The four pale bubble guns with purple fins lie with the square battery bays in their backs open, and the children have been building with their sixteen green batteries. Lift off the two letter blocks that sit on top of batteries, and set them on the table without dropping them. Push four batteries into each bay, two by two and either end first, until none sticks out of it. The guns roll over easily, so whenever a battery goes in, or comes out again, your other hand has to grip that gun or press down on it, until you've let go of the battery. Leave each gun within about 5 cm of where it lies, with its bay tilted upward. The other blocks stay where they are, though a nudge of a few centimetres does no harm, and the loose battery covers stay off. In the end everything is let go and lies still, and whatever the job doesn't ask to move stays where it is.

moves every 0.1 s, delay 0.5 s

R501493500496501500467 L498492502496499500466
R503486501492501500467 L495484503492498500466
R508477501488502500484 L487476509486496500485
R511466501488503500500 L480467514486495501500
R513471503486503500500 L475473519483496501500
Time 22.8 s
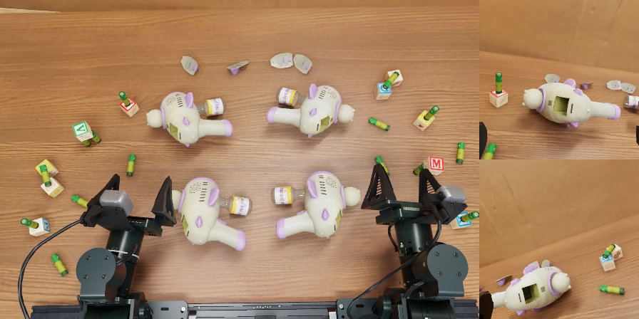C571 R575671306496501600594535503097 L458675303515509599597480487098

R514478504485502499500 L475481522482498502500
R516484505484501499500 L475485525482499502500
R516487506484500499500 L474488526483500502500
R515489507485500498500 L471490527483499503500
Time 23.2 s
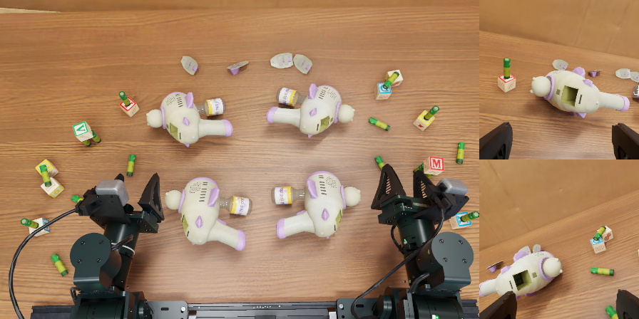C571 R577672306500521598593535493065 L453674306509528596597477498065

R515491508485499498500 L470492528483499503500
R511488507492499497500 L480488522491501503500
R513490508492499497500 L477492522491499504500
R515493507489500498500 L472493523488498504500
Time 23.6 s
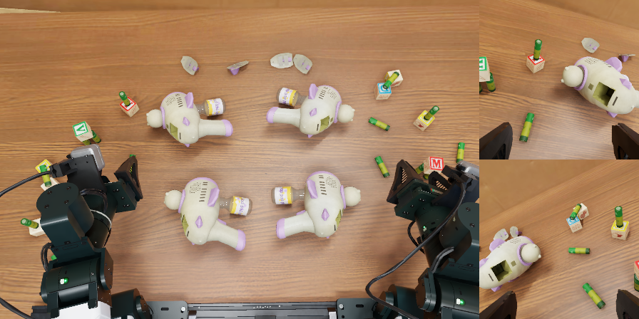C571 R583672306504543590592534480065 L444674312503551586597477510065

R514491508492500498500 L474494522491498504500
R515493509491501497500 L471498523490497505500
R517496509489501497500 L469499523487497505500
R517491510493501496500 L472497522490497505500
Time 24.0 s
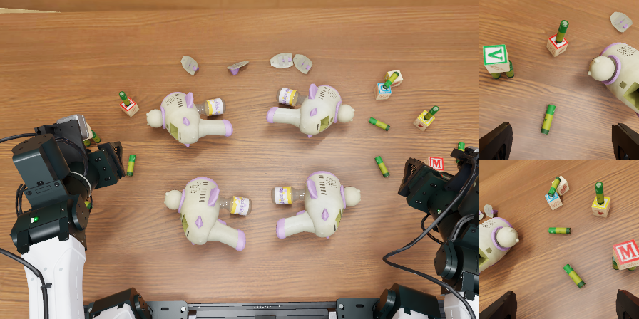C571 R587675307505562579591530471065 L437678319503571571596479518065

R520498509490502496500 L471502522489497505500
R521500508488503496500 L469505523486496505500
R520497510491502496500 L471503523490496505500
R521500510490503496500 L471510521489496505500
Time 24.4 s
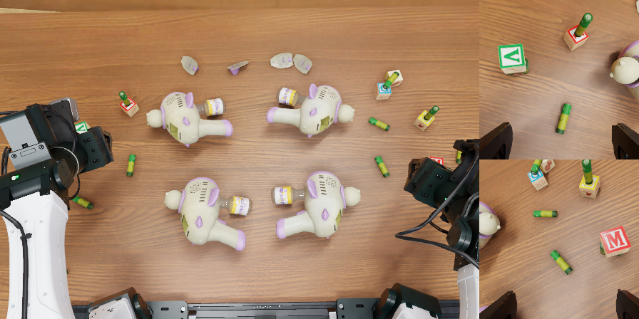C571 R591679308503576565590525466065 L429681325501584555596483524065

R521502510489503496500 L473510520488496504500
R520501511490502496500 L474509521490497504500
R520504510491502496500 L479511516492497504500
R519503511492502495500 L484507512495497504500
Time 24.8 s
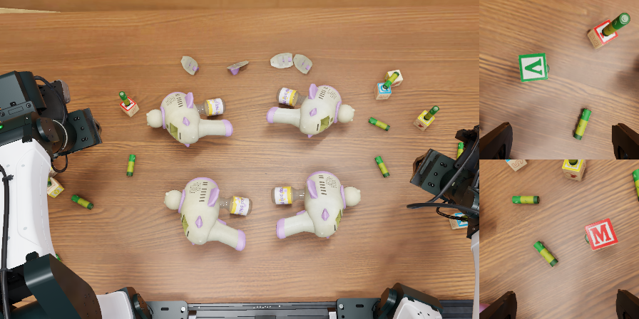C571 R595684309504586551590520460065 L422686332498592539595489530065

R518504511492502496500 L486505511496497503500
R516502510494502496500 L489505510497498502500
R512496510498501496500 L491501509499498502500
R510495509499501496500 L493498507
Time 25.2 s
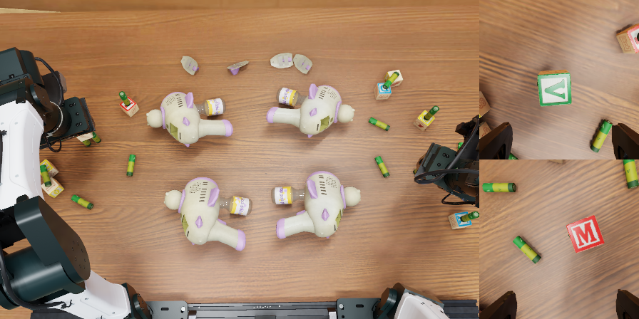C571 R599688310504593537589513456065 L416692336496597525594495533065

R509496510499501497500 L494495507
R509498510499501497500 L494494507
R508499510499501497500 L494494507
R508498510499501497500 L495495507
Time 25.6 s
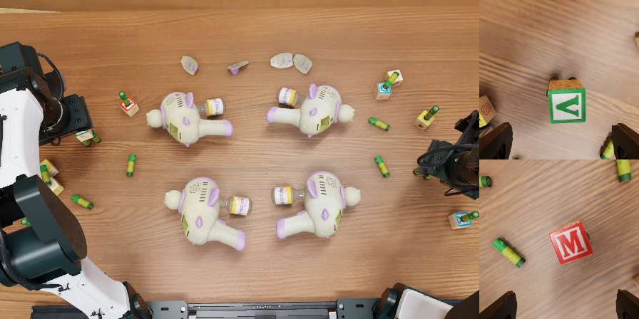C571 R602693311506596527588508454065 L414696337495598520594498535065

R509497511 L496497505
R507494511 L497499502
R506492510
R506491511502501498500
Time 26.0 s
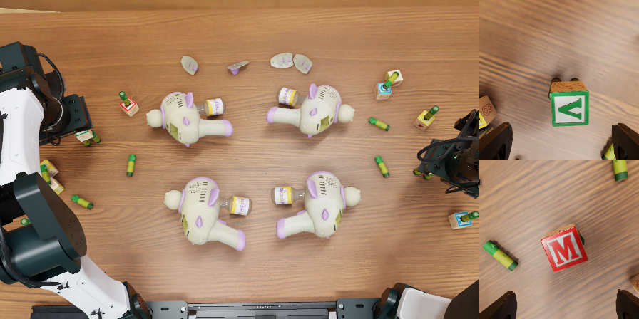C571 R603695312507597523588505453065 L414696337494598519594499535065

R506491511502501498500
R506491510502501498500
R505492508502501498500
R504493506
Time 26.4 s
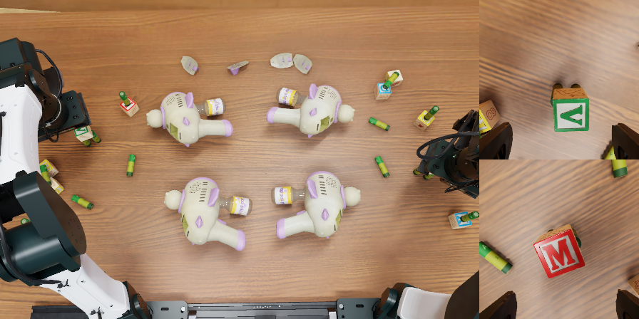C571 R604697312507598520588504452065 L413695339493598520593499536065

R502496504
R501498502
hold
hold
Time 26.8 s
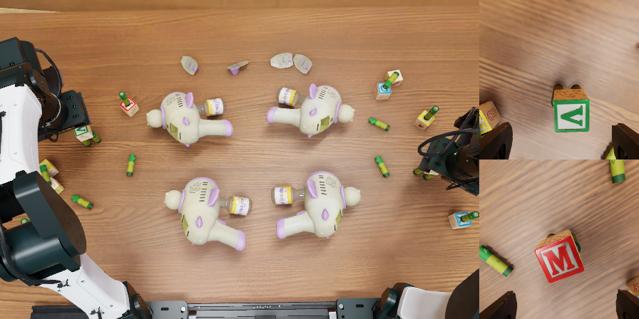C571 R605695313508597521588503452065 L413695339493598521593499536065

hold
hold
R499503501500495500500 L506506498499498499500
R499505502499491500500 L511512495497496499500
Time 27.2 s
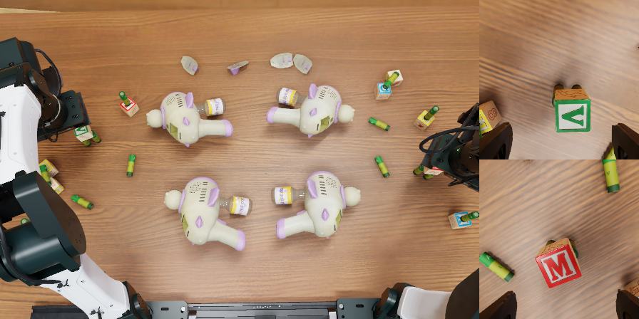C571 R605694314509597522587503451065 L413695339493598521593499536065

R498506502498483500500 L511518496496497499500
R498506503498477500500 L510524497496498498500
R497504503499473499500 L509527499496500498500
R496504503499472500500 L509527498495500498500
R498507504499477501500 L509526498495501498500
R500511506499482502500 L509525499496501499500
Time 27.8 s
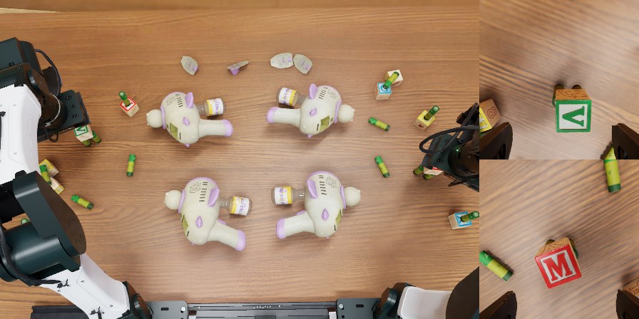C571 R605695314508598520590501456065 L412695339492598520592499539065

R501513506499488502500 L509519498497502499500
R502512507500493502500 L510514496497502499500
R502509506501496502500 L510510496497502499500
R502505505501497502500 L510509496497502499500
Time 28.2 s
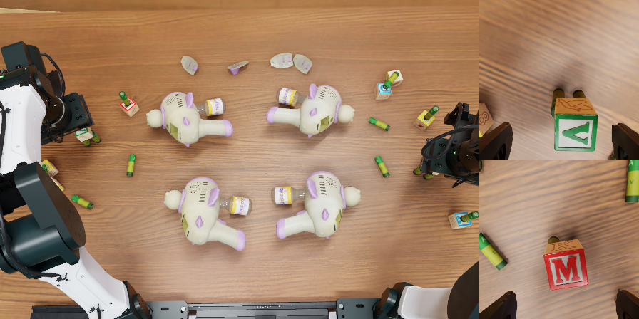C571 R604697315505598519597500476065 L412700339493598518591499541065

R502505505502498502500 L510509496498502499500
R502506505 L510508496
R502508505501499502500 L508507496
R502510503 L505503498
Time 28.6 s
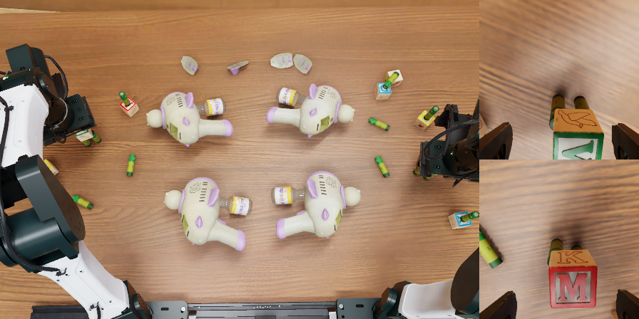C571 R604701316502599516599500487065 L412704340493598517591499541065

R501508502
R501503502
hold
hold
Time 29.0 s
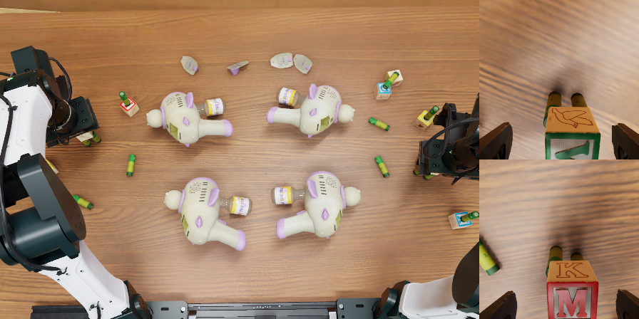C571 R605703317502599516599500488065 L414705339494599515592499540065

L500498501
L500498501
L500498501
L500498501
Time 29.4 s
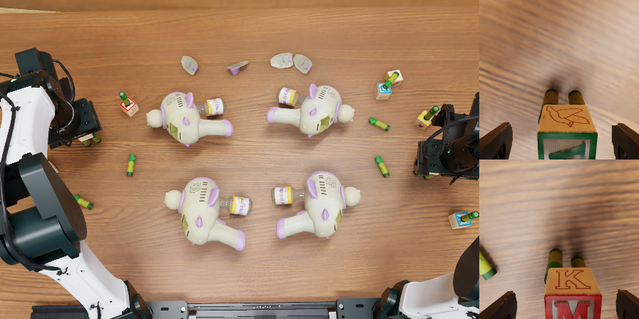C571 R605705318501599514599501488065 L414706339495599514592499540065

R499502499 L500498501
R499502498 L500498501
R500502498
R500502497
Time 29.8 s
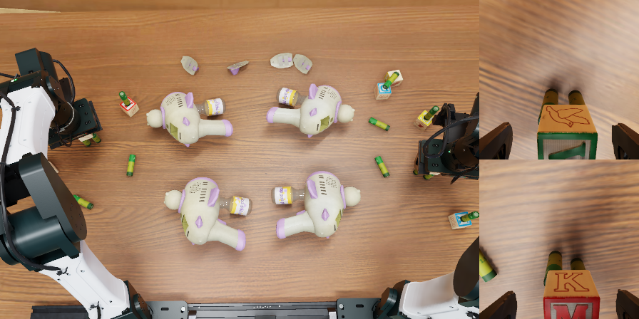C571 R605704318501599516599501488065 L414706339495599514592499540065

R499502497
R499502498
R499502498
R499502498
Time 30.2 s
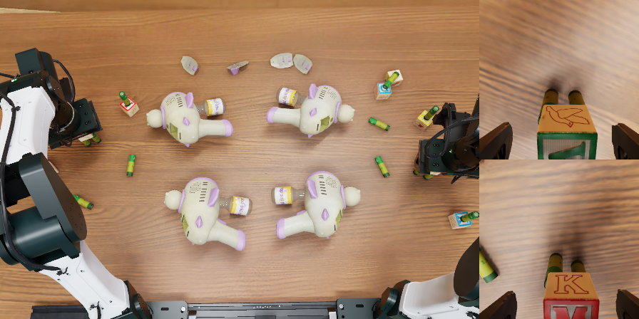C571 R605704319500599517599502489065 L415706339495599514592499540065

R499501498
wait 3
R500499500500500500460 L499498501500500500460
R500500500500500500460 L499498501500500500460
R500499500500500500479 L500498501500500500479
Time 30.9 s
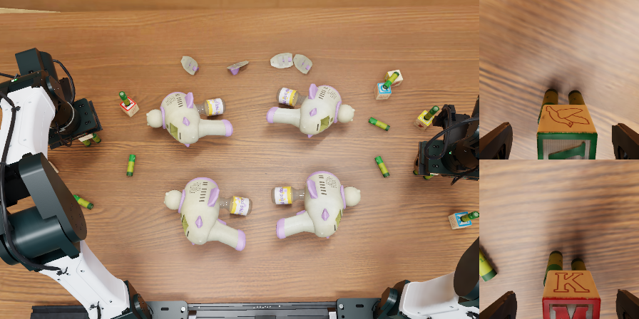C571 R605705318499599516599502489065 L415706339495599514592499540065

R500500500500500500493 L499498501500500500494
R500500500500500500493 L499499501500500500494
R500500500500500500493 L499498501500500500494
R501488502504500498490 L499487502503500502504
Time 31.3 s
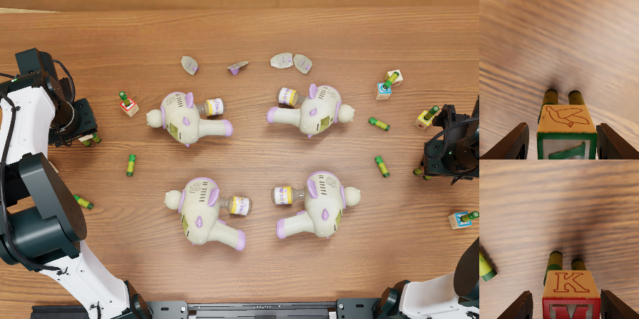C571 R605705318499599516599502489030 L415706339495599514592499540029

R502476504508500497504 L498476504506500503500
R498461496509500496500 L501463496507500503500
R493449488509500496500 L503454488507500503500
R488466477506500497500 L506471477505500502500
R485486473504500498500 L509495469
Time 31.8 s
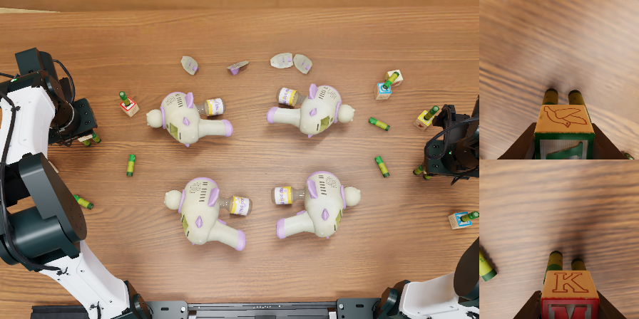C571 R605705318499599516599502489029 L415706339495599514592499540029

R481505465 L512519460497500499500
R486507474 L508523468495500498500
R487510478500500500500 L506525472495500498500
R486516478 L505528473
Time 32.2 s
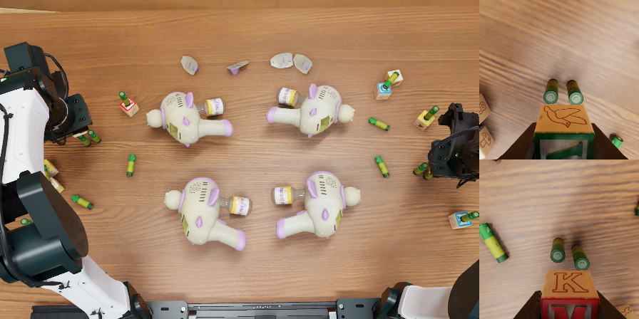C571 R603693314503597524599500489029 L415692337491597523592499540029

R483522473500500500500 L508533467497500499500
R487514482 L506526472497500499500
R491517489 L502525480497500499500
R494521495501501499500 L500526487
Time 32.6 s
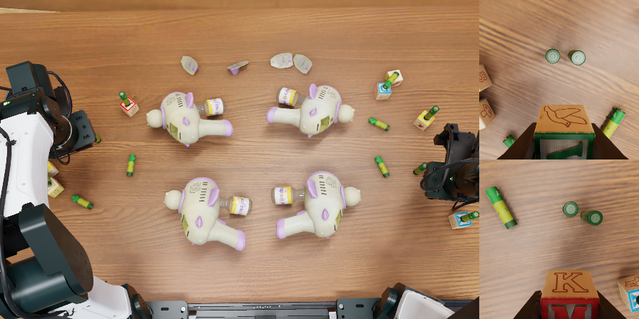C571 R599696304503597523599500489029 L419696328492597522592499540029

R493524493 L500528486497500500500
R496520497498501500500 L499528486495500499500
R499516501498500501500 L498526489494500499500
R500511502 L498523490494500498500
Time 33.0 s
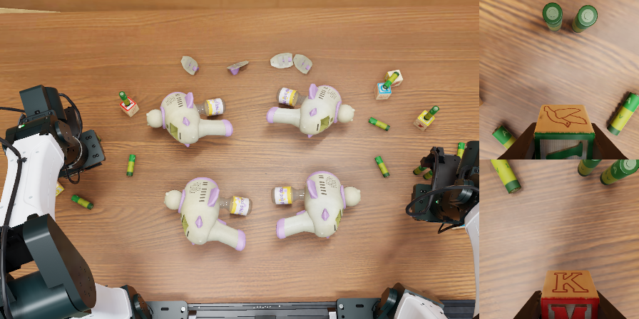C571 R595703296502598522599501489029 L421703322492598521592499540029

R499511501497500501500 L499526489493500498500
R500510503 L499525490494500498500
R500511502497500500500 L499525490494500498500
R499507501 L499523488494500498500
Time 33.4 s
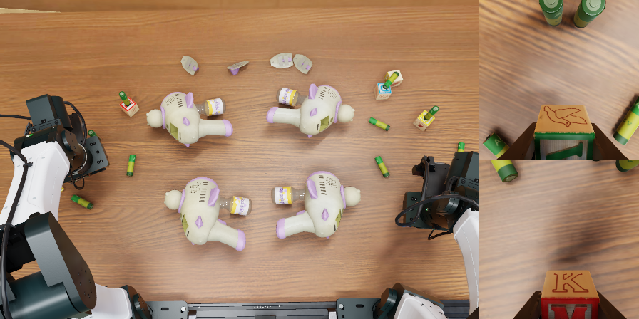C571 R594711295501598522599501489029 L421708321492597522592499540029

R499507501497500500500 L499522488494500498500
R500508502 L499523488494500498500
R500509503497500500500 L499525489494500498500
R499508502 L499524488494500498500
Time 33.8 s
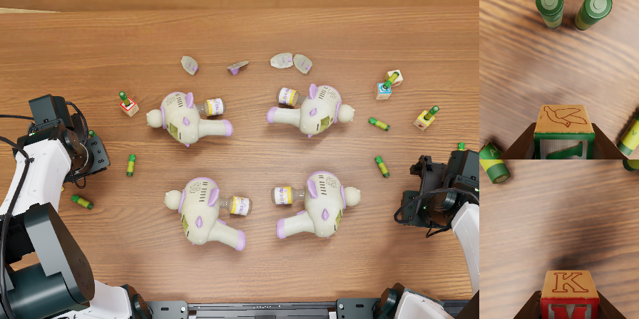C571 R594714296501598520599502489029 L421711322492598521592499540029

R499505502 L500521487494500498500
R499501502 L500518487494500498500
L499517487494500498500
L499517488495500498500
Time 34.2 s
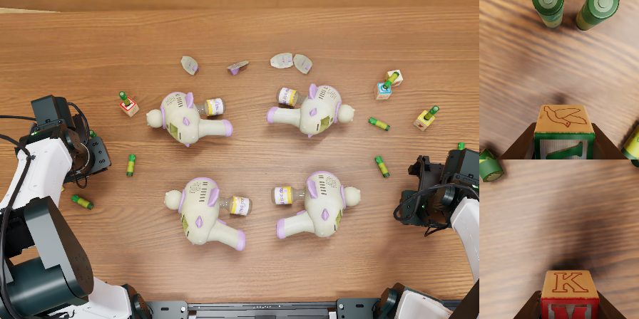C571 R594716296500598517599502489029 L421713322493598520592499540029

R499501502 L499516488495500499500
L500513489496500499500
L500508494
L499503497
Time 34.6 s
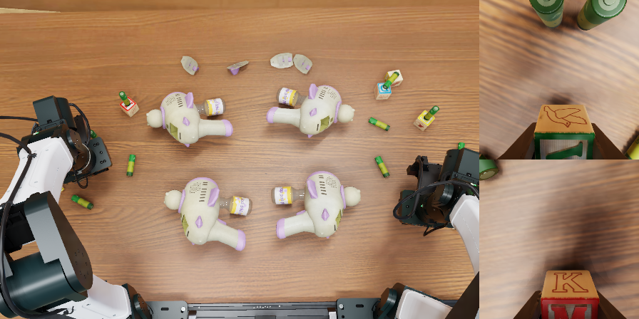C571 R594717296499599516599503489029 L421714322493598519592499540029

L499502499
hold
hold
hold
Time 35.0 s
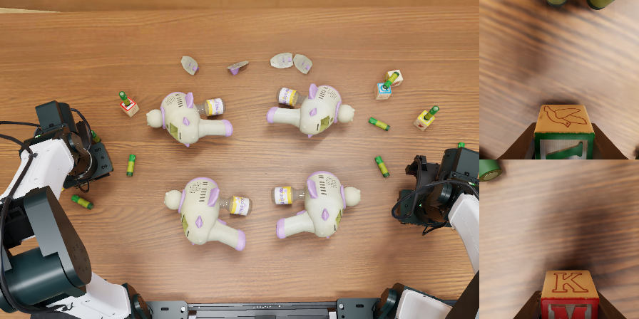C571 R593717296499599516599503489029 L421718319494599515592499540029

R501500500500500500528 L500500500500500500528
R501500500500500500528 L500500500500500500528
R500499500500500500515 L500500500500500500515
hold
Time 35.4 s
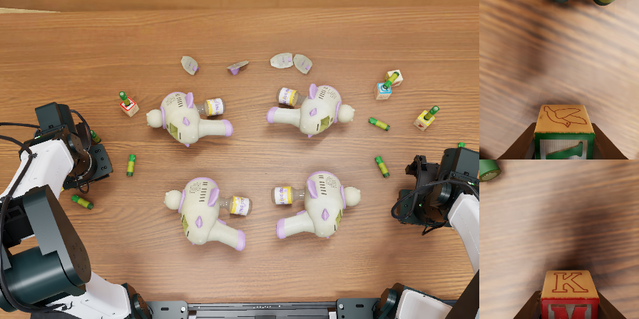C571 R593718297500599516599502489029 L421718319494599515592499540029

hold
hold
R502491505504500499500 L499489504504500501500
R503483508508500498500 L498477507507500503500
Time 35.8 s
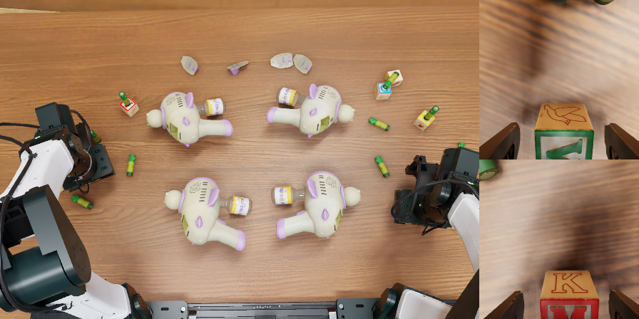C571 R594718296500599515599502489056 L421718319494599515592499540056

R505469514515500495500 L496460511513501505525
R506458517520500493500 L495444514518501507525
R506457515517496493484 L503444514516509505511
R505461512511492494484 L511454511512516502500
R505470511502485495492 L522464511509523500500
R505474514498479494500 L530464516510526499500
R506480515496476494500 L537462520512528499500
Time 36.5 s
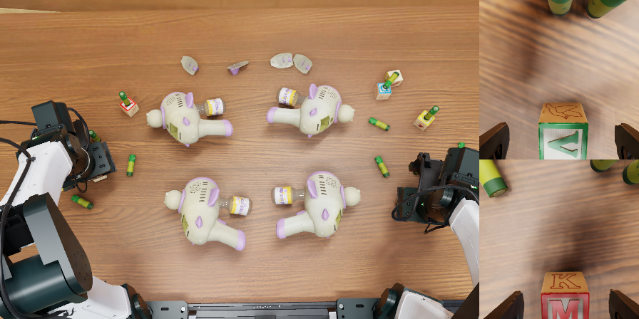C571 R595711300504596528599499489056 L420710321491597524592499539080

R505487513494474495500 L543462522513529499500
R505489512493474495500 L547464520512529498500
R506489512493473495500 L548466518512529498500
R506490512493473495500 L550467518512529498500
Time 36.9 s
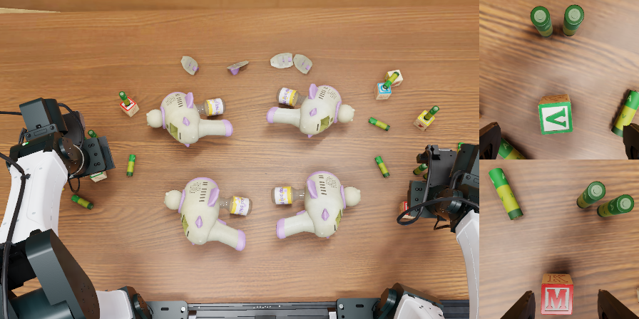C571 R596702302507594533600494497041 L423703321493595530596498527080

R506491512493473495500 L551467518512528498500
R505493509496481496500 L537470515511520498500
R505493509496481496500 L537471513511520497500
R505493508494479496500 L541470513511522497500
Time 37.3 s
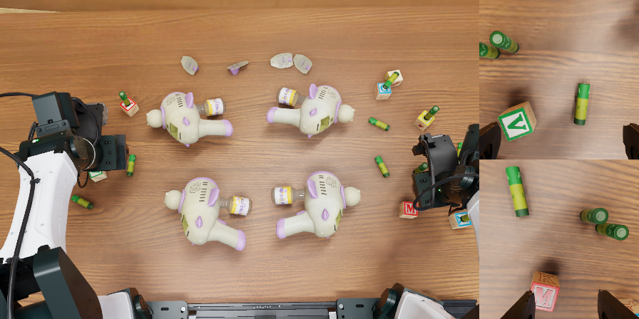C571 R597698306503597524597491524041 L436697325505593537600496497080

R506495508495483496500 L537471513510519498500
R505496509495482496500 L540471514511520497500
R504496509494480495500 L543473513510522497500
R503496509495483496500 L537475512509518497500
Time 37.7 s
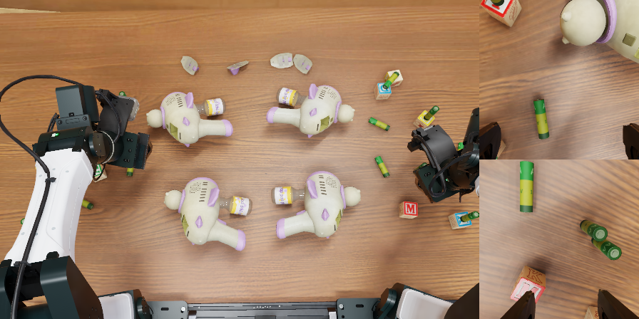C571 R598697308501598518589491545041 L447695327515591539597495475080

R503497509495481496500 L540476513509520497500
R504498509493479496500 L544479512509522497500
R503498508495482497500 L539481511508518497500
R504501508495481496500 L541480511508520496500
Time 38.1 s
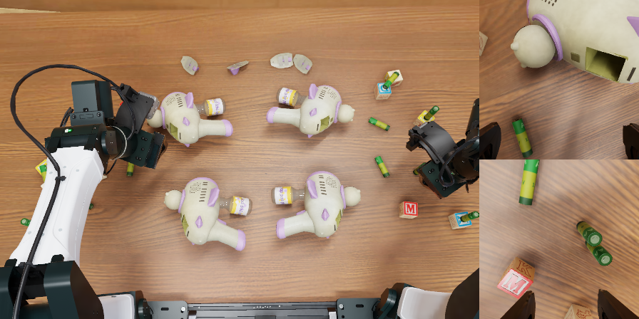C571 R600697311503599511580491559041 L458692329524589540590496456080

R504501507494480496500 L544479512508522496500
R503501507494483497500 L539480511508519496500
R502503506495486497500 L542481509508520496500
R502504505496487497500 L546481510508522496500
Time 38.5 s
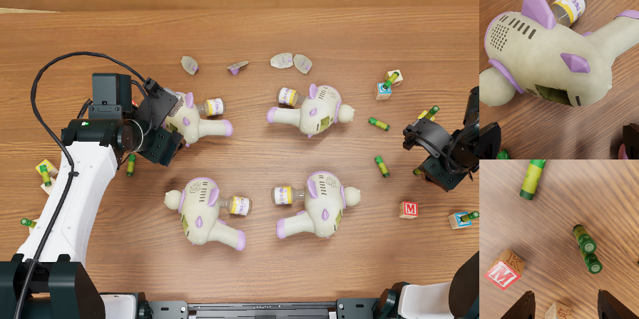C571 R600697313504600505568493573041 L469689331532586539580498440080

R501503504497490498500 L540481510508519496500
R501500504498493499500 L542482509508520496500
R501498504499495500500 L545481509508522496500
R500497504500496500500 L540481508507519496500
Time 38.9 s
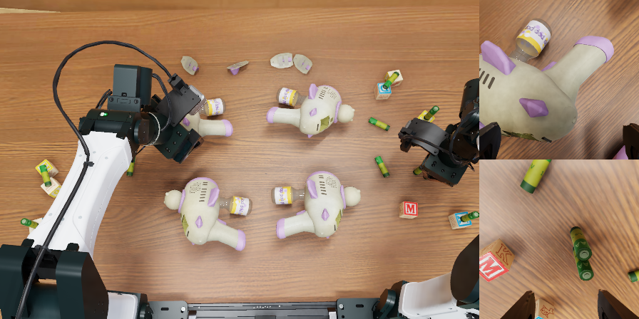C571 R601698315506600501558496581041 L477688332538585537570499429080

R500498503 L542483506507520495500
R500498502 L546483506507523495500
R499499502 L539484504506519495500
L541485503506521495500
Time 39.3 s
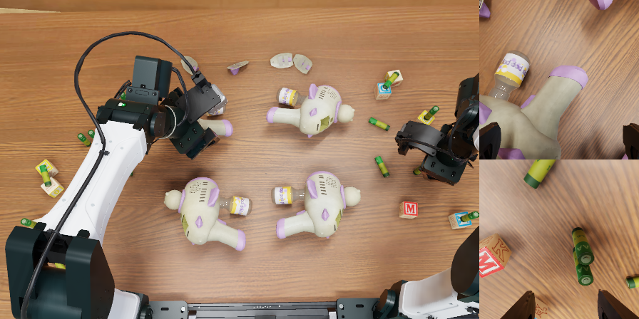C571 R601700315508600498552497586041 L487687334545583533556502417080

L544485504507523496500
L553486506508527495500
L554489504508529495500
L550490504508528495500
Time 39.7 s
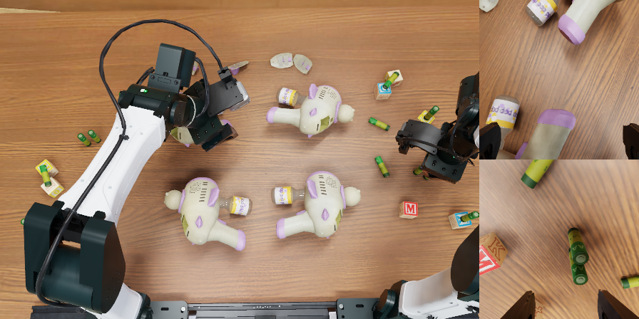C571 R601699316508600499550497587041 L497686337552581527540505409080

L545490503508526495500
L538489501507522494500
L532491500506520494500
L528492500505518495500
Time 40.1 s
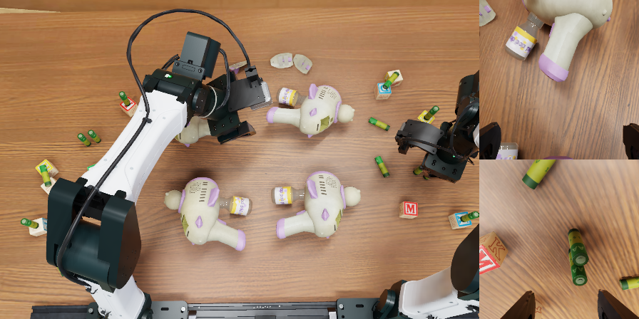C571 R601699316508600499549497587041 L510687339558580517517509402080

L526493500505516495500
L525492499505514495500
L522491497504512495500
L520491497503511495500
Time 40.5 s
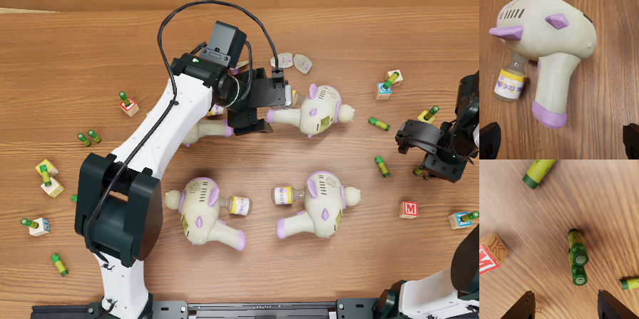C571 R601699316508600499549497587041 L519688341561579509496514401080

L518493497502511495500
L518495497502511495500
L517495497502510495500
L516492496502508495500
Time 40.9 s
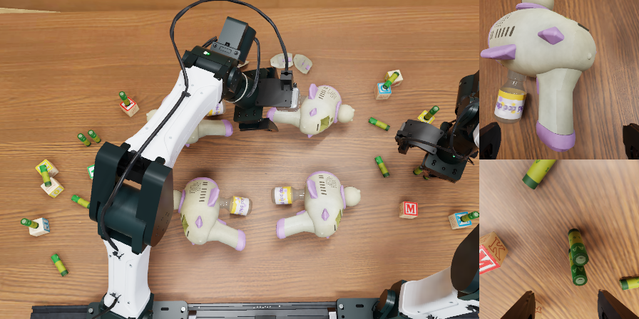C571 R601699316508600499549497587041 L522690342562578504486517402080

L515489496502506495500
L515487496501505495500
L514487496501504495500
L514487496501504495500
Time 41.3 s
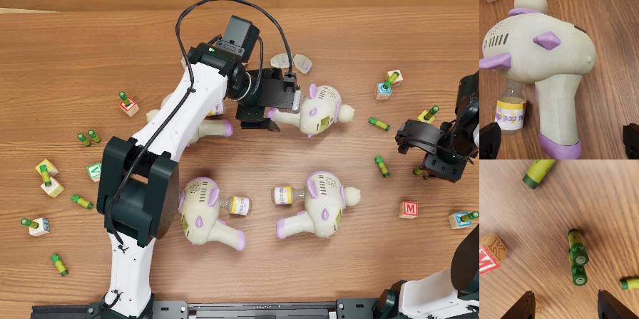C571 R601699316508600499549497587041 L524692342563578501479518404080

L514488495500504496500
L512489496500503496500
L507494498500502497500
L502499499
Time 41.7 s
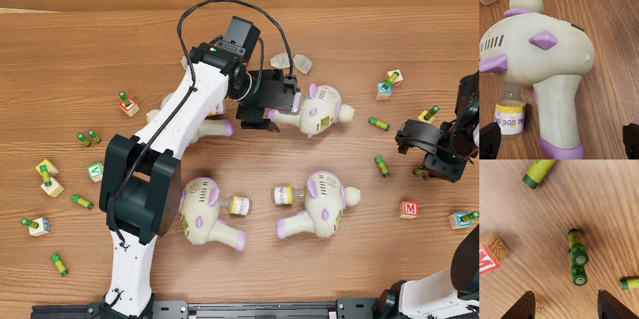C571 R601699316508600499549497587041 L524693342563578500476519405080

L500500500
hold
hold
R501507503499500500500 L500510502499500501500
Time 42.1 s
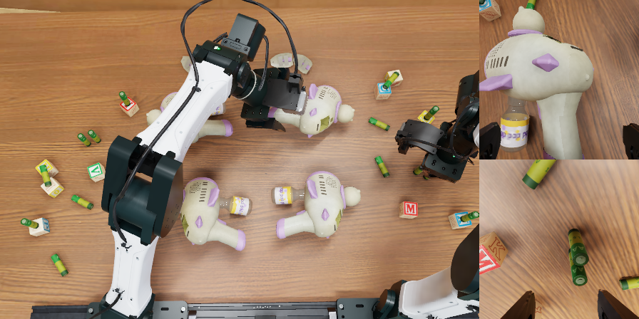C571 R601699316508600499549497587041 L527690341566575498474520406080

R502514507498500500500 L500520503498500502500
R503518508497500501500 L501526504
R503517508 L501525504498499502500
R503510507 L499517502
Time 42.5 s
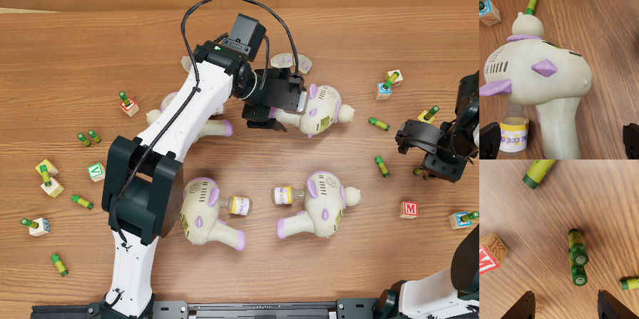C571 R601699316508600499549497587041 L528690341566575498474520406080

R502508506500501500500 L499517500
R502509504 L499516500
R502509505 L498517499497499502500
R502506504 L497517496496499502500
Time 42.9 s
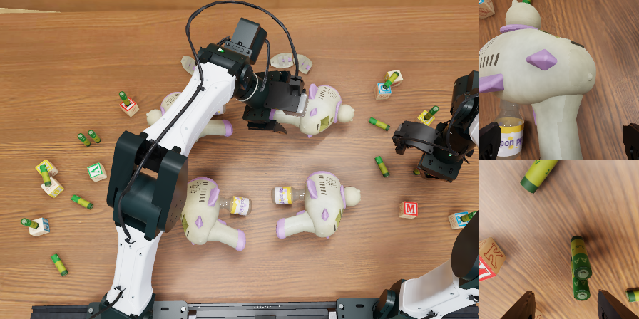C571 R601704317506600494548502588041 L529696343566575496473519405080

R502506503 L497517497496499502500
R502507503500501500500 L498515497497499502500
R501509502 L498516498497499502500
R501509502 L498516498497499502500
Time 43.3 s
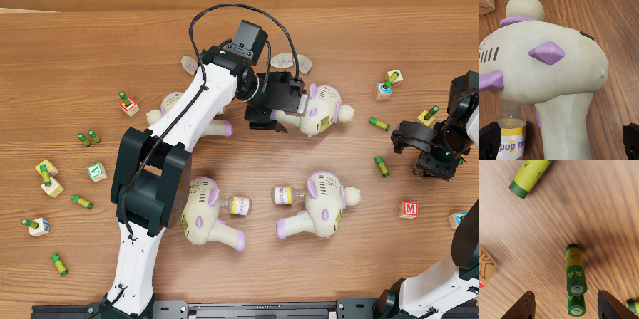C571 R602707318506600493548503587041 L529698344566575497473520406080

R501506503 L498514498498499502500
R501504501 L498510498
R501503500 L497507497
R501503500 L497507496
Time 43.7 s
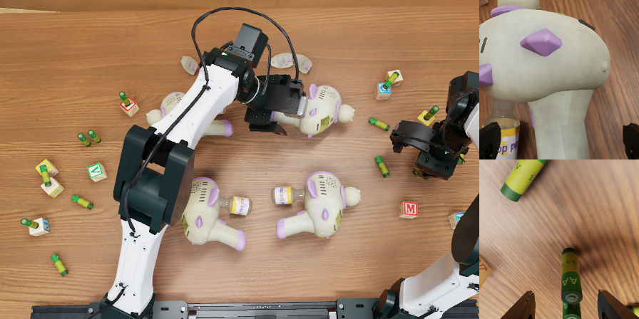C571 R602708319506600493548504587041 L529701344566575495473517405080

R501503500 L497507496
R501503500 L497507496
R500503499 L497506496
R500503498 L498504498
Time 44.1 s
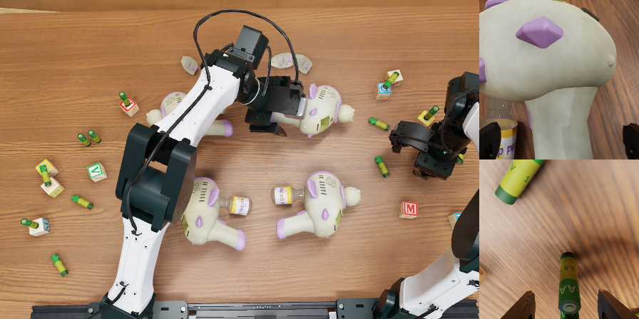C571 R602710319506600492548504587041 L529703344565575495473517405080

R500503497 L498501500
R500502497
R499502497
R499502497
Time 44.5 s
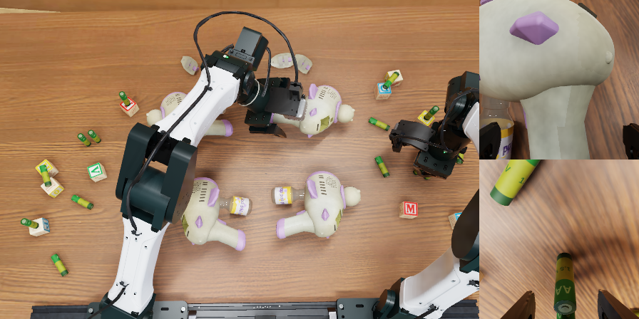C571 R602710320506600494548503587041 L529704343565576494473516405080

R500502497
R500501498
hold
hold
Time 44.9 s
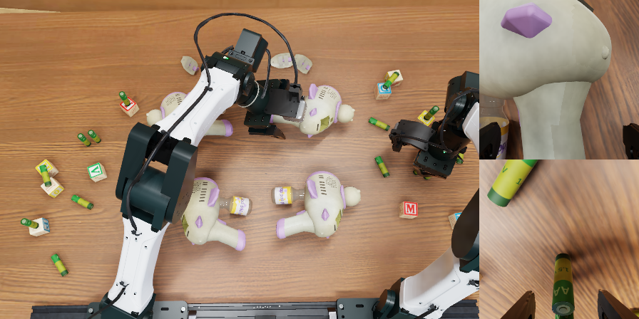C571 R602710320506600494549502587041 L529705343564576494473515405080

hold
R500500500499500500494 L500499500500500500494
R500500500499500500494 L500499500500500500494
R500500500500500500488 L500499500500500500488
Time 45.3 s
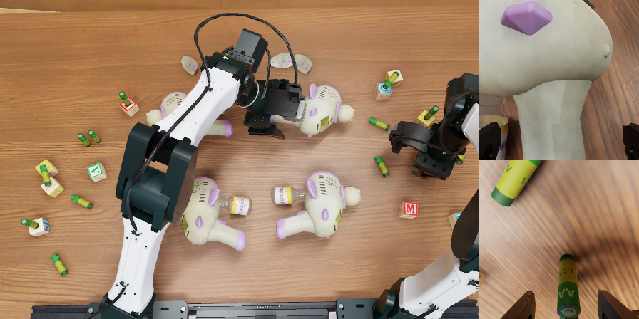C571 R602710319506600493549503587041 L529705343564576494474515405080

R501498502500500500488 L500499500500500500488
R500498501500500500488 L500499500500500500488
R501498502501500500488 L500499500500500500488
R501498502501500500488 L500499500500500500488
R501498502501500500491 L500499500500500500488
R500498502500499500493 L500499500500500500488
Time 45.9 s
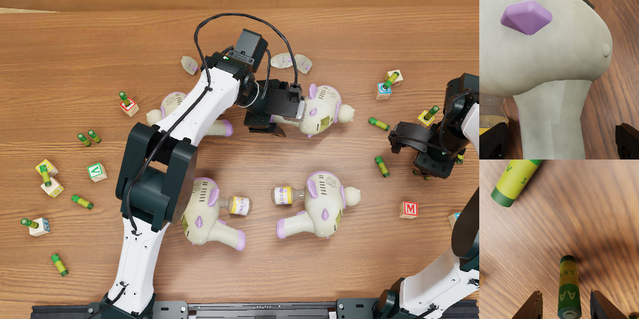C571 R602711319506600492549504587025 L529705343564576494474515405065

R500498502501499500495 L500499500500500500488
R501498502501500500495 L500499500500500500488
R501498502501500500504 L500499500500500500494
R501498502 L500499500500500500494
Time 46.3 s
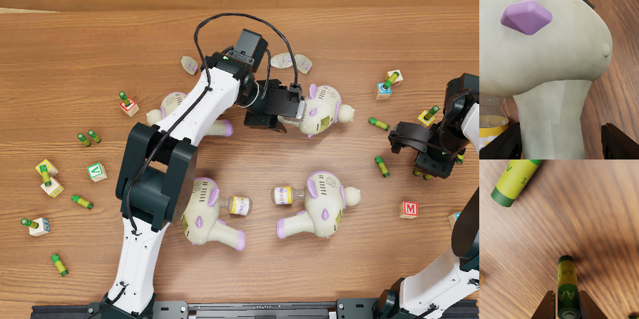C571 R602711319506600492549504587013 L529705343564576494474515405047

R501487505504499498500 L500499500500500500494
R502477507508499497500 L501499500500500500504
R503463508513500496500
R503450509517500495500
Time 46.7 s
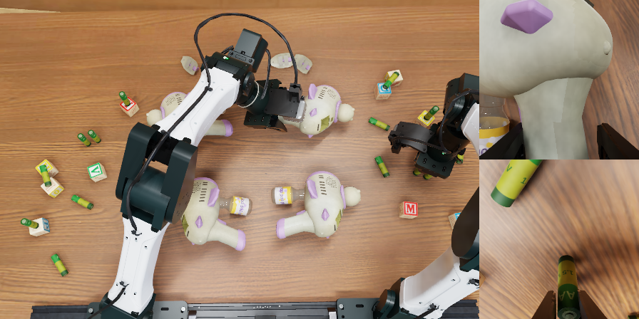C571 R602711319506600492549504587013 L529705343564577494474515405045

R502453507516500495500
R497456505516502501500
R492457503516503507500
R484462502518504513500
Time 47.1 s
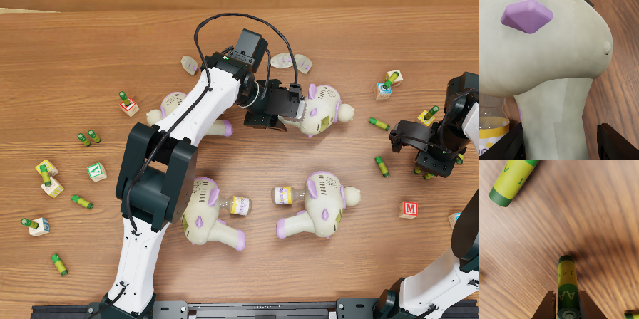C571 R602708320507600496549500587013 L529705343564577494474515405045

R480466502520505517500
R473477500519505521500
R468488497518504523500
R464496495515503524500
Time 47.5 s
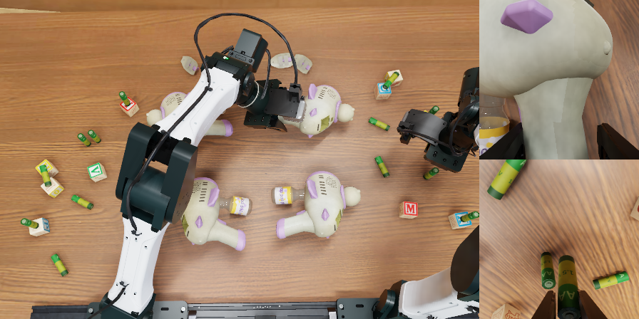C571 R602695322509599511549486586013 L529705343564577494474515405045

R462497494515502525500
R461498495515501526500
R459498494514501527500
R457500495513499528500
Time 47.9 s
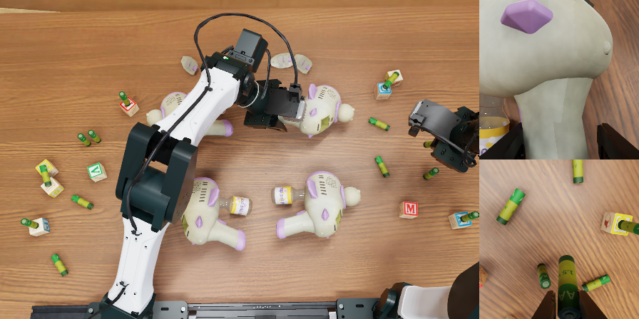C571 R598686323498596529555477581013 L529705343564577494474515405045

R457500495513498528500
R455502496511496528500
R453503496510495529500
R451505499509493528500
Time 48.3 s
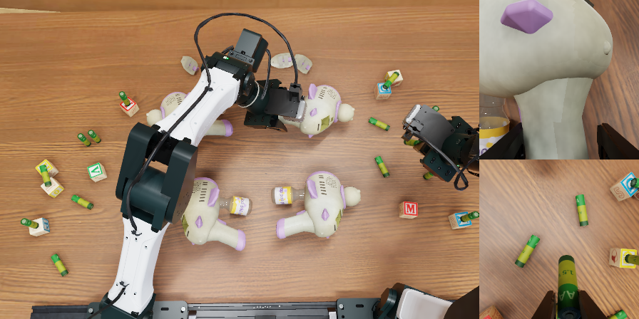C571 R588686323477586546561476575013 L529705343564577494474515405045

R449506498507492527500
R458505496503493523500
R465509495498494519500
R471511498497495515500
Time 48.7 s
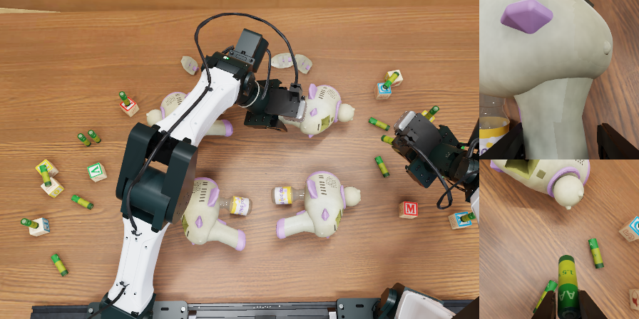C571 R578687325458570558565478573013 L529705343564577494474515405045

R474512498497496513500
R478512497496497511500
R482511494495497509500
R485510494495498507500
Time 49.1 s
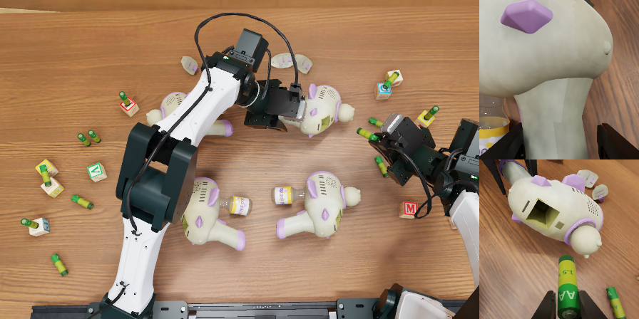C571 R567688328443554562564482575013 L529705343564577494474515405045

R486510495496498505500
R486510496496498505500
R487511496496499504500
R488511497496499503500
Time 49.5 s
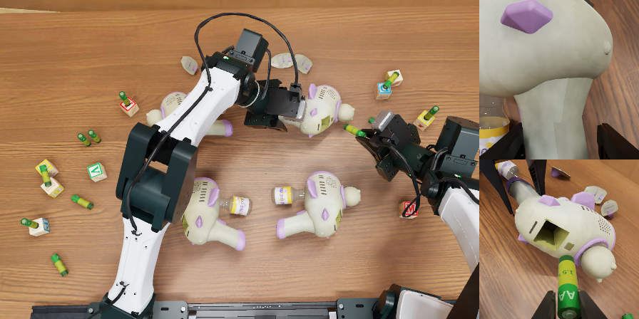C571 R562690331438550561563486576013 L529705343564577494474515405045

R490511495496499503500
R493510494496500503500
R495508494497500502500
R494508493497500502500
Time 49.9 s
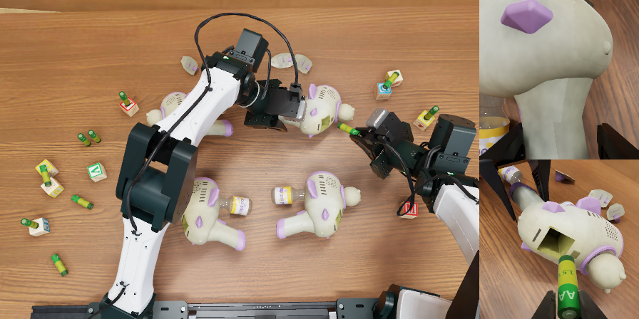C571 R560690332436548560562487577013 L529705343564577494474515405045

R494508492497499502500
R495508492497499502500
R496506494
R497503496
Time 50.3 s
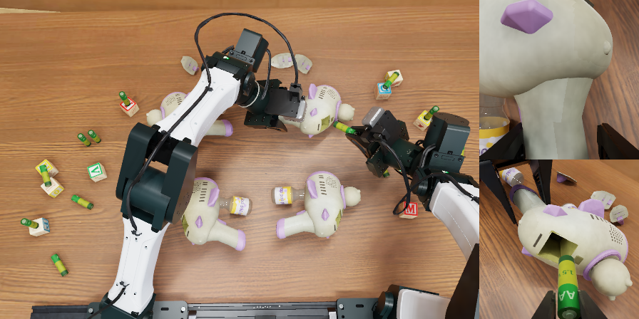C571 R558691333436548560563488577013 L529705343564577494474515405045

R497501497
R498500499
hold
hold
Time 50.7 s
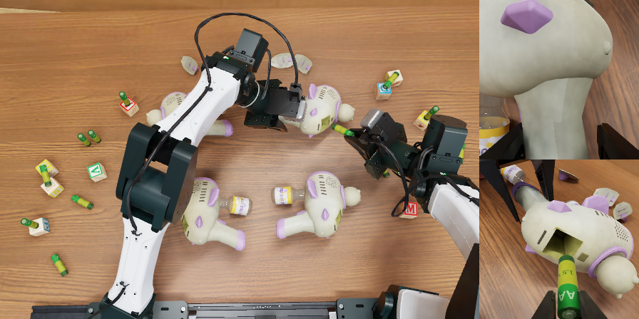C571 R558693331435549559563490577013 L529705343564577494474515405045

hold
hold
R498500503500499501490
R496501506500498501490
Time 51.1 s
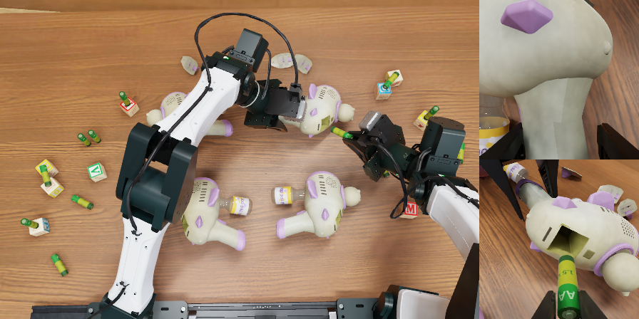C571 R557693331435549558563491577013 L529705343564577494474515405045

R495502508499497501490
R496499511500497501490
R498493512503498501490
R497491513504499500490
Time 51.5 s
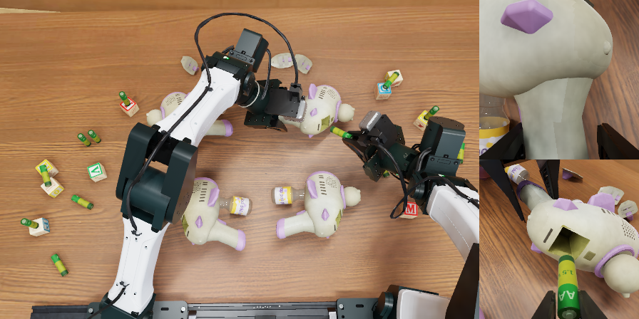C571 R557693331434548558562491578013 L529705343564577494474515405045

R496491513504499500490
R495494513
R497494513
R499493512
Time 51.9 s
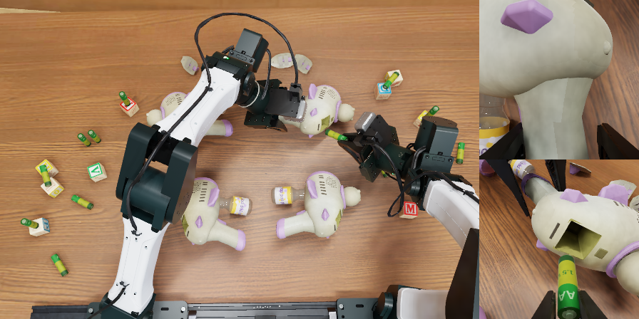C571 R555697331432549554560495580013 L529705343564577494474515405045

R501492512502501499490
R502492511503502498490
R502492511503501498490
R503492511503501498490
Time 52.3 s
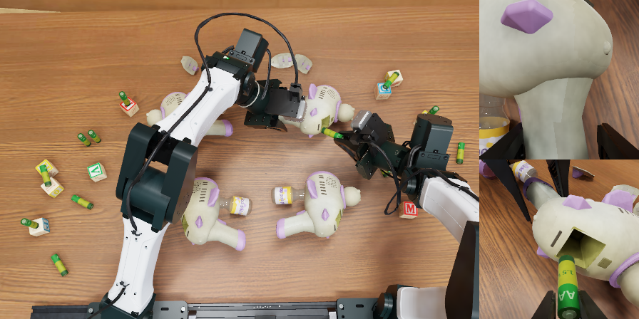C571 R553697332431548554559495581013 L529705343564577494474515405045

R503492511503501498490
R502493509502501498490
R502497505
R502500501
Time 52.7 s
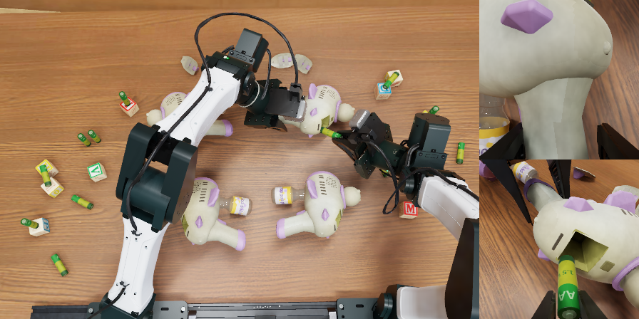C571 R552697333430548553559496581013 L529705343564577495474515405045

R502501499
hold
hold
hold
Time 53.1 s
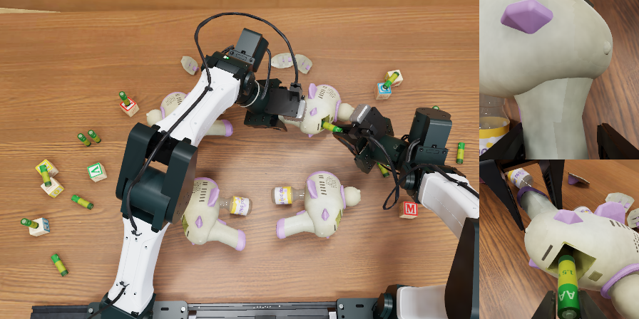C571 R553695335431547555559492580013 L528705343564577495474515405045

hold
R499501501
R497502502
R495504502
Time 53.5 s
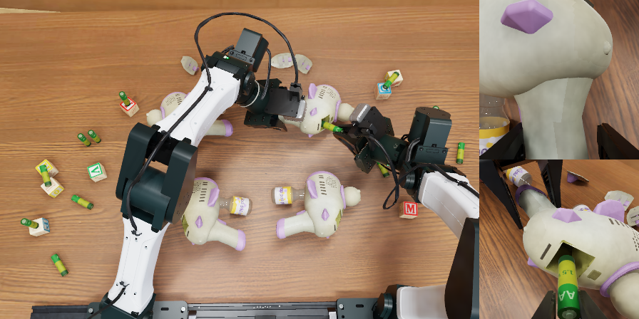C571 R553695335432548555559493580013 L529705343564577495474515405045

R493506503
R492508503
R492508503
R493507502
R493506503
R493506503
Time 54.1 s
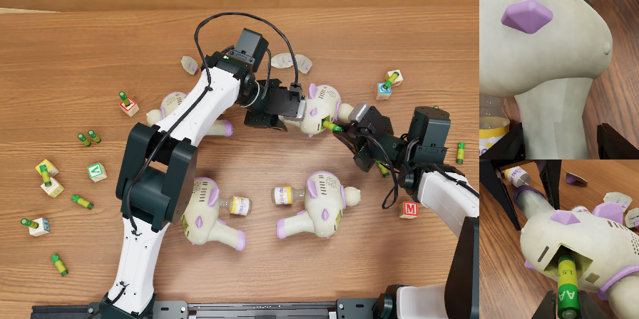C571 R552695336432548555559491580013 L529705343564577495474515405045

R492506504
R493505503
R496503502
R498501502
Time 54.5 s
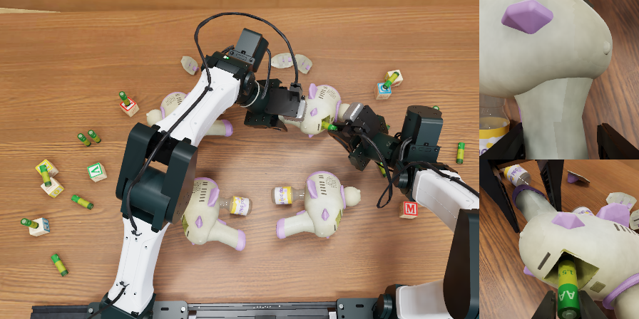C571 R550697337432548555559491580013 L529705343564577494474515405045

R498501502
R498500501
R498501501
R498500500
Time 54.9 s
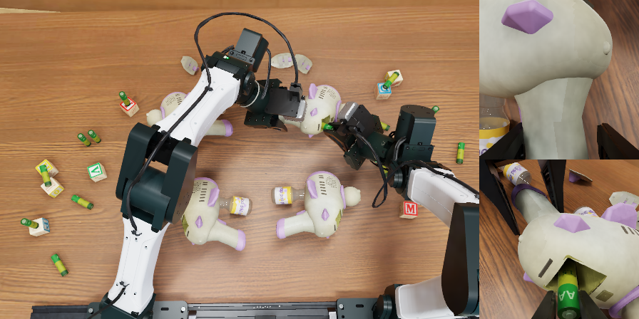C571 R549699338432548555559492580013 L529705343564577494474515405045

hold
hold
hold
hold
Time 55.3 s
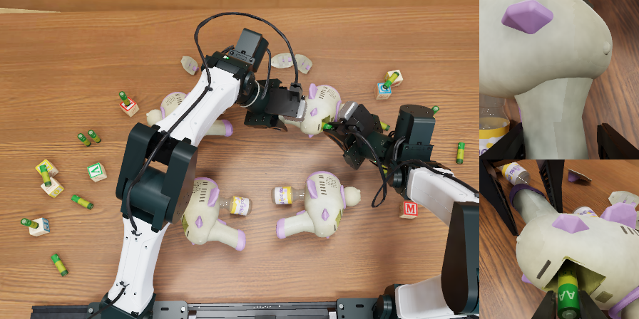C571 R549699338432548555559492580013 L529705343564577494474515405045

R500501500501500500514
R500501500500500500511
R500502498499500500508
R500503498
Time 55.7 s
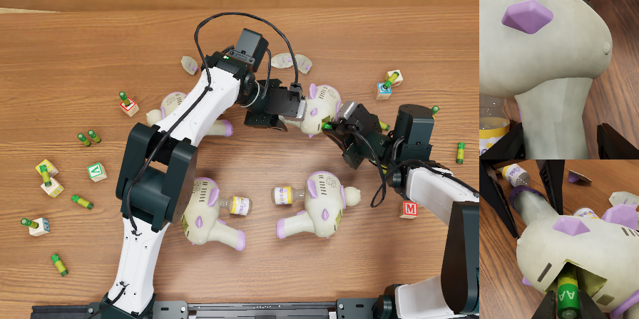C571 R548699338432548555560493580013 L529705343564577494474515405045

R500503498
R500503498
R500502498
R500502498
hold
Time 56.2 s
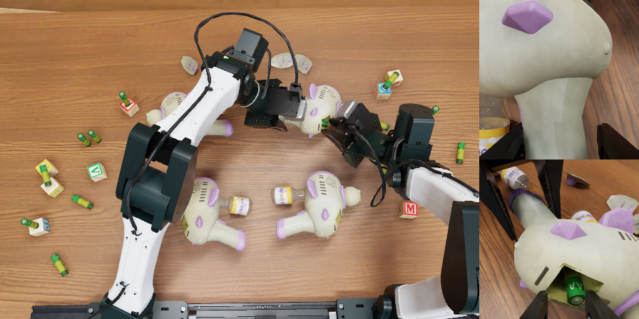C571 R548698339432547556560491580024 L529705343564576494474515405045

hold
hold
R507494493
R513486488
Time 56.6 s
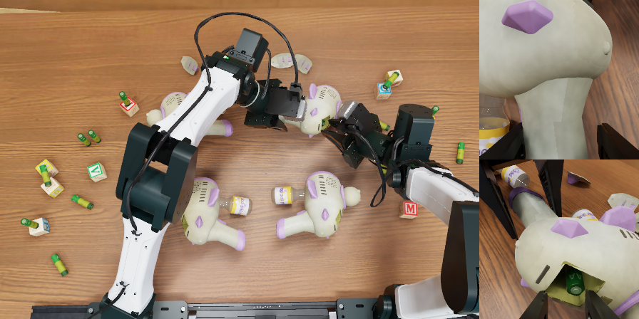C571 R548699339432548555560492580024 L529705343564576494474515405045

R522474484502501497516
R530462484505503493516
R535463485505504488508
R538465490505504483500
R533471499507504484500
R537475500507503481500
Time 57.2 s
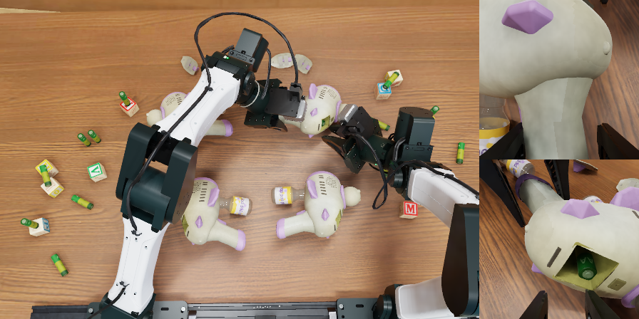C571 R551699334433553552561500579032 L529705343564576494474515405045

R542480495502504478500
R535481499504503482500
R537480501504502480500
R540483496499502479500
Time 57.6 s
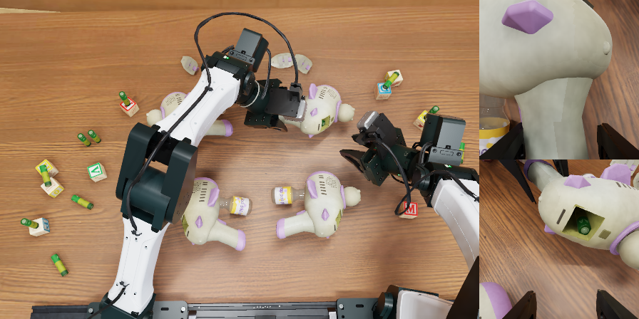C571 R560692326441563551564498577039 L529705343564576494474515405045

R547484494497501476500
R550485495496500474500
R550490495494498474500
R550496494491498475500
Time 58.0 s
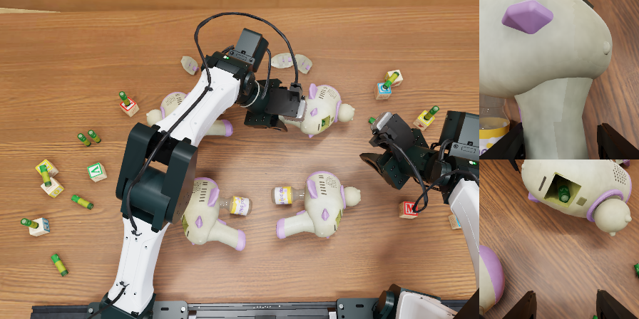C571 R568691322453574548566494575039 L529705343564576494474515405045

R549500493488496476500
R549501492487496477500
R548503494487494478500
R545504494487494479500
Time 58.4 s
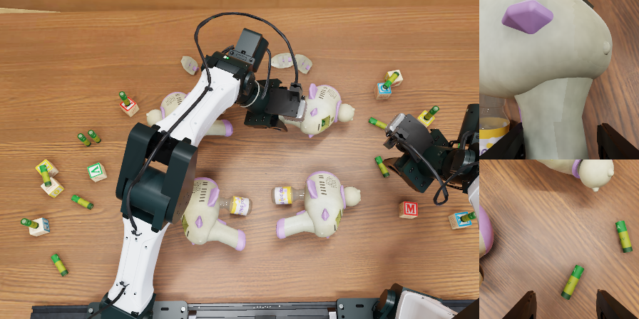C571 R580688318470587539565489575039 L529705343564576494474515405045

R535502496491495484500
R530504498491495486500
R527504499492495488500
R525506500492495490500
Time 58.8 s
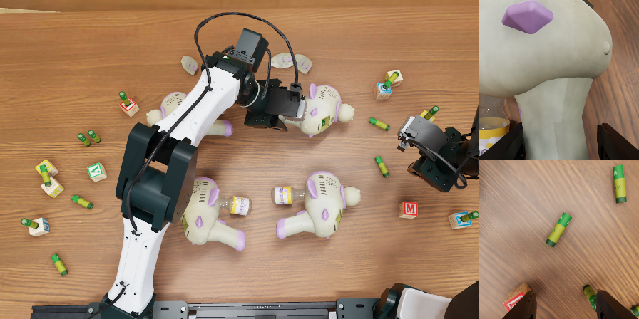C571 R592690315487597522559490580039 L529705343564576494474515405045

R521504499493496491500
R518502501495497493500
R515502503497498494500
R513503504498498495500
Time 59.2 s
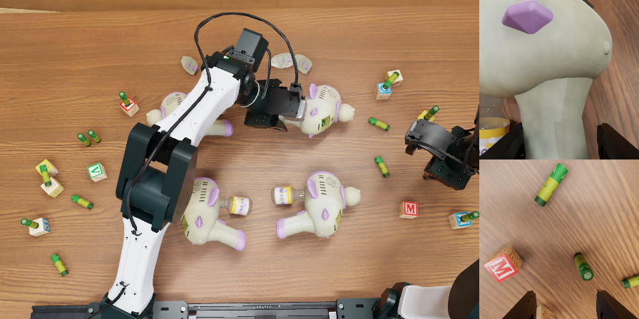C571 R600694314499600510554493584039 L529705343564576494474515405045

R511503504498498495500
R511503504498497495500
R510501505499498496500
R509498506500498496500
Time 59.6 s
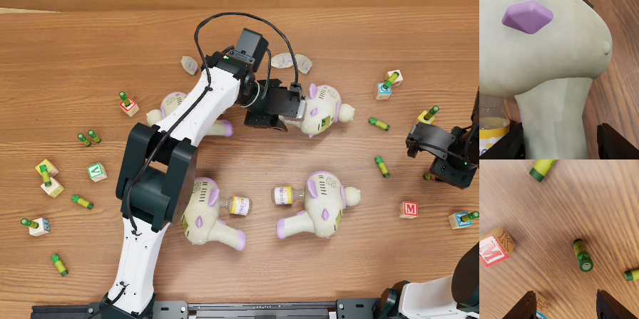C571 R603697313503600502551497586039 L529705343564576494474515405045

R508496507502498497500
R507495506502498497500
R506495506502498498500
R506495506502498498500
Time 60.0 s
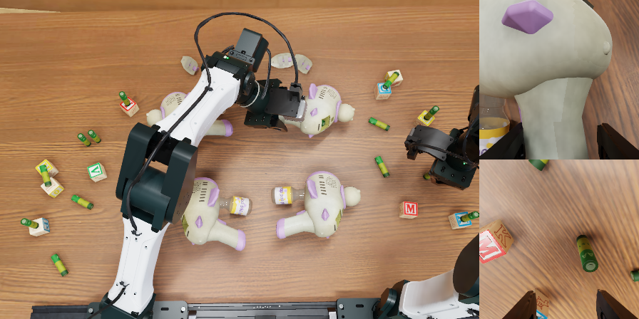C571 R604700312505600497550500586039 L529705343564576494474515405045

R505496505
R504498503
R503500501
R501500501
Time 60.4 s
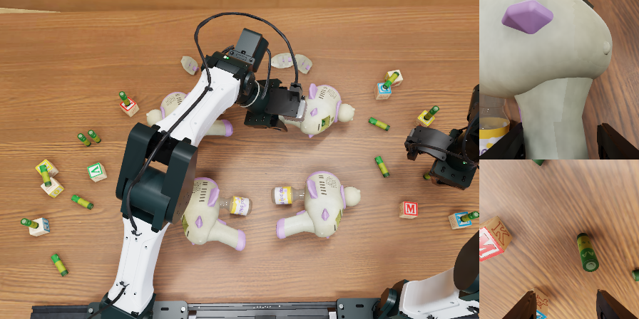C571 R605700312506600496550500587039 L529705343564576494474515405045

hold
hold
R502507502499501500500
R503515505498501501500
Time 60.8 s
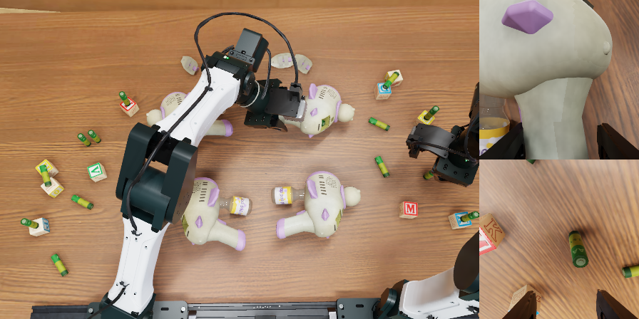C571 R606699314508600498548498588039 L529705343564576494474515405045

R504519505497501501500
R503518504497501501500
R502510502
R502508501
R502507502499501500500
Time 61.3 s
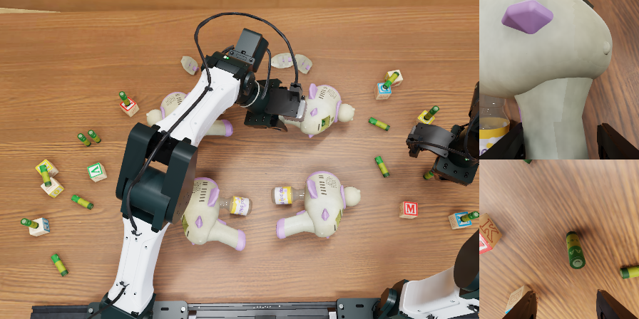C571 R606700315508600498548498588039 L529705343564576494474515405045

R501509500
R501510500498501501500
R501509501
R501510500498501501500
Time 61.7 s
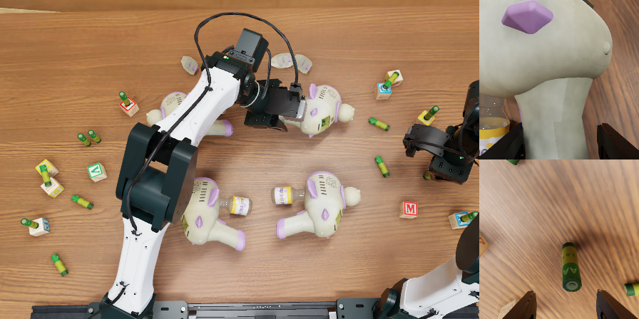C571 R607705316507600495548501588039 L529705343564576494474515405045

R500508499
R500505499
hold
hold
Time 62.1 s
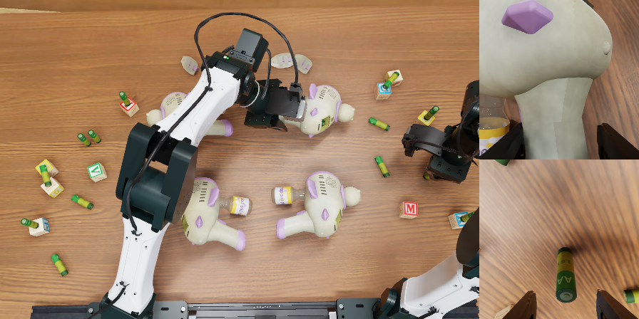C571 R608708317507600494548502588039 L529705343564576494474515405045

hold
R500501499500501500468
R500501499500501500468
R500501499499500501486
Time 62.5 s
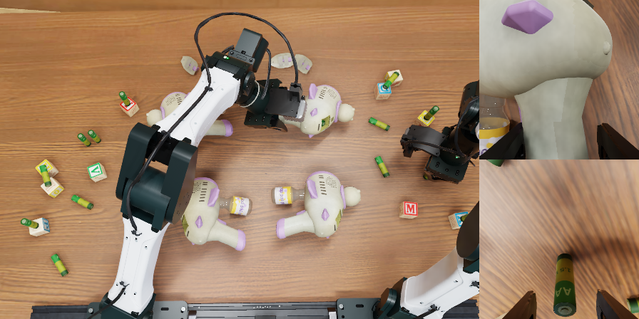C571 R608710317506600493548504588039 L529705343564576494474515405045

R500501499499500501494
R500501499499500500494
R500501498500501500494
R501490501503501499490
R501479503507500498490
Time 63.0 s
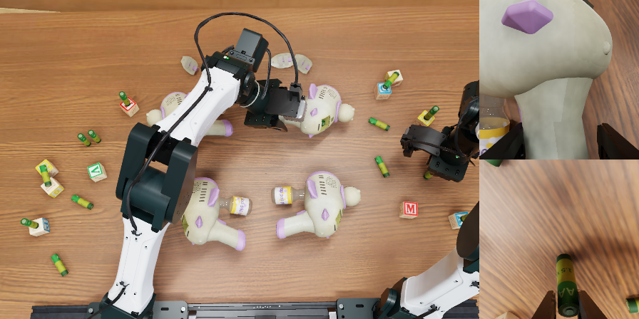C571 R608710317506600493548503588013 L529705343564576494474515405045

R503460506513500495490
R504442508519500492490
R498437507522502498490
R491442505521503506490
R482458504520504514490
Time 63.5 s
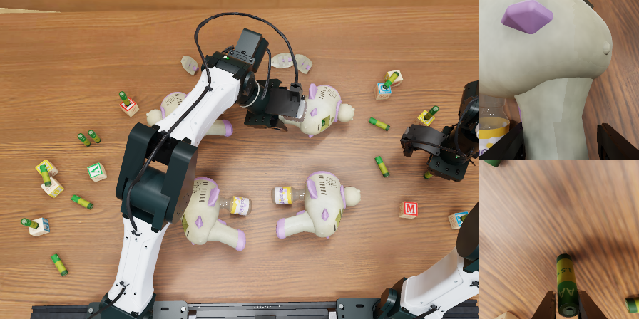C571 R608710318506600493548503588013 L529705343564576494474515405045

R473467506521503518490
R465475505520502520490
R460482503519502522490
R457489501518501524490
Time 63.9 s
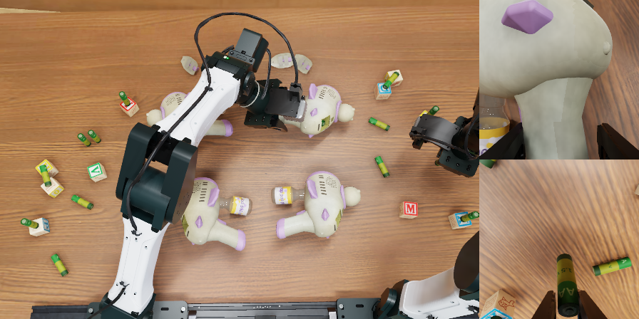C571 R609696320511599509549486586013 L529705343564576494474515405045

R456492500517501525490
R454492500516500526490
R452493501516498527490
R450494501515497528490
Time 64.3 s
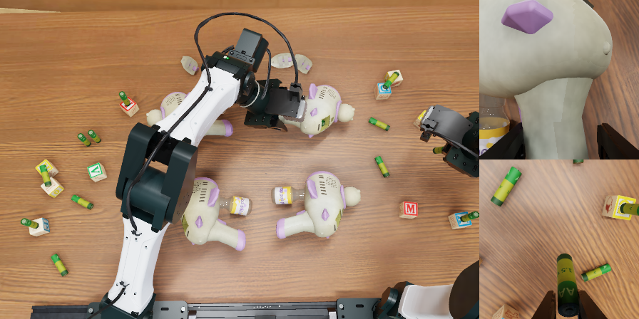C571 R602686322496595530555477581013 L529705343564577494474515405045

R448495500514496528490
R446495501512494528490
R444496501511492529490
R441498503510491529490
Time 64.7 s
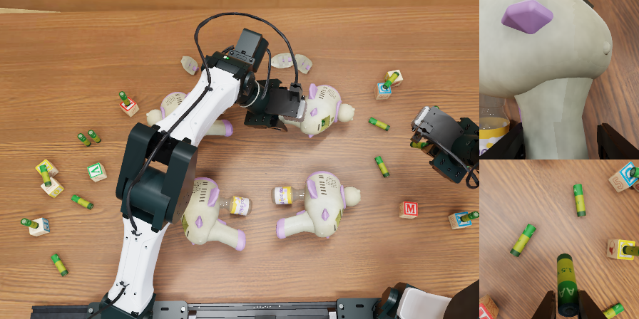C571 R593686323479588543560476577013 L529705343564577494474515405045

R443500502507490527490
R452500498503491523490
R461504498499493519490
R467506499498494516490
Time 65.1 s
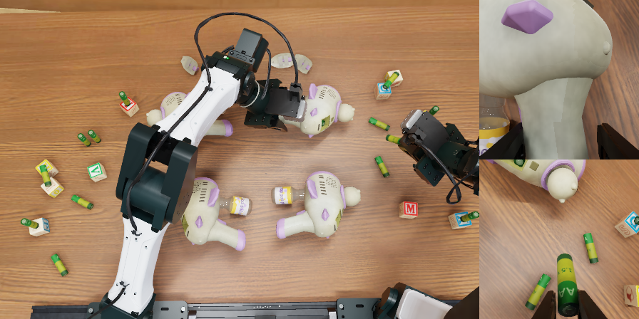C571 R582687325459573555563479575013 L529705343564577494474515405045

R470507499498495513490
R474507497497495512490
R478506495497496510490
R481506495497497508490
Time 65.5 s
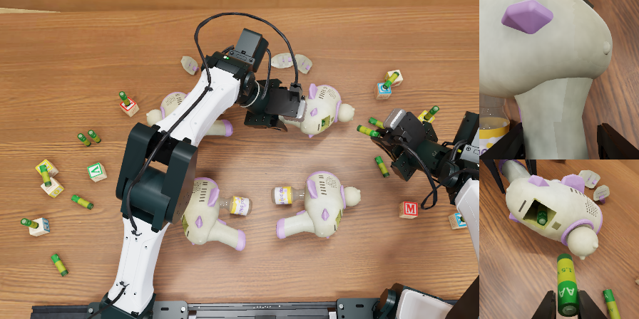C571 R569688330442556559561481577013 L529705343564577494474515405045

R482505494497497506490
R483505495497497505490
R483506496497497504490
R484507496497498503490
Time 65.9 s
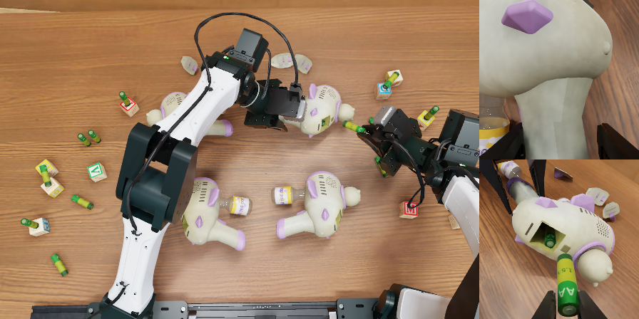C571 R563689332436550558560485579013 L529705343564577494474515405045

R486506495497498503490
R490505494497499502490
R492505493497499502490
R492504494498498502490
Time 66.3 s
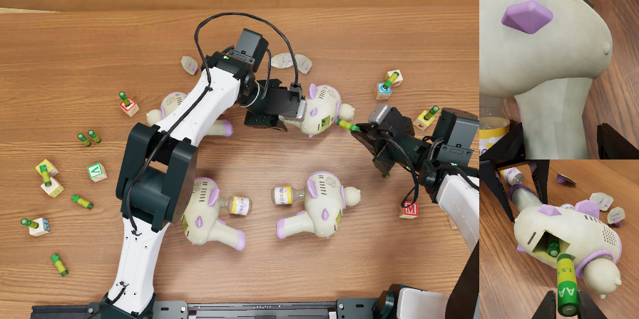C571 R560690334433548558560487579013 L529705343564577494474515405045

R492504493498498502490
R492504493498498502490
R493502494
R496500496
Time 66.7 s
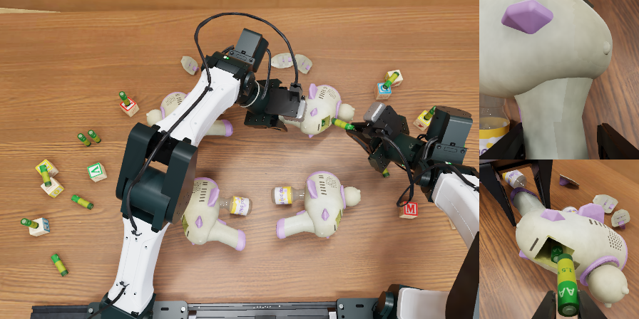C571 R559691334433548557560489579013 L529705343564577494474515405045

R497498498
R498498499
R498497499
R499497499
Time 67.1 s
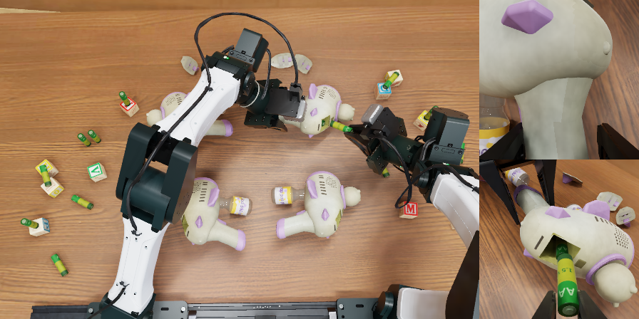C571 R557692333432548555559491580013 L529705343564577494474515405045

R499498500
R500498500
hold
hold
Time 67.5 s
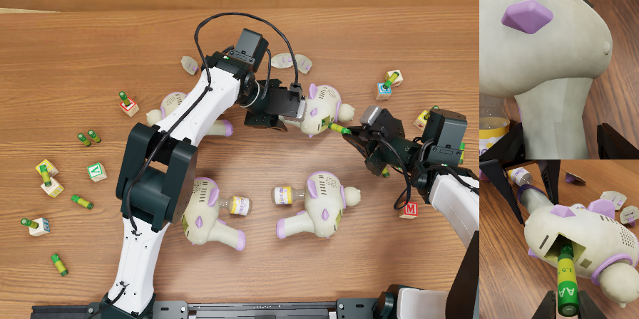C571 R557692333432548555559492580013 L529705343564577494474515405045

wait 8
R499500501
R498501502501501500490
R497502503
R496504502
R495506503
R495507504498502499490
R495508504497503499490
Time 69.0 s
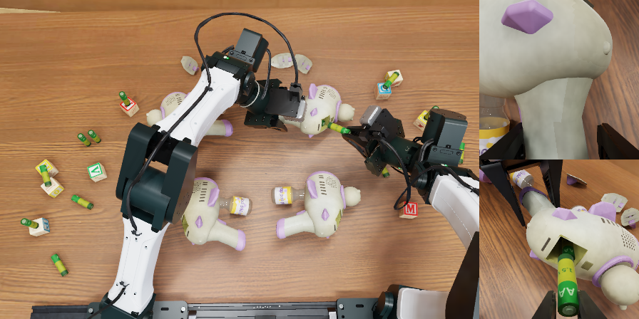C571 R556691333431547555558490581013 L529705343564577494474515405045

R495510504497503499490
R498510504496503500490
R500511502496503500490
R502511502496503500490
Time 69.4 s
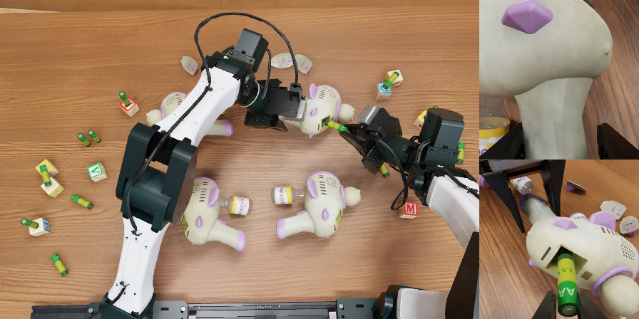C571 R555691334431545556558489581013 L529705343564577494474515405045

R502511501496502499490
R502511501496502499490
R501511501496502499490
R501510501496502499490
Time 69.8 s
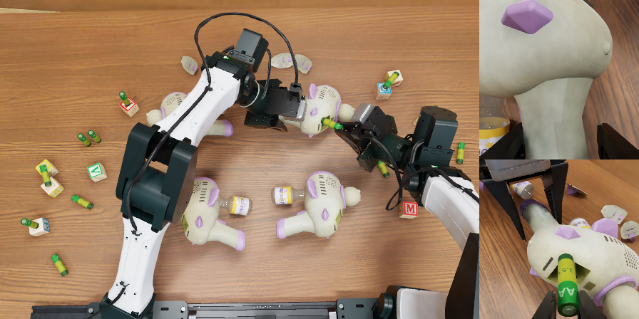C571 R553690335431545557558488580013 L529705343564577494474515405045

R501507501
R501503500
hold
hold
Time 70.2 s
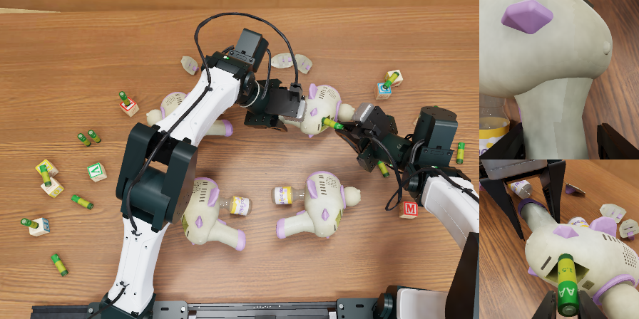C571 R553691335431545557559488580013 L529705343564577494474515405045

hold
hold
R497499501
R495500501
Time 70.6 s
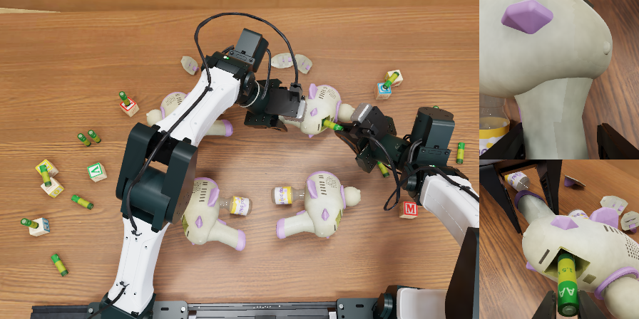C571 R553693335433548557560490579013 L529705343564577494474515405045

R494501501
R495501502
R496504502
R496507502
R496509503
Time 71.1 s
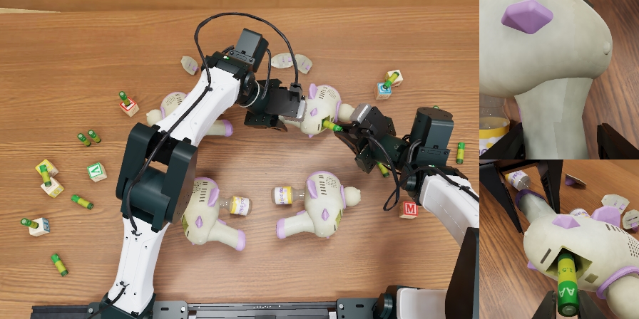C571 R553693335433548556560491580013 L529705343564577494474515405045

R495509503
R495508504
R495507504
R495506504
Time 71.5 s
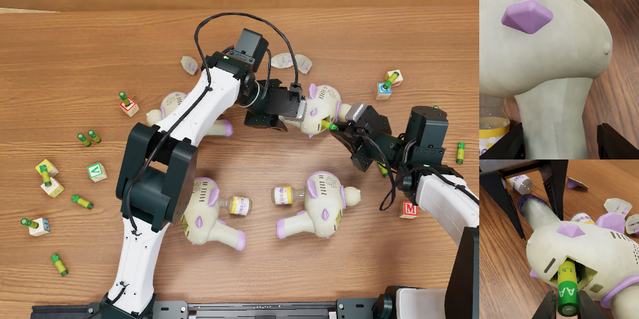C571 R551693336432548556559490580013 L529705343564577494474515405045

R495506504
R497504504
R500503502
R501501502
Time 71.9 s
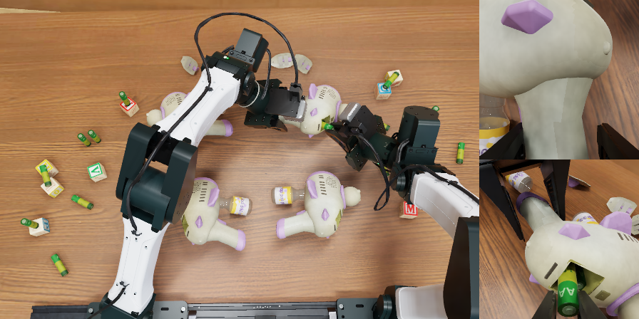C571 R548696337432548556559490580013 L529705343564577494474515405045

R501499502
hold
hold
hold
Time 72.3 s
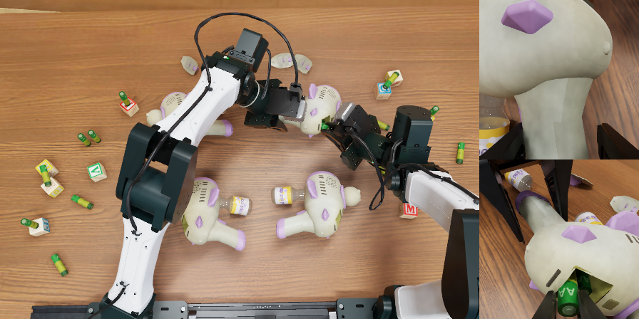C571 R547698338432548556560491580013 L529705343564577494474515405045

hold
hold
hold
R500501500500500500514
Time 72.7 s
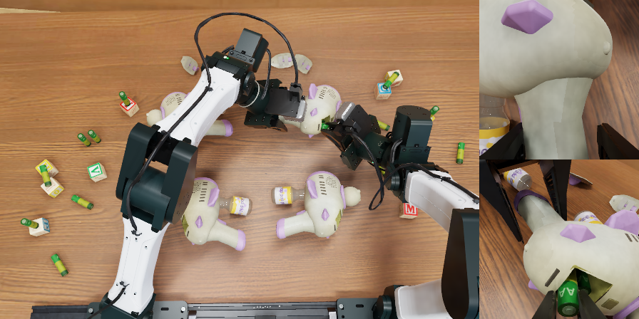C571 R547697338433548556560491580013 L529705343564577494474515405045

R500501500500500500511
R500501499500500500508
hold
hold
hold
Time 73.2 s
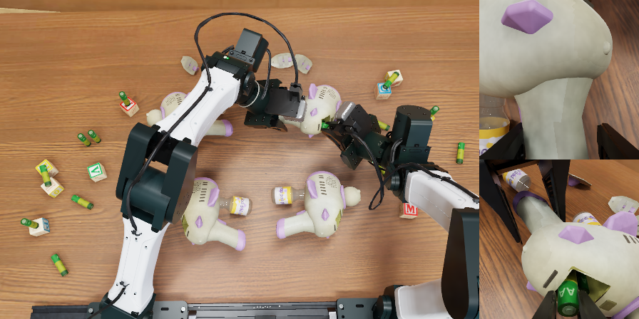C571 R547697338433548556560490580015 L529705343564577494474515405045

hold
hold
hold
hold
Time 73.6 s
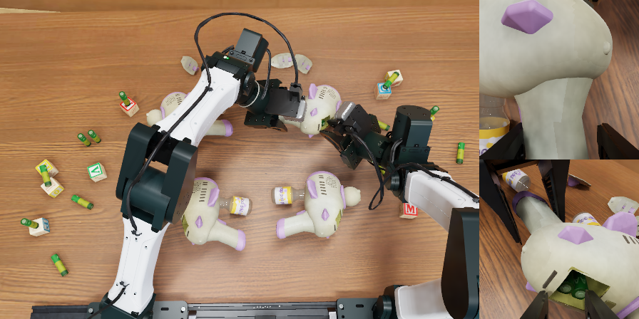C571 R547698338433548556560490580023 L529705343564577494474515405045

R507492495
R514485490
R520475487501504501517
R525464490505508501517
R525468496504514501508
R526475502501519502500
R527485509498524503500
R529488515497527503500
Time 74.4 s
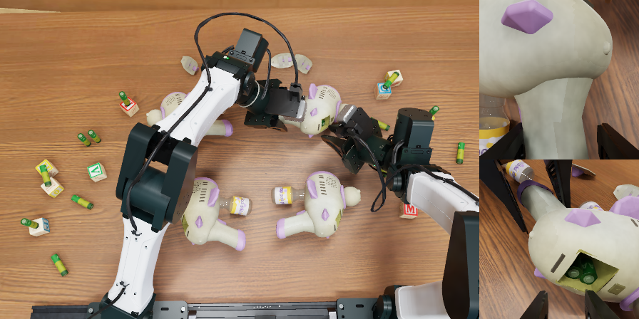C571 R550697335434550556562495578032 L529705343564577494474515405045

R530490519497528503500
R530490520497529503500
R530490522497529503500
R528489525498529502500
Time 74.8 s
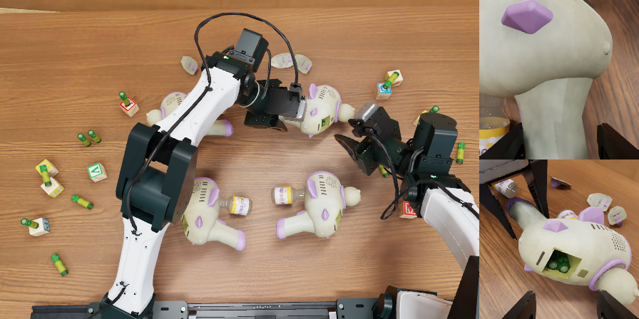C571 R556689334442548566573493568039 L529705343564577494474515405045

R526487528499529502500
R526486532500529502500
R527487533500529502500
R528488533500530501500
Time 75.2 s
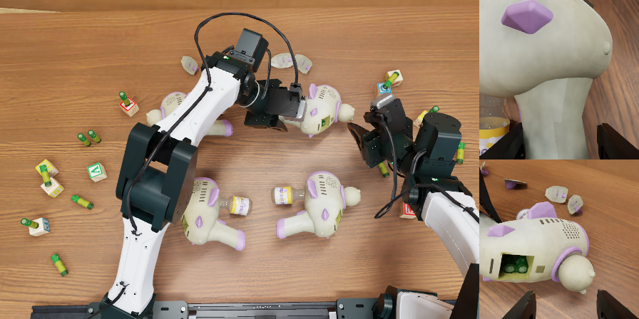C571 R565689339461551577589498546039 L529705343564577494474515405045

R528488533501530501500
R527489532500530501500
R527491531500530502500
R527492530500530501500
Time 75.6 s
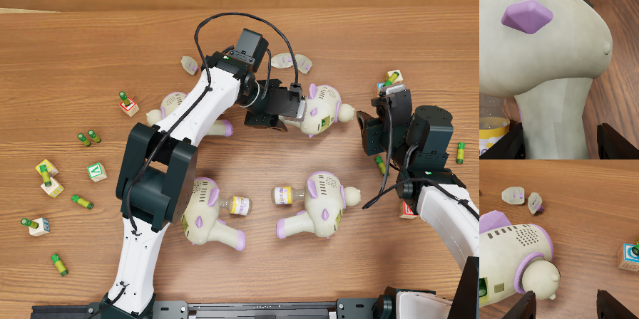C571 R570690346481554582598502522039 L529705343564577494474515405045

R526494529501530501500
R525495528501530501500
R524497527501530501500
R523497526502529501500
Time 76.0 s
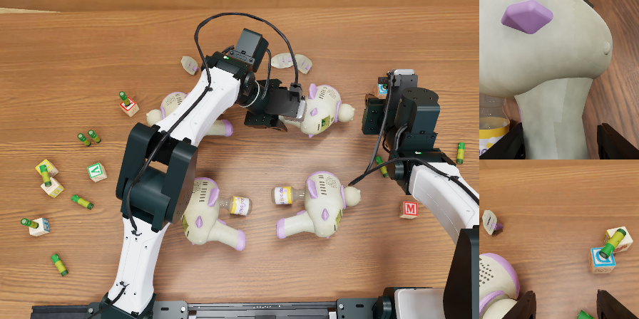C571 R577691354503557582600503495039 L529705343564577494474515405045

R518493519503522500500
R515494515503519500500
R512495514503517500500
R510497515503516500500
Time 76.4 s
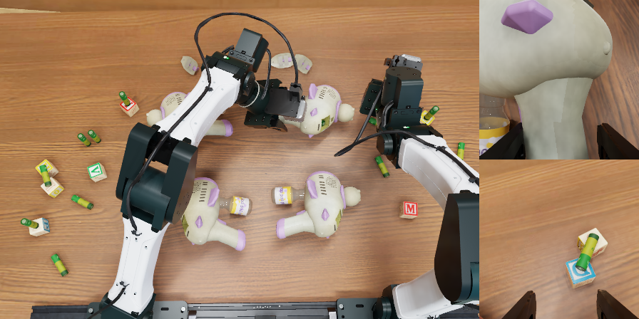C571 R582694361521561577596503471039 L529705343564577494474515405045

R509498512503514499500
R507497510503511499500
R506496509503509499500
R505496509503508499500
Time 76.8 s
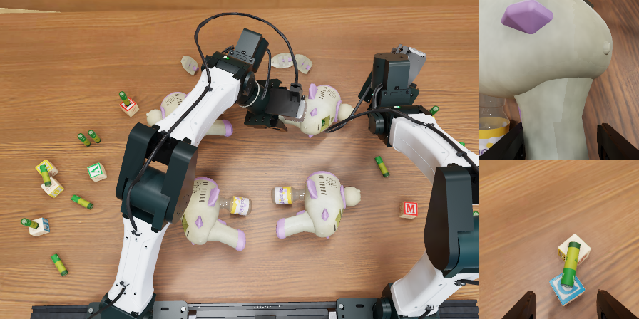C571 R586697366536563569588503452039 L529705343564577494474515405045

R504497509502508499500
R503497508502507498500
R502494507502505498500
R502491507503503498500
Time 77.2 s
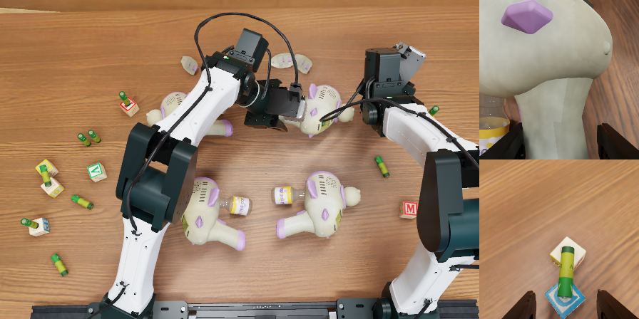C571 R588700368544563564581503441039 L529705343564577494474515405045

R502489507503503498500
R502489507503502498500
R502489507503502498500
R502489507502502498500
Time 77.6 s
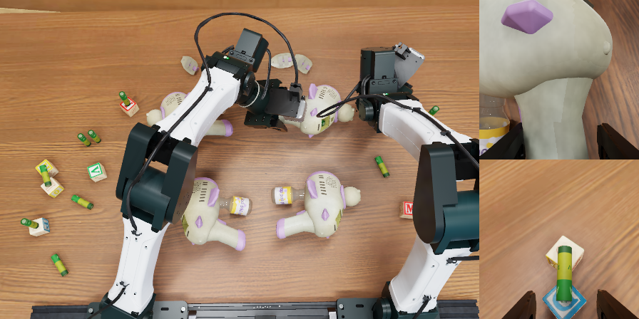C571 R588703368547564561578503437039 L529705343564577494474515405045

R502491506
R501496503
hold
hold
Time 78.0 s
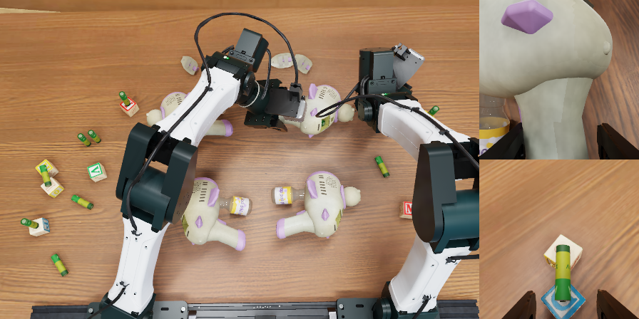C571 R589702368548563561577504436039 L529705343564577494474515405045

hold
hold
hold
R500506500
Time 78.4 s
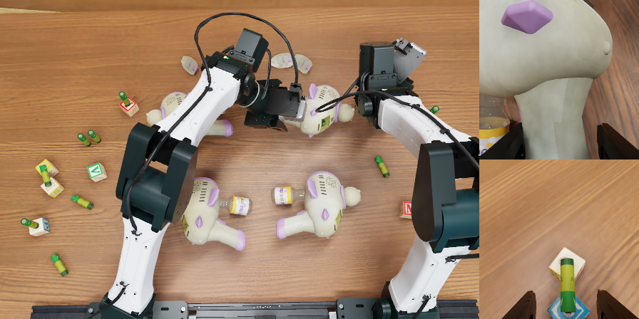C571 R589700370549561562576504435039 L529705343564577494474515405045

R500513499498499500500
R501518499
R501519499
R501514498498499500500
R501515496497499500500
R501515497497499500500
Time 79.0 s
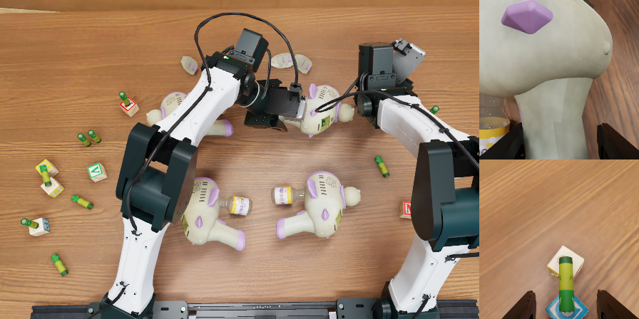C571 R589701370550562561576503435039 L529705343564577494474515405045

R501515497497499500500
R501515497
R501513498
R501513498498499500500
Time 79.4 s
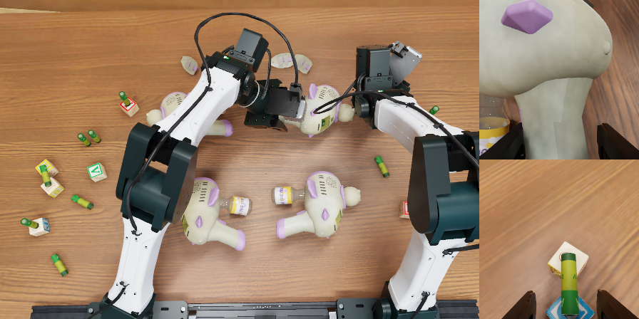C571 R589704371550562561576502435039 L529705343564577494474515405045

R501512496497499500500
R501509496
R501506497
R501505497
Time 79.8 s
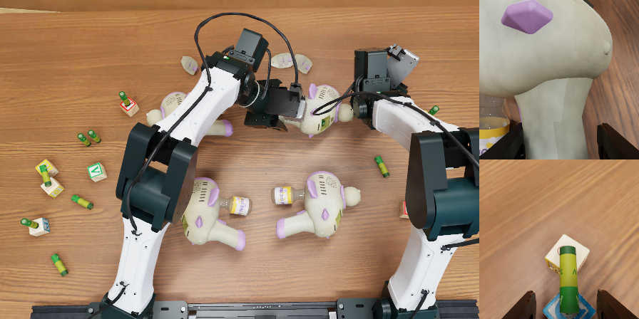C571 R589707371550563560576502435039 L529705343564577494474515405045

R501505497
R501505497
R501505497
R501505497
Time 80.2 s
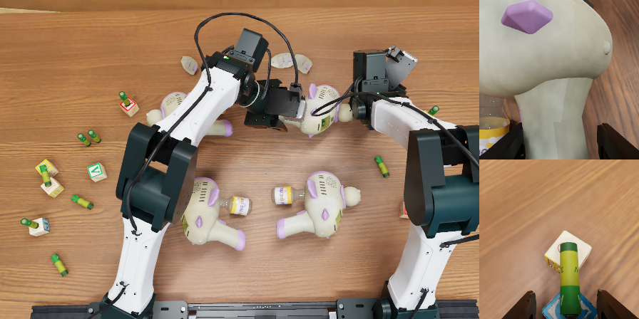C571 R589709371550563559576501435039 L529705343564577494474515405045

R501505497
R500504497
R500502498
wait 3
R500500500500500500467
R500500500500500500467
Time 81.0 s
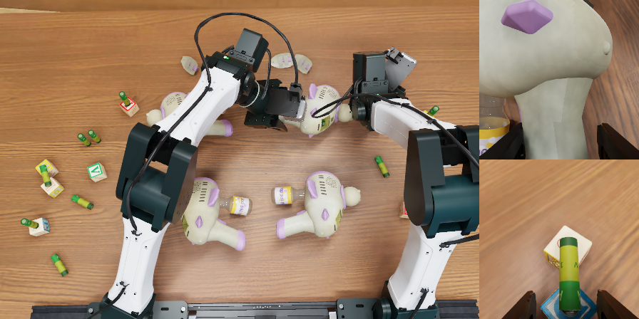C571 R589710370549564559577500436040 L529705343564577494474515405045

R500500500500500500487
R500500500500500500495
R500500500500500500495
R500500500500500500495
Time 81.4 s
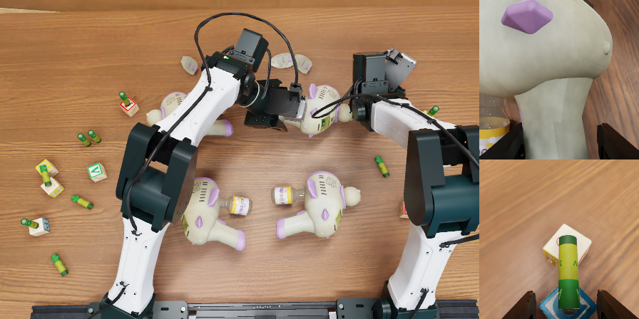C571 R589710370549564559577500436030 L529705343564577494474515405045

R500488502503500500490
R500476504506500500490
R500458505510500501490
R500439506514500501490
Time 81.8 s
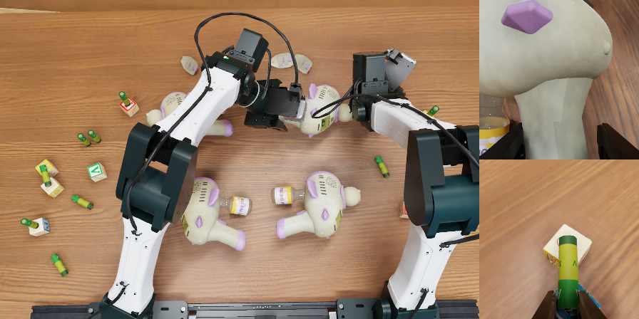C571 R589710370549564559577500436013 L529705343564577494474515405045

R498429503511493503490
R495430498505485504490
R494446488499480505490
R493460483496477505490
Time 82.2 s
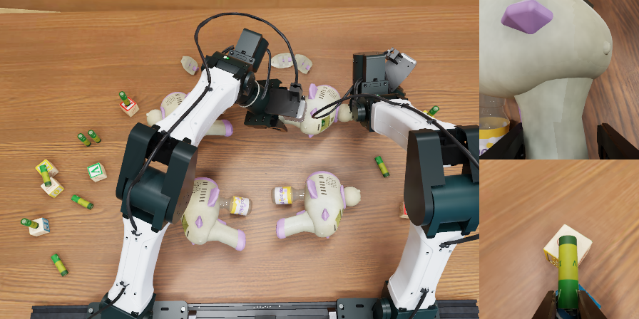C571 R589710370549564559577500436013 L529705343564577494474515405045

R489471479495475506490
R486475477495473506490
R484476476496473506490
R483476475497472506490
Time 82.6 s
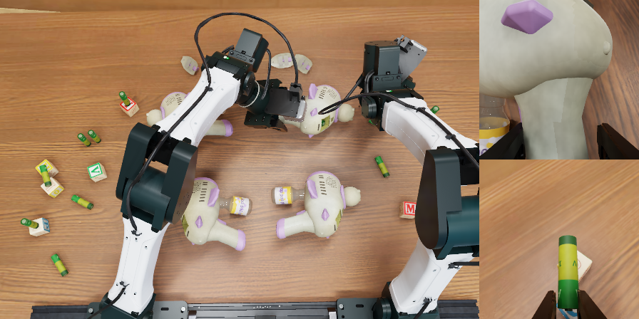C571 R588695370542562566582506443013 L529705343564577494474515405045

R482478474497472506490
R482480473496472507490
R481481473497472507490
R480481474498472507490
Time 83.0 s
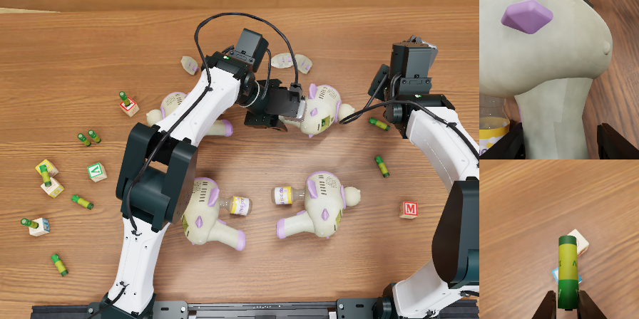C571 R586690361520572566593507464013 L529705343564577494474515405045

R480481473498472507490
R480482473498472507490
R480481476500472507490
R480478479502471507490
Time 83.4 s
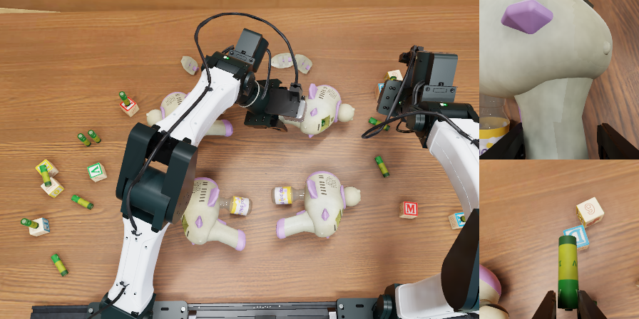C571 R582690352499580560599511487013 L529705343564577494474515405045

R479475482503471507490
R480473486504472507490
R479475491505472507490
R479481491503473507490
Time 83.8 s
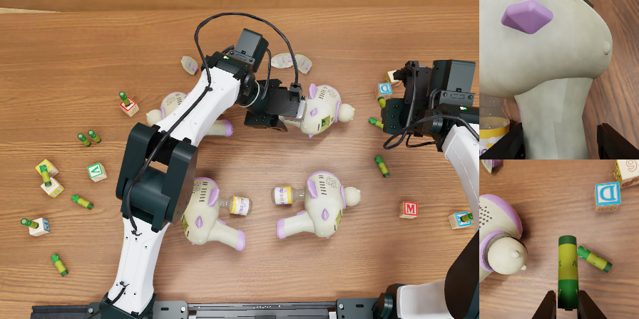C571 R578691342481585548598518507013 L529705343564577494474515405045

R478488495501473507490
R476492498500473507490
R476493507503478507490
R477492513505483506490
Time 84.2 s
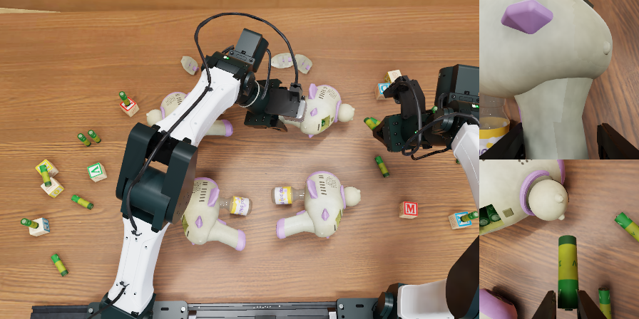C571 R573691332463587533591528530013 L529705343564577494474515405045

R478491513504487505490
R482490511504491504490
R485490511504494504490
R487489511504497504490
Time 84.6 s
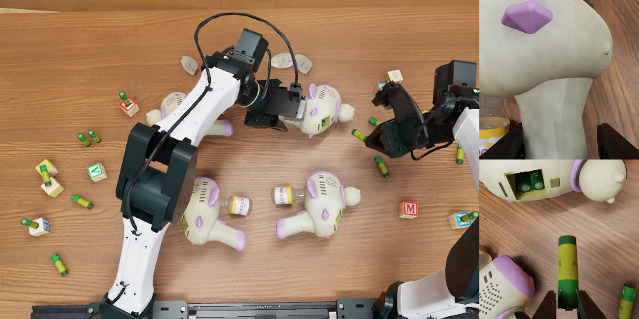C571 R567692328451586516579536549013 L529705343564577494474515405045

R487490512503498503490
R486490512503498503490
R486490513503499503490
R489489512504500503490
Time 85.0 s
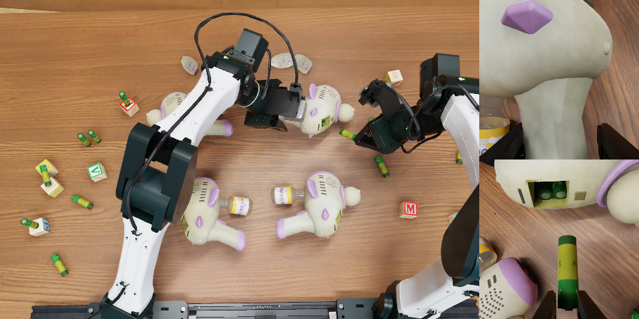C571 R562694329448585509572538559013 L529705343564577494474515405045

R491488511504501503490
R493488509503501503490
R493488508503500503490
R493488507503500503490
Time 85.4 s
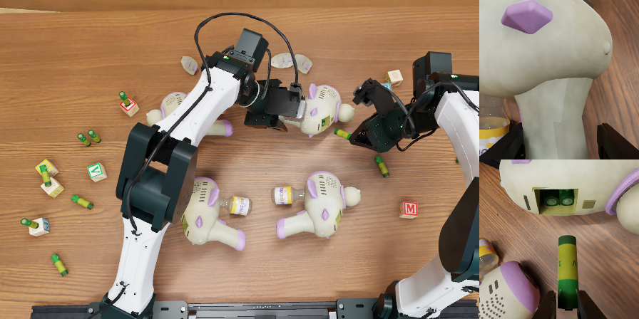C571 R560695330447585507570538560013 L529705343564577494474515405045

R493488507503500503490
R494489506502500503490
R496492504
R498495502
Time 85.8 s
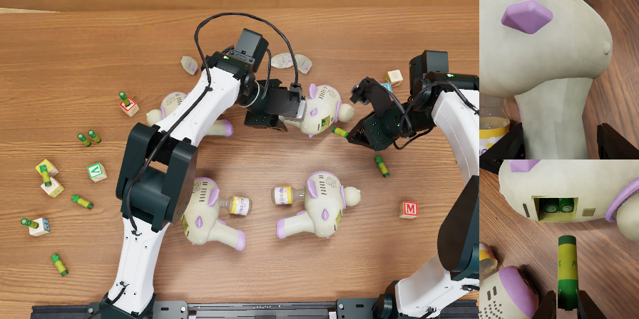C571 R560695331447585508570538560013 L529705343564577494474515405045

R499499499
hold
hold
hold
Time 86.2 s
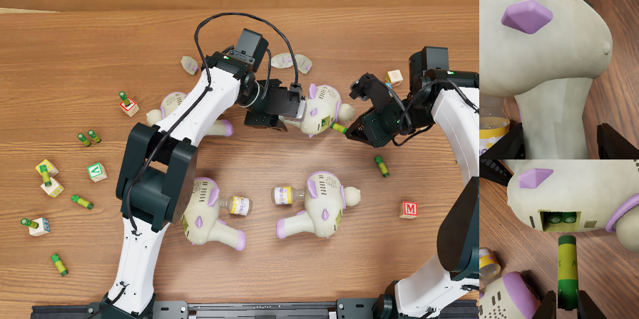C571 R558693333446583510569538561013 L529705343564577494474515405045

R499501500
R497502500
R496503501
R496503502
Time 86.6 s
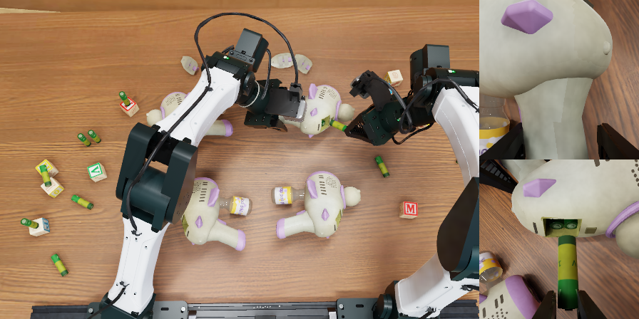C571 R558692334445583511569538561013 L529705343564577494474515405045

R496504504
R496504506
R496503508
R496503509
R498502507
R500502505
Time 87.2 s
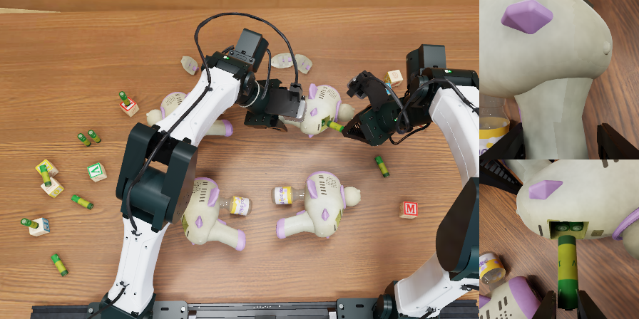C571 R556692333445583509569539561013 L529705343564577494474515405045

R501501504
R501501504
R502502503
R502502503
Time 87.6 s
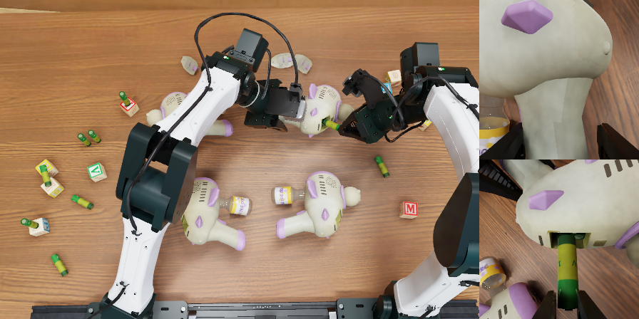C571 R554693335444583509569540561013 L529705343564577494474515405045

R501502502
R501501501
hold
hold
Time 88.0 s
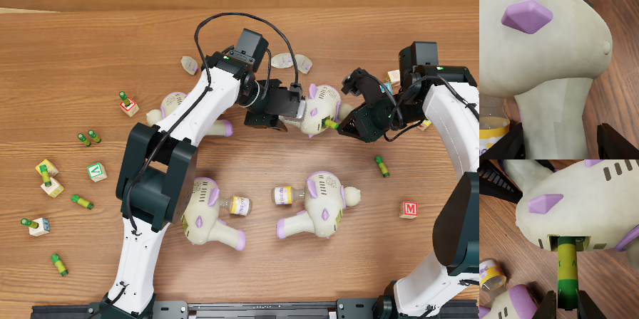C571 R554693335444583509569539561013 L529705343564577494474515405045

hold
hold
R500501502
R499500504
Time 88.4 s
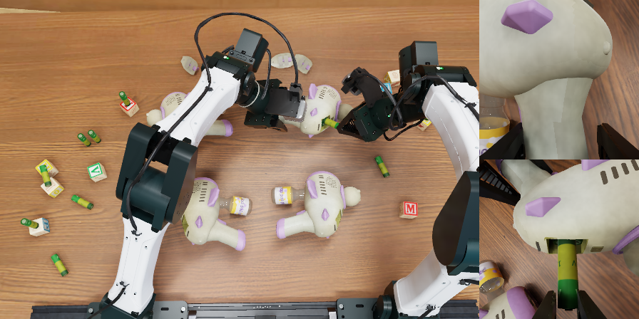C571 R555693336445583510569539561013 L529705343564577494474515405045

R497500506
R496499506
R496501505
R496503505
R495504505
R494504505
R494503505
R496502504
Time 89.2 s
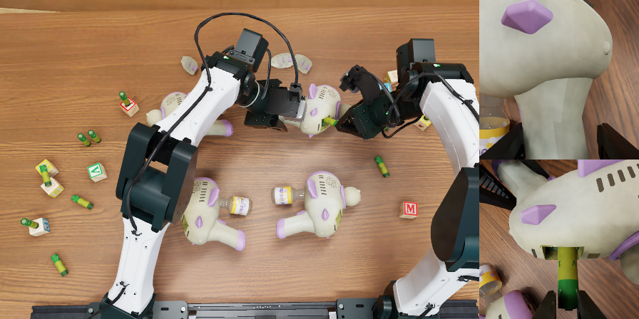C571 R554693337445583510569539561013 L529705343564577494474515405045

R496502504
R495502505
R494503505
R495502503
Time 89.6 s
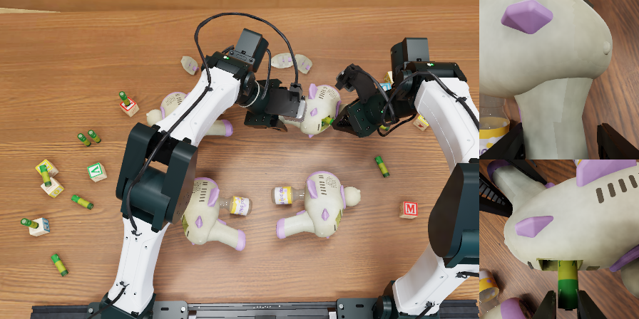C571 R552695339445583510569539561013 L529705343564577494474515405045

R498501502
hold
hold
hold
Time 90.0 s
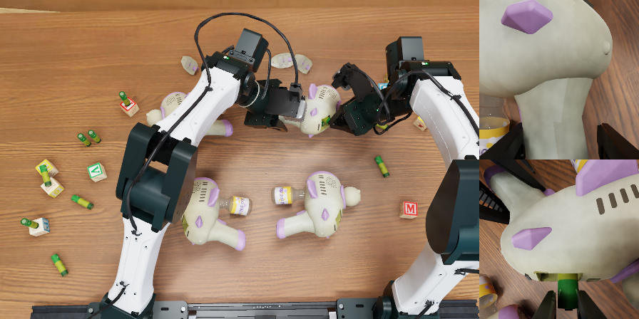C571 R551696340445583510569538561013 L529705343564577494474515405045

hold
hold
hold
hold
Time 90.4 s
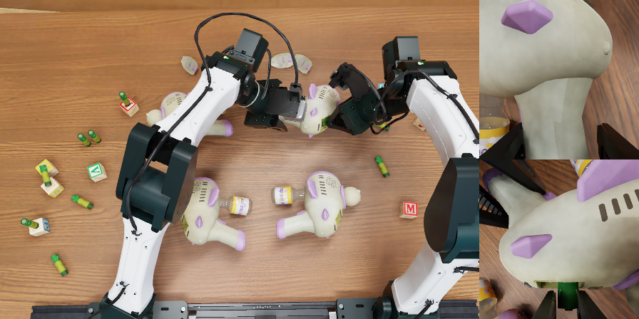C571 R550697341445583510569539561013 L529705343564577494474515405045

hold
R500500500500500500514
R500500500500500500511
R500500500500500500508
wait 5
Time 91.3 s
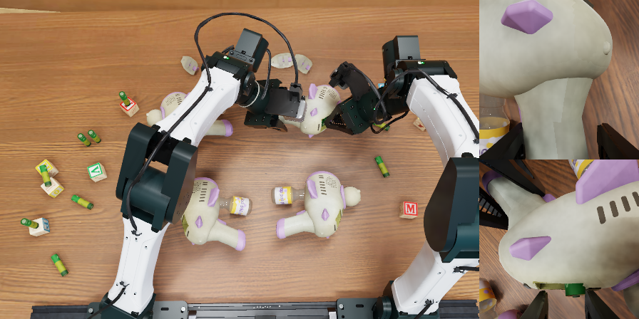C571 R550697341445583510569538561024 L529705343564577494474515405045

hold
hold
R506493494
R513485489
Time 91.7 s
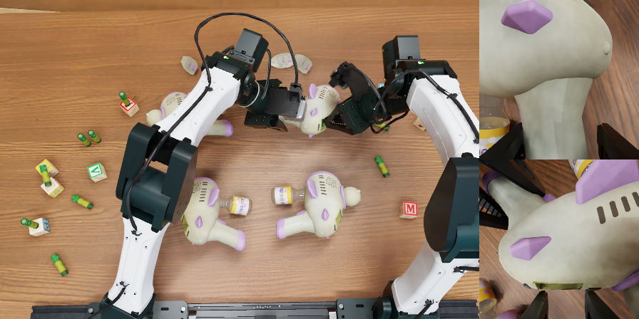C571 R550697341445583510569538561024 L529705343564577494474515405045

R527475483501498496517
R539464483505496492517
R547460493511494488508
R548463500513492485500
R547471500511491484500
R549479501508490483500
R551482503507489482500
R548486504505489482500
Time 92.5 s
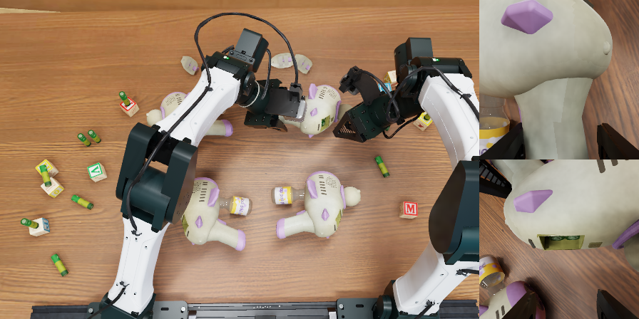C571 R557693336448585504570540559040 L529705343564577494474515405045

R548495504501489482500
R550501504499489482500
R547502504498490483500
R548503504497489483500
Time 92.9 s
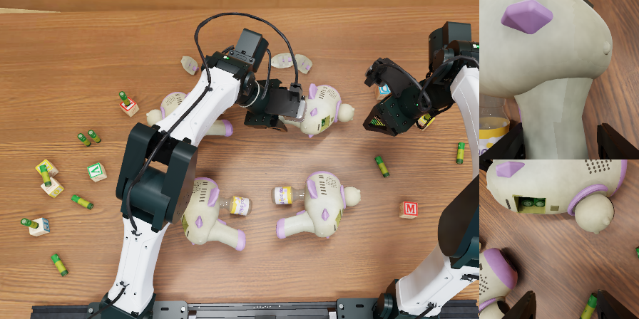C571 R570684337460591509570524567040 L529705343564577494474515405045

R549504506496488482500
R545505505496489484500
R541510503495490485500
R536511502494490487500
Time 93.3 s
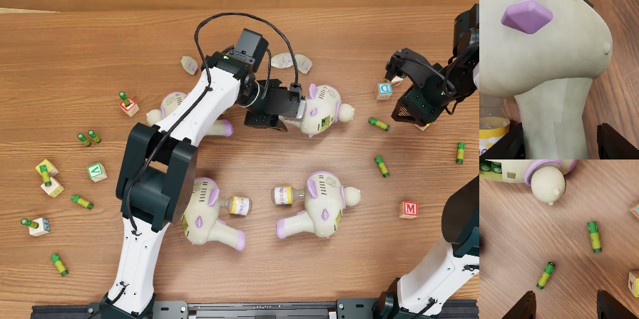C571 R583681340475596509566510574040 L529705343564577494474515405045

R532511501494491488500
R528511500494493490500
R523507497495495492500
R518507496496496494500
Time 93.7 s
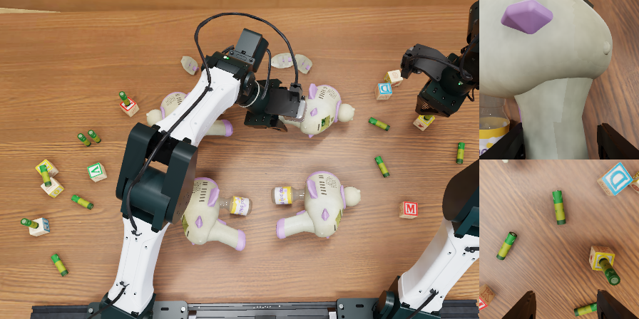C571 R596683345492600505559501581040 L529705343564577494474515405045

R515507495496497495500
R513509496496498496500
R513511497496498497500
R512511498497498497500
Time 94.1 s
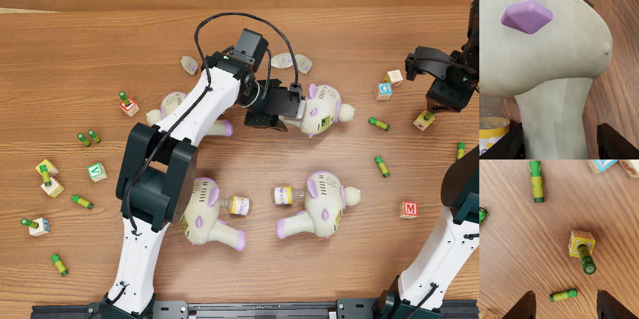C571 R603686347501600501552499585040 L529705343564577494474515405045

R512509499498498496500
R511507497498498497500
R509507494497499498500
R508507493496499499500
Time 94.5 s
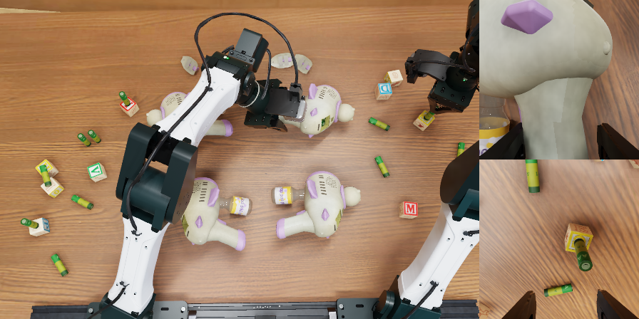C571 R604688347504600498550500586040 L529705343564577494474515405045

R507507493496499499500
R507507493496499499500
R507505493497500499500
R507504493497500499500
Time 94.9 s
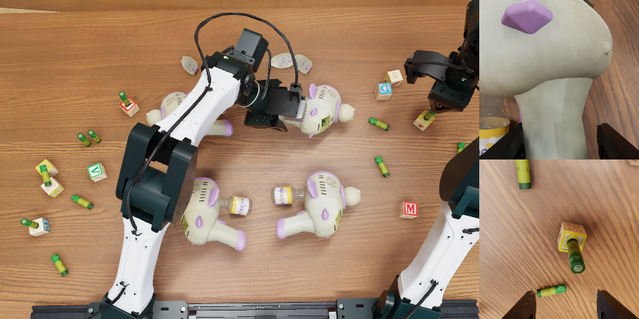C571 R606689349506600500549497587040 L529705343564577494474515405045

R506504493
R504504494
R502504495
R500504497
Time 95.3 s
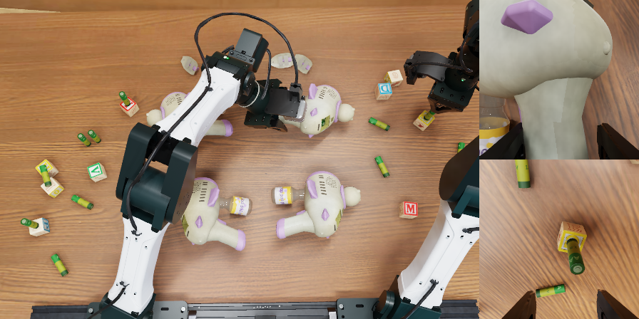C571 R606690349507600499549498587040 L529705343564577494474515405045

R500503498
R500502499
hold
hold
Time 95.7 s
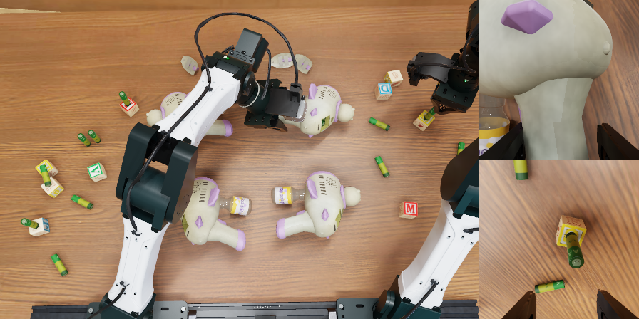C571 R608690348508600498549498587040 L529705343564577494474515405045

hold
R502507502
R505515504498500501500
R505519505
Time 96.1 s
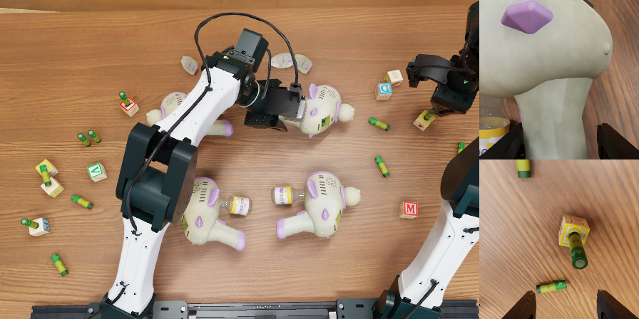C571 R608691347508600497549499587040 L529705343564577494474515405045

R505518507
R503507508
R501504506501499500500
R501506505
R501507506
R501506507501500500500
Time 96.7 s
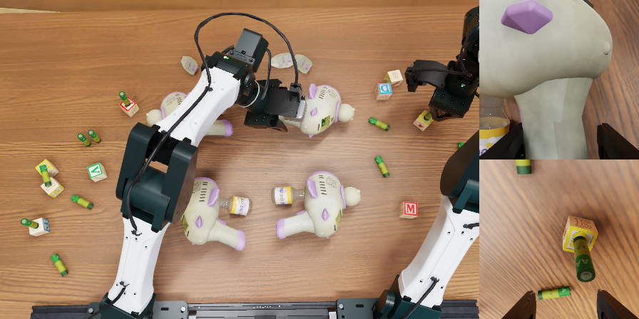C571 R609698348506600493549503587040 L529705343564577494474515405045

R501505506
R501505507
R501503507
R501501505
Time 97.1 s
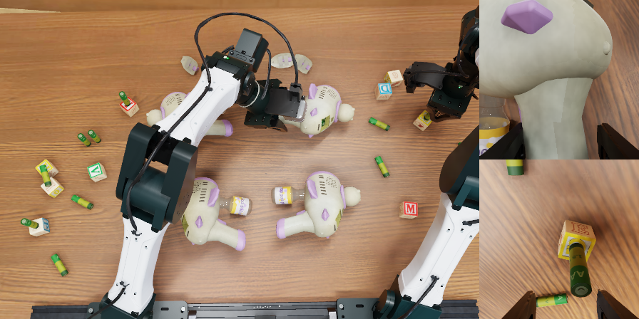C571 R609700348506599492549504587040 L529705343564577494474515405045

R500499504
R500499503
R500499503
R500499503
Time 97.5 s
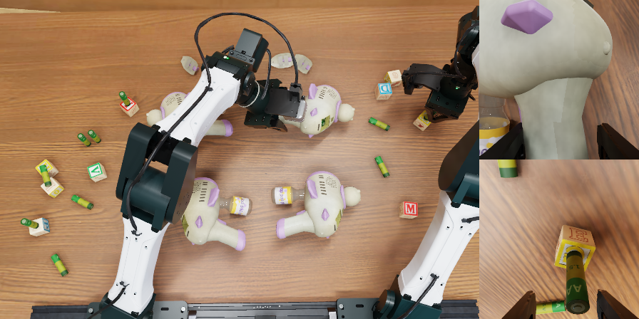C571 R610703349506599491549505587040 L529705343564577494474515405045

R500499503
R500499502
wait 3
R500499501500500500467
R500499501500500500467
R500499501500500500486
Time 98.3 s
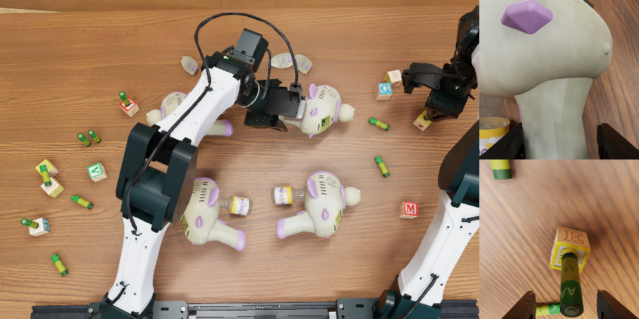C571 R610703350506600492549504587040 L529705343564577494474515405045

R500499501500500500494
R500499501500500500495
R500499502500500500495
R500487503503500499490
R500475502506500498490
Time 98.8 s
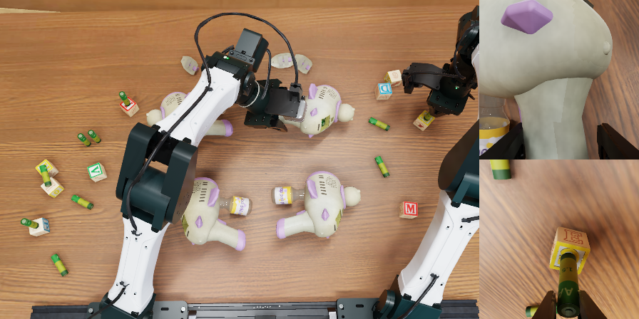C571 R610703350506600492549504587013 L529705343564577494474515405045

R500457502510500497490
R500438502515500496490
R494429498520503502490
R488429493522505508490
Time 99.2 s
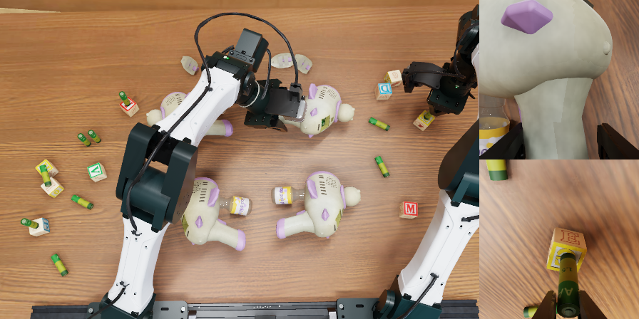C571 R610703350506600493549503587013 L529705343564577494474515405045

R478448484521507515490
R471468480519507519490
R462483476517506522490
R459486476517506524490
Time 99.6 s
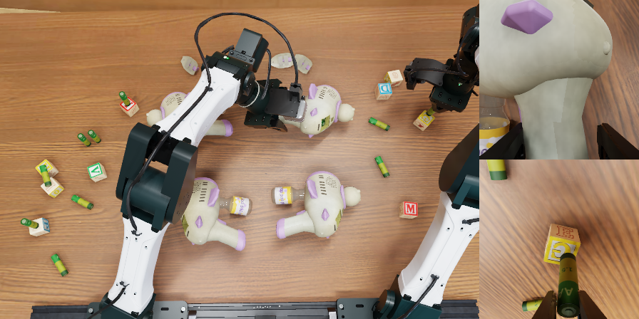C571 R610697351508600498549498587013 L529705343564577494474515405045

R456487475517505525490
R455487475517504526490
R453490474516503527490
R451492474515502527490
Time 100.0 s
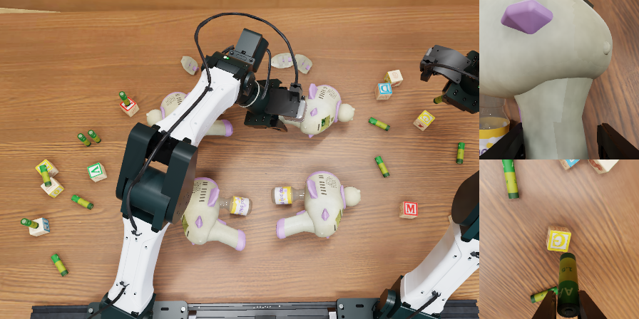C571 R605684347496598521556485582013 L529705343564577494474515405045

R450494474514500528490
R449496474513499528490
R462493481510499522490
R461494482509498522490
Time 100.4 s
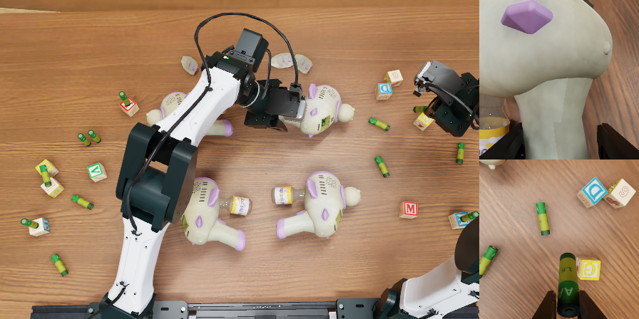C571 R596684340479591535562485577013 L529705343564577494474515405045

R458496484510497523490
R464496483507497520490
R460498485506496521490
R457498489508494520490
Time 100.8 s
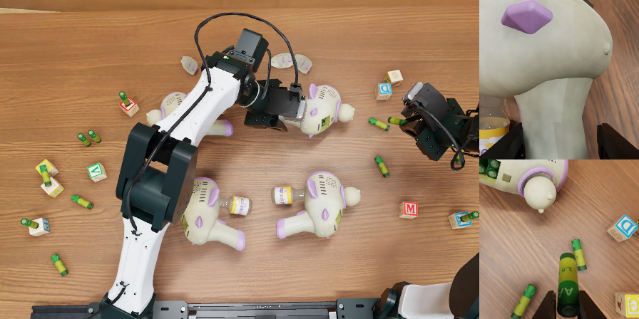C571 R582687333458577547566490574013 L529705343564577494474515405045

R457499486505494520490
R461499489502494518490
R466497495502495514490
R469498497501495512490
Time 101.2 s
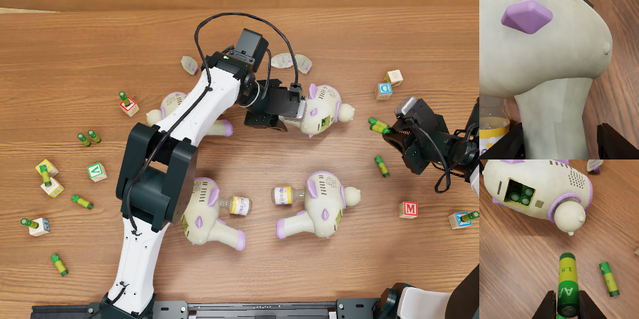C571 R576688331448566553567494574013 L529705343564577494474515405045

R473503495499496511490
R480505492497497509490
R482505492496497507490
R483503494497497506490
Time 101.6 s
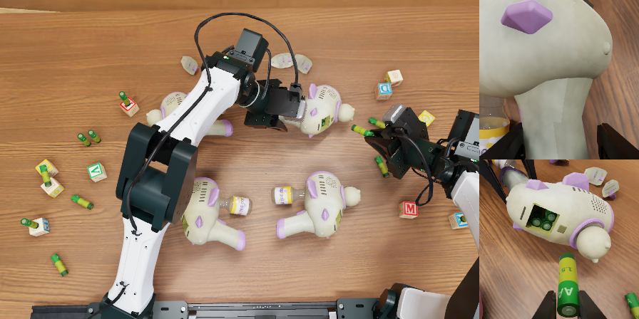C571 R567690331437554556565497576013 L529705343564577494474515405045

R483503495498497505490
R484504496498498504490
R484505495498498504490
R486506494497498503490
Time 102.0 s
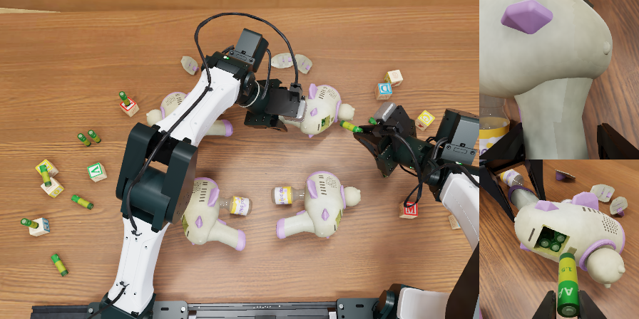C571 R562691333433549556564499577013 L529705343564577494474515405045

R489506493497499503490
R492504493498499502490
R492503492498499502490
R492503492498498502490
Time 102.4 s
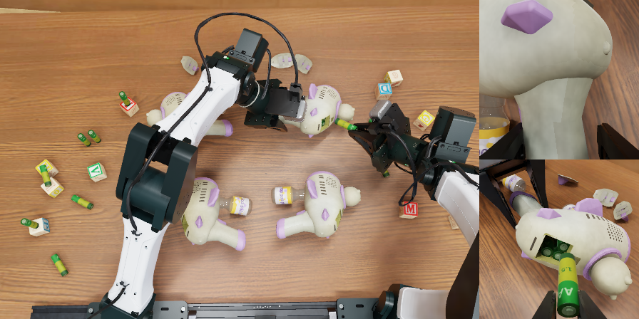C571 R559691334431547556563499578013 L529705343564577494474515405045

R492503492498498502490
R494501493
R496499495
R497497497
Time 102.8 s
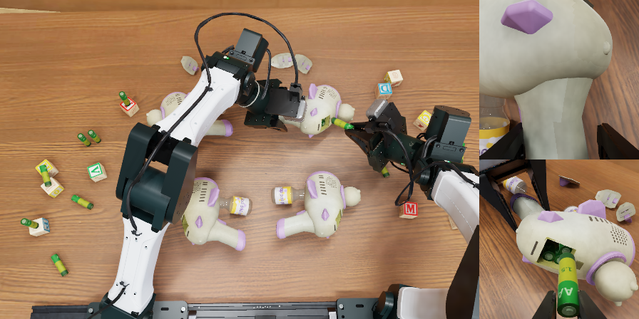C571 R558691335431547556563501578013 L529705343564577494474515405045

R498496499
R498496499
R499496500
R499496500
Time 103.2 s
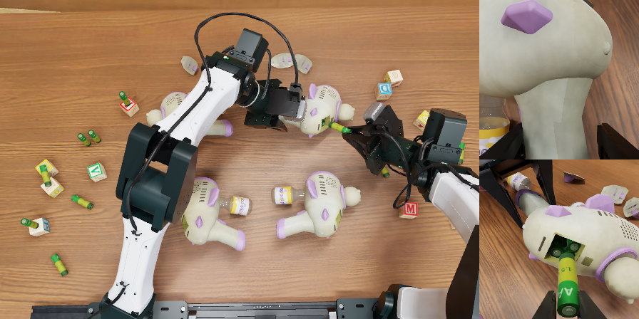C571 R557693333430547554563503578013 L529705343564577494474515405045

R500496500
R500497500
hold
hold
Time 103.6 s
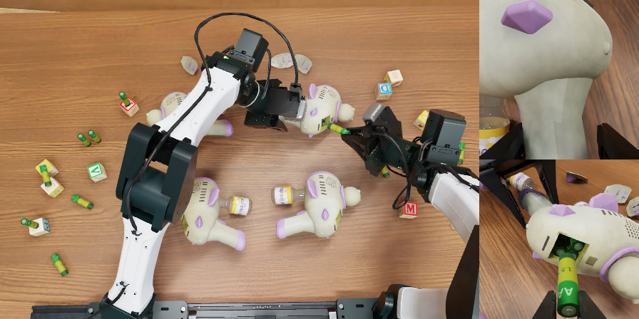C571 R556693333430547553562504578013 L529705343564577494474515405045

hold
R499501502
R498501503499501499490
R497502504
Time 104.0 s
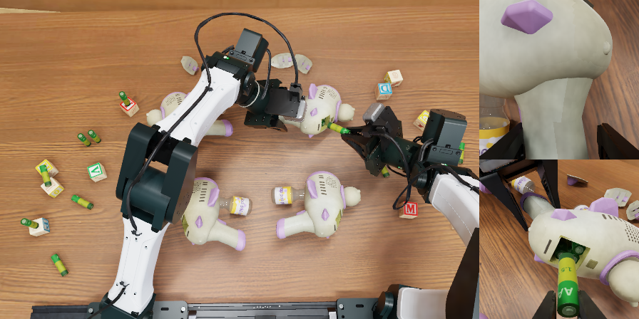C571 R556692333429546554562503579013 L529705343564577494474515405045

R497502505
R498503507
R497504508
R497505508499502498490
R497506508498502498490
R499507508498502498490
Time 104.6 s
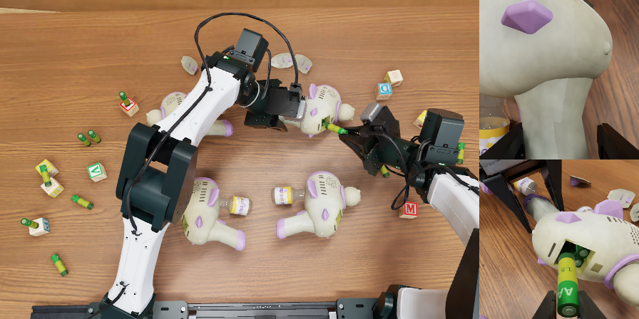C571 R554692333429546553561504579013 L529705343564577494474515405045

R502506507498502499490
R503506507498503499490
R504506507498502499490
R503506506498502499490
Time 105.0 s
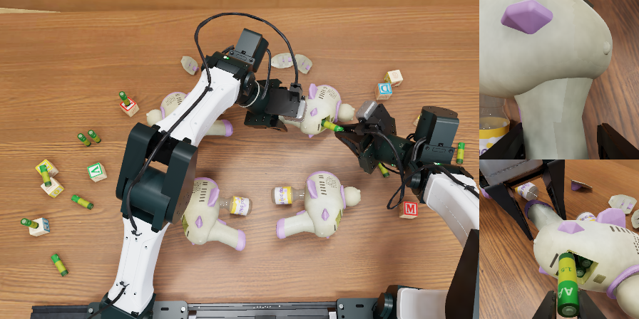C571 R552691333429546553561502580013 L529705343564577494474515405045

R503506506
R503503506
R502500506
R502498505
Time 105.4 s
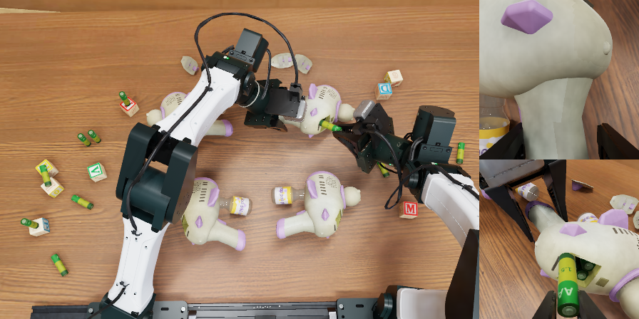C571 R552691334429546553561503579013 L529705343564577494474515405045

R501498503
R500498502
hold
hold
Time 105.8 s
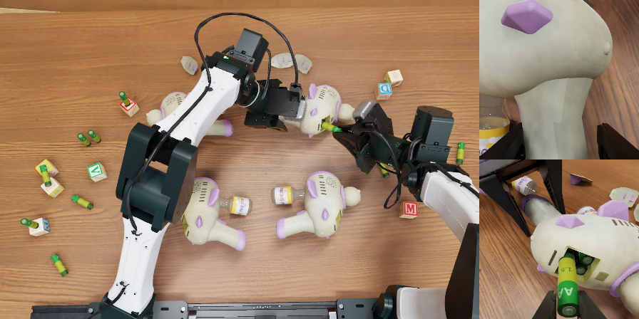C571 R552694334430548553562504579013 L529705343564577494474515405045

hold
hold
R498499501
R496498501
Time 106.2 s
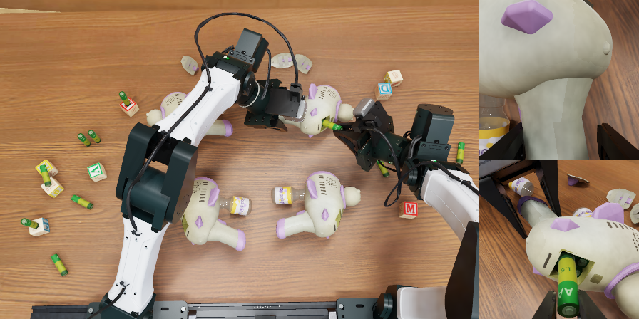C571 R553693335430548553562503578013 L529705343564577494474515405045

R494497502
R493497502
R495499503
R495501503
R494502505
R493503505
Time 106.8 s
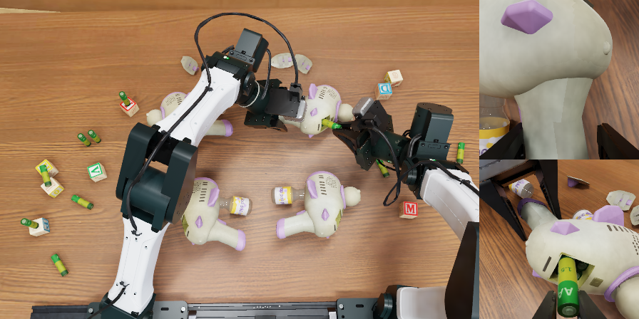C571 R551693336430548553562504578013 L529705343564577494474515405045

R494503505
R495503505
R494504505
R494504505
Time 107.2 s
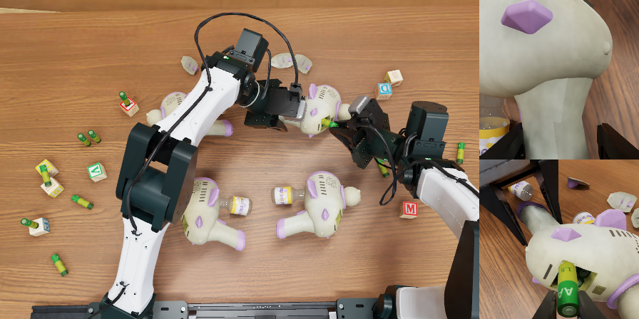C571 R550693337430548554562503578013 L529705343564577494474515405045

R496503503
R499501502
R500500501
hold
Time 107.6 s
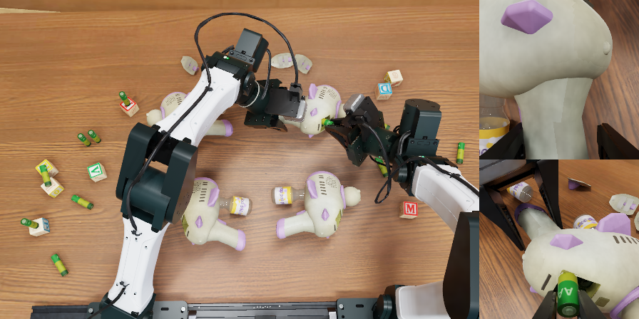C571 R548694338430547553562503579013 L529705343564577494474515405045

hold
hold
R500500500500500499514
R499500500500500499511
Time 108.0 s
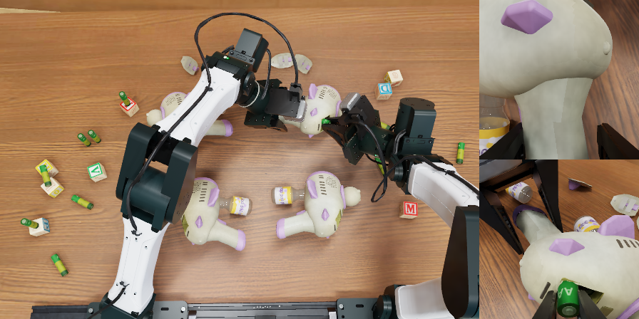C571 R547695339430547553562503578013 L529705343564577494474515405045

R500500500500500500508
R500501498
R500502498
R500502498
R500502498
R500502498
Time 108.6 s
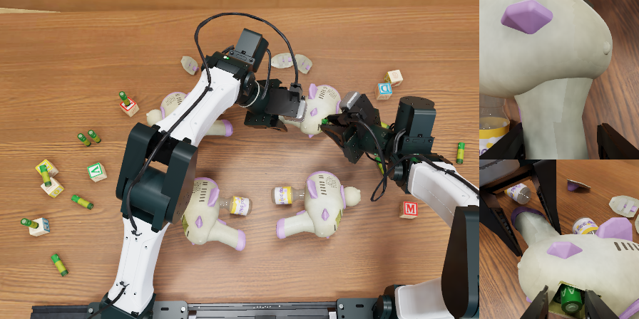C571 R547695340430547554562503578023 L529705343564577494474515405045

R500502498
R500502498
R500502498
R500502498
R500502498
R500502498
R500502498
R500502498
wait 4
R502499499 L500500500500500500509
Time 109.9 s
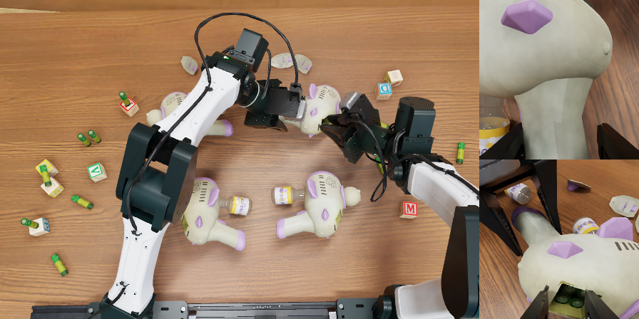C571 R547695340430548554562503578023 L529705343564577494474515405045

R504498497
R504498497493500498500
R504499496487500496500
R505490505487500494500
R506483514489500493500
R507487515488500492500
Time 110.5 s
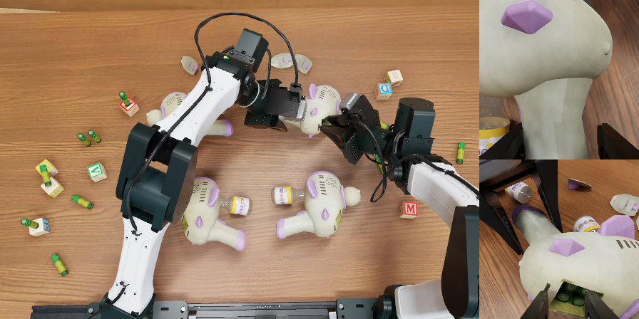C571 R547695339430548553562503578023 L529705343564577494474515405046

R507493513486499491500
R505496511485499491500
R504496511485498491500
R503496510485498492500
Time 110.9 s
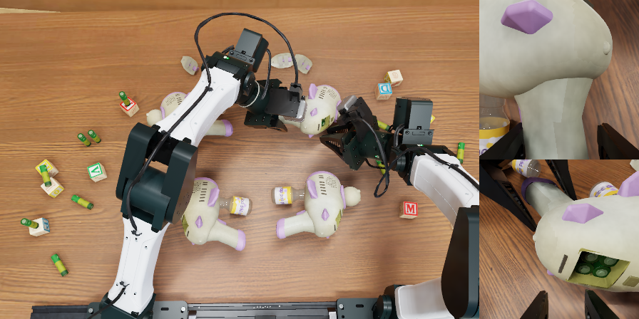C571 R548698335432561539563523574023 L529705343564577494474515405046

R504497510485498492500
R504498510485498492500
R503498509485498492500
R503498509488498493500
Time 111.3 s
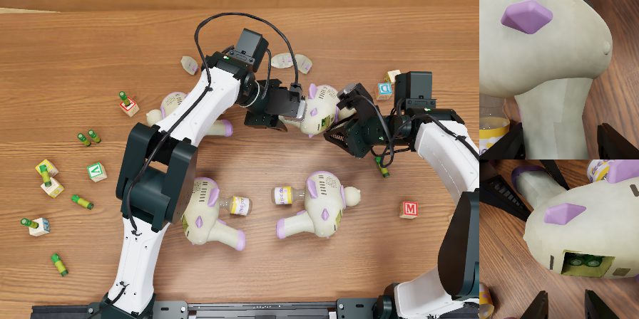C571 R549698335436574522565537566023 L529705343564577494474515405046

R502498509492498494500
R502498508497499496500
R501498506
R500497505
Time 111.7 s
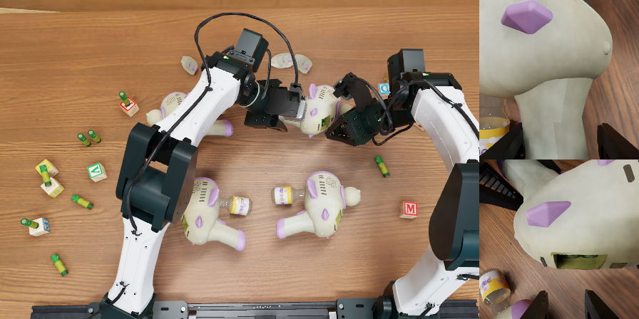C571 R550698335440580505567547558023 L529705343564577494474515405046

R499497505
R499496505
R499496505
R499498503
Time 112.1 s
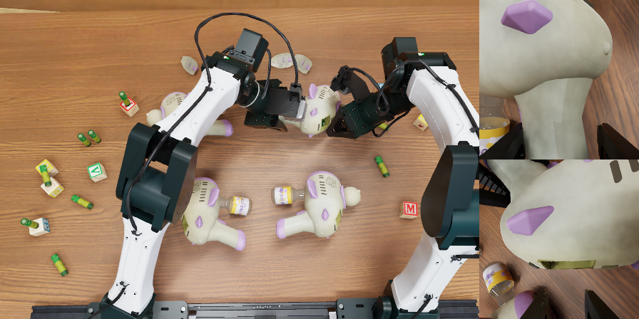C571 R551698336444583496569549553023 L529705343564577494474515405046

R500500502
R500500501
hold
hold
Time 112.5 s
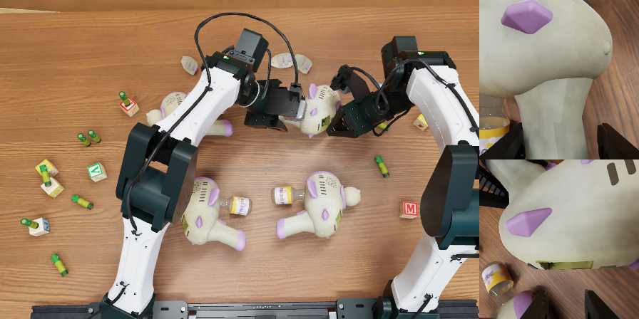C571 R551698337445583496569549553023 L529705343564577494474515405046

hold
hold
L500500500500500500514
L500500500500500500514
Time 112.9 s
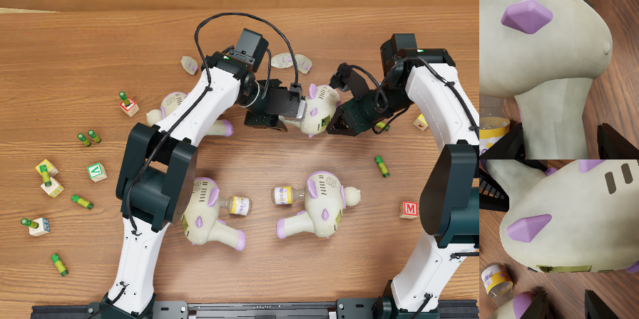C571 R551698337445583496569548554023 L529705343564577494474515405046

L500500500500500500507
hold
hold
hold
hold
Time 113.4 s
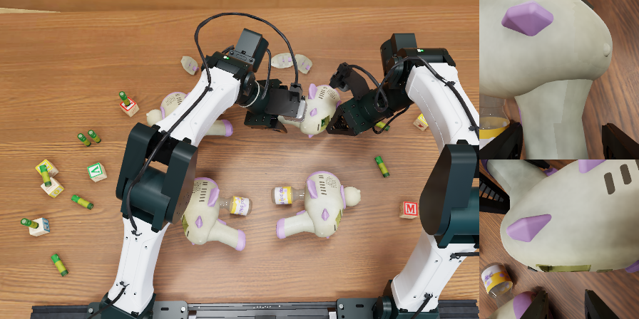C571 R551697337445583496569548554023 L529705343564577494474515405059

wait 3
R507492495503501499517
R514483489505503499517
R525479481511506497508
R534476476516509495500
R532480480515508495500
R533489478515509494500 L500500500500500500536
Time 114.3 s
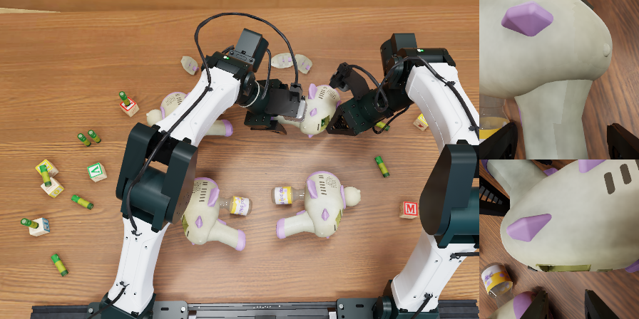C571 R551697337445583496569548554027 L529705343564577494474515405059

R535500475516511493500 L500500500500500500536
R529502477511509495500 L500500500500500500516
R530504477512510494500
R533509478515511493500
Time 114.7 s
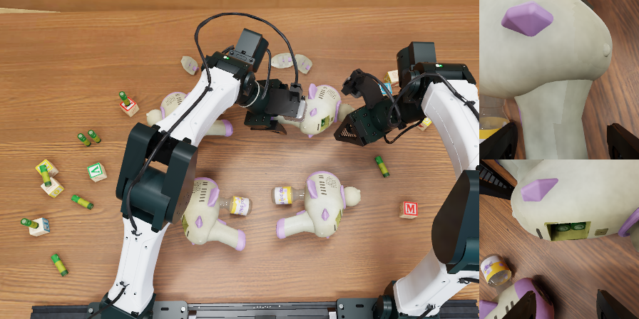C571 R558691332448585510574539554039 L529705343564577494474515405059

R538517471516514491500 L500488501503500498500
R538519473517514490500 L500476502505500497500
R525516479510510493500 L500476502505500498500
R520521482507509494500 L501463503508500496500
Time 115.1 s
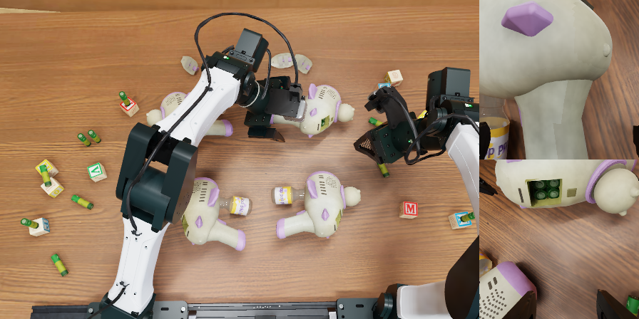C571 R566691327454584529581526553039 L529705343564577494474515405094

R519525487510509493500 L501452503510500495500
R519528484508510493500 L500449502511500495500
R514526486504508495500 L499449492509498496486
R511522490503507497500 L498453482507495496486
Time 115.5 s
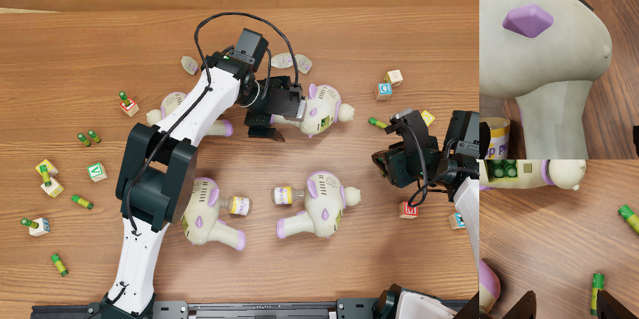C571 R576695320467580550589510544039 L529703343565576495474516405094

R509520492502507498500 L498458477505493497494
R507516491500506499500 L499468469503492498500
R506512491499505500500 L497479464502490499500
R505509493499504500500 L495487459501489500500
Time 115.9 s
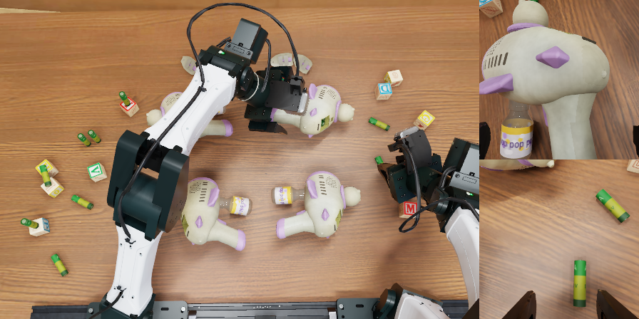C571 R581702318475576560592499539039 L529691344567574502475525407087

R505508493498504501500 L495492471500490501500
R505508493498504501500 L494494472500490501500
R505508493498503501500 L493497470501489501500
R503507494 L493498461501488501500
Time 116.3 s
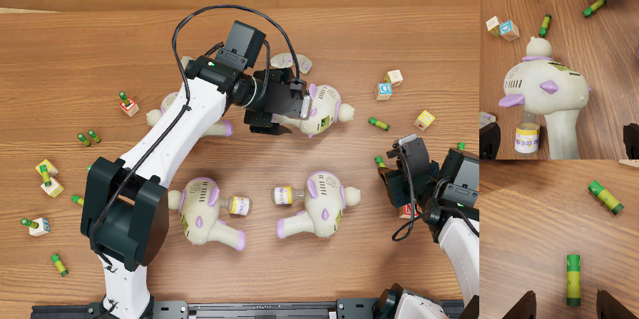C571 R582705318478574563593496537039 L529681336571570508480531407081

R502504496 L495495473501490501500
R501501498 L494497474501489501500
L493503472502488500500
L492505463501488501500
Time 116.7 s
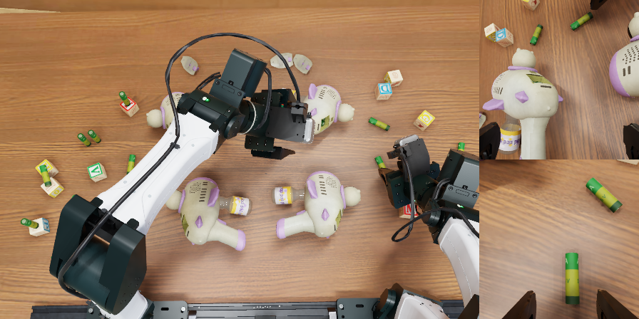C571 R582706317479575563594496535039 L528679322571569514488532406081

L493501475501489501500
L494502478502488500500
L494508474502487500500
L492511465501487500500
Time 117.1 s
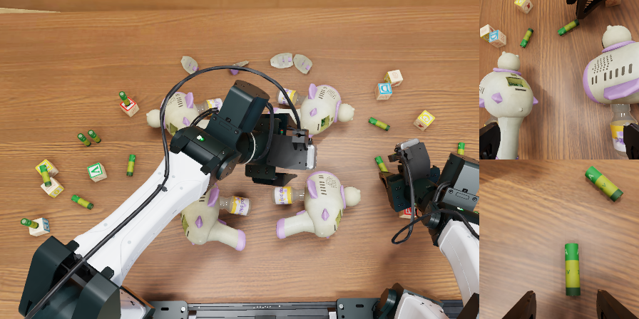C571 R583707316480575563594497534039 L528678310570568520494534406081

L492507478502488500500
L493509484502486500500
L495514486502486500500
L494516483502487501500
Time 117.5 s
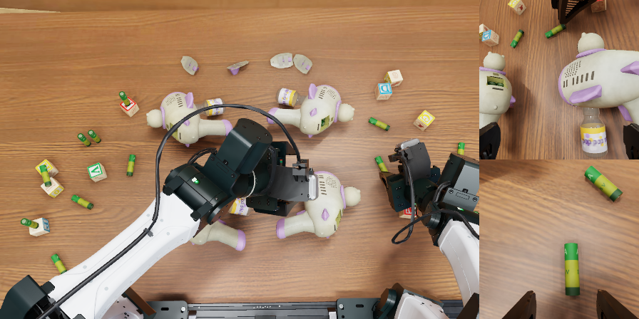C571 R583707316480575563594497534039 L528678300570567524499535406081

L493513488502487501500
L494509493503488500500
L495509500503489500500
L495510503502490500500
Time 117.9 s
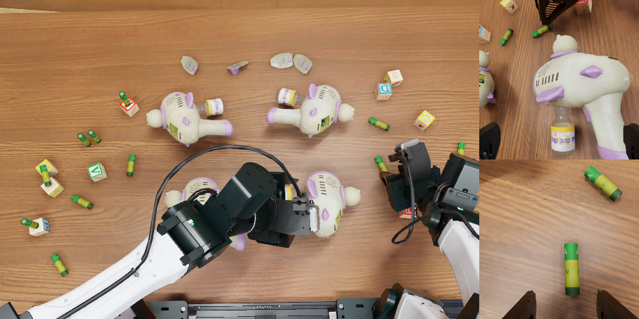C571 R583707316480575563594497534039 L528680289570566529505536407081

L495511505502491500500
L496511504502492500500
L497512503502493501500
L497513503502493501500
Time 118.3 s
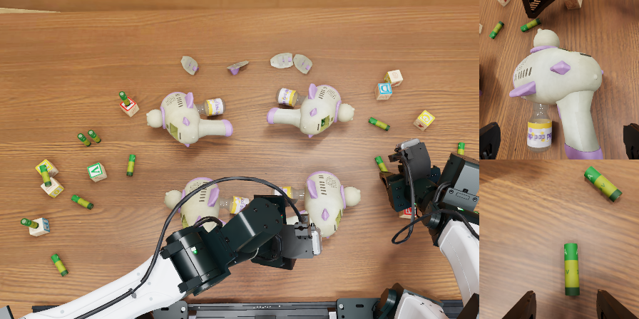C571 R583707316480575563594497534039 L529684282568566533510536407081

L496513503501494502500
L495511504501494502500
L495508505501495502500
L496506505501496502500
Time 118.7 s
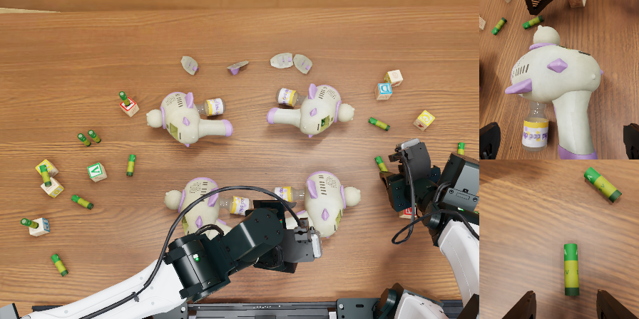C571 R583707316480575563594497534039 L529686281567564537515537408081

L496506505501496502500
L496506505502496502500
L496505505502496502500
L496505503501497501500
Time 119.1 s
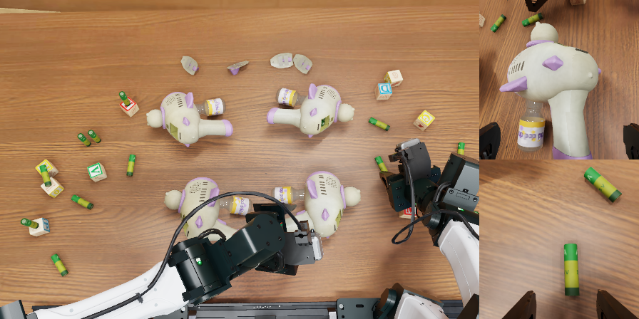C571 R583707316480575563594497534039 L529688281567564538517537409081

L497503502
L499502501
hold
hold
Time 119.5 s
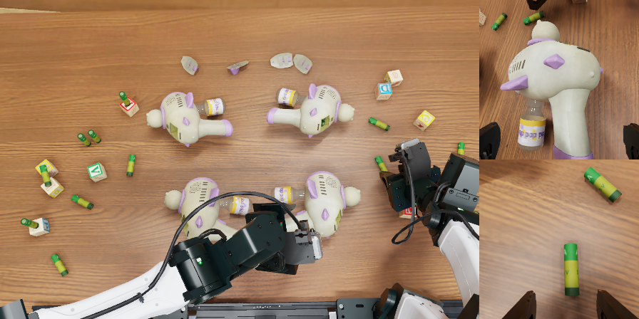C571 R583707316480575563594497534039 L529689281566564540518538409081

hold
hold
R502507502498500500500 L504509502499500502500
R504514505497499501500 L507518504498500504500
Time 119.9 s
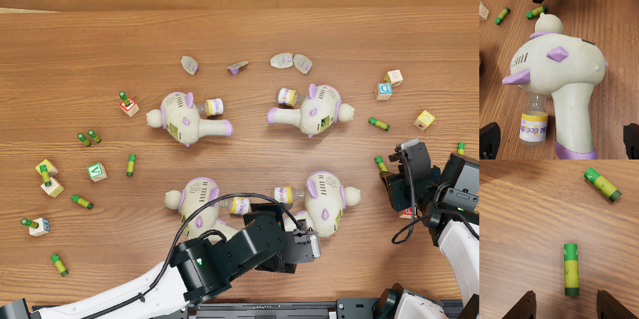C571 R583707316480575563594497534039 L528690282565564541519538410081

R505520505495499501500 L507524505498500505500
R504518506496498501500 L507520505498500504500
R503509507 L505512504
R503506508500499500500 L504509503499500502500
R503505508500499500500 L504507503
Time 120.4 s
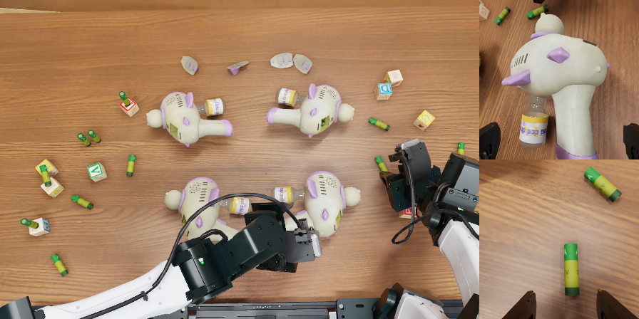C571 R583708316479576562594498534039 L529693282563566541519538409081

R502507507 L504507503500500501500
R502504507 L502505502
R502503507500499500500 L501505502500500502500
R502505506 L502505502
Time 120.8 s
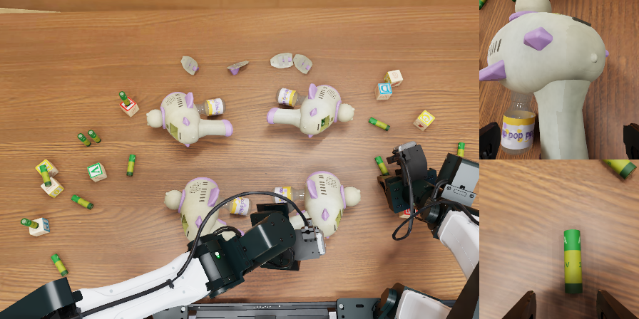C571 R584714316478579558594501534039 L531699283560570539517537408081

R502506507499499500500 L503507502500500502500
R502506507 L503507502
R502503508 L503503502
R502500508 L502500501
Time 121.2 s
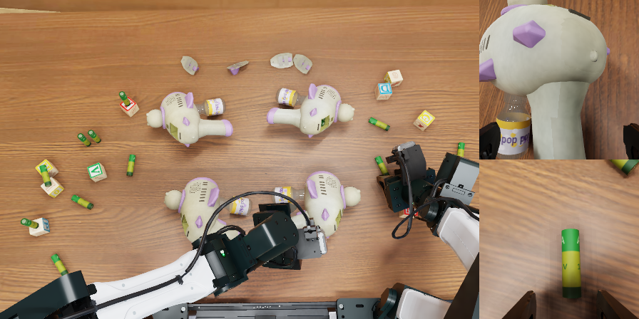C571 R584716316477579557594502534039 L531702284559571539517536408081

R502499507 L502498501
R502499507 L502498501
R502499507 L502498501
R502499507 L502498501
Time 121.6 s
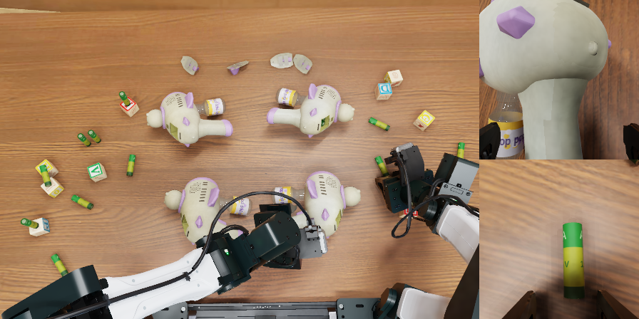C571 R584718316477580555594504534039 L532705284558572538516536408081

R502499506 L502498501
R501499505 L502498501
R501499504 L502498501
R501499503 L502498501
R501499502 L502497501
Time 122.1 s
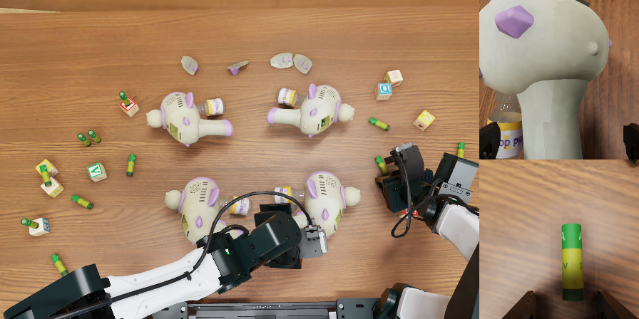C571 R584718317477580555594503535039 L532705284558572538516536408081

L502497501
L502497501
L502497501
R500499501500500500494 L502497501500500500494
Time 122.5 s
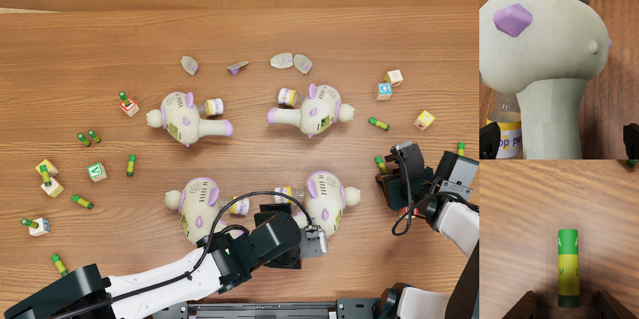C571 R585718318477580556594503535039 L532705284557572538516536408081

R500499500500500500494 L502497501500500499494
R500499500500500500488 L501498501500500500488
R500500499500500500488 L500500500499500500488
R500500499500500500488 L500500500500500500488
R500500499500500500488 L500500500499500500488
R499500499500500500489 L499501500499500500488
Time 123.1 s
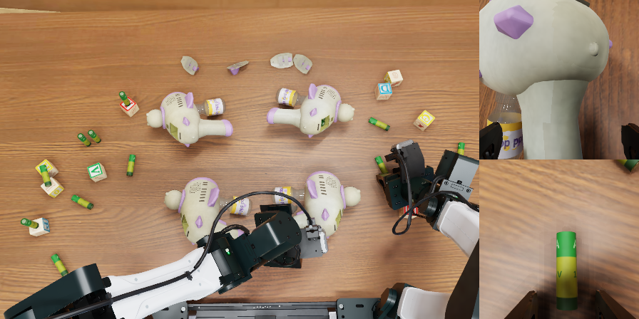C571 R585718318477580556594503535036 L532705284558572539516536408077

R500500499500500500491 L500500500500500500488
R500500499500500500494 L499501500500500500488
R500500499500500500494 L499501500500500500488
R500500499500500500495 L499500500500500500488
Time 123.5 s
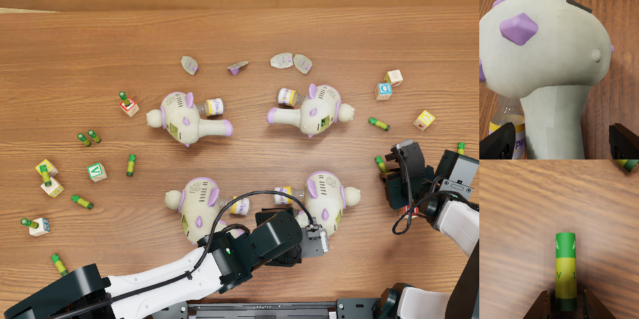C571 R585718318477580556594503535018 L532704284558572539516536408059

R500500500500500500504 L499501500500500500488
L499500500500500500488
L499501500500500500494
L499500500500500500494
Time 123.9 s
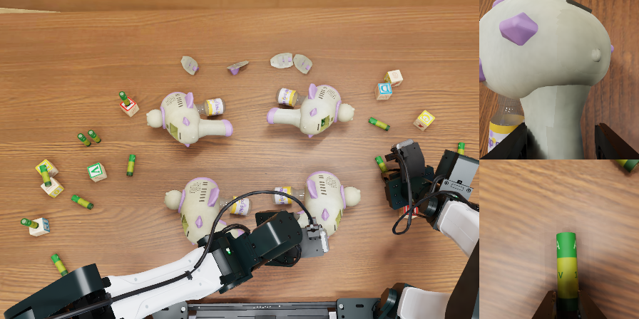C571 R585718318477580556594503535013 L532704284558572539516536408040

R501491503503500499500 L499501500500500500494
R502481506507500497500 L499501500500500500504
R504467510512500495500
R504459512515500494500
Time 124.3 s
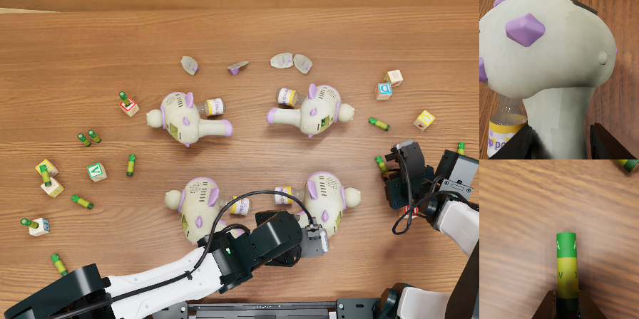C571 R585718318477580556594503535013 L532704284558572539516536408036

R503466509512500495500
R502467504506498497500
R502465500501495499500
R502460496498490499500
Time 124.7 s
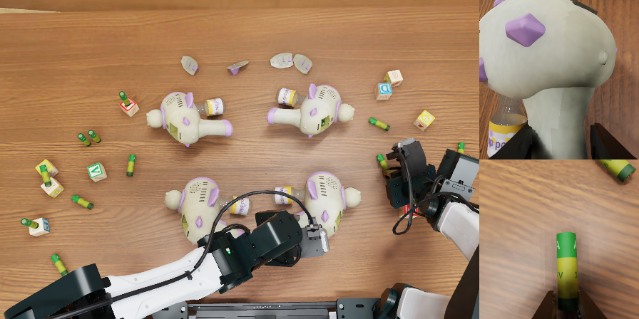C571 R585713320479576561594498535013 L532704284558572539516536408036

R502457493497487499500
R498464484495483499500
R496469479494480499500
R495474475494479499500
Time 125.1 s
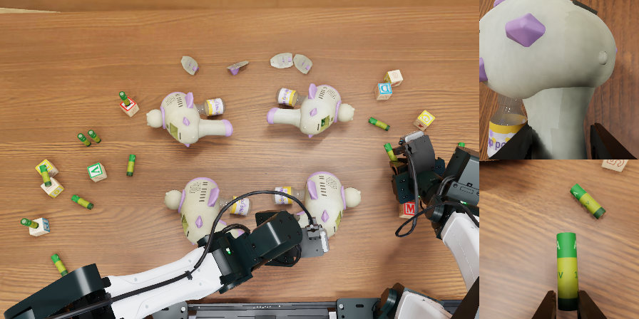C571 R586704320480574564593494536013 L532704284558572539516536408036

R495478474494478499500
R495484472493478499500
R495488471492478499500
R494492470492478499500
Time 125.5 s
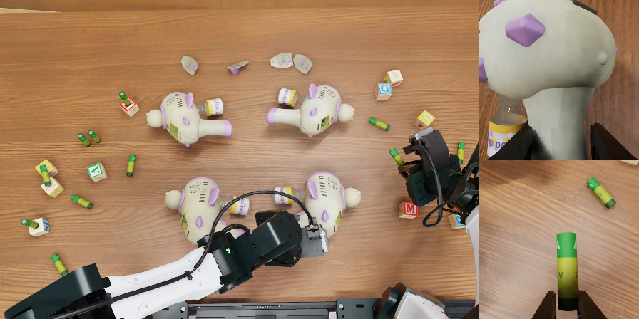C571 R585695313471581551589502546013 L532704284558572539516536408036

R494494469491478499500
R493498469489479499500
R492500469488479499500
R487504472488479499500
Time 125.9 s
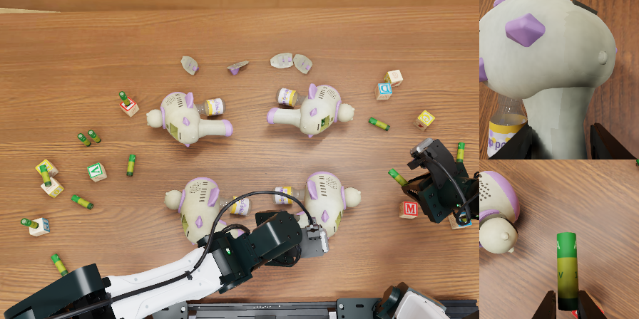C571 R582688300459587529576514563013 L532704284558572539516536408036

R483505477488480499500
R487505485491486499500
R487507491492491500500
R485509495493493500500
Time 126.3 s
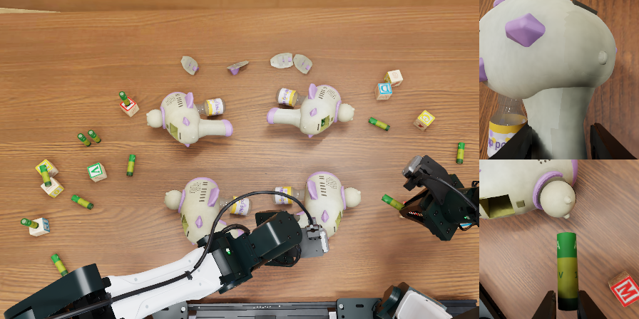C571 R578687289454588510563525574013 L532704284558572539516536408036

R483510496493495501500
R485510497493498501500
R489509496493500501500
R490508496494501501500
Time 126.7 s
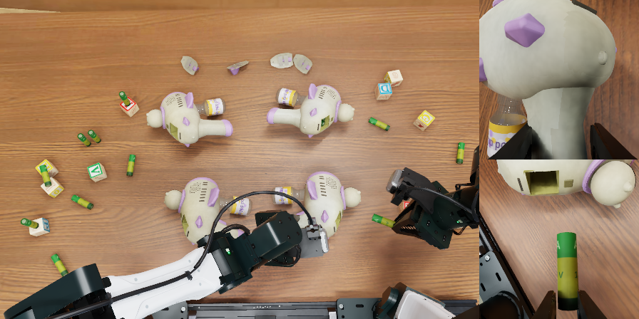C571 R573688283454589492548532582013 L532704284558572539516536408036

R490509496495501501500
R489509497495501501500
R488509497495502501500
R488508497495502502500
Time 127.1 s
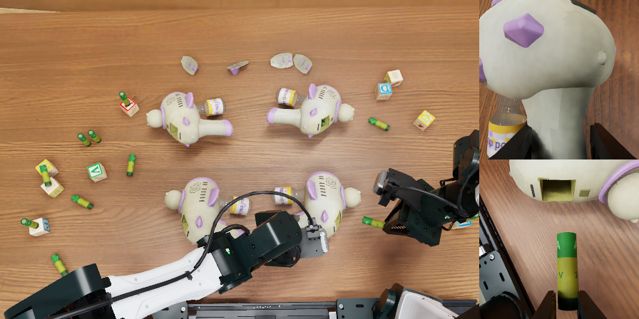C571 R569689283455588487543534584013 L532705284558572539516536408036

R490507496495502502500
R492506496495502502500
R494505496496502502500
R494505495496502502500
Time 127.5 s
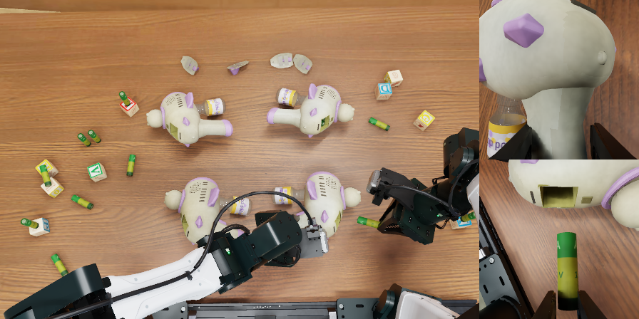C571 R567690284456589486542534584013 L532705284558572539516536408036

R494505495496501502500
R494505495496501503500
R496504497497501502500
R497502498
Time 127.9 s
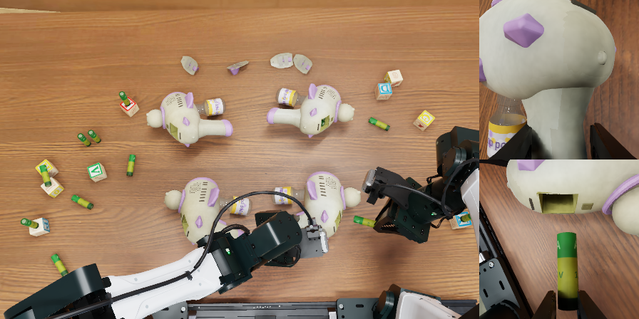C571 R566690284457589485543535583013 L532705284558572539516536408036

hold
hold
hold
hold
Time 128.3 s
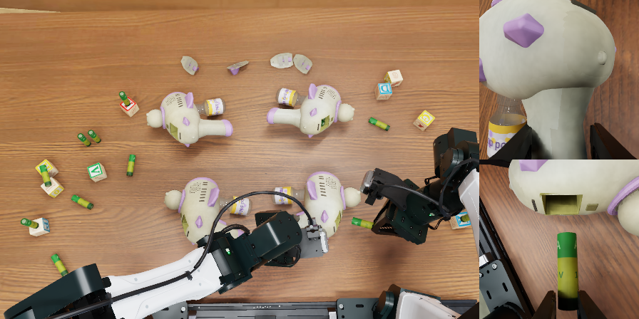C571 R565691283456588484543537582013 L532705284558572539516536408036

R497502501499499498490
R493503502498498495490
R491504502497498493490
R493504501496500492490
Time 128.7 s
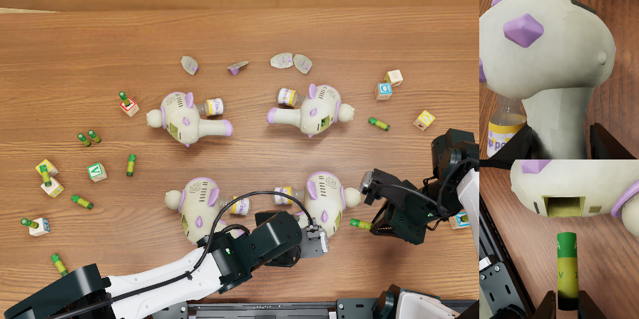C571 R565692283455588483544538581013 L532705284558572539516536408036

R498503502497501493490
R500503503498502495490
R499503504499501496490
R500502504500501497490
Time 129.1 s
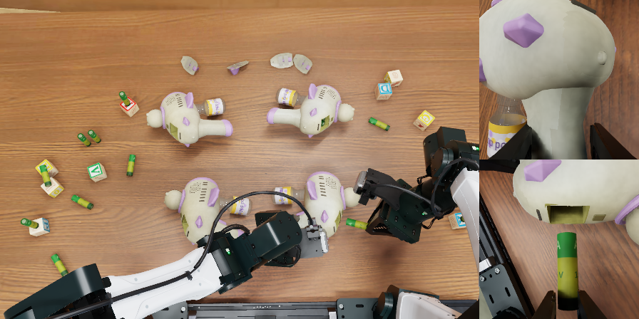C571 R562692283456588481542538582013 L532705284558572539516536408036

R499503503500501497490
R498503503
R498503502
R500502500
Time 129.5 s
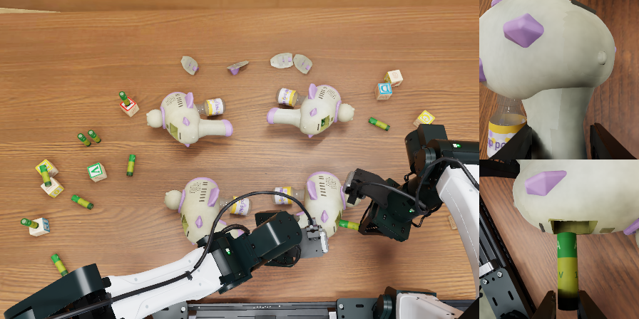C571 R559694284460589478543539581013 L532705284558572539516536408036

R502502500
R503501500
R503501500
R503501500
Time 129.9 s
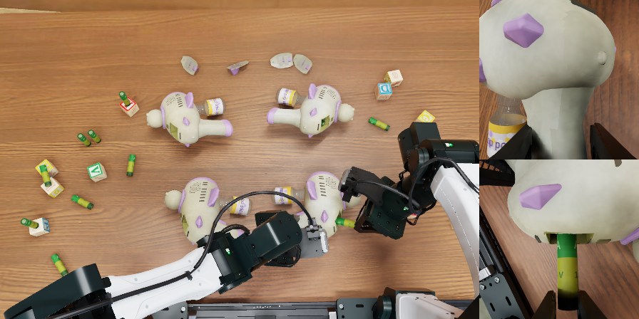C571 R558694285461590479544538581013 L532705284558572539516536408036

R503501500
R502501500
hold
hold
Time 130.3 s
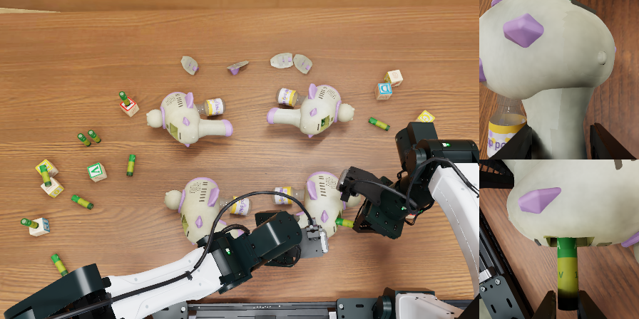C571 R558695285461590478544539581013 L532705284558572539516536408036

hold
hold
hold
R498502500
R496503500
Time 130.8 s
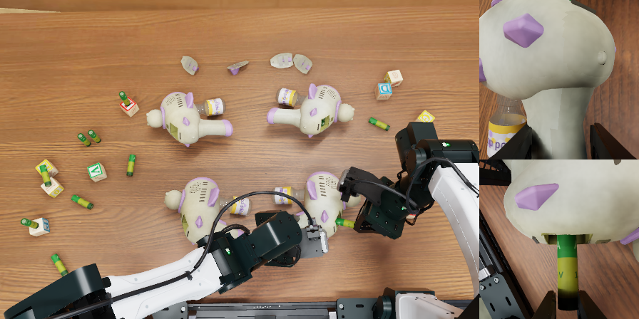C571 R558695284462590478545538581013 L532705284558572539516536408036

R494504499
R493505499
R491505500
R490504501
R491503501
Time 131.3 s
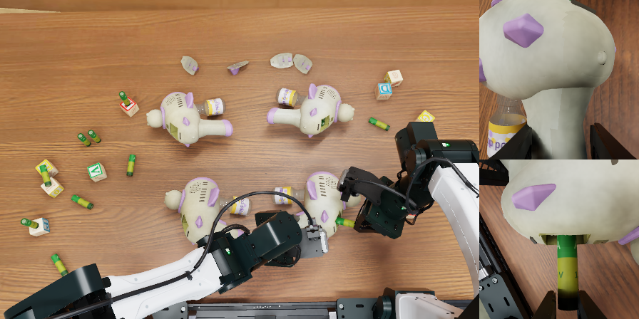C571 R558695285463590479545537581013 L532705284558572539516536408036

R491503501
R491503501
R490503501
R490502500
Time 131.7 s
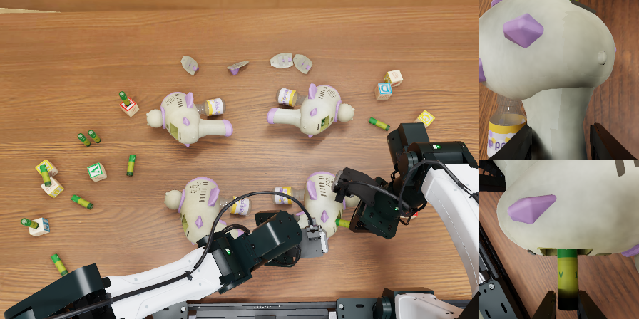C571 R556697285463591479544537582013 L532705284558572539516536408036

R492501499
R494500499
R496499499
R496499499
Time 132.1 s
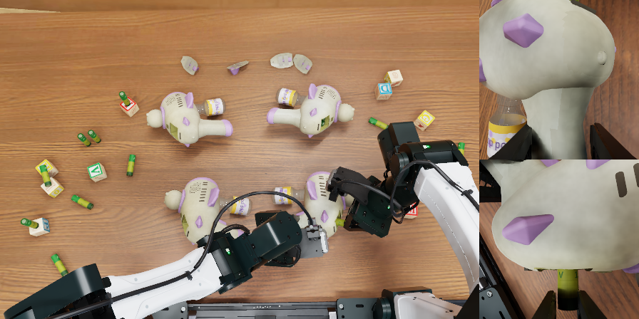C571 R554699286464591479545536582013 L532705284558572539516536408036

R496499499
R496499499
R497499499
R498499499
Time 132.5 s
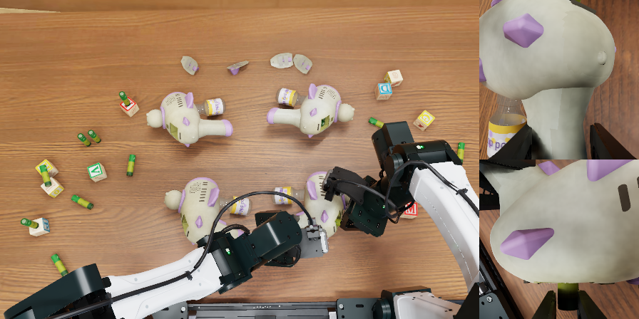C571 R553699286465591479545537581013 L532705284558572539516536408036

hold
hold
hold
hold
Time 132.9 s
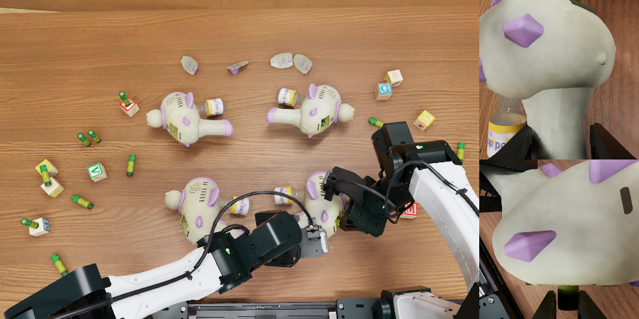C571 R552699286463591479545537581013 L532705284558572539516536408036

R500500500500499500514
R500500500500499500511
R500500500500500500508
hold
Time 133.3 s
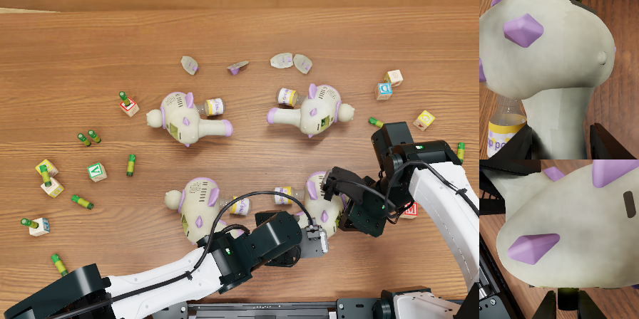C571 R552699286463590478545538581013 L532705284558572539516536408036

hold
hold
hold
hold
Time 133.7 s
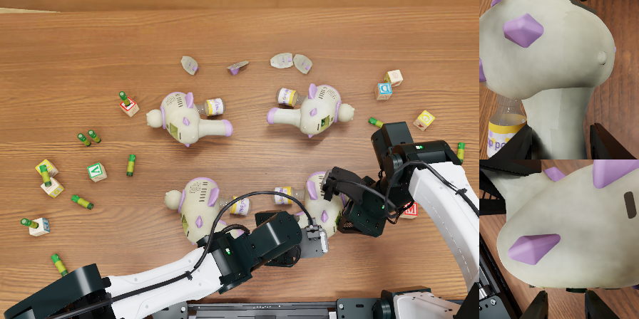C571 R552699286462590478545538581024 L532705284558572539516536408036

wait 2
R508493498
R516486495
R528477500505500501517
R536469511512499502517
R536472528517498502508
R533480538518496501500
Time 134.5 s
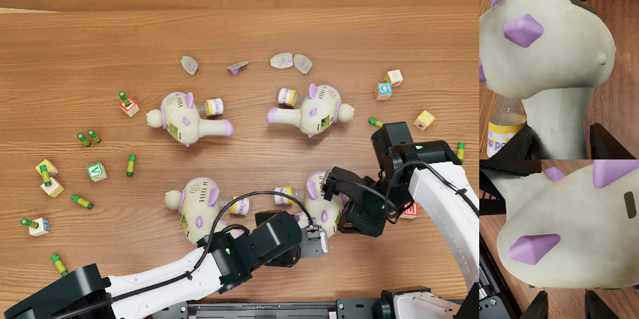C571 R552699286463590478545539581024 L532705284558572539516536408036

R530486539516496501500
R527492541514497502500
R525494544514497502500
R522495546514498503500
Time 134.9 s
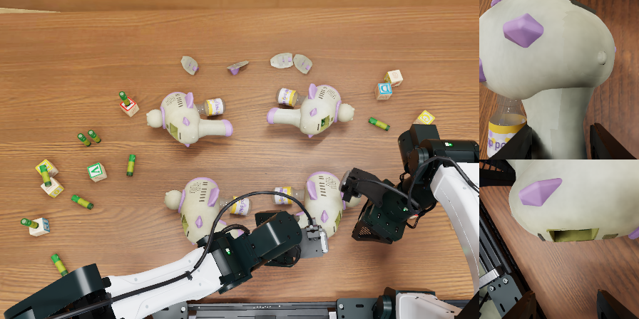C571 R560694284459589479547541578040 L532705284558572539516536408036

R520496546514499503500
R519497546513500503500
R519497546513500503500
R519499547513500503500
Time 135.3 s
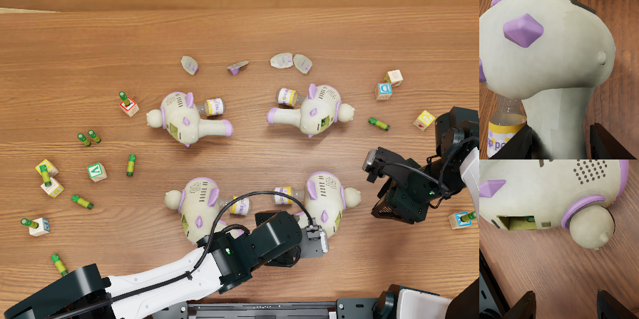C571 R569691297457590491546530584040 L532705284558572539516536408036

R519500547513501503500
R518500546512501503500
R518502545512501503500
R518504546512501503500
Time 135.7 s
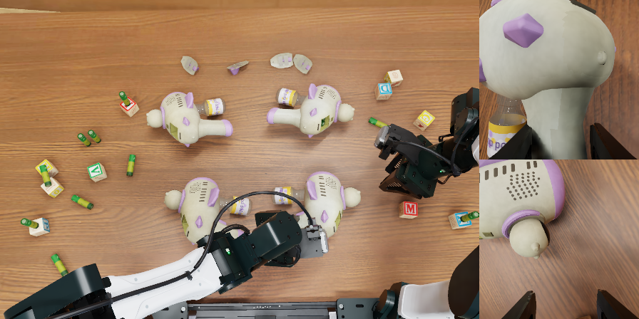C571 R574692311454589501545522586040 L532705284558572539516536408036

R518505545512501504500
R517507540511501504500
R515508535511502503500
R513507529509502502500
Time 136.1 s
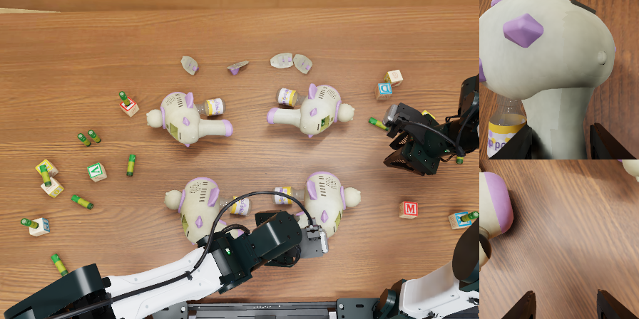C571 R579695325451587511545514588040 L532705284558572539516536408036

R512504524508501502500
R512502521506502502500
R512502517506502501500
R511502514506502501500
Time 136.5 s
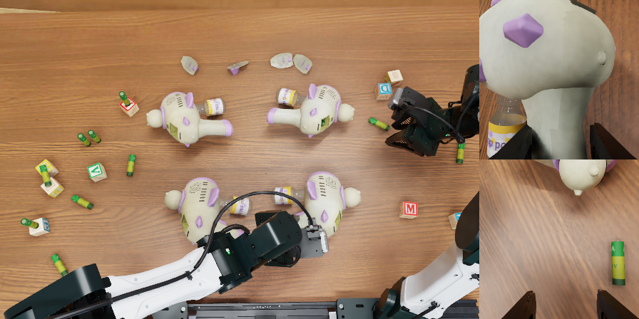C571 R582699336449584519545508589040 L532705284558572539516536408036

R510502512505501501500
R509505508503501501500
R508507507503501501500
R509506507503501501500
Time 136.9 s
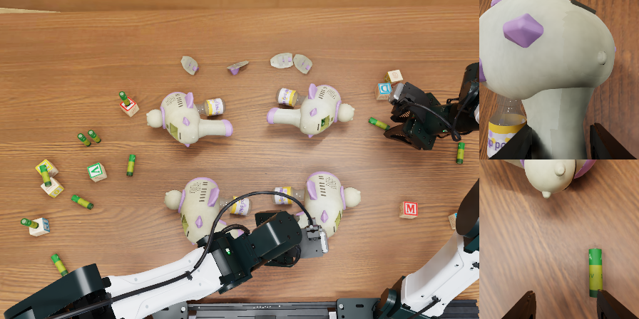C571 R584703342447581524546503589040 L532705284558572539516536408036

R508505504
R507505502
R507503502
R507501502
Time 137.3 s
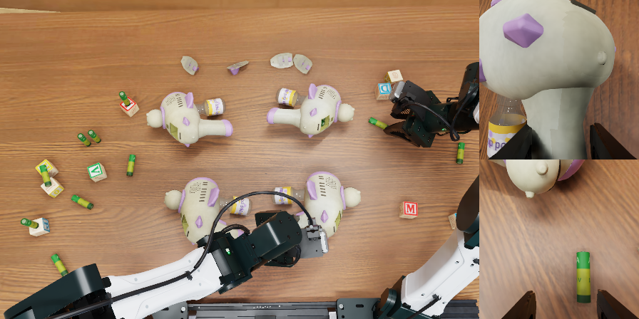C571 R585705345446580527546500589040 L532705284558572539516536408036

R507502502
R507502502
R506501502
R504499502
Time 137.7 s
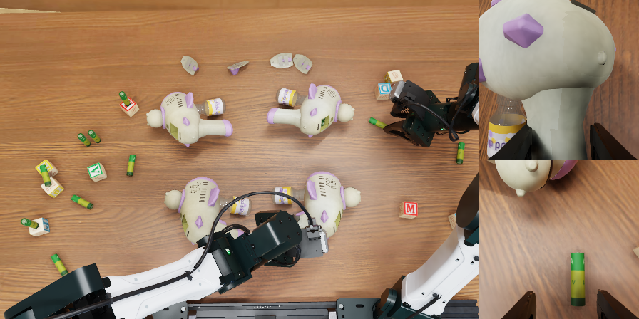C571 R585706345446579528546500589040 L532705284558572539516536408036

R502498502
R501498502
R501498502
R501498502
R501498502
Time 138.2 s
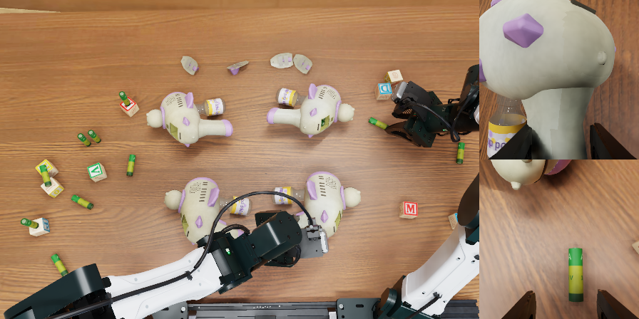C571 R586707345446579528547500588040 L532705284558572539516536408036

R501498502
R501499502
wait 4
R502507502
R504515504499501500500
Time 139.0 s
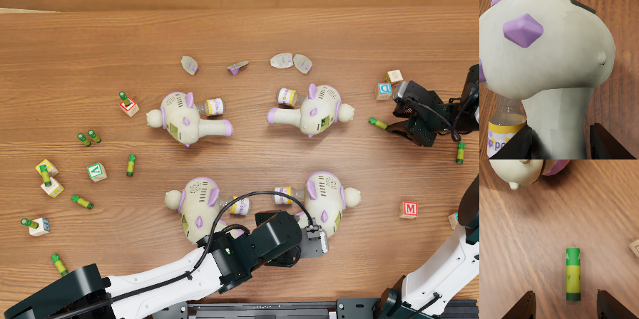C571 R586706345446579529547500588040 L532705284558572539516536408036

R504520503497501501500
R503519501496500501500
R502512501
R501508501
R501508500
R500509500499500500500
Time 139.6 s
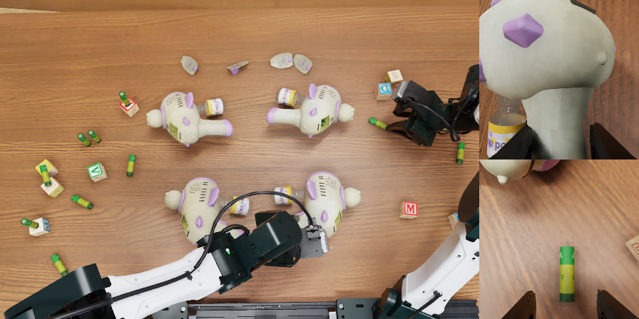C571 R587709347446579529547499588040 L532705284558572539516536408036

R500511498
R499511498
R500510498498500501500
R499509497
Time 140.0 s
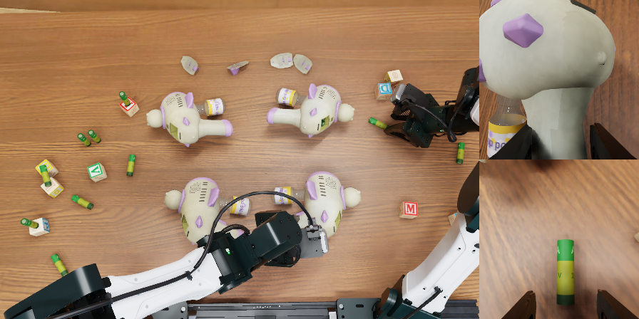C571 R588714347445579528547502588040 L532705284558572539516536408036

R499507497
R499503498
hold
hold
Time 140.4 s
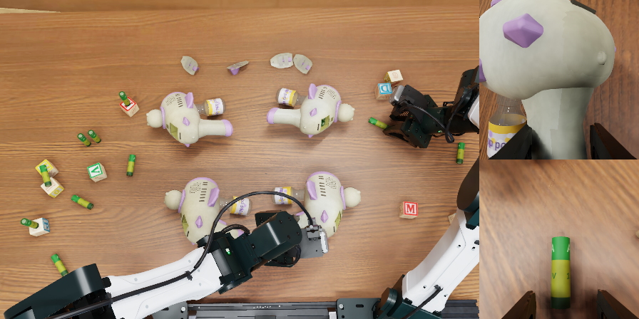C571 R588716348445579527547502588040 L532705284558572539516536408036

hold
hold
hold
hold
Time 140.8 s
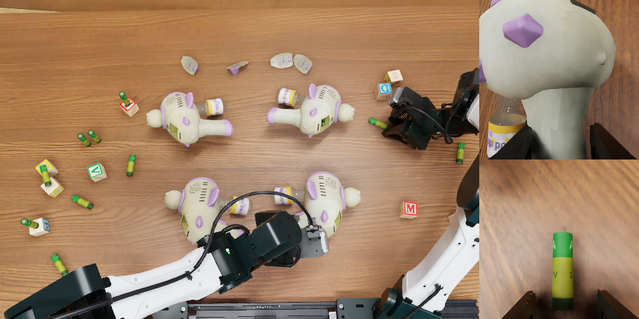C571 R588718348445579526547504588040 L532705284558572539516536408036

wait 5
R499501499499500500467
R499500499499500500467
R499500499499500500486
R499500499499500500494
R499501499499500500494
R499500499499500500494
R501490502502500499490
R502479505506500497490
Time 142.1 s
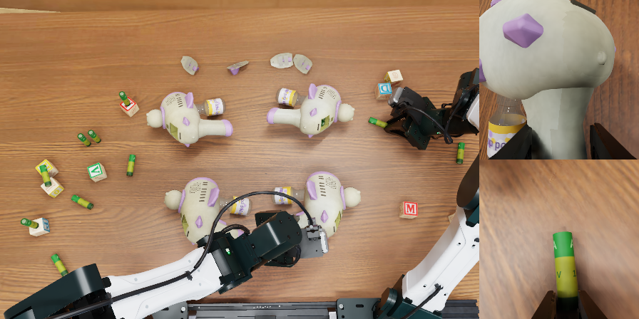C571 R588718348445579526547504588013 L532705284558572539516536408036

R503461509511500495490
R504444511515500494490
R503431500510500494490
R500430486502499495490
R500444476497499495490
R502455475499498493490
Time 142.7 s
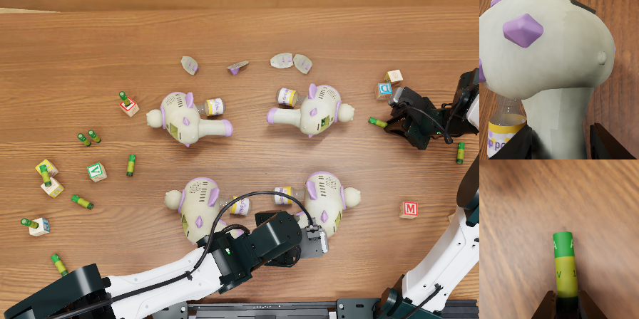C571 R588718348445579527547503588013 L532705284558572539516536408036

R502464471499499493490
R502471467498499493490
R499477460497499494490
R497483457495498494490
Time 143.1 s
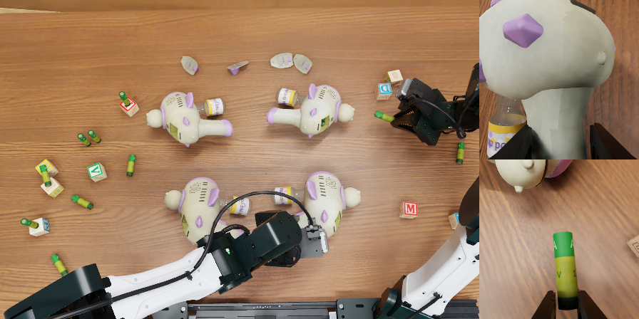C571 R587701343445580525546504588013 L532705284558572539516536408036

R496485456495498495490
R496487456495498495490
R496488456495498495490
R495489456494498495490
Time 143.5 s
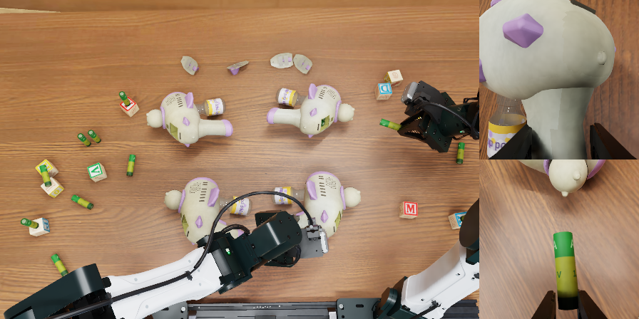C571 R585693332447583519546508589013 L532705284558572539516536408036

R494491456494498495490
R494492456494499495490
R493494455494498495490
R491495455494498495490
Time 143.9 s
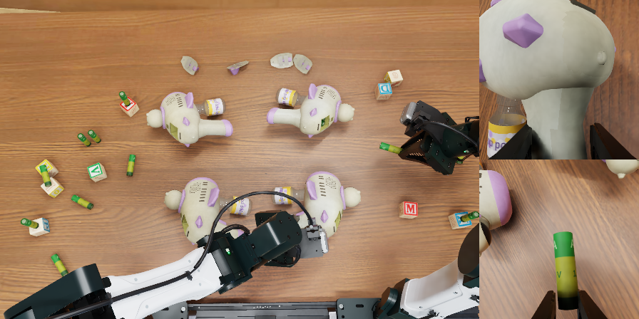C571 R582690318448585510544517588013 L532705284558572539516536408036

R490496456493498495490
R486498458492498495490
R483501460492498495490
R482502464492499495490
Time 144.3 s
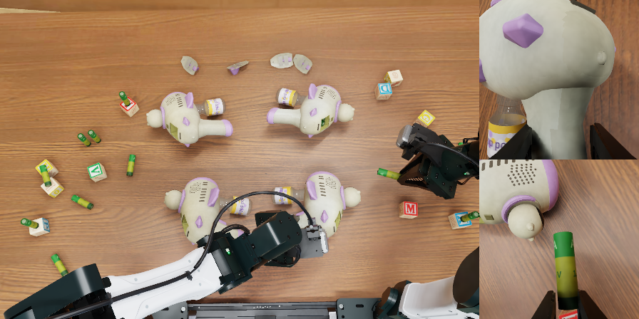C571 R579688303449586501543525587013 L532705284558572539516536408036

R487501473494499496490
R486503483495500496490
R484505489495500497490
R483506492496501497490
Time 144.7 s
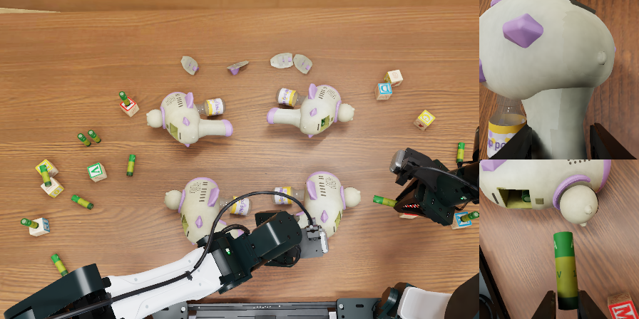C571 R574688290451587492542532585013 L532705284558572539516536408036

R487505496498502497490
R490502496499502497490
R491501498
R491502500
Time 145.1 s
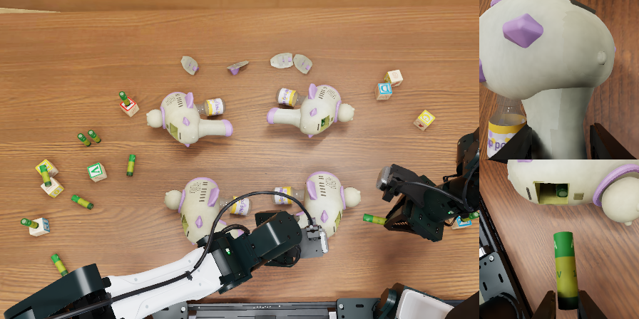C571 R569689284452586484541538583013 L532705284558572539516536408036

R491502500
R490502500
R490501500
R492500499
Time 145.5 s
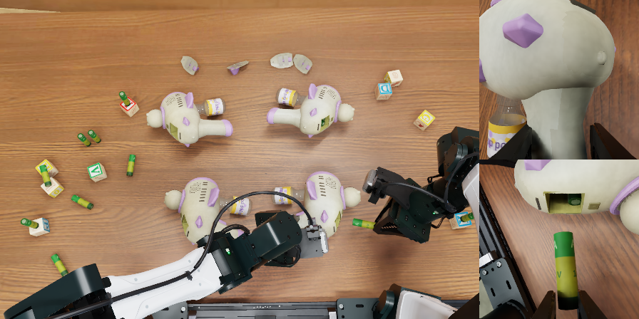C571 R565691283454587482542540582013 L532705284558572539516536408036

R495499499
R497498499
R497498498
R497498499
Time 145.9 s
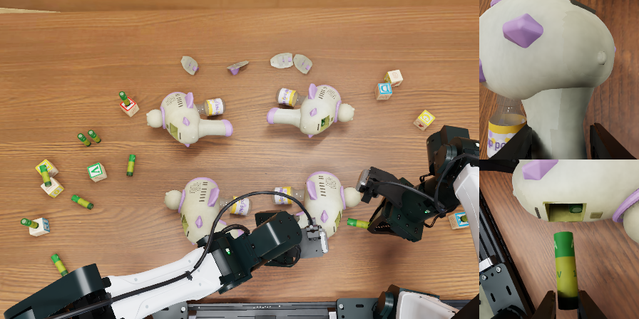C571 R563692284455587481542540582013 L532705284558572539516536408036

R497499499
R498499499
hold
hold
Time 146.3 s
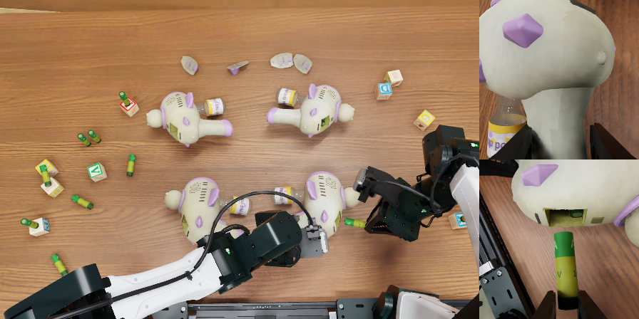C571 R563692284455587481543540581013 L532705284558572539516536408036

hold
hold
R499500500499500497490
R498501501498500495490
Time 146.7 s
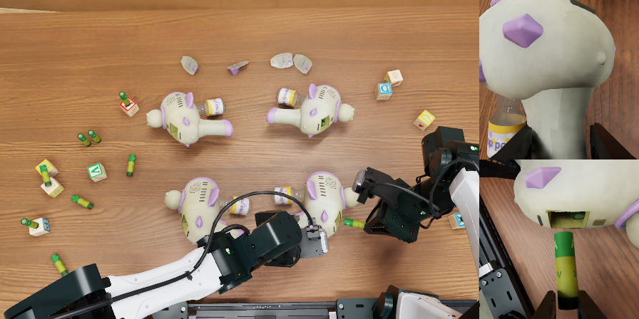C571 R562692284455587483543539582013 L532705284558572539516536408036

R498501502497500492490
R500501503497501490490
R500501505498501491490
R500501507500502494490
R501500508501502496490
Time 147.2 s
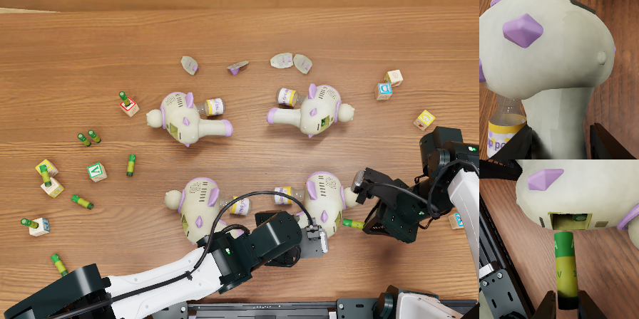C571 R561692283455588482543539582013 L532705284558572539516536408036

R500500507500501497490
R498500506500500497490
R498500506500500497490
R501500506
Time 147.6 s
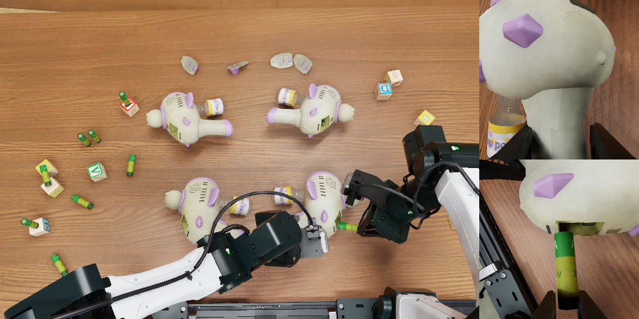C571 R559693283461590479544539581013 L532705284558572539516536408036

R503500506
R503500506
R503500506
R503500506
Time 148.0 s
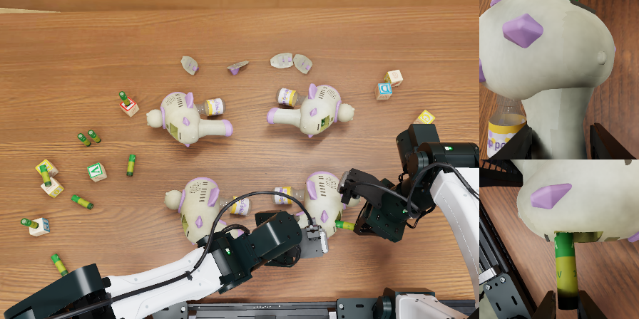C571 R557693283462590479545538581013 L532705284558572539516536408036

R503499505
R502498505
R502499503
hold
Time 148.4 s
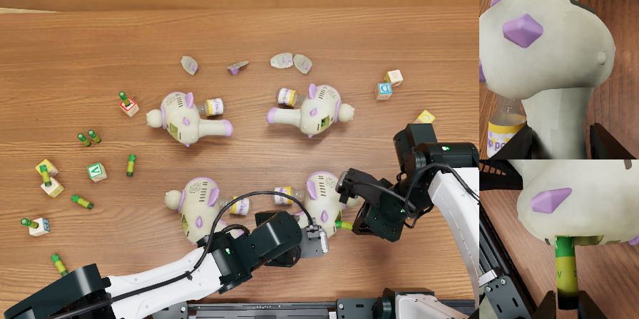C571 R557693283462590479546538580013 L532705284558572539516536408036

hold
hold
hold
R498500500
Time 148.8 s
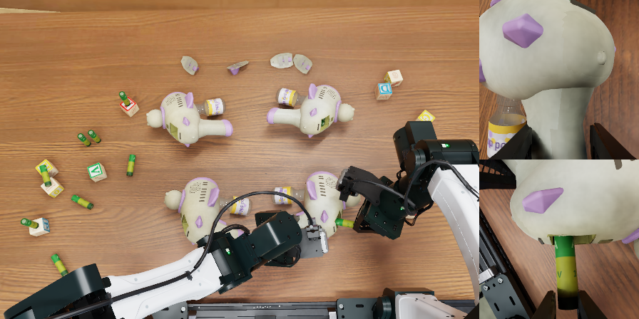C571 R558693284463591479546537580013 L532705284558572539516536408036

R496500499
R494501498
R493502498
R493504498
R493506497
R492508496
R491509494
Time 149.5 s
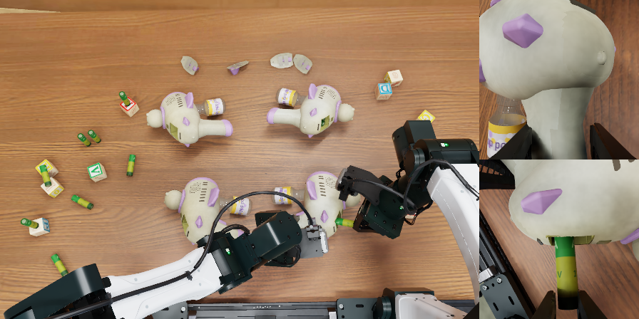C571 R557693285464591479546537581013 L532705284558572539516536408036

R491510493497501501490
R493509491496502501490
R493509491495502501490
R492510491495501501490
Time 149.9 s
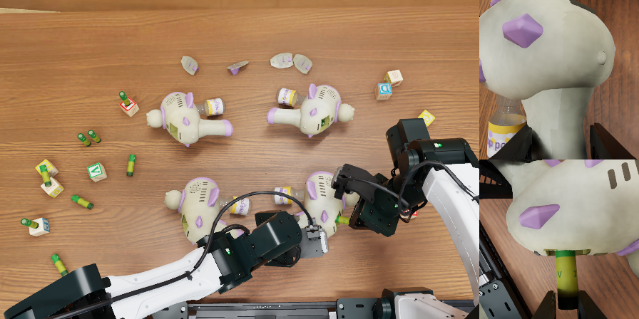C571 R555694287465592482546534582013 L532705284558572539516536408036

R491511492496501501490
R493509491496501501490
R496507490495502501490
R497507490495501502490
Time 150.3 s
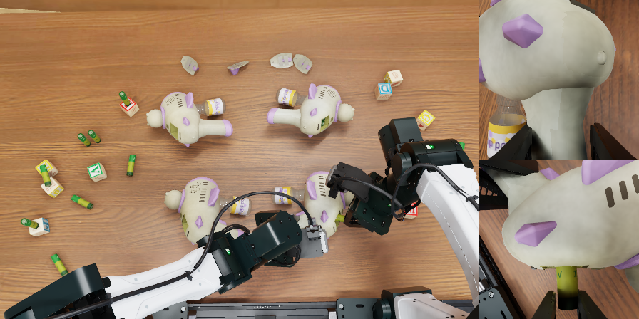C571 R554695287465592483546533582013 L532705284558572539516536408036

R497507490496501502490
R497506490496501502490
R498505490496501502490
R498503493497500501490
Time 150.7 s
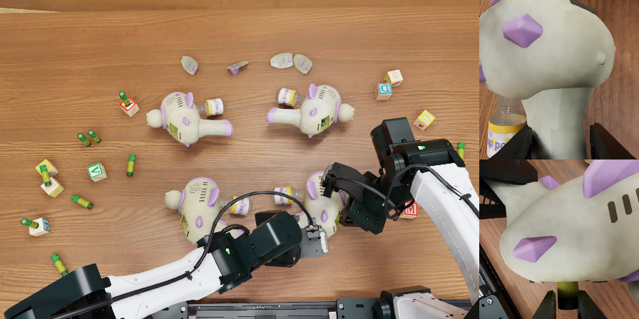C571 R552696288465592483546533582013 L532705284558572539516536408036

R498502496
R499501497
R500501498
hold
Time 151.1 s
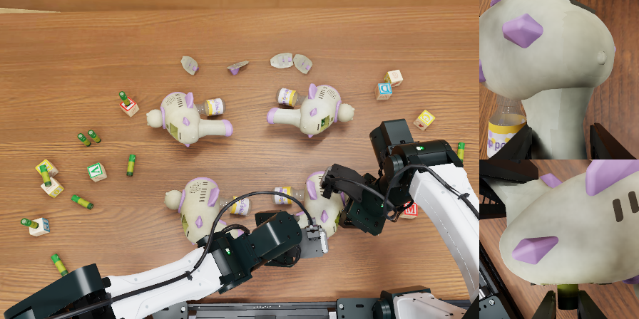C571 R552697287465592481547534581013 L532705284558572539516536408036

hold
hold
R500500500500500500514
R500500500500500500511
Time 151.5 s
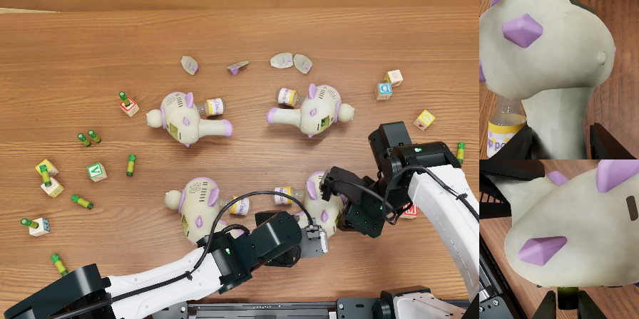C571 R551698286464591480546536581013 L532705284558572539516536408036

R500500500500500500508
hold
hold
hold
hold
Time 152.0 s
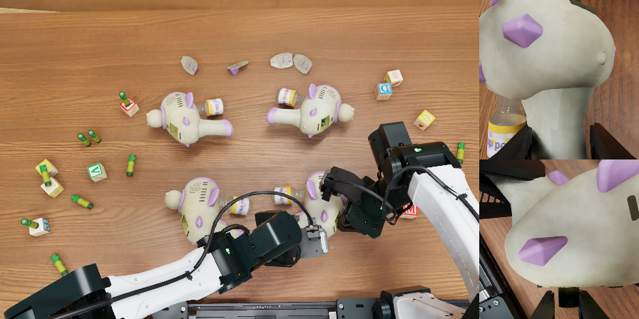C571 R551698286464591480546536581019 L532705284558572539516536408036

hold
hold
hold
R508493497
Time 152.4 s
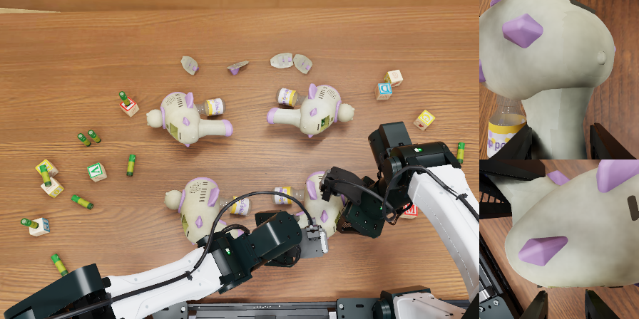C571 R551698286464591480546536581024 L532705284558572539516536408036

R516486495
R528477494503500498517
R537469499509499496517
R543469505514498492508
R546474507515497489500
R547479505513496487500
R549482504511496485500
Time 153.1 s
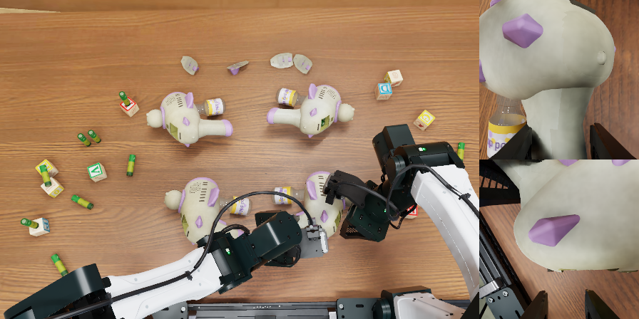C571 R554696282464590475548541578028 L532705284558572539516536408036

R552484503510497484500
R552485502509497483500
R553486502507497482500
R553487502506497481500
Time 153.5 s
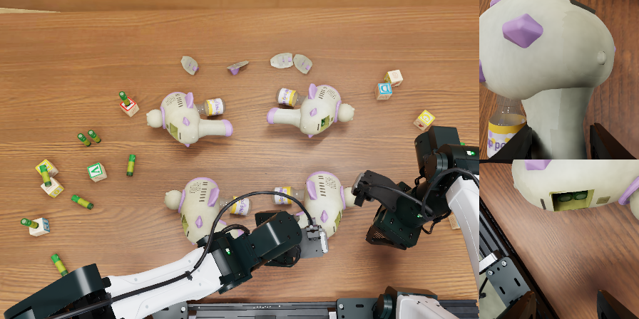C571 R567688281468593483553532578040 L532705284558572539516536408036

R554488502505498481500
R555490502503498480500
R556492504502499479500
R555495504500499479500
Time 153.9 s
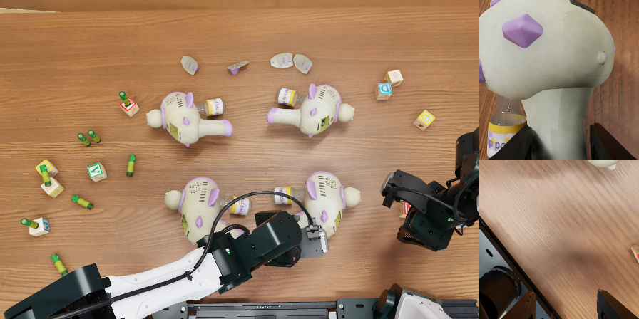C571 R579686281479597489557522579040 L532705284558572539516536408036

R551499504498500481500
R545501504497500483500
R539501503496501485500
R533501501496501487500
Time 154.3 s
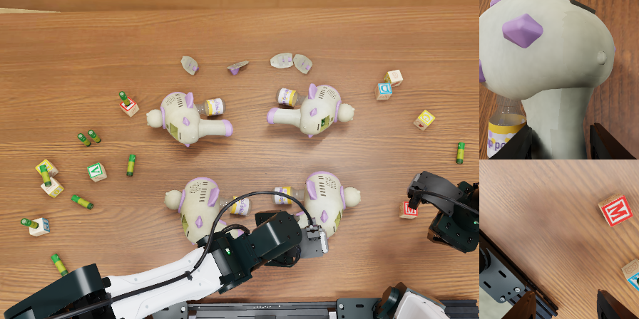C571 R593685282493599493560510579040 L532705284558572539516536408036

R528500499497501489500
R523501499497501491500
R518502498497501493500
R515504498497501494500
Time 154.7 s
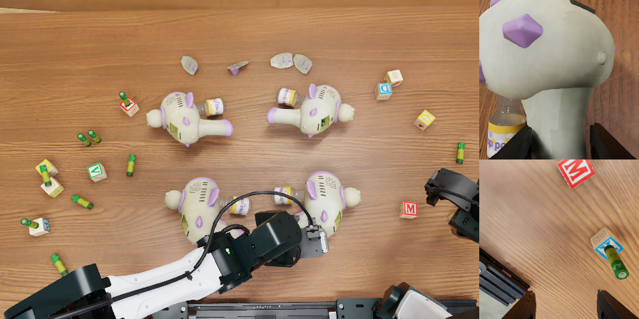C571 R607688284509599492562501579040 L532705284558572539516536408036

R513505498497501494500
R512506497496502495500
R512506497496502495500
R511504497497502495500
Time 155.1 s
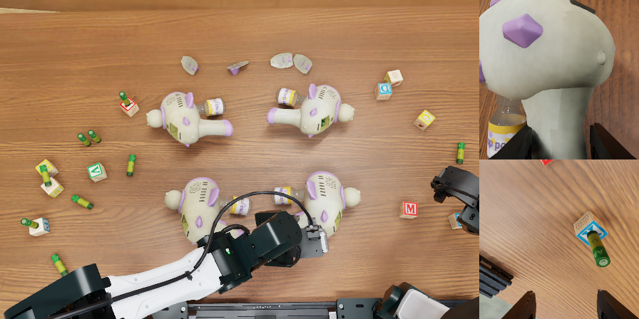C571 R612689286516598491562497578040 L532705284558572539516536408036

R509501496498502496500
R507500496498502496500
R507499496498501496500
R507499496498501497500
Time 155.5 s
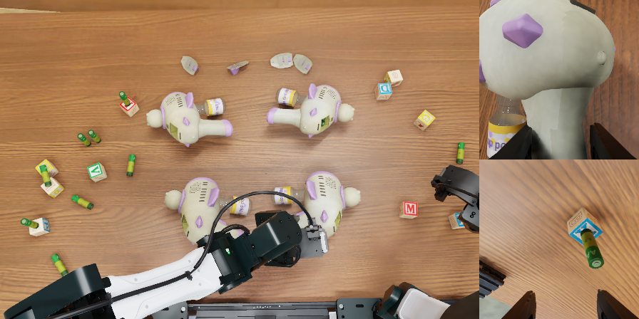C571 R614691287518598490562497578040 L532705284558572539516536408036

R507499496499502497500
R505499497499501497500
R504499498
R503499498
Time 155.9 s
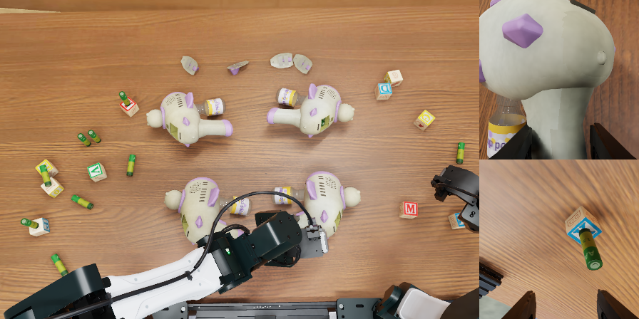C571 R615692287519597489562497578040 L532705284558572539516536408036

R502500499
hold
hold
hold
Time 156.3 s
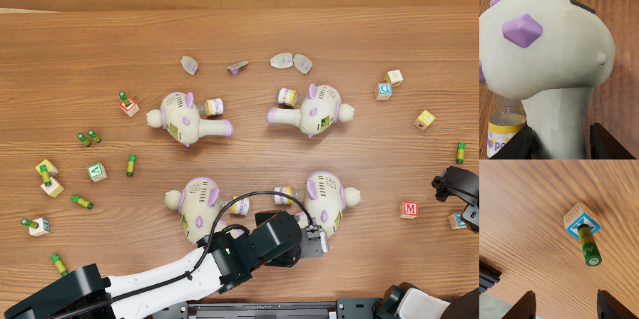C571 R616692286522597488562496578040 L532705284558572539516536408036

hold
R504506504499500501500
R508512508498500502500
R507511507497500502500
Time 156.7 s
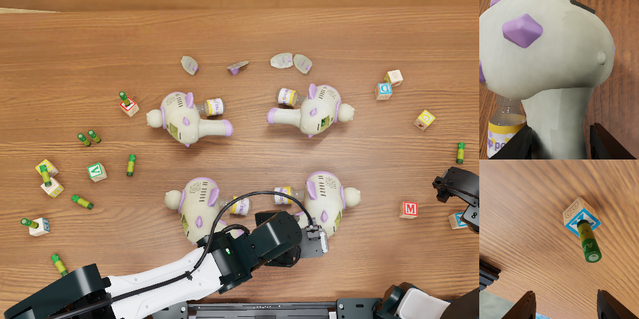C571 R616692286522597487563496578040 L532705284558572539516536408036

R506509507498499502500
R507507509499499501500
R507505509
R506505509499499501500
R506503509
R506503510
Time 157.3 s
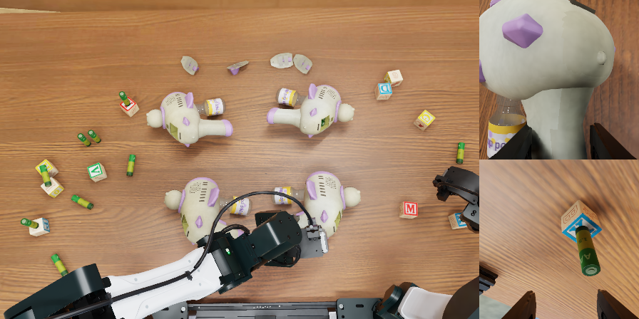C571 R618696287520597484564500577040 L532705284558572539516536408036

R505500509
R504501508500498500500
R504502508
R505504509500498501500
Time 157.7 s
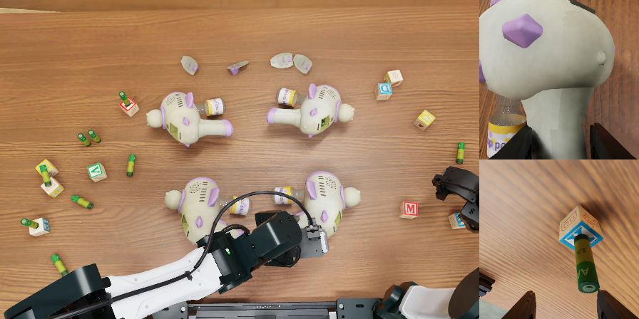C571 R619700288518596481564503577040 L532705284558572539516536408036

R505502509
R504500508
R504497508
R504496507
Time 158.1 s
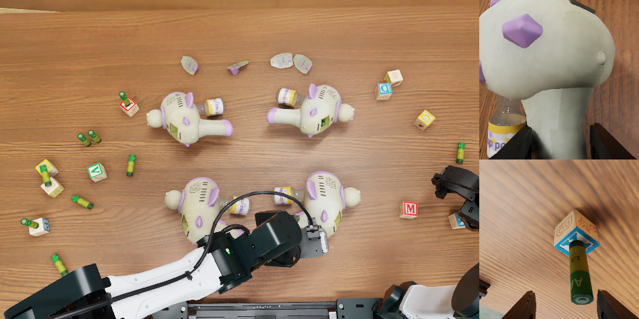C571 R619702289518596480564504577040 L532705284558572539516536408036

R504496507
R503496507
R503496507
R503496507
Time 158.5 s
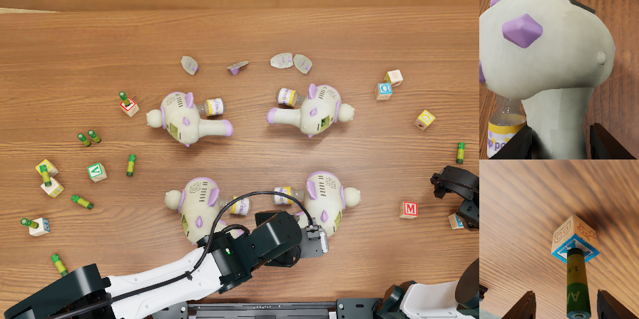C571 R620704289517596479564505576040 L532705284558572539516536408036

R502497505
R501498503
R500499502
hold
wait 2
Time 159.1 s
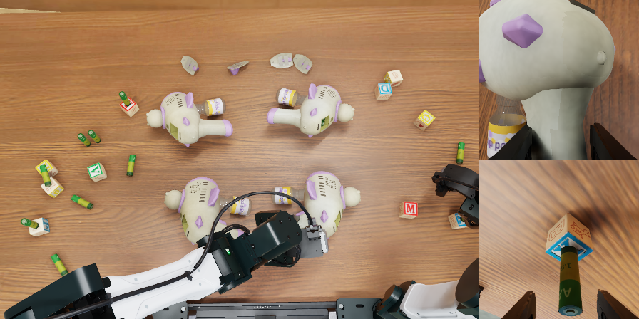C571 R621703290518596481563504577040 L532705284558572539516536408036

R499500500500500500467
R499500500500500500467
R500500500500500500486
R499500500500500500495
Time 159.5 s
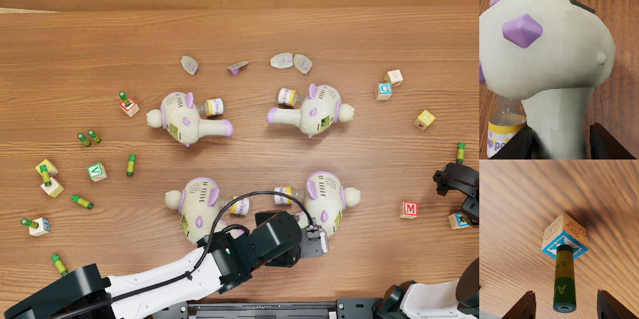C571 R621702291518596481563503578040 L532705284558572539516536408036

R499500500500500500495
R500500500500500500495
R501491501503500498490
R501483503506500495490
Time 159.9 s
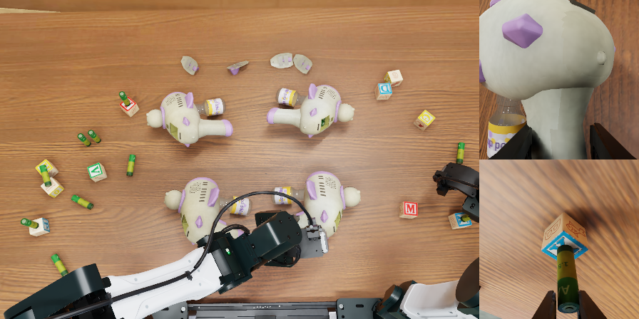C571 R621702291518596481563503578013 L532705284558572539516536408036

R502467504512500491490
R503452505518501488490
R498447502517501494490
R493449499513500502490
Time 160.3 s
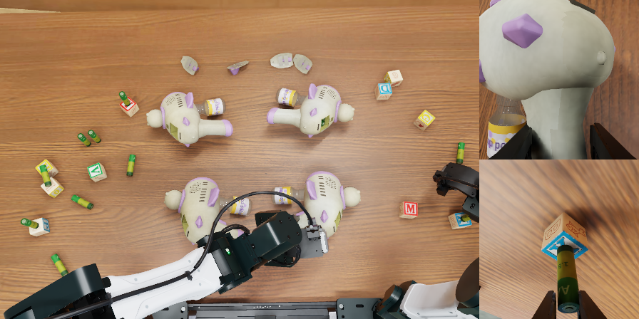C571 R621702291518596481563503578013 L532705284558572539516536408036

R485463496510499512490
R478474496509498518490
R470485495508497522490
R467489497508497523490
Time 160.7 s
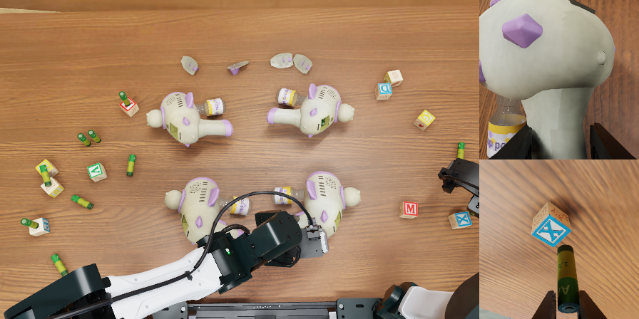C571 R622691292527596495563487577013 L532705284558572539516536408036

R464494497509497524490
R463497497509497524490
R461500496509497525490
R458502495508497526490
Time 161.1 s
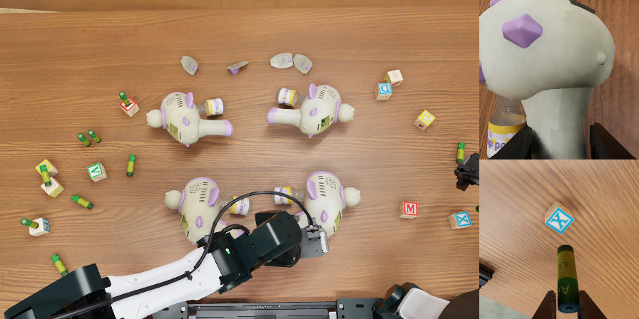C571 R617682290513599499565492576013 L532705284558572539516536408036

R455506493507497527490
R454508492507497527490
R453510493507498527490
R452510493507498527490
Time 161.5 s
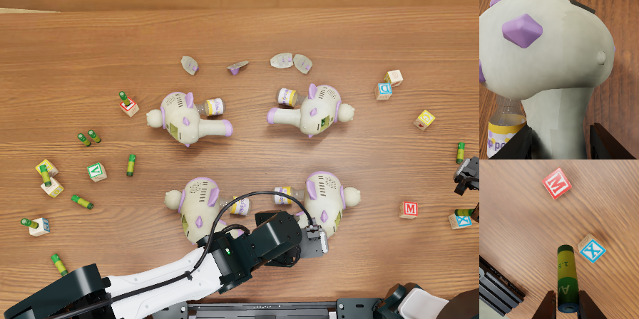C571 R607680287485599504564506576013 L532705284558572539516536408036

R451509494507498527490
R450509494507498527490
R450510497507499527490
R452510499506499525490
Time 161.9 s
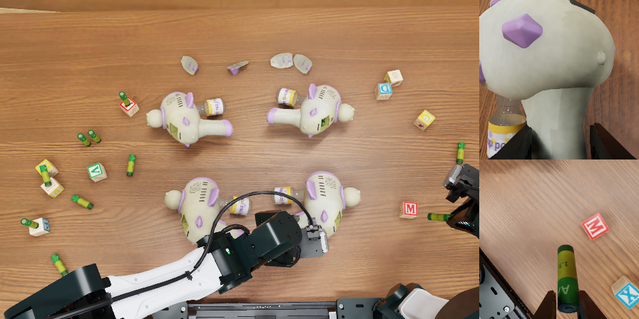C571 R596683285462592507560518578013 L532705284558572539516536408036

R460507501505500520490
R466506504504500516490
R471506504503500513490
R473506503502500511490
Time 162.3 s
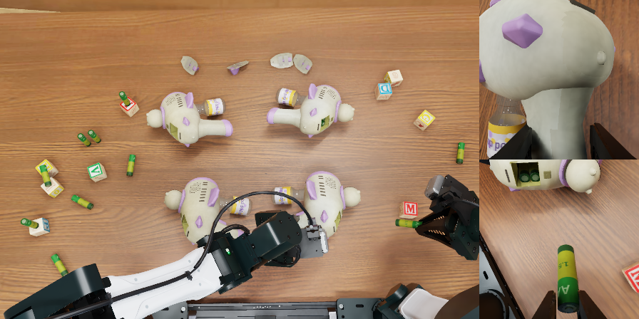C571 R583687282440579510552530580013 L532705284558572539516536408036

R476505502500501510490
R480503500499502509490
R483502499498502507490
R484503499498502506490
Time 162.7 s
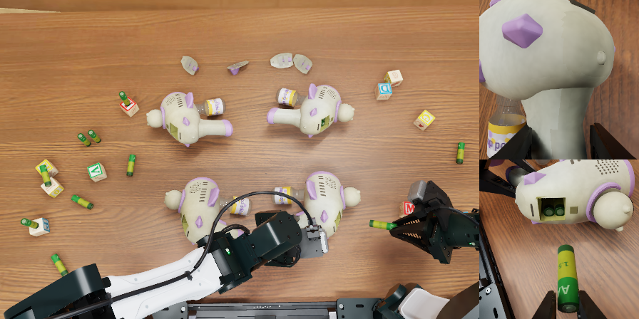C571 R572690283427567512545534582013 L532705284558572539516536408036

R483504499497502505490
R483504499497502504490
R484503498497502504490
R487501497498503504490
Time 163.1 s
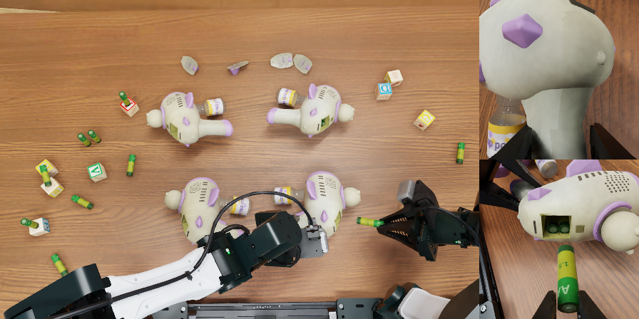C571 R567691284422562513542534584013 L532705284558572539516536408036

R489499496498502503490
R491499496499502503490
R492499496499501503490
R492500496
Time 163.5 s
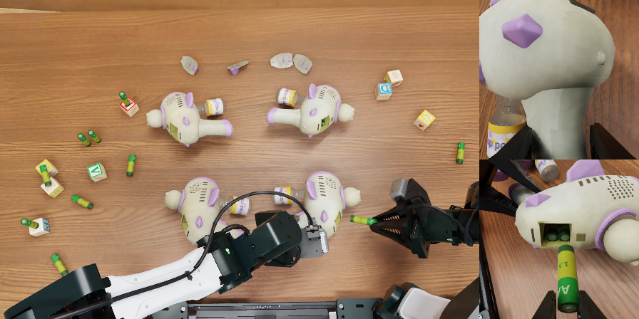C571 R564693285422561513541535584013 L532705284558572539516536408036

R493500496
R494499497
R496499498
R498500499
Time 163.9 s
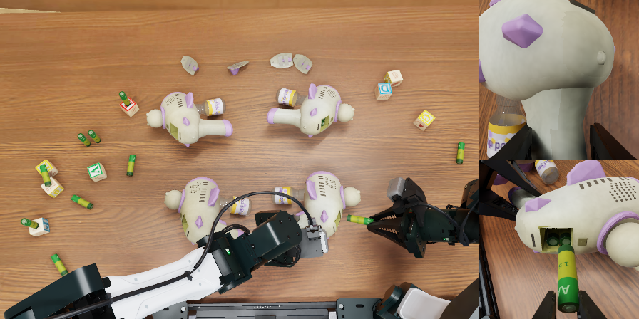C571 R564693285421560513542536583013 L532705284558572539516536408036

hold
hold
hold
R499501500500501499490
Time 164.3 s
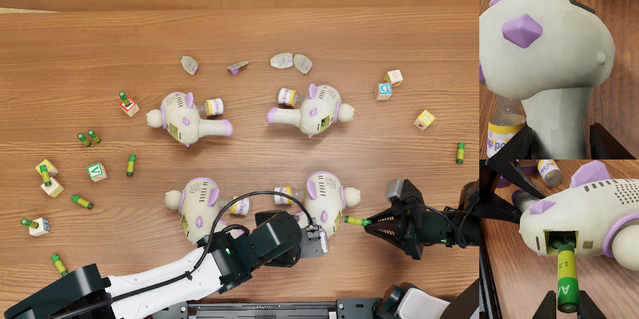C571 R562693285420559513541537583013 L532705284558572539516536408036

R498502500
R497502500
R496502501
R494502502
R493501504
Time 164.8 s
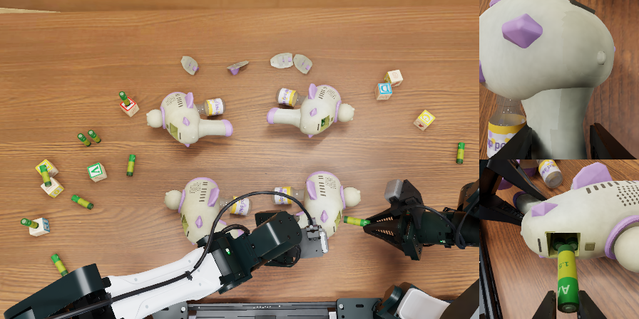C571 R562693285420559513542538583013 L532705284558572539516536408036

R493501504
R493501504
R496500502
R498499501
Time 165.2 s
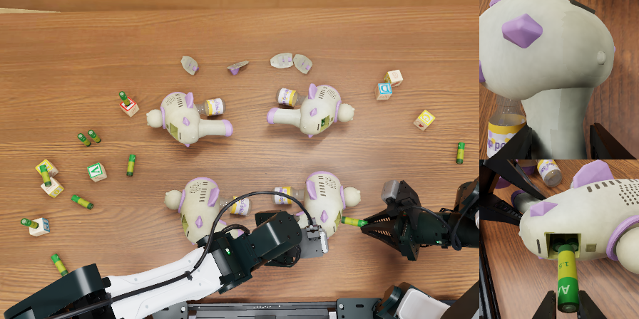C571 R560694285421559514542537583013 L532705284558572539516536408036

hold
hold
hold
R498499502
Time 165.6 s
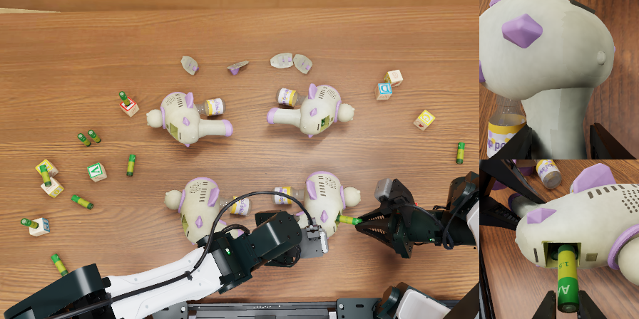C571 R558695286421560514542537583013 L532705284558572539516536408036

R496499504
R495499505
R495499504
R496501503
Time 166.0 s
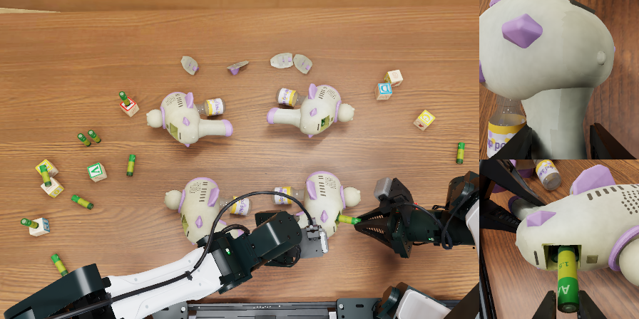C571 R558695286421559514543538582013 L532705284558572539516536408036

R496503503
R494504503
R493504502
R492504502
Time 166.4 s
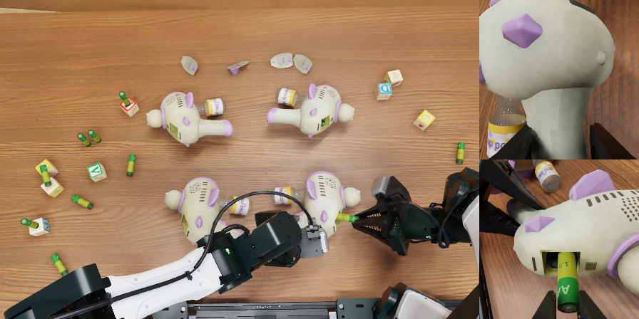C571 R557694287421560514542536583013 L532705284558572539516536408036

R492504502
R492503502498502501490
R493503502498502501490
R496501502498502501490
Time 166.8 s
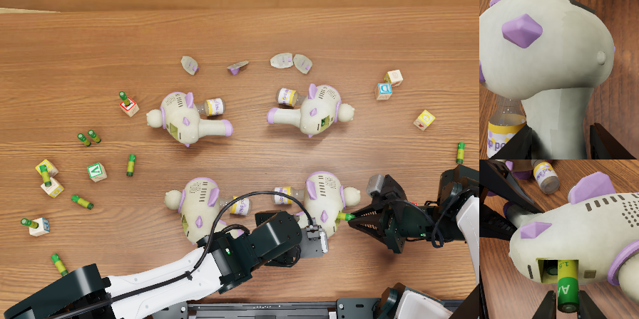C571 R555696288421560514542536583013 L532705284558572539516536408036

R498500501498502501490
hold
hold
hold
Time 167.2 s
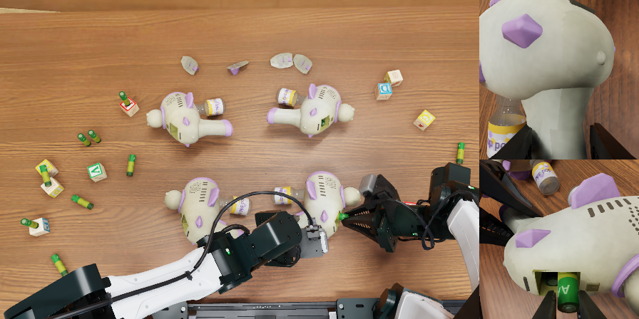C571 R552698289421560514542536583013 L532705284558572539516536408036

R500500500500500500514
R500500500500500500511
R500500500500500500508
hold
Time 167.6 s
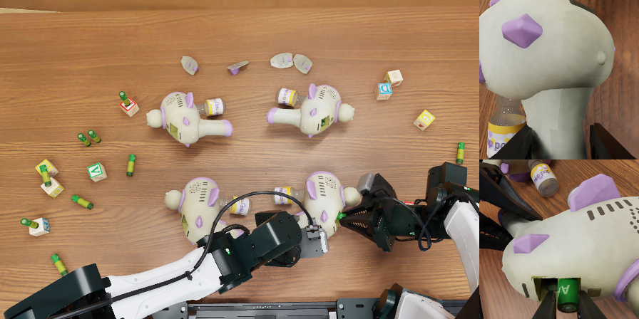C571 R552698289421560514543538582013 L532705284558572539516536408035

hold
hold
hold
hold
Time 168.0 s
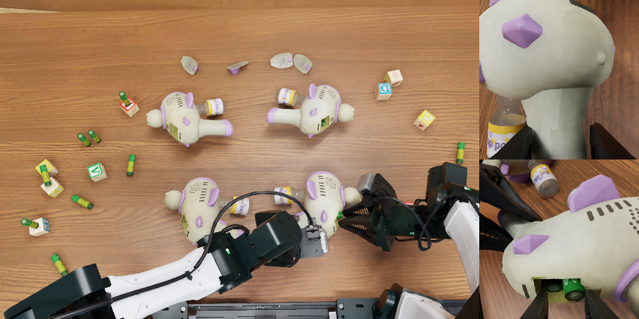C571 R552698289421559514543538582023 L532705284558572539516536408035

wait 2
R507494498
R514488496
R528480499504504498517
R540474506509508494517
R546479512510512491508
R548485517510514489500
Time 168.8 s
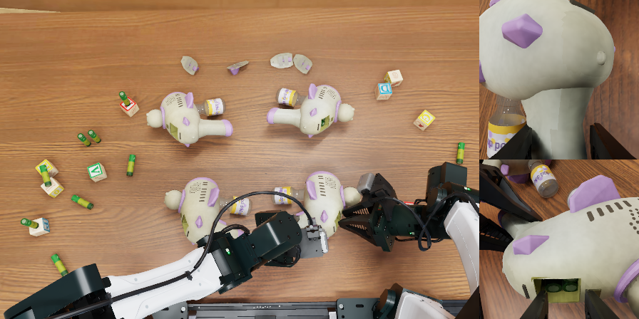C571 R552697288421559513543540581023 L532705284558572539516536408035

R537491514507510491500
R536494515505512492500
R539495518504515492500
R536495517503514493500
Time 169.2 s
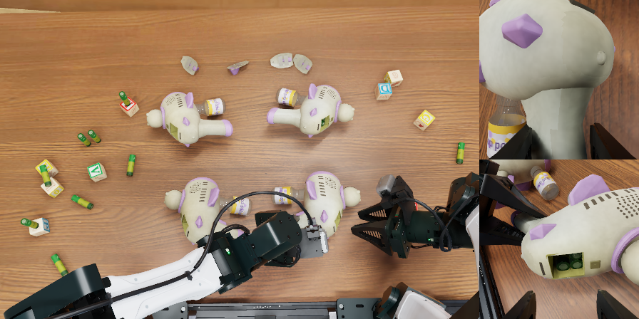C571 R561691287422559523552541575039 L532705284558572539516536408035

R537496518502516494500
R540497521502518494500
R536497519501517495500
R536497519500518497500
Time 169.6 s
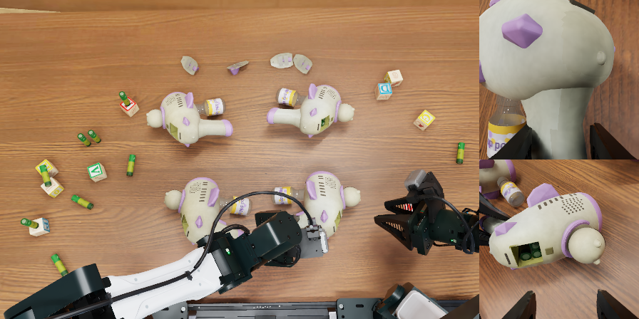C571 R572689292431562538566531569039 L532705284558572539516536408035

R540498521500520496500
R536498518499519497500
R535501517498520499500
R539503519499522498500
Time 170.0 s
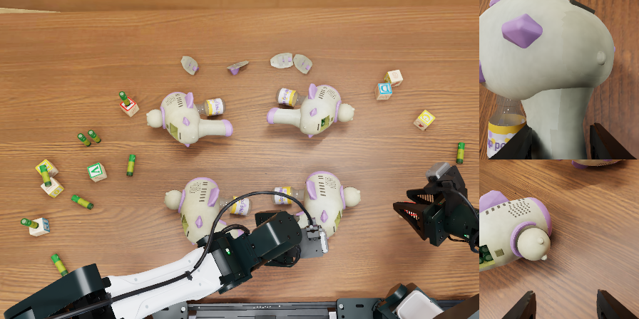C571 R581689297441564549576524560039 L532705284558572539516536408035

R533505514498520500500
R531511511496522503500
R535514514497523502500
R530514511496521502500
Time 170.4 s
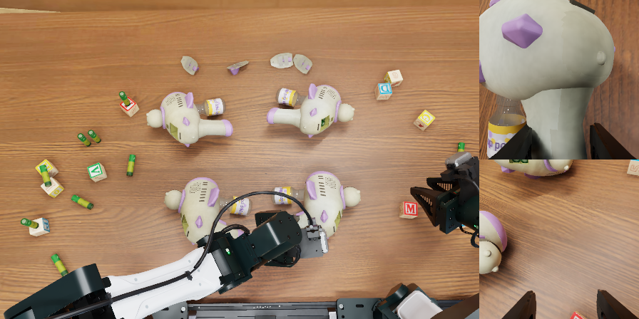C571 R592689305456564563587515546039 L532705284558572539516536408035

R530518510495522504500
R534521513496524502500
R528520511496520503500
R527524510495522503500
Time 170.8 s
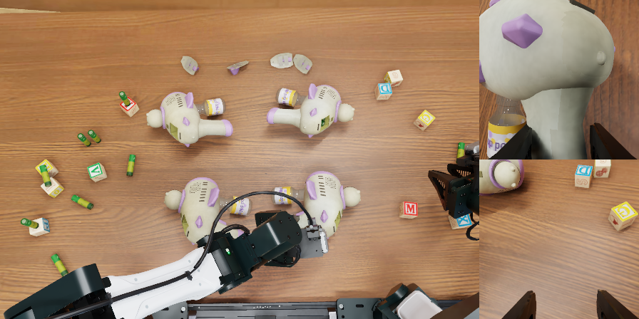C571 R604689313473562574595506530039 L532705284558572539516536408035

R530525512497522501500
R527524509496520502500
R523527505495520503500
R521525504496518501500
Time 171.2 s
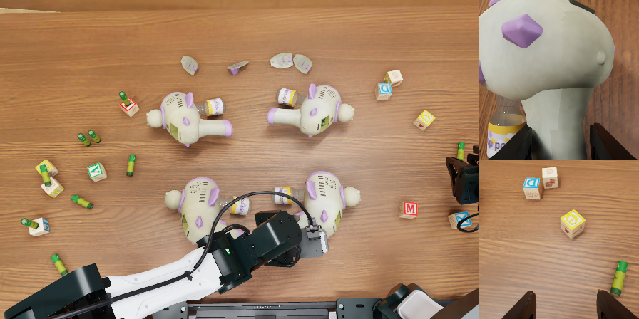C571 R613691319489560579599503511039 L532705284558572539516536408035

R519525503497517501500
R518524501496515501500
R515521500496513501500
R513518499496511501500
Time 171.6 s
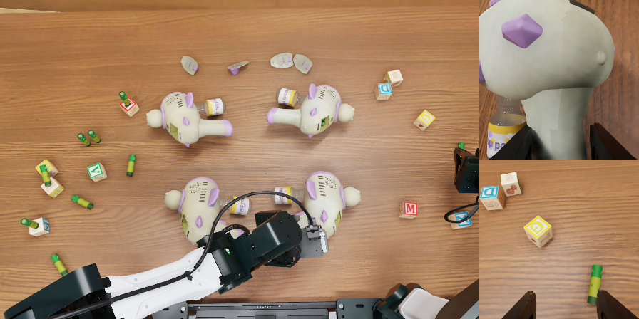C571 R620695324504558581600501495039 L532705284558572539516536408035

R510518497497509500500
R509518497497509500500
R508519497497508500500
R508519497497508500500
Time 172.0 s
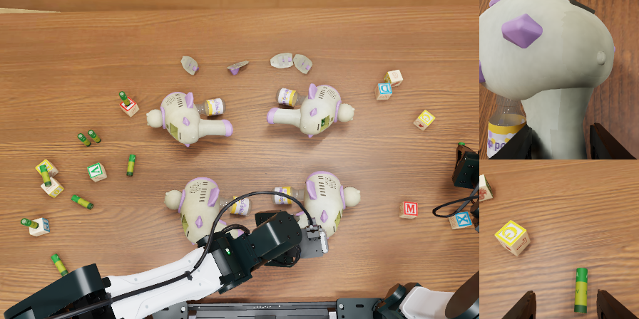C571 R624700326514557581599500483039 L532705284558572539516536408035

R507517497496507500500
R506514496496506501500
R506510496497505500500
R506509497497504500500
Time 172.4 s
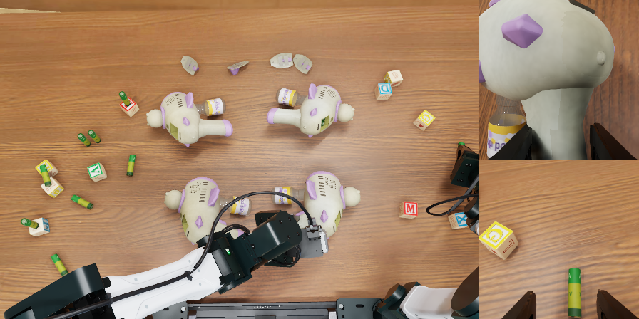C571 R626702326518557581598500478039 L532705284558572539516536408035

R506509497497504500500
R505508497497503500500
R505506498498503500500
R503503499
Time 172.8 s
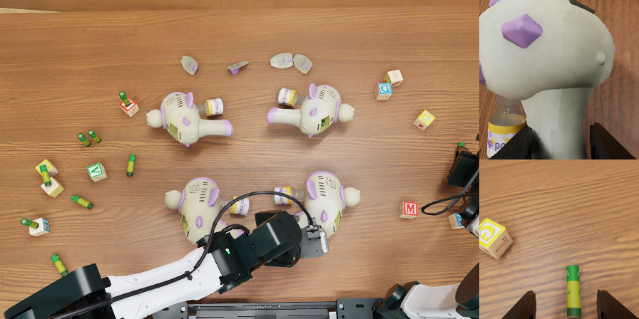C571 R626704326521557580597500475039 L532705284558572539516536408035

R502501499
hold
hold
hold
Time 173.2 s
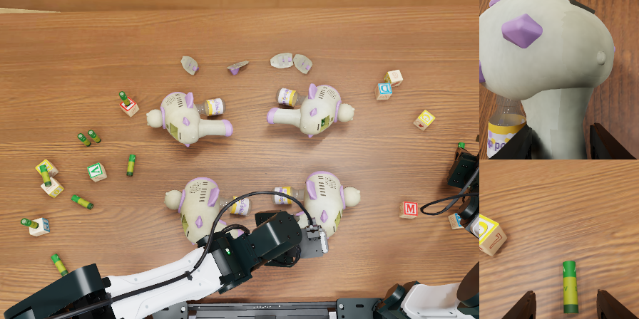C571 R627706326522559578596499473039 L532705284558572539516536408035

R502506502499498501500
R503514503498497502500
R504517503497497502500
R504511505499496501500
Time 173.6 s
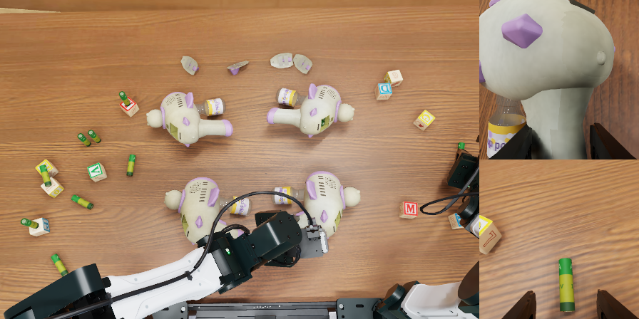C571 R627707325523559577596499471040 L532705284558572539516536408035

R506501507501496499500
R507498508502497498500
R507498507502498498500
R507500506
R507501505501498499500
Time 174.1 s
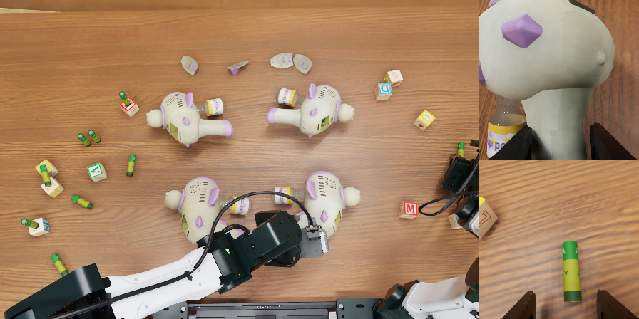C571 R626713325520564574596502472040 L532705284558572539516536408035

R506501505
R506501505
R507498506
R506498504
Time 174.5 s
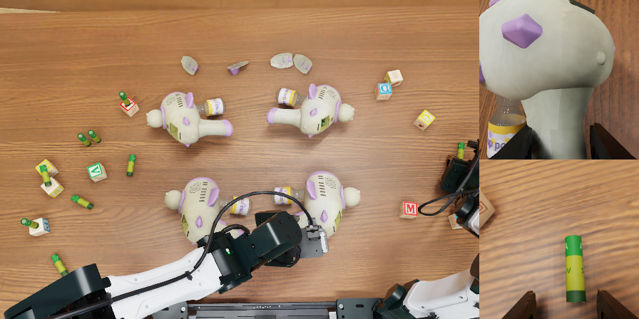C571 R626716325519565574596503473040 L532705284558572539516536408035

R505498503
R505498503
R505498503
R505498503
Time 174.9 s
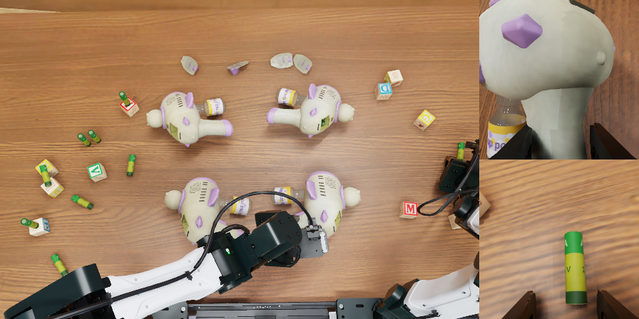C571 R627718326518565574596503474040 L532705284558572539516536408035

R504498502
R502498501
R502498501
R501498501
hold
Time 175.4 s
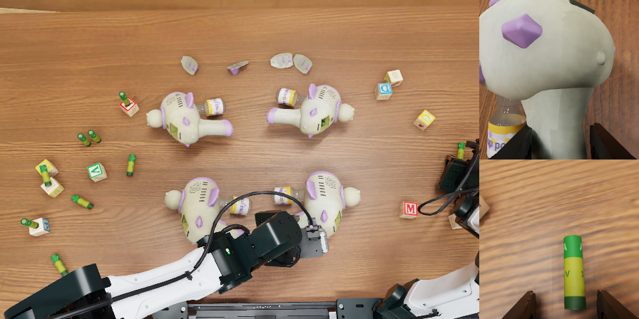C571 R627718326518564574597502474040 L532705284558572539516536408035

hold
hold
R500500500499500501467
R500499500500500501467
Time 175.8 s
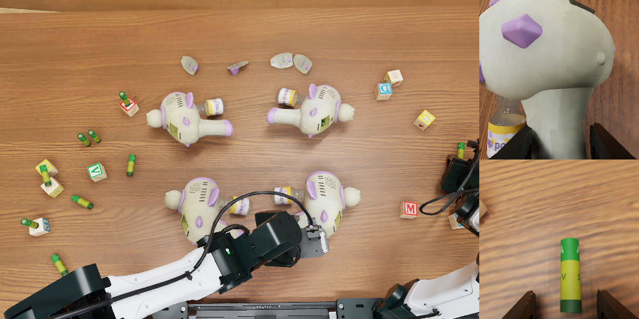C571 R628718326518564575597502475040 L532705284558572539516536408035

R501498501500500500486
R500499500500500500495
R500499500500500500495
R500499500500500500494
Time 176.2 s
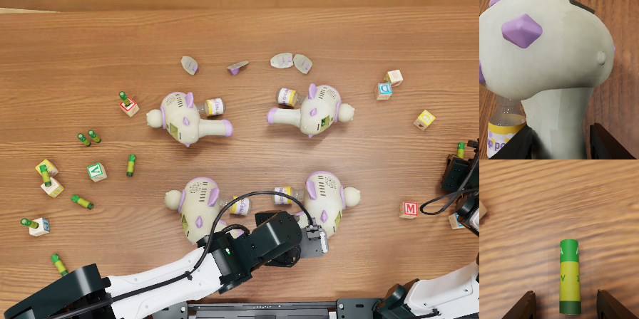C571 R628718326517565574597502475021 L532705284558572539516536408035

R502487503503500497490
R505476505506500495490
R507457507510500491490
R508442509513500488490
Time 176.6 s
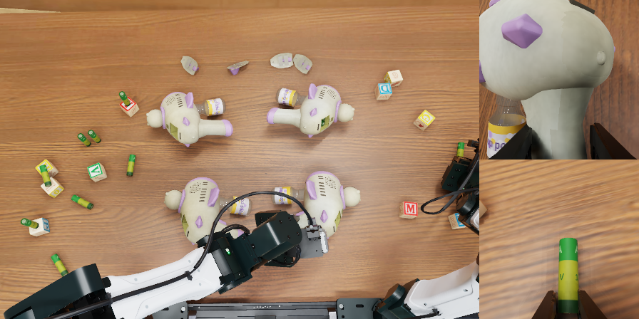C571 R628718326517565574597503475013 L532705284558572539516536408035

R503444504508495492490
R496454498500489497490
R489462492496483498490
R483461491497479497490
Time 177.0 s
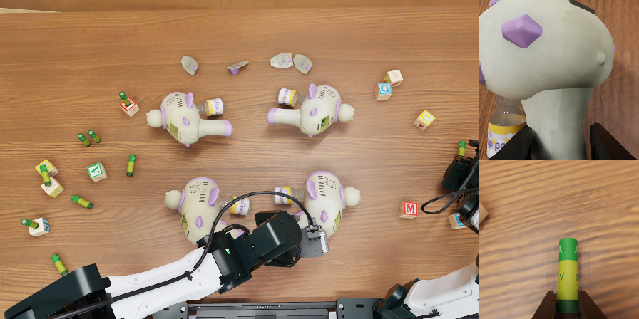C571 R629714327519562576597501475013 L532705284558572539516536408035

R477465486497476496490
R473469484496474496490
R471472482497473496490
R471474482498473495490
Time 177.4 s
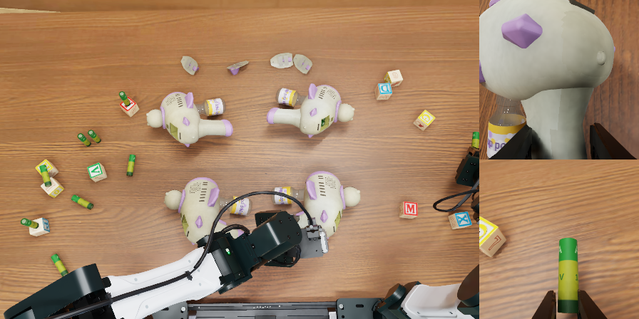C571 R628703326516562577598500480013 L532705284558572539516536408035

R471477480498473495490
R470479479498473495490
R482483489501480494490
R482485489502480494490
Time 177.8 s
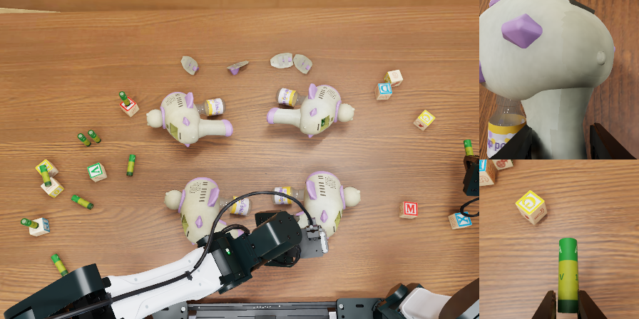C571 R620696318495571570600506501013 L532705284558572539516536408035

R476487483498479496490
R481489487499484497490
R482489487500482495490
R475491481497480497490
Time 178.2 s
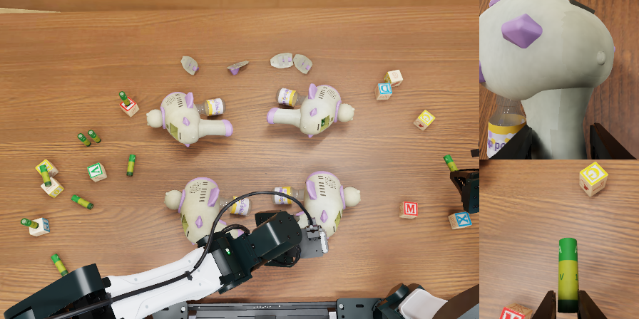C571 R609692309476577559596511524013 L532705284558572539516536408035

R480493485498484497490
R480495485498482496490
R473495481496480497490
R478496485497483497490
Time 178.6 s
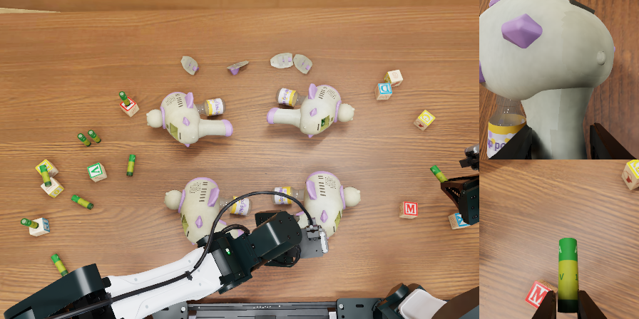C571 R602689304465579550591514540013 L532705284558572539516536408035

R478497484497482496490
R472498480494480498490
R477499484495483498490
R476500484495482498490
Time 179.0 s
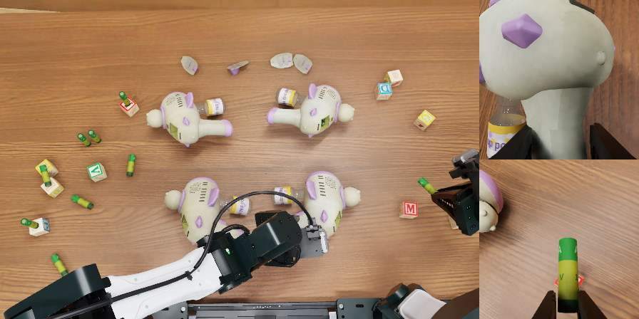C571 R594688297456581539583520552013 L532705284558572539516536408035

R470502480493481499490
R475502483495484499490
R474505484494485499490
R470508483492484500490
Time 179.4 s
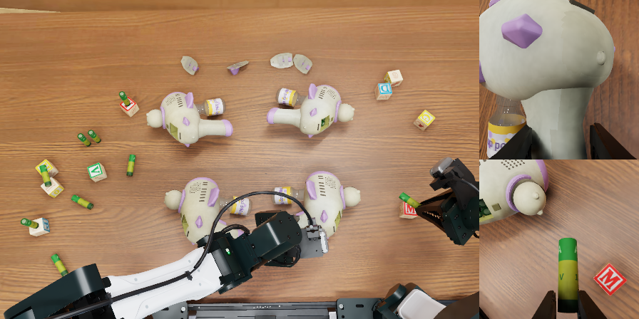C571 R585687291449583523570525566013 L532705284558572539516536408035

R470508482491486501490
R474509485491490501490
R478510489492493501490
R479510491493495501490
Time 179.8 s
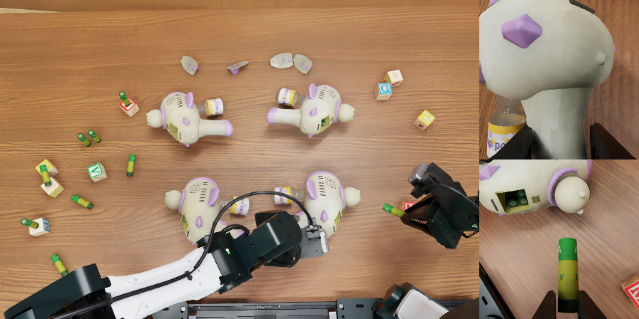C571 R577687287446584510559528576013 L532705284558572539516536408035

R483511493493496501490
R487509493494498501490
R489509494495500501490
R489510495495500501490
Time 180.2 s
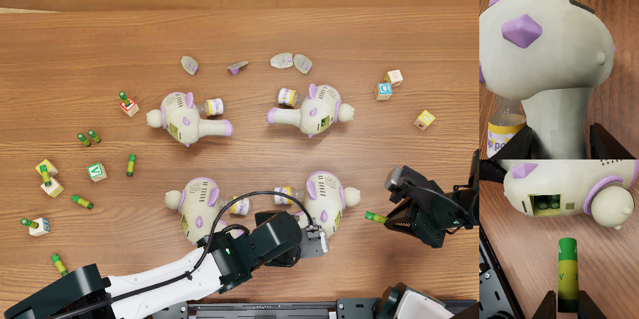C571 R569688285445583497546533582013 L532705284558572539516536408035

R487510495495500501490
R487509496496501501490
R487509496496501502490
R489507495496501502490
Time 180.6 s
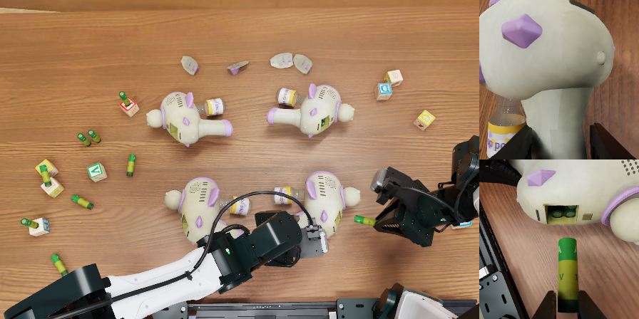C571 R565689284446584493543535583013 L532705284558572539516536408035

R491506494496501502490
R492505493496501502490
R493505493496501502490
R493505493497500502490
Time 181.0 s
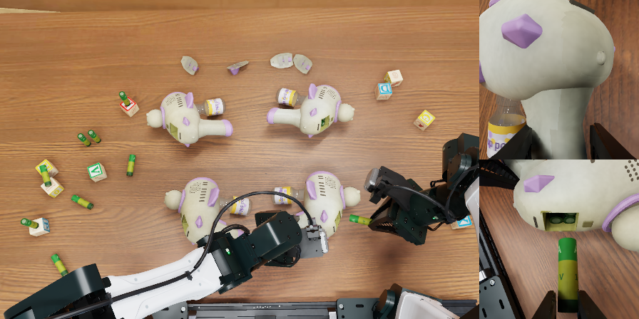C571 R563691285446584492543535583013 L532705284558572539516536408035

R494505494497500502490
R495504496
R497502498
R498501498
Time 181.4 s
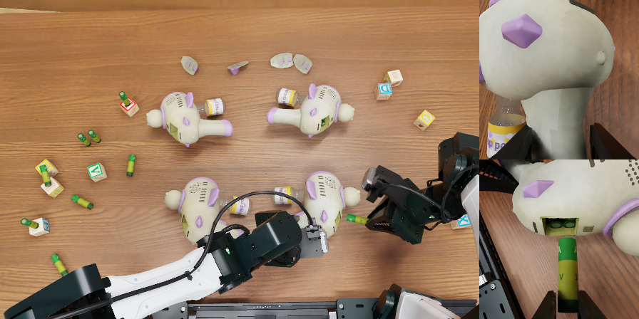C571 R563691285446584492543536583013 L532705284558572539516536408035

hold
hold
hold
hold
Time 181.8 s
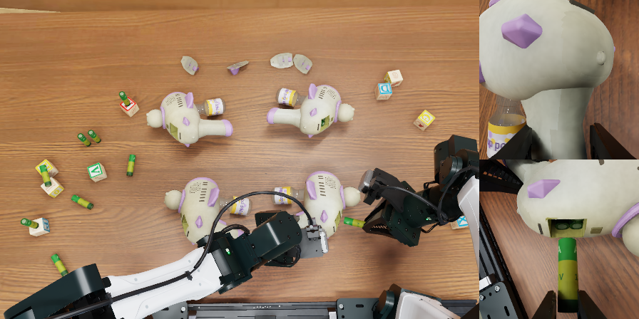C571 R561692284445583490543538582013 L532705284558572539516536408035

R499500500
R498500501
R497500501
R496500502
R494500502
R493500502
R492500501
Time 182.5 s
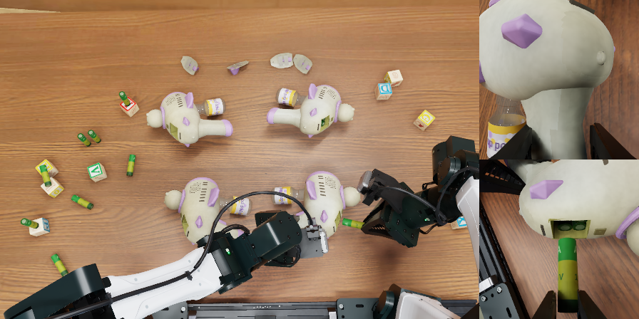C571 R561692284445583489543539582013 L532705284558572539516536408035

R492500501
R495499501
R498499501
hold
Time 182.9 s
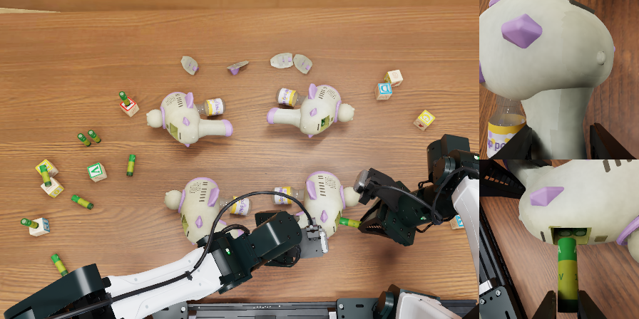C571 R559693284445583489542539582013 L532705284558572539516536408035

hold
hold
hold
R497498501
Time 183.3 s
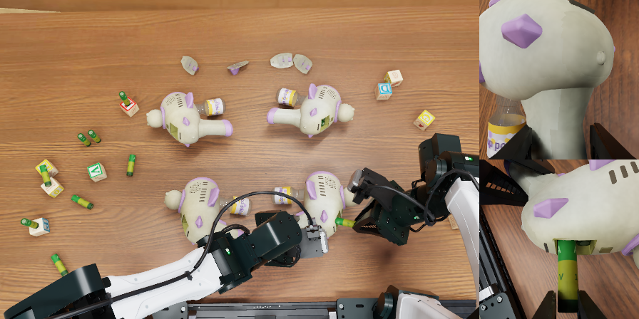C571 R557693285445583489542539582013 L532705284558572539516536408035

R495497500
R494496500
R494496501
R494499502
R493500503
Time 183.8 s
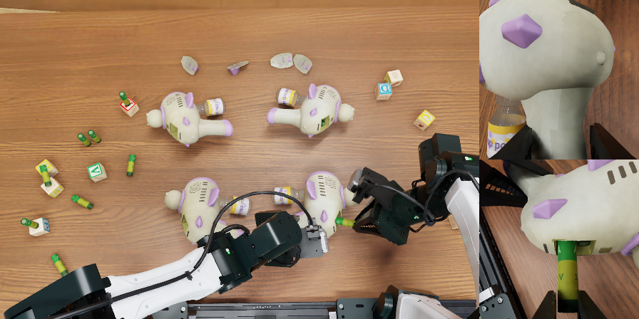C571 R557693285445583489543539582013 L532705284558572539516536408035

R492502504
R491502504
R491502503
R492502503
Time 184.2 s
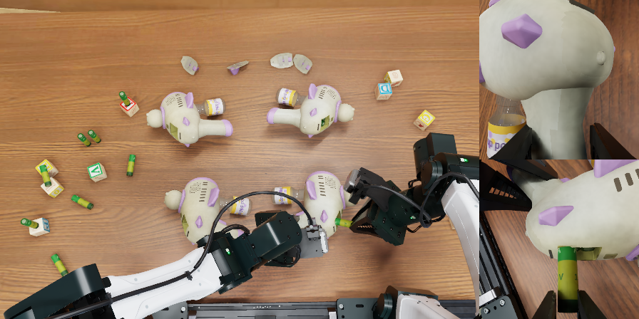C571 R555692285446583489543539582013 L532705284558572539516536408035

R492503503
R491503503
R493503502
R495501501
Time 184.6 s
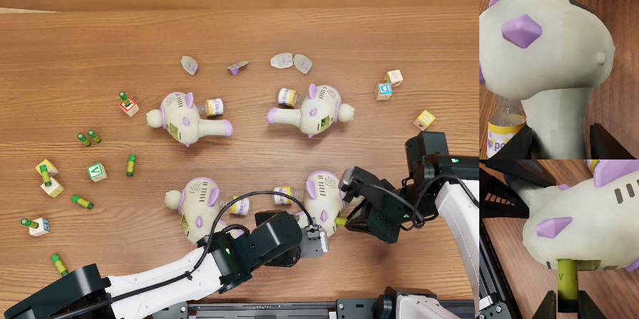C571 R553693286446584490543537582013 L532705284558572539516536408035

R497501501
R498500501
hold
hold
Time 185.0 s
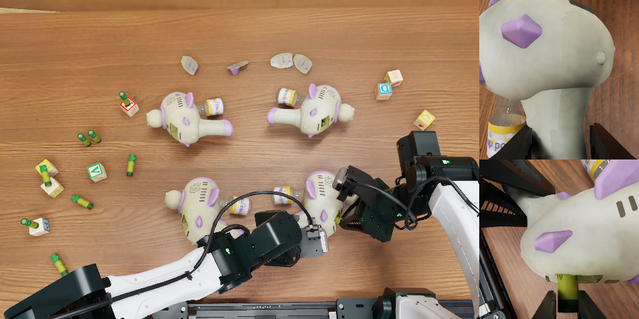C571 R551694286446584490543537583013 L532705284558572539516537408035

hold
hold
hold
hold
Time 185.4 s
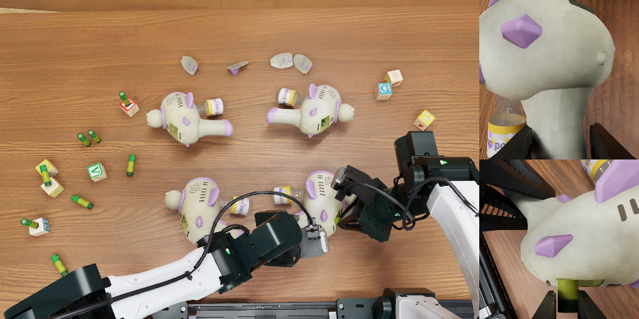C571 R550695287446584490543538582013 L532705284558572539516537408035

hold
hold
R500500501500500499514
R500500501500500499511
R500500501500500499508
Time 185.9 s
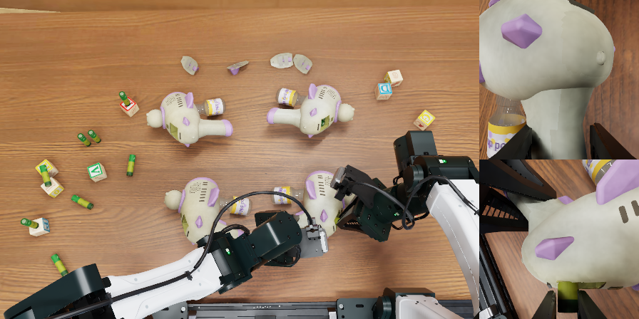C571 R550695286445583490543539581013 L532705284558572539516537408035

hold
hold
hold
R502500501
R502500501
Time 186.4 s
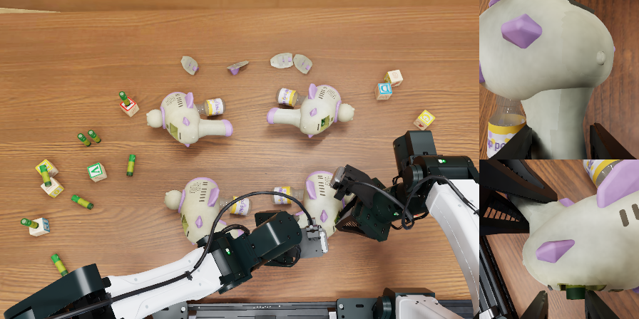C571 R550695287445583489543539581024 L532705284558572539516537408035

R502500501
R502500501
hold
hold
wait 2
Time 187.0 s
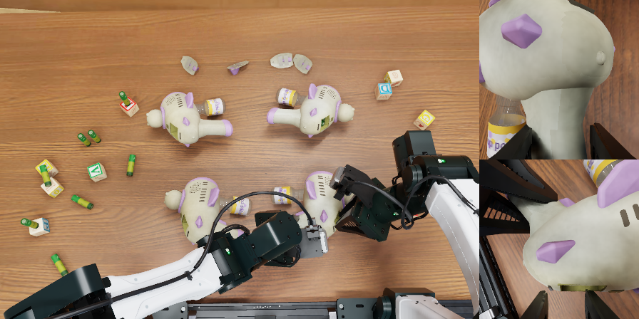C571 R550695286445583489543539581024 L532705284558572539516537408035

R502499499 L501498500500500500509
R504498499 L501497500
R506501499499499498500 L501496500
R507504498498498496500 L501496501500500499500
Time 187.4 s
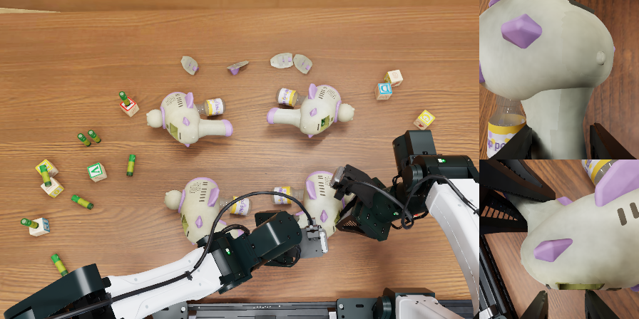C571 R550695287446583490543539581024 L532705284558572539516537408035

R509506497497497495500 L501496501
R509505497498497495500 L501495501
R509506498498497495500 L502496500
R509506498497497494500 L502495500
R507506497497498495500 L502495500
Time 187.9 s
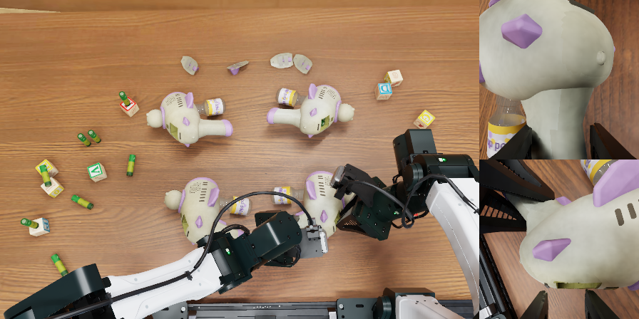C571 R551695287447584489543538582024 L532705284558572539516537408036

R505503497498498497500 L501496500
R503502497 L502496501
R502501497 L502496502
R502500497 L502496502
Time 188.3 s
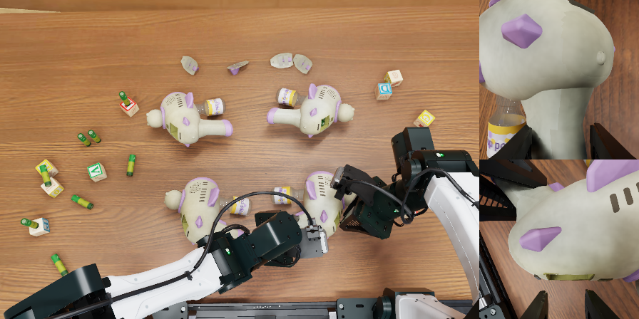C571 R553697287451586486543538582024 L532705284558572539516537408036

R501500497 L502496501
R501500497 L502496501
L502496502
L501496502
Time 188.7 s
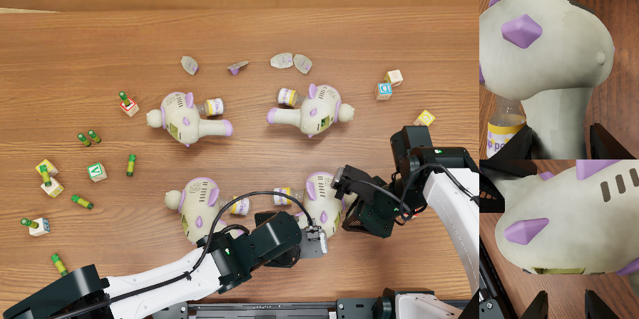C571 R554698287454587484544538581024 L532705284558572538515536408036

L502497502
L502497502
L501497502
L501497502
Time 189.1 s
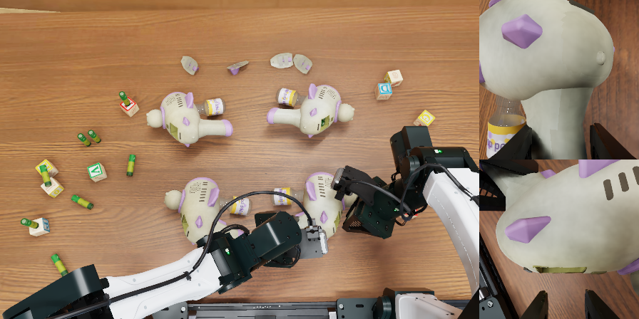C571 R554698286455587483543538582024 L532705284558572538515536408036

L501497502
L501497502
L501497502
L501497502
L501498502
L500498501
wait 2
L498504500
L497506500
L497506500
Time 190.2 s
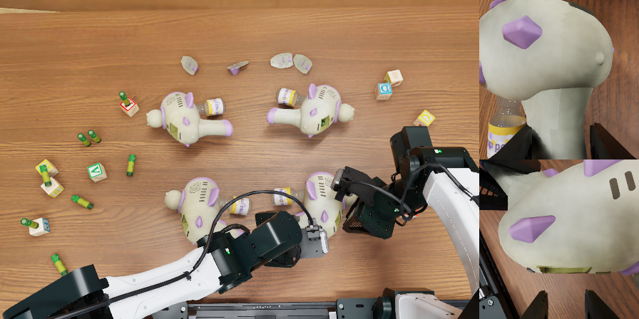C571 R554698286455587483543538582024 L532704284558572538515536408036

L497507499
L497507499
L497507499
L497508499
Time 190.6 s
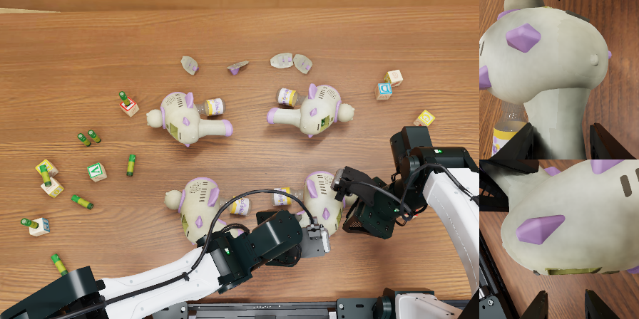C571 R554698286455587483543538582024 L533702284559571538516536408035

L497508498
L497508498
L496508498
L496507498
L496507498
L496507498
L497505498
L498503499
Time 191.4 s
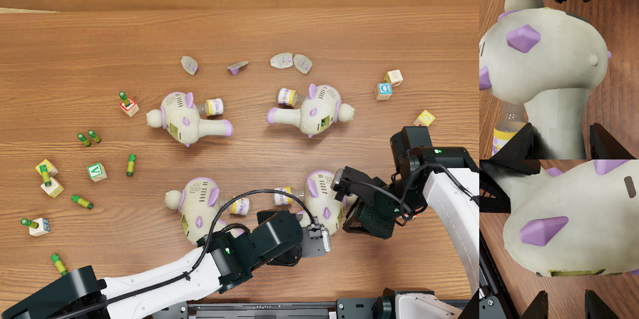C571 R554698286455587483543538582024 L534702285560570539516537408035

L498503499
L498503499
L498503499
L499502499
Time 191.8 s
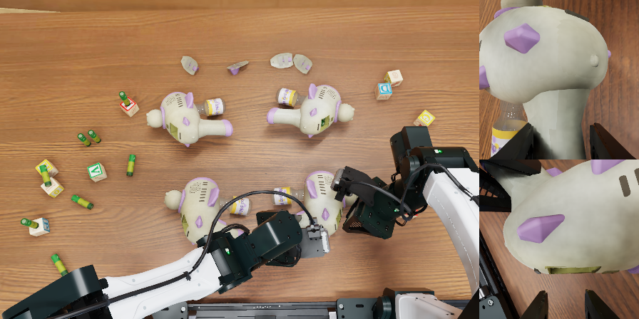C571 R554698286455587483543538582024 L533703284559571538516536408035

L499502499
L499502499
L499502500
L499502500
L499502500
L499502499
L499502499499500501514
L499502500500500501514
L500499500500500500507
L502495501
L502495501
L502495501
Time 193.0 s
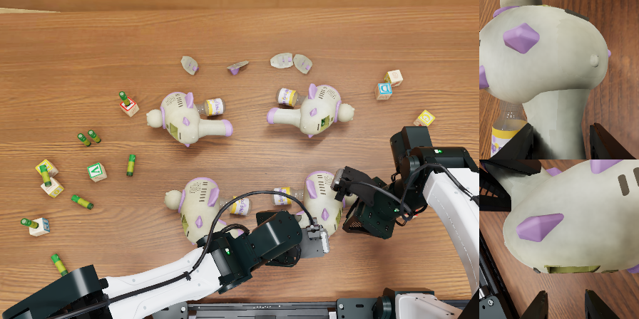C571 R554698286455587483543538582024 L532704284559572538515536408042

L502495501
L502495501
L502495501
L502495501
L502495501
L502495501
L502496501
L502497501
L502498501
L502498501
L502498501
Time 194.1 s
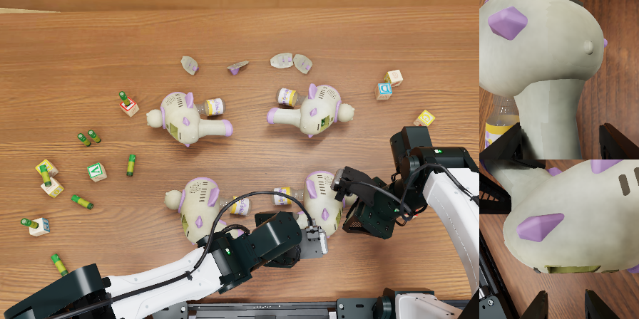C571 R554698286455587483543538582024 L532705284558572538515536408048

L502498501
L502498501
L502498501
L501498501
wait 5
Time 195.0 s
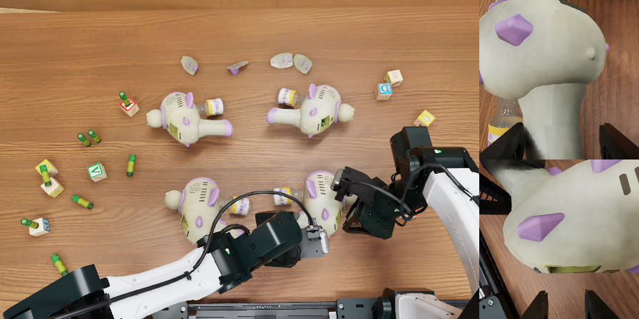C571 R554698286455587483543538582024 L532704284558572538515536408048

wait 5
L500500500500500500540
L500500500500500500540
L500500500500500500524
L500500500500500500507
hold
hold
hold
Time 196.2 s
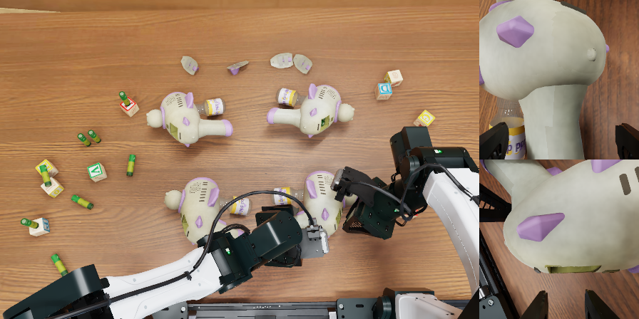C571 R554698286455587483543538582024 L532704284558572538515536408079

hold
hold
hold
L502487501502500496500
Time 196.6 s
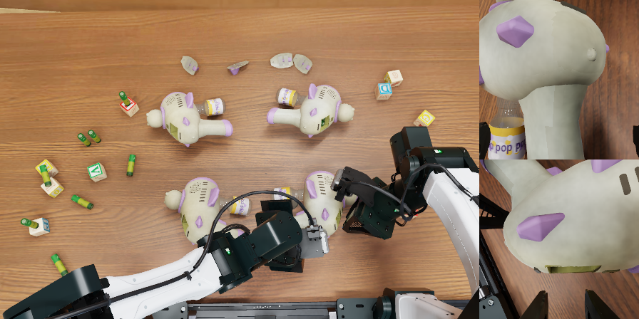C571 R554698286455587483543538582024 L532704284558572538515536408094

L503475502504500492500
L503463502505500489500
L502459501506500488500
L502465501505500490500
L491470502501492493460
L480474503497485495460
L469477506495480495468
L465480509495478494486
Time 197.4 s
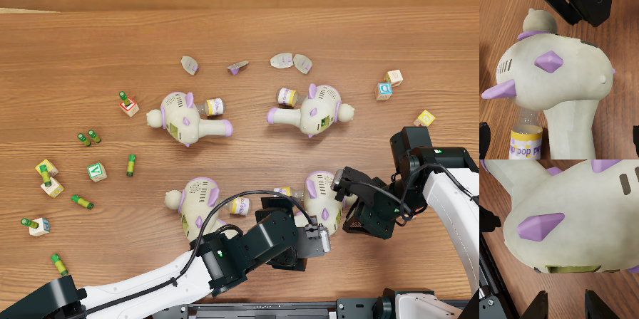C571 R554698286455587483543538582024 L534693285566562542520539410094

L469488508495481495494
R501492499502500500540 L466495510495481495500
R502484498505500501540 L461500510495481496500
R503478499507499501535 L458504509494481497500
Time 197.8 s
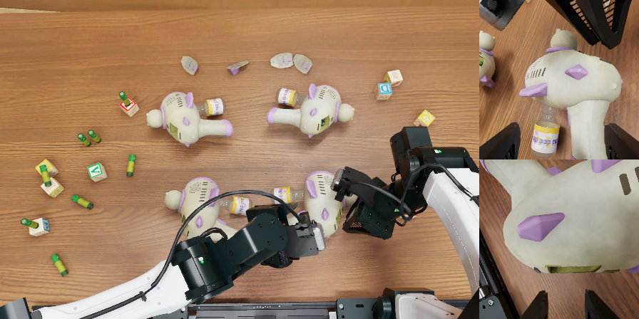C571 R554698286455587483543538582024 L529685285565560547528539412051

R495469502512498502518 L456511507493482499500
R487462504516497503509 L455517507492482500500
R480455505518498504500 L454518506492482500500
R483465505513499504500 L469518503494488500500
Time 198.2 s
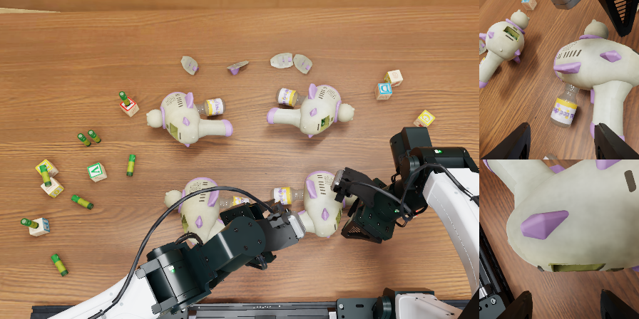C571 R554697284455587481543540581062 L517677288558557558549532419042

R477469504512500505500 L470518503494489500500
R470471502512499505500 L465520503493488501500
R462465500515499506500 L458522503492486500500
R471470504512502506500 L473520500493491500500
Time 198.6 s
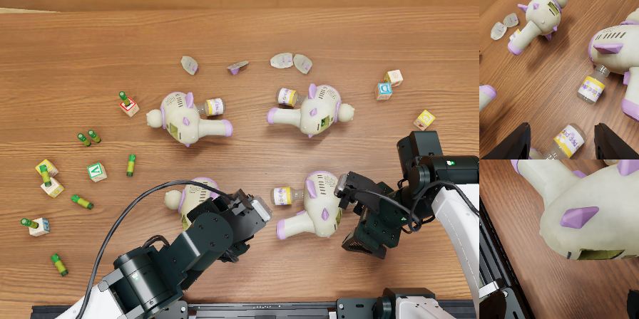C571 R552688282454588490540531586080 L502675291548559565565527429042

R471475503511503506500 L474520500492492499500
R467479503512503505500 L470522500491491499500
R462479499513502505500 L463521501491489498500
R475485499508504503500 L477520499492495499500
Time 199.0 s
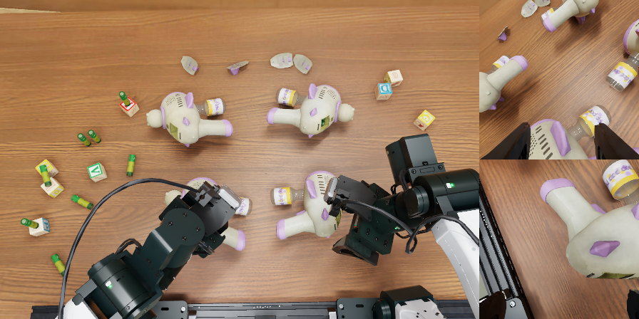C571 R546682281453588496536523591080 L491675294539559571575525438042

R475493499508506502500 L480521498492497499500
R469498501510505503500 L477522498492496499500
R463500498512504503500 L470521500492494499500
R478501501508506501500 L483520498493499499500
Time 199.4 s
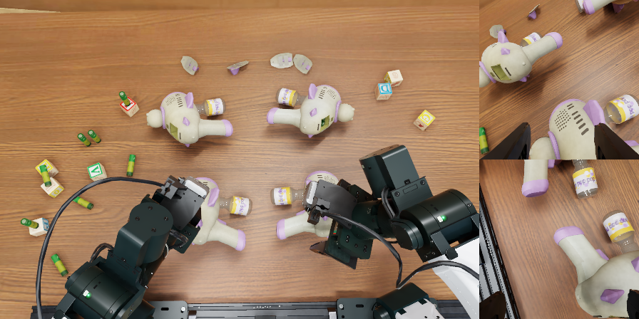C571 R534676281447585507531511595080 L478675296529560575585520451042

R479506503508507501500 L485520499492499498500
R473510505511505502500 L480521500492497497500
R466515502512503502500 L471522502491494497500
R479513503508504500500 L483519500492498497500
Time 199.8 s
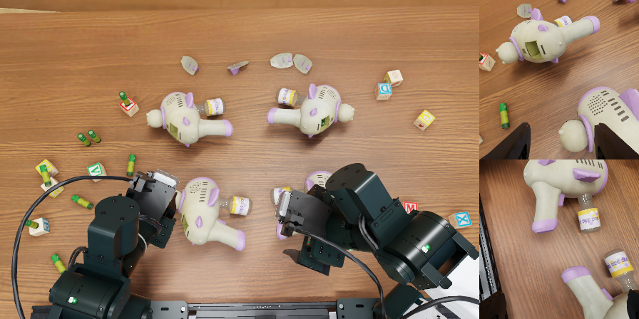C571 R520673279442580517527499596080 L464676298517563576592517465042

R483517505508505500500 L484518501493499496500
R479518506510504502500 L478516503494496496500
R475524503510503501500 L469516505493493496500
R485520503507503499500 L480512505495497496500
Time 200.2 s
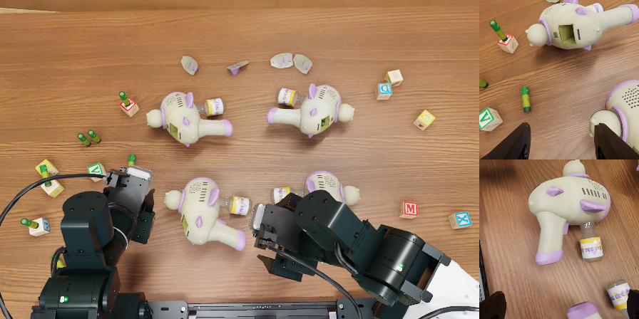C571 R509676278438575524526490596080 L453678299509565575596515476042

R492515505506504500500 L478508507497496497500
R493510506506503502500 L473504509499494497500
R492513505506502501500 L465506510497491497500
R494511503504502500500 L477506508498495497500
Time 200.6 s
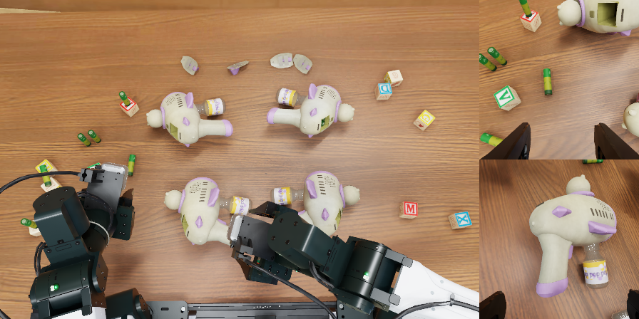C571 R501682278437571531526482595080 L443683300502571571598511486042

R497505502503502500500 L476507508498494497500
R498499502 L472509509498492496500
R498496502 L464509510497489496500
R497497502 L476509507497493496500
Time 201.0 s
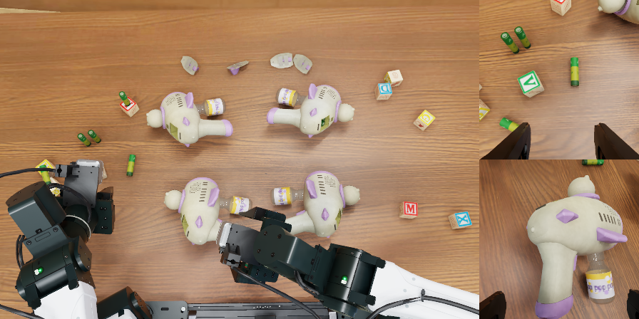C571 R498688279437569536528477593080 L432685301496574567600508498042

R497497502 L475511506497491496500
R498498501 L468510508497488497500
L462514508496485497500
L474513505496489497500
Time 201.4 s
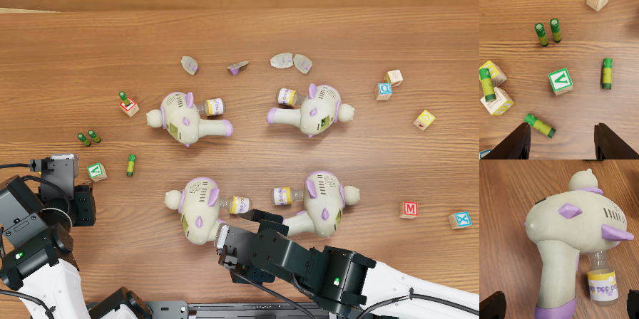C571 R498690279438569537528476593080 L423687303491576565600507507042

L478513503496489497500
L479512505497489497500
L477514505497489497500
L481514503497490497500
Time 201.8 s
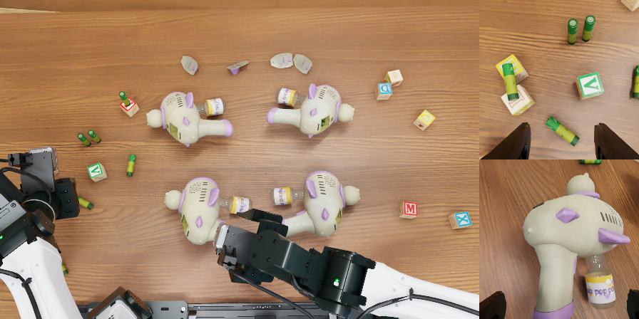C571 R498689279438568538529475592080 L413690306486578561598504517042

L484513502497491498500
L489510502498493498500
L491510502498494498500
L492510502499494498500
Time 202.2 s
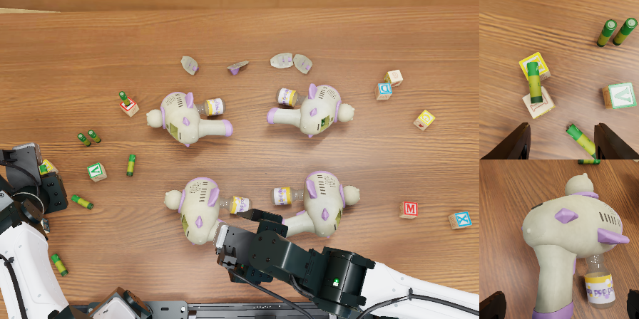C571 R498689279438568539529474592080 L405693307481581556596503527042

L492512502499494498500
L493513502498494498500
L494515501497494498500
L496513501498495498500
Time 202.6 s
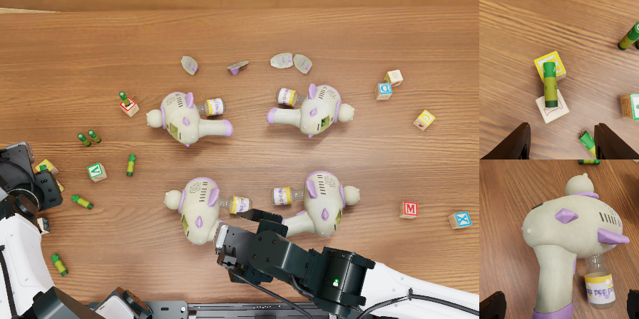C571 R498689279438568539529474592080 L401696308478582552594503535042

L498510501498497498500
L500508501
L500508502
L501507502
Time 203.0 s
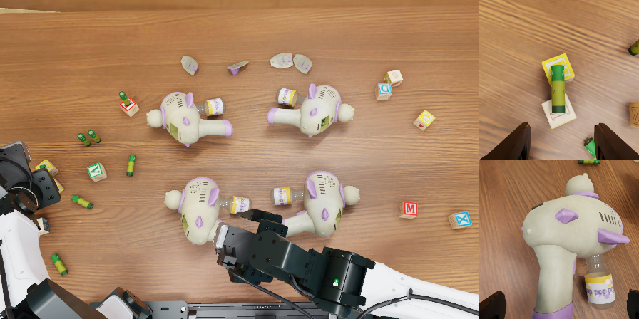C571 R498689279438568539529474592080 L399698309476583551592502539042

L501507502
L501505501
L500503501
hold
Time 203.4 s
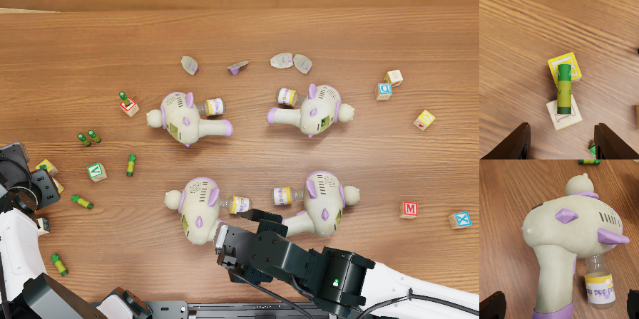C571 R498689279438568539529474592080 L397699309475583550591503542042

hold
hold
hold
R496509502499499498500 L501507504499501499500
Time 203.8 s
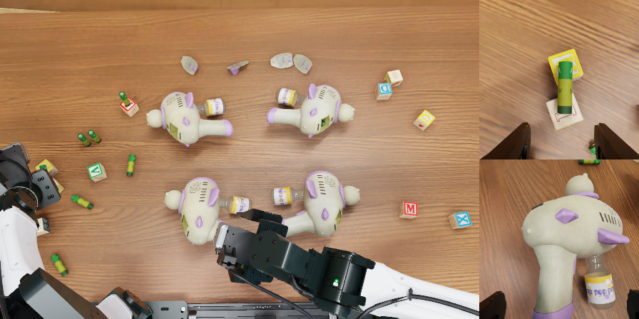C571 R498689279438568539529474592080 L397701308476584548590502543042

R492518505499499496500 L501513507498502498500
R491524505498499494500 L501517507497502497500
R493522505499500495500 L500515505498502498500
R495512505 L500508504
R496508504500500498500 L501507503499501499500
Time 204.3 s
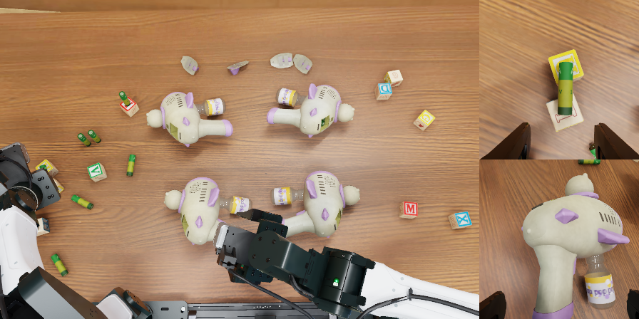C571 R497689279438568539529474592080 L397701309476584548590502543042

R497508503 L501508502
R497509503499500498500 L501508502
R498505503 L501506501
R498505503500500499500 L502506501499501499500
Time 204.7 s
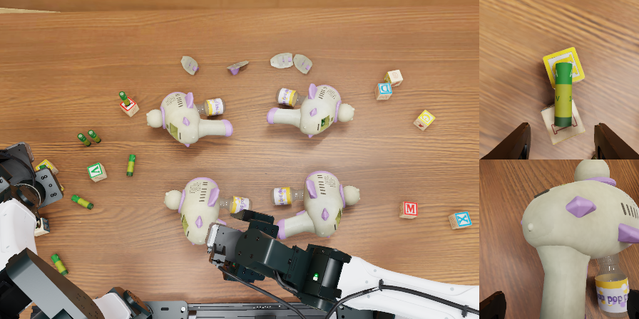C571 R494698280442572537528475593080 L397706311478586546591500542042

R497504504500500499500 L503508500
R498507503 L502509500498501498500
R498507503500499498500 L502508500
R498503503 L502506500
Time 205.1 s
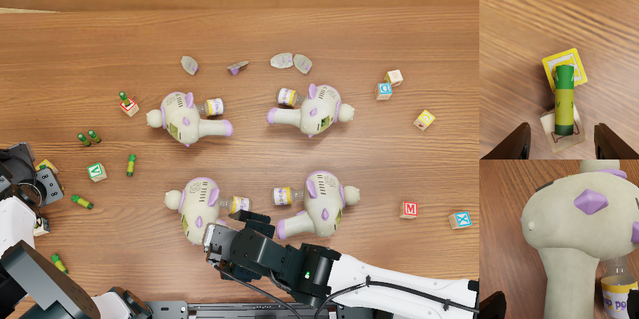C571 R494701280444574536527475593080 L396708311479586546591500542042

R499501503 L502503501
R498499503 L502501501
R498498503 L502501500
R498498503 L502501500
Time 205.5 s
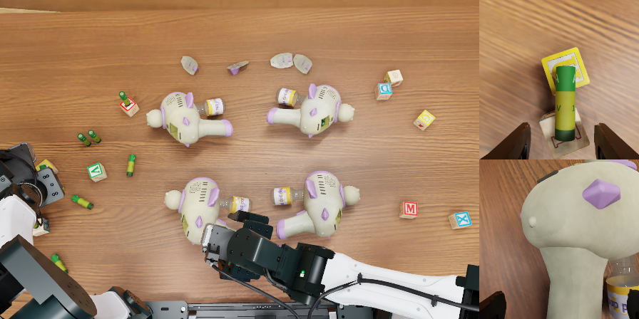C571 R493703281444575536527475593080 L396711311480587545591500542042

R498497503 L502501500
R498497502 L502501500
R498497502 L502501500
R498497502 L502501500
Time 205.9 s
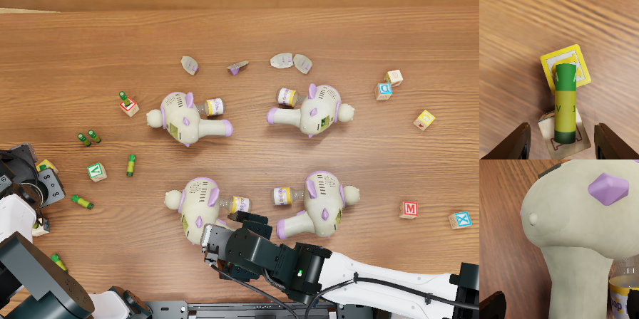C571 R493704281445576536526475593080 L396711311480587545591500542042

R498497502
R498497502
R499498502
hold
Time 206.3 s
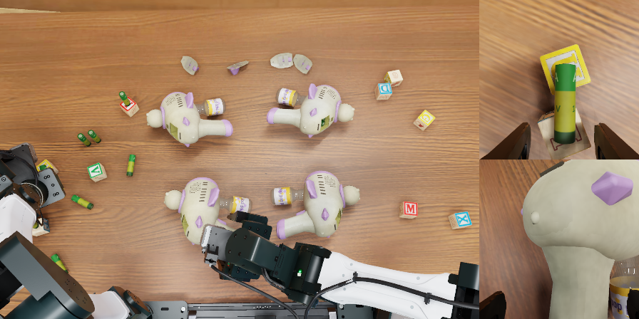C571 R493704281445576536525474593080 L396711311480587545591500542042

hold
hold
hold
R500500500499501500494 L501501500500500500494
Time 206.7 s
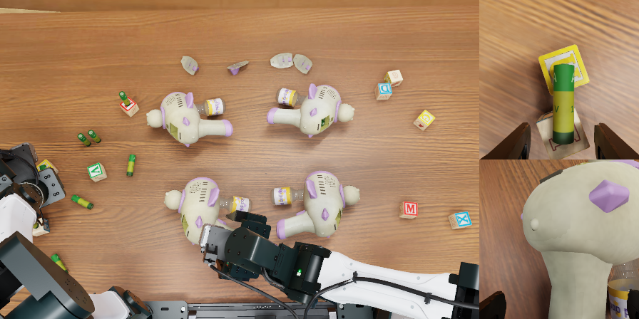C571 R493704281445575536526474593080 L396711312480587545591500541042

R500500500499501500494 L501501500500500500494
R500500500500500500488 L501501500500500500488
R502501499500500500488 L500501499500500500488
R502501499500500500488 L500501499499500500488
R502501499500500500488 L500501499500500500488
R502502499500500500488 L500501499500500500489
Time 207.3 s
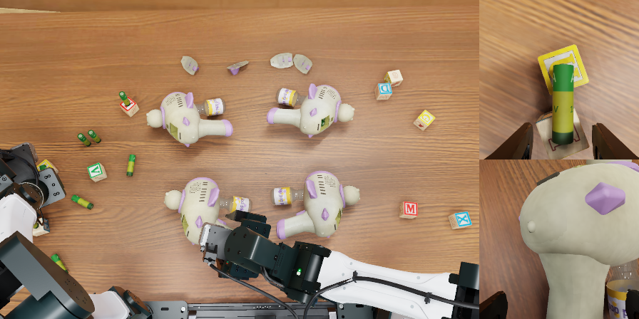C571 R492703281444575536526474593075 L396711312480587545591500541036

R502501499500500500488 L500501499500500500491
R502502499499500500488 L500501499500500500494
R502502499499500500488 L500501499500500500495
R502502500500500500488 L500500499500500500495
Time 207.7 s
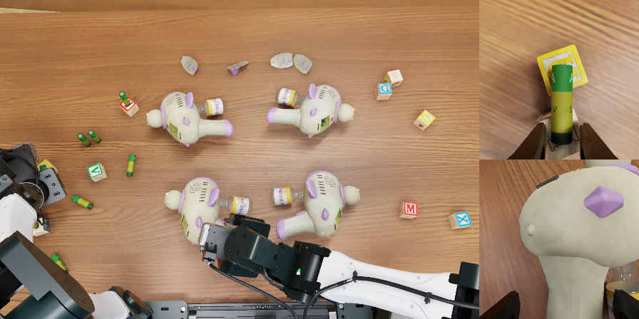C571 R492703281444575536526474593059 L396711312480587545591500541019

R502502499500501500488 L500500499500500500495
R502502500500501499488 L500501499500500500504
R502502499500500499494
R501501499500500500494
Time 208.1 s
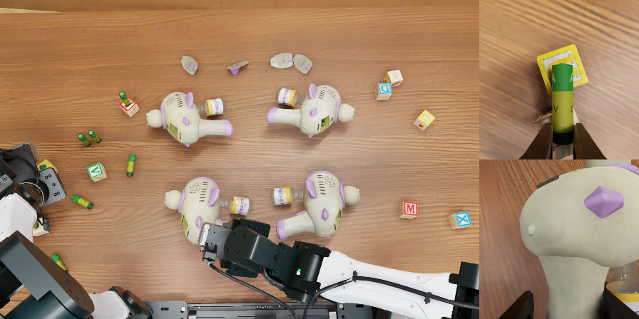C571 R492703281444575536526475593038 L396711312480587545591500541013

R501501499500500500494 L499489501502500502500
R502502499500500499504 L497477503505500505500
R502501499 L495462505509500508500
R501501499 L495451506512500510500
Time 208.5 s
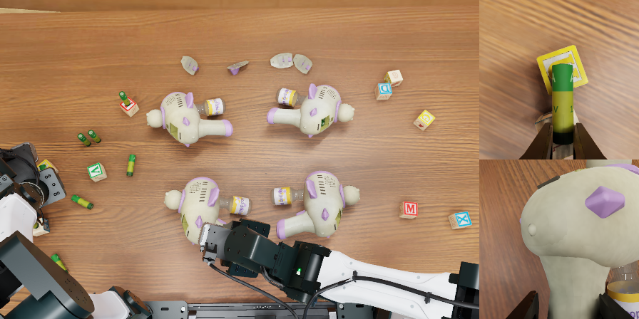C571 R492703281444575536526475593036 L396711312480587545591500541013

L496455504511500510500
R502501500 L502461500504507504500
L507465496498514499500
L510463497497521498500
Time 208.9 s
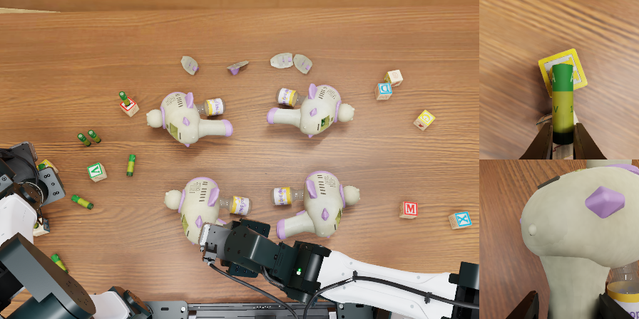C571 R492703281444575536526475593036 L396707313477585548591501541013

L508458500500524500500
L513464498500525500500
L516469496500526499500
L518473494500526499500
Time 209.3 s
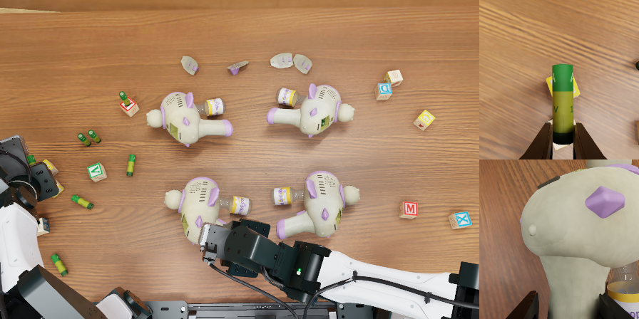C571 R492703281444575536526475593036 L399699310479584549593502536013

L518476493500526499500
L519480492499526499500
L519483492499526499500
L520486491498526498500
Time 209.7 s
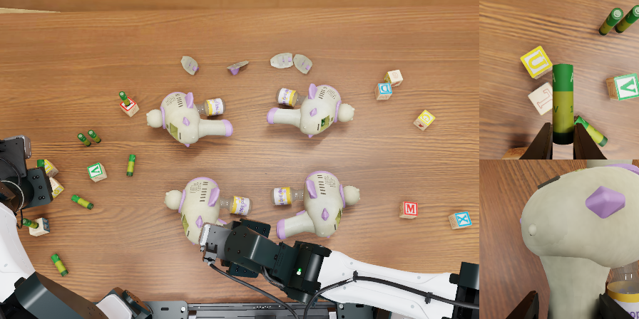C571 R492703281444575536526475593036 L405692306497589546599496514013

L522488490498526498500
L522489491498526497500
L524490491498526497500
L526491491498527497500
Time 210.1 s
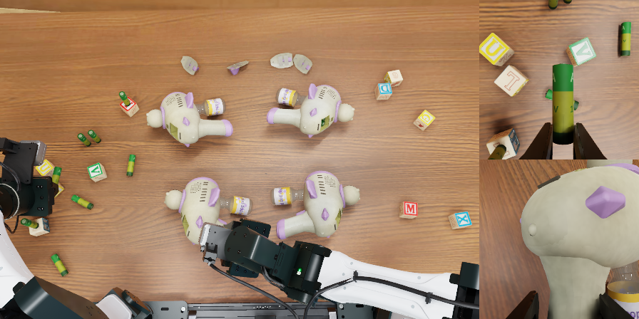C571 R492703281444575536526475593036 L414688301514592538599489489013

L526492490498526497500
L526493490498526497500
L526495489497525497500
L526497488496525497500
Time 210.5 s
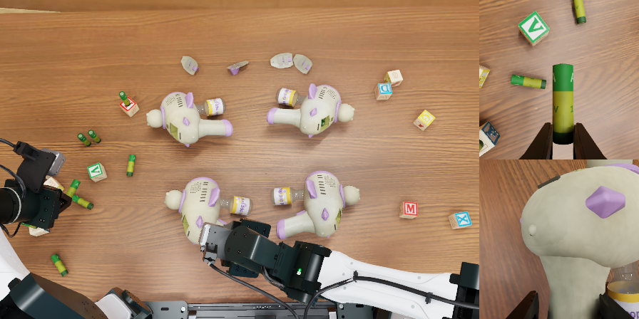C571 R492703281444575536526475593036 L421687295527593527593482469013

L527499487494525497500
L529502485493525496500
L531504484492525496500
L533506484492523495500
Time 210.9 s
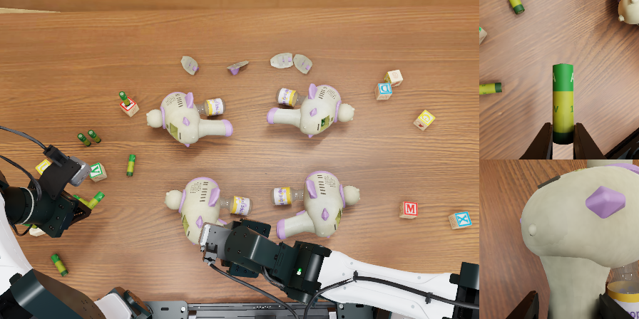C571 R492703281444575536526475593036 L431686289539591512580473447013

L532507486492521495500
L524505489493515496500
L520505493494511497500
L518505495495508498500
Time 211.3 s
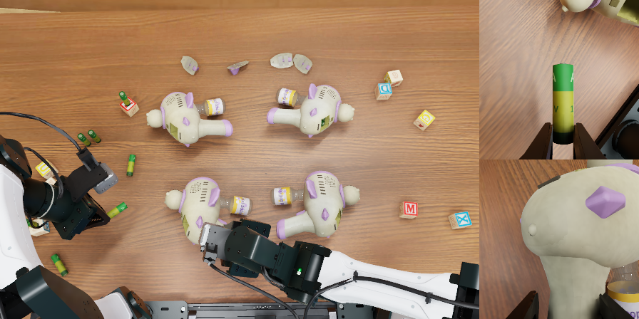C571 R492703281444575536526475593036 L441686285544590495562466429013

L518505496496507498500
L515504498496504498500
L513503499497501498500
L512503500
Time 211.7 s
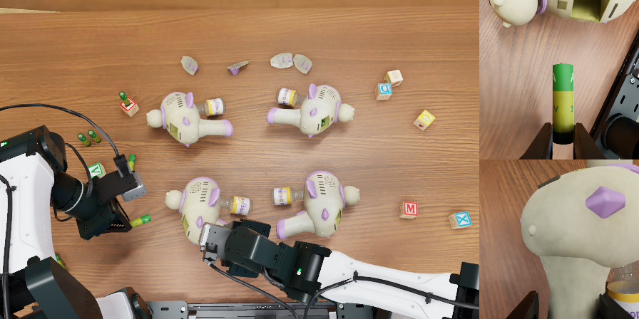C571 R492703281444575536526475593036 L451689282545587479543458420013

L512502500
L513502501498498499500
L513502501498498499500
L510501500498497498500
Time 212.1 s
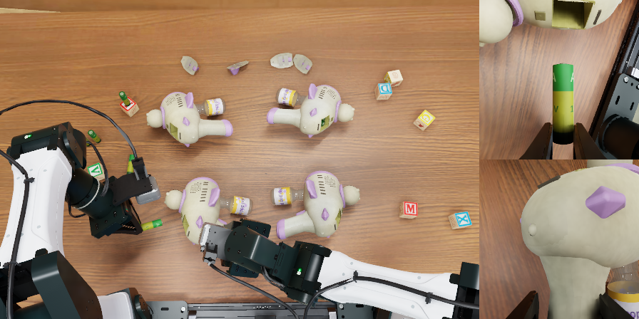C571 R493703281444575536526475593036 L455690281544586473536456418013

L507500499498497498500
L505499499498497498500
L505499499
L505499499
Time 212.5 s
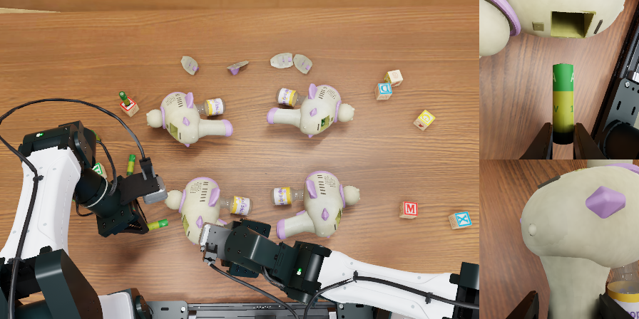C571 R493703281444575536526475593036 L458692282543586472535456417013

L504499499
L504499499
L503499499
L502499499
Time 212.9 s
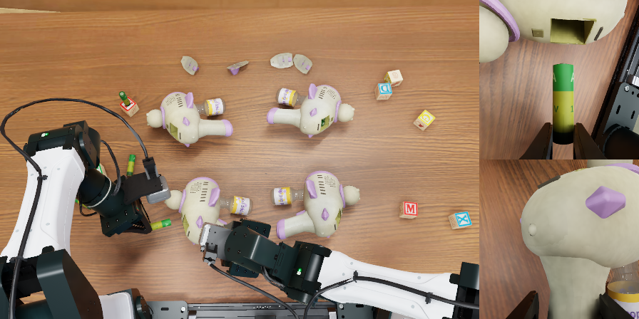C571 R493703281444575536526475593036 L459692282544585472535455418013

hold
hold
hold
L502500499499503503490
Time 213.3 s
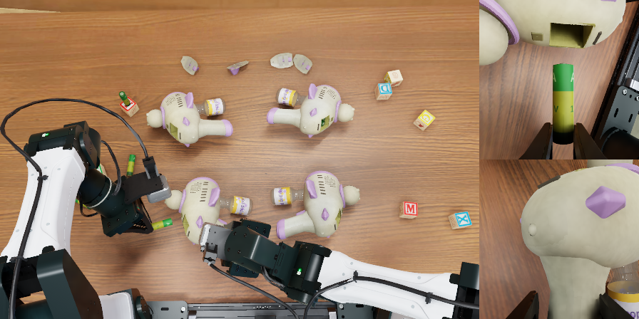C571 R493703281444575536526475593036 L460692282545585472536454419013

L504501500497504507490
L505501500496505510490
L502501502495505513490
L500500504496505515490
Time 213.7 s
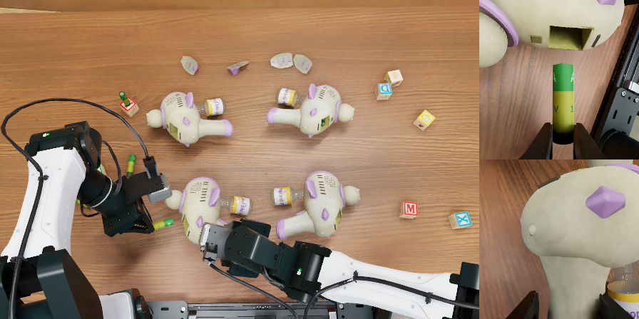C571 R493703281444575536526475593036 L460692282546585472537454419013

L499499507498505515490
L498499508499504514490
L495498508500502511490
L494498508501500507490
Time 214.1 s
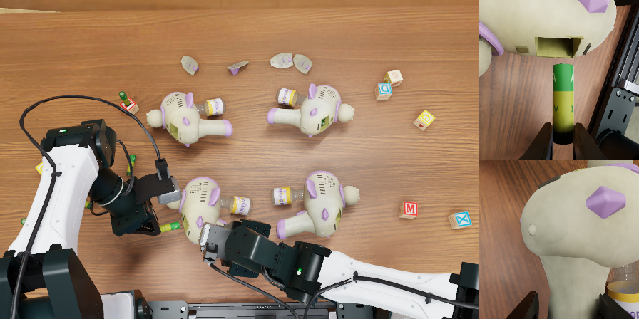C571 R493703281444575536526475593036 L464693280539585464534451420013

L493497508503500505490
L494497508503501504490
L494496508503501504490
L495496508504501503490
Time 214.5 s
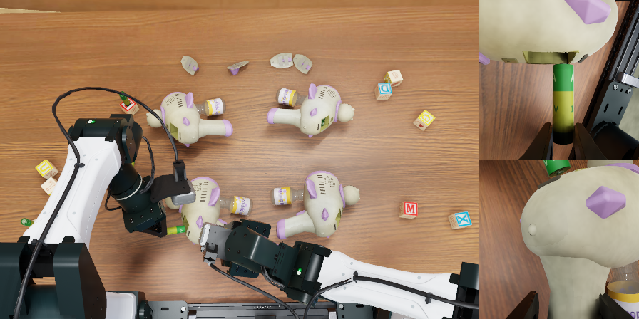C571 R493703281444575536526475593036 L466694280528586458535450420013

L496497506503501503490
L497499503
L498499502
hold
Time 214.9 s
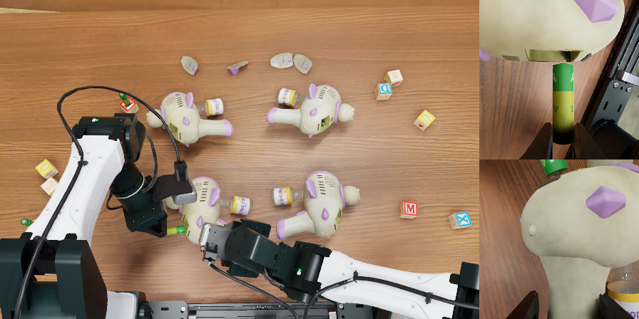C571 R493703281444575536526475593036 L465694280526587458536451421013

hold
hold
hold
hold
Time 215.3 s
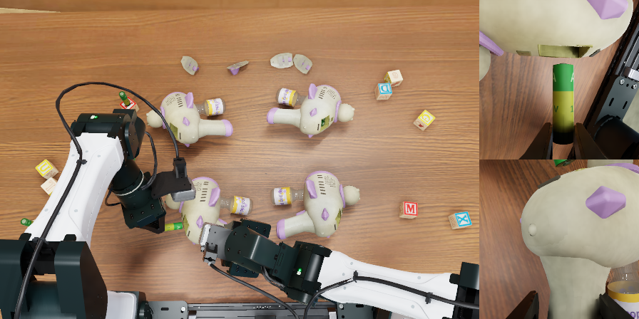C571 R493703281444575536526475593036 L464693282524588460537453420013

L501500500
L502500501
L503501501
L505502501
L507503502
L508504502
L509505502
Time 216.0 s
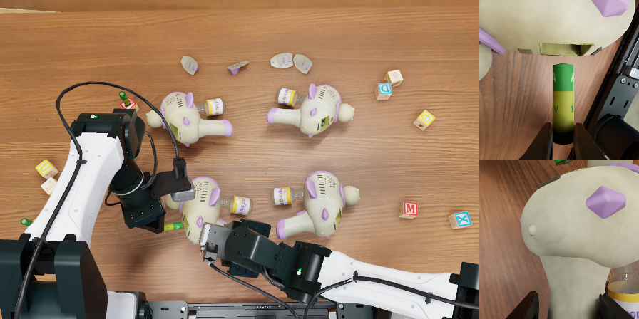C571 R493703281444575536526475593036 L464693282523588460537454419013

L507504501
L505503500
L504503499498498498490
L504503499499499498490
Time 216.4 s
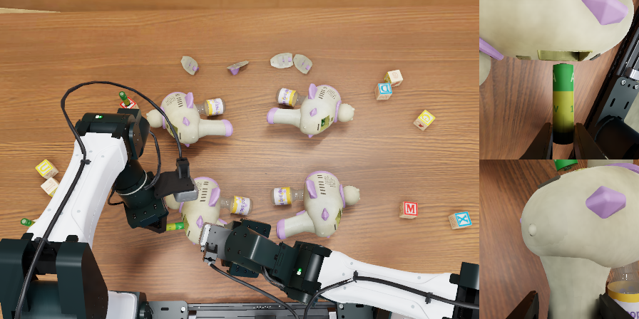C571 R493703281444575536526475593036 L465693282522589460536455419013

L504503499499499497490
L504503499499499497490
L503503498
L502503498
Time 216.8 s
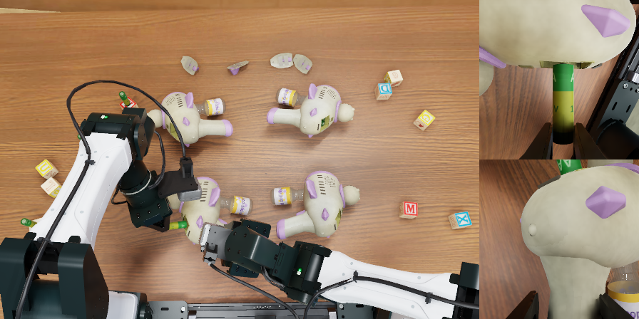C571 R493703281444575536526475593036 L466694282521589461537455418013

L500503497
L499503497
L499502497
L499501498
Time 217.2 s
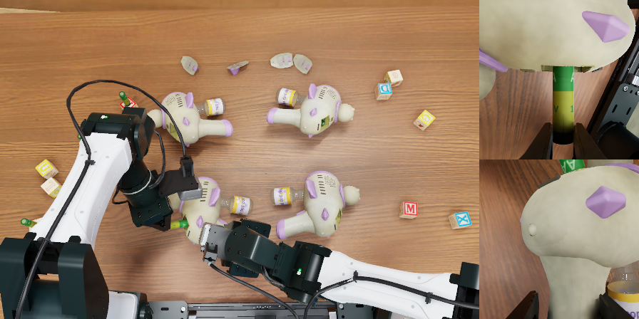C571 R493703281444575536526475593036 L467694283523589461537455418013

hold
hold
hold
L502502500
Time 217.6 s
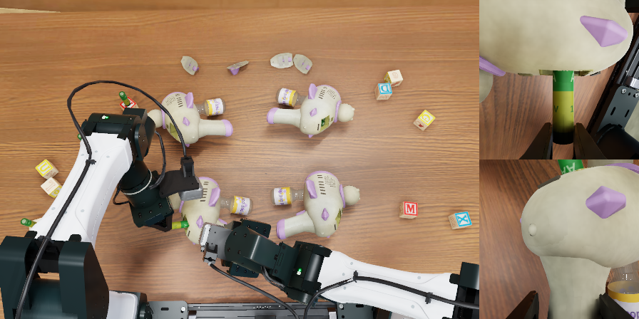C571 R493703281444575536526475593036 L467694283524589461536454419013

L503504499
L505505499
L507505499
L510504500
L511504500
L510504500
L509503500
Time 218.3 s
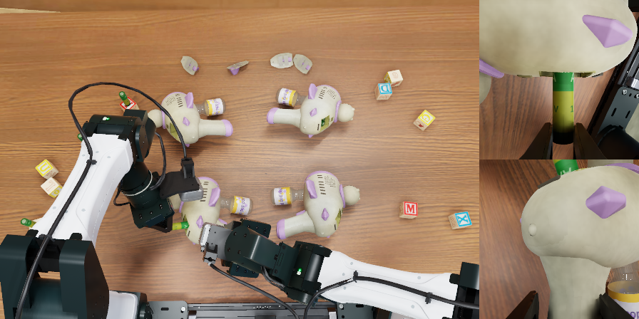C571 R493703281444575536526475593036 L467695282524589461536454419013

L509503501
L510503501
L509503501
L506502500
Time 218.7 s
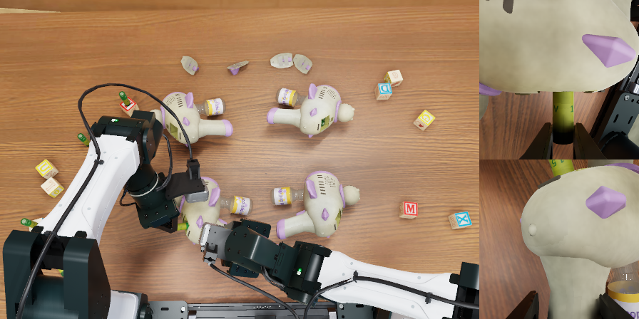C571 R493703281444575536526475593036 L470697283524589461535454418013

L504501499
L502500499
L502500499
L502500500
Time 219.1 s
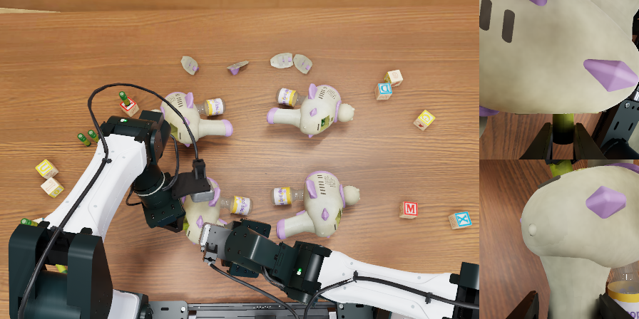C571 R493703281444575536526475593036 L473698283524589461535454418013

L502500499
hold
hold
hold
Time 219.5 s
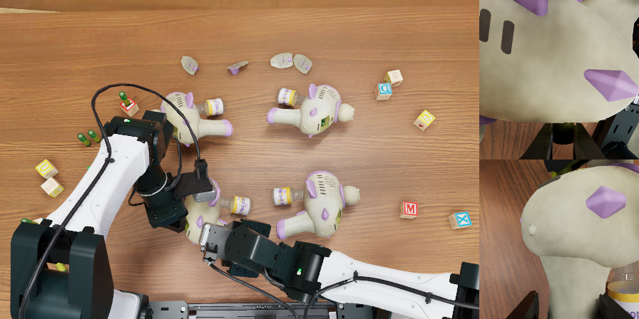C571 R493703281444575536526475593036 L473699283524589460536454419013

hold
hold
L500500500500500500514
L500499500500500500512
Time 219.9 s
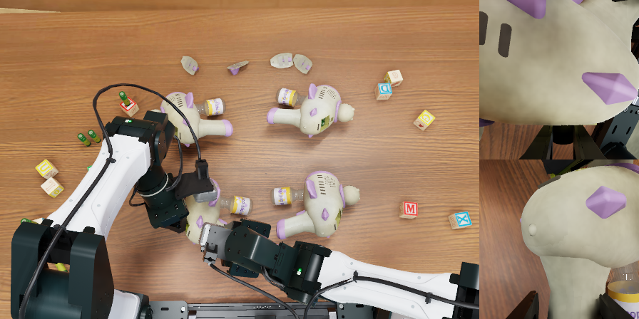C571 R493703281444575536526475593036 L473699283524588460536454419013

L500500501500500500509
hold
hold
hold
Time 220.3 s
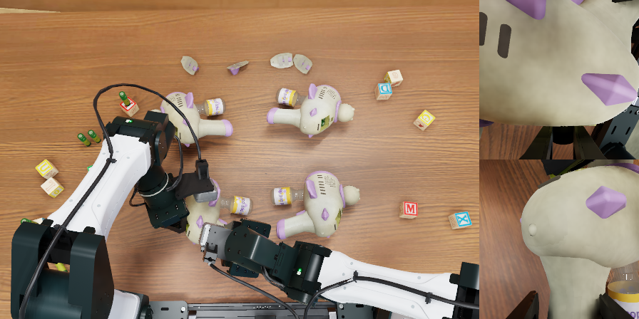C571 R493703281444575536526475593036 L474699283524588460536454419014

hold
hold
hold
hold
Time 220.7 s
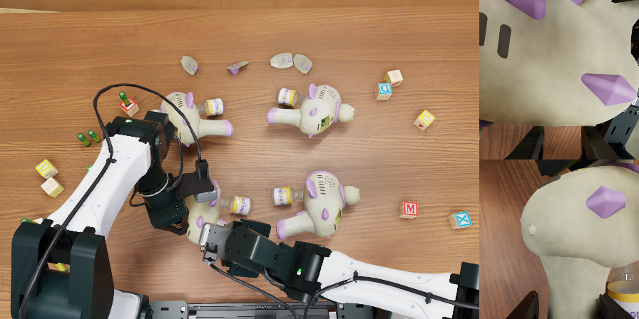C571 R493703281444575536526475593036 L474699283524588460536454419024

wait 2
L500493502505500500500
L501487503509500499500
L501475505516500497500
L500466505522500496500
L488458503522500500517
L476453500520499504517
L463463501516498508508
L454475504514499510500
L449484502511500511500
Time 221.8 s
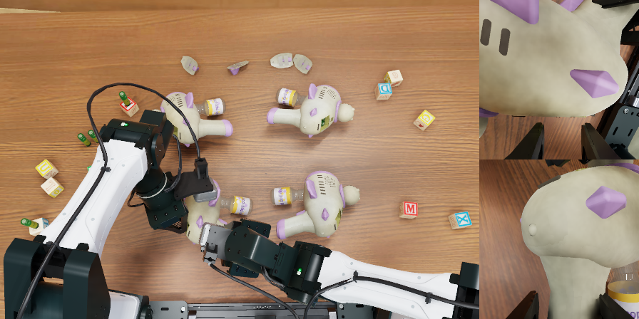C571 R493703281445575536526475593036 L474693284526592471536463414024

L461489501508502510500
L461490500508503510500
L457491499508502511500
L450491498508501512500
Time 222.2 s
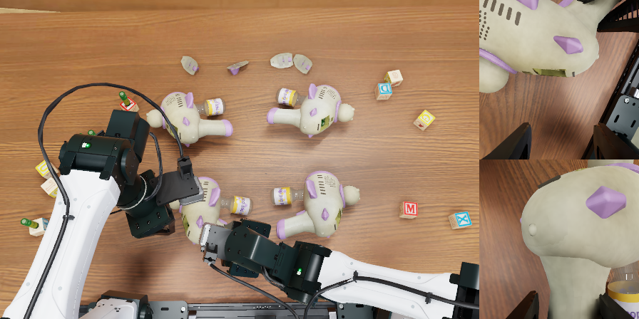C571 R493703281445575536526475593036 L468682283525596486539477411041

L462491498506503511500
L461493498505504511500
L456494498505502512500
L449494497504501513500
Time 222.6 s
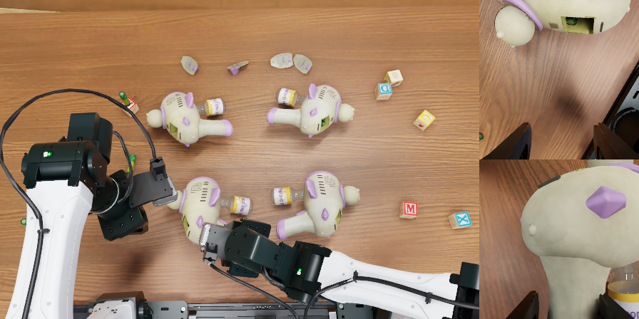C571 R493703281445575536526475593036 L456681283518598492543485411041

L461494498504503511500
L461495498502503512500
L456497498501502512500
L449498497501501514500
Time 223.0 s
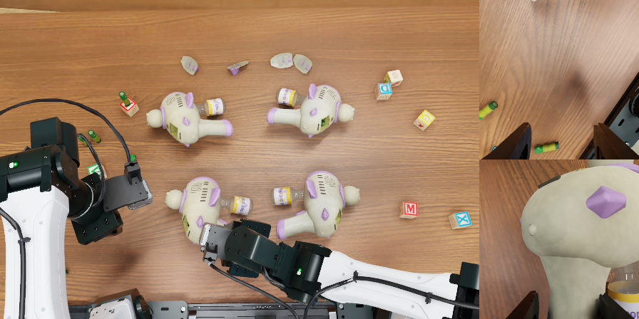C571 R493703281445575536526475593036 L442681282510599496546492412041

L460497497500502511500
L461498496498502511500
L457501497498500512500
L449502497497499513500
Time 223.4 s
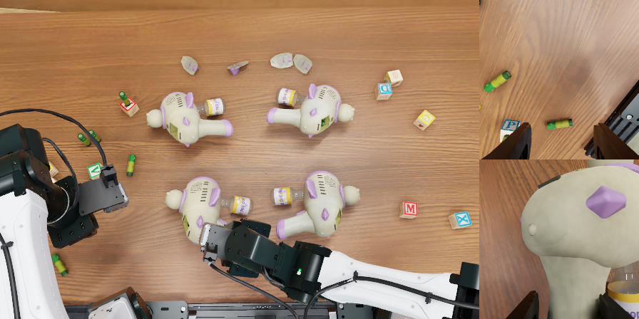C571 R493703281445575536526475593036 L431681282502600499548498412041

L462500494497500511500
L464502495495500510500
L465503496496500510500
L464506496495498510500
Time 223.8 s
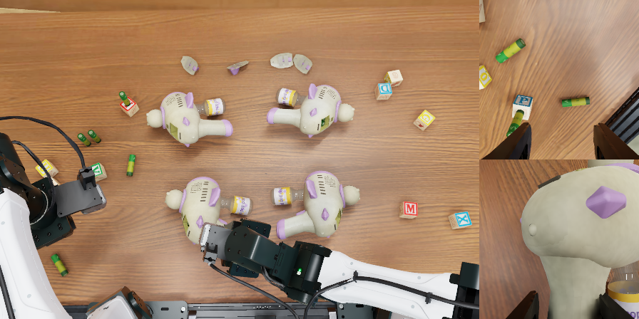C571 R493703281445575536526475593036 L421683282494600499549502413041

L469504495495499509500
L474503494495499508500
L479503494495499507500
L483503494496498506500
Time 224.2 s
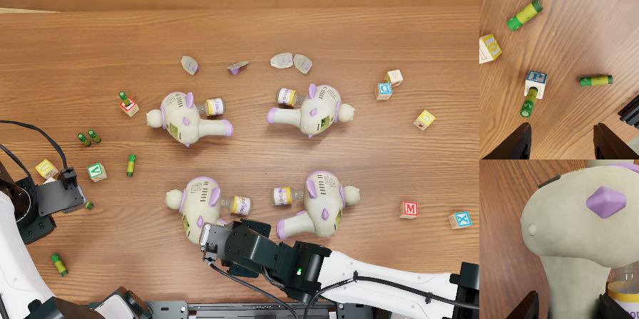C571 R493703281445575536526475593036 L408687283486599498550505413041

L485504494496498505500
L487505493496498504500
L488506492495498504500
L489506492495498504500
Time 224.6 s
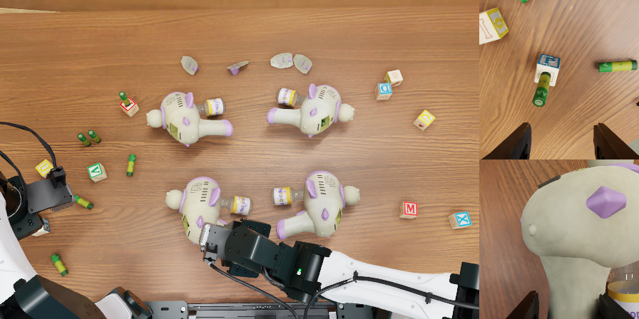C571 R493703281445575536526475593036 L401689284480598495550506414041

L490506491496498504500
L493505490496498503500
L495503490496498502500
L495502490496498502500
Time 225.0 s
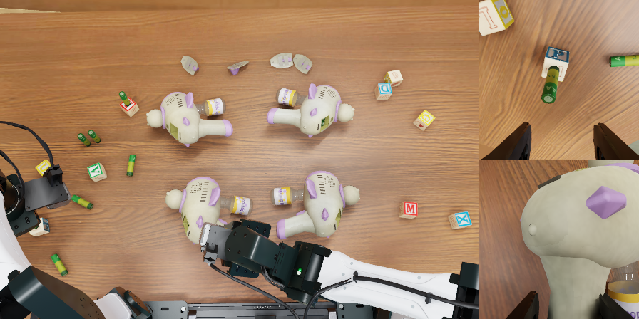C571 R493703281445575536526475593036 L398691285477597495550507414041

L496502490496498502500
L496501490497499502500
L496501491497499502500
L496501492497499501500
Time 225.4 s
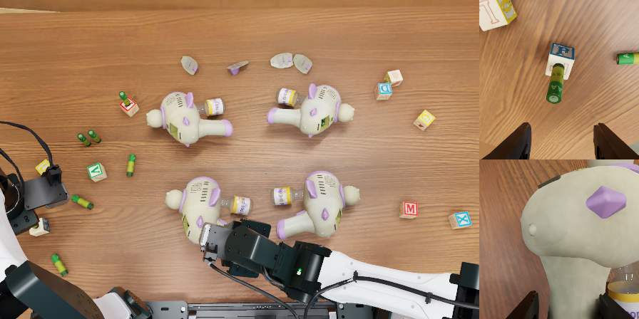C571 R493703281445575536526475593036 L397692286475597494551508414041

L497500495
L499500497
hold
hold
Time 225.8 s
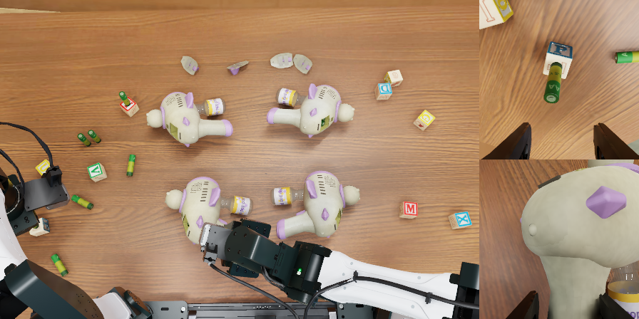C571 R493703281445575536526475593036 L397693284475596492551506414041

hold
L498508501
L496515503498500498500
L494520505497500497500
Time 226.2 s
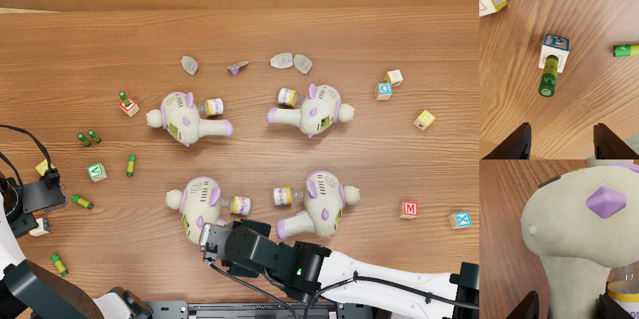C571 R493703281445575536526475593036 L396692283474596491552506415041

L495519505497500497500
L496511504
L497508503
L497508504
L497510504499500499500
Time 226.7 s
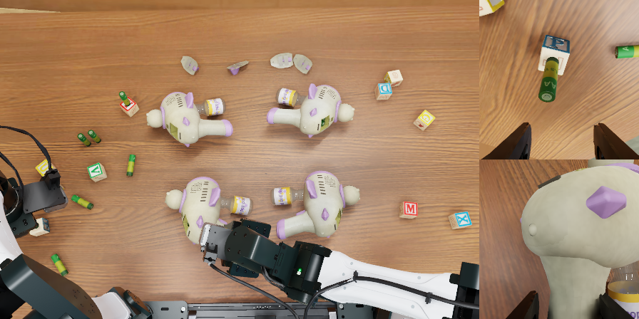C571 R493703281445575536526475593036 L395695284475596489552504414041

L498510503
L497509503
L496507504500500500500
L498507503
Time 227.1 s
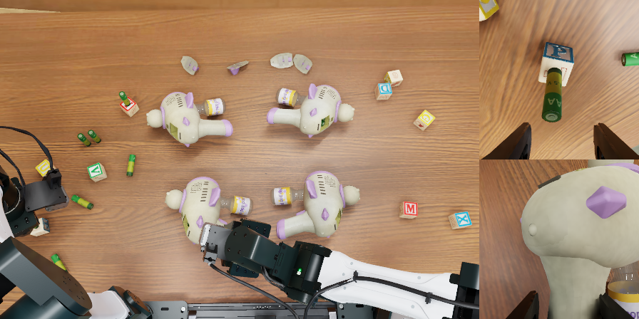C571 R493703281445575536526475593036 L394699285477596487552501414041

L499505502
L499502502
L499501502
L499501502
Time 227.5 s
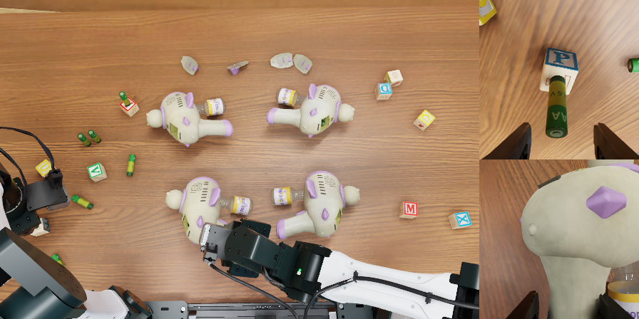C571 R493703281445575536526475593036 L393703286478597486552499414041

L499501502
hold
hold
hold
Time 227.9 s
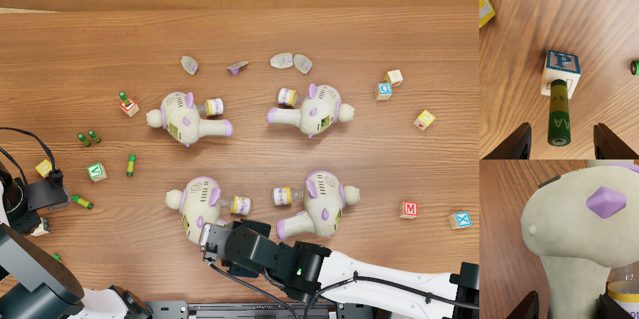C571 R493703281445575536526475593036 L393704286478597485552498414041

hold
L500500501500500500467
L500500501500500500467
L500500501500500500486
L500500501500500500495
L500500501500500500495
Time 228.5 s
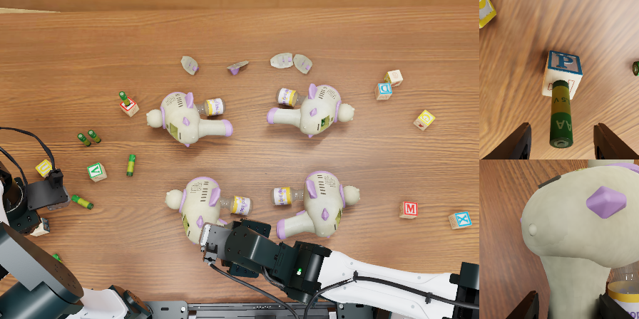C571 R493703281445575536526475593036 L393704286478597485552499414041

L500500501500500500495
L499490502503500502490
L497480503506500505490
L496462504511500510490
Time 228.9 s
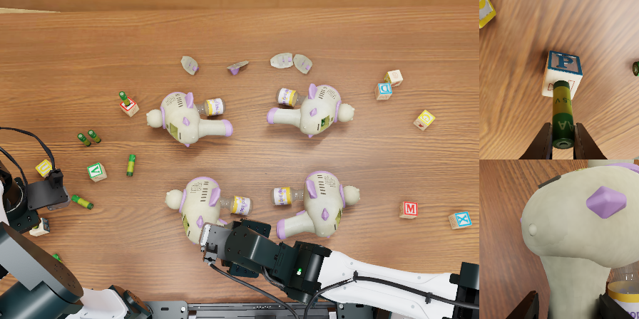C571 R493703281445575536526475593036 L393704286478597485552498414013

L496445505516500515490
L503441503515500506490
L511447500510500495490
L520462501508500485490
L526471504509501481490
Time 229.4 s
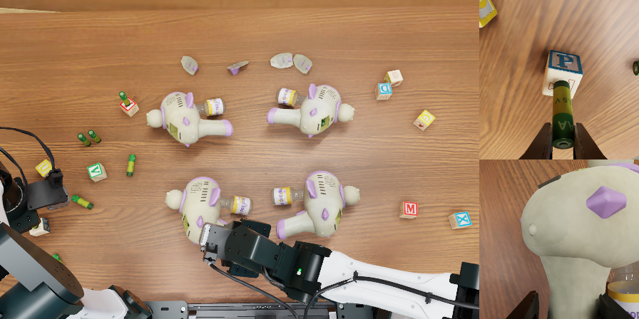C571 R493704281445575536526475593036 L392701286476596488552502414013

L533482504509502478490
L537488505509502476490
L540493505509502475490
L542494505509501475490
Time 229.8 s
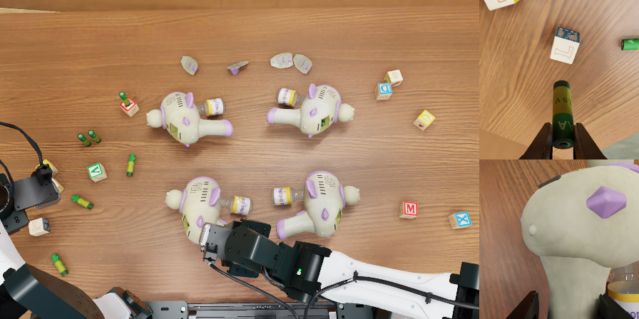C571 R493704281445575536526475593036 L395686285476597495553509416013

L544496505509501475490
L546498504508501475490
L549502502508501474490
L552504500507501473490
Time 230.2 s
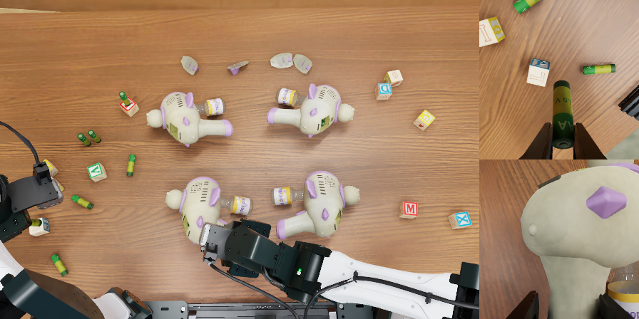C571 R493704281445575536526475593036 L405683282498600496554498416013

L539501502507500480490
L539500502507500480490
L543501501507500478490
L537500501506500482490
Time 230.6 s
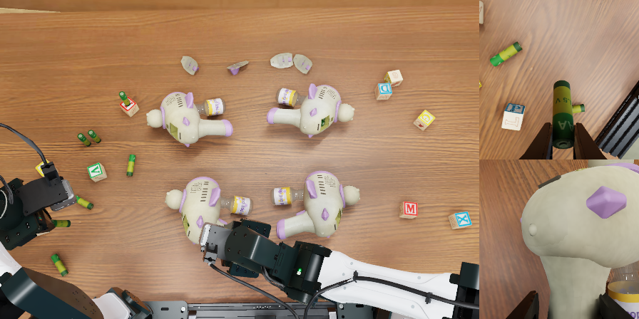C571 R493704281445575536526475593036 L420683281526597499551486415013

L539499503507500482490
L545500503507501480490
L540499502506501482490
L541500504507500482490
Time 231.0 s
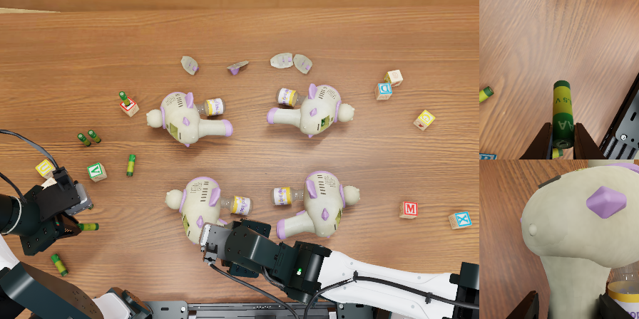C571 R493704281445575536526475593036 L429685280543590501548478415013

L542501505507500482490
L541501505507500482490
L535500508507499485490
L530500509506498488490
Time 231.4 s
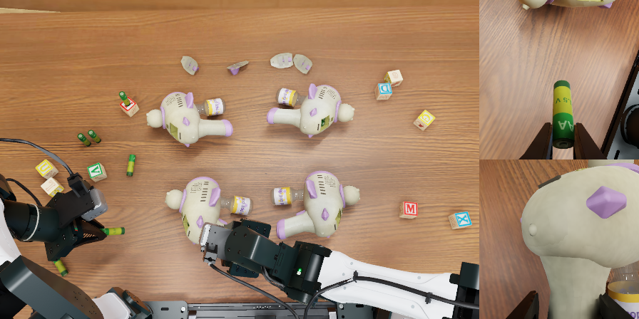C571 R493704281445575536526475593036 L442688278561579501542469415013

L527499508505498489490
L523498507504497490490
L519497507503497492490
L516497506502497494490
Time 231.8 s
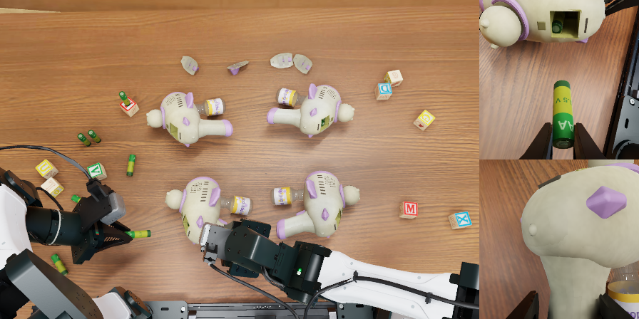C571 R493704281445575536526475593036 L452690278571570501536464414013

L515497506502497495490
L515497505502497496490
L515497504502497496490
L514497504502497496490
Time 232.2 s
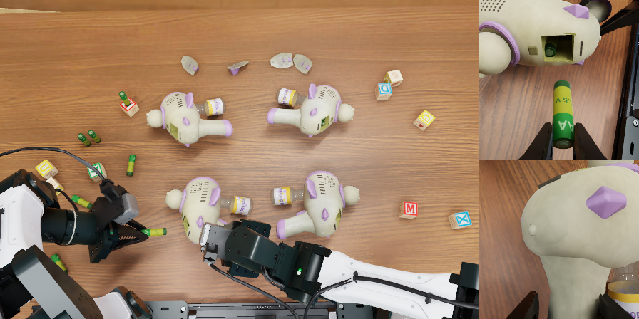C571 R493704281445575536526475593036 L458692279577564502532465412013

L512495504502497496490
L509494504502497497490
L507493503503497497490
L507493503503498497490
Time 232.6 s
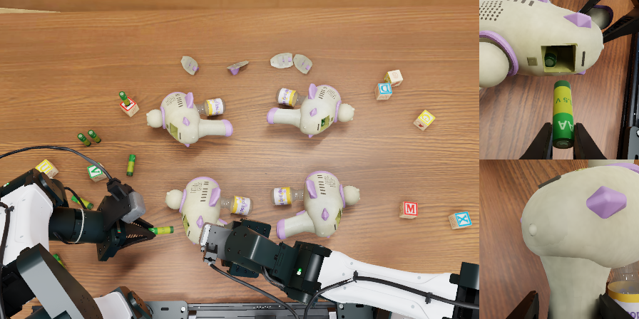C571 R493704281445575536526475593036 L461693280578563502532464412013

L506494502503498497490
L506494502503498497490
L505495502502498498490
L504496502
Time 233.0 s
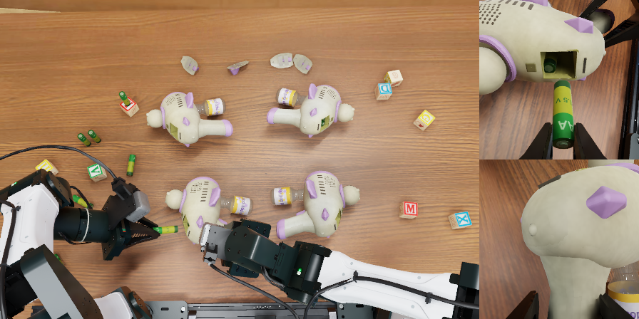C571 R493704281445575536526475593036 L463694280578563502532463413013

L502498501
hold
hold
hold
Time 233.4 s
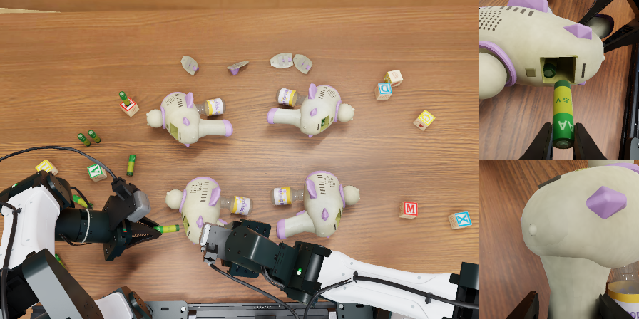C571 R493704281445575536526475593036 L464693281579561505533464413013

L501502500
L502503501500501499490
L504503502
L505503503
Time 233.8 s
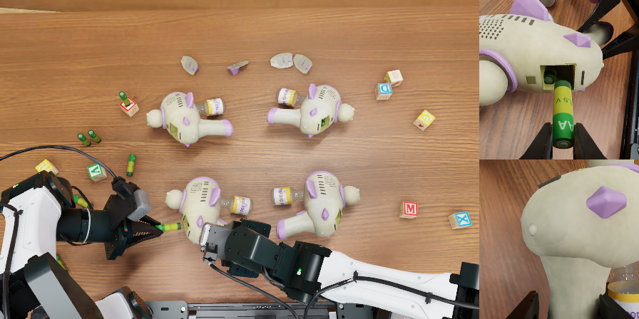C571 R493704281445575536526475593036 L464692281579561506533464413013

L506504502
L507503501
L508503501
L508502501
L505500501
L502499501
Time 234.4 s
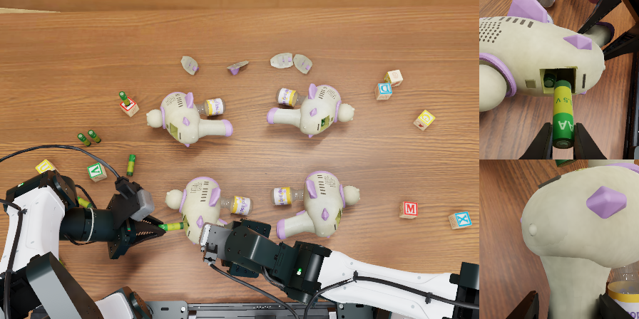C571 R493704281445575536526475593036 L466693282580560505532465412013

hold
hold
hold
L502501500
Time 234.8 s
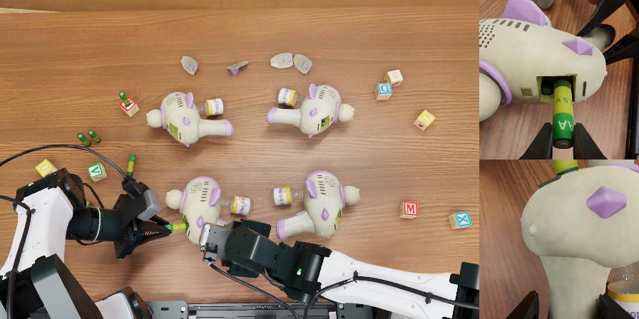C571 R493704281445575536526475593036 L468694282580560504532464412013

L505501499
L506502498
L507504498
L507506499
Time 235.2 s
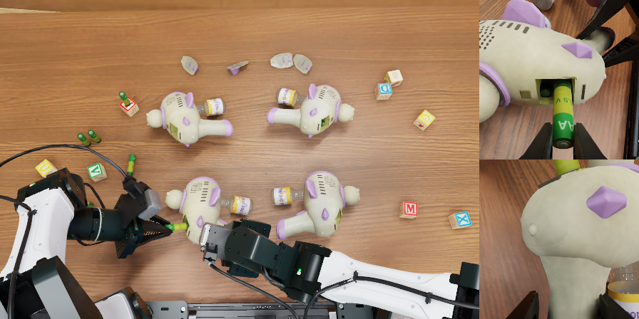C571 R493704281445575536526475593036 L468694282580560505532464413013

L508506499
L506504500
L506503501
L507504501
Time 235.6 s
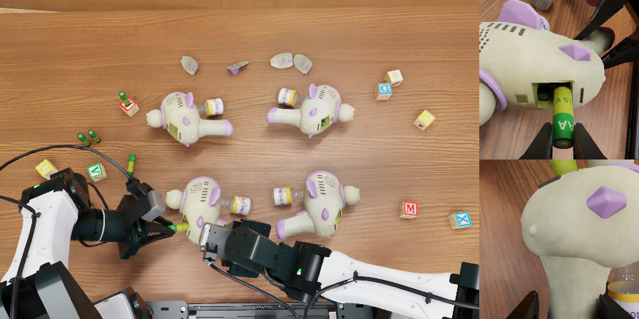C571 R493704281445575536526475593036 L470695282580560505532465412013

L507504501
L507503500
L504502500
hold
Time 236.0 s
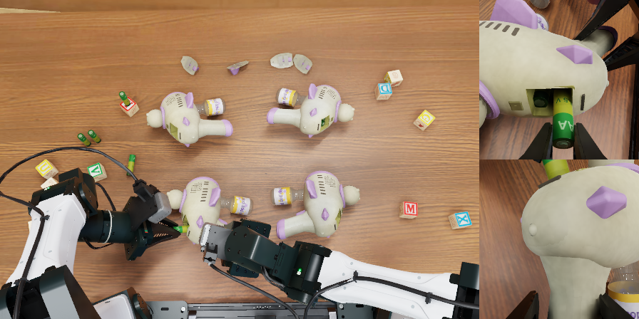C571 R493704281445575536526475593036 L472697281580560504532465412013

hold
hold
hold
L500500500500500500514
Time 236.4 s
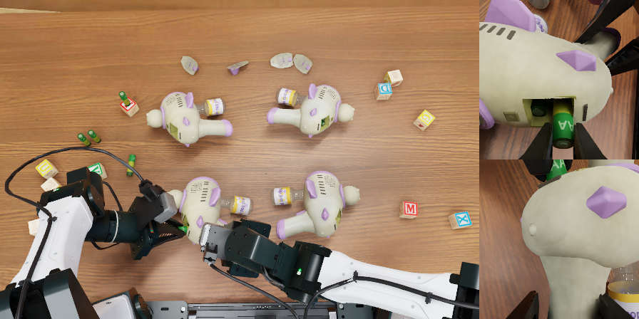C571 R493704281445575536526475593036 L475698281580560504532464412013

L500500500500500500512
L500500500501500500508
hold
hold
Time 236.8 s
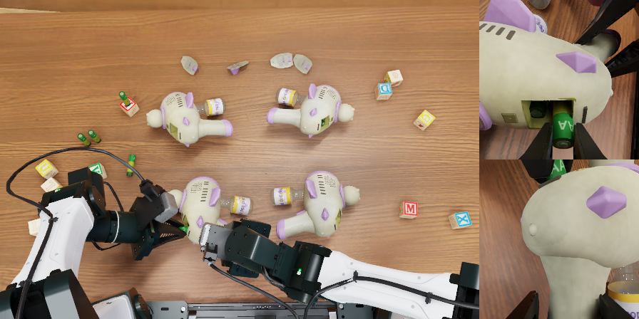C571 R493704281445575536526475593036 L475698281580560505532463413013

hold
hold
hold
hold
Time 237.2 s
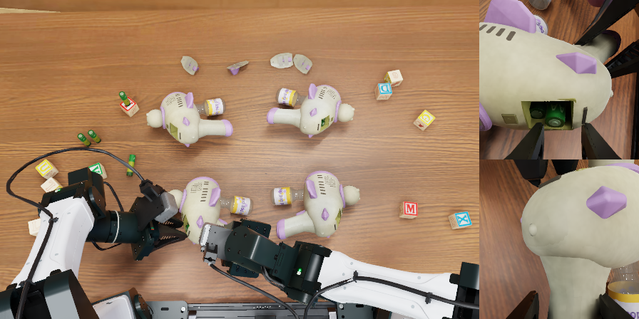C571 R493704281445575536526475593036 L475698281580560505532464413024

hold
L492493499
L485487497
L473480501503496502517
L463476508507494506517
L461481516509489509508
L462486521510486511500
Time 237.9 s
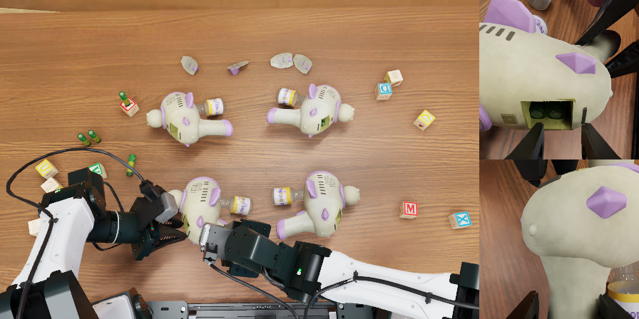C571 R493704281445575536526475593036 L475698281580560505532463413024

L466492524508483511500
L468495528506480510500
L470496530503478509500
L473497530501476506500
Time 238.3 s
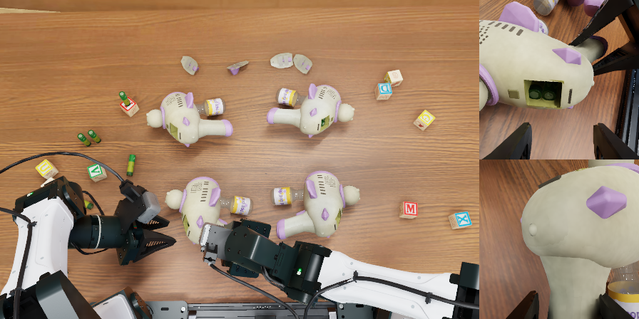C571 R493704281445575536526475593036 L468691281581558511539461417040

L475499530500474504500
L478502528499472502500
L482508525496472500500
L483512523495472499500
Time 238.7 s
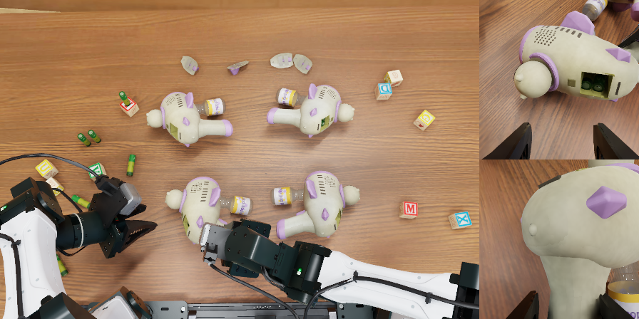C571 R493704281445575536526475593036 L458690290568565534559479422040

L484516523494471499500
L483519522495470500500
L482523521495470500500
L481526519495470500500
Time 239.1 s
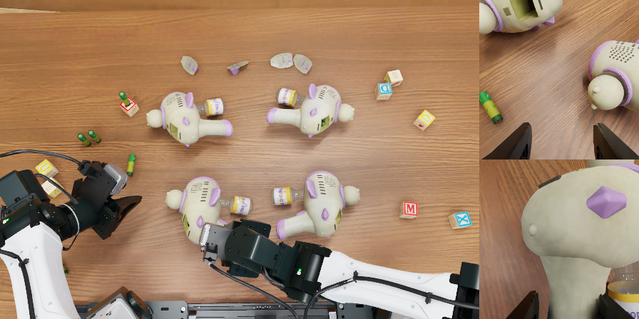C571 R493704281445575536526475593036 L449689302551565557578494437040

L483523511493476499500
L484525507493478499500
L484524506495481501500
L486524505496483502500
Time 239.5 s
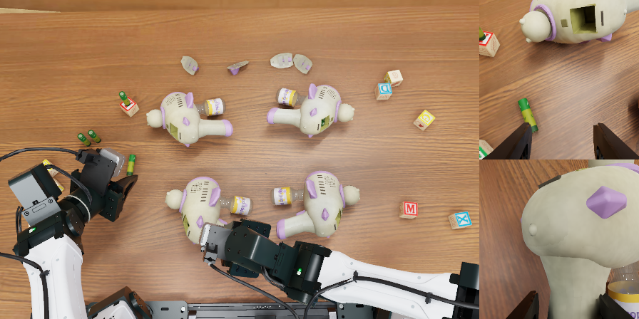C571 R493704281445575536526475593036 L445692313533562571590501457040

L487522504496485502500
L488518502496487502500
L489516501496489502500
L490515500496490502500
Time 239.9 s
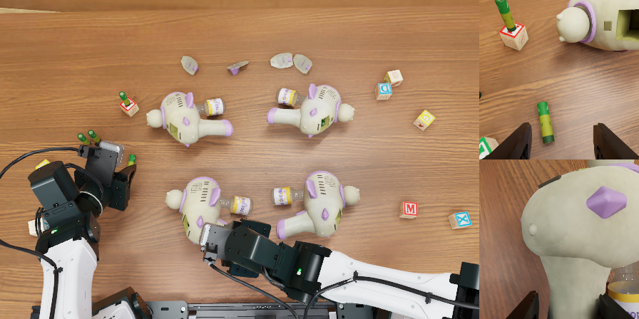C571 R493704281445575536526475593036 L443697317521562576596501472040

L491515500497491502500
L492515499497492502500
L492515499497493502500
L493511498497494502500
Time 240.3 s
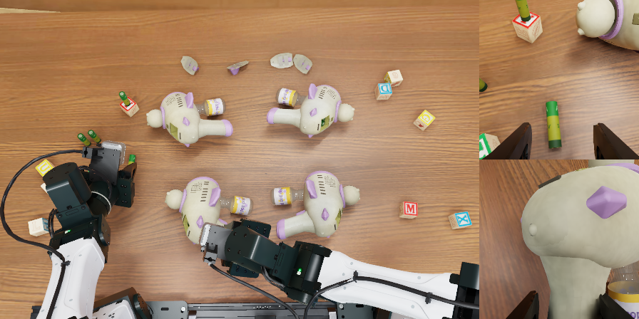C571 R493704281445575536526475593036 L441702319512562577599502483040

L493508498497495501500
L493506499497495501500
L494505499498496501500
L494505500498496502500
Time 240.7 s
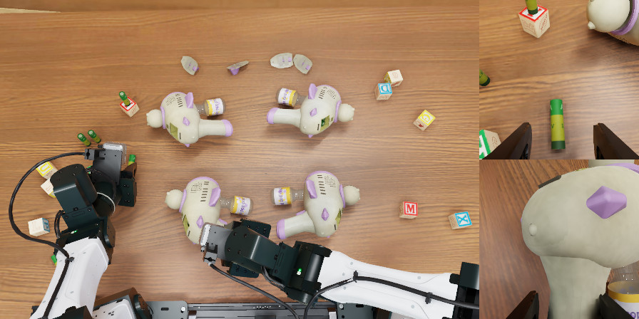C571 R493704281445575536526475593036 L441704320508562578599503487040

L494505499498496502500
L495505499498497501500
L496503500
L498501500
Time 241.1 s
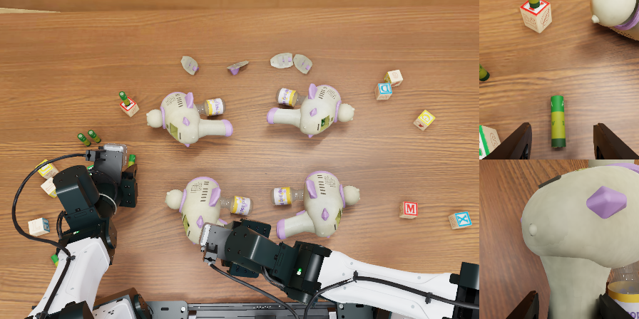C571 R493704281445575536526475593036 L440705319507563578599502489040

hold
hold
hold
hold
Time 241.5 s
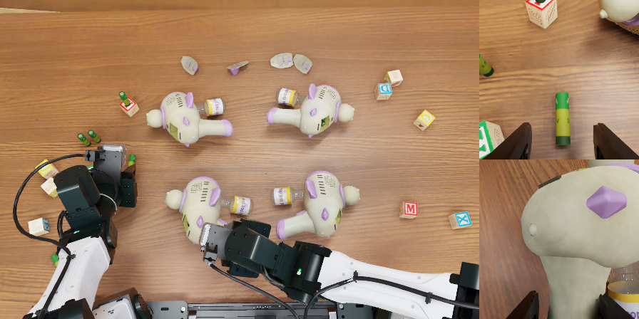C571 R493704281445575536526475593036 L439707319505564577600503491040

hold
hold
L500506501498499500500
L500514502496499499500
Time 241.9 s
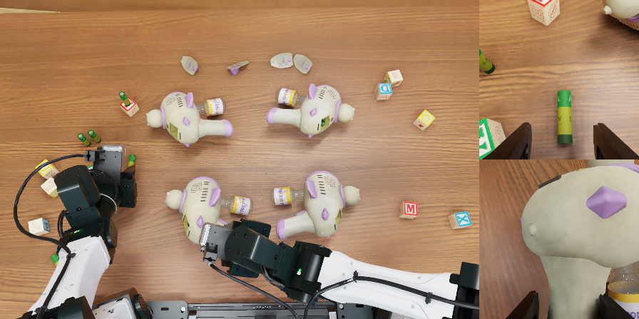C571 R493704281445575536526475593036 L439707319504565576600503492040

L501519502494499498500
L501519501494499498500
L501510503
L500507503
L500507503499500500500
L501509501497500499500
L501511499496500499500
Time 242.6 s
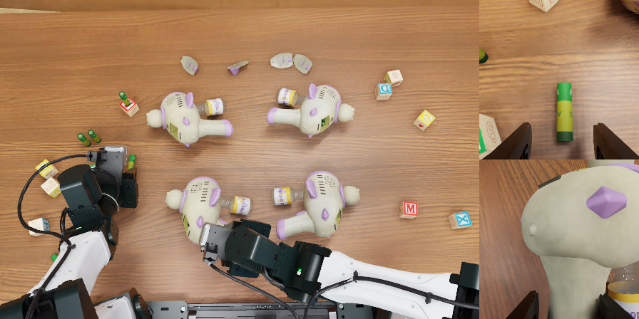C571 R493704281445575536526475593036 L439712319504568573600502493040

L501509501
L501508501498501500500
L501506501
L501504501
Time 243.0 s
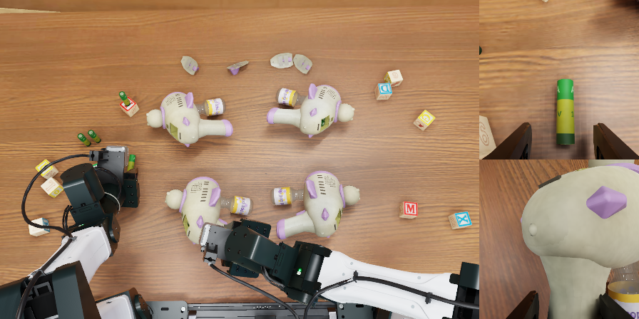C571 R493704281445575536526475593036 L439715320504569572600501493040

L501501502
L501501502
hold
hold
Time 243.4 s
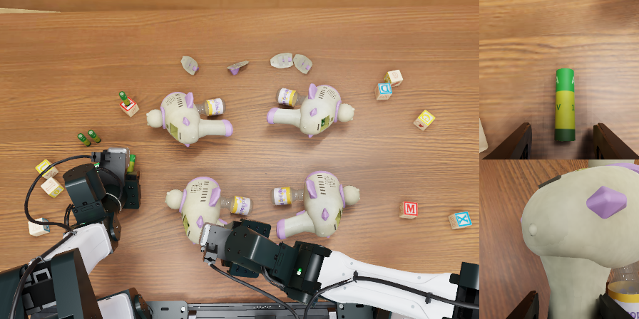C571 R493704281445575536526475593036 L439718319505572569600499494040

L501500502
L500499502
L500499502
L500499502
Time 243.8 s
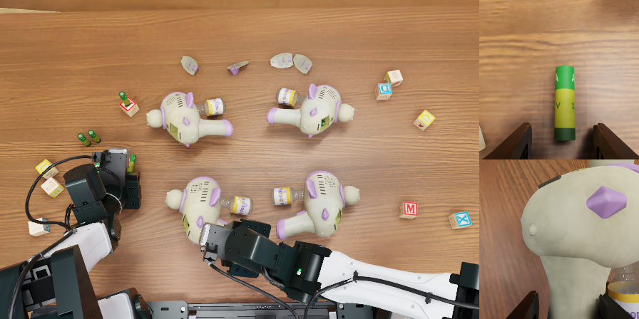C571 R493704281445575536526475593036 L439718319505572569600499494040

L500499502
L500498502
L500498501
L499498501
L499498501500500500467
L499498501500500500467
L499499501500500500487
L499499501500500500495
L500499500500499500495
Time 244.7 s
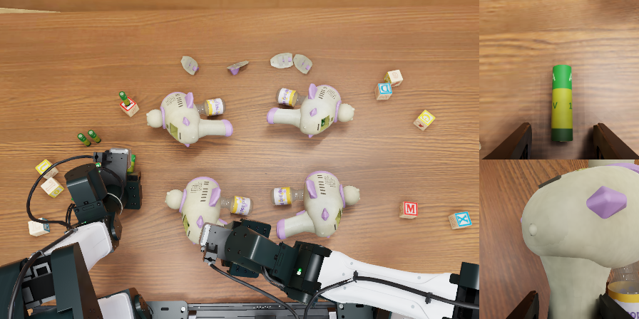C571 R493704281445575536526475593036 L439719319505572569600499493040

L500499500500499500495
L498489504504499501490
L498478508508500502490
L497461512514500504490
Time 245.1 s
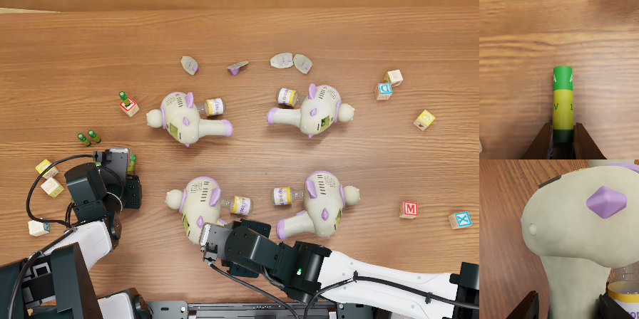C571 R493704281445575536526475593036 L439718319505572569600500493013

L496450514518500505490
L497451509512504503490
L499458503503508502490
L502464497498514501490
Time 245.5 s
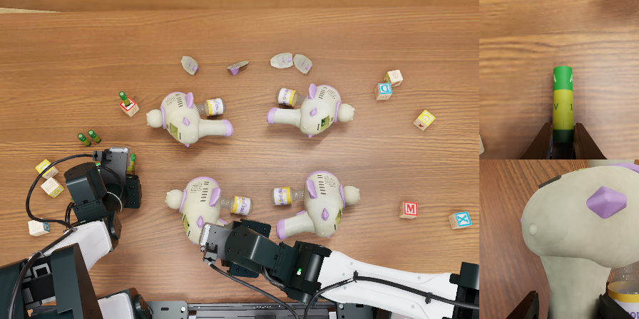C571 R493704281445575536526475593036 L439716320504570571600501493013

L503464494497518501490
L505469488495522501490
L507472485495524501490
L508475483496525502490
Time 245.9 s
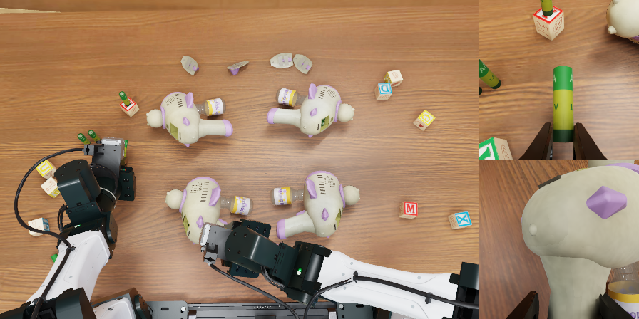C571 R493704281445575536526475593036 L438703322504564577599505491013

L509478482497526502490
L509481480497526502490
L508485480496526501490
L508488479495526501490
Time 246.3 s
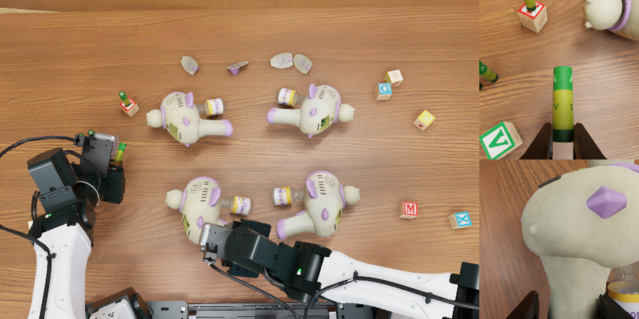C571 R493704281445575536526475593036 L439696316517575564597500474013

L507490479495525501490
L507492479495525501490
L507494478495524500490
L507497477494524501490
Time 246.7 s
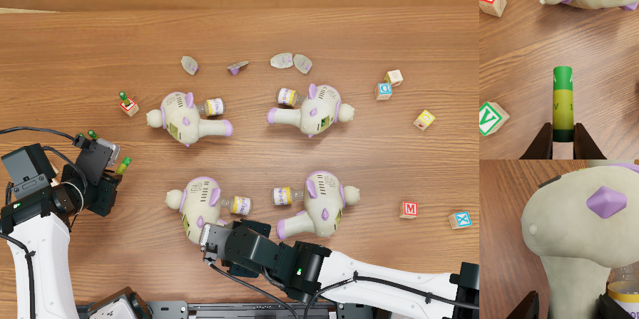C571 R493704281445575536526475593036 L442691307530581550589495455013

L507499476493523501490
L508501477492523502490
L510502477491523502490
L515504479490523502490
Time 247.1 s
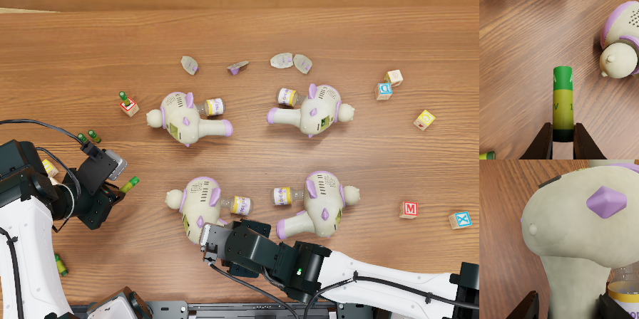C571 R493704281445575536526475593036 L445688298542586530575486436013

L518506480489523501490
L512505487492515501490
L512507493494511500490
L514507497495508500490
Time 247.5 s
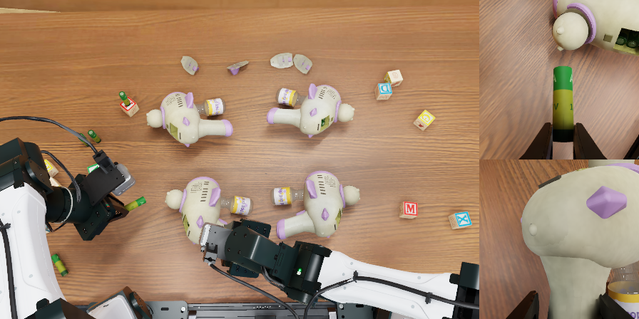C571 R493704281445575536526475593036 L449687289547588510559478422013

L517508497494507499490
L515507498495505500490
L511507498495502500490
L509506498496500499490
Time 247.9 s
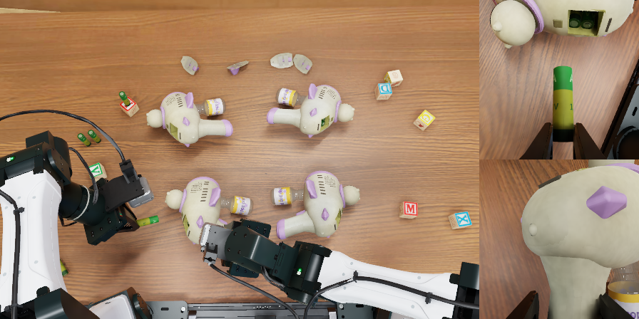C571 R493704281445575536526475593036 L454688283545589490541470414013

L509507499497498499490
L510507499497498499490
L512508498497498499490
L512508497496497498490
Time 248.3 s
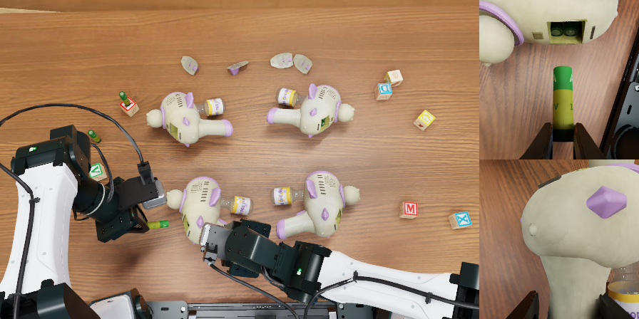C571 R493704281445575536526475593036 L458689282544588482532466411013

L510508495496497498490
L508507494496497497490
L507506493496497497490
L507505493496498497490
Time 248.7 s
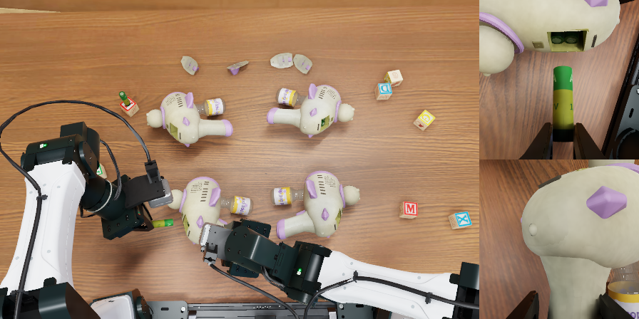C571 R493704281445575536526475593036 L461690283542589482531468411013

L506505494496498497490
L506505494496498497490
L505504496497498497490
L504502498498499498490
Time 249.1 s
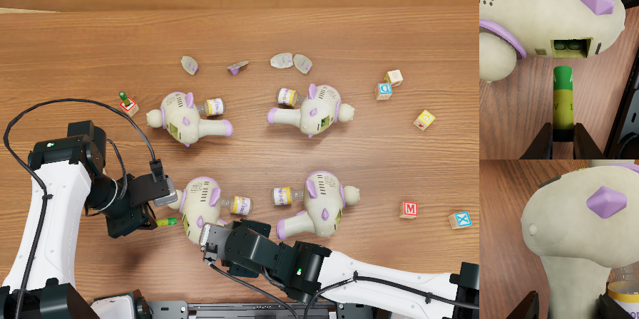C571 R493704281445575536526475593036 L461691284541589482532467411013

L503501499
hold
hold
hold
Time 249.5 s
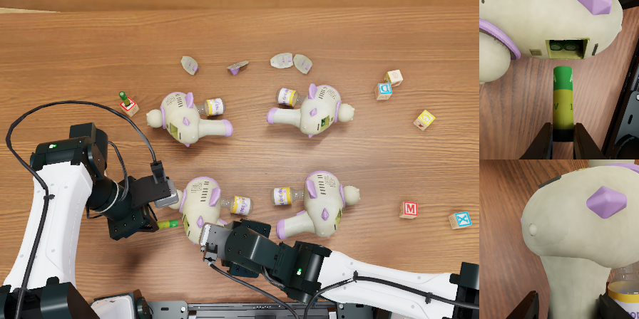C571 R493704281445575536526475593036 L462692282543588481533465412013

hold
hold
L501501501
L502501502
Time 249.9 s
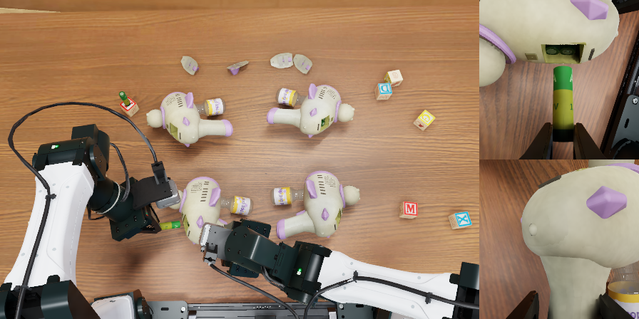C571 R493704281445575536526475593036 L463692282544588480533464413013

L504502502
L505502503500500499490
L506501503
L507501502
L507501502
L507501502
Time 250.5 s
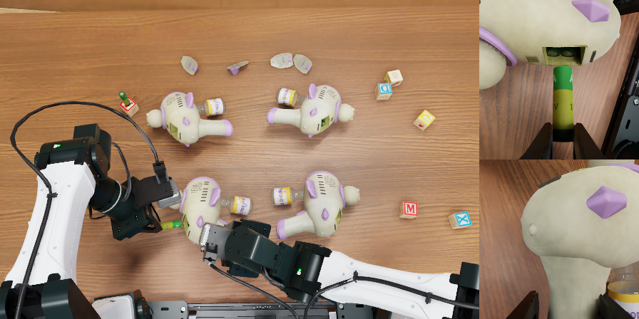C571 R493704281445575536526475593036 L464693283544588480532464413013

L505501502
L503500501
hold
hold
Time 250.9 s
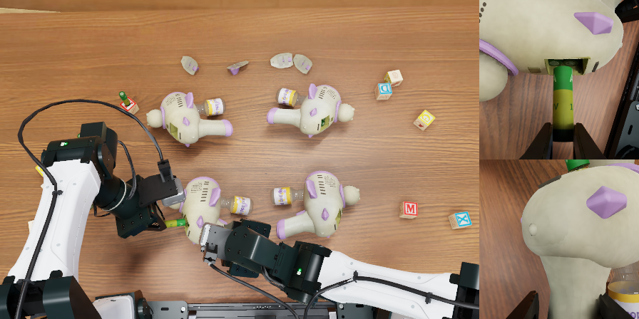C571 R493704281445575536526475593036 L466693284544587480531464412013

hold
L502499501
L504499503
L505499504
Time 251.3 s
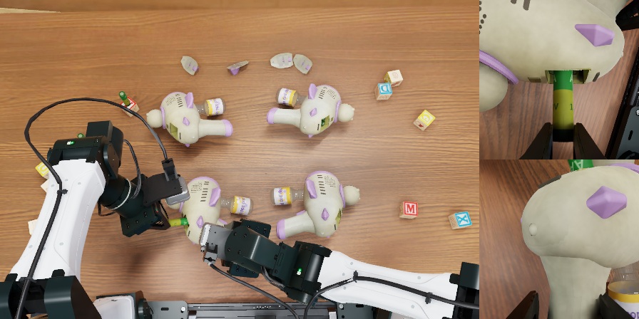C571 R493704281445575536526475593036 L467693284545587480532464412013

L505500505
L505501505
L505502505
L506503504
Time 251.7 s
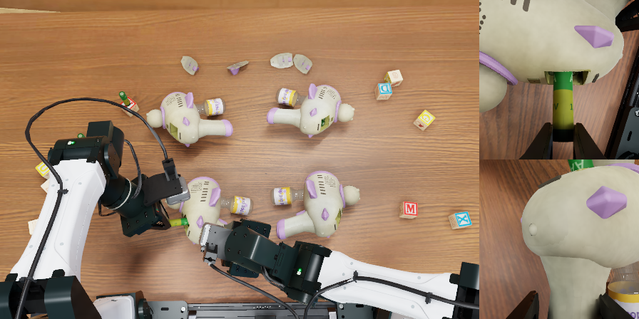C571 R493704281445575536526475593036 L468693284545587479532463413013

L507504503
L508504501
L505503500
L505502500
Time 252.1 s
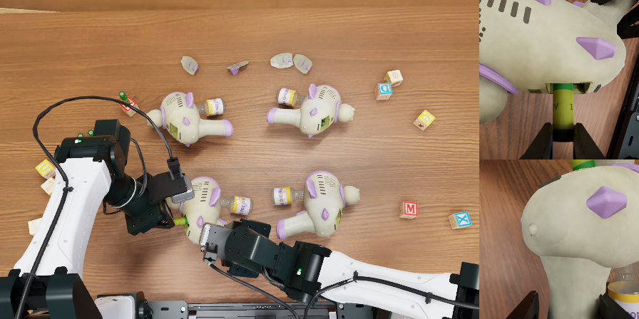C571 R493704281445575536526475593036 L469694285544587480532463413013

L505503501
L507504501
L505503500
L503502500
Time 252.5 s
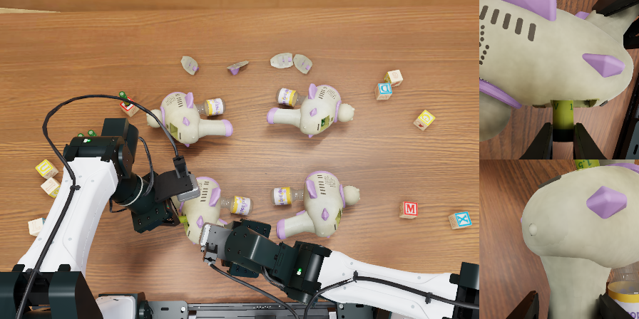C571 R493704281445575536526475593036 L472696286544587480532464412013

hold
hold
hold
hold
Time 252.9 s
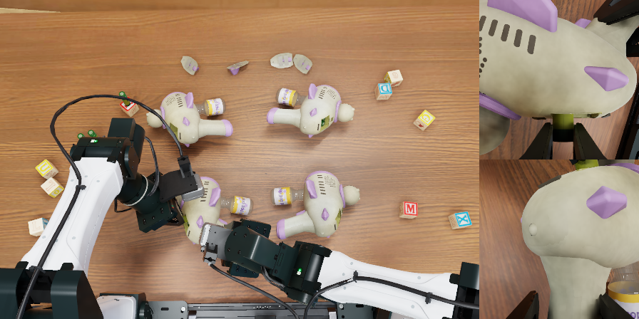C571 R493704281445575536526475593036 L474697286544587480532464412013

L500500500500500500514
L500500500500500500512
L500500500500500500509
hold
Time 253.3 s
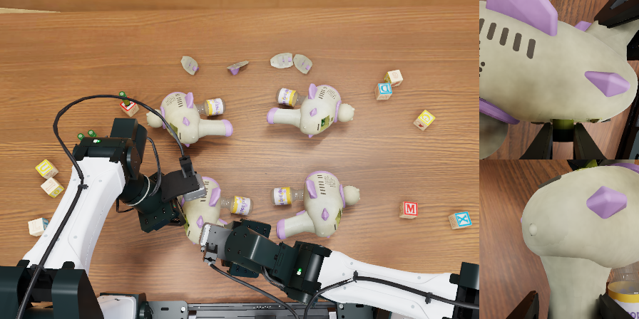C571 R493704281445575536526475593036 L474697286545587480532464413013

hold
hold
hold
hold
hold
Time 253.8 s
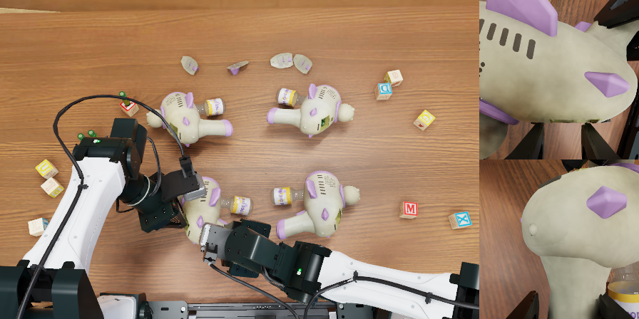C571 R493704281445575536526475593036 L474697286545587480532463413024

hold
L491492498
L482485496
L473478497503496501517
L468473503509491502517
L465472503513486505508
L464474501513483506500
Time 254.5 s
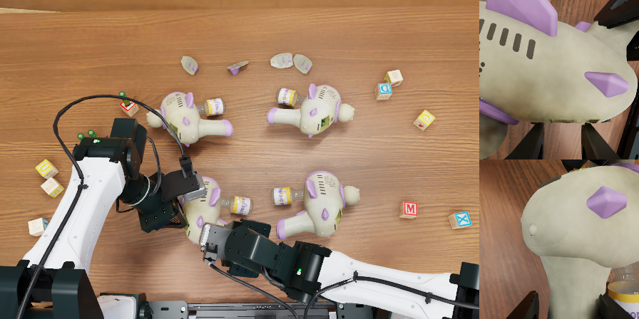C571 R493704281445575536526475593036 L474697286545587480532463413024

L465480498512481507500
L466484495510480508500
L468489491508479508500
L469493487506478507500
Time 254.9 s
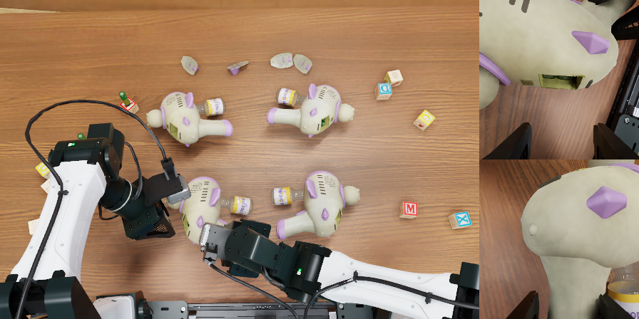C571 R493704281445575536526475593036 L466691283547587484542462418041

L470497485504477506500
L470498485504477506500
L471500485504477506500
L472501485504477507500
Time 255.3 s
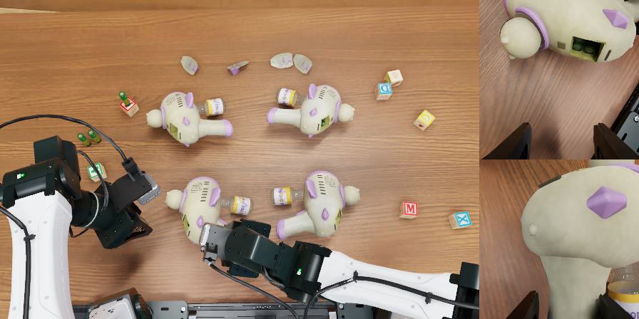C571 R493704281445575536526475593036 L456685283544590506562475426041

L473502485504477507500
L473503485504478507500
L472505486504478507500
L473506486504478507500
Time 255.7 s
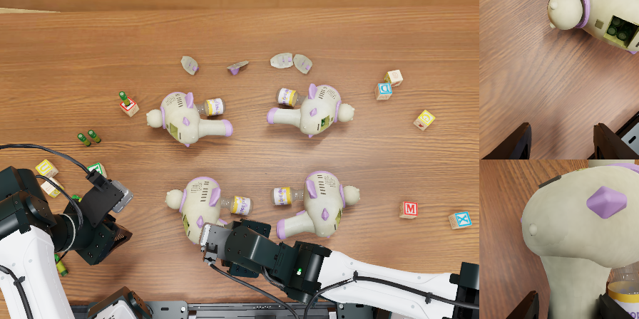C571 R493704281445575536526475593036 L447685280537590521579482442041

L474507487504478507500
L475508487505478507500
L476509487505478507500
L477510488505478506500
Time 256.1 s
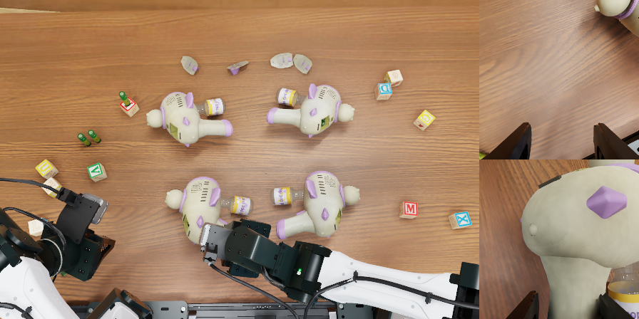C571 R493704281445575536526475593036 L438686276523591536594489468041

L478511489505477506500
L478512489506476506500
L479514489506476505500
L479515489506476504500
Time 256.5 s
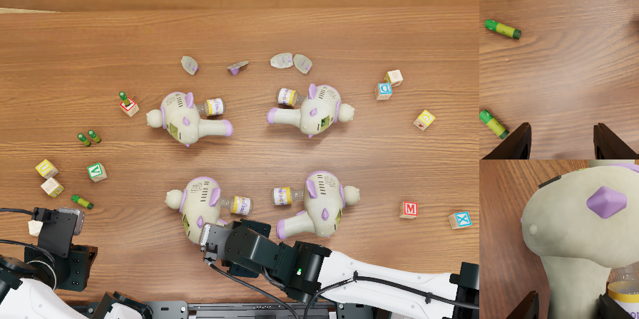C571 R493704281445575536526475593036 L430689272508590543599496489041

L480517490505475504500
L482518490505475504500
L489513491504481502500
L491513491502483501500
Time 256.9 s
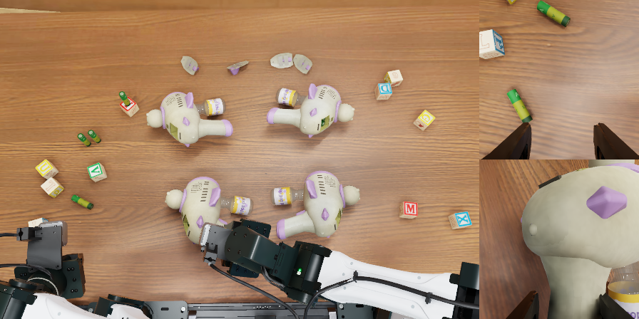C571 R493704281445575536526475593036 L420694269486586548598507517041

L489512492501485502500
L490513491501485503500
L492512491500486502500
L494508492500489501500
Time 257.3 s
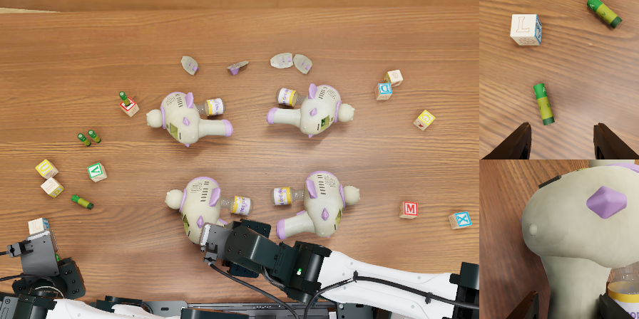C571 R493704281445575536526475593036 L415699267472582549593510536041

L494506492499490501500
L494506493499491502500
L494507493499491503500
L495508494499492502500
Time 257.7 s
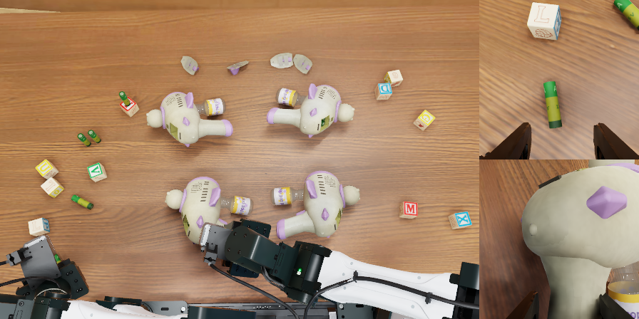C571 R493704281445575536526475593036 L412704266463580548586511549041

L495507494498493502500
L496504495498494502500
L496501495498496502500
L496499495498496502500
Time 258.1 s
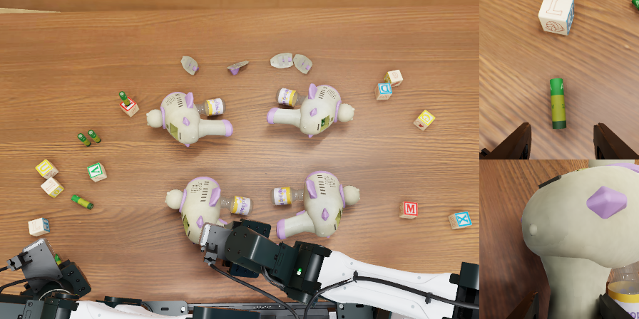C571 R493704281445575536526475593036 L411706265459579546583511555041

L496499495498497502500
L496499495498497502500
L496499495498498502500
L497499496498498502500
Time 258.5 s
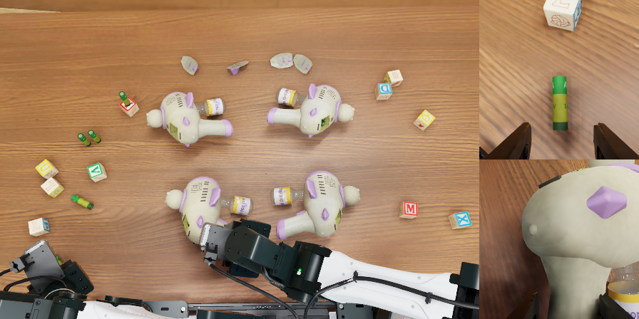C571 R493704281445575536526475593036 L410709265457578545580511559041

L498499497
L498499498
L500500499
hold
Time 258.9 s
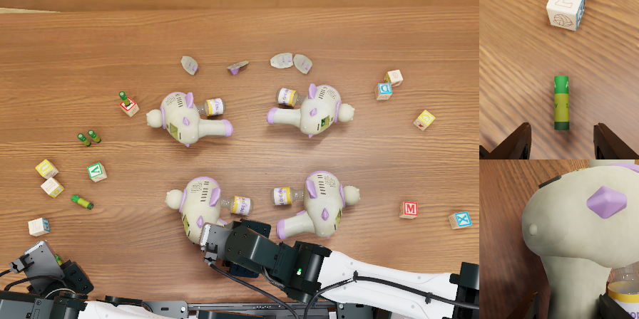C571 R493704281445575536526475593036 L410709265456578544579511560041

hold
hold
L499506501500500496500
L498511502500500493500
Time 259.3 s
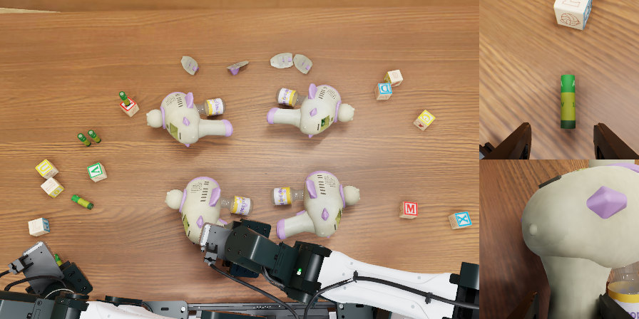C571 R493704281445575536526475593036 L409709264454578542578513561041

L499517502499499490500
L502518502499499490500
L502514502499500492500
L503512501499500493500
L502511501499500494500
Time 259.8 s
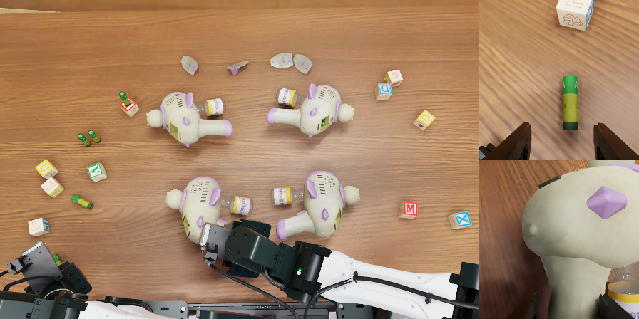C571 R493704281445575536526475593036 L408710264455579542578512561041

L502510501499500495500
L503511501499501494500
L503511501499501494500
L503510501499501495500
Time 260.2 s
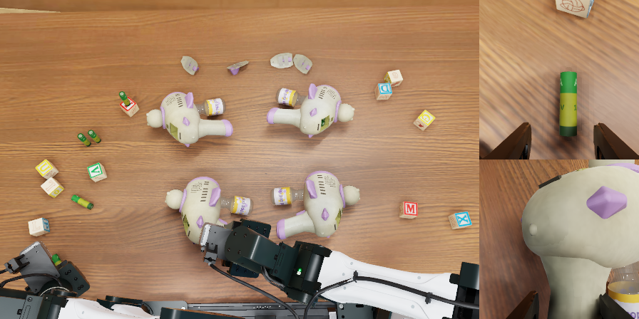C571 R493704281445575536526475593036 L408714264462583540578505562041

L502506501499501497500
L502503501
L501502501
hold
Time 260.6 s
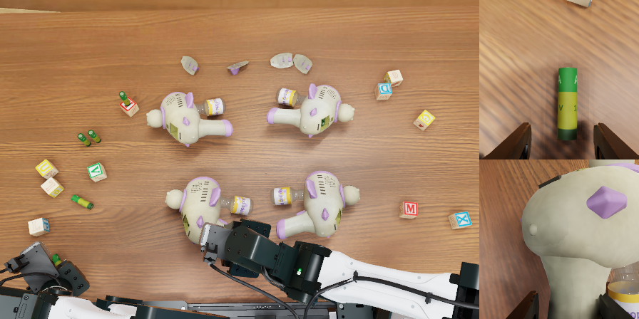C571 R493704281445575536526475593036 L408717265466585540578502562041

L501501501
hold
hold
hold
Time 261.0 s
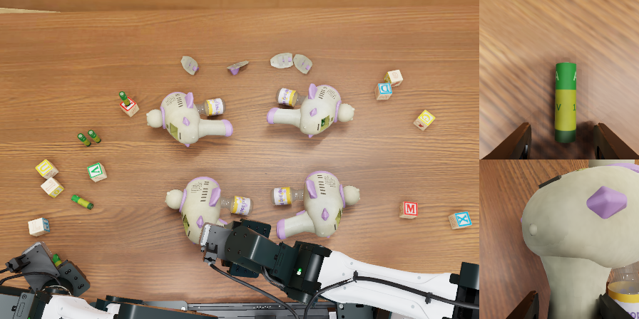C571 R493704281445575536526475593036 L408719264469587539579500562041

hold
hold
hold
L500500500500500500467
L500500500500500500467
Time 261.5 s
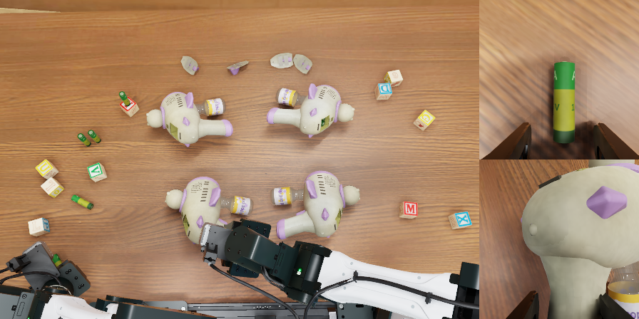C571 R493704281445575536526475593036 L409719265470587539579500562041

L500500500500500500486
L500500500500500500495
L500500500500500500495
L500500500500500500495
L495494501501500504490
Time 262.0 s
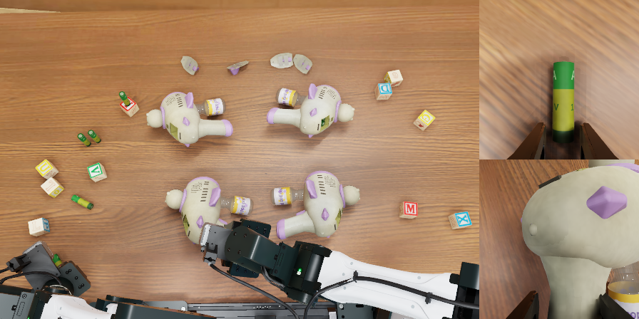C571 R493704281445575536526475593036 L409719265470587539579500561013

L491487502502500508490
L485477503503500515490
L481468504504500520490
L481463504505500523490
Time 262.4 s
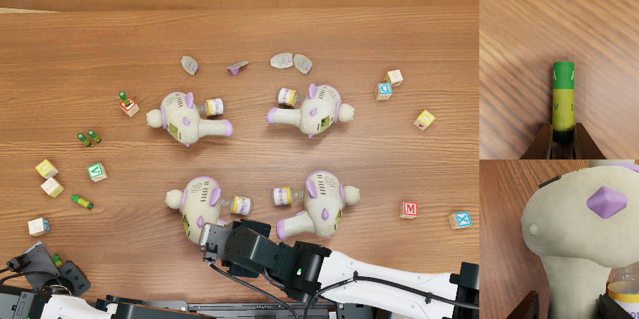C571 R493704281445575536526475593036 L409719265470587539579500561013

L483461504505500523490
L490463504502506514490
L495465505498512505490
L500465507495519499490
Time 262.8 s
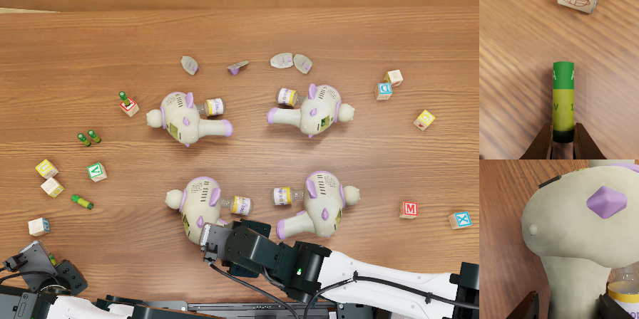C571 R493704281445575536526475593036 L405713265458581541578509562013

L501463509494523500490
L506469510494525499490
L508473510494526500490
L510475511494526500490
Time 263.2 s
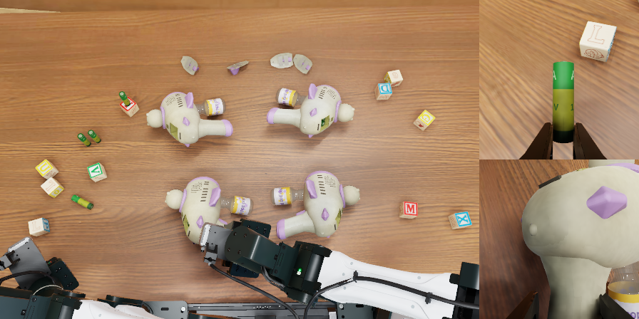C571 R493704281445575536526475593036 L402704266449574544578520559013

L512477511494526500490
L514479512494527499490
L515480511494526498490
L515482511494526498490
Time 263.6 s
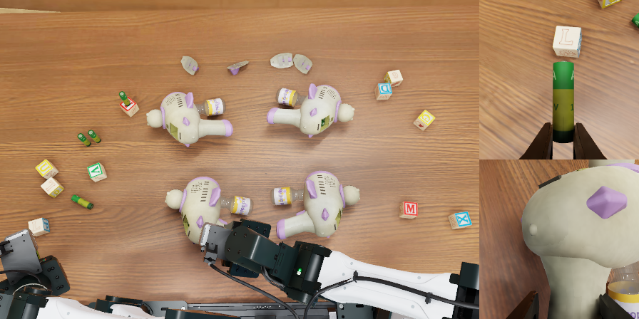C571 R493704281445575536526475593036 L405697268464581547589516542013

L515484510494525499490
L516486509493525499490
L517487508493524498490
L517488507493523497490
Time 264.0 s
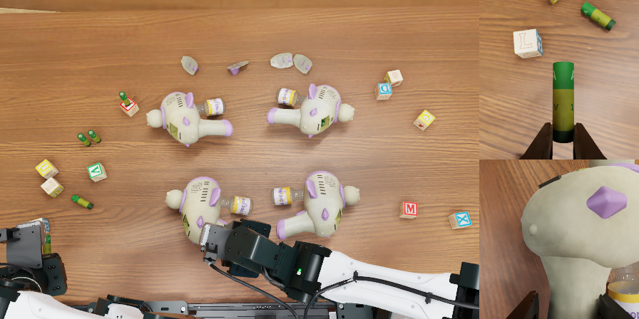C571 R493704281445575536526475593036 L413693270486588546599509513013

L517488507493523497490
L518490507493523497490
L518490508493523496490
L519491508493522496490
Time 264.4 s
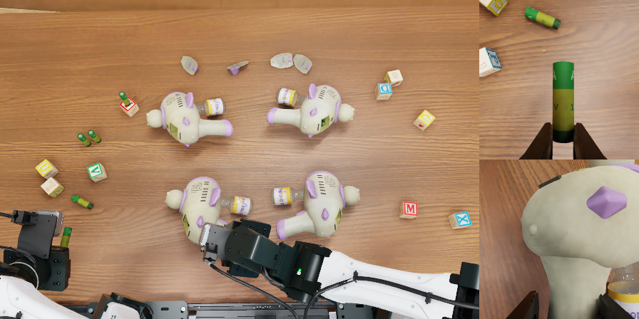C571 R493704281445575536526475593036 L422691273506592539599500485013

L520491508493522496490
L521492508494521495490
L521492508494521495490
L522493509494521494490
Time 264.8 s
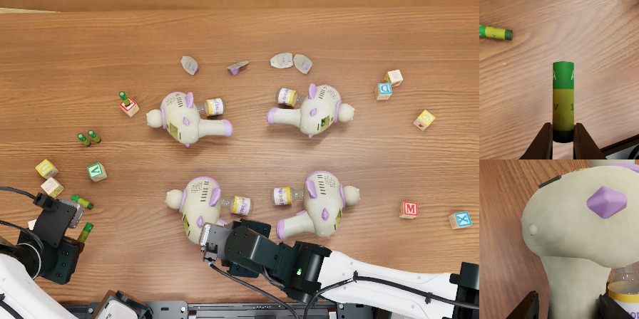C571 R493704281445575536526475593036 L430689275522594526591489461013

L523494509494521494490
L524495509494521494490
L526496509494521493490
L528497510494521492490
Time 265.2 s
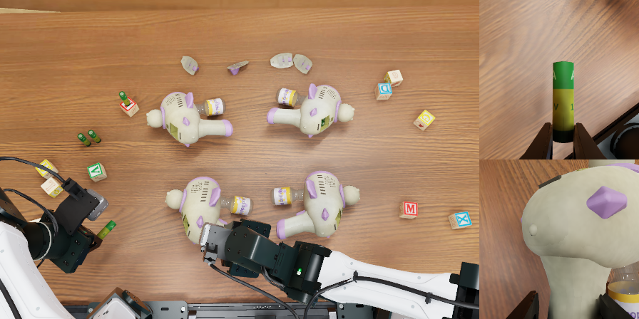C571 R493704281445575536526475593036 L437689276533594511580479443013

L528498510494519492490
L521497509497513493490
L518497509499508494490
L517497508500506495490
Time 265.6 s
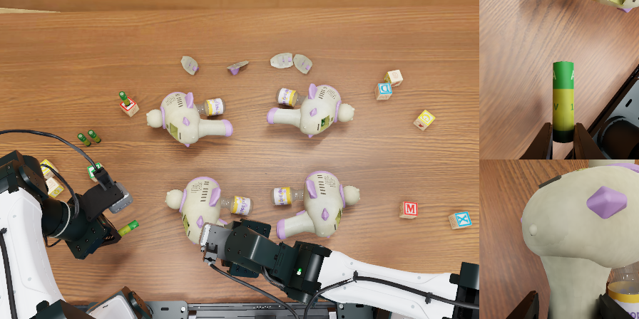C571 R493704281445575536526475593036 L447689278542590490559465427013

L517498508500506495490
L515498509500504495490
L512498510501501496490
L511498510502499497490
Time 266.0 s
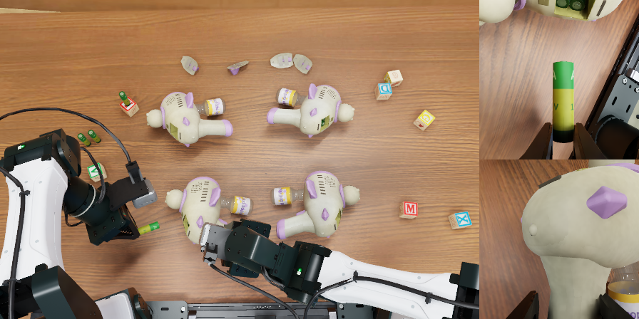C571 R493704281445575536526475593036 L454690279543587475544456421013

L511497509503498498490
L511498508502497498490
L512498507501497497490
L509497505501497497490
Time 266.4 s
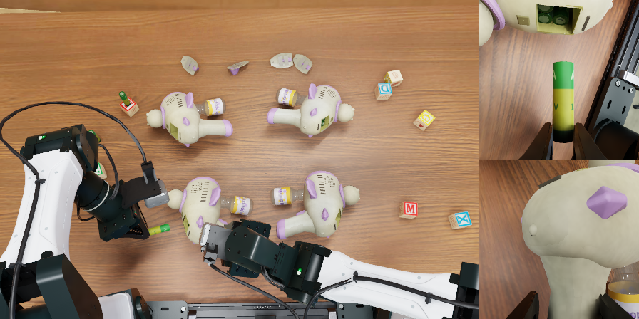C571 R493704281445575536526475593036 L459691279543585469535452419013

L507497503501498497490
L505497503501498497490
L505497502501498497490
L505497502500498497490
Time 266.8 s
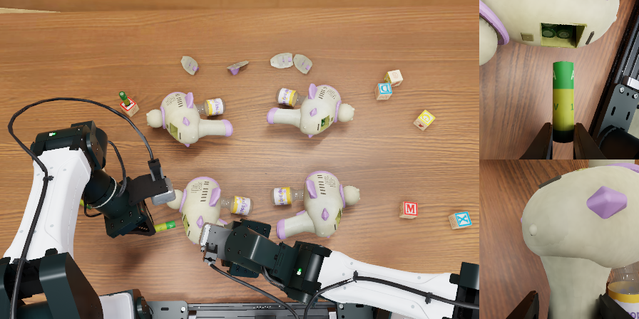C571 R493704281445575536526475593036 L461692281543585470535454418013

L505497502500498497490
L504497501
L502498501
L501498501
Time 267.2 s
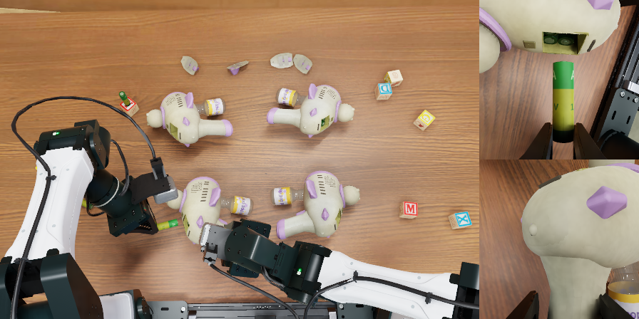C571 R493704281445575536526475593036 L462692281543585471535454419013

hold
hold
hold
hold
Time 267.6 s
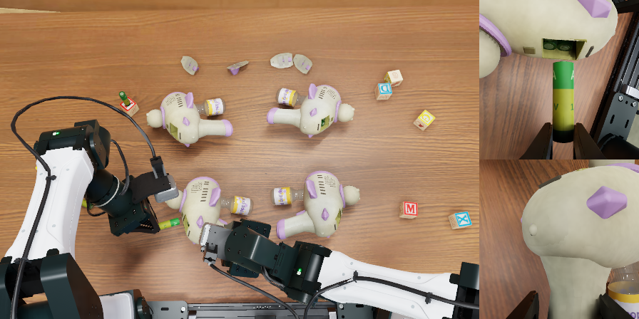C571 R493704281445575536526475593036 L463692282545584471536453419013

L500500500499502504490
L501500500498504507490
L501501500496506512490
L499502500494508516490
L496503500493507516490
L494503500494505515490
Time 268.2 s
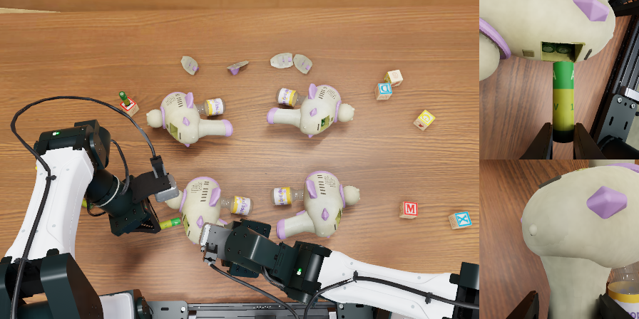C571 R493704281445575536526475593036 L463691282546584471536453419013

L493503500497503511490
L493502501499501508490
L493502501500501506490
L494501501500501505490
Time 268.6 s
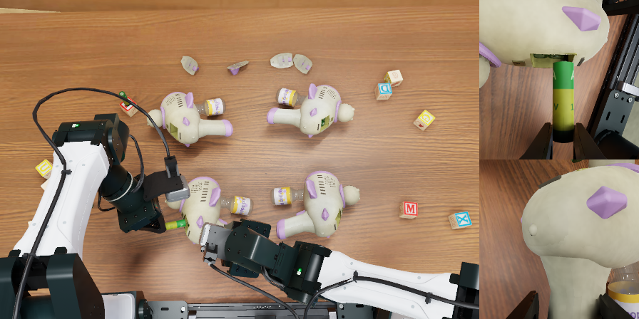C571 R493704281445575536526475593036 L466691282536586465533453418013

L495501501500501504490
L495501502500501503490
L496501501
L498501501
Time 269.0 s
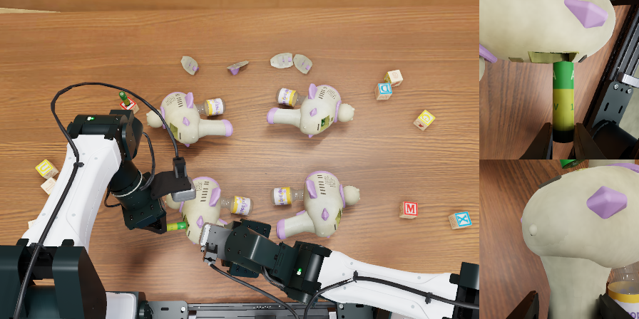C571 R493704281445575536526475593036 L466692281529587461535452419013

hold
hold
hold
hold
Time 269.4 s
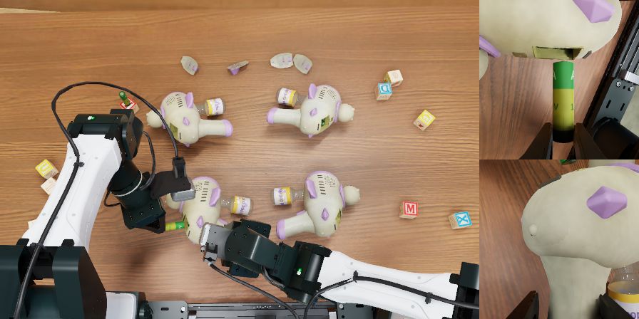C571 R493704281445575536526475593036 L465692282526588461536453419013

hold
hold
L502500500
L503501500
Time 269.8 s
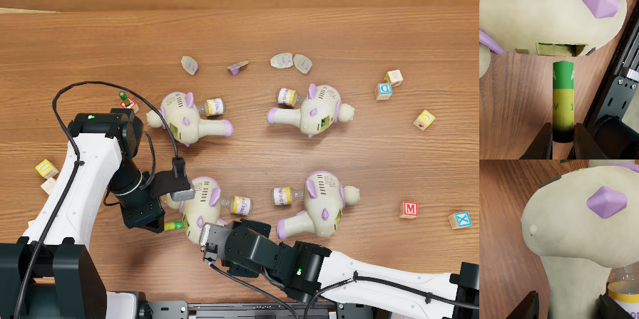C571 R493704281445575536526475593036 L464692282525588460536453419013

L506501500
L508501501
L509501501
L510502502
L508501503
L506501503
L504501503
L504501503
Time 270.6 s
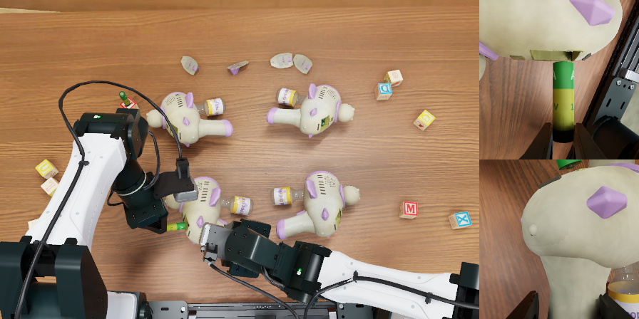C571 R493704281445575536526475593036 L466692281524588459535453419013

L504501503
L504501503
L503500501
L502500501
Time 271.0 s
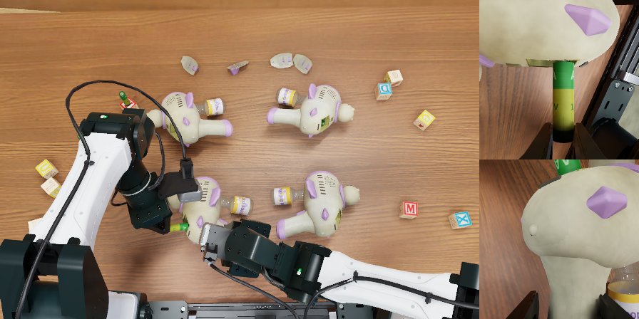C571 R493704281445575536526475593036 L467692281523588459536453419013

hold
hold
hold
hold
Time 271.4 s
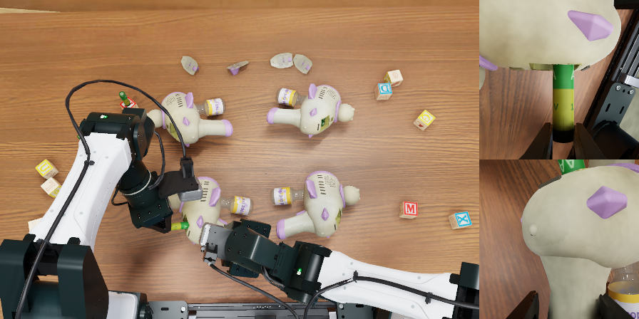C571 R493704281445575536526475593036 L467693282524588460536453419013

L502499499
L505498499
L507497499
L507497499
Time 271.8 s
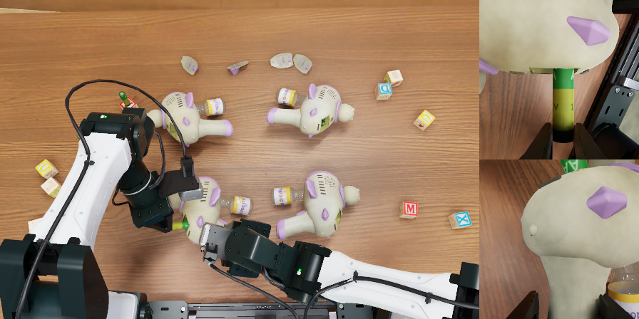C571 R493704281445575536526475593036 L468692282525588460536453419013

L506499501
L507500501
L509502502
L510503502
L510504502
L509503501
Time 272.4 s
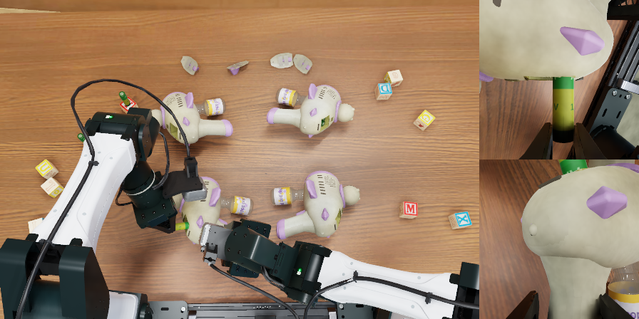C571 R493704281445575536526475593036 L470692282525588460536453420013

L509503501
L509504500
L507503500
L505502499
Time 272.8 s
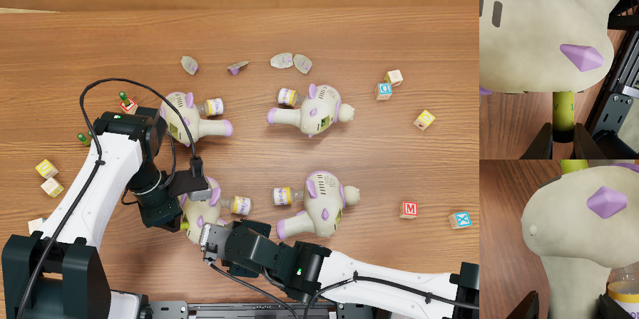C571 R493704281445575536526475593036 L472693282524588460536453419013

L503501498
L502500498
L501500498
hold
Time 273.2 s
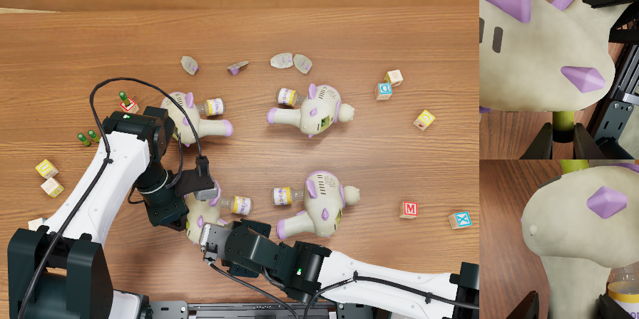C571 R493704281445575536526475593036 L474694283525588460536453419013

hold
hold
hold
hold
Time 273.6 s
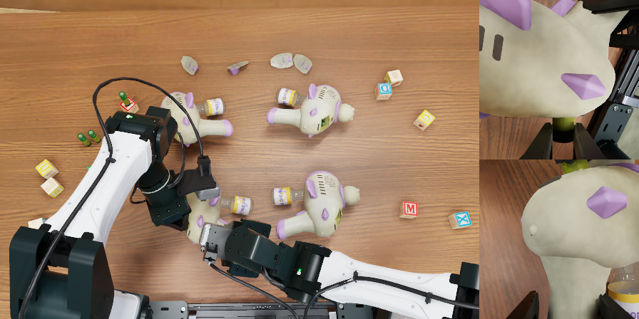C571 R493704281445575536526475593036 L475695283525588460536453419013

L501500499500500500514
L501501499500500500512
L500500499500500500509
L498501499
L497501499
L497501499
L497501499
L497501499
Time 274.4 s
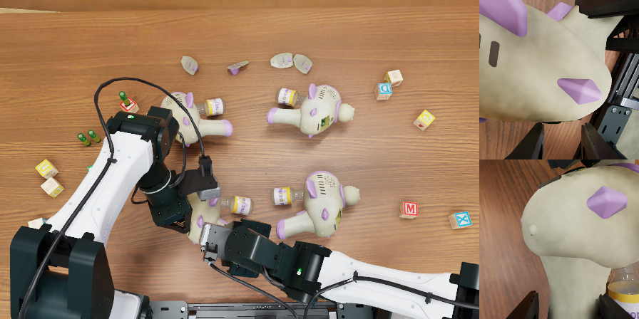C571 R493704281445575536526475593036 L476695283526588460536453419024

L498501499
L498500500
L498500500
L498500501
hold
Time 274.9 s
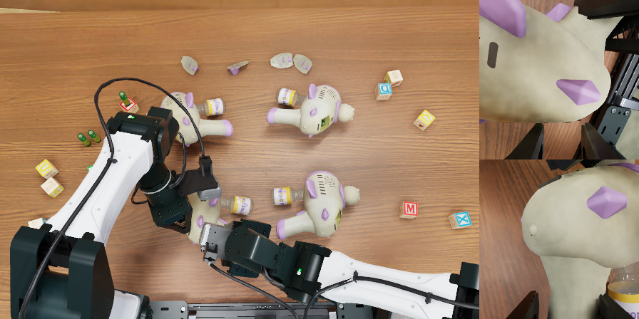C571 R493704281445575536526475593036 L476695283526588460536452420024

hold
hold
hold
R500500500500500500509 L498498500
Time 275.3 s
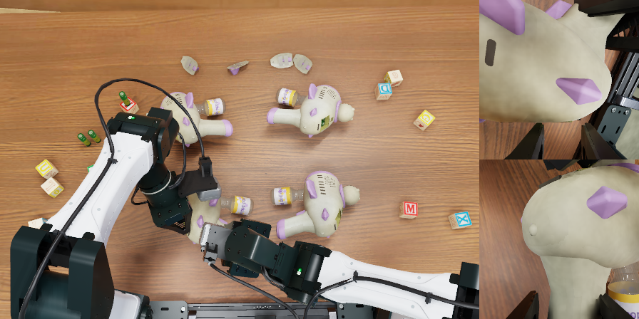C571 R493704281445575536526475593036 L476695282525588459536453420024

L496497499
L494500500502499497500
L493503500502498495500
L493505499502498494500
L496504499502499493500
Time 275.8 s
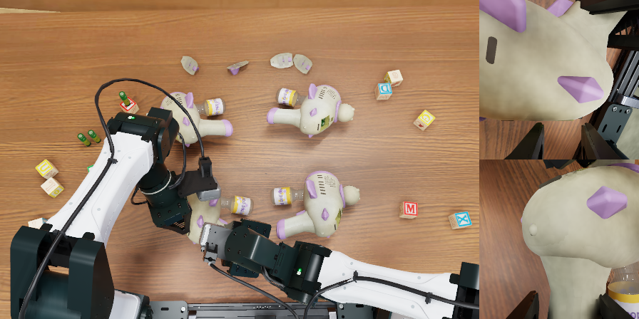C571 R493704281445575536526475593036 L475695283524588459536453419024

L498503499503498492500
L499504499503498491500
L500503499502498491500
L502500499501500493500
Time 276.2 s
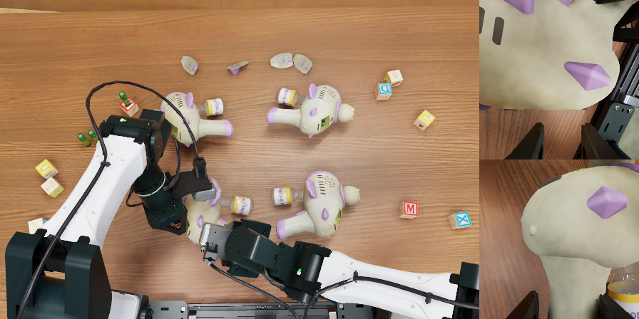C571 R493704281445575536526475593036 L473696282527588462538454420024

L504498500501501494500
L504498501501501495500
L504498501500500496500
L504498500500500496500
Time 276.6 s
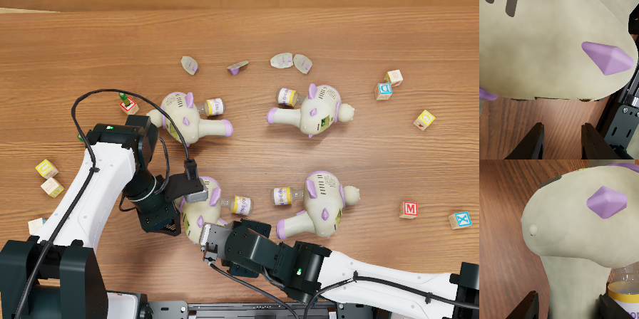C571 R493704281445575536526475593036 L471698282531588465538454420024

L503499501
L502499501
hold
hold
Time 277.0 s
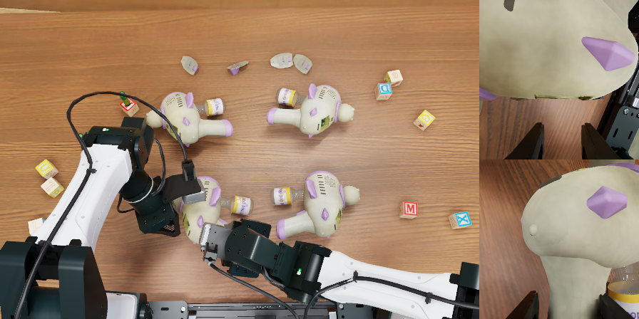C571 R493704281445575536526475593036 L471698282534587465536454419024

hold
hold
R500500500500500500514
R500500500500500500514
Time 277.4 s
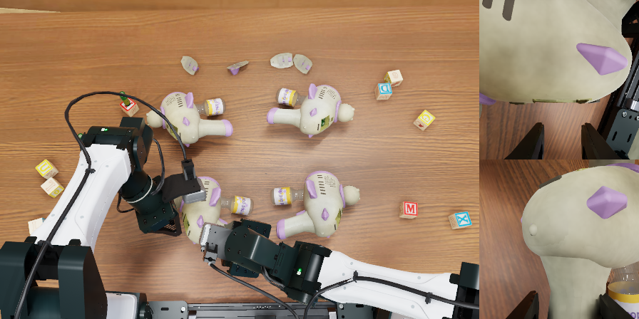C571 R493704281445575536526475593036 L472697282536587466535453419024

R500500500500500500508
hold
hold
hold
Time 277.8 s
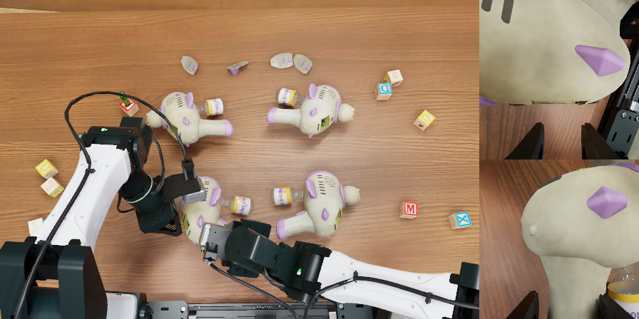C571 R493704281445575536526475593042 L472697282537586466535453419024

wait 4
L491492503502500502517
L483484505503500503517
L474479515506501505508
L468480524510503506500
L465481527511505507500
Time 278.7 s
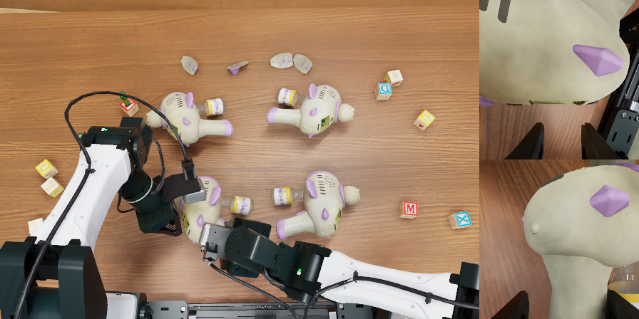C571 R493704281445575536526475593049 L472697282537586466535453419024

L474489516507505506500
R500500500500500500540 L475493518505505506500
R500500500500500500540 L472494522505505506500
R500500500500500500523 L467492529507504507500
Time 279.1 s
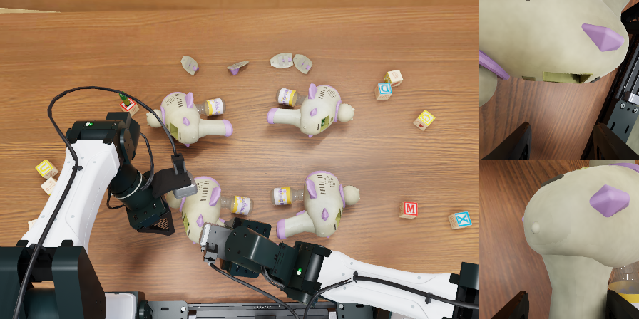C571 R493704281445575536526475593049 L466692286536588470539457419041

R500500500500500500506 L474494520505504506500
L475495521505505506500
L473496525505505506500
L468496530506504507500
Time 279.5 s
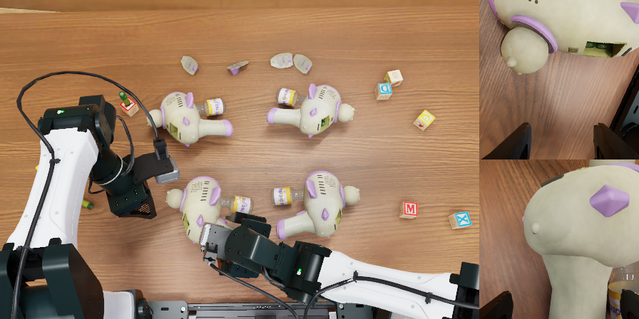C571 R493704281445575536526475593088 L457689294531592477539465415041

L475497522504503506500
R499493500500500503500 L475499523505504506500
R498486501501500505500 L473499528506504507500
R497480501502500507500 L468500532506503507500
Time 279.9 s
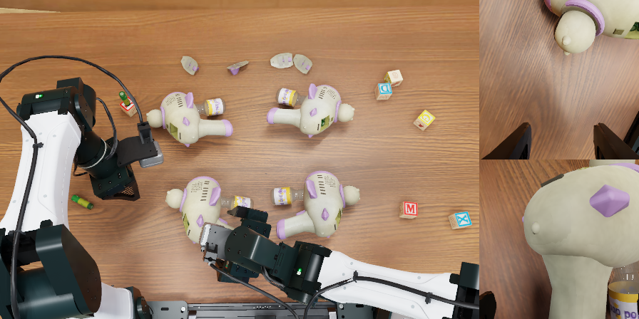C571 R493704281445575536526475593093 L449688302527595483539473412041

R497480501502500506500 L475500524505503506500
R497474501503500508500 L475502524505503506500
R497468501504500510500 L474503528506503507500
R497460501504500513500 L469505535507503508500
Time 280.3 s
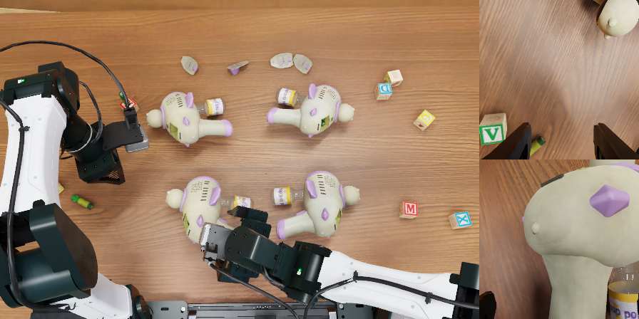C571 R493703281445575536526475593093 L442688309523596486539478411041

R498469501503500510500 L476504524504503506500
R499470505503499506487 L477507523504503506500
R499467510503497504487 L476510527506503507500
R497457515504496505493 L473514531507502508500
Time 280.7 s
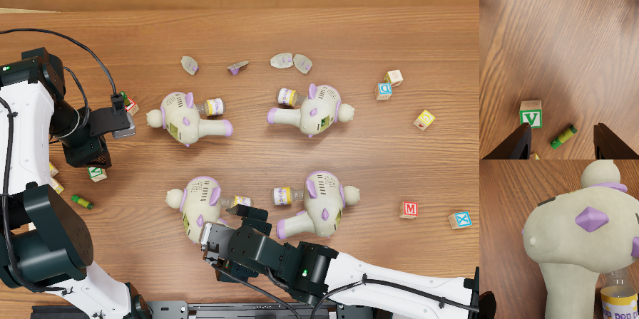C571 R492697281439570538528474593093 L433689319518598494539487409041

R491451527505493507500 L478517523504502507500
R490457534505491505500 L484517515503502506500
R491467536505489503500 L488516511502502505500
R489479536505487501500 L492511504500501503500
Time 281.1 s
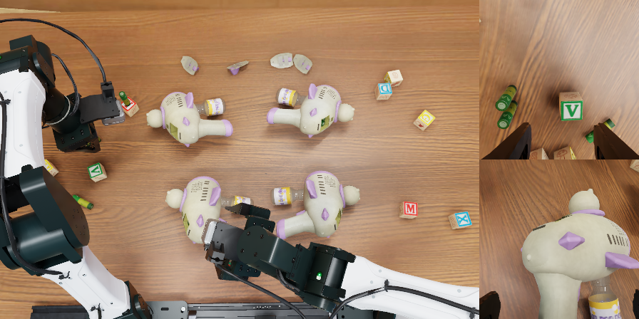C571 R493691282437567538528474592081 L426692329513599500538495408041

R490485536504486500500 L496510498498501502500
R490487536504486500500 L497508496497501501500
R489487537505486500500 L498507495497501501500
R489489538505486501500 L499507495497500501500
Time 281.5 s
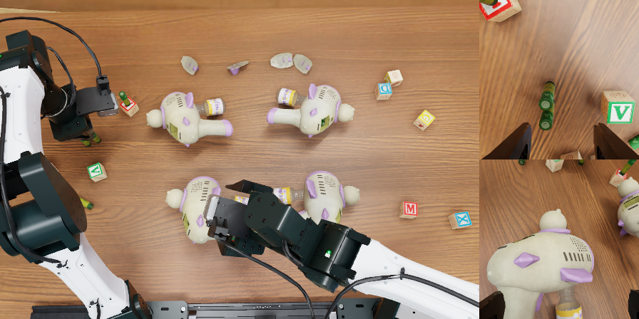C571 R492679293433563539526472592081 L421697337508599508537504407041

R489491538505487501500 L499507495497500501500
R490494539505487501500 L499506495497500501500
R490496539505487501500 L499505497
R491498539505487501500 L500502498
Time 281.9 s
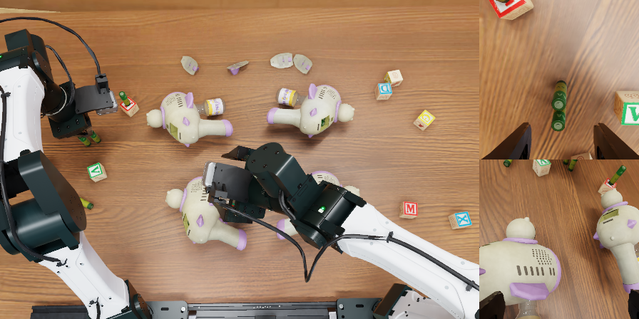C571 R491678307431564533517470594081 L420698337508599509536505407041

R491502534505488501500
R491504529505489501500
R492504523504491501500
R493503520504492501500
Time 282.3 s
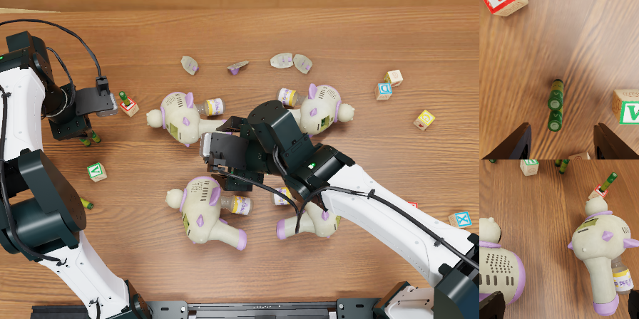C571 R489680321429565528508467594081 L420699336507600506536504407041

R494500517503494502500
R495501513503495502500
R496501510502496502500
R496501509502497502500
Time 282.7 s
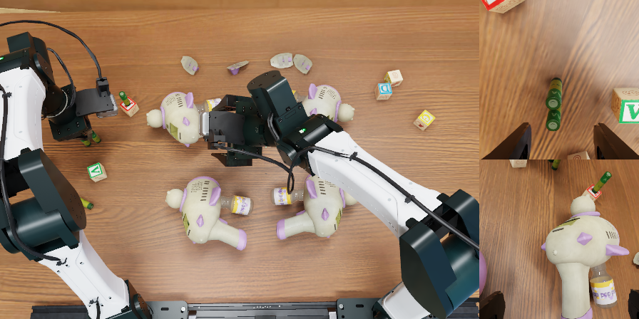C571 R488684331428565523499465594081 L419699336506600506536503407041

R495500510502497502500
R495499511503497502500
R495499511503498502500
R496498510503498503500
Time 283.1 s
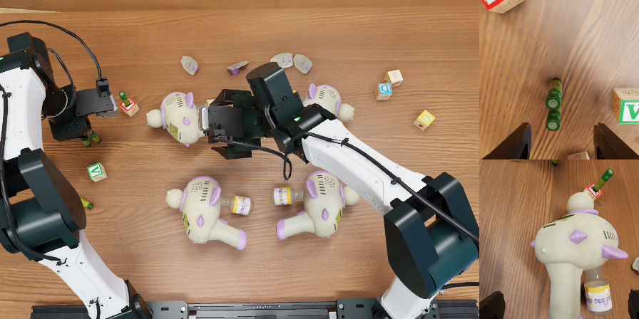C571 R487687333427565521494464593081 L419699336506600506536503407041

R496495509502499503500
R497494507
R497494506
R497494506
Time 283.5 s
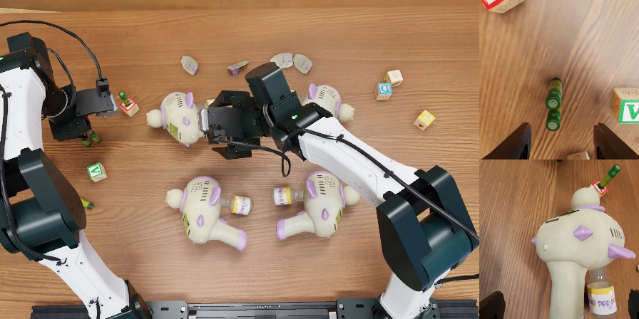C571 R487689334427566519492464593081 L419699336506600506536503407041

R497494506
R498495506
R499496504
R499498502
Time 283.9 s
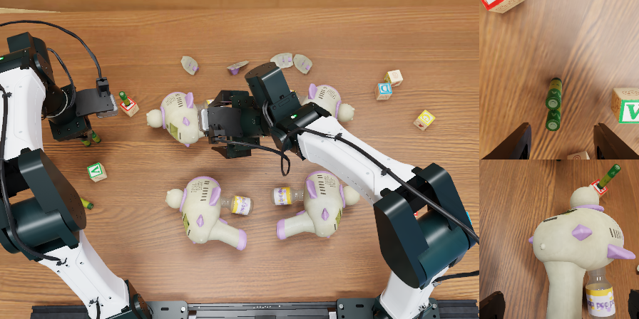C571 R487690335427565520492463593081 L419699336506600506536503407041

hold
hold
hold
hold
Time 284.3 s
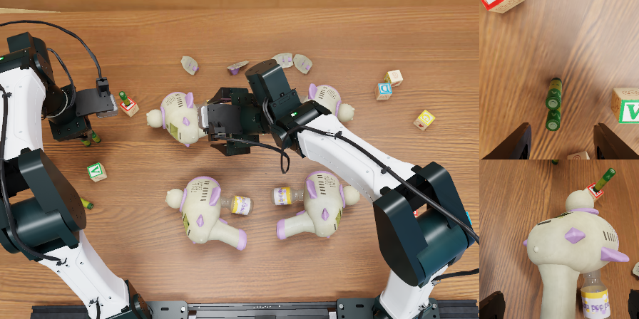C571 R486689336426564520492462592081 L419699336506600506536503407041

hold
R500509503499500499500 L499508502
R501518505498500498500 L499515504498500499500
R501524506497500498500 L498520505
R502524505497500498500 L498520506
R501515503 L498512506
R500510502 L499510504499500500500
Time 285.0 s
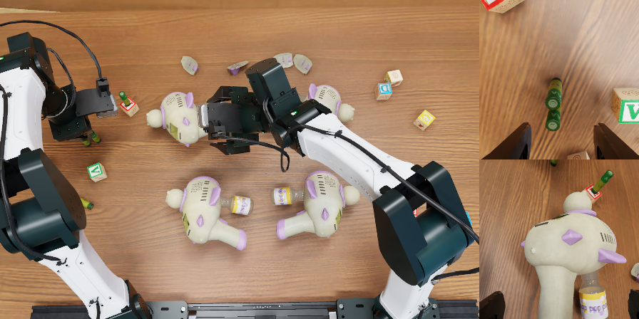C571 R486689337425564520492462592081 L419700336506600506536503407041

R499508501 L499511504
R499511500499500499500 L498512504
R501511499 L498508504
R501511498 L498507504500500500500
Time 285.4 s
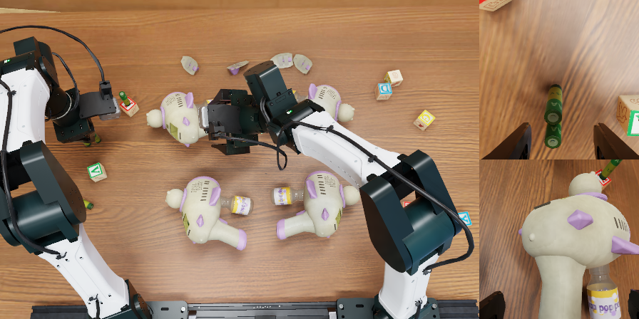C571 R486697339427566518492465593081 L419705337507600503536500407041

R500509499498500499500 L498508503
R500511499 L498510504
R500512499 L498510504499500500500
R500508499 L499507503
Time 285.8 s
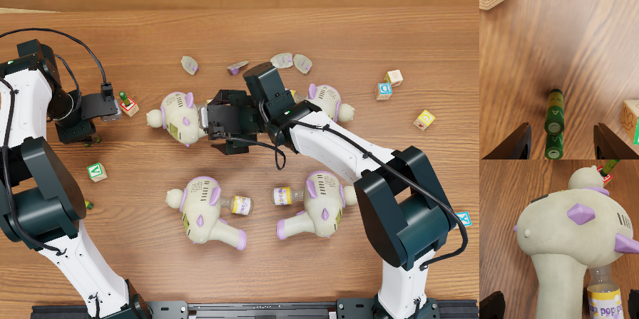C571 R486699339427566518491465593081 L419707337508600502536499407041

R501505498 L499505503
R501503498 L498501504
R501503498 L498500504
R501503498 L498500504
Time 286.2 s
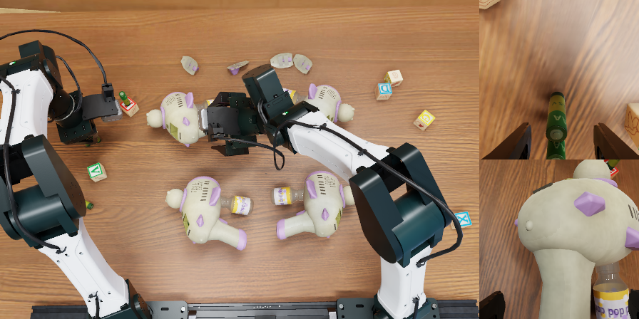C571 R485701340427566517491466594081 L419709337508600502536499407041

R501503498 L498500504
R501503498 L498499504
R501503498 L498498504
R501503498 L498497504
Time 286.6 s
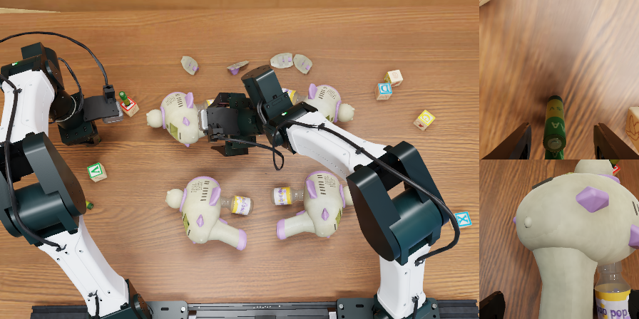C571 R485702340427566517491466594081 L419711337509600500536497407041

R501503498 L498498503
R501503498 L499499502
R501503498 L499499502
R501503498
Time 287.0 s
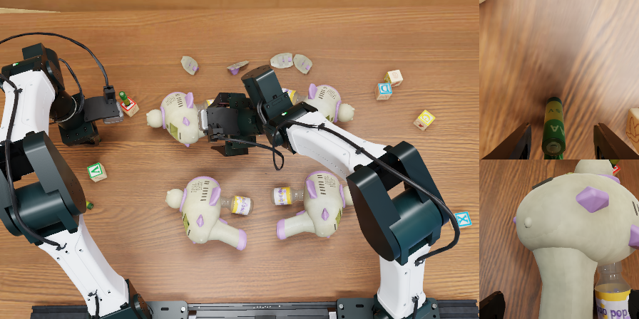C571 R485702340427566517491466594081 L419711337509600500536497407041

R501502498
R501502498
R501503498
R501502498499500499494 L500501499500500500494
R501502498499500499494 L500500499500500500494
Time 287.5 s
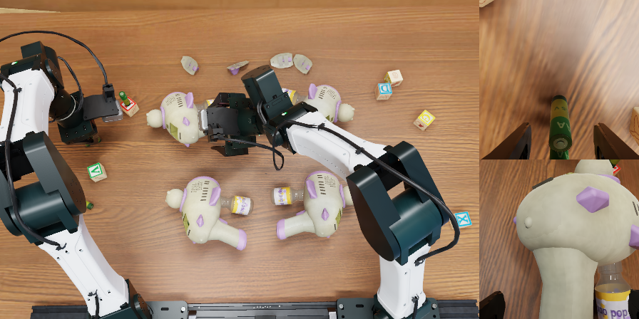C571 R485702340427566517491466594081 L419711338508600501536498407041

R501502499499500499488 L501500499500500500488
R501501499499500499488 L501500499500500500488
R500501499500500499488 L501500499500500500488
R500500500500500500488 L500500499500500500488
R500500500500500500488 L500500498500500500489
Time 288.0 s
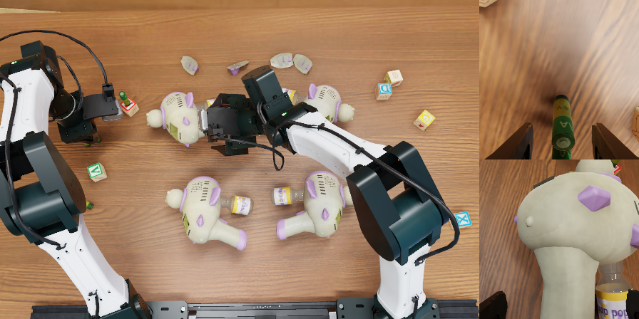C571 R485702340427566517491466594077 L418711338508600501536498407037

R500500500500500500488 L501500498500500500491
R500500501500500500488 L501500498500500500494
R500500501500500500488 L501500498500500499495
R500500500500500500488 L501500498500500499495
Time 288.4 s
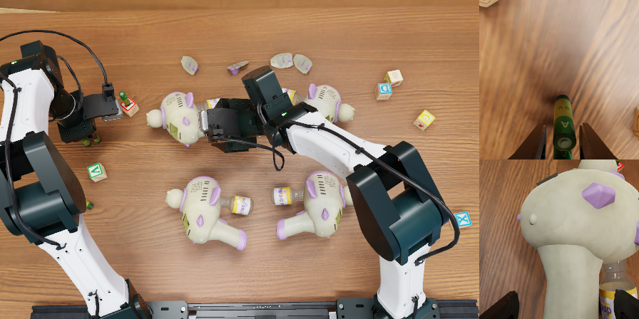C571 R486703339428567516491467594060 L418711338508600501536498407019

R500499501501500500488 L501500498500500499495
R500499501501500500494 L502500498499500499504
R500499501501500500494 L502500498
R500499501501500500494 L501489501503500501500
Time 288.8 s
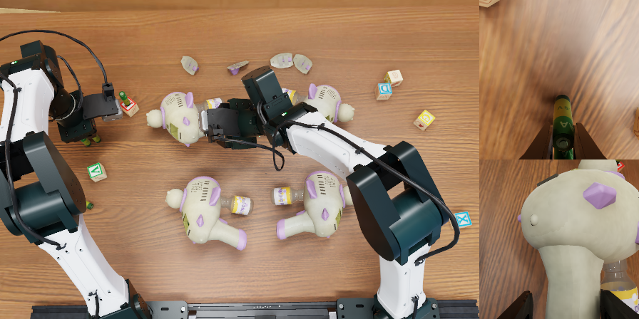C571 R486703339428567516491467594042 L418711339508600501536499407013

R500499501500500500504 L500477503506500502500
L499463504509500503500
L497449508513500505500
L497449508513500505500
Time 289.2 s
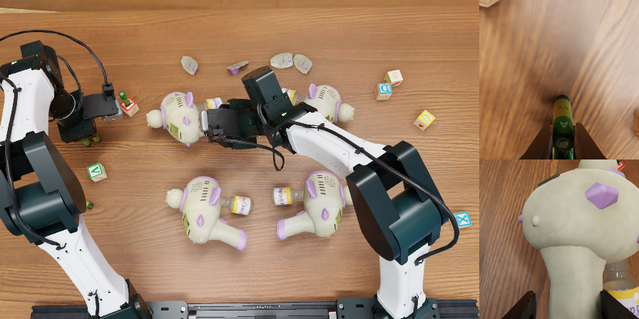C571 R486703339428567516491467594039 L418711339508600502536499407013

L502451502513500496500
L507455498512500487500
L513461494513500480500
L516465494515501478500
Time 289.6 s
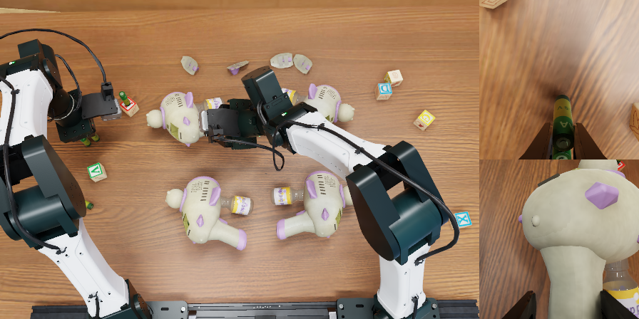C571 R486703339428567516491467594039 L418705339506600507536504407013

L523471491516502476500
L528478488515502475500
L529482488516502474500
L529483489517502474500
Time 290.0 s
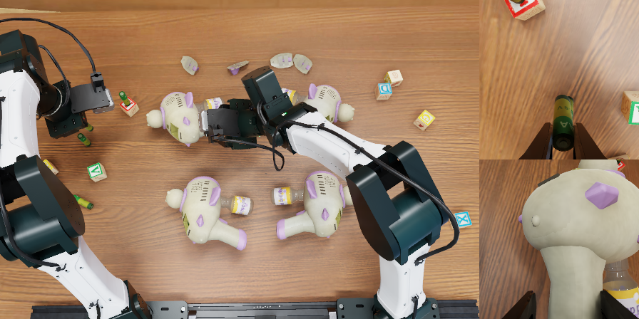C571 R486703339428567516491467594039 L419694338513598516539510408013

L529484489517502474500
L530484490517502474500
L530484491518502474500
L530485492518502474500
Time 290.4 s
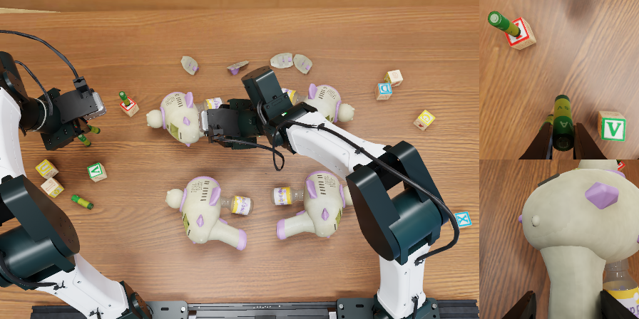C571 R486703339428567516491467594039 L425690332535590527542511410013

L531485493518501474500
L532486495518501474500
L534488499517500475500
L531488503516500477500
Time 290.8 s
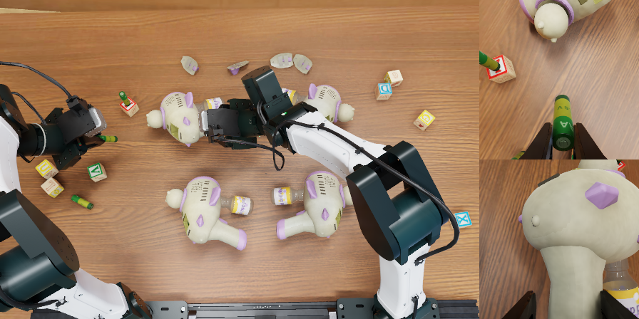C571 R486703339428567516490467594039 L434691326556575537546509412013

L526486503512500480500
L524486506508500483500
L521487509506501487500
L519488508503501489500
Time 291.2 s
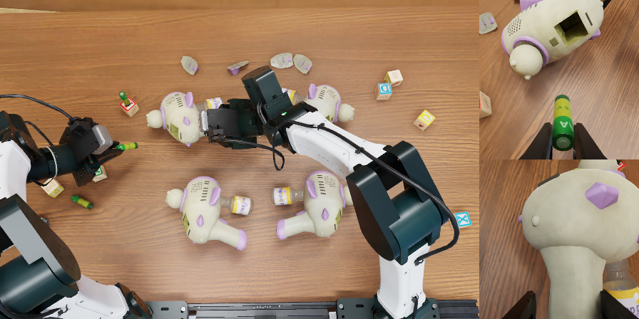C571 R486703339428567516490467594039 L442692323569557544547510413013

L516489506501501491500
L513490504500500492500
L512490505501501494500
L512490505501501495500
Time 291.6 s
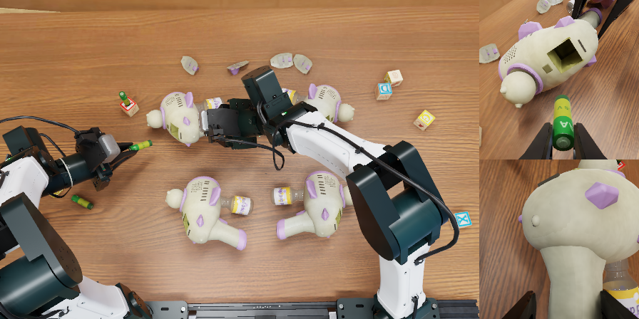C571 R486703339428567516490467594039 L449694324576539551550514415013

L512491506501501496500
L511492505500501496500
L509491503500501496500
L506490502500501496500
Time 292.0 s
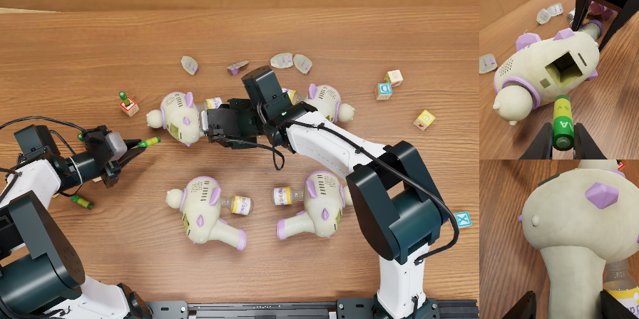C571 R486703339428567516490467594039 L452694326578536552551512415013

L505490501501501497500
L504490502502501498500
L504490502503502498500
L504489502503502498500
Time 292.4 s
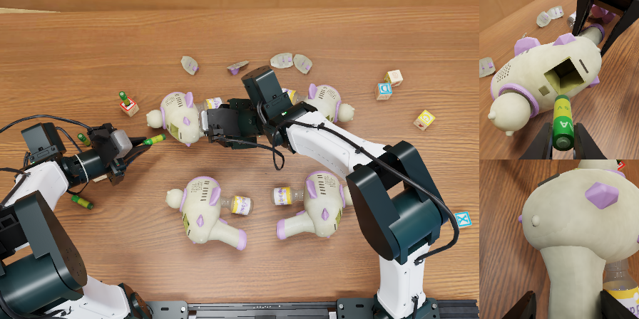C571 R486703339428567516490467594039 L455695327578535552551511415013

L503490502503502499500
L502492502
L500494502
L499496502
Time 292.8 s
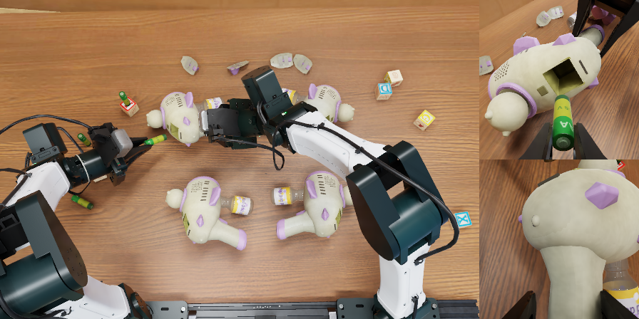C571 R486703339428567516490467594039 L455695327578535552552509415013

L499497503
L498497503
L499498502
L499499502
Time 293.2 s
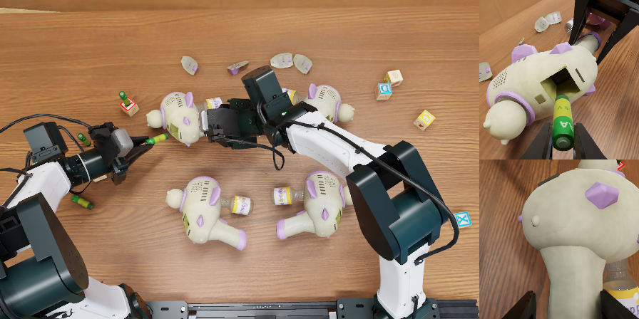C571 R486703339428567516490467594039 L456693327580533551551510414013

hold
hold
hold
hold
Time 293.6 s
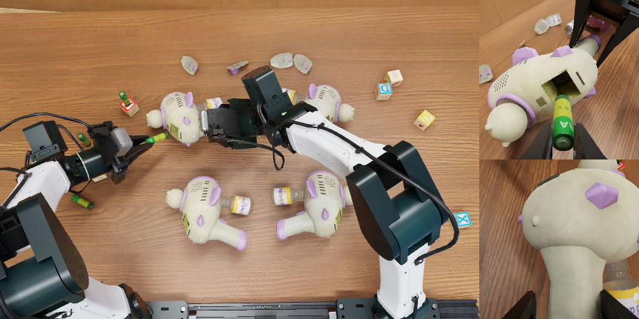C571 R486703339428567516491467594039 L456692327580532551551510414013

L503502501500499500490
L506503502
L510506500498497499490
L511510496495496498490
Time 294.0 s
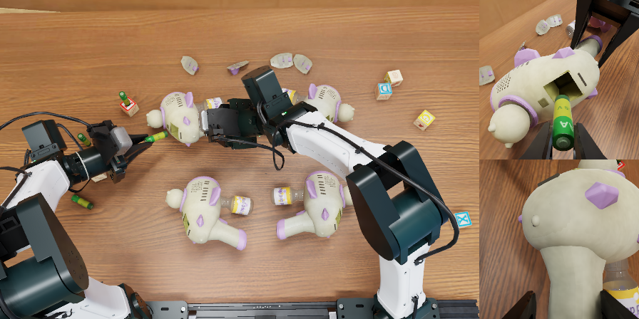C571 R486703339428567516491467594039 L456692328580532551551511414013

L509513493491496497490
L507514495491496497490
L506515497492497498490
L505514496492497498490
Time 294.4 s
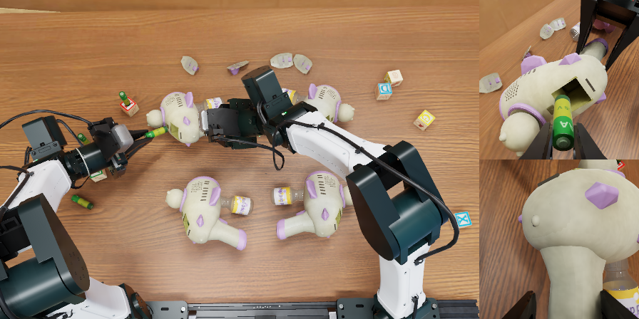C571 R486703339428567516491467594039 L457690330579530553550520415013

L505516496492497499490
L506517497493497499490
L505517496493497499490
L503517495492497499490
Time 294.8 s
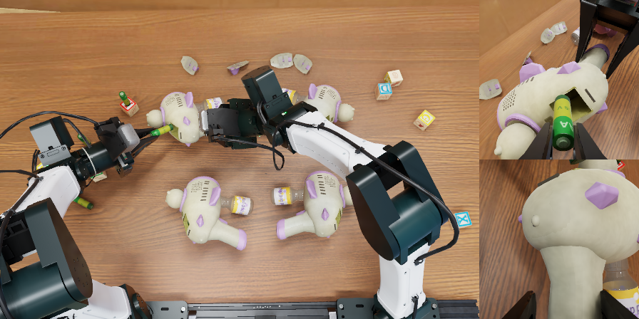C571 R486703339428567516491467594039 L459690331579530554551518416013

L501517494492497499490
L500516494493497499490
L500516494493498499490
L501516494493498499490
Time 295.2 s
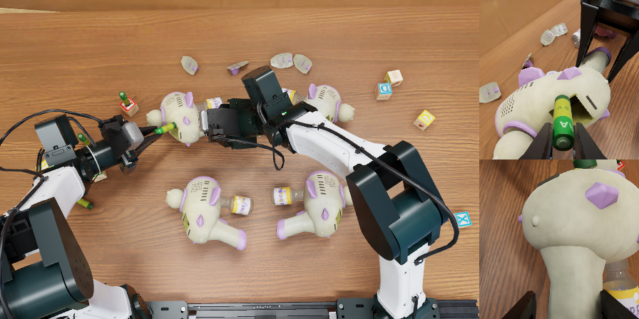C571 R486703339428567516491467594039 L461691332579529554551519416013

L500514495494498500490
L500512496495498499490
L500507499497499500490
L500503500
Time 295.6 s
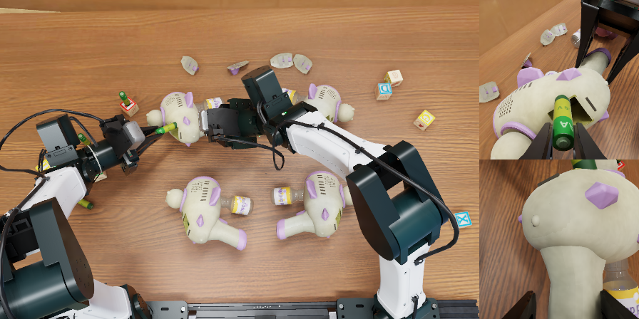C571 R486703339428567516491467594039 L461691331579530554551517416013

hold
hold
hold
L502501501
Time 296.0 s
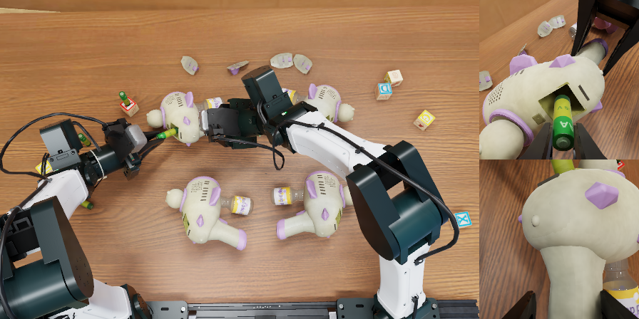C571 R486703339428567516491467594039 L461695330578532554553512416013

L504502501
L506504502
L506505502
L507507502
L507507503
L506506503
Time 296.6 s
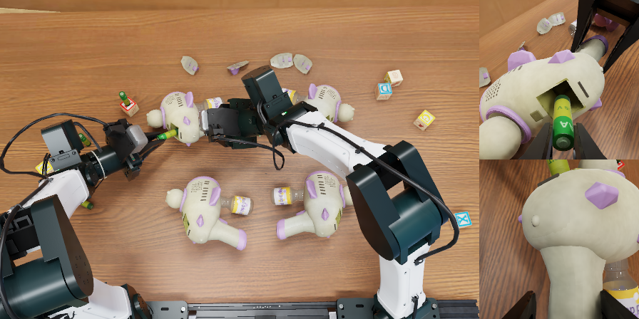C571 R486703339428567516491467594039 L462695330578533554553512416013

L505505503
L505505503
L506506503
L505506502
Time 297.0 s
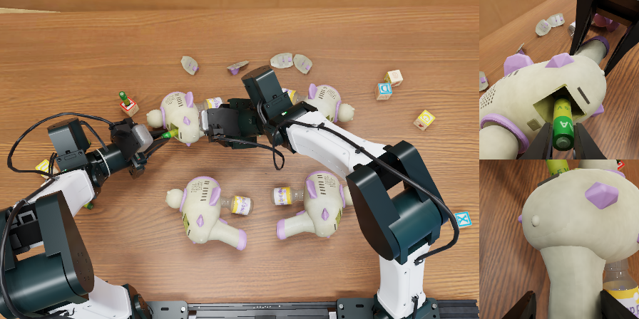C571 R486703339428567516491467594039 L464696332578532554552514416013

L502504501
L500502500
hold
hold
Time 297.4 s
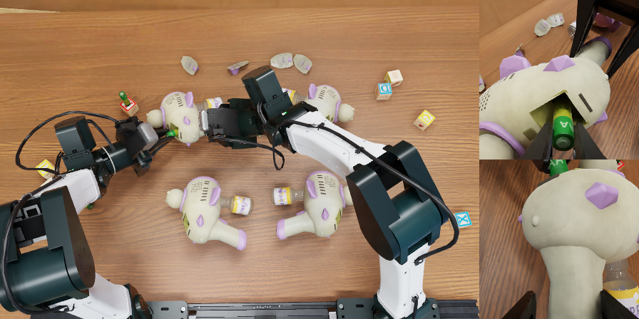C571 R486703339428567516491467594039 L466697333578532554552514416013

L500501500500499500514
L500501500500500500512
L500501500500500500508
hold
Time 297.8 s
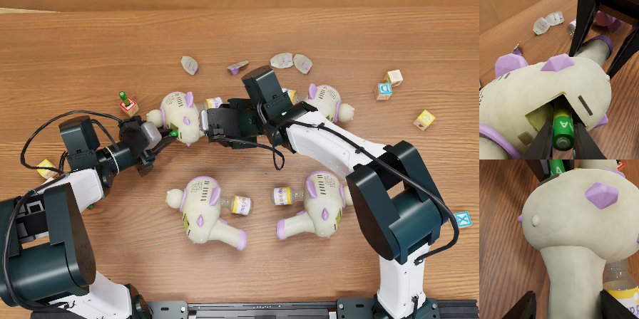C571 R486703339428567516491467594039 L467698333578533553553512416013

hold
hold
hold
hold
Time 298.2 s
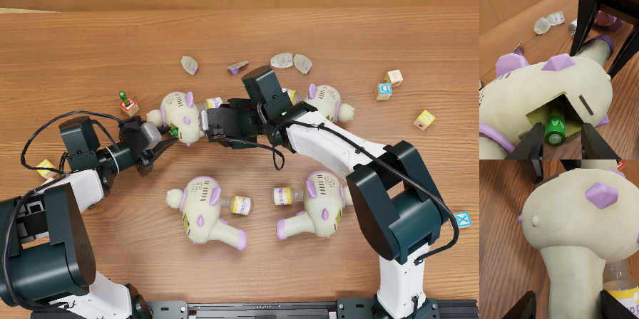C571 R486703339428567516491467594039 L467698333578532554553512416024

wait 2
L494494496
L489488492
L480477489500499502517
L471463490504497505517
L463455499506495510508
L459457504505493515500
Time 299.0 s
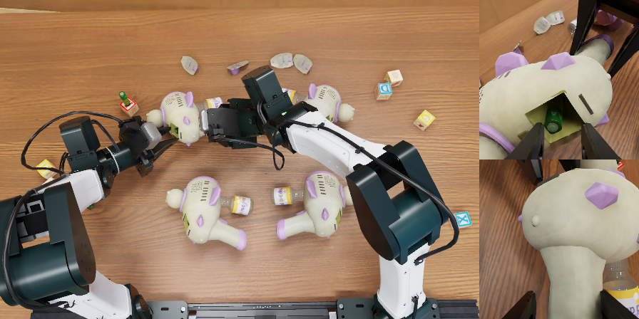C571 R486703339428567516491467594039 L467699333578533553553510416024

L456466508501491519500
L454474509497490521500
L452479511494490522500
L451482511493490523500
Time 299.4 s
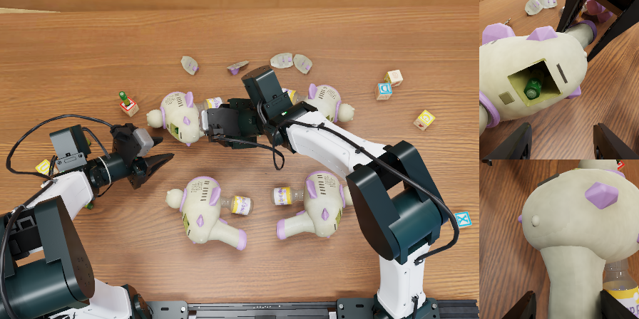C571 R486703339428567516491467594039 L463698326577540550555497417040

L451486512492490523500
L452490511489490522500
L452495510486490522500
L452498510485490522500
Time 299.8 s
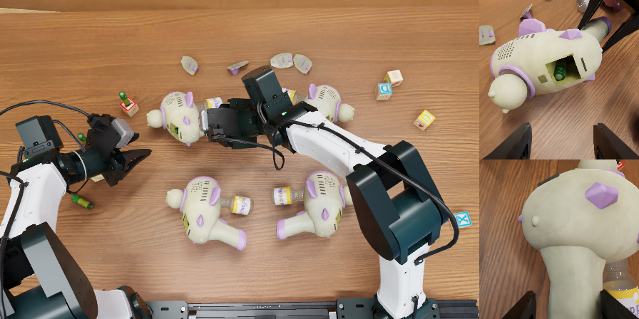C571 R486703339428567516491467594039 L451690325565556550563496423040

L452500510485491522500
L453501509484491521500
L455504509483492521500
L457505510484493521500
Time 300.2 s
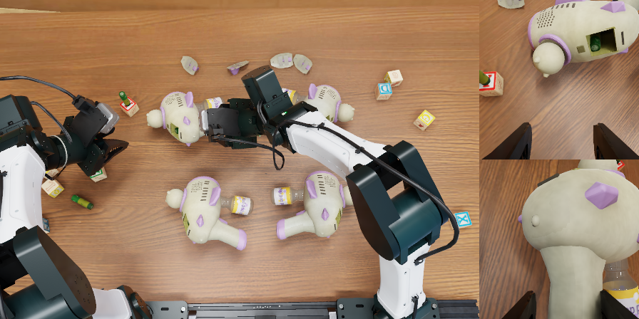C571 R486703339428567516491467594039 L439688328549575545569498428040

L469502508489495516500
L475503507491496514500
L478503507492496513500
L479505507492497512500
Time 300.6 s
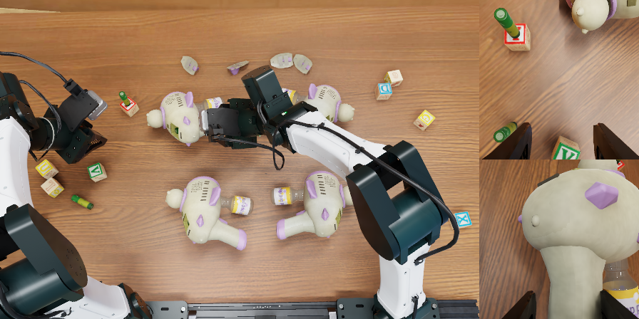C571 R486703339428567516491467594039 L427690330531590532575498433040

L482503506493497510500
L485501505495497508500
L488500506497498507500
L491500506498498506500
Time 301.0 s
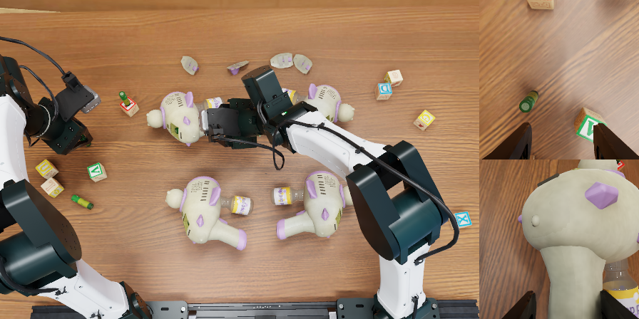C571 R486703339428567516491467594039 L420694332517597520576500436040

L492501506498498505500
L492500506498498505500
L492499506499499505500
L493497506500499504500
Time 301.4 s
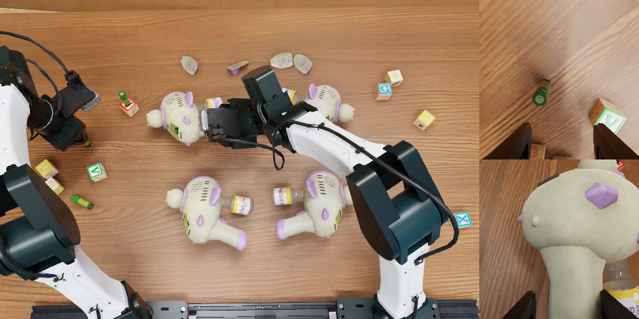C571 R486703339428567516491467594039 L416698333510599513577501437040

L494494505500499503500
L495493505
L496493506502499502500
L496493505
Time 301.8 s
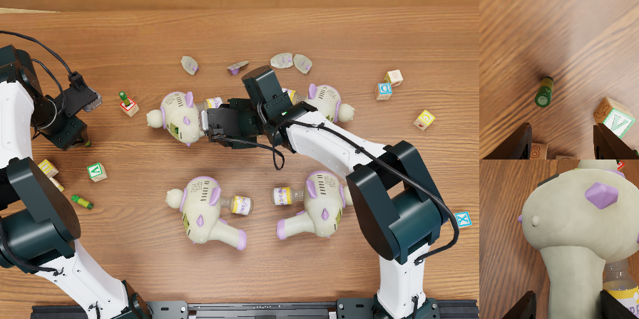C571 R486703339428567516491467594039 L415700333507599509577501437040

L497493504
L497493504
L497495503
L499498501
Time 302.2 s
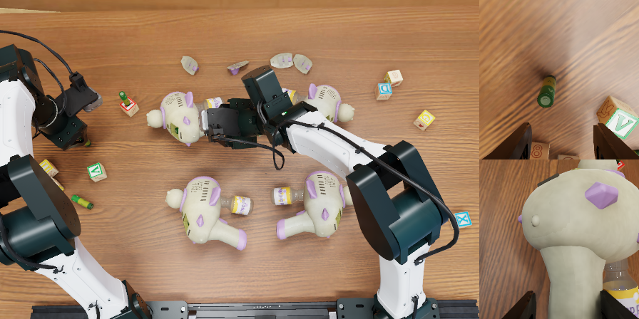C571 R486703339428567516491467594039 L415701333506599508577501437040

hold
hold
L500507502499500500500
L499514504498500500500
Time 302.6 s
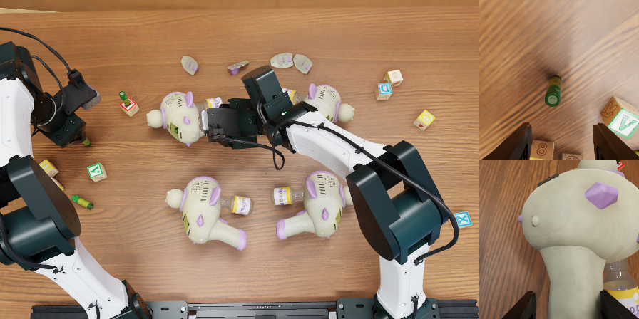C571 R486703339428567516491467594039 L414700335504599510578503437040

L500520504497500499500
L499521505497500499500
L499514505
L498511505
L498509505
L498510504500500500500
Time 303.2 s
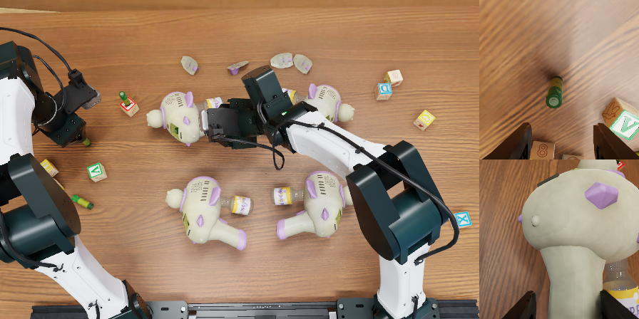C571 R486703340428567516491467594039 L414702335505600507578501437040

L499513502
L499514502498500499500
L499513503
L499510503
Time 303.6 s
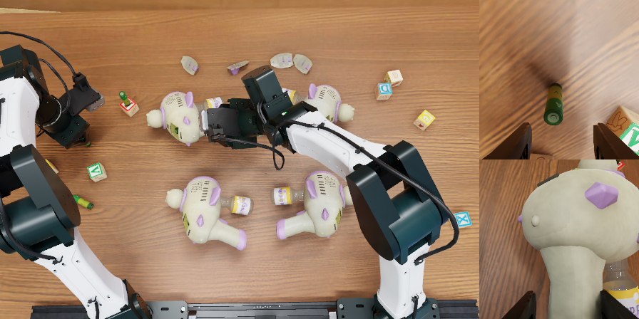C571 R486703340428567516491467594039 L414706336505600506578500437040

L499506503
L499503503
L499503503
L499503502
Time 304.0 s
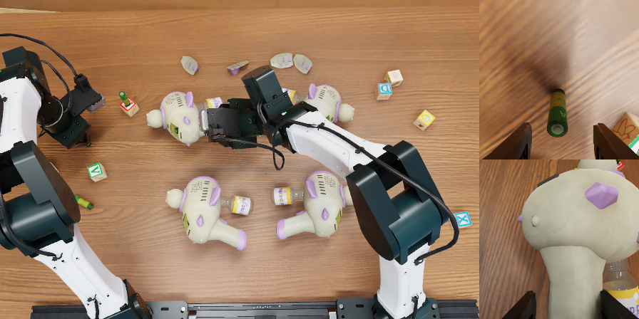C571 R486703340428567516491467594039 L413709336506600504578498437040

L499503503
L500503501
L500502500
hold
hold
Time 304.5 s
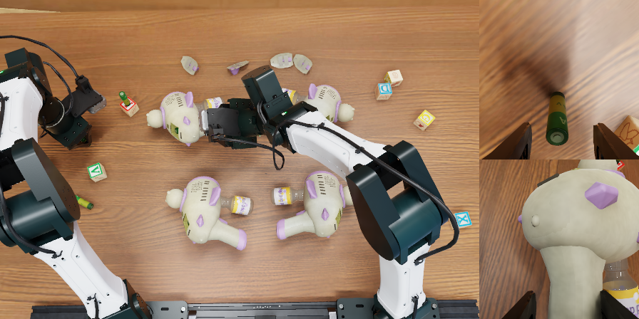C571 R486703340428567516491467594039 L413710337506600505578499438040

hold
L500501500500500500467
L500501500500500500467
L500501499500500499487
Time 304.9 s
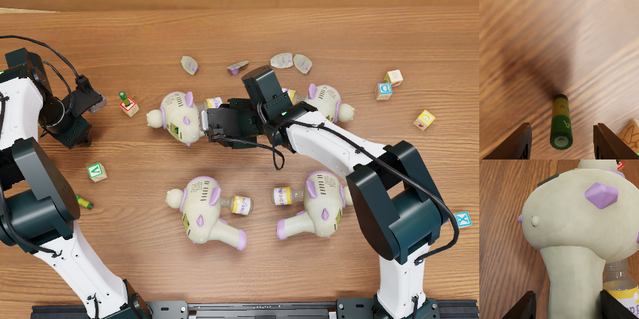C571 R486703340428567516491467594039 L413711337506600505578499438040

L501501499499500499495
L501501499499500499495
L501501499500500500495
L500489501503500501490
L499477503506500502490
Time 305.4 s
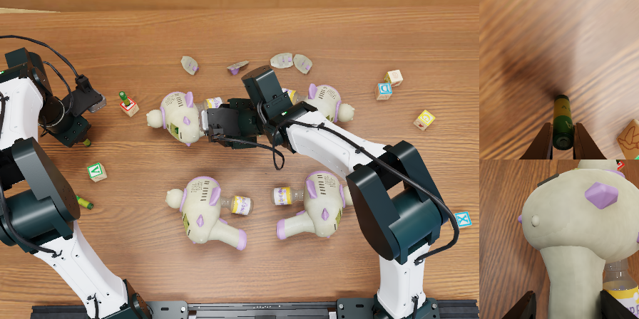C571 R486703340428567516491467594039 L413711337505600505578499438013

L498459505510500504490
L497440507515500506490
L502431504519500499490
L508431499520500491490
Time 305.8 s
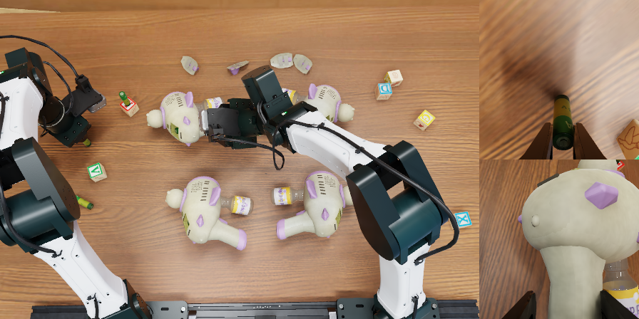C571 R486703340428567516491467594039 L413711337505600505578499438013

L517447494519501484490
L520461490519502480490
L528473485519503478490
L533479483519505477490
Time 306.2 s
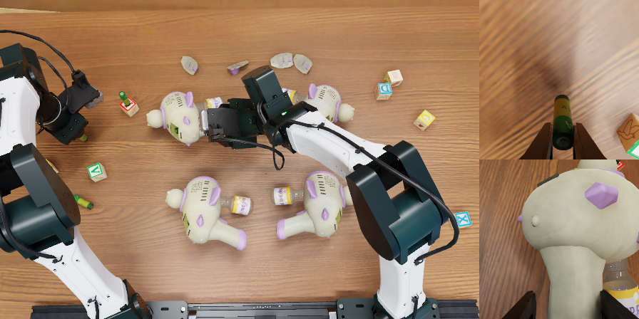C571 R486703340428567516491467594039 L413704338503599512578505438013

L535482482519505476490
L536482483520506476490
L537483483520506476490
L538484483520507476490
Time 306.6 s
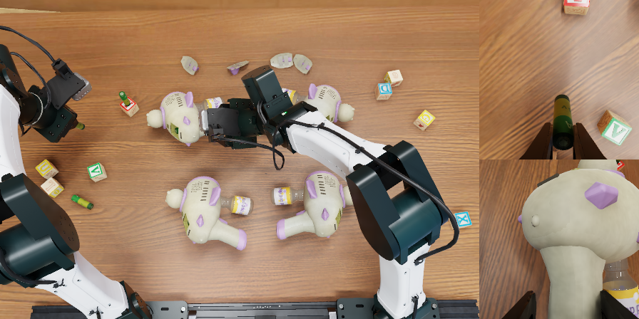C571 R486703340428567516491467594039 L417690336518594530579504439013

L539485484520507477490
L539486485521507477490
L541488486521507477490
L541488487520507476490
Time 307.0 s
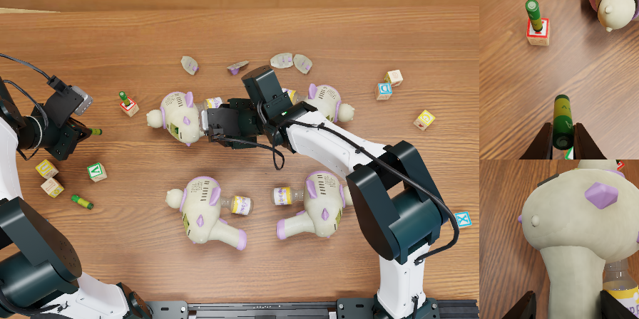C571 R486703340428567516491467594039 L426689331537584541578496437013

L542490491518507477490
L540490495517507479490
L536489495512506481490
L532490496507505484490
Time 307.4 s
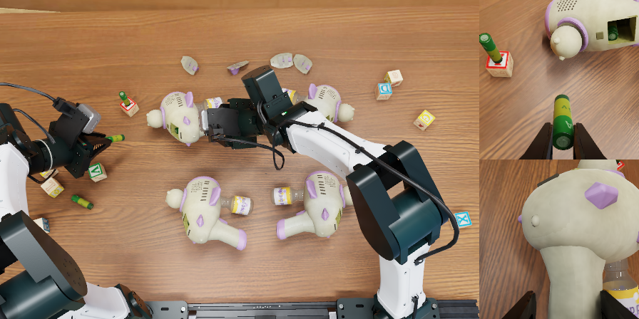C571 R486703340428567516491467594039 L436690327556566550573490432013

L526491499505504487490
L522493499503503490490
L519496497500502491490
L515497495499502492490
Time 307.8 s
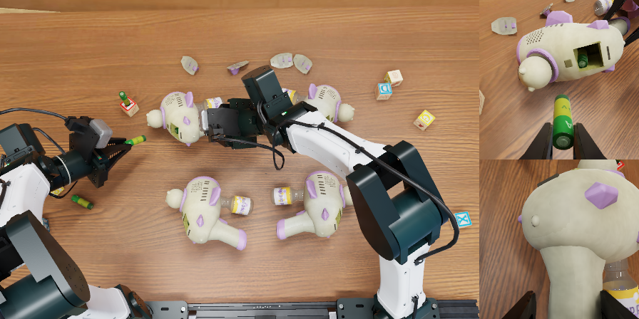C571 R486703340428567516491467594039 L447692326570544557566491425013

L513498496498502493490
L513499497499501494490
L513501497499501495490
L514503496497501495490
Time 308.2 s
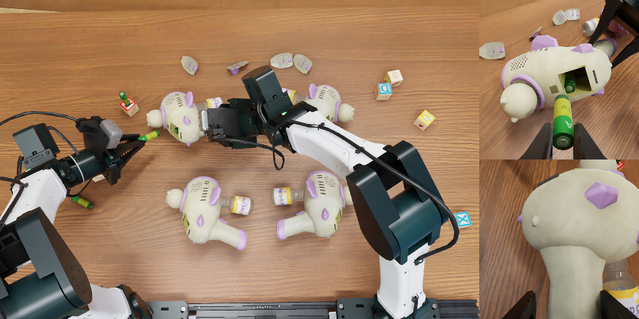C571 R486703340428567516491467594039 L453691328574535557563492423013

L511502495497501495490
L508502494497501496490
L505502494497501497490
L505501494499501497490
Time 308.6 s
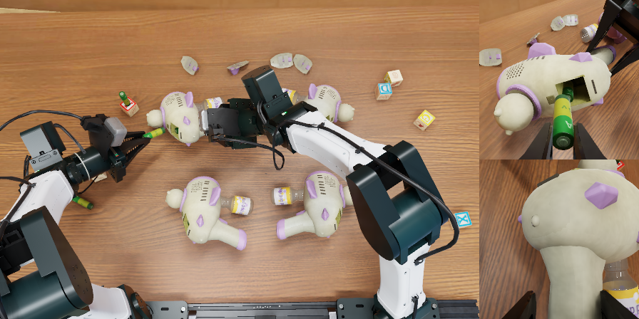C571 R486703340428567516491467594039 L455691329575533557563491423013

L505500494
L505499494
L504499495
L503497497
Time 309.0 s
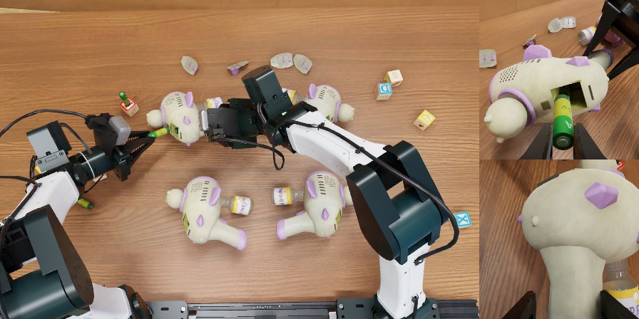C571 R486703340428567516491467594039 L457691330576533557563489423013

L502496498
L502497498
L501497499
L500497500
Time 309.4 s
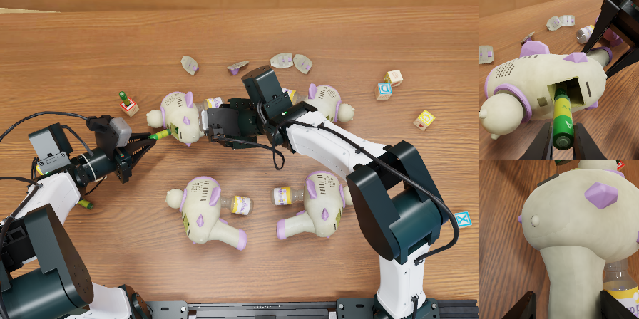C571 R486703340428567516491467594039 L457692329576533556563487423013

L499497501
L499497501
L499498501
L499498501
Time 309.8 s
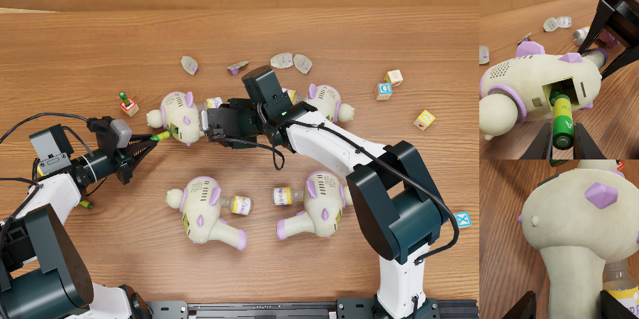C571 R486703340428567516491467594039 L458692328577531556562486423013

hold
hold
L501500502
L502501503
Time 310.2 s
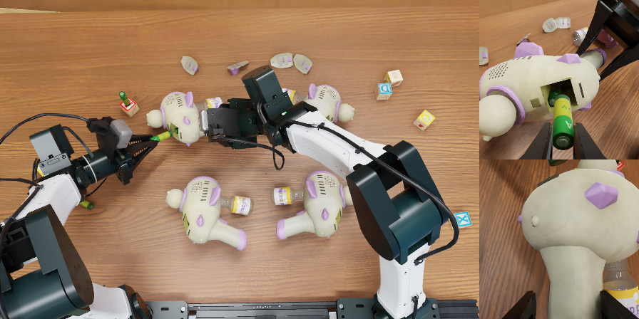C571 R486703340428567516491467594039 L458692328577531556562486423013

L504502503499500501490
L505505502
L505506503
L505507503497499501490
L506509503496498500490
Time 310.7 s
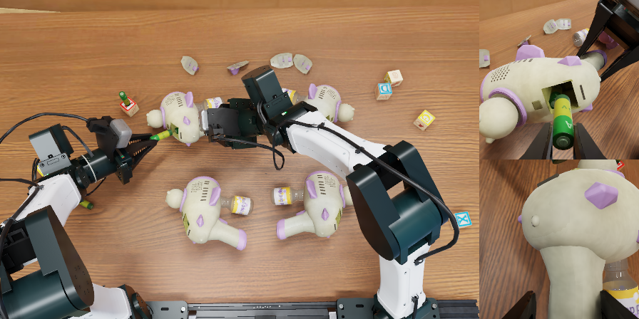C571 R486703340428567516491467594039 L458691328577531556562488422013

L506511503495498500490
L503511501494497500490
L501511500494497500490
L499511500495497500490
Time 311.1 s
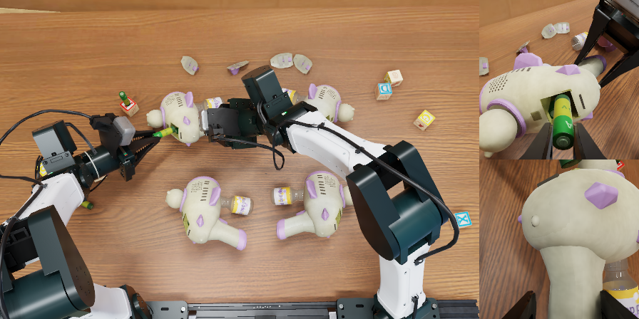C571 R486703340428567516491467594039 L460690330578530555560490421013

L499511500496498501490
L499511500496498501490
L499511500496498501490
L499511500496498501490
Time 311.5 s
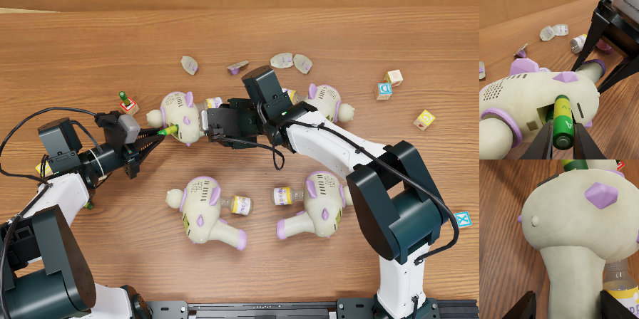C571 R486703340428567516491467594039 L462690331578529555560489421013

L499509500496498501490
L500507500
L499503500
hold
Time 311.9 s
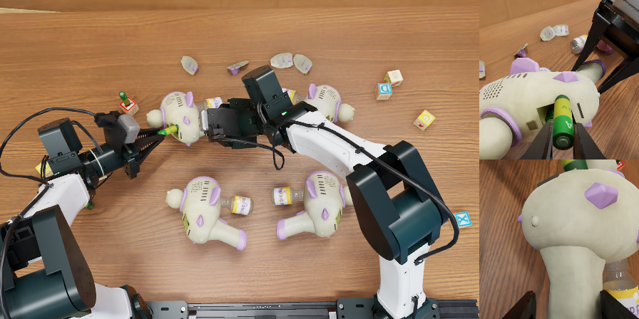C571 R486703340428567516491467594039 L462690331578530556561489421013

hold
hold
hold
hold
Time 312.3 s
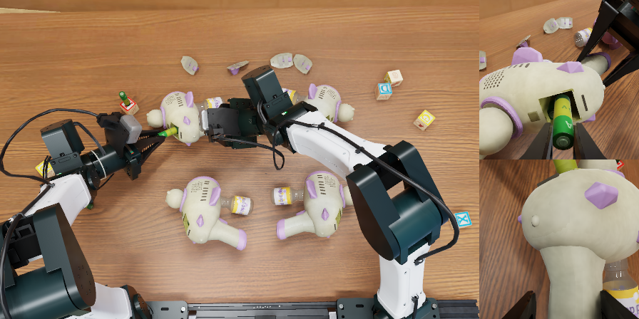C571 R486703340428567516491467594039 L462693331576532556562488423013

hold
hold
hold
hold
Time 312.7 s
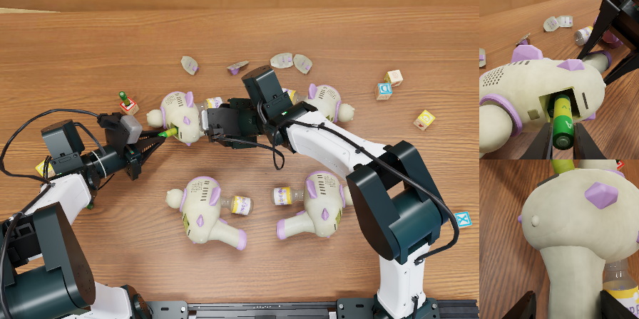C571 R486703340428567516491467594039 L462693331576533556562487423013

hold
L502499500
L505499500
L506501500
L508503499
L509505499
L508507500
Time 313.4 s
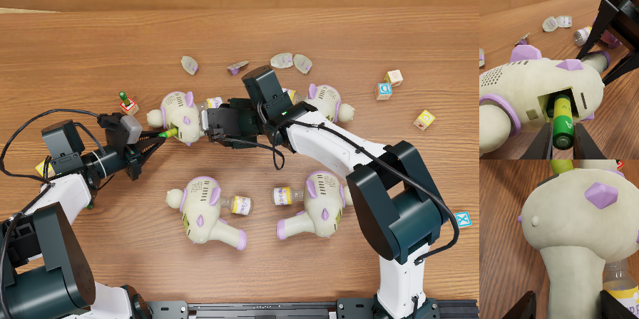C571 R486703340428567516491467594039 L462693331576533556562486423013

L508510502
L508511503
L508511503
L507511503
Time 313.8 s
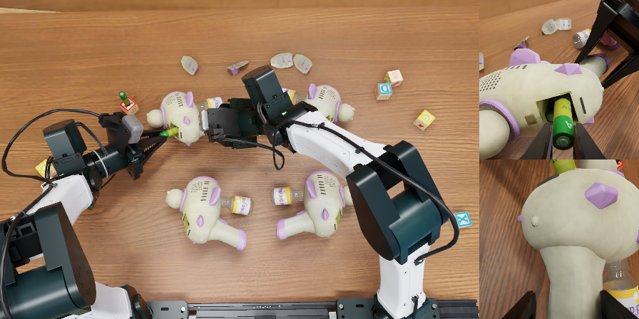C571 R486703340428567516491467594039 L463693331577531556562487422013

L506511503
L507511503498498501490
L505509502
L503508501497498501490
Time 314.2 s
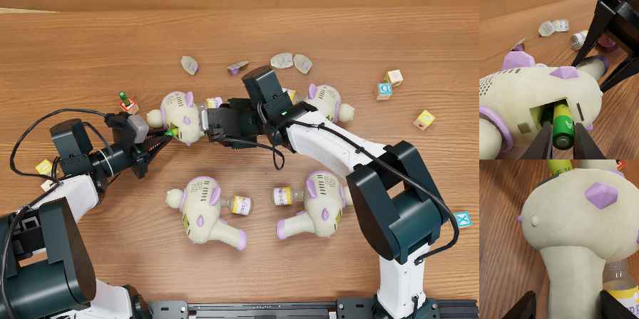C571 R486703340428567516491467594039 L465694332578530555561488422013

L501506501498498502490
L501505501
L501505501
L501504500
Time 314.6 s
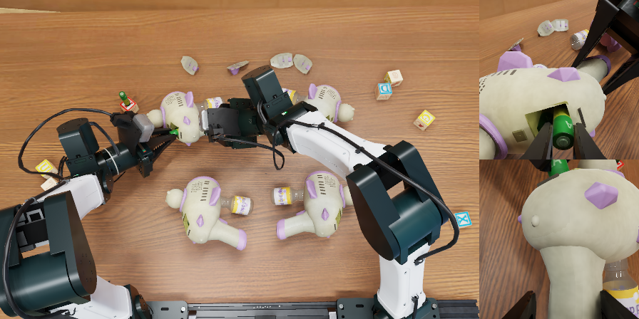C571 R486703340428567516491467594039 L467695333578530555561488421013

L500504500
L500503500
hold
hold
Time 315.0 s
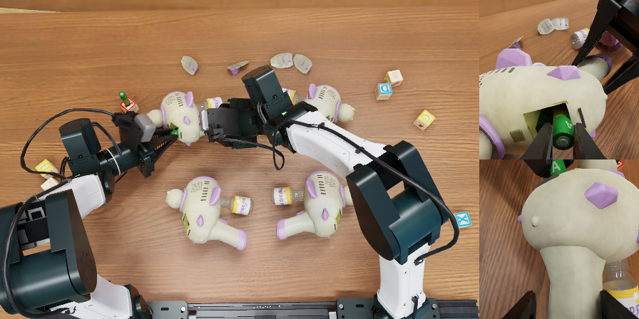C571 R486703340428567516491467594039 L468696333577531555561487422013

hold
hold
hold
L500499500500501499514
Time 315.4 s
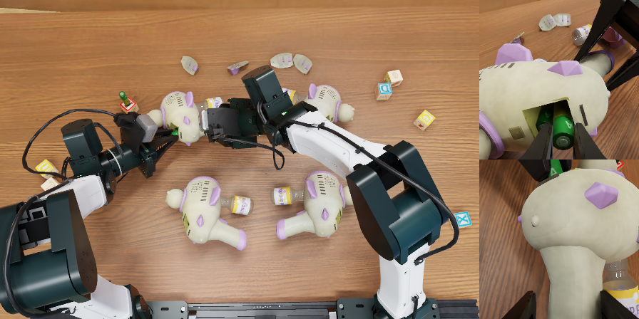C571 R486703340428567516491467594039 L468697333576532556562487423013

L500499500500501499512
L500499500500501499509
hold
hold
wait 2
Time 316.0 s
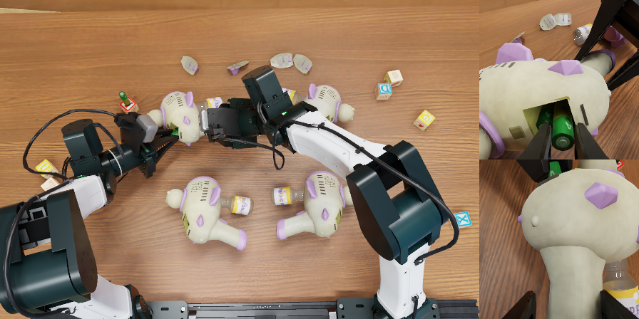C571 R486703340428567516491467594039 L468697333576532556562487423019

hold
L499498501
L499499502
L499499502
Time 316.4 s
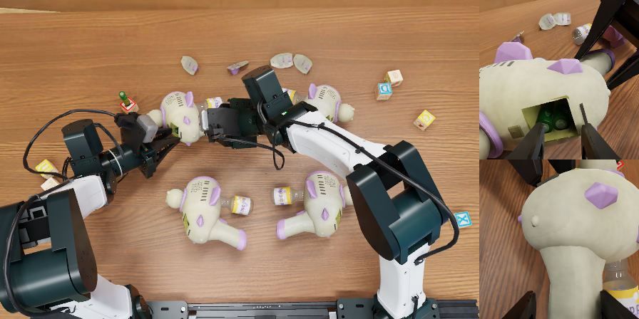C571 R486703340428567516491467594039 L468698333577532556562487423024

L499499502
L499498502
L499498502
L499498502
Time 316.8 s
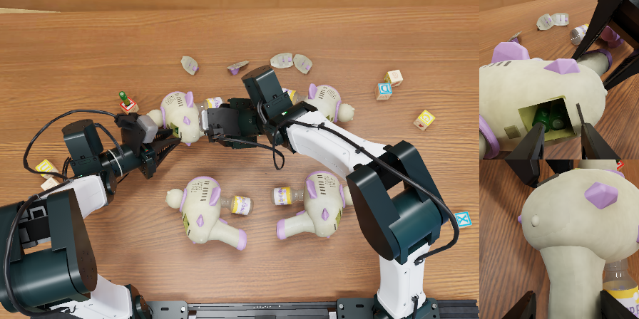C571 R486703340428567516491467594039 L468698333577532555561486422024

L499498502
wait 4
L494494495
L488487491
L480477489500498502517
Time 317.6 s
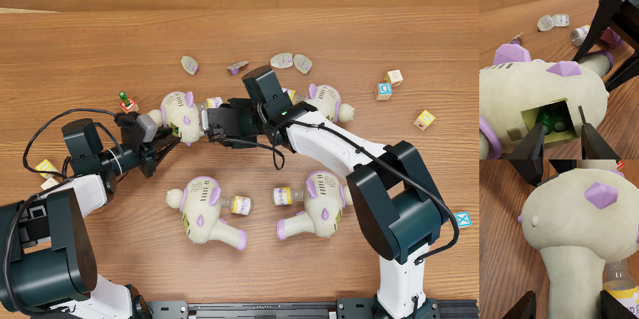C571 R486703340428567516491467594039 L468697333577532555561486422024

L476466491502497505517
L474464498500496509508
L473468504496494512500
L472475513493492515500
L471482517490490518500
L471487520488489519500
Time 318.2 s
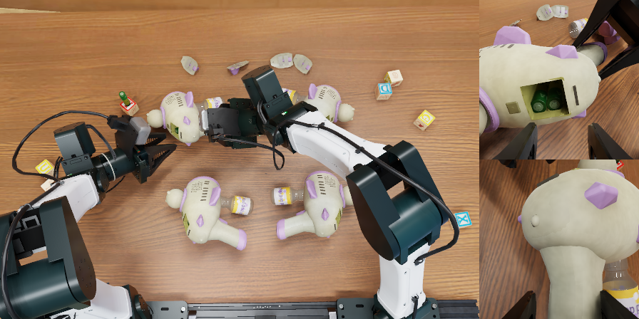C571 R486703340428567516491467594039 L464696329577536553563477426037

L472491521485489519500
L473497523483488519500
L476503524481489519500
L478506523480489519500
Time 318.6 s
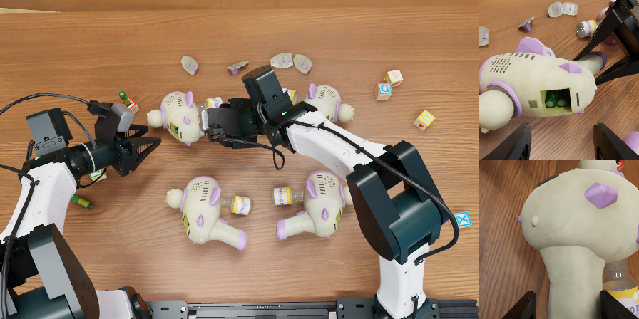C571 R486703340428567516491467594039 L457685331570549552569473433041

L477506524480489520500
L477507524481489521500
L477508525482490522500
L477511524482490522500
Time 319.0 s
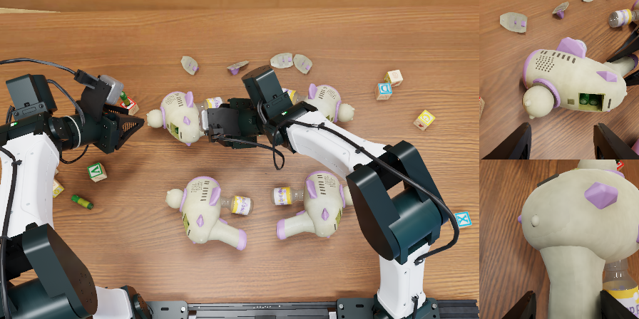C571 R486703340428567516491467594039 L449681338555568548579475444041

L477513525482491523500
L482512516488493518500
L484514514490494517500
L486513509490494515500
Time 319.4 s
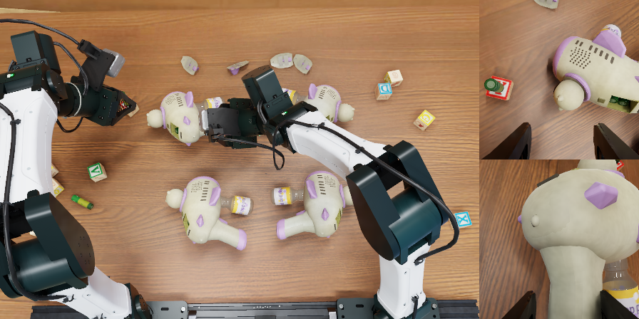C571 R486703340428567516491467594039 L445681345541584537586478454041

L487514512491495514500
L490514508492496512500
L492513506494497510500
L493511504495498509500
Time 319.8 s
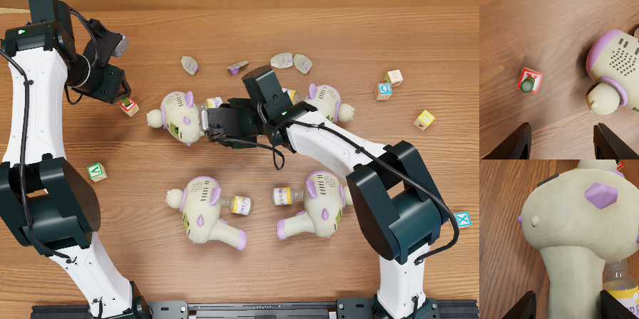C571 R486703340428567516491467594039 L440684353523594524592487462041

L495511503496498508500
L496513502495498507500
L496513502495498507500
L497512502496498506500
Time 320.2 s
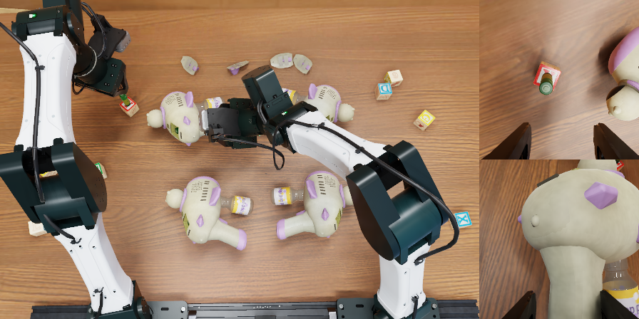C571 R486703340428567516491467594039 L437687356512598516594494466041

L497509501497499505500
L498506500497499505500
L498505500498499504500
L499505499498499504500
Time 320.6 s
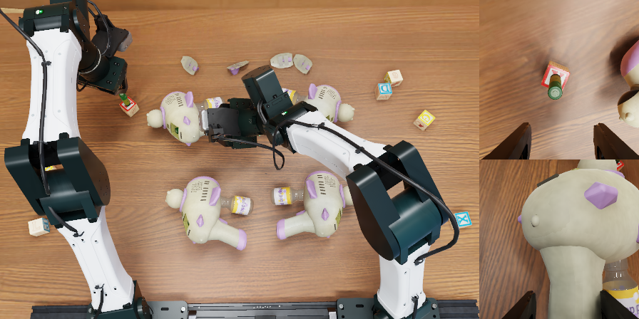C571 R486703340428567516491467594039 L437689358508599514594497467041

L499505498498499503500
L499505498498499503500
L499505499498499502500
L500505499
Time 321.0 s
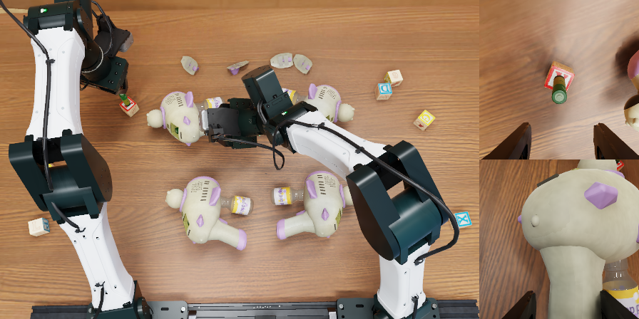C571 R486703340428567516491467594039 L436691358505599512594499467041

L499504499
hold
hold
hold
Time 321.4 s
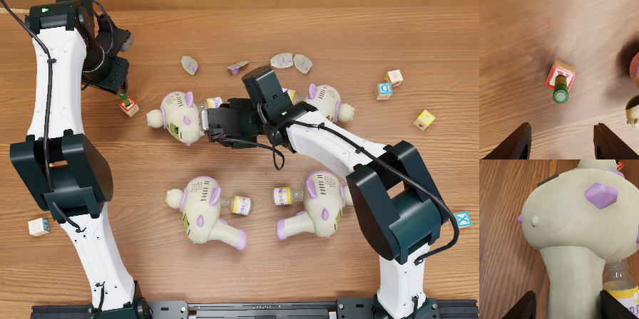C571 R486703340428567516491467594039 L436691358503599512595501468041

L501507500499500500500
L502514502498500500500
L502520503
L502522503497501500500
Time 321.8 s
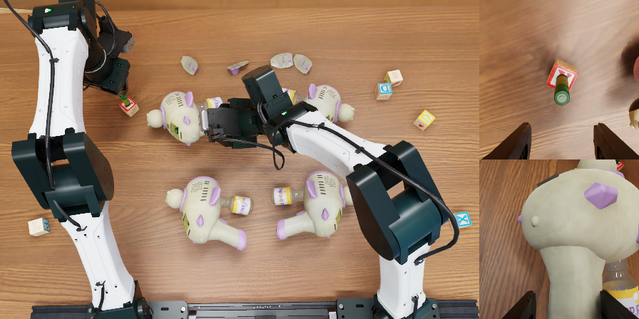C571 R486703340428567516491467594039 L436692358502599511595501468041

L501517500497500499500
L500515500
L500512501
L500513501498500500500
L500515500
L500516500
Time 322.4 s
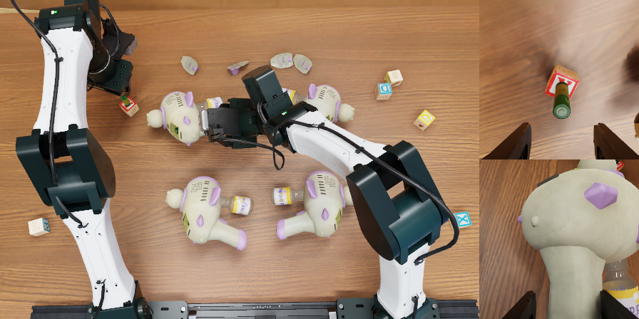C571 R486703340428567516491467594039 L436697359502600509595500468041

L500513501
L500509500
L500508498
L501507498
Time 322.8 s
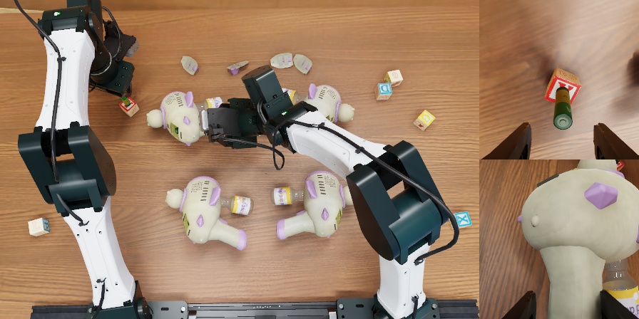C571 R486703340428567516491467594039 L436699360502600508595500468041

L501507498
L501507498
L501507498
L501506498
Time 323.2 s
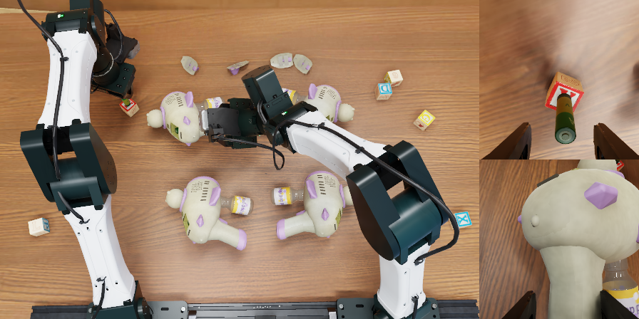C571 R486703340428567516491467594039 L436701361502600508595500468041

L500503499
hold
hold
hold
L500500500499500499467
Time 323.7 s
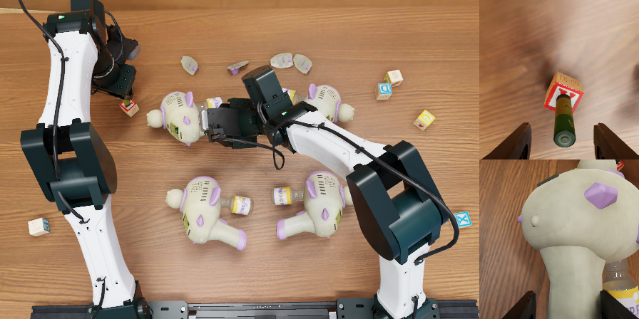C571 R486703340428567516491467594039 L436703360502600507595500468041

L500501500499500499467
L500499501500500499486
L500498502500500500495
L500498501500500500495
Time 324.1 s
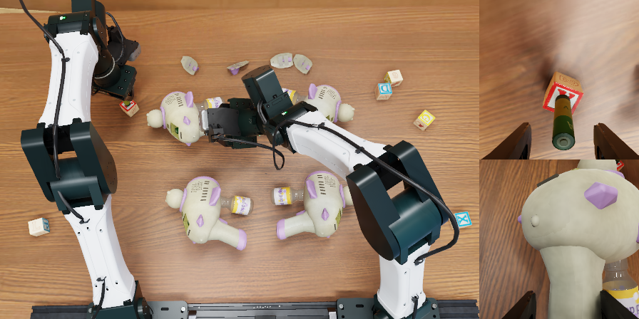C571 R486703340428567516491467594039 L436703360502600507595500468041

L500498502501500500495
L500487502503500500490
L500476503506500500490
L499457504511500501490
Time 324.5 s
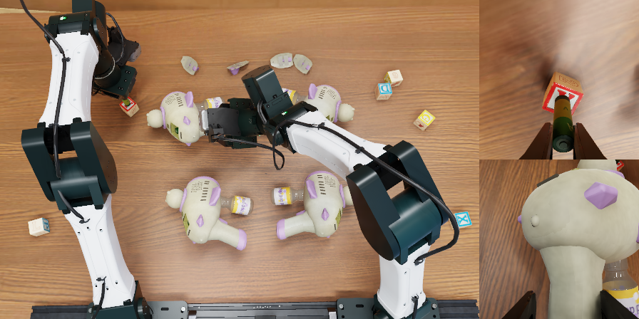C571 R486703340428567516491467594039 L436703360503600506595500468013

L499439505515500502490
L501429497519502496490
L503425491522503489490
L506440480522505484490
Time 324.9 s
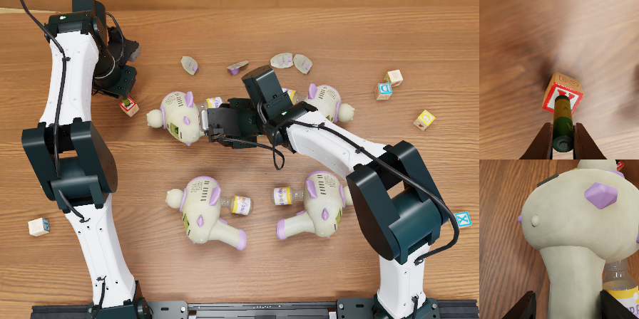C571 R486703340428567516491467594039 L436703360503600506595499468013

L504460471519506481490
L507478464517507479490
L512485463517509478490
L515486463518509478490
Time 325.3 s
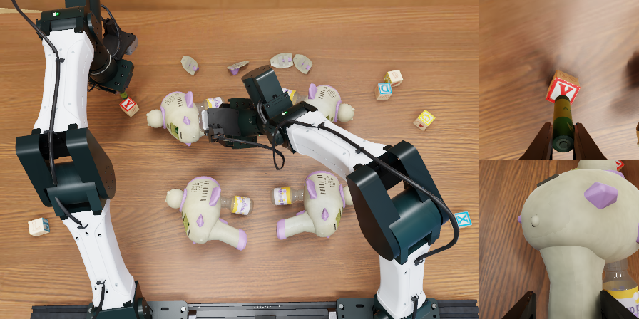C571 R486703340428567516491467594039 L437691360505598518594501467013

L517485464519510478490
L518486464520510478490
L518488465521510478490
L519490465521510478490
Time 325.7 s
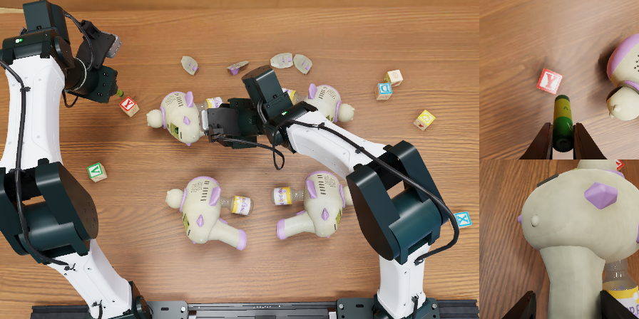C571 R486703340428567516491467594039 L437685352521592532593491465013

L521491466522510478490
L523491469522509478490
L524492471523509478490
L528493478522509478490
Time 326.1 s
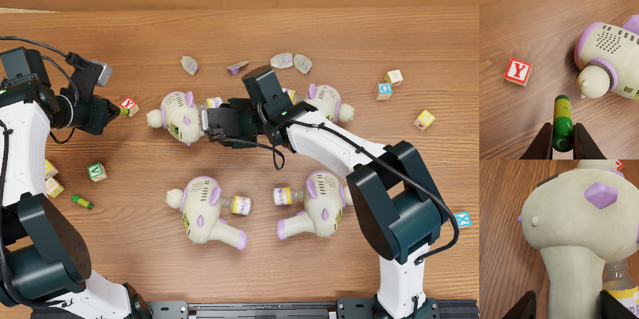C571 R486703340428567516491467594039 L439686341541580543588478458013

L529493484521508479490
L524490488516507484490
L521490492510505487490
L519491498508503490490
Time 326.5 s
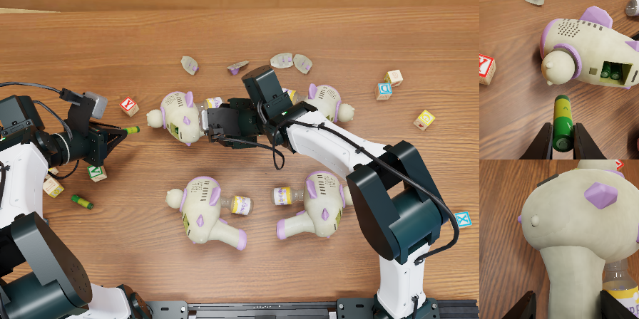C571 R486703340428567516491467594039 L444690330561559553578467447013

L518495499505502491490
L519497496501503491490
L515497495499502492490
L513498496500502494490
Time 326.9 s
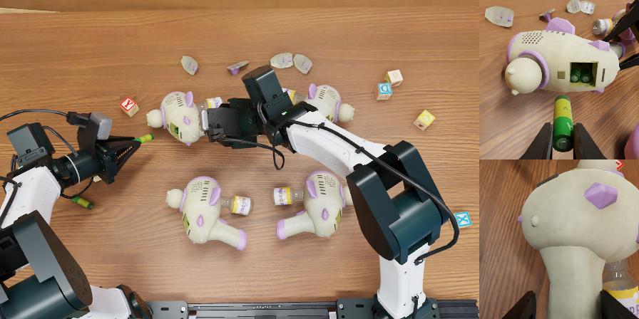C571 R486703340428567516491467594039 L449691327570542557571466438013

L513500496500502495490
L514501497499502495490
L514501497499502495490
L511500496499501496490
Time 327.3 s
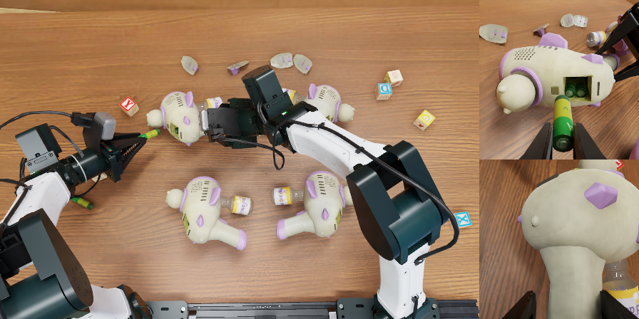C571 R486703340428567516491467594039 L453691329573535559569467435013

L508500494499501497490
L506499493499501497490
L506499494
L506499494
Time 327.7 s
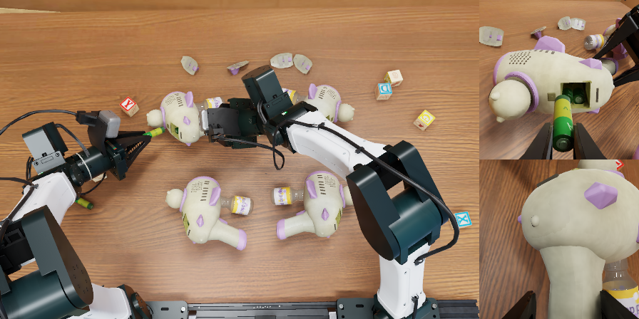C571 R486703340428567516491467594039 L455691331574533559568466435013

L506499494
L505498495
L503496497
L502495498
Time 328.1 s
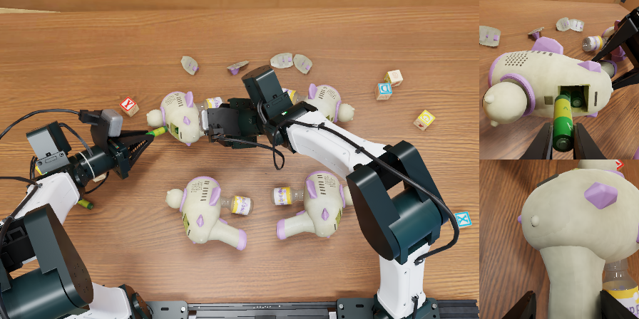C571 R486703340428567516491467594039 L456692331574533559567464435013

L501494499
L501495500
L500496500
L500498500
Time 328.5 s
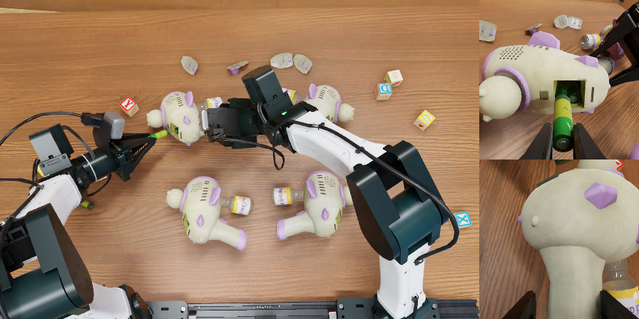C571 R486703340428567516491467594039 L457693330575533558567462436013

hold
hold
hold
L501501501
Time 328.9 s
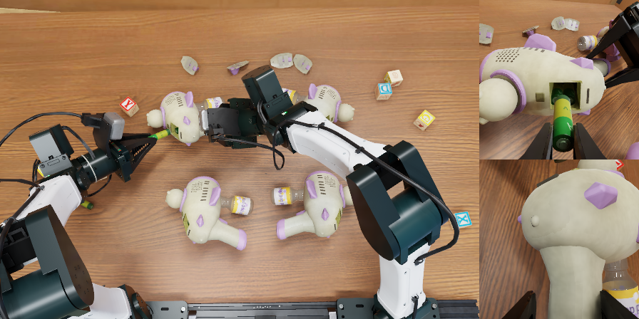C571 R486703340428567516491467594039 L457692329575532558566463435013

L503502502
L504503503
L504504504498501500490
L504505505
L504506507
L503506509
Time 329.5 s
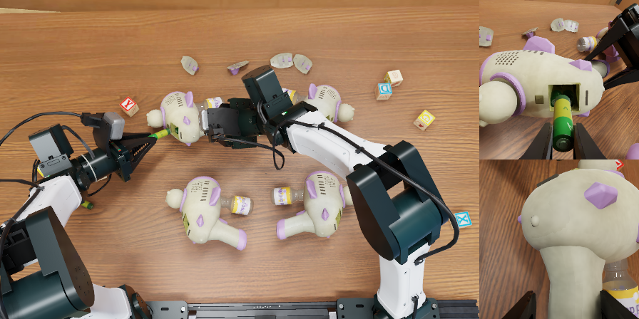C571 R486703340428567516491467594039 L457691330575531558566464434013

L502508510497498501490
L500509508496497500490
L498510506496497500490
L497511504495497500490
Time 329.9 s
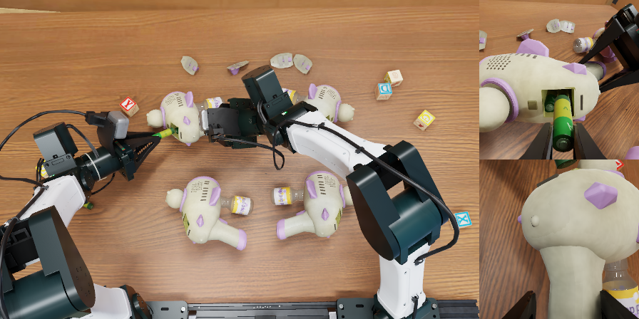C571 R486703340428567516491467594039 L460691330577530556564465432013

L497512503495498501490
L497512502496498501490
L497512503496498501490
L497509503497498501490
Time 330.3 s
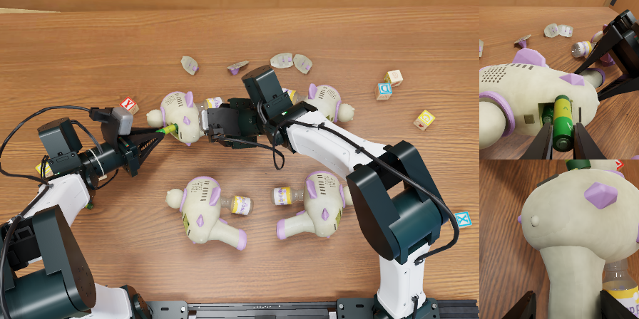C571 R486703340428567516491467594039 L461690332577529557564466431013

L498505502
L499501502
hold
hold
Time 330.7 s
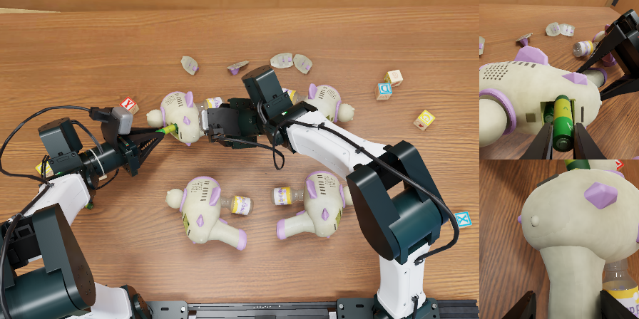C571 R486703340428567516491467594039 L461692332576531557565464433013

hold
hold
L501498503
L502498505
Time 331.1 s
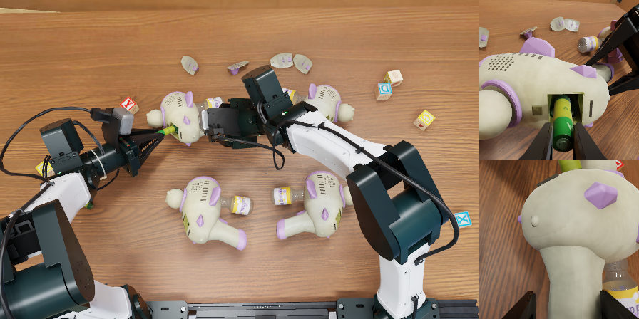C571 R486703340428567516491467594039 L461693332575532557566463434013

L503498506
L502498507
L502499507
L502501507
L503502508
L504502507
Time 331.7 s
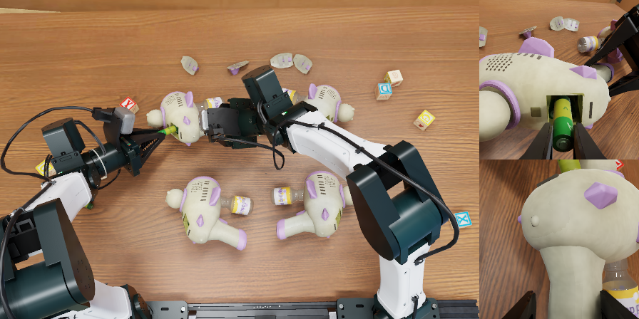C571 R486703340428567516491467594039 L462693333576532557565463434013

L504503506
L505503506
L505504506
L505505505
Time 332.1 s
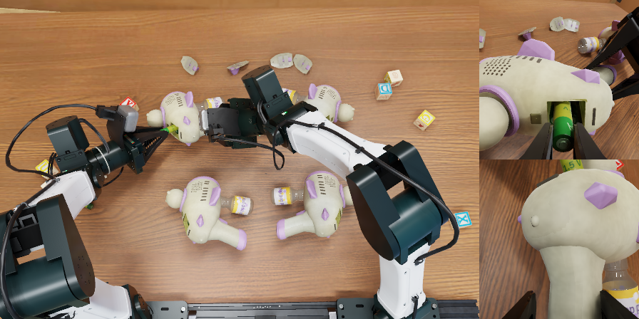C571 R486703340428567516491467594039 L463694334576532557565463434013

L503503503
L501502501
hold
hold
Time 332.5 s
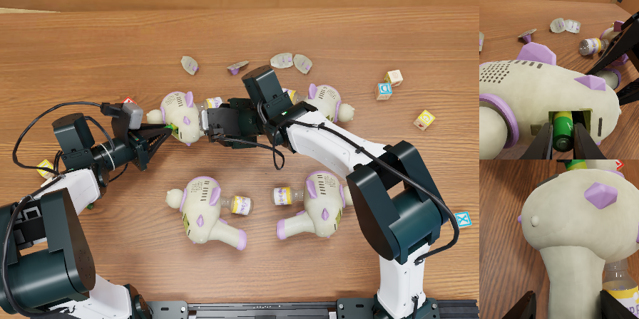C571 R486703340428567516491467594039 L465695336576532557565464433013

hold
L499501500500500500514
L499501500500500500512
L500501500500500500508
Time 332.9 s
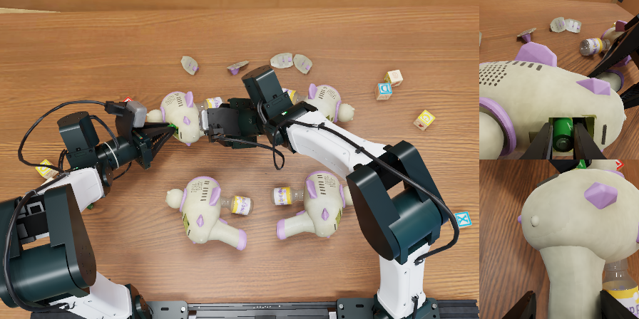C571 R486703340428567516491467594039 L466696337576532557565463434013

L500500500
hold
hold
hold
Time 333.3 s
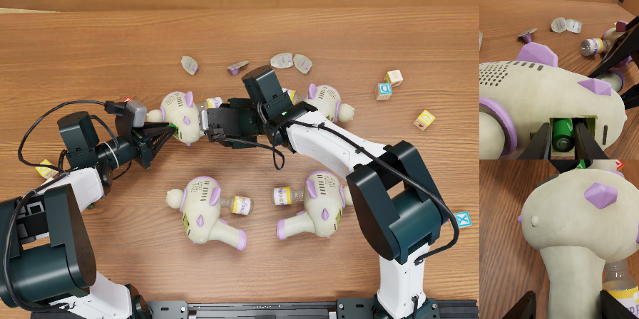C571 R486703340428567516491467594039 L466696337576532557566463434024

hold
hold
hold
L493494495
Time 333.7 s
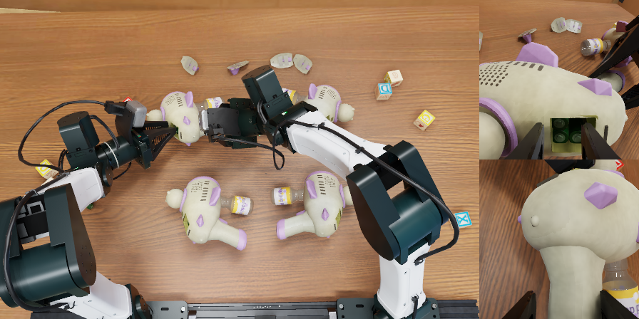C571 R486703340428567516491467594039 L466696337575532557566463434024

L487487490
L478476486502496502517
L471463487507491504517
L470464486507485505508
L472477481502481505500
L473491480496477504500
L471496482494474504500
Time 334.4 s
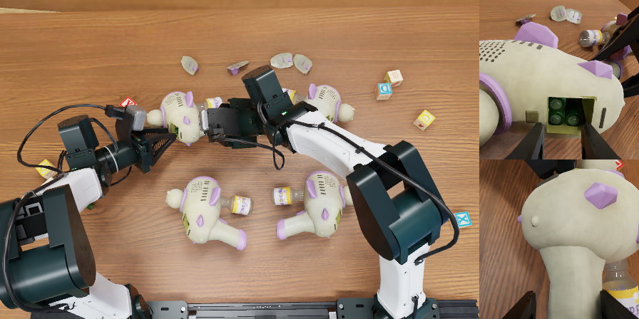C571 R486703340428567516491467594039 L463697334575536555566456439032

L470500482493473503500
L469502483493472503500
L469504483493471503500
L469505482493471503500
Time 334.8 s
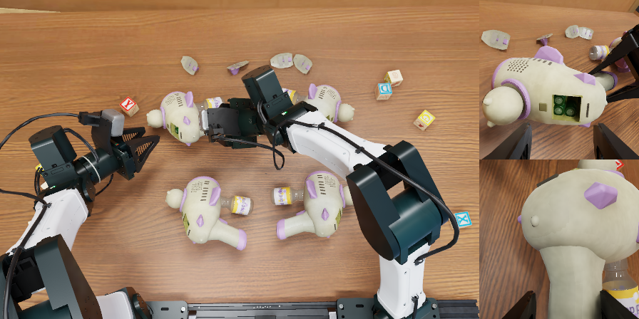C571 R486703340428567516491467594039 L455687329563536569578464448040

L468507482493470503500
L468508482494470503500
L468509482494469503500
L468510482493469503500
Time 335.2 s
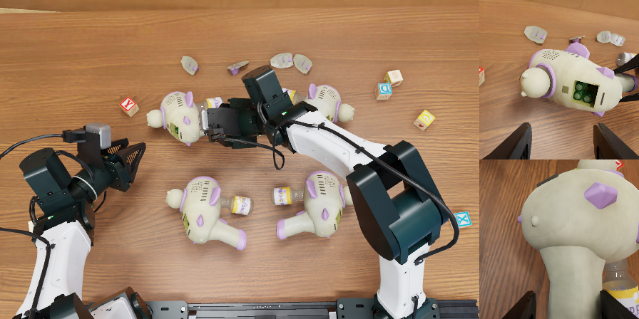C571 R486703340428567516491467594039 L449686324545541579588466468040

L468511481493469504500
L470511481494470504500
L471512480494470504500
L470513480494469504500
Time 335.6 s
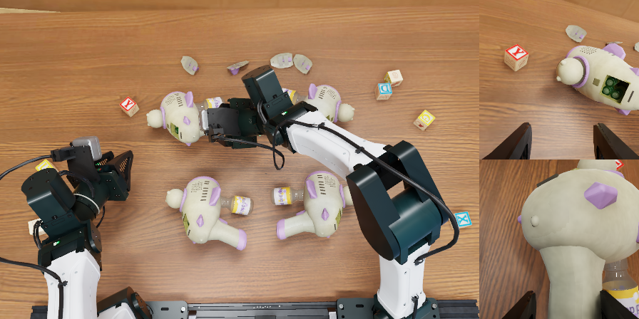C571 R486703340428567516491467594039 L442687319522546586594468494040

L470514480494469504500
L470514479494468505500
L470515478494468505500
L470515477495468505500
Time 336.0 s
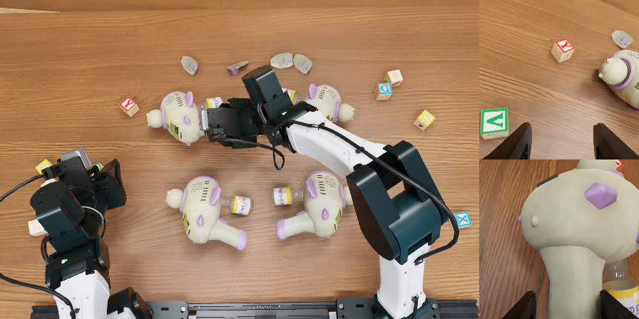C571 R486703340428567516491467594039 L435689314496552585593471522040

L470516476495468506500
L472518477495468506500
L477514481496475505500
L479511483498478505500
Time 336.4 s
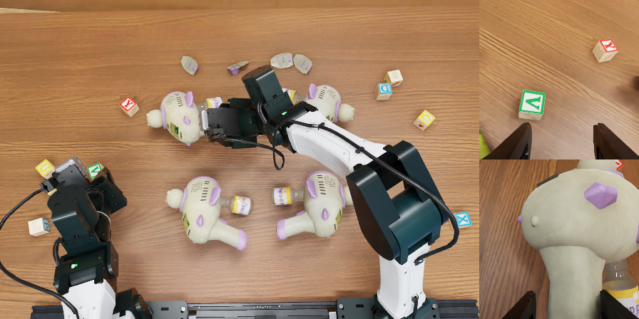C571 R486703340428567516491467594039 L429693310474557578586477546040

L483509486500480505500
L486510487499482504500
L487510487499484504500
L489508489500487504500
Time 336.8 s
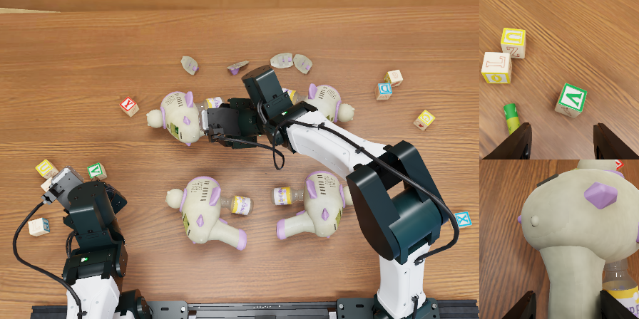C571 R486703340428567516491467594039 L423698306453560565572483568040

L491506491500489504500
L492508491499490504500
L493508491499491503500
L494505492500492503500
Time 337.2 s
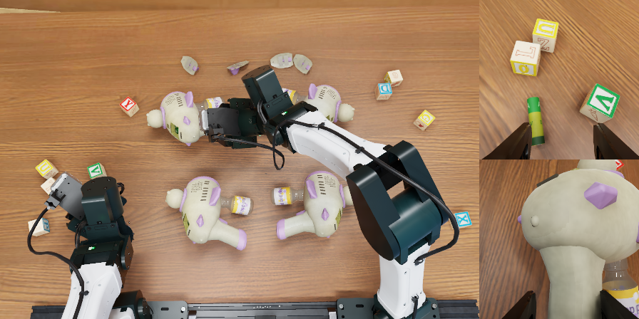C571 R486703340428567516491467594039 L419703303442561554560487579040

L494502493500494503500
L495500494501495503500
L495499494500496503500
L496499494500497503500
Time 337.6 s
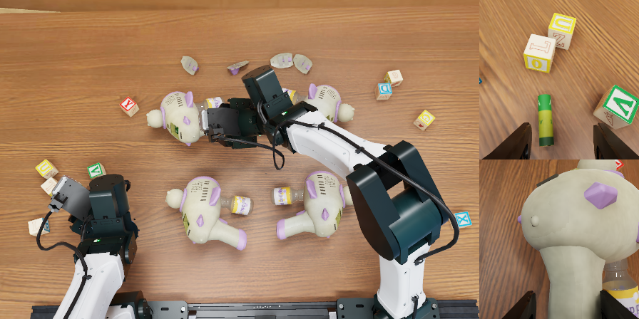C571 R486703340428567516491467594039 L418706302436560548553489584040

L496499494500497503500
L497499495500498502500
L498499497
L499498499
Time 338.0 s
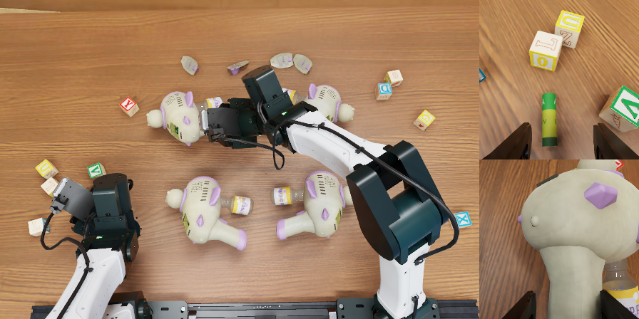C571 R486703340428567516491467594039 L417707302434560546550489586040

hold
hold
hold
hold
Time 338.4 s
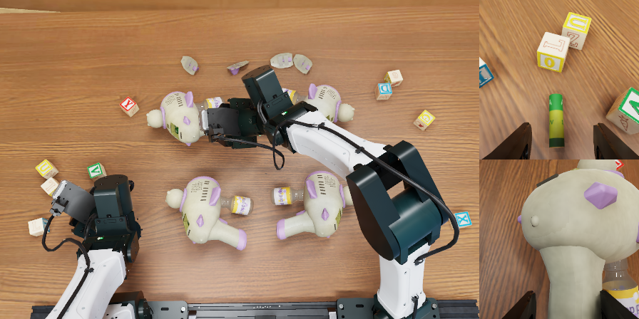C571 R486703340428567516491467594039 L417707300432559544548491587040

hold
L500507501497499500500
L500514502495497499500
L500519502494497499500
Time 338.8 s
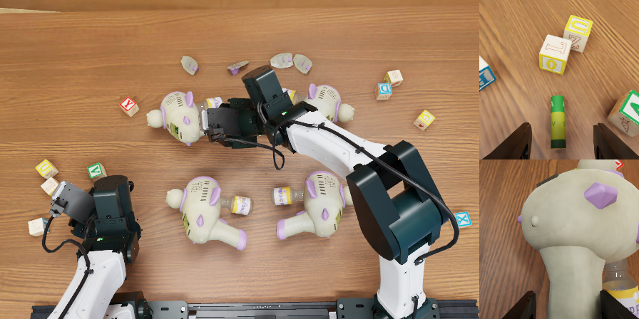C571 R486703340428567516491467594039 L416706300432558544548490587040

L499515505496497499500
L499506507
L499504507499499500500
L499502509
L499504509499500501500
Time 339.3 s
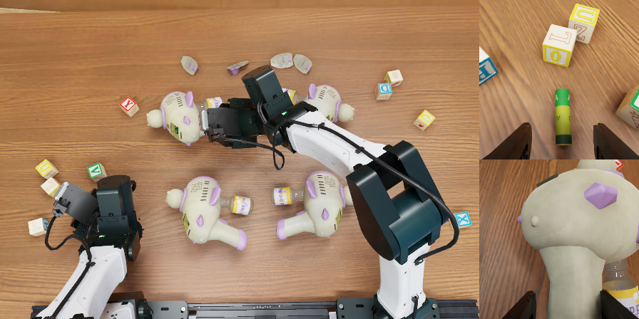C571 R486703340428567516491467594039 L417712299432562539547496588040

L500505507
L500505506498500500500
L499504506498500500500
L499503507
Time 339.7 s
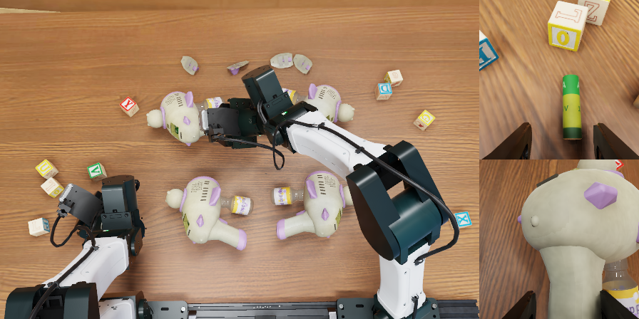C571 R486703340428567516491467594039 L416715299432563536545498589040

L499500508
L500499507
L500499507
L500499507
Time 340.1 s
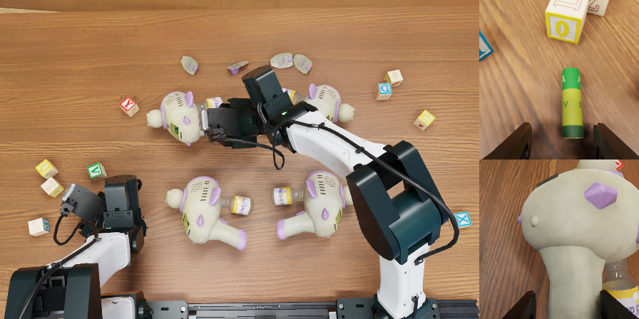C571 R486703340428567516491467594039 L417718298432564534546501589040

L500499507
L500499506
L500499504
L500500503
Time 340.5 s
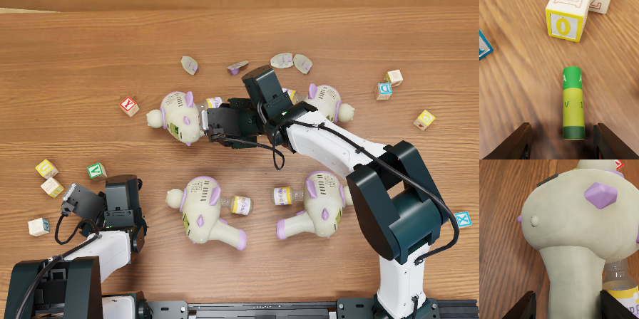C571 R486703340428567516491467594039 L416718299431564534545501589040

hold
hold
hold
hold
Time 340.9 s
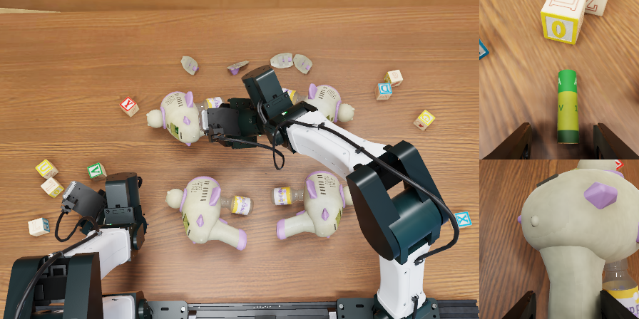C571 R486703340428567516491467594039 L416718300431564534545501589040

hold
hold
L500499500500500500467
L500500500500500501467
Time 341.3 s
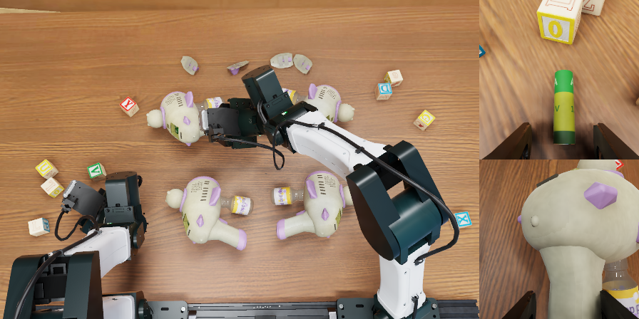C571 R486703340428567516491467594039 L416718301431564534546501589040

L500499500500500501487
L500500499500499501495
L499500499500499500495
L499500499500499500495
L499491503504499501490
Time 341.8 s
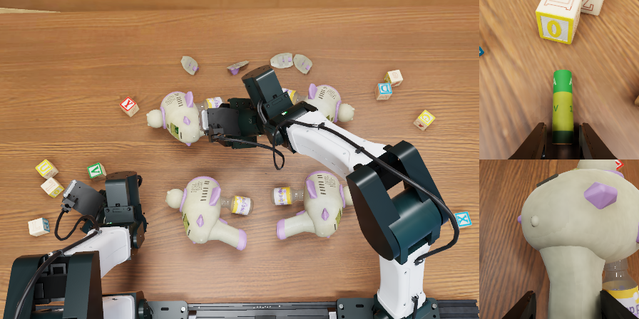C571 R486703340428567516491467594039 L417718301432564535546501589013

L499483507508500501490
L499468513516499501490
L499457517521499501490
L500454515518503500490
L501455513513507499490
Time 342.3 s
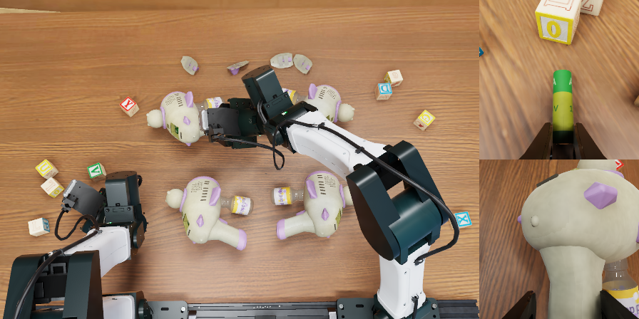C571 R486703340428567516491467594039 L416718301432564535546501589013

L504462513506515498490
L506469514499521497490
L511479514495526497490
L515482516494528497490
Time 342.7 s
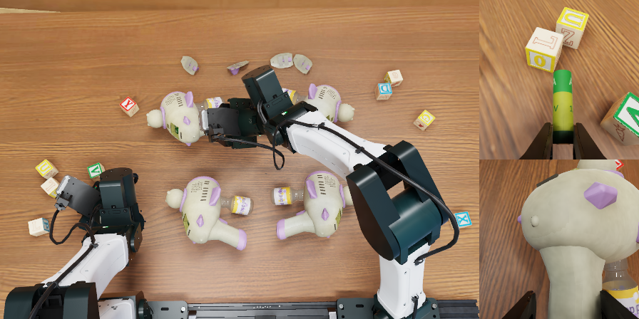C571 R486703340428567516491467594039 L416707305431556546546485588013

L518485515494530497490
L519485515494530496490
L520485515495531496490
L521485515496531496490
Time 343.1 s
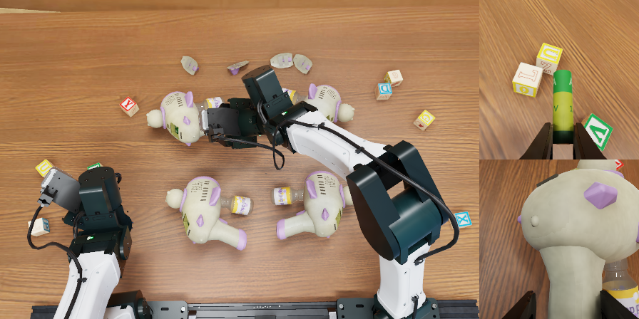C571 R486703340428567516491467594039 L416696307439557556557482580013

L522486515497532497490
L522487514497532497490
L523489513496531496490
L523489513496531496490
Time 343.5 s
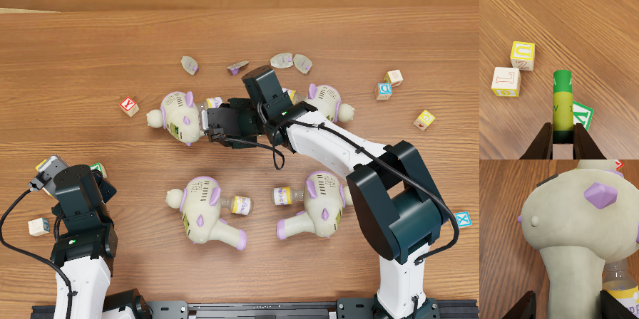C571 R486703340428567516491467594039 L420694310457565562574486566013

L523488513497531496490
L522488512498531496490
L522488512498531496490
L521488512499530496490
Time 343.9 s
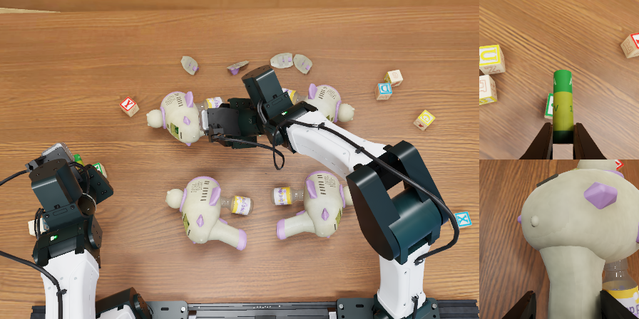C571 R486703340428567516491467594039 L424691312477572566588487545013

L521488512499530496490
L521489511499530496490
L521490511500529496490
L521490511500529496490
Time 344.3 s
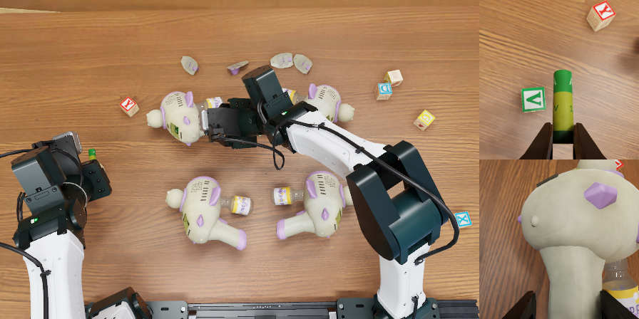C571 R486703340428567516491467594039 L429691314496578563596485525013

L521490511500529496490
L522491512500529495490
L524492513500529495490
L526493513500529494490
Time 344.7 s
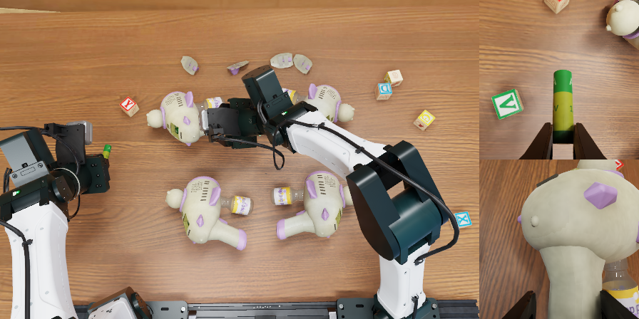C571 R486703340428567516491467594039 L435690316516583554598481499013

L526494514501529494490
L527495514501529494490
L529497515500528494490
L530498516500527493490
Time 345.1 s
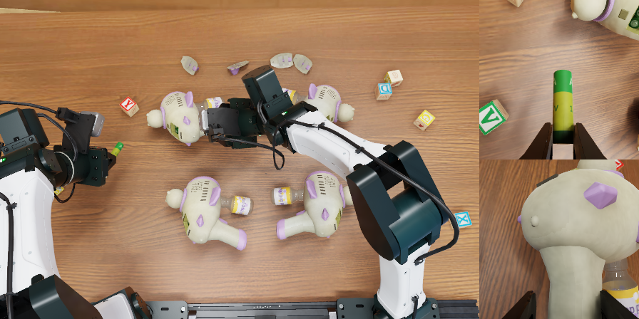C571 R486703340428567516491467594039 L439689318534586538593475474013

L522498513502519494490
L520499511503515494490
L519498510502511495490
L521499510501510494490
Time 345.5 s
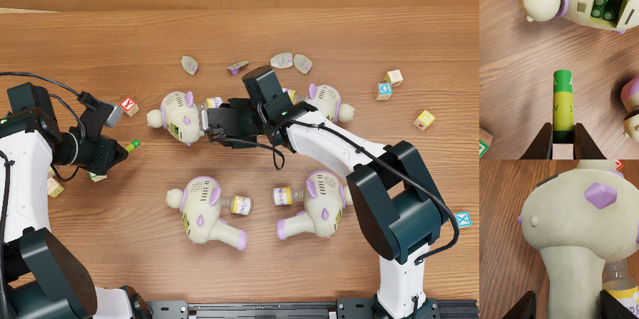C571 R486703340428567516491467594039 L445689320544587523584470454013

L519499508501508494490
L516499506501505495490
L515498506501503495490
L516498507501502495490
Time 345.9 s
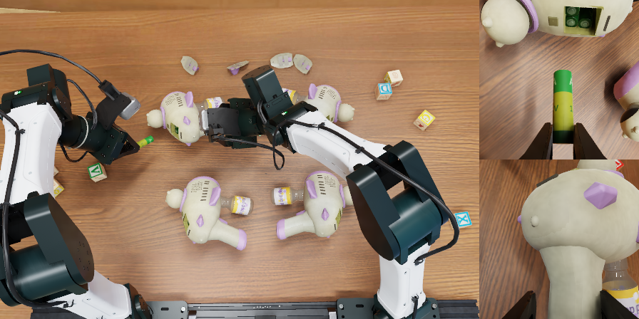C571 R486703340428567516491467594039 L450691324549586513573467440013

L516499507501501495490
L516500507501500495490
L513499506501500495490
L511499503500499495490
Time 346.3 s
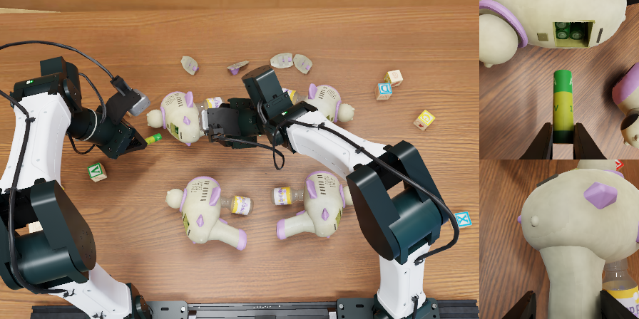C571 R486703340428567516491467594039 L453692326550586508568466435013

L510498502500499494490
L510498502500500495490
L510498502500500495490
L510498502500500495490
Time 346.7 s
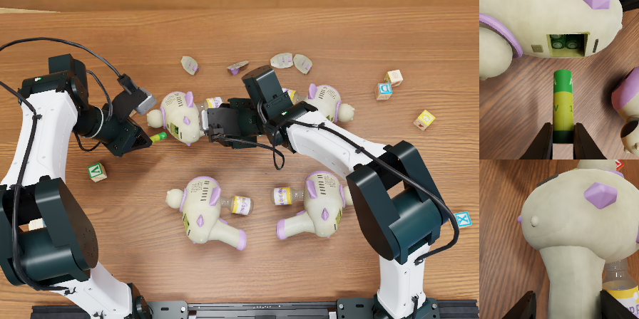C571 R486703340428567516491467594039 L455692327550586508567467434013

L508498502500500495490
L505498502500500496490
L503499501
hold
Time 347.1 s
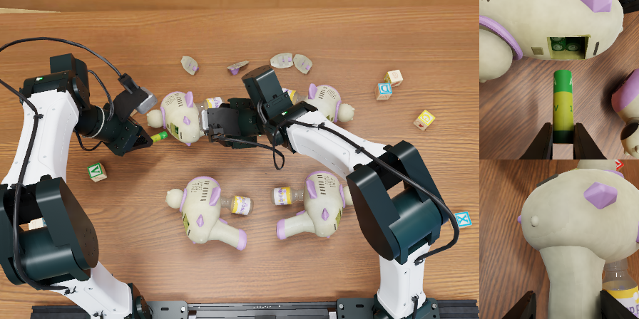C571 R486703340428567516491467594039 L456693327551586508567466434013

hold
hold
hold
L500500502
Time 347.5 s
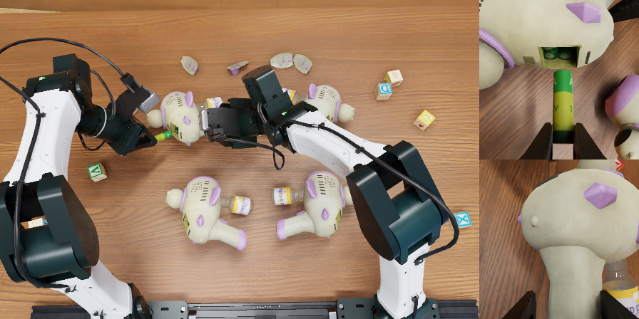C571 R486703340428567516491467594039 L458692328555583508566463434013

L501500503
L503501504
L504502503
L506502504
L506502504
L507502504
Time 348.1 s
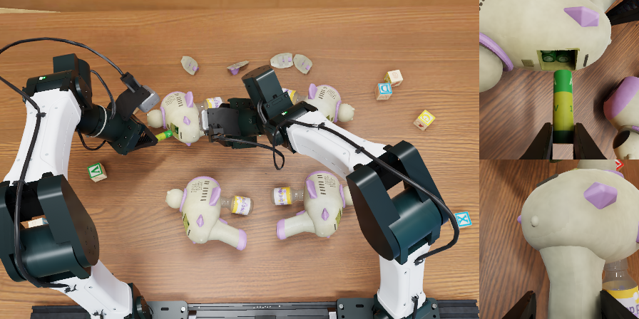C571 R486703340428567516491467594039 L458692328555583508565463434013

L506502504
L504502503
L502501502
hold
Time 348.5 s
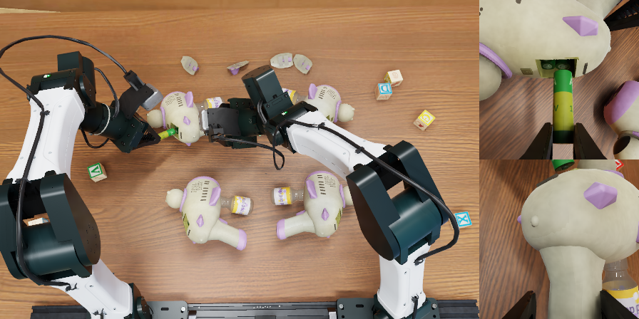C571 R486703340428567516491467594039 L460692329555583508565463434013

hold
hold
L502500502
L504499502
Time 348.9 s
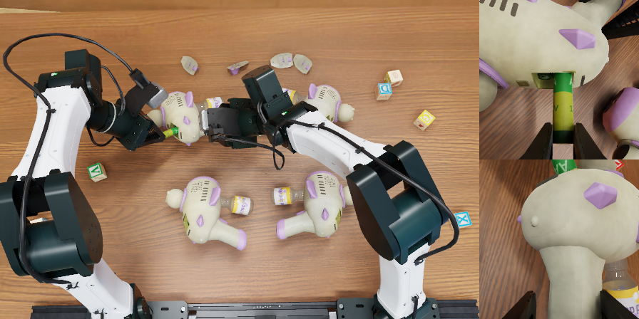C571 R486703340428567516491467594039 L462693330555583508565463434013

L505498502
L506497502
L505500503
L505502504
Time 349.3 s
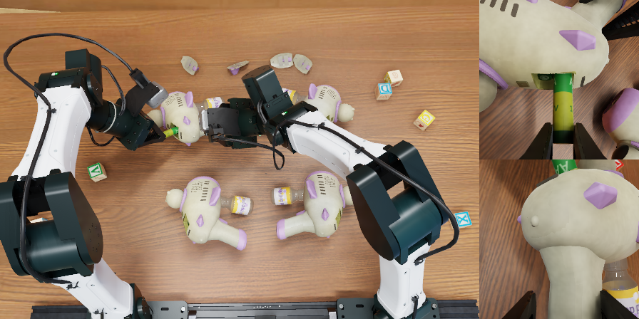C571 R486703340428567516491467594039 L462693330555583508565463434013

L507503505
L507504505
L506504505
L505504504
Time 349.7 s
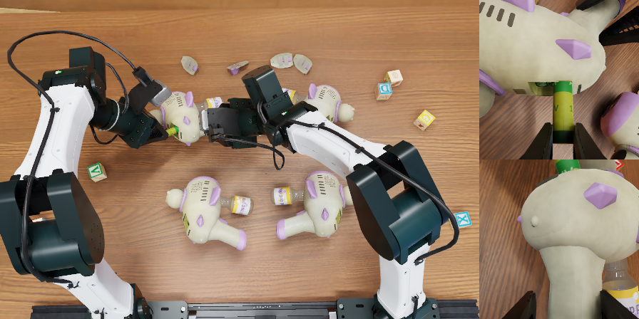C571 R486703340428567516491467594039 L464692331555583508566463434013

L505504504
L506504504
L505503503
L503502502
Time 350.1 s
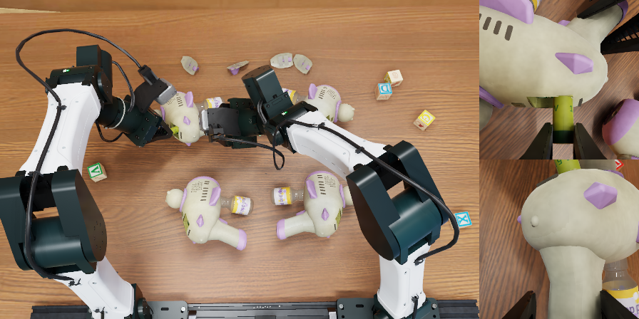C571 R486703340428567516491467594039 L466693333555583508565464434013

hold
hold
hold
hold
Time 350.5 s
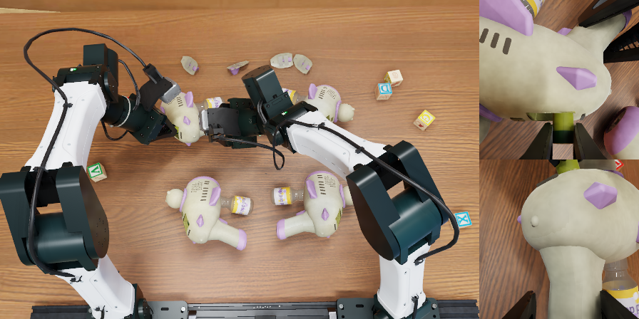C571 R486703340428567516491467594039 L468695334555583508565463434013

L500500500500501500514
L500500500500501500512
L500500500500501500509
hold
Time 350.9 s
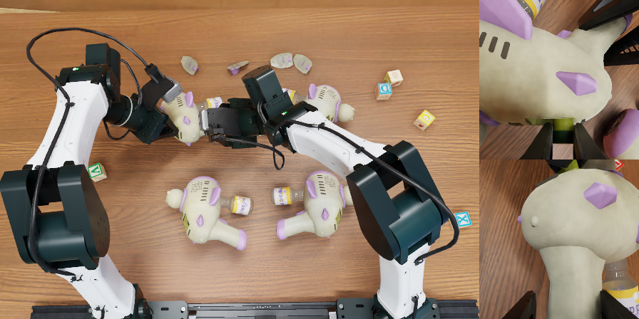C571 R486703340428567516491467594039 L468695334555583508566463434013

hold
hold
hold
hold
hold
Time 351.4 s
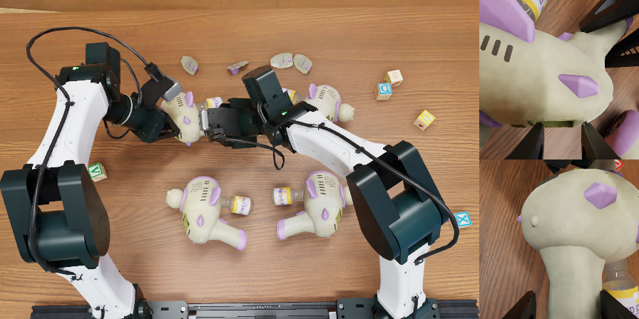C571 R486703340428567516491467594039 L468695335555583508566463434024

hold
R500500500501500500509 L498500498
L496499497
L494501496498500502500
L492503496497501504500
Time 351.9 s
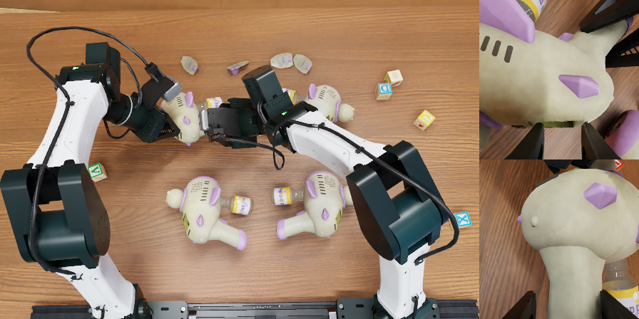C571 R486703340428567516491467594039 L468695335555583508565464433024

L490505498496502505500
L489507499497502506500
L488509499497502507500
L488509498496502508500
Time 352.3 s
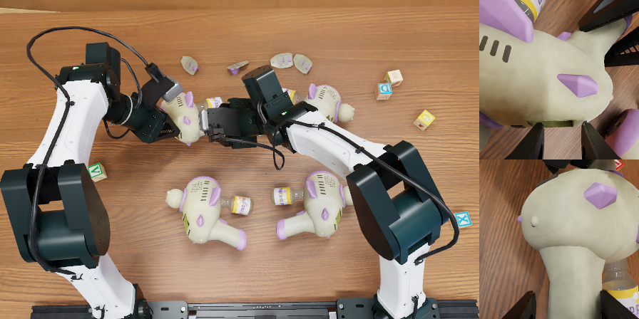C571 R486703340428567516491467594040 L468695334555583507564463433024

L489507499497501507500
L491505499498501506500
L493503499499500504500
L494503499500500504500
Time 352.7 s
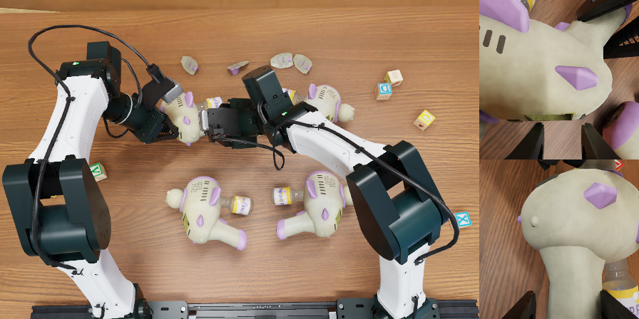C571 R486703340428567517491467594040 L467696333553585502564462433024

L495503499500500503500
L495503499
L496502498
L497502499
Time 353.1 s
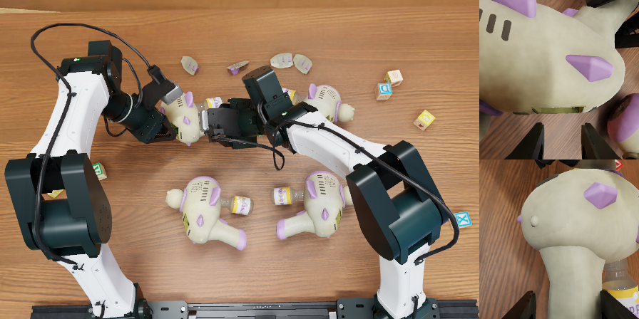C571 R486703340428567517491467594040 L466697333550587499564462433024

L498501499
L499501499
hold
hold
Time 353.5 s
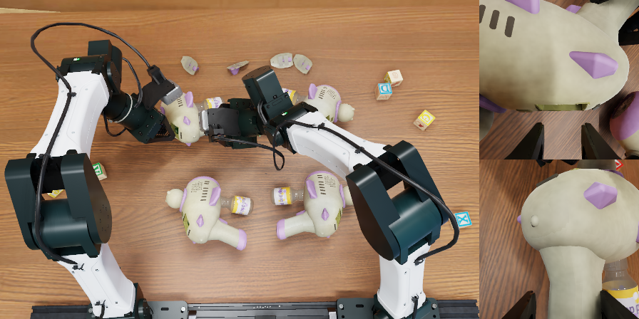C571 R486703340428567517491467594040 L465697333548588499565463433024

R500500500500500500514
R500499500500500500514
R499498500500500500508
R499497501
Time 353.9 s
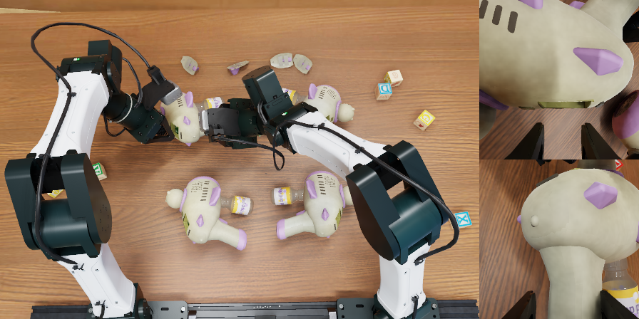C571 R486703340428567517491467594040 L465698333548588498565464433024

R499497501
R499497501
R499497501
R499497501
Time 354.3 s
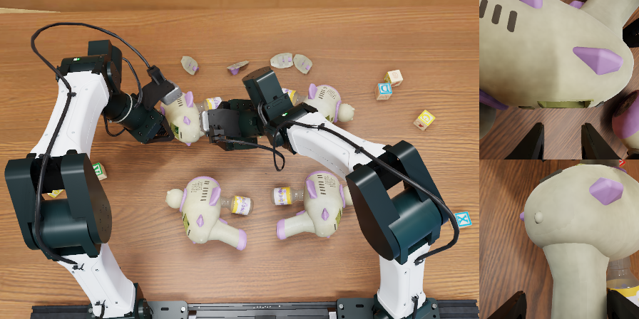C571 R486703339428567517491467594053 L465698333548588498565464433024

R499497502
R499497502
R499497502
R499496502
R498496502
R498496502
R499496502
R499498501
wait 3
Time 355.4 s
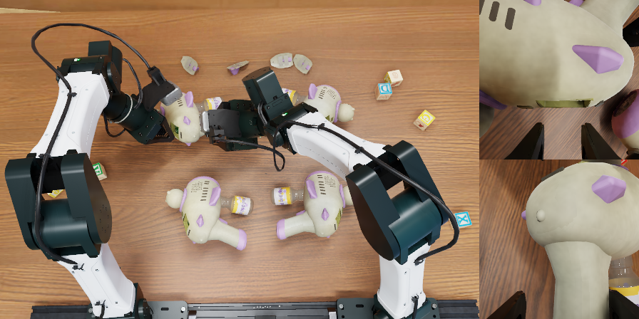C571 R486704339428568516491468594053 L465698333548588498565463433024

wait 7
R500499500500500500540
R500500500500500500540
R500500500500500500520
hold
hold
hold
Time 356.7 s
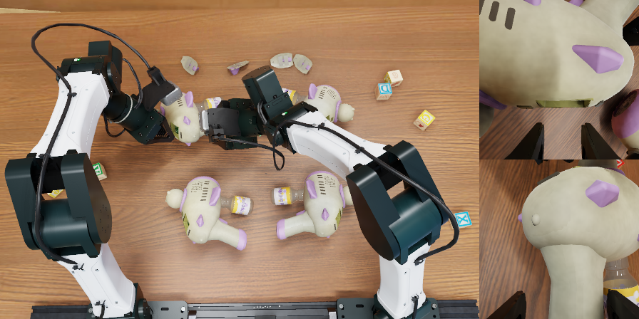C571 R486703340428567517491467594064 L465698333548588498565463433024

hold
hold
hold
R500490501502500501500 L500490501503500500517
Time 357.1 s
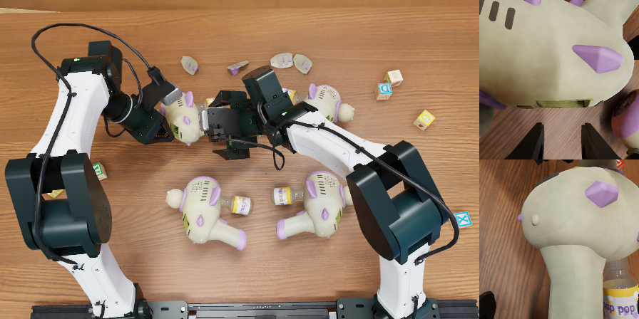C571 R486703340428567517491467594094 L465698333548588498565463433024

R500481502504500503500 L500481501506500501517
R499465502507500505500 L500465502512500501508
R499455501509500506500 L499451502516500501500
R499451500509500506500 L499445500518500502500
R500453499509500506500 L500446499518500502500
R501464498507500505500 L500456497514500501500
R501472498505500504500 L500465496511500501500
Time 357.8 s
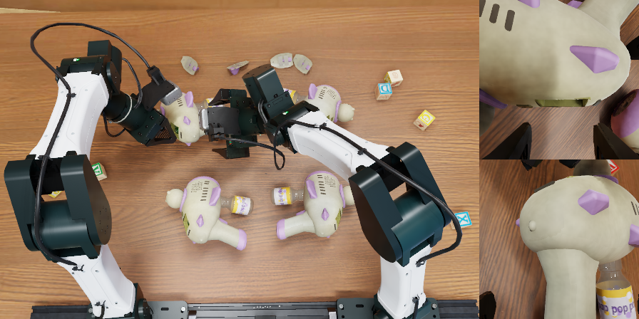C571 R486700340427566518491465593094 L465696333547588500565465432040

R500486498503500502500 L500479499507500501500
R500496499 L500488500504500501500
R500502499 L500493501
R500503500 L499494501
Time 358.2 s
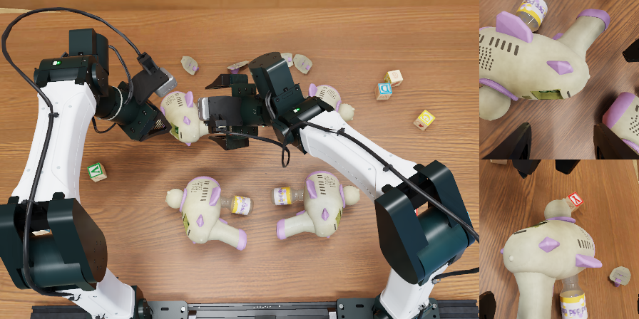C571 R485683340423558525494454589094 L465680332546587516565479427041

R500503500 L499494502
R500503500 L499494502
R500503500 L499494501
R501504499 L499494502
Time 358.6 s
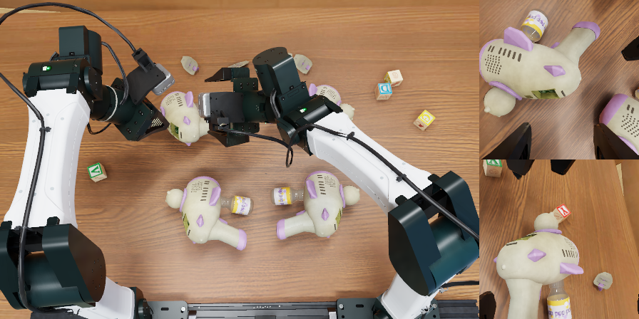C571 R486677340421555528496450587094 L465674332546586521565484426041

R501504499 L499494502
R501505499 L499495502
R501505499 L499496502
R501505498 L499498502
R501505498
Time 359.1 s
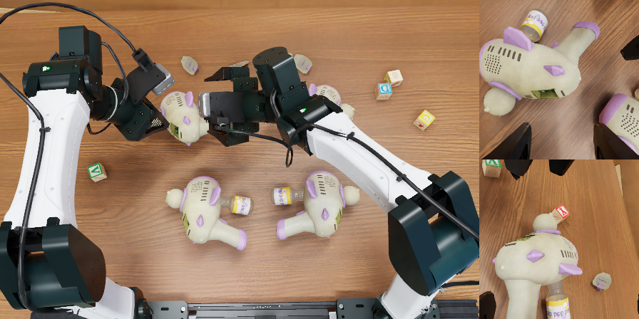C571 R486676340421555528496450586094 L465674331546586521565484426041

R501505499
R501504499
R500503499
R500502499
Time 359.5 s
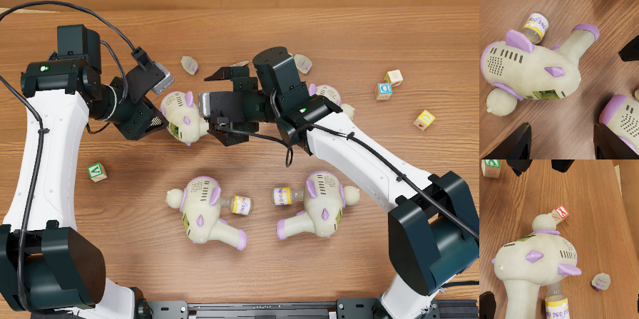C571 R485676340421554528496449586094 L465673332546586523565485426041

hold
hold
hold
hold
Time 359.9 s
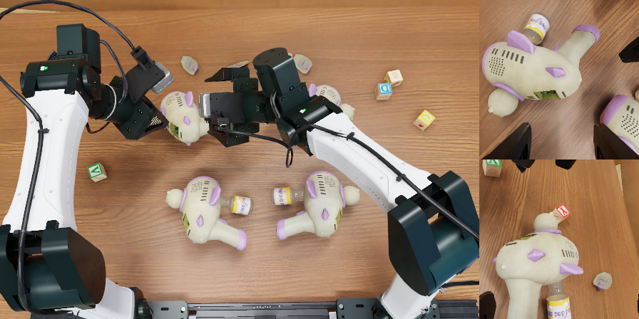C571 R486677340421555528496450586094 L465673332545586523565485426041

hold
hold
hold
hold
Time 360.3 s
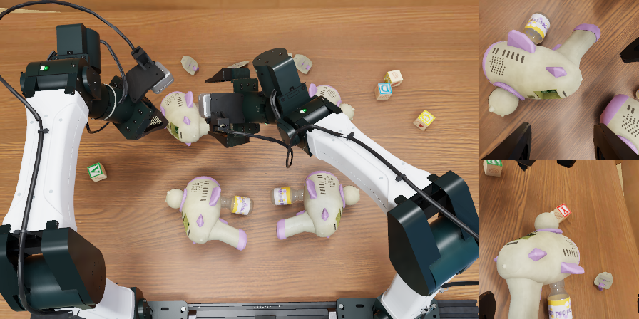C571 R486677340421555528496450587094 L465673332545586523566485426041

hold
hold
hold
hold
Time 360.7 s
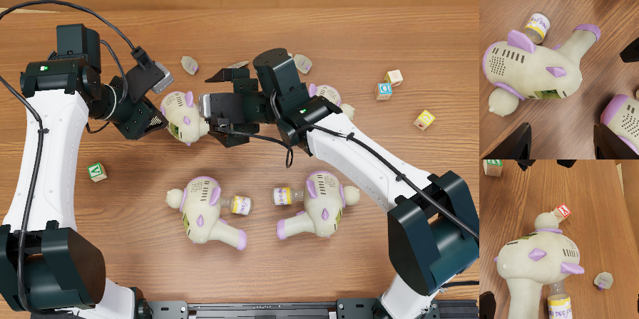C571 R486677340421555528496450587094 L465673332545586523566485426041

done
